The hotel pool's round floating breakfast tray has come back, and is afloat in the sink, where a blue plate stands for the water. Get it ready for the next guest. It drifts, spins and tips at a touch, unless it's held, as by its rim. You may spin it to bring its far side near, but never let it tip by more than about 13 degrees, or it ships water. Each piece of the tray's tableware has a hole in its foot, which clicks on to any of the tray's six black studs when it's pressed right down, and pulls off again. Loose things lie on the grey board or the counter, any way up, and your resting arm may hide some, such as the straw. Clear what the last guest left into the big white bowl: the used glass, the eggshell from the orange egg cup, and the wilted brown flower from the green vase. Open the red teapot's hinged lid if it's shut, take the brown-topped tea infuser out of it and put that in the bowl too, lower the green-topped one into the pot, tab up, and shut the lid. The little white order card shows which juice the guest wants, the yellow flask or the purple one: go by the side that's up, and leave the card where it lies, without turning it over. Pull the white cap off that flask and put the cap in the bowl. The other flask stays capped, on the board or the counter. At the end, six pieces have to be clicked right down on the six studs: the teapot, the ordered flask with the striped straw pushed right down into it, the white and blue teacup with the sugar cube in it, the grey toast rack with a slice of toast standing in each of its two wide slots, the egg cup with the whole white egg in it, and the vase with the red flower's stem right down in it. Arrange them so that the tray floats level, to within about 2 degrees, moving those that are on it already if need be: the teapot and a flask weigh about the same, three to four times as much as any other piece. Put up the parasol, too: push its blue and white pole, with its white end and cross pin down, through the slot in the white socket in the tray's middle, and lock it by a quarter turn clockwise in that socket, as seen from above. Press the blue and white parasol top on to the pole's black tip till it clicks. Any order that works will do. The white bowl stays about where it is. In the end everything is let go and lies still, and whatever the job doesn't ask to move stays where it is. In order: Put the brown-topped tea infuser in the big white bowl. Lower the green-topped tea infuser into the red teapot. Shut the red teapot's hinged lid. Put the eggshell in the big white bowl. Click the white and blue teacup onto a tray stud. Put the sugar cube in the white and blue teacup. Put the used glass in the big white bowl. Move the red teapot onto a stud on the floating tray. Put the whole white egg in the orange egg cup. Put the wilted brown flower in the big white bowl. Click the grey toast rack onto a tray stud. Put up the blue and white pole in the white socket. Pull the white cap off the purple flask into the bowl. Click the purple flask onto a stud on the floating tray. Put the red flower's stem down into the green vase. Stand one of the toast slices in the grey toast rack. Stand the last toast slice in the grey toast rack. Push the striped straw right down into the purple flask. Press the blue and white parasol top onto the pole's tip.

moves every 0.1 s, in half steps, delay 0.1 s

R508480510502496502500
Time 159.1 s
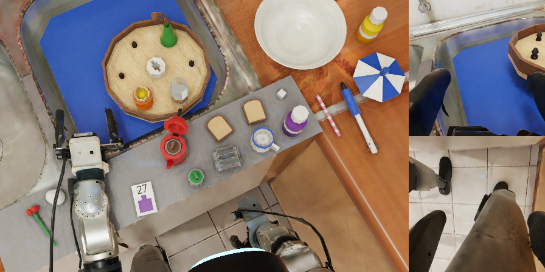C575 R523804268479597512592516535073e540717246 L442714320487510599598515512072e459712229

R516458520505494505500
R516420538510488512500
R516396547511484515500
R504378538510482519500
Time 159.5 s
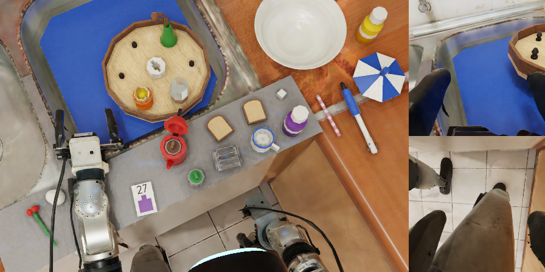C575 R529795272475596514590518541073e547717238 L442714320487510599598515512072e459712229

R485372519507482522500
R486368509506480520500
R487368505506480520500
R497368503507478516500
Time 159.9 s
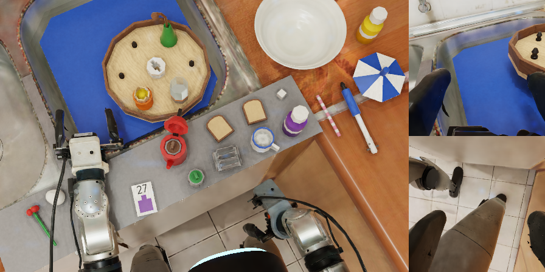C575 R528773275463592514582525552073e557715234 L442714320487510599598515512072e459712229

R502370502505480515500
R509370506506478510500
R510372508507476508500
R515372514507474504500
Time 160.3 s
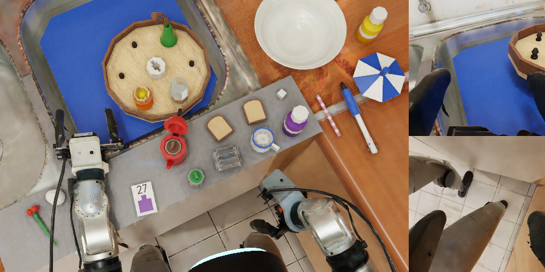C575 R530751277456589512572527564073e567708239 L442714320487510599598515512072e459712229

R513374513508474502500
R496368507504476509500
R496364509506480510500
R492370519508486512500
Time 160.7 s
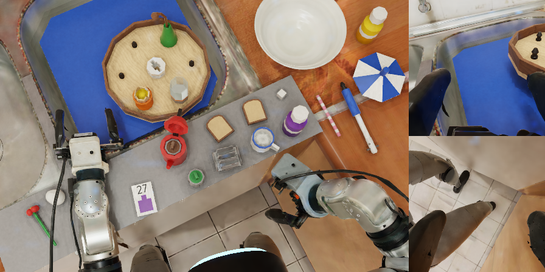C575 R533730281456589512562521576073e578692250 L442714320487510599598515512072e459712229

R494374527512490511500
R490380537513496515500e515406518
R489386541517500518500e511412506
R487406540515504518500
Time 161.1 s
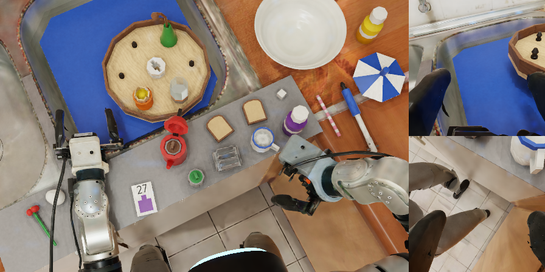C575 R533709287451585517557517581073e582677256 L442714320487510599598515512072e459712229

R485424531513504517500
R492456519506502511500
R498476510503502505500e501482494
R503488507e502486492
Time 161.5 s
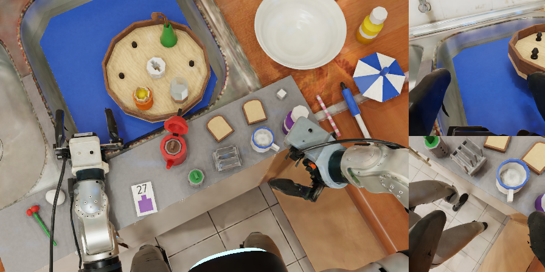C575 R530701290445581520556518581073e582671256 L442714320487510599598515512072e459712229

R504488509
R501488506
R502488509506502501500
R502488509506502501500
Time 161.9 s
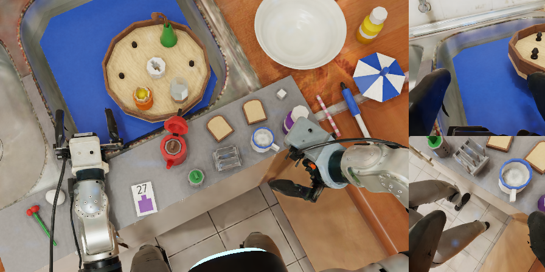C575 R530701289445581519555519581073e582670256 L442714320487510599598515512072e459712229

R502488509506502501500
R504488509506504501500
R504488511506504501500
R502486511506502501500
R502486511506502501500
R502488509
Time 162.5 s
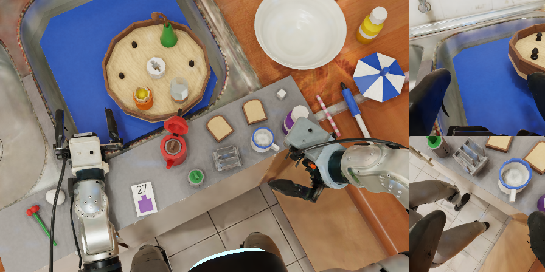C575 R530701290445581519556519581073e582669256 L442714320487510599598515512072e459712229

R504490509
R504488509
R504488509506504501500
R504488509506504501500
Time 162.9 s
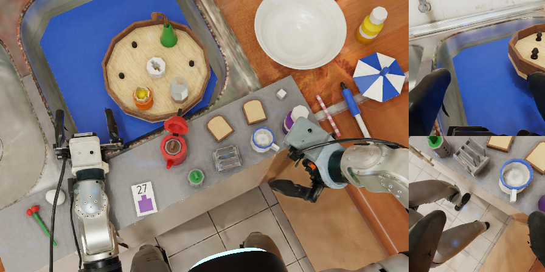C575 R530702289445581519555519581073e582669256 L442714320487510599598515512072e459712229

R502488509506504501500
R502486511506502501500
R502486509
R503486507
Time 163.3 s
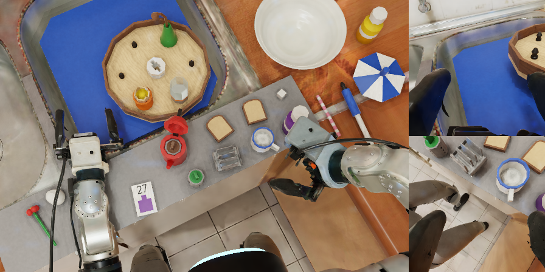C575 R530701290445581519556519581073e582669256 L442714320487510599598515512072e459712229

R502488509
R502488509506502501500
R504488509506504501500
R504488509506504501500
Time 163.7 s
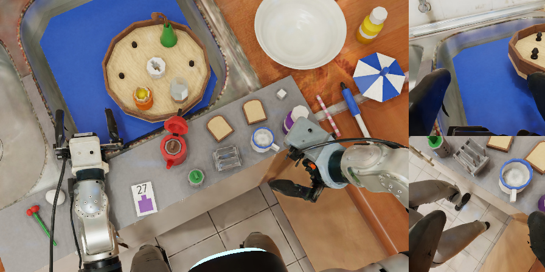C575 R530702289445581519556519581073e582669256 L442714320487510599598515512072e459712229

R502486511506502501500
R502486511506502501500
R502488509
R504490509
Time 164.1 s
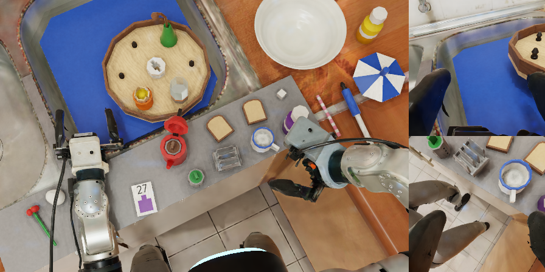C575 R530701290445581519556519581073e582670256 L442714320487510599598515512072e459712229

R502490509
R493490515509502504491
R482492518513502507491
R472492523516500510495
R475490519514500509500e501488494
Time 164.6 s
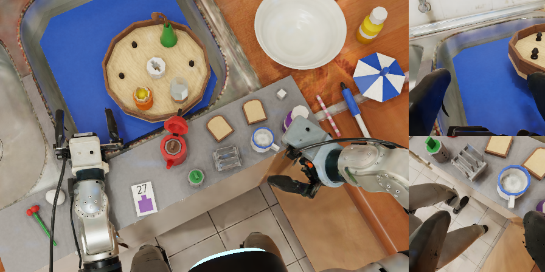C575 R528702291443579523555517582064e582670256 L442714320487510599598515512072e459712229

R473490519514500509486e501486494
R473490521516502510486
R465490519518502512493
R467488519518502512500
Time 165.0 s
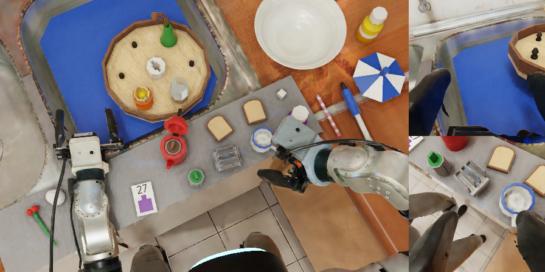C575 R523702293439575526554515583051e582670257 L442714320487510599598515512072e459712229

R469490518516502512500
R471490518514502509500
R473490519517504508483
R470490516516504510483
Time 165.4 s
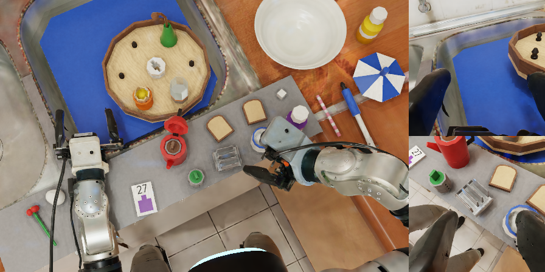C575 R517703295435569531554512584043e581675259 L442714320487510599598515512072e459712229

R468490514516504510491
R468490514516506510500
R472490516516506510500
R469488518516506510500
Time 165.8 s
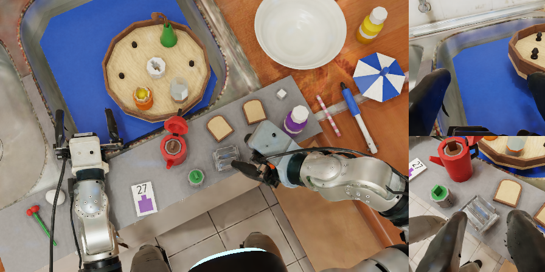C575 R511703295431563536554510584035e579679261 L442714320487510599598515512072e459712229

R482488517513504507500
R482488515513506505484
R479488514515508507484
R471488510516508510491
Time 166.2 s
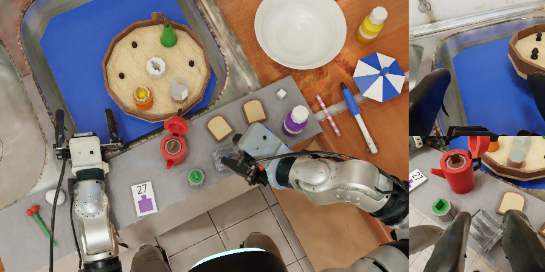C575 R507704296430560540555509583023e577682262 L442714320487510599598515512072e459712229

R471486512518508510500
R471488512516508510500
R471490512516508510500
R485488513513506505500
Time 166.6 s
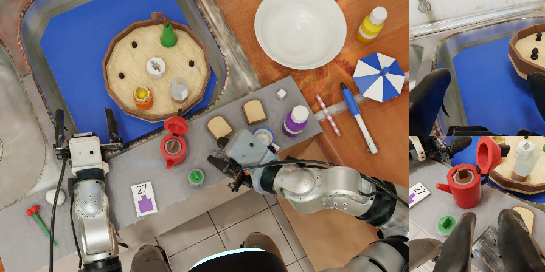C575 R500704296428553545557507582019e574687264 L442714320487510599598515512072e459712229

R487486512513506505500
R486486509513508505500
R480484508515508507500
R482484508513508507500
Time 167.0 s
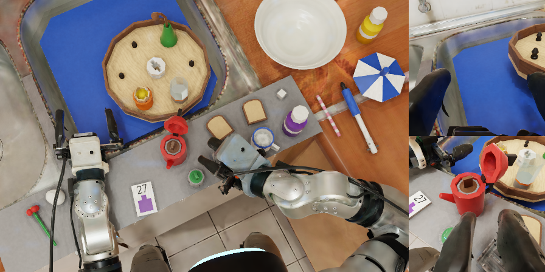C575 R496704296428548550559505581019e570691266 L442714320487510599598515512072e459712229

R484482509513508507500
R486482509513506507500
R486484509513506507500
R490484510511506506500
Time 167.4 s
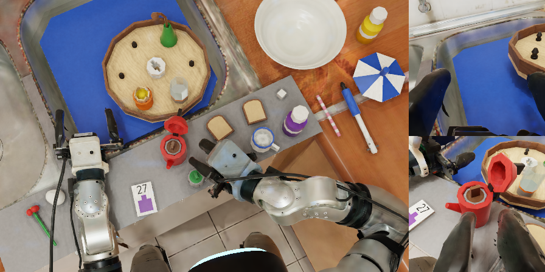C575 R493704296428544553561503580019e567694266 L442714320487510599598515512072e459712229

R490486508509506506500
R494486509509506504500
R496488509507504504500
R498486508507504504500
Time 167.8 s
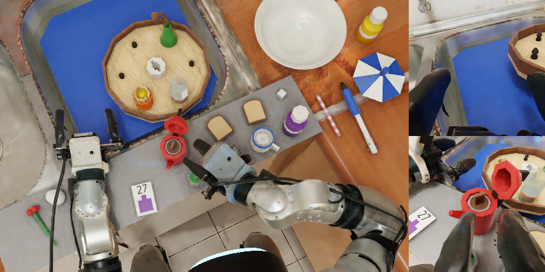C575 R491703296428541555562502579019e565696267 L442714320487510599598515512072e459712229

R496486507507506504500
R494486507507506504500
R496486507507504504500
R496484509509504504500
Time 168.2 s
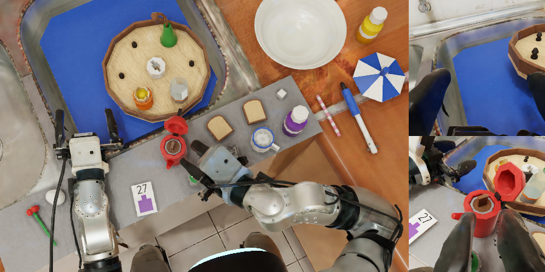C575 R490703295428540557563502578019e564697267 L442714320487510599598515512072e459712229

R496484509509504504500
R496484507507504504500
R498484508507504504500
R498484508507504506500
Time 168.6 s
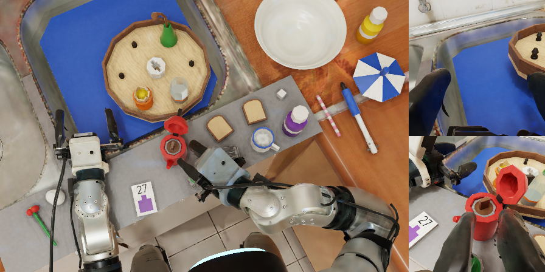C575 R489703295429539558563501577018e563698267 L442714320487510599598515512072e459712229

R496484507507504506500
R498486508507504504500
R498486508507504504500
R498486508507504504500
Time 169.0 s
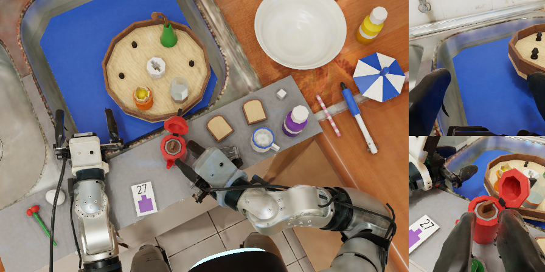C575 R488703295428537559564501577018e561699267 L442714320487510599598515512072e459712229

R496486507507504504500
R496486507507504504500
R498486508505504503500
R502486509505504503500
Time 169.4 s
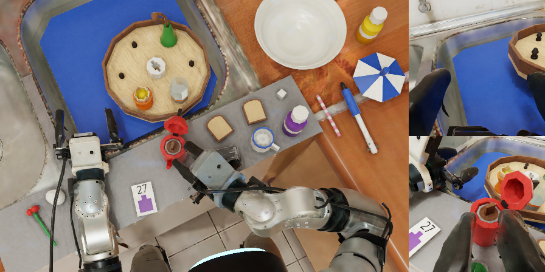C575 R487703295429536560565501576018e560700267 L442714320487510599598515512072e459712229

R502486509505504503500
R502486509505502503500
R502486509505502503500
R504486509
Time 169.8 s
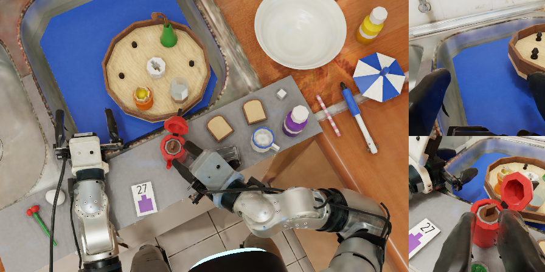C575 R486702295429536560565501576018e560700267 L442714320487510599598515512072e459712229

R504488509
R504488509
R505488507
R505488507
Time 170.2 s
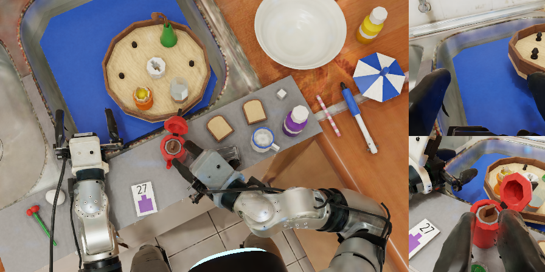C575 R486702295429535561565501576018e560700267 L442714320487510599598515512072e459712229

R505488507
R504488509
R504488509
R504488509
R504488509
R504488509
R504488509
R503492505
R502494502
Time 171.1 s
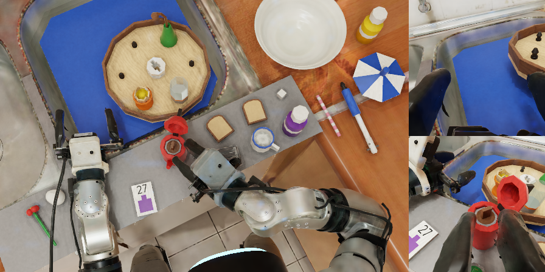C575 R487701296429534562566500575018e560700267 L442714320487510599598515512072e459712229

R500496502
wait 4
R494502507502508502500
R487506512503516505500
R484512517503518505500
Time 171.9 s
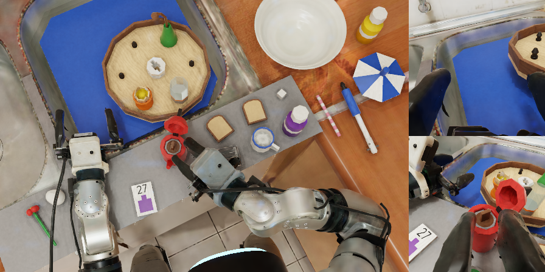C575 R485701297430531565568501573018e559701267 L442714320487510599598515512072e459712229

R485516519502516500500
R487516522502510498500
R485514519
R491508514
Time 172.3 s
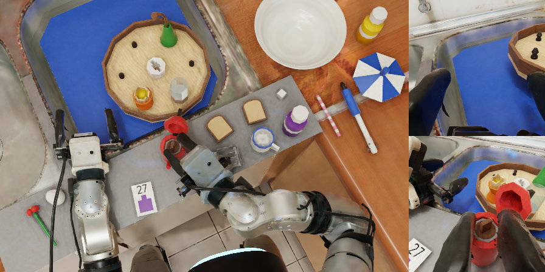C575 R483703300435530570573500568018e554704267 L442714320487510599598515512072e459712229

R493504505
R496502499500498500481
R498500498500498500481
R498500498500498500490
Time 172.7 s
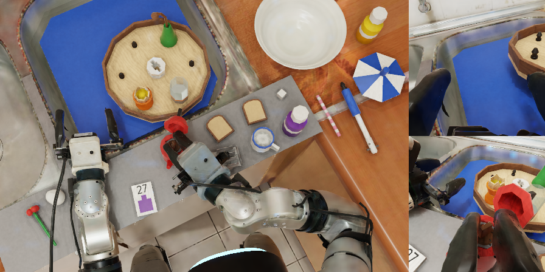C575 R482704301435530570573500568011e553704267 L442714320487510599598515512072e459712229

R498500500500500500490
R498500500500500500490
R498488500
R498478498
R498466498
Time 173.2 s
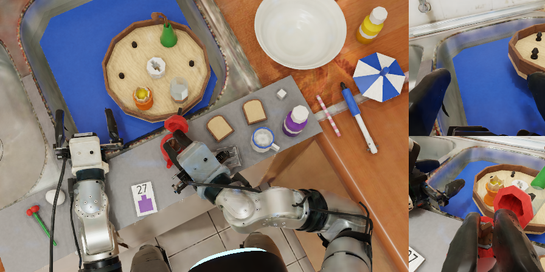C575 R482702301436530571574499567011e553703268 L442714320487510599598515512072e459712229

R499458496
R499454496
R499452494
R499470494
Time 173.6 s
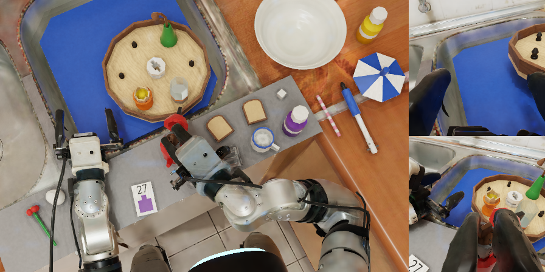C575 R482693302436529571574499567011e551700272 L442714320487510599598515512072e459712229

R499490494
R499500496
hold
hold
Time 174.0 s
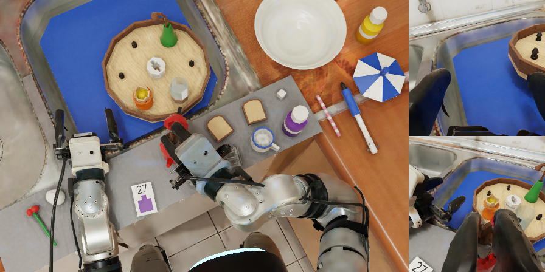C575 R482692301436530571574499568011e550698274 L442714320487510599598515512072e459712229

hold
hold
hold
hold
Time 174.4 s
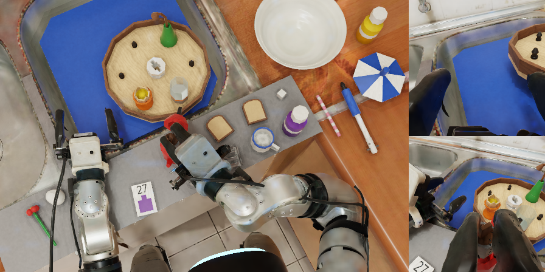C575 R482692301435530570573500568011e549698274 L442714320487510599598515512072e459712229

hold
R508486520500504500490
R516472540500508500490
R530458570500518500490
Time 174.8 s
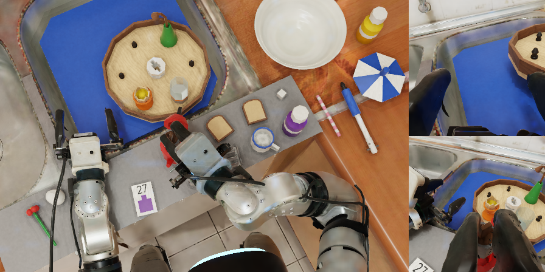C575 R483690303436529571574499567011e550697275 L442714320487510599598515512072e459712229

R538450586500522502490
R535464571498520502490
R530482550494516501490
R522494531494512501490
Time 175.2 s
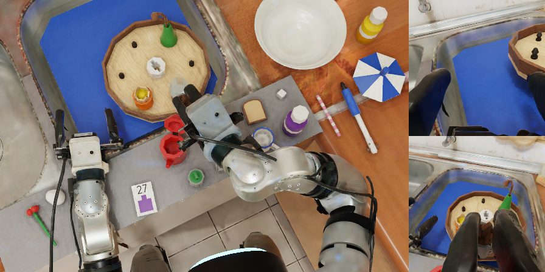C575 R489683315445529578582500558011e551690278 L442714320487510599598515512072e459712229

R522492531496512501490
R522492531496512499490
R522490531496512499490
R522490531496512499490e493494505
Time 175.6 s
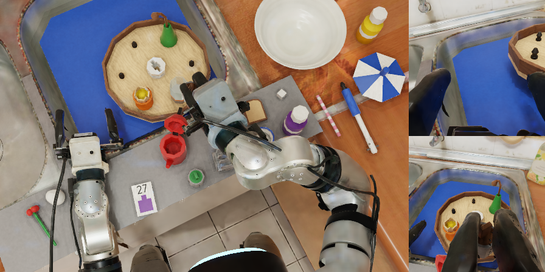C575 R492681320450532580585501553011e551688279 L442714320487510599598515512072e459712229

R518494522498508500490e491502502
R520496523498510500490
R525498524496512499490
R528502529494514499490
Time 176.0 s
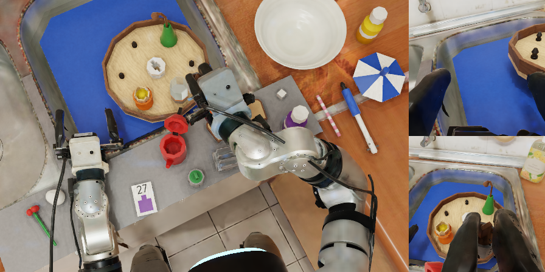C575 R494681324454534582587502549011e550687280 L442714320487510599598515512072e459712229

R528500529494514499490
R528500529494514499490
R527500526494514499490
R523500524496512499490
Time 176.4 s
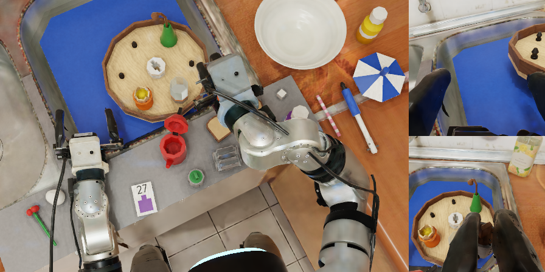C575 R499682328461537584591503541011e551687280 L442714320487510599598515512072e459712229

R524500522496510499490e492502500
R528500523496512499490e492504500
R532502523497514497490
R537506527495516497490
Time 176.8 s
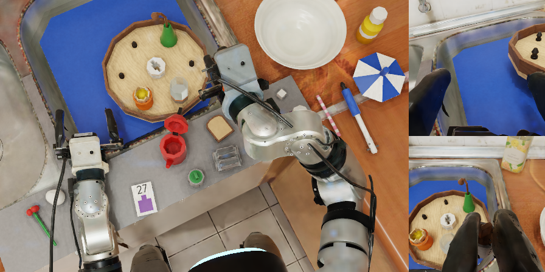C575 R502682331465540585593504536011e550686280 L442714320487510599598515512072e459712229

R533506526495514497490
R535504526495514497490
R528500523498512498490
R528500521498512500490e494500501
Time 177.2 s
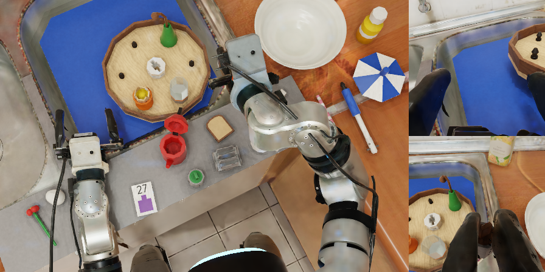C575 R507684335472544585596504529011e550686280 L442714320487510599598515512072e459712229

R530500521498512500490e494500501
R534502524496514499490
R536506524495514497490
R536504524497514497490
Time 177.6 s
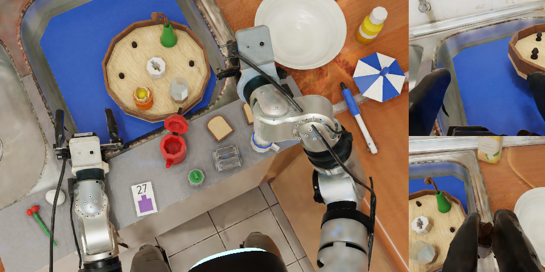C575 R511685338478547585597505522011e550685281 L442714320487510599598515512072e459712229

R534502522497514497490
R532502521497514497490
R532502521498512498490
R534502522498512498490
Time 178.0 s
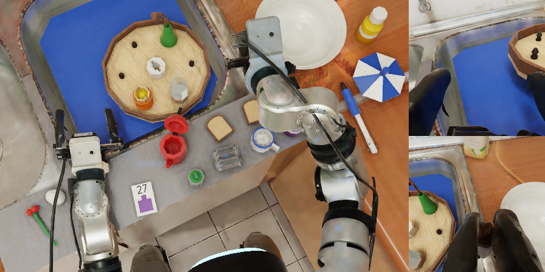C575 R516686341484550585599504516011e550684281 L442714320487510599598515512072e459712229

R535502520498514500490
R535502520496514499490
R535500520498514500490
R536500522498512498490
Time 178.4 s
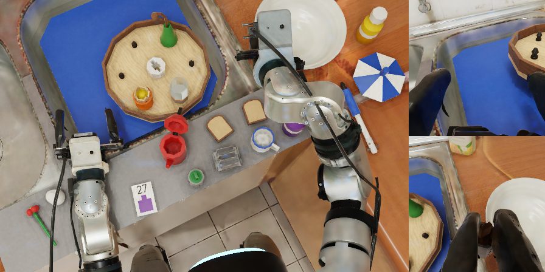C575 R522688345491553584600504508011e551683281 L442714320487510599598515512072e459712229

R534500522498512498490
R525498516498510498490
R524504513498510498490
R526506514498510498490
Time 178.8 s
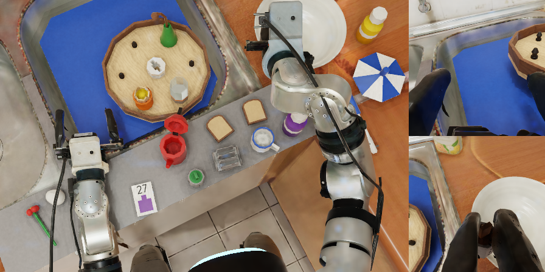C575 R526689347495555584600504503011e552682281 L442714320487510599598515512072e459712229

R530508515497512497490
R533510516497512497490
R533510516497512497490
R533510518498514498490
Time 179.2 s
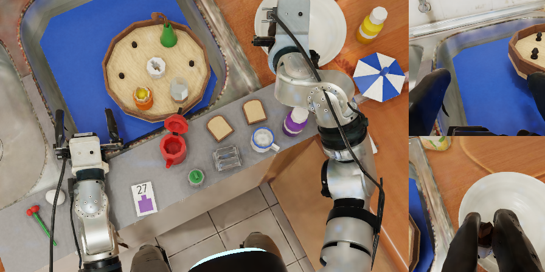C575 R530692349500558582600504497011e552681281 L442714320487510599598515512072e459712229

R531508517498512498490
R530510515497512497490
R528514512497512497490
R528518512497512497490
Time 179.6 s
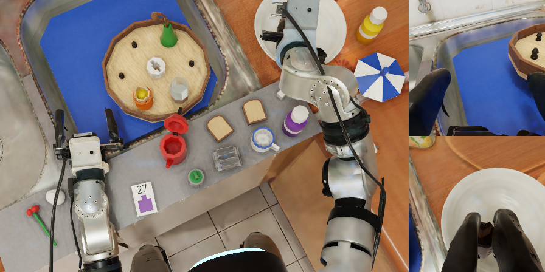C575 R535695351507561579599504489011e552680281 L442714320487510599598515512072e459712229

R524518511498510498490
R525520510497510495490
R526520510497510497490
R523518507497510497490
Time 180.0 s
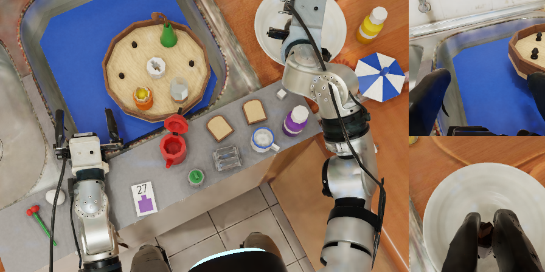C575 R539699353511563577598503483011e552681281 L442714320487510599598515512072e459712229

R515518507499506496490
R511520506
R509528504501502496490
R507520504
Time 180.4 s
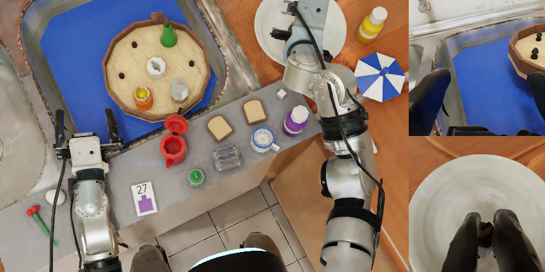C575 R541704353514565575598502480011e552682281 L442714320487510599598515512072e459712229

R505516503
R505516503
R503520503
R501508504503500497514
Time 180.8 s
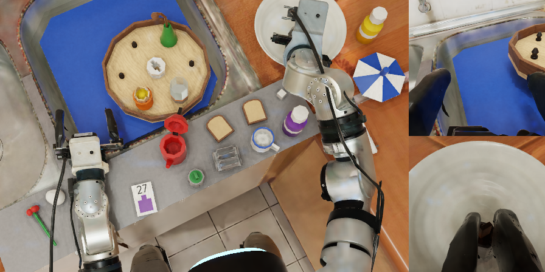C575 R541708353514565575598503480011e552683281 L442714320487510599598515512072e459712229

R501500504503500497512
R504500501501500496508
R504498501
R504496501
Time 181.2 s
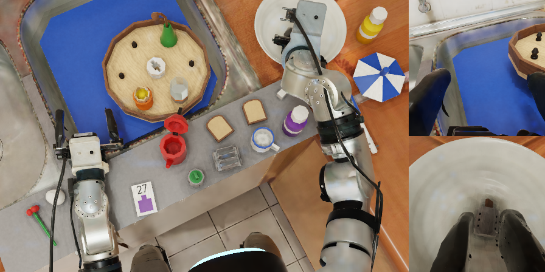C575 R541708353514565575598503480021e552684280 L442714320487510599598515512072e459712229

R503496503
R500484490
R499470477
R493460468
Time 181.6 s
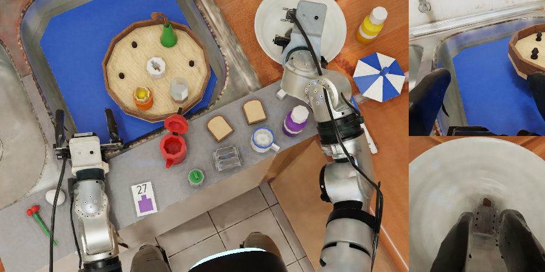C575 R541708352515565575598501479021e552684280 L442714320487510599598515512072e459712229

R491456467
R495470478
R498482489e496506499
R502494498e494506501
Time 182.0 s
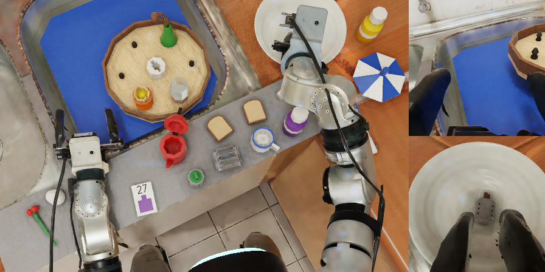C575 R540702348514564575598502480021e553686279 L442714320487510599598515512072e459712229

R506494501
R508494502
R504496501
R504496501
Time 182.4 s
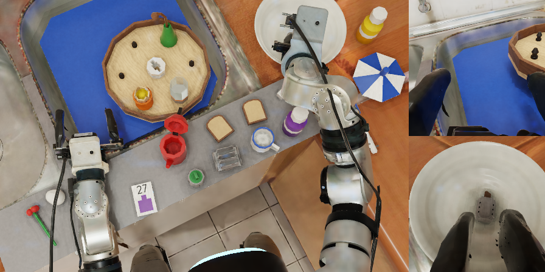C575 R540702348514565575598502480021e553686279 L442714320487510599598515512072e459712229

R504496501
R504496501
R504496501
R504496501
R504496501
R502498500
hold
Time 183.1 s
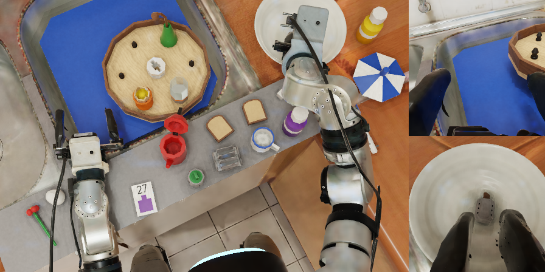C575 R540702348514564575598502480021e553686279 L442714320487510599598515512072e459712229

hold
R489498495502490498500
R479494491502480498500
R472490488504470499500
R464490486504466501500
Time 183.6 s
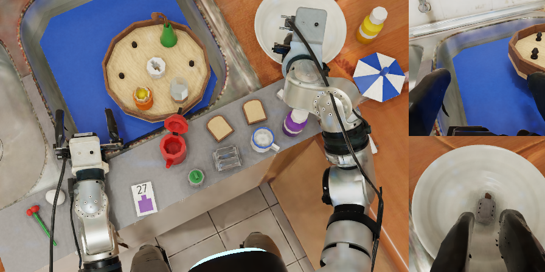C575 R539700347509562578599500488021e554686279 L442714320487510599598515512072e459712229

R463492484502466500500
R463494482502468500500
R464498478500470500500
R464500476502470500500
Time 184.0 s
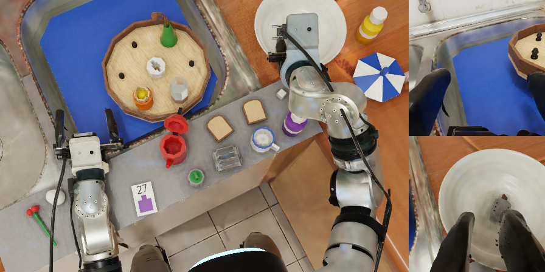C575 R534699345497561579600500504021e557686278 L442714320487510599598515512072e459712229

R471500481500476502500
R475500482500478500500
R472502479500476500500
R469502475500474500500
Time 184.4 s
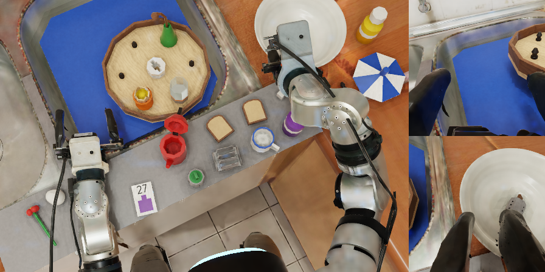C575 R529699341484560579598499520021e559687277 L442714320487510599598515512072e459712229

R473504476500476502500
R473504476500478502500
R473504474500478502500
R473504472498478500500e520490492
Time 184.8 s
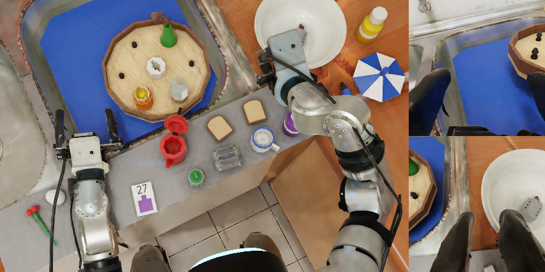C575 R524700337474559576594498533021e561687275 L442714320487510599598515512072e459712229

R473506472498476500500e523488491
R476506478498482502500
R474504478497482503500
R479506475497482503500
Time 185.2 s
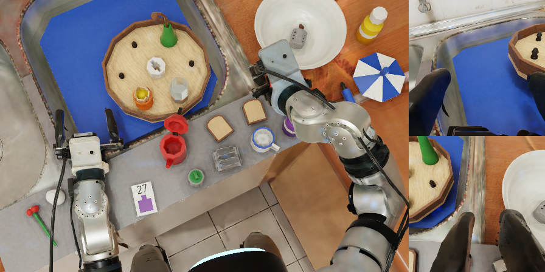C575 R521700333467560573590497543021e564686274 L442714320487510599598515512072e459712229

R478506471498480502500
R478506471498480502500
R483504476498484502500
R485504476498484500500
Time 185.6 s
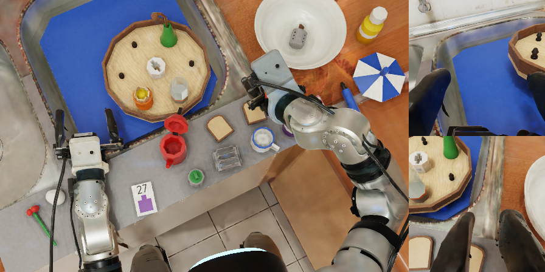C575 R517701328457561567584498555021e565686273 L442714320487510599598515512072e459712229

R483504474498484500500
R482506471498482500500e516490493
R482506471498482502500e516490491
R480506471498482502500
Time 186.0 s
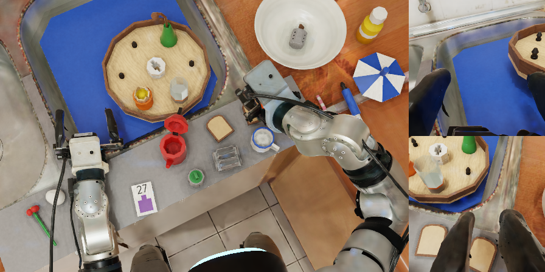C575 R515702324452562563578496563021e566685273 L442714320487510599598515512072e459712229

R476504468495480503500
R482504469496482501500
R484504470498484502500
R484504470498484502500
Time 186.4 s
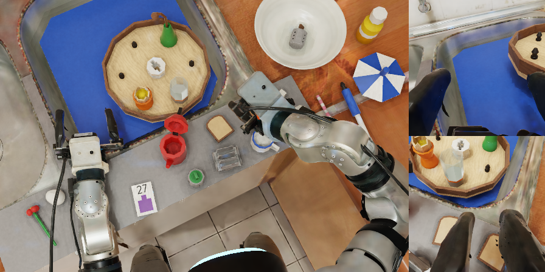C575 R511703318445562556569497572021e568684272 L442714320487510599598515512072e459712229

R486504472498484502500
R492500482498488502500
R494504482498490500500
R492504480498488500500
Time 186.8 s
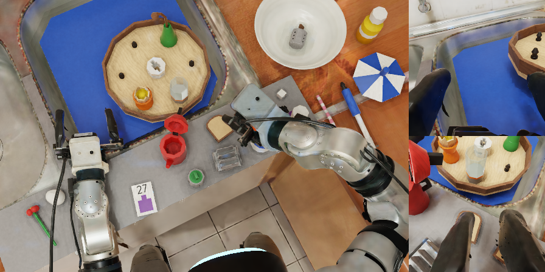C575 R508703313439562549562498578021e569684271 L442714320487510599598515512072e459712229

R490504473498486500500
R490504473498486500500
R488502471498484502500
R490502479498488502500
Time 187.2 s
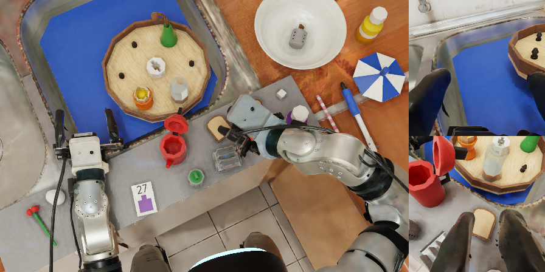C575 R505703308435563542553498585021e569684271 L442714320487510599598515512072e459712229

R494502482498490500500
R491502477498488502500
R490502473498486502500
R490500473500486502500e507492495
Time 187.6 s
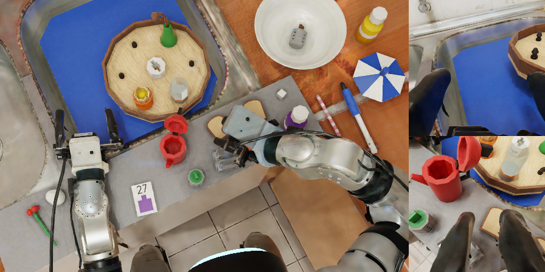C575 R504704303432564536545499589021e570684270 L442714320487510599598515512072e459712229

R490500473498486500500e507492497
R491502477498488502500
R489500477497488503500
R490498479497490503500
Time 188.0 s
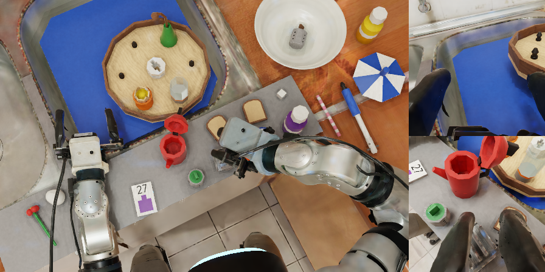C575 R502704298429564529537499593021e570683270 L442714320487510599598515512072e459712229

R494500482500490502500
R494500482498490502500
R493500484500492502500
R495500487498494502500
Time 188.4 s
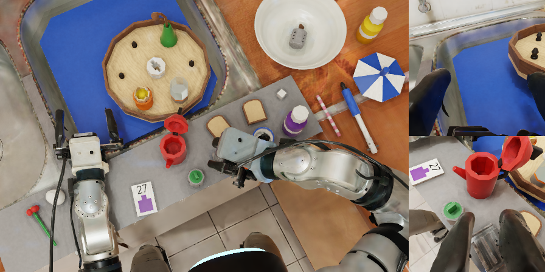C575 R501704295427564524531499595021e570683270 L442714320487510599598515512072e459712229

R494500489498494502500
R496500491498494502500
R496500491
R497498495500496502500
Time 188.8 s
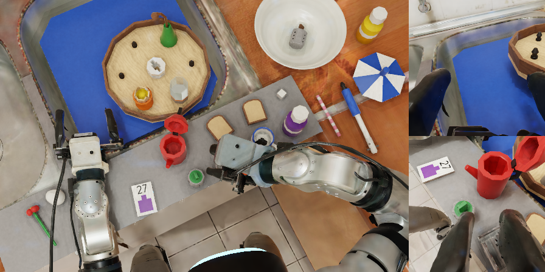C575 R500705292426564520526500597021e570683270 L442714320487510599598515512072e459712229

R495498493
R497498495498498502500
R497498495498498502500
R497500495
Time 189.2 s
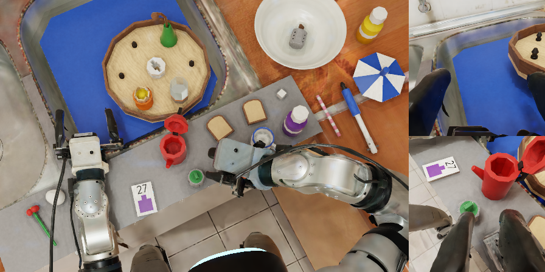C575 R499705290426564519524499597021e570683270 L442714320487510599598515512072e459712229

R497498495498498502500
R497498495
R497498495498496502500
R497498495
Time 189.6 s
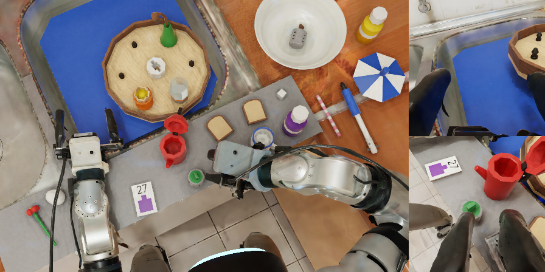C575 R499705289426564518522499597021e570683270 L442714320487510599598515512072e459712229

R497498497
R498498500500500502500
R496498499
R497498497498498502500
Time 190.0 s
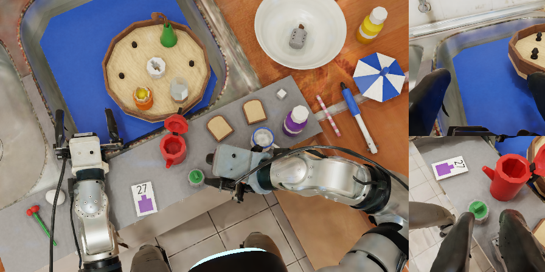C575 R498705288425565515520500598021e570683270 L442714320487510599598515512072e459712229

R497498497
R498498498
R498498498498498502500
R498498498
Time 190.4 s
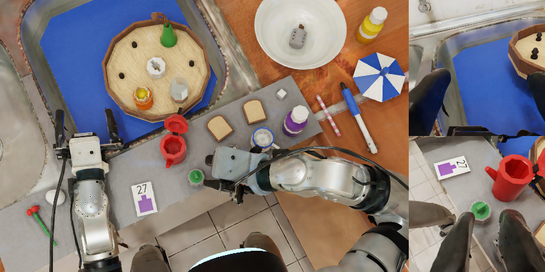C575 R498705287425565514518499598021e570683270 L442714320487510599598515512072e459712229

hold
R499498504
R499498506
R499498506
R499498506
R499498506
R499498506
R499498506
R501498506
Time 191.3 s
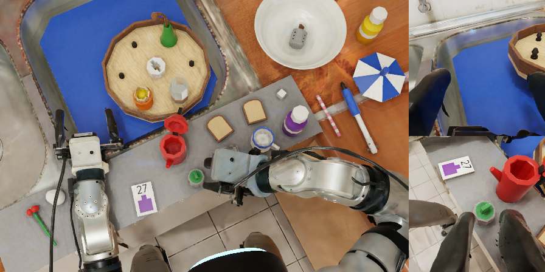C575 R498705286425565513517500599021e570684270 L442714320487510599598515512072e459712229

hold
hold
hold
hold
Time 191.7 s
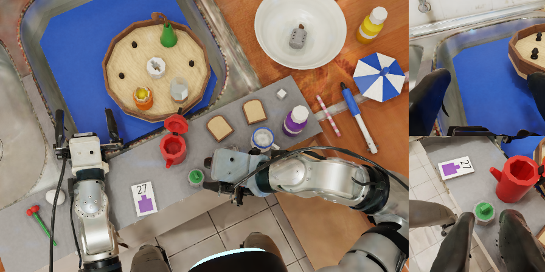C575 R498705286425565513517500599021e570684270 L442714320487510599598515512072e459712229

hold
hold
hold
hold
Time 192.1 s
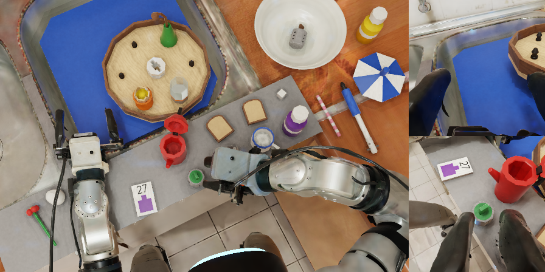C575 R498705287425564513517500598021e569684270 L442714320487510599598515512072e459712229

R492508500
R484516500500498500500
R482518500
R483520502
R484520500
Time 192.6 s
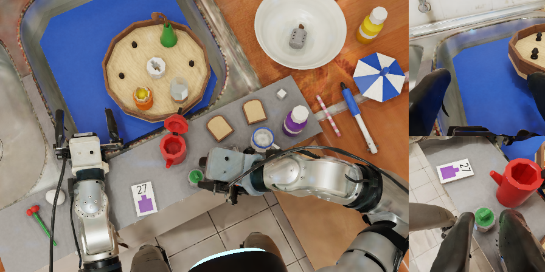C575 R495707287424564512516501599021e568686271 L442714320487510599598515512072e459712229

R487514501
R487514501
R487514501
R485512501
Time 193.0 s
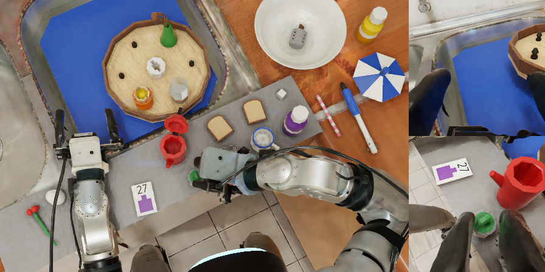C575 R493710287424564512517501599021e566687272 L442714320487510599598515512072e459712229

R492508500
R496504499
R498500500502498500479
R498500498502498500479
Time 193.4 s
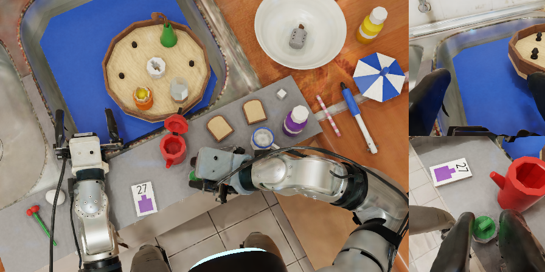C575 R492710288424564513518501598011e565688272 L442714320487510599598515512072e459712229

R498500498500498500490
R499500496500498498490
R499502496500498498490
R499486496
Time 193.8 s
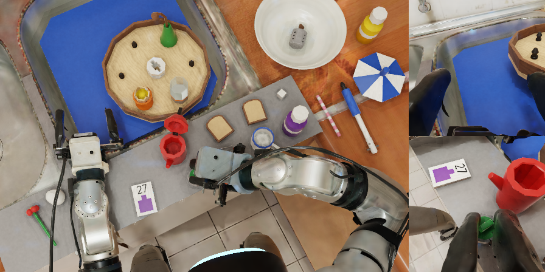C575 R492710288424564513517501598011e565688272 L442714320487510599598515512072e459712229

R499470496
R497460493
R497460493
R499476494
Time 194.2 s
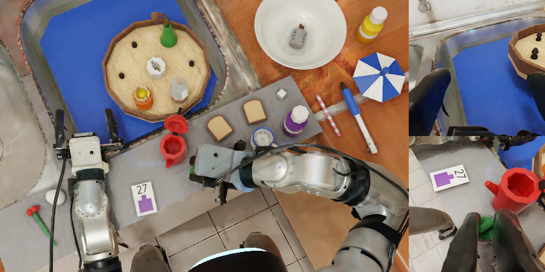C575 R492705289425564514517499598011e564686274 L442714320487510599598515512072e459712229

R499490494
R499498494
R499498496
R499498496
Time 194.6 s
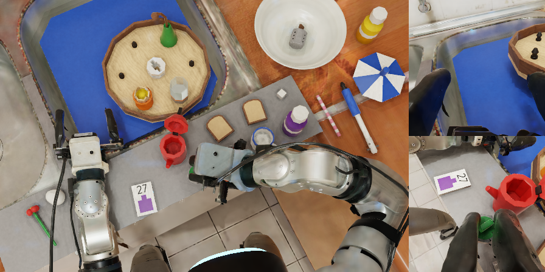C575 R492704288425564513517500599011e563684275 L442714320487510599598515512072e459712229

R499498496
R499498496
R499498496
R499498496
R499498496
R499498496
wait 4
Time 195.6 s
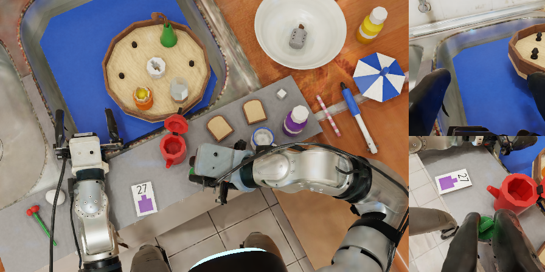C575 R492704288425565513517500599011e563684275 L442714320487510599598515512072e459712229

hold
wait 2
R498480508
R498460518
R486440534498504500490
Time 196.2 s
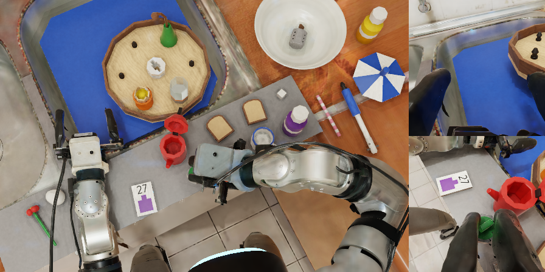C575 R492701288425564513516499599011e562682276 L442714320487510599598515512072e459712229

R476432544497508497490
R475456538497510497490e475446521
R484488525497508497490e490466508
R488506516496506499490
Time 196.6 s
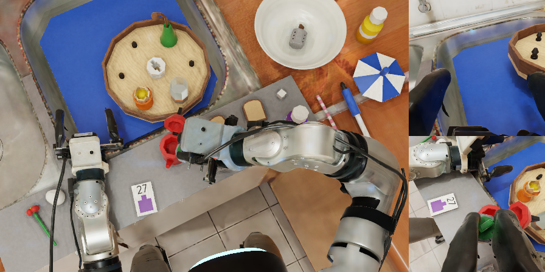C575 R488690295426565517520498598011e557673281 L442714320487510599598515512072e459712229

R485502513
R485498513502504502490
R488498516504504501490
R488496516504504501490
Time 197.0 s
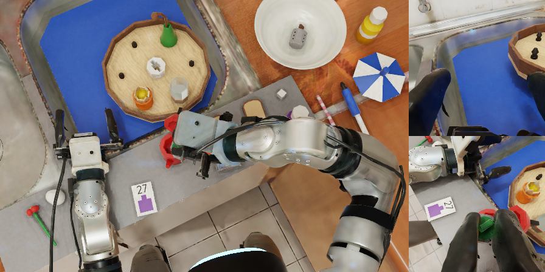C575 R485690296425564516521499598011e556672282 L442714320487510599598515512072e459712229

R490496516
R491496514504504501490
R493498513
R492498510e500490500
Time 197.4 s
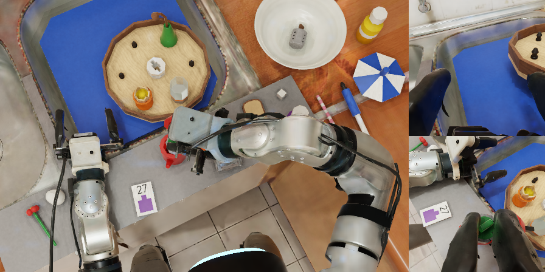C575 R483690298425564518522498598011e554671282 L442714320487510599598515512072e459712229

R494498511e502488500
R496502507
R499506504500502502490
R499506504
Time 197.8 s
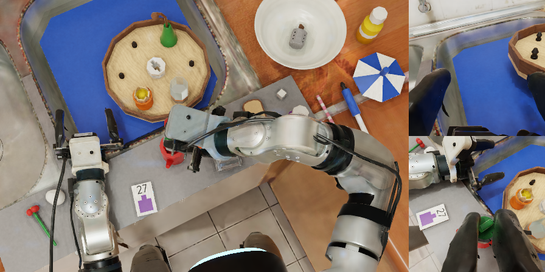C575 R482690299425563519523497597011e554671282 L442714320487510599598515512072e459712229

R499506504
R499506506
R499506504
R499508504
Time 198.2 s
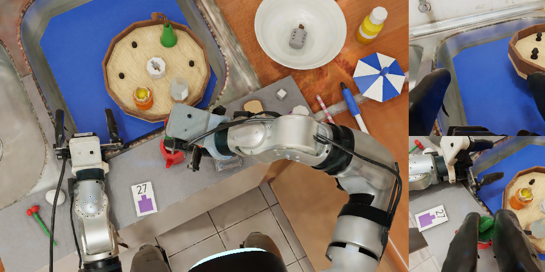C575 R483691300425563520524498597011e554671282 L442714320487510599598515512072e459712229

R497508503
R497508503
R497508503
R499508504504500501490
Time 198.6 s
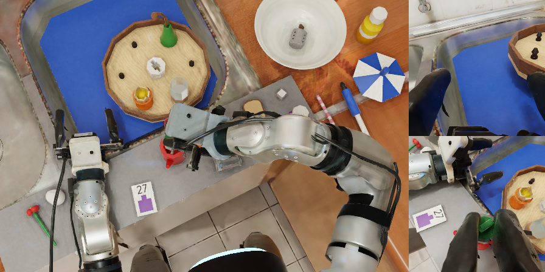C575 R482692300425563520524498597011e554672282 L442714320487510599598515512072e459712229

R500508502
R500506502
R499504504
R501504504
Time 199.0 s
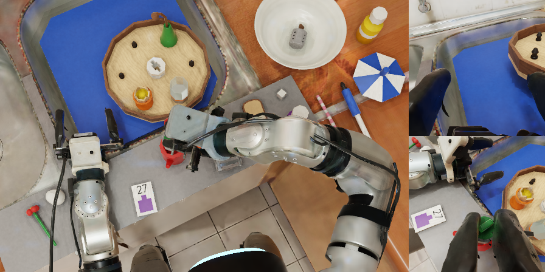C575 R482692300425562521524497597011e555673282 L442714320487510599598515512072e459712229

R502502502
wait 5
R500504502
R500506502
R500506502
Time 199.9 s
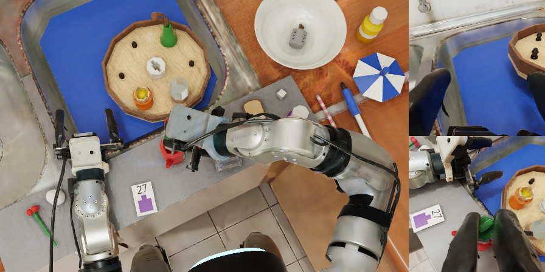C575 R482693300425562521524497597011e555673282 L442714320487510599598515512072e459712229

R500506500
R500506500500500498490
R498506500
R498506500
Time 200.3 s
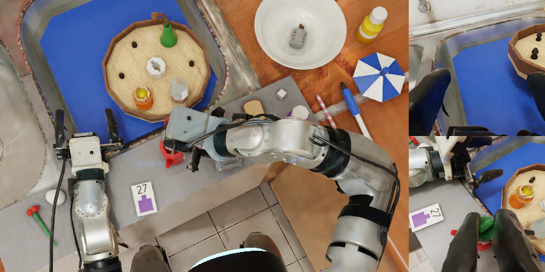C575 R482694300425563521524497597011e555673282 L442714320487510599598515512072e459712229

R498506500
R500506500
R500506500
R498506500
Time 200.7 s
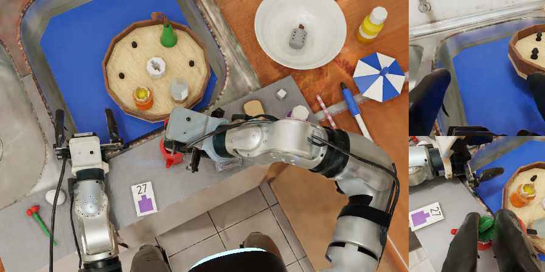C575 R482695300425563521524497597011e555674282 L442714320487510599598515512072e459712229

R498506500502500498490
R498506500
R498506500
R500506500
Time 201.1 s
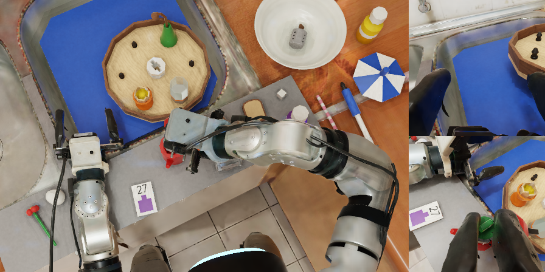C575 R482696300426563521524496597011e555674282 L442714320487510599598515512072e459712229

R498506500
R498506498
R498506500
R498506498
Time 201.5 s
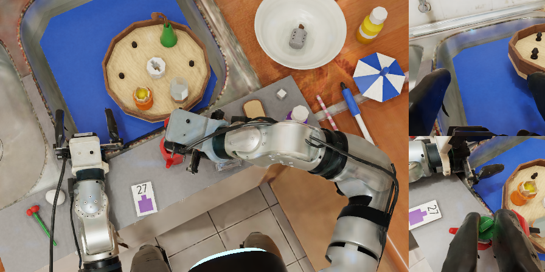C575 R482697300426563522525496597011e555675282 L442714320487510599598515512072e459712229

R498504500500498498490
R498506498
R498506500
R500506500
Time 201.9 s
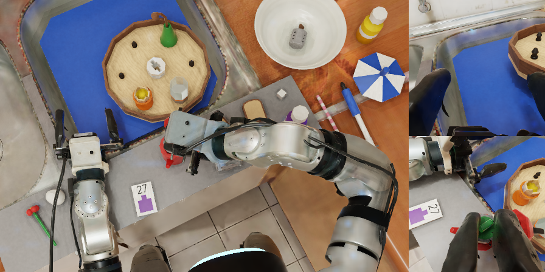C575 R482698300426564521524496597011e555675282 L442714320487510599598515512072e459712229

R500506500
R500506500
R500506500
R500506500
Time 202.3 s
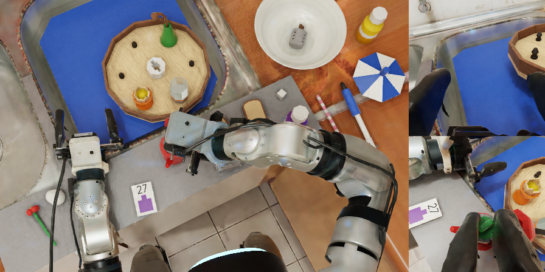C575 R482699300426564521524496597011e555676281 L442714320487510599598515512072e459712229

R500506500
R500506500
R500508500
R500508500
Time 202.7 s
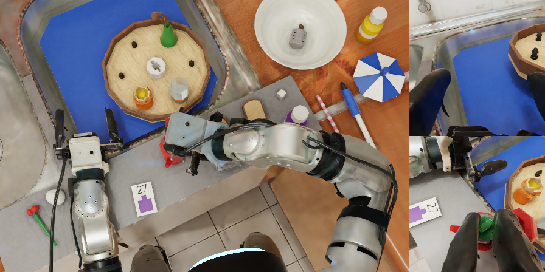C575 R482700300426564521524496597011e555676281 L442714320487510599598515512072e459712229

R500506500
R498506500
R498506500
R498506500
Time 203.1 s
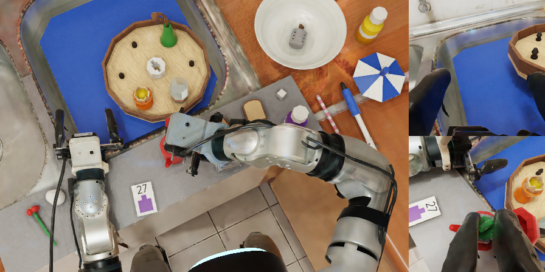C575 R482701300426564521524496597011e555677281 L442714320487510599598515512072e459712229

R500506500
R500506498
R498506498
R500506500
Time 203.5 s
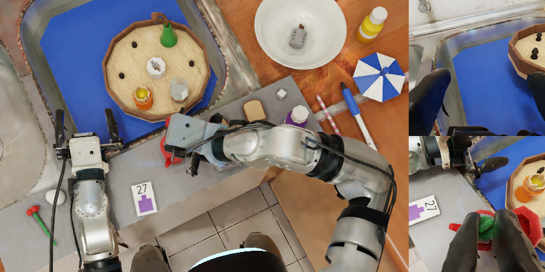C575 R482702300426564521524496597011e555678281 L442714320487510599598515512072e459712229

R500506500
R498506500
R498506500
R498506500
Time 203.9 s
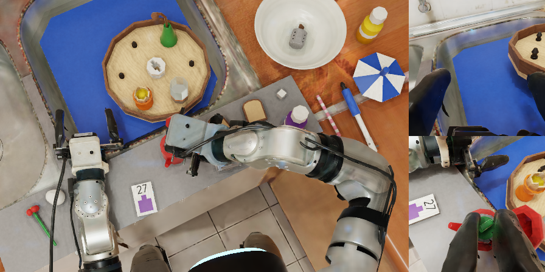C575 R482703300426564521524496597011e555678281 L442714320487510599598515512072e459712229

R498506498
R498506498
R498506498
R498506498
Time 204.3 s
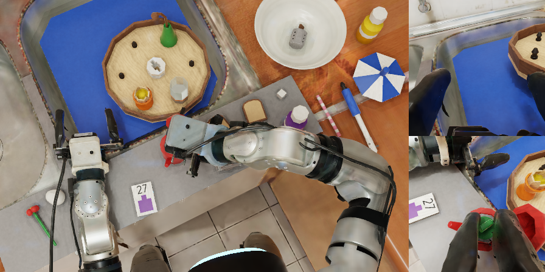C575 R482703300426564521524496597011e556679281 L442714320487510599598515512072e459712229

R498506498
R498506498
R498506500
R498504500
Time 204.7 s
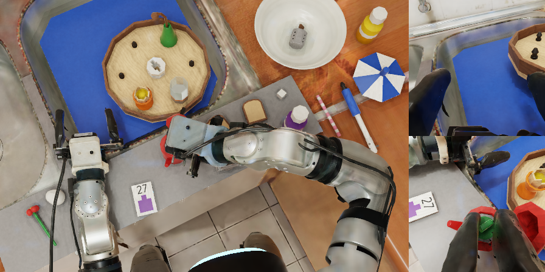C575 R482705300426564521524495597011e556679280 L442714320487510599598515512072e459712229

R498506500
R498506500
R498506498
R498508498
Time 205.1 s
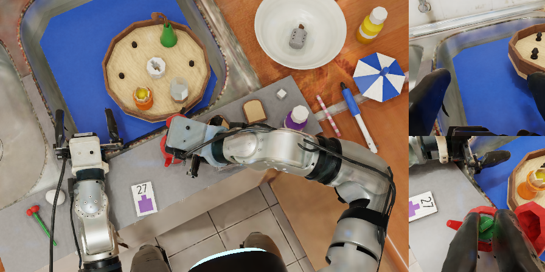C575 R482705300426564521524495597011e556680280 L442714320487510599598515512072e459712229

R500510498
R500512498
R501512496
R503514497
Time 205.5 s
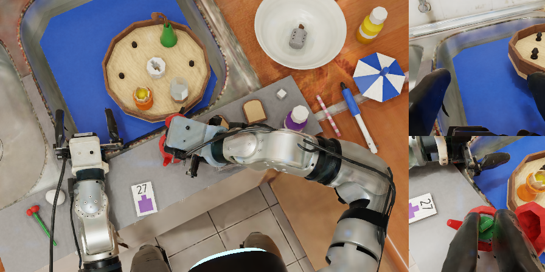C575 R482705301425562522524495597011e556680280 L442714320487510599598515512072e459712229

R503516497
R503518497
R500500500500500500490
hold
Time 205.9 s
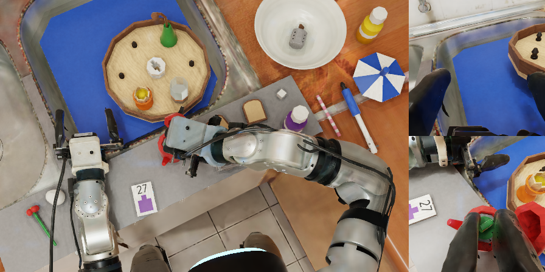C575 R481705301424562522524495597011e556680280 L442714320487510599598515512072e459712229

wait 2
R500494498
R500484500
R500474500
R498468500
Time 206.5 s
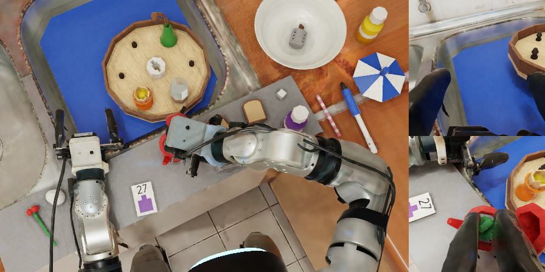C575 R482704301426563522524494597011e556679281 L442714320487510599598515512072e459712229

R496466499
R498468500
R498468502
R498468500
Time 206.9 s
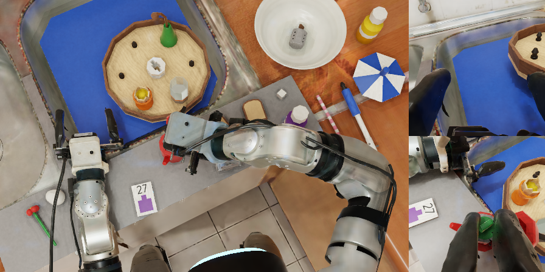C575 R482699301426563522524494597011e555677281 L442714320487510599598515512072e459712229

R498476502
R498486500
R498492500
R498492500
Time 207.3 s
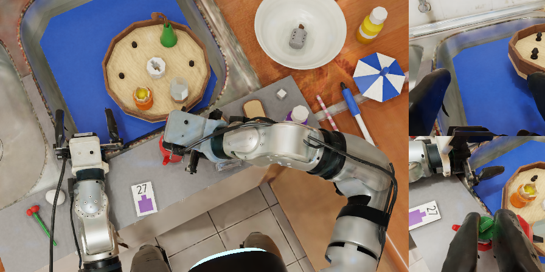C575 R482697301425563522523494597011e554675282 L442714320487510599598515512072e459712229

R498494502
R498492502
R498492502
R498494502
R498494502
R498492502
R498492502
R498494502
R498494502
R498492502
R498494502
R498494502
R498492502
R498492502
R498494502
R498492502
R498492502
R498494502
R498492502
R498492502
R498494502
R498494502
R498492502
R498492502
R498494502
R498494502
R498494502
R498494502500508502490
R500496502500518500490
R500498500498522500490
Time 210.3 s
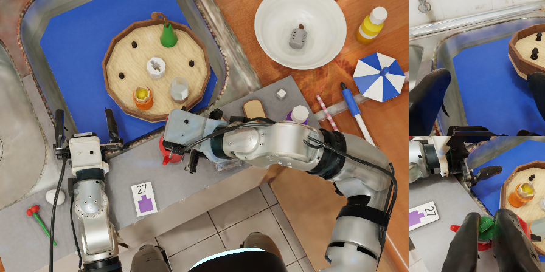C575 R482696301427563526529493596011e554675282 L442714320487510599598515512072e459712229

R502500500496522499490
R500500498496512501490
R498498498496504501490
R498500500
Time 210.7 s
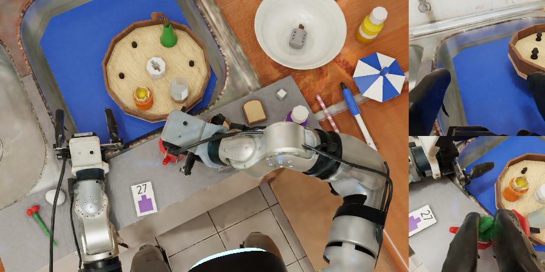C575 R482697301430564532536494593011e553676282 L442714320487510599598515512072e459712229

R498502500
R497502497
R498504500
R498504500
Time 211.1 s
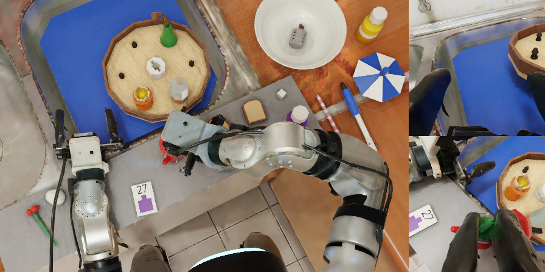C575 R482697301430564531536495593011e553676282 L442714320487510599598515512072e459712229

R498504502e494514499
R498504502e494514499
R500504502
R499500504
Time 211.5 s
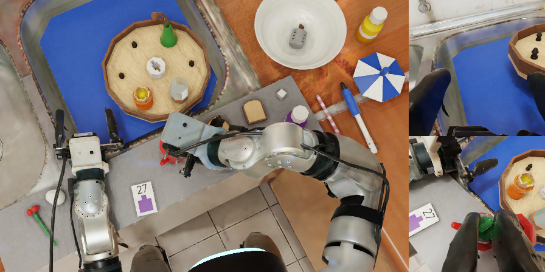C575 R482699301430565530536496593011e552678282 L442714320487510599598515512072e459712229

R500500502
R498502502
hold
R498502502
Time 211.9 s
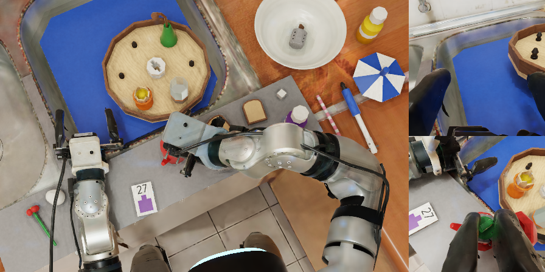C575 R482700301430565530536496593011e552679282 L442714320487510599598515512072e459712229

R498502502
R498504502
hold
R498502502
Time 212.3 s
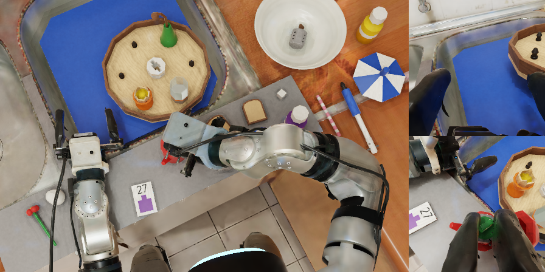C575 R482700301430564530536496593011e553680281 L442714320487510599598515512072e459712229

R496504499
R496504499
R498504500
R498504500
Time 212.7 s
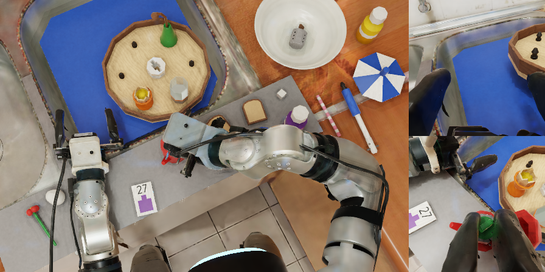C575 R482701301430564531537496593011e553680281 L442714320487510599598515512072e459712229

R496506499
R498506500
R498504500
R496504499
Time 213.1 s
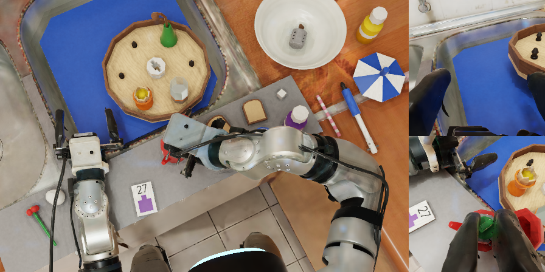C575 R482702301430564531537496593011e553681281 L442714320487510599598515512072e459712229

R498504502
R498504500
R496504499
R496504499
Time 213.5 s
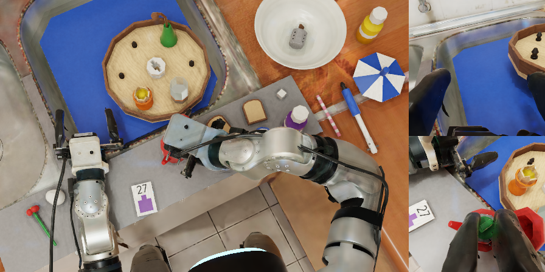C575 R482703301430564531537496593011e553681281 L442714320487510599598515512072e459712229

R498506500
R498506500
R498504500
R498502500
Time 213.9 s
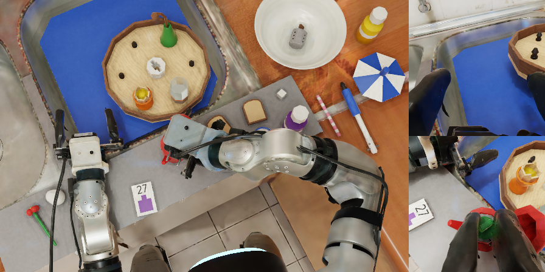C575 R482704301430564531537495593011e553682281 L442714320487510599598515512072e459712229

R498504500
R498504500
R498506500
R498506500
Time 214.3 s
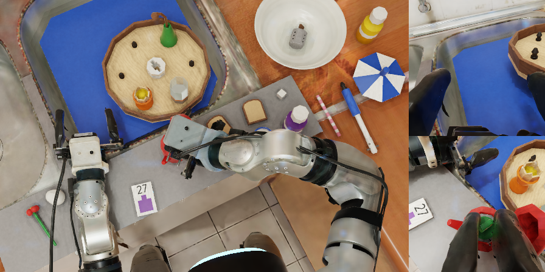C575 R482705301430564531537495593011e553683280 L442714320487510599598515512072e459712229

R496506499
R498504500
R498504500
R498506498
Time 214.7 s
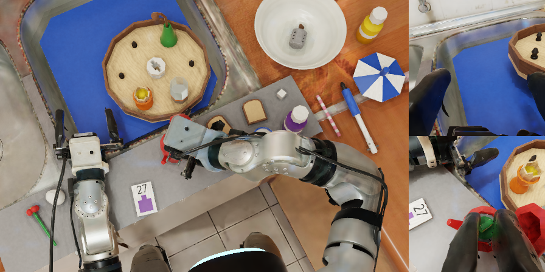C575 R482705301430564531537495593011e553683280 L442714320487510599598515512072e459712229

R498508500
R498510498
R500512498
R500514498
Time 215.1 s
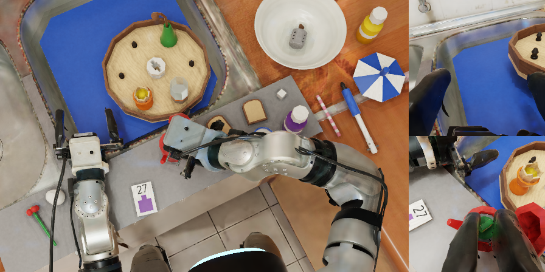C575 R482705301429563531537495593011e553683280 L442714320487510599598515512072e459712229

R501516496
R503518497
R500500500500500500490
hold
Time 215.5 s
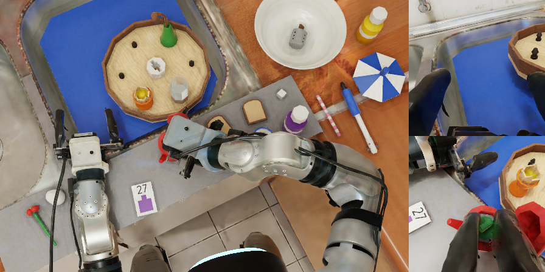C575 R481705302428562532537495593011e554683280 L442714320487510599598515512072e459712229

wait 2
R502494500
R502484500
R500476500
R496468499
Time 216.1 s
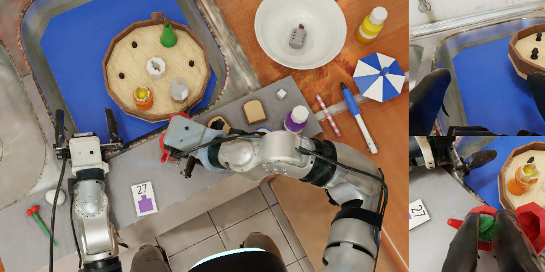C575 R482704302430563532537494593011e553683280 L442714320487510599598515512072e459712229

R496468499
R496468499
R496468499
R496468499
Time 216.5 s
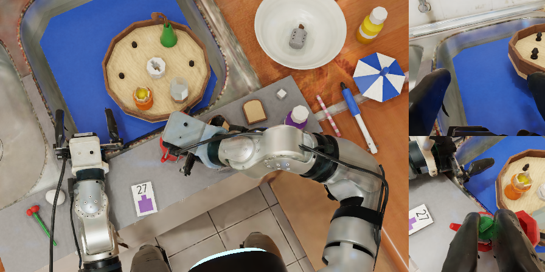C575 R482700302430563532537494593011e552680281 L442714320487510599598515512072e459712229

R498478500
R498486500
R498492500
R496492499
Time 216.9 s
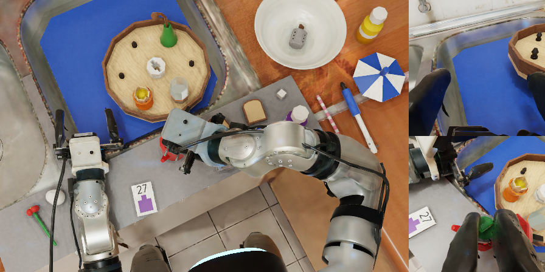C575 R482697302430563532537495593011e552678282 L442714320487510599598515512072e459712229

R496492499
R496492501
R496492501
R496492501
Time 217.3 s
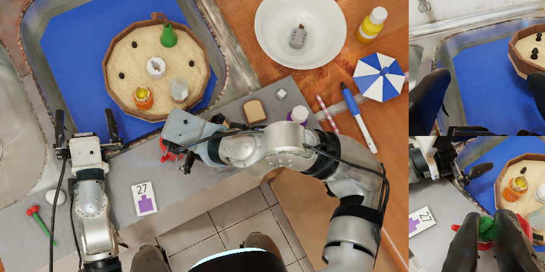C575 R482697302430563532537495593011e552678282 L442714320487510599598515512072e459712229

R496492501
R496492499
R496494499
R498496500
R498496500
R498496500
hold
R498496500
R498496500
hold
R498496500
R498496500
R498496500
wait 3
R500498500502508500490
R502500500502516500490
R501502496500518500490
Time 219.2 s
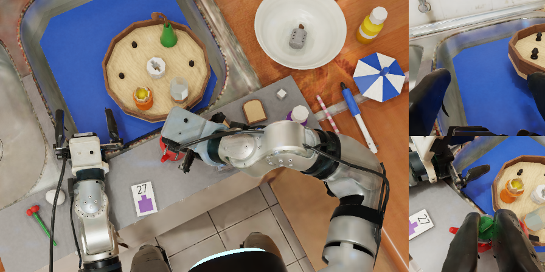C575 R482696303431562537542493591011e552678282 L442714320487510599598515512072e459712229

R501508494498518498490
R501512494497512497490
R501510494497504497490
R499508494
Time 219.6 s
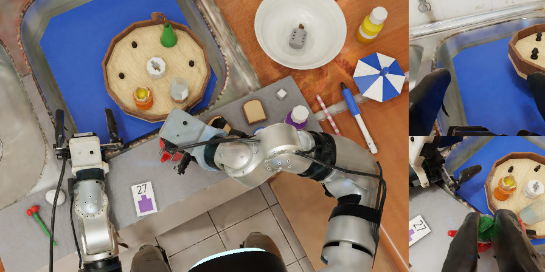C575 R482696303434562542549493587010e551678282 L442714320487510599598515512072e459712229

R499512494
R499512496
R499512496
R499512496
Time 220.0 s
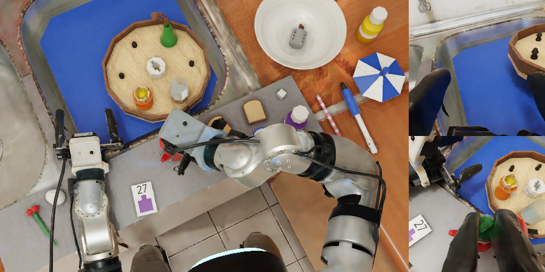C575 R482696302434562542549494587010e551678282 L442714320487510599598515512072e459712229

R501514496
R501514496
R500514498
R500512498
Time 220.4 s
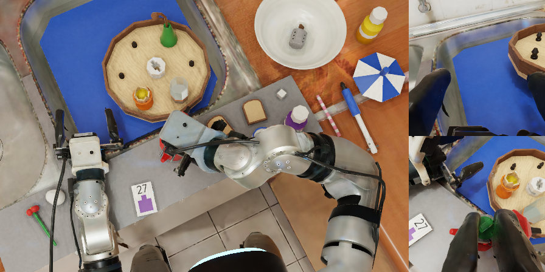C575 R482697302434562542549494587010e551679282 L442714320487510599598515512072e459712229

R500512498
R500512498e495518497
R500514498e493518496
R502512500
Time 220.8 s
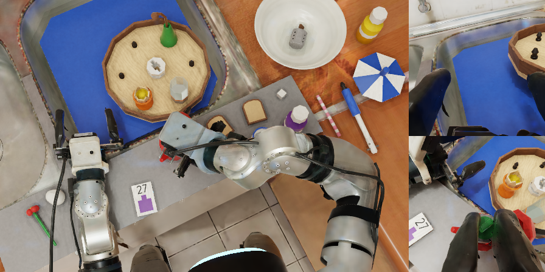C575 R482699301433563540548495588010e551680282 L442714320487510599598515512072e459712229

R503508503
R502510500
R502510500
R500510500
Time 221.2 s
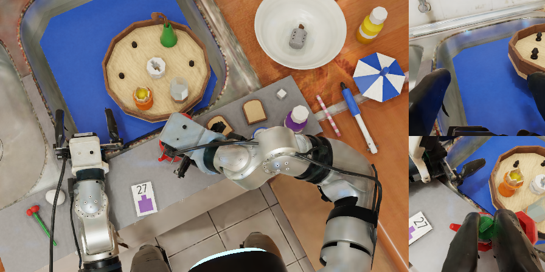C575 R482700302434563541548494587010e550682282 L442714320487510599598515512072e459712229

R500510500
R500510498
R502512498
R500512498
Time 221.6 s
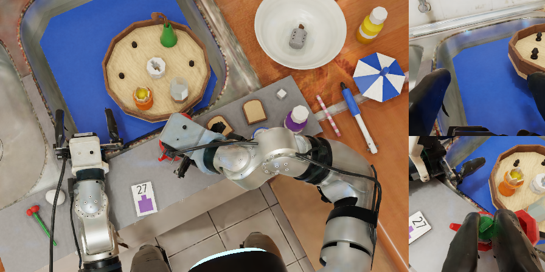C575 R482700302434563541549494587010e550682281 L442714320487510599598515512072e459712229

R500512498
R500510498
R500510498
R500510498
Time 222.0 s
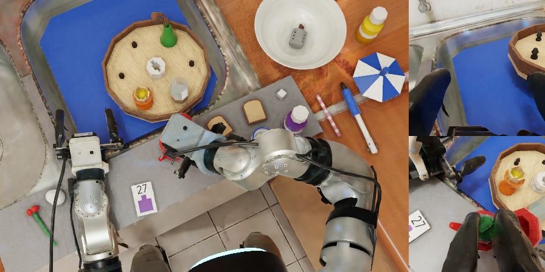C575 R482701302434563541549494587010e551683281 L442714320487510599598515512072e459712229

R500512498
R500512498e495516497
R500512498e495516497
R502510500
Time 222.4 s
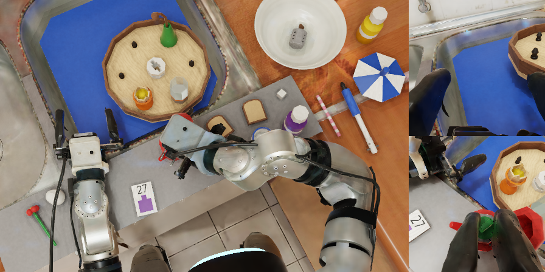C575 R482702302434563541548494587010e550684281 L442714320487510599598515512072e459712229

R502510500
R502512500
R500510498
R500510498
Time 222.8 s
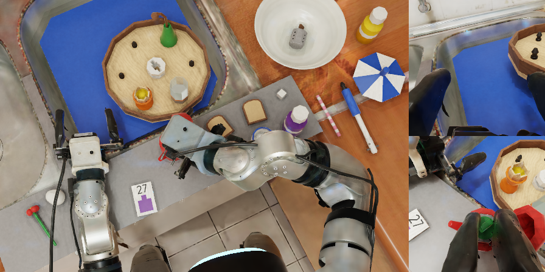C575 R482703302434563541549494587010e550686280 L442714320487510599598515512072e459712229

R500510498
R500512498
R500512498
R501512496
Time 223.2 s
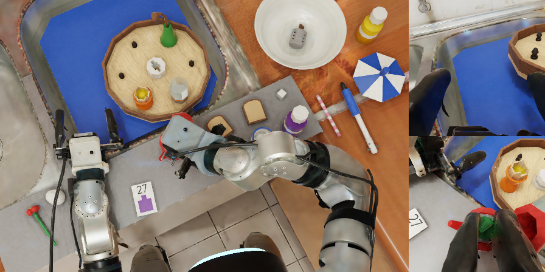C575 R482704302434563541549494587010e550686280 L442714320487510599598515512072e459712229

R501512496
R499512496
R499512496
R499512496
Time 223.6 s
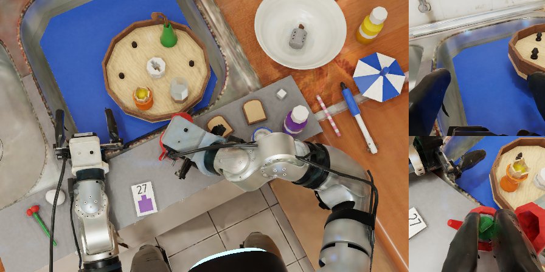C575 R482705302434563541549494587010e550687280 L442714320487510599598515512072e459712229

R501512496
R501512496
R501514496
R501516496
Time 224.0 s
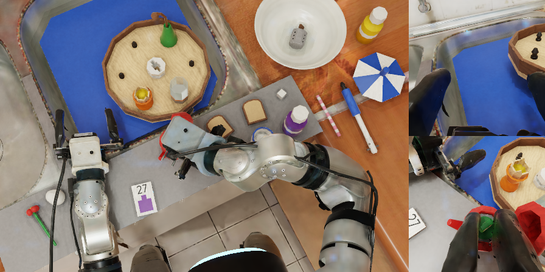C575 R482705302434562542549494587010e550687280 L442714320487510599598515512072e459712229

R501518496
R503520495
R503520495
R500500500500500500490
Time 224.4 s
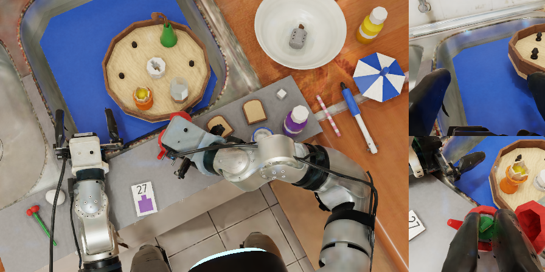C575 R481705303433561542549494587010e550688279 L442714320487510599598515512072e459712229

hold
hold
hold
hold
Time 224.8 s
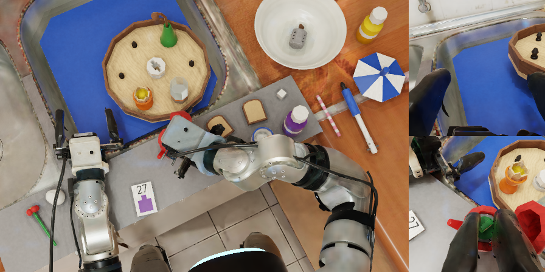C575 R482705303433561543549494587010e550687280 L442714320487510599598515512072e459712229

R500494498
R498486498
R498478498
R498476498
R499476496
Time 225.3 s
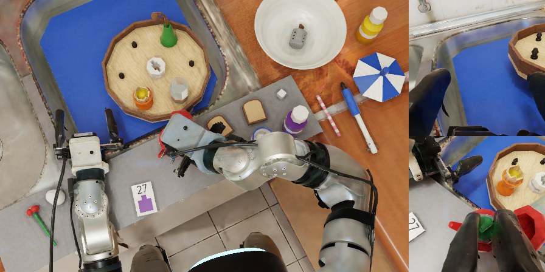C575 R482702303433561543550493587010e550686280 L442714320487510599598515512072e459712229

R499478496
R500478498
R500478498
R500486498
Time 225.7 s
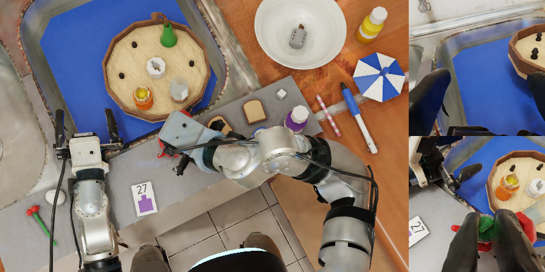C575 R481698303433561543549493587010e549683281 L442714320487510599598515512072e459712229

R500496498
hold
hold
hold
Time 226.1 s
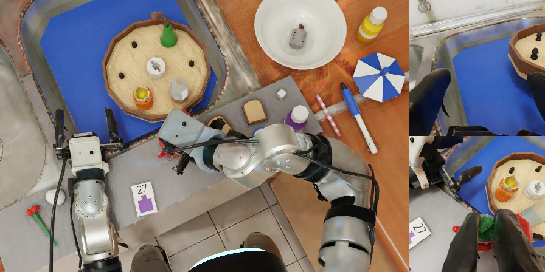C575 R481697303433561543549494587010e549682282 L442714320487510599598515512072e459712229

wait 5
R500500500498508498490
R499502504497512497490
R497502503497510497490
R498504500
hold
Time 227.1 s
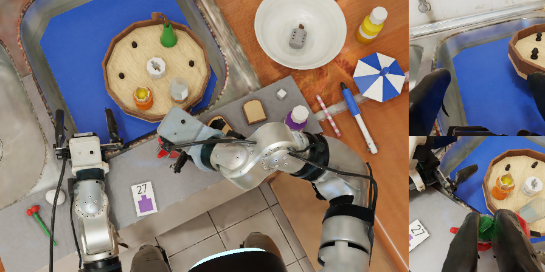C575 R482697304436562545554494584010e548681282 L442714320487510599598515512072e459712229

hold
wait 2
R498504498
R498504498500498500490
R498506500
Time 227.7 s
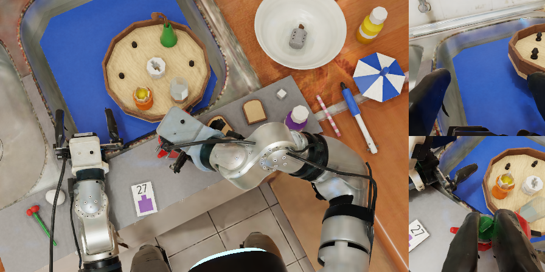C575 R481697304437563545554494584010e548681282 L442714320487510599598515512072e459712229

R498506500500496500490
R502506502
R502506502
R502506502502498500490
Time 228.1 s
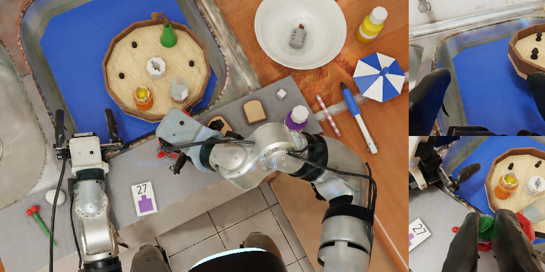C575 R481698303436563543552495585010e548682282 L442714320487510599598515512072e459712229

R502506502
R502506502
R502504502502498500490
R502504502
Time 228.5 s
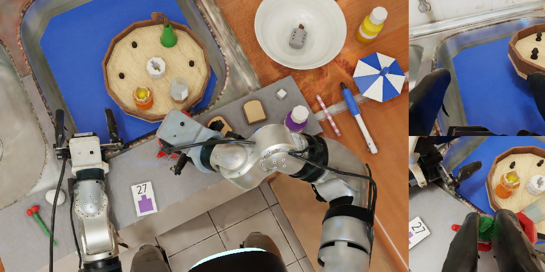C575 R481699303435563543551494586010e548683282 L442714320487510599598515512072e459712229

R502504502
R502506502
R502506502
R502506502
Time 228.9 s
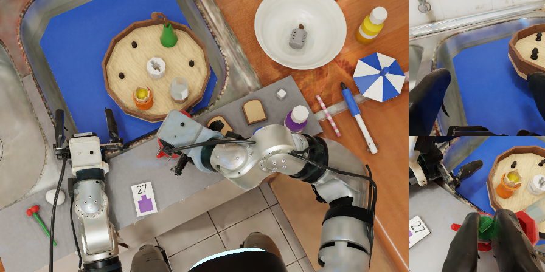C575 R481700303435563542551494586010e549683282 L442714320487510599598515512072e459712229

R502504502
R502506502
R500506502
R500506502
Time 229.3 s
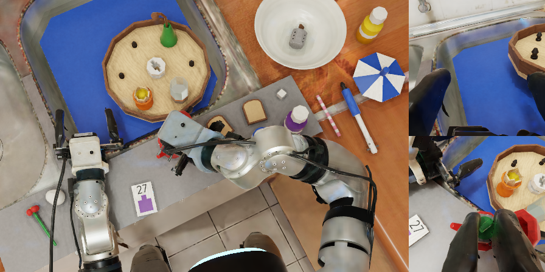C575 R481701303435563542551494586010e549684281 L442714320487510599598515512072e459712229

R500506502
R502506500
R500506500
R500506502
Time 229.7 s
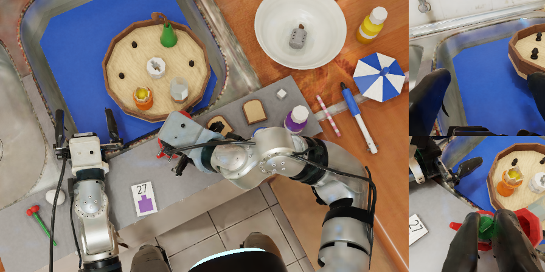C575 R481701303435563543551494586010e549684281 L442714320487510599598515512072e459712229

R500508502
R502508502
R502508500
R500508500
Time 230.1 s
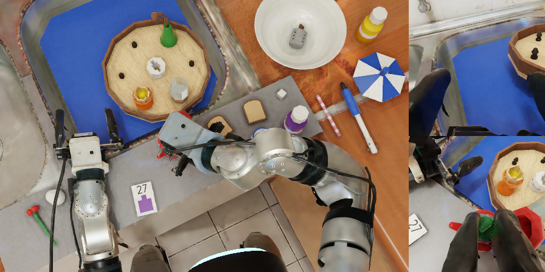C575 R481702303435563543551494586010e549685281 L442714320487510599598515512072e459712229

R500508500
R502508502
R500508500
R500508502
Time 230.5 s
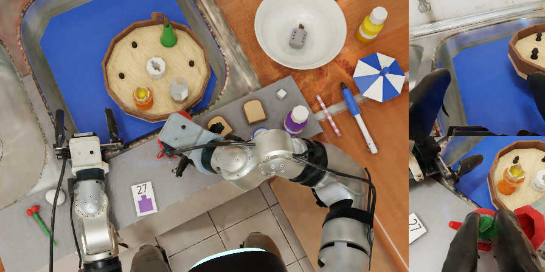C575 R481703303435563543551494586010e549686280 L442714320487510599598515512072e459712229

R500508502
R500508500
R502508500
R502508500
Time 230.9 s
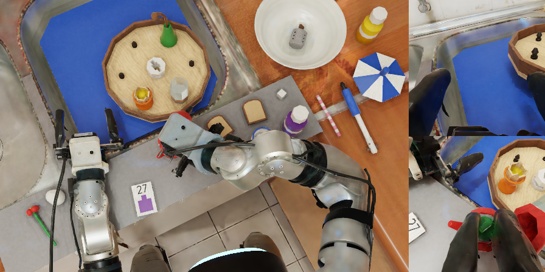C575 R481704303435563543551494586010e549687280 L442714320487510599598515512072e459712229

R500508500
R500508500
R500506500
R500504500
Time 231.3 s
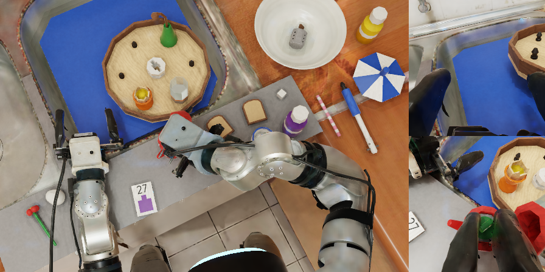C575 R481705303435563543551494586010e549687280 L442714320487510599598515512072e459712229

hold
hold
hold
hold
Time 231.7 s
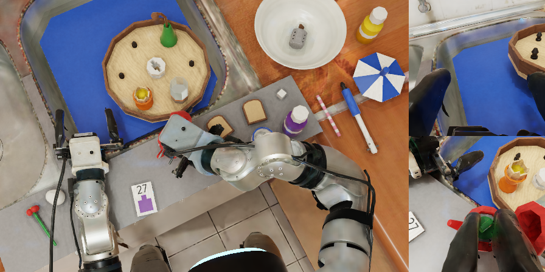C575 R481705303435562543551494586010e549687280 L442714320487510599598515512072e459712229

R502502500498498500514
R502502500498498500508
hold
R503502505
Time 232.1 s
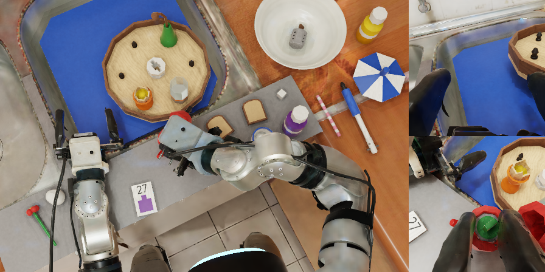C575 R481705303434562542550495587019e549687280 L442714320487510599598515512072e459712229

R503502505
R503500505
hold
R509486498
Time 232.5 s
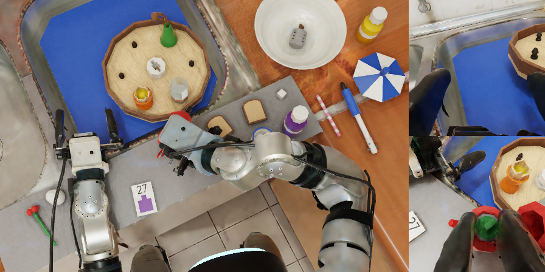C575 R481705303434562542550495587018e550687280 L442714320487510599598515512072e459712229

R513472495
R515458489500490500500
R513452488500482502500
R500452498496472501500
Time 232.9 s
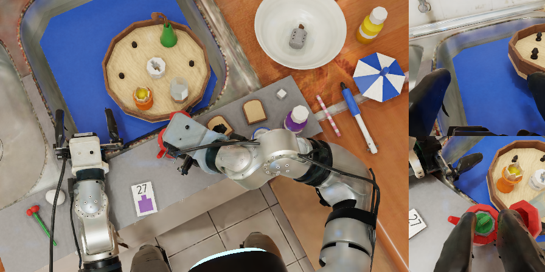C575 R483700302433563540547494588018e550683281 L442714320487510599598515512072e459712229

R484454507492464500500
R484468527493474496490
R492486537493486492490e492448510
R494496538492492492500e494452507
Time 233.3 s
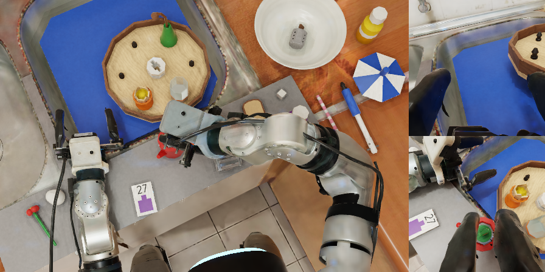C575 R481694303427564525530498595010e549677283 L442714320487510599598515512072e459712229

R492498537491492494500
R491500539491492494500
R492498537495494495500
R502498537497492493494
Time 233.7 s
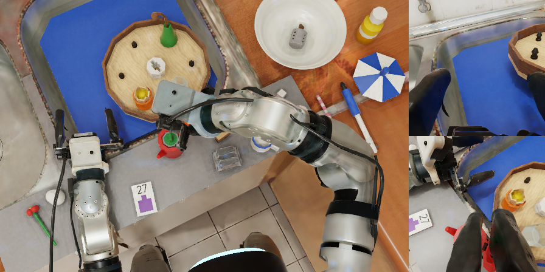C575 R479694309429569515523502597006e547669284 L442714320487510599598515512072e459712229

R511498535497490493494
R517498536500490492500
R520498539500490492500
R518496539500490492500
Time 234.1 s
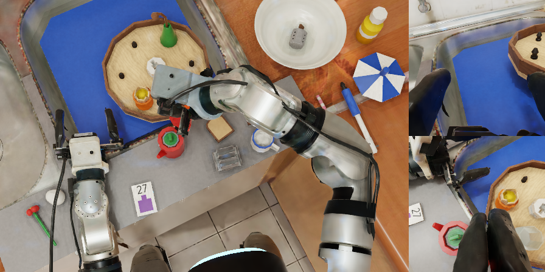C575 R480694313431572509517503599000e544665284 L442714320487510599598515512072e459712229

R516496530501494494500
R520498521502494492500
R524500513503492495500
R528500514504494493500
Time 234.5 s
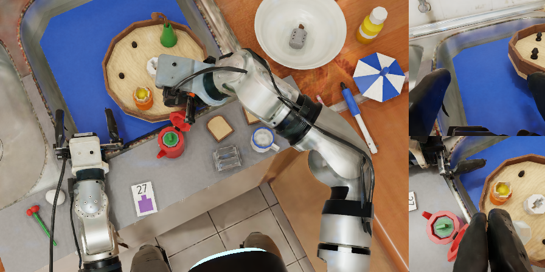C575 R483695317434575504511504599000e543663284 L442714320487510599598515512072e459712229

R524498511503494495500
R522500511503494495500
R520496511505496497500
R520496511505496497500
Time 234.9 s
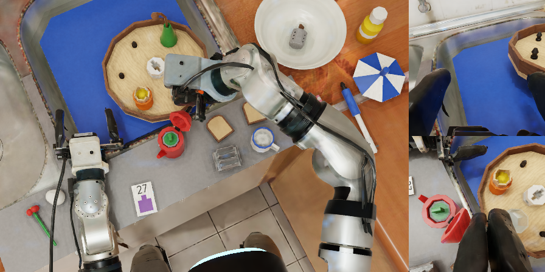C575 R487697318437578501505503600000e544663284 L442714320487510599598515512072e459712229

R519496508503496497500
R515496507
R510494508
R510494508502500498500
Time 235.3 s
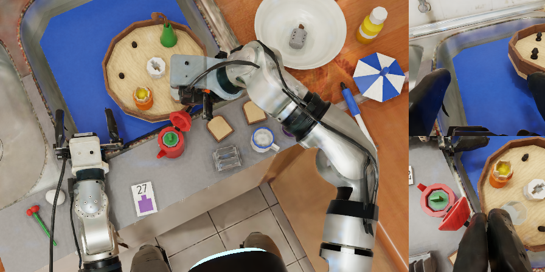C575 R489698318439579500503502600000e545663284 L442714320487510599598515512072e459712229

R511496506
R513496507502500498500
R511496506502498498500
R511498506
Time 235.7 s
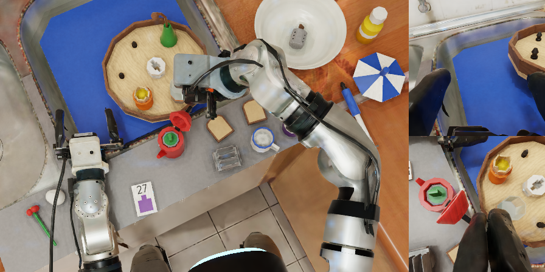C575 R490698318440580499502502600000e545662284 L442714320487510599598515512072e459712229

R509498506
R509496506502500498500
R509496506
R509496506
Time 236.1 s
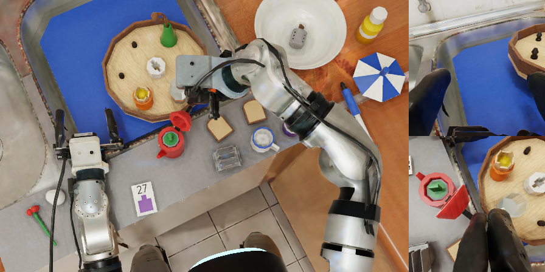C575 R492699318441581498499502600000e546663284 L442714320487510599598515512072e459712229

R507494504
R507496504502502498500
R507498504
R507498506
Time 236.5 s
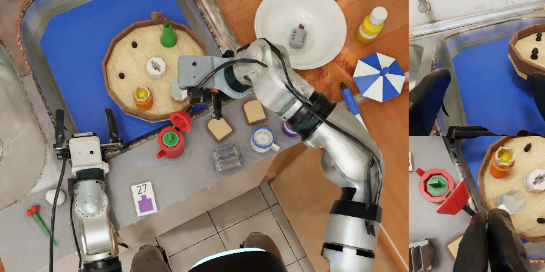C575 R493699318441581498499502600000e546663284 L442714320487510599598515512072e459712229

R507496506502500500500
R509498506
R509498506502500498500
R509498504
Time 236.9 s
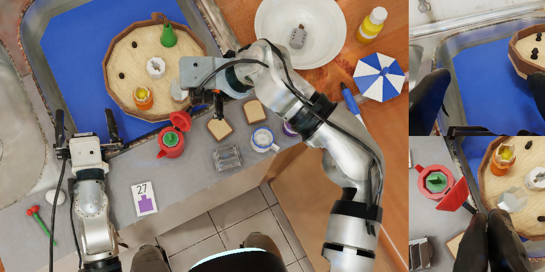C575 R493700318442581498499501600000e547663284 L442714320487510599598515512072e459712229

R505496503
R501492504
R503492505
R503492507
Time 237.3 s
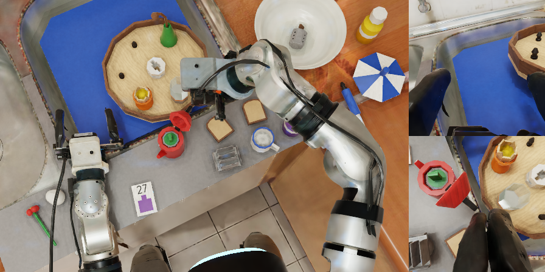C575 R494700318443582498498501600000e547663284 L442714320487510599598515512072e459712229

R501492504
R503492507
R501492504
R501492506
R501492506
R503492507
R501492504
R501492504
R501492504
R503492507
R503492507
R503492507
R501492504
R501492506
R503492507
R503492507
R501492504
R501492504
R503492507
R503492507
R503492507
R501492504
R501492504
R503492507
R503492507
R498500508
R494506507
R494512507500500500500
R494512509
R495512511
R494514511
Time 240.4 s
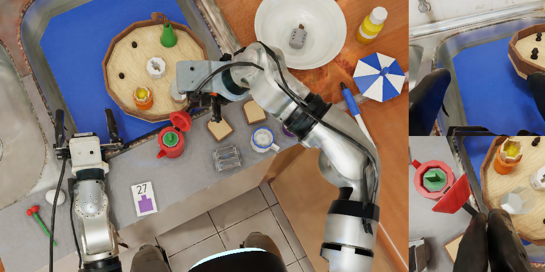C575 R492704318443582496496502600000e545664284 L442714320487510599598515512072e459712229

R498506510
R500500508
R503494507
R503494507
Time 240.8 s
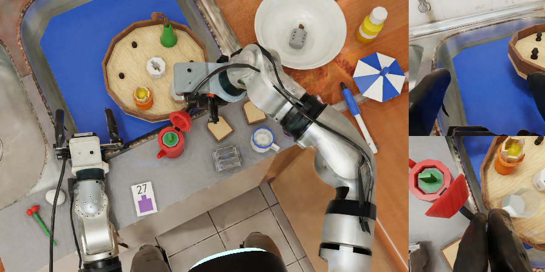C575 R491705318443582496496502600000e544665284 L442714320487510599598515512072e459712229

R498486502
R495480495
R492472490
R488464489
R485462486
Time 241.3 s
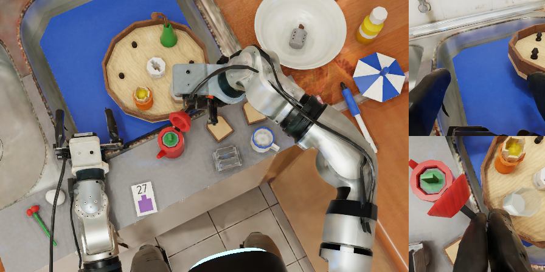C575 R491703317444583497497501600000e545664284 L442714320487510599598515512072e459712229

R483464484
R483466482
R483468482
R482472482
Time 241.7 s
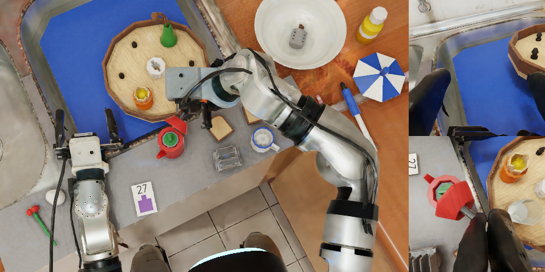C575 R488700314444583497497501600000e544662284 L442714320487510599598515512072e459712229

R480476479
R478480477
R477482474
R477484474
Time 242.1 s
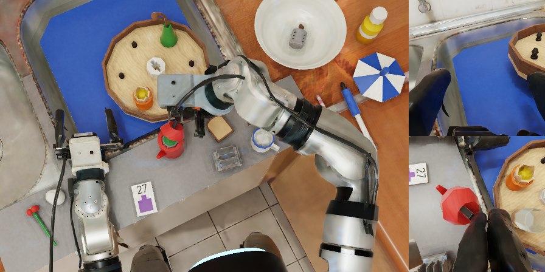C575 R486698310444583498498501600000e544661284 L442714320487510599598515512072e459712229

R477486474
R485486484
R487490487
R487494487
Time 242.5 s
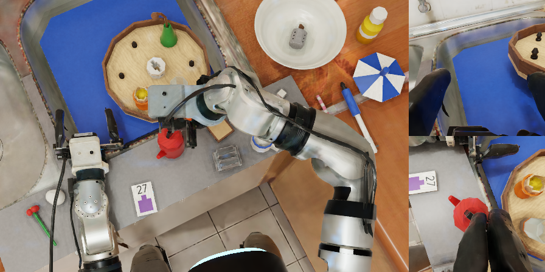C575 R483698306444583498498501600000e543661284 L442714320487510599598515512072e459712229

R485494486
R487498485
R488500487
R490502488
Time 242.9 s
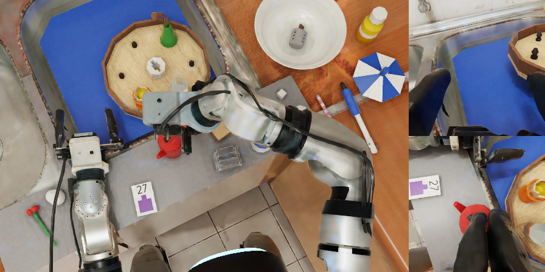C575 R481698304444583499498500600000e542662284 L442714320487510599598515512072e459712229

R492502490499502504500
R495500493
R499500496
hold
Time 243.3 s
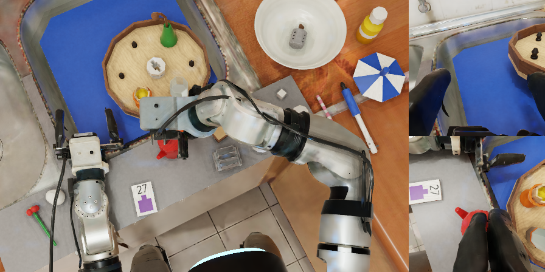C575 R480699303443582500498499600000e542663284 L442714320487510599598515512072e459712229

hold
R499490496
R499482494
R497476493
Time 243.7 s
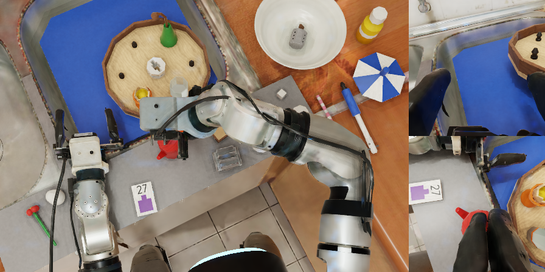C575 R480699303443582499498500600000e542662284 L442714320487510599598515512072e459712229

R495470495
R493466496
R493466496
R494474499
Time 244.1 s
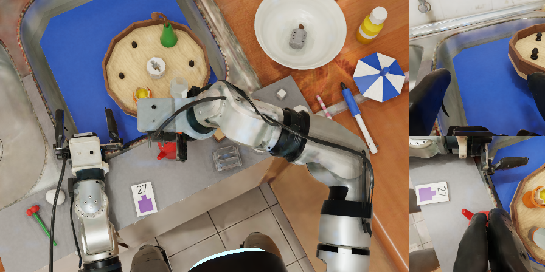C575 R479695301443582499498500600000e541661284 L442714320487510599598515512072e459712229

R496484499
R498488502
R498488502
R498490502
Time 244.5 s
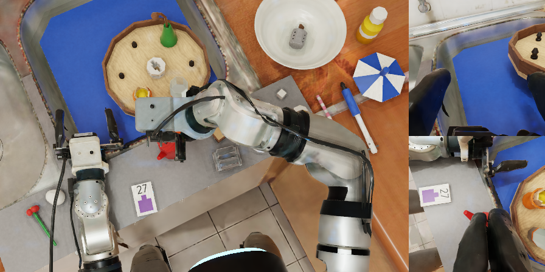C575 R479694301443582498498501600000e541660284 L442714320487510599598515512072e459712229

R498490502
R498488502
R498490502
R497490503
R497488503
R497490503
R497490503
R497490503
R497490503
R497490503
R497490503
R498492502
R500496500
hold
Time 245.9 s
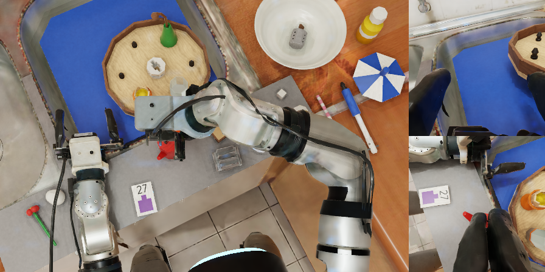C575 R479693301443582499498500600000e541659284 L442714320487510599598515512072e459712229

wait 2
R497502512499504504514
R491506523500508508513
R487508532502510511509
R490510526500510508500
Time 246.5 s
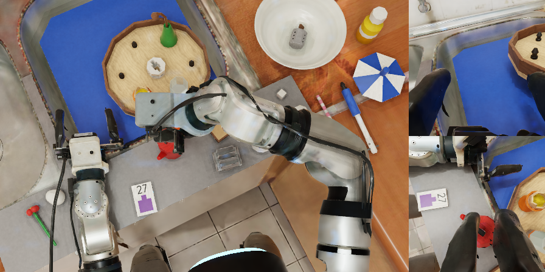C575 R478694303440580499501501600012e541661284 L442714320487510599598515512072e459712229

R492510529502510509517
R491512533502510511517
R490512535504512511509
R490512535504512511500
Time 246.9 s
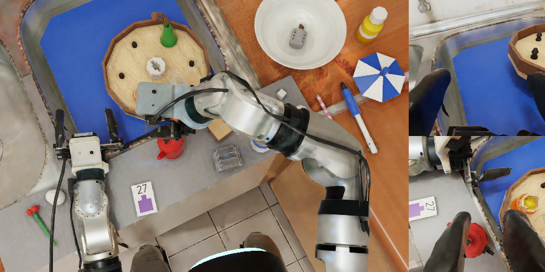C575 R476695307436577503506502600028e541663285 L442714320487510599598515512072e459712229

R490512535504512511500
R492510529504510509500
R492512525505508507513
R495512523505508507513
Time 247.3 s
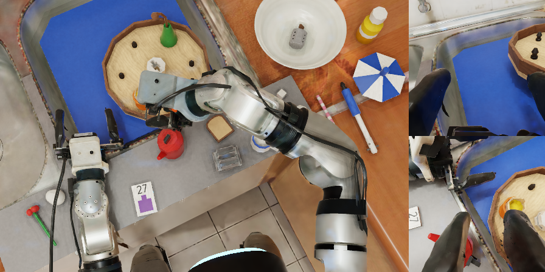C575 R475698313431572509514501599034e540667285 L442714320487510599598515512072e459712229

R497514524503508507507
R497512522503508507500
R496512520503506507500
R496512518503506507500
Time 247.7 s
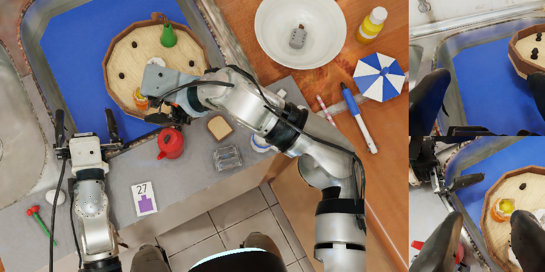C575 R474700316429569512518501598041e540669285 L442714320487510599598515512072e459712229

R497510516503504505500
R497508514503504505500
R497508512503504503500
R497508512503504503500
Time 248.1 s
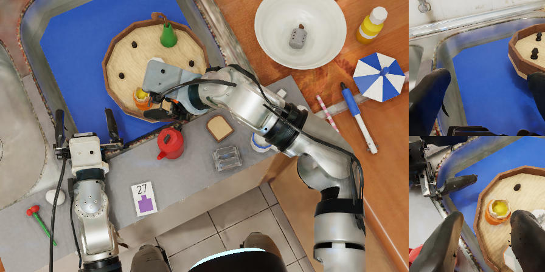C575 R474702319427567515522501598041e540671285 L442714320487510599598515512072e459712229

R498506508
R498506508502502502500
R499506506
R499508506502502502500
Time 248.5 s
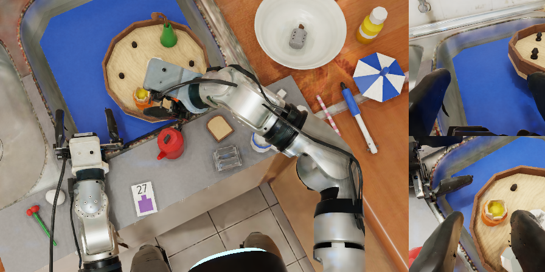C575 R474702320426566516523501597041e540672285 L442714320487510599598515512072e459712229

R499508506502502502500
R499506506
R499504506503502503500
R499506504
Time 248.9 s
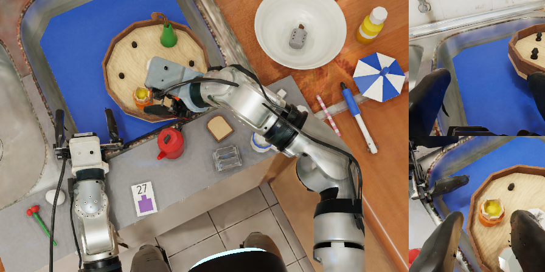C575 R474703321426565518525502597041e541673285 L442714320487510599598515512072e459712229

R497506503
R499504504502502500500
R499506504
R499506504502502502500
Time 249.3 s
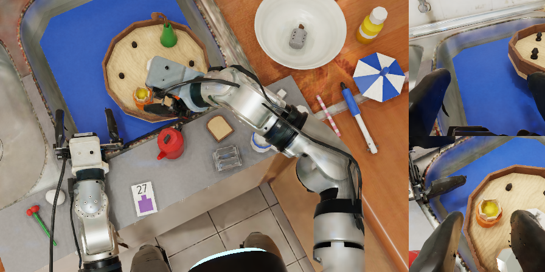C575 R474704322425564519526501597041e541674284 L442714320487510599598515512072e459712229

R499506504
R497504503
R499504506502502500500
R499506504
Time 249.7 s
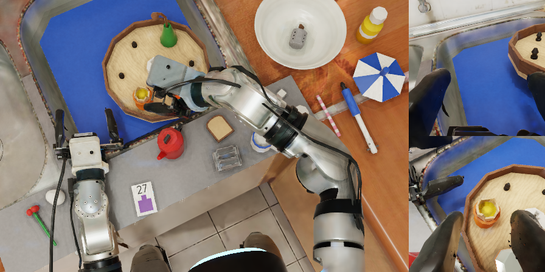C575 R474704323425563520527502596041e541675284 L442714320487510599598515512072e459712229

R498504502
hold
hold
hold
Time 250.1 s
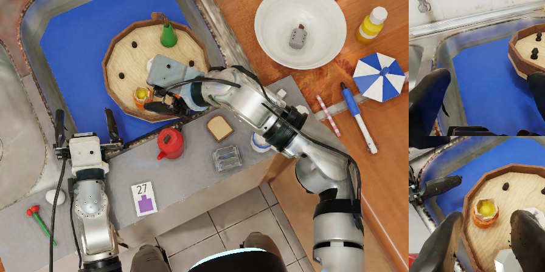C575 R474705323425562521528501596041e541675284 L442714320487510599598515512072e459712229

hold
hold
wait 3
R491508502
R482514506502500500500
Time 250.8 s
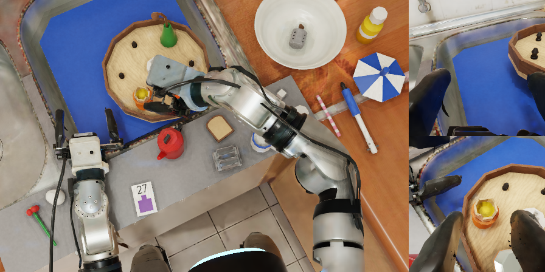C575 R473705323425562521527501596041e540675284 L442714320487510599598515512072e459712229

R484516509
R488516510
R488516510
R492514508
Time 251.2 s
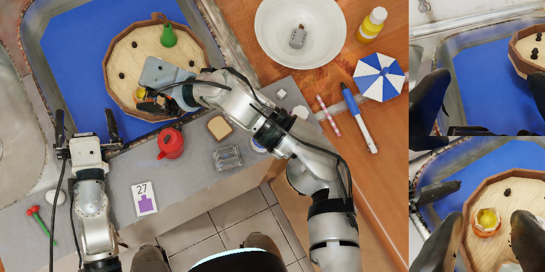C575 R470707324424562521527500596041e537676284 L442714320487510599598515512072e459712229

R490512506
R490510506
R490510506
R495504505
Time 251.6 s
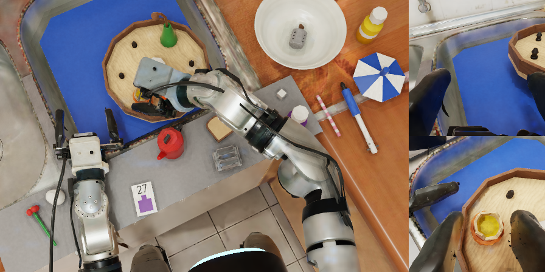C575 R468710325424562521528501596041e534677284 L442714320487510599598515512072e459712229

R501500504
R502496502502500498460
R500496502502500500460
R500496502502500498473
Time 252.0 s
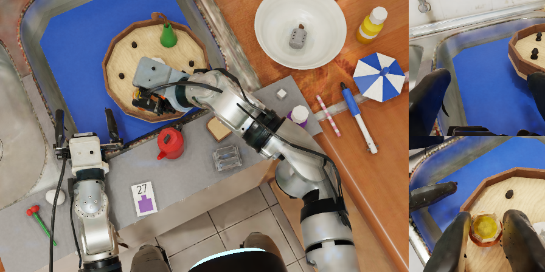C575 R467710325425562522528501596027e533677284 L442714320487510599598515512072e459712229

R500496500502500500474
R502498500502500498474
R500488500
R502482500
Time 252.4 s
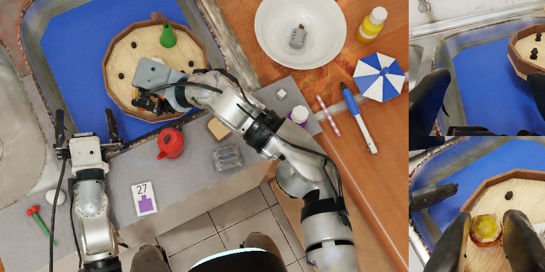C575 R467710325424562522528500596027e533677284 L442714320487510599598515512072e459712229

R502476500
R502472500
R500468500
R500464498
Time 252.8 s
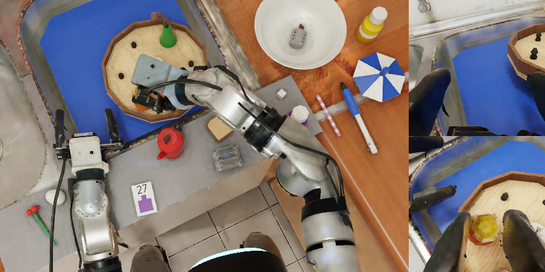C575 R468706326426562524529498596027e533675284 L442714320487510599598515512072e459712229

R498474498
R498486498
R498494498
R498494498
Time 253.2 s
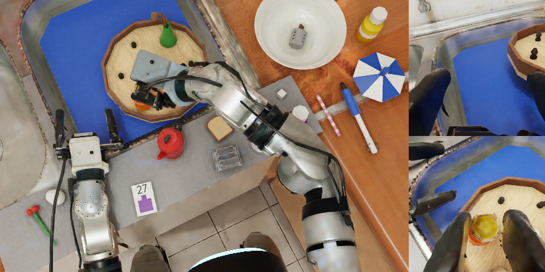C575 R468704326426562523529498596027e533673284 L442714320487510599598515512072e459712229

R498494498
R498494498
R498494498
R498494498
R498494498
R500494500
R500496500
hold
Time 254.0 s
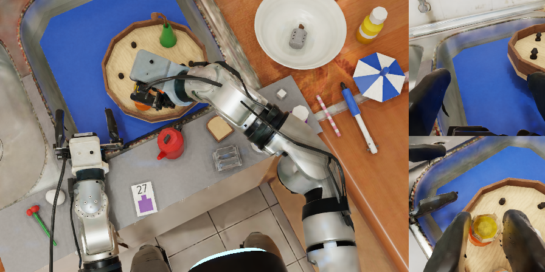C575 R468703325425562523528499596027e534673284 L442714320487510599598515512072e459712229

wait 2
R508496510500504502490
R517494518501506504490
R521492525501508504490
R523492528501510504490
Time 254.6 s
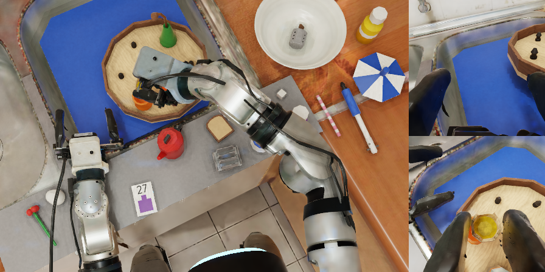C575 R470702328425561526531498595027e535673284 L442714320487510599598515512072e459712229

R518498520500508502490
R522496521502508502490
R524496522502508502490
R526494522501510504490
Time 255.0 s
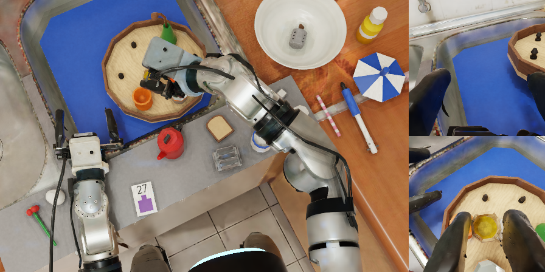C575 R474701332425559530536498593027e536672285 L442714320487510599598515512072e459712229

R526496522501510504490
R526498520501510504490
R524496520501508504490
R524496520501508504490
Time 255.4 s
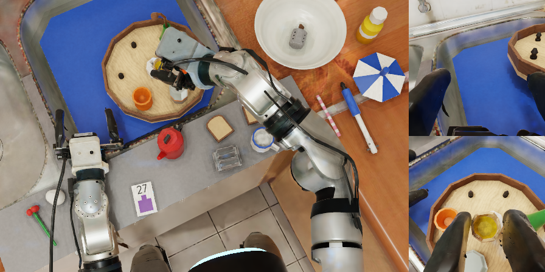C575 R478700335426558534540498591027e539672285 L442714320487510599598515512072e459712229

R521498517500506502490
R523500515500506502490
R528502514500508502490
R531500515500508502490
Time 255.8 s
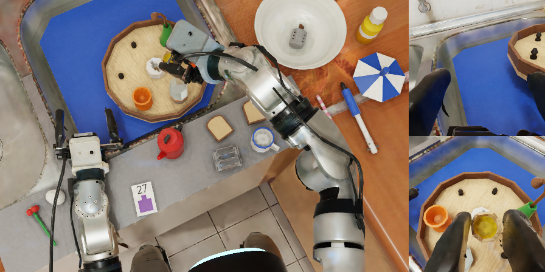C575 R482698338427556538545498589027e541672285 L442714320487510599598515512072e459712229

R532500513500508502490
R530500513500508502490
R528500510500506502490
R530500513500506502490
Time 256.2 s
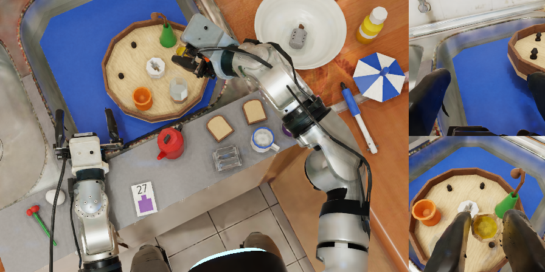C575 R487698341428555541548498587027e544672284 L442714320487510599598515512072e459712229

R526500512500506502490
R525502510500506502490
R529502508500508502490
R533500509500508502490
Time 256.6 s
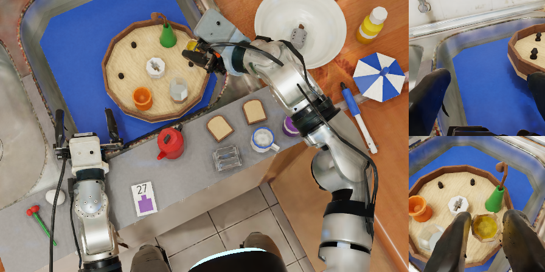C575 R492697343429555544552498585027e547672284 L442714320487510599598515512072e459712229

R533500509500508502490
R531500509499506504490
R531502509497506503490
R533498509500506502490
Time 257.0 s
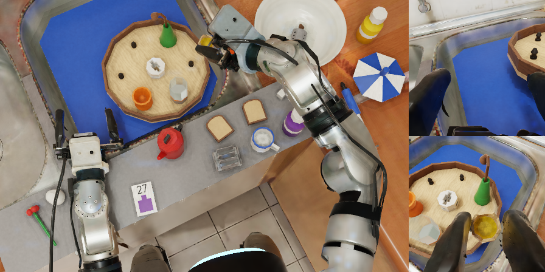C575 R498697344430554548556499583027e550673283 L442714320487510599598515512072e459712229

R527500508500506502490
R529500508500506502490
R527502506500506502490
R531500507500508502490
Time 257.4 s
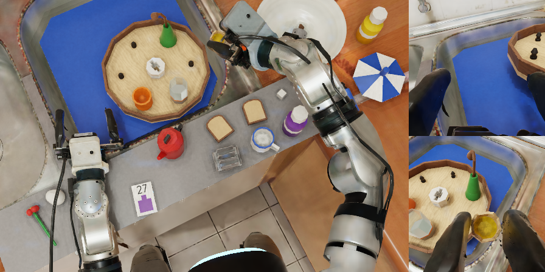C575 R503696346432553550559499581027e552672283 L442714320487510599598515512072e459712229

R533500507500508502490
R531500507500508502490
R535502508500508502490
R533502507500508502490
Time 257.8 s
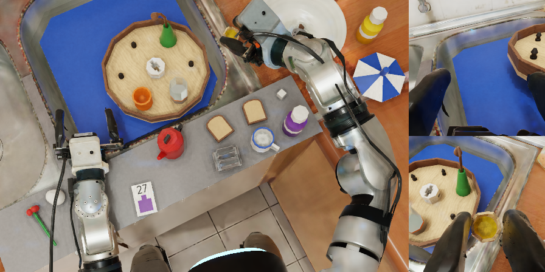C575 R509695347434552554563500578027e555672282 L442714320487510599598515512072e459712229

R527500506500506502490
R527500506500506502490
R532502505500506502490
R536504506500508502490
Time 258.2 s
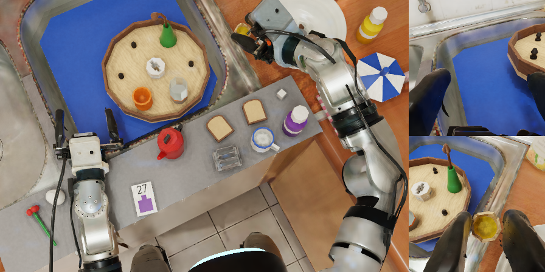C575 R514695349436552557566500575027e558672281 L442714320487510599598515512072e459712229

R538504506500510502490
R533504507500508502490
R533502507500508502490
R535504508500508502490
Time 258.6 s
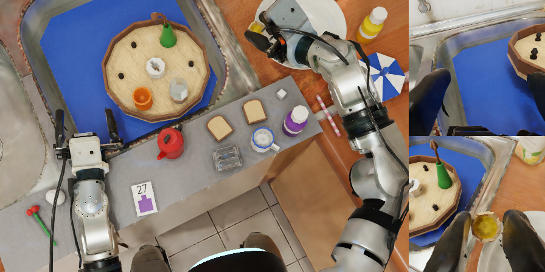C575 R519694350438551559569500572027e560672280 L442714320487510599598515512072e459712229

R534506505500508500490
R534508505500508500490
R534508503500508502490
R536508504500508502490
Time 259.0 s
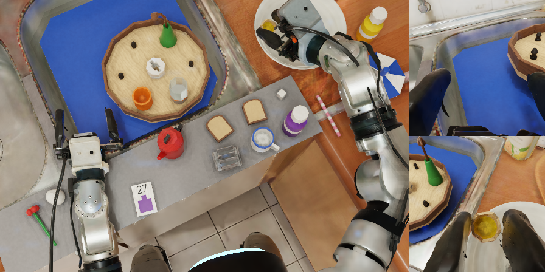C575 R525695351441551563573500569027e562672278 L442714320487510599598515512072e459712229

R538508504500510502490
R536508504500510502490
R538510504500510500490
R538508506500510500490
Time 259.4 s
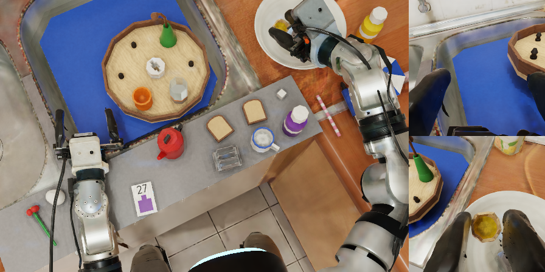C575 R530696351443550565575500566027e564673277 L442714320487510599598515512072e459712229

R526508504500506500490
R523518505
R521528505500506500490
R523534507500506500490
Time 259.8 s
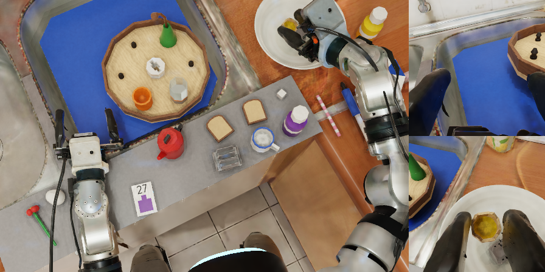C575 R534697352445550567577501563027e565673277 L442714320487510599598515512072e459712229

R514526503
R509522504
R505526503
R505530503
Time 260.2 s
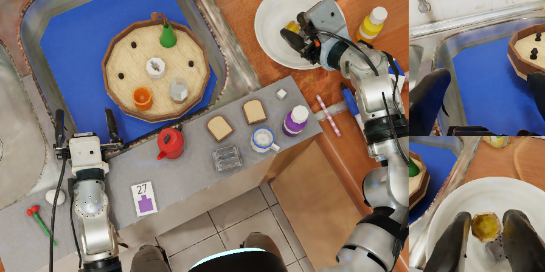C575 R536700353445549568578501562027e565675276 L442714320487510599598515512072e459712229

R505524503
R508516502498502498514
R506512499498502498514
R506512499499502496511
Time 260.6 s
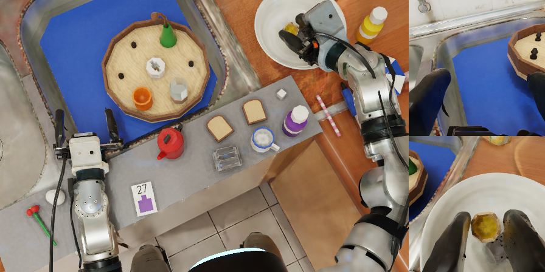C575 R535702353445548568579502562038e564676277 L442714320487510599598515512072e459712229

R506510499
R506510499
R507510497
R507510497
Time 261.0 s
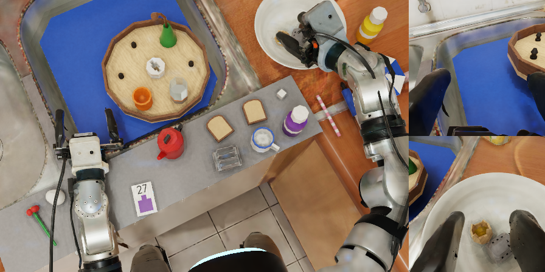C575 R535702353445548568579501562039e565676276 L442714320487510599598515512072e459712229

R515500487
R526488475
R532480468
R516476467e530500476
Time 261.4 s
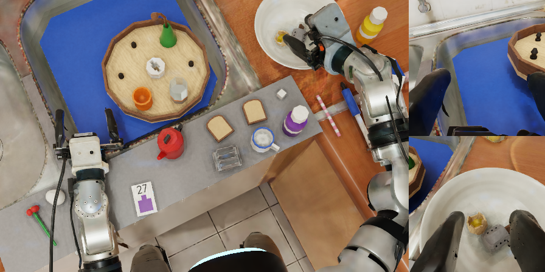C575 R539700350447550569579499561039e568676274 L442714320487510599598515512072e459712229

R509486479e516506485
R506492491
R508498500
R506506499
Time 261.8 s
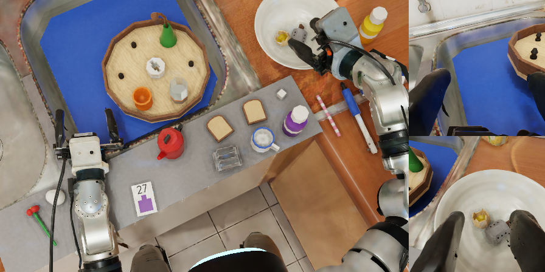C575 R539698347446549568579501562039e570676272 L442714320487510599598515512072e459712229

R508508500
R508506500
R508506500
R508508500
R508506500
R508506500
R508506500
R508506500
R508508500
R508506500
R506504501
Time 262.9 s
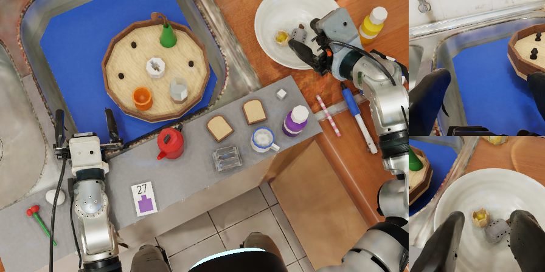C575 R540698347446549568579501562039e571676272 L442714320487510599598515512072e459712229

R504502501
R504502501
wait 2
R494500490500498500500 L497496505497498497494
R488498481498494502500 L494492511493498496494
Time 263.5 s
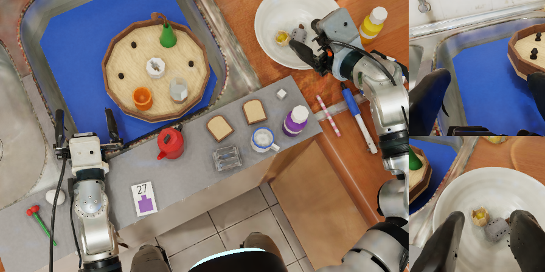C575 R540698347446550568579500562039e571676271 L442714320487511599598515512070e459712229

R481496473498492502500 L493488515489496494500
R480496471497492503500 L490480516491496494500
R484498478500494502500 L493472513
R482494480499494504506 L496464518504498499482
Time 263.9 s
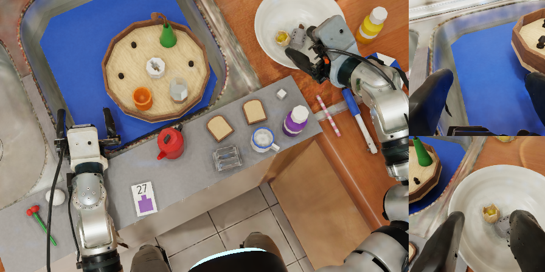C575 R537698343443550565576501565039e573676270 L440718321485524596598513512067e458711232

R482494478499492504506 L499456522504498499482
R482494471500492502500 L500454527503496497490
R482496469500492502500 L498456526503496497500
R478494469499492504500 L498458526503498497500
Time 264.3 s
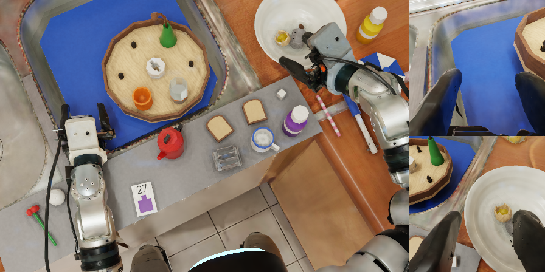C575 R535698339441550563573501568045e574676268 L440717323484529594598512513050e458710236

R478494471499492504500 L500458527503498497500
R480494471499492504500 L501462525501498496500
R482494471500492502500 L499464524501496496488
R484494470500494502500 L503464525501498496488
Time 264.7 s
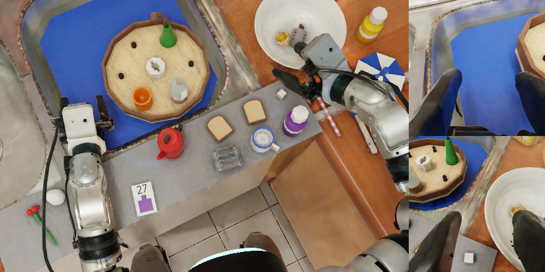C575 R531697333437550559569502572045e577675265 L440715327483536592598510515044e458708241

R482494469500494502500 L503464525501498496493
R482494469500494502500 L505464526501498496500
R484494470500492502500 L505464526501498496500
R485496468500492502500 L507464526501498496500
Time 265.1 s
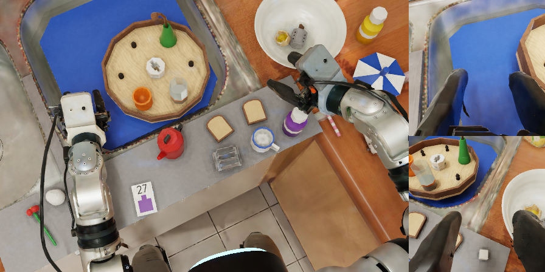C575 R528696328434550556566502575045e578675263 L440715329482542589598508516038e457705246

R484496470499494504500 L506464528501498496500
R488494481 L505466522
R488492481501496504507 L506468520505500497482
R491496476502496502507 L507464522505500497482
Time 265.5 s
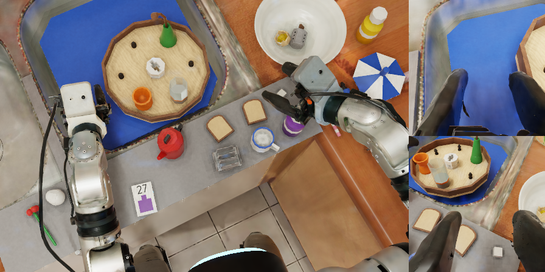C575 R526696324432549554563502577048e580674260 L440715331481548586598507517030e458702250

R488498469500494500500 L510462527503500497490
R486496468502494502500 L511464525502500498500
R486494470502494502500 L511468523500500498500
R488496469 L511466525503500497500
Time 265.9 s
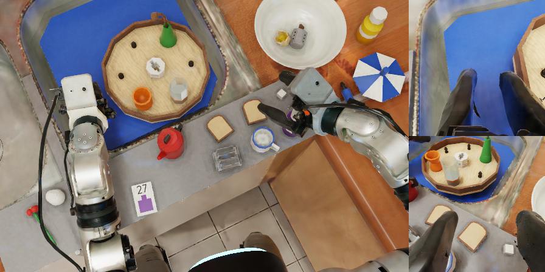C575 R524696318430550552560502580051e581672258 L441715332482554582598506518020e458700254

R486492470502496502500 L511464525503500497500
R490496479 L509464523505500497500
R492498480501496504500 L510464521504500499495
R497504477 L514468521504500499495
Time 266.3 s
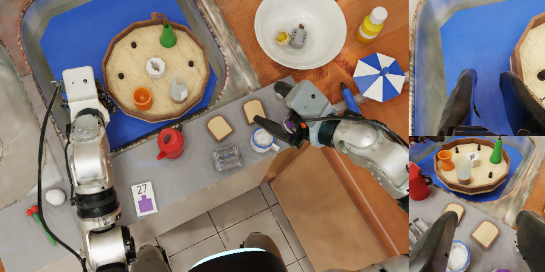C575 R522695314428549550558501581051e583670255 L442716333482559579598505519018e459697257

R496506471502498502500 L515466524504500499500
R492502470 L515466524502500498500
R492502470503496503500e507488479 L513466523502500498500
R492498472e504486480 L515468524502500498500
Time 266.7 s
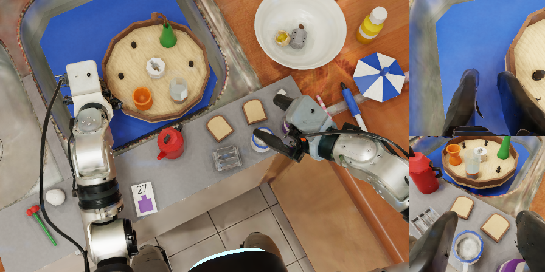C575 R522698308428549549557501582051e584667251 L444716335483564575598504519016e460694259

R491494474505496503500 L515470524502500498500
R493492484506498501500 L511466523506502499500
R498496491505502503500 L508468520506502499500
R505508495502506502500 L510466521508502502500
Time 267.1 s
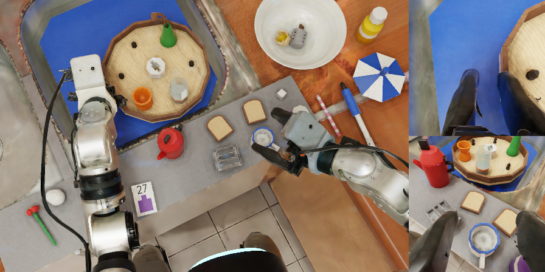C575 R521698304427548549555500583051e585666248 L446717335484568571598504519016e461691262

R512520492500506500500 L509464523508502502500
R511516494502506500500 L509464523510500502500
R511518494502506498500 L510464521510500500500
R511518494 L509464523510500500500
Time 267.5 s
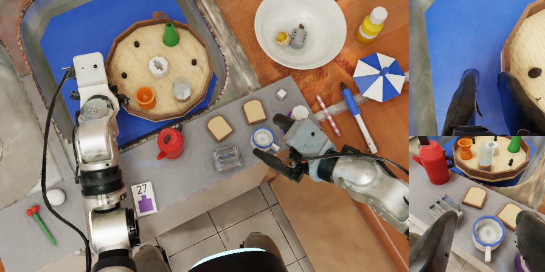C575 R523702302428548551558501581051e585668246 L447718335484570569598504519016e461690263

R511518494500504498500 L509462523510502500500
R511518494 L509464523510502502500
R510518494498506498500 L509462523512502503500
R509516496 L507462522512502503500
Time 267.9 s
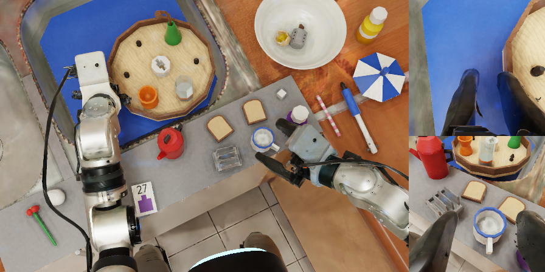C575 R524704301429548552560501580051e586670244 L448719335484572567598504519016e462689263

R509516496 L507460524512502501500
R511516498 L505460524514502501500
R511516498498504500500 L505458524514502501500
R510516500 L503458523516502503500
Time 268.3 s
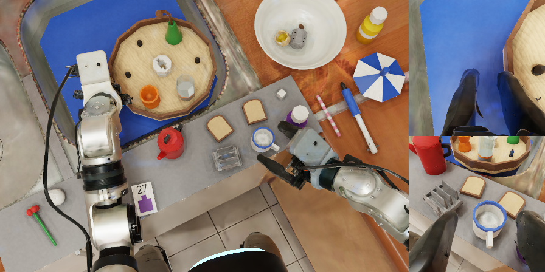C575 R525705300430548553561500579051e586671243 L448719335484573566598504519016e462688264

R510516500496506499500 L503458523516502503500
R508516500497506497500 L503456523516502503500
R509516498496506499500 L503458523516502501500
R507516495 L503458523516502501500
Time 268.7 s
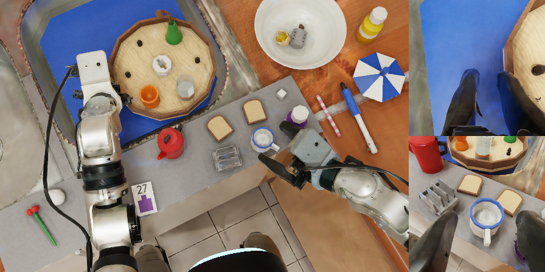C575 R526706301431548555562500578051e586672242 L448719335484573566598504519016e462688264

R507516495 L503458523516502501500
R507514497 L503458523516500503500
R507516497 L503458523516500503500
R509516498496504499500 L502466519512500503500
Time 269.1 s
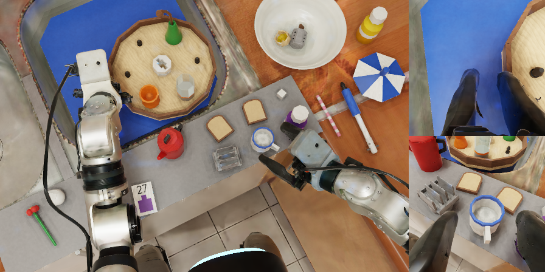C575 R526707301432548555563500578051e586672242 L448718336484572568598504519016e462688264

R509516498496504499500 L504468517512502501500
R509516498496504499500 L505470515510502500500
R509516498 L503470515510502502500
R509516498497504497500 L503474515510500502500
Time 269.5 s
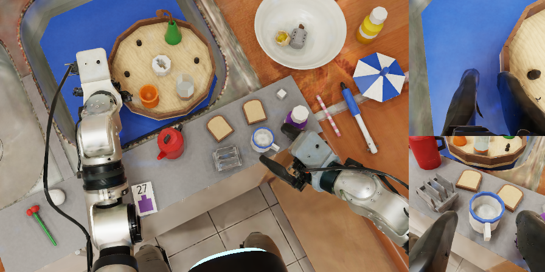C575 R526708300432548555563500578051e586673242 L448717336484571568598504519016e462688264

R509516498496504499500 L503472515510500502500
R507514497 L503472515510500502500
R505512495 L503474515510502502500
R507512497 L503472515510502502500
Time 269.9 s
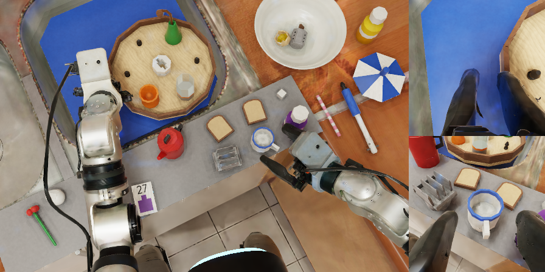C575 R527709300433548556564500577051e586673241 L448717336484571568598504519016e462688264

R507510497 L503472515510502502500
R504508499 L501474513508500502500
R504508499 L501474513508500500500
R504508499 L501474515510500502500
R505510497 L503472515510502502500
R505508497 L503472515510502502500
R505508497 L503474513508502502500
R505508497 L501474515510500502500
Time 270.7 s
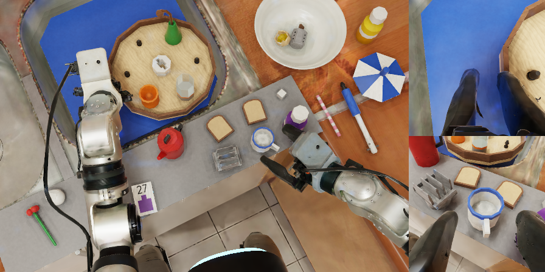C575 R527709300433549556564500577051e586673241 L448717336484571568598504519016e462688264

R504508499 L501474515510500502500
R504508499 L501474515510500502500
R504508499 L503474513508502502500
R505508497 L503474513508502502500
R505508497 L502478511508500502500
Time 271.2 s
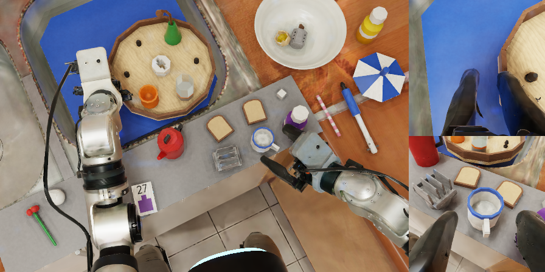C575 R527709300433549556564500577051e586673241 L448717337484571569598504519016e462688264

R505508497 L500480510506500501500
R504506499 L500480510506500501500
R504508499 L502482509506500501500
R502506498 L500482508506500501500
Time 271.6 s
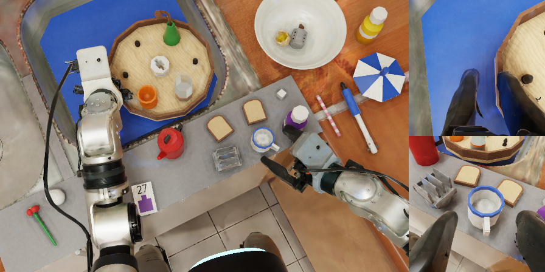C575 R527709300433549556564501577051e586673241 L449716337484570569598504518016e462687264

R502506498 L500482508506500501500
R502506498 L500484508
R502506498 L500484508506500501500
R502504498 L500484508
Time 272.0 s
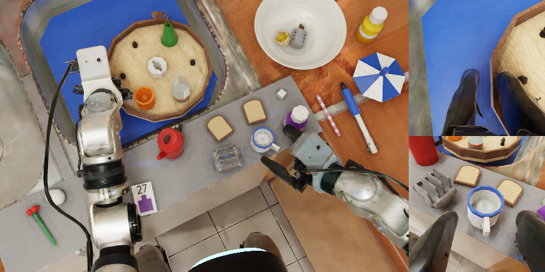C575 R527709300433549556564500577051e586673241 L449716337484570569598504519016e462687264

R502506498 L500484508506500501500
R502506498 L500484508
R502506498 L500484508506500501500
R502504498 L500484508
R502506498 L500484508
R502504498 L504476519504498499500
R502504498 L507468532503496497500
R502504498 L505478526
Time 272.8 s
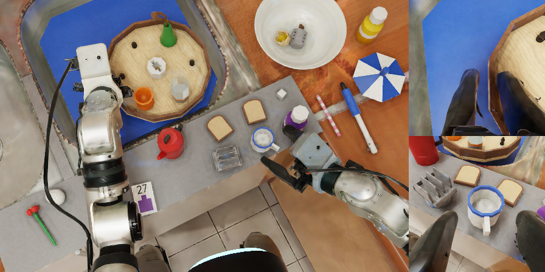C575 R527710300433549556564501577051e586673241 L450713340484569570598503519016e463685265

L500494510
L495498503
L497490505
L497490503
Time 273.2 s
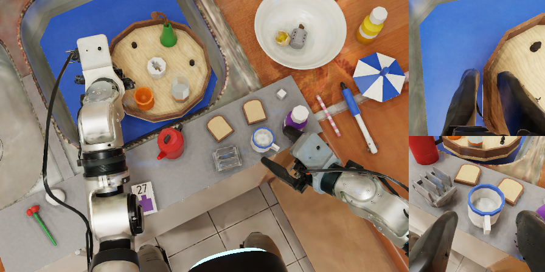C575 R527710300433549556564501577051e586673241 L450713341485571569598502520016e463681267

L497490503
L497488505
L497490503
L497492503
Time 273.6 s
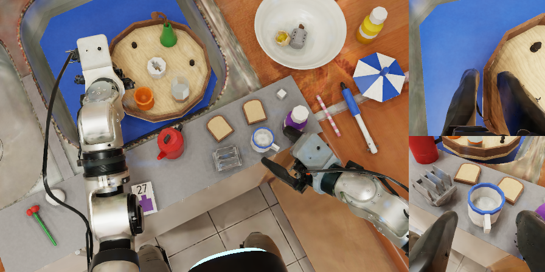C575 R527710300433549556564501576051e586673241 L450713341485571569598502520016e463682267

L497488505
L497490503
L499490504
L499488506
L499490504
L499490504
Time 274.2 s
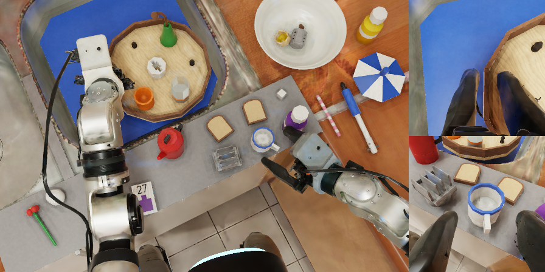C575 R527710300433549556564501576051e586673241 L450713340484571569598502520016e463682267

L499488504
L499490504
L499490506
L499490506
L499490504
L499486506
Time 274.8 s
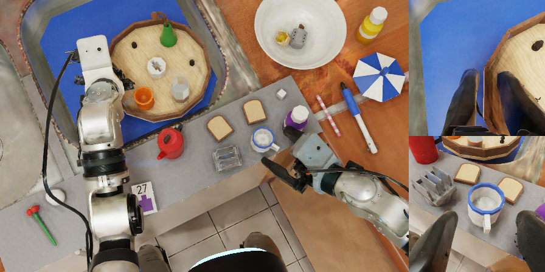C575 R527710300433549556565501576051e586673241 L450714340484571569598502520016e463682267

L499486506
L499488504
L499488506
L499488506
L499490504
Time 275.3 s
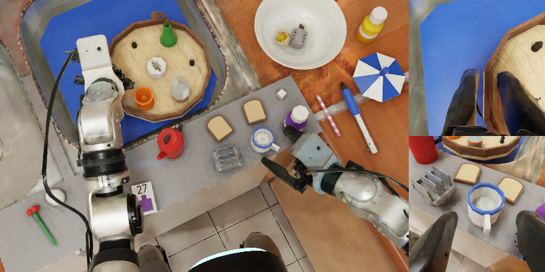C575 R527710300433549556565501576051e586673241 L450714340484571569598502520016e463682267

L499488506
L499486506
L499488506
L499488506
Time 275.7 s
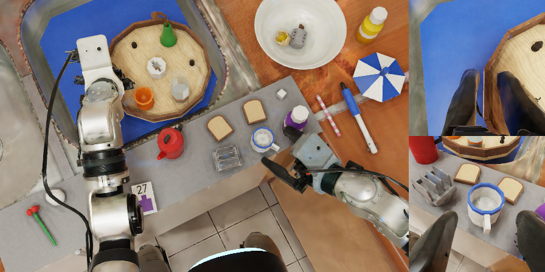C575 R527710300433549556565501576051e586673241 L450713340484571569598502520016e463682267

L499496504
L501500504
L499498506
L501494506
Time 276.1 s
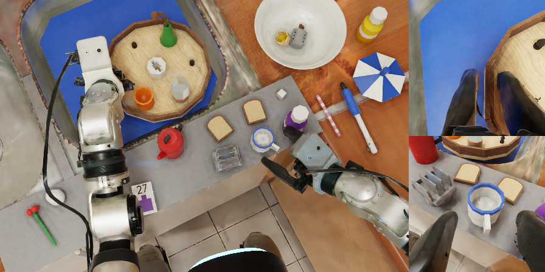C575 R527710300433549556565501576051e586673241 L450715340485571569598502520016e463682267

L501498506
L501504504
L501506504
L501508504
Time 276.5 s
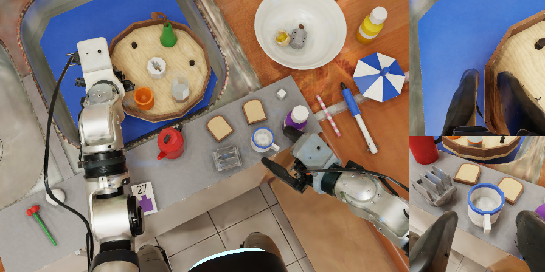C575 R527710300433549556565501576051e586673241 L449716340484571569598501521016e463683266

L501508506
L503508505
L503502505
L501496504
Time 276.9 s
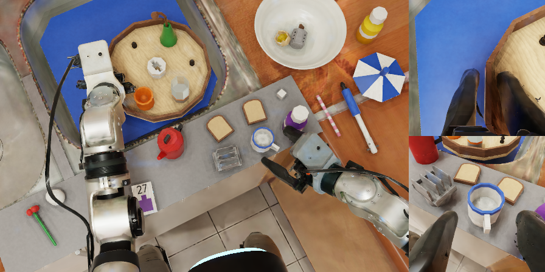C575 R527710300433549556565501576051e586673241 L449718340484571569598501521016e463684266

L501494504504502501484
L501494504504500501484
L501492506
L501490506
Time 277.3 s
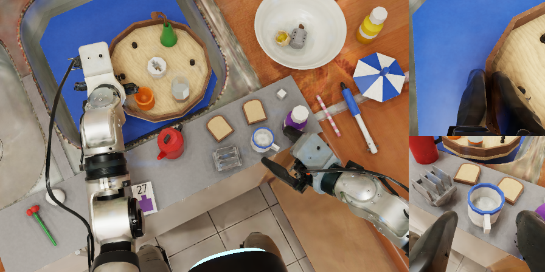C575 R527710300433549556565501576051e586673241 L450719340485571569598500521005e463684266

L501490506
L501490504
L501490504
L501490506
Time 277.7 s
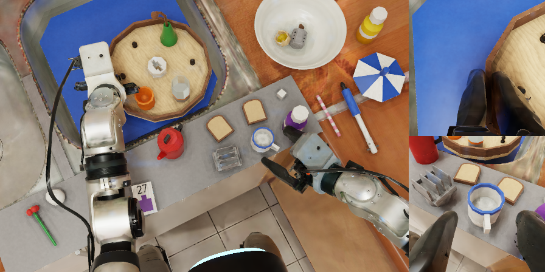C575 R527710300433549556565501576051e586673241 L450719340485570569598500521005e463684266

L501490506
L501490506
L501490504
L501490504
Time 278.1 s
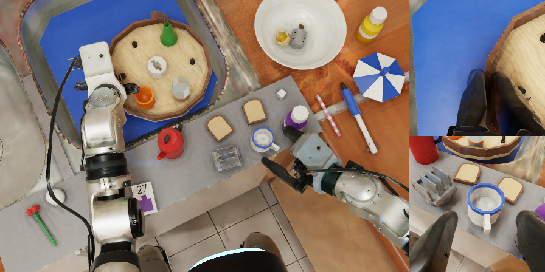C575 R527710300433549556565501576051e586673241 L450719340485570569598500521005e463684266

L501490504
L501490504
L501490504
L501490506
L501490506
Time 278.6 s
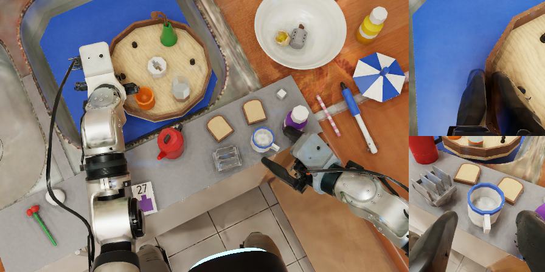C575 R527710300433549556565501576051e586673241 L450719340485570569598500521005e463684266

L501490506
L501490504
L501490504
L501490504
L501490504
L501490504
L501490504
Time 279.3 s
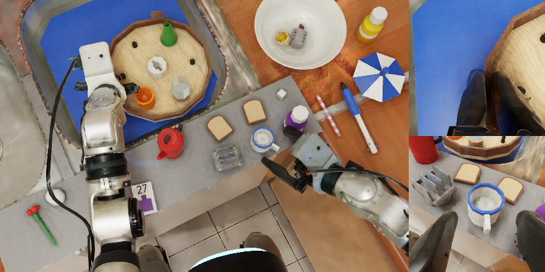C575 R527710300433549556565501576051e586673241 L450719340485570569598500521005e463684266

L501490506
L501490506
L501490506
L501490504
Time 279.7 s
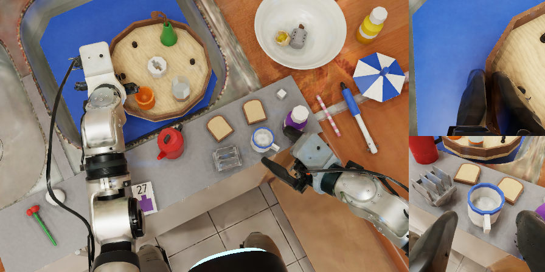C575 R527710300433549556565501576051e586673241 L450719340485570570598500521005e463683266

L501490504
L499490504
L496490509500504500496
L495488513497506497496
L493490513
L500494508
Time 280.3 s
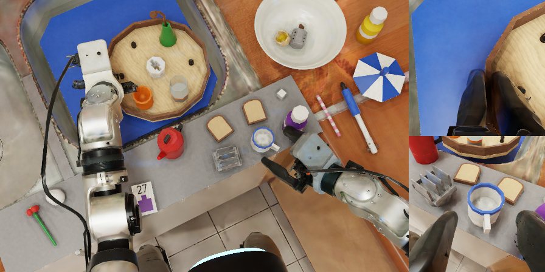C575 R527710300433549556565501576051e586673241 L449719341487573567598500519005e462681267

L500488508506502501496
L498486508
L500486508
L500488508
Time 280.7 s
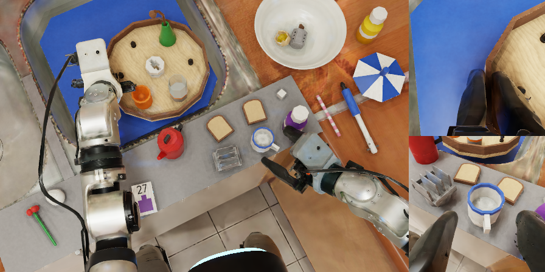C575 R527710300433549556565501576051e586673241 L449720341487573567598500519005e462679267

L501486506
L501486506
L501486506
L500488508
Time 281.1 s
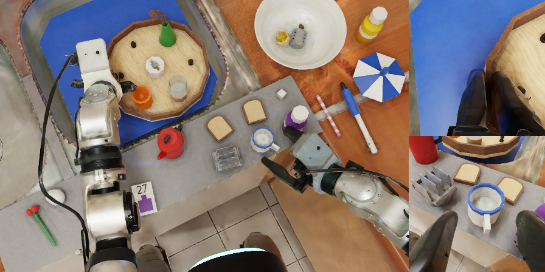C575 R527710300433549556565501576051e586673241 L449720341487573567598500519005e462679267

L500486508
L500488508
L501486506
L501486506
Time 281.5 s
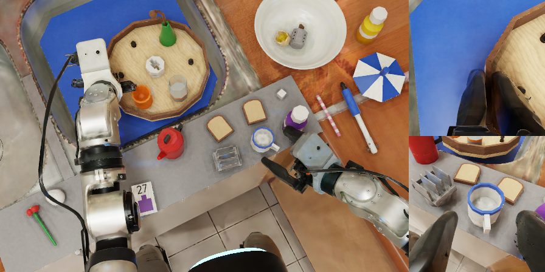C575 R527710300433549556565501576051e586673241 L449720341487573568598500519005e462679267

L501486506
L500486508
L500486508
L500488508
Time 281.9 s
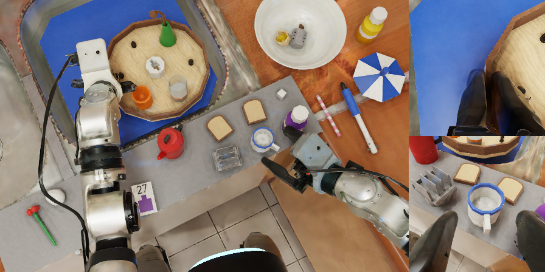C575 R527710300433549556565501576051e586673241 L449720341487573567598500519005e462679267

L500488508
L501486506
L501486506
L501486506
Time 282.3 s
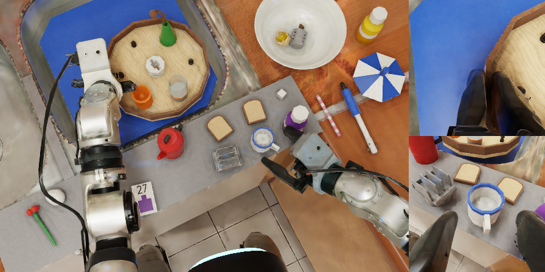C575 R527710300433549556565501576051e586673241 L449720341487573568598500519005e462679267

L500486508
L500486508
L500488508
R490506506 L501486506
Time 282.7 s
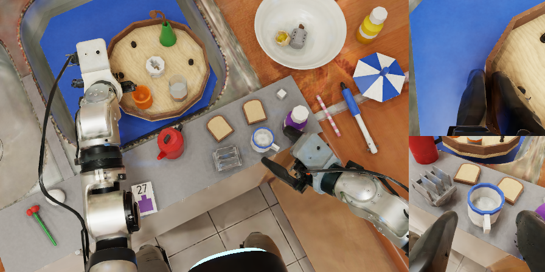C575 R527710300433549556565501576051e586674242 L449720341487573568598500519005e462679267

R483510513 L501486506
R483518511498502498500 L501486506
R487524505495502497500 L500486508
R487526505495502497500 L500486508
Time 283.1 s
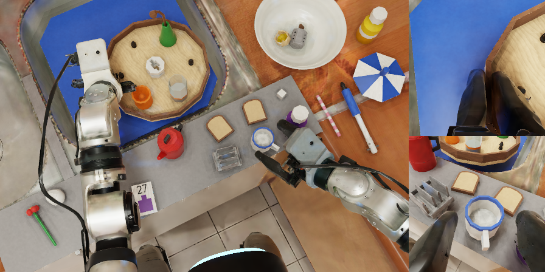C575 R524710303433548557565499576051e586675245 L449720341487573567598500519005e462679267

R489522504 L500488508
R490520506 L500486508
R492518507 L501486506
R490514508 L501488506
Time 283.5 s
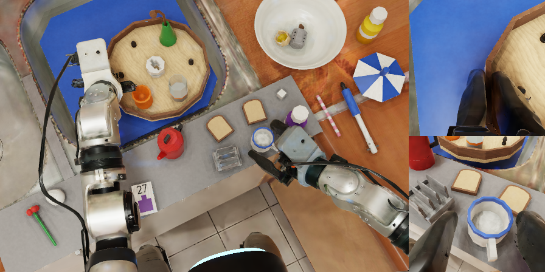C575 R521713304433548557565501576051e584679247 L449720341487573568598500519005e462679267

R497512503 L499486506
R500508500 L500486508
R500502500500500498460 L500486508
R500500500500498498460 L500488508
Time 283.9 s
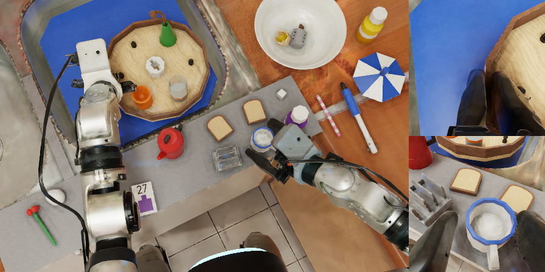C575 R521714305434549556565501576038e584681248 L449720341487573567598500519005e462679267

R500502498500498498463 L500486508
R500502498500498498463 L501486506
R500500500500500498463 L499488506
R500486500 L499486506
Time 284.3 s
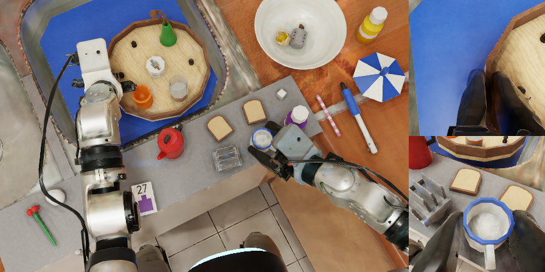C575 R521714305434549556565501576038e584680248 L449720341487573567598500519005e462679267

R500472500 L500486508
R498460500 L500486508
R494454499 L500488508
R494468499 L499486506
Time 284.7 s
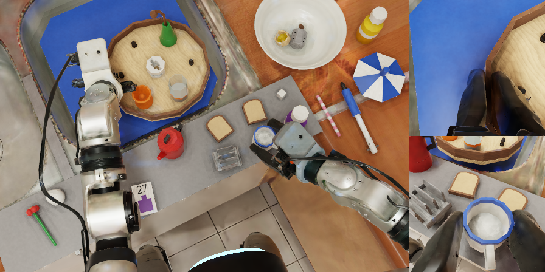C575 R522710305435551557565500576038e584678249 L449720341488573568598500519005e462679267

R494482499 L499488506
R496492499 L499486506
R498494500 L500488508
R498494502 L500488508
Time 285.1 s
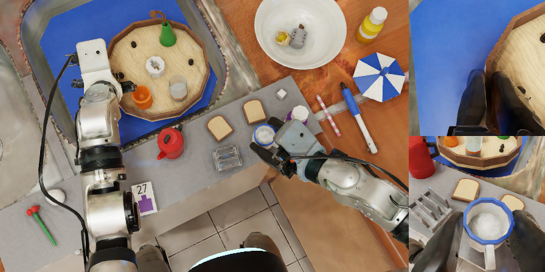C575 R521708305435550556565500576038e585676249 L449720341487573568598500519005e462679267

R498494500 L500488508
R498496500 L499486506
R498496500 L499486506
R498496500 L499486506
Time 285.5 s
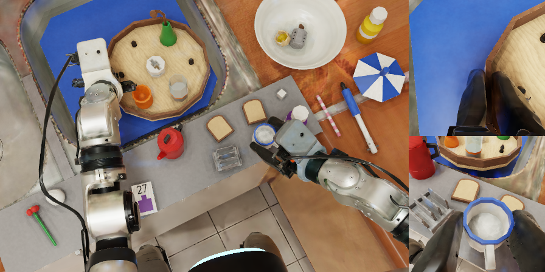C575 R522708305435550557565500576038e585676249 L449720341488573567598500519005e462679267

R498496500 L499488506
R498496500 L499486506
R498496500 L498486508
R498496500 L500486508
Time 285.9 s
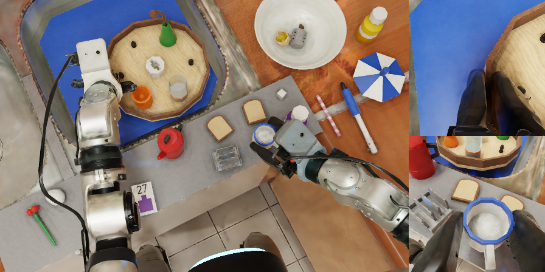C575 R522708305435550557565500576038e585676249 L449720341487573567598500519005e462679267

R498496500 L500488508
L499486506
L499486506
L499488506
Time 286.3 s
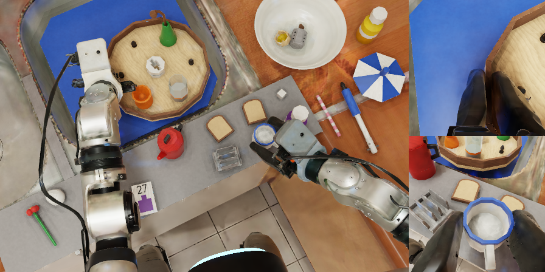C575 R521707305434550556565500576038e585676249 L449720341487573568598500519005e462679267

L500488508
L500486508
L500488508
L501488506
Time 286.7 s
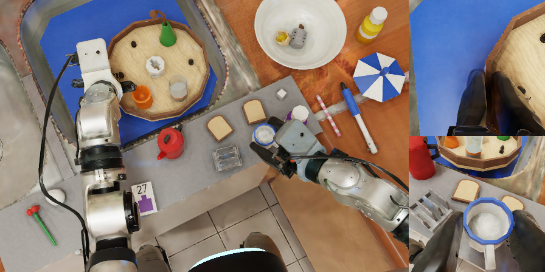C575 R521707305434550556565500576038e585676249 L449720341487573568598500519005e462679267

L501486506
L501486506
L501486506
L498486508
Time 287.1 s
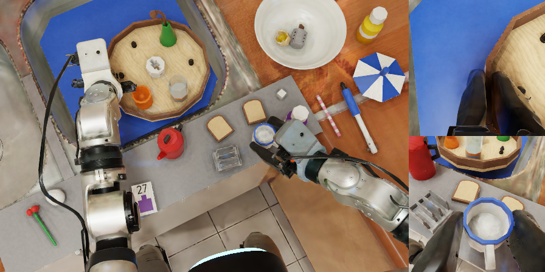C575 R521707305434550556565500576038e585675249 L449720341487573567598500519005e462679267

L500486508
R490478500500494500490 L500488508
R478456497500488502490 L500486508
R478462505498488502490 L501488506
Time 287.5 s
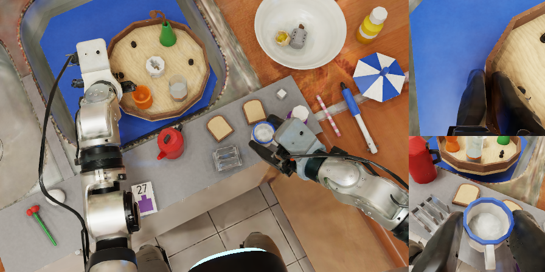C575 R519702305432548555563498578038e584675251 L449719341487573568598500519005e462679267

R485484513496490501490 L501488506
R491500523494494501490 L499486506
R496508526492498498490 L501486506
R496504528494498499490 L500486508
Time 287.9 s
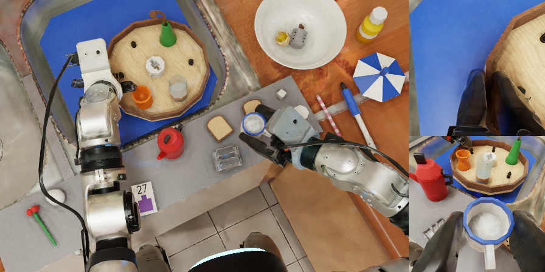C575 R515698307427546551557500582038e582675255 L449720341487573567598500519005e462679267

R498504528496496499490 L500486508
R499504524 L500488508
R496508526 L498486508
R492512529 L498486508
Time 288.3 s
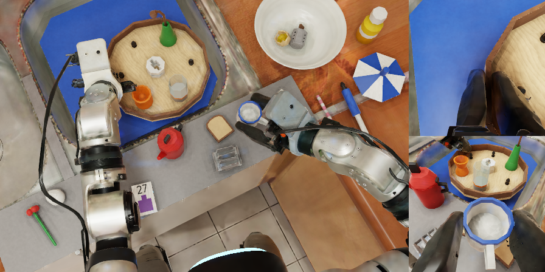C575 R513697312425546548555502584038e580677260 L449719341487573568598500519005e462679267

R491514533 L499488506
R493514533 L499488506
R493514533 L499486506
R491512533 L501488506
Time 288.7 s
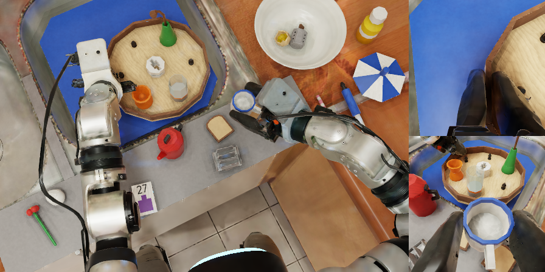C575 R511697317426546548555502583038e576679265 L449720341487573568598500519005e462679267

R491514533 L500486508
R495510523 L500488508
R493510523 L500488508
R489510524 L499486506
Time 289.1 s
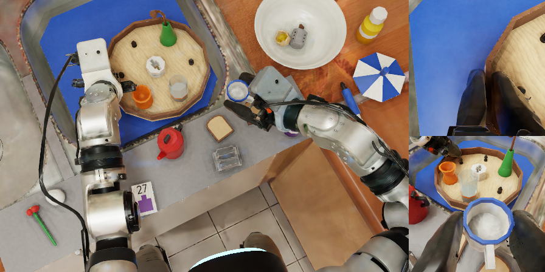C575 R509699322426547548556503583038e573681268 L449719341487572568598500519005e462679267

R483508529498502498490 L499488506
R487510532 L499486506
R485512530 L499486506
R485512530 L499488506
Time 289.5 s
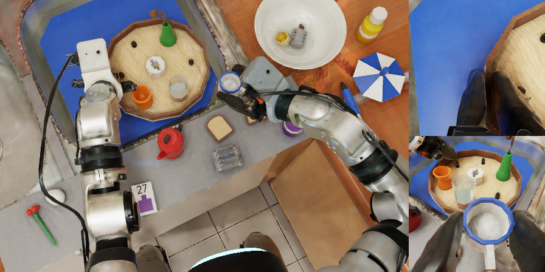C575 R506700326426548548556504583038e569681272 L449720341487573567598500519005e462679267

R483510529 L500486508
R489504522 L500486508
R489506522500504498490 L500488508
R485506523 L501488506
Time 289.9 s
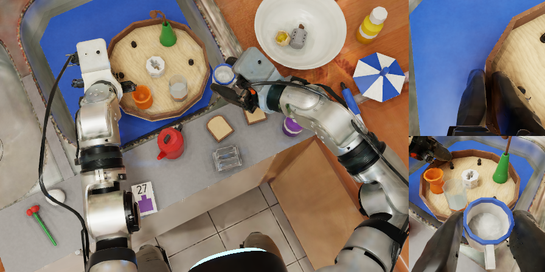C575 R504701330427548548557504582038e565682275 L449719341487573568598500519005e462679267

R477506528 L501488506
R479506528503504497490 L501486506
R479506528 L501486506
R479506528 L499488506
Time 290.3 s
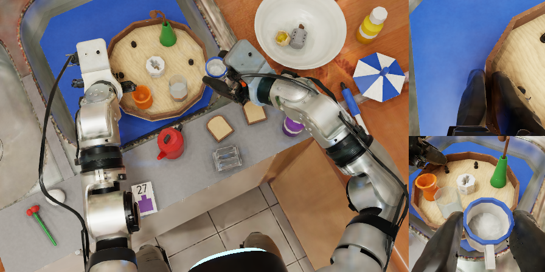C575 R500702334427549549558504581038e561682277 L449719341487573568598500519005e462679267

R479504530 L500486508
R487504522 L500486508
R485502519501502496490 L500488508
R484502519 L498486508
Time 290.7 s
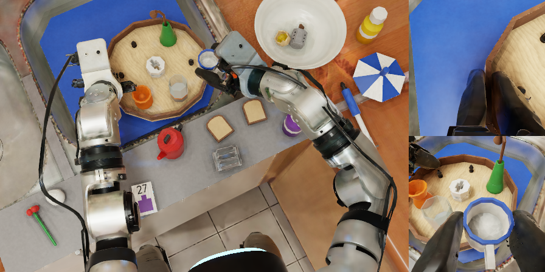C575 R498704338429549550559504580038e556682279 L449719341487573568598500519005e462679267

R479504520501502496490 L499486506
R482504518 L499488506
R484502519503502497490 L499486506
R484500517 L500486508
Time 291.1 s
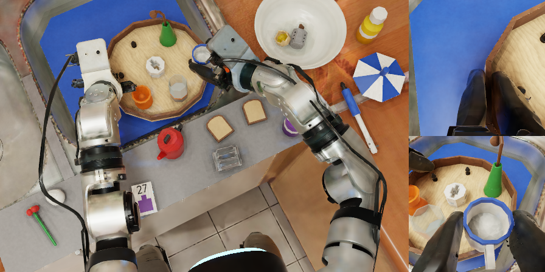C575 R495705341430550551561505579038e552682281 L449720341487573568598500519005e462679267

R482500515502502498490 L500486508
R483500513 L500488508
R485498511 L498488508
R485496511 L499488506
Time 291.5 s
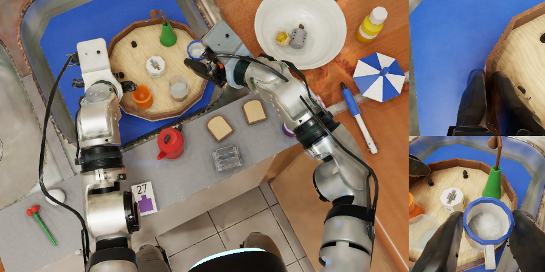C575 R493706343431550552562505578038e548681282 L449719341487572568598500519005e462679267

R486496509 L499488506
R489496506 L499486506
R491498504 L499488506
R491500502503498497490 L499488506
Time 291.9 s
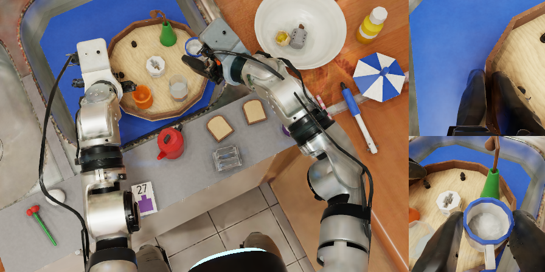C575 R492707345431550552563505578038e547681283 L449719341487573568598500519005e462679267

R489502502 L499486506
R489500502505498497490 L499488506
R489498502505498497490 L498486508
R489500502505498497490 L500486508
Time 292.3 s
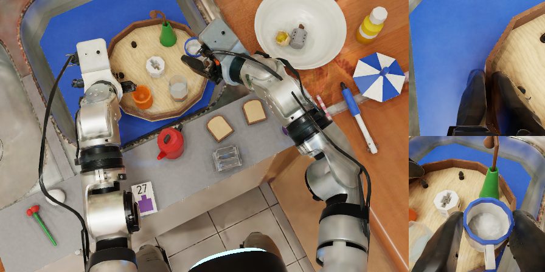C575 R491707345431549553563505578038e546681283 L449720341487573567598500519005e462679267

R492504500 L501488506
R490502500 L499488506
R492504500 L499486506
R492506500 L500486508
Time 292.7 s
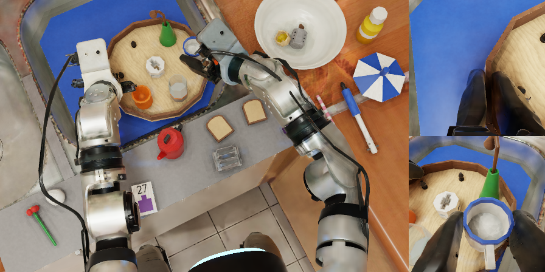C575 R491708346431549553563505578038e545682283 L449720341487573568598500519005e462679267

R492506500 L500488508
R490504498 L500488508
R490504498 L499488506
R490504498 L499488506
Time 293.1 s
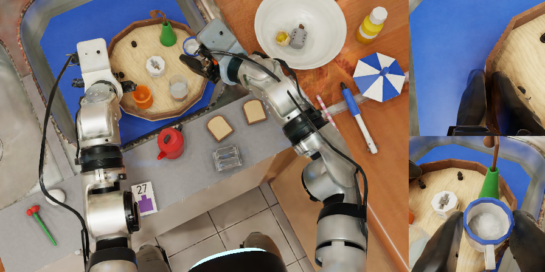C575 R491709346431549553563504577038e545682283 L449719341487573568598500519005e462679267

R490506498 L499486506
R492506498 L499488506
R492502498 L499488506
R492502498 L498486508
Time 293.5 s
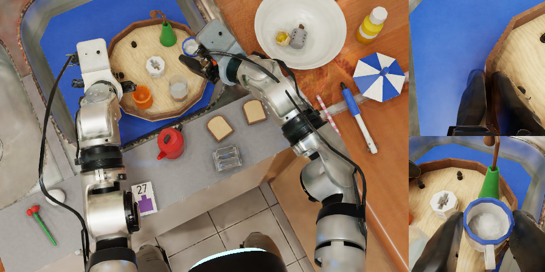C575 R491709346431549554563504577038e544682283 L449719341487573568598500519005e462679267

R493500496 L501488506
R493498496 L501488506
R493498496 L498486508
R492500498 L500486508
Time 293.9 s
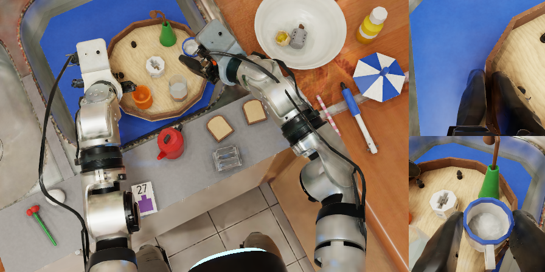C575 R490710346431549553563505577038e544682283 L449719341487573568598500519005e462679267

R492500498 L501488506
R494498499 L499488506
R494496499 L499486506
R494496499 L501488506
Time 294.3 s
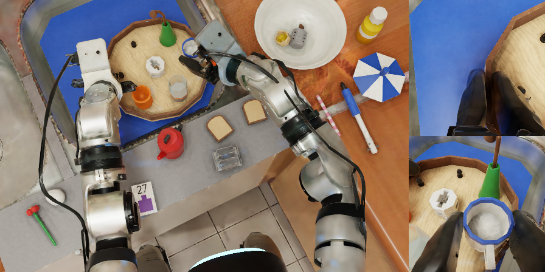C575 R491710346431550553563504577038e544682283 L449719341487573568598500519005e462679267

R492496498 L500486508
R494496499 L500486508
R494496499 L500488508
R494496499 L499488506
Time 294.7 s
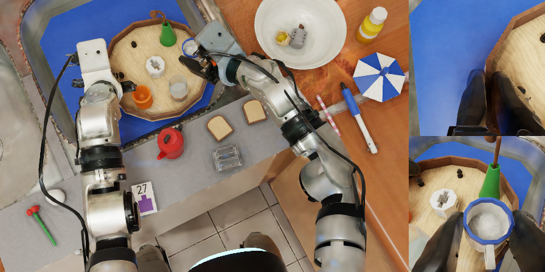C575 R490710346431550553563504577038e544682283 L449719341487573568598500519005e462679267

R494496499 L499488506
R494496499 L499486506
R494496499 L501488506
R494496499 L501488506
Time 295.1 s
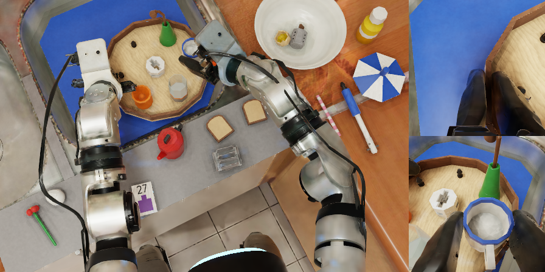C575 R490710346431550553563504577038e544682283 L449719341487573568598500519005e462679267

R494494499 L501486506
R494494499 L500488508
R496496499 L500488508
L500488508
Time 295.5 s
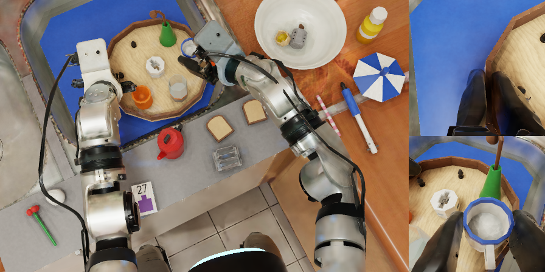C575 R490710346431550553562503578038e544682283 L449719341487573568598500519005e462679267

L499488506
L499486506
L499486506
L499488506
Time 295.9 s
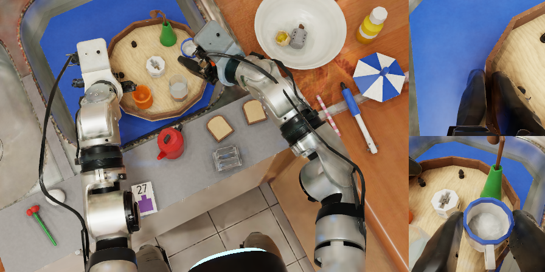C575 R490710346431550553562503578038e544682283 L449719341487573567598500518005e462679267

L498488508
L498486508
L499488506
L499488506
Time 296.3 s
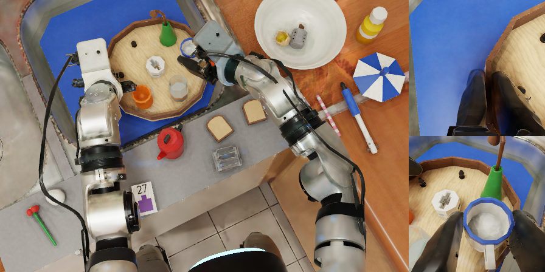C575 R490710346431550553562503578038e544682283 L449719341487573568598500519005e462679267

L501488506
L501488506
L501488506
R500502500 L501486506
R500504502 L501488506
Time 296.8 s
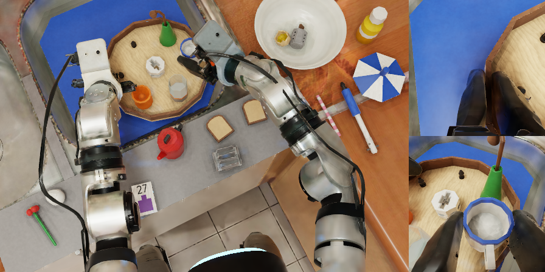C575 R490710346431550553562503578038e544682283 L449719341487573568598500519005e462679267

R500506502 L500488508
R502506502 L500486508
R503506503502502500490 L500488508
R502508502 L501486506
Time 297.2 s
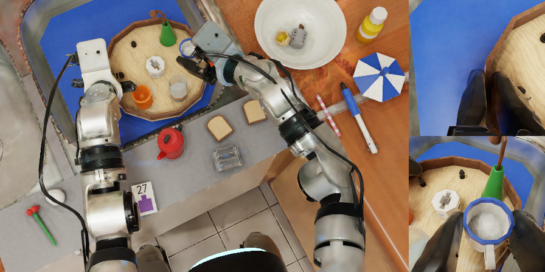C575 R489710346431550553562503578038e543682283 L449719341487573568598500519005e462679267

R502508502 L501486506
R502508500 L501488506
R504508501 L500488508
R504510501 L500488508
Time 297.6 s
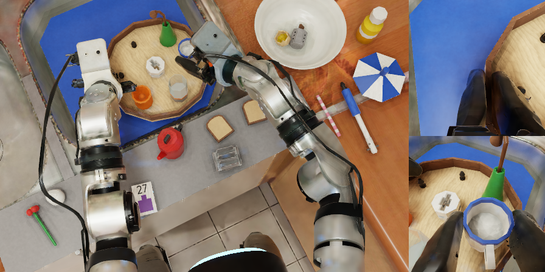C575 R489710346431549553562502579038e543682283 L449719341487573567598500519005e462679267

R504512501 L501488506
R504514501 L501488506
R506514501 L499488506
R506514499 L501488506
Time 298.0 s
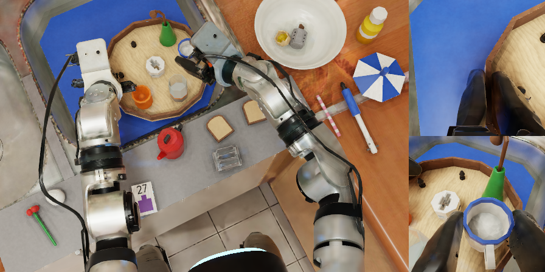C575 R489711346431549553562502578038e543683283 L449719341487573568598500519005e462679267

R506514499 L501488506
R504514499 L501486506
R504512501 L501486506
R504512501 L500488508
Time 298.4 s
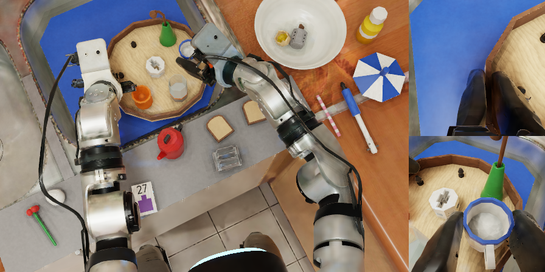C575 R489712346431549554562502578038e543683282 L449719341487573567598500519005e462679267

R504514501 L500488508
R504514499 L500488508
R504516499 L501486506
R506516499 L501488506
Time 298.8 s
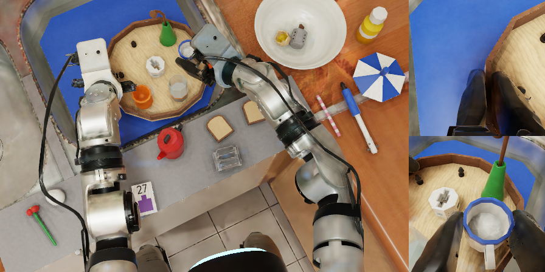C575 R489713346431549554562502578038e542683282 L449719341487573568598500519005e462679267

R504514499 L501488506
R504514499 L501488506
R504514499 L501490506
R505516497 L501490506
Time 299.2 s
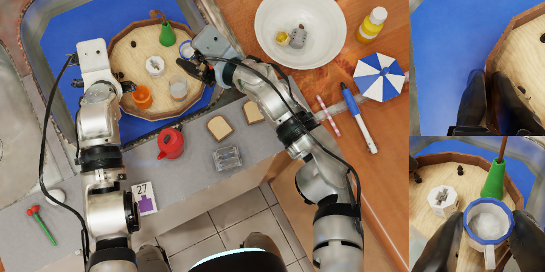C575 R489713346431548554562502578038e542684282 L449719341487572568598500519005e462680267

R507516497 L501492504
R505516497 L501492504
R505514497 L503492505502500500496
R504514499 L503494503
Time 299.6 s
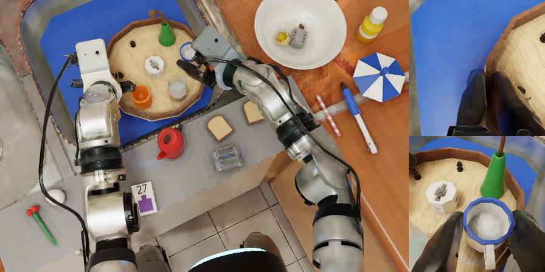C575 R489714346431549554562502578038e542684282 L448719341487572568598500519005e462680267

R505514497496502499490 L503496503
R507516497 L503496503
R505516497 L503496503
R505518495 L503498503500502498496
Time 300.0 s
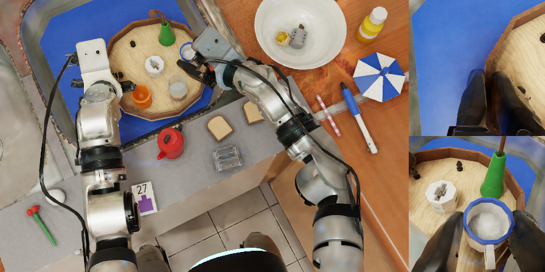C575 R489714346431548554562502578038e542685282 L448719341486572568598500519005e462680267

R507520495 L504498501
R507522495494500499490 L504500501
R507522495495502497490 L504500501
R509524496493502496490 L504502499
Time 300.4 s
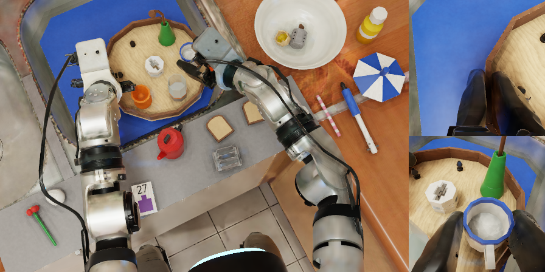C575 R489715346431548554562502578038e542685282 L448719341487572568598500519005e462680267

R510524494493502496490 L504502499
R510526494493502496490 L504502499498502500496
R510526494495502497490 L504502499
R509524496495502497490 L502504498
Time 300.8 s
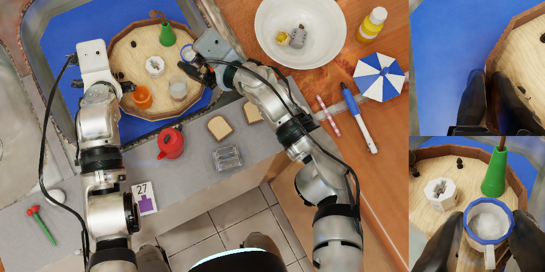C575 R490716346431549554563502578038e542685282 L449720341487572568598500519005e462680267

R507524495495502497490 L502504498
R510526494493502496490 L503504497
R510528494493502496490 L503506497
R510530494493502494490 L503506497
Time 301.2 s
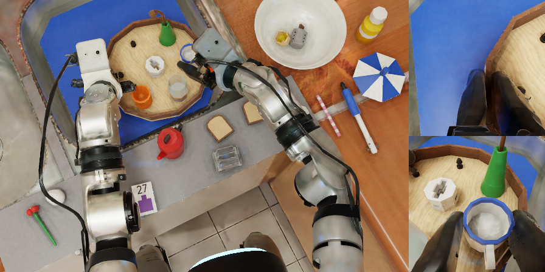C575 R489716346431549554563502578038e542685282 L449719341487572568598500519005e462680267

R511532494493502494490 L505508497496500499496
R514532493491502494490 L505510495
R514534493491502494490 L505510495
R512536490491502494490 L504512493
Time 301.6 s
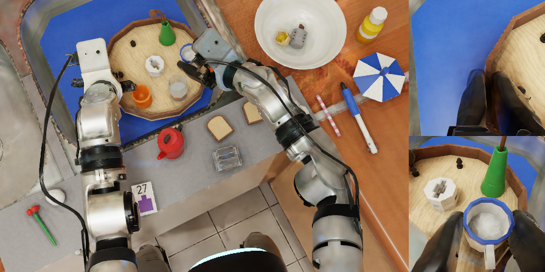C575 R489716346431548554562502578038e542685282 L449719341487572568598500519005e462680267

R512538490489502494490 L504514493
R514538491489502494490 L504514493494502499496
R515540489489502494490 L504516491492502498496
R515542489489504494490 L506518491493502496496
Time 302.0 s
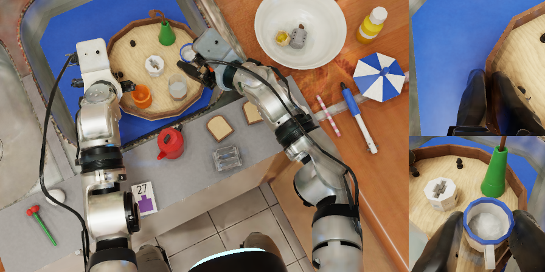C575 R489716346431548554562502578038e542685282 L448719341487572568598500519005e462680267

R515542489488504491490 L506518491495500497496
R517544487488504491490 L506518489493500496496
R517546487488502491490 L506520489492502498496
R500500500500500500490 L500500500500500500496
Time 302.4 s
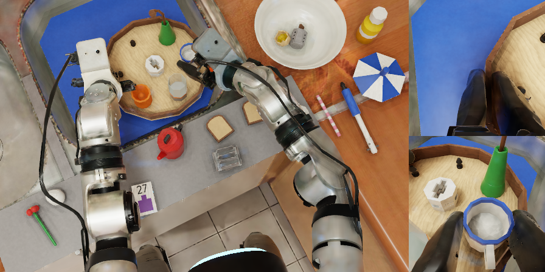C575 R489716346431548554563501578038e542685282 L449719342487572568598500519005e462679267

L500500500
R502506498
R502506498
R502508498 L502504498
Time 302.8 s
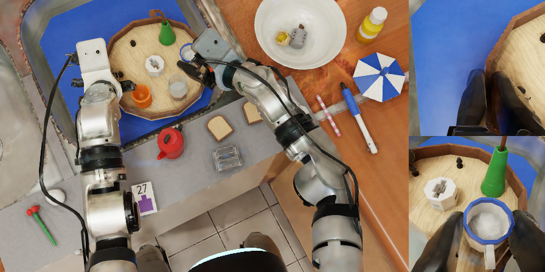C575 R489716346431549554563501578038e542685282 L449719342487572568598500519005e462679267

R502508498 L502504498
R502508498498500500514
R502508498498500500514
R515496489498502500511
R527484479
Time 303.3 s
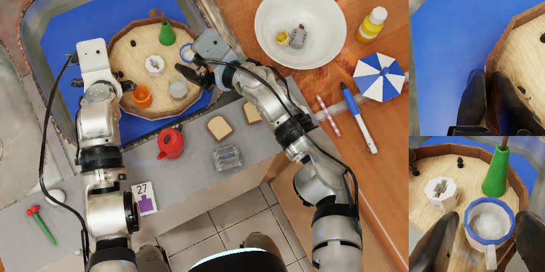C575 R490716346432549554562500578050e544685282 L449719342487572568598500519005e462679267

R528480473494500499500
R517480471492496498500
R524488477491498496500
R518492482492500498500
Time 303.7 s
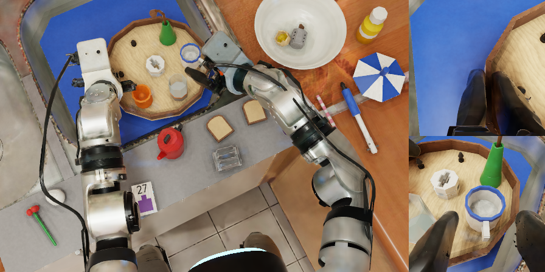C575 R495713343433552553562499578050e549684281 L449719342487572568598500519005e462679267

R522498484487500493493
R526504483482500488493
R534508483479500483500
R524510485482500488500
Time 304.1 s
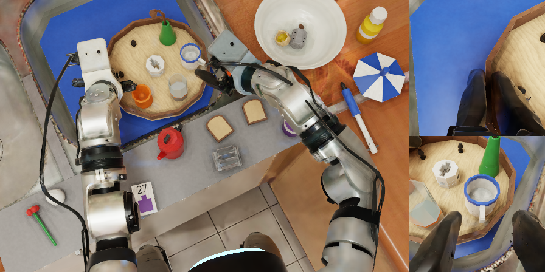C575 R499711340437561549562500579044e552681281 L449719342487572568598500519005e462679267

R524512485482500488495
R528508484481500485495
R537510482479502483500
R530510484483502486500
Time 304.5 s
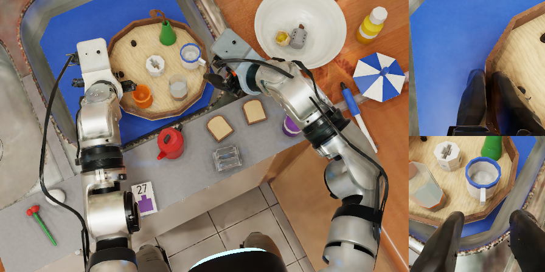C575 R503711338443570542561501580039e552677282 L449719342487572568598500519005e462680267

R530512484483504486495
R531508482481502485495
R537506482479502483500
R534508485483504486500
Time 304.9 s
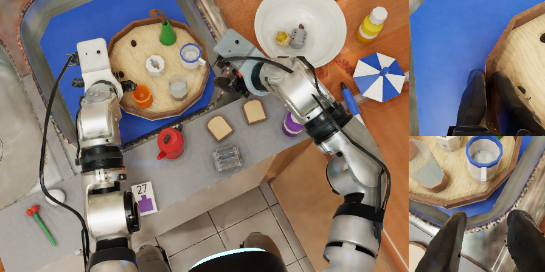C575 R507712334449579534560504580035e552673283 L449719342487572568598500519005e462680267

R534510485483506484495
R536508483483506484495
R541506482483504482500
R537506482485504484500
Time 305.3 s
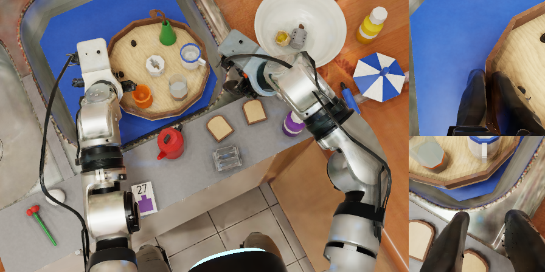C575 R511712331457586527561506579030e551670283 L449719342487572568598500519005e462680267

R538506484485506482500
R538506484485506482500
R540504486485506482500
R542506485485506482500
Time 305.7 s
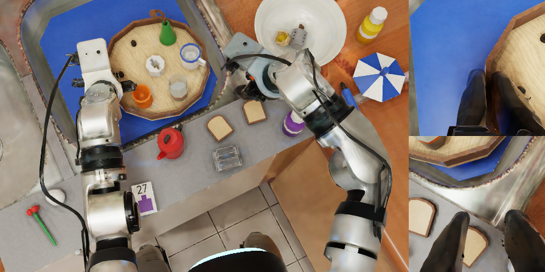C575 R516712328464591522562505579030e551667283 L449719342487572568598500519005e462680267

R535506491488508487500
R534506493490508490500
R533504497492508490500
R533504497492506488500
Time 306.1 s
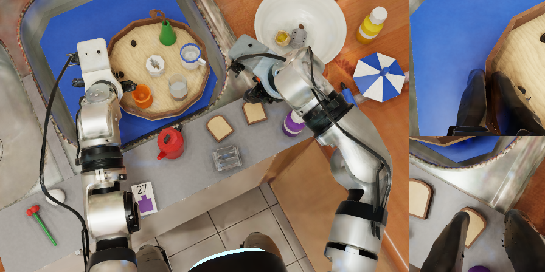C575 R520712326471594517563505577030e550665283 L449720342487572568598500519005e462680267

R535504498492506488500
R535504498494506490500
R531504499494506490500
R529504500496506491500
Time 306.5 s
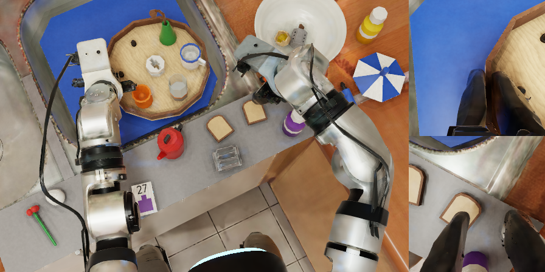C575 R524712325477596513564505577030e550663283 L449720342487572568598500519005e462680267

R527504500495506493500
R523504499495506495500
R522502503497506495500
R521502505499504494500
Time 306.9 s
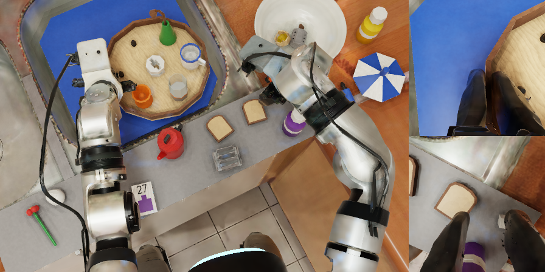C575 R528712325481598511565504575030e550662283 L449720342487572568598500519005e462680267

R520502504499504496500
R518502504
R518502504499506496500
R518502504499504496500
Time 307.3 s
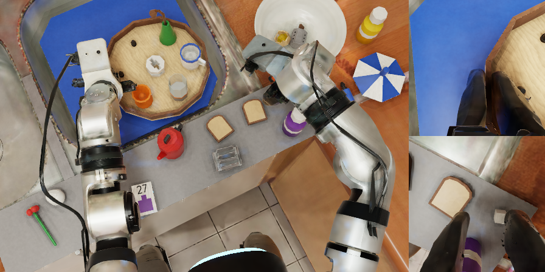C575 R529712325483598510565504576030e550662283 L449720342487572568598500519005e462680267

R518502504501504496500
R516502503
R516502503500504498500e500492498
R514502503e498492500
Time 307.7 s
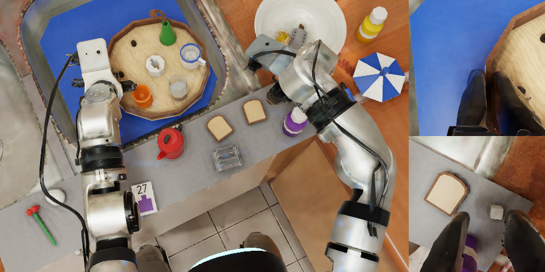C575 R531712325486598511566501575030e550662283 L449720342487572568598500519005e462680267

R510504500496504499500
R514506501497506497500
R516504503498506498500
R512502503
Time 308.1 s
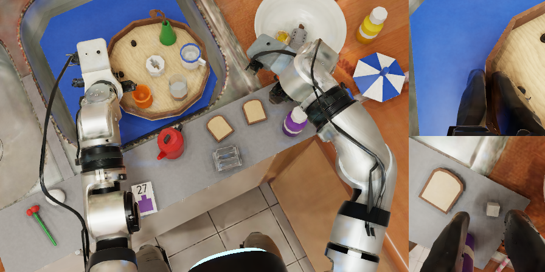C575 R532712325487599510566501575030e549661283 L449720342487572568598500519005e462680267

R512502503
R514502501
R516502503498506498500
R512502501
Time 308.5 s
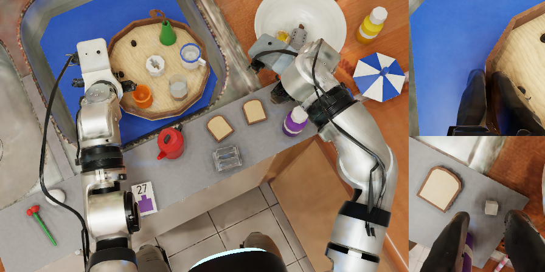C575 R533712325487599510566501575030e550661283 L449720342487572568598500519005e462680267

R510502502
R512500503
R510500502
R509502504
R509502504
R509502504
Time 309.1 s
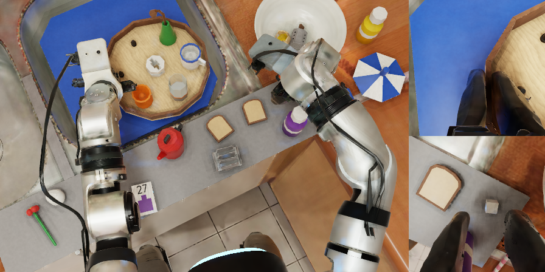C575 R533712325487599509566502575030e549661283 L449720342487572568598500519005e462680267

R510502502
R510502502
R508502502
R508502502
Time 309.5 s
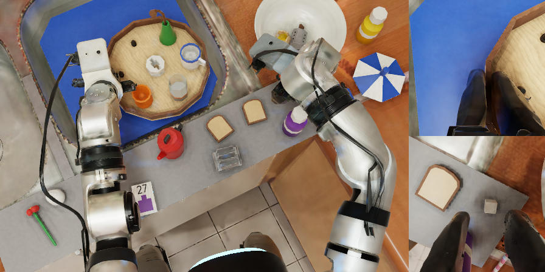C575 R533712325488599509567501575030e549661283 L449720342487572568598500519005e462680267

R508502502
R508502502
R508502502
R508502502
R508502502
R508502502
R508502502
R506502501
R504502499
hold
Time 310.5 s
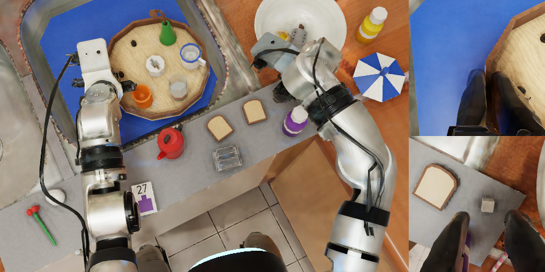C575 R534712326488599510567501574030e549661283 L449720342487572568598500519005e462680267

hold
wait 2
L500496500
L500494500
L500494500
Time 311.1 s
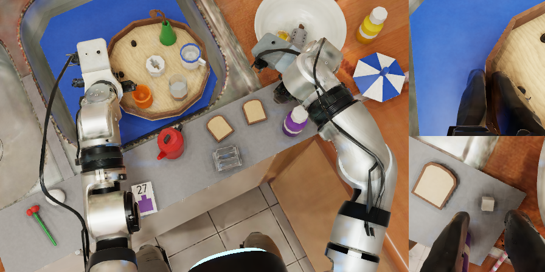C575 R534712325488599509568501574030e549661283 L449720341487572568598500519005e462680267

L500494502
L498494502
L499494504
L499494504
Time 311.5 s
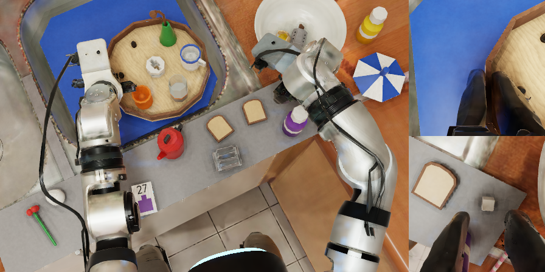C575 R534712325488599509568501574030e549661283 L449720341487573568598500519005e462680267

L500496502
L500494502
L500494502
L499494504
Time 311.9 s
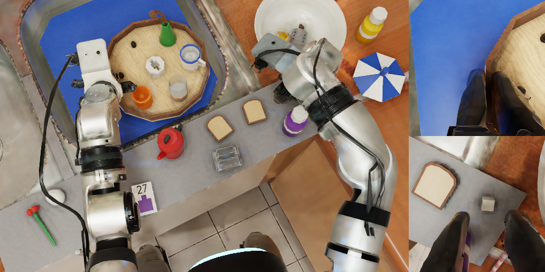C575 R534712325488599509568501574030e549661283 L449720341487573568598500519005e462680267

L499494504
R499512504 L499494504
R497522505500502500500 L500494502
R496522507 L500494502
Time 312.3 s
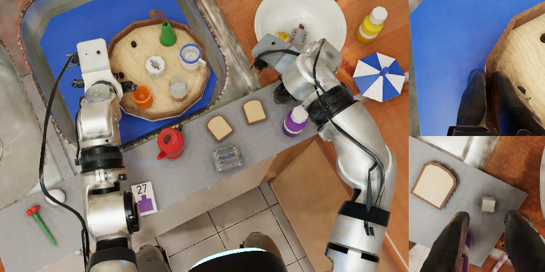C575 R534714325488599509568501574030e549661283 L449720341487572568598500519005e462680267

R494520507 L499494504
R497520505502502500500 L499494504
R497516505 L499494504
R495514505 L500494502
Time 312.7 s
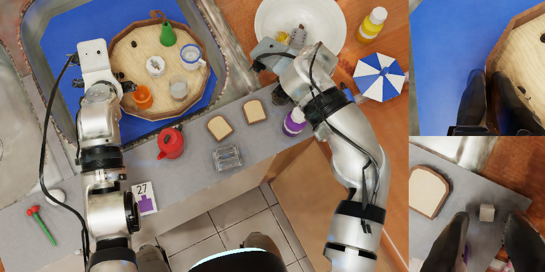C575 R534718326489599509569501573030e548664284 L449720341487572568598500519005e462680267

R495516505 L500494502
R497516503 L498494502
R498508502 L499494504
R498502502 L499494504
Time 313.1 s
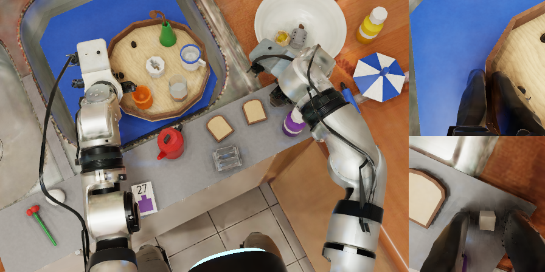C575 R534720327489599510569501572030e548666284 L449720341487573568598500519005e462680267

R496502499500500500470 L499494504
R498502500500500500470 L500494502
R498502500500500500484 L500494502
R497502497500498500489 L500494502
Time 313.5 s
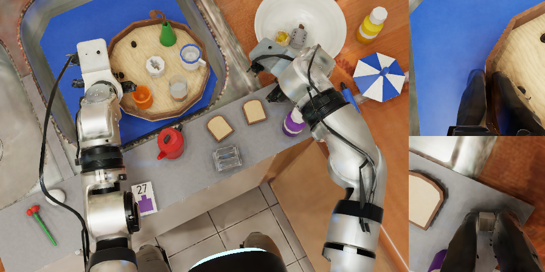C575 R534720327489599511569500572012e548666284 L449720341487573568598500519005e462680267

R497502497500498500489 L499494504
R498502498498498500489 L499494504
R498488500 L499494504
R500472500 L499494504
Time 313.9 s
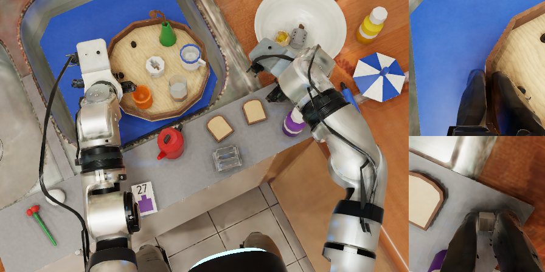C575 R533720327488599510569501572012e548665284 L449720341487572568598500519005e462680267

R502462500 L499494504
R505458503 L500494502
R506474501 L500494502
R506488501 L500494502
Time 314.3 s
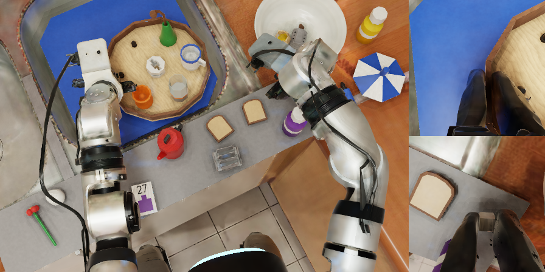C575 R533714327487599509569502573012e547663284 L449720341487573568598500519005e462680267

R505496503 L499494504
R503496503 L499494504
R503496505 L499494504
R503496503 L500494502
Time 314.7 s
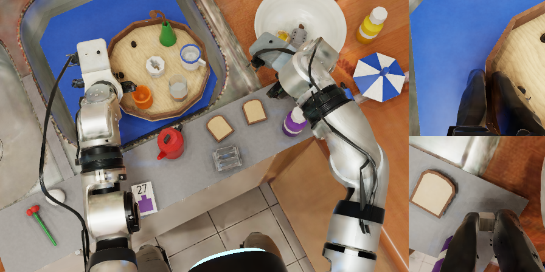C575 R533714326487599509569502573012e547662284 L449720341487572568598500519005e462680267

R503496505 L500494502
R502496502 L499494504
R501496504 L499494504
R502496502 L499494504
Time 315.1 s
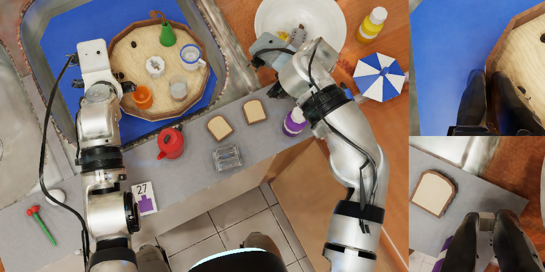C575 R533714326487599509569502573012e547662284 L449720341487572568598500519005e462680267

R503496503 L498494502
R503496503 L498494502
R503496505 L499494504
R501496504 L499494504
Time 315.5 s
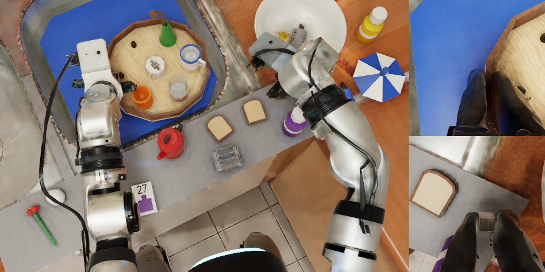C575 R533714326487599509569502573012e547662284 L449720341487573568598500519005e462680267

R503496505 L499494504
R502496502 L498494502
R502496502 L498494502
R502496502 L498494502
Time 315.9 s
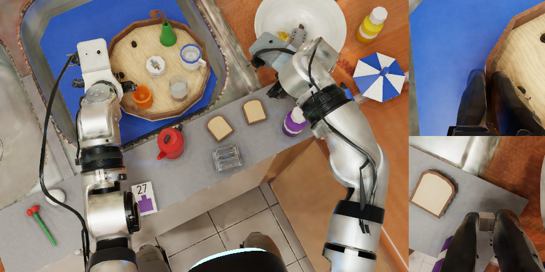C575 R533714326487599509569502573012e547662284 L449720341487573568598500519005e462680267

R502496502 L499494504
R501496504 L499494504
R503496505 L499494504
R503496505 L500494502
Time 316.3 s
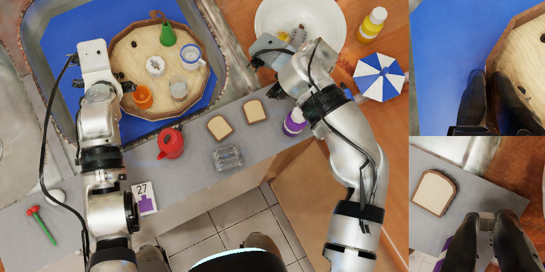C575 R533714326488599509569502573012e547662284 L449720341487572568598500519005e462680267

R501496504 L500494502
R503496503 L499494504
R502496502 L499494504
R502496502 L499494504
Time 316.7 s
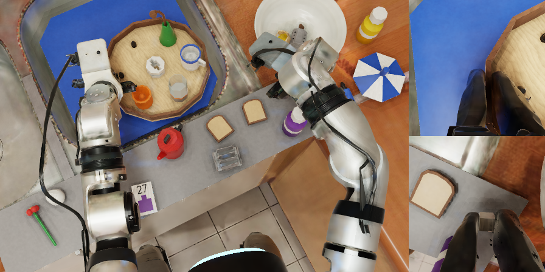C575 R533714326488599509569502573012e547662284 L449720341487572568598500519005e462680267

R502496502 L498494502
R502496502 L498494502
R502496502 L498494502
R502496502 L499494504
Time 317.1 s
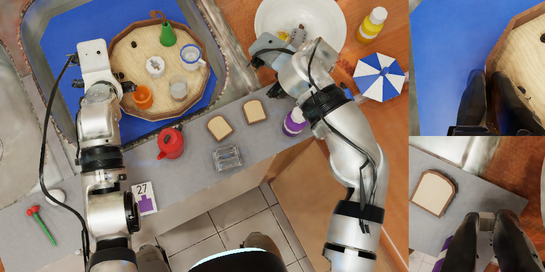C575 R533714326488599509569502573012e547662284 L449720341487573568598500519005e462680267

R502498502 L499494504
R490494506505500503490 L499494504
R479492510507500506490 L497494503
R467490509508498512490 L500494502
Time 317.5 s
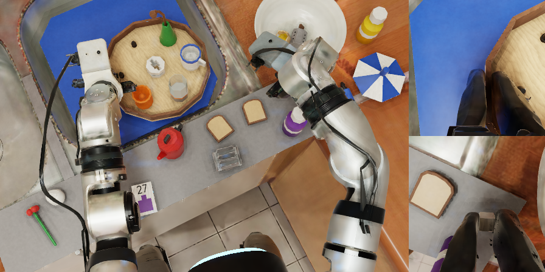C575 R532713328487599512569500573012e547662284 L449720341487572568598500519005e462680267

R466492507506496511490 L500494502
R465492509507496514490 L498494502
R467494511509496514490 L499494504
R462494512509496516490 L499494504
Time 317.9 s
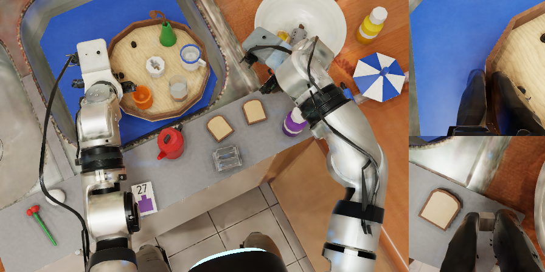C575 R527712330481597517568501573012e547662284 L449720341487573568598500519005e462680267

R462494512509498514490 L499494504
R464494513509498514490 L499494504
R462494512509496516490 L500494502
R464492515511496517490 L498494502
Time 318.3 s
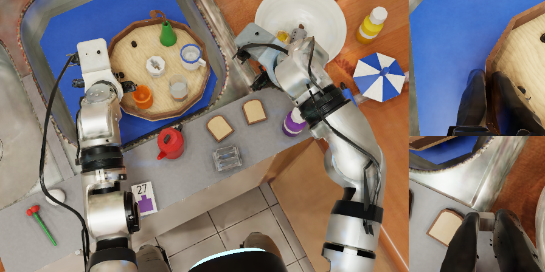C575 R522711332473594522567502574012e547663284 L449720341487572568598500519005e462680267

R462492516511496517490 L498494502
R462492514513496517490 L499494504
R466494513511496515490 L499494504
R469492512511498515490 L499494504
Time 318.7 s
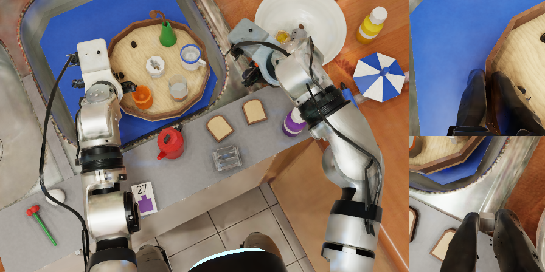C575 R518710335467590527566502575012e547664284 L449720341487573568598500519005e462680267

R464490513511498515490 L500494502
R461490512511496517490 L500494502
R458488513513496517490 L499494504
R463490510509496516490 L499494504
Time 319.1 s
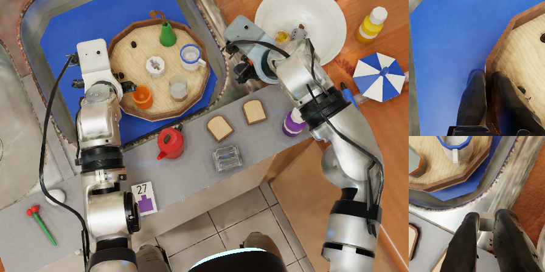C575 R513709337460585533566501575012e547665284 L449720341487573568598500519005e462680267

R463490510511496517490 L500494502
R463490510511498517490 L498494502
R462490512513498517490 L497494503
R459486511513498517490 L499494504
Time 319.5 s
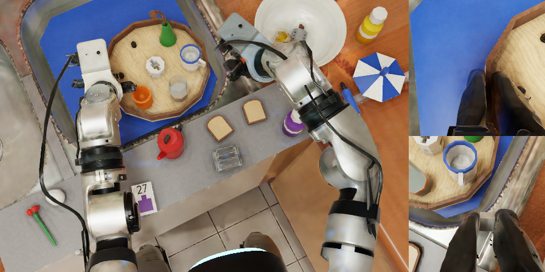C575 R508708340453579539565501576012e547668284 L449720341487573568598500519005e462680267

R463488508511498515490 L499494504
R462486506511498515490 L498494502
R461486508511498517490 L500494502
R459486507511498517490 L500494502
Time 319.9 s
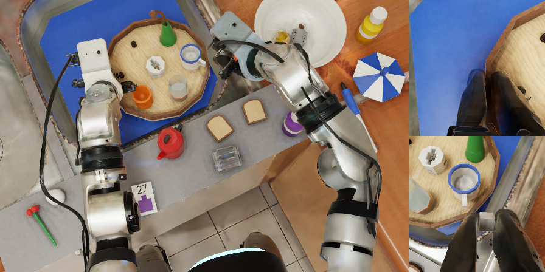C575 R503706342448573545565500576012e547670284 L449720341487573568598500519005e462680267

R461486508511498517490 L499494504
R466486507511498517490 L499494504
R475488503508498512490 L499494504
R473486500508498512490 L499494504
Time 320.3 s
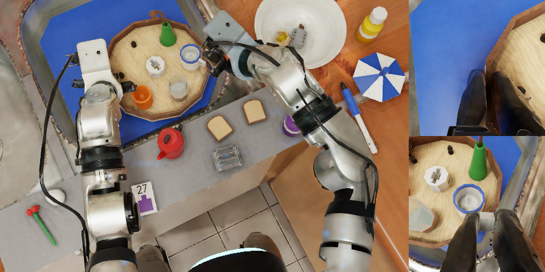C575 R499705344443566549566500576012e547672284 L449720341487573568598500519005e462680267

R473488500508498512490 L499494504
R471488500508498512490 L500494502
R473488500508498512490 L498494502
R473488500506498511490 L498494502
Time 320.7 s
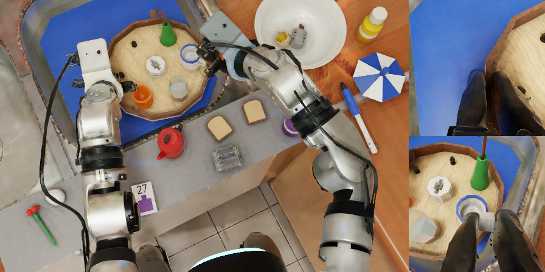C575 R496704345441562552566499575012e546673284 L449720341487573568598500519005e462680267

R476488499506498511490 L499494504
R476488499504498509490 L499494504
R482490500504500509490 L499494504
R482490500504498509490 L500494502
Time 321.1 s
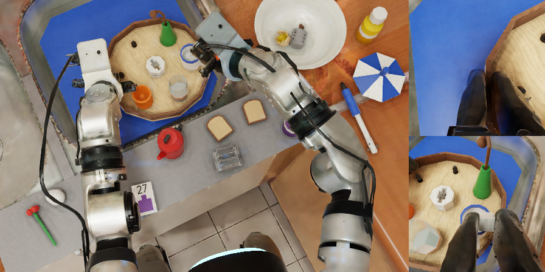C575 R494704345439559554566499575012e546674284 L449720341487572568598500519005e462680267

R484492499504498509490 L498494502
R484494497503498507490 L498494502
R486498497501498506490 L499494504
R486498497501498506490 L499494504
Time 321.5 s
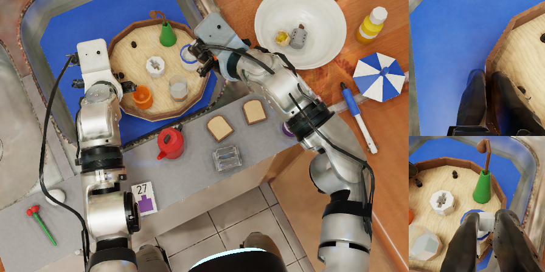C575 R493703345439556555566499575012e546675284 L449720341487573568598500519005e462680267

R488500497 L499494504
R490500498 L499494504
R490500498 L500494502
R490502498 L498494502
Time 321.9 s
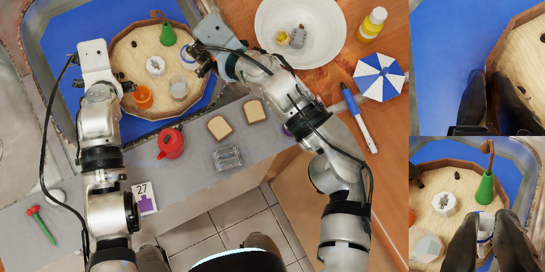C575 R492704345438556555566500575012e546676284 L449720341487572568598500519005e462680267

R490502498 L498494502
R492502498503500505490 L499494504
R492502498 L499494504
R491500496503498505490 L499494504
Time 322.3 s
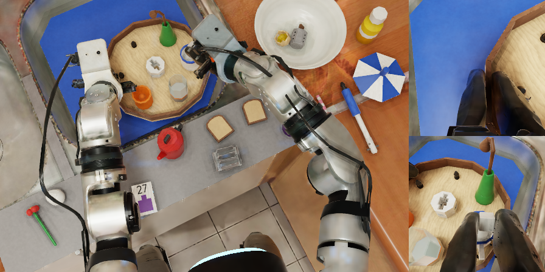C575 R492706345438555555567500575012e545677284 L449720341487572568598500519005e462680267

R490496500 L499494504
R488498497 L500494502
R492496498 L498494502
R494498499 L498492502
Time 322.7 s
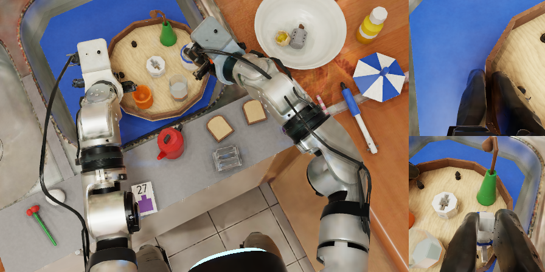C575 R491706345437554556566500575012e545677284 L449720341487573568598500519005e462680267

R495498497 L497494503
R495498497 L499494504
R495498497 L499494504
R494496499 L497494503
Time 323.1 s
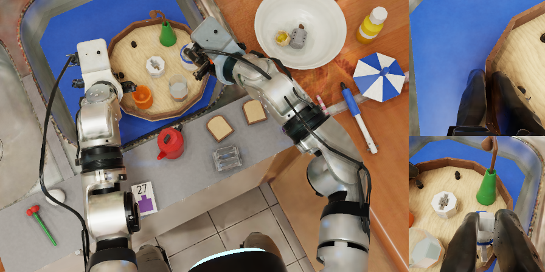C575 R491706345437554556566500575012e545677284 L449720341487573568598500519005e462680267

R494496499 L499494504
R494496499 L500494502
R495494497 L498494502
R493494496 L498494502
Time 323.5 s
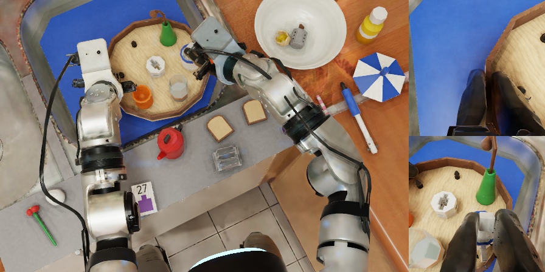C575 R491706345437554556567500575012e545677284 L449720341487573568598500519005e462680267

R493494496 L499494504
R494496499 L499494504
R495496497 L499494504
R494496499 L499494504
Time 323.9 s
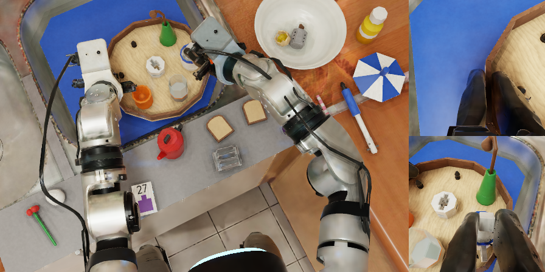C575 R491706345437554556567500575012e545677284 L449720341487572568598500519005e462680267

R493496496 L500494502
R493496496 L498494502
R493496496 L498494502
R495496497 L499494504
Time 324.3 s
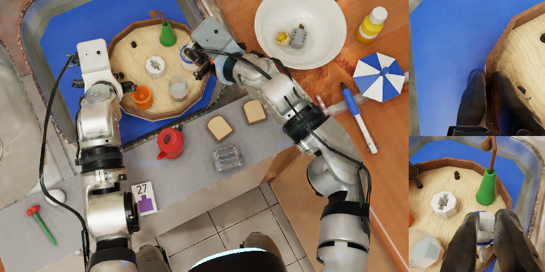C575 R491706345437554556567500575012e545677284 L449720341487573568598500519005e462680267

R495496497 L499494504
R494496499 L499494504
R496496499 L497494503
R496496499 L500494502
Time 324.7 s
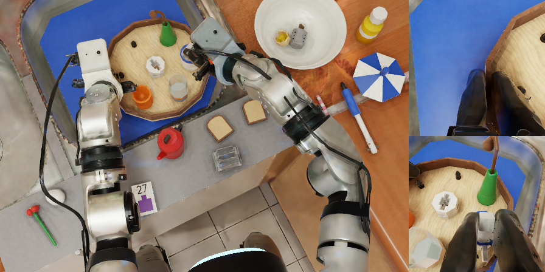C575 R491706345437554556566500575012e545678284 L449720341487572568598500519005e462680267

R496496499 L500494502
R496496499 L498494502
R496496499 L499494504
R496496499 L499494504
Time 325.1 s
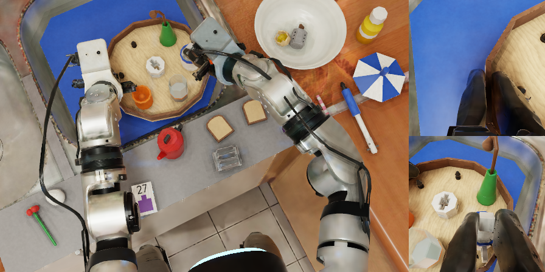C575 R491706345437554556566500575012e545678284 L449720341487573568598500519005e462680267

R496496499 L497494503
R496496499 L497494503
R496498499 L498494502
L498494502
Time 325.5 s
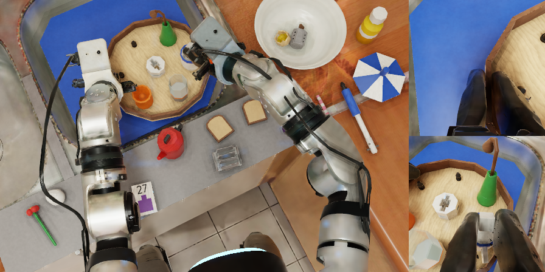C575 R491706345437553556566500575012e545678284 L449720341487572568598500519005e462680267

L498494502
L499494504
L499494504
L499494504
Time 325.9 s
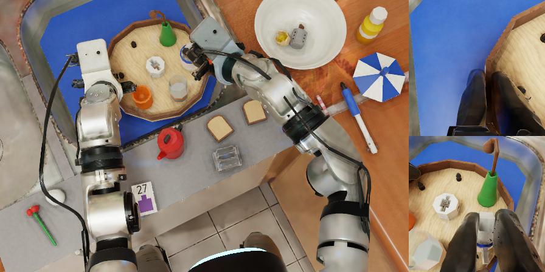C575 R490706345436553556566500575012e545678284 L449720341487573568598500519005e462680267

L499494504
L500494502
L500494502
L498494502
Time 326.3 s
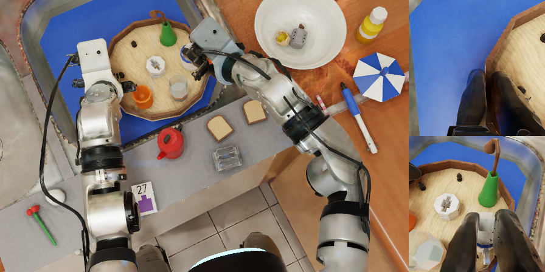C575 R490706345436553556566500575012e545678284 L449720341487573568598500519005e462680267

L499494504
L499494504
R500508500 L499494504
R500514502 L499494504
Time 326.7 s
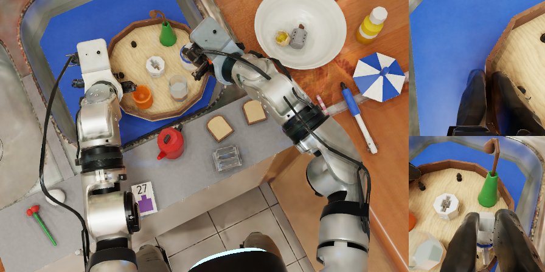C575 R490706345436553556566500575012e545678283 L449720341487572568598500519005e462680267

R502520502 L500494502
R504522501 L498494502
R502518498 L498492502
R500510498 L499494504
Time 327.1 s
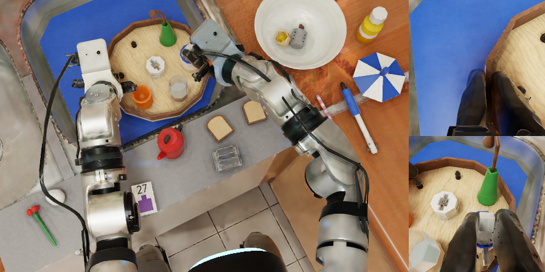C575 R490708345436553556566501575012e545679283 L449720341487573567598500519005e462680267

R500506500 L499494504
R500506498 L499494504
R502506500498500498514 L497494503
R502504498498500498511 L497494503
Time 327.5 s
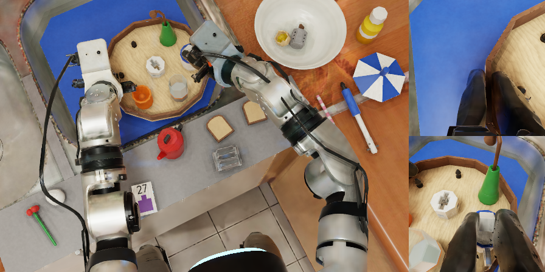C575 R490709345436553556566501575013e545679283 L449720341487573568598500519005e462680267

R502504498498500498508 L499494504
L498494502
L498494502
L498494502
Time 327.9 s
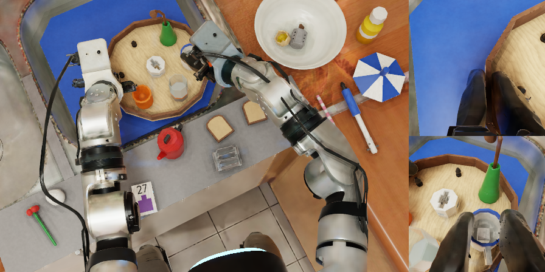C575 R490709345436553556566501575022e545679283 L449720341487573568598500519005e462680267

R508484493 L497494503
R513466488 L499494504
R512454484 L499494504
R508450483 L498494502
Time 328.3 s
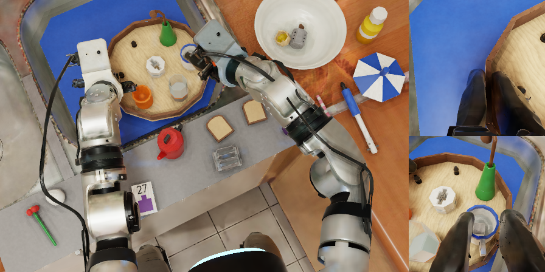C575 R493705344437554556566499575022e547678283 L449720341487572568598500519005e462680267

R503466488 L498494502
R498482491 L498494502
R497492497 L499494504
R498494500 L499494504
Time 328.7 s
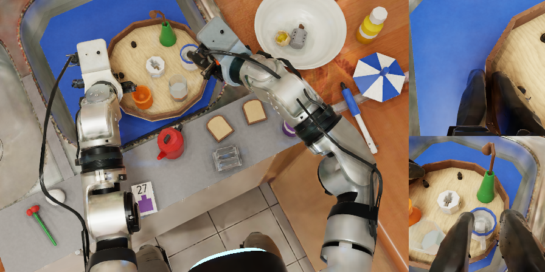C575 R493702343437554555566500575022e549676283 L449720341487573568598500519005e462680267

R500496500 L499494504
R502494502 L499494504
R500494502 L500494502
R500496500 L498494502
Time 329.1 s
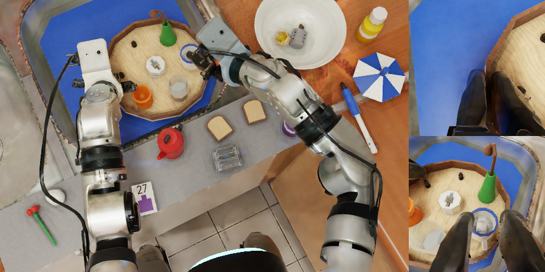C575 R493702343437554555566500575022e549676283 L449720341487572568598500519005e462680267

R502496502 L498494502
R500496500 L499494504
R500496500 L499494504
R500496500 L499494504
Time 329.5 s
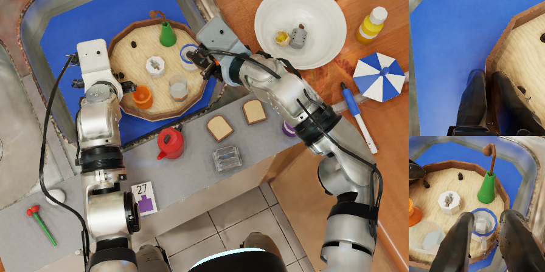C575 R493701343437554555566500575022e549676283 L449720341487573568598500519005e462680267

R500496500 L498494502
R500496500 L498494502
L499494504
L499494504
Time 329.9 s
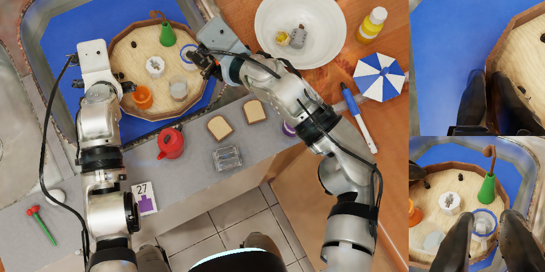C575 R493701343437554555566500575022e549676283 L449720341487573568598500519005e462680267

L499494504
L498494502
L498494502
L497494503
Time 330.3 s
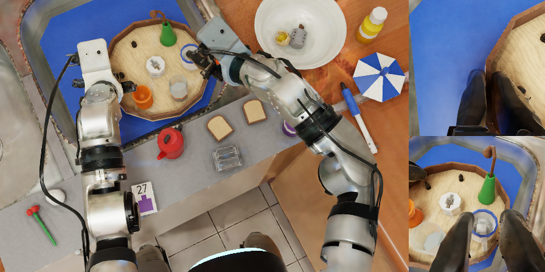C575 R493701343436554555566500575022e549676283 L449720341487573567598500519005e462680267

L499494504
L499494504
L498494502
L498494502
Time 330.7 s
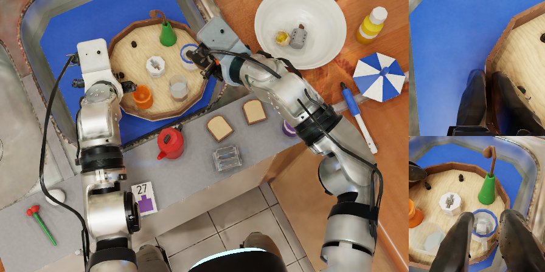C575 R493701343436554555566501575022e550676283 L449720341487573568598500519005e462680267

R496502491498496498510 L497492503
R490504479498490498510 L499490506
R486506470497486497506 L499488506
R485506468497486497500 L497488505
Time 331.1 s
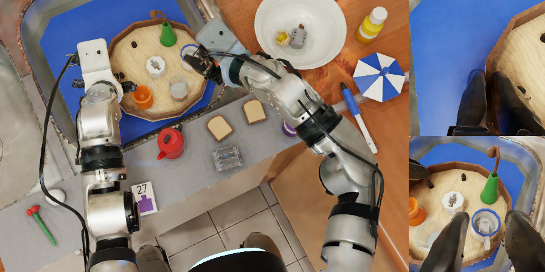C575 R492701341435554554564500577031e550676283 L449720341487573567598500518005e462679267

R489512467493486494516 L496486507
R493512468493486494516 L496486507506500501496
R494512470493488494508 L498484510506500501496
R494508472495488495500 L498482510508500500496
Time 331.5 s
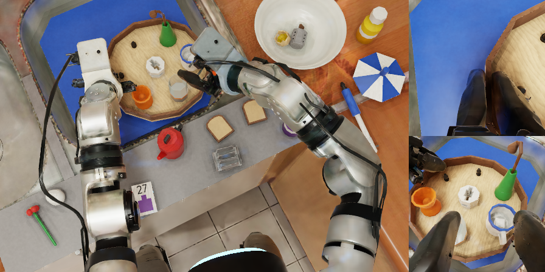C575 R491701336433557547558501581047e551675283 L449720341487573567598500519005e462679268

R493508474495490495500 L500484508506500499496
R495506476497490497500 L500480510508500500496
R495504478497492497500 L500482510506502501496
R496504481497492497500 L502480511506502501496
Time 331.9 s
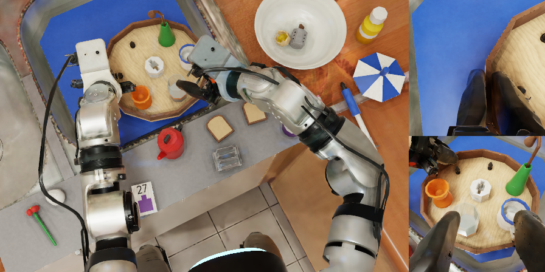C575 R490702332431559542553502585047e552675282 L448720341487573567598501519005e462679267

R496506483497494497500 L501480513506502499496
R498504489 L500480510508500500496
R498506491498496498500 L499480512508500500496
R499510494 L499478512508500502496
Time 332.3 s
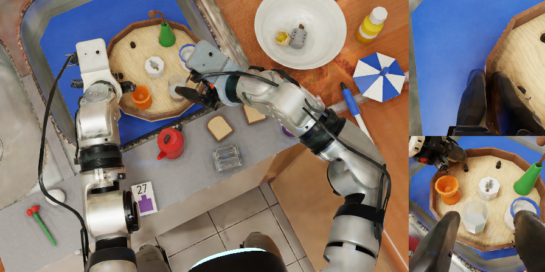C575 R489702330430560539550502586047e552675282 L448720341487573567598500519005e462679268

R501514494499498496500 L501480513506502501496
R501512494 L499478512508500502496
R503514495499498496500 L499478512508500500496
R503514495 L499476512508500500496
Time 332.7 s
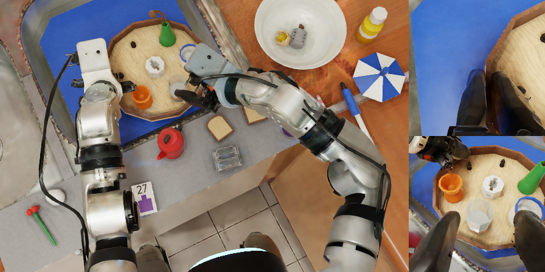C575 R489703328430561538549502587047e553675282 L449719341487573567598501519005e462679268

R503514497497498495500 L501478513508502500496
R503514497 L501478513508502500496
R502514498 L499478512508502500496
R500508498 L499478512508500500496
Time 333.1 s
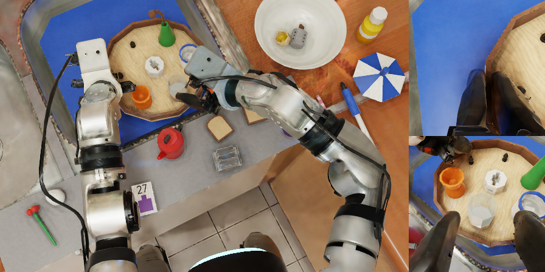C575 R489705328431563536548503587047e553675282 L448719341486573567598501519005e462679268

R500510498 L499476514508500500496
R501512496499498496500 L499476514508500500496
R501512496 L499476514508502500496
R500510498 L499476512510502500496
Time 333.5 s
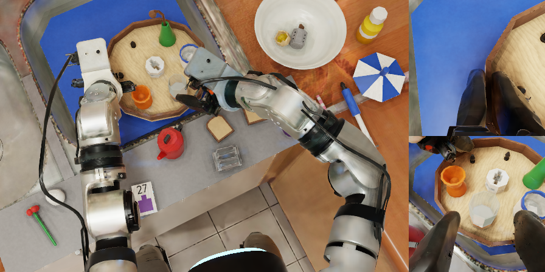C575 R489706327431563536548503588047e553675282 L449719341487573567598501519005e462679268

R500508498 L499476512510500500496
R500510498 L499474514510500500496
R500510498501498496500 L503474515508502500496
R502510498 L503476515508502500496
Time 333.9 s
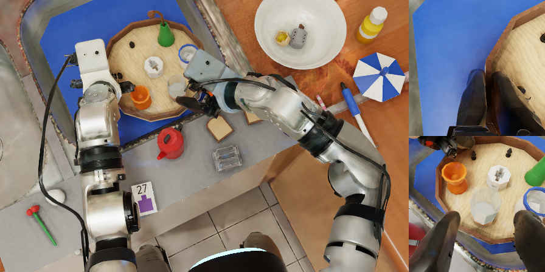C575 R489706326432564535547503588047e553676282 L448719341487573567598500519005e462679267

R502508500 L501476515508502502496
R500504500 L499476514508500502496
R502506502 L499476512508500500496
R502506502 L499476514508500500496
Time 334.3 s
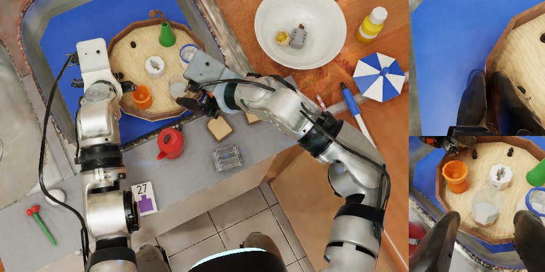C575 R489707326432564535547502588047e553676282 L449719341487573567598501519005e462679268

R502506502 L499474514510500500496
R502504502 L499476514510500500496
R500504502 L499474514510500500496
L501476513508502500496
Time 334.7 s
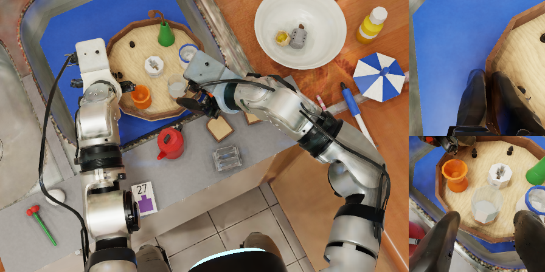C575 R489707326432565535547502588047e553676282 L448719341486573567598501519005e462679268

L503476513508502500496
L501476513508502500496
L501476515508502500496
L501476515508502500496
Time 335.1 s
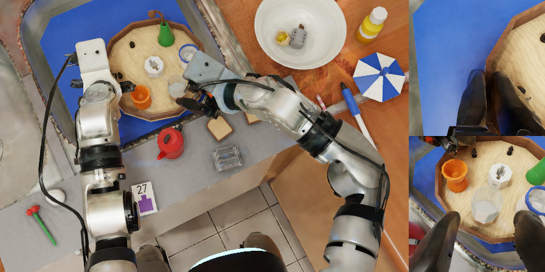C575 R489707326432565535547502588047e553676282 L448719341486573567598501519005e462679268

L501476515508502500496
L499476514510500500496
L499476514510500500496
L499474514510500500496
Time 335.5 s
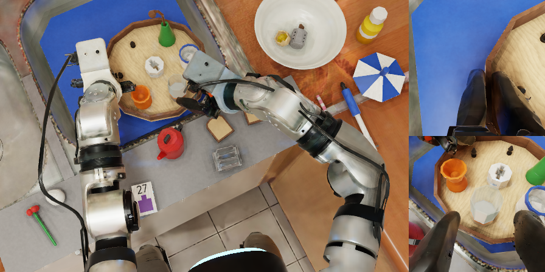C575 R489707327432565535547502588047e552676282 L448719341487573567598500519005e462679268

L503476513508502500496
L503476513508502500496
L503476515508502500496
L501476515508502500496
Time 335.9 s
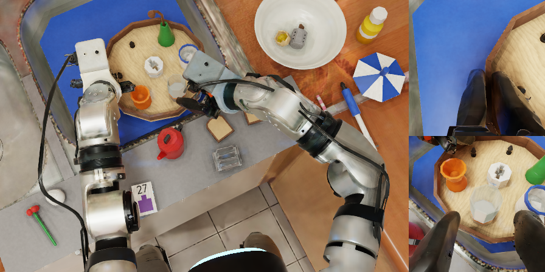C575 R489707327432565535547502588047e552676282 L448719341487573567598501519005e462679268

L501476515508500500496
L499476514510500502496
L499476512510500502496
L499474514510500500496
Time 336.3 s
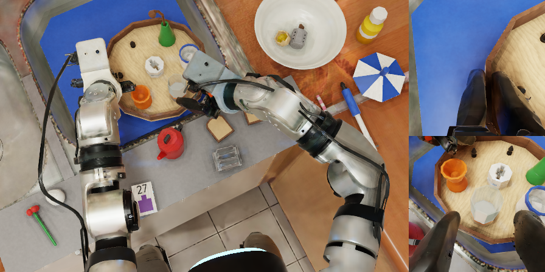C575 R489707327432565535547502588047e552676282 L448719341487573567598501519005e462679268

L501476513508502500496
L501476513508502500496
L501476515508502500496
L501476515508502500496
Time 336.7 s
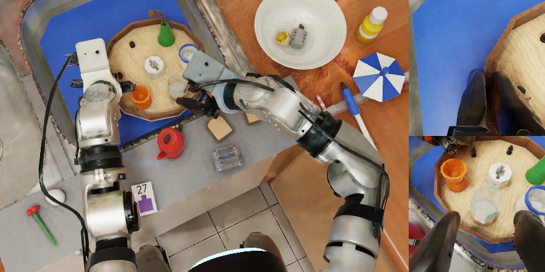C575 R489707327432565535547502588047e552676282 L448719341486573567598501519005e462679268

L501476515508502500496
L499476512508500500496
L499476512508500500496
L499474514510500502496
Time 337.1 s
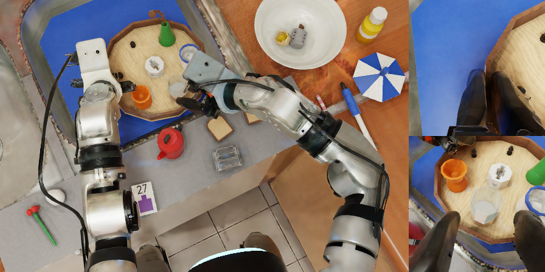C575 R489707327432565535547502588047e552676282 L448719341487573567598500519005e462679268

L501476515510502500496
L501476515510502500496
L501476515508502500496
L501476515508500500496
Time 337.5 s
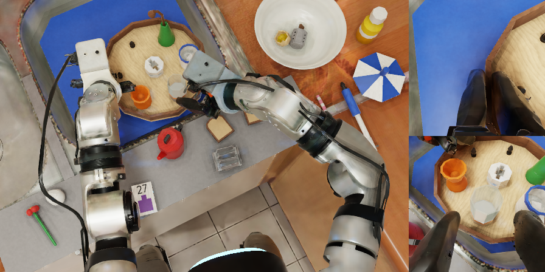C575 R489707327432565535547502588047e552676282 L448719341486573567598501519005e462679267

L501478513508500500496
L501476513510500500496
L501476513510502500496
L503476515508502500496
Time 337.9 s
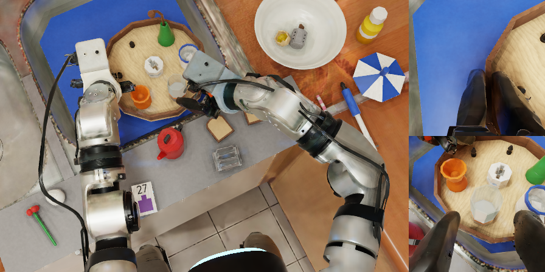C575 R489707327432565535547502588047e552676282 L448719341486573567598501519005e462679268

L501476515508502500496
L501476515508502500496
L499476512508500500496
L499476512508500500496
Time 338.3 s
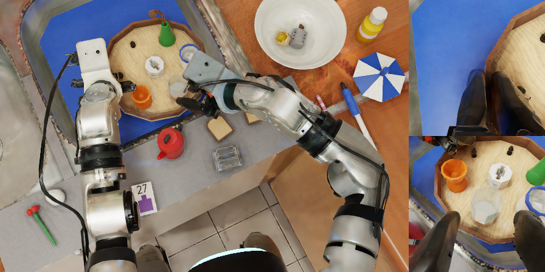C575 R489707327432565535547502588047e552676282 L448719341487573567598501519005e462679268

R493508503500498500500 L499476514508500500496
R484516507500496502500 L499476514510502500496
R482516508 L499476514510502500496
R485518511500498500500 L499476512510500500496
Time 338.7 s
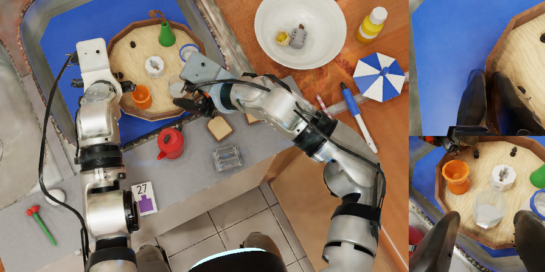C575 R487709327431564533545502589047e550677283 L448719341486573567598501519005e462679268

R485518511 L501476513508500500496
R492514508500498500500 L501474515508500500496
R490510508 L503476515508502500496
R488508510 L501476515508502500496
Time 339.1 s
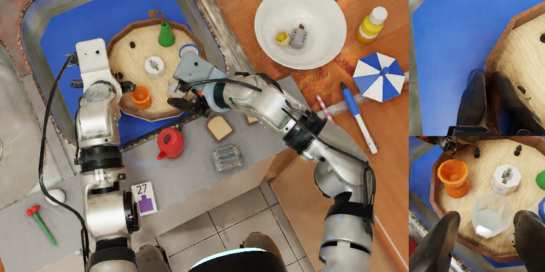C575 R485712328430564532544503590047e547678283 L448719341486573567598501519005e462679268

R490508508 L499476514508502500496
R497502505 L499476512508500500496
R499496504 L501476513510500500496
R498496500502500500460 L501474515510500500496
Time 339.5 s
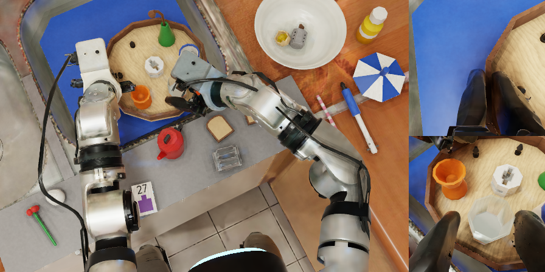C575 R484714329431564532545503589047e546678283 L448719341486573567598501519005e462679268

R498496500502500500460 L501476515508502500496
R496494499500498500466 L503478513508502500496
R496496499500498500466 L501476515508502500496
R498496500500500500466 L501476515508502500496
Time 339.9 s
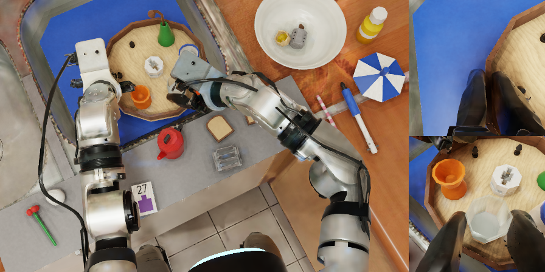C575 R484714329431564532545503589035e546678283 L448719341486573567598501519005e462679268

R498486500 L501476513508502500496
R498476500 L501476513510502500496
R498466500 L501474515510500500496
R498456502 L501474515510500502496
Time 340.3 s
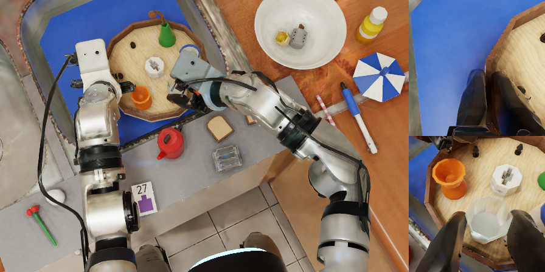C575 R484713329432566532545503589035e546677284 L449720341488573567598500518005e462679267

R493446503 L497474514510500502496
R494446501 L499474514508500502496
R497468497 L501476515508502500496
R498482498 L501476515508502500496
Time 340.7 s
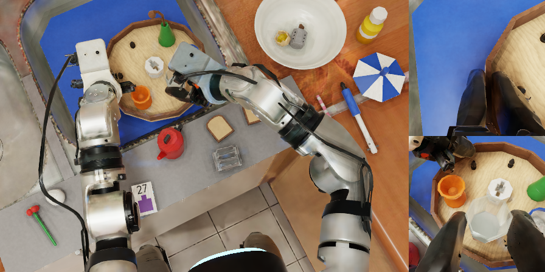C575 R484706330432565533545502589035e545674284 L449719341487573567598500519005e462679267

R498488498 L499476514510500500496
R498488500 L499476514510500500496
R496488499 L499476514510500500496
R496488499 L501476515508502500496
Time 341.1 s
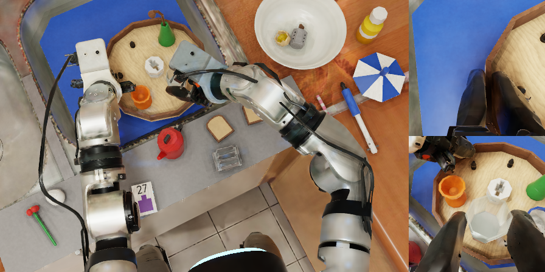C575 R484706330432565533545502589035e546674284 L448719341487573567598500519005e462679267

R496490499 L501476515508502500496
R496490499 L501476515508502502496
R496488499 L499476514508500502496
R496490499 L499476512508500502496
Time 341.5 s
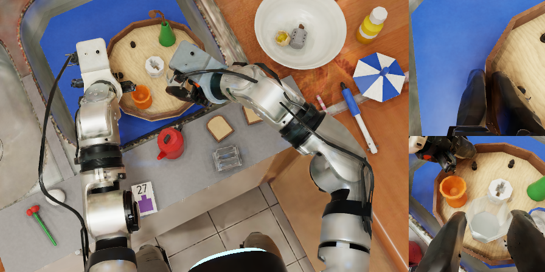C575 R484706330432565533545502589035e546674284 L449719341487573567598500519005e462679268

R496490499 L499476512510500500496
R496490499 L497474514510500500496
R496490499 L501476515508502500496
R496488499 L501476515508502500496
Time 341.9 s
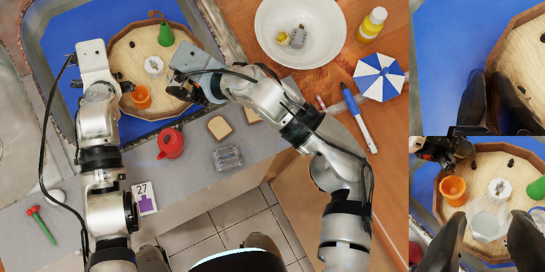C575 R484706330432565533545502589035e546674284 L448719341486573567598501519005e462679267

R498490500 L499476512508502500496
R498494500 L499476512510500502496
R498496500 L499476514510500500496
R498496500 L499474514510500500496
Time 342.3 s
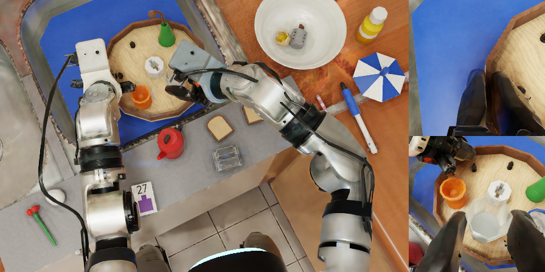C575 R484705330431565533545502589035e546673284 L448719341487573567598500519005e462679267

R498496500 L501476515508502500496
R498496500 L501474515508502500496
R498496500 L499476514508502500496
R498496500 L499476514508500500496
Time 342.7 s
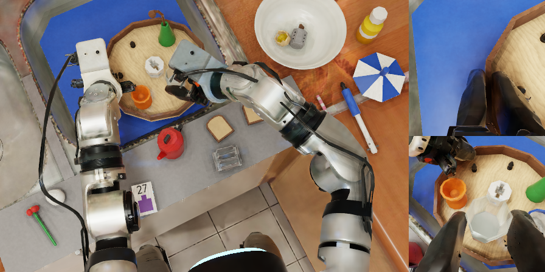C575 R484705330431565533545502589035e546673284 L448719341487573567598500519005e462679268

L499476514508500502496
L499476512508500502496
L499474514510500502496
L499474514510500500496
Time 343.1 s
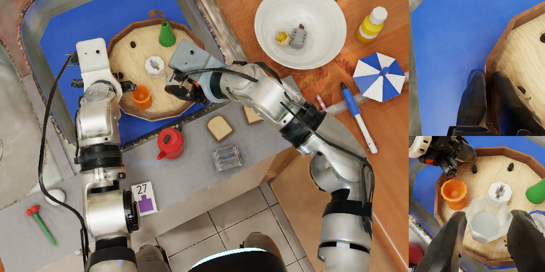C575 R484704330431565533545502589034e546673284 L448719341486573567598501519005e462679268

L501476515510502500496
L503476515508502500496
L501476513508502500496
L501478513508502500496
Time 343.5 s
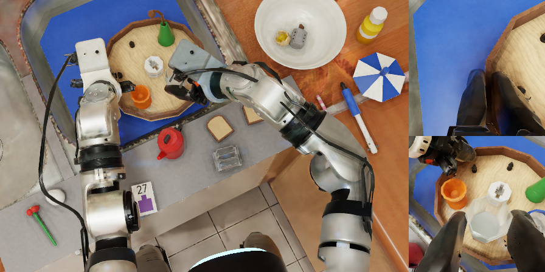C575 R484704330431565533545502589034e546673284 L448719341486573567598501519005e462679268

L499474514510502500496
L501476515510502500496
L501476515508500500496
L501476515508500500496
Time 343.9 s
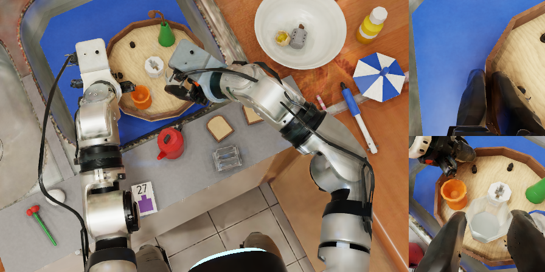C575 R484704330431565533545502589034e546673284 L448719341487573567598500519005e462679268

L501476513508500500496
L499476514510500502496
L499476514510502500496
L501476515510502500496
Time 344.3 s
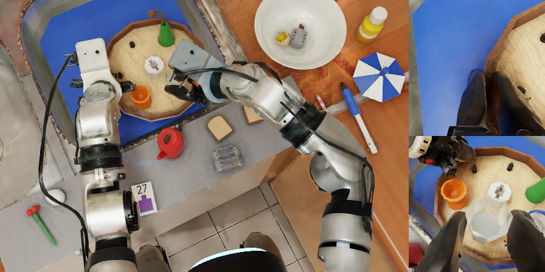C575 R484704330431565533545502589034e546673284 L448719341486573567598501519005e462679268

R509494504500502500490 L501476515508502500496
R518488510500506502490 L499476514508500500496
R525484516499508504490 L501476513508500500496
R525482516499508504490 L499476512510500500496
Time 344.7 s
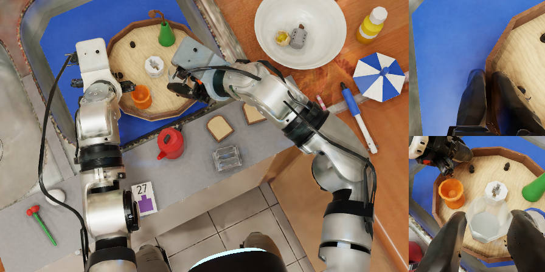C575 R485703331431564534547503588034e546672284 L448719341487573567598501519005e462679268

R524486513499508504490 L501476513510502500496
R525488516500510502490 L501474515508502500496
R527490518502510502490 L503476515508502500496
R529490519502510502490 L501476515508502500496
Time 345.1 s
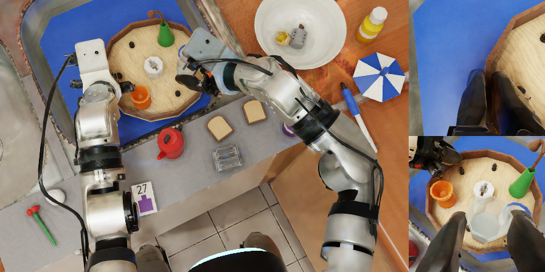C575 R489700333432563537550504586034e549671284 L448719341486573567598501519005e462679267

R530488521501512504490 L501476515510502500496
R528490521501512504490 L501476515510500500496
R528490521499512504490 L501474515510500500496
R531492519499512504490 L501474515508502500496
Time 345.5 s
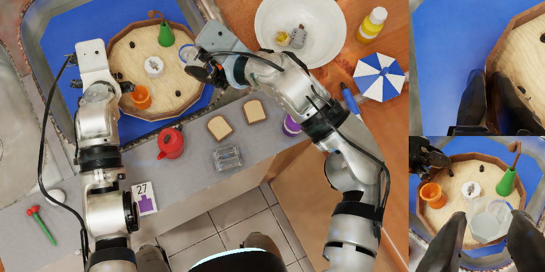C575 R494697337433561542556504583034e551671283 L448719341486573567598501519005e462679268

R527494516499510504490 L503476515508502500496
R525492516501510504490 L503476515508502500496
R529496519502512502490 L501476515510500500496
R532496521502512502490 L501476515510500502496
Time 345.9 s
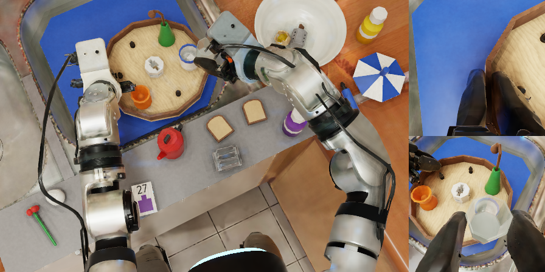C575 R498696339434559546560505580034e552670283 L448719341487573567598500519005e462679268

R532498521502512502490 L501474515510502500496
R533498519502512502490 L501476513508502500496
R535496520503514503490 L501476513508502500496
R535496520503514503490 L501476515508500500496
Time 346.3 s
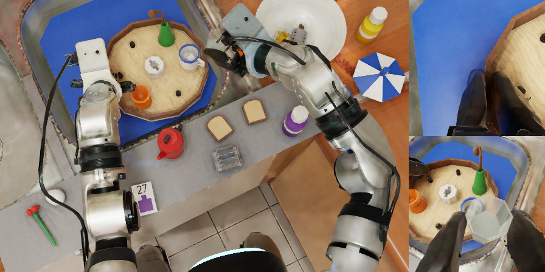C575 R503694343436557552566505575034e554670282 L448719341486573567598501519005e462679268

R529498517502512502490 L501476515508500500496
R527498516502510502490 L499476514508502500496
R531498517502512502490 L499476514510502500496
R535496518502514502490 L499476512510502500496
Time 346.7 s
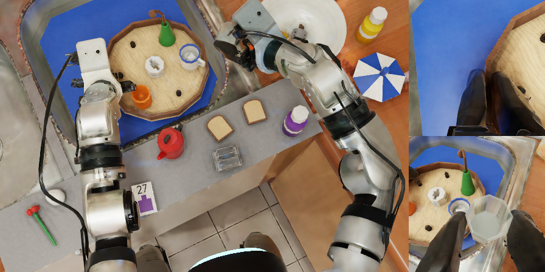C575 R507692345439555556570505571034e556670282 L448719341487573567598500519005e462679268

R537498516502514500490 L501474515510500500496
R535498516502514500490 L503474515508500500496
R537498516502514500490 L503476515508502500496
R535498516502512502490 L503476515508502500496
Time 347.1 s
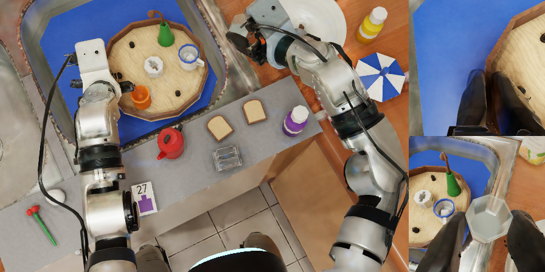C575 R513691348443554562575504566034e558669281 L448719341486573567598501519005e462679267

R532500513502512502490 L501474515510502500496
R532500511502512500490 L501476513510502500496
R534500512500512500490 L501474515510500502496
R536498512500510500490 L503474515508502500496
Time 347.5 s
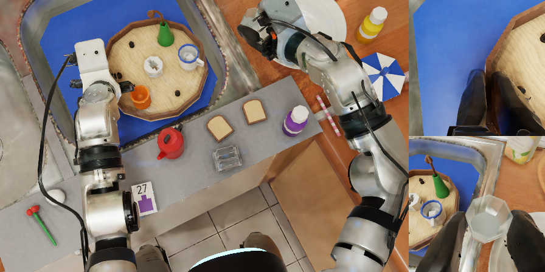C575 R518690350446552566579504561034e559669280 L448719341486573567598500519005e462679267

R539500511500512500490 L503476513508502500496
R541498511502512498490 L501476515508502500496
R538496513502512498490 L499474514510500500496
R536500512502512498490 L501476515510500500496
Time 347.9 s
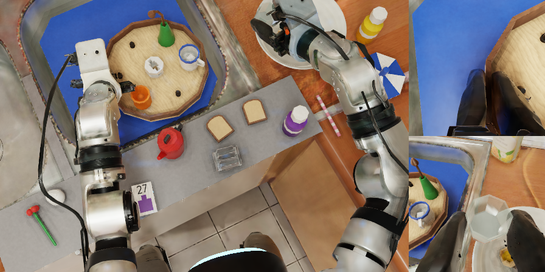C575 R523689352450552569582504557034e560669279 L448719341487573567598500519005e462679267

R535502510502512498490 L501474515510500500496
R537500510503512497490 L503476515508502500496
R537502508501512496490 L503476515508502500496
R538502506500510498490 L503476513508502500496
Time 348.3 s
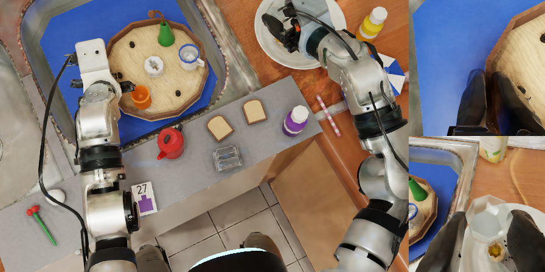C575 R528688353454551573585503552034e562668279 L448719341486573567598501519005e462679267

R543500508502512498490 L499476512508502500496
R543500508502512498490 L499474514510502500496
R541502507500512498490 L501476515510502500496
R543502508501512496490 L499474514510500500496
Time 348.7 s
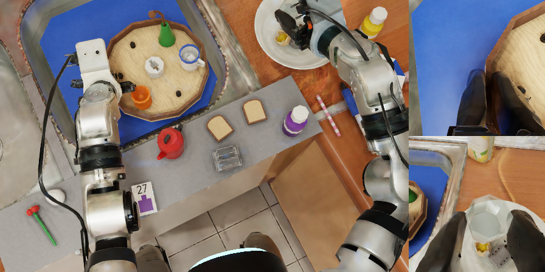C575 R533687354458550576588502547034e563668278 L448719341487573567598500519005e462679268

R534504505501510496490 L501476515508500500496
R527514506501508496490 L501476515508500500496
R527524508500508498490 L501476515508502500496
R529528508500508498490 L499474514510502502496
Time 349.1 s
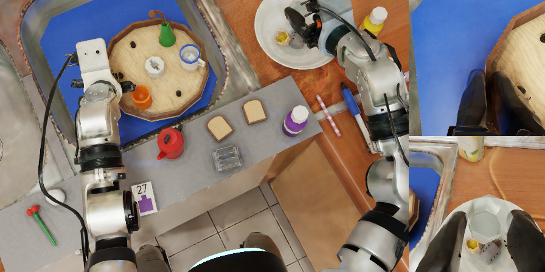C575 R538688355462550578590502543034e564668277 L448719341487573567598500519005e462679268

R523530509501506496490 L499474514510500502496
R515530507501504496490 L501474515510500500496
R509530506 L503476515508502500496
R507524504 L503476515508502500496
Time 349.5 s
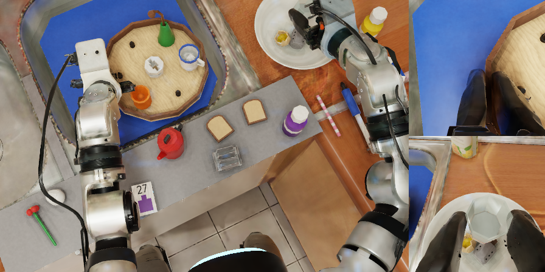C575 R539691356463549579591502541034e565670277 L448719341486573567598501519005e462679268

R510516502501502496514 L501476515508502500496
R510512500499504496512 L499476514510500500496
R508512500499502496510 L499476512510500500496
R508510500 L501474513510500500496
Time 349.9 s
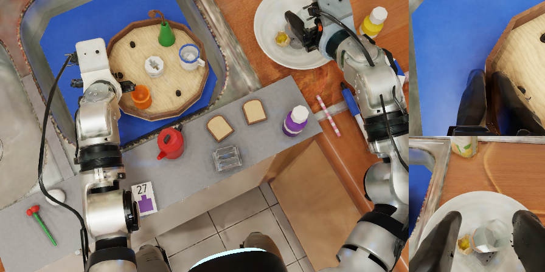C575 R539692357464549579591502541045e564671277 L448719341487573567598500519005e462679268

R506510499 L501476513508502500496
R508510500 L503476515508502500496
R513498487 L501476515508502500496
R520488474 L501476515508502500496
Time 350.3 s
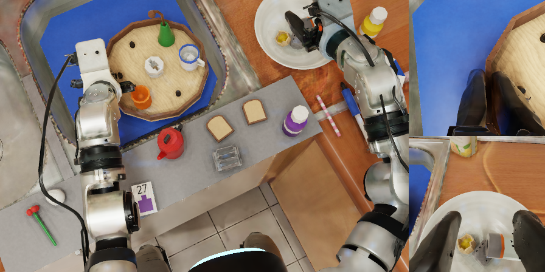C575 R540692357464549580591501541045e565671277 L448719341486573567598501519005e462679267

R518482463e530504476 L501476515508502500496
R517482461e528504477 L499476514508500500496
R510492474 L499476514510500500496
R513492488 L499476512510500502496
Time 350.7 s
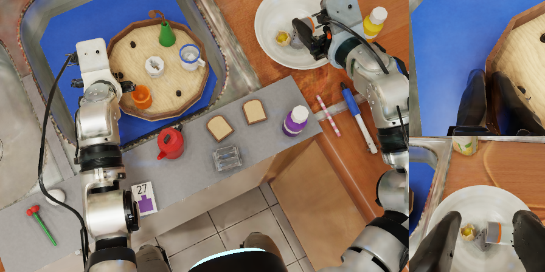C575 R543688351464549580591500541045e569671274 L448719341487573567598500519005e462679268

R503504497 L501474515510502500496
R507508497 L503474513508502500496
R506508499 L501476515508502500496
R506508499 L501476515508500500496
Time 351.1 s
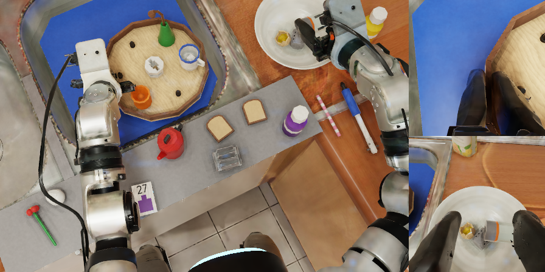C575 R542687350464549579591501541045e570671273 L448719341487573567598500519005e462679267

R508508500 L501476515508500500496
R506508499 L501476515508500500496
R506508499 L501476513508502500496
R508508500 L499476512508502500496
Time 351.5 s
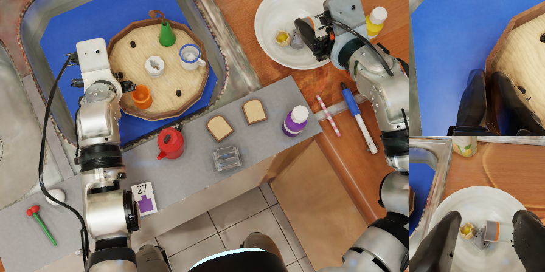C575 R542687350464549579591501541045e570671273 L449719341487573567598501519005e462679268

R506508499 L499476512510502500496
R508508500 L499476514510500500496
R508508500 L499474514510500500496
R508508500 L503476515508502500496
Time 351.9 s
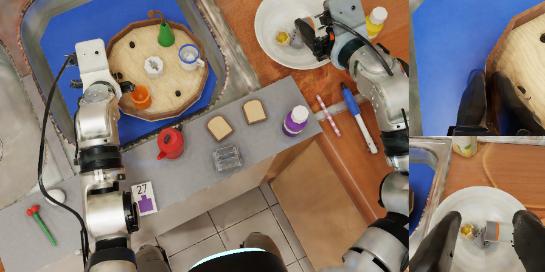C575 R542687350464549579591501541045e570671273 L448719341487573567598500519005e462679267

R508508500 L503474515508502502496
R508508500 L503476515508502500496
R506508499 L499476514508500500496
R506508499 L499474514510500500496
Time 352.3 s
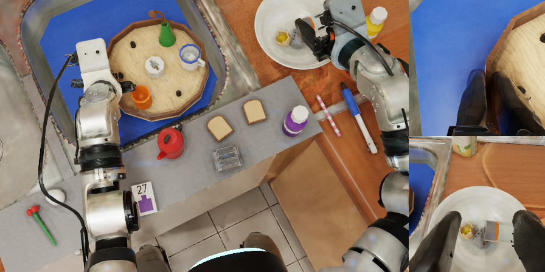C575 R543687351464549579591501541045e570671273 L449719341487573567598500519005e462679268

R506506499 L499476512508500500496
R506508499 L499474514510500502496
R506508499 L501476513508502500496
R506508499 L501474515508502500496
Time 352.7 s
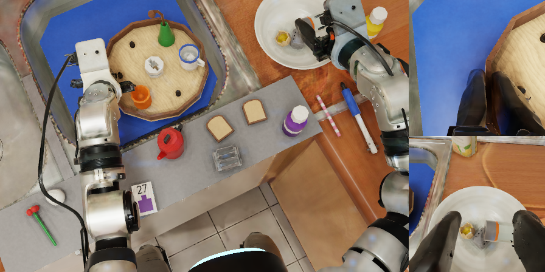C575 R543687351464549579591501541045e570671273 L448719341486573567598501519005e462679268

R506508499 L501476515508502500496
R506508499 L501476515508502500496
R504506499 L501476515510500500496
R504506499 L499476512510500500496
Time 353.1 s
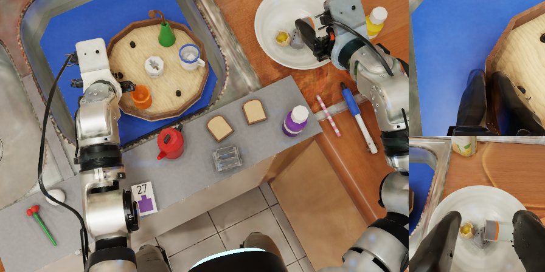C575 R543688350464549579591501541045e570671273 L448719341487573567598500519005e462679268

R504506499 L499474514510500500496
R504506499 L501474515508502500496
R504504499 L503476515508502500496
R504504499 L501476513508502500496
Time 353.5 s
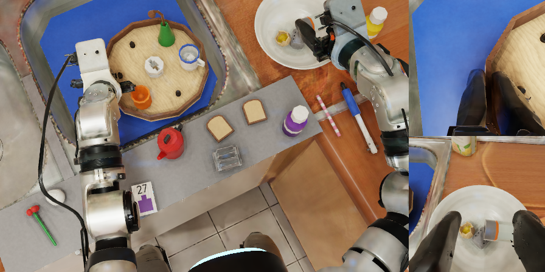C575 R543688350464549579591501541045e570671273 L448719341487573567598500519005e462679268

R502504498 L501476515510500500496
R502504498 L501476515510500500496
R502504500 L501474515510500500496
L501474515508502500496
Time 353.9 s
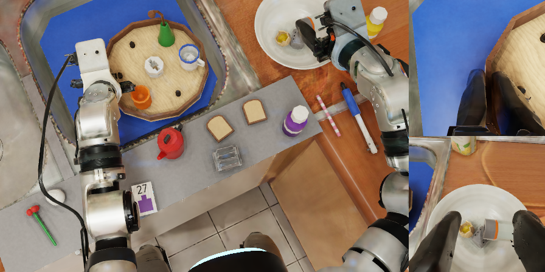C575 R543688350464549579591501541045e570671273 L448719341486573567598501519005e462679268

R504502501 L503476515508502500496
L503476513508502500496
L501476515510502500496
L501476515510502500496
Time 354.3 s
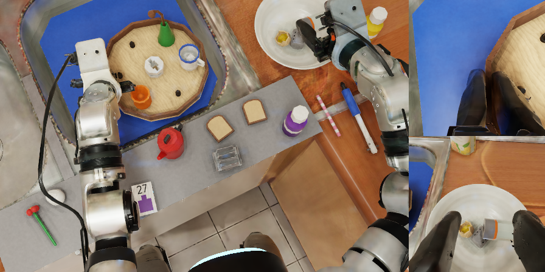C575 R543688350465549579591501540045e570671273 L448719341486573567598501519005e462679268

L503476515510502500496
L503476515510500500496
L503476515508500500496
L503476515508502500496
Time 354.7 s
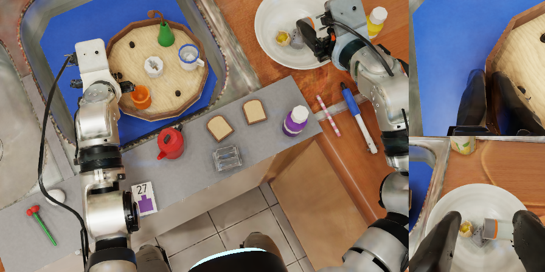C575 R543688350465550579592501540045e570671273 L448719341486573567598500519005e462679267

L501476513508502500496
L499476512510502500496
L499474514510500500496
L501474515508500500496
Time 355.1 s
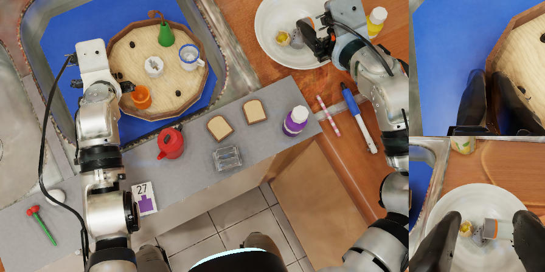C575 R543688350465550579592501540045e570671273 L448719341486573567598500519005e462679267

L503476515508502500496
L501476515508502500496
L501476515510502500496
L499476514508500500496
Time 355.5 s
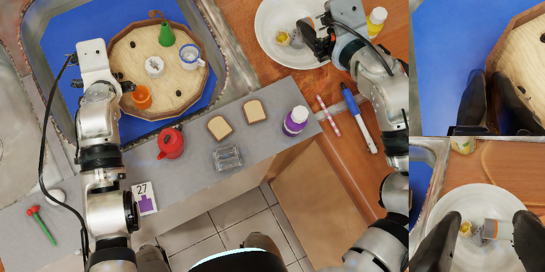C575 R543688350465550579592501540045e570671273 L448719341487573567598501519005e462679268

L499474514510500500496
L501476513508502500496
L501474515510502500496
L503476515508502500496
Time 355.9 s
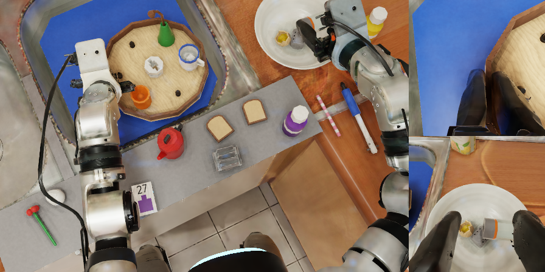C575 R543688350465550579591501540045e570671273 L448719341486573567598500519005e462679268

L501476515508500500496
R489504494498492498500 L501476513508500500496
R478508489498484498500 L499476512510500500496
R476508487499484496500 L501476515510502500496
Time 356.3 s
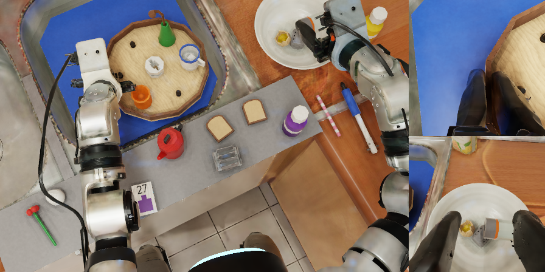C575 R542689350462550578590501544045e570671273 L448719341486573567598501519005e462679268

R472508486499482496500 L503476515508502500496
R473512484497480495500 L503476515508502500496
R469514483497478495500 L501476513508502500496
R469510485497478495500 L499476514510500500496
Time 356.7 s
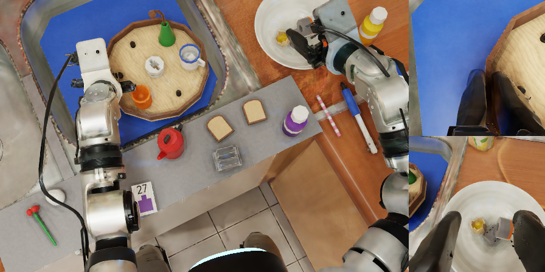C575 R538690347456552573585499552045e570671273 L448719341487573567598501519005e462679268

R467508482499478496500 L499476514508500500496
R469512483497478495500 L501476515508500500496
R465514480497476495500 L501476513508502500496
R469514483497478493500 L499476512510502500496
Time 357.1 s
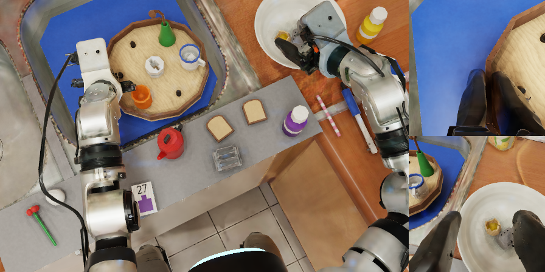C575 R533691345448554566578498563045e570671273 L448719341487573567598501519005e462679268

R476508489499484496500 L501476515510502500496
R476506487498484498505 L501476515508502500496
R473510484498482498505 L503476513508502500496
R467510481499478496500 L501476513508500500496
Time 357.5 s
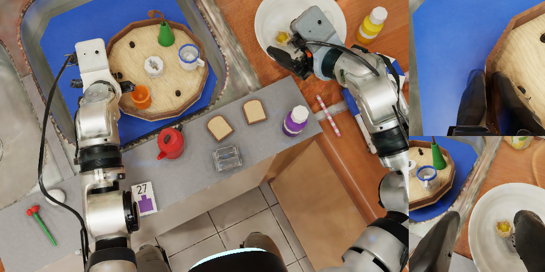C575 R529693342442556559570497571050e569670274 L448719341487573567598500519005e462679267

R465510480499476496500 L501474515510500500496
R476508487498484498500 L503476515510502500496
R476508487498484498500 L503476515510502500496
R473508484497482497500 L503474515508502500496
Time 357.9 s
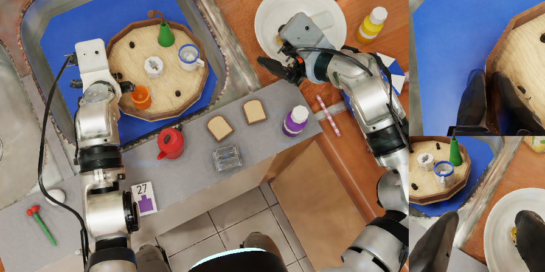C575 R525694339437558552562496579050e568671274 L448719341486573567598500519005e462679267

R469508481497480495500 L503476515508502500496
R470510479497478495500 L503476515508502500496
R481508485499486496500 L499476514510500500496
R479508485498484498500 L499476514510500500496
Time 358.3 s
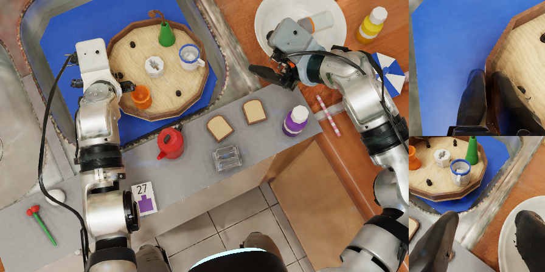C575 R520696336433560544552496585050e567670275 L448719341487573567598500519005e462679268

R475508482498482498500 L501474515510500500496
R470508479499478496500 L501476513508502500496
R470508479499478496500 L503476515508502500496
R479506485498484498500 L503476515508502500496
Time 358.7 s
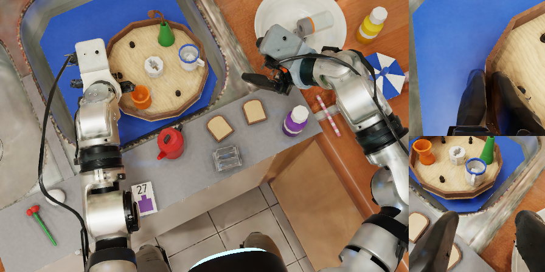C575 R516697333430562536542495591050e566671276 L448719341486573567598501519005e462679268

R477506485498484498506 L501476515508500500496
R477508483498484498506 L499476512508500500496
R472508479499480496500 L499476512508500500496
R472508477499478496500 L499474514510502500496
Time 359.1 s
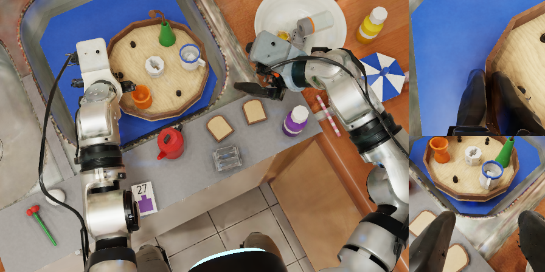C575 R513698331428563529534495594055e565671277 L449719341487573567598501519005e462679268

R477506483498484498500 L499476514510502500496
R481506485498486498500 L501476515510502500496
R477506483499484496500 L501476515508500500496
R472508479499480496500 L501474515508500500496
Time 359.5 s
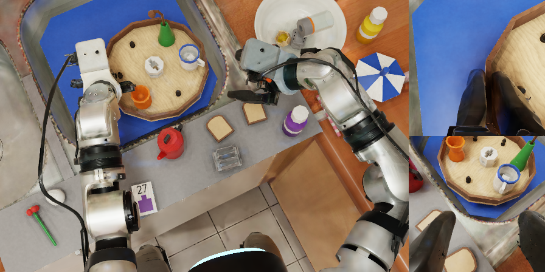C575 R509699328427565521524495597055e563671278 L448719341487573567598500519005e462679268

R472510477497478495500 L501476513508500500496
R481506484498484498500 L499476514510502500496
R481506485498486498500 L499476514510502500496
R478506481498484498500 L501476515510502500496
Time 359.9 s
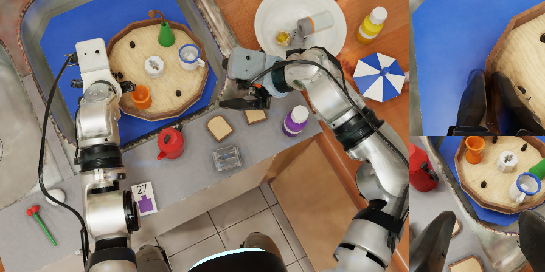C575 R505700324427567512513496599055e561671279 L448719341487573567598500519005e462679268

R474508478497480495500 L501476515508500500496
R475508476499478496500 L501476515508500500496
R483506486498486498500 L501476513508500500496
R481504484498486498500 L499474514510500500496
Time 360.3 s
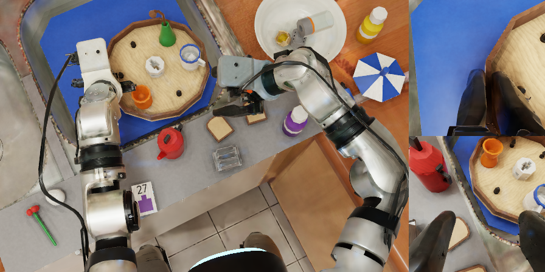C575 R501702320428569503500496600055e558671281 L449719341487573567598500519005e462679268

R478504481499482496500 L499474514510502500496
R476508478499480496500 L503476515508502500496
R475508476499478496500 L501476515508502500496
R483504484498486498500 L501476513508502500496
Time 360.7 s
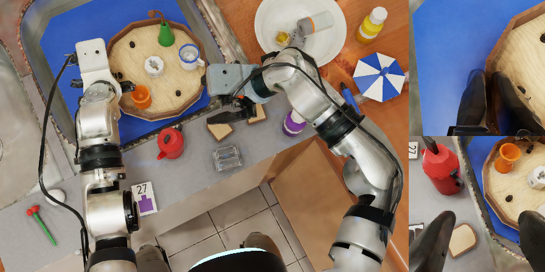C575 R498703317430571495490497599055e556671281 L448719341486573567598501519005e462679268

R483504484498486498500 L499476512510500500496
R480506481499484496500 L499474514510500500496
R476506478499482496500 L501474515510502500496
R476506478499482496500 L503476515508502500496
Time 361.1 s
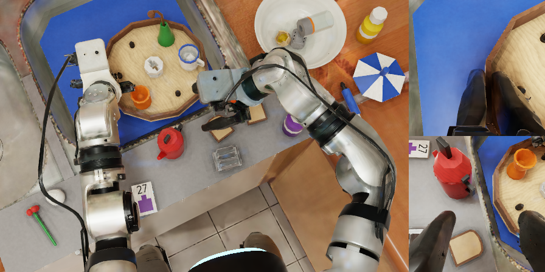C575 R495704314432572489481498598055e553671282 L448719341486573567598500519005e462679267

R482504482498484498500 L503476515508502500496
R485504484498486498500 L501476515508500500496
R485504484500488498500 L499476514510500500496
R483504484500488498500 L499476512508500500496
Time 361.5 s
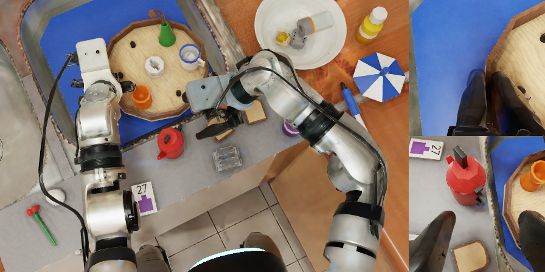C575 R492705311435574482472499596055e551671283 L448719341487573567598500519005e462679268

R485502484500488498500 L501474515510502500496
R485502484498488498500 L501476513508502500496
R488502489498490498500 L501476513508502500496
R488502489498492498500 L501476515508500500496
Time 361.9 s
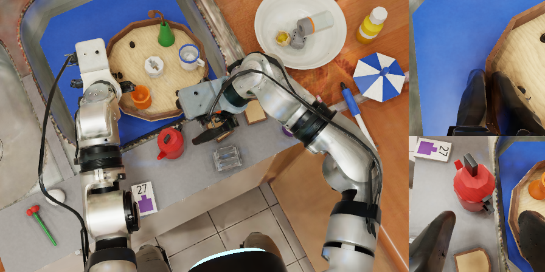C575 R490705308438575477464499593055e549671284 L448719341486573567598501519005e462679268

R490500492500494500500 L501476515508500500496
R490500492500494500500 L501476515508502500496
R490500492500494500500 L499476514510502500496
R492500492 L499476512510502500496
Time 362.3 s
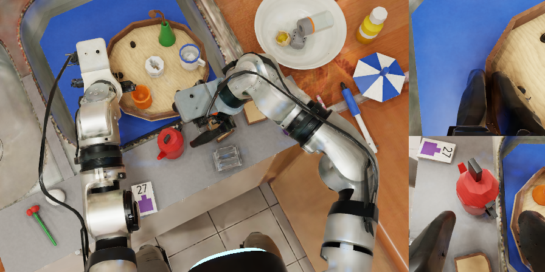C575 R489706307439575475462500592055e547671284 L448719341487573567598500519005e462679268

R492500492498494500500 L501474515510500500496
R492500492 L503474513508500500496
R492500492500494500500 L503476515508502500496
R493500494 L503476515508502500496
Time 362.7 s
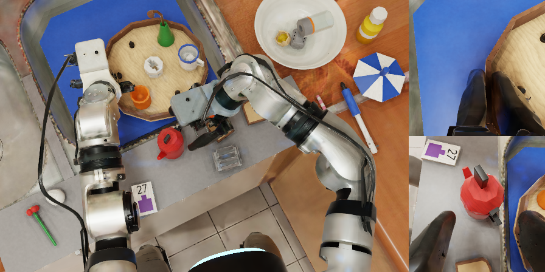C575 R488706306440575473459500591055e546671284 L448719341486573567598501519005e462679267

R493500494500496500500 L505476515508502500496
R491500494498496500500 L501476513508502500496
R491500494498496498500 L499476512508500500496
R493500494500496500500e493488503 L501476515510500500496
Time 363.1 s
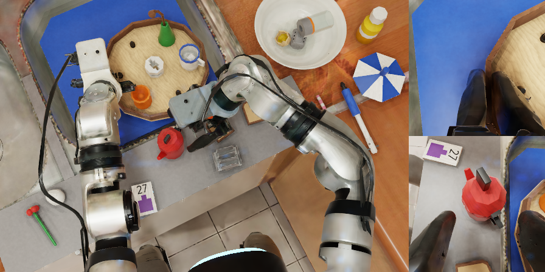C575 R487706305441576472457500590055e546671284 L448719341487573567598501519005e462679268

R493500494500496500500e496488501 L501476515510500500496
R492500490 L501474515510502500496
R492500492496496501500 L501476515508502500496
R490498492 L503476515508502500496
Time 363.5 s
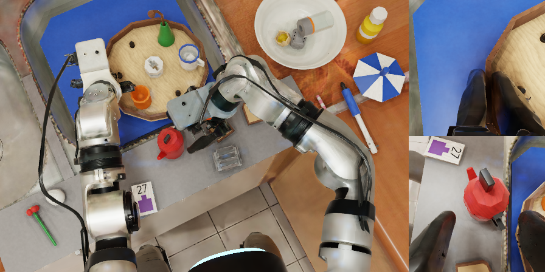C575 R487707305443577471455500589055e545670284 L448719341486573567598501519005e462679268

R491498494 L501476515508502500496
R495498495 L501476515510500500496
R495496495 L501476513510500500496
R495496495 L501474515510500500496
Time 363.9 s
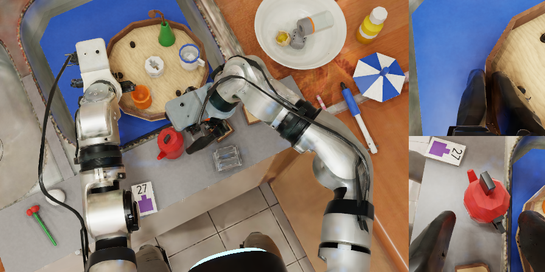C575 R487707305443577471454500589055e545670284 L448719341486573567598501519005e462679268

R495498497 L501476513508502500496
R496498499 L503476513508502500496
R496498499 L501476515508502500496
R495496497 L501476515508502500496
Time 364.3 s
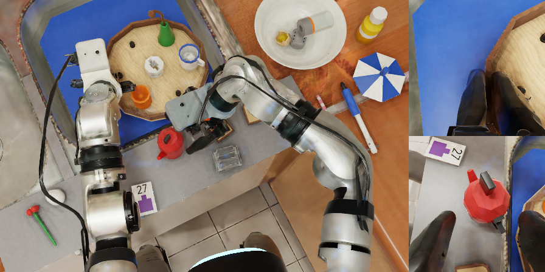C575 R487707305443577471454500589055e545670284 L448719341486573567598501519005e462679267

R495496495 L501476515508502500496
R495498495 L501476513508500500496
R495498495 L499476512508500500496
R495496497 L501476515510500500496
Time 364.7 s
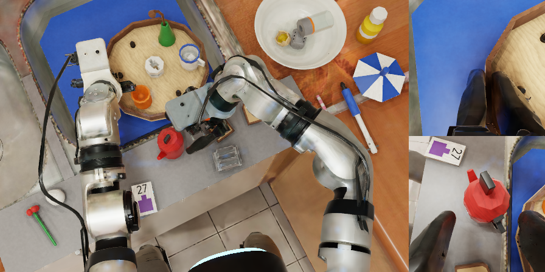C575 R487707305443577471454500589055e545670284 L448719341486573567598501519005e462679268

R495498497 L501476515510502500496
R495498497 L501476515510502500496
R495496497 L501476515508502500496
R495496497 L501476515508500500496
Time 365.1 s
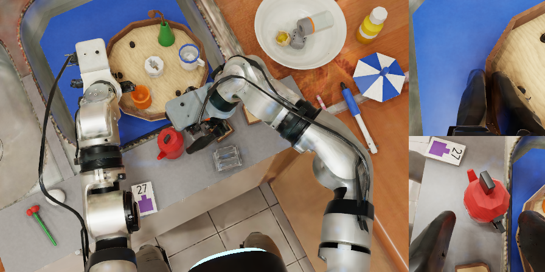C575 R487707305443577471455500589055e545670284 L448719341486573567598501519005e462679267

R495498497 L501476515508500500496
R495496497 L501476513510502500496
R495496495 L501476513508502500496
R495498495 L501474513508502500496
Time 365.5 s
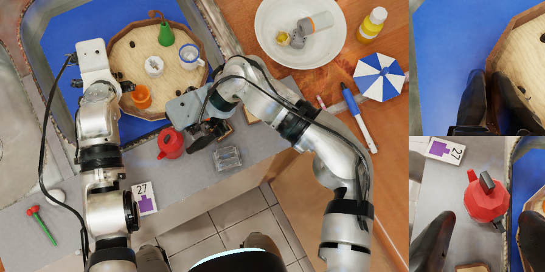C575 R487707305443577471455500589056e545670284 L448719341486573567598501519005e462679268

R495498497 L503478513508502500496
R495496497 L501476515510500500496
R495498497 L501474515510500500496
R495498497 L503476515508502500496
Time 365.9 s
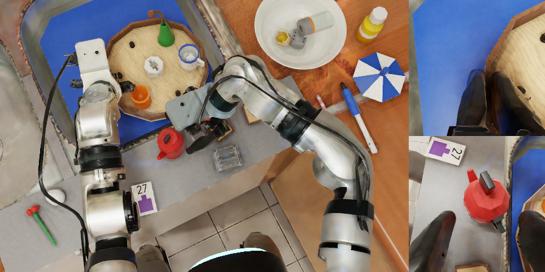C575 R487707305443577471455500589056e545670284 L448719341486573567598501519005e462679267

R495496497 L503476515508502500496
R495498497 L501478513508502500496
R495498495 L499476512508500500496
R495496497 L499476514508500500496
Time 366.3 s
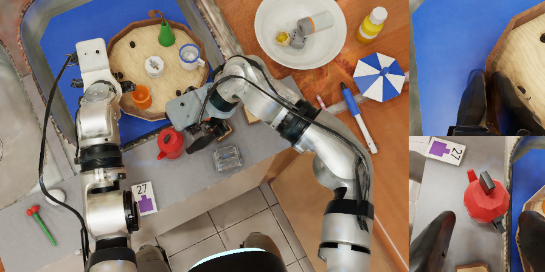C575 R487707305443577471454500589056e545670284 L448719341486573567598501519005e462679268

R495496495 L501476515508502500496
R495498497 L501476515510502500496
R495498497 L499476512510500500496
R495498497 L499474514510500500496
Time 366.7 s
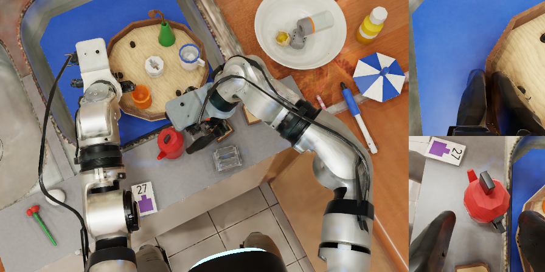C575 R487707305443577471454500589056e545670284 L448719341486573567598501519005e462679268

R495498495 L503476513508502500496
R495496495 L503476515508502500496
R495498497 L503476515508502500496
R495498497 L503476513508502500496
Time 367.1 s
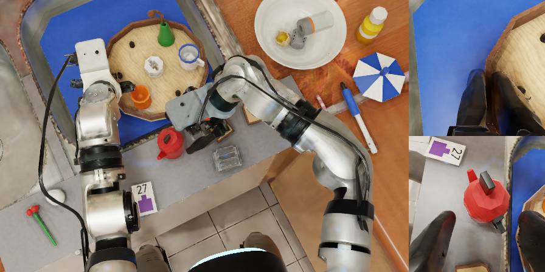C575 R487707305443577471455500589056e545670284 L448719341486573567598501519005e462679268

R495498497 L501476515508500500496
R495498497 L501476515508500500496
R495498497 L501476515508502500496
R495498497 L499476512510502500496
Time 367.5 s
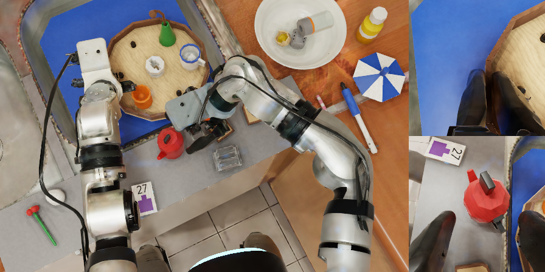C575 R487707305443577471454500589056e545670284 L449719341487573567598501519005e462679268

R495498495 L499476512510502500496
R495496495 L499474514510500500496
R495496497 L503476515508502500496
R495498497 L503476515508502500496
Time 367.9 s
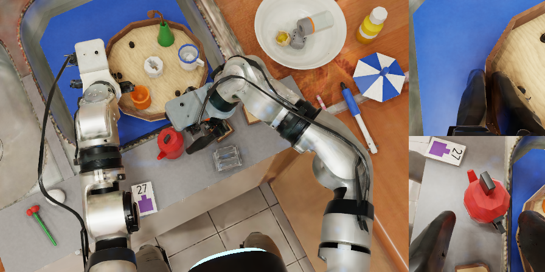C575 R487707305443577471454500589056e545670284 L448719341486573567598500519005e462679267

R495498497 L503476515508502500496
R495496495 L501476513508500500496
R495496497 L499476512508500500496
R495498497 L499474514508500500496
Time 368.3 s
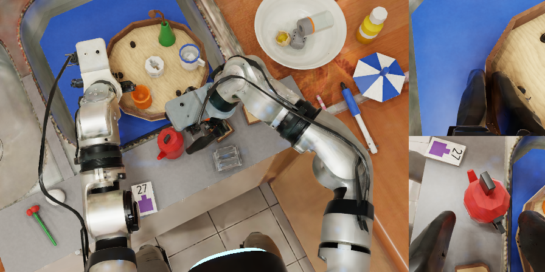C575 R487707305443577471454500589056e545670284 L448719341487573567598500519005e462679268

R495498497 L501476515510502500496
R495496497 L501476515510502500496
R495498497 L501474515510502500496
R495498497 L503476513508502500496
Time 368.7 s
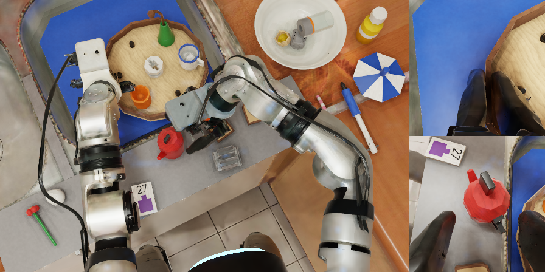C575 R487707305443577471454500589056e545670284 L448719341486573567598500519005e462679267

R495496495 L503476513508502500496
R488504491 L501476515508500500496
R480512487 L501476515508500500496
R478514487 L503476515508502500496
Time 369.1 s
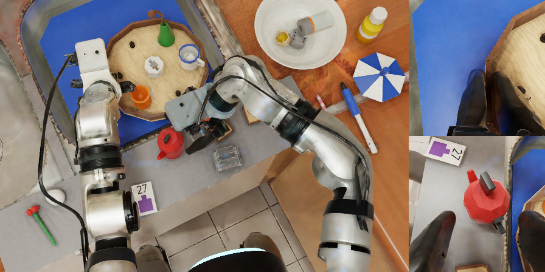C575 R486707305443577471455500589056e544670284 L448719341487573567598500519005e462679267

R479518485498498502500 L501476515510502500496
R481518485 L499476512510502500496
R484516488 L499474512510500500496
R486516489 L503474513508502500496
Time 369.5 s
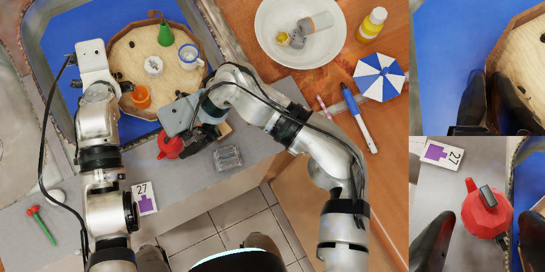C575 R483710303443577471454500589056e543671285 L448719341486573567598500520005e462679267

R486516491 L505476515508502500496
R488516489 L503476515508502500496
R492510492 L501476515508500500496
R495506495 L501476515508500500496
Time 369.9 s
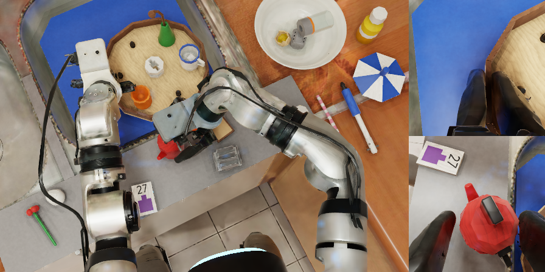C575 R482712302443576470454500589056e542672285 L448719341487573567598500519005e462679268

R495504495498500500460 L501476515508500500496
R497504495498500500460 L499476514510502500496
R497504495496500499460 L499476514510502500496
R497502495498500500460 L499476512508500500496
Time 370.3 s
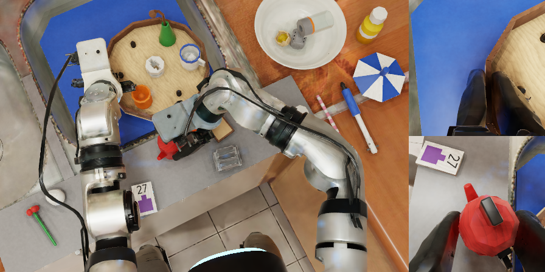C575 R481712302443577471454500589044e542672285 L448719341487573567598500519005e462679268

R497502495498500500460 L499476512508500500496
R497488495 L499476512508500500496
R497474495 L501474515508502500496
R497462497 L501476515508502500496
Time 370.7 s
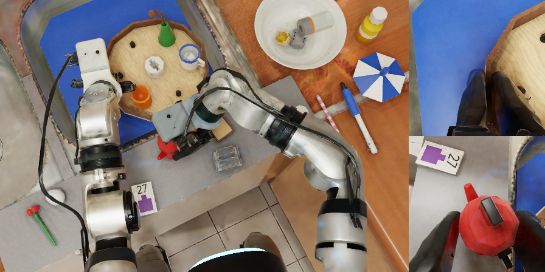C575 R482711302444577471454500589044e542672285 L448719341487573567598500519005e462679268

R495456497 L501476513508502500496
R493468494 L499476514510500500496
R493482494 L499474514510500500496
R493490494 L501474515510500500496
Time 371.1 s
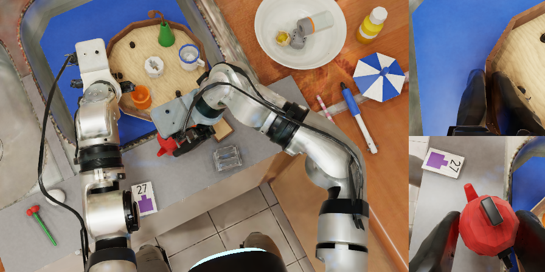C575 R482707302444578471454500589044e542669285 L448719341487573567598500519005e462679268

R493490494 L503476515510502500496
R493490494 L503476515508502500496
R493490496 L503476515508502500496
R493490496 L501476513508502500496
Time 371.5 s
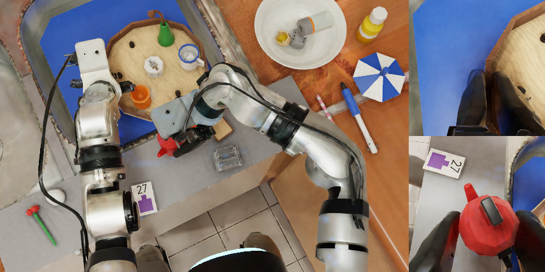C575 R482707302444578471454500589044e542669285 L448719341486573567598501519005e462679267

R493490496 L501476515510500500496
R493490496 L501474515510500500496
R493490496 L501476515508502500496
R493490496 L501476515508502500496
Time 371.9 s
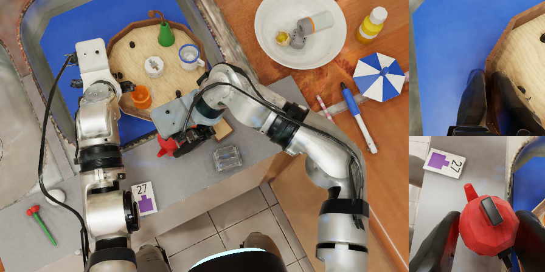C575 R482707302444578471454500589044e542669285 L448719341486573567598501519005e462679268

R493490496 L501476513508502500496
R493490496 L501476515510500500496
R493490496 L501476515510500500496
R495494497 L503476515510502500496
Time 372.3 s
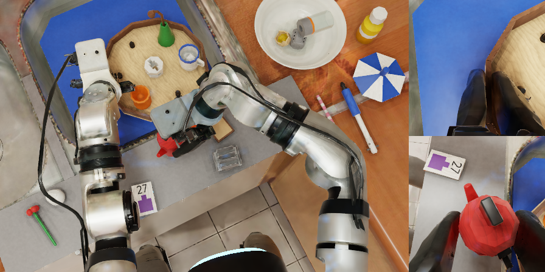C575 R482706302444577471454500589044e542669285 L448719341486573567598501519005e462679268

R496496499 L503476515510502500496
L503476515508502500496
L503476513508502500496
L501476513508502500496
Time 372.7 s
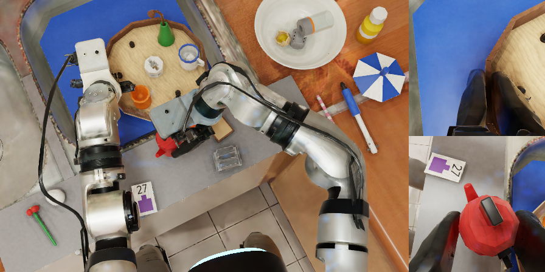C575 R481706302443577470454500589044e542669285 L448719341487573567598501519005e462679268

L499474514510500500496
L501476515508500500496
L501476515510500500496
L503476515510502500496
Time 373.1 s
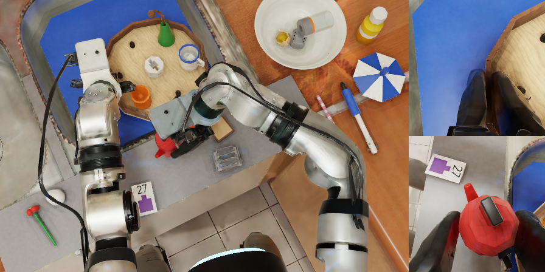C575 R481706301443577470454500589044e542669285 L448719341486573567598501519005e462679268

L501474515510502500496
L503476513508502500496
L501476513508502500496
R500498510500508500490 L501476515508502500496
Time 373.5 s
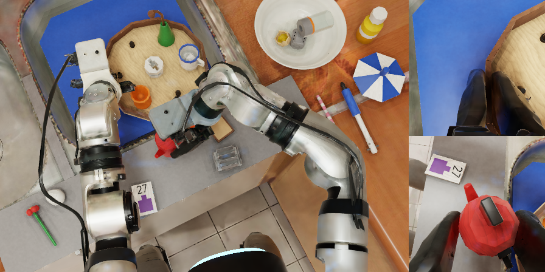C575 R481706301443577470454500589044e542669285 L448719341486573567598501519005e462679267

R501496523500514500490 L501476515508502500496
R501496525500516500490 L501476515508500500496
R502496529500518500490 L499474514510500500496
R501496531500522498490 L499474514510500500496
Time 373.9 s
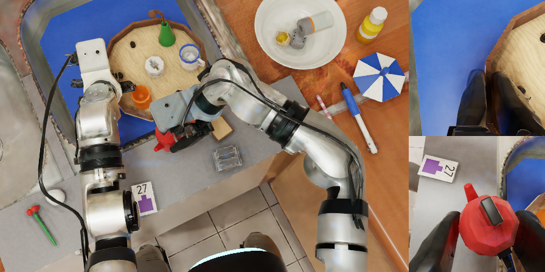C575 R481705305441577474460500592044e541668285 L448719341487573567598500519005e462679268

R500496537500524498490 L501474515510502500496
R499496531500522498490 L503476513508502500496
R501498531500522500490 L503476515508502500496
R503498533500524500490 L501476515508502500496
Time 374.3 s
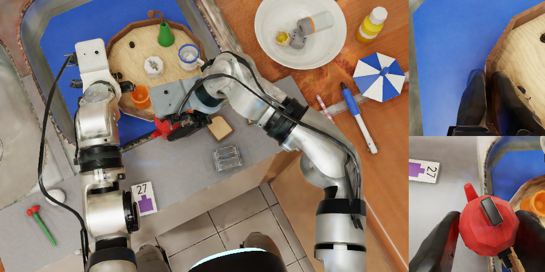C575 R481704310439577482472500596044e540667285 L448719341486573567598500519005e462679268

R502498537500526500490 L501476515508500500496
R502498529500520498490 L499474514510500500496
R504500529500522498490 L501474513510500500496
R505502534500524498490 L501474513510502500496
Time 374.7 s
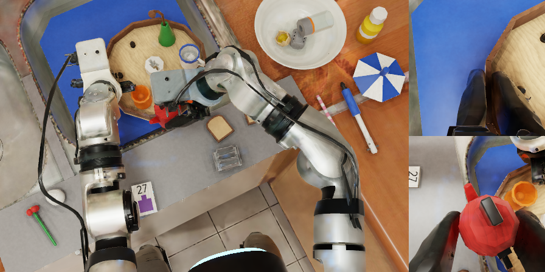C575 R481703315437577489484500599044e539667285 L448719341487573567598500519005e462679268

R506502536500526500490 L503476515508502500496
R506502528500520500490 L503476515508502500496
R507502526500520498490 L503478515508502500496
R507502524500520498490 L501476515510500500496
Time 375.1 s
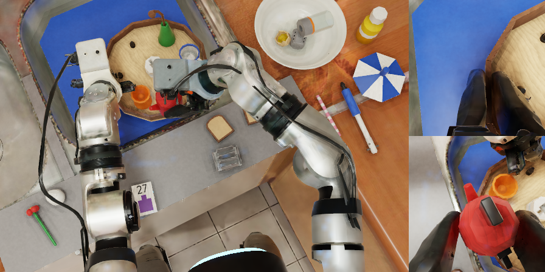C575 R481703320436577497497501600044e537667285 L448719341487573567598501519005e462679268

R507502526500520498490 L499476514508500500496
R509502524500520498490 L501474515508500500496
R508502520500516498490 L501476513508502500496
R506502518498514498490 L501476515510502500496
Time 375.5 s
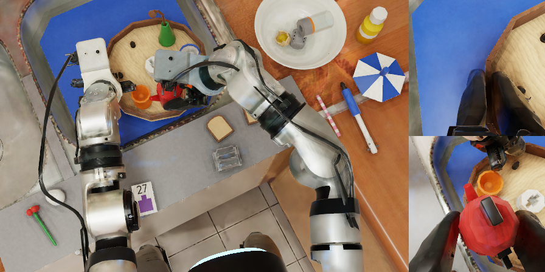C575 R482704324436577505509501600044e536667285 L448719341486573567598501519005e462679268

R506502518500514498490 L501476515510502500496
R506500518500514498490 L501476515508502500496
R511500517500514498490 L501476515510502500496
R511502517500514498490 L501476513508500500496
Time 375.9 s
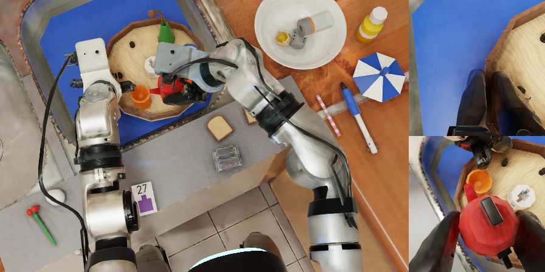C575 R482703326437577510517502599044e535666285 L448719341487573567598500519005e462679268

R507502514500510498490 L501474515510500500496
R506502511500508498490 L503476513508502500496
R506506510500506498490 L503474515508502500496
R507508508 L503476515508502500496
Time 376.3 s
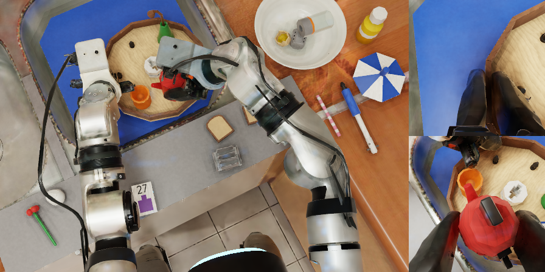C575 R483703328437576513522502598044e534666285 L448719341486573567598501519005e462679268

R505510503501504496490 L503476515510502500496
R505512503 L501476515510500500496
R504512501 L501474515510500500496
R506514501 L503476513508502500496
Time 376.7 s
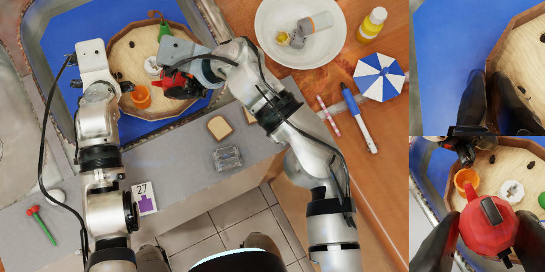C575 R483704329437577514523502597044e534666285 L448719341486573567598500519005e462679268

R505514503 L503476513508502500496
R505514503 L503476513508502500496
R507514504 L503476515508502500496
R507516504501502496490 L503476515508502500496
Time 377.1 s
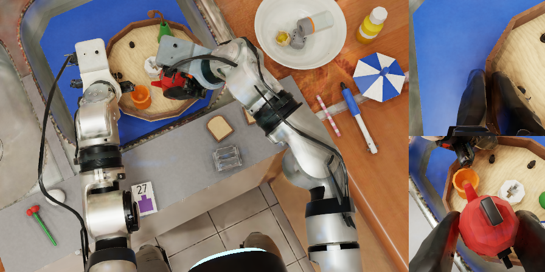C575 R482704329437576514524502597044e534667285 L448719341486573567598501519005e462679268

R507516504 L501476515510502500496
R507514504 L499476514510500500496
R506514501500502498490 L499474514510500500496
R506514501 L503476513508502500496
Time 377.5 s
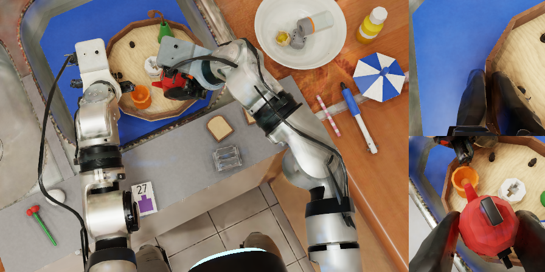C575 R483706329437576514525502597044e534667285 L448719341487573567598500519005e462679267

R506510501 L503476513508502500496
R506508501 L503474515508502500496
R506508501 L501476515508500500496
R506508501 L501476515508500500496
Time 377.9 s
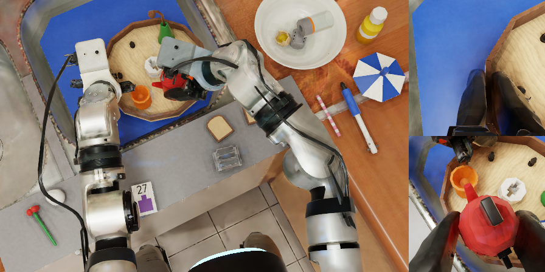C575 R483706329437576514525502597044e534668285 L448719341487573567598500519005e462679268

R506508501 L501474515510500500496
R506508501 L501476513510502500496
R506508501 L499474514510502500496
R506506501 L503476515508502500496
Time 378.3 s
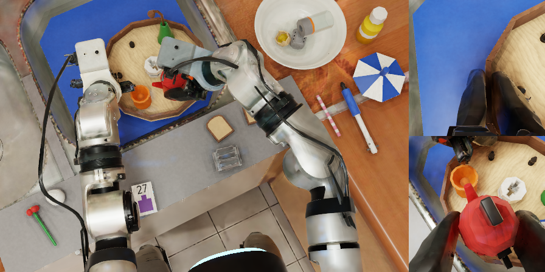C575 R483706329437576514525502597044e534668285 L448719341486573567598501520005e462679267

R506506501 L503476515508502500496
R504504501 L501476513508500500496
L499476512508500500496
L501476515510502500496
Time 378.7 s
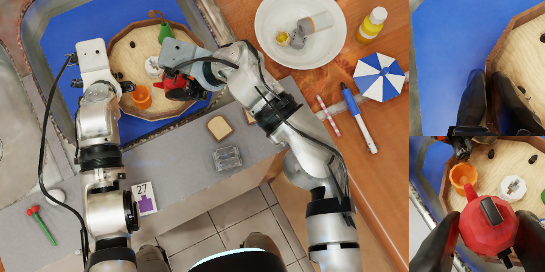C575 R483707329437577514525502597044e534668285 L448719341487573567598501519005e462679268

L503476515510502500496
L501476515510502500496
L501476515508502500496
L503476515508502500496
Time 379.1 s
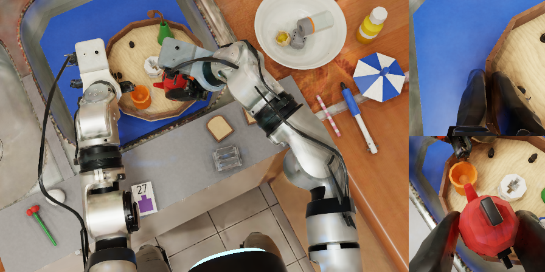C575 R483707329438577514525502597044e534668285 L448719341486573567598501519005e462679267

L503476513508502500496
L501476515510500500496
L501476515510500500496
L503474515508502500496
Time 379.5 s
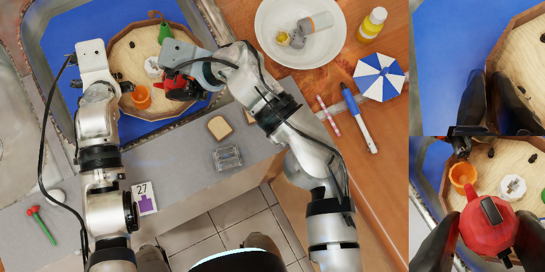C575 R483707329438577514525502597044e534668285 L448719341487573567598500519005e462679268

L503476515508502500496
L503476513508502500496
L501476515510500500496
L501476515510500500496
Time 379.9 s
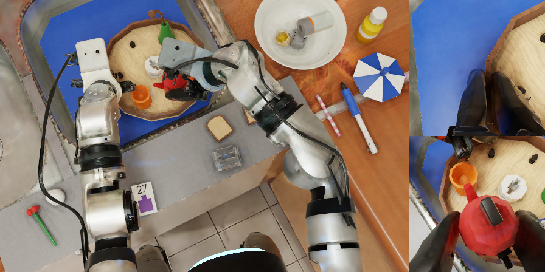C575 R483707329438577514525502597044e534668285 L448719341487573567598501519005e462679268

L501476515510502500496
L501476515508502500496
L503476515508502500496
L503476513508502500496
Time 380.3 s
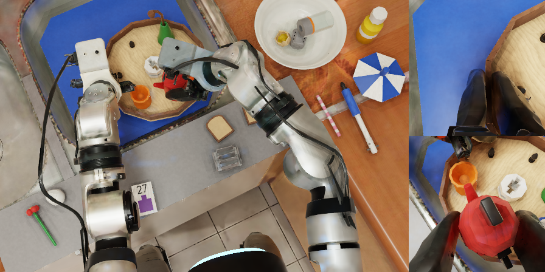C575 R483707329438577514525502597044e534668285 L448719341487573567598501519005e462679268

L501476513510500500496
L501474515510500500496
L503474515508502500496
L503476513508502500496
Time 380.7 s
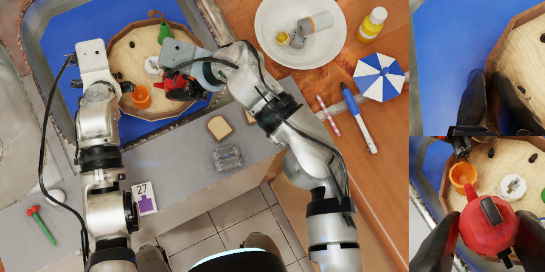C575 R483707329438577514525502597044e534668285 L448719341486573567598501519005e462679267

L501476515508502500496
L501474515510500500496
L501476515508502500496
L501476515510502500496
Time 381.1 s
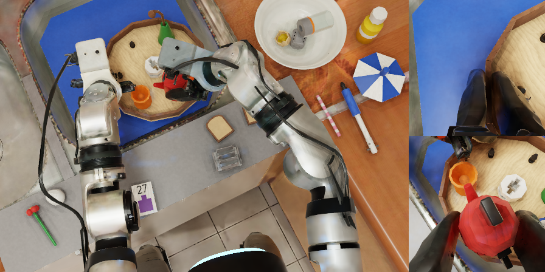C575 R483707329438577514525502597044e534668285 L448719341486573567598501519005e462679268

L503476513508502500496
L503474515510502500496
L503476515508502500496
L503476515510502500496
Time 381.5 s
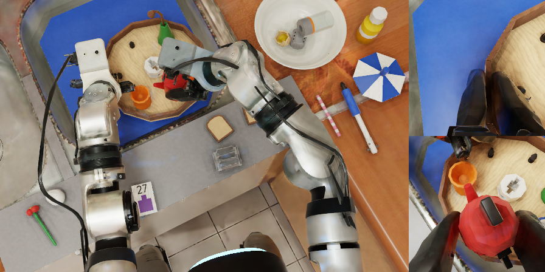C575 R483707329438577514525502597044e534668285 L448719341486573567598501519005e462679268

L501476515510500500496
L501474515510500500496
L503476513508502500496
L503476513508502500496
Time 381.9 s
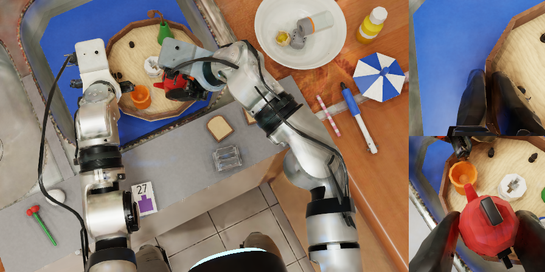C575 R483707329438577514525502597044e534668285 L448719341486573567598501519005e462679267

R500502500 L503476515508502500496
R500504500 L503476515508502500496
R502506500 L503476515508502500496
R502508500 L501476513508500500496
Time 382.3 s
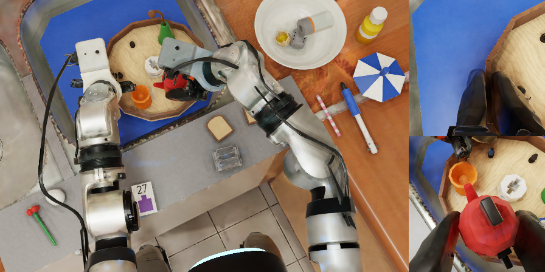C575 R483707329438577515525502597044e534668285 L448719341487573567598501519005e462679268

R500508500500500498490 L501476513508500500496
R500506500 L501474515510500500496
R500508500 L501476515510502500496
R500508500 L501476515510502500496
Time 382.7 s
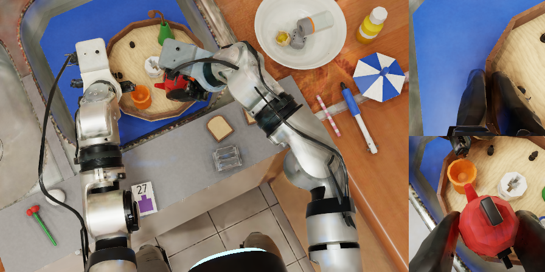C575 R484708329438577515525502597044e534669285 L448719341486573567598501519005e462679268

R500506500 L503476515508502500496
R498504500 L503476515508502500496
R500506500 L501476513508502500496
R500506500 L499476512510500500496
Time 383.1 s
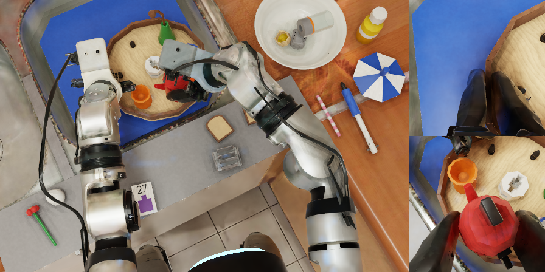C575 R484709329438577515525502597044e534669285 L448719341486573567598501519005e462679268

R500508500 L499476512510500500496
R500508500 L503474515510502500496
R498508500 L503476515508502500496
R498508500 L503476515508502500496
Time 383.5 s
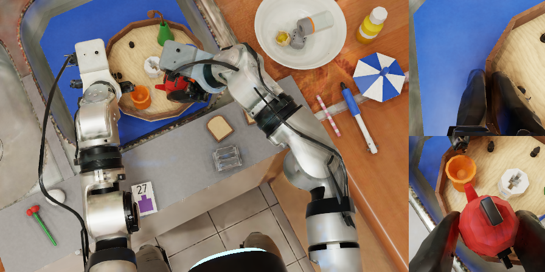C575 R484710329438577515525502597044e534669285 L448719341486573567598501520005e462679267

R498506500 L503476515508502500496
R500508500 L501476515508502500496
R500508500 L501476513508502500496
R500508500 L499476512508500500496
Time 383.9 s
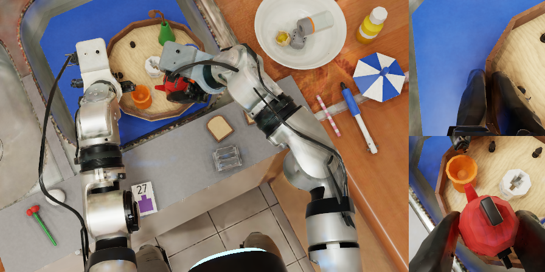C575 R484711329438577515525502597044e534670285 L448719341487573567598500519005e462679268

R498508500 L501474515510500500496
R498508500 L501476515510502500496
R498508500 L501476515510502500496
R500508500 L503476515508502500496
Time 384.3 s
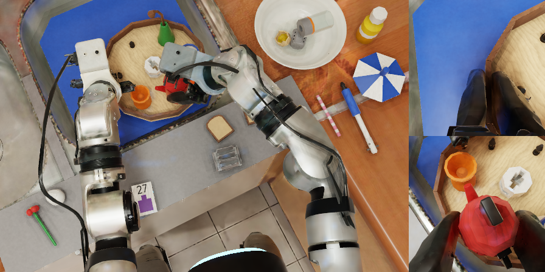C575 R484711329438577515525502597044e535671285 L448719341486573567598501519005e462679267

R500508498 L503476513508502500496
R500508498 L503478513508502500496
R498508498 L503478513508502500496
R500508498 L503480513508502500496
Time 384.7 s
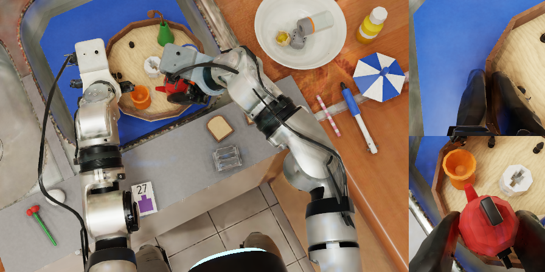C575 R484712329438577515525501597044e535671285 L448719341486573567598501520005e462679267

R501510496498500498490 L504482511506502499496
R501512496 L504482511506502499496
R503512497 L504484511506502499496
R503514495 L504484509506502499496
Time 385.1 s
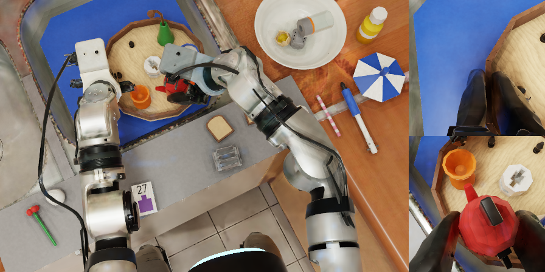C575 R484712329438577516526501597044e535671285 L448719341486573567598501519005e462679267

R503516495497500497490 L504484509
R503516495 L504486509
R505516497 L504486509
R503516495 L505488507504502499496
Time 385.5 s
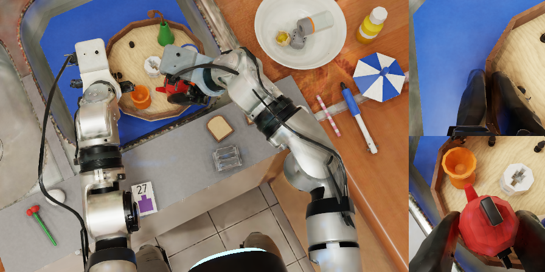C575 R484713329439578515525501597044e535671285 L448719341487573567598500519005e462679267

R503514497497500497490 L503488507
R503514495 L503488507
R505516497 L503490507
R505518495495500497490 L503492507
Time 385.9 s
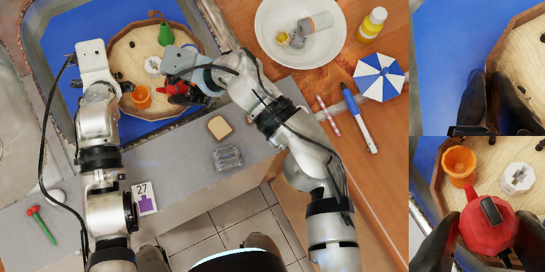C575 R484713329439577515525501597044e535672285 L448719341487573567598500519005e462679267

R505520495495502497490 L503492505502500498496
R506522493495502495490 L503494505
R508522493495502495490 L505496503
R508524492493502494490 L506496501
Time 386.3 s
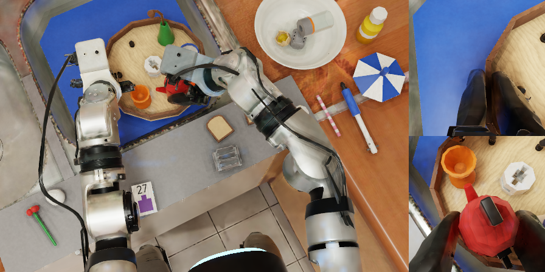C575 R484714330438577516525501597044e534672284 L448719341486572568598501519005e462679267

R508526490493500494490 L506498501500502498496
R510528490493502494490 L506498501
R500500500500500500490 L500500500500500500496
L500500500
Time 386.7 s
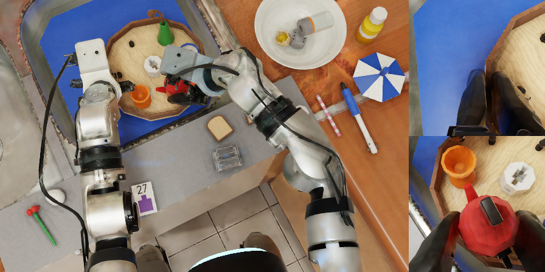C575 R484714329438577516525500597044e535672284 L448719341486572568598500520005e462680267

R502504498
R502504498
R500504498
R500504498
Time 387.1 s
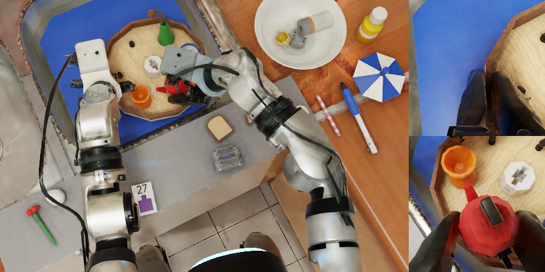C575 R484714329438577515525501597044e535672285 L448719341486572568598500520005e462680267

R500504498498500500514
R502504498498500500514
R502504500498500500511
hold
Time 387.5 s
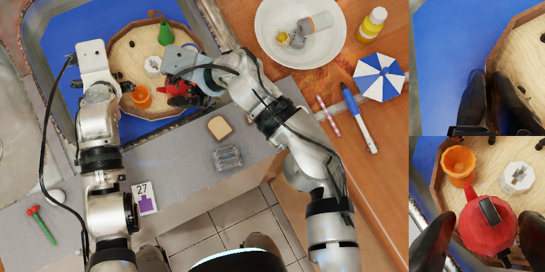C575 R484714329438577515525501597055e535672285 L448719341486572568598500520005e462680267

hold
hold
hold
R509486496
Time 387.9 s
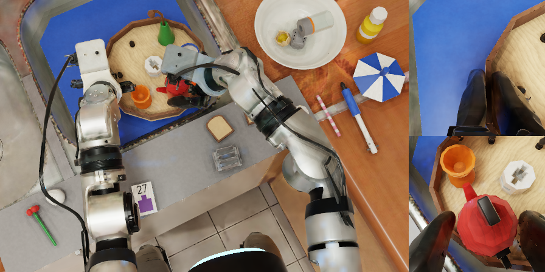C575 R484714330438577515525501597056e535671285 L448719341486572568598500520005e462680267

R520470494
R523460489
R521456488
R505470487
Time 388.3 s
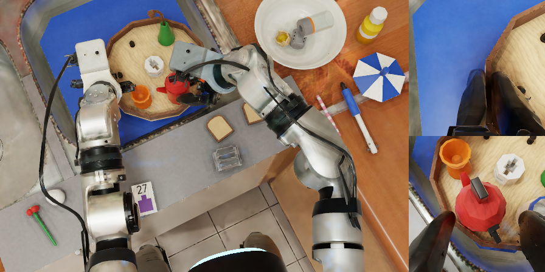C575 R489710330440578516526500597056e539670285 L448719341486572568598500520005e462680267

R498482491
R493492494
R495492497
R495492497
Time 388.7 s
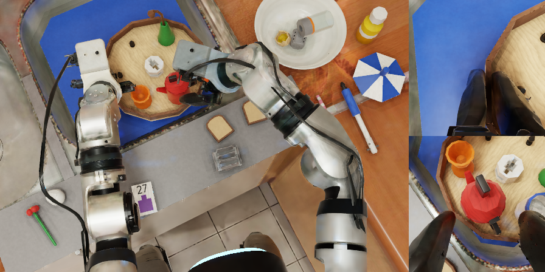C575 R490708329440579515525500597056e541669285 L448719341486572568598500520005e462680267

R494492499
R494492499
R496492499
R496494499
R496494499
R496492499
R496494499
R496494499
R496492499
R496494499
R496494499
R496492499
R496494499
R496494499
R496494499
R496494499
R496494499
R496494499
R498496500
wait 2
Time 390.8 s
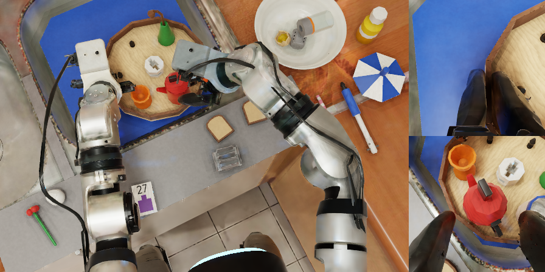C575 R489707328439578515525501597056e541668285 L448719341486572568598500520005e462681267

L502488500505500505496
L506478501512500513496
L510468502517500516496
L505462503518500518496
L499466506515500514514
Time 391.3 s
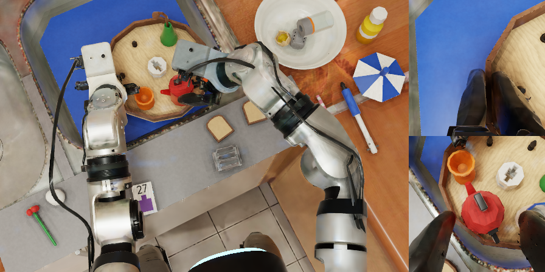C575 R489707328439578515525501597056e541668285 L450718340482567572598505520005e463686265

L496472507510500508511
L500478510508500502507
L499476512508500502500
L499476512508500502500
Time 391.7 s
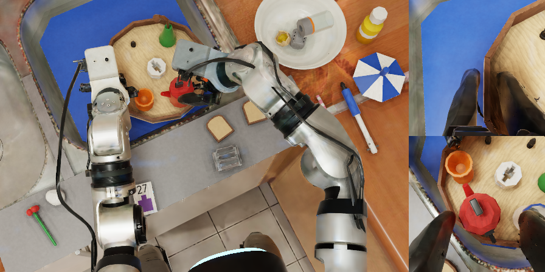C575 R489707328439578515525501597056e541668285 L450718339480567572598508520014e464688264

L499476512508502502500
L502456511510502502500
L505438507510502502500
L498434502507514506500
L490442498502526509500
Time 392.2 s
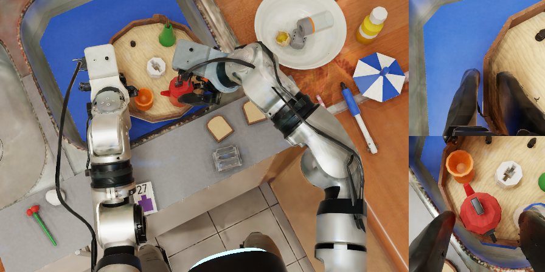C575 R489707328439578515525501597056e541668285 L450714339480566572598509519014e463688264

L490456492497538514506
L497470485495544513506
L494474480495546513507
L501480478493548513500
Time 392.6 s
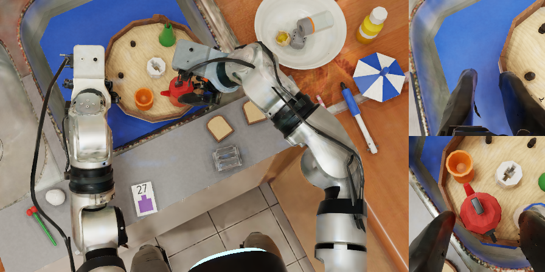C575 R489707328439578515525501597056e541668285 L445710336488569572598518500020e455686262

L495480474491546514505
L500486471491548512500
L499486469489546512505
L495486466489546514500
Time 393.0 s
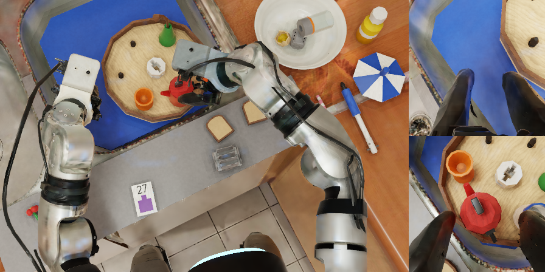C575 R489707328439578515525501597056e541668285 L442709329499575566593525473026e444683258

L500486463489546514505
L498484461489546514500
L499486457487544512505
L497486456487544512500
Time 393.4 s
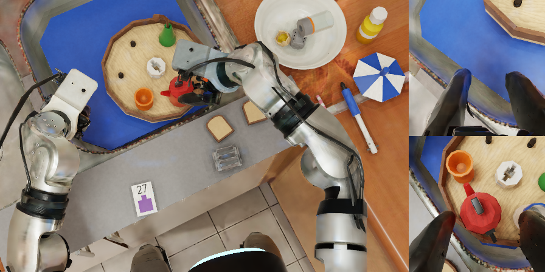C575 R489707328439578515525501597056e541668285 L439710321507582557580529448032e437678252

L494482454487542513505
L494482452487544513500
L497482450484544515505
L488478450486542515500
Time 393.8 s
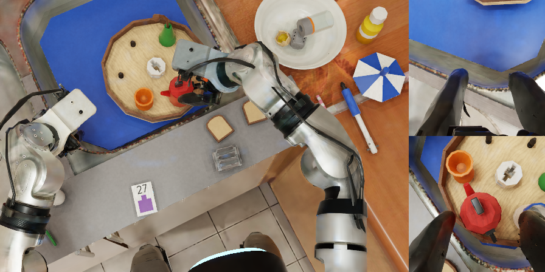C575 R489707328439578515525501597056e541668285 L438710310513590541561526425038e431673246

L489480448486542517500
L489478448486542517500
L489482446486540517500
L487482446484540517500
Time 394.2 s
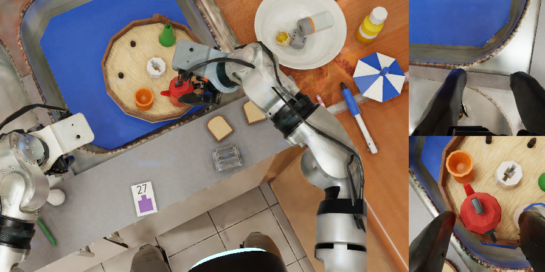C575 R489707328439578515525501597056e541668285 L436709299512596526539520410040e428669240

L486484444484540517500
L485486448486538517500
L489486467491528512500e495470478
L489486475494524511500e498470483
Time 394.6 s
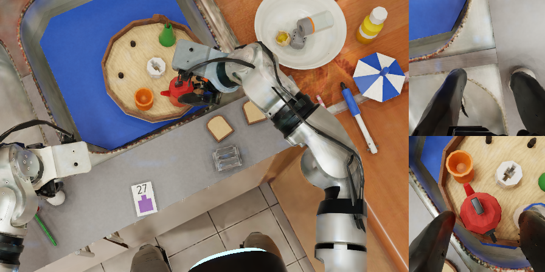C575 R489707328439578515525501597056e541668285 L433710290507599514520512403040e426666236

L493492474494520507500
L494496472495518505500
L496490481497516505500
L496486491499512504500
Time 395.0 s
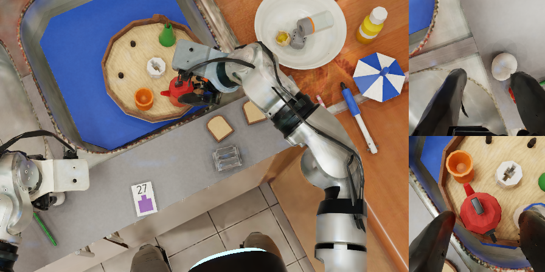C575 R489707328439578515525501597056e541668285 L432710284503600507507506400040e426662233

L493486492499512504500
L492486492501510504500
L490488492501510504500e502480490
L490488492499510506500e502478492
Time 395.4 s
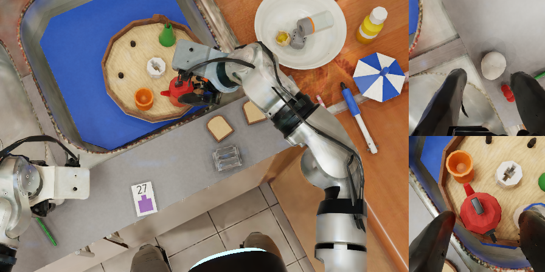C575 R489707328439578515525501597056e541668285 L432711281502600503502503400040e426661232

L493488494499508504500
L499494496
L499488504
L498484508506502499500
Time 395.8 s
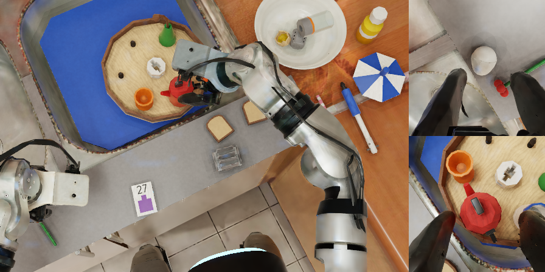C575 R489707328439578515525501597056e541668285 L431711279499600500498500400040e426659231

L498482510506502499500
L498482510507502497500
L498484510507502497500
L500484510506500499500
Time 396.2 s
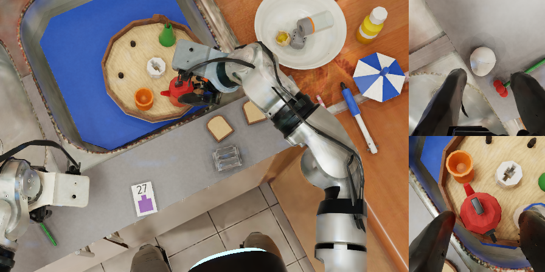C575 R489707328439578515525501597056e541668285 L431711279499600500497500400040e426659231

L498484510508500500500
L498484510506500499500
L498484510506502499500
L498484510506500499500
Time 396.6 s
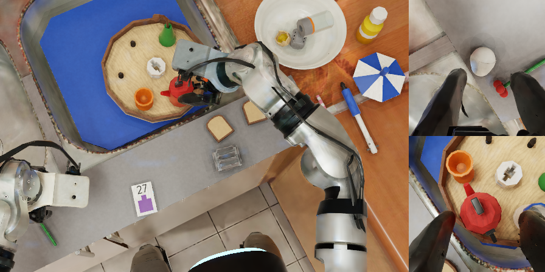C575 R489707328439578515525501597056e541668285 L431711279499600500497500400040e426659231

L497484512506500499500
L498484510506500499500
L498484510506500499500
L498484510506500499500
L498484510506502499500
L498484510506502499500
L498484510506500499500
L498484510506500499500
L498484510506500499500
L498484510506500499500
L498484510506500499500
L498484510506500499500
L498484510506502499500
L498484510506502499500
L498484510
L498486508
L498486508
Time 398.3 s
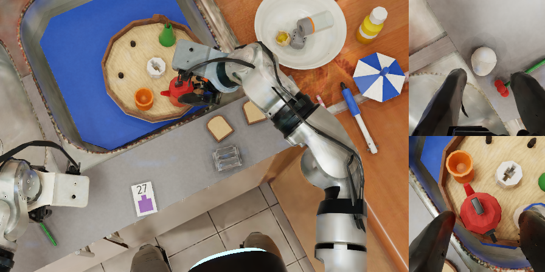C575 R489707328439578515525501597056e541668285 L431711279499600501497501400040e426659231

L498486508
L501500513
L505516515504502499500
L503524515502504500500
L499524512
L495520511
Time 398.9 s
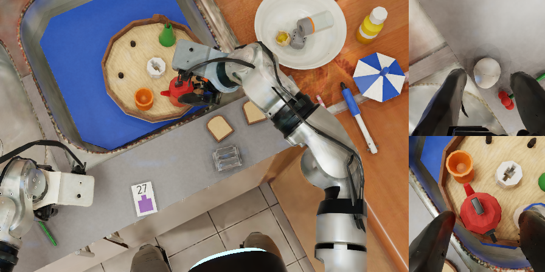C575 R489707328439578515525501597056e541668285 L433716280501600500495500400040e426661233

L494518509
L494506509
L494498509
L494492509506500501460
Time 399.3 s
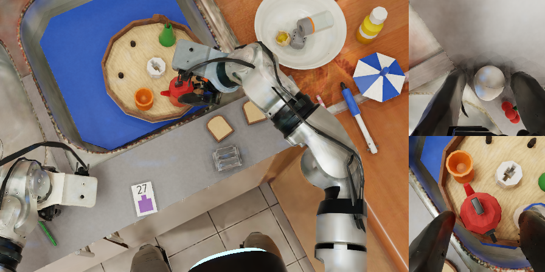C575 R489707328439578515525501597056e541668285 L433719280501600499494499400040e426662233

L496492507504500501460
L496492507504500501473
L496492507504500501473
L496492507504500501473
L496476507
L497462505
L497452505
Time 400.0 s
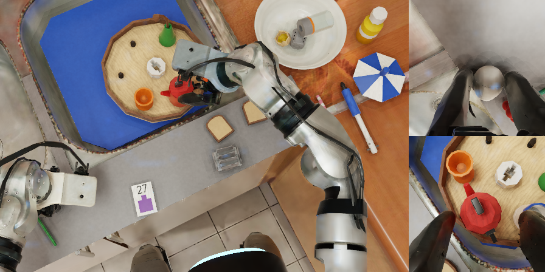C575 R489707328439578515525501597056e541668285 L432717280500600500495500400028e426662233

L498448508
L502462509
L502476509e502484498
L500484508e502486498
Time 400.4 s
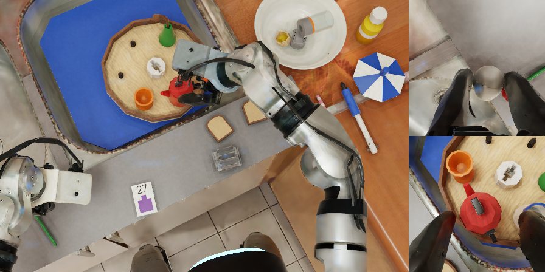C575 R489707328439578515525501597056e541668285 L431712281499600500496500400028e426660233

L499490504
L500496502
L499492504
L501490506
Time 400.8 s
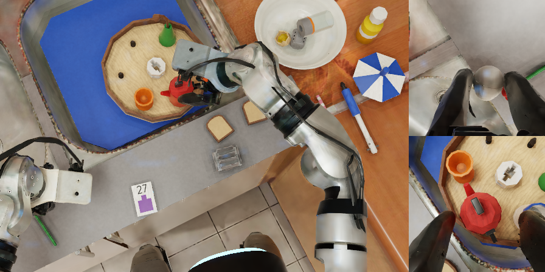C575 R489707328439578515525501597056e541668285 L432712280499600500495500400028e426659233

L501490506
L501490506
L501490506
L499490506
L499490506
L501490506
L499490506
L499490506
L499490506
L499490506
L498490508
L500490508
L501492506
L501494504
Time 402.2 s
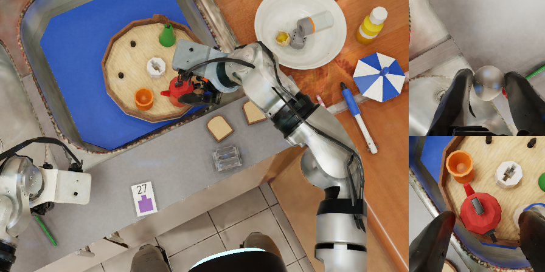C575 R489707328439578515525501597056e541668285 L431712281499600500495500400028e426658233

L501494504
L501494504
L501494504
L501494504
L511492515506498491490
L521490525510494482490
L531490537514488472490
L538492541516486465490
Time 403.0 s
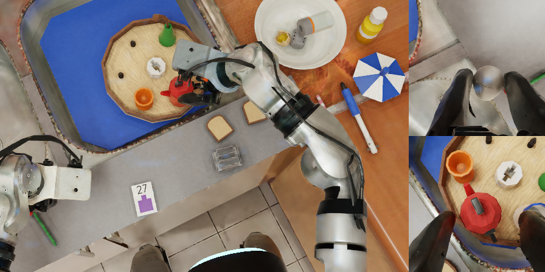C575 R489707328439578515525501597056e541668285 L434711284508600505499505400028e427659233

L541490546519484461490
L543488548519484459490
L544484551519484459490
L544484551519484459490
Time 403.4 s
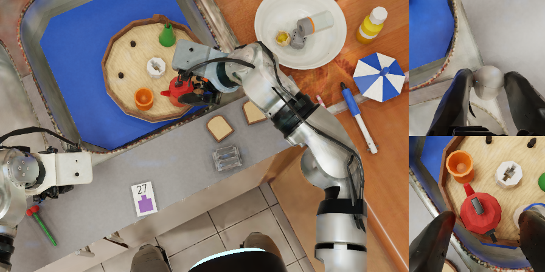C575 R489707328439578515525501597056e541668285 L441710291529594516511513401028e427662235

L541482548519484459490
L543482548519484459490
L540480550520484457490
L540478552518484457490
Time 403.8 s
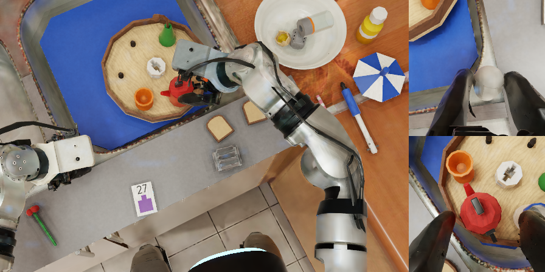C575 R489707328439578515525501597056e541668285 L448709299548583528525518405028e427665238

L538476551517484459490
L538474551519482459490
L536476549519482459490
L538474549520484457490
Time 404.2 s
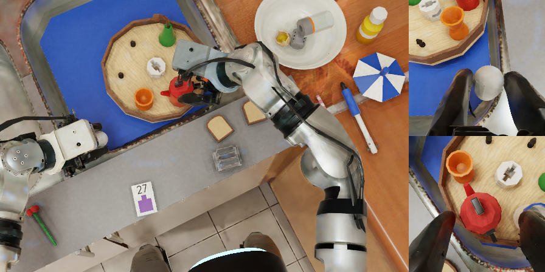C575 R489707328439578515525501597056e541668285 L455708307563566541539519410028e428670240

L536470549520484457490
L536470549519484459490
L536470549517484459490
L534468549517482459490
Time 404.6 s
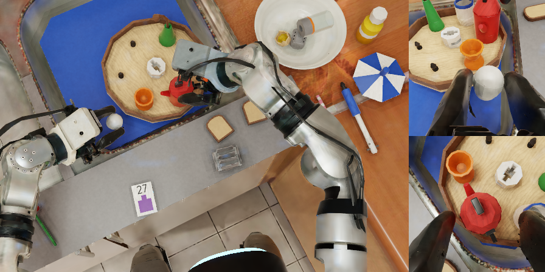C575 R489707328439578515525501597056e541668285 L462705315572546553552515416028e430676243

L531468546518482457490
L530468541519484459490
L518472531514488472490
L517474524511490476490
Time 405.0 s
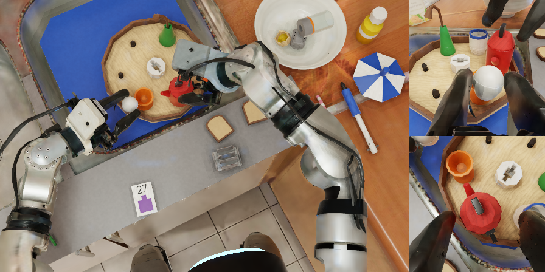C575 R489707328439578515525501597056e541668285 L467703321574525563563509423028e433682245

L516474522511492478490
L518474520511492478490
L513478517510492482490
L510488512507496487490
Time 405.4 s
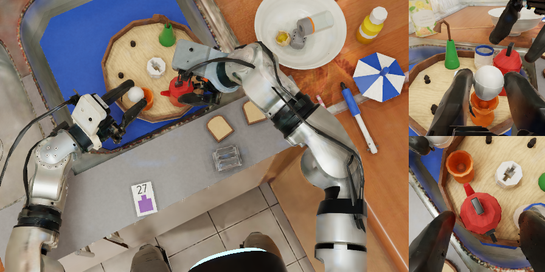C575 R489707328439578515525501597056e541668285 L469701324572515567568505426028e435685246

L506496510506498491490
L507502508506498493490
L507504506506500493490
L507502504505500495490
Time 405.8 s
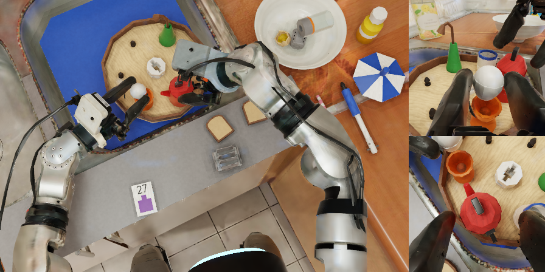C575 R489707328439578515525501597056e541668285 L470703326571510569570502428028e437687247

L506498501
L504494499
L506492501
L506492501
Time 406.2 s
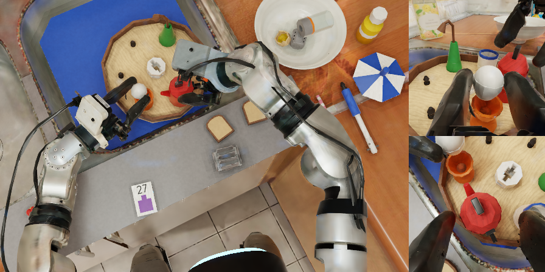C575 R489707328439578515525501597056e541668285 L470703326571509570570502429028e438688247

L506492499
L508490500
L508490500
L508490500
L508490500
L508490500
L508490500
L508490500
L508492500
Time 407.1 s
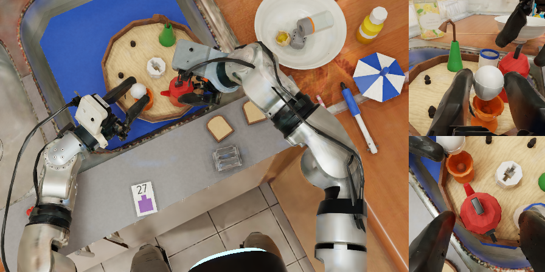C575 R489707328439578515525501597056e541668285 L470703326571509570570502429028e438689248

L506492499
L504496499
L502496500
hold
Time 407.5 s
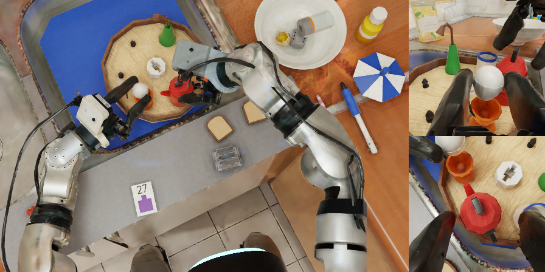C575 R489707328439578515525501597056e541668285 L470702326572508569570502428028e438689248

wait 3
L502508502
L505518503
L505524503502500500490
L506526501
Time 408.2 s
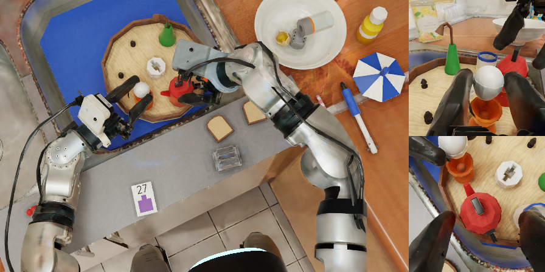C575 R489707328439578515525501597056e541668285 L471703327572507569570502428028e439689248

L500528500
L498530498
L498524498
L501516496
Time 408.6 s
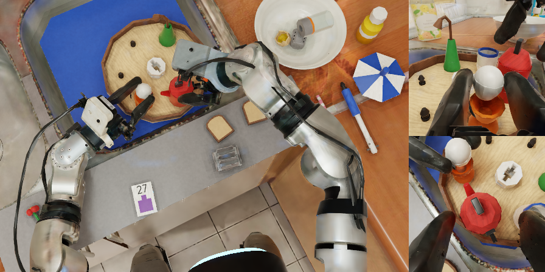C575 R489707328439578515525501597056e541668285 L471707327571506570570503428028e442691250

L501510496
L503510497
L503510497500502502514
L503510497500500502510
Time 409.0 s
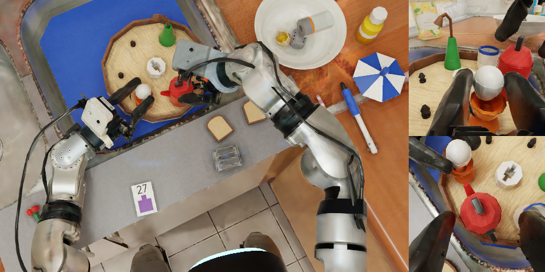C575 R489707328439578515525501597056e541668285 L471707327571506570570504428029e442691250

L503508497498500502507
L503508497
L501508496
L500510498
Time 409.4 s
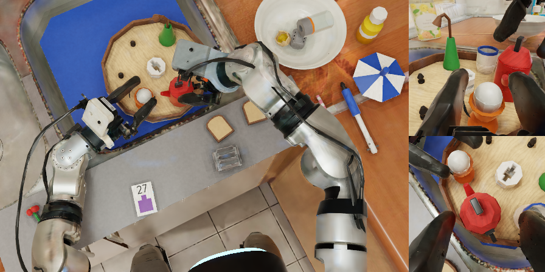C575 R489707328439578515525501597056e541668285 L471707327572506570569504428037e441691249

L494494489
L486480480
L487470475
L487464477
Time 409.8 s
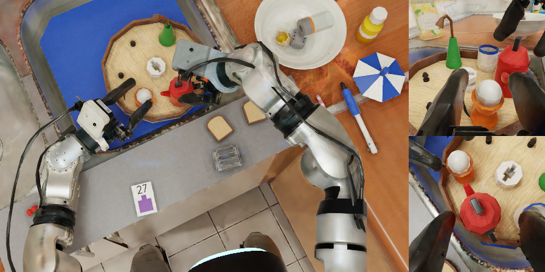C575 R489707328439578515525501597056e541668285 L469704325572508569569506428037e438690247

L489476485
L499490494
hold
hold
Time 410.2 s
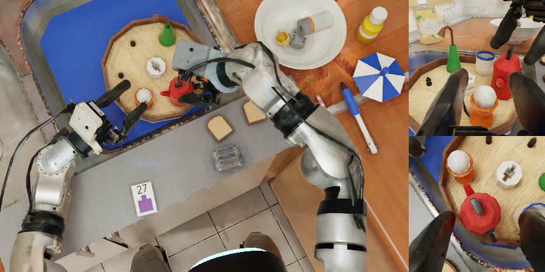C575 R489707328439578515525501597056e541668285 L468701323572508569569505427037e436688245

hold
hold
R483486502503508507500
R469472503505514513500
R461470508504518517489
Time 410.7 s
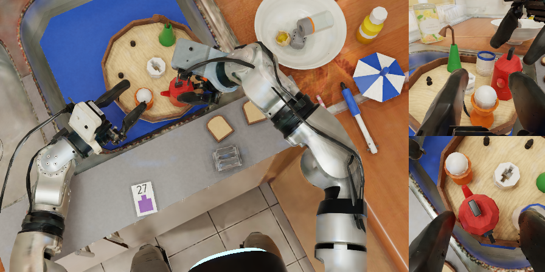C575 R487705329438576519529500596056e540669285 L468701323572507569569504428037e436688245

R463478510506518520489
R468486515506520520493
R481490510503514515500
R484494515505516513492
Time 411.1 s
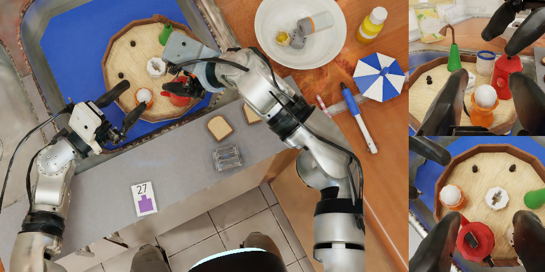C575 R482702332433568529540500592045e540670285 L468701323572507569569504428037e436688244

R485496521507520516492
R485498523507520516500
R486494526509522516492
R490494528510524519492
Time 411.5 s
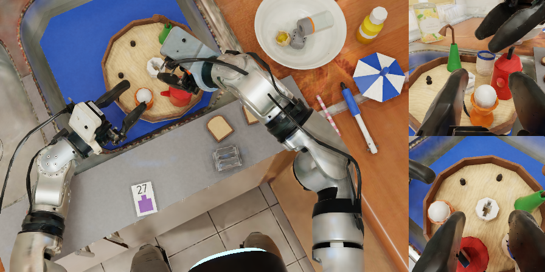C575 R480701336433561541551498586034e540673285 L468701323572507569569504428037e436688244

R495496523509520516500
R493492521509518516495
R493492521511520517500
R495496521509520516500
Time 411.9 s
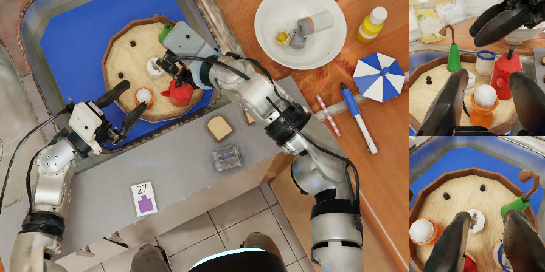C575 R480701341434553554563498578026e540677284 L468701323572507569569504428037e436688244

R495494513506512511500
R497492512506512511493
R501498513506516511493
R499498512508516512500
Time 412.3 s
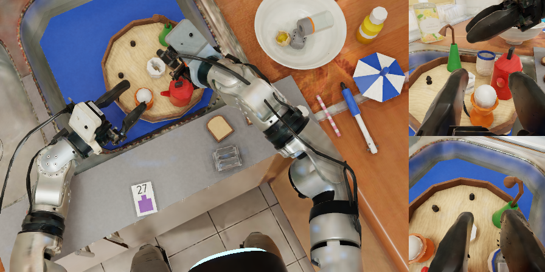C575 R481701344437548561569499572022e539680284 L468701323572507569569504428037e436688244

R496494509508514512500
R497494505506508510500
R499498506504508509500
R499498506506510510500
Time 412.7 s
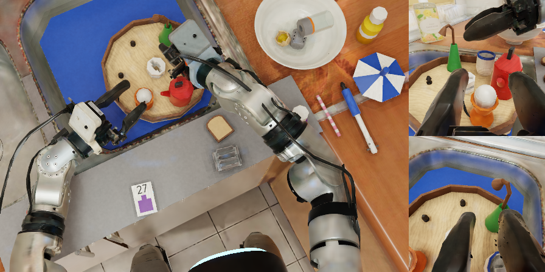C575 R481701346440541568575500566020e539683283 L468701323572507569569504428037e436688244

R501498506506512510500
R501496506507512508500
R499496506505510507500
R497498503505508507500
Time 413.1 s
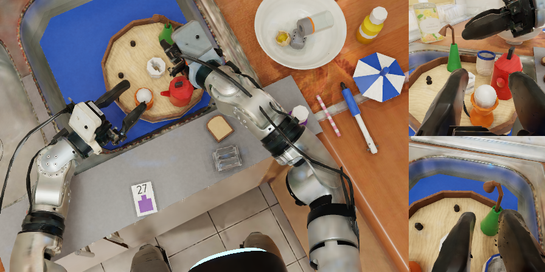C575 R482700348444537574580502560020e539685282 L468701323572507569569504428037e436688244

R500500502505508507500
R502500502505508505500
R500498502505508505500
R500498502505508505500
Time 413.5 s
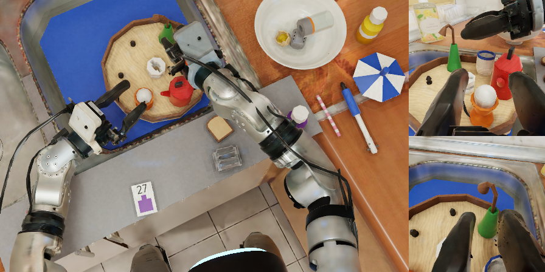C575 R482701349447534577583504556020e539687281 L468701323572507569569504428037e436688244

R500498502505508505500
R500498502505508505500
R500498502505506505500
R500500502505506505500
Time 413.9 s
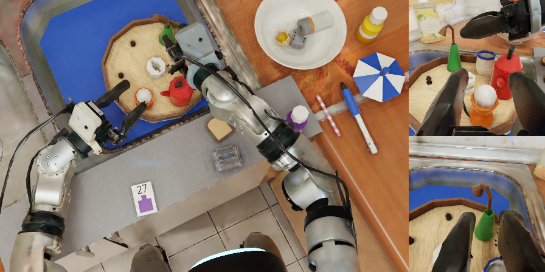C575 R483701350450531581586505551020e538688281 L468701323572507569569504428037e436688244

R500500500505508505500
R500502500505508505500
R502502500505508503500
R500498500507508506500
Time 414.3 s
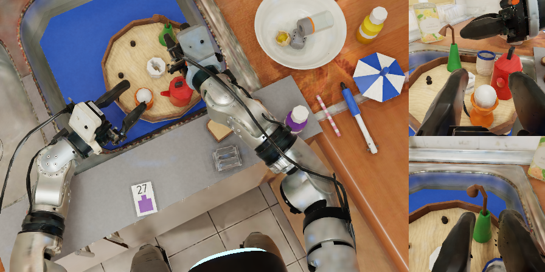C575 R484701350454528584588506547020e538690280 L468701323572507569569504428037e436688244

R500498500505506503500
hold
R497498497
R495500495
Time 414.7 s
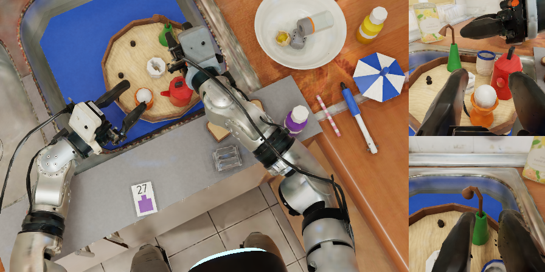C575 R485701351456526586590507543020e537691279 L468701323572507569569504428037e436688244

R495500495
R495500495
R497500497
R497500497
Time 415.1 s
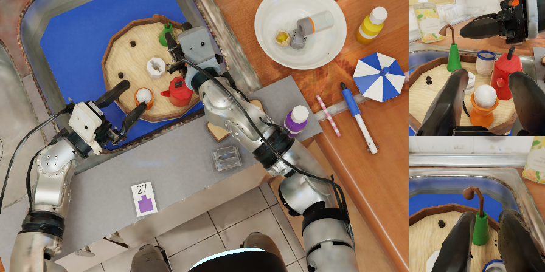C575 R484701351456525586590507543020e537691279 L468701323572507569569504428037e436688244

R497502497
R497502497
R497500497
R497502497
R497502497
R497502497
R497502497
R497502497
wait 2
R494502509
R487504520502498500500
R489506520
R495502523
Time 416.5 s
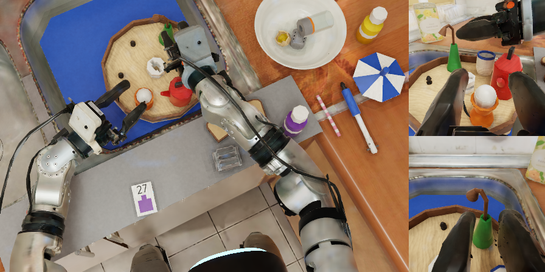C575 R482701352456525586589507544020e535690280 L468701323572507569569504428037e436688244

R493502523504500499500
R490504525
R494504525
R500504518
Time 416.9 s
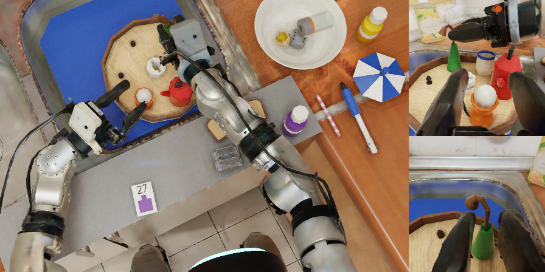C575 R480702356455524586589507544020e530687280 L468701323572507569569504428037e436688244

R502500511
R503498505500500498480
R500494502500500498480
R498492502502500498493
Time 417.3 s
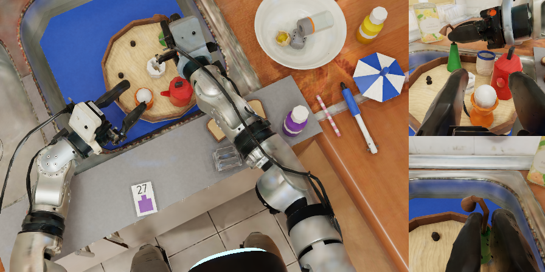C575 R481703357456524586590507544005e528686280 L468701323572507569569504428037e436688244

R500494502
R498492502
R498492502
R500482500
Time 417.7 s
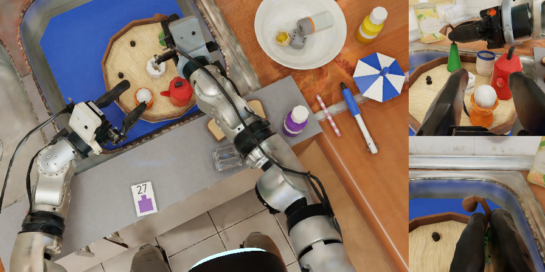C575 R481703357456524586590506544003e528686280 L468701323572507569569504428037e436688244

R500470500
R498458498
R501456496
R499448496
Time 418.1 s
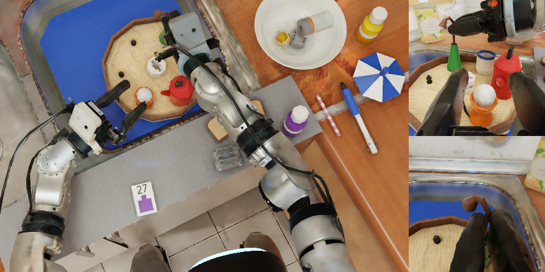C575 R481699357457524587590504544003e529685281 L468701323572507569569504428037e436688244

R499444496
R497460495
R500480498
R498492500
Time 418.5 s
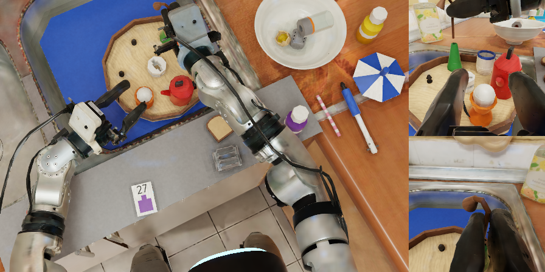C575 R481693357456524587590504544003e531683282 L468701323572507569569504428037e436688244

R500492500
R500492500
R500492500
R500494502
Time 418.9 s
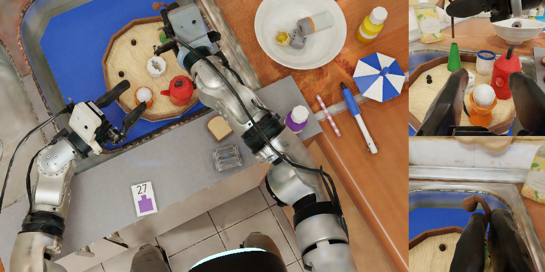C575 R481692357456524587590504544003e531683282 L468701323572507569569504428037e436688244

R500494502
R500494502
R500494500
R500496500
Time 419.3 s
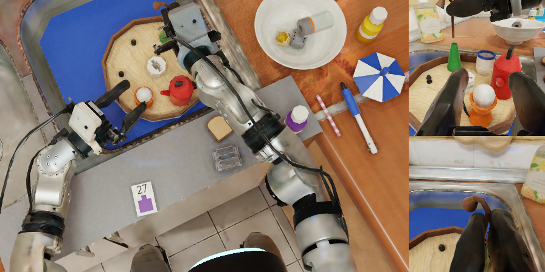C575 R481692357456524587590505544003e531683282 L468701323572507569569504428037e436688244

R500494500
R500496500
R500496500
R500496502
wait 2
R500496500
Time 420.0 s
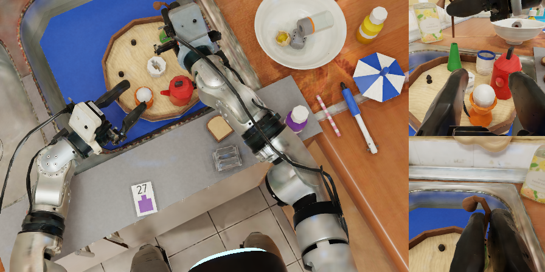C575 R482692357456524587590505544003e531683282 L468701323572507569569504428037e436688244

R500494500
R498494500
R500496500
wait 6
R509498504498498500498
R521496509498496498498
R528498512498494498498
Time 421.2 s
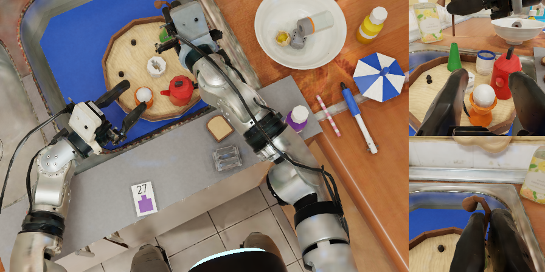C575 R483691357456524587590505544003e532682282 L468701323572507569569504428037e436688244

R528500510497492497498
R521502509497494497498
R525504508497496495498
R525504506497496495498
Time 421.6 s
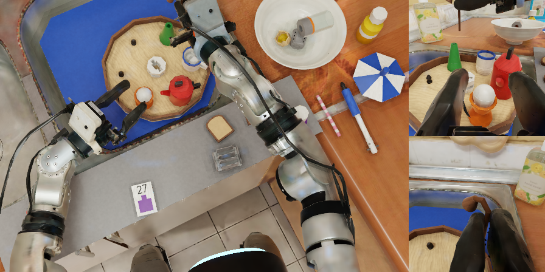C575 R488691359452525584588504548003e536680283 L468701323572507569569504428037e436688244

R533502507497496495498
R529500506497494495498
R527500506497492495498
R531502507495494495498
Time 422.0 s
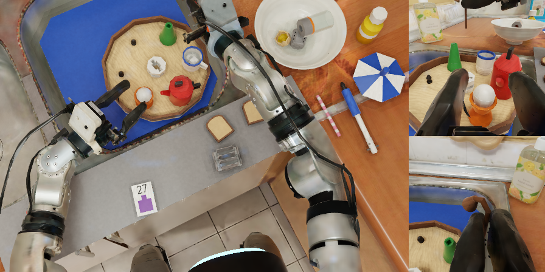C575 R493690361451527583587503550003e539679284 L468701323572507569569504428037e436688244

R533506507495494495498
R525506506497496495498
R526504504497498495498
R528502502495496495498
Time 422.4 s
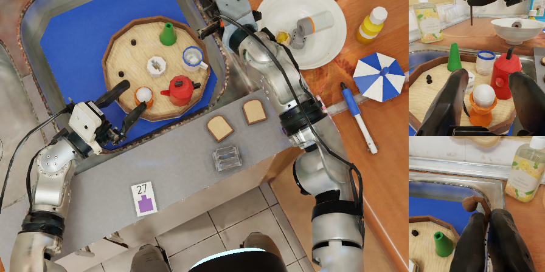C575 R498690362448530580585503553003e542677284 L468701323572507569569504428037e436688244

R534500501495496493498
R536500502495496493498
R535502500495496493498
R534500501495496493498
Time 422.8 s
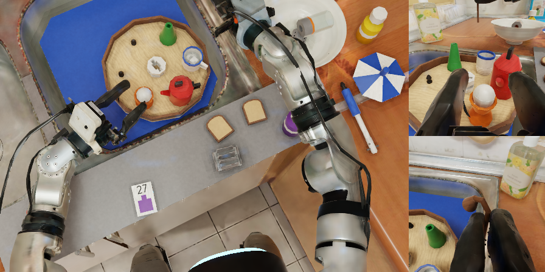C575 R504689362447533578583502556003e544675284 L468701323572507569569504428037e436688244

R534502501493496492498
R528504502495498495498
R531506499495498495498
R532506495493498492498
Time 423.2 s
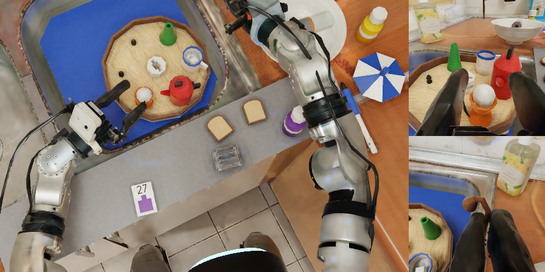C575 R508688362446535576582502558003e546673284 L468701323572507569569504428037e436688244

R536506494494498490498
R532504493493496492498
R532502493493496492498
R536502494492498492498
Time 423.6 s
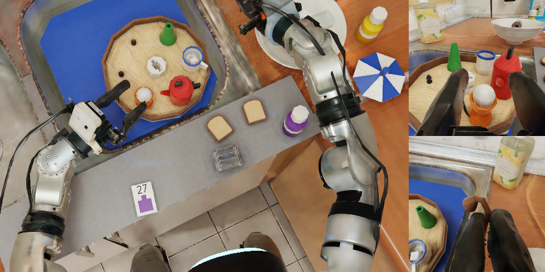C575 R514687360445540573580501560003e550671283 L468701323572507569569504428037e436688244

R540506495492498492498
R532508495493498492498
R530514494493500492498
R533518491492500492498
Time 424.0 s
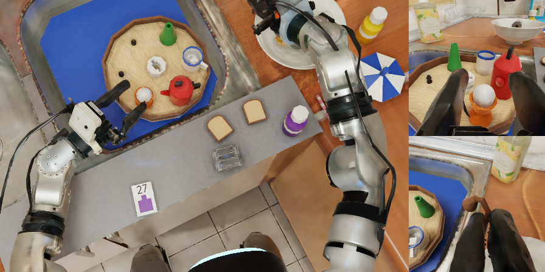C575 R519687359445544571579500561003e552669283 L468701323572507569569504428037e436688244

R533520489492500492498
R533524489490500492498
R533526489490500492498
R536530487488500489498
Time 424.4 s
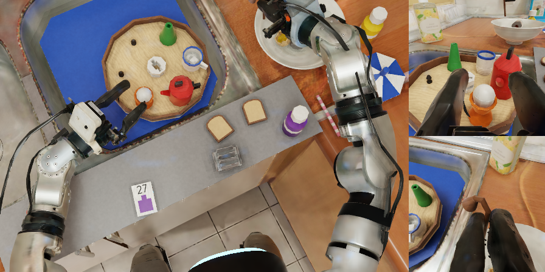C575 R522688358446548569578500562003e554669282 L468701323572507569569504428037e436688244

R538528488490500492498
R529526490492500492498
R524528491491500494498
R525532489490500492498
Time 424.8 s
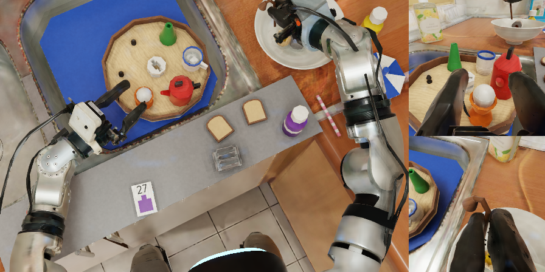C575 R527691356447554565578500563003e556668281 L468701323572507569569504428037e436688244

R529538488490500492498
R534540487490502492498
R530538486490500492498
R527534488490500492498
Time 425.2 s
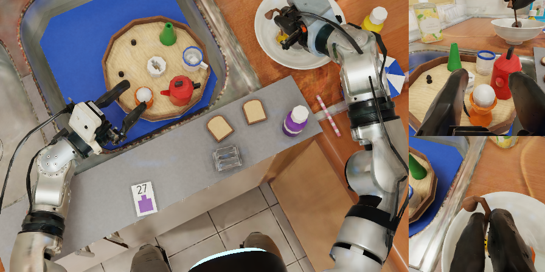C575 R530695354448558563577500564003e558669281 L468701323572507569569504428037e436688244

R527532490490502492498
R524538493491502494498
R522544495493504494498
R519544496495504497498
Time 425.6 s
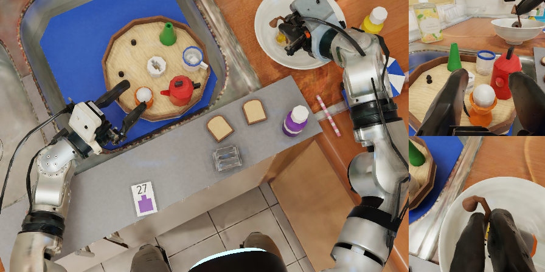C575 R533699352449562559576501565003e559670280 L468701323572507569569504428037e436688244

R513534497
R510528500
R510530500
R508530500
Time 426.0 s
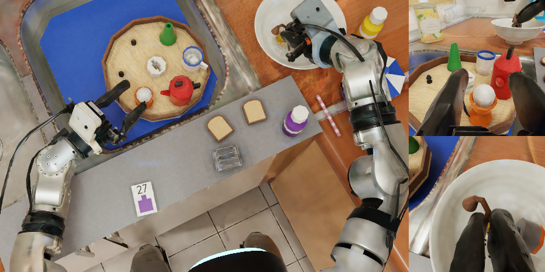C575 R534705351450564559576500564003e559672280 L468701323572507569569504428037e436688244

R508522502500502500515
R506512501500502500515
R506508501498502500510
R508510500
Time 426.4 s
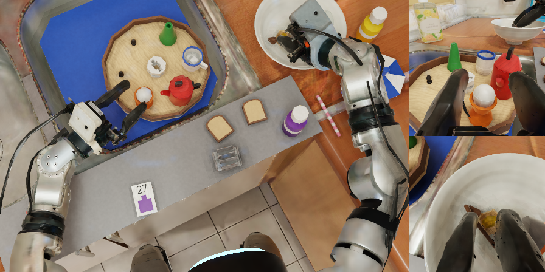C575 R534707351450564559576500565016e559674280 L468701323572507569569504428037e436688244

R510508500
R508506500
R515494489
R523480480
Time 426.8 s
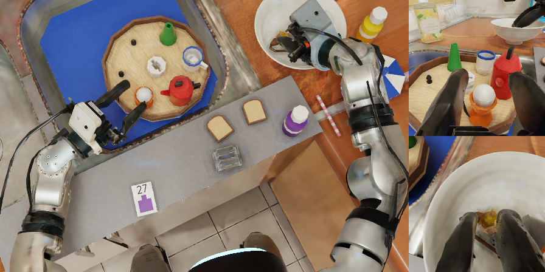C575 R535707351451564559576500565016e560673279 L468701323572507569569504428037e436688244

R523472472
R519474471
R511486480
R504498491
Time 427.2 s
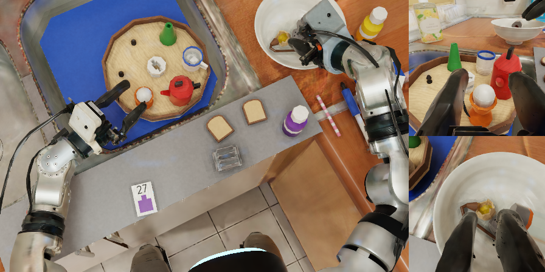C575 R538701347451564559576499565016e565671277 L468701323572507569569504428037e436688244

R505506497
R508506500
R508506500
R510506500
R510506500
R508506500
R508506500
R510506500
R510506500
R510506500
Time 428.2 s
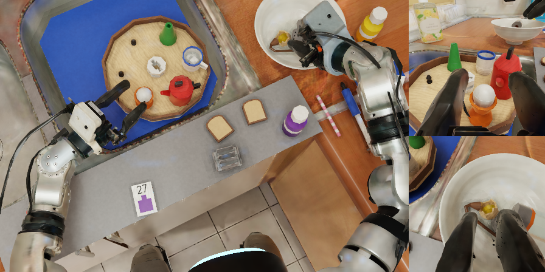C575 R538701347450564558576499565016e566671276 L468701323572507569569504428037e436688244

R510506500
R510506500
R510506500
R510506500
R510506500
R508504502
R506502501
hold
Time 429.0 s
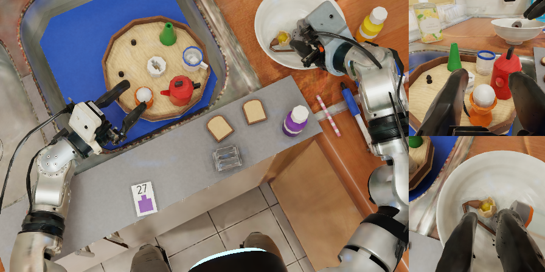C575 R539701347451564559577500564016e566671276 L468701323572507569569504428037e436688244

hold
hold
R494498490500494500500 L492500508498494500492
R487494483500486498500 L484502519496488501492
R479490475500480498500 L478502526493484503500
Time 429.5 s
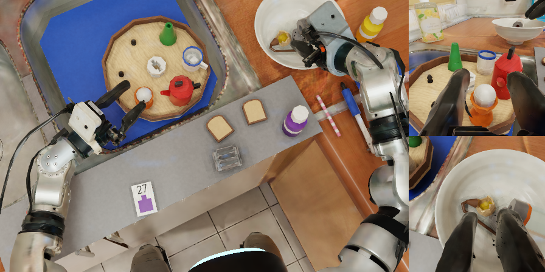C575 R539701346450565558575500566016e566671276 L467702324570508571571503430030e436688245

R483494482500486498500 L484500519496488501500
R484498480498486498510 L484502519494488501492
R481500475498482498510 L481502522494484501492
R478502471497480495506 L476502527491482502500
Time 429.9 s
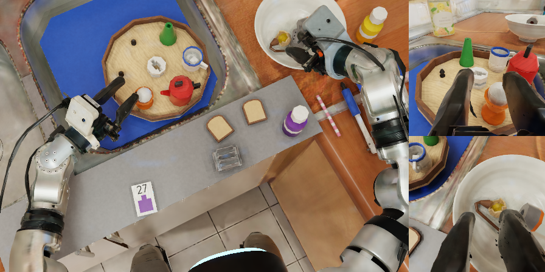C575 R536699343446565553570500572023e568670275 L464702327565511575576502435024e436687245

R476502470497478495500 L476504525491480502500
R483502476499482496500 L481504520494484501500
R485500476499484496507 L486506517494486501488
R483500476501482496507 L486506517493486503488
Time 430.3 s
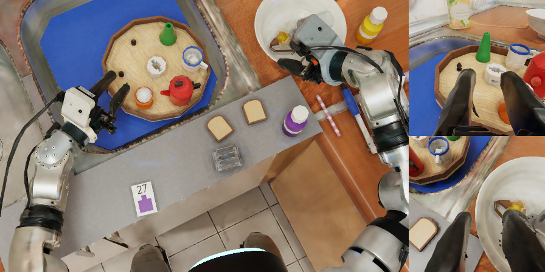C575 R532699338440566546560500580029e569670274 L460703331555516582583501444017e436686247

R480506471499480496500 L482508518491482504494
R480506469499478496500 L482512517489482504500
R485506474499482496500 L489510514491486502500
R487506477499484496500 L487508512493486503489
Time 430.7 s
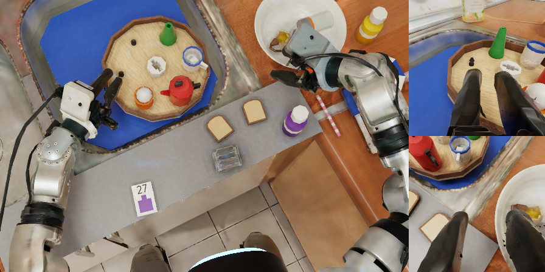C575 R529699333436567538551500586033e570670273 L456705334546522586588500453011e436685247

R485506474499482496500 L487508512491486502489
R484508470499480494500 L487510512489484502500
R484508470499480494500 L485508511489484504500
R487508475499484496500 L488508508491486504500
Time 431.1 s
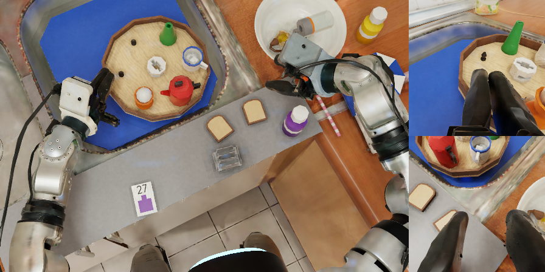C575 R526700328434569530541499591033e571669272 L453707335537527589592499462000e436685248

R487508475499484496511 L488506508491488504500
R488508473499482496511 L484506507491486504500
R486510470499480494506 L484506509491484504500
R485510468499480494500 L482508506491484504500
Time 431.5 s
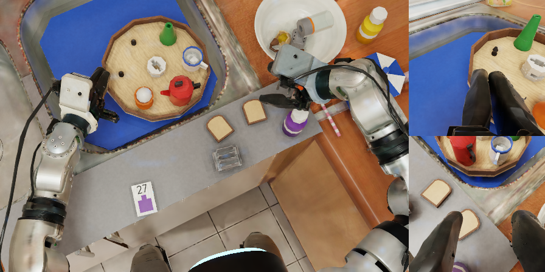C575 R524700324432570524532499595043e571669272 L451708336530532590595499469000e436684249

R488510473499482494500 L484506507491486502500
R488510473499482496506 L491504504491490502500
R488510473499482496506 L493502505493492503500
R486510468499480496500 L493502505493492503500
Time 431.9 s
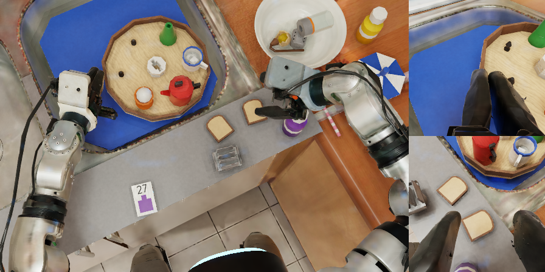C575 R520701318432571514520499598049e571669272 L448710337521538590597500477000e437683250

R486510468499482496500 L493502505495492503500
R490508471501484496500 L493504503496492501500
R490510471501482496500 L495502503498494502500
R488510471499482496500
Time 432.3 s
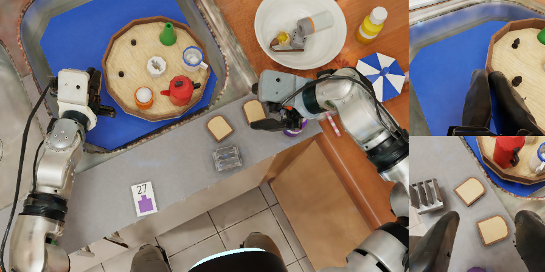C575 R518702314432572508511499599049e572669271 L447711337517540590598501481000e437683250

R486512468499480496500 L502496502
R486512468499480496500 L502496502
R486510470501482496500 L502496502
R490512473501484496500 L502494502
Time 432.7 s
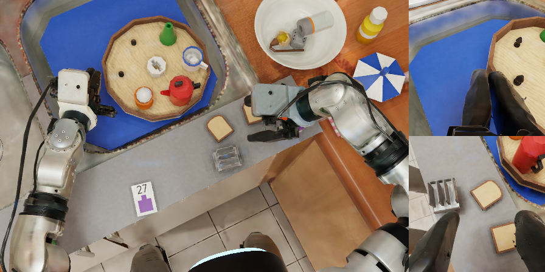C575 R516703308433574499498499600049e572669271 L447711337516541590598501482000e437683250

R491512476499486496500 L502494502
R493512478499486496500 L503494503
R494510480498488498500 L503494503
R492508482500488498500 L502494502
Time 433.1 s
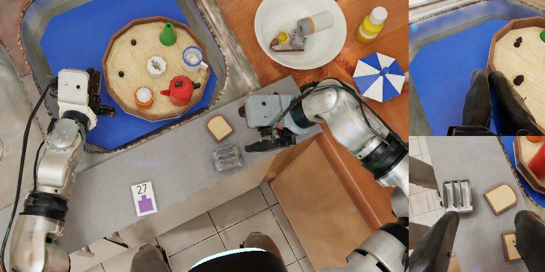C575 R514705304434575494490500600049e572670271 L447711337516541590598501483000e437683250

R493508484500490498500 L503494503
R495510487500490498500 L503494503
R495510487500492498500 L502494502
R495508487500492498500 L503494503
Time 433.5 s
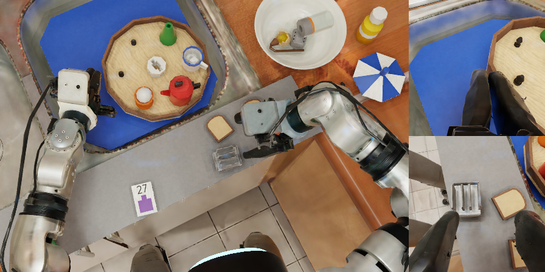C575 R513705302435575490485500599049e572670271 L447711337516541590598501483000e437683250

R496508489498494498500 L503494503
R498508491498494498500 L503494503
R498508491 L503494503
R497506493500496498500 L503494503
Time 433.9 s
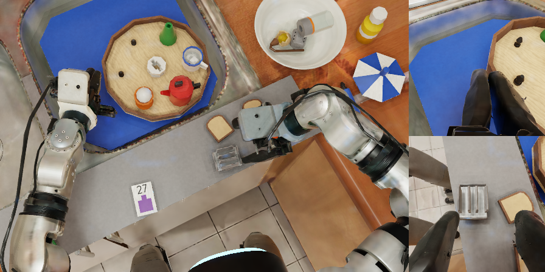C575 R513706300436576488482501598049e572670271 L447711337516541590598501483000e437683250

R495506493500496498500 L502496500
R497506493500496498500
R497506493
R497506493500496500500
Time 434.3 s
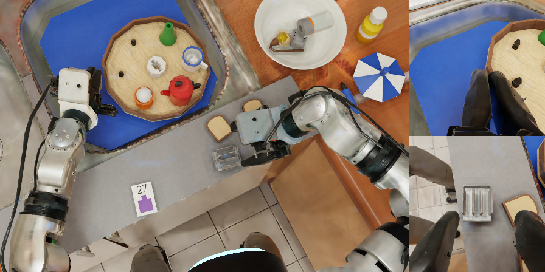C575 R512706299436576486480501598049e572670271 L447710338516540590598501482000e437683250

R499506496
R499506496500496500500
R499506496
R499506494500496498500
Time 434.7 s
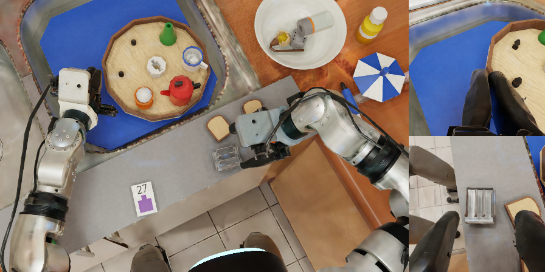C575 R512707298436576485478500598049e572670271 L447710338516541590598501482000e437683250

R497508493
R497508493500496498500
R497506495
R497506493498496498500
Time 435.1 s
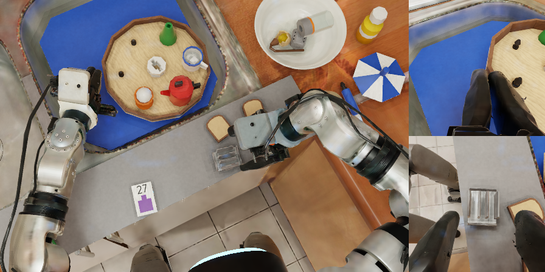C575 R511707297437576484476500597049e572670271 L447710338516541590598501482000e437683250

R499506496
R500504498
hold
hold
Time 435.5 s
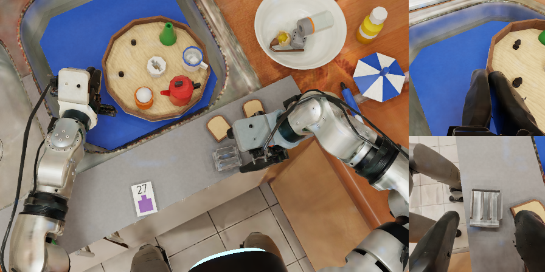C575 R511708296438576483475501597049e571671272 L447710338516541590598501482000e437683250

hold
hold
hold
hold
L500512502
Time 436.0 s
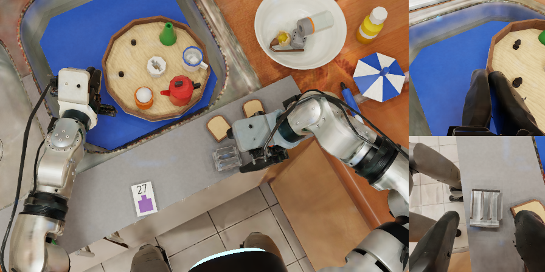C575 R511708296438576483475501597049e571671272 L447710338516541590598501482000e437683250

L499524504498500498500
L499532506
L501538504
L511530505500504502500
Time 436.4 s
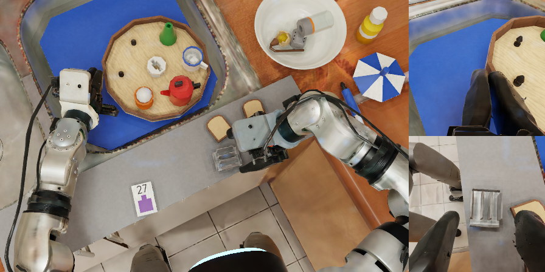C575 R511708296438577483475501597049e571671272 L447713338516541590598498483000e438684251

L521520505500506502500
L523510487500500502500
L525506471500496502500
L528502457500492500500
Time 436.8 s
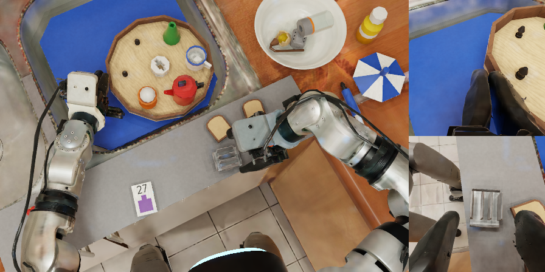C575 R511708296438577483475501597049e571671272 L450717336516542590598500483000e439686250

L530496457500490498500
L534494458502490498500
L540492460503490497500
L541494464503492497500
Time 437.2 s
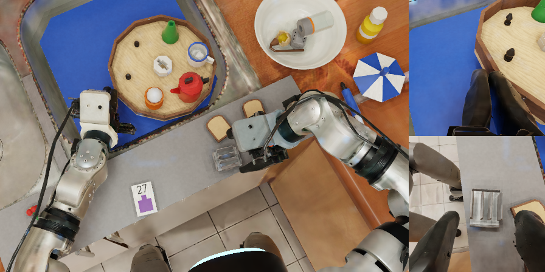C575 R511708296438577483475501597049e571671272 L454718330510542590599501489000e436688245

L544492467503494497500
L549492472500496498500
L553492473501496496500
L555498475501496496500
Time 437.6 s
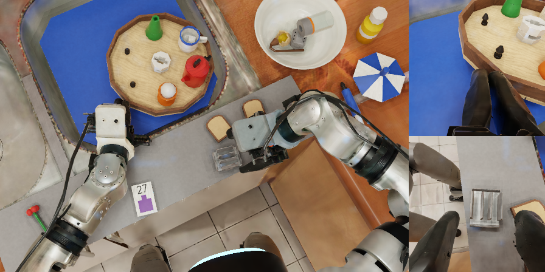C575 R511708296438577483475501597049e571671272 L460716324505541591600501494000e436690242

L554502477500496498500
L553504483
L550504486498496500500
L553504491e534528514
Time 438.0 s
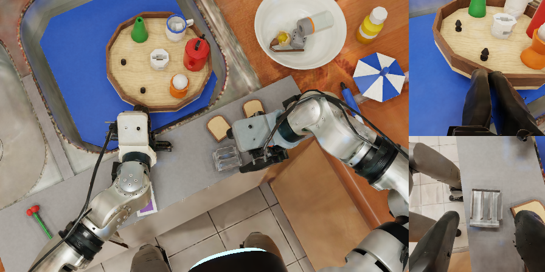C575 R511708296438577483475501597049e571671272 L470716321503541591600500497000e440694244

L554502496500496500500e537526516
L549500503
L541498507502494502500
L526502504
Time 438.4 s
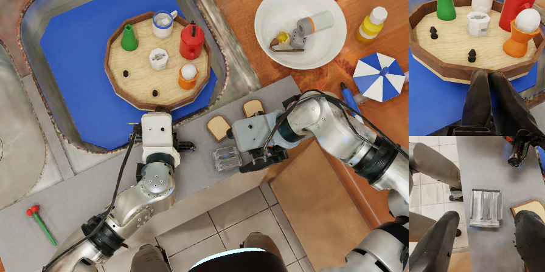C575 R511708296438577483475501597049e571671272 L480716321501541591600498499000e445697247

L510504500
L504500491
L510494482
L515482479
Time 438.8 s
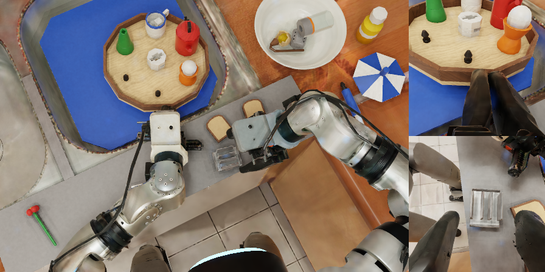C575 R511708296438577483475501597049e571671272 L481715320499541591600500501000e447697248

L513474480500504500500
L511468486
L508460493
L509474496
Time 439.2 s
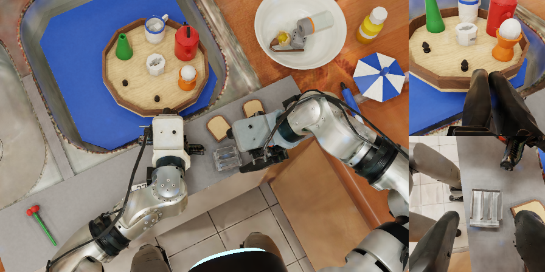C575 R511708296438577483475501597049e571671272 L482710318500541591600501499000e446697249

L505490497
L502498498
L502498498
L504498499
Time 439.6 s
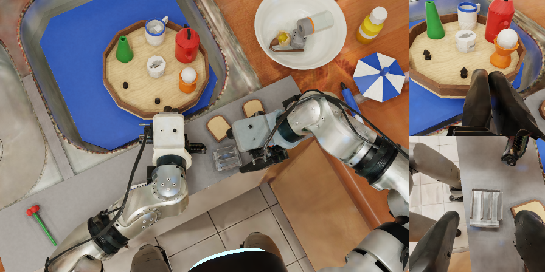C575 R511708296438577483475501597049e571671272 L482709318500541591600501499000e446696250

L504498499
L504498499
L504498499
L504498499
L504498499
L504498499
L504498499
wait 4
L485500519502496500514
L471500539505494503506
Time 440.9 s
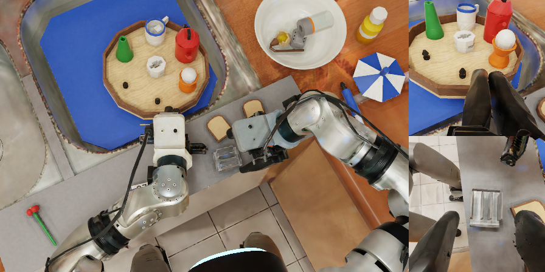C575 R511708296438577483475501597049e571671272 L482709318501541591600500499001e446696250

L453498557507492508500
L445492566508490510500
L442492561508490510500
L438494558506490510506
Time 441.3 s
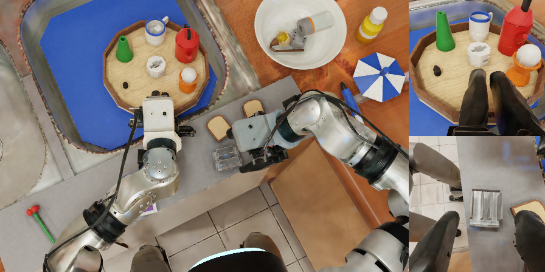C575 R511708296438577483475501597049e571671272 L475709328495538592600504504003e446693252

L436492558504490509506
L436490558504490509505
L431492552501492506506
L430494546499494506505
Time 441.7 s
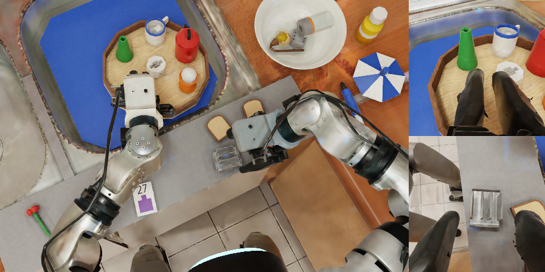C575 R511708296438577483475501597049e571671272 L465708337489537592599508508009e446689256

L434494541497494505500
L450494530497494505500
L459498526493498503500
L466500523491502502500
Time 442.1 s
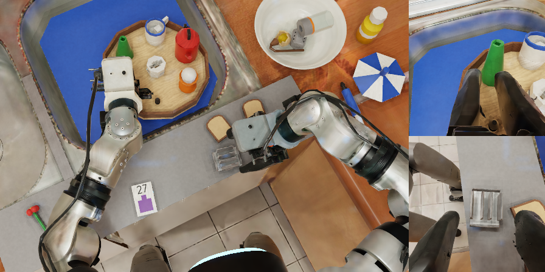C575 R511708296438577483475501597049e571671272 L457708342487540591599509510011e447686258

L469502522489502502500
L473504519489502502500
L478504516491502502500
L479504512493500505500
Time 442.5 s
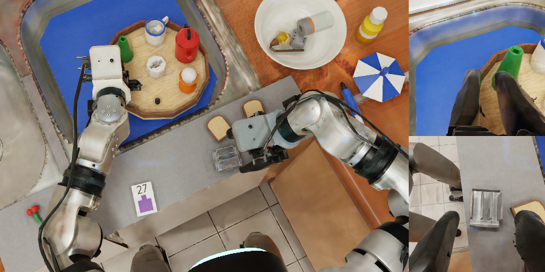C575 R511708296438577483475501597049e571671272 L452709346489546588599508508011e448682261

L481502510495500505500
L488504508491504504500
L490508506487506503500
L491510504487506503500
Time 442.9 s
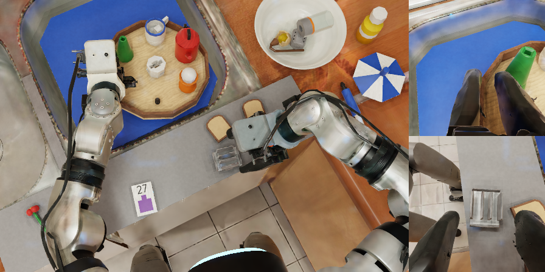C575 R511708296438577483475501597049e571671272 L451710347490550586599508507011e450680263

L489506504493504503500
L489500502
L493496503
L495492503
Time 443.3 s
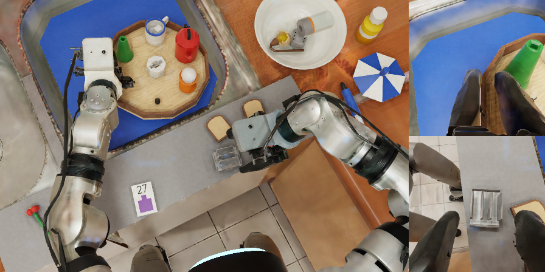C575 R511708296438577483475501597049e571671272 L451712347493554584600507504011e451679264

L495492503
L495492503
L495492503
L495492503
L495492503
L495492503
L495492503
L495494503
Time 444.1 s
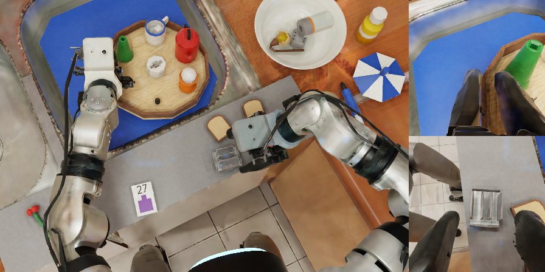C575 R511708296438577483475501597049e571671272 L450712347492554584600508504011e451678264

L496494501
L496496501
L498494502
L498496502
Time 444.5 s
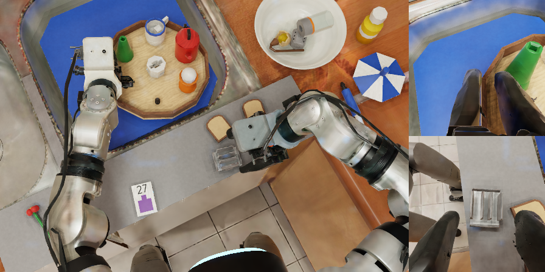C575 R511708296438577483475501597049e571671272 L450712347492553584600509504011e451678264

L498496502
L496496501
L498496502
L496496501
L496496501
L498496502
L498496502
L496496501
L498496502
L498496502
L496496501
L498496502
L498496502
L493504503
L491510502502500502500
L493508503
L496502501
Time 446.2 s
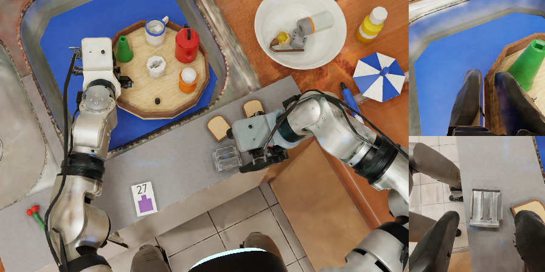C575 R511708296438577483475501597049e571671272 L450713348492553585600509504011e452679264

L496510499
L496516499
L494516499
L494518499
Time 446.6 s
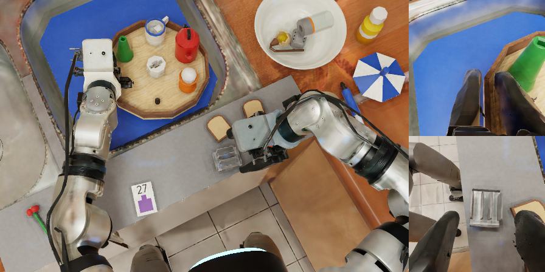C575 R511708296438577483475501597049e571671272 L449714348492553585600509504011e452679264

L495518497
L495518497
L494512499
L496506499
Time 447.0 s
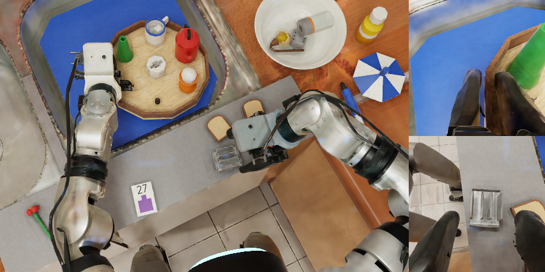C575 R511708296438577483475501597049e571671272 L449717347492553585600509504011e453680264

L496504499500500502488
L498500500500500502488
L498500500500500502495
L498500500500500502495
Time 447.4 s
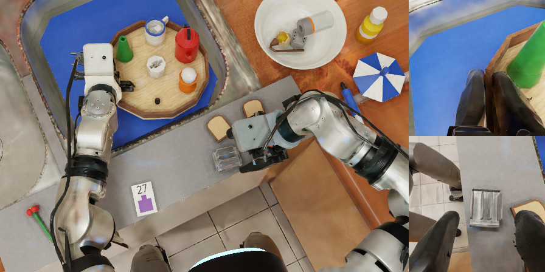C575 R511708296438577483475501597049e571671272 L449717347492553585599509503006e453681264

L498500500500500502495
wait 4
L498502502505502495495
L497504503513504488495
L497506505516506483495
L497504505516506483495
L495502503511502488495
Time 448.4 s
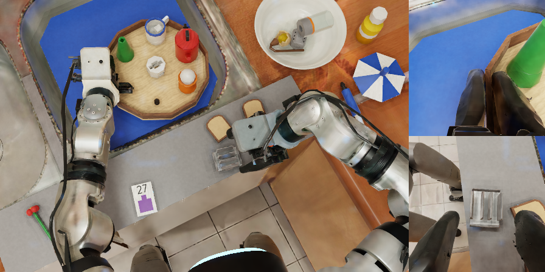C575 R511708296438577483475501597049e571671272 L449718348498547588600503501006e452683263

L502498502506502493495
L504498501
L504498501
L503496503
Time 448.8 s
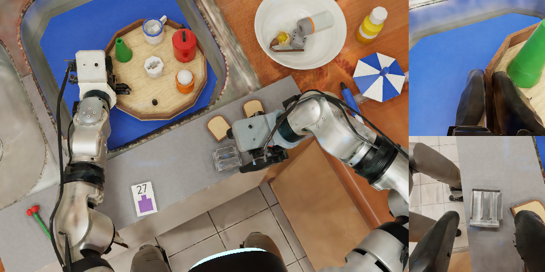C575 R511708296438577483475501597049e571671272 L448719348499546589600501500006e452683263

L503498503
L502498502
L502496502
L504496501
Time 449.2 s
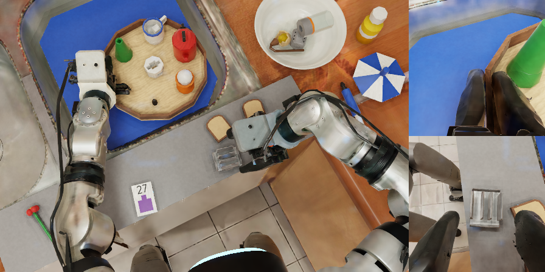C575 R511708296438577483475501597049e571671272 L448719348499546589600500500006e453683263

L504496501
L504496501
L502496502
L502496502
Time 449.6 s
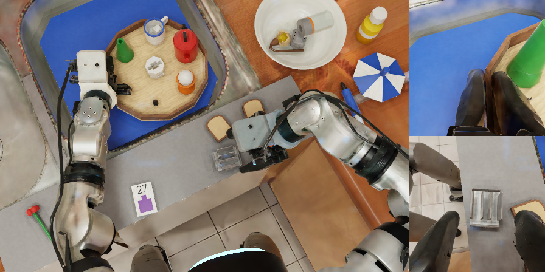C575 R511708296438577483475501597049e571671272 L449719348500546589600500500006e452683263

hold
L502496502
L502496502
L502496502
L502496502
L502496502
L502496502
L504496501
L504496501
L504496501
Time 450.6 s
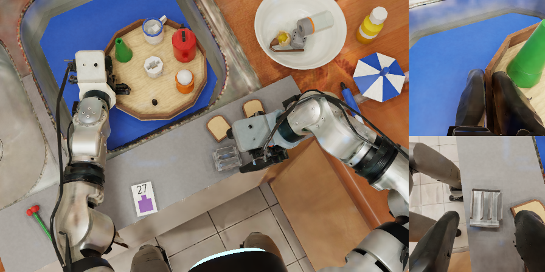C575 R511708296438577483475501597049e571671272 L449719348500546589600500500006e452683263

L502496502
L500496502
R492510498
R484518497 L502496502
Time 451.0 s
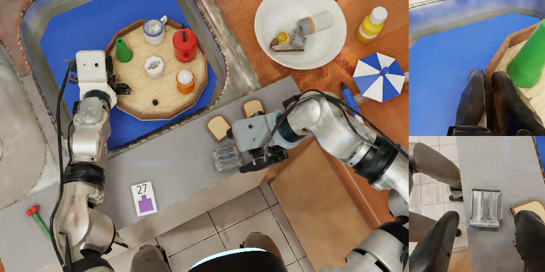C575 R511708296438576483475501597049e571671272 L449719348500546589600500500006e452683263

R484520497502502500500 L502496502
R489522495 L502496502
R489522495 L504496501
R489518495 L504496501
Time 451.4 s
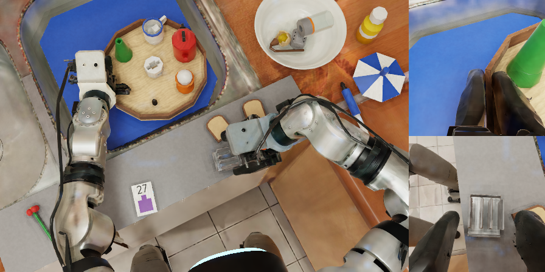C575 R508711296437576484475500597049e570672273 L448719348499546589600500500006e452683263

R491518496 L504496501
R491518496 L500496502
R493516496 L500496502
R497510497
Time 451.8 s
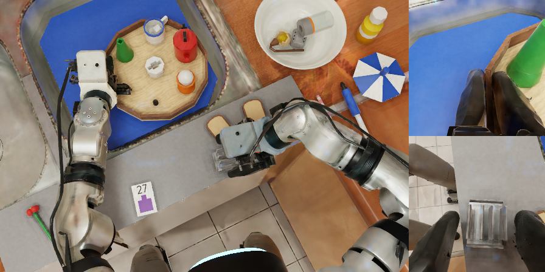C575 R506713295437576484476500597049e569674273 L449719348500546589600500500006e452683263

R498506498 L502496502
R500506498500500500460 L502496502
R501506496500500500460 L502496502
R501504496500500500465 L502496502
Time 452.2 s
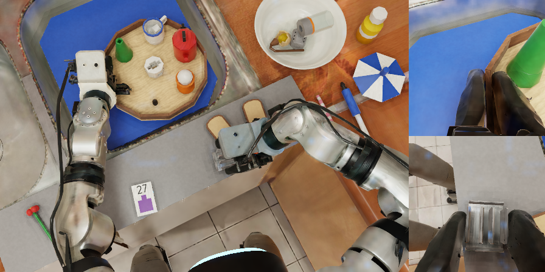C575 R506714295437576484476500597035e569674273 L448719348500546589600500500006e452683263

R500504498500500498466 L502496500
R500504498498500500466 L502496500
R502504498498500500466 L504496501
R500490498 L502496502
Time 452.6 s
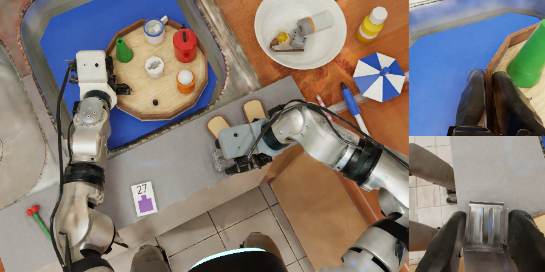C575 R506714295437576484476500597035e569674273 L449719348500546589600500500006e452683263

R500474498 L502496502
R500464498 L500496502
R498458498 L500496502
R499472496 L502496502
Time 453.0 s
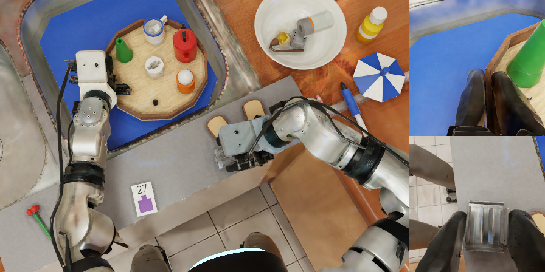C575 R506709296438577485476500597035e569672274 L449719348500546589600500500006e452683263

R498486498 L502496502
R498494498 L502496500
R498494498 L502496500
R498494498 L502496502
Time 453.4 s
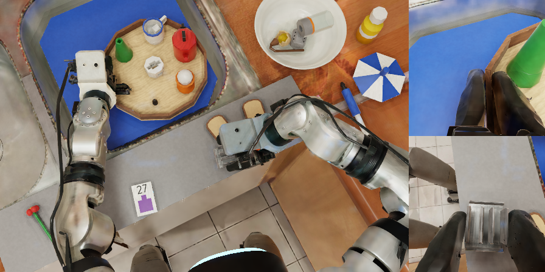C575 R506708296438577485476500597035e569671274 L449719348500546589600500500006e453683263

R498494498 L500496502
R498496500 L500496502
R498496500 L502496502
R498496500 L502496500
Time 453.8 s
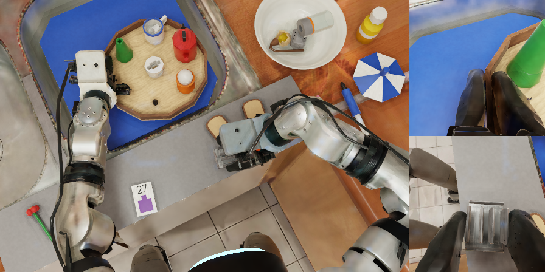C575 R506708295438577485476500597035e569671274 L449719348500546589600500500006e453683263

R498496500 L502496500
L502496502
L500496502
L498496502
hold
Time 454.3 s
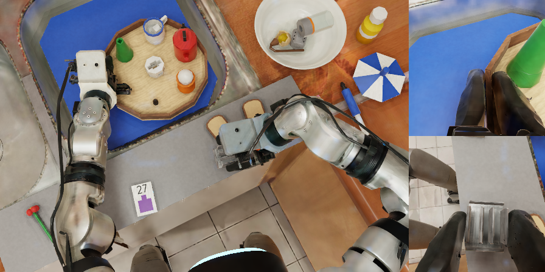C575 R506707295437576484476500597035e569671274 L449719348500546589600500500006e453683263

hold
L500496500
hold
hold
hold
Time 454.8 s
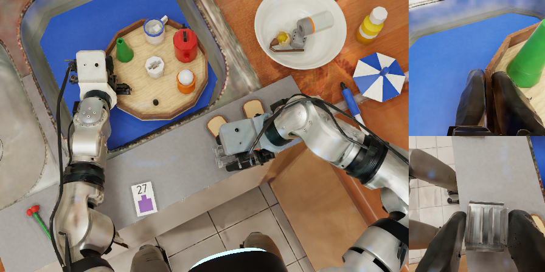C575 R506707295437576484476500597035e569671274 L449719348500546589600500500006e452683262

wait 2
R494498509500502500490
R485496519500506502490
R482494527500508502490
R483496529500510502490
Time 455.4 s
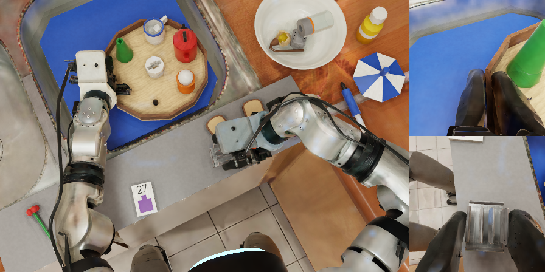C575 R504706297436576484476500597035e567671275 L449719348500546589600500500006e452684262

R485498531500510502490
R483502531500510502490
R484502533500512500490
R484504533500512500490
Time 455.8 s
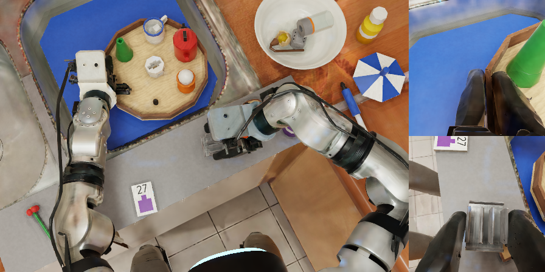C575 R500705301434574487481501598035e563672278 L449719348500546589600500500006e452684262

R486504534502512498490
R486504534502512498490
R487504532502512498490
R485504530500510498490
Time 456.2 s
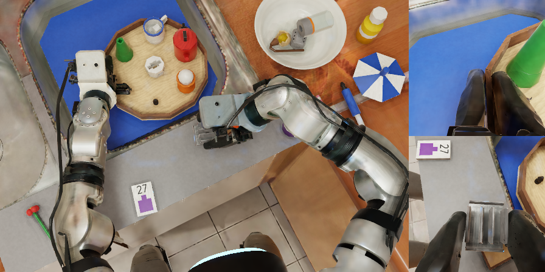C575 R497705305432573490486501599035e560672280 L449719348500546589600500500006e452684262

R485504531500512498490
R482504533500512498490
R482506533500512498490
R482506533500512498490
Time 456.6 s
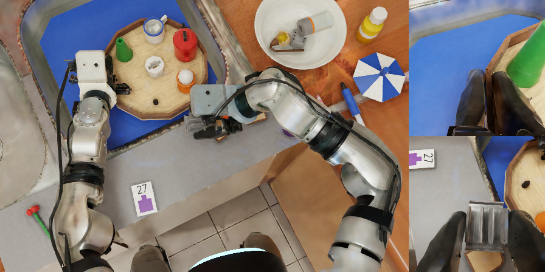C575 R492705310431572493493502600035e555672282 L449719348500546589600500500006e452684262

R484506533501512496490
R487504532503512497490
R483504529503512497490
R481504529501514496490
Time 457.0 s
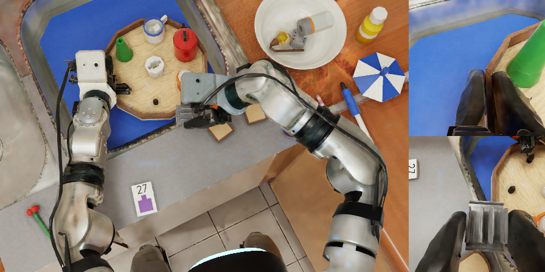C575 R489706315431572498499503600035e550672283 L449719348500545589600500500006e452684262

R477502528501514496490
R481502529501514496490
R481502529501514494490
R480502526501512494490
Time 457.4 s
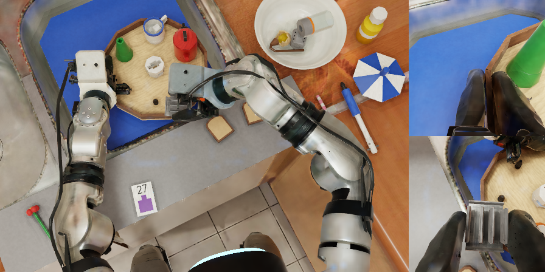C575 R484705318431572501505504600035e545672284 L449719348500545589600500500006e452684262

R482502527503512495490
R494504519503510495490
R493504515503510495490
R489502514501508494490
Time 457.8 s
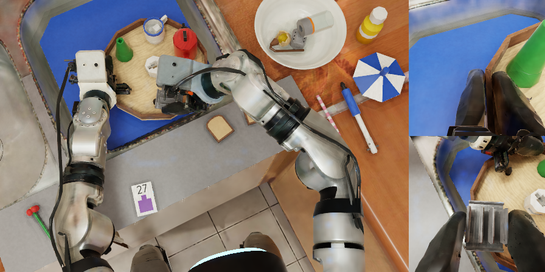C575 R480706321432573505512504599035e538671285 L449719348500545589600500500006e452684262

R483500513501508494490
R485500513501510494490
R491502514503510495490
R489502512503508495490
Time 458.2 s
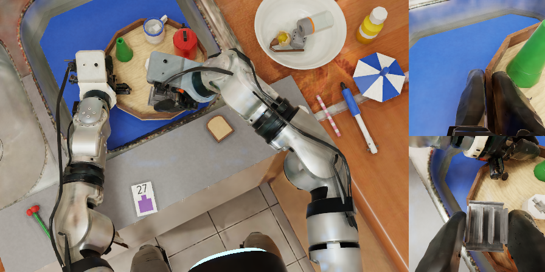C575 R477706322433574507516505599035e535670285 L449719348500545589600500500006e452684262

R491498512503508495490
R493498513503506495490
R494500511503506495490
R495500511503506495490
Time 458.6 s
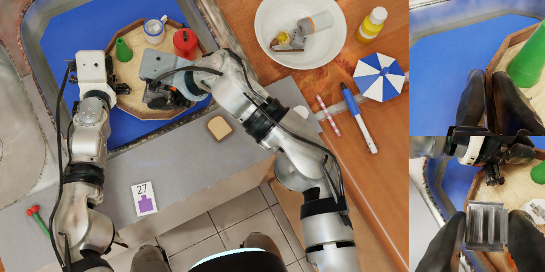C575 R475705323434575509520506598035e531669284 L449719348500545589600500500006e452684262

R496500509503504495490
R498502508505502495490
R503506507505502495490
R501506504505500495490
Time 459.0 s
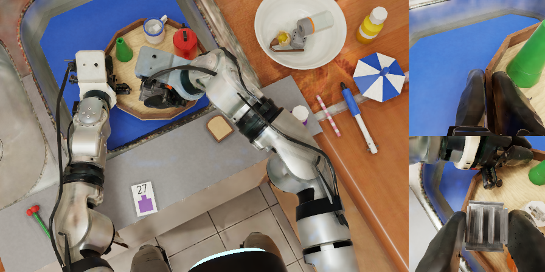C575 R474705324435575511523506597035e529669284 L449719348500545589600500500006e452684262

R501508504503500495490
R501512504
R503512505503502495490
R505510505505502495490
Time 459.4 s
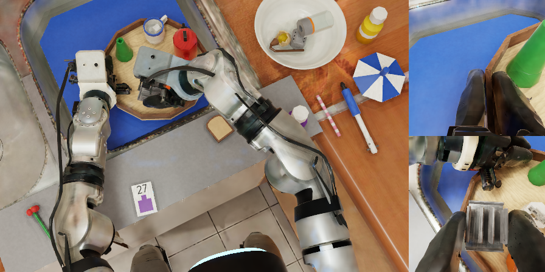C575 R473706324435575511523505597035e528669284 L449719348500545589600500500006e452684262

R503510503503500495490
R502510502
R502510502
R502510502
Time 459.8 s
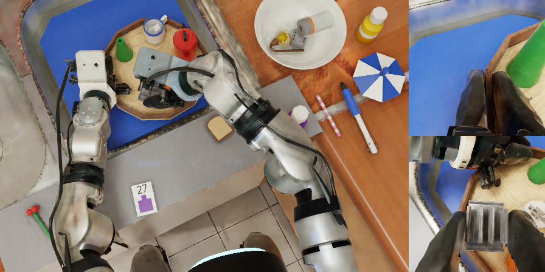C575 R473707324436575512524505597035e528669284 L449719348500545589600500500006e452684262

R503510503503500495490
R503512503503500495490
R503512505503502495490
R503510505503500495490
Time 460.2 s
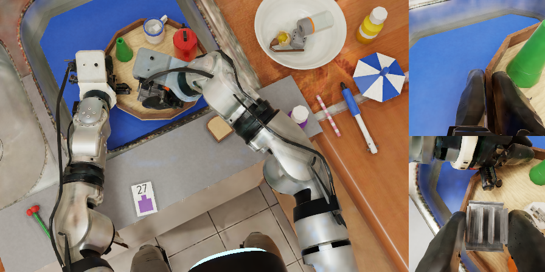C575 R473708324436576512524505597035e528670283 L449719348500545589600500500006e452684262

R503508503503500495490
R505506503505500495490
R505506503505500495490
R504504501
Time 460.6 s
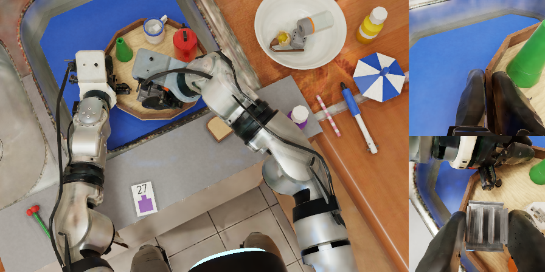C575 R473708324436576513525505597035e527670283 L449719348500545589600500500006e452684262

R504504501
R504504501
R503506503
R503506503
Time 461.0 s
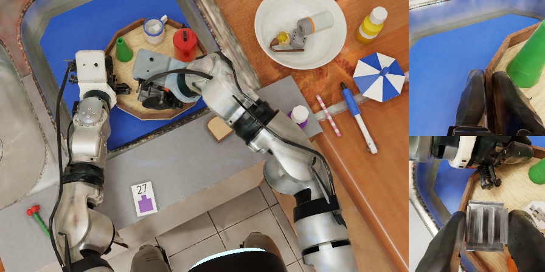C575 R473708324436576513525504597035e528670283 L449719348500545589600500500006e452684262

R505506503
R502504500
R502504500
R503504503
R504504501
R503504503
R502504500
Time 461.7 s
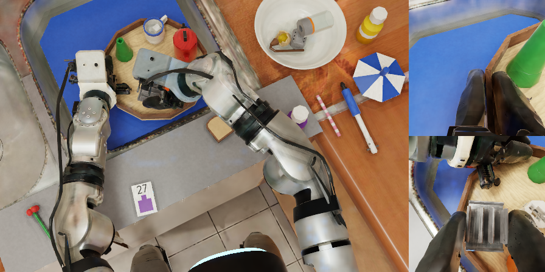C575 R473708325436576513525504597035e528670283 L449719348500545589600500500006e452684262

R503506503
R502506500
R502506500
R502504500
R504504501
R504504501
R502504500
R503506503
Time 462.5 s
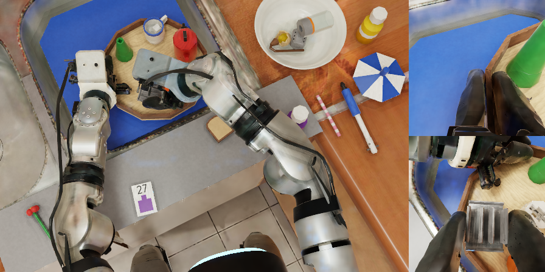C575 R473708325436576513525504597035e528670283 L449719348500545589600500500006e452683262

R503506503
R503504503
R502504500
R502504500
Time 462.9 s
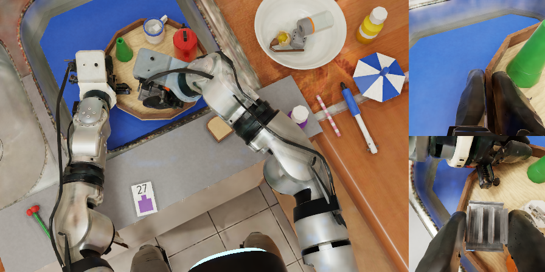C575 R473708325436576513525504597035e528670283 L449719348500545589600500500006e452683262

R502504500
R502506500
R502508500
R502510500
R504512499
R502510500
R502508498
R503508503505500497490
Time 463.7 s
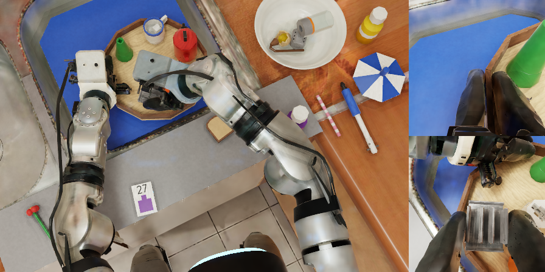C575 R473709324436576513525504597035e528671284 L449719348500545589600500500006e452683262

R504508501
R504510501
R504508501
R502504500
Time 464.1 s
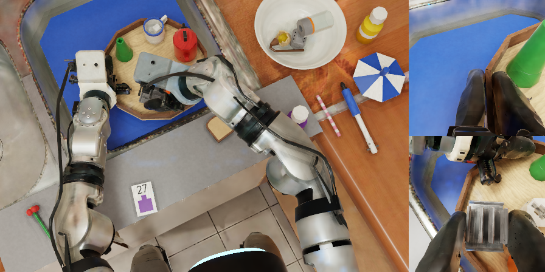C575 R473711325437576514525502597035e529672284 L449719348500545589600500500006e452683262

hold
R503504503
R503506503
R503508503
R503510503
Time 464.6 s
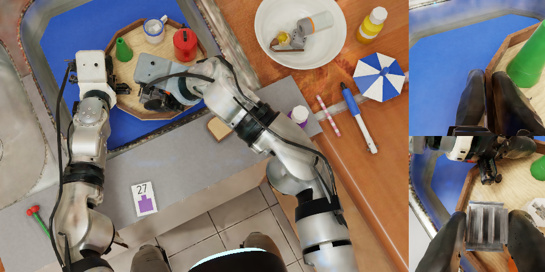C575 R473711324437576514525502597035e529672284 L449719348500545589600500500006e452683262

R502510502
R502510502
R502510500
R502510500
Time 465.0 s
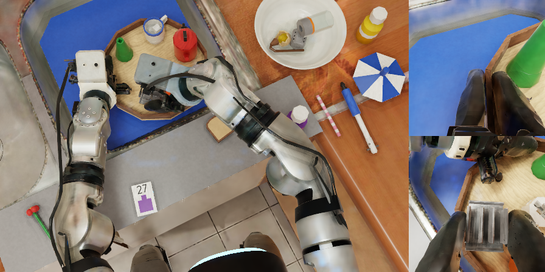C575 R473712325436576514525503597035e529672284 L449719348500545589600500500006e452683262

R502510500
R502508502
R502508500
R502510500
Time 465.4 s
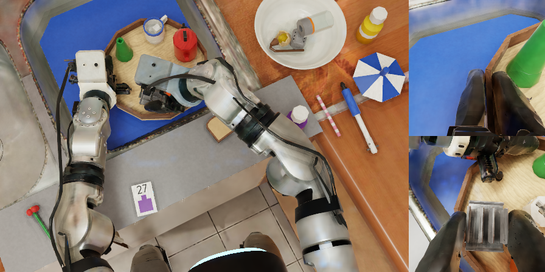C575 R473712325436576514525503597035e529673284 L449719348500545589600500500006e452683262

R502512500
R502510500
R502510500
R502512498 L500502500
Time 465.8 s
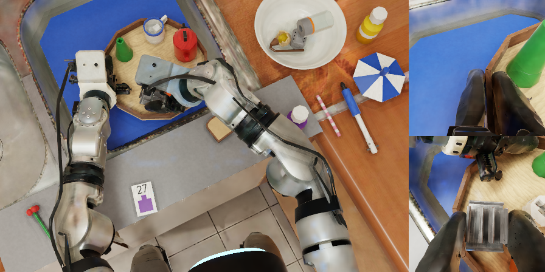C575 R473713325436575515525502597035e529673284 L449719348500545589600500500006e452683262

R504512499
R503512497
R505512497
R505514497499500496490 L500504500
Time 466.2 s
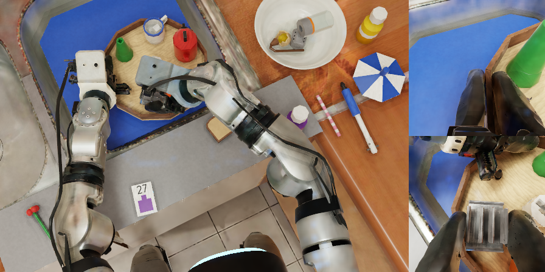C575 R473714325436575515525502597035e529674284 L449719348500545589600500500006e452684262

R505514497 L500504498
R505516497 L500504498
R505516497 L500504498
R505518495 L498504498
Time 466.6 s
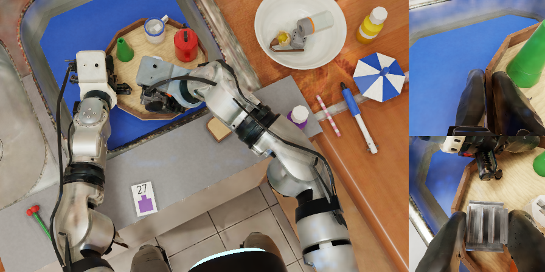C575 R473714325436575515526502597035e529674284 L449719348501545589600499500006e452684262

R507518495497500493490 L498506498498500502495
R507518495497500493490 L498506498
R507520495497500493490 L497506497
R507518495497500493490 L497508497
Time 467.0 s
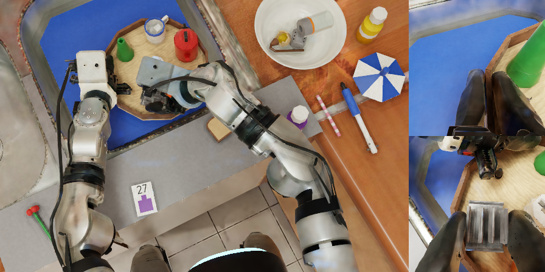C575 R473715325436575515526502597035e529674283 L449719348501545589600499499006e452684262

R507520495497500493490 L497508497
R509522496497500493490 L497508497496498501495
R509520496497500493490 L497508495
R510522494497500493490 L497508495
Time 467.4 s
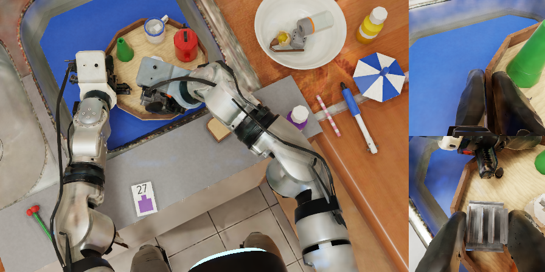C575 R473715325436575515526502597035e529675283 L449719348501545589600499500006e453684262

R511524494495500493490 L499510496
R512526492496500491490 L497510495
R512528492496500491490 L497512495
R512526492496502491490 L497512495
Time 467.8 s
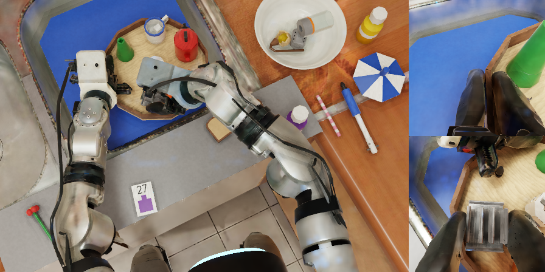C575 R473716325436576515526502597035e529675283 L449719348501545589600499500006e452684262

R512526492496502491490 L497514493
R512528492494502490490 L497514493494498501495
R514530491494500490490 L497514493494498501495
R514530491494500490490 L495516493494498501495
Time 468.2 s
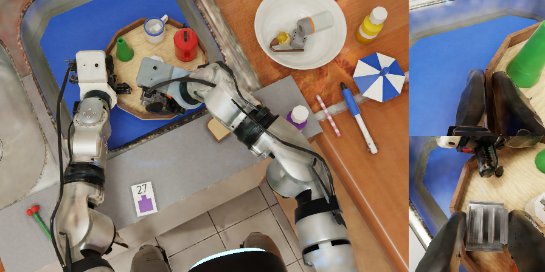C575 R473716325436576516526502596035e529675283 L449719348500545589600500500006e453684262

R500500500500500500490 L500500500500500500495
hold
R500504498
R502504498
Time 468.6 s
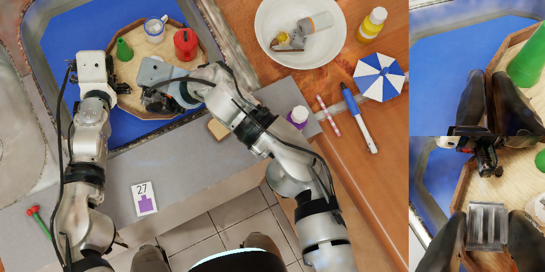C575 R473716325436576516526502596035e529675283 L449719348500545589600499500006e453684262

R502504498
R502506498500498498514
R502506498500498498514
R509496498500500498511
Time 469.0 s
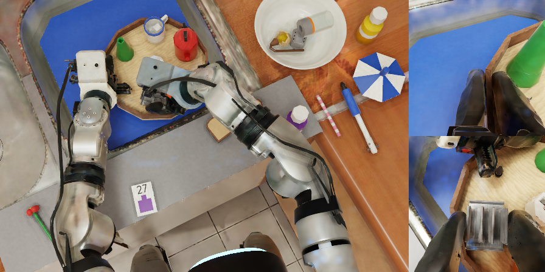C575 R473716325436575515526503596046e530675284 L449719348500545589600500500006e453684262

R517484498
R518478494
R512482490
R510480490497500497500
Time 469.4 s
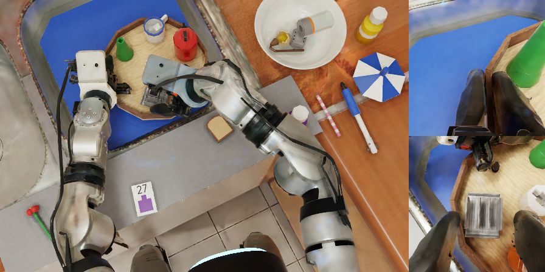C575 R476713325437576516527502596047e532674284 L449719348500545589600500500006e453684262

R514476493497502495500
R517472496495504495500
R517470496495506495500
R517474496495506495500
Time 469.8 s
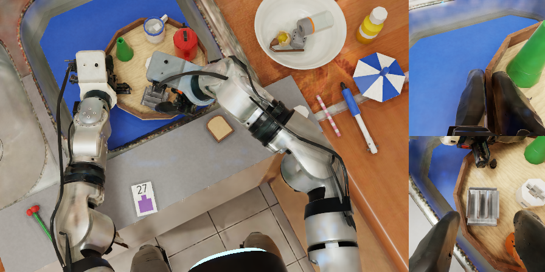C575 R480709324439578516530504595047e535671285 L449719348500545589600500500006e452684262

R522480495491508494500 L499502496500494500495
R527486498490512492500 L498502489498490500495
R531488501488514491500 L499502487498488500495
R534488501486516489500 L499504485498486498495
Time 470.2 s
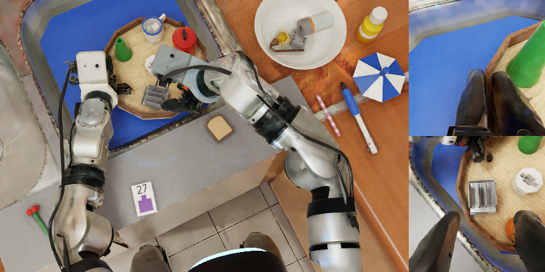C575 R483706324443580515535507594047e535668285 L448718347496545589600501504006e451684262

R526492502490512492500 L504504491498490498495
R530500503492512492495 L503502488498490498495
R532504503492514492495 L499504485498486498495
R536502504490514490500 L500504482498484498495
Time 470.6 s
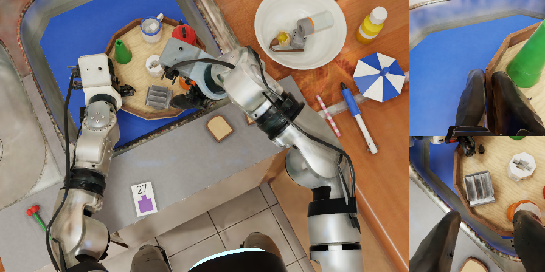C575 R488704324447584514542512590044e535666285 L448718346490545589599501511006e450686260

R536500504490514490500 L500504482498482498495
R540502505492516490500 L500504482498484498495
R540504505492516490500 L500504484498484498495
R538504504492514490500 L501504484498484498495
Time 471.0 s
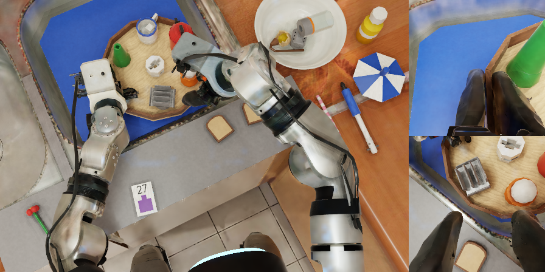C575 R494704324452587513551516584043e536664285 L448718342480545587598500522006e449688258

R536504504492514490500 L501504484498484498495
R542504505492516488500 L504504482499484496495
R542504505492516490500 L506506483499484496495
R532504505496512491500 L505506487499488496495
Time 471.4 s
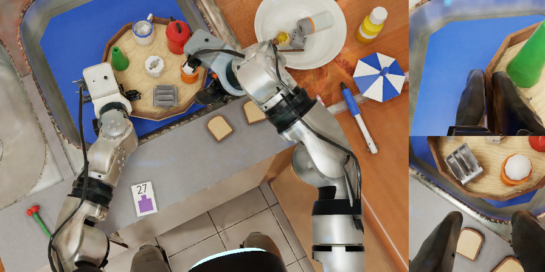C575 R499705324456589511558519579043e537663285 L448719340471545585595500532006e449690257

R534504505496512491494 L504504491498490498495
R536504504496512491494 L502504490498492498495
R544504506494516489500 L505504489498492498495
R542504505494516489500 L505504489498492498495
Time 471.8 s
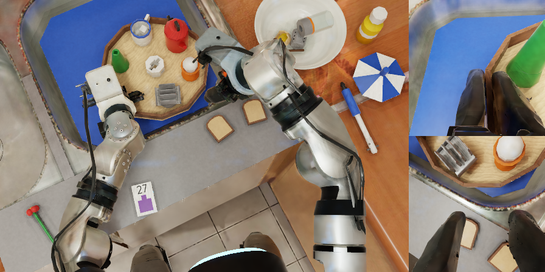C575 R504705324460591511564520574037e538662284 L448719338467546583593500537006e450691257

R544504506494516489500 L505506489498490498495
R540504505496514491500 L504506491501492496495
R540504505496514489500 L501504494
R540504505496514489500 L501504496
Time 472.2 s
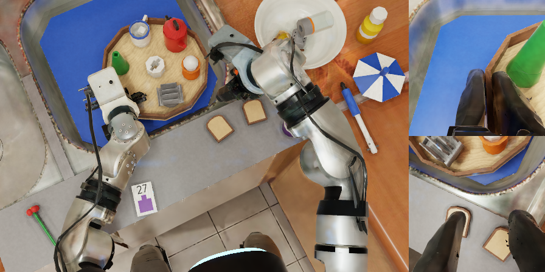C575 R509706324463592510570521568037e540662284 L449719337463546581591500541006e451692257

R544506506496516489500 L502504498
R544504506496516489500 L502504498
R546504506496516489500 L502504498
R544506504496514489500 L502504498
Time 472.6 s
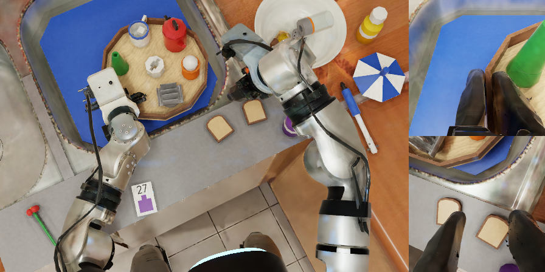C575 R515706324467594509576520562037e541661284 L449719337463546581591500541006e451692257

R544504504498514489494 L502504498
R544504504498514489494e509486498 L502504498
R546506504497516487500e507486497
R539508500496514491500
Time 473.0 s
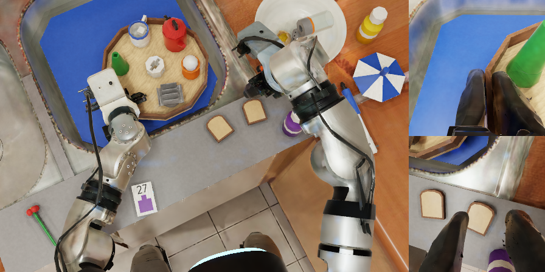C575 R521706325472596510581518556032e543660284 L449719337463546581591499542006e451692257

R545510502496516491500
R543508501496514491500
R537508500496512491500
R538508502498512491500
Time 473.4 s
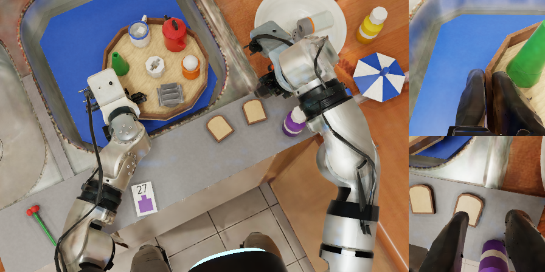C575 R526707325475596510585517550032e544659284 L449719337463546581591498542006e451692257

R544508504498514489500
R548510504498514489500
R551510503498514489500
R551510503498514489500
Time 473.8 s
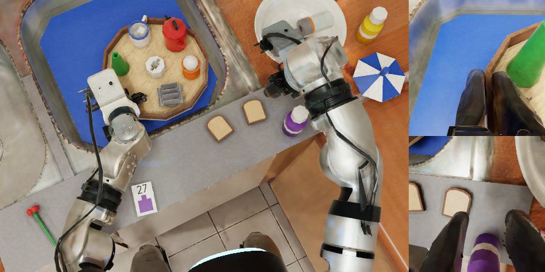C575 R531708325477597510588516545032e545660284 L449719337463546581591498542006e451692257

R549510503500514490500
R549510503499514487500
R540508503500510490500e502494498
R541508501498510489500
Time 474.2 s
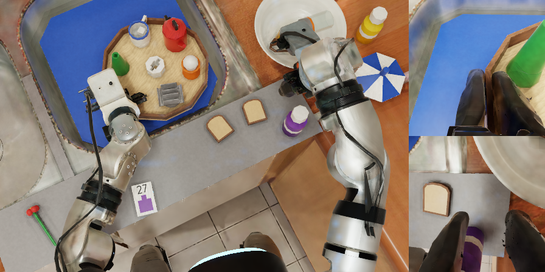C575 R538709326483598511592512538032e547660283 L449719337463546581591498542006e451692256

R539506500499510494500
R545508500500512492500
R546506498500512492500
R546508498498512491500
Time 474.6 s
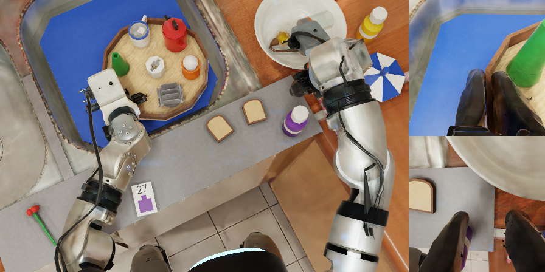C575 R544709326485598513594510533032e549659283 L449719337464546581591499542006e451692256

R542510495498512491500
R546510496498512489500
R544508497498510489500
R538508494498510491500
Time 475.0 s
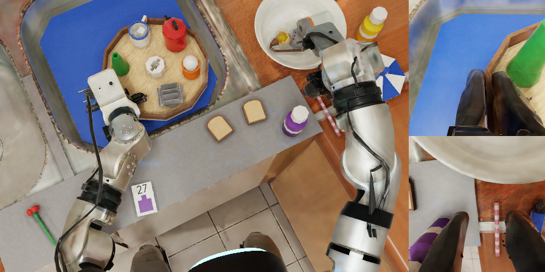C575 R548710325487598512596509528032e551660282 L449719337464546581591499542006e451692256

R547508492496510489500
R550508488496512489500
R545508490496510489500
R545508490496510489500
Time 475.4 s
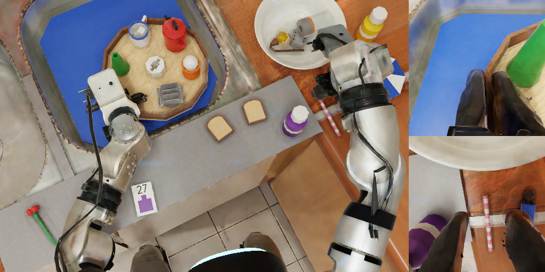C575 R553711324489599512597508523032e552660282 L449719337464546581591499542006e451692256

R539508490496508489500
R539508490496508489500
R537506490498508489500
R537506492498508489500
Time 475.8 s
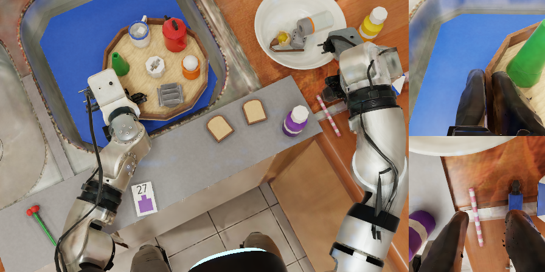C575 R557712323492599512598505520032e554660281 L449719337464546581591499542006e451692256

R528506492497506493500e500494498
R520506494497504495500e496494501
R522506493497506495500
R526504493497506493500
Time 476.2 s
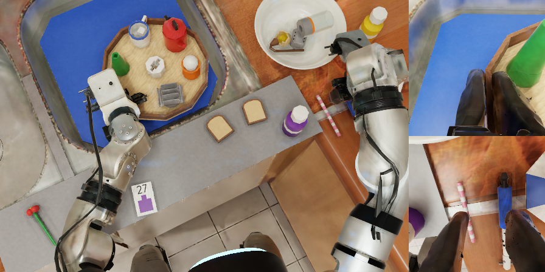C575 R560712322494599511598504518032e555659281 L449719337464546581591499542006e451692256

R526502495497506493500
R526502495499506494500
R526500495500506492500
R522502495500504492500
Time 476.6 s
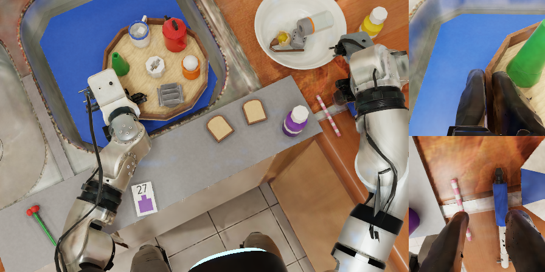C575 R562712322495599511599503516032e555660281 L449719337464546581591499542006e451692256

R518502494497504493500
R517502496497504495500
R517502496497504495500
R524502495498504491500
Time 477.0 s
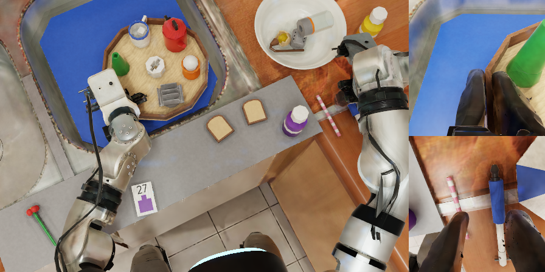C575 R563712321495599510599503515032e556659280 L449719337464546581591499542006e451692256

R526502493500506492500
R526504493500506492500
R517504496499504496500
R513504495497502495500
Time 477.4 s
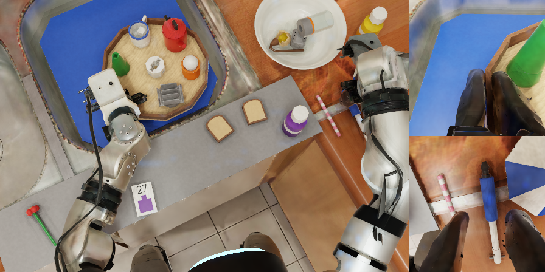C575 R565712321497599511599501513032e557659280 L449719337464546581591499542006e451692256

R518504494497504493500
R520504494497504493500
R520504494497504493500
R520504494497504493500
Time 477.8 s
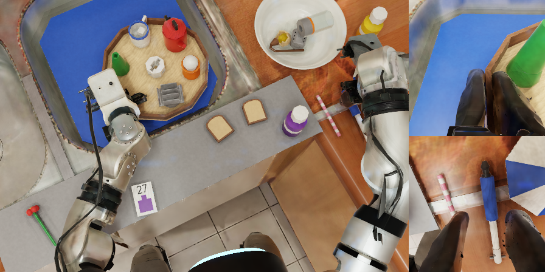C575 R565712321497599511599502513032e557659280 L449719337464546581591499542006e451692256

R520504494497504493500
R520504494497504493500
R520504494497504493500
R520504494497504493500
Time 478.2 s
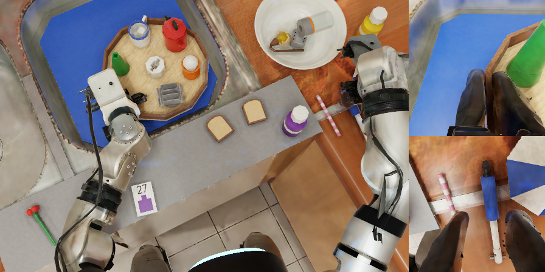C575 R565712321496599510599502513032e557659280 L449719337464546581591499542006e451692256

R520504494497504493500
R517502498499504494500e494494501
R515502497499502494500e494494501
R509502498
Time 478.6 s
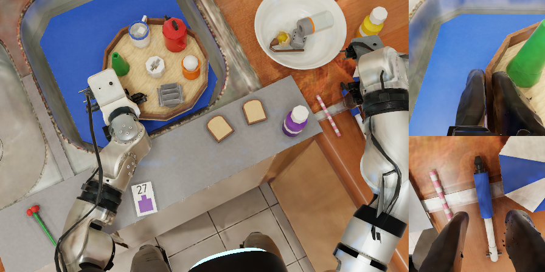C575 R567713320499600510599500512032e557659280 L449719337464546581591499542006e451692256

R504502499
R506500499
R506498501
R504498501
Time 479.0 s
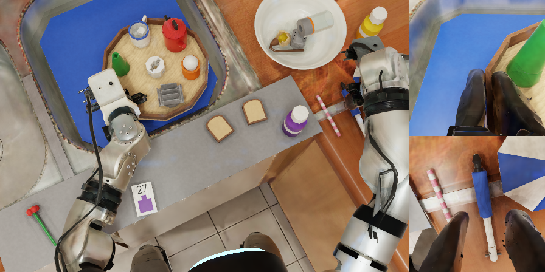C575 R567713320499600509599500512032e557659280 L449719337464546581591499542006e451692256

R506498501
R506498501
R506498499
R506498499
R504498501
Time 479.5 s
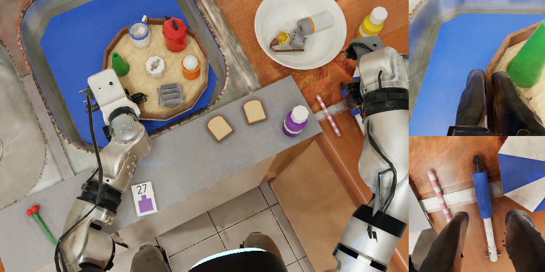C575 R567713320500600509599499512032e557659280 L449719337464546581591499542006e451692256

R504496501
R504496501
R506498501
R506498501
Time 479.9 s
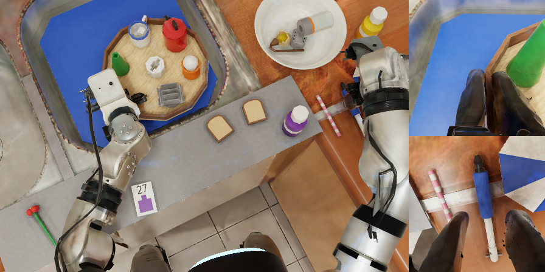C575 R567713320499600509599500512032e557659280 L449719337464546581591499542006e451692256

R506498499
R506498499
R506498499
R504498501
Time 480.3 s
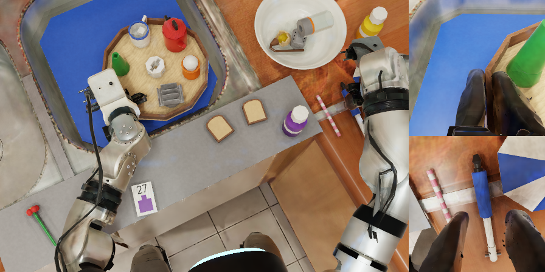C575 R567713320500600509599499512032e557659280 L449719337464546581591499542006e451692256

R504498501
R504498501
R504498501
R504498501
R504498501
R503510503502502500500
R503520503
R503524503
R503522503502502500500
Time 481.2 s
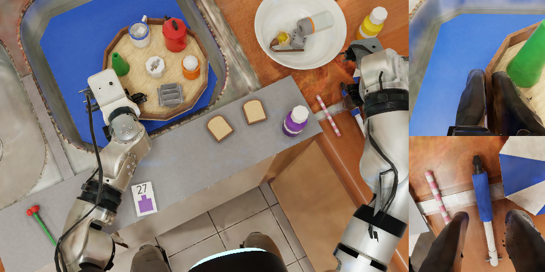C575 R567715320499600510599500512032e557660280 L449719337464546581591499542006e451692256

R503522505
R503518505
R505518503
R503518503
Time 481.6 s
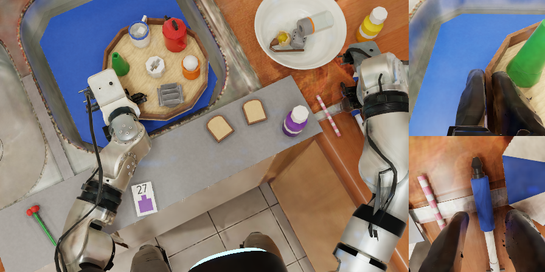C575 R567719321498599510599501512032e557662280 L449719337464546581591499542006e451692256

R503516503
R503510503
R504504501
R504502499500502500468
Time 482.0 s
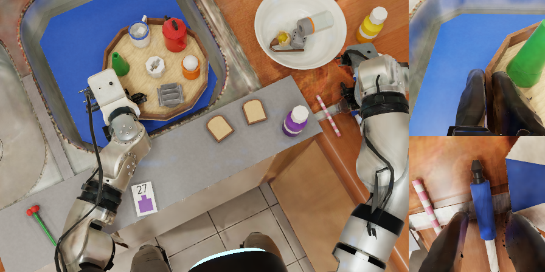C575 R567721321498599510599501512032e557663281 L449719337464546581591499542006e451692256

R504502499500502500468
R504502499500502500483
R507502497500502500486
R507500497500502498486
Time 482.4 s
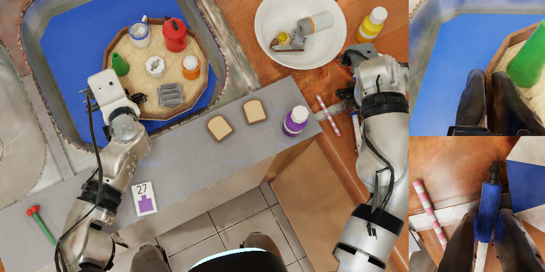C575 R567721321498599511599501512014e557663281 L449719337464546581591499542006e451692256

R507502497500502498486
R502488498
R502472498
R507462497
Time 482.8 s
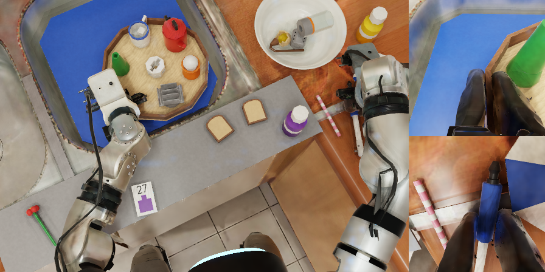C575 R566720321497599511599502511014e558663280 L449719337464546581591499542006e451692256

R511462496
R513476497497502495490
R513490497
R515496499499502494490
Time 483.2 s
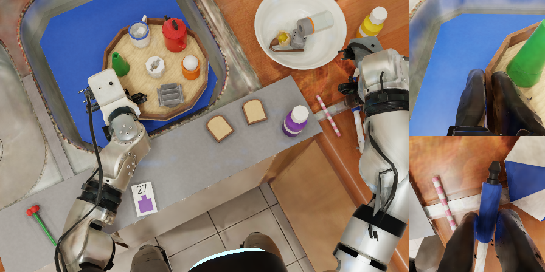C575 R566715321496599511599503512014e557660280 L449719337464546581591499542006e451692256

R513498499
R513498499
R506498499
R504496501
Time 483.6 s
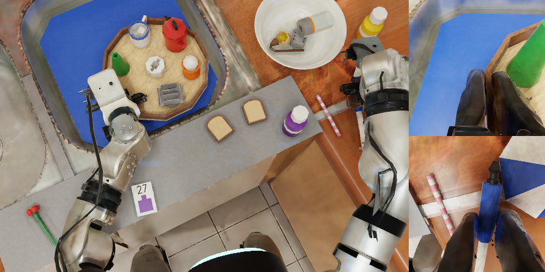C575 R567715321497599511599501512014e557660280 L449719337464546581591499542006e451692256

R504496501
R504496501
R504498501
R504498501
R504496501
R504496501
R504498501
R504498501
R504498501
R504498501
R504498501
R504498501
R504498501
R504498501
R504498501
R504498501
R504498501
R504498501
R487478512505496503490
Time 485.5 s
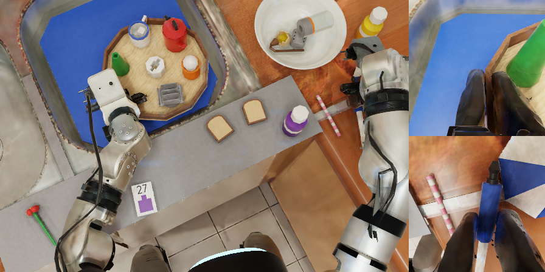C575 R567715321498599511599501511014e557659280 L449719337464546581591499542006e451692256

R472458523512490509490
R451436536521484515490
R439426544527478518490
R428430548528476521490
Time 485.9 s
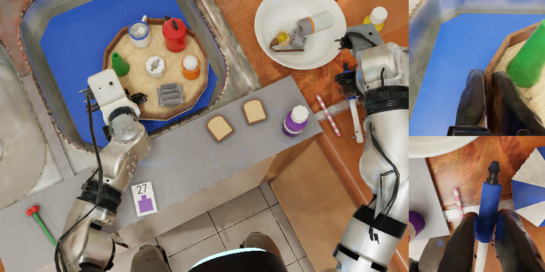C575 R559705327487597522598508520014e556656280 L449719337464546581591499542006e451692256

R424438549528474521490
R440460538523480517490
R459472528518486512490
R469482520512490509490
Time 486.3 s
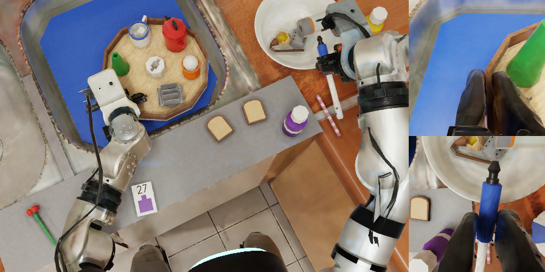C575 R549697333475591532593514533014e553653280 L449719337464546581591499542006e451692256

R467484517510490508490
R465484519512490509490
R465484519512490511490
R475488513508492508490
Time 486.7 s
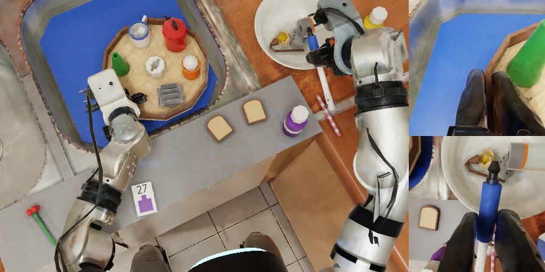C575 R543695336469588536591516539014e553652280 L449719337464546581591499542006e451692256

R477490511507494506490
R473490512508492508490
R468488515510492508490
R466488515510492508490
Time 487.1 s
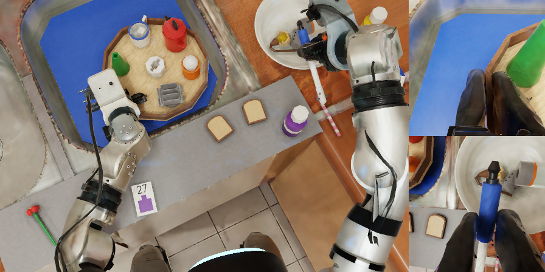C575 R539693339464585539588517544014e552653280 L449719337464546581591499542006e451692256

R466490515510490508490
R466492515510490510490
R477494511507494508490
R474492509508494508490
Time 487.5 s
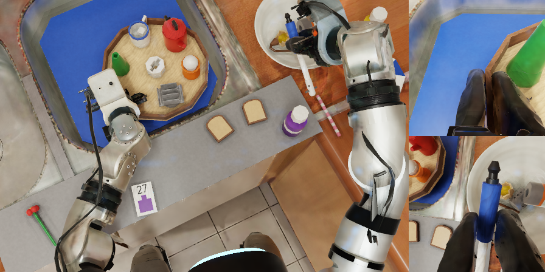C575 R535692341459581541585518549014e551653281 L449719337464546581591499542006e451692256

R473492510508494508490
R465492511510490510490
R462492512510490508490
R464490513512492511490
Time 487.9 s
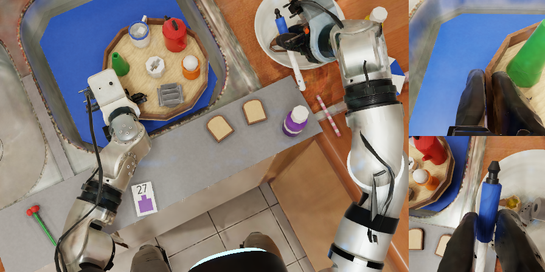C575 R530691343454577544582519554014e550653281 L449719337464546581591499542006e451692256

R462490512510490510490
R470492508507492508490
R476492509508494508490
R476492509510494508490
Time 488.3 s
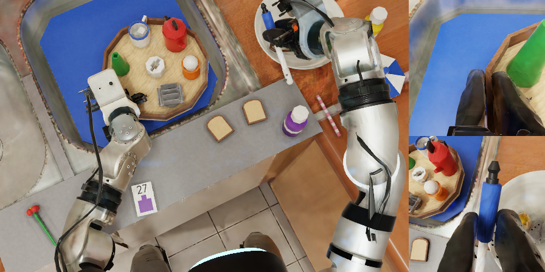C575 R525690344449573546579519558014e550654281 L449719337464546581591499542006e451692256

R463490510512492511490
R461488510512492511490
R461488510512492511490
R457488509512490511490
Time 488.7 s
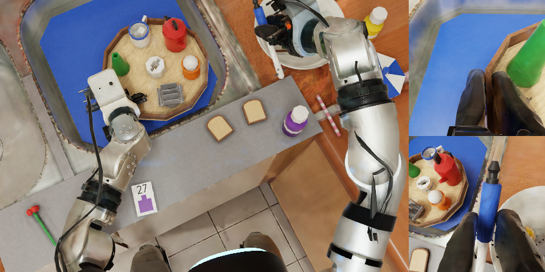C575 R521689346445568548577519561014e550655282 L449719337464546581591499542006e451692256

R457488509512490511490
R459486509512492511490
R461486508512492511490
R459486507512492513490
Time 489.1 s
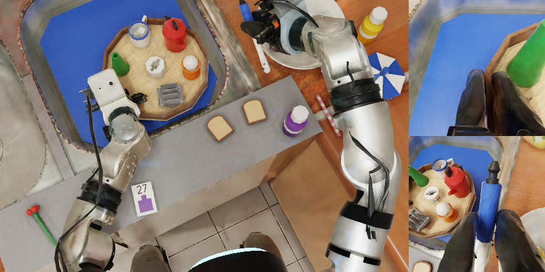C575 R514687348439562550573518566014e549657282 L449719337464546581591499542006e451692256

R459486507513492513490
R460486505512492513490
R462486504514492511490
R460484505514494511490
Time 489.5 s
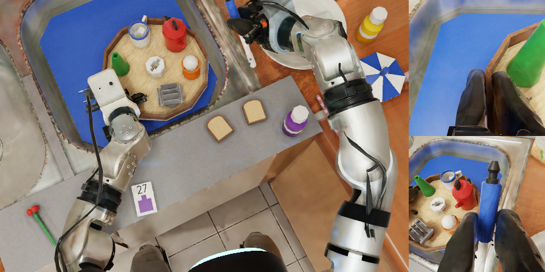C575 R509686349434555551569517571014e548658283 L449719337464546581591499542006e451692256

R458484503513492513490
R458482503513492513490
R458484503513492513490
R465484502512494513490
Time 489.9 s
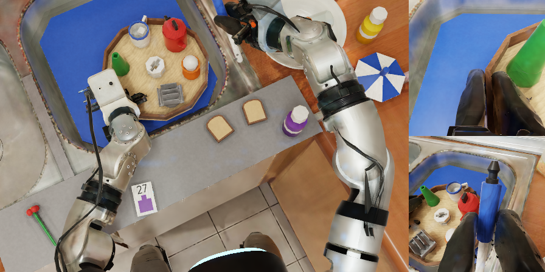C575 R503686350430549552566515574014e548660283 L449719337464546581591499542006e451692256

R465486502513494513490
R463486500513494513490
R457484499515494516490
R455480498515494516490
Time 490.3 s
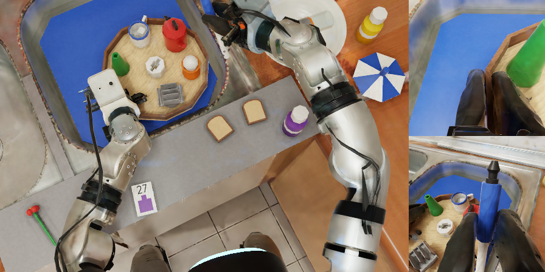C575 R498685351426541554563513577014e547662284 L449719337464546581591499542006e451692256

R457480499517494516490
R469482499512496513490
R468484495512496513490
R466484495513496513490
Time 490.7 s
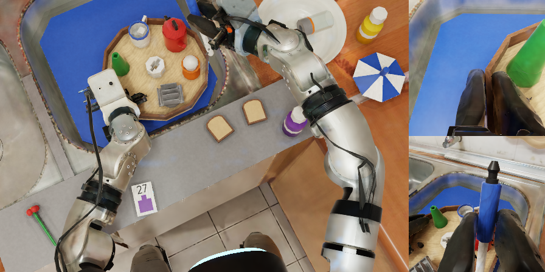C575 R492684351423532555560510579014e546665284 L449719337464546581591499542006e451692256

R461486493517494516490
R459484493519494516490
R462482494517496514490
R465484492517496514490
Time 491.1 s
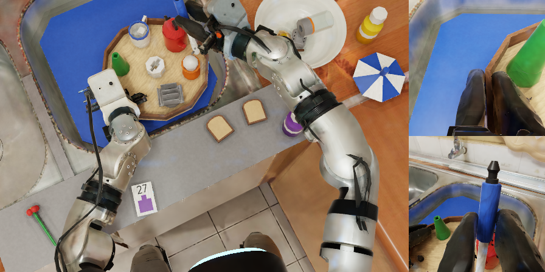C575 R487684350420523555558508581014e546668284 L449719337464546581591499542006e451692256

R466488488519496515490e496532499
R468492487519496515490e494536499
R468484487521496515490
R472480490519498515490
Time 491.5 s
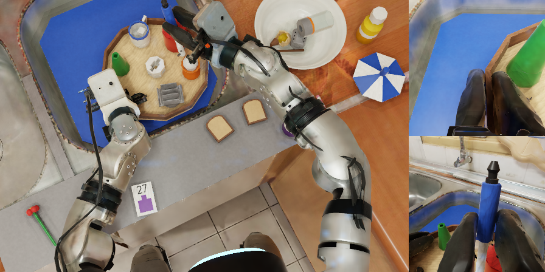C575 R481686348418512555556504583014e544674284 L449719337464546581591499542006e451692256

R474486486517498514490
R479490485516498512490
R481492484516498512490
R483490486514498509490
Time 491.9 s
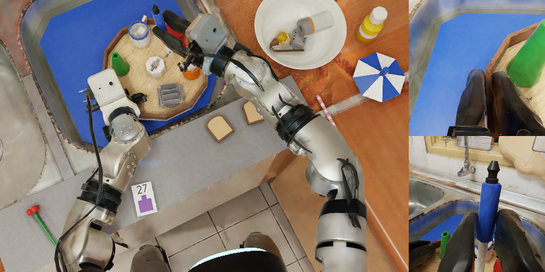C575 R478686346417502556556500583014e543678284 L449719337464546581591499542006e451692256

R483492486512498509490
R485494486510498508490
R487496487511498506490
R488496489509498506490
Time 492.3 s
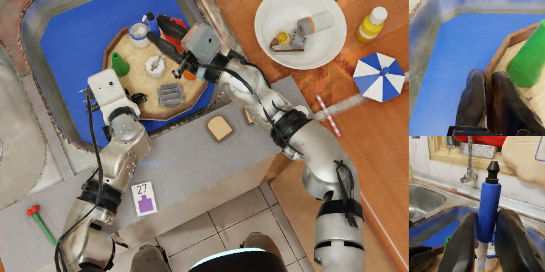C575 R475686345417497555555498583014e542680283 L449719337464546581591499542006e451692256

R492494492507500506490
R495498495505500505490
R495498495
R495500495
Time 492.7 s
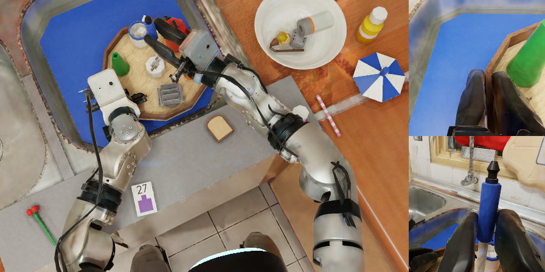C575 R474687344417493555556496583014e541682283 L449719337464546581591499542006e451692256

R497500495503498503490
R495502495
R495500495
R495500495
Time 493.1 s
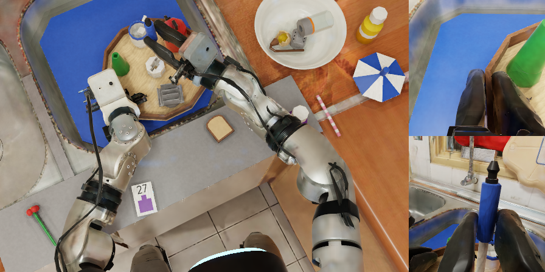C575 R474688344417492556556496583014e540683283 L449719337464546581591499542006e451692256

R497500495503498503490
R495500495
R497500495
R497500495
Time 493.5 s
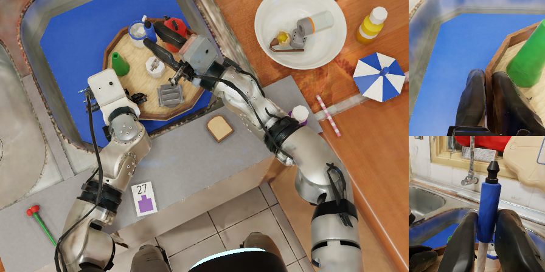C575 R474689344417492556556495583014e540684282 L449719337464546581591499542006e451692256

R495500495
R495500495503500503490
R495500495
R495500495
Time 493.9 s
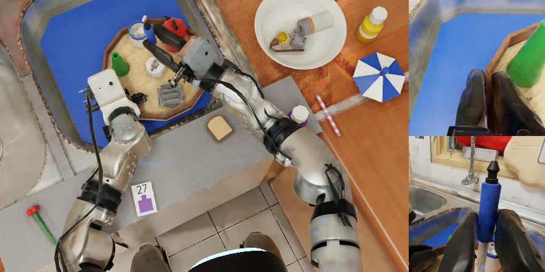C575 R474690343417491555556495583014e539684282 L449719337464546581591499542006e451692256

R497498495
R497498495
R497496495
R497494497
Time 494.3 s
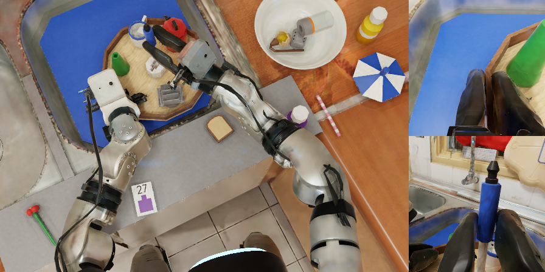C575 R474691343418491556556494582014e539685282 L449719337464546581591499542006e451692256

R497496495
R497496495
R497494495
R497494495
R497494495
R498494498
R497494497
R498496498
R498496498
R498496498
R498496498
R498496498
R498496498
R498496498
R498496498
R498496498
R498496498
R498496498
R498496498
R498496500
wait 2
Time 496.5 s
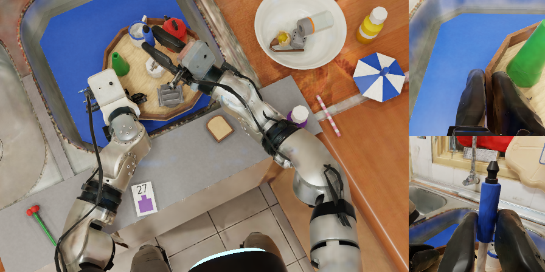C575 R473690343417490555556494583014e539685282 L449719337464546581591499542006e451692256

R498496498
R498496500
R498498498
R498500498499498504490
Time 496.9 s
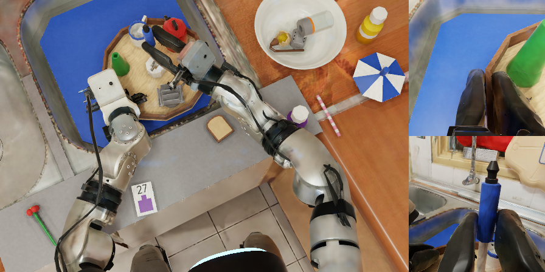C575 R473691343417490555556494583014e539685282 L449719337464546581591499542006e451692256

R498500498
R500502498499500506490
hold
R498502498497500505490
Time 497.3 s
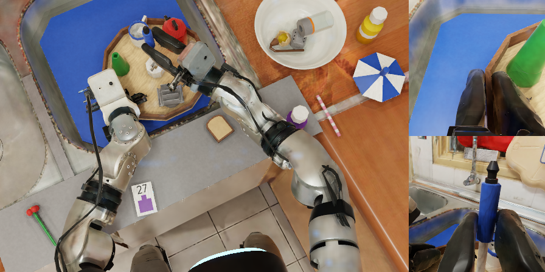C575 R473691342417489555555495583014e539686282 L449719337464546581591499542006e451692256

hold
hold
hold
hold
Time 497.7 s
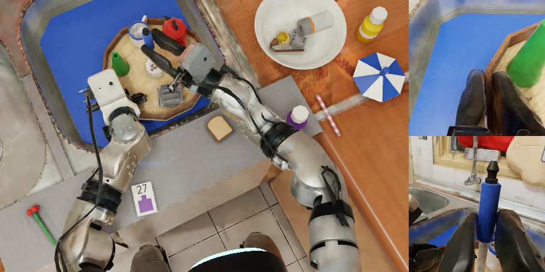C575 R473692342417489555555496583014e538686281 L449719337464546581591499542006e451692256

hold
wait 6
R500502500
R502502500498500502490
hold
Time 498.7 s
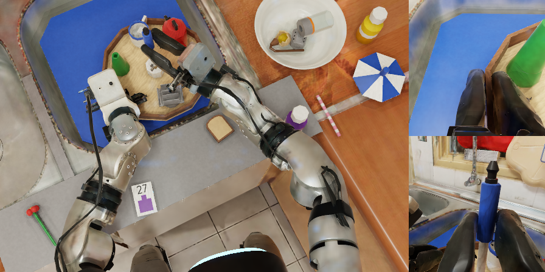C575 R473692342417488555555498583014e538686281 L449719337464546581591499542006e451692256

hold
hold
hold
hold
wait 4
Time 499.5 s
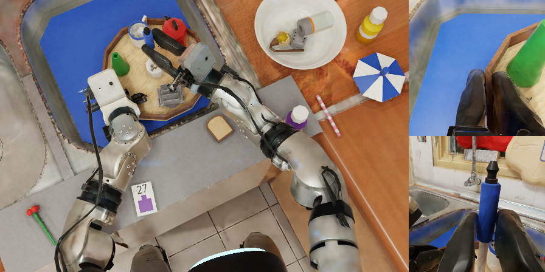C575 R473692342417488555556498583014e538686281 L449719337464546581591499542006e451692256

hold
R500502500
R500504500
R498506500
R498506500
hold
R500504500
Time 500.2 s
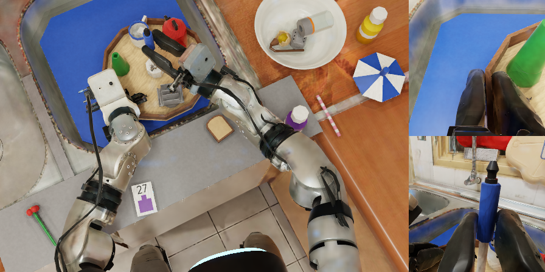C575 R473693342417489555556499583014e538687281 L449719337464546581591499542006e451692256

R500504500
R500506500
R500506500
R498506500
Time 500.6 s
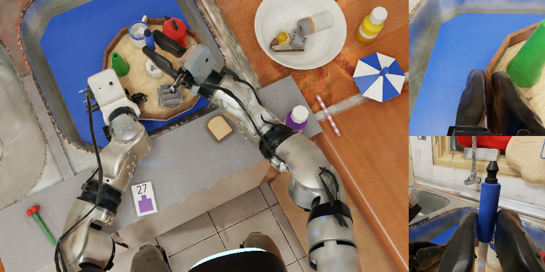C575 R473693342417488555555499583014e538687281 L449719337464546581591499542006e451692256

R500506500
R500508500
R500510500
R500510500
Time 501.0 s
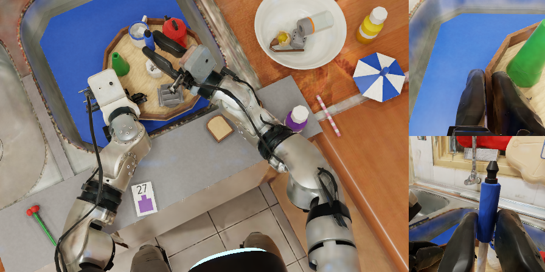C575 R473694342417488555555499583014e537688281 L449719337464546581591499542006e451692256

R500510500
R500508498
R500508500
R500508500
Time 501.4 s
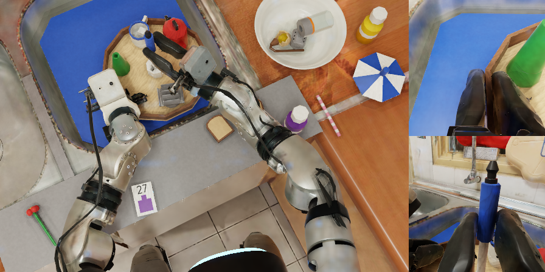C575 R473695342417488555556499583014e536688280 L449719337464546581591498541006e451692256

R500510500
R498508500
R498508500
R498508498
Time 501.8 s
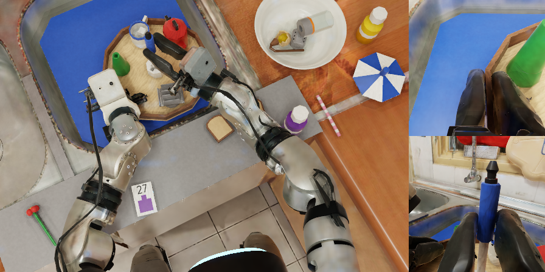C575 R473696342417488555556499583014e536689280 L449719337464546581591498541006e451692256

R498506498
R498508498
R498508498
R500508500
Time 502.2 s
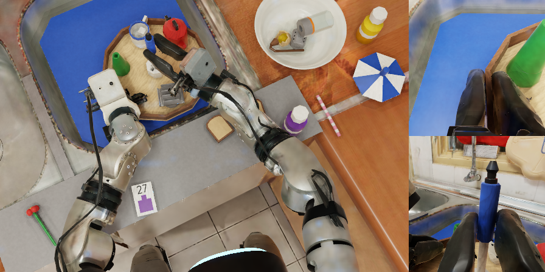C575 R473697342418488555556499583014e535689280 L449719337464546581591498541006e451692256

R498508500
R500510500
R500508498
R498508498
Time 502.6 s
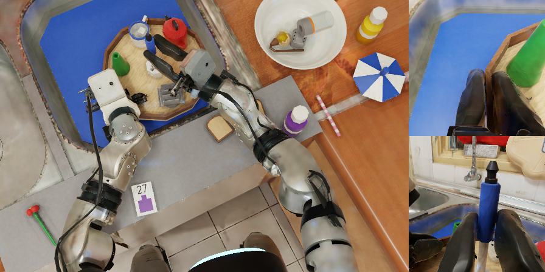C575 R473697342417488555556499583014e534690280 L449719337464546581591498542006e451692256

R498510498
R498512500
R498514498
R500514498
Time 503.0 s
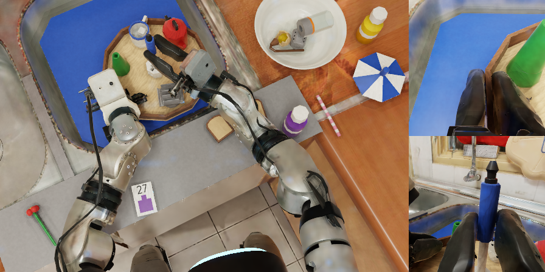C575 R473698342418488555556499583014e533690279 L449719337464546581591498542006e451692256

R498510498
R498512498
R498512498
R498512498
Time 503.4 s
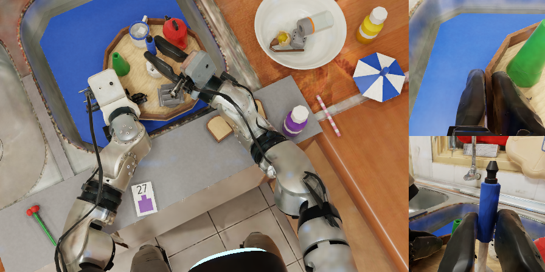C575 R473699342418487555556499583014e532691279 L449719337464546581591498542006e451692256

R498514498
R498516498
R500516498
R500514500
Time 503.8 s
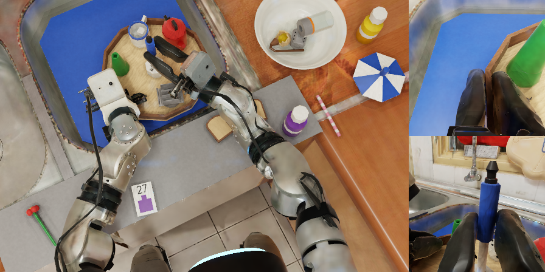C575 R473699342418486555556498583014e531691279 L449719337463546581591499542006e451692256

R498514498
R500514500
R498514498
R500514498
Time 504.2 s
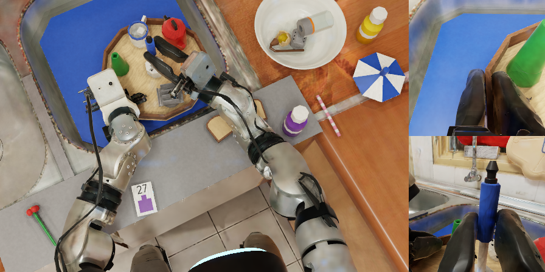C575 R473699342418486555555499583014e531691279 L449719337463546581591499542006e451692256

R498514498
R498514498
R498516498
R498514498
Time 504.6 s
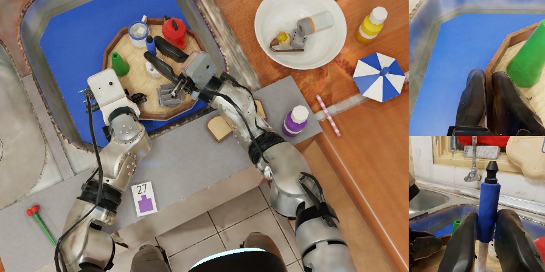C575 R473699342418486555555499583014e531691279 L449719337463546581591499542006e451692256

R498514498
R498514498
R498516498
R498514498
R498514498
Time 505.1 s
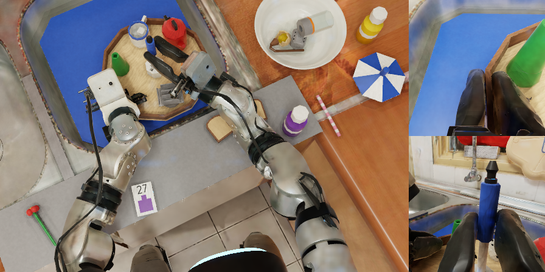C575 R473699342418486555555499583014e531691279 L449719337463546581591499542006e451692256

R498514498
R498514498
R498516498
R498514498
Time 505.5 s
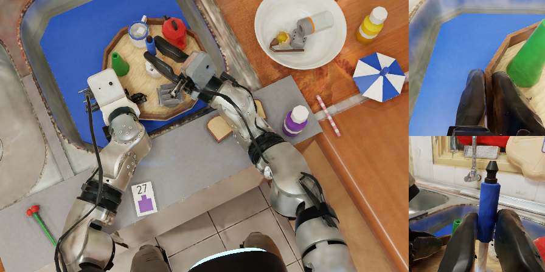C575 R473699342418486555556499583014e531691279 L449719337463546581591499542006e451692256

R498514498
R498514498
R498514498
R498516498
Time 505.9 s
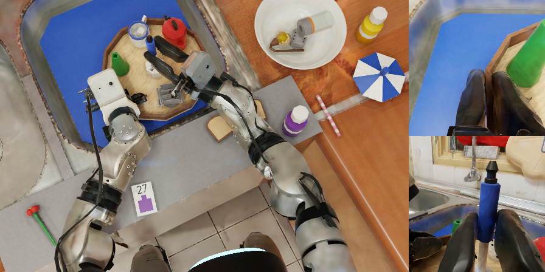C575 R473699342418486555556499583014e531691279 L449719337463546581591499542006e451692256

R498516498
R498514498
R497514497
R497514497497498495490
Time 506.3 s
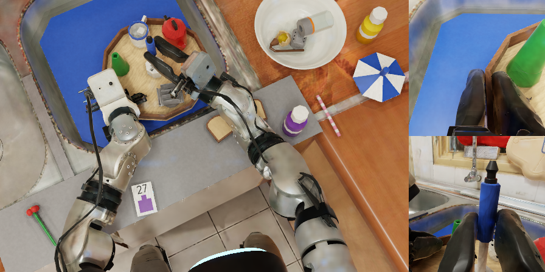C575 R473699342418486555555499583014e531691278 L449719337463546581591499542006e451692256

R497514497497498495490
R497514497
R497514497
R498514498
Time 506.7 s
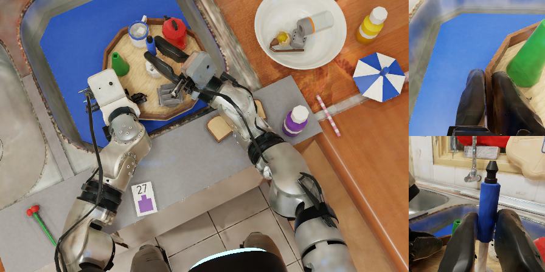C575 R473699342418486555555499583014e531691279 L449719337463546581591499542006e451692256

R498514502495504493490 L501500496500494500495
R498512508493510492490 L502500490500490500495
R495514503495516493490 L503500484498482500495
R498514502497522493490 L504500480498478500495
R497512497499524494490 L507502479500476500495
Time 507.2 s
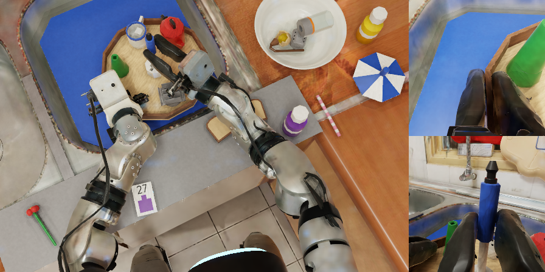C575 R473699343421487560561501579014e533691279 L449719335457546578587499549006e452693257

R499514496499524494490 L507500479500476500495
R501514496499524494490 L509502479500476500495
R499514496499524494490 L509500479500476502495
R500514498499522494490 L506500481500480502495
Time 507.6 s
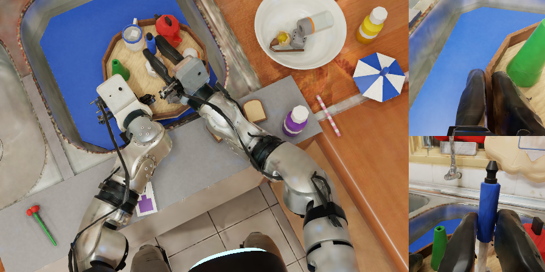C575 R473699343432488572572501569014e536691279 L451719331447547571579498561006e456695257

R500514498499518494490 L505500485500482502495
R498514498499510494490 L504500491500490502495
R498514498499504494490 L501500496
R497512497499500494490
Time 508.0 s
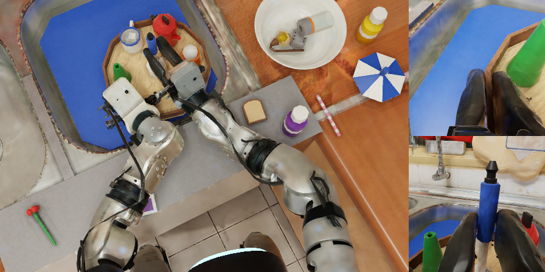C575 R474699343439488578579501562014e535691279 L452720329441547566574498568006e459695258

R497514497499500494490
R497508497499500494490
R497500497499500494490
R497502497499498494514
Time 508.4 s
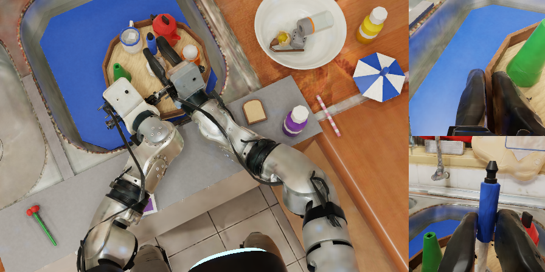C575 R474699343439489579579501561014e536691279 L452720329441547566574498568006e459695258

R497502497501498494511
R497502497503498497507
R497500497
R497498497
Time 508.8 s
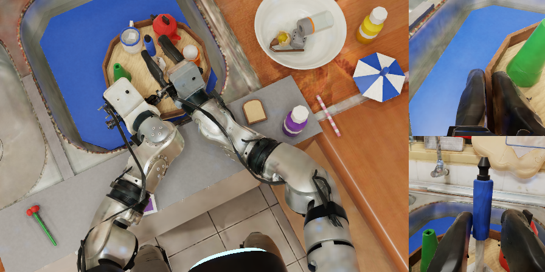C575 R474699343439490579579500561024e536690280 L452719329441546566574498568006e459695258

R497498497
R497500497502494498500 L497500503500506500495
R497500497502488498500 L494500507500510500495
R497500497502484498500 L495500511500516500495
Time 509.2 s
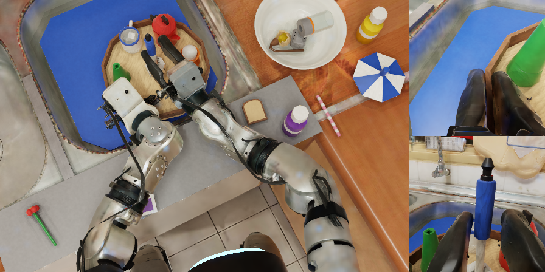C575 R474699343437490577578500563024e536690280 L451719329441546566574499567006e458695258

R500500500500484498500 L501502515500518498495
R500500502500486500500 L503502513500518498495
R502500502500492500500 L504502509501512496495
R500498502500492500500 L503502507500512498495
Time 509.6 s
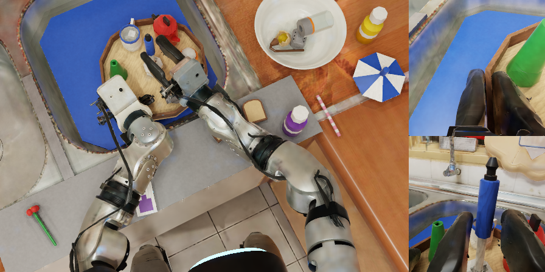C575 R473699343430491571571499570024e537690280 L450719332446545572580500560006e455695257

R498498500502490500500 L502502509498512498495
R500498502502490500500 L502502509498512498495
R502498502502490500500 L504502509499512496495
R498498500500492500500 L503502507499510496495
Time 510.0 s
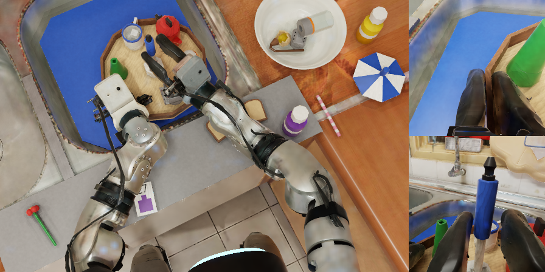C575 R473699343426490566567499574024e536690280 L449719333451545575584500555006e454694257

R498498500500492500500 L503502507500510498495
R498498500500492500500 L505500507500508498495
R500498502502494500500 L503500507500508498495
R496496499502494500500 L501502506498508498495
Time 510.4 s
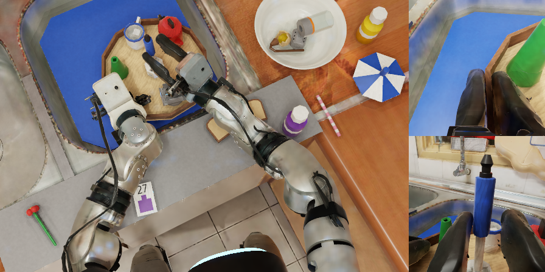C575 R474700343423491563564500577024e536690280 L449719334454545577586500551006e453694256

R498494500502494500500 L501500506498508498495
R498496500502494500500 L501500506498508498495
R498496502502494500500 L501500506500508498495
R498494502 L501500506500506498495
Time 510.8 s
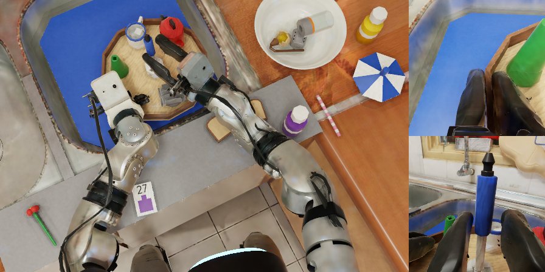C575 R473700343421491561561500579024e535690279 L449719335457545578588500548006e452693256

R498494502502494498500 L501500506500506498495
R498494500502492498500 L501500506498506498495
R500494502502494500500 L501500506498506498495
R498496502502494500500 L501500506498506498495
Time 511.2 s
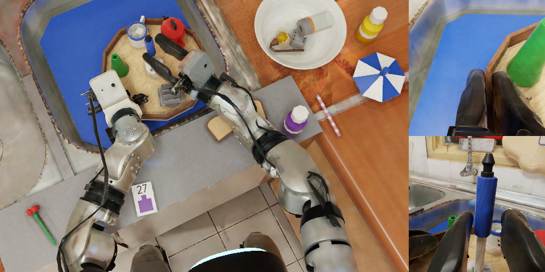C575 R473700343419491558558500581024e534690279 L449719336460545580589500545006e451693256

R496494499502494500500 L501500504500506498495
R500494502
R498494500
R498494502
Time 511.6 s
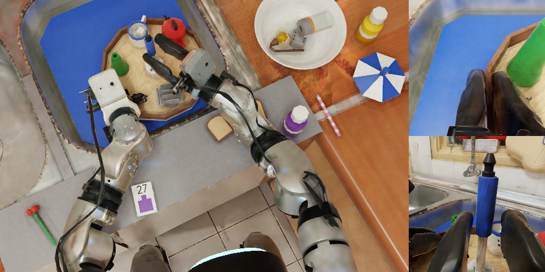C575 R473700343418490556556500583024e532690279 L449719337462545581591500542006e451692256

R494494499
R496494499
R496496499
R496496499
R496496499
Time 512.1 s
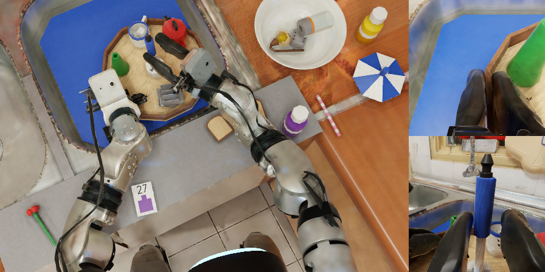C575 R474700343418490556556500583024e532690279 L449719337463545581591500542006e451692256

R496496499
R494494499
R494496499
R494496499
R494496499
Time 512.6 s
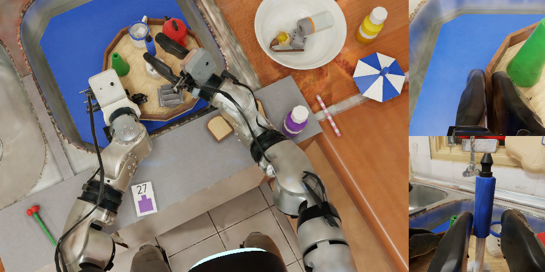C575 R473700343418490556556501583024e532690279 L449719337463545581591500542006e451692256

R496494499
R496494499
R497494497
R496494499
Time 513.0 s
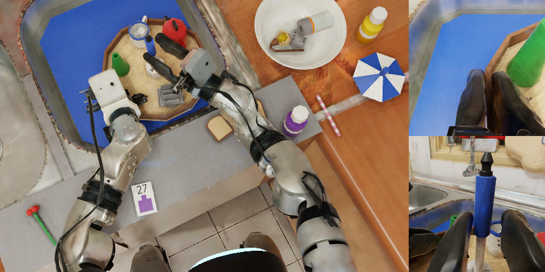C575 R474700343418490556556501583024e532690279 L449719337463545581591500542006e451692256

R493494496
R495496497
R496496499
R496496499
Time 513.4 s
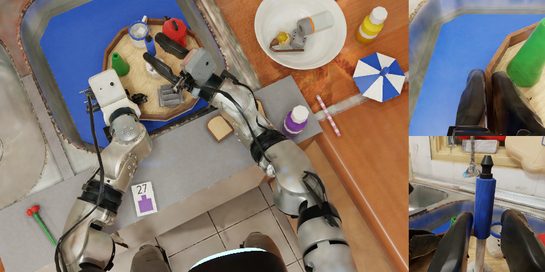C575 R473699343418490556556501583024e532690279 L449719337463545581591500542006e451692256

R496500499
R497496497
R496496499
R493498496
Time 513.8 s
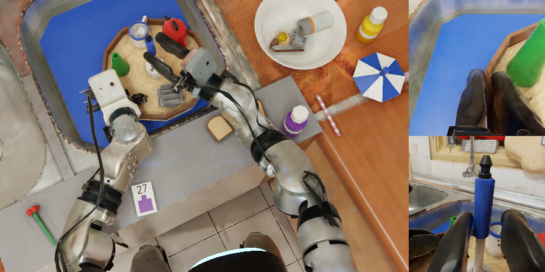C575 R474699343418490556556501583024e532690279 L449719337463545581591500542006e451692256

R494500499
R496498499
R496496499
R497496497
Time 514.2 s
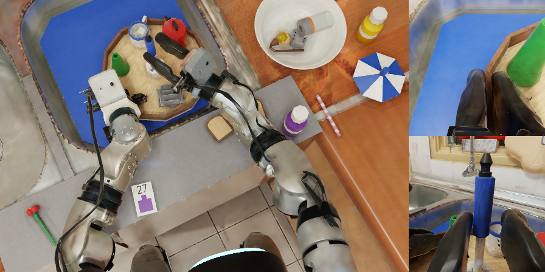C575 R474700343418490556556500583024e532690279 L449719337463545581591500542006e451692256

R495494497
R495496497
R494498499
hold
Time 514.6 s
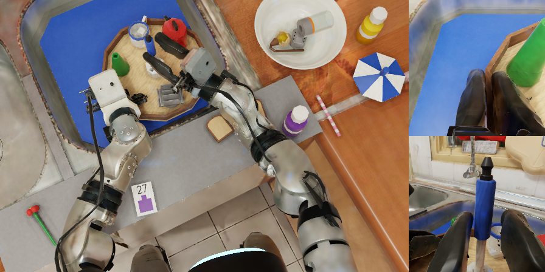C575 R473699343418490556556501583024e532690279 L449719337463545581591500542006e451692256

R496498499
R497498497
R495496497
R495498497
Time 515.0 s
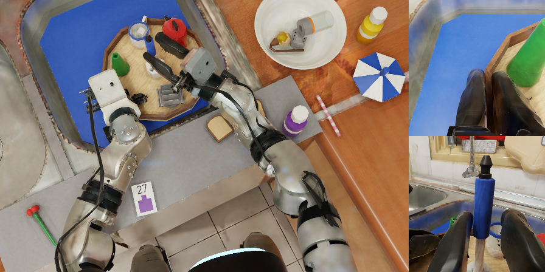C575 R473699343418490556556501583024e532690279 L449719337463545581591500542006e451692256

R496500499
hold
R496498499
R496496499
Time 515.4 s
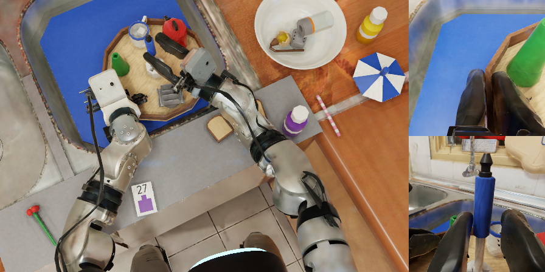C575 R474700343418490556556500583024e532690279 L449719337463545581591500542006e451692256

R495496497
R497496497
R491492494
R491492494503500497500
R490494492
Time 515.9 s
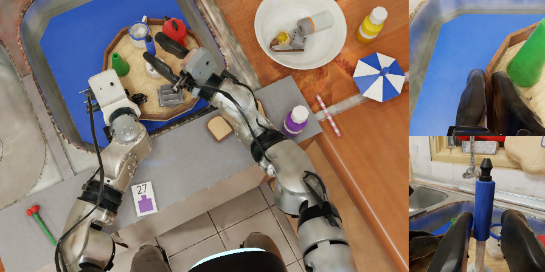C575 R474699343418489556556501583024e532690279 L449719337463545581591500542006e451692256

R490498492
R489500494503498497476
R493500496503498497476
R493500496503498497486
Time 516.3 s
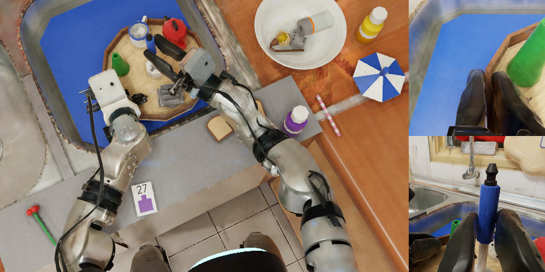C575 R473698343418489557557501582014e534690280 L449719337463545581591500542006e451692256

R495500497503498497486
R495500497503498497486
R495506497
R495512497
R497512497503504497490 L501500496500494498495
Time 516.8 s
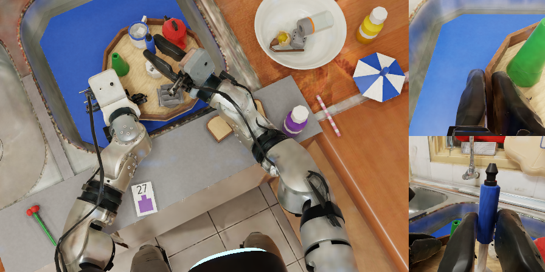C575 R473698342418489556557501582014e534690280 L449719336463545581591500542006e451692256

R500512500501510496490 L504502493500490498495
R497512497499516496490 L507502485500484498495
R497512497499520496490 L508502481500480500495
R495512495499522496490 L511500480500476500495
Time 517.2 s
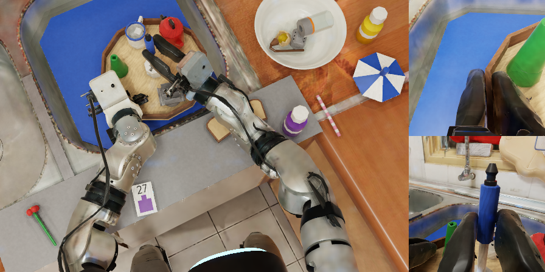C575 R473698343423488563563501577014e534690279 L449719334456546577586499550006e453693257

R497512495499524494490 L511500480500476500495
R499510496499524494490 L513502478500478500495
R499512496499524494490 L515502481500478502495
R499512496501520494490 L512500482500480502495
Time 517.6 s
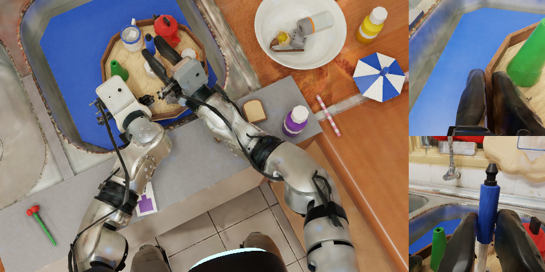C575 R473698343434488574575501567014e536690279 L450720331445546570578498563006e456695257

R498512498501516494490 L509500486500484502495
R495510495501508494490 L506500491500492502495
R497510497499504494490 L505500497
R497510497499500494490 L504500501
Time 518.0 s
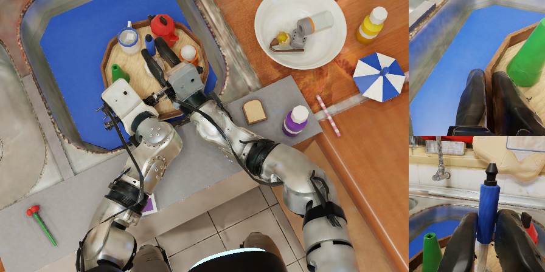C575 R473698343440488579579501561014e535691279 L451720329441547566573498568006e459696258

R497510497499498494490
R497504497501498494490
R497498497
R497500497501498494514
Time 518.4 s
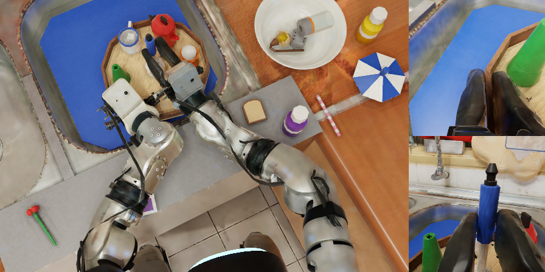C575 R473698343440489579579501561014e536690279 L452720329441547566573498568006e459696258

R497500497501500496510
R495500497500498498507
R495498497
R497498497
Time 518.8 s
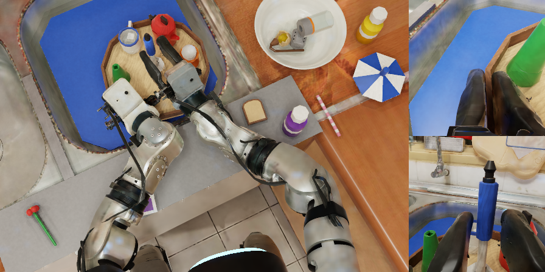C575 R473699343440490579579500561024e536690280 L452720329440546566573498568006e459696258

R497498497
R495498497502494498500 L499500504500506502495
R495498497502490498500 L496500507500510502495
R496498499502486498500 L495500511500514500495
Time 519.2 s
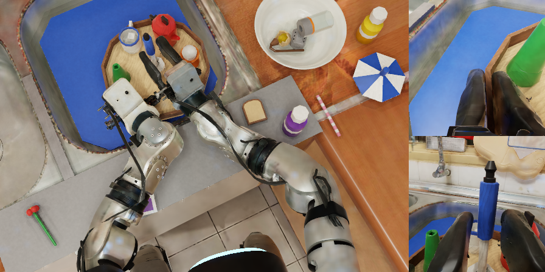C575 R473699342438490578578499562024e536690280 L451719329441545567574499567006e459695258

R500496502502484498500 L495500511500516500495
R502496502502484500500 L497502512498516498495
R502496502502490500500 L499502506498512498495
R500496502502492500500 L501502506499510496495
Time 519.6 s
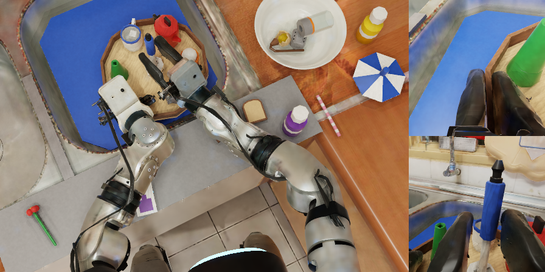C575 R473699342431490571572498569024e537690280 L450719332446544571580501560006e456695257

R500498500500490500500 L500502508501510496495
R500498500500490500500 L498502508501512496495
R498498500500490500500 L496502507500510498495
R500498502502492500500 L497502505500508498495
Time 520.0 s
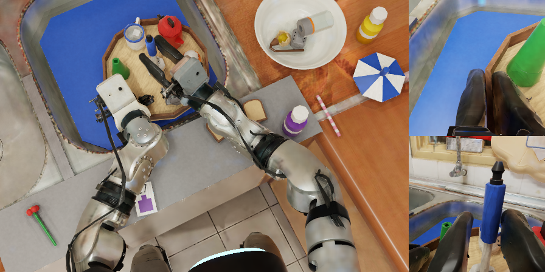C575 R473699342426491567567499574024e537690280 L450719333451544575584500555006e454694257

R500496502502494500500 L499502506500508498495
R498496500502494500500 L497502505498508498495
R500496500500494500500 L495500505498506498495
R500496502500494500500 L497502505498506498495
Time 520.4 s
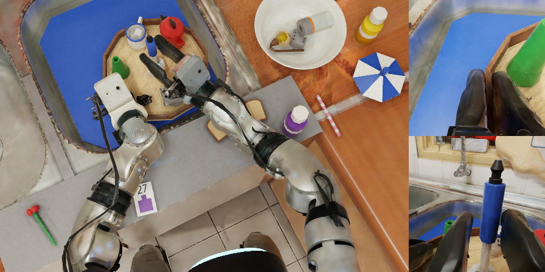C575 R473699342424491564564499576024e536690280 L450719334454544577586500551006e453694256

R498496502502492500500 L497502505498506498495
R500496502502494500500 L497502505500506498495
R500494502502494500500 L495502503500506498495
R498494500 L497502503
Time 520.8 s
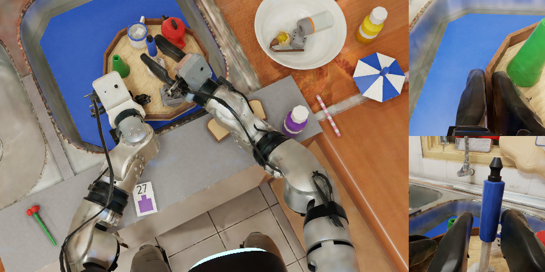C575 R473699342421491561561499579024e536690280 L450719335458544579588500547006e452693256

R500494502502496500500 L497502503498504498495
R496494499502494500500 L497502503
R496494501502492500500 L495502505498506498495
R498492502502492500500 L495502505498506498495
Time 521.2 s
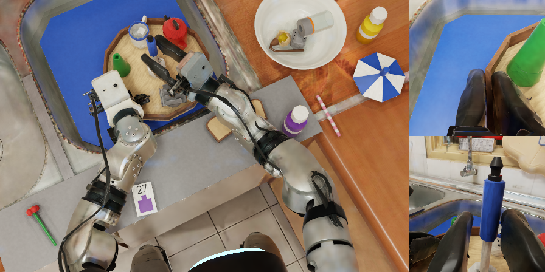C575 R473699342419491558558500581024e535690280 L450719336461545580590500544006e452693256

R500492502 L495500503
R500494502
R496494499
R498494502
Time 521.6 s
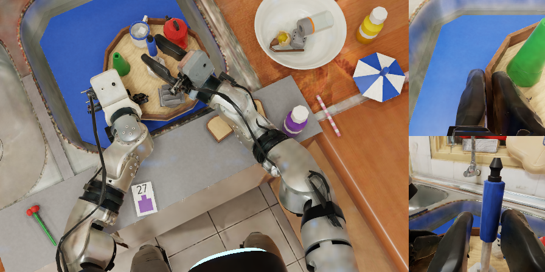C575 R473699342418491556557500582024e534690280 L449719337462545581591500542006e451692257

R496494499
R498494500
R496494499
R494494499
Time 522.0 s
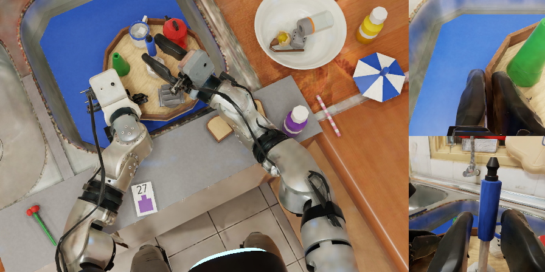C575 R473699342418491556557500582024e534690280 L449719337463545581591500542006e451692256

R496494499
R496494499
R496494499
R496494499
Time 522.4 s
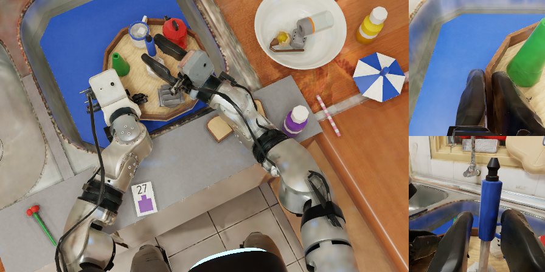C575 R473699342418491556557500582024e534690280 L449719336463546581591500542006e451692256

R496494499
R496494499
R496494499
R496494499
R498494500
R498494500
R496494499
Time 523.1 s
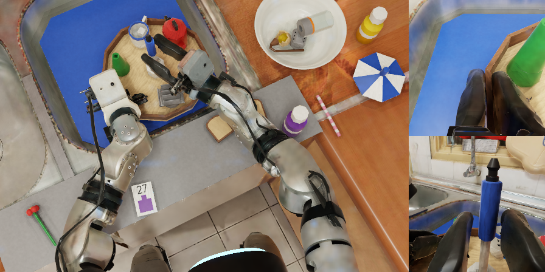C575 R473699342418491556556500583024e534690280 L449719336463546581591500542006e451692256

R496496499
R496496499
R496496499
R496496499
R496496499
R496496499
R496496499
R498496500
R498498500
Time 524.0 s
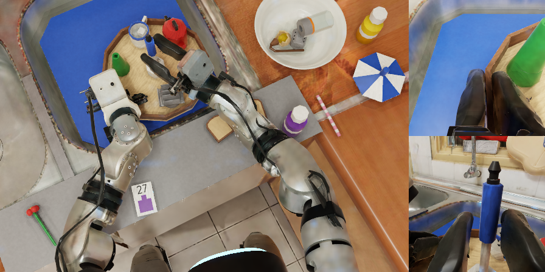C575 R472699342418490556556500583024e534690280 L449719336463546581591500542006e451692256

hold
hold
R500500500502500500500
R502500500503500503500
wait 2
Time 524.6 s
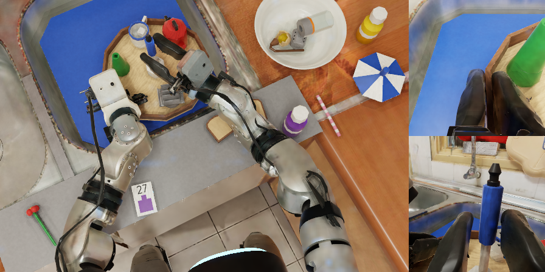C575 R472698342418488556556498583024e533690280 L449719336463546581591500542006e451692256

R504502501500500500476
R502504500500500500476
R502504500500500500486
R502504500498500500486
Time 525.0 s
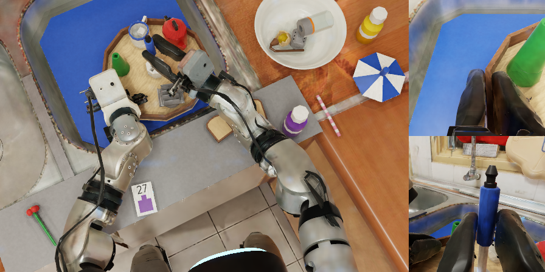C575 R473698342418488556556498583015e533690279 L449719336463546581591500542006e451692256

R502504500498500502486
R500508500498500500490
R502512502
R500516500497500497490
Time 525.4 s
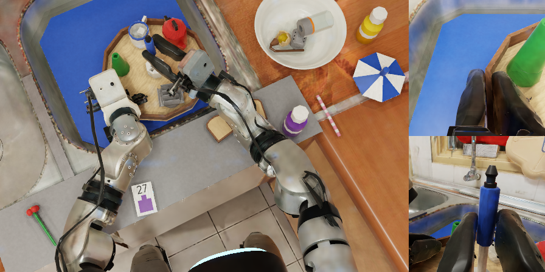C575 R472698342418487555556498583015e532690279 L449719336462546581591500542006e451692256

R502514500497506497490 L501502496500498500495
R502514500497508497490 L503502495500494500495
R500514498497508495490 L504500493500492500495
R500514498497506495490 L504500493500492500495
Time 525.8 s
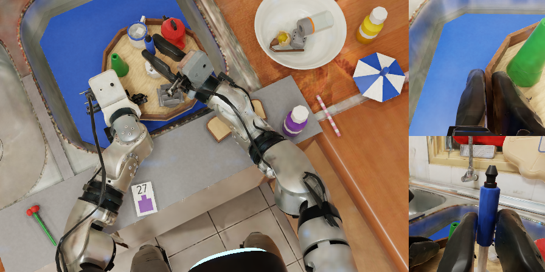C575 R472698343420487559559500581015e533690279 L449719336460546580589500545006e451693256

R500514498497506495490 L504500493500494500495
R500514498499508496490 L503500495500494500495
R500514498499508496490 L505502495500492500495
R502514498499508496490 L505502495500492500495
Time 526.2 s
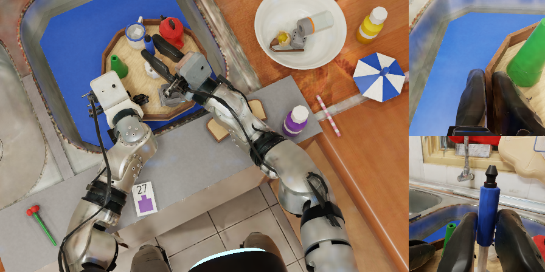C575 R472698343423487562563500578015e534690279 L449719335456546578587500549006e452693256

R502514498499508496490 L505502495500494500495
R501514496499506496490 L503500495500494500495
R502514498497506497490 L505500495
R504514501497506497490 L508500493502494500495
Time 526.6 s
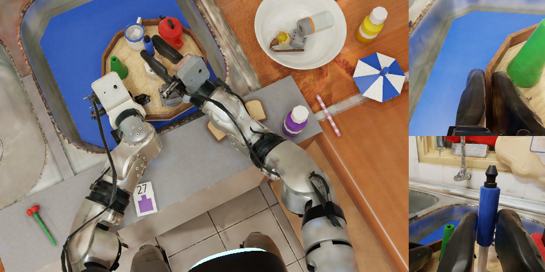C575 R472698342425487564565499576015e535690279 L449719334454546576585499552006e453694257

R504514501497508497490 L506500493502494500495
R504514501499508496490 L505500495502494500495
R504514501499510496490 L505498495500494502495
R504514501499508496490 L505498495500494502495
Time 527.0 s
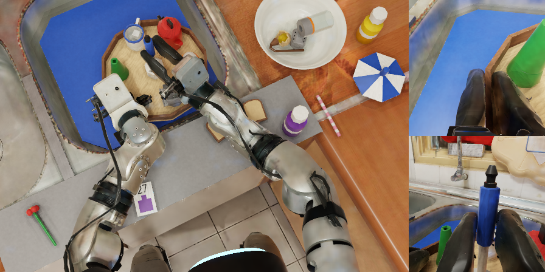C575 R472698342427487567568499574015e535690279 L449719333451546574583499556006e454694257

R504514501497506495490 L505498497
R504514501497504495490 L504498499
R502514500
R502514500
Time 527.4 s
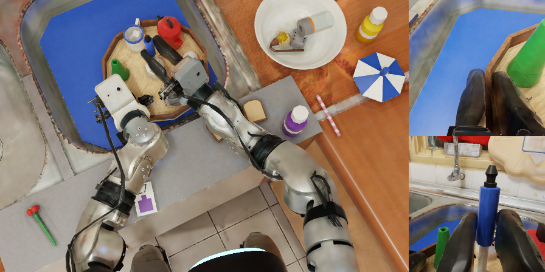C575 R473698342429487569569499572015e536690280 L450720332450546573582499557006e454694257

R502514500
R502514500
R502514500
R502514500
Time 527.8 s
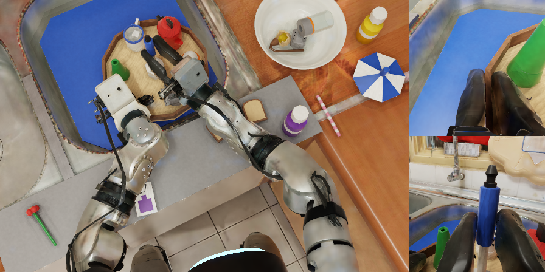C575 R473698342429487569569499572015e536690280 L450719332450546573582499557006e455694257

R502514500
R502512500
R502512500
R502510500
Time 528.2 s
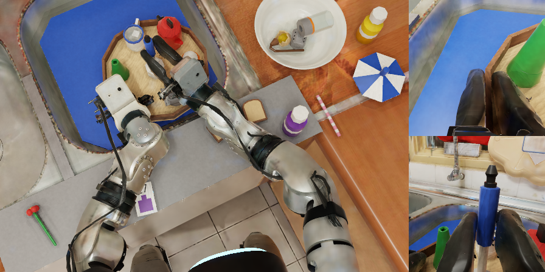C575 R472698342429487569570499572015e536690280 L450719332449546573582499557006e455694257

R502510500
R502510500
R502510500
R502510500
R502510500
R502504500
R502498500
R500500498498500498514
R500500498500500500512
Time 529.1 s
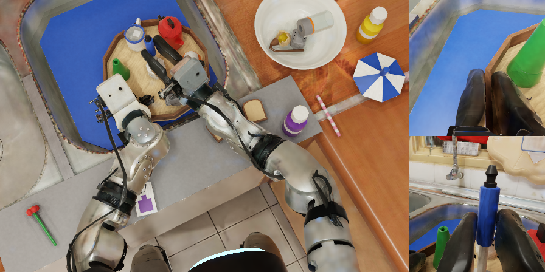C575 R473698343429489570570499571016e536690280 L450719332450545574582499557006e455694257

R498500498500498500508
R497486497503496503500
R497484497503498503500
R496484499505498505500
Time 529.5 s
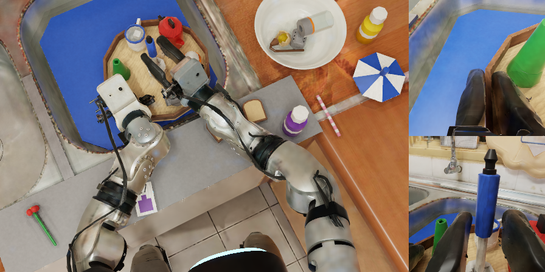C575 R473701343430492571571499570026e537690280 L450719332450545574582499557006e455694257

R502482490505496505500
R512480484505498505500
R511482476503496505500
R503484476503494505500
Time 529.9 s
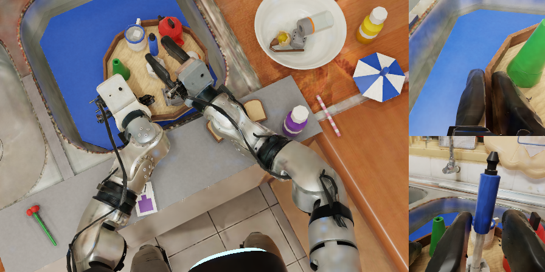C575 R476700342430492571571498570026e540690280 L450719332450545573582499557006e455694257

R501484478503494505500
R504484480503496505500
R508484481503498505500
R506484481503496505500
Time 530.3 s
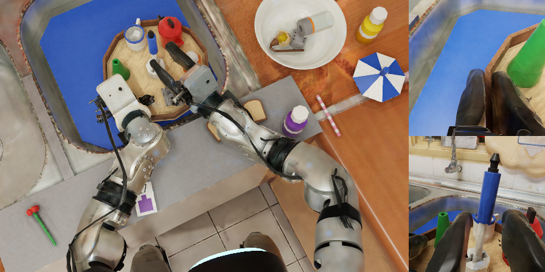C575 R478700339430492571571499570026e544690280 L450719332450545573582500557006e455694257

R504484482503496505500
R503484486505496505500
R503484488505498505500
R502484490505498505500
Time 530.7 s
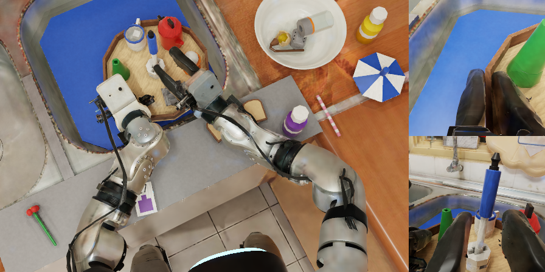C575 R479700337429492570571498571026e547689279 L450719332450545573582500557006e455694257

R504482491503498505500
R502482490503498507500
R502482490503498507500
R502484490503496505500
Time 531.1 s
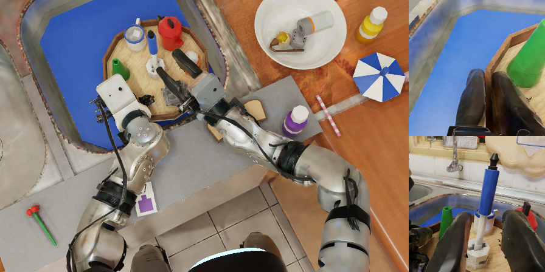C575 R480700336430492571571498571026e549689279 L450719332450545573582500557006e455694257

R504484493505498505500
R500484492505498505500
R500484492503498507500
R500482492503496507500
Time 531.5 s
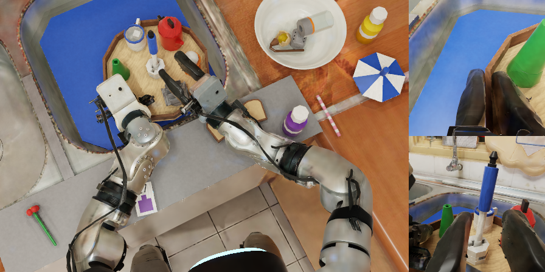C575 R481700335429492570571498571026e550689279 L450719332450545573582500557006e455694257

R501482494503496507500
R501484494503498507500
R501484494503498507500
R502482492505498505500
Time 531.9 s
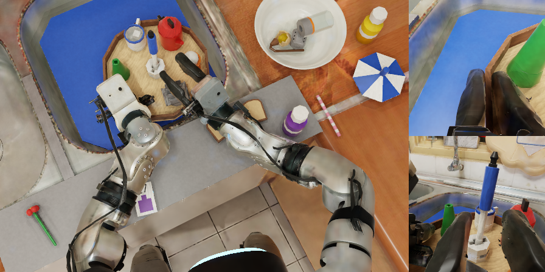C575 R482701334429493570571498571026e551689279 L450719332450545573582500557006e455694257

R502482492505498505500
R502482492505498505500
R501482494503498507500
R501482496503498507500
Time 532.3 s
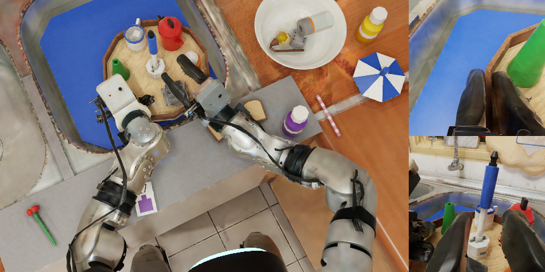C575 R483701334429493571571498571026e552689279 L450719332450545573582500557006e455694257

R499484496503496507500
R498484498503498507500
R498482498505498507500
R498482498505498507500
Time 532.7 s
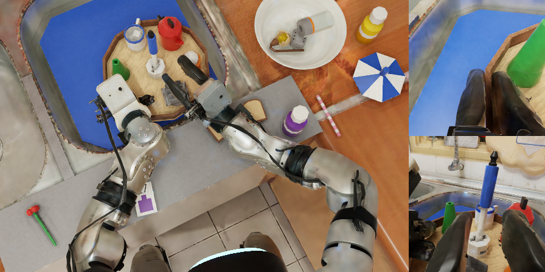C575 R483701333429492570571498571026e552689278 L450719332450545573582500557006e455694257

R498482498503498507500
R498482500503498505500
R498482500503498505500
R498482500503498505500
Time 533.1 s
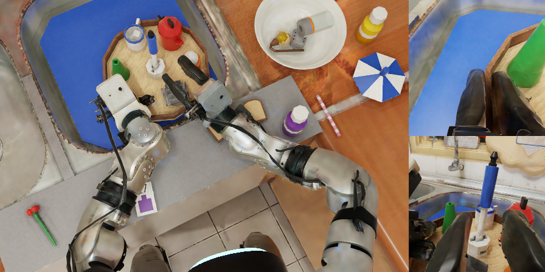C575 R483701333429493570571498571026e552689278 L450719332450545573582500557006e455694257

R498482500503498507500
R497480497505498507500
R498480500505498507500
R497480497505498507500
R497482497503498505500
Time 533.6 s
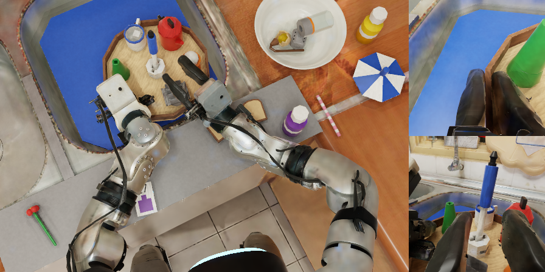C575 R483701333429492570571498571026e552689278 L450719332450545573582500557006e455694257

R497482497503498505500
R497482497503496505500
R498480500505498507500
R498480500505498507500
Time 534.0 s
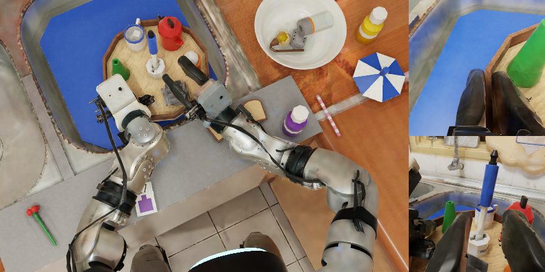C575 R483701333429493571571498571026e552689278 L450719332450545573582500557006e455694257

R498480500505498507500
R496482499503498507500
R496482499503498507500
R496482499503498507500
R498482500503498507500
R498482500503498507500
R498482500503498507500
R498482500503498507500
R498482500503498505500 L502496500495500503495
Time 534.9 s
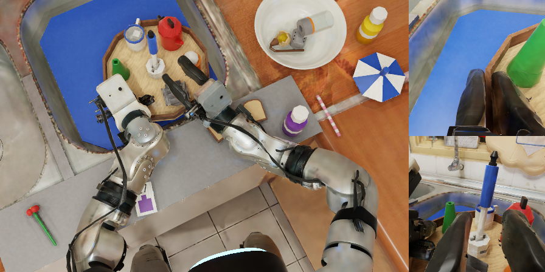C575 R483701333429492570571498571026e552689278 L450719332450545573582500557006e455694257

R500482500503498505500 L502492500488500508495
R500484500503500505500 L504490501484500509495
R498484500503500505500 L505490503484500509495
R498484502503500505500 L506494501491500504514
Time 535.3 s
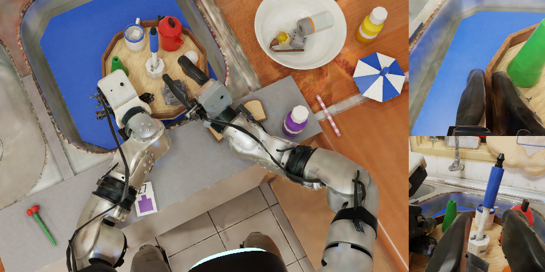C575 R483701333429492570570498571026e552689278 L450717333447547571582507557006e455693259

R496484499503498505500 L504498501496500501510
R496484499503498505500 L502500498498500500507
R498484500503498505500
R498484500503498505500
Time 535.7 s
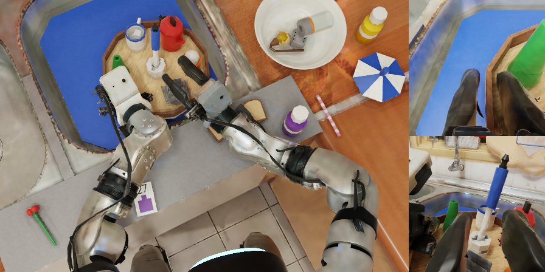C575 R483701333429492570570498571026e552689278 L450717333446548569582510557015e456691260

R498484502503498505500
R498484502503500505500 L503488503
R500484502503500505500 L505476503
R498484500503500505500 L503478503
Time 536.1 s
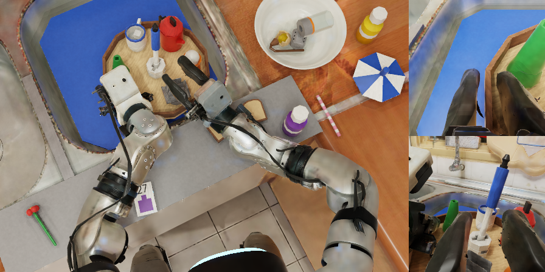C575 R483701333429492570570498571026e552689278 L451715333446549569582510557015e456691260

R498484500503498505500 L502476502
R498482500503498505500 L502474502
R507478495503498505500 L502478502
R519476490501496504500 L502490500
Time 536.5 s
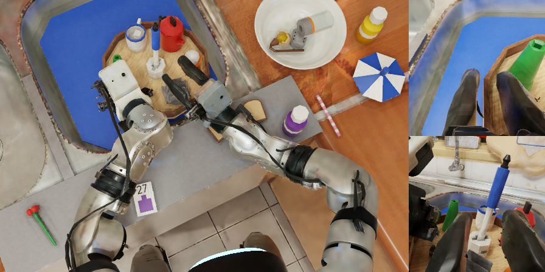C575 R483700333429492570570498571026e553689278 L451712333446549569582510557015e455689261

R524474485501496504500
R522476484501494504500
R518478482499494504505
R522480482499494504505
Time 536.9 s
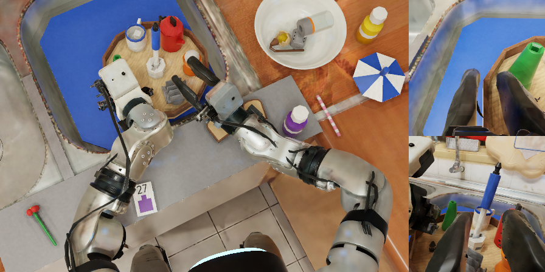C575 R487698331428492569569497572027e558686277 L451711333446549569582510557015e455689261

R523480480497494503500
R523480480497494503500
R525480481499496504500
R521482478499494504500
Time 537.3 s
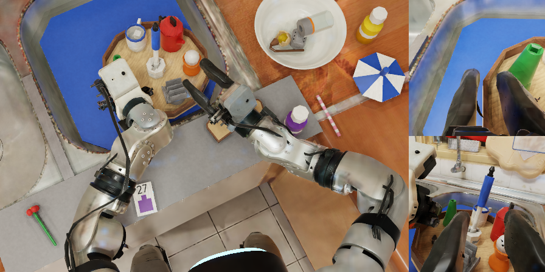C575 R493696328426494567568497574030e564683275 L451711333446549569582510557015e455689261

R516482483499494504500
R516480483499496504500
R520482484
R527482481499496504500
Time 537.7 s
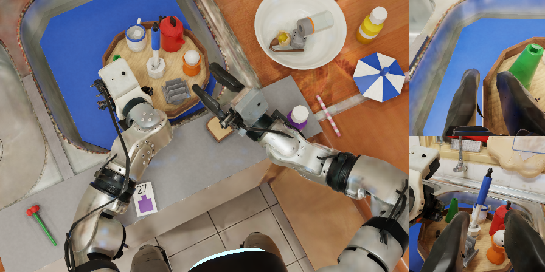C575 R496694326425494566566497575030e567681273 L451711333446549569582510557015e455689261

R525482481497496503500
R525478481
R521480480497496503500
R520482484
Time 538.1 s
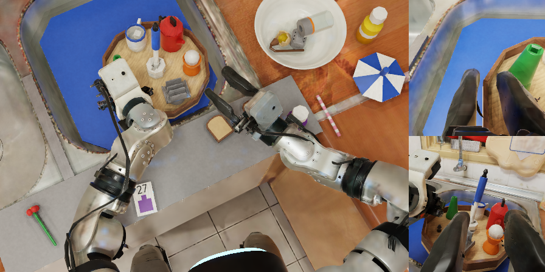C575 R502692323425496566566498575030e572678270 L451711333446549569582510557015e455689261

R522484484500496502506
R524486485500496502506
R528486484
R528484484500498502500
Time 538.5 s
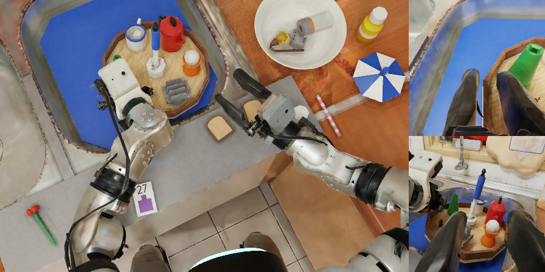C575 R506691321424498565565497576035e575675267 L451711333446549569582510557015e455689261

R528484484498496502500
R526486485
R525488487
R523490487500498502500
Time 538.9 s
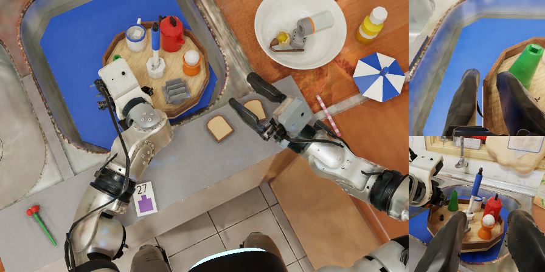C575 R512690319423500564564497577035e578671263 L451711333446549569582510557015e455689261

R529490488
R531494488498500500500
R531494488
R529494488
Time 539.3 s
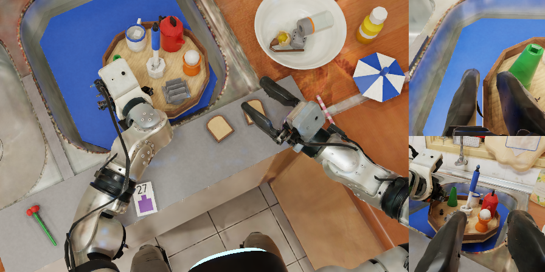C575 R517690317423502564564497577035e580669259 L451711333446549569582510557015e455689261

R531494490498498502500
R529494490
R530496492498500500505
R531500490498502500505
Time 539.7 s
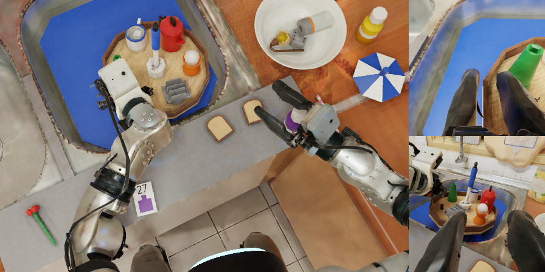C575 R522690315423504563563497578038e582666255 L451711333446549569582510557015e455689261

R534500493
R535502491498500500500
R535502491
R536502494498502498500
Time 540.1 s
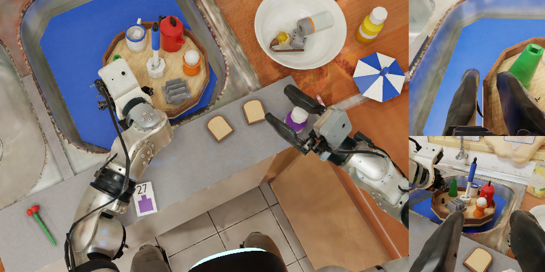C575 R527691313422506563563498578040e583664253 L451711333446549569582510557015e455689261

R532502493
R532504493498502498500
R532506493498502498500
R530506492498504498500
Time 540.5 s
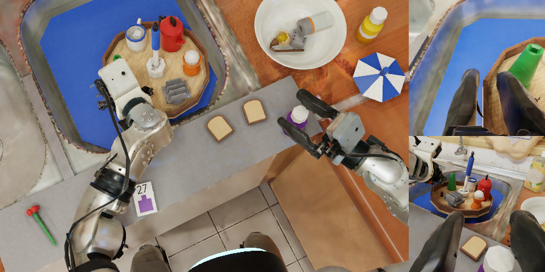C575 R532692312422508563563498578040e583662251 L451711333446549569582510557015e455689261

R528506492498504498500
R526506493
R524506495498502500500
R524506495
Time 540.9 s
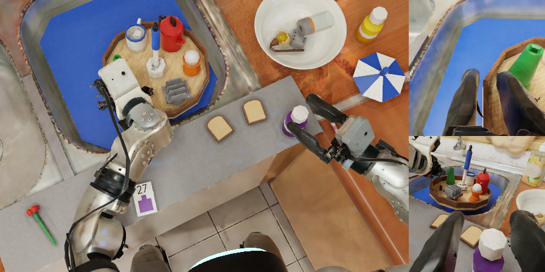C575 R536694310423511563563498577040e583661249 L451711333446549569582510557015e455689261

R524504495498502498500
R521504496
R519502496498502498500
R515502497
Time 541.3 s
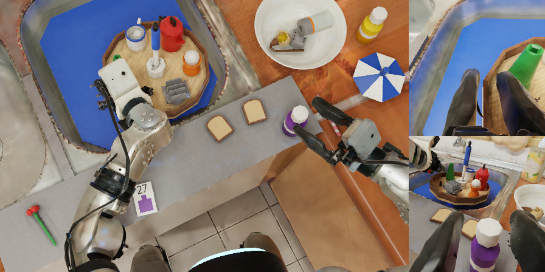C575 R538695309423512563563498578040e583661248 L451711333446549569582510557015e455689261

R515504499
R513506499
R513506499498502500500
R511506496
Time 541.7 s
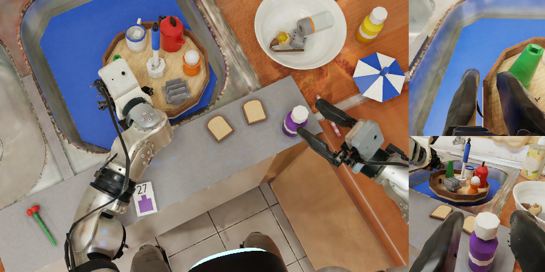C575 R539696309423513563563498578040e583661248 L451711333446549569582510557015e455689261

R511506498
R513506499
R511504498498502500500
R509504498
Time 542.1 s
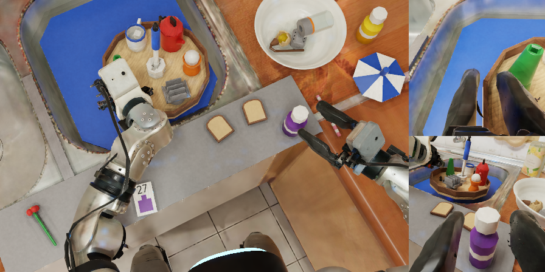C575 R540697308423514562563499578040e584661248 L451711333446549569582510557015e455689261

R509504498
R511504498
R511504498
R511504498500504498500
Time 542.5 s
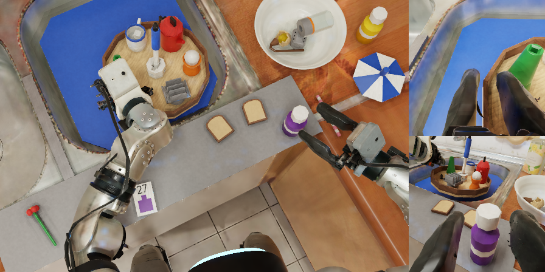C575 R540698308423515562563499578040e584661248 L451711333446549569582510557015e455689261

R511504498
R509504498498502500500
R509504498
R509504498
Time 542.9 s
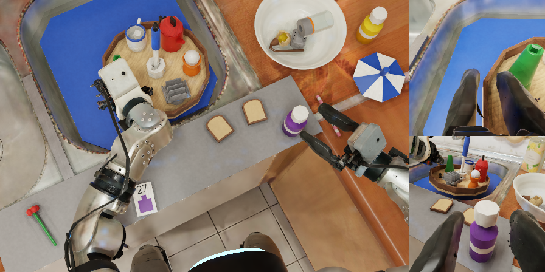C575 R541698308424515563563500577040e584661248 L451711333446549569582510557015e455689261

R511504498
R508502500
R506500499
R506500499
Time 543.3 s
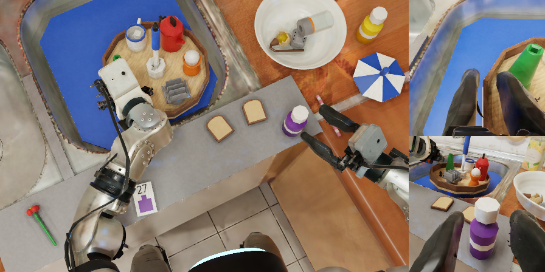C575 R541699307424516562563500577040e584661248 L451711333446549569582510557015e455689261

R506500499
R506500499
R506500499
R506500499
R506498501
R504498501
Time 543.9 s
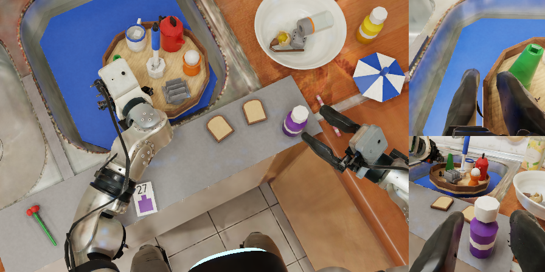C575 R542699307424516563564500577040e584661248 L451711333446549569582510557015e455689261

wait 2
R494502509
R484506515
R482506517
R478502516
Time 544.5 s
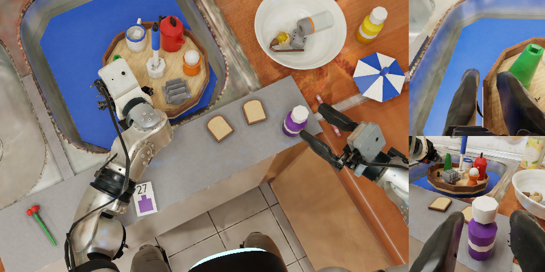C575 R540700309424516564565501576040e584662249 L451711333446549569582510557015e455689261

R480502516
R481500512
R483500511
R483500513
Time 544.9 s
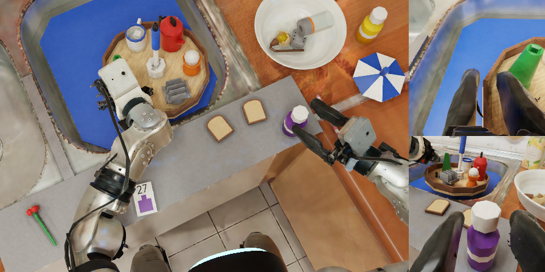C575 R538701311425516564565501576040e583664251 L451711333446549569582510557015e455689261

R481498512
R488496508
R493496503
R494496501502498498460
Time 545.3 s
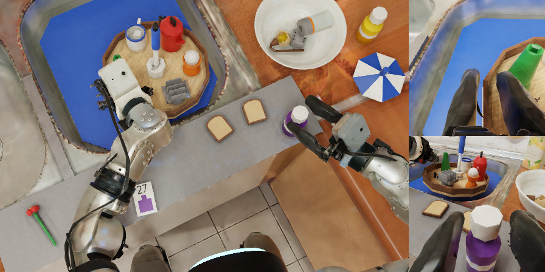C575 R536701313425517564565501576040e583665252 L451711333446549569582510557015e455689261

R494494501502498498460
R494494501502498498473
R496494501502498498474
R498496502502498498474
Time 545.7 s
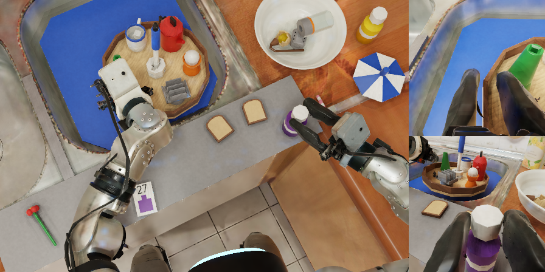C575 R536701313425517564565501576027e583664252 L451711333446549569582510557015e455689261

R498488502
R496478501
R496472501
R494466501
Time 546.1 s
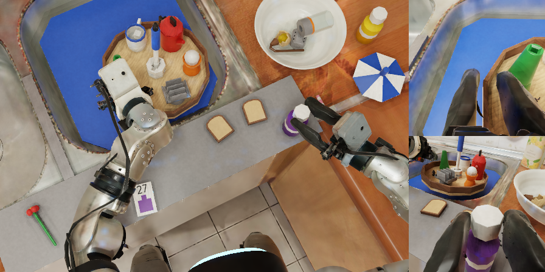C575 R537701313425519564565500576027e583663251 L451711333446549569582510557015e455689261

R493460503
R493458503
R491468502
R491480502
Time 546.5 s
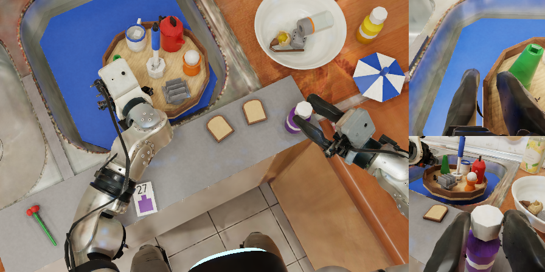C575 R537696313425519564565500576027e583661249 L451711333446549569582510557015e455689261

R493486503
R495486503
R495486503506498501490
R495486503506498501490
R495486503
R493486503
R493486503
R496488501
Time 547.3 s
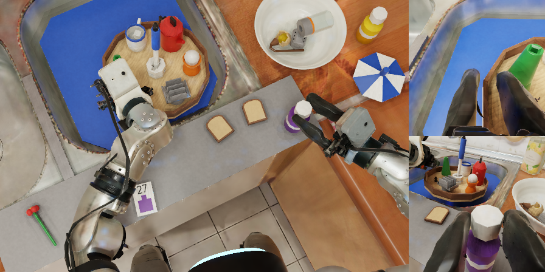C575 R537695313425518563565500576027e583660249 L451711333446549569582510557015e455689261

R496490501
R496490501
R496490501
R496490501
R498490502
R498490502
R498490502
R497490503
R497490503
R498494502
R498496500
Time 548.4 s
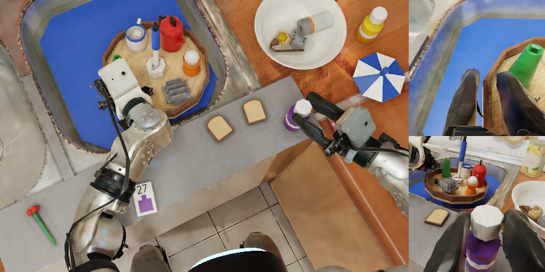C575 R536695313425518563564499577027e583660249 L451711333446549569582510557015e455689261

R498496502
R498496502
R498496502
R496496499
R485494501502496500490 L502500498500504500500
R473492502502490500490 L507498495500510500500
R464492504502488500490 L511498494498514500500
R462494504502486500490 L512502492498516500500
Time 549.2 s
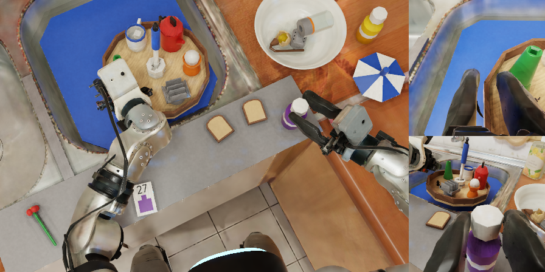C575 R534694313423517562562500578027e583661250 L451710333448548570583510555015e454689260

R465494502502486500490 L514502493496514499511
R465492502502486498490 L516502491498514500511
R465490502502488498490 L517502489496514499506
R465490502502488498490 L515500489498516500500
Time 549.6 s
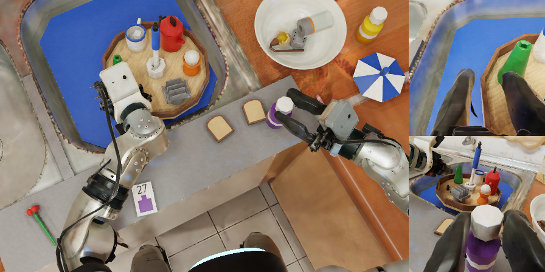C575 R527693314418516555555500583027e583663253 L453709332454549574588510547025e451689259

R465492502502488498490 L517500489496516499500
R462492504502486498490 L514502491496514499500
R469490503502488498490 L514504491497512497500
R469490503502488498490 L513502488497512497508
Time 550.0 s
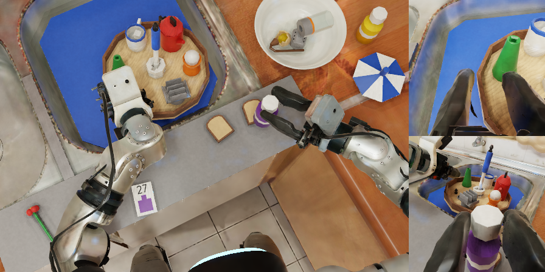C575 R521692314414516549549501587027e582664256 L455708331460550577591511540025e449689257

R467488503502488500490 L513500488498512498508
R463488502502488500490 L513500487498514498500
R465486502504488499490 L513498487498514498500
R465488502504488499490 L513498487497514497500
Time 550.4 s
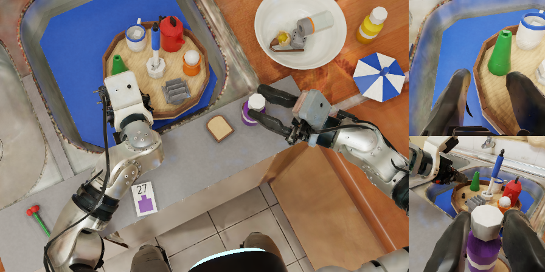C575 R516691314411517543544501590027e580666259 L457708329467550580594511532032e447689256

R465488502504488499490 L515498489497512497500
R467486503504490499490 L513498488497512497500
R467484501504490499490 L511498486497512497508
R465484500502490500490 L512498484497512497508
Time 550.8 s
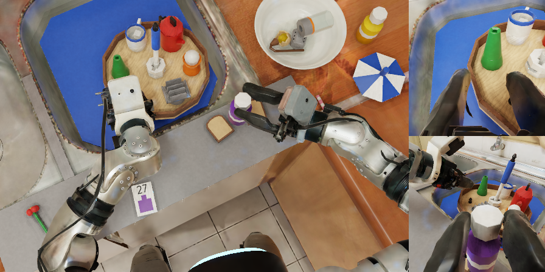C575 R510690314409517537538501593027e578667263 L459706327473551581596511525036e445689255

R465484500502488500490 L514498483499512496500
R465484500504488501490 L514496483499512496500
R465484502504490499490 L512496484498512498500
R463484500504490501490 L512494484497512497500
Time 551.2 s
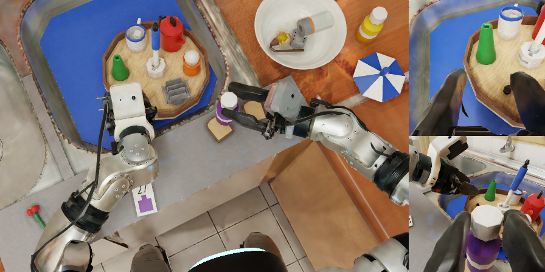C575 R505689314407517532532501595027e577668266 L461706324478552583598511519040e443688253

R465482500504490501490 L512498484497512497500
R467482501504490501490 L515498481497512495508
R465480500504490499490 L515496479499512496508
R464480498504490501490 L515494477499512496500
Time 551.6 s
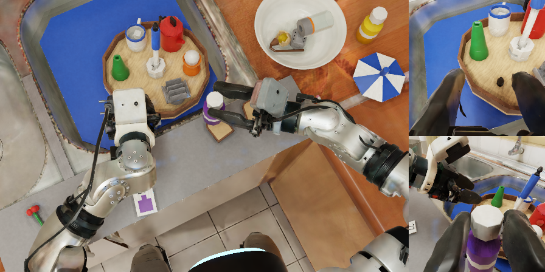C575 R499688314405517526527501596027e574669269 L463704322485553584599511511045e441688252

R464480498504490501490 L516494475499514496500
R465480500504490501490 L516494475499514496500
R465478500506490501490 L516494475499514496500e495510487
R471480502506492501490 L515496481499510496500e500512490
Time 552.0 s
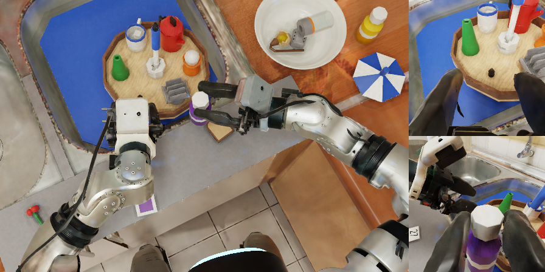C575 R493687313404518521521501598027e571669272 L466703318493553585599510503047e439687250

R476482499504494501490 L515494481501508496500
R480482500504494501490 L517492479503510497500
R480480500506494501490 L520494474503510495500
R480480500506494501490 L518494473503510495500
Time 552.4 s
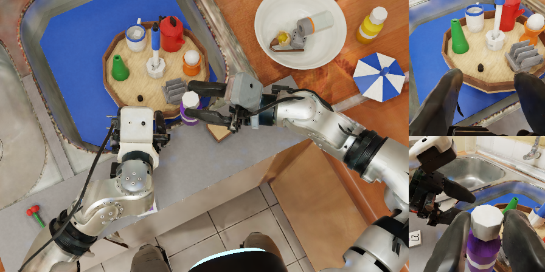C575 R490687313403518517518501598027e568669274 L470701314499552586600508496047e438689248

R478480499506494501490 L520492474503510495500
R478480497504494501490 L518492473503510497500
R480480500503496503490 L518494475501508496500
R486482499503496503490e492506507 L518494482503506495500
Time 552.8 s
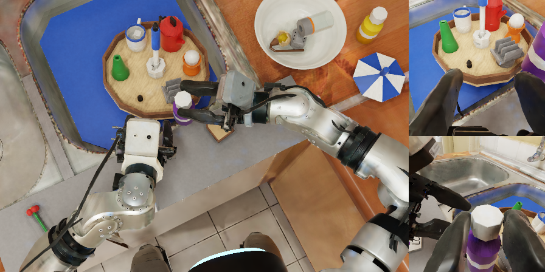C575 R487686313403519515515501599027e566669276 L474700310506550587599507489047e438690246

R490482500505498503490 L519494488506504493500e511520494
R494482501506498501490 L520494494508502493500e515524497
R494486499 L515492497507502495500
R494488499 L510492500507500497500
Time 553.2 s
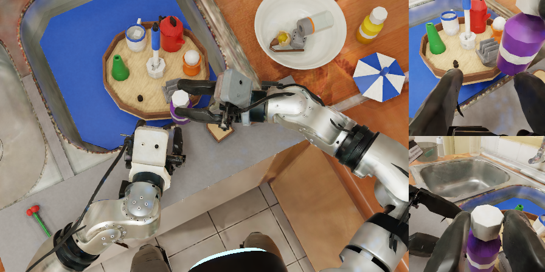C575 R486685313403519514515502599027e566670276 L479698308512546588599504484047e439692246

R492486498505498503490 L511496498507500497500
R494486499505498503490 L511498498505500497500
R494484499505498503490 L509500496505500497500
R494486499 L509500498
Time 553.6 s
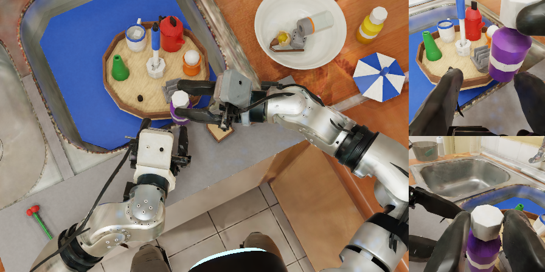C575 R486685313403518514515502599027e566670276 L481696307514542590598503483047e440693246

R494486499 L509500498503500497500
R494486499 L509502498
R494486499 L504502499
R494486499 L504504499500500498500
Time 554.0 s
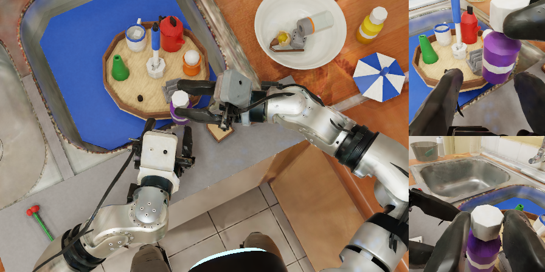C575 R486685313403518514515501599027e566670276 L483695307515540590598502482047e441694246

R494486499 L504502501503500497500
R494488499 L506500501
R496492499 L506502501503500497500
R498494500 L504504501
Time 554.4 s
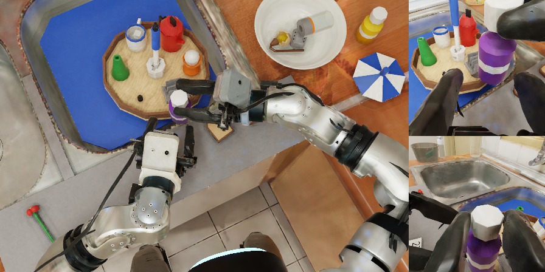C575 R486684313403517514514500599027e566670276 L483695307516538591598502482047e441694246

R498494500 L504502501
R498496500 L504504501500500498500
R498496500 L504504501501500496500
R498496500 L504502501
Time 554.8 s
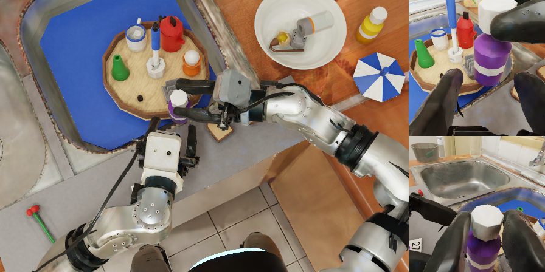C575 R486684313402517514514500599027e566670276 L484694308517536592598501481047e442695246

R498496500 L504504499501498496500
R498496500 L504504499
R498496500 L502502500502498498500
R500496500 L502504500
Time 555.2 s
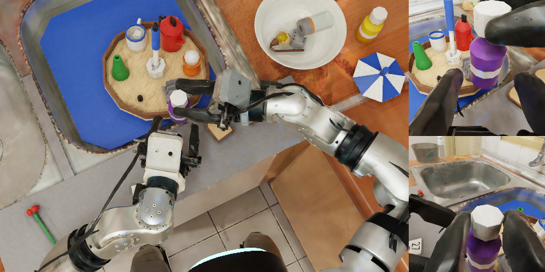C575 R486684313402517514514500599027e566670276 L485694308518535592598500481047e442695247

L504502501502500498500
L504504501
L502504500
L500506500
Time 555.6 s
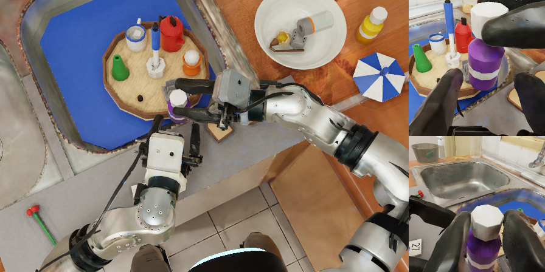C575 R486684313402517514514500599027e565670276 L486693308518534593598501481047e443695247

L498506500
L498506500
L498506500
L498506500
L498506500
L498506500
L498506500
L500506500
L500504500
L500504500
L500506500
L500506500
L500506500
L498504500
L500506500
L500504500
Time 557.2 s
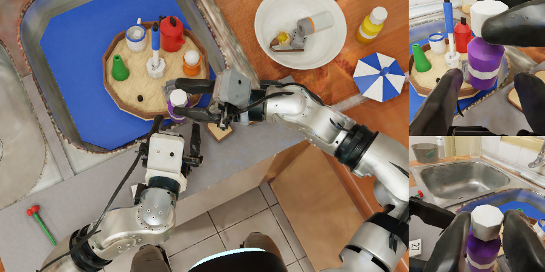C575 R486684313402517514514500599027e565670276 L486693308518534593598500481047e443696246

L498504500
L498504500
L498504500
L498504500
L498504500
L498504500
L498504500
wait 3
L499502514502500500500
L501504525503500503500
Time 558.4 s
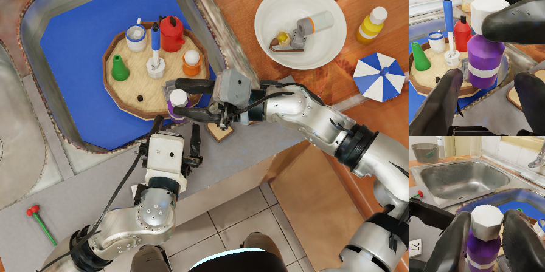C575 R486684313402517514514500599027e565670276 L486694308518534592598500481047e443696246

L501504523
L504504519
L502502519
L504502519503502503500
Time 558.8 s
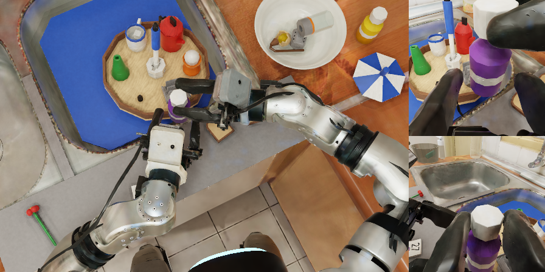C575 R486684313402517514514500599027e565670276 L486695312517533593598501481047e444696247

L503500513
L504500511
L505500513
L505502515
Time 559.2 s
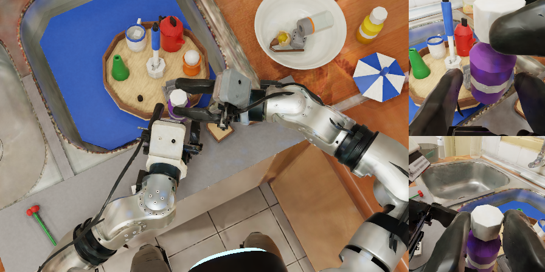C575 R486684313402517514514500599027e565670276 L486696314517533593598503481047e444696248

L504500511
L503498507
L503496503500500498460
L504494501500500498460
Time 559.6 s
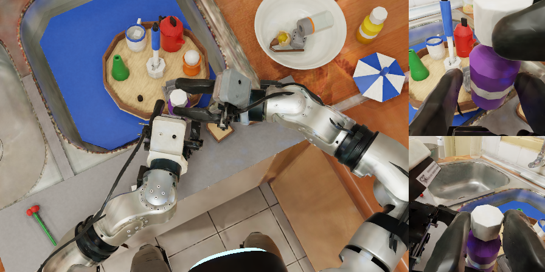C575 R486684313402517514514500599027e565670276 L486697316517533593598502481037e444696248

L504494501500500500464
L504494501502502500464
L504494501502502500464
L504496501
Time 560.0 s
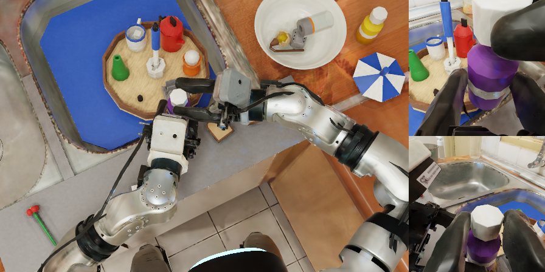C575 R486683313402517514514499599027e566670276 L486697316517533593598503481037e445696249

L504496499
L504496501
L502496500
L502496500
L502496498
L502496498
L502496500
L502496500
L502496498
L502496500
L502496500
L502496498
L502496498
L502496500
L502496500
L502496500
L502496498
L502496500
L502496500
L502496500
L502496500
L502496498
L502496498
L502496500
R500488500 L502498500
R500476500 L502502500
R500476500
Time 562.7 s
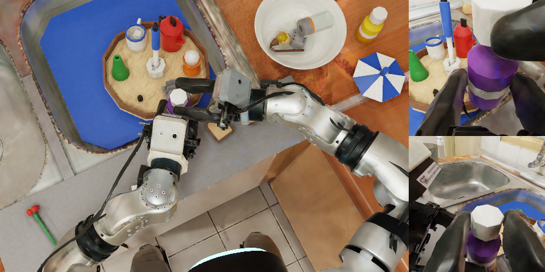C575 R486683313403518514514499599027e565669276 L486696316518532593598502481037e445695249

R500470502 L502504498
R500462502 L500508498
R500458500 L500510498
R502462500 L498510498
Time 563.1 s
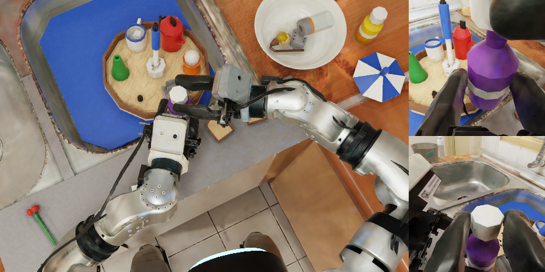C575 R486678313402517514514498599027e565667276 L487697316518533593598503480037e445696248

R502480500 L498504502
R502478500
R502480500 L498502502
R502482500
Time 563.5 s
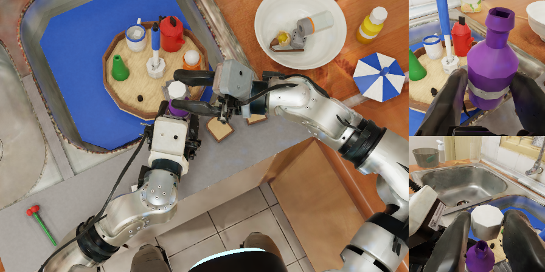C575 R486675313403517514514498599027e565665276 L487698316518533593598503480037e445696248

R502482500 L500502500
R504482501
R503484503 L498502502
R502486502
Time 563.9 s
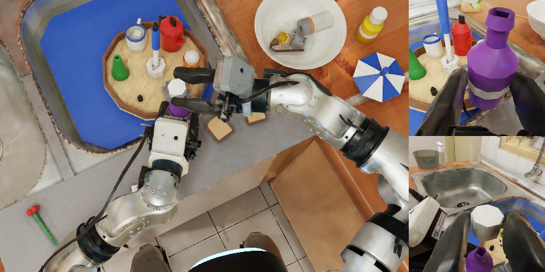C575 R486672313403517514514498599027e565664276 L487698316518533593598503480037e445696248

R502488502
R502488500 L500500500
R502488502
R502488502
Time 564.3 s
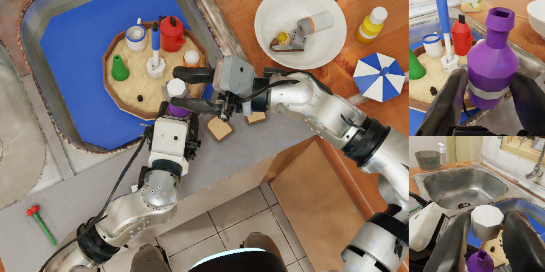C575 R486671312402517513513498599027e565663276 L487699316518533593598503480037e445696248

R503490503
R503490503
R503490503
R502490502
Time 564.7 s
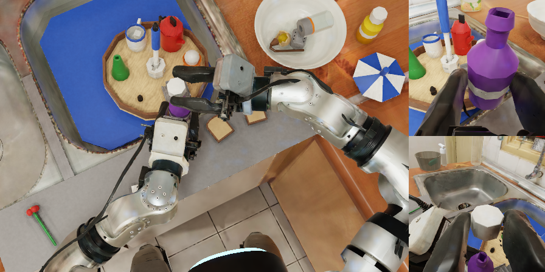C575 R486670312402517513513498599027e565663276 L487699316518533593598503480037e445696247

R503490503
R503490503
R503490505
R503490505
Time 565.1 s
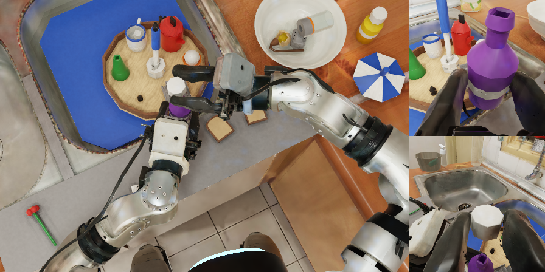C575 R486669312402518513513499599027e565662276 L487699316518533593598503480037e445697247

R503490505
R502490502
R502492502
R502492502
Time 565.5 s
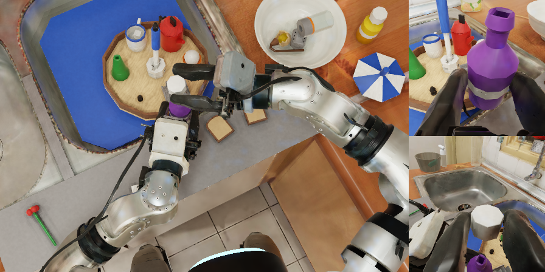C575 R486668313402518513513498599027e565662276 L487699316518532593598503480037e445697247

R502494502
R502494502
R502496502
R502496502
R502496502
R502498502
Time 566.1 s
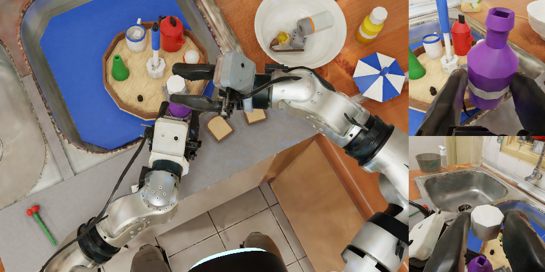C575 R486668312402517513513499599027e565662276 L487699316518532593598503480037e445697247

R502498502
R502498502
R502498502
R502498502
R502498502
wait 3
R510504508498504498490
R517510516497510497490
R522514521497512495490
R522516521495512495490
R515518514495508495490
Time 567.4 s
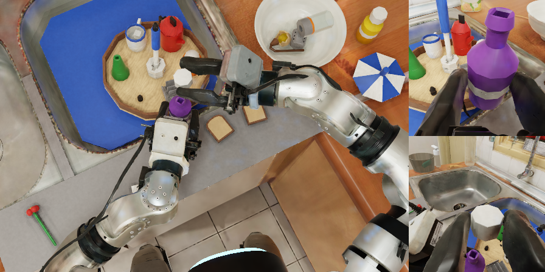C575 R489668315404518519519499598027e566662275 L487699316518532593598503480037e445697247

R517520516495510497490
R519522516495510497490
R524524522495512495490
R524524522495512495490
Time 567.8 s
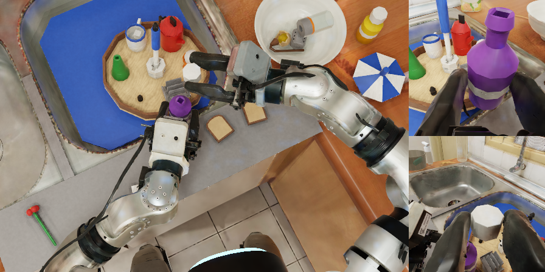C575 R492670318405520524524501597027e568662274 L487699316518532593598503480037e445697247

R525526524493514494490
R526526522493514494490
R520522519495512495490
R519522516495512495490
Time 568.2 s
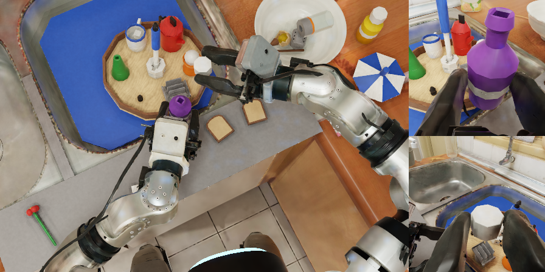C575 R496672322408523531532502595027e569662273 L487699316518532593598503480037e445697247

R520522519495512495490
R526524520493514494490
R526526520493514494490
R528526521493514494490
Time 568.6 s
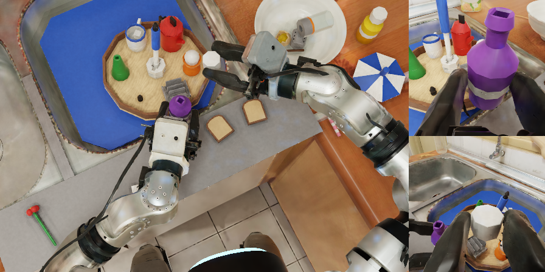C575 R500674325411526538540503592027e570662272 L487699316518532593598503480037e445697247

R526526520495514495490
R521522517495510495490
R521522517495510495490
R523524517495512495490
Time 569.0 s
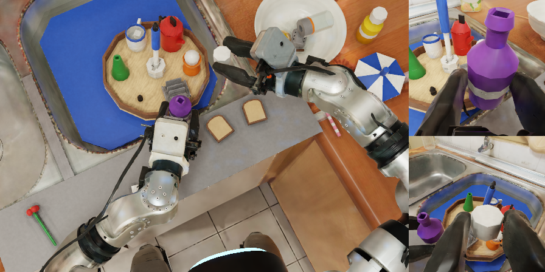C575 R504677329414528543546504589027e570662272 L487699316518532593598503480037e445697247

R527524518495514495490
R528526521495514495490
R528526521493514494490
R528526521493514494490
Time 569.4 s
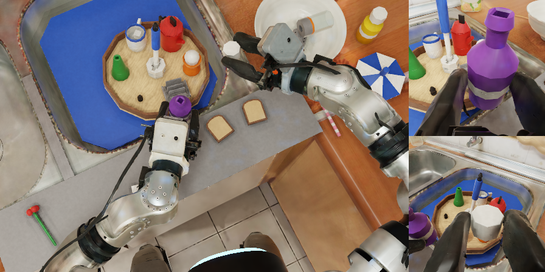C575 R508679332418531549553505585027e571662271 L487699316518532593598503480037e445697247

R522522513495510495490
R522522513495512495490
R525522516495512495490
R529526519495514495490
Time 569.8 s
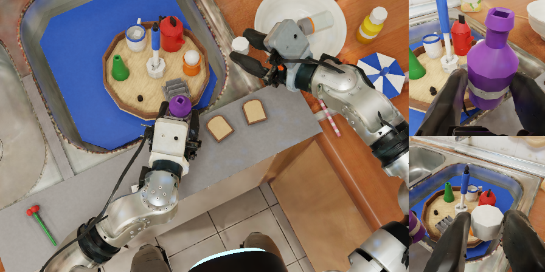C575 R511681334422533554558505581027e571662271 L487699316518532593598503480037e445697247

R531526519495516495490
R531526517495516495490
R531524517495514495490
R522522513495510495490
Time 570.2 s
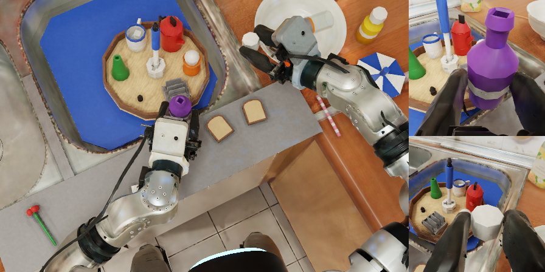C575 R516683338428536559565505576027e572663271 L487699316518532593598503480037e445697247

R522522513495510495490
R526524514495512495490
R528526514495514495490
R530528515495514495490
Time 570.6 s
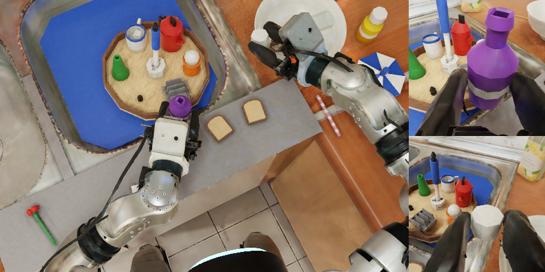C575 R519685340432538563569505572027e572663271 L487699316518532593598503480037e445697247

R531526515495514495490
R533524518495516493490
R522520511495512495490e500514502
R522522511495510495490e500514502
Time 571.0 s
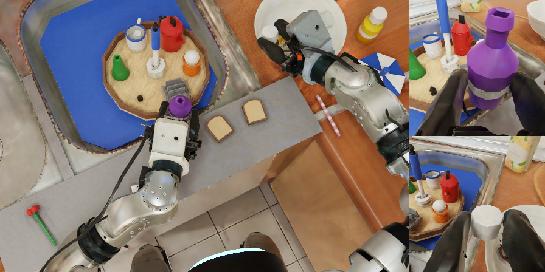C575 R524688343438541568575505566027e572663271 L487699316518532593598503480037e445697247

R524516513497510495490
R529512517499514494490
R530518515497514493490
R530520515497514493490
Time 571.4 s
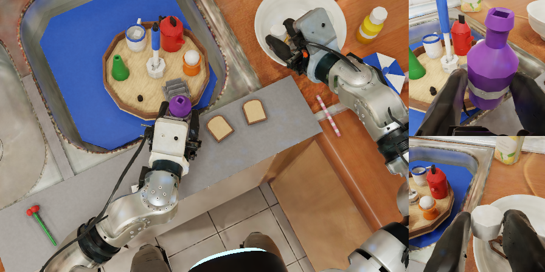C575 R528691345445543571580505559027e572665271 L487699316518532593598503480037e445697247

R530522515497514493490
R530526515495514493490
R530526513495514493490
R532528513495516493490
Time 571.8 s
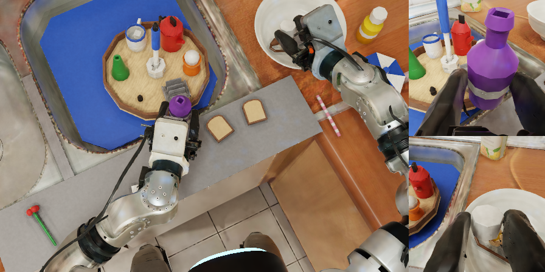C575 R533692348452545575585504552027e571666271 L487699316518532593598503480037e445697247

R534528514495516493490
R532528513495516493490
R526524510495512493490
R520530504495508493490
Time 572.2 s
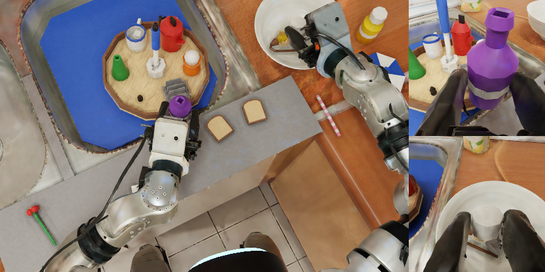C575 R538695350459547578589502545027e571666272 L487699316518532593598503480037e445697247

R516538503497506495490
R514542503497506495490
R510530502
R508526502
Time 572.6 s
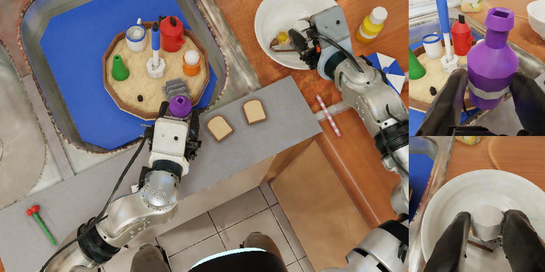C575 R540699351463549579591502541027e571668272 L487699316518532593598503480037e445697247

R504530499
R504532499
R502524498501498496514
R502514500501498496513
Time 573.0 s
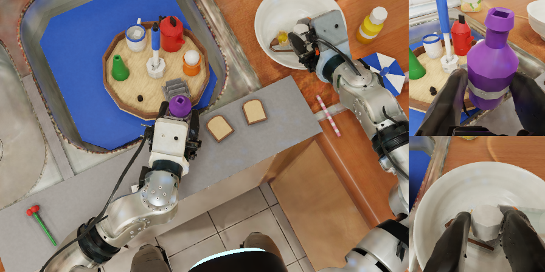C575 R540703351463549579591503541028e570669272 L487699316518532593598503480037e445697247

R502510498499500496510
R502512498
R503510497
R502510498
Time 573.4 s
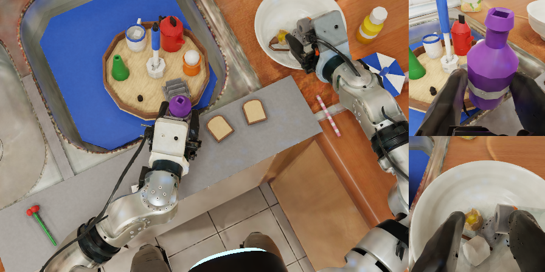C575 R540703351463548579591503541038e571670272 L487699316518532593598503480037e445697247

R508498483
R515488470
R513482462
R507480461
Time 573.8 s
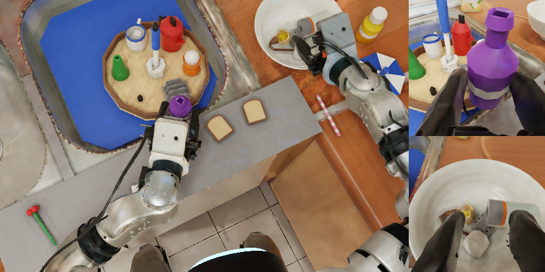C575 R544700348465548580592500539038e573668270 L487699316518532593598503480037e445697247

R500492473
R495500485
R495508495
R499506496
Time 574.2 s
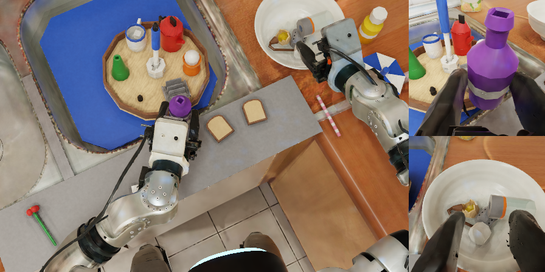C575 R544699345465549580592501540038e575666267 L487699316518532593598503480037e445697247

R500506498
R500506498
R502506498
R499506496
R499506496
R498506498
R502506498
R502506498
R500506498
R500506498
R498506498
R498506498
R498506498
R498506498
R499506496
R498506498
R500506498
R502504498
R502504498
R502504498
R502504498
R496502509
R489500520500502498500
R488496528503504497500
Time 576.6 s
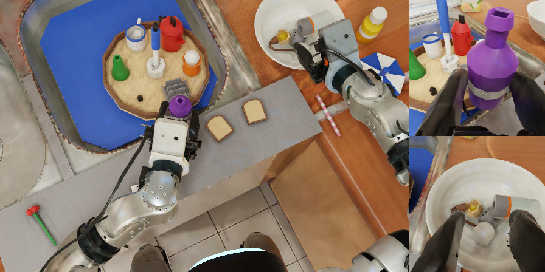C575 R541699346463549579591502541038e574667268 L487699316518532593598503480037e445697247

R494494529503508497500
R494494525503508497500
R489494524501508496488
R490492525500508498488
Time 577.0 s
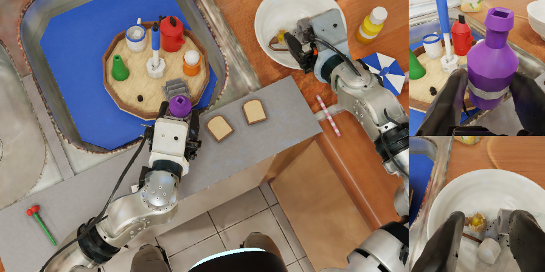C575 R538698350466549580592501538033e570667272 L487699316518532593598503480037e445697247

R484492525500508498493
R488492526500510498500
R484492525500510500500
R486492526500510500500
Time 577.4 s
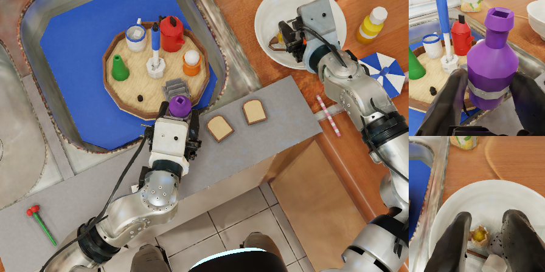C575 R535697354469549582594501535027e566668276 L487699316518532593598503480037e445697247

R482492525498510500500
R489490522500510500500
R486494517496510499493
R481498512494512501493
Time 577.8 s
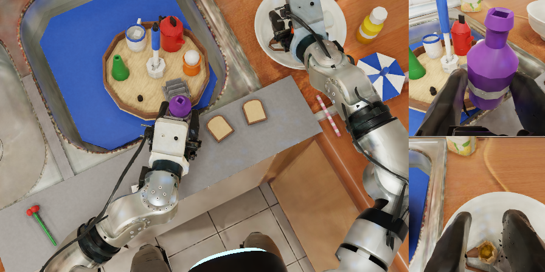C575 R531696358473550583595501530025e561667279 L487699316518532593598503480037e445697247

R473498510492512500500
R476498509492512500500
R477496509492512500500
R477498509492514500500
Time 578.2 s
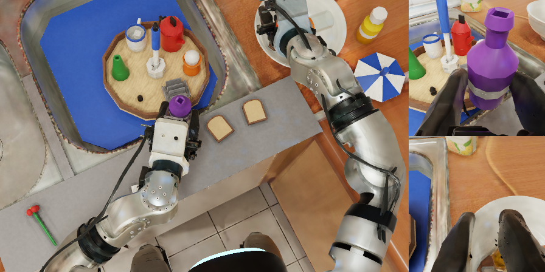C575 R526696360478553582597504524020e554667282 L487699316518532593598503480037e445697247

R484498507492512498500e463502510
R486500499492508498495
R483504494491506496495
R484510490489508494500
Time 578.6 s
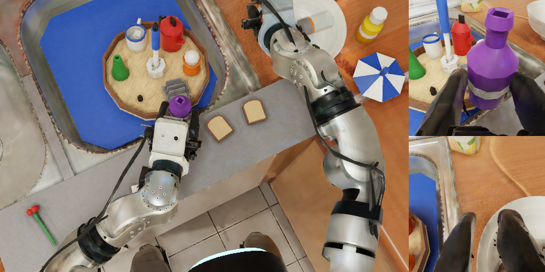C575 R521697360481558580598507518017e548667284 L487699316518532593598503480037e445697247

R478508489487506495500
R476504489489506495500
R474506488489506495500
R481506492491506496500
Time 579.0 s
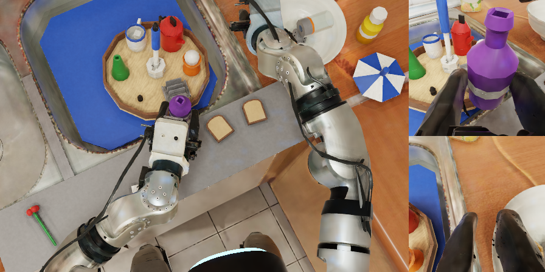C575 R516699358486565575599506513016e542666285 L487699316518532593598503480037e445697247

R480506487491504496500
R485510484491502496500
R482512482489500495500
R478512481489500495500
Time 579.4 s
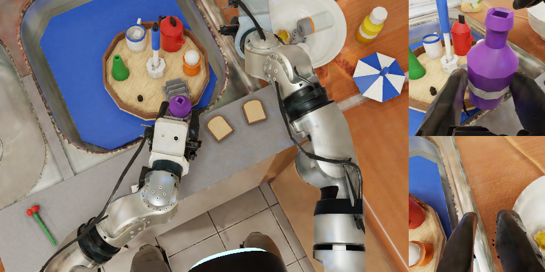C575 R513701356488569571599507510016e538666285 L487699316518532593598503480037e445697247

R480512481489502495500
R480510481491502496500
R482510482491502496500
R485506486493500494500
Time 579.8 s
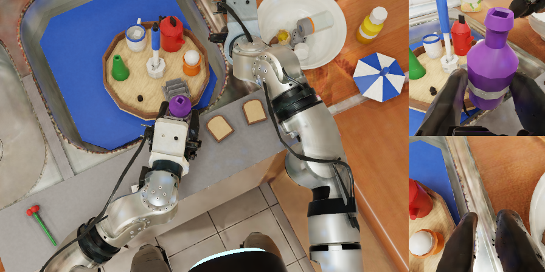C575 R509704352489575565599507509016e535666285 L487699316518532593598503480037e445697247

R485510486493498494500
R487512485493498494500
R487514485493498494500
R485516482493498496500
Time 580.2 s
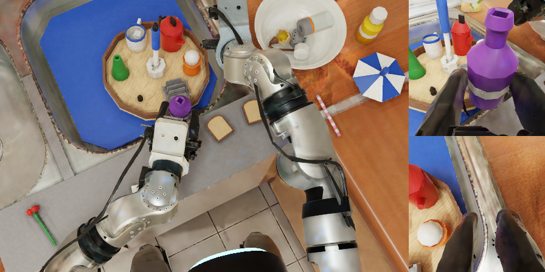C575 R506707349489578561599507508016e532666284 L487699316518532593598503480037e445697247

R487518483493500496500
R488514487495500497500
R488512487495498495500
R490512488495498495500
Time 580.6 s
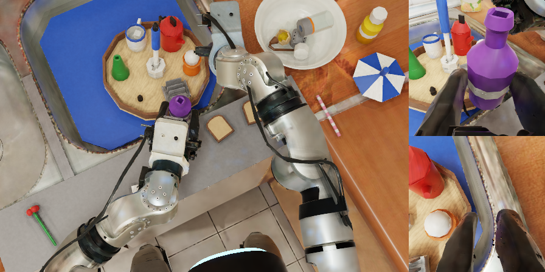C575 R504710346489582557599507508016e530667284 L487699316518532593598503480037e445697247

R494510490495498495500
R493508492497498495500
R498504498
R502500500501498494500
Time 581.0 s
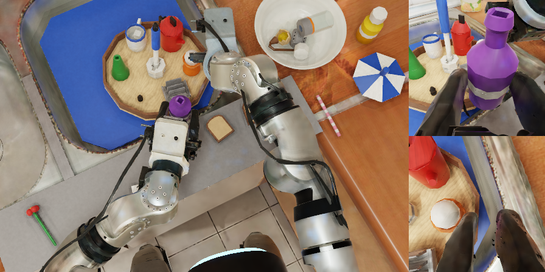C575 R501712344489584553599509508016e527667283 L487699316518532593598503480037e445697247

R500502498499498494500
R501504496499498494500
R502502498502498492500e496504499
R504500501504498493500
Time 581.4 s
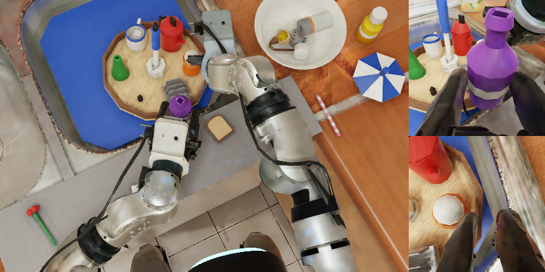C575 R500714342488585551599510508016e526667283 L487699316518532593598503480037e445697247

R502502500502498492500
R502502500501498494500
R504502501502500492500
R505498503504498493500
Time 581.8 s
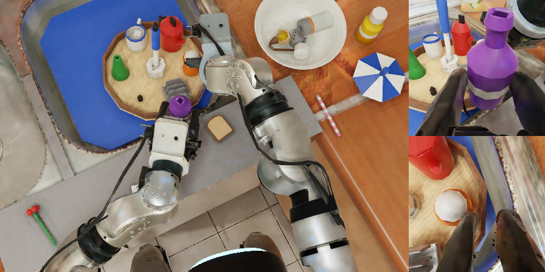C575 R500715341488586549599510507016e526667283 L487699316518532593598503480037e445697247

R503496503504498493500
R503496503504498493500
R502498502504498493500
R502498502504498493500
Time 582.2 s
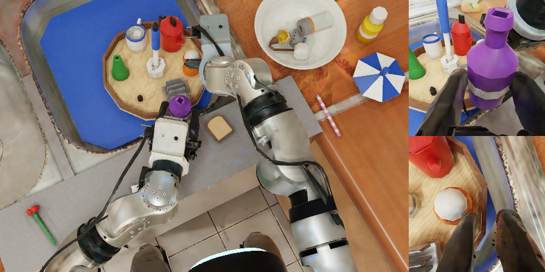C575 R499716341488586549599510507016e525667283 L487699316518532593598503480037e445697247

R502498502504498493500
R503498503504498493500
R503498503504498493500
R503498503504498493500
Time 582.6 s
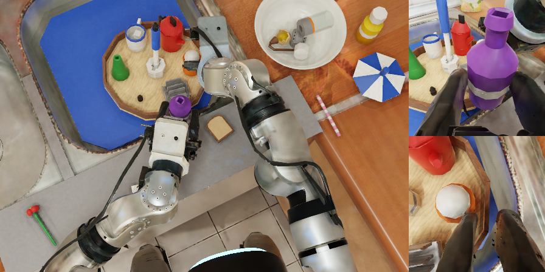C575 R499716340488587548599509507016e524668283 L487699316518532593598503480037e445697247

R503498503504498493500
R503498503504498493500
R505498503504498493500
R505496503504498493500
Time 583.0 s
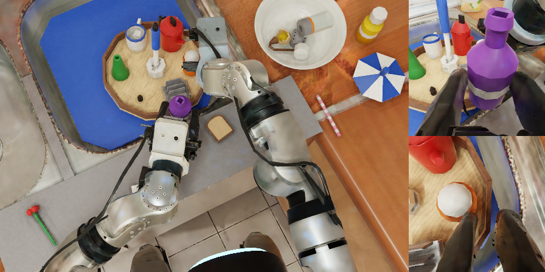C575 R498717340488587548599509508016e524668282 L487699316518532593598503480037e445697247

R505496505503498495500
R505496505503498495500
R505496505504498493500
R507494506506498491500
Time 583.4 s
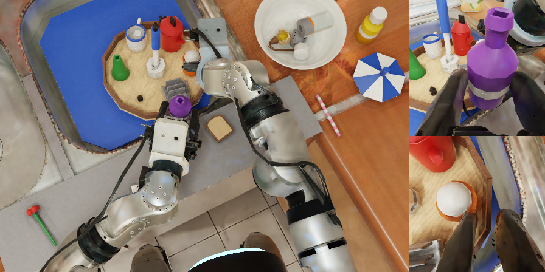C575 R498717340488587547599510507016e524668282 L487699316518532593598503480037e445697247

R507492506506498491500
R507492508506498493500
R505492507506496493500
R507492508506498493500
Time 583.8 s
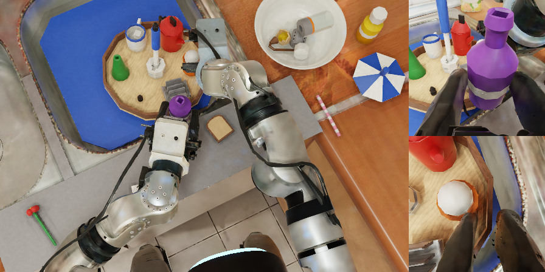C575 R498717340488587547599510507016e524668282 L487699316518532593598503480037e445697247

R507492506506498493500
R507492506506498493500
R507492506506498493500
R505494505506498493500
R503496503503498495500
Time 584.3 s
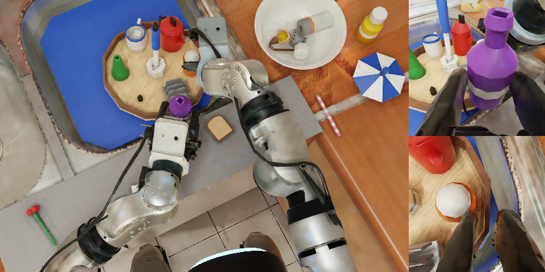C575 R499717340489587548599508507016e524668282 L487699316518532593598503480037e445697247

R502496502503498495500
R503496505503498495500
R503498505503498495500
R505496505503498495500
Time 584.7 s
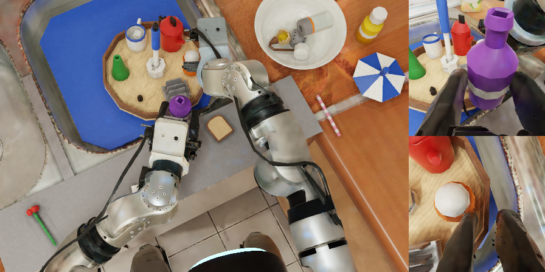C575 R499717340489587548599509507016e524668283 L487699316518532593598503480037e445697247

R505492505506498493500
R507492506506498493500
R507492506506496493500
R503492505506496493500
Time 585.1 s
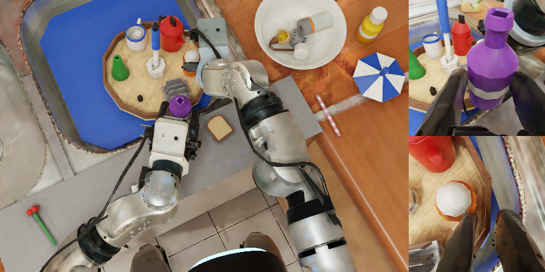C575 R498717340488587548599509507016e524668282 L487699316518532593598503480037e445697247

R503496503504498493500
R502498502503498495500
hold
R503498505503498495500
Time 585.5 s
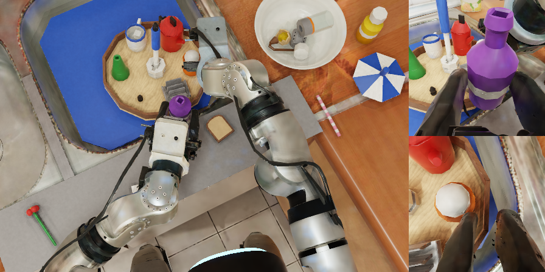C575 R499716340489587548599508508016e525668283 L487699316518532593598503480037e445697247

R503498503503498495500
R505496505503498495500
R505494505506498493500
R507494506506498493500
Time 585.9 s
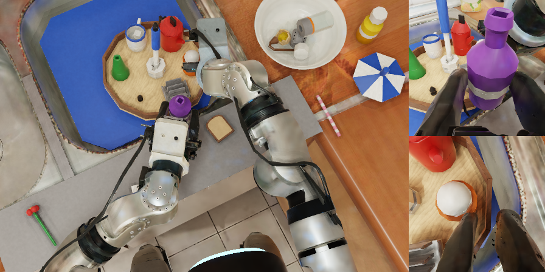C575 R498717340488587547599510507016e524668283 L487699316518532593598503480037e445697247

R505492505506498493500
R503496503503498495500e504502501
R497504495e512510503
R498506489498498498500e525520506
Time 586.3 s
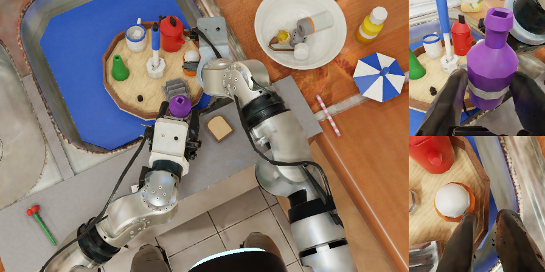C575 R499717340489588547599509507016e526669283 L487699316518532593598503480037e445697247

R497500487500496500500e537526508
R506490493504498499500e538524506
R496488491e528518504
R489486495504496501500e512508501
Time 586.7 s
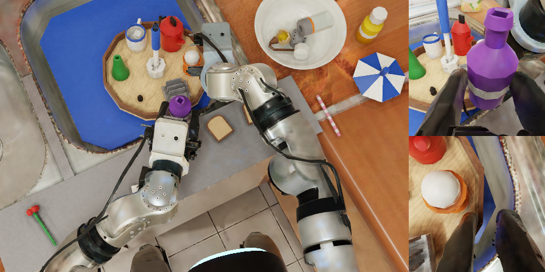C575 R500718338489588546599509506016e531673284 L487699316518532593598503480037e445697247

R494492499
R498496500
R500498500503498495500
R500498500503498495500
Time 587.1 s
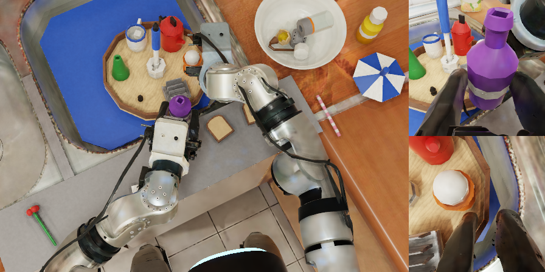C575 R499717337487588546599511506016e532674284 L487699316518532593598503480037e445697247

R500498502503496495500
R498498502503496497500
R500498502503496495500
R500496502505496495500
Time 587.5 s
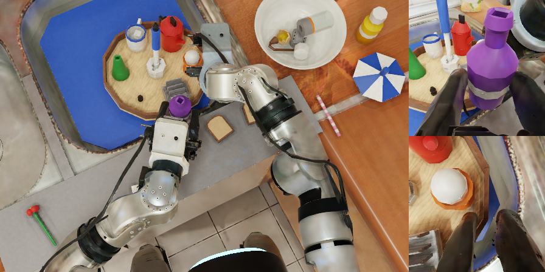C575 R499718337487588545599511506016e532674284 L487699316518532593598503480037e445697247

R500496502505498495500
R500494502505498495500
R500496502503498495500
R500498502503496497500
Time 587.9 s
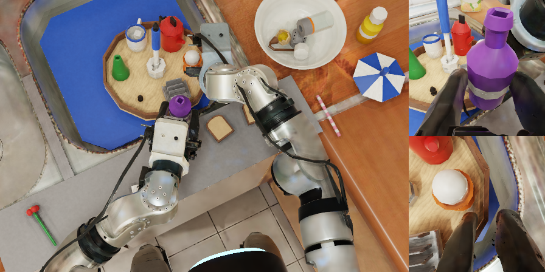C575 R499717337488588546599511506016e532674284 L487699316518532593598503480037e445697247

R502498502503498497500
R498496502505496497500
R500496502505496495500
R500496502505498495500
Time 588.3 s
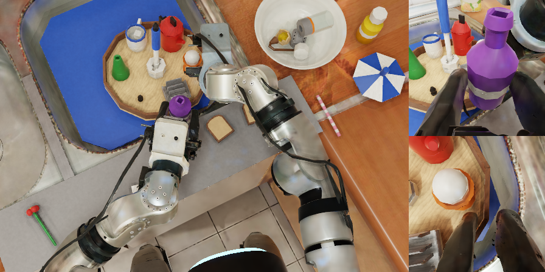C575 R499717337487588546599511506016e532674284 L487699316518532593598503480037e445697247

R502498502503498495500
hold
hold
R498496502503496497500
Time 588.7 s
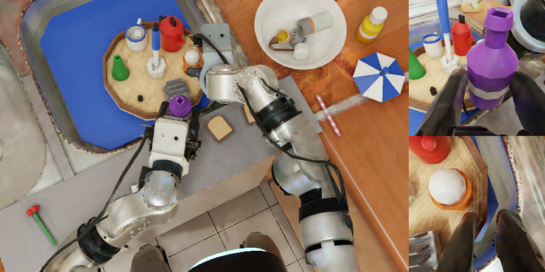C575 R500718337488588546599511505016e532674284 L487699316518532593598503480037e445697247

R498494502503496495500
R500496502
R500496502
hold
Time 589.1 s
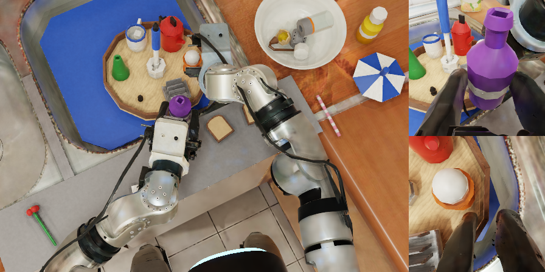C575 R499718337488588546599510506016e532674284 L487699316518532593598503480037e445697247

R500496502
R500496502
R501496506505498497500
R502494509507498497500
R501494513507498495500
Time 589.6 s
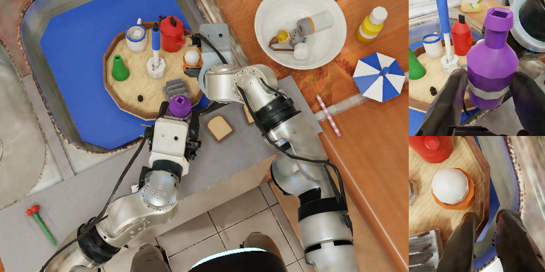C575 R499718337488588546599511506016e532674284 L487699316518532593598503480037e445697247

R501494513507498495500
R505494513505500495500
R506496511505498495500
R506496510505498495500
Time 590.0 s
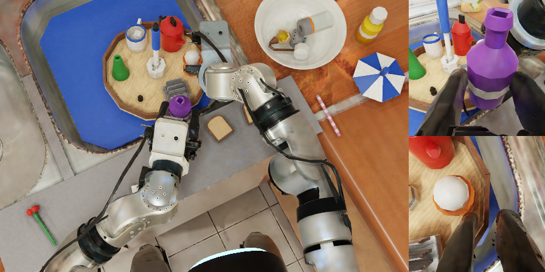C575 R499717339488587548599511507016e531673284 L487699316518532593598503480037e445697247

R505498507505498495500
R502496509505498495500
R504496509505498495500
R504494509505498495500
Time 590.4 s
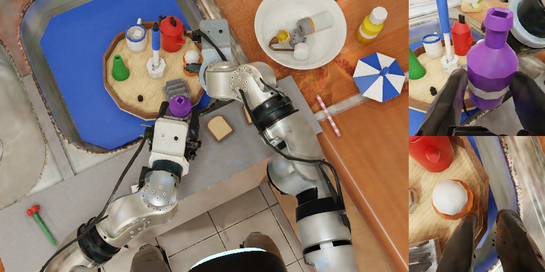C575 R499717340488586549599510507016e530672284 L487699316518532593598503480037e445697247

R503494507504498493500
R501494504504498491500
R500498502502496490500e482494496
R502496502504496491500
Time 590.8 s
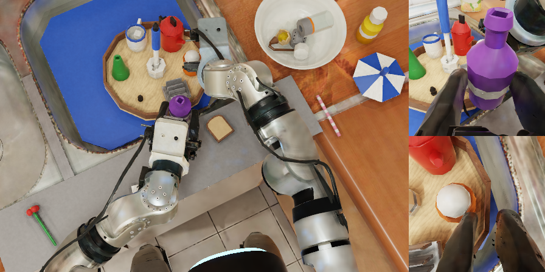C575 R499717340489586549599508508016e527670283 L487699316518532593598503480037e445697247

R498496502502496492500
R499494504503498495500
R507496506504500493500
R509498504504500493500
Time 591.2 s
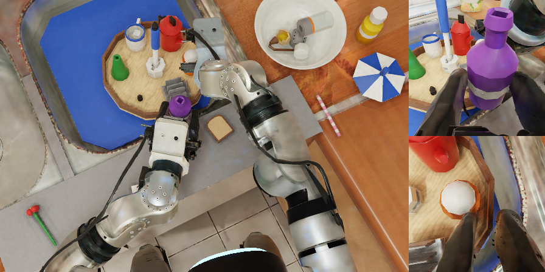C575 R498716340489587549599507509016e525668283 L487699316518532593598503480037e445697247

R505496503503498495500
R503496503503498495500
R505498503
R503500503
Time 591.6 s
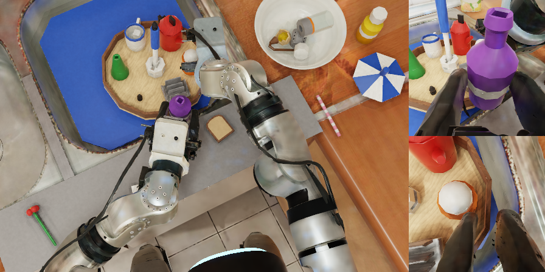C575 R498716340490587549599506509016e525668283 L487699316518532593598503480037e445697247

R505500503
R505496505503498495500
R505494505505498495500
R505494505505498495500
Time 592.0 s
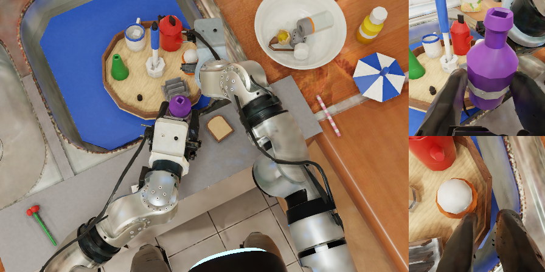C575 R498717340490587548599507509016e525668283 L487699316518532593598503480037e445697247

R501494504505498495500
R502496502
hold
hold
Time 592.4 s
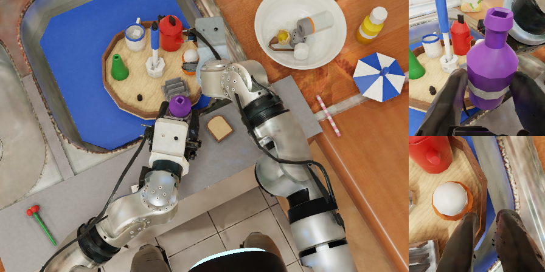C575 R499716340491586550599505509016e525669283 L487699316518532593598503480037e445697247

hold
hold
hold
hold
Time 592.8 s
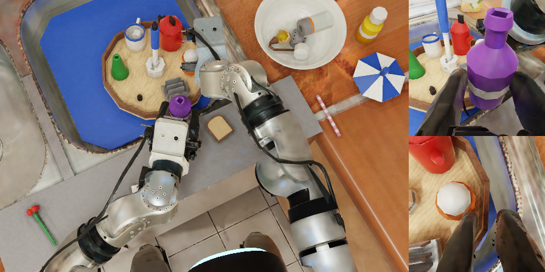C575 R499716340491586550599505510016e526669283 L487699316518532593598503480037e445697247

hold
hold
hold
R498506502498500500500
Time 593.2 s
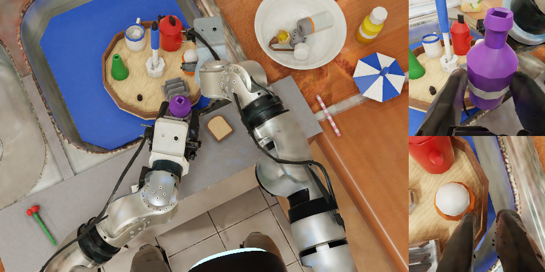C575 R499716341492586551599504510016e525669283 L487699316518532593598503480037e445697247

R498510502
R503512505498500498500
R507506508
R503500507
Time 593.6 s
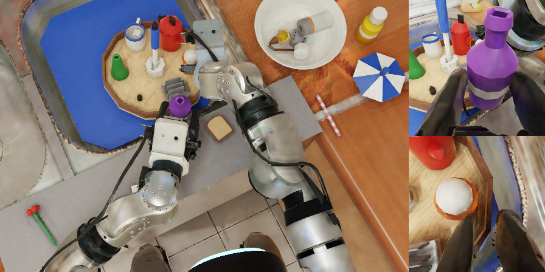C575 R498718340490587549599505510016e523668282 L487699316518532593598503480037e445697247

R501496506
R499498504
R499504504
R500506502
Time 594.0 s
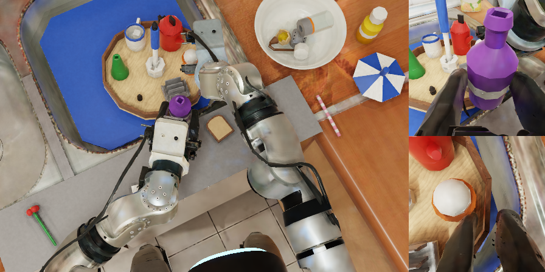C575 R498718340491586550599505510016e522668282 L487699316518532593598503480037e445697247

R500506502
R502508500
R502510500
R502510500
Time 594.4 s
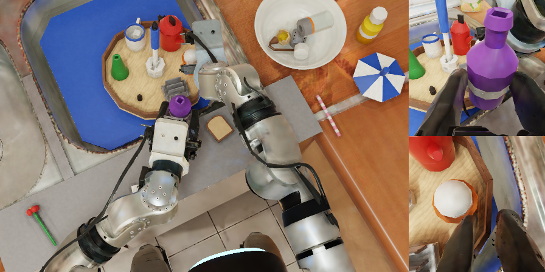C575 R498719341491586550599505510016e522668282 L487699316518532593598503480037e445697247

R502510498
R500510498
R500512498
R500512498
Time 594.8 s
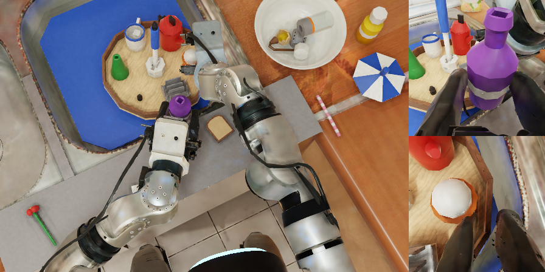C575 R498720341491586550599504510016e522669282 L487699316518532593598503480037e445697247

R502512498
R500512498
R500512498
R500510500
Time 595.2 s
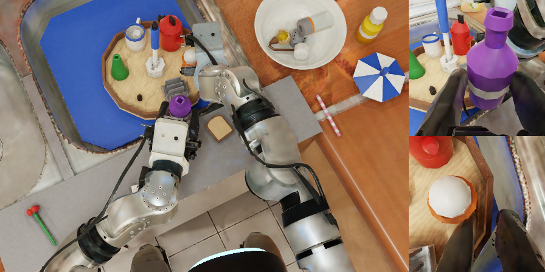C575 R498721340491586550599504510016e522669282 L487699316518532593598503480037e445697247

R502510498
R502508498
R500508498
R500506500498500500484
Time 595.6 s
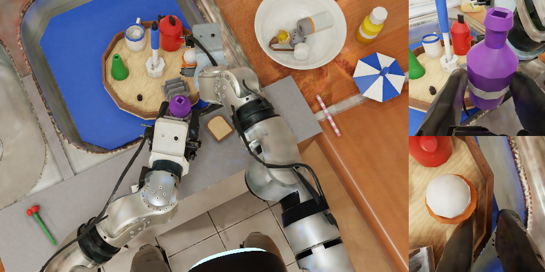C575 R498721340491586550599504510016e522670282 L487699316518532593598503480037e445697247

R500506500498500500484
R500506498496500501492
R503508497496500499493
R503508497496500499493
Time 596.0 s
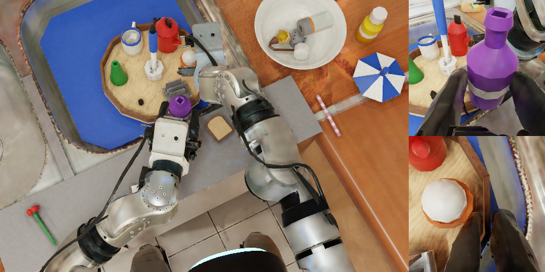C575 R498721341491586551599505510008e522670282 L487699316518532593598503480037e445697247

R503506497
R503506497
R503506497
R503506497
R503506497
R502506498
R502506498
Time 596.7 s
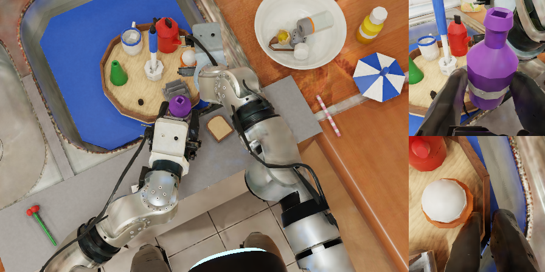C575 R498721341490586551599505510008e522670282 L487699316518532593598503480037e445697247

R502506498
R502504498
R500504500
R500504500
hold
R500504498
R500504498
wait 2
R498504498e504504501
R497504495e513512505
R495504493e527522508
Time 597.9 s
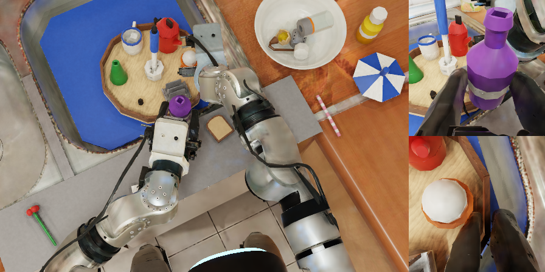C575 R498722340490586550599506510008e523671282 L487699316518532593598503480037e445697247

R500500492e541530511
R504494491502498502493e551534511
R512486492e555524510
R502486490e539506507
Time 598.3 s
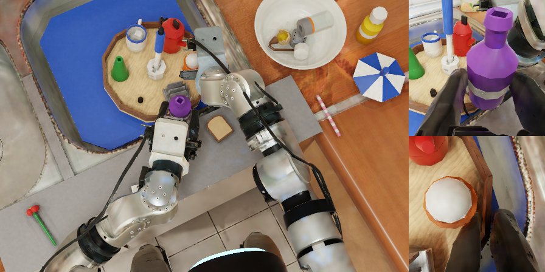C575 R502722340493586551600504507007e527676283 L487699316518532593598503480037e445697247

R475494482499492504494e510500502
R482498488
R488498491
R491500494
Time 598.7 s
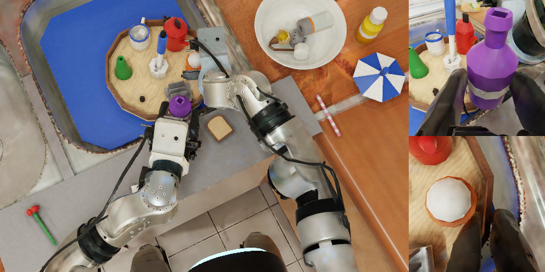C575 R500721339491585552599504509007e531677283 L487699316518532593598503480037e445697247

R493498494
R495498495
R495498495
R493498494
R493498494
R495476503503500503514
R495454511511500505506
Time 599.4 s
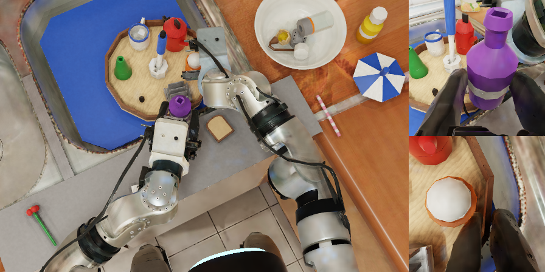C575 R500722339492586551599503510009e532677284 L487699316518532593598503480037e445697247

R493456515513502507505
R485466513512502511500
R484482509508502510500
R484484509508500510500
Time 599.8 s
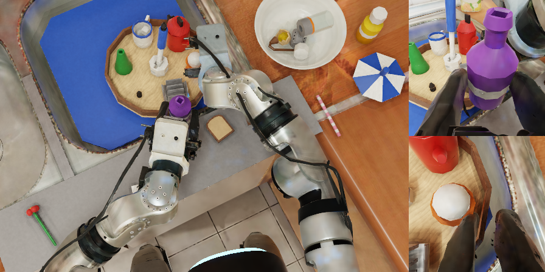C575 R500718340492583555599502510014e533677284 L487699316518532593598503480037e445697247

R487484512510502510500
R488484510510502508500
R489484512510502508500
R489482512510502508500
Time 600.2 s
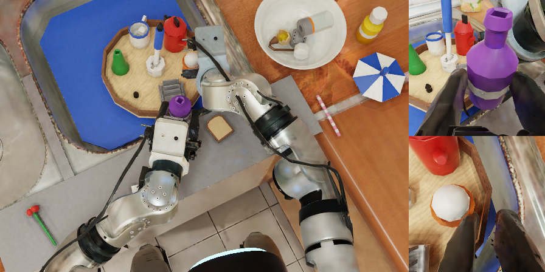C575 R498718340490581558599505510014e533679283 L487699316518532593598503480037e445697247

R491484512508502508500
R494484511507502508500
R494484509505502505500e494504499
R494486507503500505500e494504499
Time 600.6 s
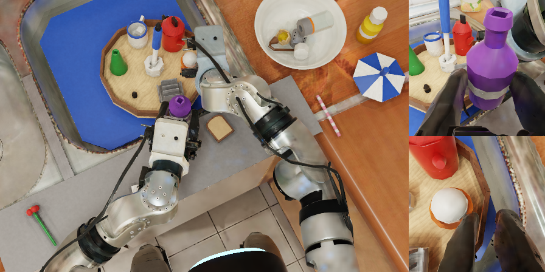C575 R498718341489580560599506510014e534679283 L487699316518532593598503480037e445697247

R495486505
R498484508503502505500
R495486505503502507500
R495488505503502505500
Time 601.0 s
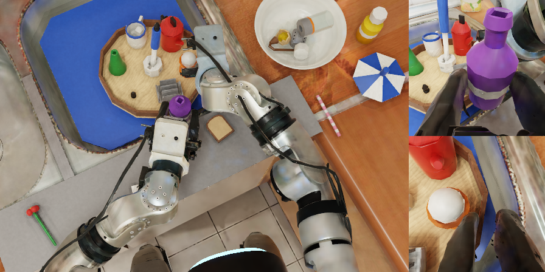C575 R498718341489580560599505510014e533680283 L487699316518532593598503480037e445697247

R495488505505502507500
R492486507505502505500
R492484507505500507500
R492482508505502507500
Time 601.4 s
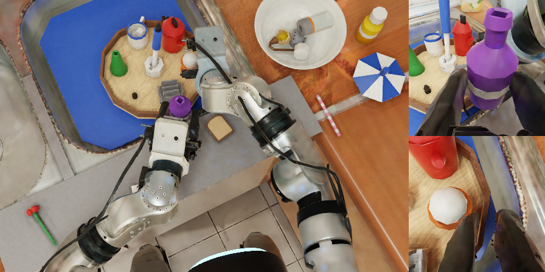C575 R498718341490580559599505510014e533681283 L487699316518532593598503480037e445697247

R492482507505500507500
R492482507505500505500
R492482507505500505500
R494484507503502505500
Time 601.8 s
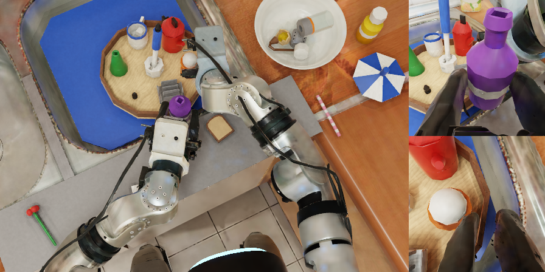C575 R498718341489579560599506510014e533681283 L487699316518532593598503480037e445697247

R494484507503502505500
R494484507503502505500
R492482507505500507500
R492480508505500507500
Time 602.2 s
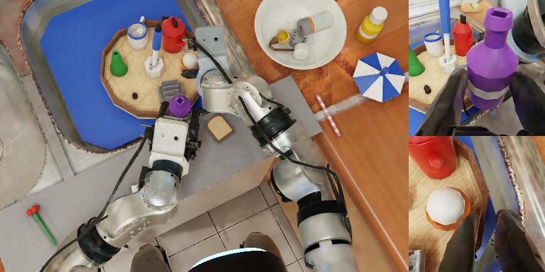C575 R499719341490580559599505510014e533681283 L487699316518532593598503480037e445697247

R490480508505500507500
R492484507503502505500
R492482507505502505500
R492480508505502505500
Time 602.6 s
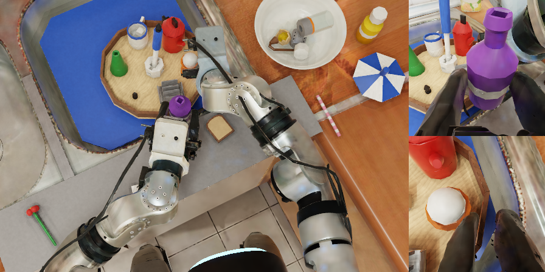C575 R498719341490580559599506510014e533681283 L487699316518532593598503480037e445697247

R492480508505500505500
R494482509505500505500
R494480507505500505500
R492480507505500505500
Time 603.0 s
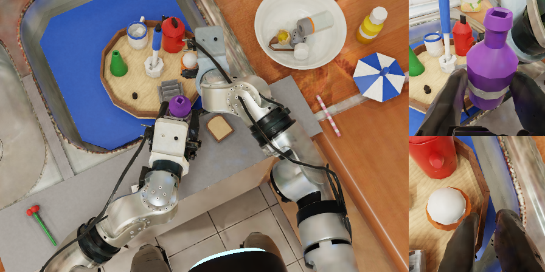C575 R498719341490580559599505510014e533680283 L487699316518532593598503480037e445697247

R492480507505502505500
R492482507505502507500
R492482507505502507500
R490482506505500507500
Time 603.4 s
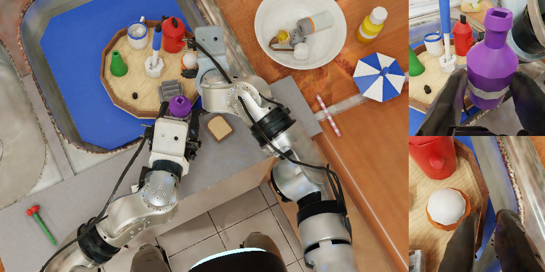C575 R498718341490579560599505510014e533680283 L487699316518532593598503480037e445697247

R492484507503500507500
R492484507503500507500
R493482505503510507500
R491474502505516505500
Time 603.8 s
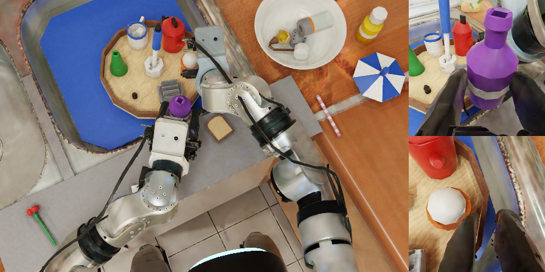C575 R498718341491580560599505510014e533681283 L487699316518532593598503480037e445697247

R489470502505520505500
R486472499505520507500
R488478499502514509500
R489480502502506509500
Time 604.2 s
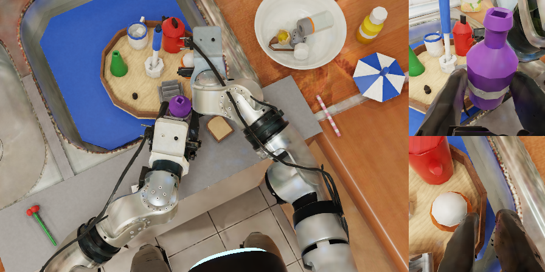C575 R498716340498579561600503500014e531681282 L487699316518532593598503480037e445697247

R491486502502502509500
R491486504502502509500
R491486504503502507500
R493486505503502507500
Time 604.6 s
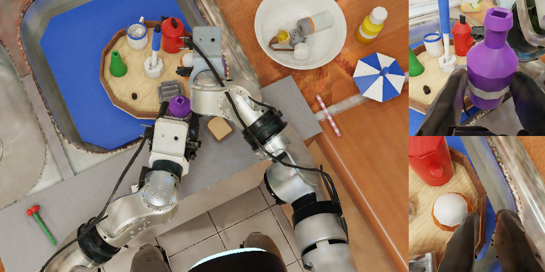C575 R498716340498579561600504498014e531681282 L487699316518532593598503480037e445697247

R491484504503500507500
R493484505503500507500
R493484505503500507500
R493484505503502507500
R493484505503502507500
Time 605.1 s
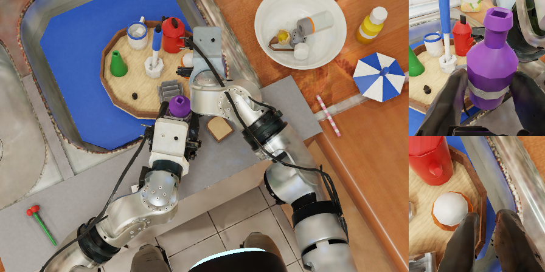C575 R498716340498579561600503498014e531681282 L487699316518532593598503480037e445697247

R491484504502502509500
R490484506504500509500
R490484506504500509500
R491484504503500507500
R493486505503502507500
R493486505503502507500
R493484505503502507500
R493486505503500507500
R491486504503500507500
R491484504503500507500
R493486505503502507500
R493486505503502507500
R491484504503502507500
R491486504503500507500
R491486504503500507500
R491484504503500507500
R493484505503502507500
R493484505503502507500
R491488504505500507500
R489492504504500509500
R487494501504500509500
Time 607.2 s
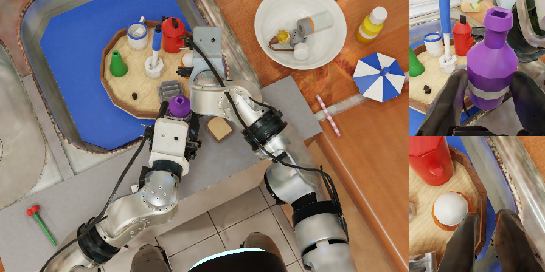C575 R498717340498579561600504498014e531682282 L487699316518532593598503480037e445697247

R491492504505502507500
R491488504503502505500
R491488504503500505500
R491490504503500505500
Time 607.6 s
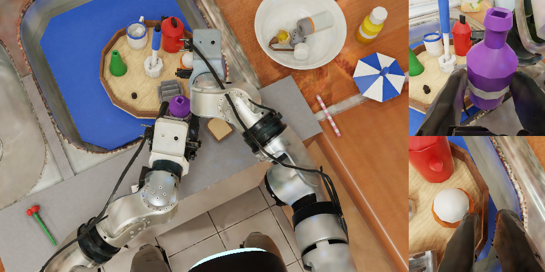C575 R497718340497579561600505498014e531683282 L487699316518532593598503480037e445697247

R493490505505500505500
R493494505505502505500
R493494505505500505500
R494492507505502505500
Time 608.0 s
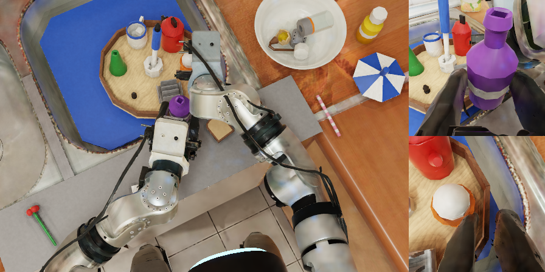C575 R497719339497579561600505498014e531683282 L487699316518532593598503480037e445697247

R493492505503500505500
R495492505503502505500
R493492505503500505500
R493494505503500505500
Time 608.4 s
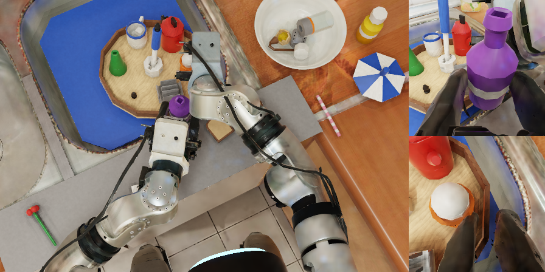C575 R497719339497579561600505498014e531684282 L487699316518532593598503480037e445697247

R493494505503502505500
R495496505503502505500
R495496505503502505500
R495496505503502505500
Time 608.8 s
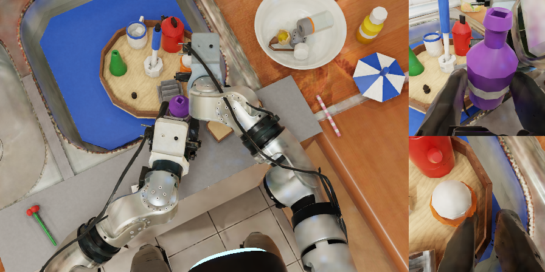C575 R497720339497579561600505498014e531684282 L487699316518532593598503480037e445697247

R495494505503502505500
R495494505503500505500
R495494505503500505500
R495492505503502505500
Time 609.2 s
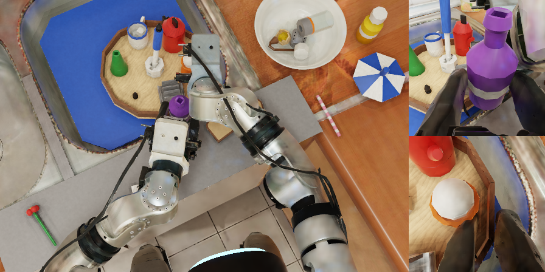C575 R497721339496579561600506499014e531684281 L487699316518532593598503480037e445697247

R495490505503502505500
R495488505503502505485
R495490505503502505485
R495490505503500505493
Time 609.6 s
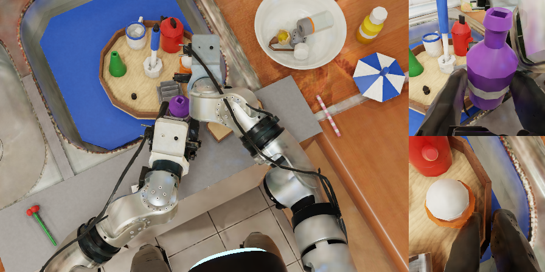C575 R497721339497579561600506498007e531684281 L487699316518532593598503480037e445697247

R495490505503500505494
R495490505503500505494
R495488505503502503494
R497490505
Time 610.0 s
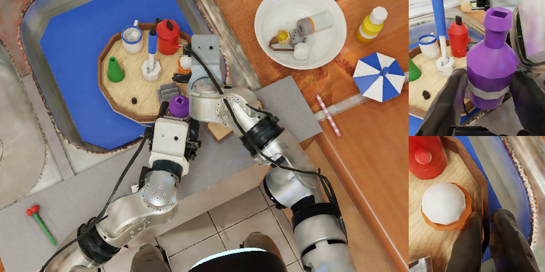C575 R497721339496579561600506498007e531684281 L487699316518532593598503480037e445697247

R497490505
R497488505
R495488505
R495488505
R495490505
R495490505
R495488505
R495488505
R495488505
R495488505
R495488505
R495488505
R495488505
R495488503
R495490503
R495492503
R495492503
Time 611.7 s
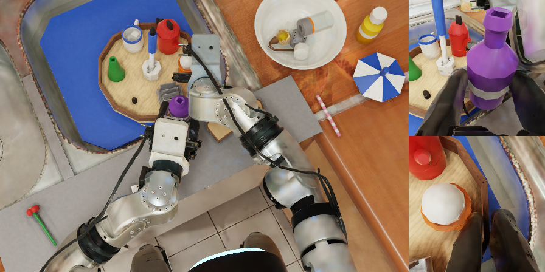C575 R497721339497579562600505497006e531684281 L487699316518532593598503480037e445697247

R495492503
R495492503
R495492503
R495492503
R495494503
R498494502
R498496502
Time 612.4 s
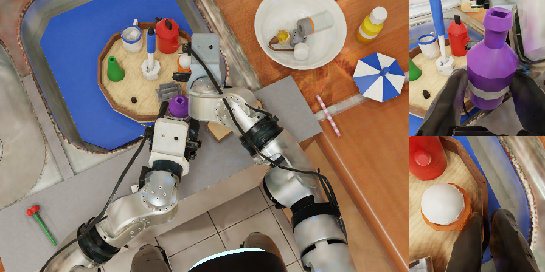C575 R496721340497578562600506497006e530684281 L487699316518532593598503480037e445697247

hold
hold
hold
R501498504502496502495 L491500496
R500496508502492502495 L483500492
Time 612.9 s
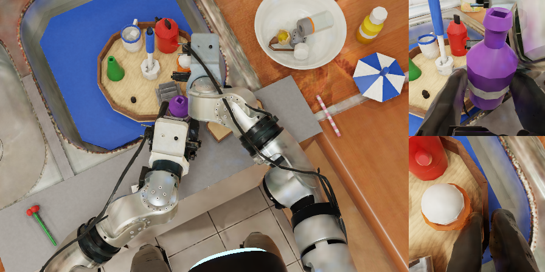C575 R496720340496578562600507498006e531684281 L486699316518533593598503480037e444696247

R502496511502492500495 L477498491
R504498509503492497495 L481494492
R506500510503492497495 L485496493
R507498508503494497495 L489496494
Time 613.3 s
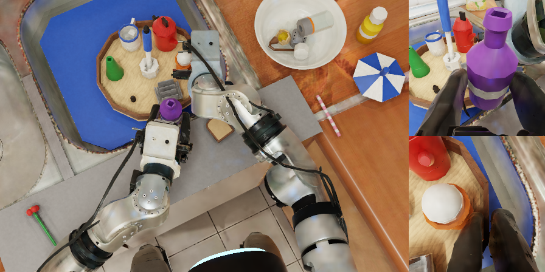C575 R496720341492577563600508503006e531683282 L482699314517533593598504481037e442696245

R504498509503494497495 L489496494
R504498509502492498495 L489496494
R506498511502492498495 L489498494
R506498511502492498495 L489498494
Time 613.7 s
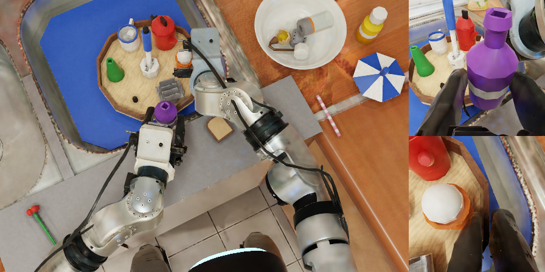C575 R496719342489577563599508507006e531682282 L480699313517532593598504481037e440696243

R506496511503494497495 L489498494
R504496509504494499495 L491496496
R506496510502494498495 L493496496
R504496509504494499495 L493498496
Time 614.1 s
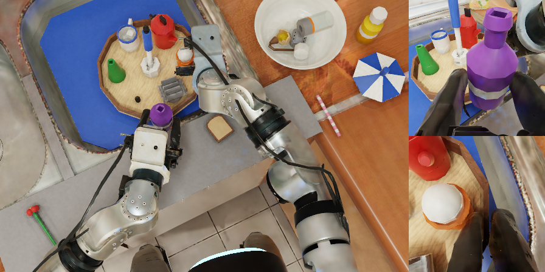C575 R496719344487576563599507511006e531680283 L479699312517532593598504481037e439695241

R503498507 L493498496
R505496507 L495498497
R505496507502498498495 L495498497
R505496507 L497498497
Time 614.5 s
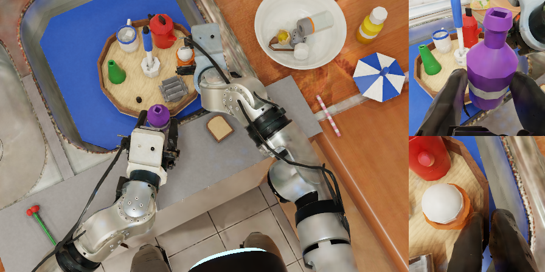C575 R496719344485576564599507514006e532680283 L478699312517532593598504481037e438695240

R505494507502496498495 L496498499
R505494507
R504494509502496498495
R504494509504496499495
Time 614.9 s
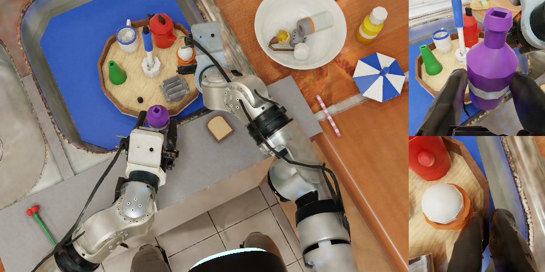C575 R497719345484576563598507517006e532679283 L478699312517532593598504480037e438695240

R504494511504496499495
R502494509504494499495
R504494509
R504494509504496499495
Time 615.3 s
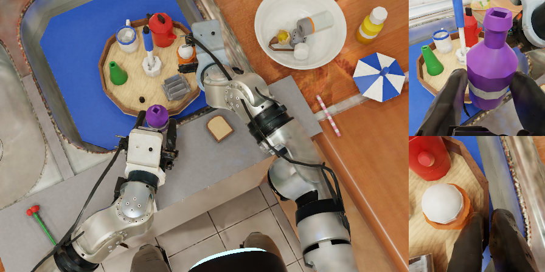C575 R497719346482575564598506520006e531678283 L477699312517532593598503481037e438695240

R504494509
R503494507
R503494507
R503494505
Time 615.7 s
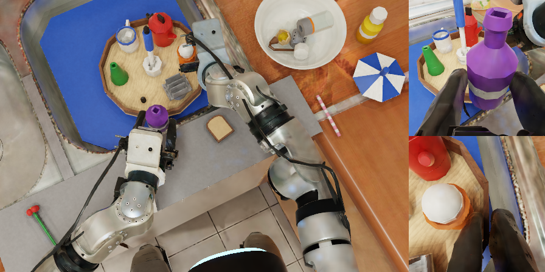C575 R497719346482575564598506521006e531678283 L477699312517532593598503481037e438695240

R503494505
R501494504
R501494504
R503494505
R503494505
R501494504
R503494505
R503494505
R501494504
R503494505
R503494505
R501494504
R503494505
R503494505
R503494505
R503494505
R501494504
R501494504
R501496504
R501496504
R499496504
R502496502 L495506515497508495490
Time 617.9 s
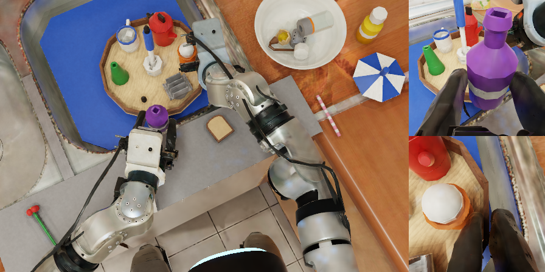C575 R497719347482575564598505521006e531678283 L477699312517532593598503481037e437694240

R500496502 L491512533496516491490
R500496502 L476518554495526493490
L470514561499530496490
L468510550500524498490
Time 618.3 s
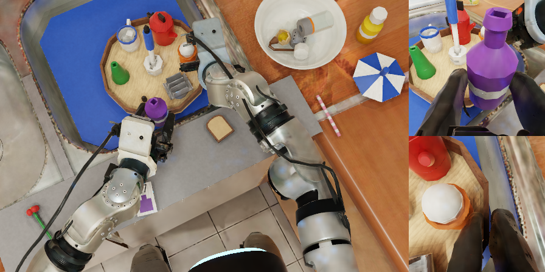C575 R497719347482575564598505521006e531678283 L475701318533534588594497466037e436692241

L475510540500522500490
L479510532500522502490
L477508532501518504490
L478508526501514504490
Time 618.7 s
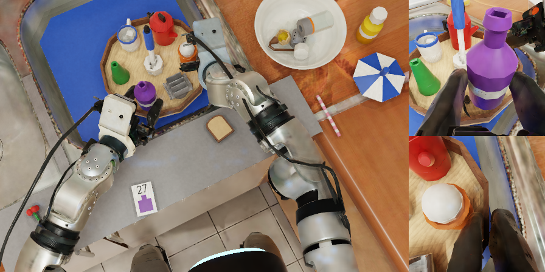C575 R497719347483575564598505521006e531678283 L472703324544534583589495455037e435689243

L484504517501510504490
L492506510
L496510507
L496510509502502502490
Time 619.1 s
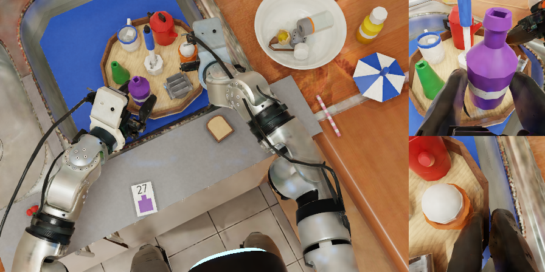C575 R497719347483574564598505521006e531678283 L470705326548535580587496450037e435688244

L496512507
L494514507500502502490
L499506506
L499504504
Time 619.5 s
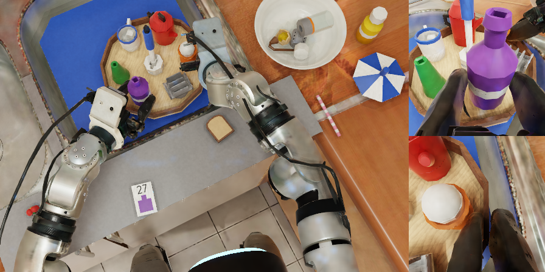C575 R497718347482574565598505521006e531678283 L469708327549536579586496449037e436688245

L501498504
L501496504
L500496502
L502496502
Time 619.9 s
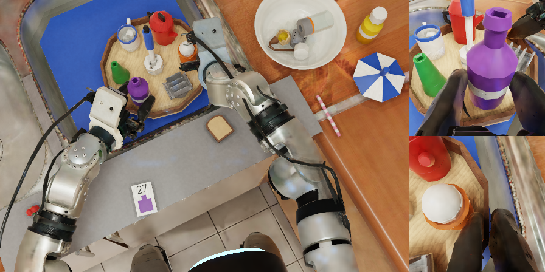C575 R497718347482574565598505521006e531678283 L469708327549536579586496449037e436689245

L502496502
L502496502
L502496502
L502496502
L502496502
L502496502
L502496502
L502496502
L500496502
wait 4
L500502502
L500504502502500498490
L500506502
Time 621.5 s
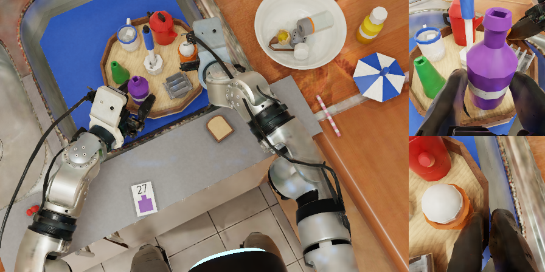C575 R497718347482574565598505521006e532678283 L469708327549535580586497449037e436689245

L500506502
L498510500
L498510500498500498490
L498510500
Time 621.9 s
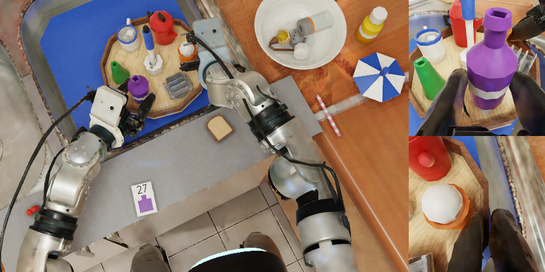C575 R497718347482574565598505521006e532678283 L469708328549534580586497449037e437689245

L498510500
L498512500
L500512500498500498490
L498512500
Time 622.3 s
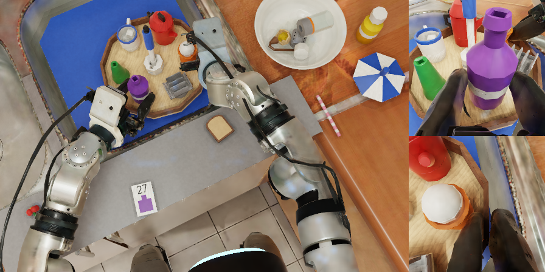C575 R497718347482574565598505521006e532678283 L469709328550533580586496448037e437689245

L498510500
L498510500500500498490
L500512500
L500512500
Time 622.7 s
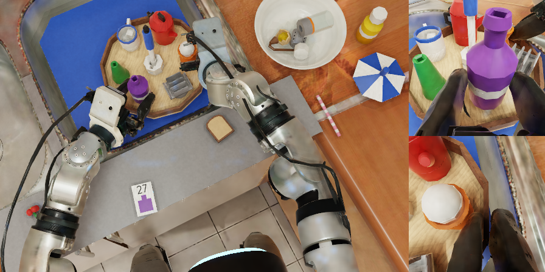C575 R497718347482574565598505521006e532678283 L469710329550532580586495448037e438690246

L498512500498498498490
L498512498
L500510498
L500506500
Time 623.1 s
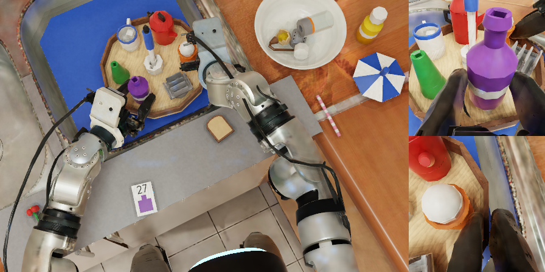C575 R497718347482574565598505521006e532678283 L469711329550532580586495449037e438691246

L498506500
L498508498
L500508498
L500510498
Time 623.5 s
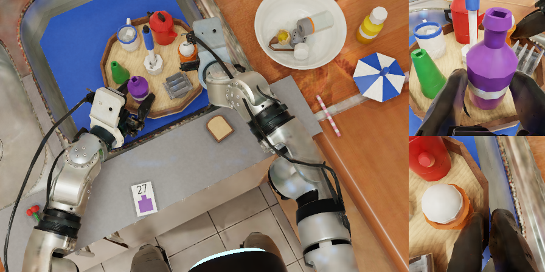C575 R497718347482574565598505521006e532678283 L469711329550532581586495449037e438691246

L500512498
L500512498
L501512496
L501512496
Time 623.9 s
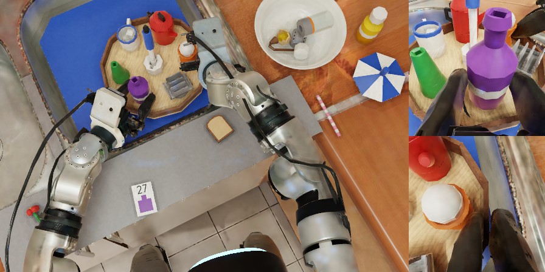C575 R497718347482574565598505521006e532678283 L469712329550532581586495449037e438691246

L501512496
L500512498
L500512498
L500512498
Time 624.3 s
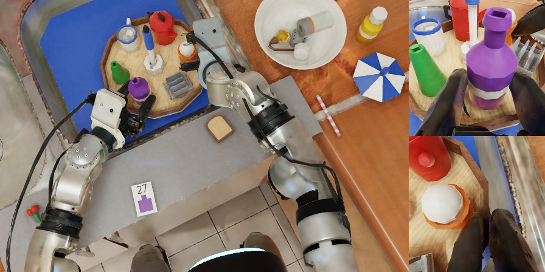C575 R497718347482574565598505521006e532678283 L469713329550532581586495449037e439692246

L501512496
L501514496
L501512496
L501512496
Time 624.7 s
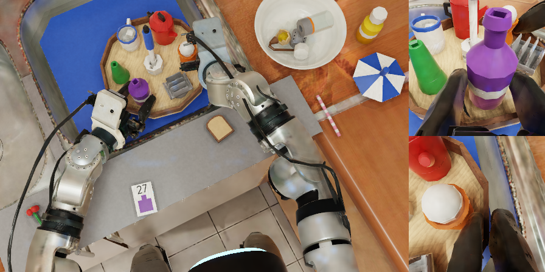C575 R497718347482574565598505521006e532678283 L469714329550532581586495449037e439692246

L501512496
R500502500 L501512496
R500502498 L501512496
R500502498498500500495 L501512496
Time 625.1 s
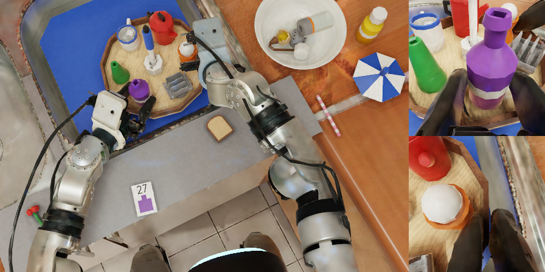C575 R497718347482574565598505521006e532678283 L469714329550531581586495449037e439692245

L501514496
R500504498 L501514494496500499490
R500504498 L499514494
R498504498 L499516494494500501490
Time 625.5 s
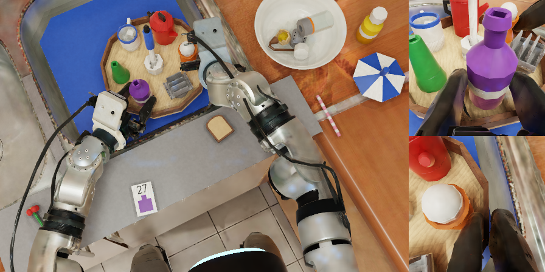C575 R497718347482574565598505521006e532678283 L469715329550531581586495449037e439693245

R498504498 L499518494494500501490
R501504496 L500520492494500501490
R501504496 L500522492494500501490
R501504496 L500522492492500500490
R501506496 L500524492492500500490
R501506496496500499495 L500526492492500500490
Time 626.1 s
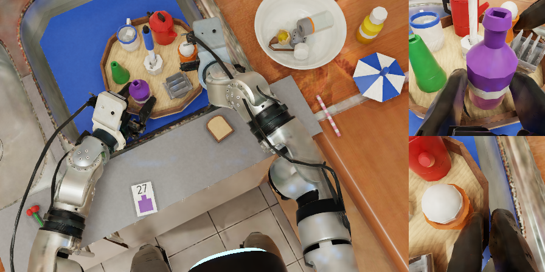C575 R497718347482574565598505521006e532678283 L469715329550531581586495449037e440693245

R501508496 L500526492492500500490
R503510497 L500528490491500502490
R501508496 L498528489491500502490
R501508496 L500528490489500502490
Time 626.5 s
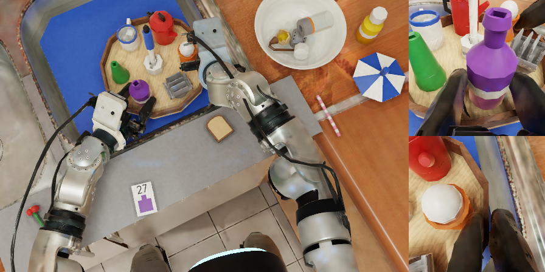C575 R497718347481574564598506521006e531678283 L469716329549532581586495449037e440693245

R503508497 L500526490492500500490
R503508495 L500528490492500500490
R503508495 L500528490492500500490
R503508495 L500528490489500502490
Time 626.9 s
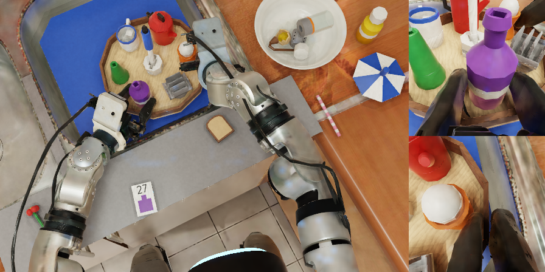C575 R497718347482574565598506521006e531678283 L469716329549532581586494450037e440693245

R503510495 L501530488489500502490
R503512495 L499532487489500502490
R503512495 L499532487489500502490
R503512495494500499495 L499534485487500501490
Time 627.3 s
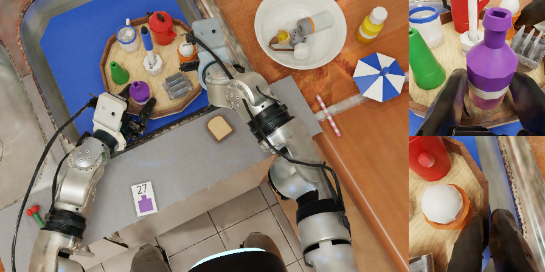C575 R497718347482574565598505521006e532678283 L469716329549532581586495450037e440693245

R503514495494500499495 L499536485487500501490
R506514493494500499495 L499536485487500501490
R504514493 L500540484485500501490
R504514493495500497495 L498542483485500503490
R504516493495500497495 L498542483485500503490
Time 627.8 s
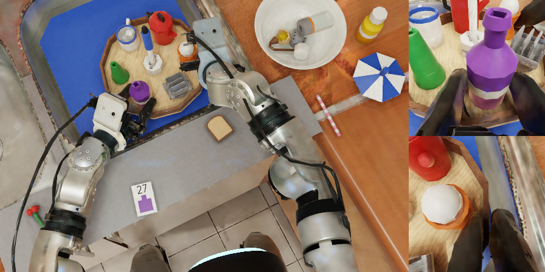C575 R497718347482574564598506521006e531678283 L469716329549531581586495450037e440693245

R506516491495500497495 L498544483485500503490
R500500500500500500495 L500500500500500500490
hold
L500506498
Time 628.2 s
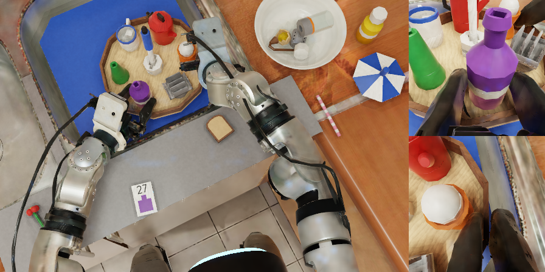C575 R497718347482574564598506521006e531678283 L469716329549532581586495449037e440693245

L500506498
L500506498
R503504497 L498508498498500500514
R505506495 L501508496498500500513
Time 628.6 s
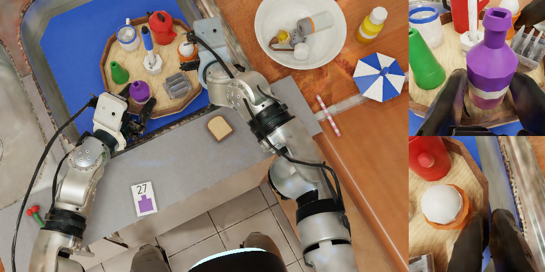C575 R497718347481574564598506521006e532678283 L469716329549531581586495449037e440693245

R505508495498500502495 L494502489498500500511
R506510493 L488498479
R504512491 L484492472
R504510493 L489496477
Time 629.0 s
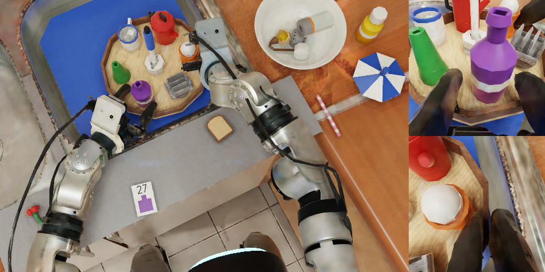C575 R498719347481574565598507521006e533679283 L467715326550532581586497449048e438693243

R504510493 L488496479495498497500
R504512493496500501495 L482500478492496498500
R504512493 L477500474490496498500
R504514493 L477498472490496498500
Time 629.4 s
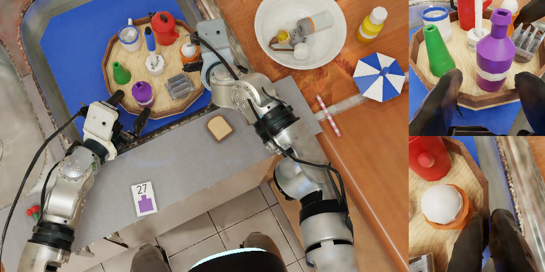C575 R498719347480574565597508521006e534679283 L465714324549533581586496449048e435691240

R506514493 L480500477490496498500
R506512493 L478504479488496497495
R506512493 L476506478486494497495
R506512493 L468508477484492499500
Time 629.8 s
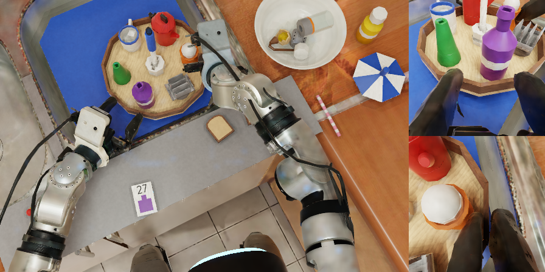C575 R498719347480573565597508521006e534680283 L461713320547537580587494451045e432689237

R504512493 L470508477484492499500
R504512493 L470510477484492499500
R504512493 L471512475482492498500
R503512495 L471510475482492498500
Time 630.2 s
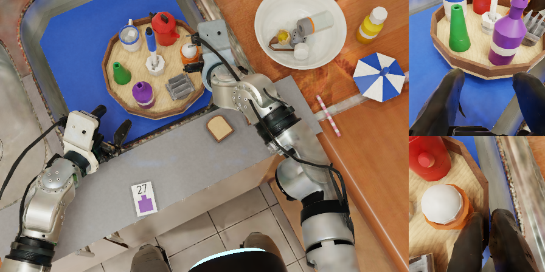C575 R498719347480573565597508521006e534680283 L456714316544543579589491455044e430686234

R503512495 L471508473482492498500
R503512495 L471508473484492499500
R506512493 L469508473484492499500
R504510493 L471508473482492498500
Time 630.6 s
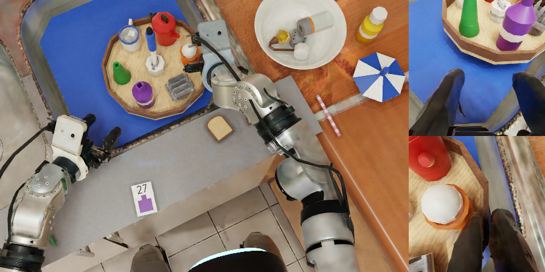C575 R498719347479573565597509521006e535680283 L451714313541550577591488459044e428683232

R503510495 L471506475484492499500
R503510495 L473508474484492499494
R503510495 L473506472484490499494
R503510495 L472506471482490500500
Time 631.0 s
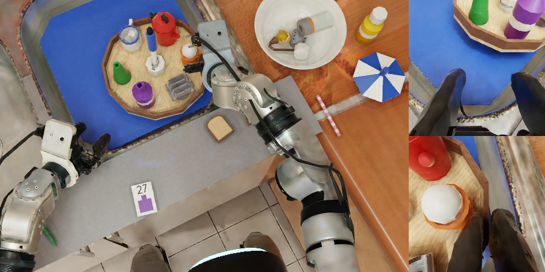C575 R498719346480574565597509521006e535680283 L447714309538556574592486464039e427680230

R503510495 L472506469482490500500
R503510495 L472506469482490500500
R503510495 L475504474486492499500
R503510495 L477504474484492499500
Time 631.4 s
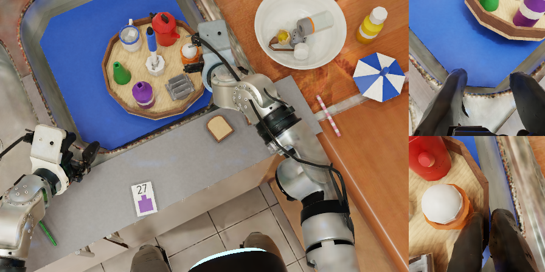C575 R498719346480574565597509521006e535680283 L443713305534562571594484469039e426676228

R503508495 L473506472484490499500
R501506496 L472504467482490500500
R500506498 L472502467482490500500
R502504498 L472502467482490500500
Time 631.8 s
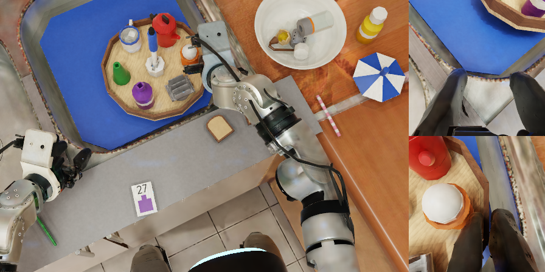C575 R498720346479574564597509521006e535680283 L439713301530568567595483474039e425673226

R504504499 L479502475486490499500
R502504498 L479502473486490499494
L478502469484490499494
L475502466482490500500
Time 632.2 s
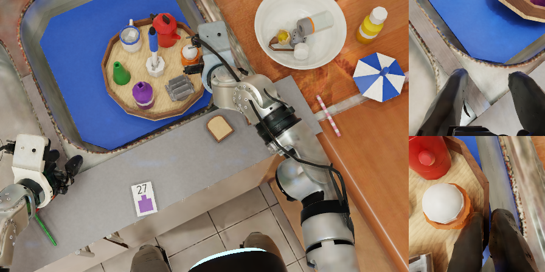C575 R498720346480574564597509521005e535680283 L436712297527573563596482479034e425670225

L475502466482490500500e500490490
L473502465482488500500
L477500472485490501500
L478500471485490501500
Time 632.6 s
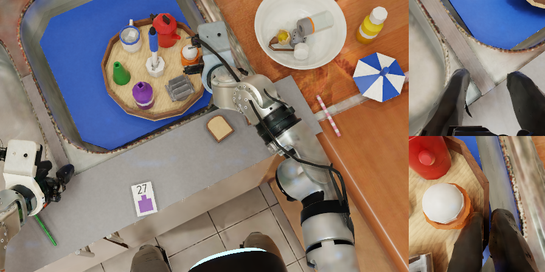C575 R498720346479574564597509521005e535680283 L433712292524578558597482484034e425668223

L479502467484490500500
L475498464482488500500
L478502462480488500500
L478500462482486500500
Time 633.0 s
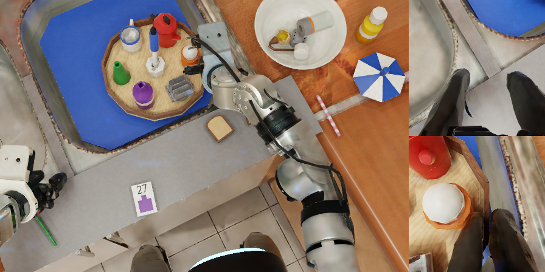C575 R498720346480574564597509521005e535680283 L430711288521583553598482490034e425665222

L484502472486490499500
L484502470486490499500
L483504466484490499500
L482502459480488500500
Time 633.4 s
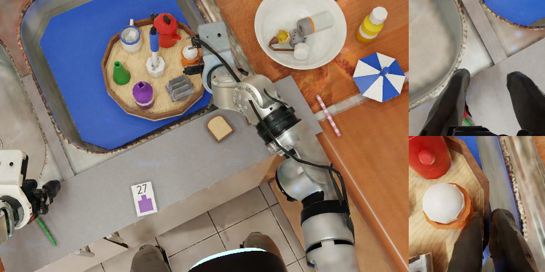C575 R498720346480574564597509521005e535680283 L428710284518586548598482495034e425663222

L482502459480488500500
L484504460480488500500
L485506466484490499500
L490508469486492499500
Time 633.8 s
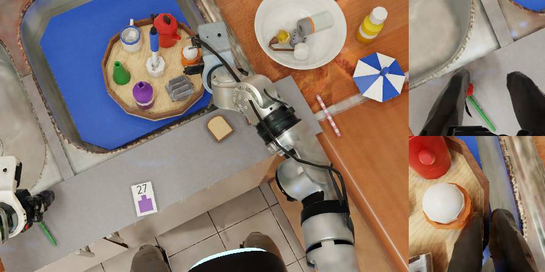C575 R498720346480574564597509521005e535680283 L426710279516590541599483500034e425661221

L490508469486492499500
L491510467484492499500
L493510466484492497500
L490508469484492497500
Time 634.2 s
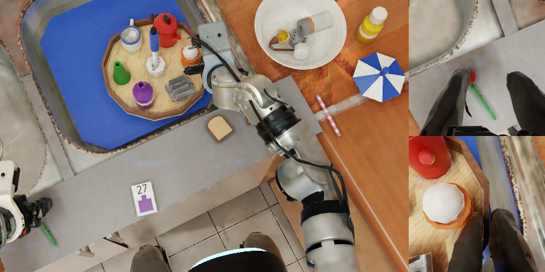C575 R498720346480574564597509521005e535680283 L425710276515592537598483503034e425660220

L492508472486492499500
L492510472486492499500
L494510472486492497500
L493508474488492497500
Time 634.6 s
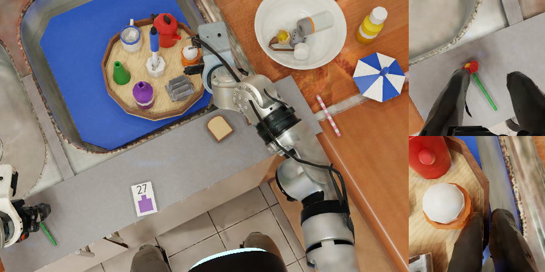C575 R498720346480574564597509521005e535680283 L425710273514593532598483506034e426659220

L493508476488492497500
L495508478490494498500
L493508478490494498500
L495508478490494498500
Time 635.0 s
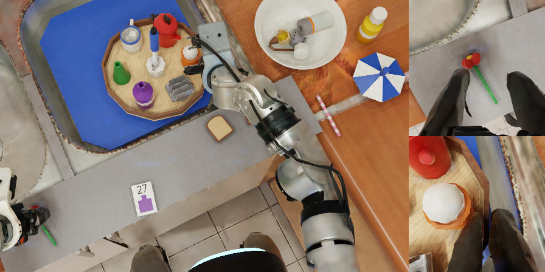C575 R498720346480574564597509521005e535680283 L424711272514594530598483508034e426659220

L495508478490494500500
L496508479490494498500
L494506480490494498500
L494506480490494498500
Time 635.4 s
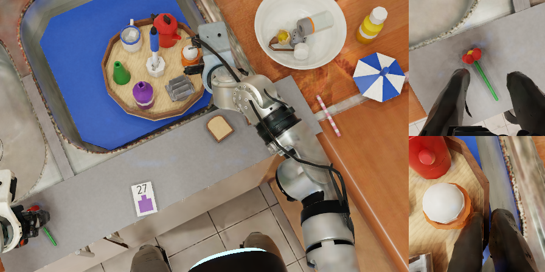C575 R498720346480574564597509521005e535680283 L425711270514595528598483509034e426658220

L494508480492494498500e503488497
L496510481492494498500e503488497
L498508483492496498500
L500508484491496496500
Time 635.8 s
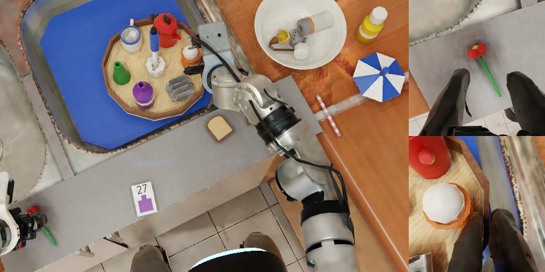C575 R498720346480574564597509521005e535680283 L424711269513595527598484510034e426657220

L496508481490494498500
L494510480490494498500
L496508481492494498500
L496506483492494498500
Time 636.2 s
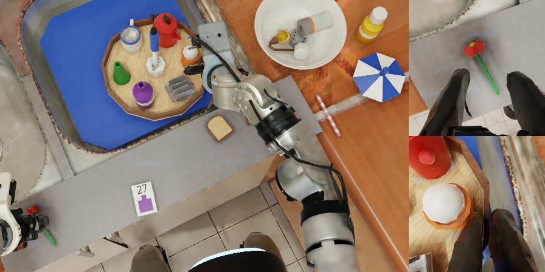C575 R498720346480575564597509521005e535680283 L424711268514596525598483511034e426657220

L495506485492496498500
L497506487494496499500
L495508487494496499500
L495506487494494499500
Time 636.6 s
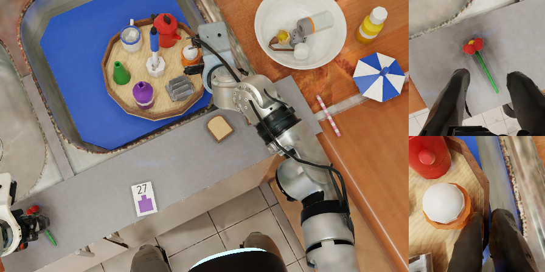C575 R498720346480575564597509521005e535680283 L425711268514596524598483511034e426657220

L495506487494496499500
L495506487494496499500
L495506487494496499500
L495506487494496499500
L495506487494496499500
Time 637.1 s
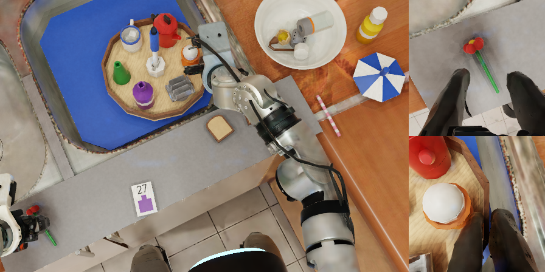C575 R498720346480575564597509521005e535680283 L425711268514596524598483511034e426657220

L495506487494496499500
L493506486494496501500
L493506486494496501500
L492506488494494501500
L494506489494496499500
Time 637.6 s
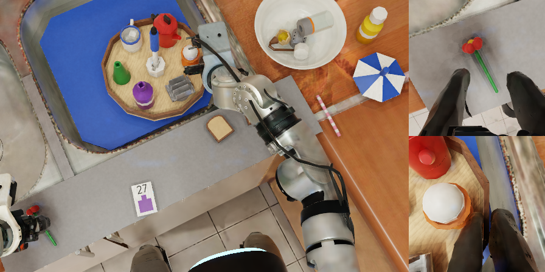C575 R498720346480575564597509521005e535680283 L425711268514596524598483511034e426657220

L495506487494496499500
L495506487494496499500
L495506487496496499500
L494506489496496499500
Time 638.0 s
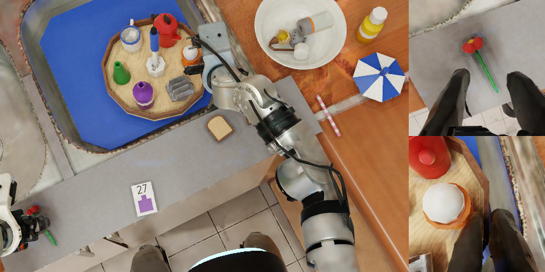C575 R498720346480575564597509521005e535680283 L425711268514596524598482511034e426657220

L494506489496496499500
L494504490496496499500
L494504490496496499500
L494504489494496501500
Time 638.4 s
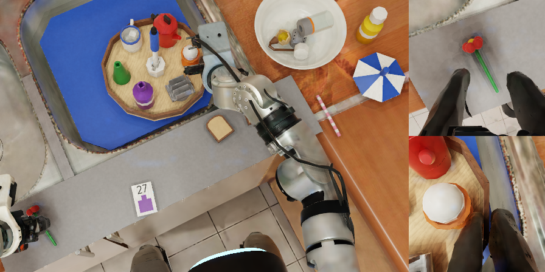C575 R498720346480575564597509521005e535680283 L425711268515596524598482511034e426657220

L494504489494496501500
L494504489494496499500
L494506489494494499500
L494506489496494499500
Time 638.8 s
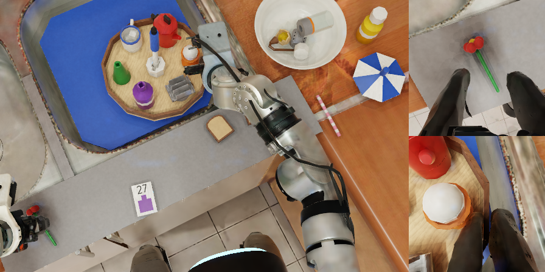C575 R498720346480575563597509521005e535680283 L425711268514596524598483511034e426657220

L494506489496496499500
L496506489496496499500
L496504491
L496504491496496499500
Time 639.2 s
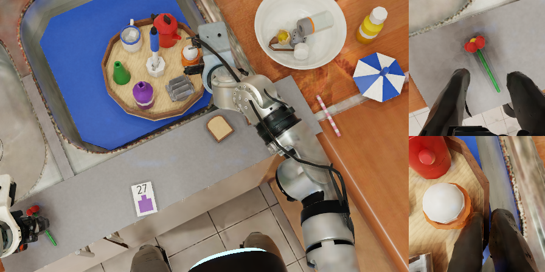C575 R498720346480575563597509521005e535680283 L424712268514596524598483511034e426657220

L496504489494496499500
L496504489494496499500
L496504489494496499500
L495506487494496499500
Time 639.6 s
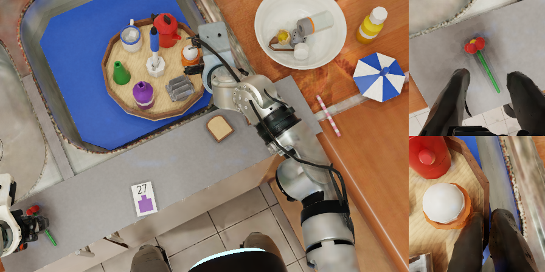C575 R498720346480575563597509521005e535680283 L424711268513596524598484511034e426657220

L496506489497496497500
L494506489496496499500
L494504489496496499500
L494502489496496499500
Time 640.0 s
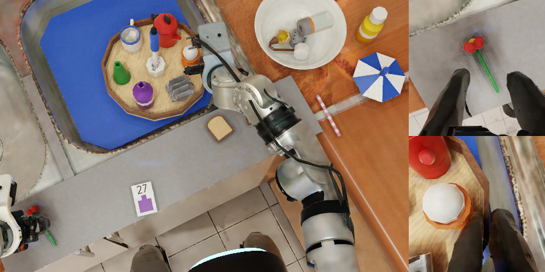C575 R498720346480575563597509521005e535680283 L425712268514596524598483511034e426657220

L494502489494496499500
L494504489494496499500
L494504489494496501500
L492506488496494501500
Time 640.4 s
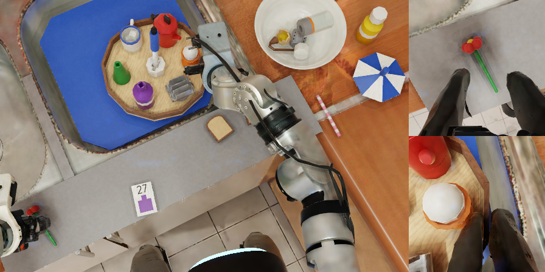C575 R498720346480575563597509521005e535680283 L425711268515596524598482511034e426657220

L494506489496494499500
L496504489496496499500
L496502491
L496502489494496499500
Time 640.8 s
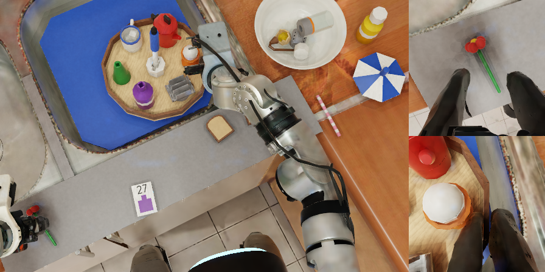C575 R498720346480575563597509521005e535680283 L424712268514596524598483511034e426657220

L494504489494496499500
L494506489494496499500
L494506489496496499500
L494504489496496499500
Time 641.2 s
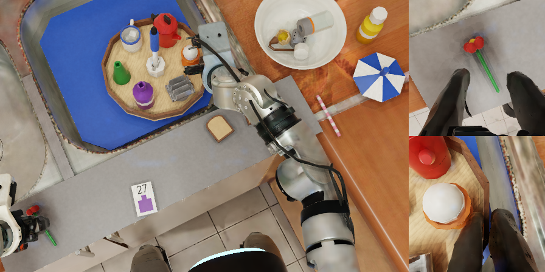C575 R498720346480575563597509521005e535680283 L425711268514596524598483511034e426657220

L494504489496496499500
L496502491
L494504490496496499500
L494504490496496499500
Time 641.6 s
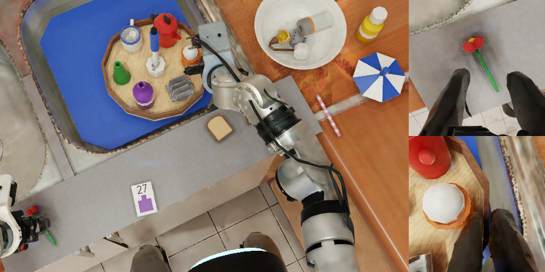C575 R498720346480575563597509521005e535680283 L425712268515596524598482511034e426657220

L496518491496496501500
L498532491496496501500
L499538494
L503538495495498497500
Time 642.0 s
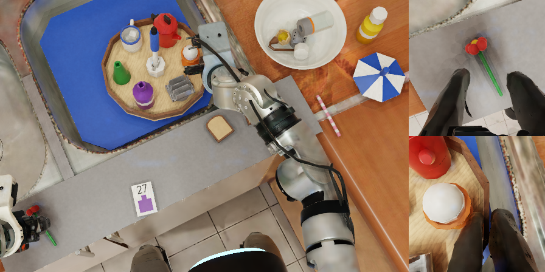C575 R498720346480575563597509521005e535680283 L425715268513596524598484511034e426659220

L501534494494498499500
L496532491494496501500
L492524488493496503500
L492516488494496501500
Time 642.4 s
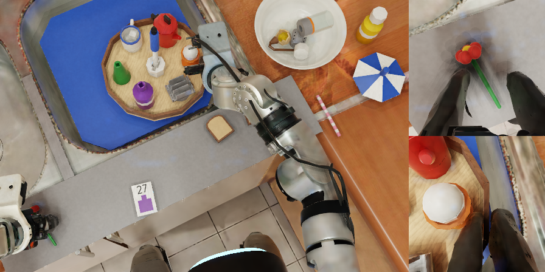C575 R498720346480575563597509521005e535680283 L426719269515596524598482511034e425661221

L492510488494496501466
L493508486494496501466
L493508486494496501481
L493506486494496499500
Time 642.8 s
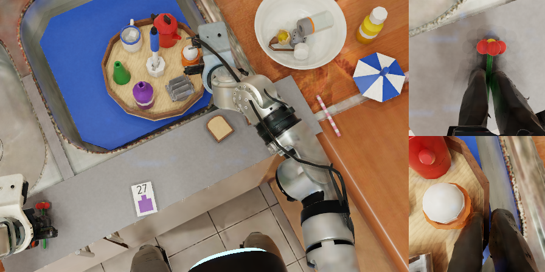C575 R498720346480575563597509521005e535680283 L426719269515596524598482510003e425662221

L493506486494496499500
L493506486494496501500
L493492486494496501498
L493478486494496501498
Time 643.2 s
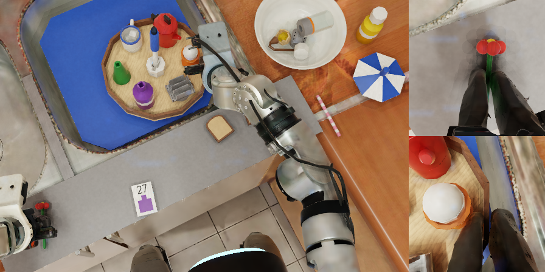C575 R498720346480575563597509521005e535680283 L426719269515596524598482510003e425661221

L495468487494496499498
L497466487494496499498
L497478487496494499498
L495494487494494499498
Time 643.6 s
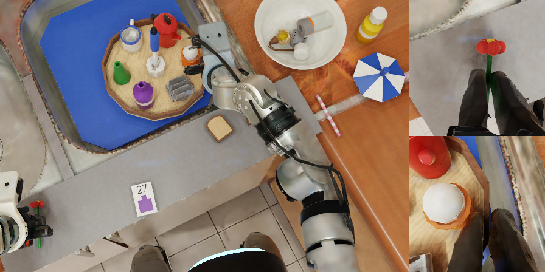C575 R498720346480575563597509521005e535680283 L426713269513596524598484510003e425659221

L494502489495496497498
L496502491
L494504489
L494504490
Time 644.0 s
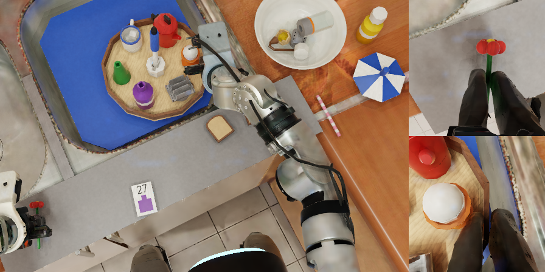C575 R498720346480575563597509521005e535680283 L426713269515596523598482510003e426659221

L494504490
L494504490
L494504490
L494504490
L496504491
L496502491
L496502491
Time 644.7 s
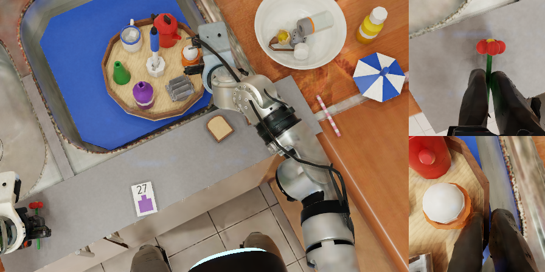C575 R498720346480575563597509521005e535680283 L426713269515596523598482511003e425659221

L495504493
L495502493
L497502493
L497502493
L497502493
L495502493
L495502493
L495502493
L497502493
L497502493
L497502493
L495502493
L501498515508500502498
L504496536516502500498
L511490560529504500498
L517488573533506499498
L510490557527504500498
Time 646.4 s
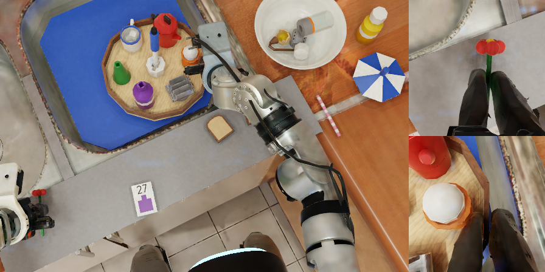C575 R498720346480575563597509521005e535680283 L428712278516592536598480506003e425661222

L510490557527504500498
L511486564531506501498
L511488554527506500498
L510486556528504502498
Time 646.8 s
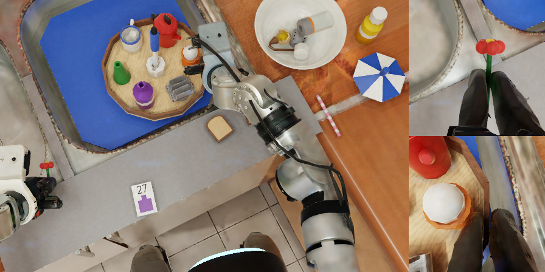C575 R498720346480575563597509521005e535680283 L431710289519584551598479498003e425665225

L514482565533504501498
L513488552527504500498
L511486554528502502498e503536515
L517480563534504501498e504542517
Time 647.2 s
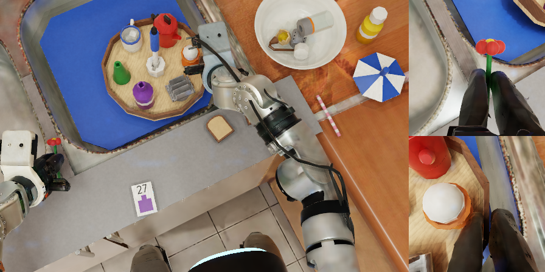C575 R498720346480575563597509521005e535680283 L434708299521574564598480492003e425669227

L514488548525504499498
L507480551530502503498
L516478559534502501498
L525474571543502501498
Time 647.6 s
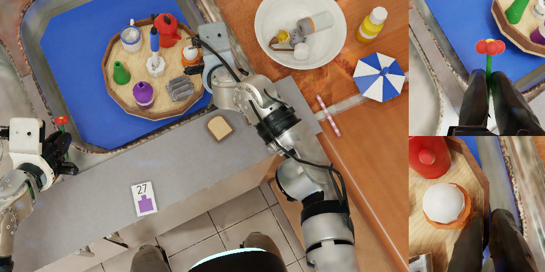C575 R498720346480575563597509521005e535680283 L437705308523563574597481486003e426675230

L528472570543502501498
L526470567542502503498
L527470565544502504498
L529470562544500504498
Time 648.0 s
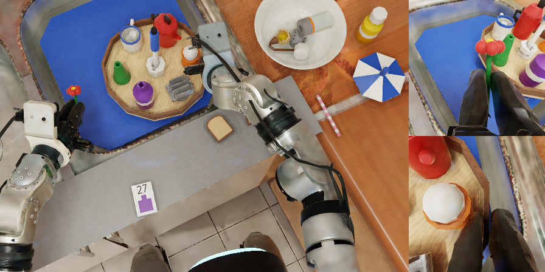C575 R498720346480575563597509521005e535680283 L444700322525538589597486478003e429683235

L532468558544500504498
L535466555544498504498
L532468548540498505498
L521478533530498505498
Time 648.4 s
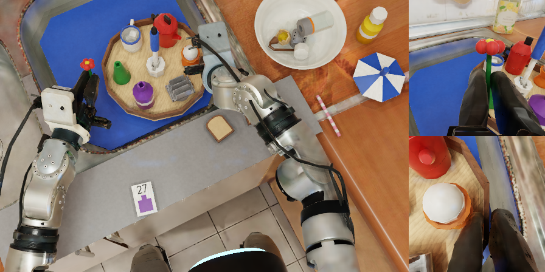C575 R498720346480575563597509521005e535680283 L451695332525513596597492476003e435690241

L519482525523498505498
L522486519520500504498
L524484520520500502498
L519486516516500503498
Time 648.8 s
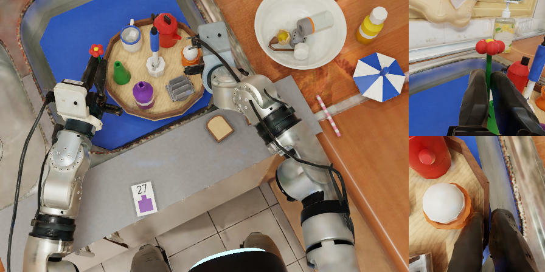C575 R498720346480575563597509521005e535680283 L454692336524502597597496476003e438692244

L518490512514500503498
L515500507510502502498
L515510505506502501498
L513514505506502501498
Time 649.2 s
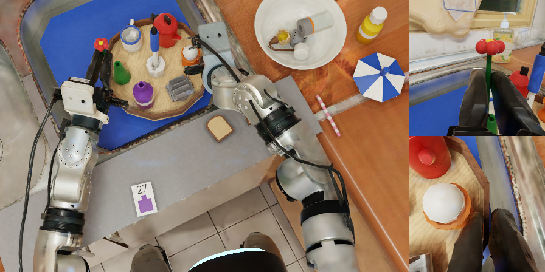C575 R498720346480575563597509521005e535680283 L455691338523494597597498477003e442694247

L513516505
L514512503
L510506502
L510500500
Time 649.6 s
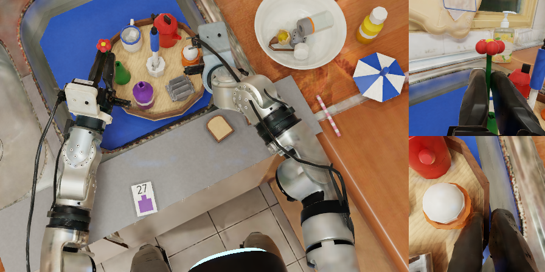C575 R498720346480575563597509521005e535680283 L456693339523492597597499477003e443695247

L510500500
L510500500
L510500500
L510500500
L513500499
L510500500
L510498500
L508498500
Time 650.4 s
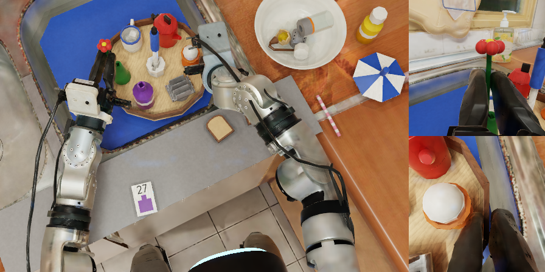C575 R498720346480575563597509521005e535680283 L456693339523493597597499477003e443695247

L508500500
L508500500
L508500500
L508500500
L508500500
L506500499
L504498499
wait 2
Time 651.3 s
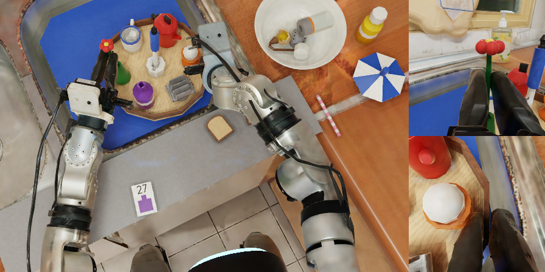C575 R498720346480575563597509521005e535680283 L457693339524492597597499476003e443695247

hold
hold
L502504502502500500498
L501508506503500503498
L500510508
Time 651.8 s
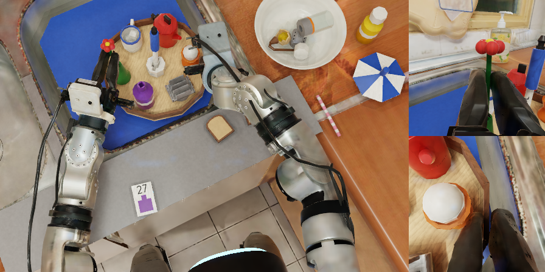C575 R498720346480575563597509521005e535680283 L458693339524491597597500476003e444695248

L500510508503498503498
L501506506
L500504502
hold
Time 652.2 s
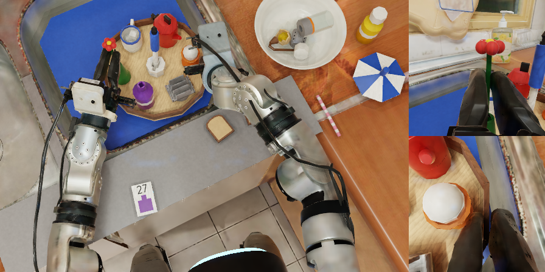C575 R498720346480575563597509521005e535680283 L457694340523490597597501477003e445696249

hold
hold
hold
hold
hold
hold
hold
L500500500
L502500500
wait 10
L500500502
hold
hold
hold
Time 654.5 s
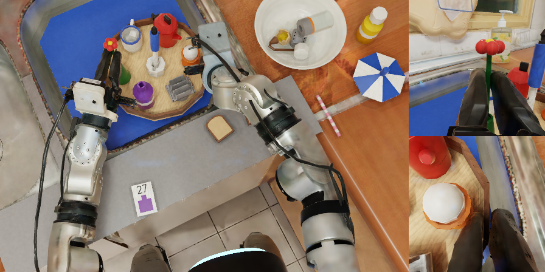C575 R498720346480575563597509521005e535680283 L458695340524490597597501476003e446696249

L498504502
L498508502
L498510500
L498514500
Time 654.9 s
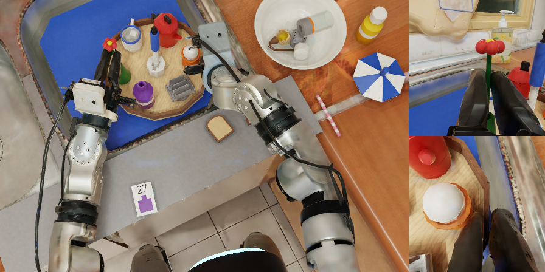C575 R499720346480574564598508521005e535680283 L458695341524489597597501476003e446696249

L498518500
L496522499
L496524499
L496522499
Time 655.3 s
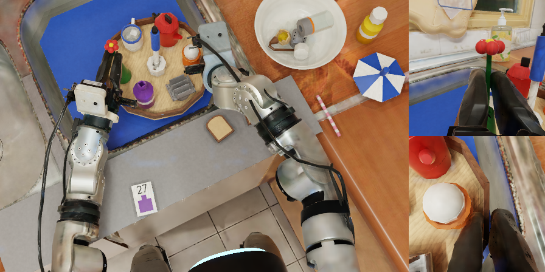C575 R499720346480574564598508520005e535680283 L458697341524490596597501476003e447697250

L496520499
L496520499
L496518499
L496518499
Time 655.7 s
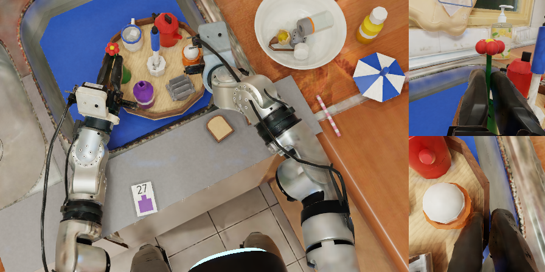C575 R499720346480574564598508521005e535680283 L458700341524490596597501476003e448697250

L496518499
L498516500
L498514500
L496514499
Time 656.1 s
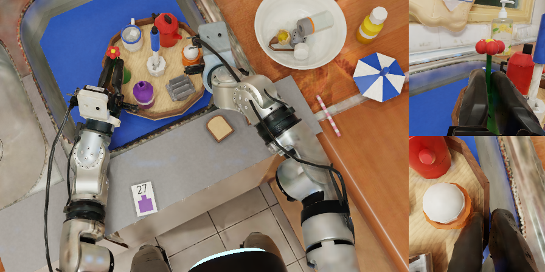C575 R499720346480575564597508521005e535680283 L458702340524489596597501476003e450698251

L498518500
L498520500
L500500500500500500498
hold
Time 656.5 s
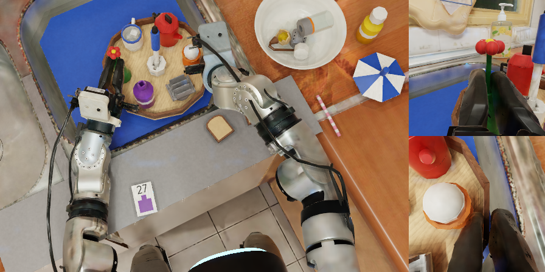C575 R499720346480574564598508520005e535680283 L458702341524487596597502476003e451698251

hold
hold
hold
L498504500500500500516
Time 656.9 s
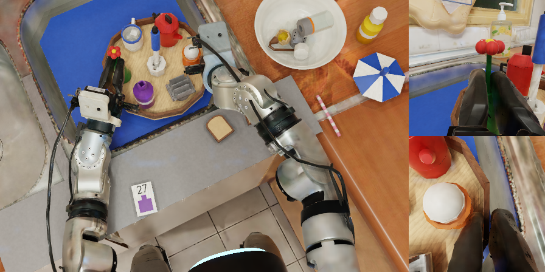C575 R499720346480575564598508520005e535680283 L458702341524488596597501476003e451698251

L500502500500500500516
L498502500500500500511
hold
hold
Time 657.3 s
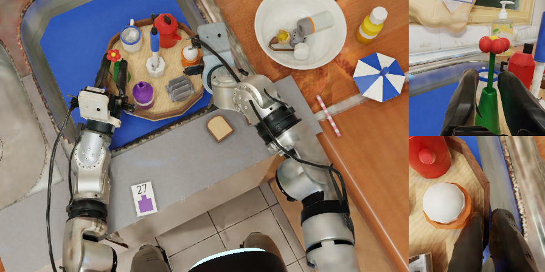C575 R498720346479575563597509521005e535680283 L458703341524489596597501476017e451698251

hold
hold
L495498485
L491498467
L493496459
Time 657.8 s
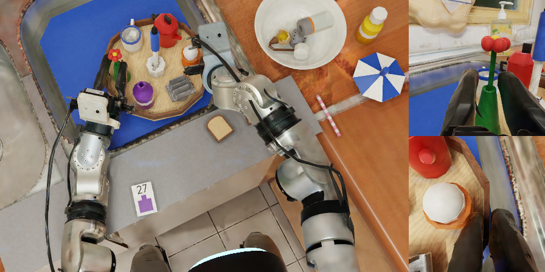C575 R498720346480575563597509521005e535680283 L457703339524488596597502476017e450698250

L500496463
L500492471
L498494479
L498498483
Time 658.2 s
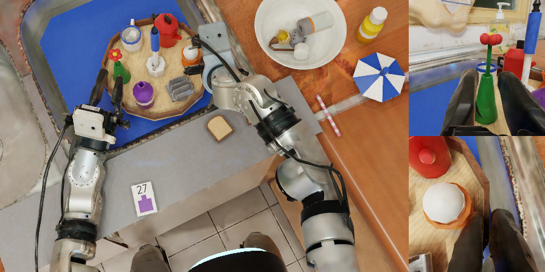C575 R498720346480575563597509521005e535680283 L456703332525488596597503475017e445700242

L495500485
L493502484
L493502484
L493504484
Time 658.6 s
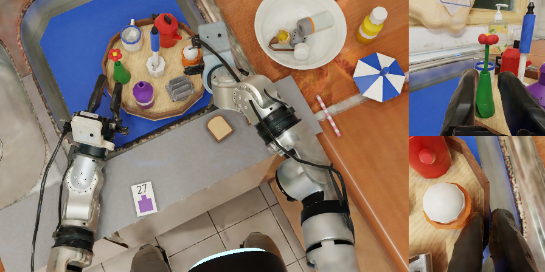C575 R498720346480575563597509521005e535680283 L456703329526488596597503475017e443701239

L493502486
L493502492
L495500497
L496502499
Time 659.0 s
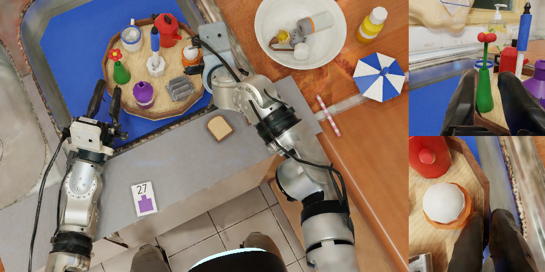C575 R498720346480575563597509521005e535680283 L456703328526488596597503474017e443701238

L496502499
L494502499
L496502499
L496502499
L496502499
L494502499
L494502499
L496502499
L496502499
L496502499
L496502499
L496502499
L496502499
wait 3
R501498496498500498496
R502496490499500494496
R500498490499500494514
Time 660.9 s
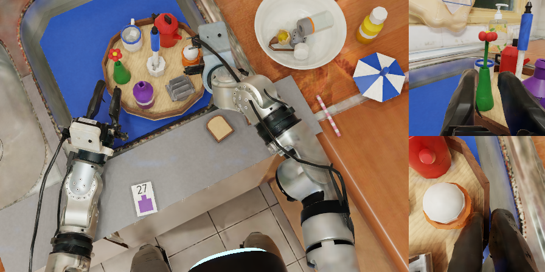C575 R499720346482575564598507520005e535680283 L455703328525488596597502475017e443701238

R498500491498498498511
R499502496498500500507
R497502495
R498502498
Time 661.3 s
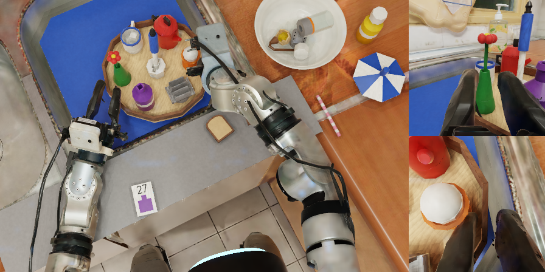C575 R499720345483575564598505521015e535681283 L455703328525488596597502475017e443701237

R497502497
R497484495
R497466497
R486452497504486501500
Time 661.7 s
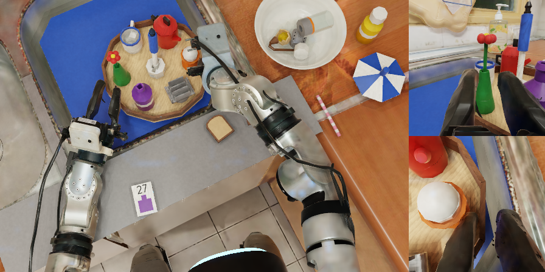C575 R499718345483575563598505520015e535680283 L455703328525488596597502475017e443701237

R478448499508476500500
R471462500513466495509
R467474501514464491509
R479486502512474492505
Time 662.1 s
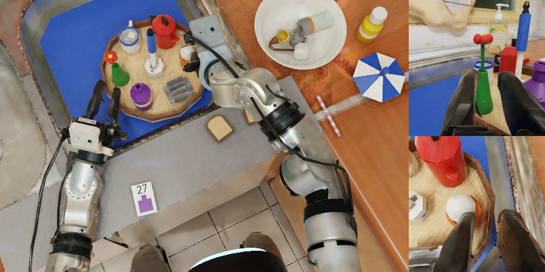C575 R495711345474572564594503534021e536676284 L455703328525488596597502475017e443701237

R481490502512472490505
R481492504515468487505
R482490506518462483507
R488492508518462482505
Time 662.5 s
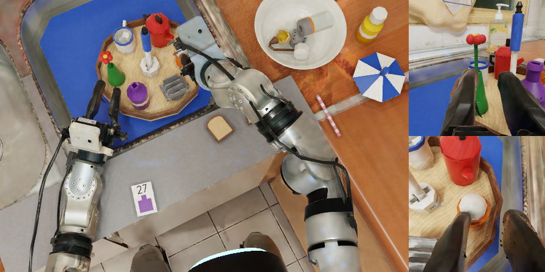C575 R491710345465568564584494553030e536674284 L455703328525488596597502475017e443701237

R495490505515462481511
R498490502513462480509
R509488496509460479510
R518492492507460477507
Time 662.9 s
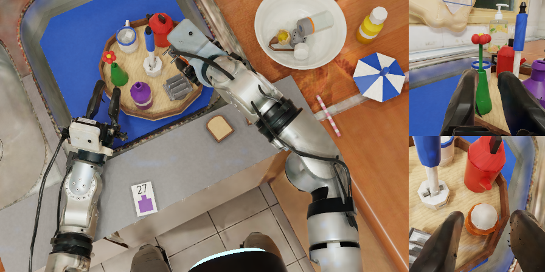C575 R490709345458568560571483569042e537672285 L455703328525488596597502475017e443701237

R523496487503464476508
R528500486499468477505
R525502487498476483500
R523504487498478483506
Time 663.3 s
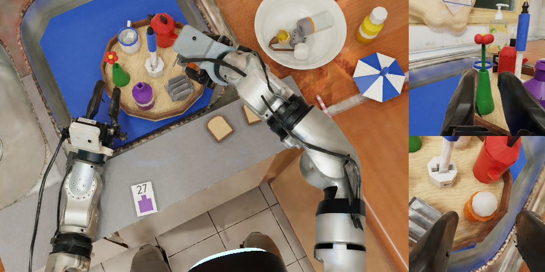C575 R494708343454573551552475582050e540669285 L455703328525488596597502475017e443701237

R524504485496478483505
R526502485496478481500
R528500486496480481500
R528502484494482480500
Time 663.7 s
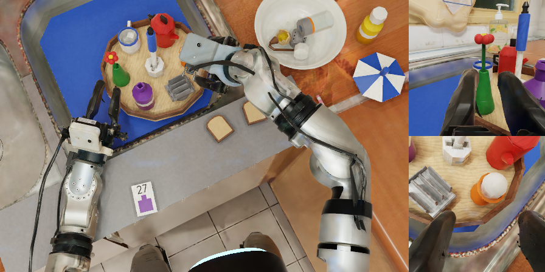C575 R498709339456580541535473590055e543666285 L455703328525488596597502475017e443701237

R529502482494480482500
R521500490496488489500
R521500490497488487500
R521500486495486485500
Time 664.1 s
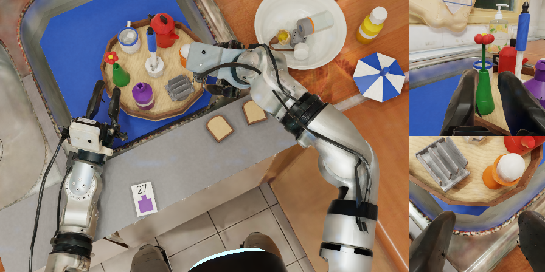C575 R502710336459585534524475594055e545665284 L455703328525488596597502475017e443701237

R528500484494484482500
R523498491497490487500
R523500491495490487500
R523498487495488485500
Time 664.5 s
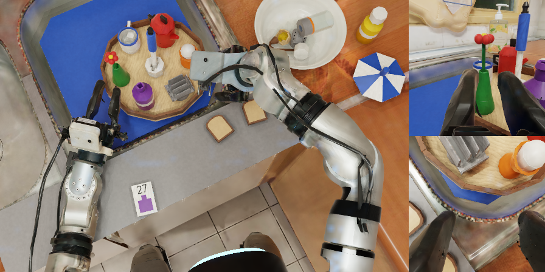C575 R505711332464590525511478597055e546663284 L455703328525488596597502475017e443701237

R530498484494484482500
R524498491497490487500
R521498490495490487500
R523496489493488484500
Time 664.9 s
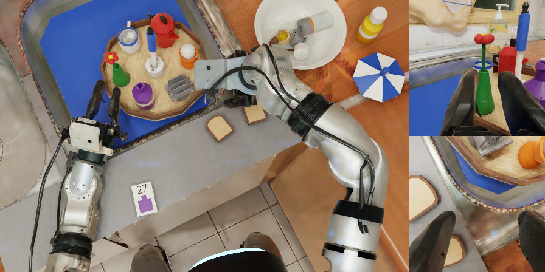C575 R508712329470593518501481598055e547661284 L455703328525488596597502475017e443701237

R528496486494486482500
R524496493497490487500
R522498493497492487500
R518496492497492487500
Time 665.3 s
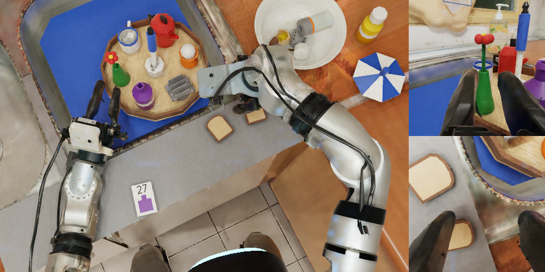C575 R512712326477597512491486599055e547660283 L455703328525488596597502475017e443701237

R520496492497492487500
R520496492497492487500
R520496494496494489500
R517494496496494489500
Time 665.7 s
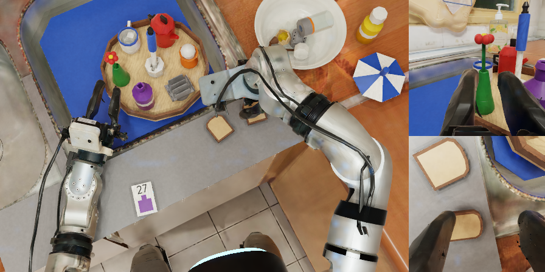C575 R515713323485599506483491598055e547659283 L455703328525488596597502475017e443701237

R517494498498496489500
R515494499498496491500
R513496499500496492500
R512496501499496494500
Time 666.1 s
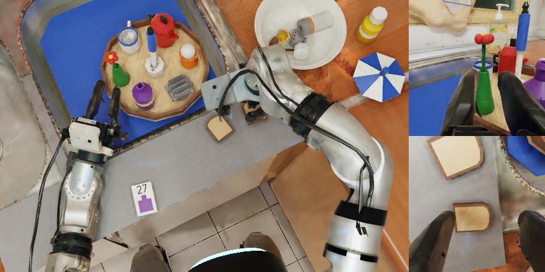C575 R517713321490599503478495597055e547658283 L455703328525488596597502475017e443701237

R510494502499498494500
R510494502499500494500
R511494505501500494500
R509494504
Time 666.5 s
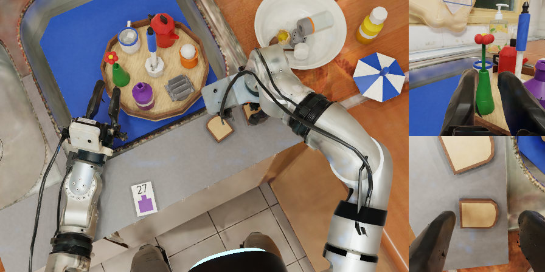C575 R518713320494600501475498597055e547658283 L455703328525488596597502475017e443701237

R507494504501498496500
R507494504
R507494504501500496500
R507492504
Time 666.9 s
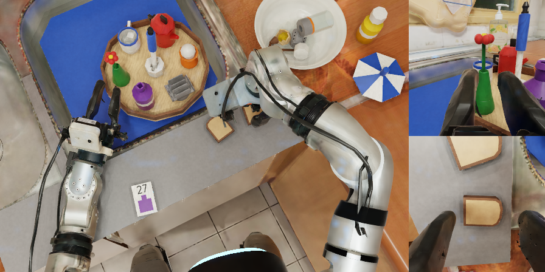C575 R519713319496600500473499596055e547658283 L455703328525488596597502475017e443701237

R507492504501500496500
R507494504
R507494506501500496500
R507494506e492488498
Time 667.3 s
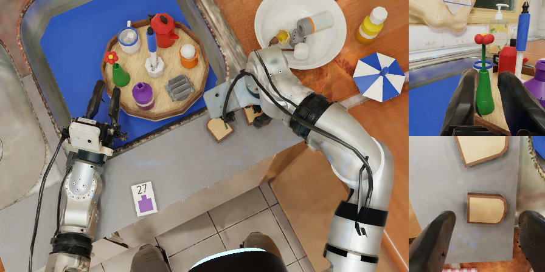C575 R520713318498600498471501596055e547657283 L455703328525488596597502475017e443701237

R507494506501500496500e492486498
R506496501498500498500
R504500501
R503496505
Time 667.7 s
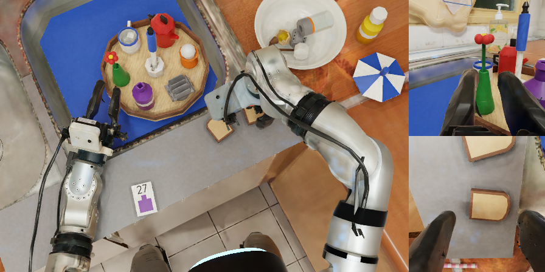C575 R521713318501600498469503595055e546656283 L455703328525488596597502475017e443701237

R501494506
R501494506
R501494506
R501494506
R501494506
R501496504
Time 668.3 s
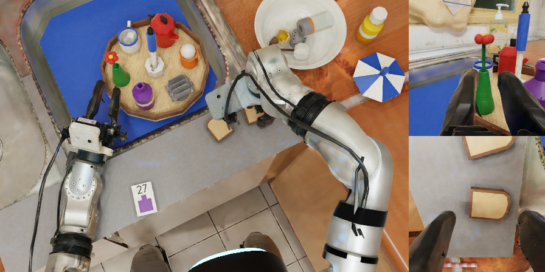C575 R521713318501600498469502595055e546656283 L455703328525488596597502475017e443701237

R499496504
R500496502
R500496502
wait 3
R497508503
R497518503502502500500
R497524503
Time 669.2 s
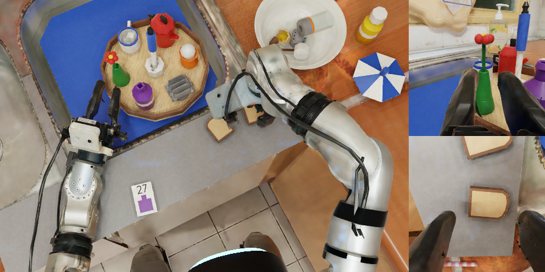C575 R521713319501600498470502595055e546656283 L455703328525488596597502475017e443701237

R498526502
R498526500500502502500
R498522500
R498520500
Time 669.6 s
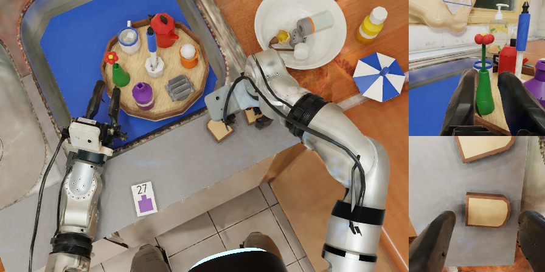C575 R521717319500600499471501596055e545658283 L455703328525488596597502475017e443701237

R498518500
R498518500
R498514500
R500508500
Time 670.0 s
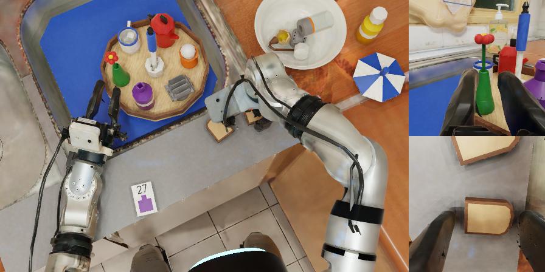C575 R521719319500600499471501596055e545659283 L455703328525488596597502475017e443701237

R500506500
R500504500500500500460
R500504500500500500460
R500504500500500500460
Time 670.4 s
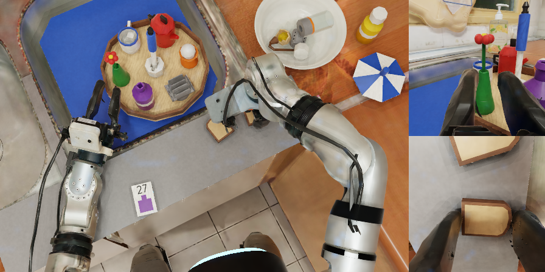C575 R521720319500600499471501596044e545660284 L455703328525488596597502475017e443701237

R500504500500500500460
R500504500498500500460
R500494500
R498482500
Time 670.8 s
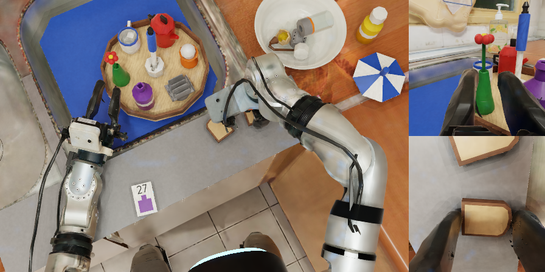C575 R521720319500600499471501596044e545659283 L455703328525488596597502475017e443701237

R500474498
R500470502
R500480500
R498490500
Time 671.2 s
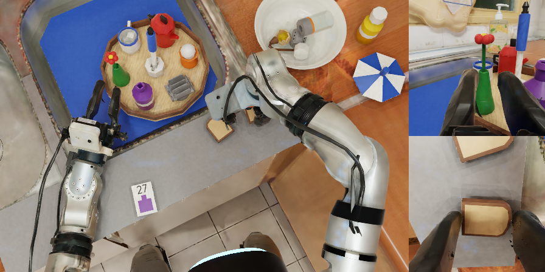C575 R521716319500600498471502596044e545658283 L455703328525488596597502475017e443701237

R498494500
R498494502
R500494502
R500494502
R500494502
R500496502
R500496502
R500494502
R498494502
R498496502
R498496502
R498496502
R498496502
R498496502
R498496502
R498496502
R498496502
R500496502
hold
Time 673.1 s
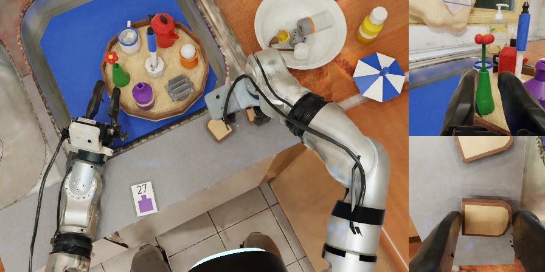C575 R521715319500600498471502596044e546657283 L455703328525488596597502475017e443701237

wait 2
R507496497502492500490
R513494495502484500490
R519492488500472498490
R524494485501464496490
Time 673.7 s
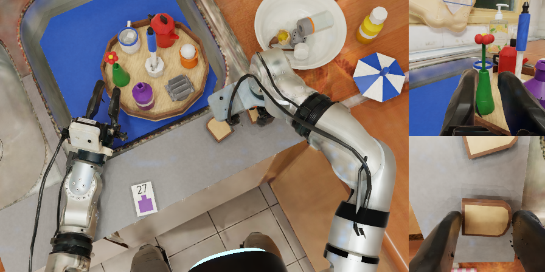C575 R522714318499600499464501593044e548656282 L455703328525488596597502475017e443701237

R521498486501470496490
R522500484500468498490
R524500483500466498490
R520502486500472498490
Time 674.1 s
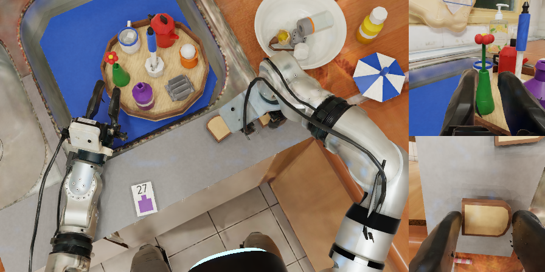C575 R527713316499600499448500586044e553655280 L455703328525488596597502475017e443701237

R520504484500470498490
R520504482502466498490
R520504484502472498490
R516510483502472498490
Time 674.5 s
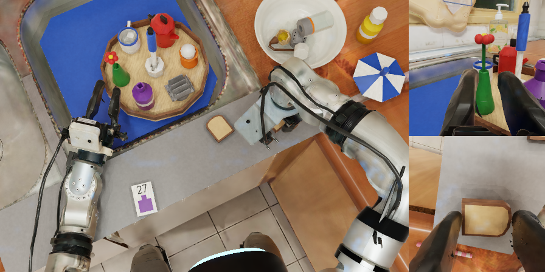C575 R530713314499600500435499576044e558654278 L455703328525488596597502475017e443701237

R516514483500472498490
R513522487500480498490
R508532492498490498490
R504530493
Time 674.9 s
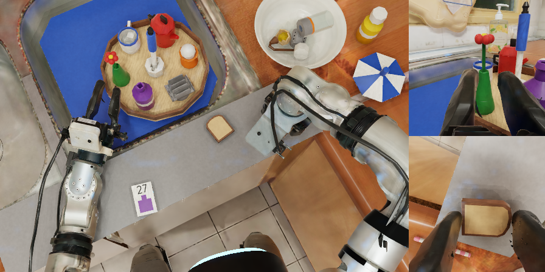C575 R532715312499600502427498568044e561655277 L455703328525488596597502475017e443701237

R503528495
R501526496
R501522494
R503514497
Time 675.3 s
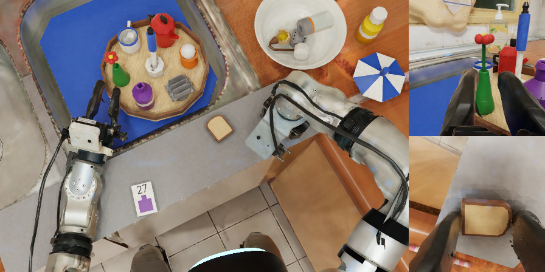C575 R532718312500600501426499568044e560656278 L455703328525488596597502475017e443701237

R503510497
R503508495
R503508497498500500515
R503508497498498500515
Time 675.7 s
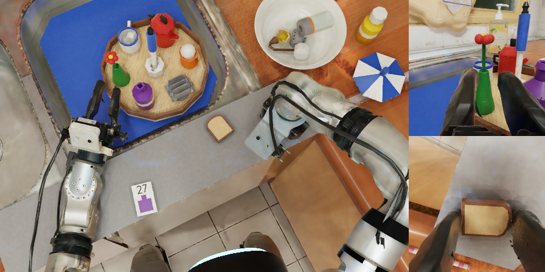C575 R532718312500600502426499568045e560656278 L455703328525488596597502475017e443701237

R503508497498500500512
R503508497
R503508495
R503508495
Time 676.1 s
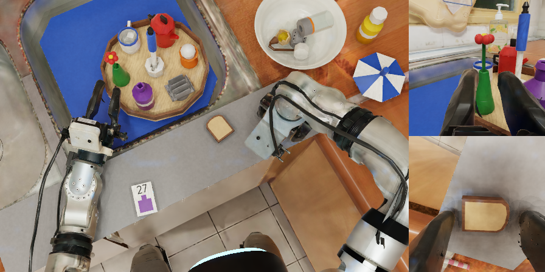C575 R532718312499600502426498567057e560656278 L455703328525488596597502475017e443701237

R503508495
R503490495
R503470495
R501456494
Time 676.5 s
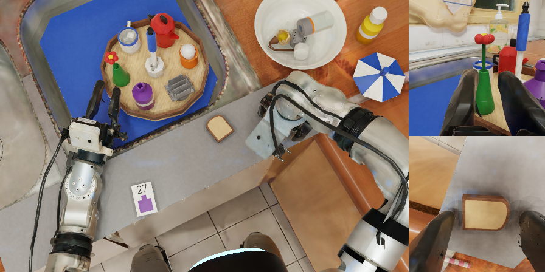C575 R533716313501600503427499568057e561655277 L455703328525488596597502475017e443701237

R496454491
R496472491
R495490493
R497502493
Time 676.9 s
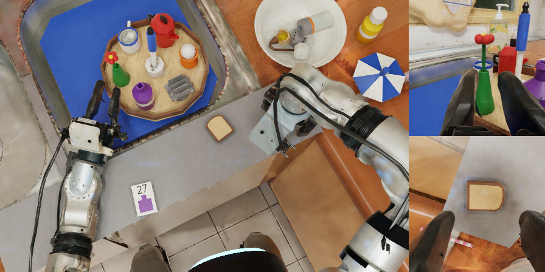C575 R533710312501600502426499568057e561653276 L455703328525488596597502475017e443701237

R497502495
R497502495
R497502495
R497502495
R497502495
R497502497
R498502498
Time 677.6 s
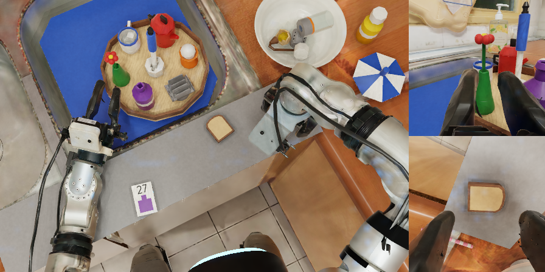C575 R533710312500600502426499568057e561653276 L455703328525488596597502475017e443701238

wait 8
R500502502500506500500 L492504508496496501500
R497502503500512500500 L482508517489494502500
R497502503500516500500 L476512523485490501500
R497502503498512500500 L480510518488492499500
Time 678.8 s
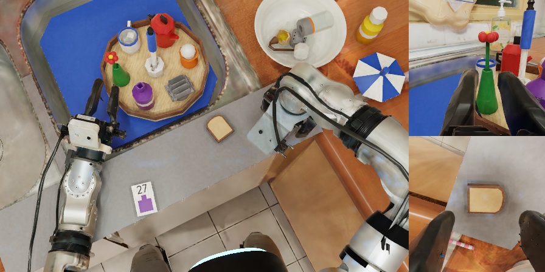C575 R532710312500600501430499571057e561653276 L453704330523493597597502478017e442700239

R499502504498514500500 L480512518486492499491
R499502506498518500500 L479512520484492500491
R501502506500522500500 L476512523483490502495
R499502506500520500500 L479514522484490500500
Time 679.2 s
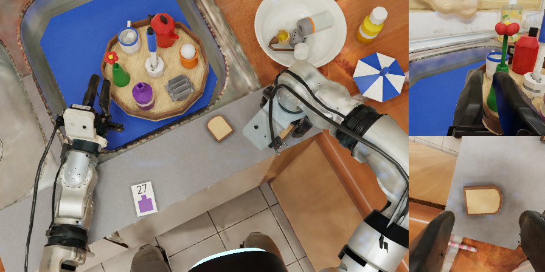C575 R532710312500600500435500576057e560653277 L451706332519500598598501481008e442699241

R501502504500518500500 L482512518485490501500
R500502502500512500500 L487510512490494500500
R499502504500514498500 L492510510487496501500
R499502504498516498500 L493510513483498502500
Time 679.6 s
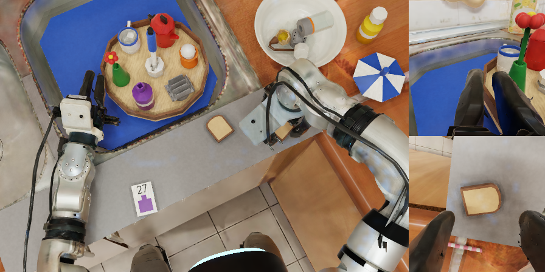C575 R532711313500600500443500582057e559653277 L448708335514508599599501486007e442697243

R499502504498520500500 L495512515481498502500
R501502506500520500500 L497514514481498502500
R501502506500518500500e489490502 L495516511482498500500
R499502506500522498500e485490503 L496514507477502503493
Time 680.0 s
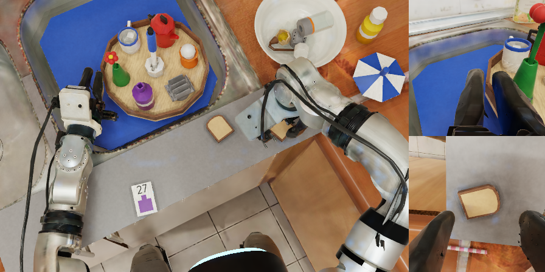C575 R531711313500600499453501588057e558653278 L447710337513519597599501487007e441694246

R503502507500530498500 L495514503473504502493
R505502507500532498500 L498516500471506504500
R505500507500522498500 L504512499480506500500
R505500507500520498500 L505512497485504501500
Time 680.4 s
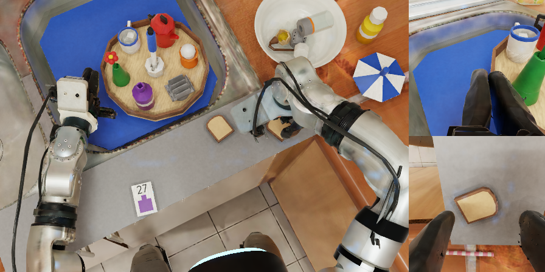C575 R531712313500600498467502594057e556652279 L446712338514533593599501485000e440691248

R503500507502522498500 L503508497487502501500
R503500507502526498500 L502504498487502501500
R501500506500524498500 L504502499487504501500
R499500506500530498500 L504500499494502501500
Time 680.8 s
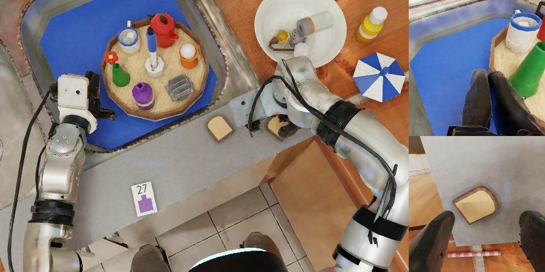C575 R530712314501600497479503598057e554652279 L446713337515540590599501483000e439689249

R500500508500540498500
R503502507500548498500
R501500504500548498500
R503500505503550497496
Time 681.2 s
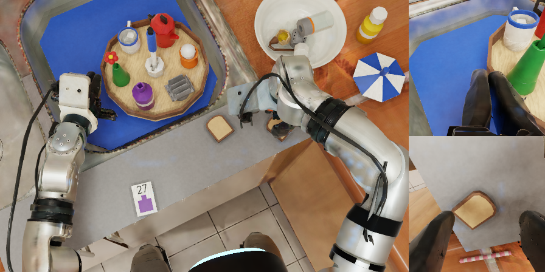C575 R530713314501600497503503600057e551653280 L446714337515541590599501483000e439689249

R503500503503550497500
R506498501501550496500
R506496501501548496500
R506496501501548496500
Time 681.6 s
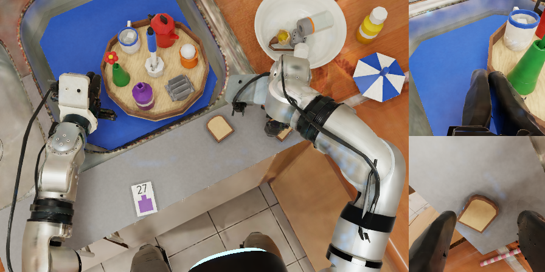C575 R529713314501600497528503596054e548653281 L446714337515541590599500483000e439688249

R506496501501548496500
R506496499501548496500
R506494499501546494500
R506494499501534496500
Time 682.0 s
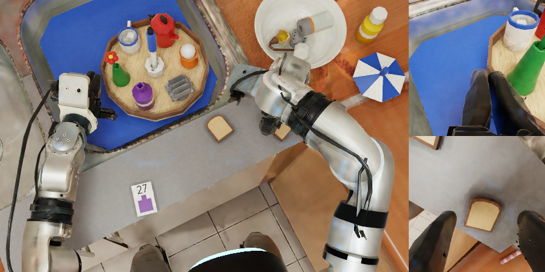C575 R529713313502600496556502583054e545655282 L446713337515541590599501483000e439688249

R508494500503526497500
R510496500503524497500
R508498502501518496500e490492500
R507496504501510496500e490490498
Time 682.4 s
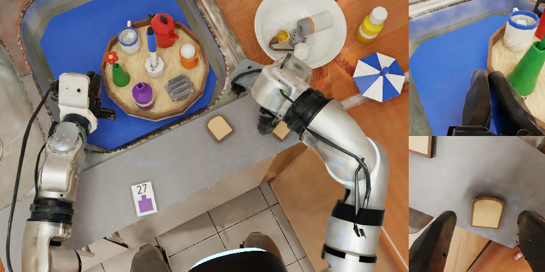C575 R529712313502600495567502574054e544655283 L446713337515541590599501483000e439688249

R507498504
R511498505
R509496506
R509496506
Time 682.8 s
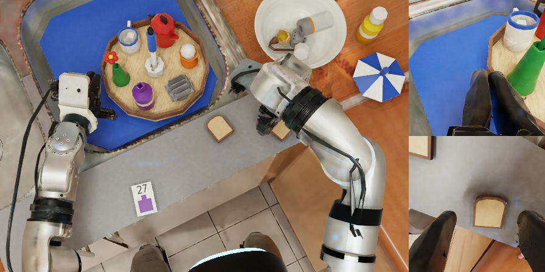C575 R529712312502600495567503574054e543655283 L446713337515541590599501483000e439688249

R509496506
R509496506
R509496506
R507496506
R507496506
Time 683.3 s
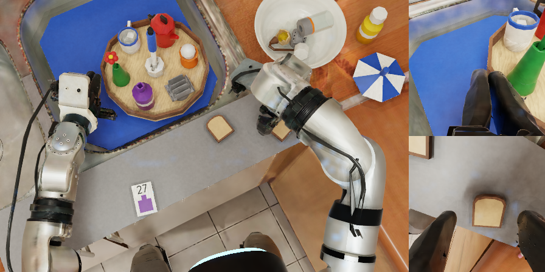C575 R529712313502600495568502574054e543654283 L446713337515541590599501483000e439688249

R507496506
R505496505
R505496505
R505496505
R505496503
R505496503
R503496503
R503496503
R503498503
R504498501
R504498501
hold
R503498503
R502498502
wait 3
L500512500
L500522498498498500500
L502530498
L503534495498496502500
L511526498500498502500
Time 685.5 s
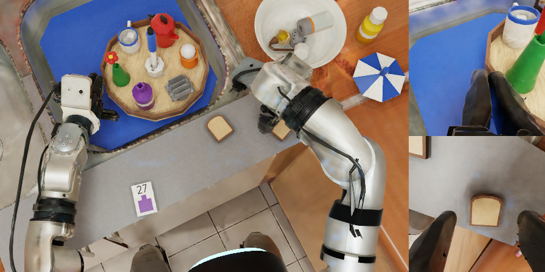C575 R529712313503600496568501574054e543654283 L447716337515541590599499484000e440689249

L518516502500502502500
L523510491500500502500
L521508478500496502500
L524504466500492500500
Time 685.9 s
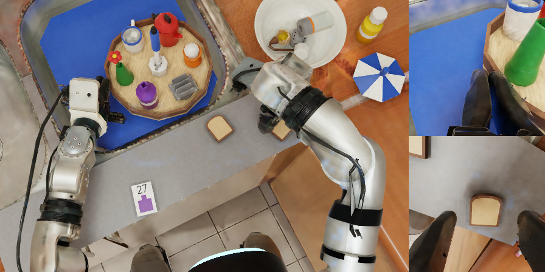C575 R530712313503600496568501573054e543654283 L450719336514542590599500485000e441691249

L521500462500490500500
L525498462500492498500
L528496465500492498500
L530496468500492498500
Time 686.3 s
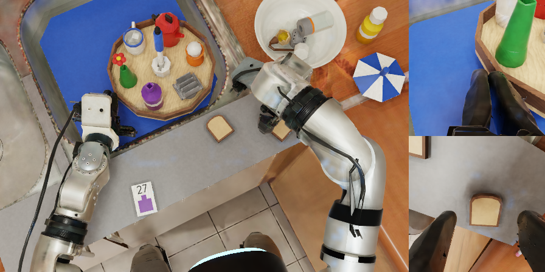C575 R530712313503600496568501573054e543654283 L454720328508542590600501490000e439695243

L532496468500492498500
L535498471500494498500
L537500473
L526500483
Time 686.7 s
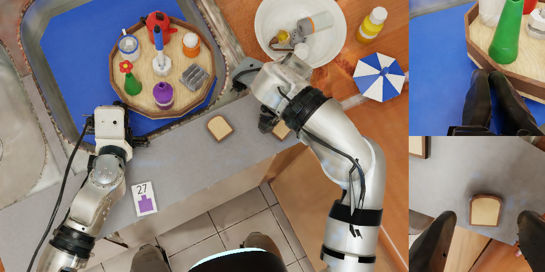C575 R530712313503600496568501573054e543654283 L458719324504542591600502495000e440697240

L516502491
L501502488498498498500
L493500478
L491486477498496498500
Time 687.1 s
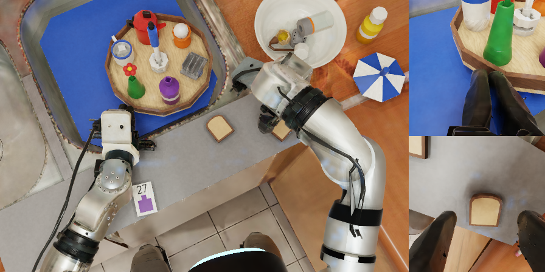C575 R530712313503600496568501574054e543654283 L461719321504542591600501495000e440698239

L490474481
L495466487
L494464490
L497478493e500500500
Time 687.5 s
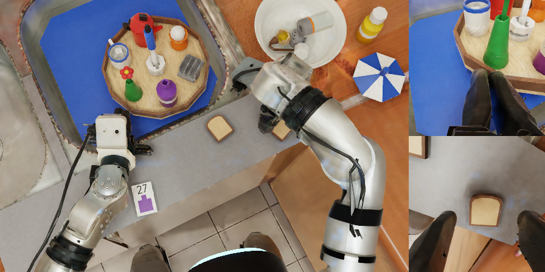C575 R530712313503600496568501574054e543654283 L459713319503542591600501496000e438696237

L498490498e504506499
hold
L496502499
L496502499
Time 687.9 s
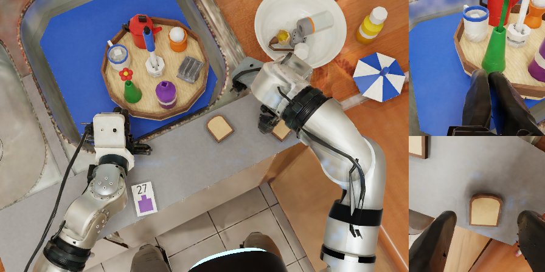C575 R530712313503600496568501574054e543654283 L459712319504542591600500496000e438696237

L496502499
L496502499
L496502499
L496502499
hold
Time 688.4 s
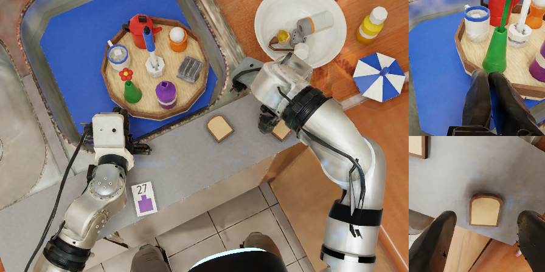C575 R530712313503600496568501574054e543654283 L459712319503542591600500496000e438696237

hold
hold
hold
L485500521500490500514
L470500545498480500507
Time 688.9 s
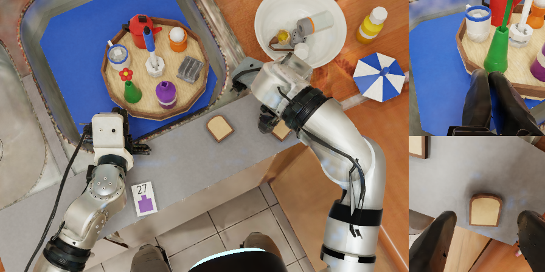C575 R530712313503600496568501574054e543654283 L459712319503542591600500497001e438696238

L457502556494472501509
L454504549490472500500
L459508538488474499500
L469506528492480498500
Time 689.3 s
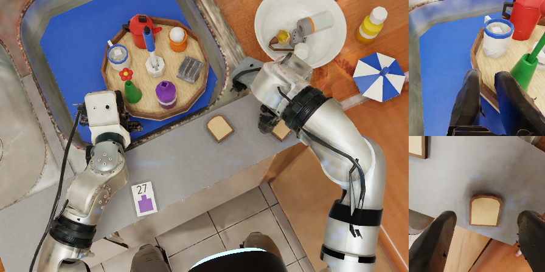C575 R530712313503600496568501574054e543654283 L452711329489545589599500512011e442695246

L482506525490480498500
L487504524488480497500
L491502521488482497500
L490506516488484497500
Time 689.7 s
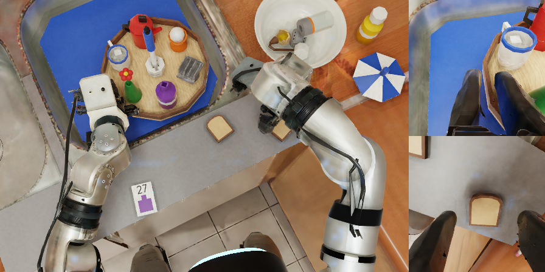C575 R530712313503600496568501574054e543654283 L450712333479550584597500524011e446693252

L495506511490488498500
L500506510490488498500
L504508509490488498500
L506508510491490496500
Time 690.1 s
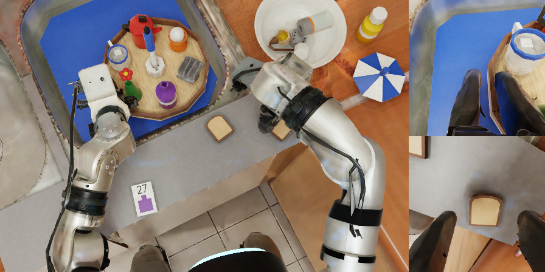C575 R530712313503600496568501574054e543654283 L449713335473555579595501531011e449692256

L503504505494494499500
hold
L503496503
L505496503
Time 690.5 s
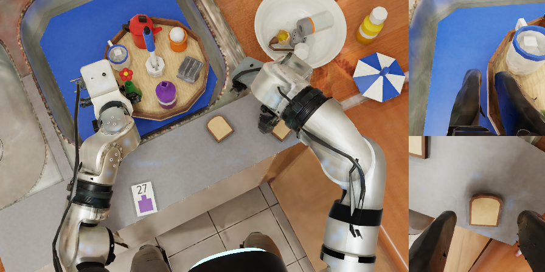C575 R530712313503600496568501574054e543654283 L449715335471557577594501535011e451691257

L507494504
L507492504
L507494504
L507494504
L507492504
L507494504
L507494504
L507492504
L507492504
L507494504
L507492504
L507492504
L507494504
L507494504
L507492504
L507492504
L507492504
L507494504
L507494504
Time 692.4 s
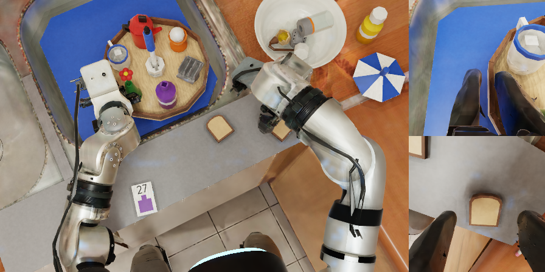C575 R530712313503600496568501573054e543654283 L449715335471557577594501535011e451691257

L505496503
L505496503
L505496503
L506496501
L506496501
L506498501
L504498501
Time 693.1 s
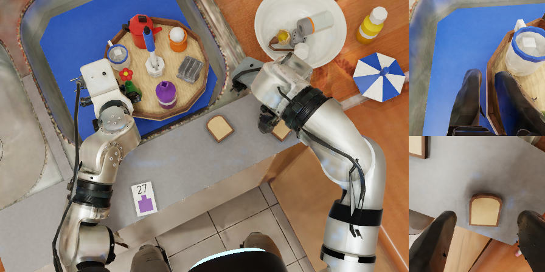C575 R530712313503600496568501573054e543654283 L449714335471557577594501534011e451691258

L504498501
L506502501498500500500
L505508503498498500500
L503508503
L500504500
L500506500
L502510500
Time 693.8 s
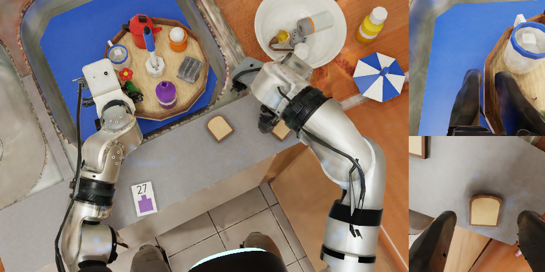C575 R530712313503600496568501574054e543654283 L450716335471559576594500535011e452691258

L502514500
L500518500
L500518500
L500518500
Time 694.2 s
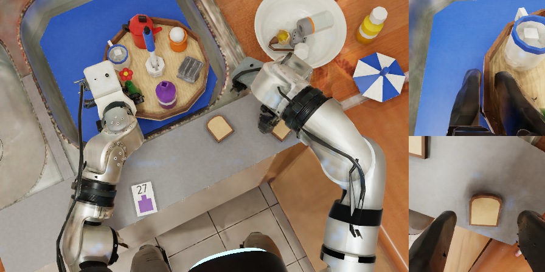C575 R530712313503600496568501573054e543654283 L450718335471559576593499536011e452692258

L500512500
L498506500
L500502500500500502488
L500502500500500502488
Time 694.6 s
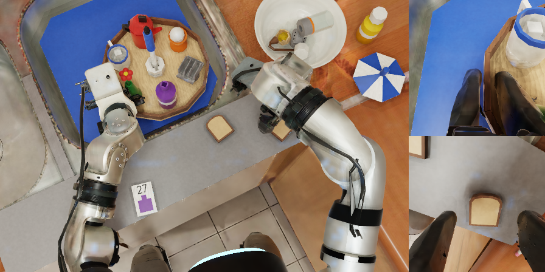C575 R530712313503600496568501573054e543654283 L450719335471559576593499536006e452692257

L500502500500500502495
L498502500500500502495
L500502500500502502495
hold
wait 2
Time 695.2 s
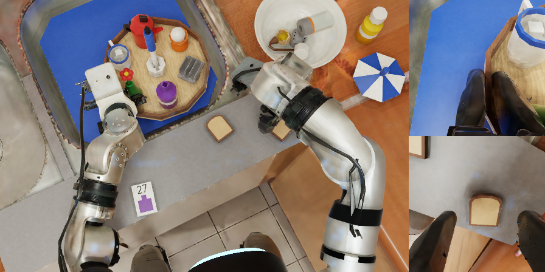C575 R530712313503600496568501573054e543654283 L450720335472559576593499535006e452692257

hold
hold
hold
hold
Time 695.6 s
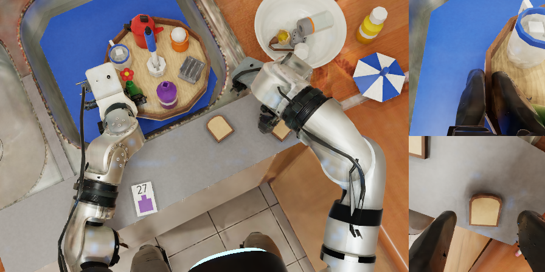C575 R530712313503600496568501573054e543654283 L450720336472558576594499535006e452692257

L497500503500506500495
L496500509500514498495
L496502507500512498495
L501500504
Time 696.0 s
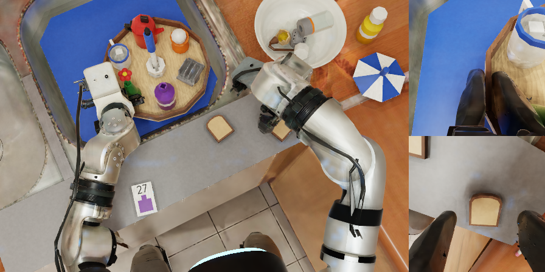C575 R530712313503600496568501573054e543654283 L449720336476558578595499530006e451692257

hold
hold
hold
R502512500
R502522500
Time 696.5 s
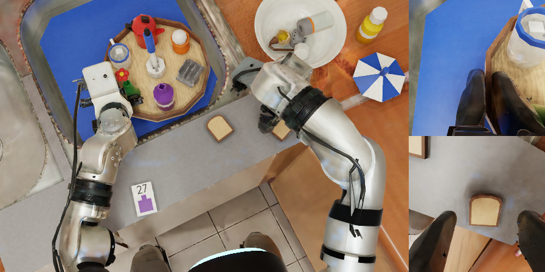C575 R530712313503600496568500574054e543655283 L450720337477558578596499529006e451691257

R498526498
R497526497
R497526497
R497522497
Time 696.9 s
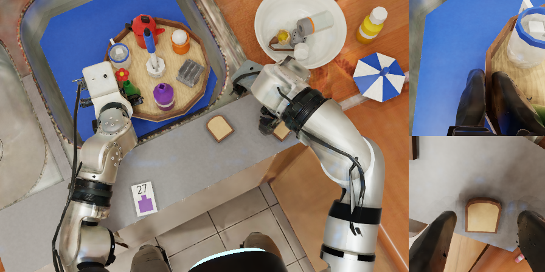C575 R530716313505600497568499574054e543657283 L450720337477558578596499529006e451691257

R497520497e496500501
R497520497e496498499
R501520496
R499514496
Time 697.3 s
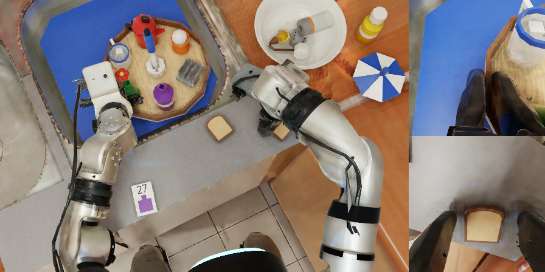C575 R530719313504600497568500574054e543657283 L450720337477558578596499529006e451691257

R499508496
R499506496498500500460
R499506496498500500460
R499506496498500500461
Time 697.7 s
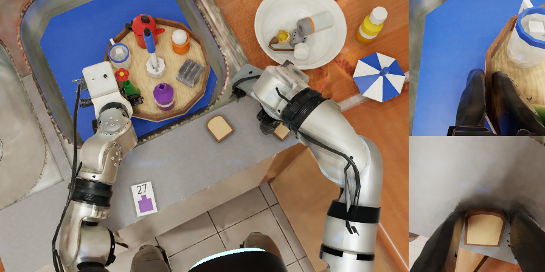C575 R530720314504600497568499574038e543657283 L450720337477558578596499529006e451691257

R499506496498500500464
R501504496498500500464
R499504496498500502464
R499490496
R499476496
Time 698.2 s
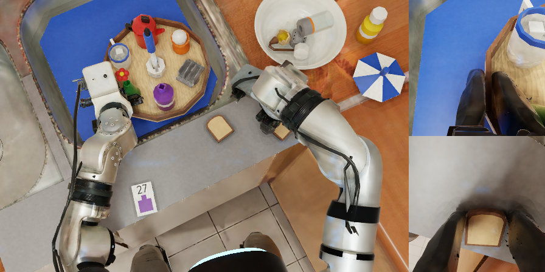C575 R530720314504600497567499574037e543657283 L450720337477558578596499529006e451691257

R501466496
R505464497
R507480497
R507492497
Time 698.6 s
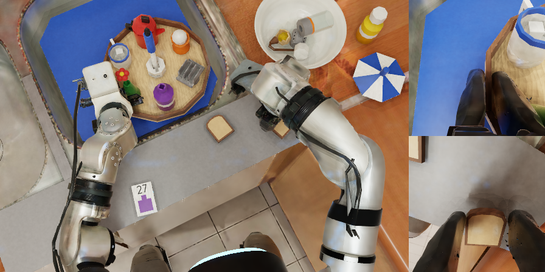C575 R529714313503600497567500574037e543654283 L450720337477558578596499529006e451691257

R504500499
hold
hold
hold
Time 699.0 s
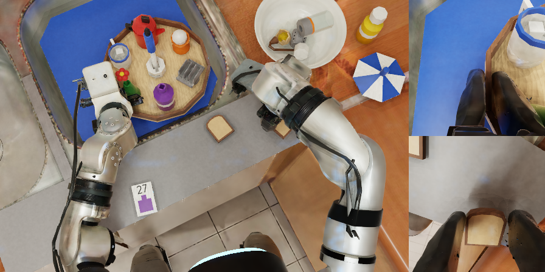C575 R530713313503600496567501574037e543653282 L450720337477558578596499529006e451691257

hold
R494498509505500505490
R484496519510498512490
R480496518509498514490
R475496519508496518490
R473498519510496521490
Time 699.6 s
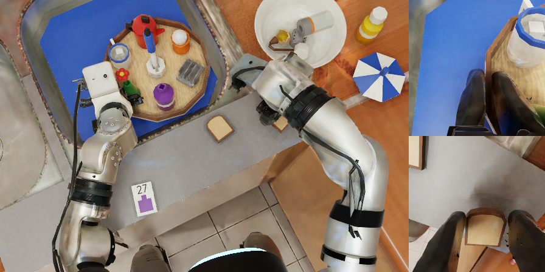C575 R528712316499600502566499575037e544653282 L450720337477558578596499529006e451691257

R471498522511496523490
R471498518510494521490
R467496517510494521490
R469494520509494523490
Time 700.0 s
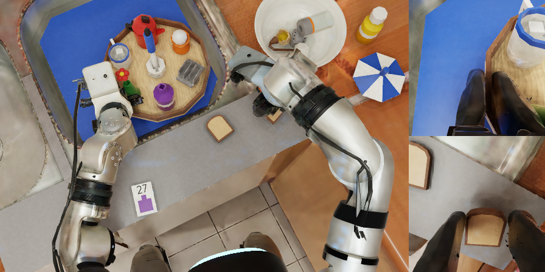C575 R524711321487599510564501577037e546654282 L450720337477558578596499529006e451691257

R467494519511494525490
R469494518509494523490
R471492518511496523490
R466492517511494523490
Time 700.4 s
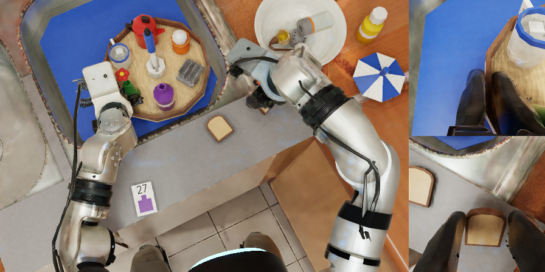C575 R520710325476596516562502578037e548655282 L450720337477558578596499529006e451691257

R465490519513494525490
R469492512510494521490
R468490514511494523490
R466488515511494525490
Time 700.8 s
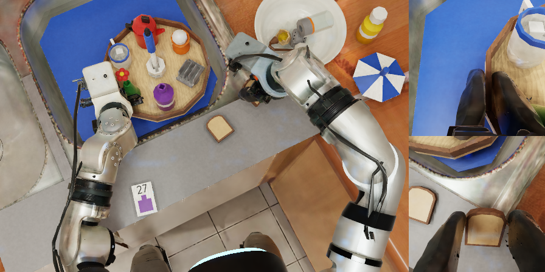C575 R517709328467592522560503580037e550656282 L450720337477558578596499529006e451691257

R464486517514492530490
R463484518516492530490
R461482518517492533490
R460482514516492530490
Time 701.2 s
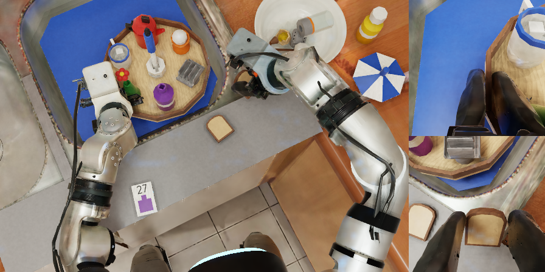C575 R514708331454584528557504582037e553658281 L450720337477558578596499529006e451691257

R462478512515494532490
R460476514519494533490
R464476513516494530490
R461474510517494533490
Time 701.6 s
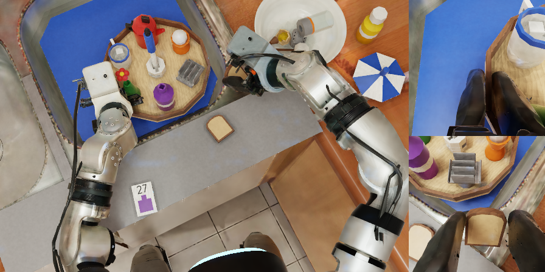C575 R508706334440572535553504585037e557662281 L450720337477558578596499529006e451691257

R462472512519494535490
R465474509518496531490
R463468510520496531490
R463468508521498533490
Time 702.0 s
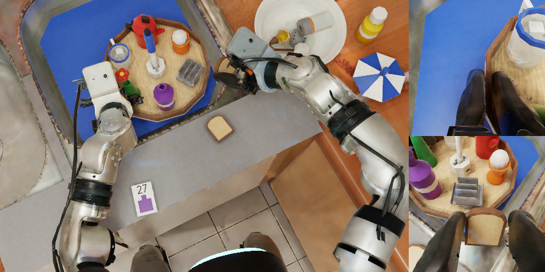C575 R504704336429559540550503586037e559665280 L450720337477558578596499529006e451691257

R470474506516498530490
R466466507520498531490
R466468507520500531490
R464470504520500531490
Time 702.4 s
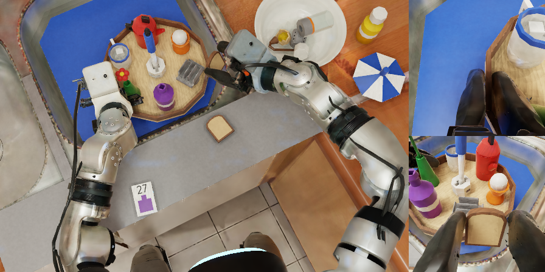C575 R501703338423545544550501587037e560669280 L450720337477558578596499529006e451691257

R469472503518500529490
R469470503517500526490
R473474502515502524490
R477474503516502522490
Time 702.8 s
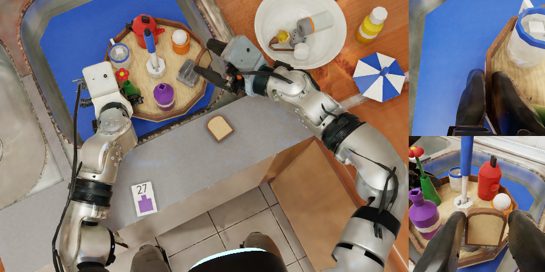C575 R495701338417529548550500587037e559674280 L450720337477558578596499529006e451691257

R485480503511502517490
R487480501509502516490
R487480501509502516490
R485482501511502517490
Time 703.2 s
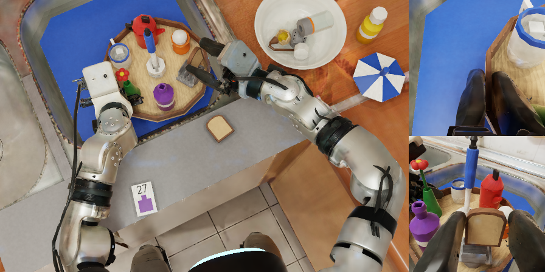C575 R492700338416520550551498586037e558677280 L450720337477558578596499529006e451691257

R485482501511502517490
R489480504509504516490
R491482502507504514490
R491482502507502514490
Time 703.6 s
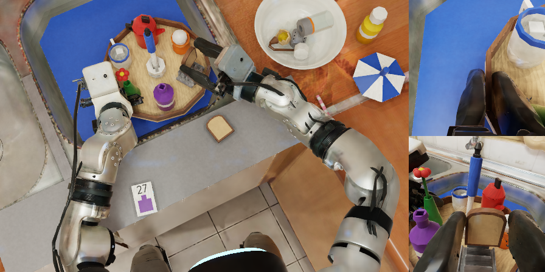C575 R490699338415514551551497586037e557679280 L450720337477558578596499529006e451691257

R494488501506502511490
R498492502504502509490
R500494502503502507490
R498494502501502506490
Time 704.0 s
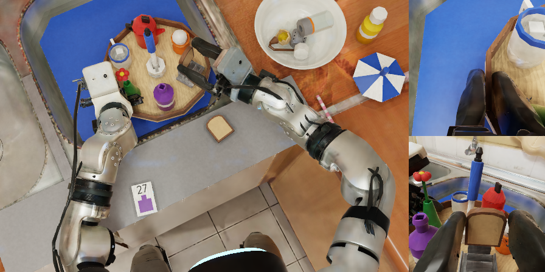C575 R489699338415509552552496585037e556681280 L450720337477558578596499529006e451691257

R498494500501500506490
R498496500500500508490
R498496500500500508490
R498494500501502506490
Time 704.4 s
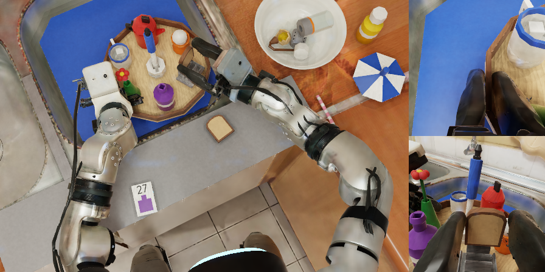C575 R489700338415509552552497585037e555682280 L450720337477558578596499529006e451691257

R498494500503502507490
R500494500501502506490
R500496502501502506490
R500496502501500506490
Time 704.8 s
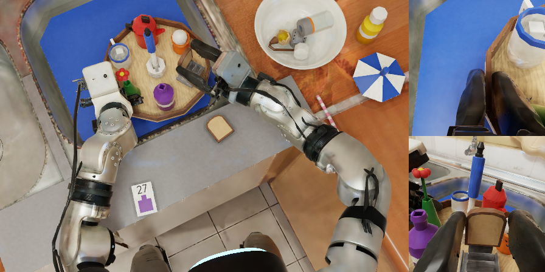C575 R488701338415508552552496585037e555682280 L450720337477558578596499529006e451691257

R500496502501502506490
R500494500501502506490
R500492500501500506490
R500492500501500506490
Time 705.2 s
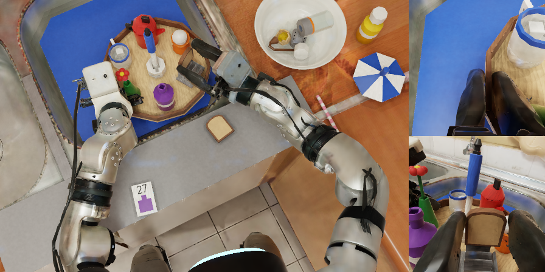C575 R489701339416507553553496585037e554683280 L450720337477558578596499529006e451691257

R498492500501500506490
R500492500499500506490
R500492500499500506490
R500492498499500506490
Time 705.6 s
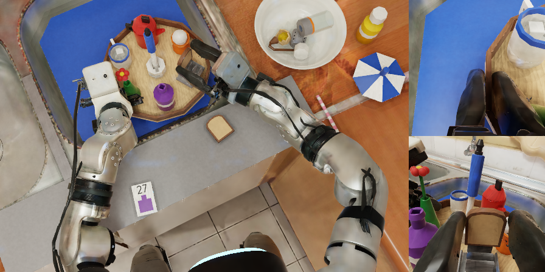C575 R488701339415507552552495585037e554683280 L450720337477558578596499529006e451691257

R500490500499502506490
R500490500499502506490
R502492500499502506490
R502490500499502506490
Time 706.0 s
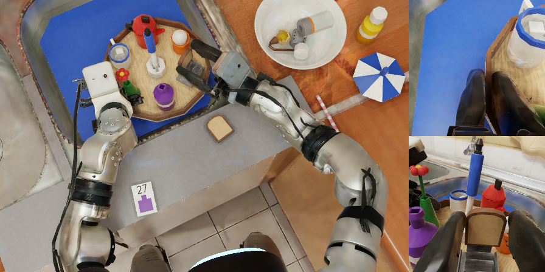C575 R488701339415507553553496585037e554683280 L450720337477558578596499529006e451691257

R502490500499502506490
R500490500
R500490500
R500490500
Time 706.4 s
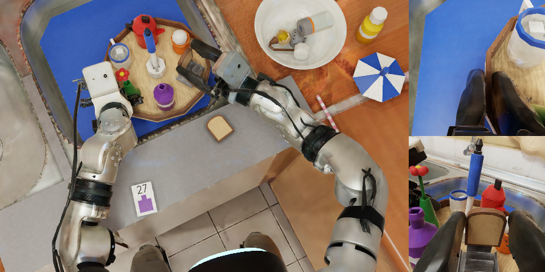C575 R489701339416507553553496585037e554683280 L450720337477558578596499529006e451691257

R500490500
R502490500
R502490500
R502490500
R500492500
R500490500
R500492500
R500494500
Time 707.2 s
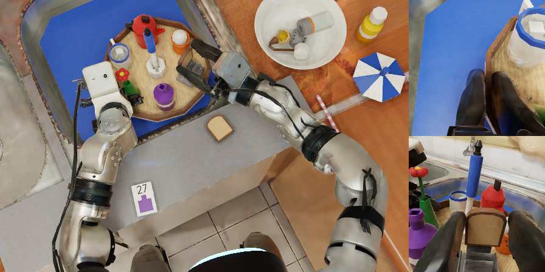C575 R489701339416506553553496585037e554683280 L450720337477558578596499529006e451691257

R502494500
R502494500
R502494500
R500494500
R500494500
R500496500
R500494500
R500496500
R500498500
R500500500
R498500498
R498500498
R498500498499502504490
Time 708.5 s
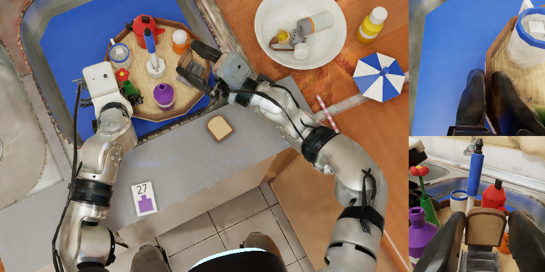C575 R489702339416506553553496585037e554684280 L450720337477558578596499529006e451691257

R500502500
hold
hold
hold
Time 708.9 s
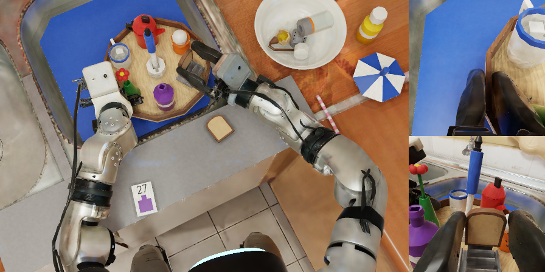C575 R489702339416506554554497584037e554684280 L450720337477558578596499529006e451691257

hold
hold
R500496500
hold
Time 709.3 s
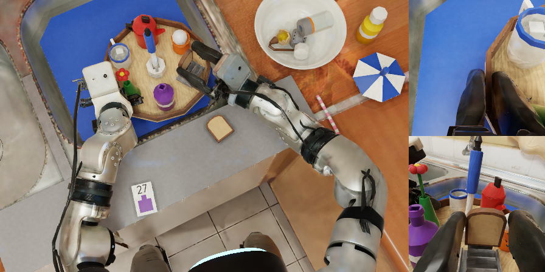C575 R489702339416506554554497584037e554684280 L450720337477558578596499529006e451691257

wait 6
R500502500
R500504500
R500506500
R500506502
R500506502
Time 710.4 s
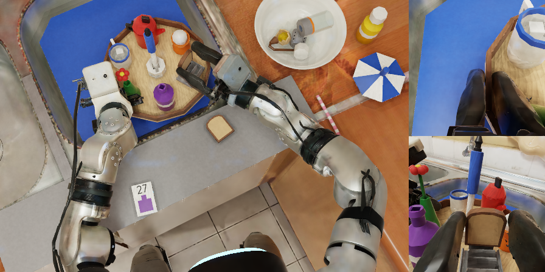C575 R489703338416505554554498584037e554685279 L450720337477558578596499529006e451691257

R500506500
R500508500
R500508500
R500508500
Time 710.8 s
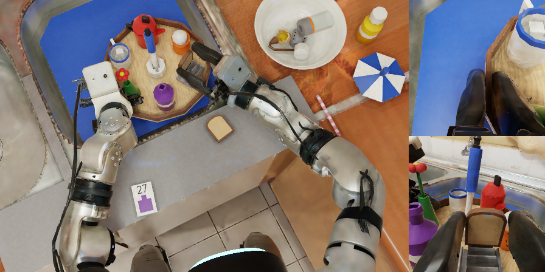C575 R489703339416505555555498584037e554685279 L450720337477558578596499529006e451691257

R500506500
R498506500
R500508500
R500510500
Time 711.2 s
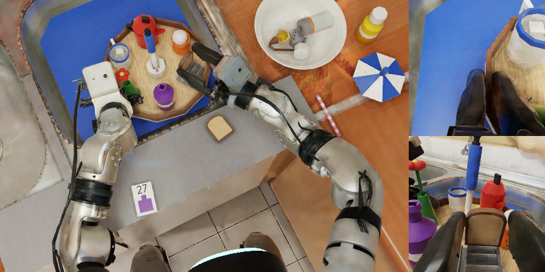C575 R489704339416505555555498584037e553686279 L450720337477558578596499529006e451691257

R500508500
R498508500
R498506498
R500508498
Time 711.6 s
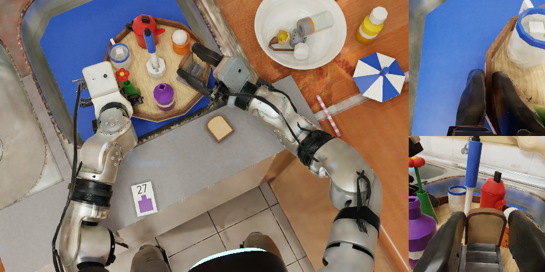C575 R489705339416505555555498584037e553687279 L450720337477558578596499529006e451691257

R500508500
R500508500
R500508500
R500508498
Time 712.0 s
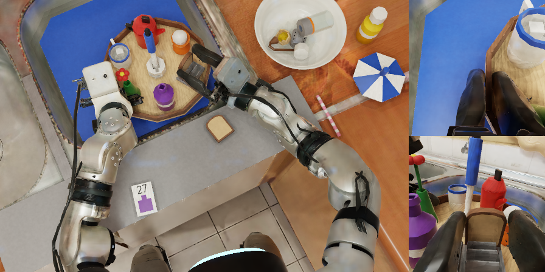C575 R489706339417505555555498584037e552687279 L450720337477558578596499529006e451691257

R498510498
R498510498
R498510500
R500510500
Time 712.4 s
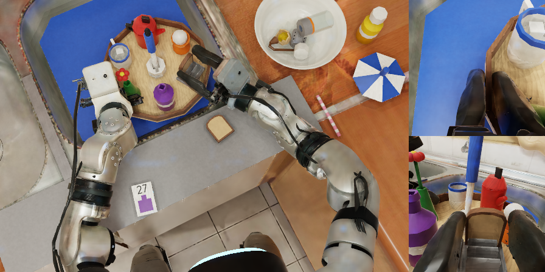C575 R489707339417505555555498584037e552688279 L450720337477558578596499529006e451691257

R498510500
R500508500
R500508498
R500510498
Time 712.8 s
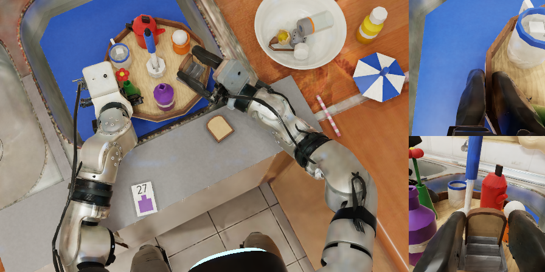C575 R489708339417504555555498584037e551688279 L450720337477558578596499529006e451691257

R498510498
R498510500
R498510500
R500510498
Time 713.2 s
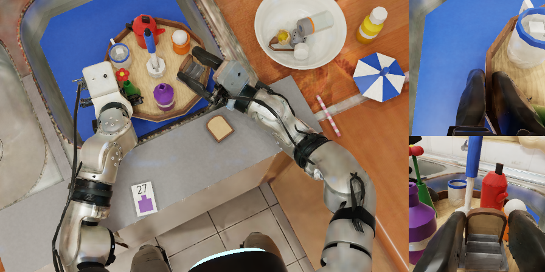C575 R489708339417504555555498584037e551689279 L450720337477558578596499529006e451691257

R500512498
R500514498
R500516498
R498514498
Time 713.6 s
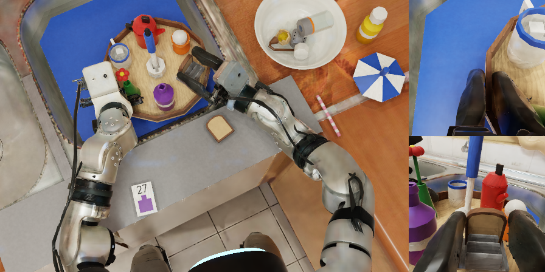C575 R489708339416503555555498584037e550689279 L450720337477558578596499529006e451691257

R498514498
R499514496
R499514496
R499514496
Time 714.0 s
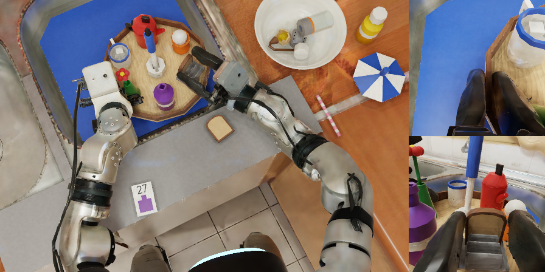C575 R488709339416503555555497584037e550689279 L450720337477558578596499529006e451691257

R500514498
R500514498
R500514498
R499514496
R499514496
R499514496
R500514498
R500514498
R501514496
R499512496
R499514496
R500514498
R500514498
R499514496
R499514496
R499514496
R500514498
R501514496
R499514496
R499514496
R500514498
R500514498
R501506496
R499498496
R499500496497500497515
R497500497498500498515
R498500498500500498512
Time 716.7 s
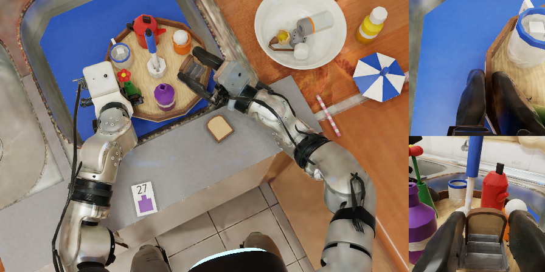C575 R489709338416504555555498584049e551689279 L450720337478558578596498529006e451691257

hold
hold
hold
hold
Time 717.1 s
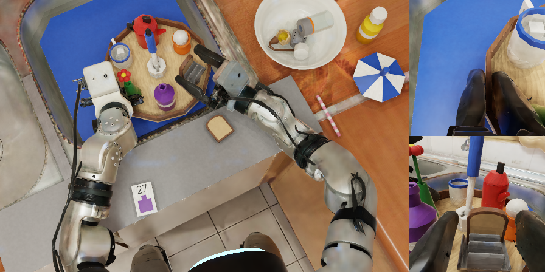C575 R489709338417505555555498583050e552689278 L450720337477558578596499529006e451691257

R508496493
R519494488
R522492482
R515496481
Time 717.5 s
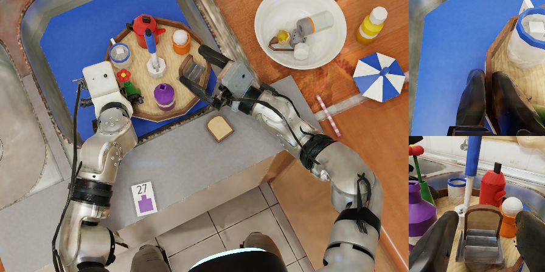C575 R491708338417505555555497583050e554688278 L450720337477558578596499529006e451691257

R515500479499492494500
R519502478501486486500
R517506479501486486500
R506506481502480480500
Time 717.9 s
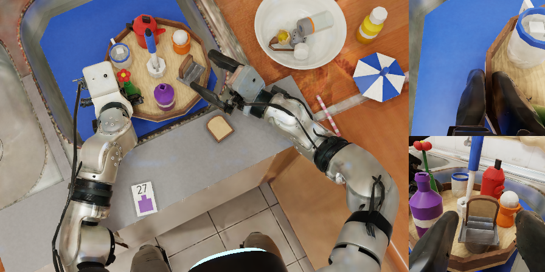C575 R496708335415509552552494585050e559685277 L450720337477558578596499529006e451691257

R503510486502474472500
R506510489504472464500
R510516490502474464500
R515518489502476462500
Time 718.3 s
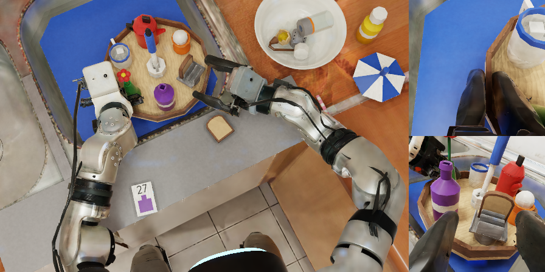C575 R495708331410522538535485592050e560681278 L450720337477558578596499529006e451691257

R513516487502474462500
R513516487500474461505
R513514487500476461505
R513512487500478461500
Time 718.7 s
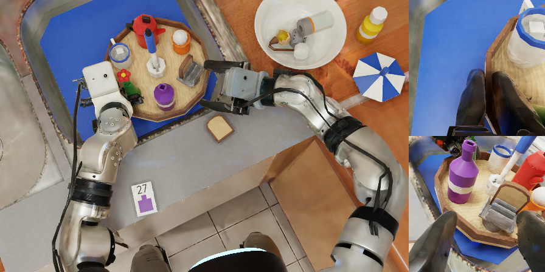C575 R497710328413544522512477596054e559675280 L450720337477558578596499529006e451691257

R510512484500478461500
R510512484501478459500
R510510484501478459500
R512508484501480459500
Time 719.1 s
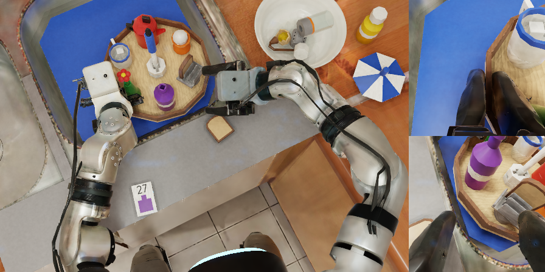C575 R498711325423563510491474596055e556669281 L450720337477558578596499529006e451691257

R514508483501482459500
R513508480501482459500
R509508477501480457500
R509506479501480457505
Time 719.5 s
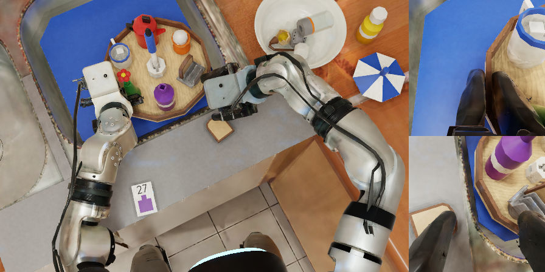C575 R500712322438578503475477594055e553664282 L450720337477558578596499529006e451691257

R511504480501482459505
R511504488502490472500
R510504490501492476500
R509502488502492474500
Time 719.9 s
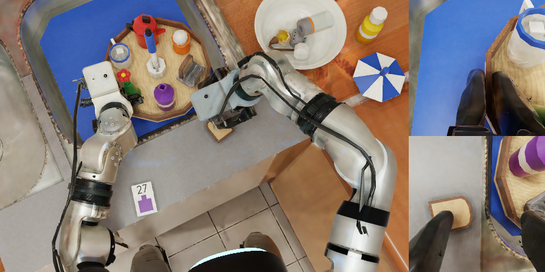C575 R501712318457590498460483590059e548659283 L450720337477558578596499529006e451691257

R506500489502490472500
R508500490504490474500
R508500490503492478500
R510498492502494480500
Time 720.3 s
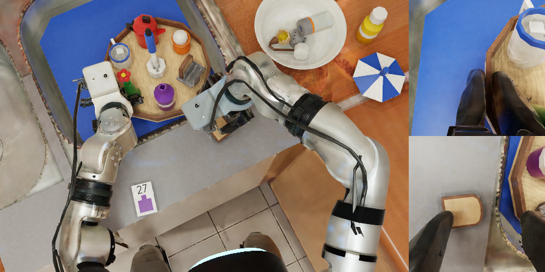C575 R502712316471596497452488587059e545657283 L450720337477558578596499529006e451691257

R506500493502494482500
R505500497503496484500
R505498497503496486500
R507498497503496486500
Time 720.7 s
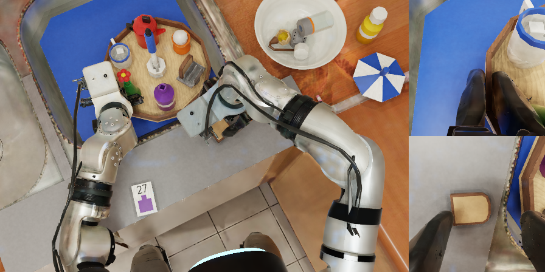C575 R502712314479598497448491585059e543655283 L450720337477558578596499529006e451691257

R505498497503496486500
R504498499503498488500
R504498499502498490500
R504498499502498490500
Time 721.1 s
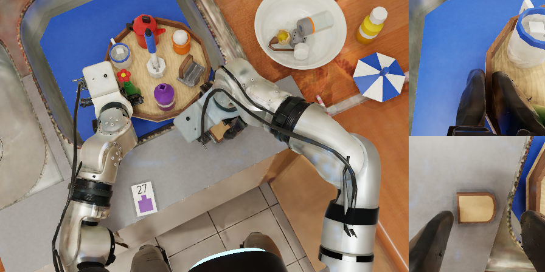C575 R503712313486599497444494583059e541654283 L450720337477558578596499529005e451691257

R504496499502498490500
R504496499502498490500
R504498501502498492500
R504498501502498492500
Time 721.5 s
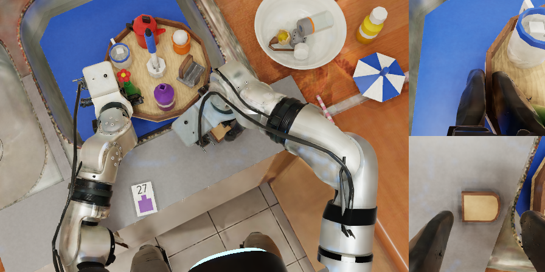C575 R503712312491600497442497582059e540653283 L450720337477558578596499529005e451691257

R504498501504498491500
R503496503504498491500
R504496501502498490500
R504496501502498490500
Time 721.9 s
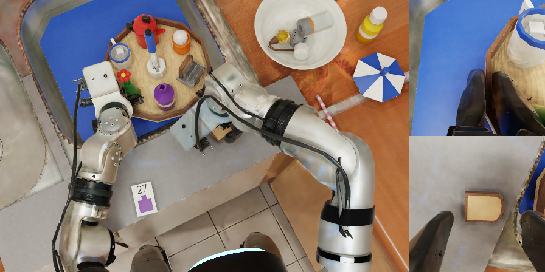C575 R504712311497600497440500580059e538653282 L450720337477558578596499529005e451691257

R505496503504500493500
R503496505503502495500
R503498505
R503496507
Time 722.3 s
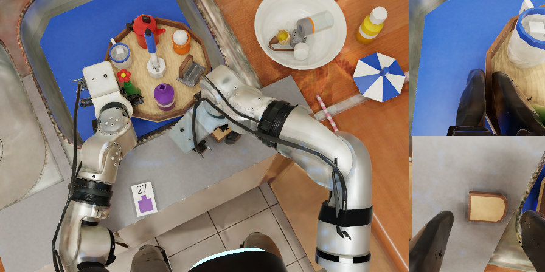C575 R504712310500600498439502579059e537652282 L450720337477558578596499529005e451691257

R503496507
R502496509
R503496507
R502496509
R503496507
R503496507
R503496507
R503496507
R503496507
R503496507
R503496507
R501498506
R501498504
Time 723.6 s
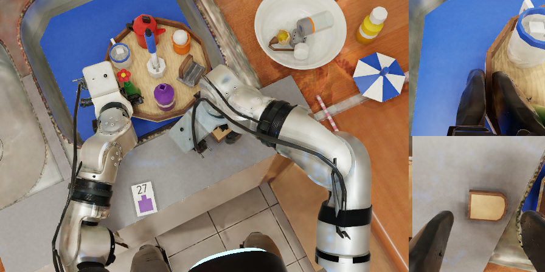C575 R504712311500600499439501579059e537652282 L450720337477558578596499529005e451691257

hold
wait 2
R500512502
R500520502
R502526502
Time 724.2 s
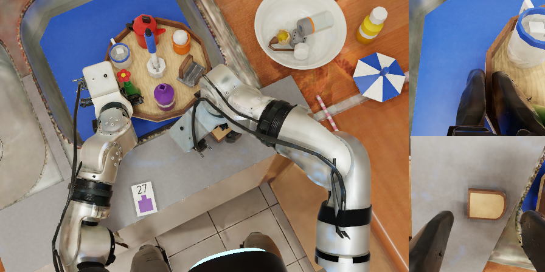C575 R504712311501600499439501580059e537653282 L450720337477558578596499529005e451691257

R502528502
R502526502500502502500
R500524500
R500522500
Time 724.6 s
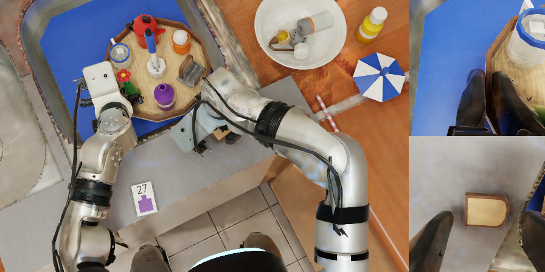C575 R504716311500600499440501580059e537655283 L450720337477558578596499529005e451691257

R500520498
R500520498
R500516498
R500512498
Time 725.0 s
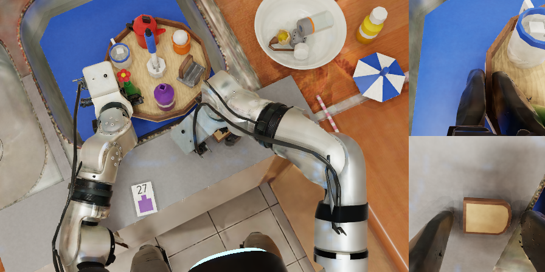C575 R504719311500600499440501580059e537656283 L450720337477558578596499529005e451691257

R500508498
R500506498500500500460
R500506498498500500460
R500504498498500500460
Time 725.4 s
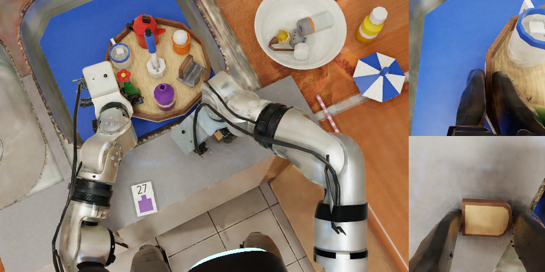C575 R504720312500600500440500580044e537657283 L450720337477558578596499529005e451691257

R500504498498500500460
R500504498500500500460
R500504498500500500460
R501494496
R501482496
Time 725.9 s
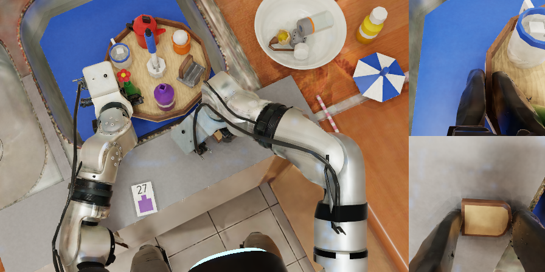C575 R504720312500600499440500580044e537656283 L450720337477558578596499529005e451691257

R501476496
R498472498
R497482497
R497490497
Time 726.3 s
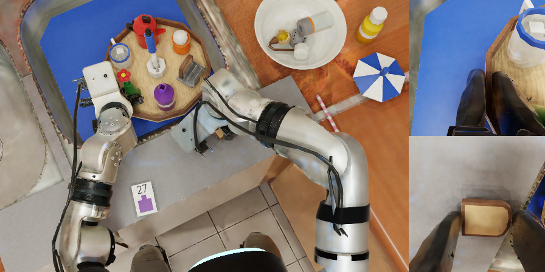C575 R505716312501600500440500580044e537655283 L450720337477558578596499529005e451691257

R497496497
R496496499
R496496499
R496496499
R496496499
R496496499
R497496497
R497498497
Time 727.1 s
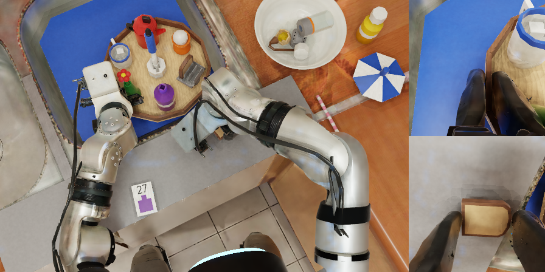C575 R505716312501600500440500580044e537654283 L450720337477558578596499529005e451691257

hold
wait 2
R505498495498490500490
R511494494498482500490
R520490492500470500490
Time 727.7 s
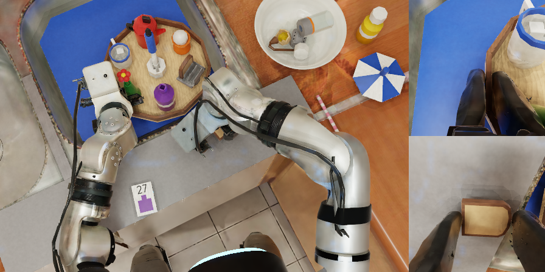C575 R505715311499600498438501578044e539654283 L450720337477558578596499529005e451691257

R526490491502462498490
R531496488501458496490
R534500487501456496490
R532502485501456496490
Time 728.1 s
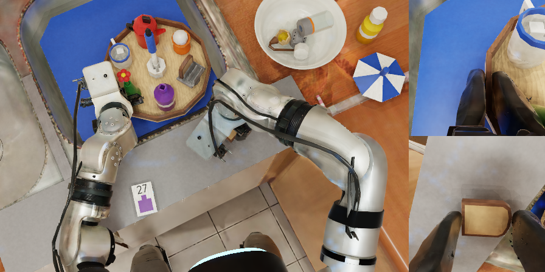C575 R510713310499600499422500563044e544652282 L450720337477558578596499529005e451691257

R533500483503456497490
R521502488501470496490
R519508490500474498490
R517514489500476498490
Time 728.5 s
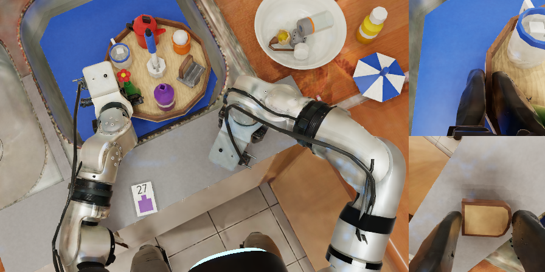C575 R514713308500600499411500546044e548651281 L450720337477558578596499529005e451691257

R516524493500482498490
R508534493498490498490
R505528497
R504524499
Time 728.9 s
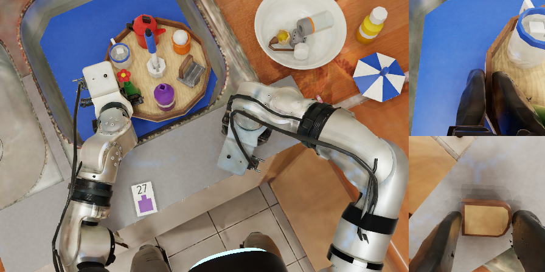C575 R515716307500600500408500540044e550652281 L450720337477558578596499529005e451691257

R504524499
R504522499
R504514499
R502508498
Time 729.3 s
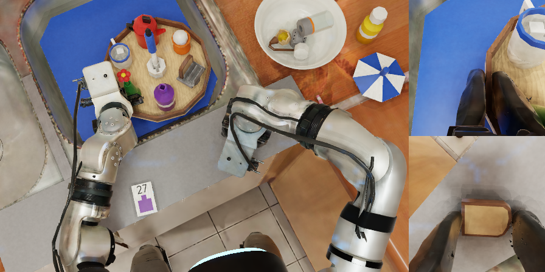C575 R515718307499600499408500539044e549653281 L450720337477558578596499529005e451691257

R504508499
R504508499498500498515
R504506499498500498515
R504506499500500498512
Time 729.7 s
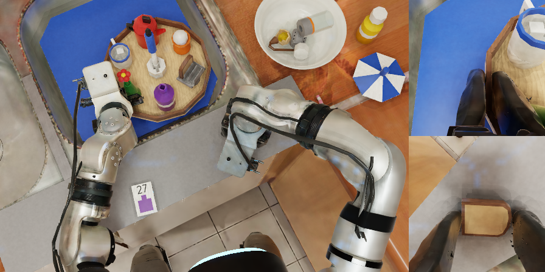C575 R515718307499600500408500539056e549654281 L450720337477558578596499529005e451691257

R502508498
R505508497
R504506499
R505506497
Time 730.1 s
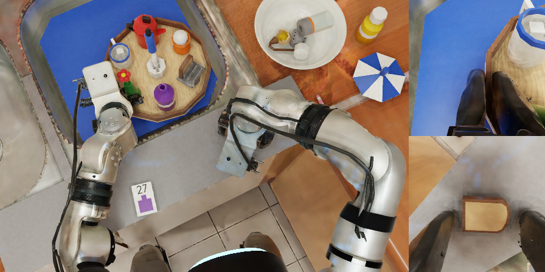C575 R515718307499600500408500539057e549653281 L450720337477558578596499529005e451691257

R504486499
R504466499
R503454497
R497454493
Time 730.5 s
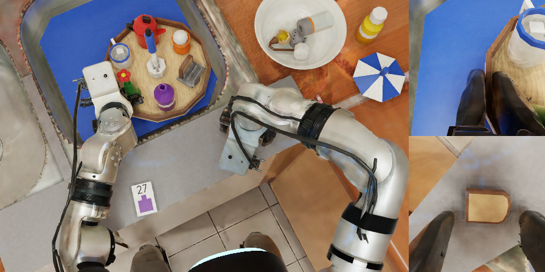C575 R516715308501600501408500539057e550652281 L450720337477558578596499529005e451691257

R497472493
R497488495
hold
hold
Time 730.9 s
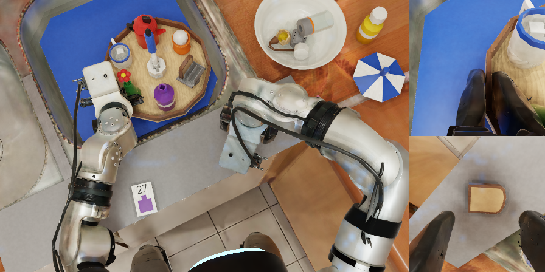C575 R516710307501600501408500539057e550650280 L450720337477558578596499529005e451691257

hold
hold
R498502502498510498500
R495504505499520496500
R494504509499534494500
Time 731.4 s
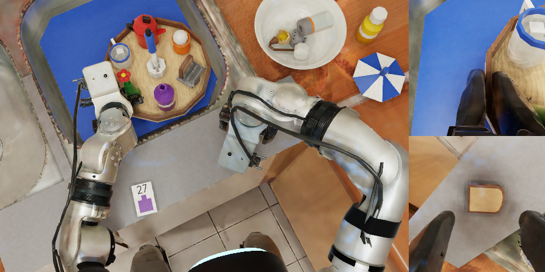C575 R515710307501600500410501543057e549650280 L450720337477558578596499529005e451691257

R495504511499542494500
R497504512498548491500
R499504512500548492500
R499504512500550490500
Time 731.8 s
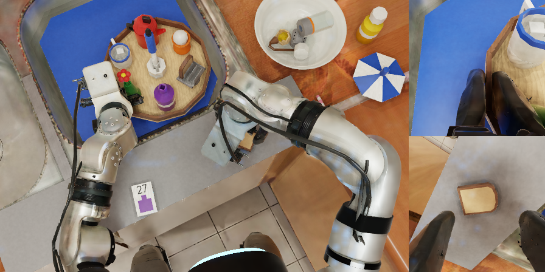C575 R513711309505600499423505564057e545650281 L450720337477558578596499529005e451691257

R501502513500548490500
R502502509501532494500
R506502510501534494500
R505504507502538492500
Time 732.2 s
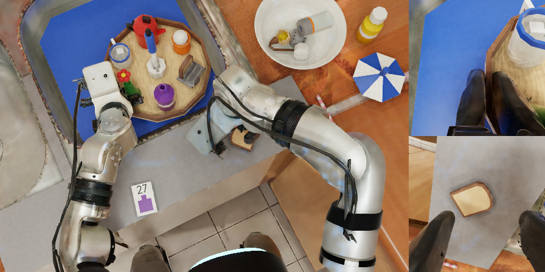C575 R513711310509600497439508579057e540650281 L450720337477558578596499529005e451691257

R503502507502546490500
R505502507502550490500
R505502505504550491500
R505502505504550491500
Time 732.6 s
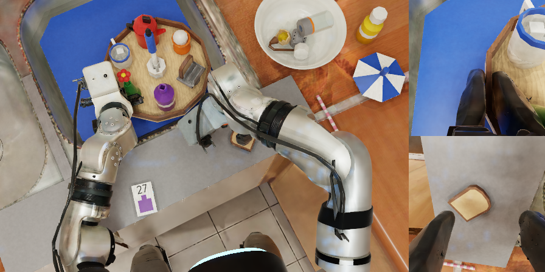C575 R511711310512599495459509591057e536651281 L450720337477558578596499529005e451691257

R507504504504550491495
R507502506506550491495
R510504502506550491500
R510504500506550491500
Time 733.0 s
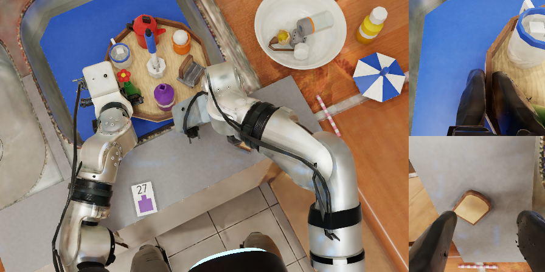C575 R511711310515599494490508599053e531652281 L450720337477558578596499529005e451691257

R508504500506546491500
R506504499506544493500
R508502500506534493500
R510502500506530493500e482500496
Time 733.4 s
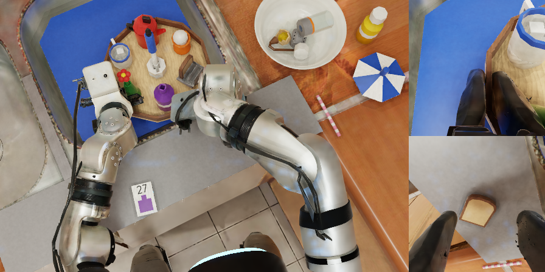C575 R510711309516598492512506599053e527653281 L450720337477558578596499529005e451691257

R510502500506530493500
R512500503506532493500
R514500503506532493500
R514500503506530491500
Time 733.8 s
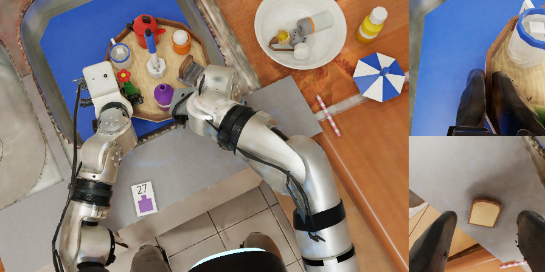C575 R510712308516598491529504596053e524654280 L450720337477558578596499529005e451691257

R514502503506520493500
R513502505505510495500
R513502505503504495500
R511502505
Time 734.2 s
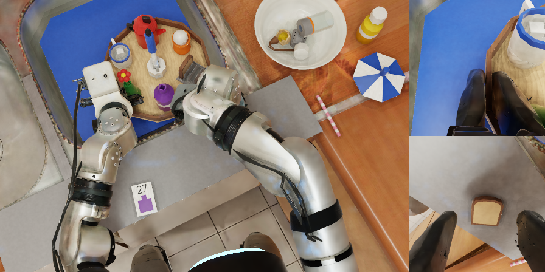C575 R510712307516598491538502592053e523654280 L450720337477558578596499529005e451691257

R511502505
R513502507
R513502507
R513502507
R513502507
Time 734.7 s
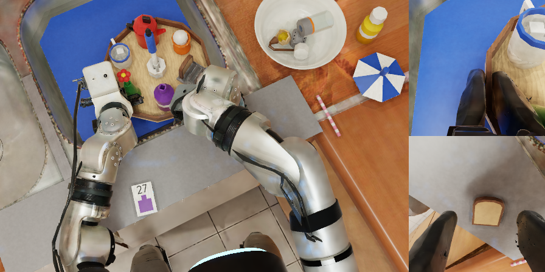C575 R510712307516598491538502592053e523654280 L450720337477558578596499529005e451691257

R513502507
R511502506
R509500506
R509500504
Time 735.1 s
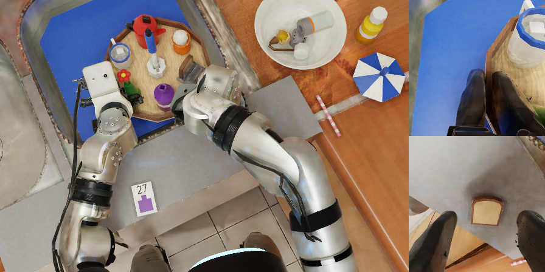C575 R510712307517598491539502592053e523655280 L450720337477558578596499529005e451691257

R509500506
R509500504
R509500506
R509500504
R509500506
R507500504
R507500506
R507500506
R509500506
R509500506
R509500506
R509500504
R509500506
R509500506
R509500506
R509500506
R513512505
R515522505
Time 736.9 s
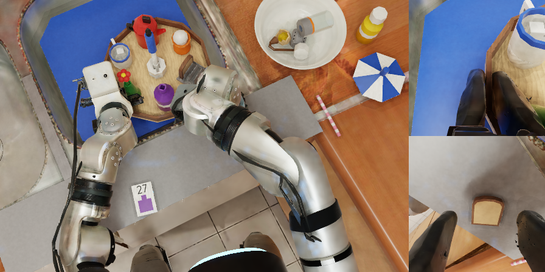C575 R511712308517598491539502592053e523655280 L450720337477558578596499529005e451691257

R514526501
R510524500
R510524500
R510520502
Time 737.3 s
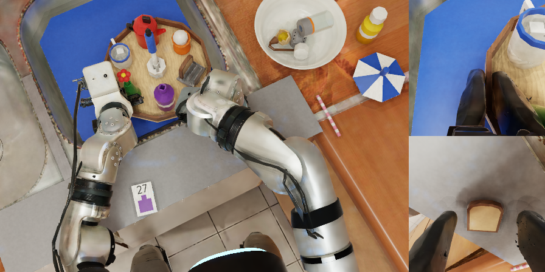C575 R512717308518598492538501592053e524657281 L450720337477558578596499529005e451691257

R510518502
R510518500
R508516500500502498500
R506510499
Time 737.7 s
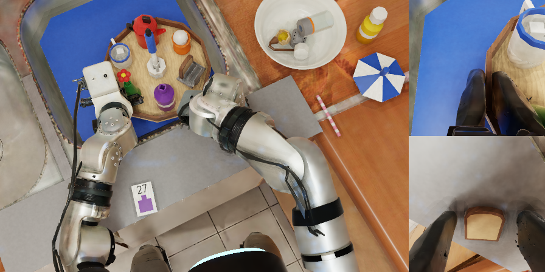C575 R513720307518598491539501592053e525659282 L450720337477558578596499529005e451691257

R506504501
R505502503501500496460
R504502501500500498460
R505500503500500498462
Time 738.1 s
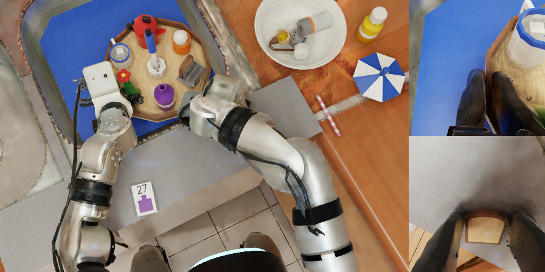C575 R513720307518598491539501592037e525659282 L450720337477558578596499529005e451691257

R506502501500500498464
R506502501501500496464
R506502501500500498464
R506486501
R506472501
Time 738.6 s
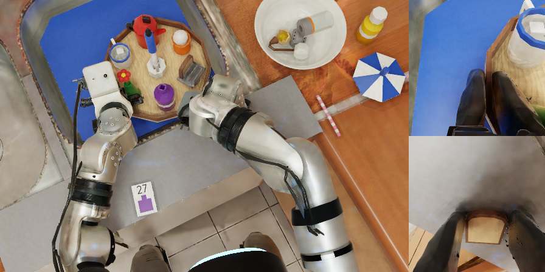C575 R513720307518598491539501592037e524659282 L450720337477558578596499529005e451691257

R508462502
R509460504
R509476504e494478490
R511488506503500495490e493486494
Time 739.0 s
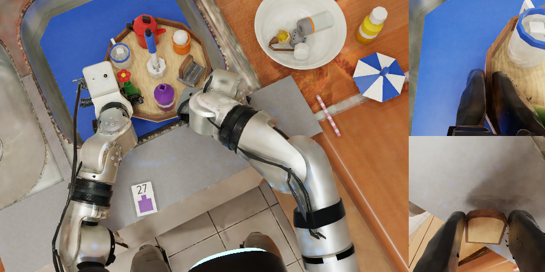C575 R512714307517598491539502592037e525655281 L450720337477558578596499529005e451691257

R508500502
R509500506
R507498506
R507498506
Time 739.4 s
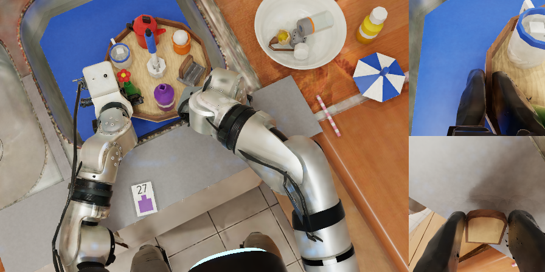C575 R513714307518598490539502592037e524654280 L450720337477558578596499529005e451691257

R507498506
R507496506
R507496506
R505498505
R505498505
R507496506
R507496506
R507498506
R507498506
R507496506
R507496506
R507498506
R507498506
R507498506
R507496506
R507496506
R507498506
R507498506
R507496506
R503494515507502506490
R498492526509502516490
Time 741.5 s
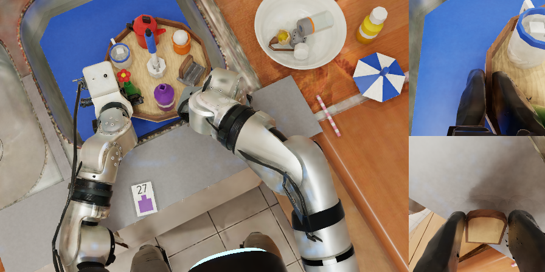C575 R513714307517598491539502592037e525654281 L450720337477558578596499529005e451691257

R491490533511500525490
R487490532512498527490
R487492530511498525490
R488494528510498527490
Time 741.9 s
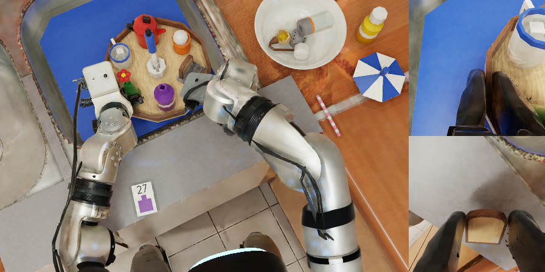C575 R512712313503600497540501592037e529653281 L450720337477558578596499529005e451691257

R483494529512498527490
R486492526512498527490
R482492525512498527490
R480490526512498529490
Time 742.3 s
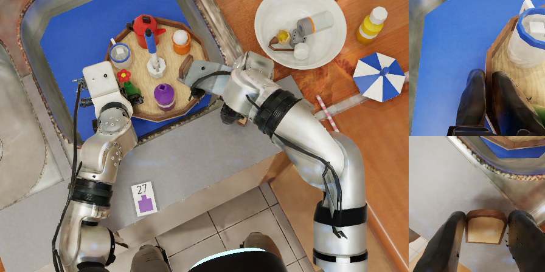C575 R510710318487599504540502592037e536653282 L450720337477558578596499529005e451691257

R481492522511498525490
R481490522514498528490
R480488524516498530490
R482490518512498527490
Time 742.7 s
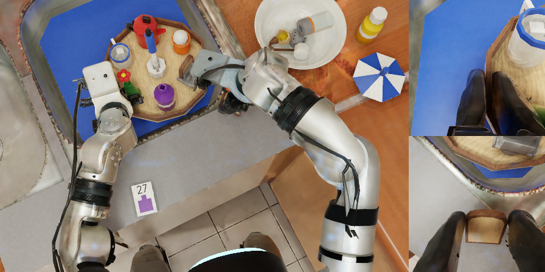C575 R508709323469594513541501591037e542654282 L450720337477558578596499529005e451691257

R477486520514498530490
R477484522517500533490
R480486516513500525490
R474484515514498528490
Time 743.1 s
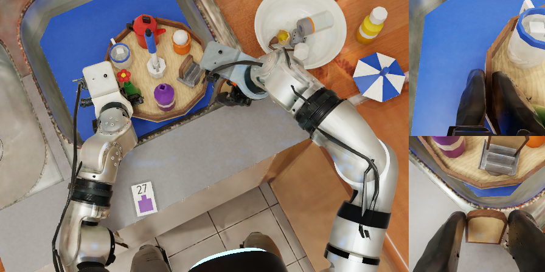C575 R505708327454586520542501591037e549656282 L450720337477558578596499529005e451691257

R473480519517500533490
R473478521520502539490
R469472520523502542490
R469468518525504542490
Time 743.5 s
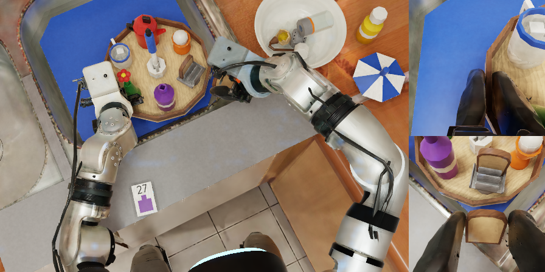C575 R503706331439574530544500590037e554660281 L450720337477558578596499529005e451691257

R468466515525504542490
R464464513523504542490
R464460513525506542490
R467462511525508542490
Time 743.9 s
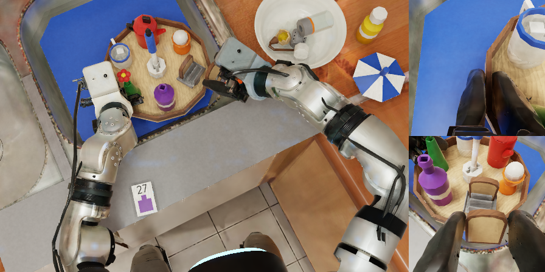C575 R499704333427554541548498588037e560665280 L450720337477558578596499529005e451691257

R467458511527508543490
R469458510525508542490
R469456510526508541490
R476466505518506529490
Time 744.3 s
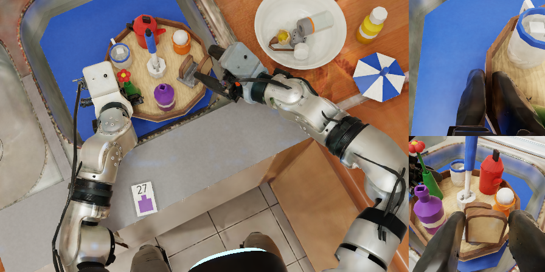C575 R495701336421531552555500584037e561671279 L450720337477558578596499529005e451691257

R485476501513502517490
R490484498508500508490
R491492496505498505490
R493494496
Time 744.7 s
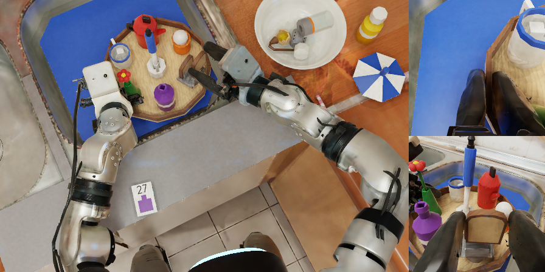C575 R494699336420523555557499582037e561674279 L450720337477558578596499529005e451691257

R493496496
R493496496
R495496497503500505490
R494496499503500505490
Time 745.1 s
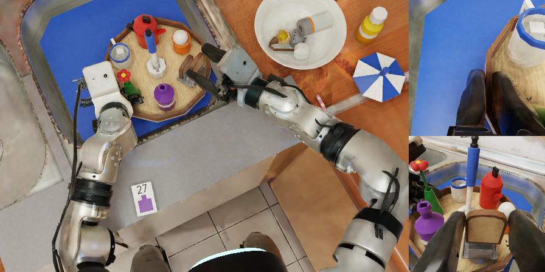C575 R493700336419522555556500583037e561675279 L450720337477558578596499529005e451691257

R494496499505500505490
R494494499505498503490
R496496499
R494494499
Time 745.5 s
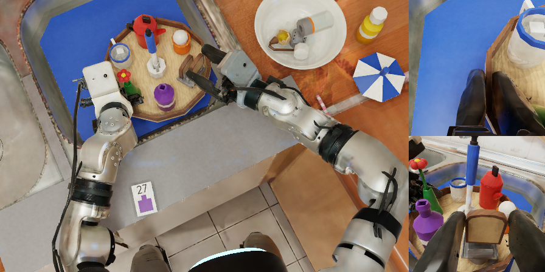C575 R493701336419521555557499582037e561676279 L450720337477558578596499529005e451691257

R495496497
R495494497
R495494495
R495494495
R495492495
R497494497
R497494497
R497494497
R495494497
R495492497
R495492495
R497492495
R497494497
R497494497
R497492497
R495492495
R495494497
R497494497
R497492497
R495492495
R497494497
R497492497
R497492497
R495492495
R497492497
R497494497
R498494498
R497492497
R497492497
R497494497
R495496495
R495498495
R495500493
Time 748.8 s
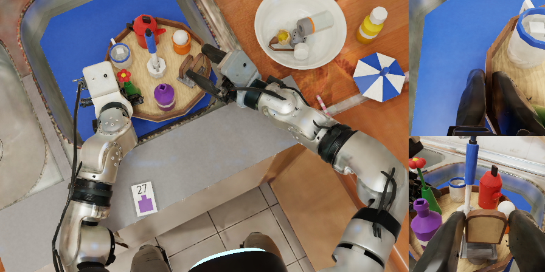C575 R493701336419521556557499582037e560676279 L450720337477558578596499529005e451691257

R495500493503496503490
R493500492503494503490
R495498495
R495496495
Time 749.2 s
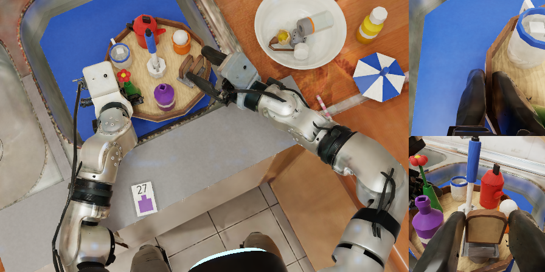C575 R493702336419520555555499583037e560677279 L450720337477558578596499529005e451691257

R495496495
R495496495
R495496495
R495496495
R495496497
R495496497
R497496495
R497496495
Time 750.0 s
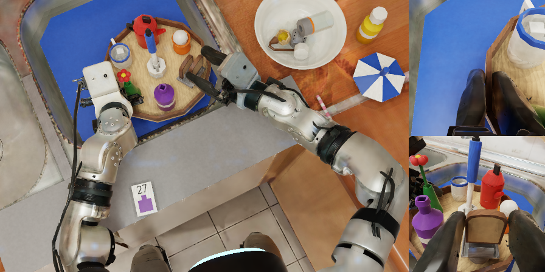C575 R493702336418520555555499583037e560677279 L450720337477558578596499529005e451691257

R495496495
R497496497
R497496495
R495496495
R495496495
R497496497
R497494495
R495496495
R495496495
R497496497
R497496495
R497496495
R495496495
R497494497
R495494497
R495496495
R495494495
R495494495
R497496495
R497494497
R497494497
R497496497
R497496497
R497496497
R495494495
R495494495
R495494495
R497494497
R497496497
R497496497
R495494495
R495494495
R495494495
R497496497
R497494497
R497494497
R495494495
R495494495
R495494495
R497496497
R497494497
R498496498
R497496497
R498494498
R498494498
R498496498
R497494497
R497494497
R497496497
R497496497
R497494497
R497496497
R497494497
R497494497
R497496497
R497496497
R495496495502500502490
R495496495
R495496495
R497498497
R497500497
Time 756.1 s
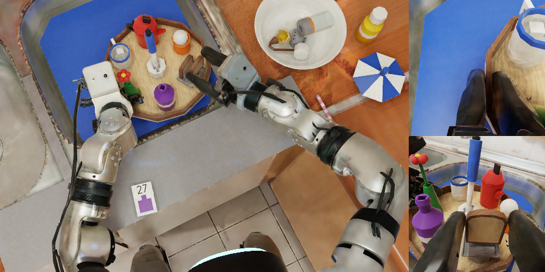C575 R493703336419519555556499583037e560678279 L450720337477558578596499529005e451691257

R497500497
R497500497
R497502497
R497502497
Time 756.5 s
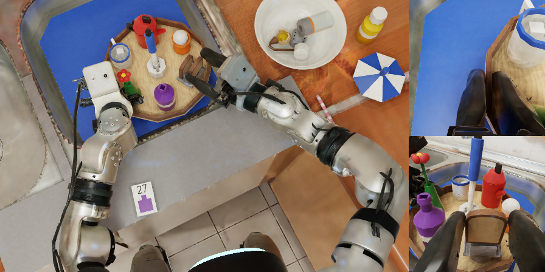C575 R493703335418519555555499583037e560678279 L450720337477558578596499529005e451691257

R497504497
R497504497
R497504497
R497502497
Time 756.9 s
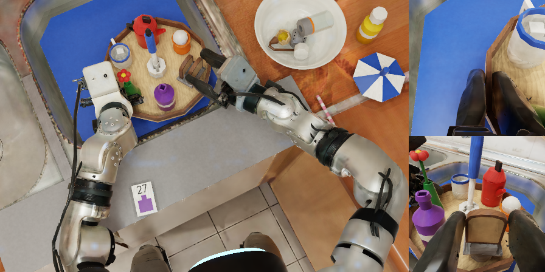C575 R493704335419519555556499583037e560679279 L450720337477558578596499529005e451691257

R497502497
R497504497
R497504497
R497504497
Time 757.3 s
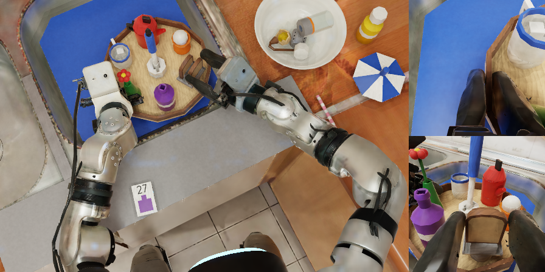C575 R493705336418519555556499583037e559679279 L450720337477558578596499529005e451691257

R497504497
R497504495
R497504495
R497504495
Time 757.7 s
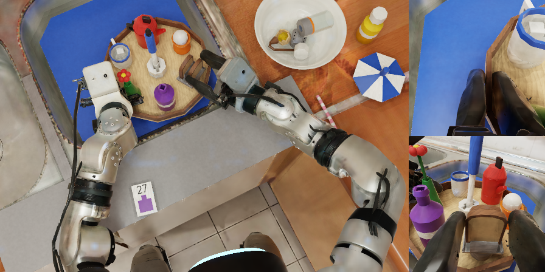C575 R493706335418519555556499583037e559680279 L450720337477558578596499529005e451691257

R497506497
R497504497
R497504497
R497504497
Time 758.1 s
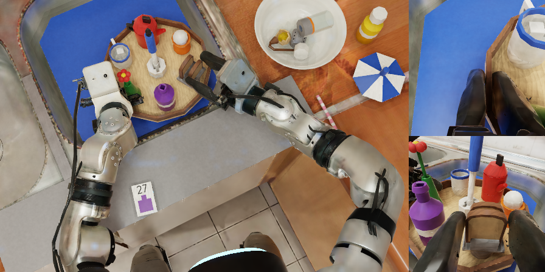C575 R493707335419519555556499583037e559680279 L450720337477558578596499529005e451691257

R497504497
R497504497
R497504497
R497504495
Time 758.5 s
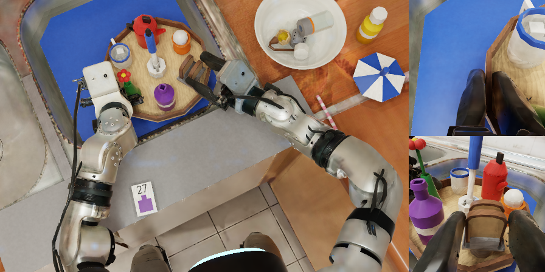C575 R493708336419519555556499583037e559681279 L450720337477558578596499529005e451691257

R497504495
R497504495
R497504497
R497504497
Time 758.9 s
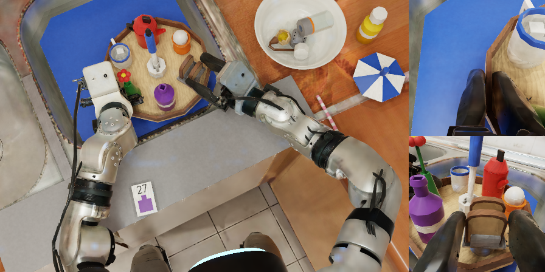C575 R493709335419519555556499583037e558681279 L450720337477558578596499529005e451691257

R498504498
R497504497
R497506497
R499508496
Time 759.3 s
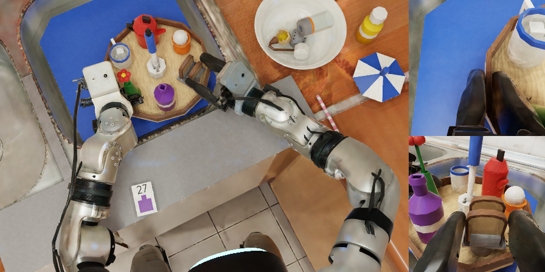C575 R492709336418518555556499583037e558682279 L450720337477558578596499529005e451691257

R499510496
R499510496
R499508496
R499508496
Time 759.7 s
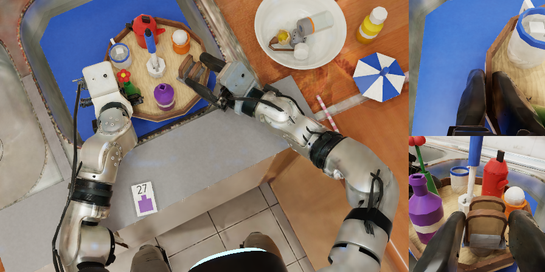C575 R492709336418517555555498583037e558682279 L450720337477558578596499529005e451691257

R499508496
R499508496
R499508496
R499508496
R499508496
R499508496
R500500500500500500490
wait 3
R500500500500500500515
R500500500500500500515
R510496494500500500512
R517484487
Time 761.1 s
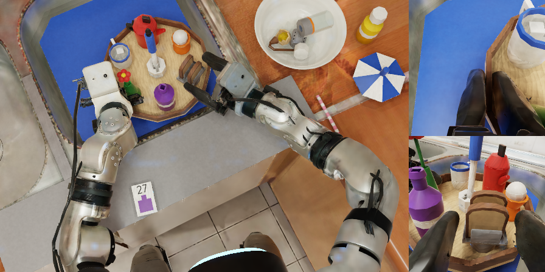C575 R493710336419519555556498583050e559682278 L450720337477558578596499529005e451691257

R520482482
R510484484
R513488487498500500500
R521492488495500497500
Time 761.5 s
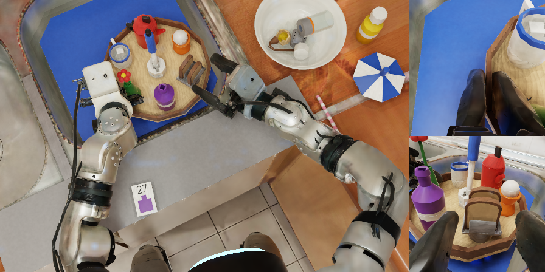C575 R497709333419519555556498583050e563680277 L450720337477558578596499529005e451691257

R531496488491502494500
R521492488491502496500
R521496490487504495494
R524502495484504490494
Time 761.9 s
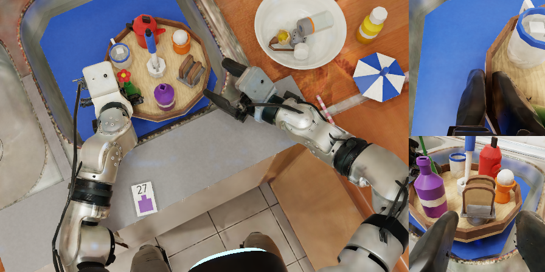C575 R502709331420525555557499582049e566678275 L450720337477558578596499529005e451691257

R527506498480506487500
R519502498485504493500
R519504496483504492493
R523504497482506490493
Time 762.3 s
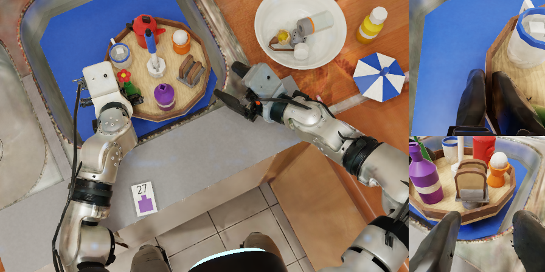C575 R507711331425538554560503580042e569673274 L450720337477558578596499529005e451691257

R528504496480508487500
R520504494485506493500
R522504495485506493500
R524502495484506490500
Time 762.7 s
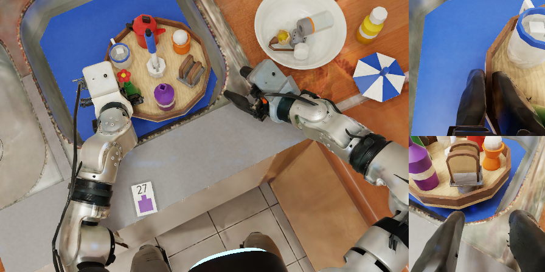C575 R511713330430549553563506578039e570670273 L450720337477558578596499529005e451691257

R530502494482506488500
R524504493484506490500
R524504491483506492494
R526502491484506490494
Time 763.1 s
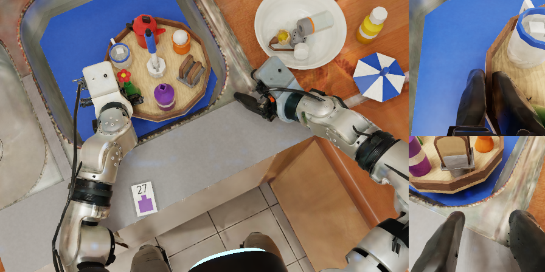C575 R516714329436558550566508575037e570668272 L450720337477558578596499529005e451691257

R530502492482508488500
R526502493484508490500
R526502491484508490493
R532500495486508491493
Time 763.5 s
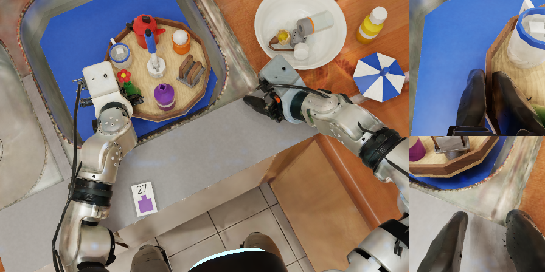C575 R520715327442568545569511572032e571665272 L450720337477558578596499529005e451691257

R534500493484508490500
R534500495484508490500
R534500495484510488500
R534498495486510489500e500498498
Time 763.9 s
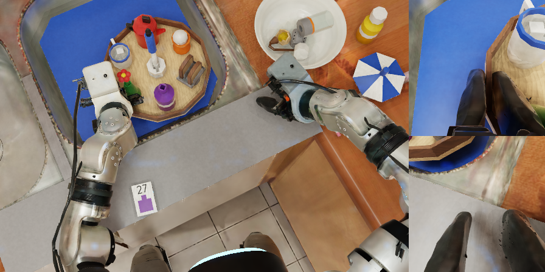C575 R526715326449576541572512568027e571663272 L450720337477558578596499529005e451691257

R532498495486510489500e500500500
R533492499488510489500
R522492503493506492500
R522492501493506494494
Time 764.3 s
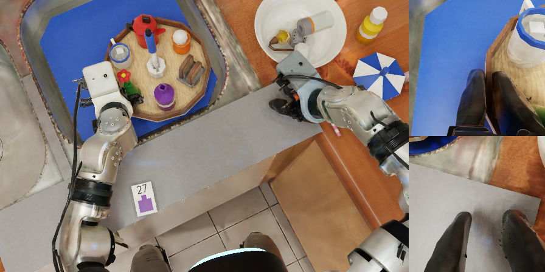C575 R533716324458584535577512562027e570662272 L450720337477558578596499529005e451691257

R524492501492506492494
R533492499490508490500
R537498498488510487500
R527498498492508490500
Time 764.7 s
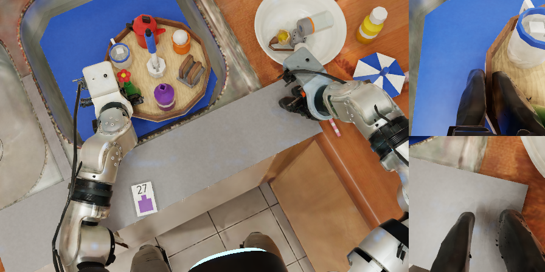C575 R537716323464588531580512559021e569661272 L450720337477558578596499529005e451691257

R527496498492508490500
R527496498490508490500
R531496499490508488500
R531496499490508488500
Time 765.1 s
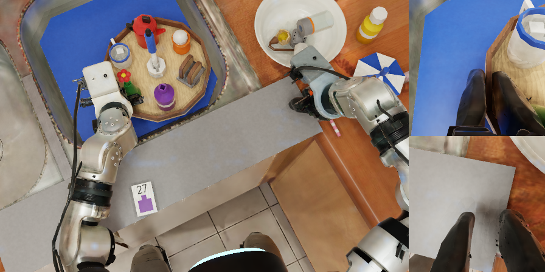C575 R541715322470591528583510555021e568660273 L450720337477558578596499529005e451691257

R529496498492508490500
R525496497494508490500
R523496497494508490500
R521496498496506491500
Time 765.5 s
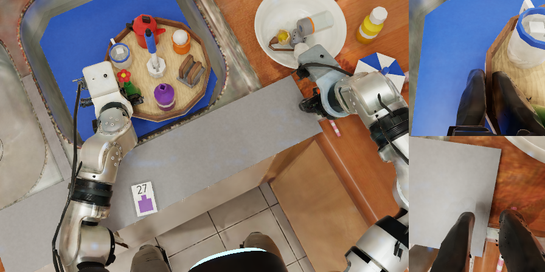C575 R546715321477594524586508551021e567659274 L450720337477558578596499529005e451691257

R520496500495506493500
R518496500497506493500
R516496500497506493500
R515496499497506493500
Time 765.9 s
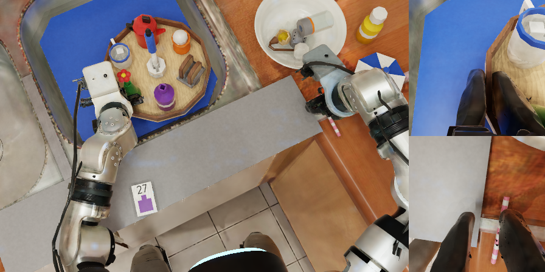C575 R549715320482596520587506548021e566658274 L450720337477558578596499529005e451691257

R512494501497504495500
R512494503499504496500
R512496503499504496500
R508498502
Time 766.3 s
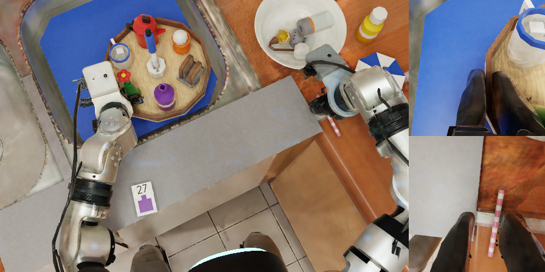C575 R550715320485597519589505546021e566658275 L450720337477558578596499529005e451691257

R507496504
R507494504501502496500
R510494502
R510496502499504496500
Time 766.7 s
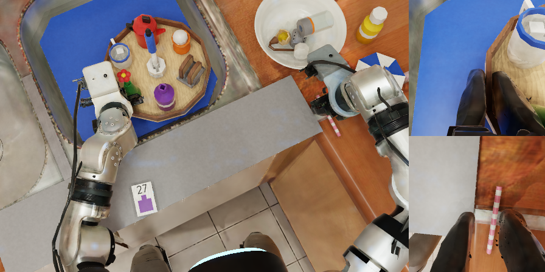C575 R551715319487598518589504545021e565658275 L450720337477558578596499529005e451691257

R509496504
R510496502
R508496502501502496500
R508496502
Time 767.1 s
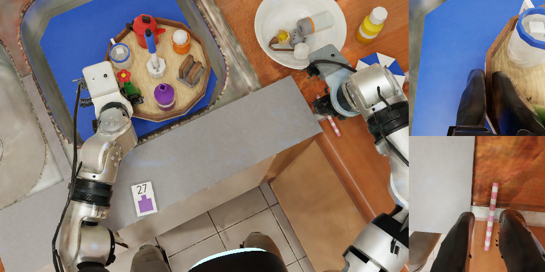C575 R552715319488598517590503544021e565658275 L450720337477558578596499529005e451691257

R508496502499502496500
R507496504
R509496504501504496500
R510496502
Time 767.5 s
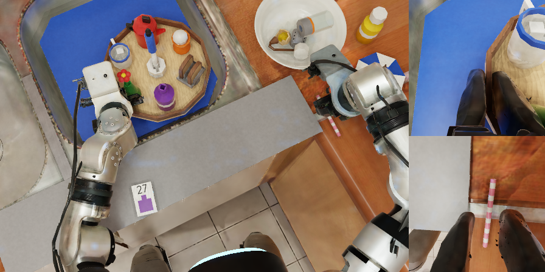C575 R553715319490598516590502543021e565657275 L450720337477558578596499529005e451691257

R505496503e494486501
R502494502e494486501
R500498502
R502504500
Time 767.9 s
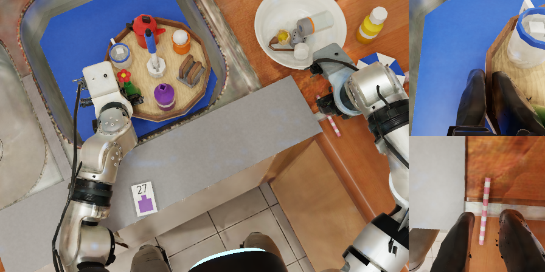C575 R554714319492598517591501542021e564656275 L450720337477558578596499529005e451691257

hold
hold
hold
hold
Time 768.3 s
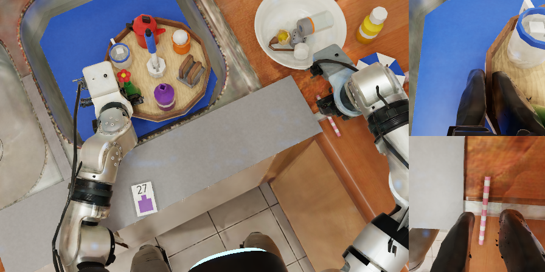C575 R555714319492598516591500542021e564656275 L450720337477558578596499529005e451691257

hold
hold
hold
hold
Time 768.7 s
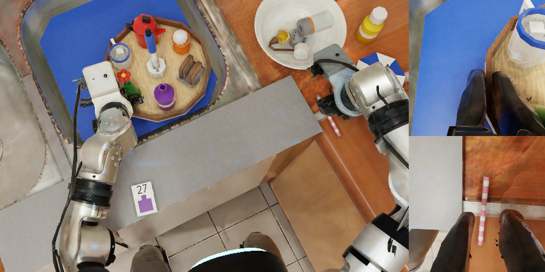C575 R555714319492598517591501542021e564656275 L450720337477558578596499529005e451691257

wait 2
R498510502498500500500
R495522503
R497524503
R500524502500504500500
R497524503
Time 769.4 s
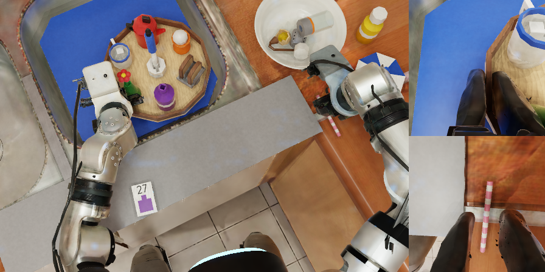C575 R554717320492598516591501542021e563657276 L450720337477558578596499529005e451691257

R496520501
R497516503
R499516504
R500518502
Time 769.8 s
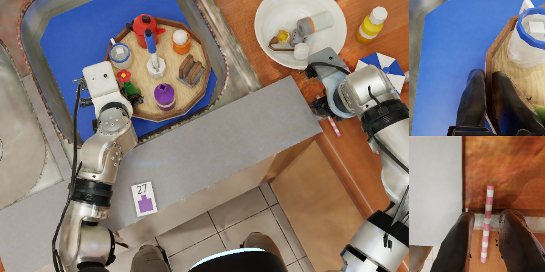C575 R553720320492598516591501541021e563659277 L450720337477558578596499529005e451691257

R500512502
R500506500
R500502500498500500479
R500502498498500500479
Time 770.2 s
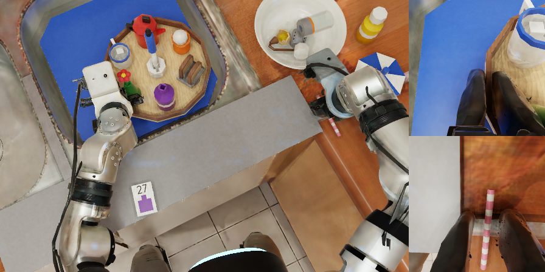C575 R553722321492598517591500541008e563660277 L450720337477558578596499529005e451691257

R502502498498500500492
R503502497
R505502497
R507502497
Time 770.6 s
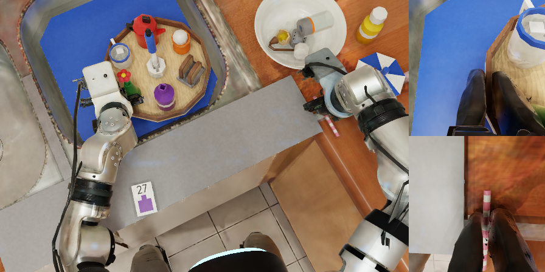C575 R552722321491598516591502541005e562659277 L450720337477558578596499529005e451691257

R507488497
R506474499
R506464499
R509464498
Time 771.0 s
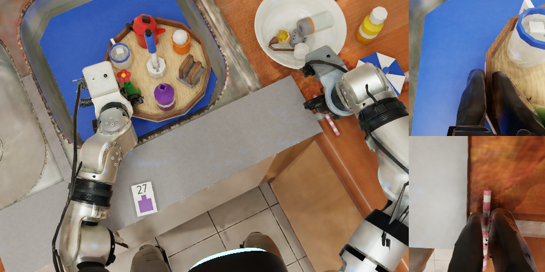C575 R552718321490598516591502542005e562658277 L450720337477558578596499529005e451691257

R509478496
R509492496
R509502498
R508502500
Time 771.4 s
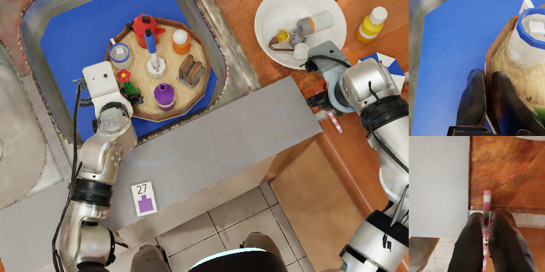C575 R552715320491598516591502541005e562656277 L450720337477558578596499529005e451691257

R506500499
R508500500
R506502499
R506502499
R506500499
R504500499
R506502499
R506502499
R506500499
R506500499
R506500499
R506502499
R506500499
R506500499
R506500499
R506500499
R506500499
R506502499
R506502499
R506500499
R504500499
R495498503505498503496
R484494509508494508496
R473492510512490513496
R467492509511490515496
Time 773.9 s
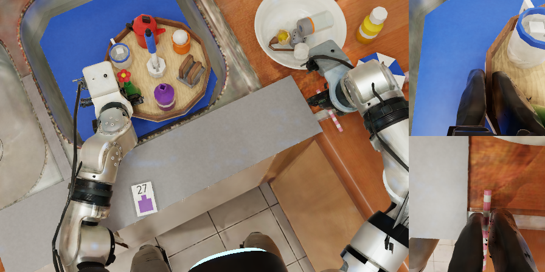C575 R552714321488598519590502543005e563656276 L450720337477558578596499529005e451691257

R465490509511490517496
R463490508511490517496
R463490510511490517496
R472494506508492512496
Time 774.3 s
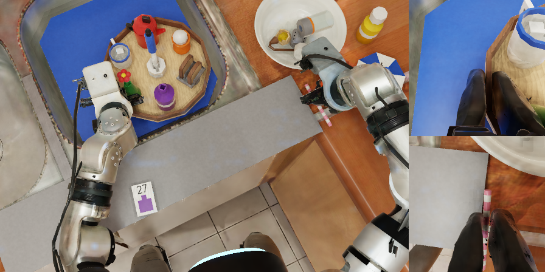C575 R545712323477594525587508549005e565656275 L450720337477558578596499529005e451691257

R472492506510492512496
R472490508511492515496
R465488509513490517496
R463488510513490517496
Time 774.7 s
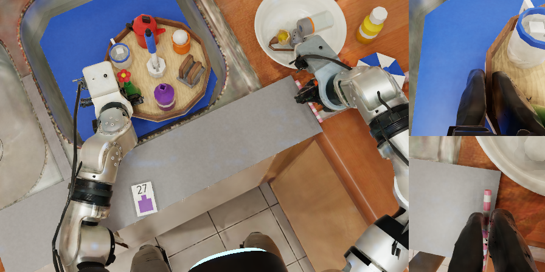C575 R542711325471591529584511553005e566656274 L450720337477558578596499529005e451691257

R470490508509492514496
R472490506510492512496
R470488508511492515496
R463486508513490517496
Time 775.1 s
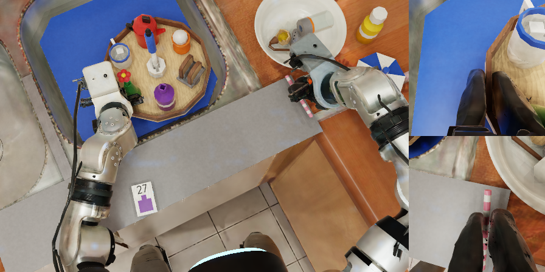C575 R536709326462586533580514558005e567657273 L450720337477558578596499529005e451691257

R463486510515492518496
R468488507511492515496e509516498
R468486505512492513496
R467482509513492513496
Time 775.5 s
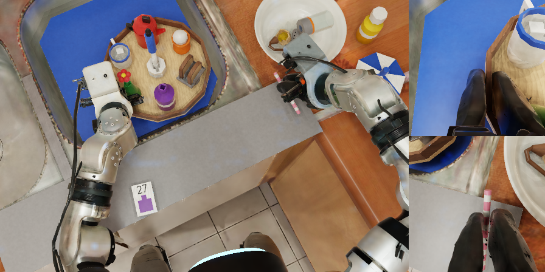C575 R531708327453580536577518562005e568659273 L450720337477558578596499529005e451691257

R465476511517492514496
R467480511515492516496
R472484508513494513496
R470482506513494513496
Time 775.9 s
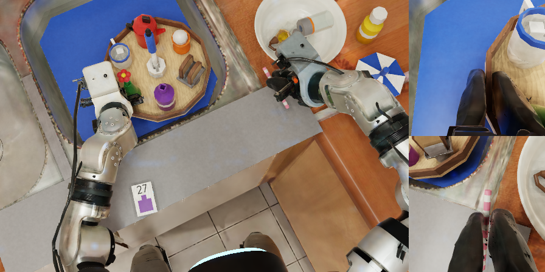C575 R527706329447574540573517566005e569660273 L450720337477558578596499529005e451691257

R466482505513492515496
R464480504513492517496
R464478506515492518496
R465480502513492515496
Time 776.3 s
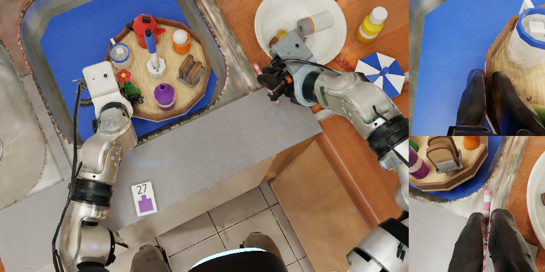C575 R521704330439566543569518570005e569662273 L450720337477558578596499529005e451691257

R465478502513492515496
R463478502513494515496e504522501
R461478502515494516496e504524501
R460468505519492516496
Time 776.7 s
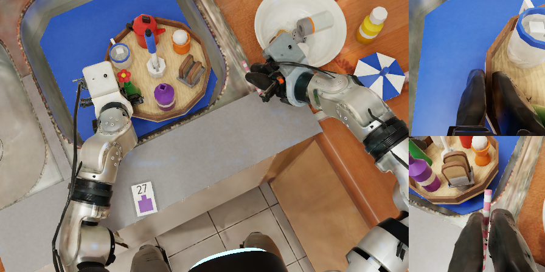C575 R516703331433559545566520573005e569664273 L450720337477558578596499529005e451691257

R466466505519492515496
R469474503515494514496
R467476501515494514496
R465474500517494516496
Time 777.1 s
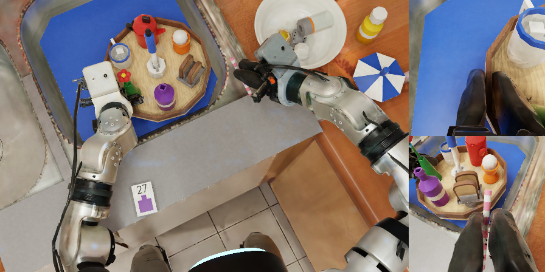C575 R510699331427549547561518577005e569667273 L450720337477558578596499529005e451691257

R465474500517492516496
R469474499517494514496
R469474499515494514496
R468472497517494514496
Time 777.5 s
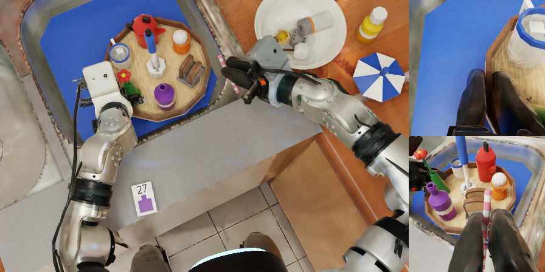C575 R505697331422540548557517580005e568669274 L450720337477558578596499529005e451691257

R466472499517494516496
R468472497517494516496
R470472497515494516496
R472472496515496514496
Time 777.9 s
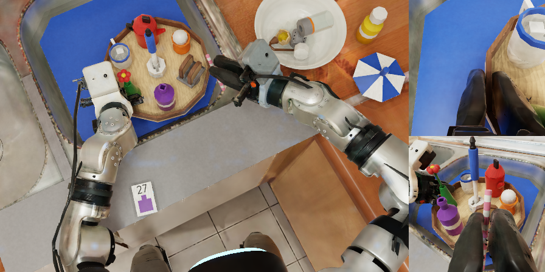C575 R499694331417529548553515583005e567671275 L450720337477558578596499529005e451691257

R469472493517496516496
R469472493517496516496
R469470493517494516496
R473470494517496514496
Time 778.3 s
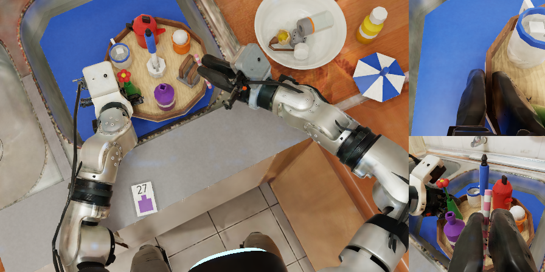C575 R495692330414520548551513585005e566674276 L450720337477558578596499529005e451691257

R473472492517496516496
R473470492517498516496
R471468492517496516496
R475468492515496516496
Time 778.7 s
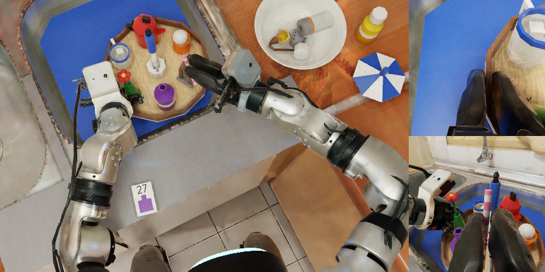C575 R489689329412508547547510588005e564677277 L450720337477558578596499529005e451691257

R477472493515496514496
R487478495512498511496
R487478495512500511496
R487478493510500510496
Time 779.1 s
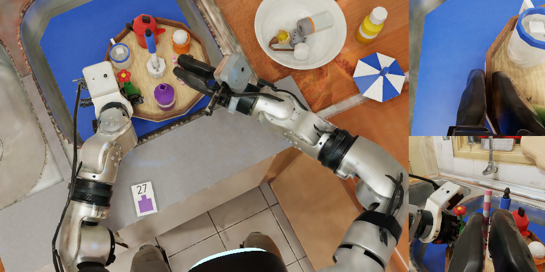C575 R485686328411500545545507589005e561679278 L450720337477558578596499529005e451691257

R484476490510498510496
R487478493510498510496
R489480494510498510496
R491482496508500510496
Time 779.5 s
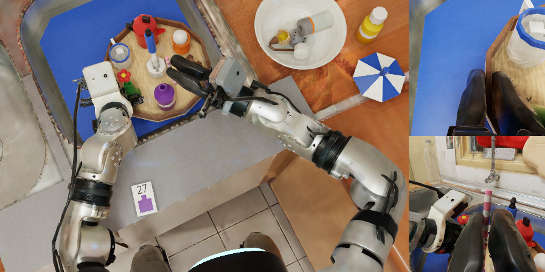C575 R482684327410494544544506590004e560680278 L450720337477558578596499529005e451691257

R493480494508500508496
R493482494508500508496
R493484494508498508496
R493484494507498508496
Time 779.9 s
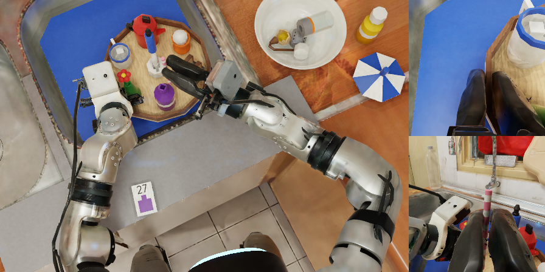C575 R481683326411490544544504590005e559681279 L450720337477558578596499529005e451691257

R495484497507500506496
R497486495505500505496
R497490495505500505496
R499492496
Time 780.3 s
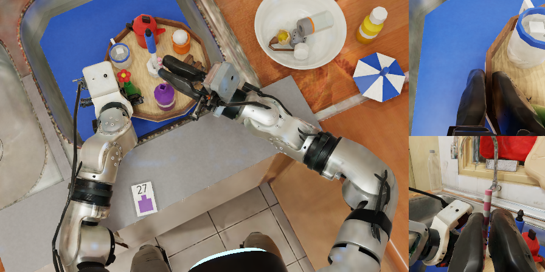C575 R480683326411487543543504590005e558682279 L450720337477558578596499529005e451691257

R498494498
R498494498
R499496496503498505496
R497496495503498505496
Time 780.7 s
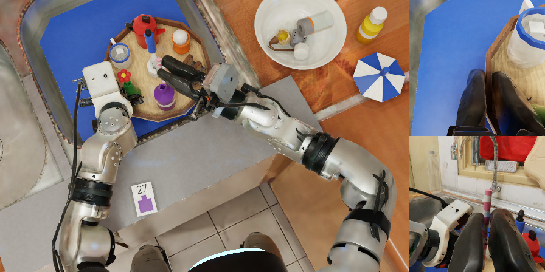C575 R479683326411486544544503590005e557683279 L450720337477558578596499529005e451691257

R497496495
R497496495
R499498496505498503496
R497498495505498503496
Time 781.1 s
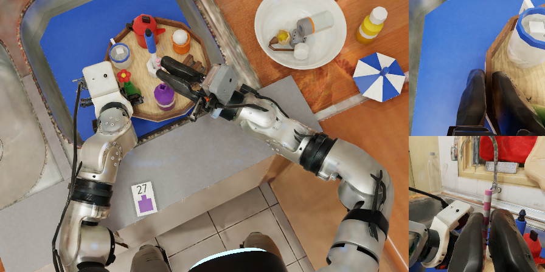C575 R479683326411485543543503590005e556684279 L450720337477558578596499529005e451691257

R497498493
R497498493
R499498494
R499498496
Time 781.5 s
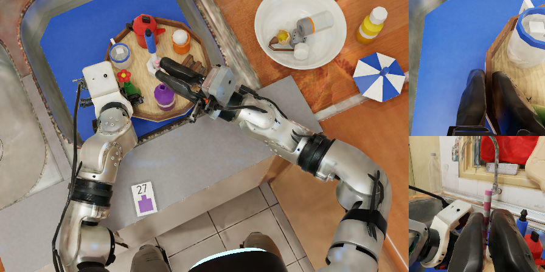C575 R479684326411484543543502590005e556685279 L450720337477558578596499529005e451691257

R499496496
R501496496
R499496496
R499496496
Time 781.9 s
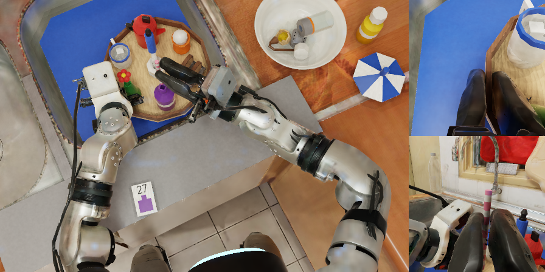C575 R479684326411484543543502590005e556685279 L450720337477558578596499529005e451691257

R501496496
R499494494
R499494494
R499494494
R499494494
R499494494
R501496496
R500496498
R500496498
R500496498
R500494498
R500494498
R500494498
R500494498
R500496498
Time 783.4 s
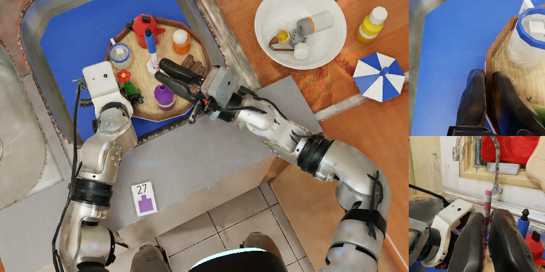C575 R478684325411484542543502590005e556685279 L450720337477558578596499529005e451691257

hold
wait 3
R502500500
R502502498502500502496
R502504498
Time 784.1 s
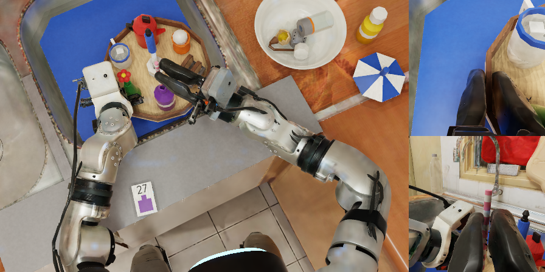C575 R478684325411483542543502590005e556685279 L450720337477558578596499529005e451691257

R502504500
R500504500502500500496
R500504500
R500506500502500498496
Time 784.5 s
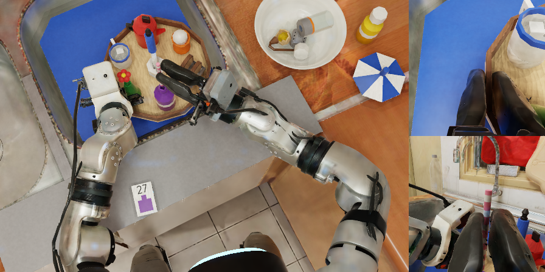C575 R479684325411482542543501590005e556686278 L450720337477558578596499529005e451691257

R500506498
R500508498502500500496
R498508498
R498506500
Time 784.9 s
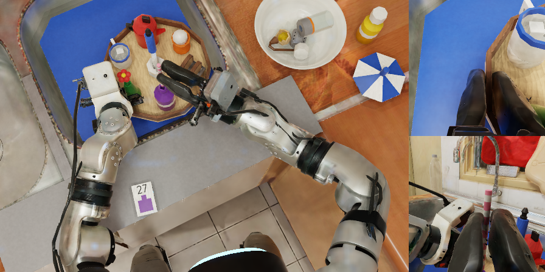C575 R479685325411481542543500590005e556686278 L450720337477558578596499529005e451691257

R498506500
R498506500
R498504498
R498504498
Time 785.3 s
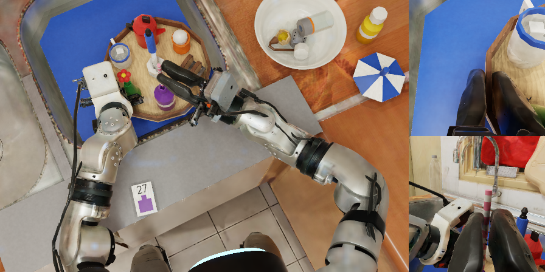C575 R479685325411481542543500590005e556687278 L450720337477558578596499529005e451691257

R498504498
R498504498
R498504498
R498504498
R500504500
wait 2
R500504502
R500504502502500498496
R502504502
hold
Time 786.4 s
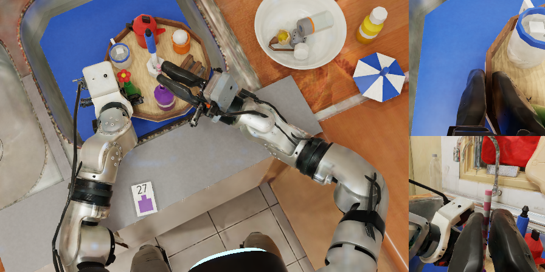C575 R479686325411481542543500590005e556687278 L450720337477558578596499529005e451691257

hold
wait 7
R498502500
hold
hold
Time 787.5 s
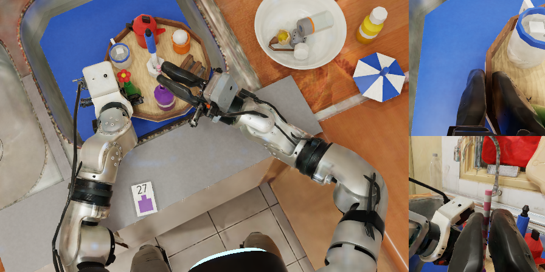C575 R479686325411481542543499590005e555687278 L450720337477558578596499529005e451691257

hold
R500502500
R500504500
R500506500
R500506500
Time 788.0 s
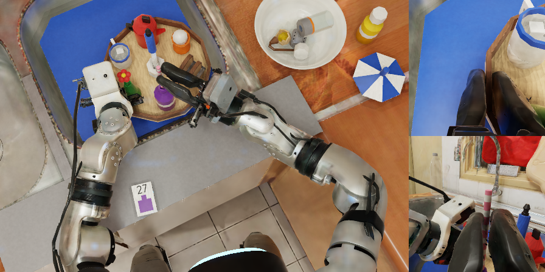C575 R479687325411481542543499590005e555687278 L450720337477558578596499529005e451691257

R500504500
R500504500
R500504500
R500506500
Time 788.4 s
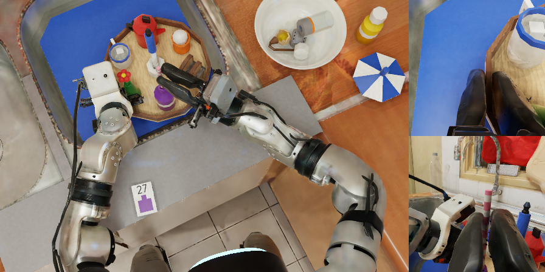C575 R479687325411481542543499590005e555688278 L450720337477558578596499529005e451691257

R500508500
R500506500
R500504500
R500504500
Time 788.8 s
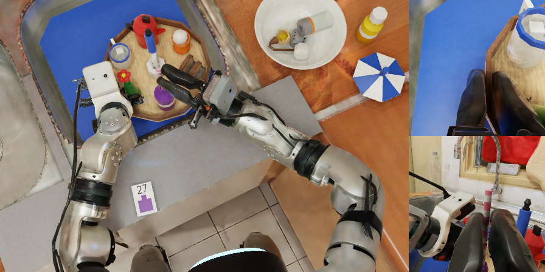C575 R479689325411481542543499590005e555689278 L450720337477558578596499529005e451691257

R500506500
R500506500
R500506500
R500504500
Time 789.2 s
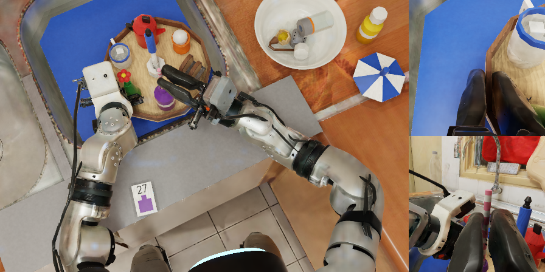C575 R479689325411481542543499590005e554689277 L450720337477558578596499529005e451691257

R500506500
R500506500
R500506500
R500506500
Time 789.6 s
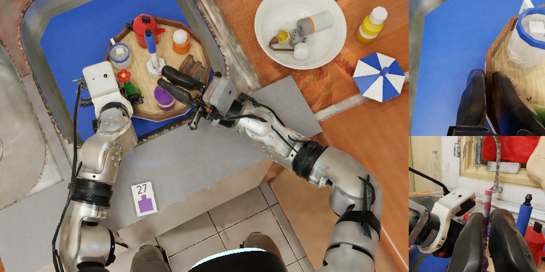C575 R479690325411481542543499590005e554690277 L450720337477558578596499529005e451691257

R500506500
R500506500
R500506500
R500504500
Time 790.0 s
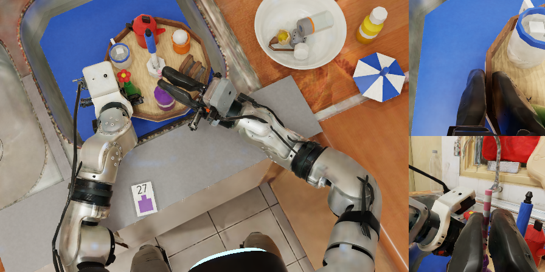C575 R479691325411481542543499590005e554690277 L450720337477558578596499529005e451691257

R500504500
R500506500
R500508500
R500508500
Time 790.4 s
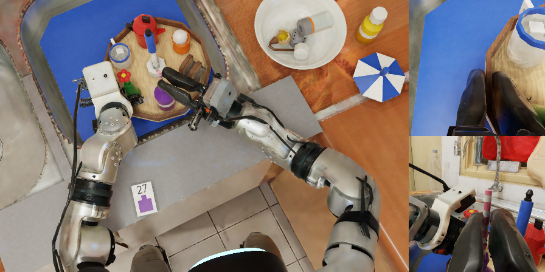C575 R479692325411481542543499590005e553691277 L450720337477558578596499529005e451691257

R500506500
R500506500
R500506500
R500506500
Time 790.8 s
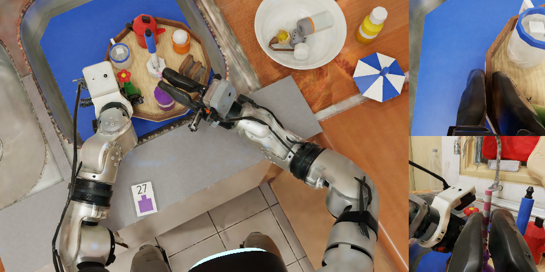C575 R479693325411481542543499590005e553691277 L450720337477558578596499529005e451691257

R500506500
R500506500
R500506500
R500506500
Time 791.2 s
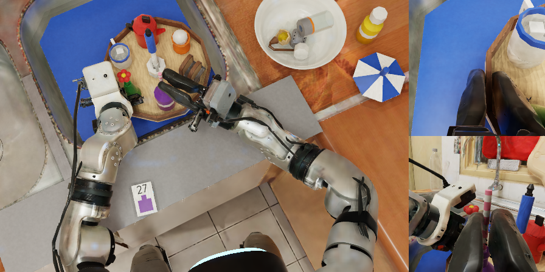C575 R479694325411481542543499590005e553692277 L450720337477558578596499529005e451691257

R500508500
R500508500
R500508500
R500506500
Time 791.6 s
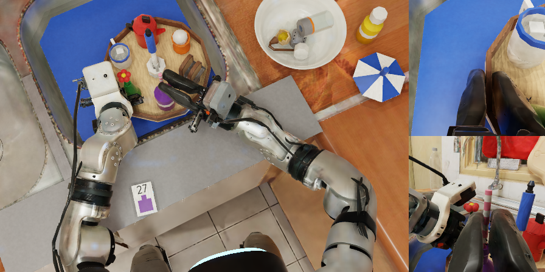C575 R479695325411481542543499590005e552692277 L450720337477558578596499529005e451691257

R500506500
R500506498
R500506500
R500506500
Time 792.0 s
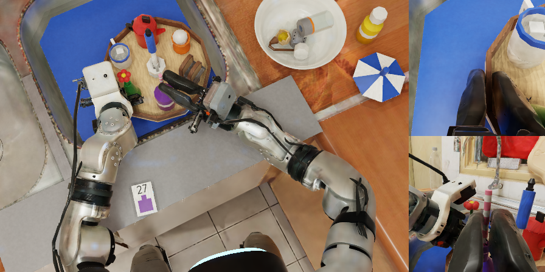C575 R479696325411481542543499590005e552693276 L450720337477558578596499529005e451691257

R500508500
R500508500
R500508500
R500506500
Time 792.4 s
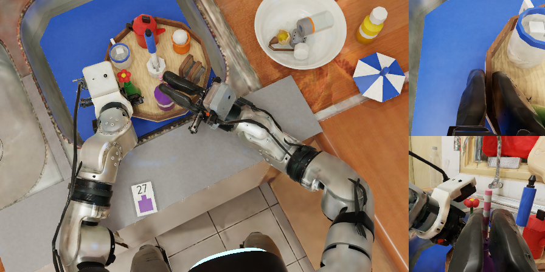C575 R479696325411481542543499590005e552693276 L450720337477558578596499529005e451691257

R500506498
R500508498
R500510500
R498512500
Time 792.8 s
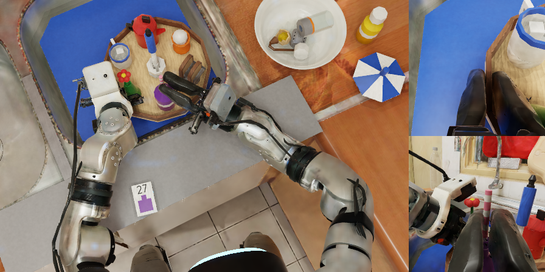C575 R479696325411480542543499590005e551693276 L450720337477558578596499529005e451691257

R500512500
R500514500
R500516500
R500516500
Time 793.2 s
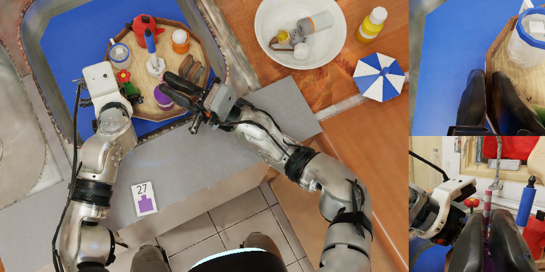C575 R479696325411478541543498590005e551694276 L450720337477558578596499529005e451691257

R500500500500500500496
hold
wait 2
R500502500500500500515
R500502500500500500515
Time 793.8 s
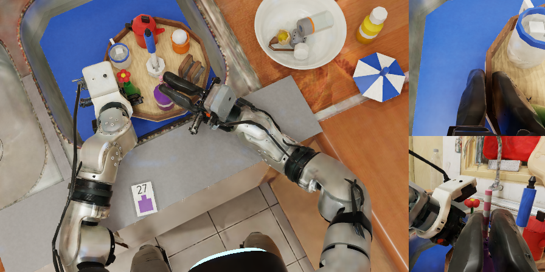C575 R479697325411478541542498591007e551694276 L450720337477558578596499529005e451691257

R500502500500500500511
hold
hold
hold
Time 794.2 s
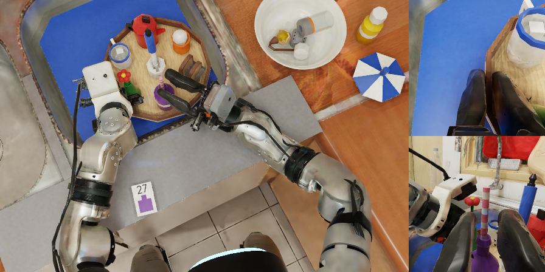C575 R479697325411479541543498590018e551694276 L450720337477558578596499529005e451691257

hold
R511498496
R521500490
R526498483
R520498484
R520500484
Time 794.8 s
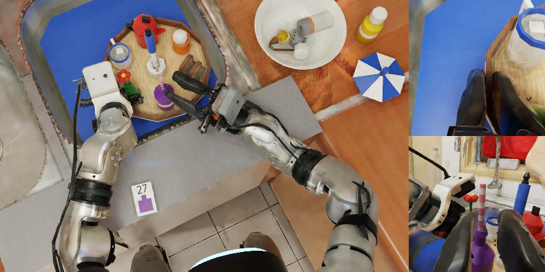C575 R483697323412479542543498590018e555694275 L450720337477558578596499529005e451691257

R522502484
R528502484
R527502481
R522502484
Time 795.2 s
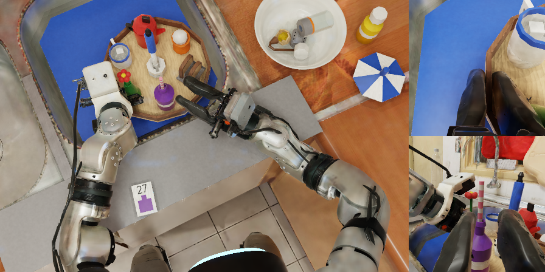C575 R488698321412479542543498590018e559693273 L450720337477558578596499529005e451691257

R522504493498502500500
R525504497497506497500
R531506501497508497500
R533506501496508499500
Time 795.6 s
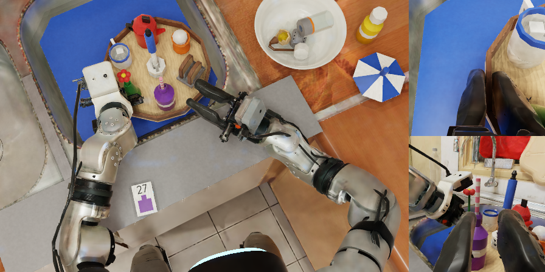C575 R493698321413480544546498589018e563693271 L450720337477558578596499529005e451691257

R531508501496508499500
R532506503496508499500
R534504505496508499500
R534504505496510501500
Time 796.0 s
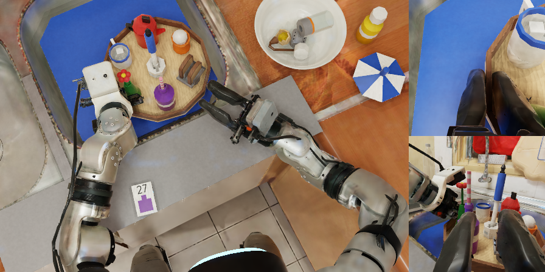C575 R498700321414482548549498587018e566692269 L450720337477558578596499529005e451691257

R535502508496512501500
R535500508496512501500
R535502510496512501500
R535502510494512501500
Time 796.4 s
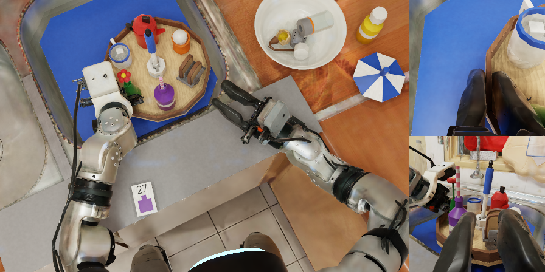C575 R503701322417483553554500584018e569691267 L450720337477558578596499529005e451691257

R537502510494512499500
R537502508494512499500
R531504507496510501500
R531504507496510501500
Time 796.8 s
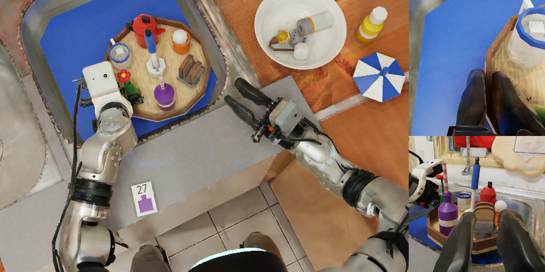C575 R509701323420486559559501581018e572689265 L450720337477558578596499529005e451691257

R535502510496512499500
R539502511494514499500
R537502508494514499500
R538504506494514501500
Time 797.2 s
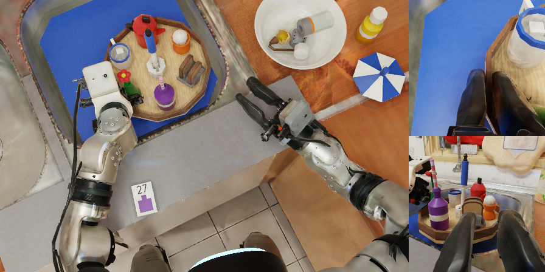C575 R514702324424488564564502577018e574688264 L450720337477558578596499529005e451691257

R539504509496514499500
R537504508496514499500
R531502507496512499500
R534502505496512499505
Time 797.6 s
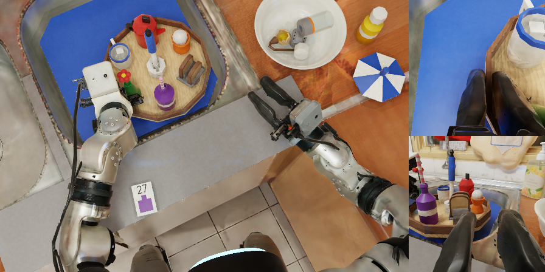C575 R520703325429490570570503572018e576686262 L450720337477558578596499529005e451691257

R536504506496512499505
R539504507494514499500
R539504507494514499500
R539504507494514499500
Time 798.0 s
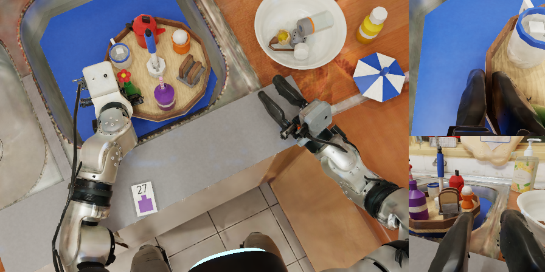C575 R526704326433493574574503567023e578685260 L450720337477558578596499529005e451691257

R539504507494514499500
R541504507494514499500
R532502505496512499500
R532504505496512499500
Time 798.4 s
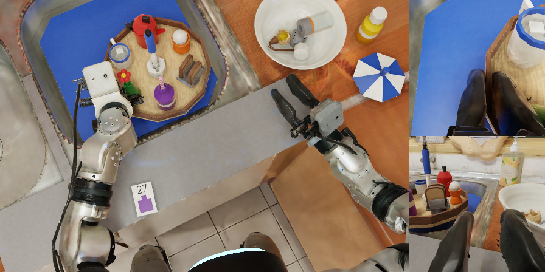C575 R531704327438495578578504562023e579683259 L450720337477558578596499529005e451691257

R536504504496512499500
R544504506494514499500
R542504505494516499500
R542504505495516497500
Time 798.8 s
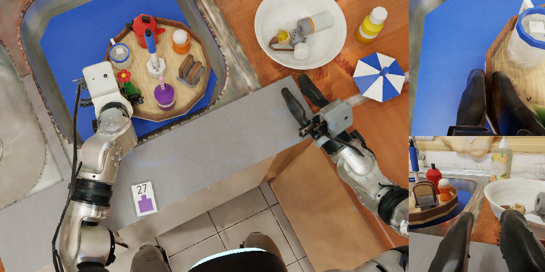C575 R537705327444498583582505556023e580681257 L450720337477558578596499529005e451691257

R542504505495516497500
R544504506495514497500
R542504503494514499500
R542504503495516497500
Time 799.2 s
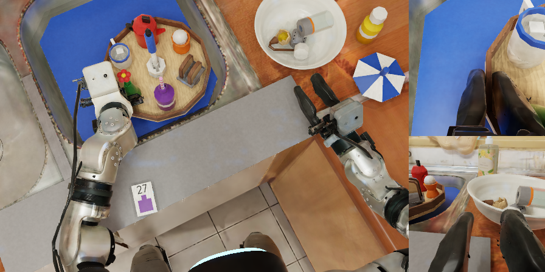C575 R542705328450501587587505550023e581679256 L450720337477558578596499529005e451691257

R542504503497516497500
R543506501497516497500
R547506502495516497500
R549504503495516497500
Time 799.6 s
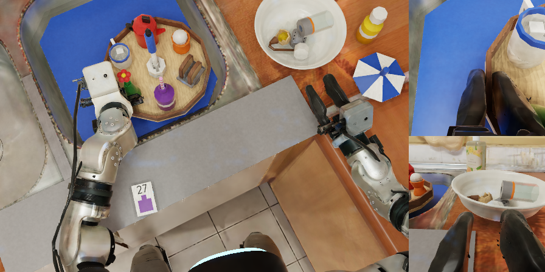C575 R548706328457503590590504543023e582678255 L450720337477558578596499529005e451691257

R542504503495516497500
R541506501495516497500
R543506501495516497500
R545508500493516496500
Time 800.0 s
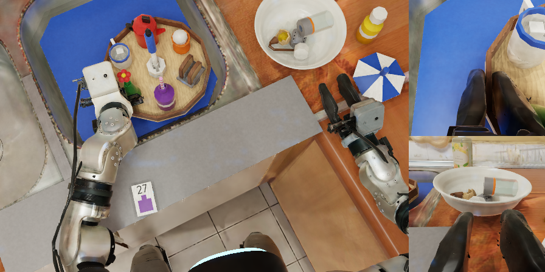C575 R553706329463505593593504537023e583676254 L450720337477558578596499529005e451691257

R547506500493516496500
R547508500493516496500
R547510500493516496500
R541508499495516495500
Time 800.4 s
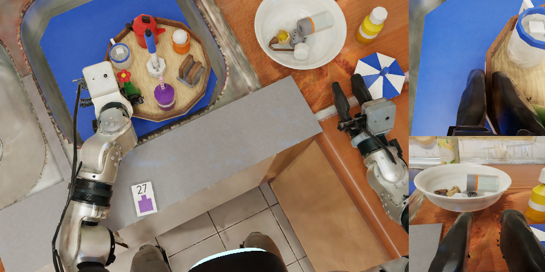C575 R559706329470507595595504530023e583674253 L450720337477558578596499529005e451691257

R544508497493516494500
R544508497493516494500
R544510497493516494500
R540510496493514496500
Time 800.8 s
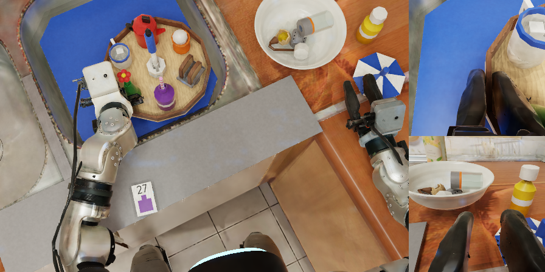C575 R565706329477509597597503522023e584673252 L450720337477558578596499529005e451691257

R540510496493512496500
R538510496493512496500
R536510496495512495500
R532508495495512495500
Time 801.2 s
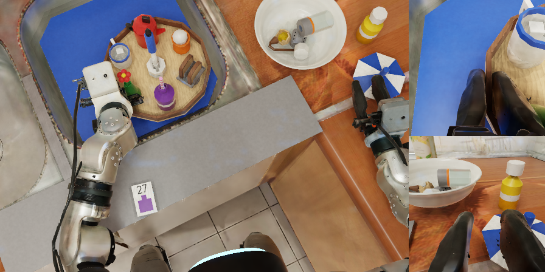C575 R568707329482512598598503517023e584672252 L450720337477558578596499529005e451691257

R532508495495510495500
R529506496495510495500
R528508496495510497500
R529506496495510495500
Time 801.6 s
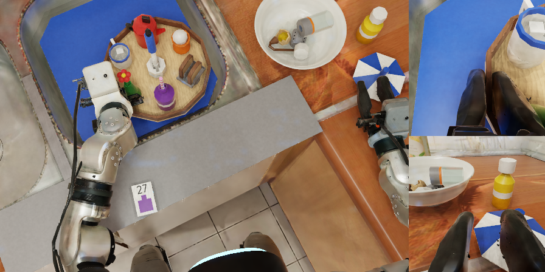C575 R571707329486513598599503514023e584672252 L450720337477558578596499529005e451691257

R528506496495508495500
R526506495495508495500
R526508495495508497500
R526506495495508497500
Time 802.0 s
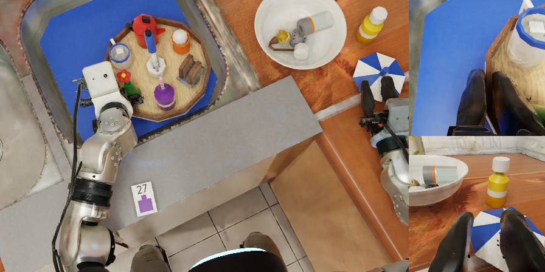C575 R573707329489514598599502511023e584671251 L450720337477558578596499529005e451691257

R524506495495506497500
R524506495497506495500
R522508495497506495500
R522506495497506495500
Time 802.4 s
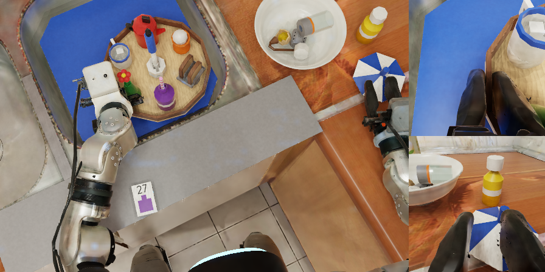C575 R574707329491514599600502509023e584671251 L450720337477558578596499529005e451691257

R520506494497506497500
R522506495497506497500
R522506495497508497500
R521506496497506495500
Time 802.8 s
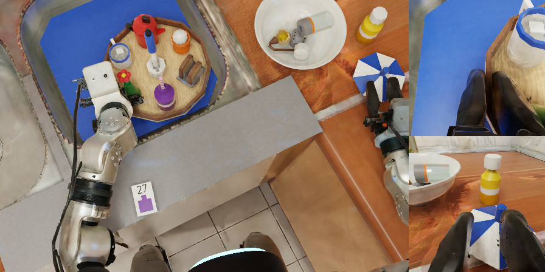C575 R575707329492515599600502508023e584670251 L450720337477558578596499529005e451691257

R523504497495506495500
R522504495495506495500
R522504495497508495500
R517504496497506497500
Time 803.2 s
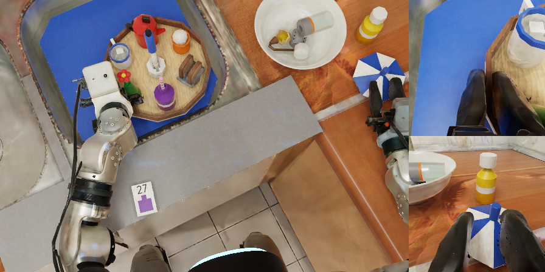C575 R577707329494516599600501506023e584670251 L450720337477558578596499529005e451691257

R515504495
R513506497
R515504497
R515504497
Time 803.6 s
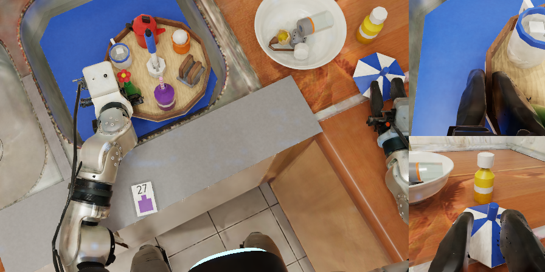C575 R577708329495516599600502505023e584670251 L450720337477558578596499529005e451691257

R513502497
R513502497
R513502497
R513502497
R513502497
R513502497
R511504496
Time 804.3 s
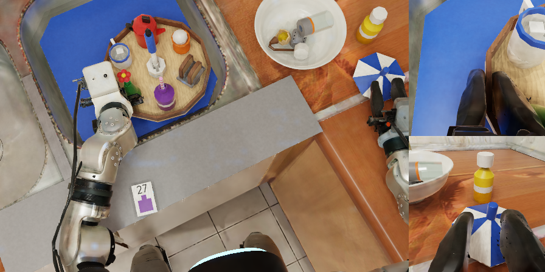C575 R577707329495516599600501505023e584670251 L450720337477558578596499529005e451691257

R511504496
R511502496
R511502496
R511504496
R509504498
R509504498
R509504498
R509502498
R509502498
R509502498
R509502498
R509502498
R507502497
R507502497
R507502497
R507502497
R504502499
R508504510
R508506520
R507504524
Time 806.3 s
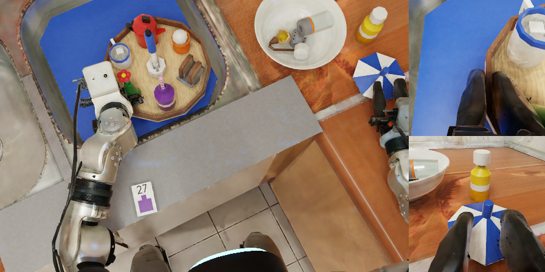C575 R579708329496517598600500504023e584670251 L450720337477558578596499529005e451691257

R505502526
R505500526
R504500521
R504498519
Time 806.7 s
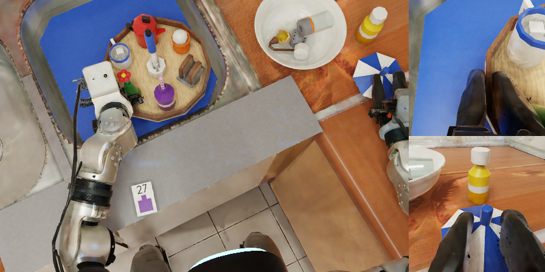C575 R579710334496518598600500504023e583673253 L450720337477558578596499529005e451691257

R502500521
R500498520
R501496513
R501496506
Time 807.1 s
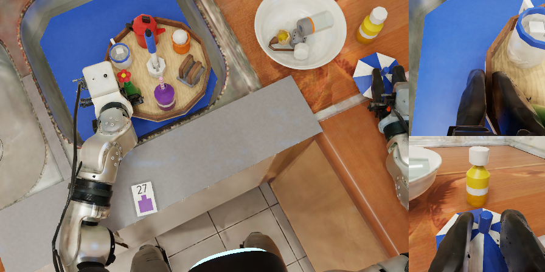C575 R580710336496518598600500504023e583675254 L450720337477558578596499529005e451691257

R497496503502500498477
R497494503502500498477
R497494503502500500489
R495494503502498500489
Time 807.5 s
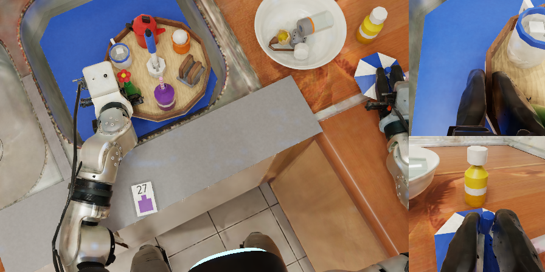C575 R580710336497518598600500503011e583675255 L450720337477558578596499529005e451691257

R495494503502498500489
R497480503
R497464503
R495456503
R493456505
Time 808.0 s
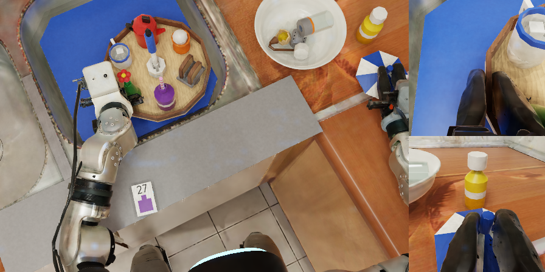C575 R580707336496518598600499504011e583673254 L450720337477558578596499529005e451691257

R495470505
R497482503
R497492503
R497490503
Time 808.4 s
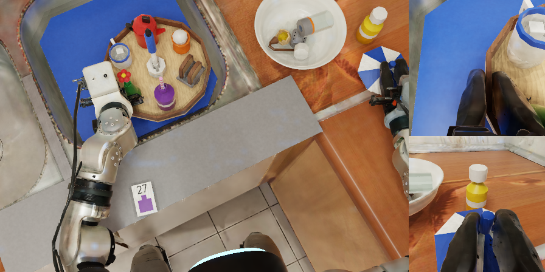C575 R579704336496519598600499504011e583670253 L450720337477558578596499529005e451691257

R499492504
R497492503
R499490504
R499490504
R499490504
R499490504
R499490504
R500492502
R500496502
hold
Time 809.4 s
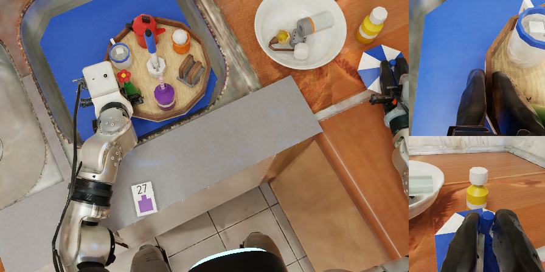C575 R579703337496518598600500504011e583670253 L450720337477558578596499529005e451691257

hold
R482480508504494499490
R466460517507488497490
R437442525508478493490
R419434531508470492490
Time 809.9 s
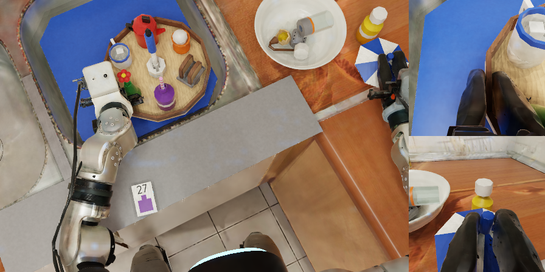C575 R576698339492515599600500508011e583669254 L450720337477558578596499529005e451691257

R431452524506476493490
R451478516501484494490
R461494510499490496490
R462490512500490498490
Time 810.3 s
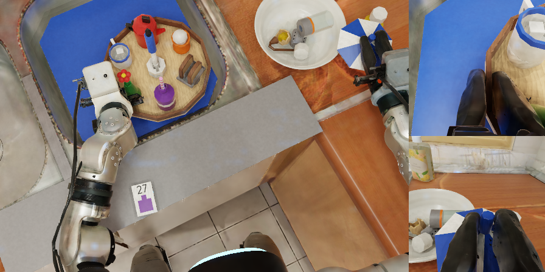C575 R566690343481512597598496520011e582668256 L450720337477558578596499529005e451691257

R465488511502490498490
R463488510502490498490
R467488511503492497490
R473490510502492498490
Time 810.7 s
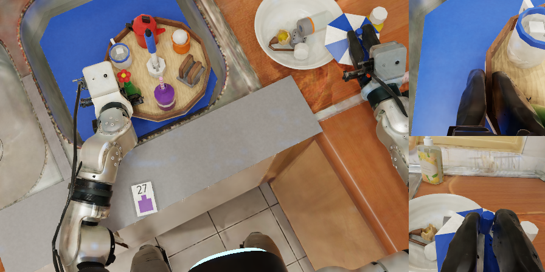C575 R559688345475512596597496525011e581669258 L450720337477558578596499529005e451691257

R473492510502494498490
R471492510502494498490
R463492510502492498490
R465492511502492498490
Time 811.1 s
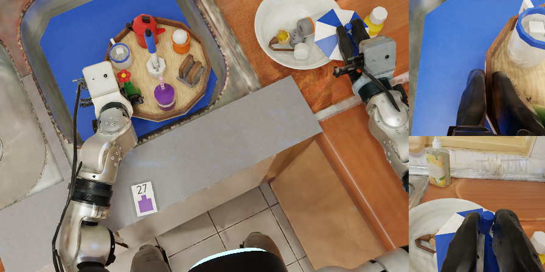C575 R555688346472511595596495528011e580670260 L450720337477558578596499529005e451691257

R465492511502492498490
R464492513502492498490
R464492513502492498490
R474492509502494498490
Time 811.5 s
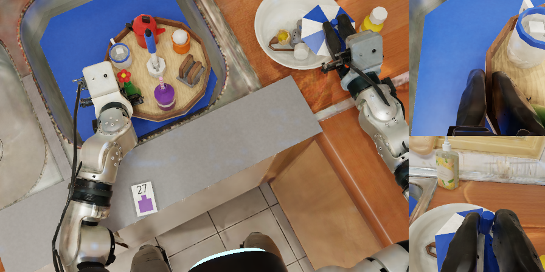C575 R549687349468511594594495533011e579671262 L450720337477558578596499529005e451691257

R472494508500494498490
R468494507500494498490
R461494510500492498490
R461496508500492498490
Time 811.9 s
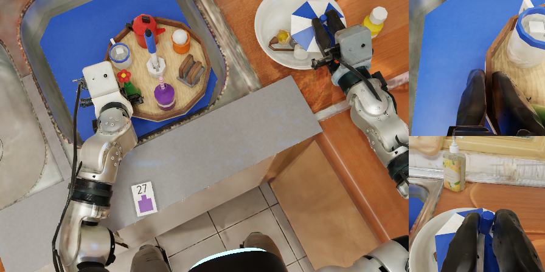C575 R545687350465512593593495535011e577672264 L450720337477558578596499529005e451691257

R463494508502494498490
R463496508500494498490
R463496510501492496490
R470496508501494496490
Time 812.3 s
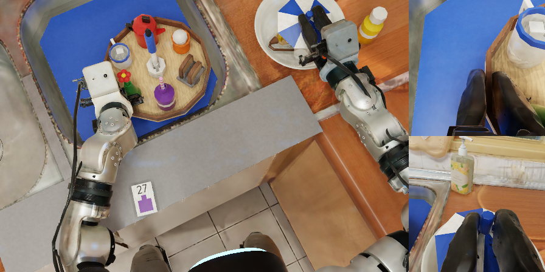C575 R539686352462512592592495539011e575672267 L450720337477558578596499529005e451691257

R470498506500494498490
R466496505500492498490
R462494506500492498490
R460494505500492498490
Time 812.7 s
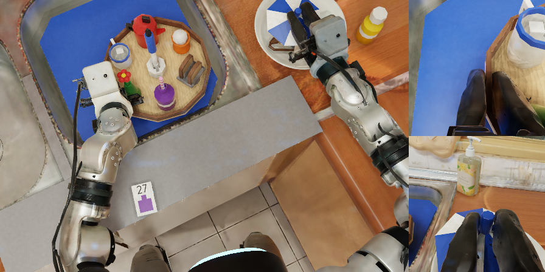C575 R534686353459513590591495542011e573673270 L450720337477558578596499529005e451691257

R460494505500492498490
R460494505500492498490
R460494505500494498490
R467496503500494498490
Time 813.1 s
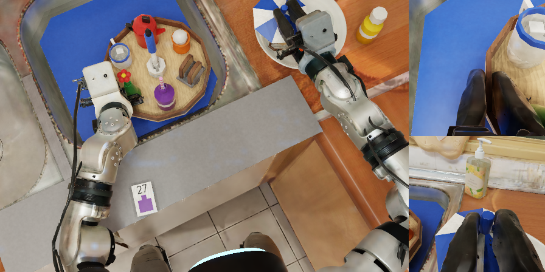C575 R528685354456514589589495545011e570673272 L450720337477558578596499529005e451691257

R469494503500494498490
R467490503501494496490
R459488501501492496490
R457490501500492498490
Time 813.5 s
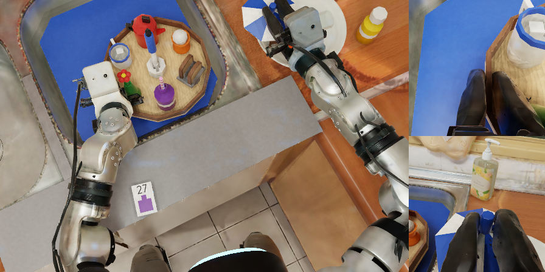C575 R523684354454515587588495547011e568673274 L450720337477558578596499529005e451691257

R459492501500492498490
R460490504500494498490
R460488504500494498490
R467490501500494498490
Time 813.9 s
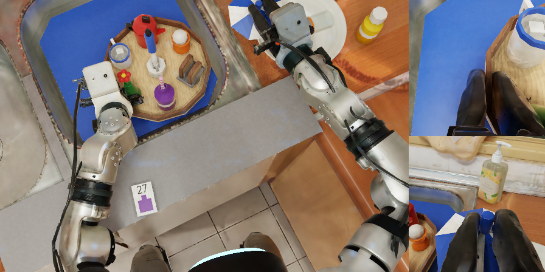C575 R518684355451516586587495550011e566673276 L450720337477558578596499529005e451691257

R467490499500494498490
R464488498500492498490
R457486499500492498490
R458486497500492498490
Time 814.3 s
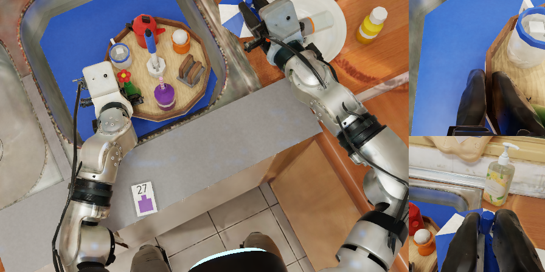C575 R514683355450517585585495552011e563672278 L450720337477558578596499529005e451691257

R458486497498492498490
R458486497498492498490
R458486497498492498490
R468488497500494498490
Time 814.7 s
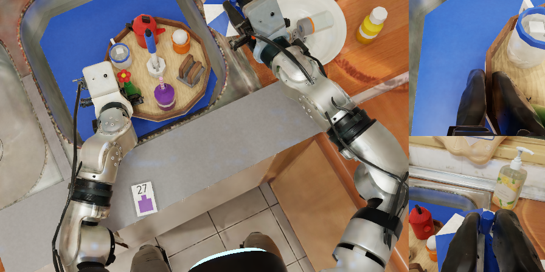C575 R507681355446519582583495555011e559671280 L450720337477558578596499529005e451691257

R466488495500494498490
R462486494500494498490
R459484493498492498490
R455484492498492500490
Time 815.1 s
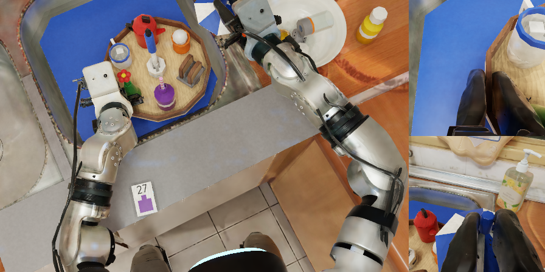C575 R502680354445520581582494557011e556670281 L450720337477558578596499529005e451691257

R457484492498492500490
R459484493498492500490
R457484492498492498490
R467486493500494498490
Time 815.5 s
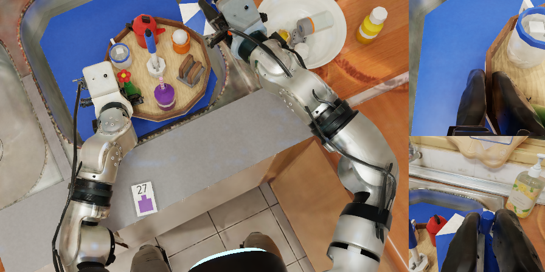C575 R497678354443522579580495560011e553668283 L450720337477558578596499529005e451691257

R467486491500494500490
R463484490500492500490
R459480489498492500490
R456480486498492498490
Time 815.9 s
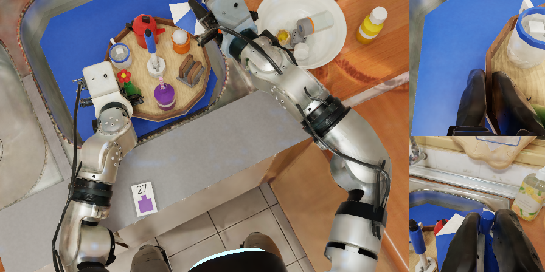C575 R492676353441523577579496562011e550667283 L450720337477558578596499529005e451691257

R460482487498492498490
R460484487498492498490
R458484487498492498490
R467486491
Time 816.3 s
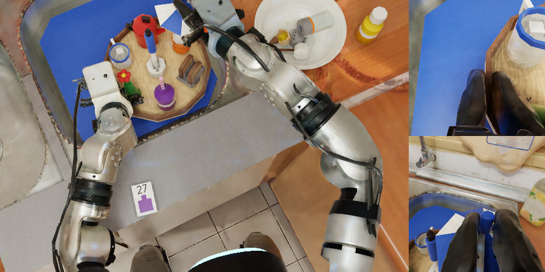C575 R487674352439525575577497564011e546665284 L450720337477558578596499529005e451691257

R468486489498494498490
R468484487
R465484484500494500490
R467486484500494500490
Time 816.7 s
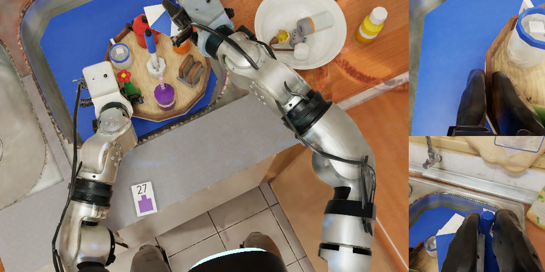C575 R483673351437526574576497565011e544664284 L450720337477558578596499529005e451691257

R468484487500494500490
R470482487500494498490
R474484488
R474486488
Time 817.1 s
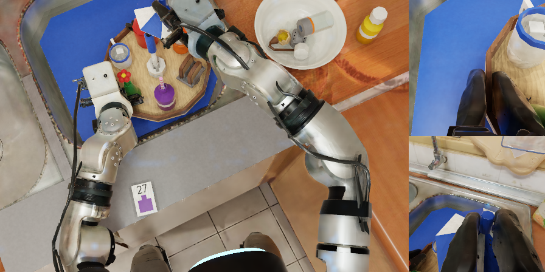C575 R480672349437527572575498566011e541662284 L450720337477558578596499529005e451691257

R476486489500494500490
R476484489
R478486489
R476488489500494498490
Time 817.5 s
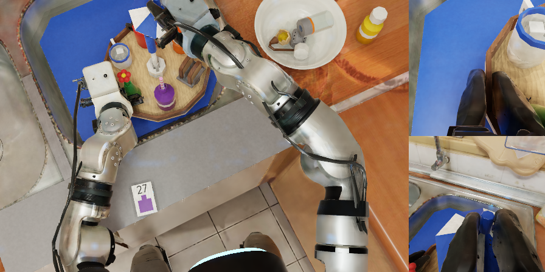C575 R478671349436528571574499567011e539661284 L450720337477558578596499529005e451691257

R480486489
R484488490
R484496490
R482496490
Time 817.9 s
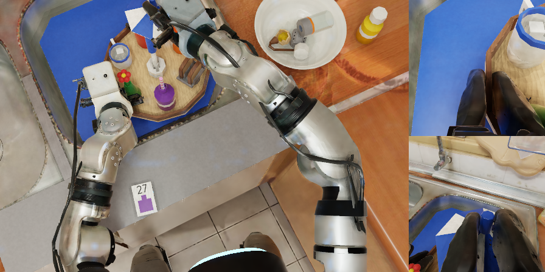C575 R477670348436529571574499568011e538661284 L450720337477558578596499529005e451691257

R484498490
R484498490
R484498490
R484500490
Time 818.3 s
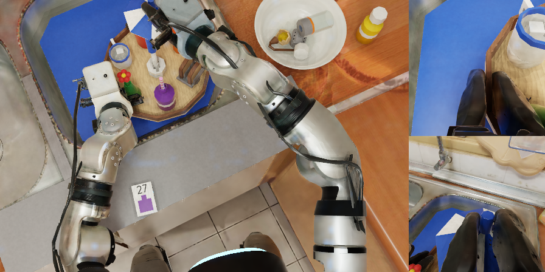C575 R476671348436529571574499567011e538661284 L450720337477558578596499529005e451691257

R482500490502494500490
R482500490502494500490
R482500490
R484500490
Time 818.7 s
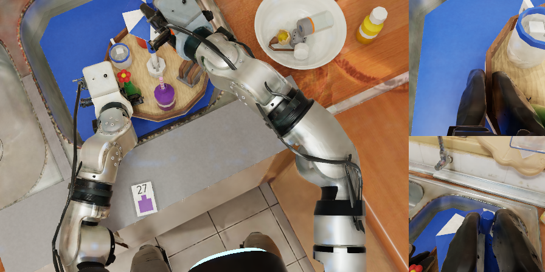C575 R475671348435529571574499568011e538662284 L450720337477558578596499529005e451691257

R484500490
R484500488
R484500490
R486498491
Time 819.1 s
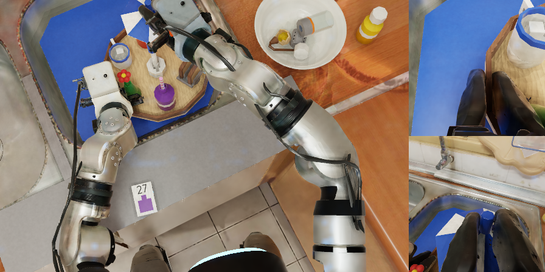C575 R475672347435529570573499568011e538662284 L450720337477558578596499529005e451691257

R489496494
R489496494
R489496494
R489496494
R489496494
R489496494
R491496494
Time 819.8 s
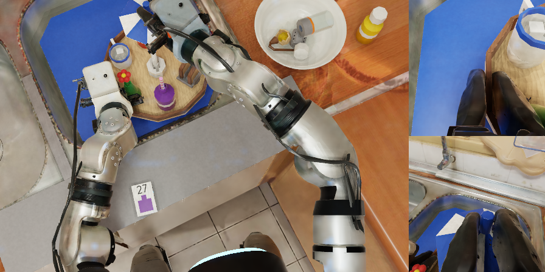C575 R474672347435529570573499568011e537662284 L450720337477558578596499529005e451691257

R493496494
R495496497
R497496497
R496496499
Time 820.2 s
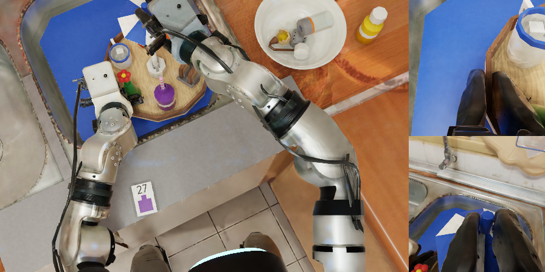C575 R474672347434529570572499569011e537662284 L450720337477558578596499529005e451691257

R498496500
R498496500
R498496498
R500496500
R498496500
R500496500
R500496500
R498496500
R500496500
R500496500
R500496500
R500496500
R500496500
R500496500
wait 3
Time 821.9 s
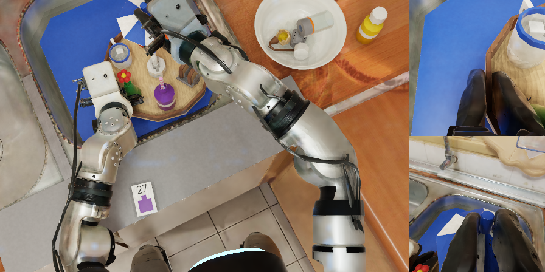C575 R473672346434528570572498569011e537662284 L450720337477558578596499529005e451691257

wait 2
R498502500498500502490
R498504500
R498506500495500503490
R497506497495500505490
R497508497493500505490
R498508498495500505490
R498508500495500503490
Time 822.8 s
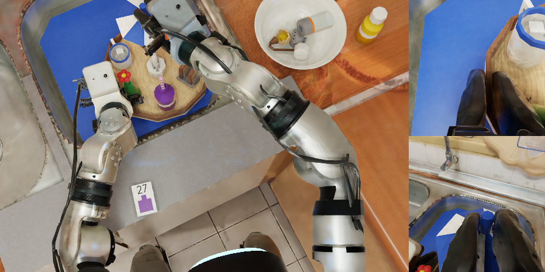C575 R473672346434528569572501569011e537662284 L450720337477558578596499529005e451691257

R498508498
R500506500
R500506500
R500506500
R500506500
R500506500
R500506500
R500506500
R500506500
R500506500
R500506500
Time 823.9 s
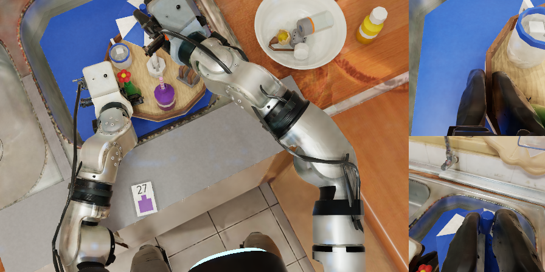C575 R473673346434529569572501569011e537663284 L450720337477558578596499529005e451691257

hold
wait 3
R498500500498500502490
R498498502495500503490
hold
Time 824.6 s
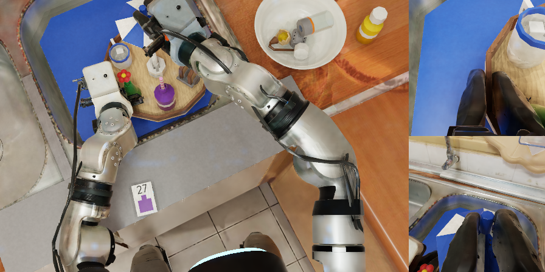C575 R473673346433529568572503569011e537663284 L450720337477558578596499529005e451691257

hold
R498496500
R498496498
R498496498
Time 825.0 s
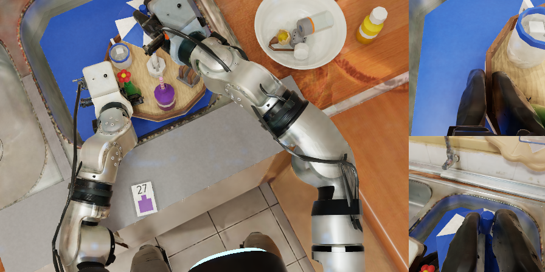C575 R473674346433529568572505569011e537663284 L450720337477558578596499529005e451691257

R500496500
R502496500
R502496500
R500496500
R502496500
R502496502
R502496500
R502496500
R500496500
R502496502
R502496500
R500496500
R500496500
R502496502
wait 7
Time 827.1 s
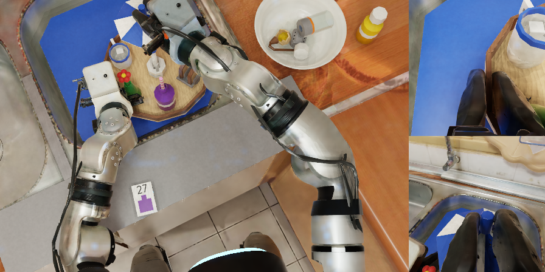C575 R472673346433529568572505569011e536663284 L450720337477558578596499529005e451691257

hold
R502502500
R502504500498500500490
R502504500
R504504501
hold
R502504500
R503506503
R504508501
R504510501
R502512500
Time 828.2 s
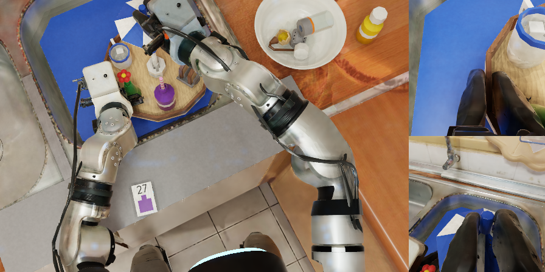C575 R472674346433530568572505569011e536663284 L450720337477558578596499529005e451691257

R503510503
R503510503
R504512501
R504514501
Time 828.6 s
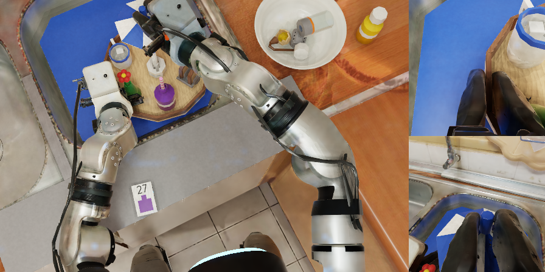C575 R472674346433530568572506569011e537663285 L450720337477558578596499529005e451691257

R502512500
R504510501
R504510501
R502512500
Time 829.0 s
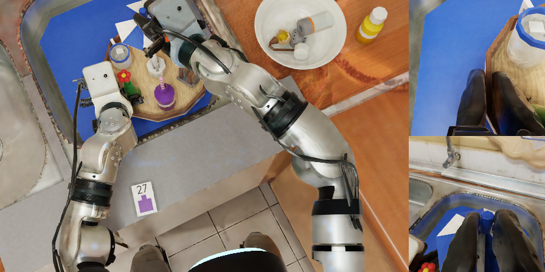C575 R472675346433530568572506569011e537664285 L450720337477558578596499529005e451691257

R503510503
R504512501
R504512501
R504512501498502500490
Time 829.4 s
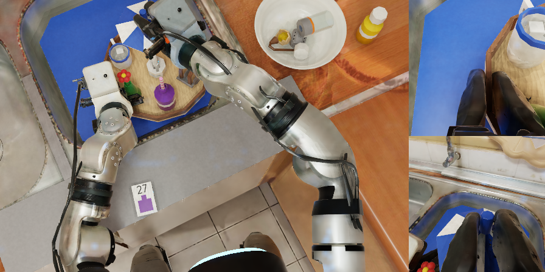C575 R472676346432530567572506569011e537664285 L450720337477558578596499529005e451691257

R504510501
R504512501496502499490
R504514501
R504514501
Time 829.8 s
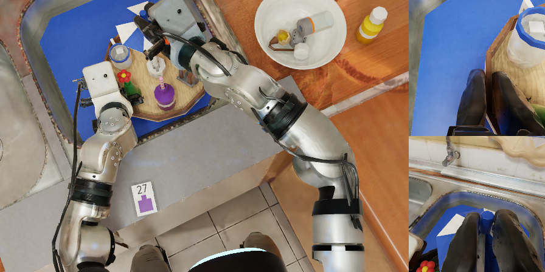C575 R472677346433530568572506569011e537665285 L450720337477558578596499529005e451691257

R504516501
R504518501497500497490
R504520501
R506522501
R504522499495500495490
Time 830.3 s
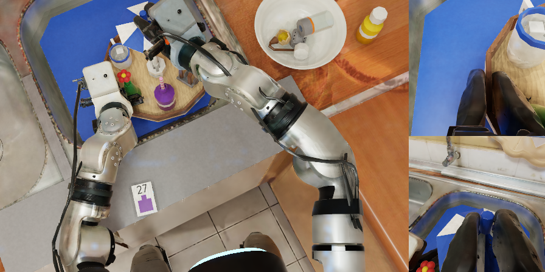C575 R472677346433529568572506569011e537665285 L450720337477558578596499529005e451691257

R504524499495500495490 L500502500
R506526501495502495490
R504524499
R504520501
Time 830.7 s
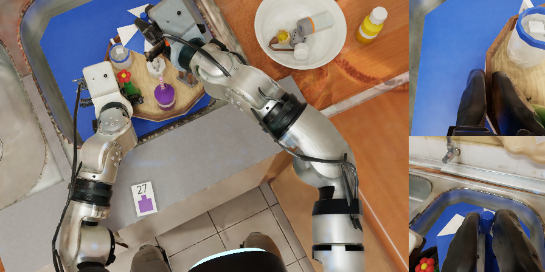C575 R472678345433531567572506569011e537665285 L450720337477558578596499529005e451691257

R504522499
R506524499495500497490
R504526499495500497490
R506526499493500494490
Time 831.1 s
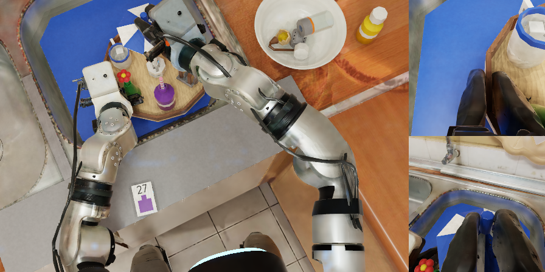C575 R473678346433530568572506569011e538666285 L450720337477558578596499529005e451691257

R506528499493502494490
R505530497493500494490
R505532497493500494490
R505532497493500494490
R506534499493500492490
R506536499493502492490
R506538499492502492490
R507540497492500492490
R507542495490500492490
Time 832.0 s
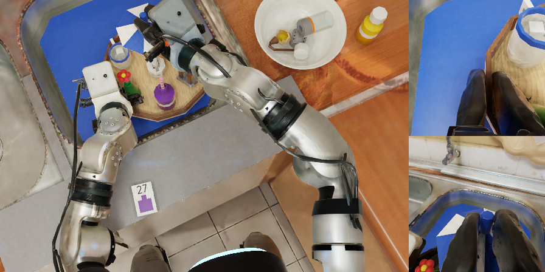C575 R472678346433530568572506569011e537666285 L450720337477558578596499529005e451691257

R507542495492500492490
R509544496490500492490
R509546498490500492490
R509548498490500490490
R509548496490500490490
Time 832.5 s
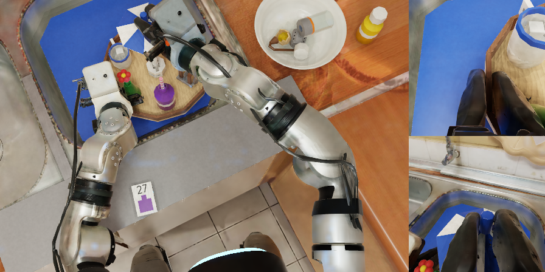C575 R472678346433530568572506569011e537666285 L450720337477558578596499529005e451691257

R508550493488500489490
R508552493488500489490
R509554496488502489490
R500500500500500500490
hold
R500508498
R500508500
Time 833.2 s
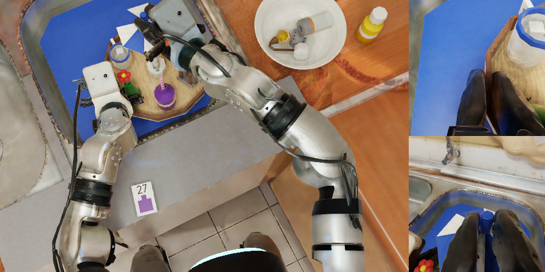C575 R472678346433530568572506569011e537666285 L450720337477558578596498529005e451691257

R500510500
R502510500498500500514
R500508498498500500514
R508504492498500500510
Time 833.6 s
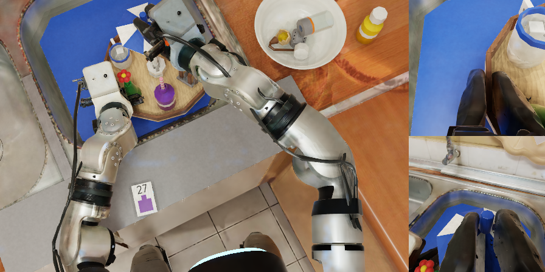C575 R472678346433530568572506569018e538666285 L450720337477558578596498529005e451691257

R518496485
R520492476
R511494478
R515498479
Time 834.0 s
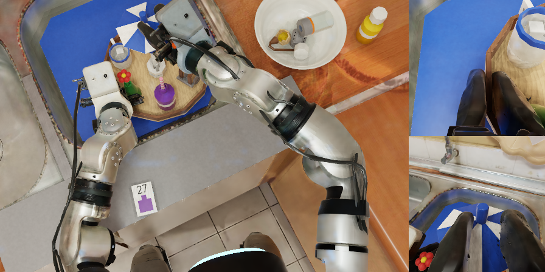C575 R476677343433530568573505569023e542665285 L450720337477558578596498529005e451691257

R520502482498498500500
R530500484500498500500
R523502480500494502500
R526506483500494502500
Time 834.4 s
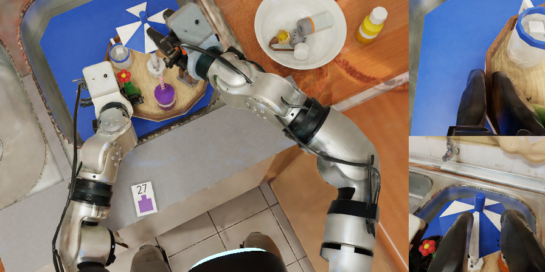C575 R480677341433530567572504570023e548666284 L450720337477558578596498529005e451691257

R527508488500492502500 L500498500
R525510487502490502500 L500498498500500502496
R527510490501492504500
R527510490503492503500 L500496498497500503496
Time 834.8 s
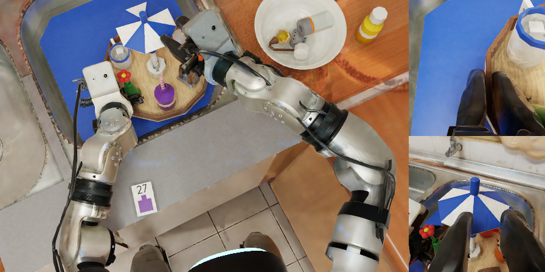C575 R485679339430531564568505573023e554667282 L450720337477558578596499529005e451691257

R528506492503492503500 L500496498
R527508490503492503500 L500496498
R520504494
R518504492502494502500 L500496500500500502514
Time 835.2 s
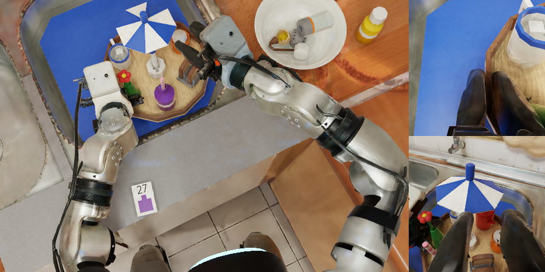C575 R490680338427529562566505575023e558668281 L450719336476559577596501529005e451691257

R523504491504494501500 L500496500500500502511
R531508490504494501500 L500494502502500500507
R529508488504494501500 L502494502
R529506488503494503500 L502492502
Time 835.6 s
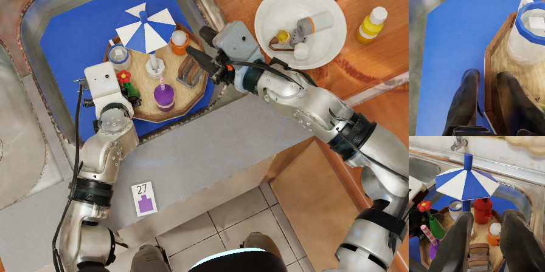C575 R494682336425529560563504578023e562669278 L450720336475560576596502529015e451691257

R529506488503494503500 L501492504
R531506488503494503500 L501490504
R521504490502494500500 L501490504
R521504490502494500500 L501486504
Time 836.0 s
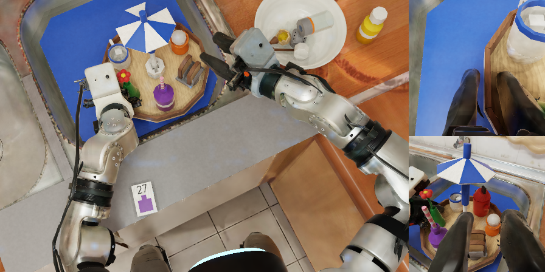C575 R500683334423528557560503580023e567669275 L450720336476560577596502529015e451691257

R525506489 L501482504
R531508488502496500500 L501476504
R530506486504494501500 L501472504
R528506486504492501500 L501470504
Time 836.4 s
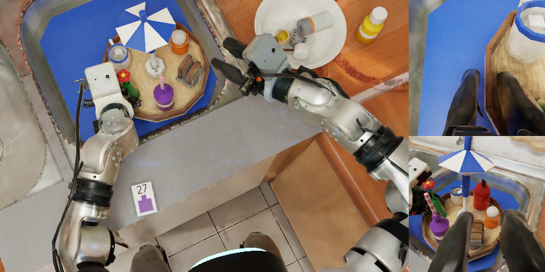C575 R504685332421528555557503582023e571669272 L450719335475560576596503529015e451691257

R530508486504494501500 L501470504
R532506486504494501500 L501470506
R521504490 L503476507
R521502490 L498474498507504497500
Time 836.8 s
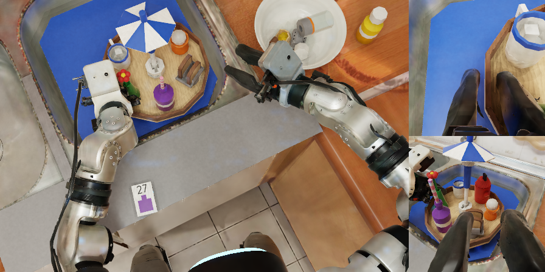C575 R509686330419527552554501584023e574669269 L450717336475560576596503529015e449690257

R523506489502496500500 L494472489511508498500
R530508486 L496470483515510497500
R529506488502496500500 L501468486515512497500
R518504492 L508468483515512495500
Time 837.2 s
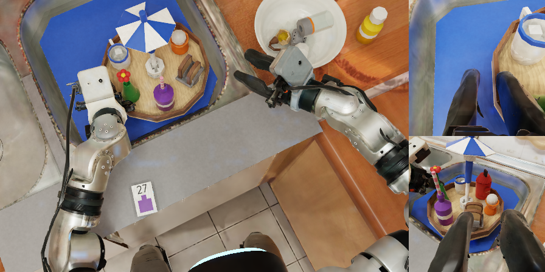C575 R512687328418527551553501585023e576669267 L448715333477557579597503526015e446692254

R507502495 L511474480515514495500
R504502499 L511474476517514496500
R504502499 L513472476517514498500
R506502499 L513470476519512498500
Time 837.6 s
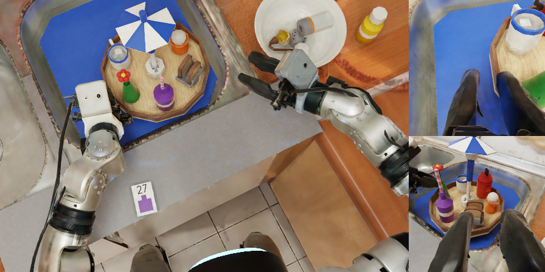C575 R513687327417526550552501586023e576668266 L449713327484551585598501517015e442694247

R506502501 L512474484515510497500
R506504501 L510474484513508497500
R506504501 L508474481513508497500
R504502501 L508474475515510497500
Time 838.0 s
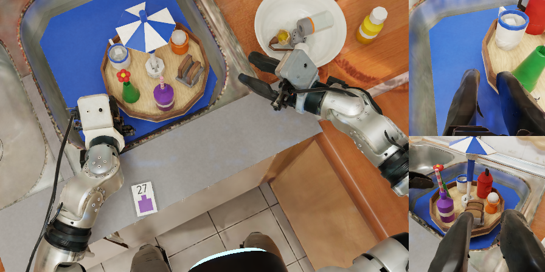C575 R513687327417526549551501586023e576668266 L451712323490547588599501511015e440696242

R504502501 L508472473515510497500
R504502501 L510470474515510497500
R504502501 L510470475515510497500
R506504501 L508474481515508499500
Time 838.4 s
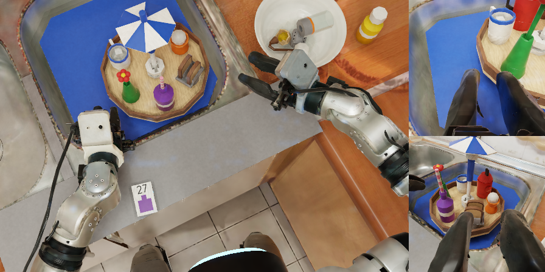C575 R513687327417526550551501586023e576669266 L453710318496542591600499504015e437696236

R504504501 L506474481513508499500
R504502501 L505474479512506501500
L506472475512506501500
L507472477515508499500
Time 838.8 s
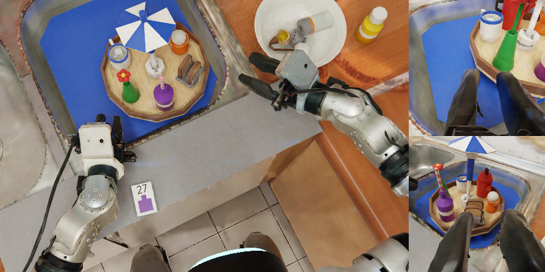C575 R514687327417526550552501586023e577669266 L455708313501538592600499499015e436696231

L505474479514508501500
L502474482512506501500
L503474484510504500500
L503478484510504500500
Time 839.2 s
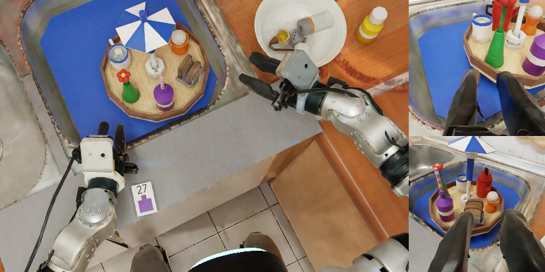C575 R514687327417526550552501586023e577669266 L457706310505534594600499494015e434696226

L501482486510504500500
L499482487510504500500
L498480489508502500500
L500480490508502502500
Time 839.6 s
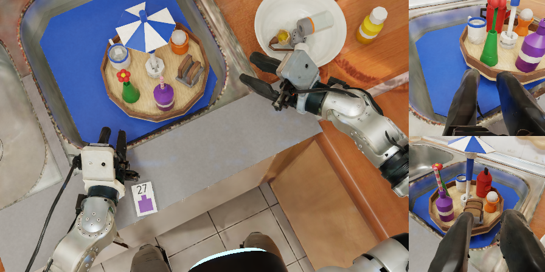C575 R514687327417526550552501585023e577669266 L458705307508531595600499491015e434696223

L500482492506502501500
L498486491506502501500
L497486493506500499500
L497486493506500499500
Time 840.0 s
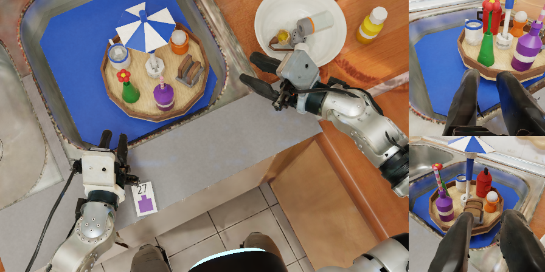C575 R514687327417526550552501585023e577669266 L459704305510530595599500490015e433695222

L497486493506500501500
L497486493
L495488495
L495488497506500501500
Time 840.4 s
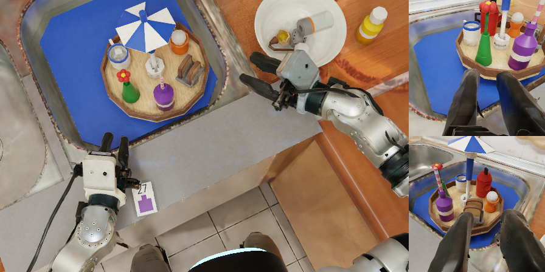C575 R514687327417526550552501585023e577669266 L459703304511529595599500489015e433695221

L495490495
L497488495
L497488495504500499500
L495488497
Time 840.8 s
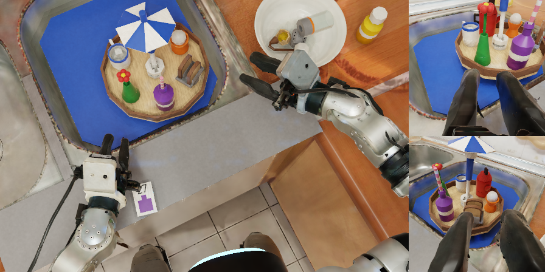C575 R514687327417526550552501585023e577669266 L460703303511528595599500488015e433695220

L495490495504500501500
L497490495
L497490495504502501500
L497488495
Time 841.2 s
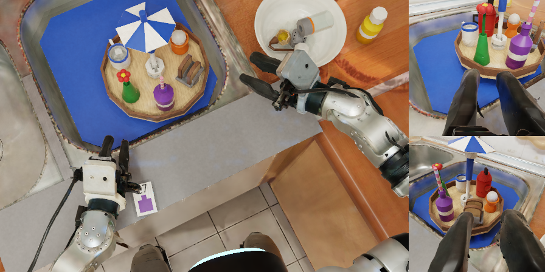C575 R514687327417526550552501585023e577669266 L460702303513528595599500487015e433694219

L497490497
L497490497
L494492499
L494492499
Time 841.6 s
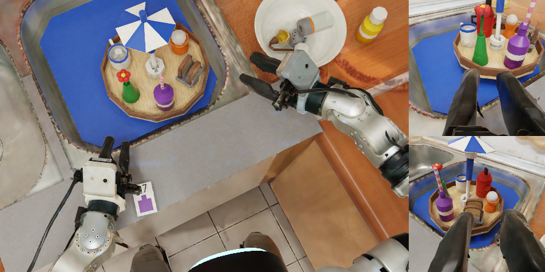C575 R514687327417526550552501585023e577669266 L460702302513528595599500486015e433694218

L494492501
L494492501
L494492501
L494492501
L494492501
L496494499
L496496499
hold
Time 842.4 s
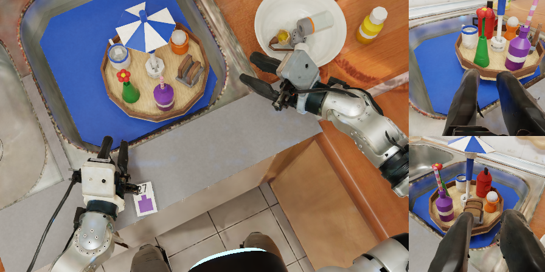C575 R514687327417526550552501585023e577669266 L460701302513527596599501487015e433694218

hold
hold
hold
hold
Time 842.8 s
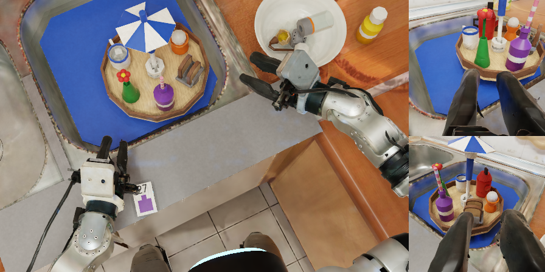C575 R514687327417526550552501585023e577669266 L459701302512526596599501487015e433694218

hold
hold
hold
hold
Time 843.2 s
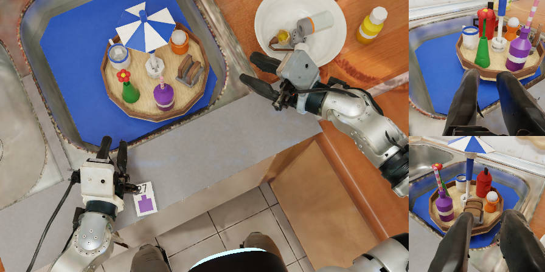C575 R514687327417526550552501585023e577669266 L459701302512526596599501487015e433694218

hold
hold
hold
hold
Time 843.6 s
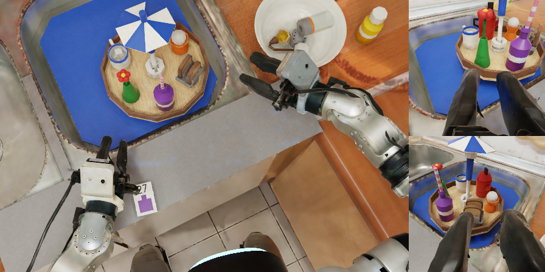C575 R514687327417526550552501585023e577669266 L459701302512526596599501487015e433694218

hold
hold
hold
hold
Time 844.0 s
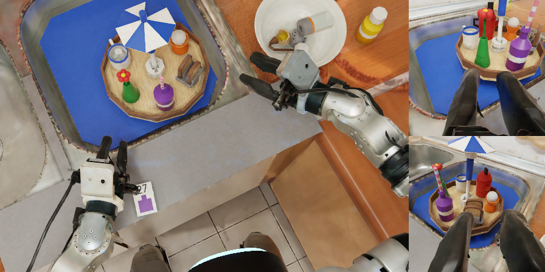C575 R514687327417526550552501585023e577669266 L459701302512526596599501487015e433694218

done
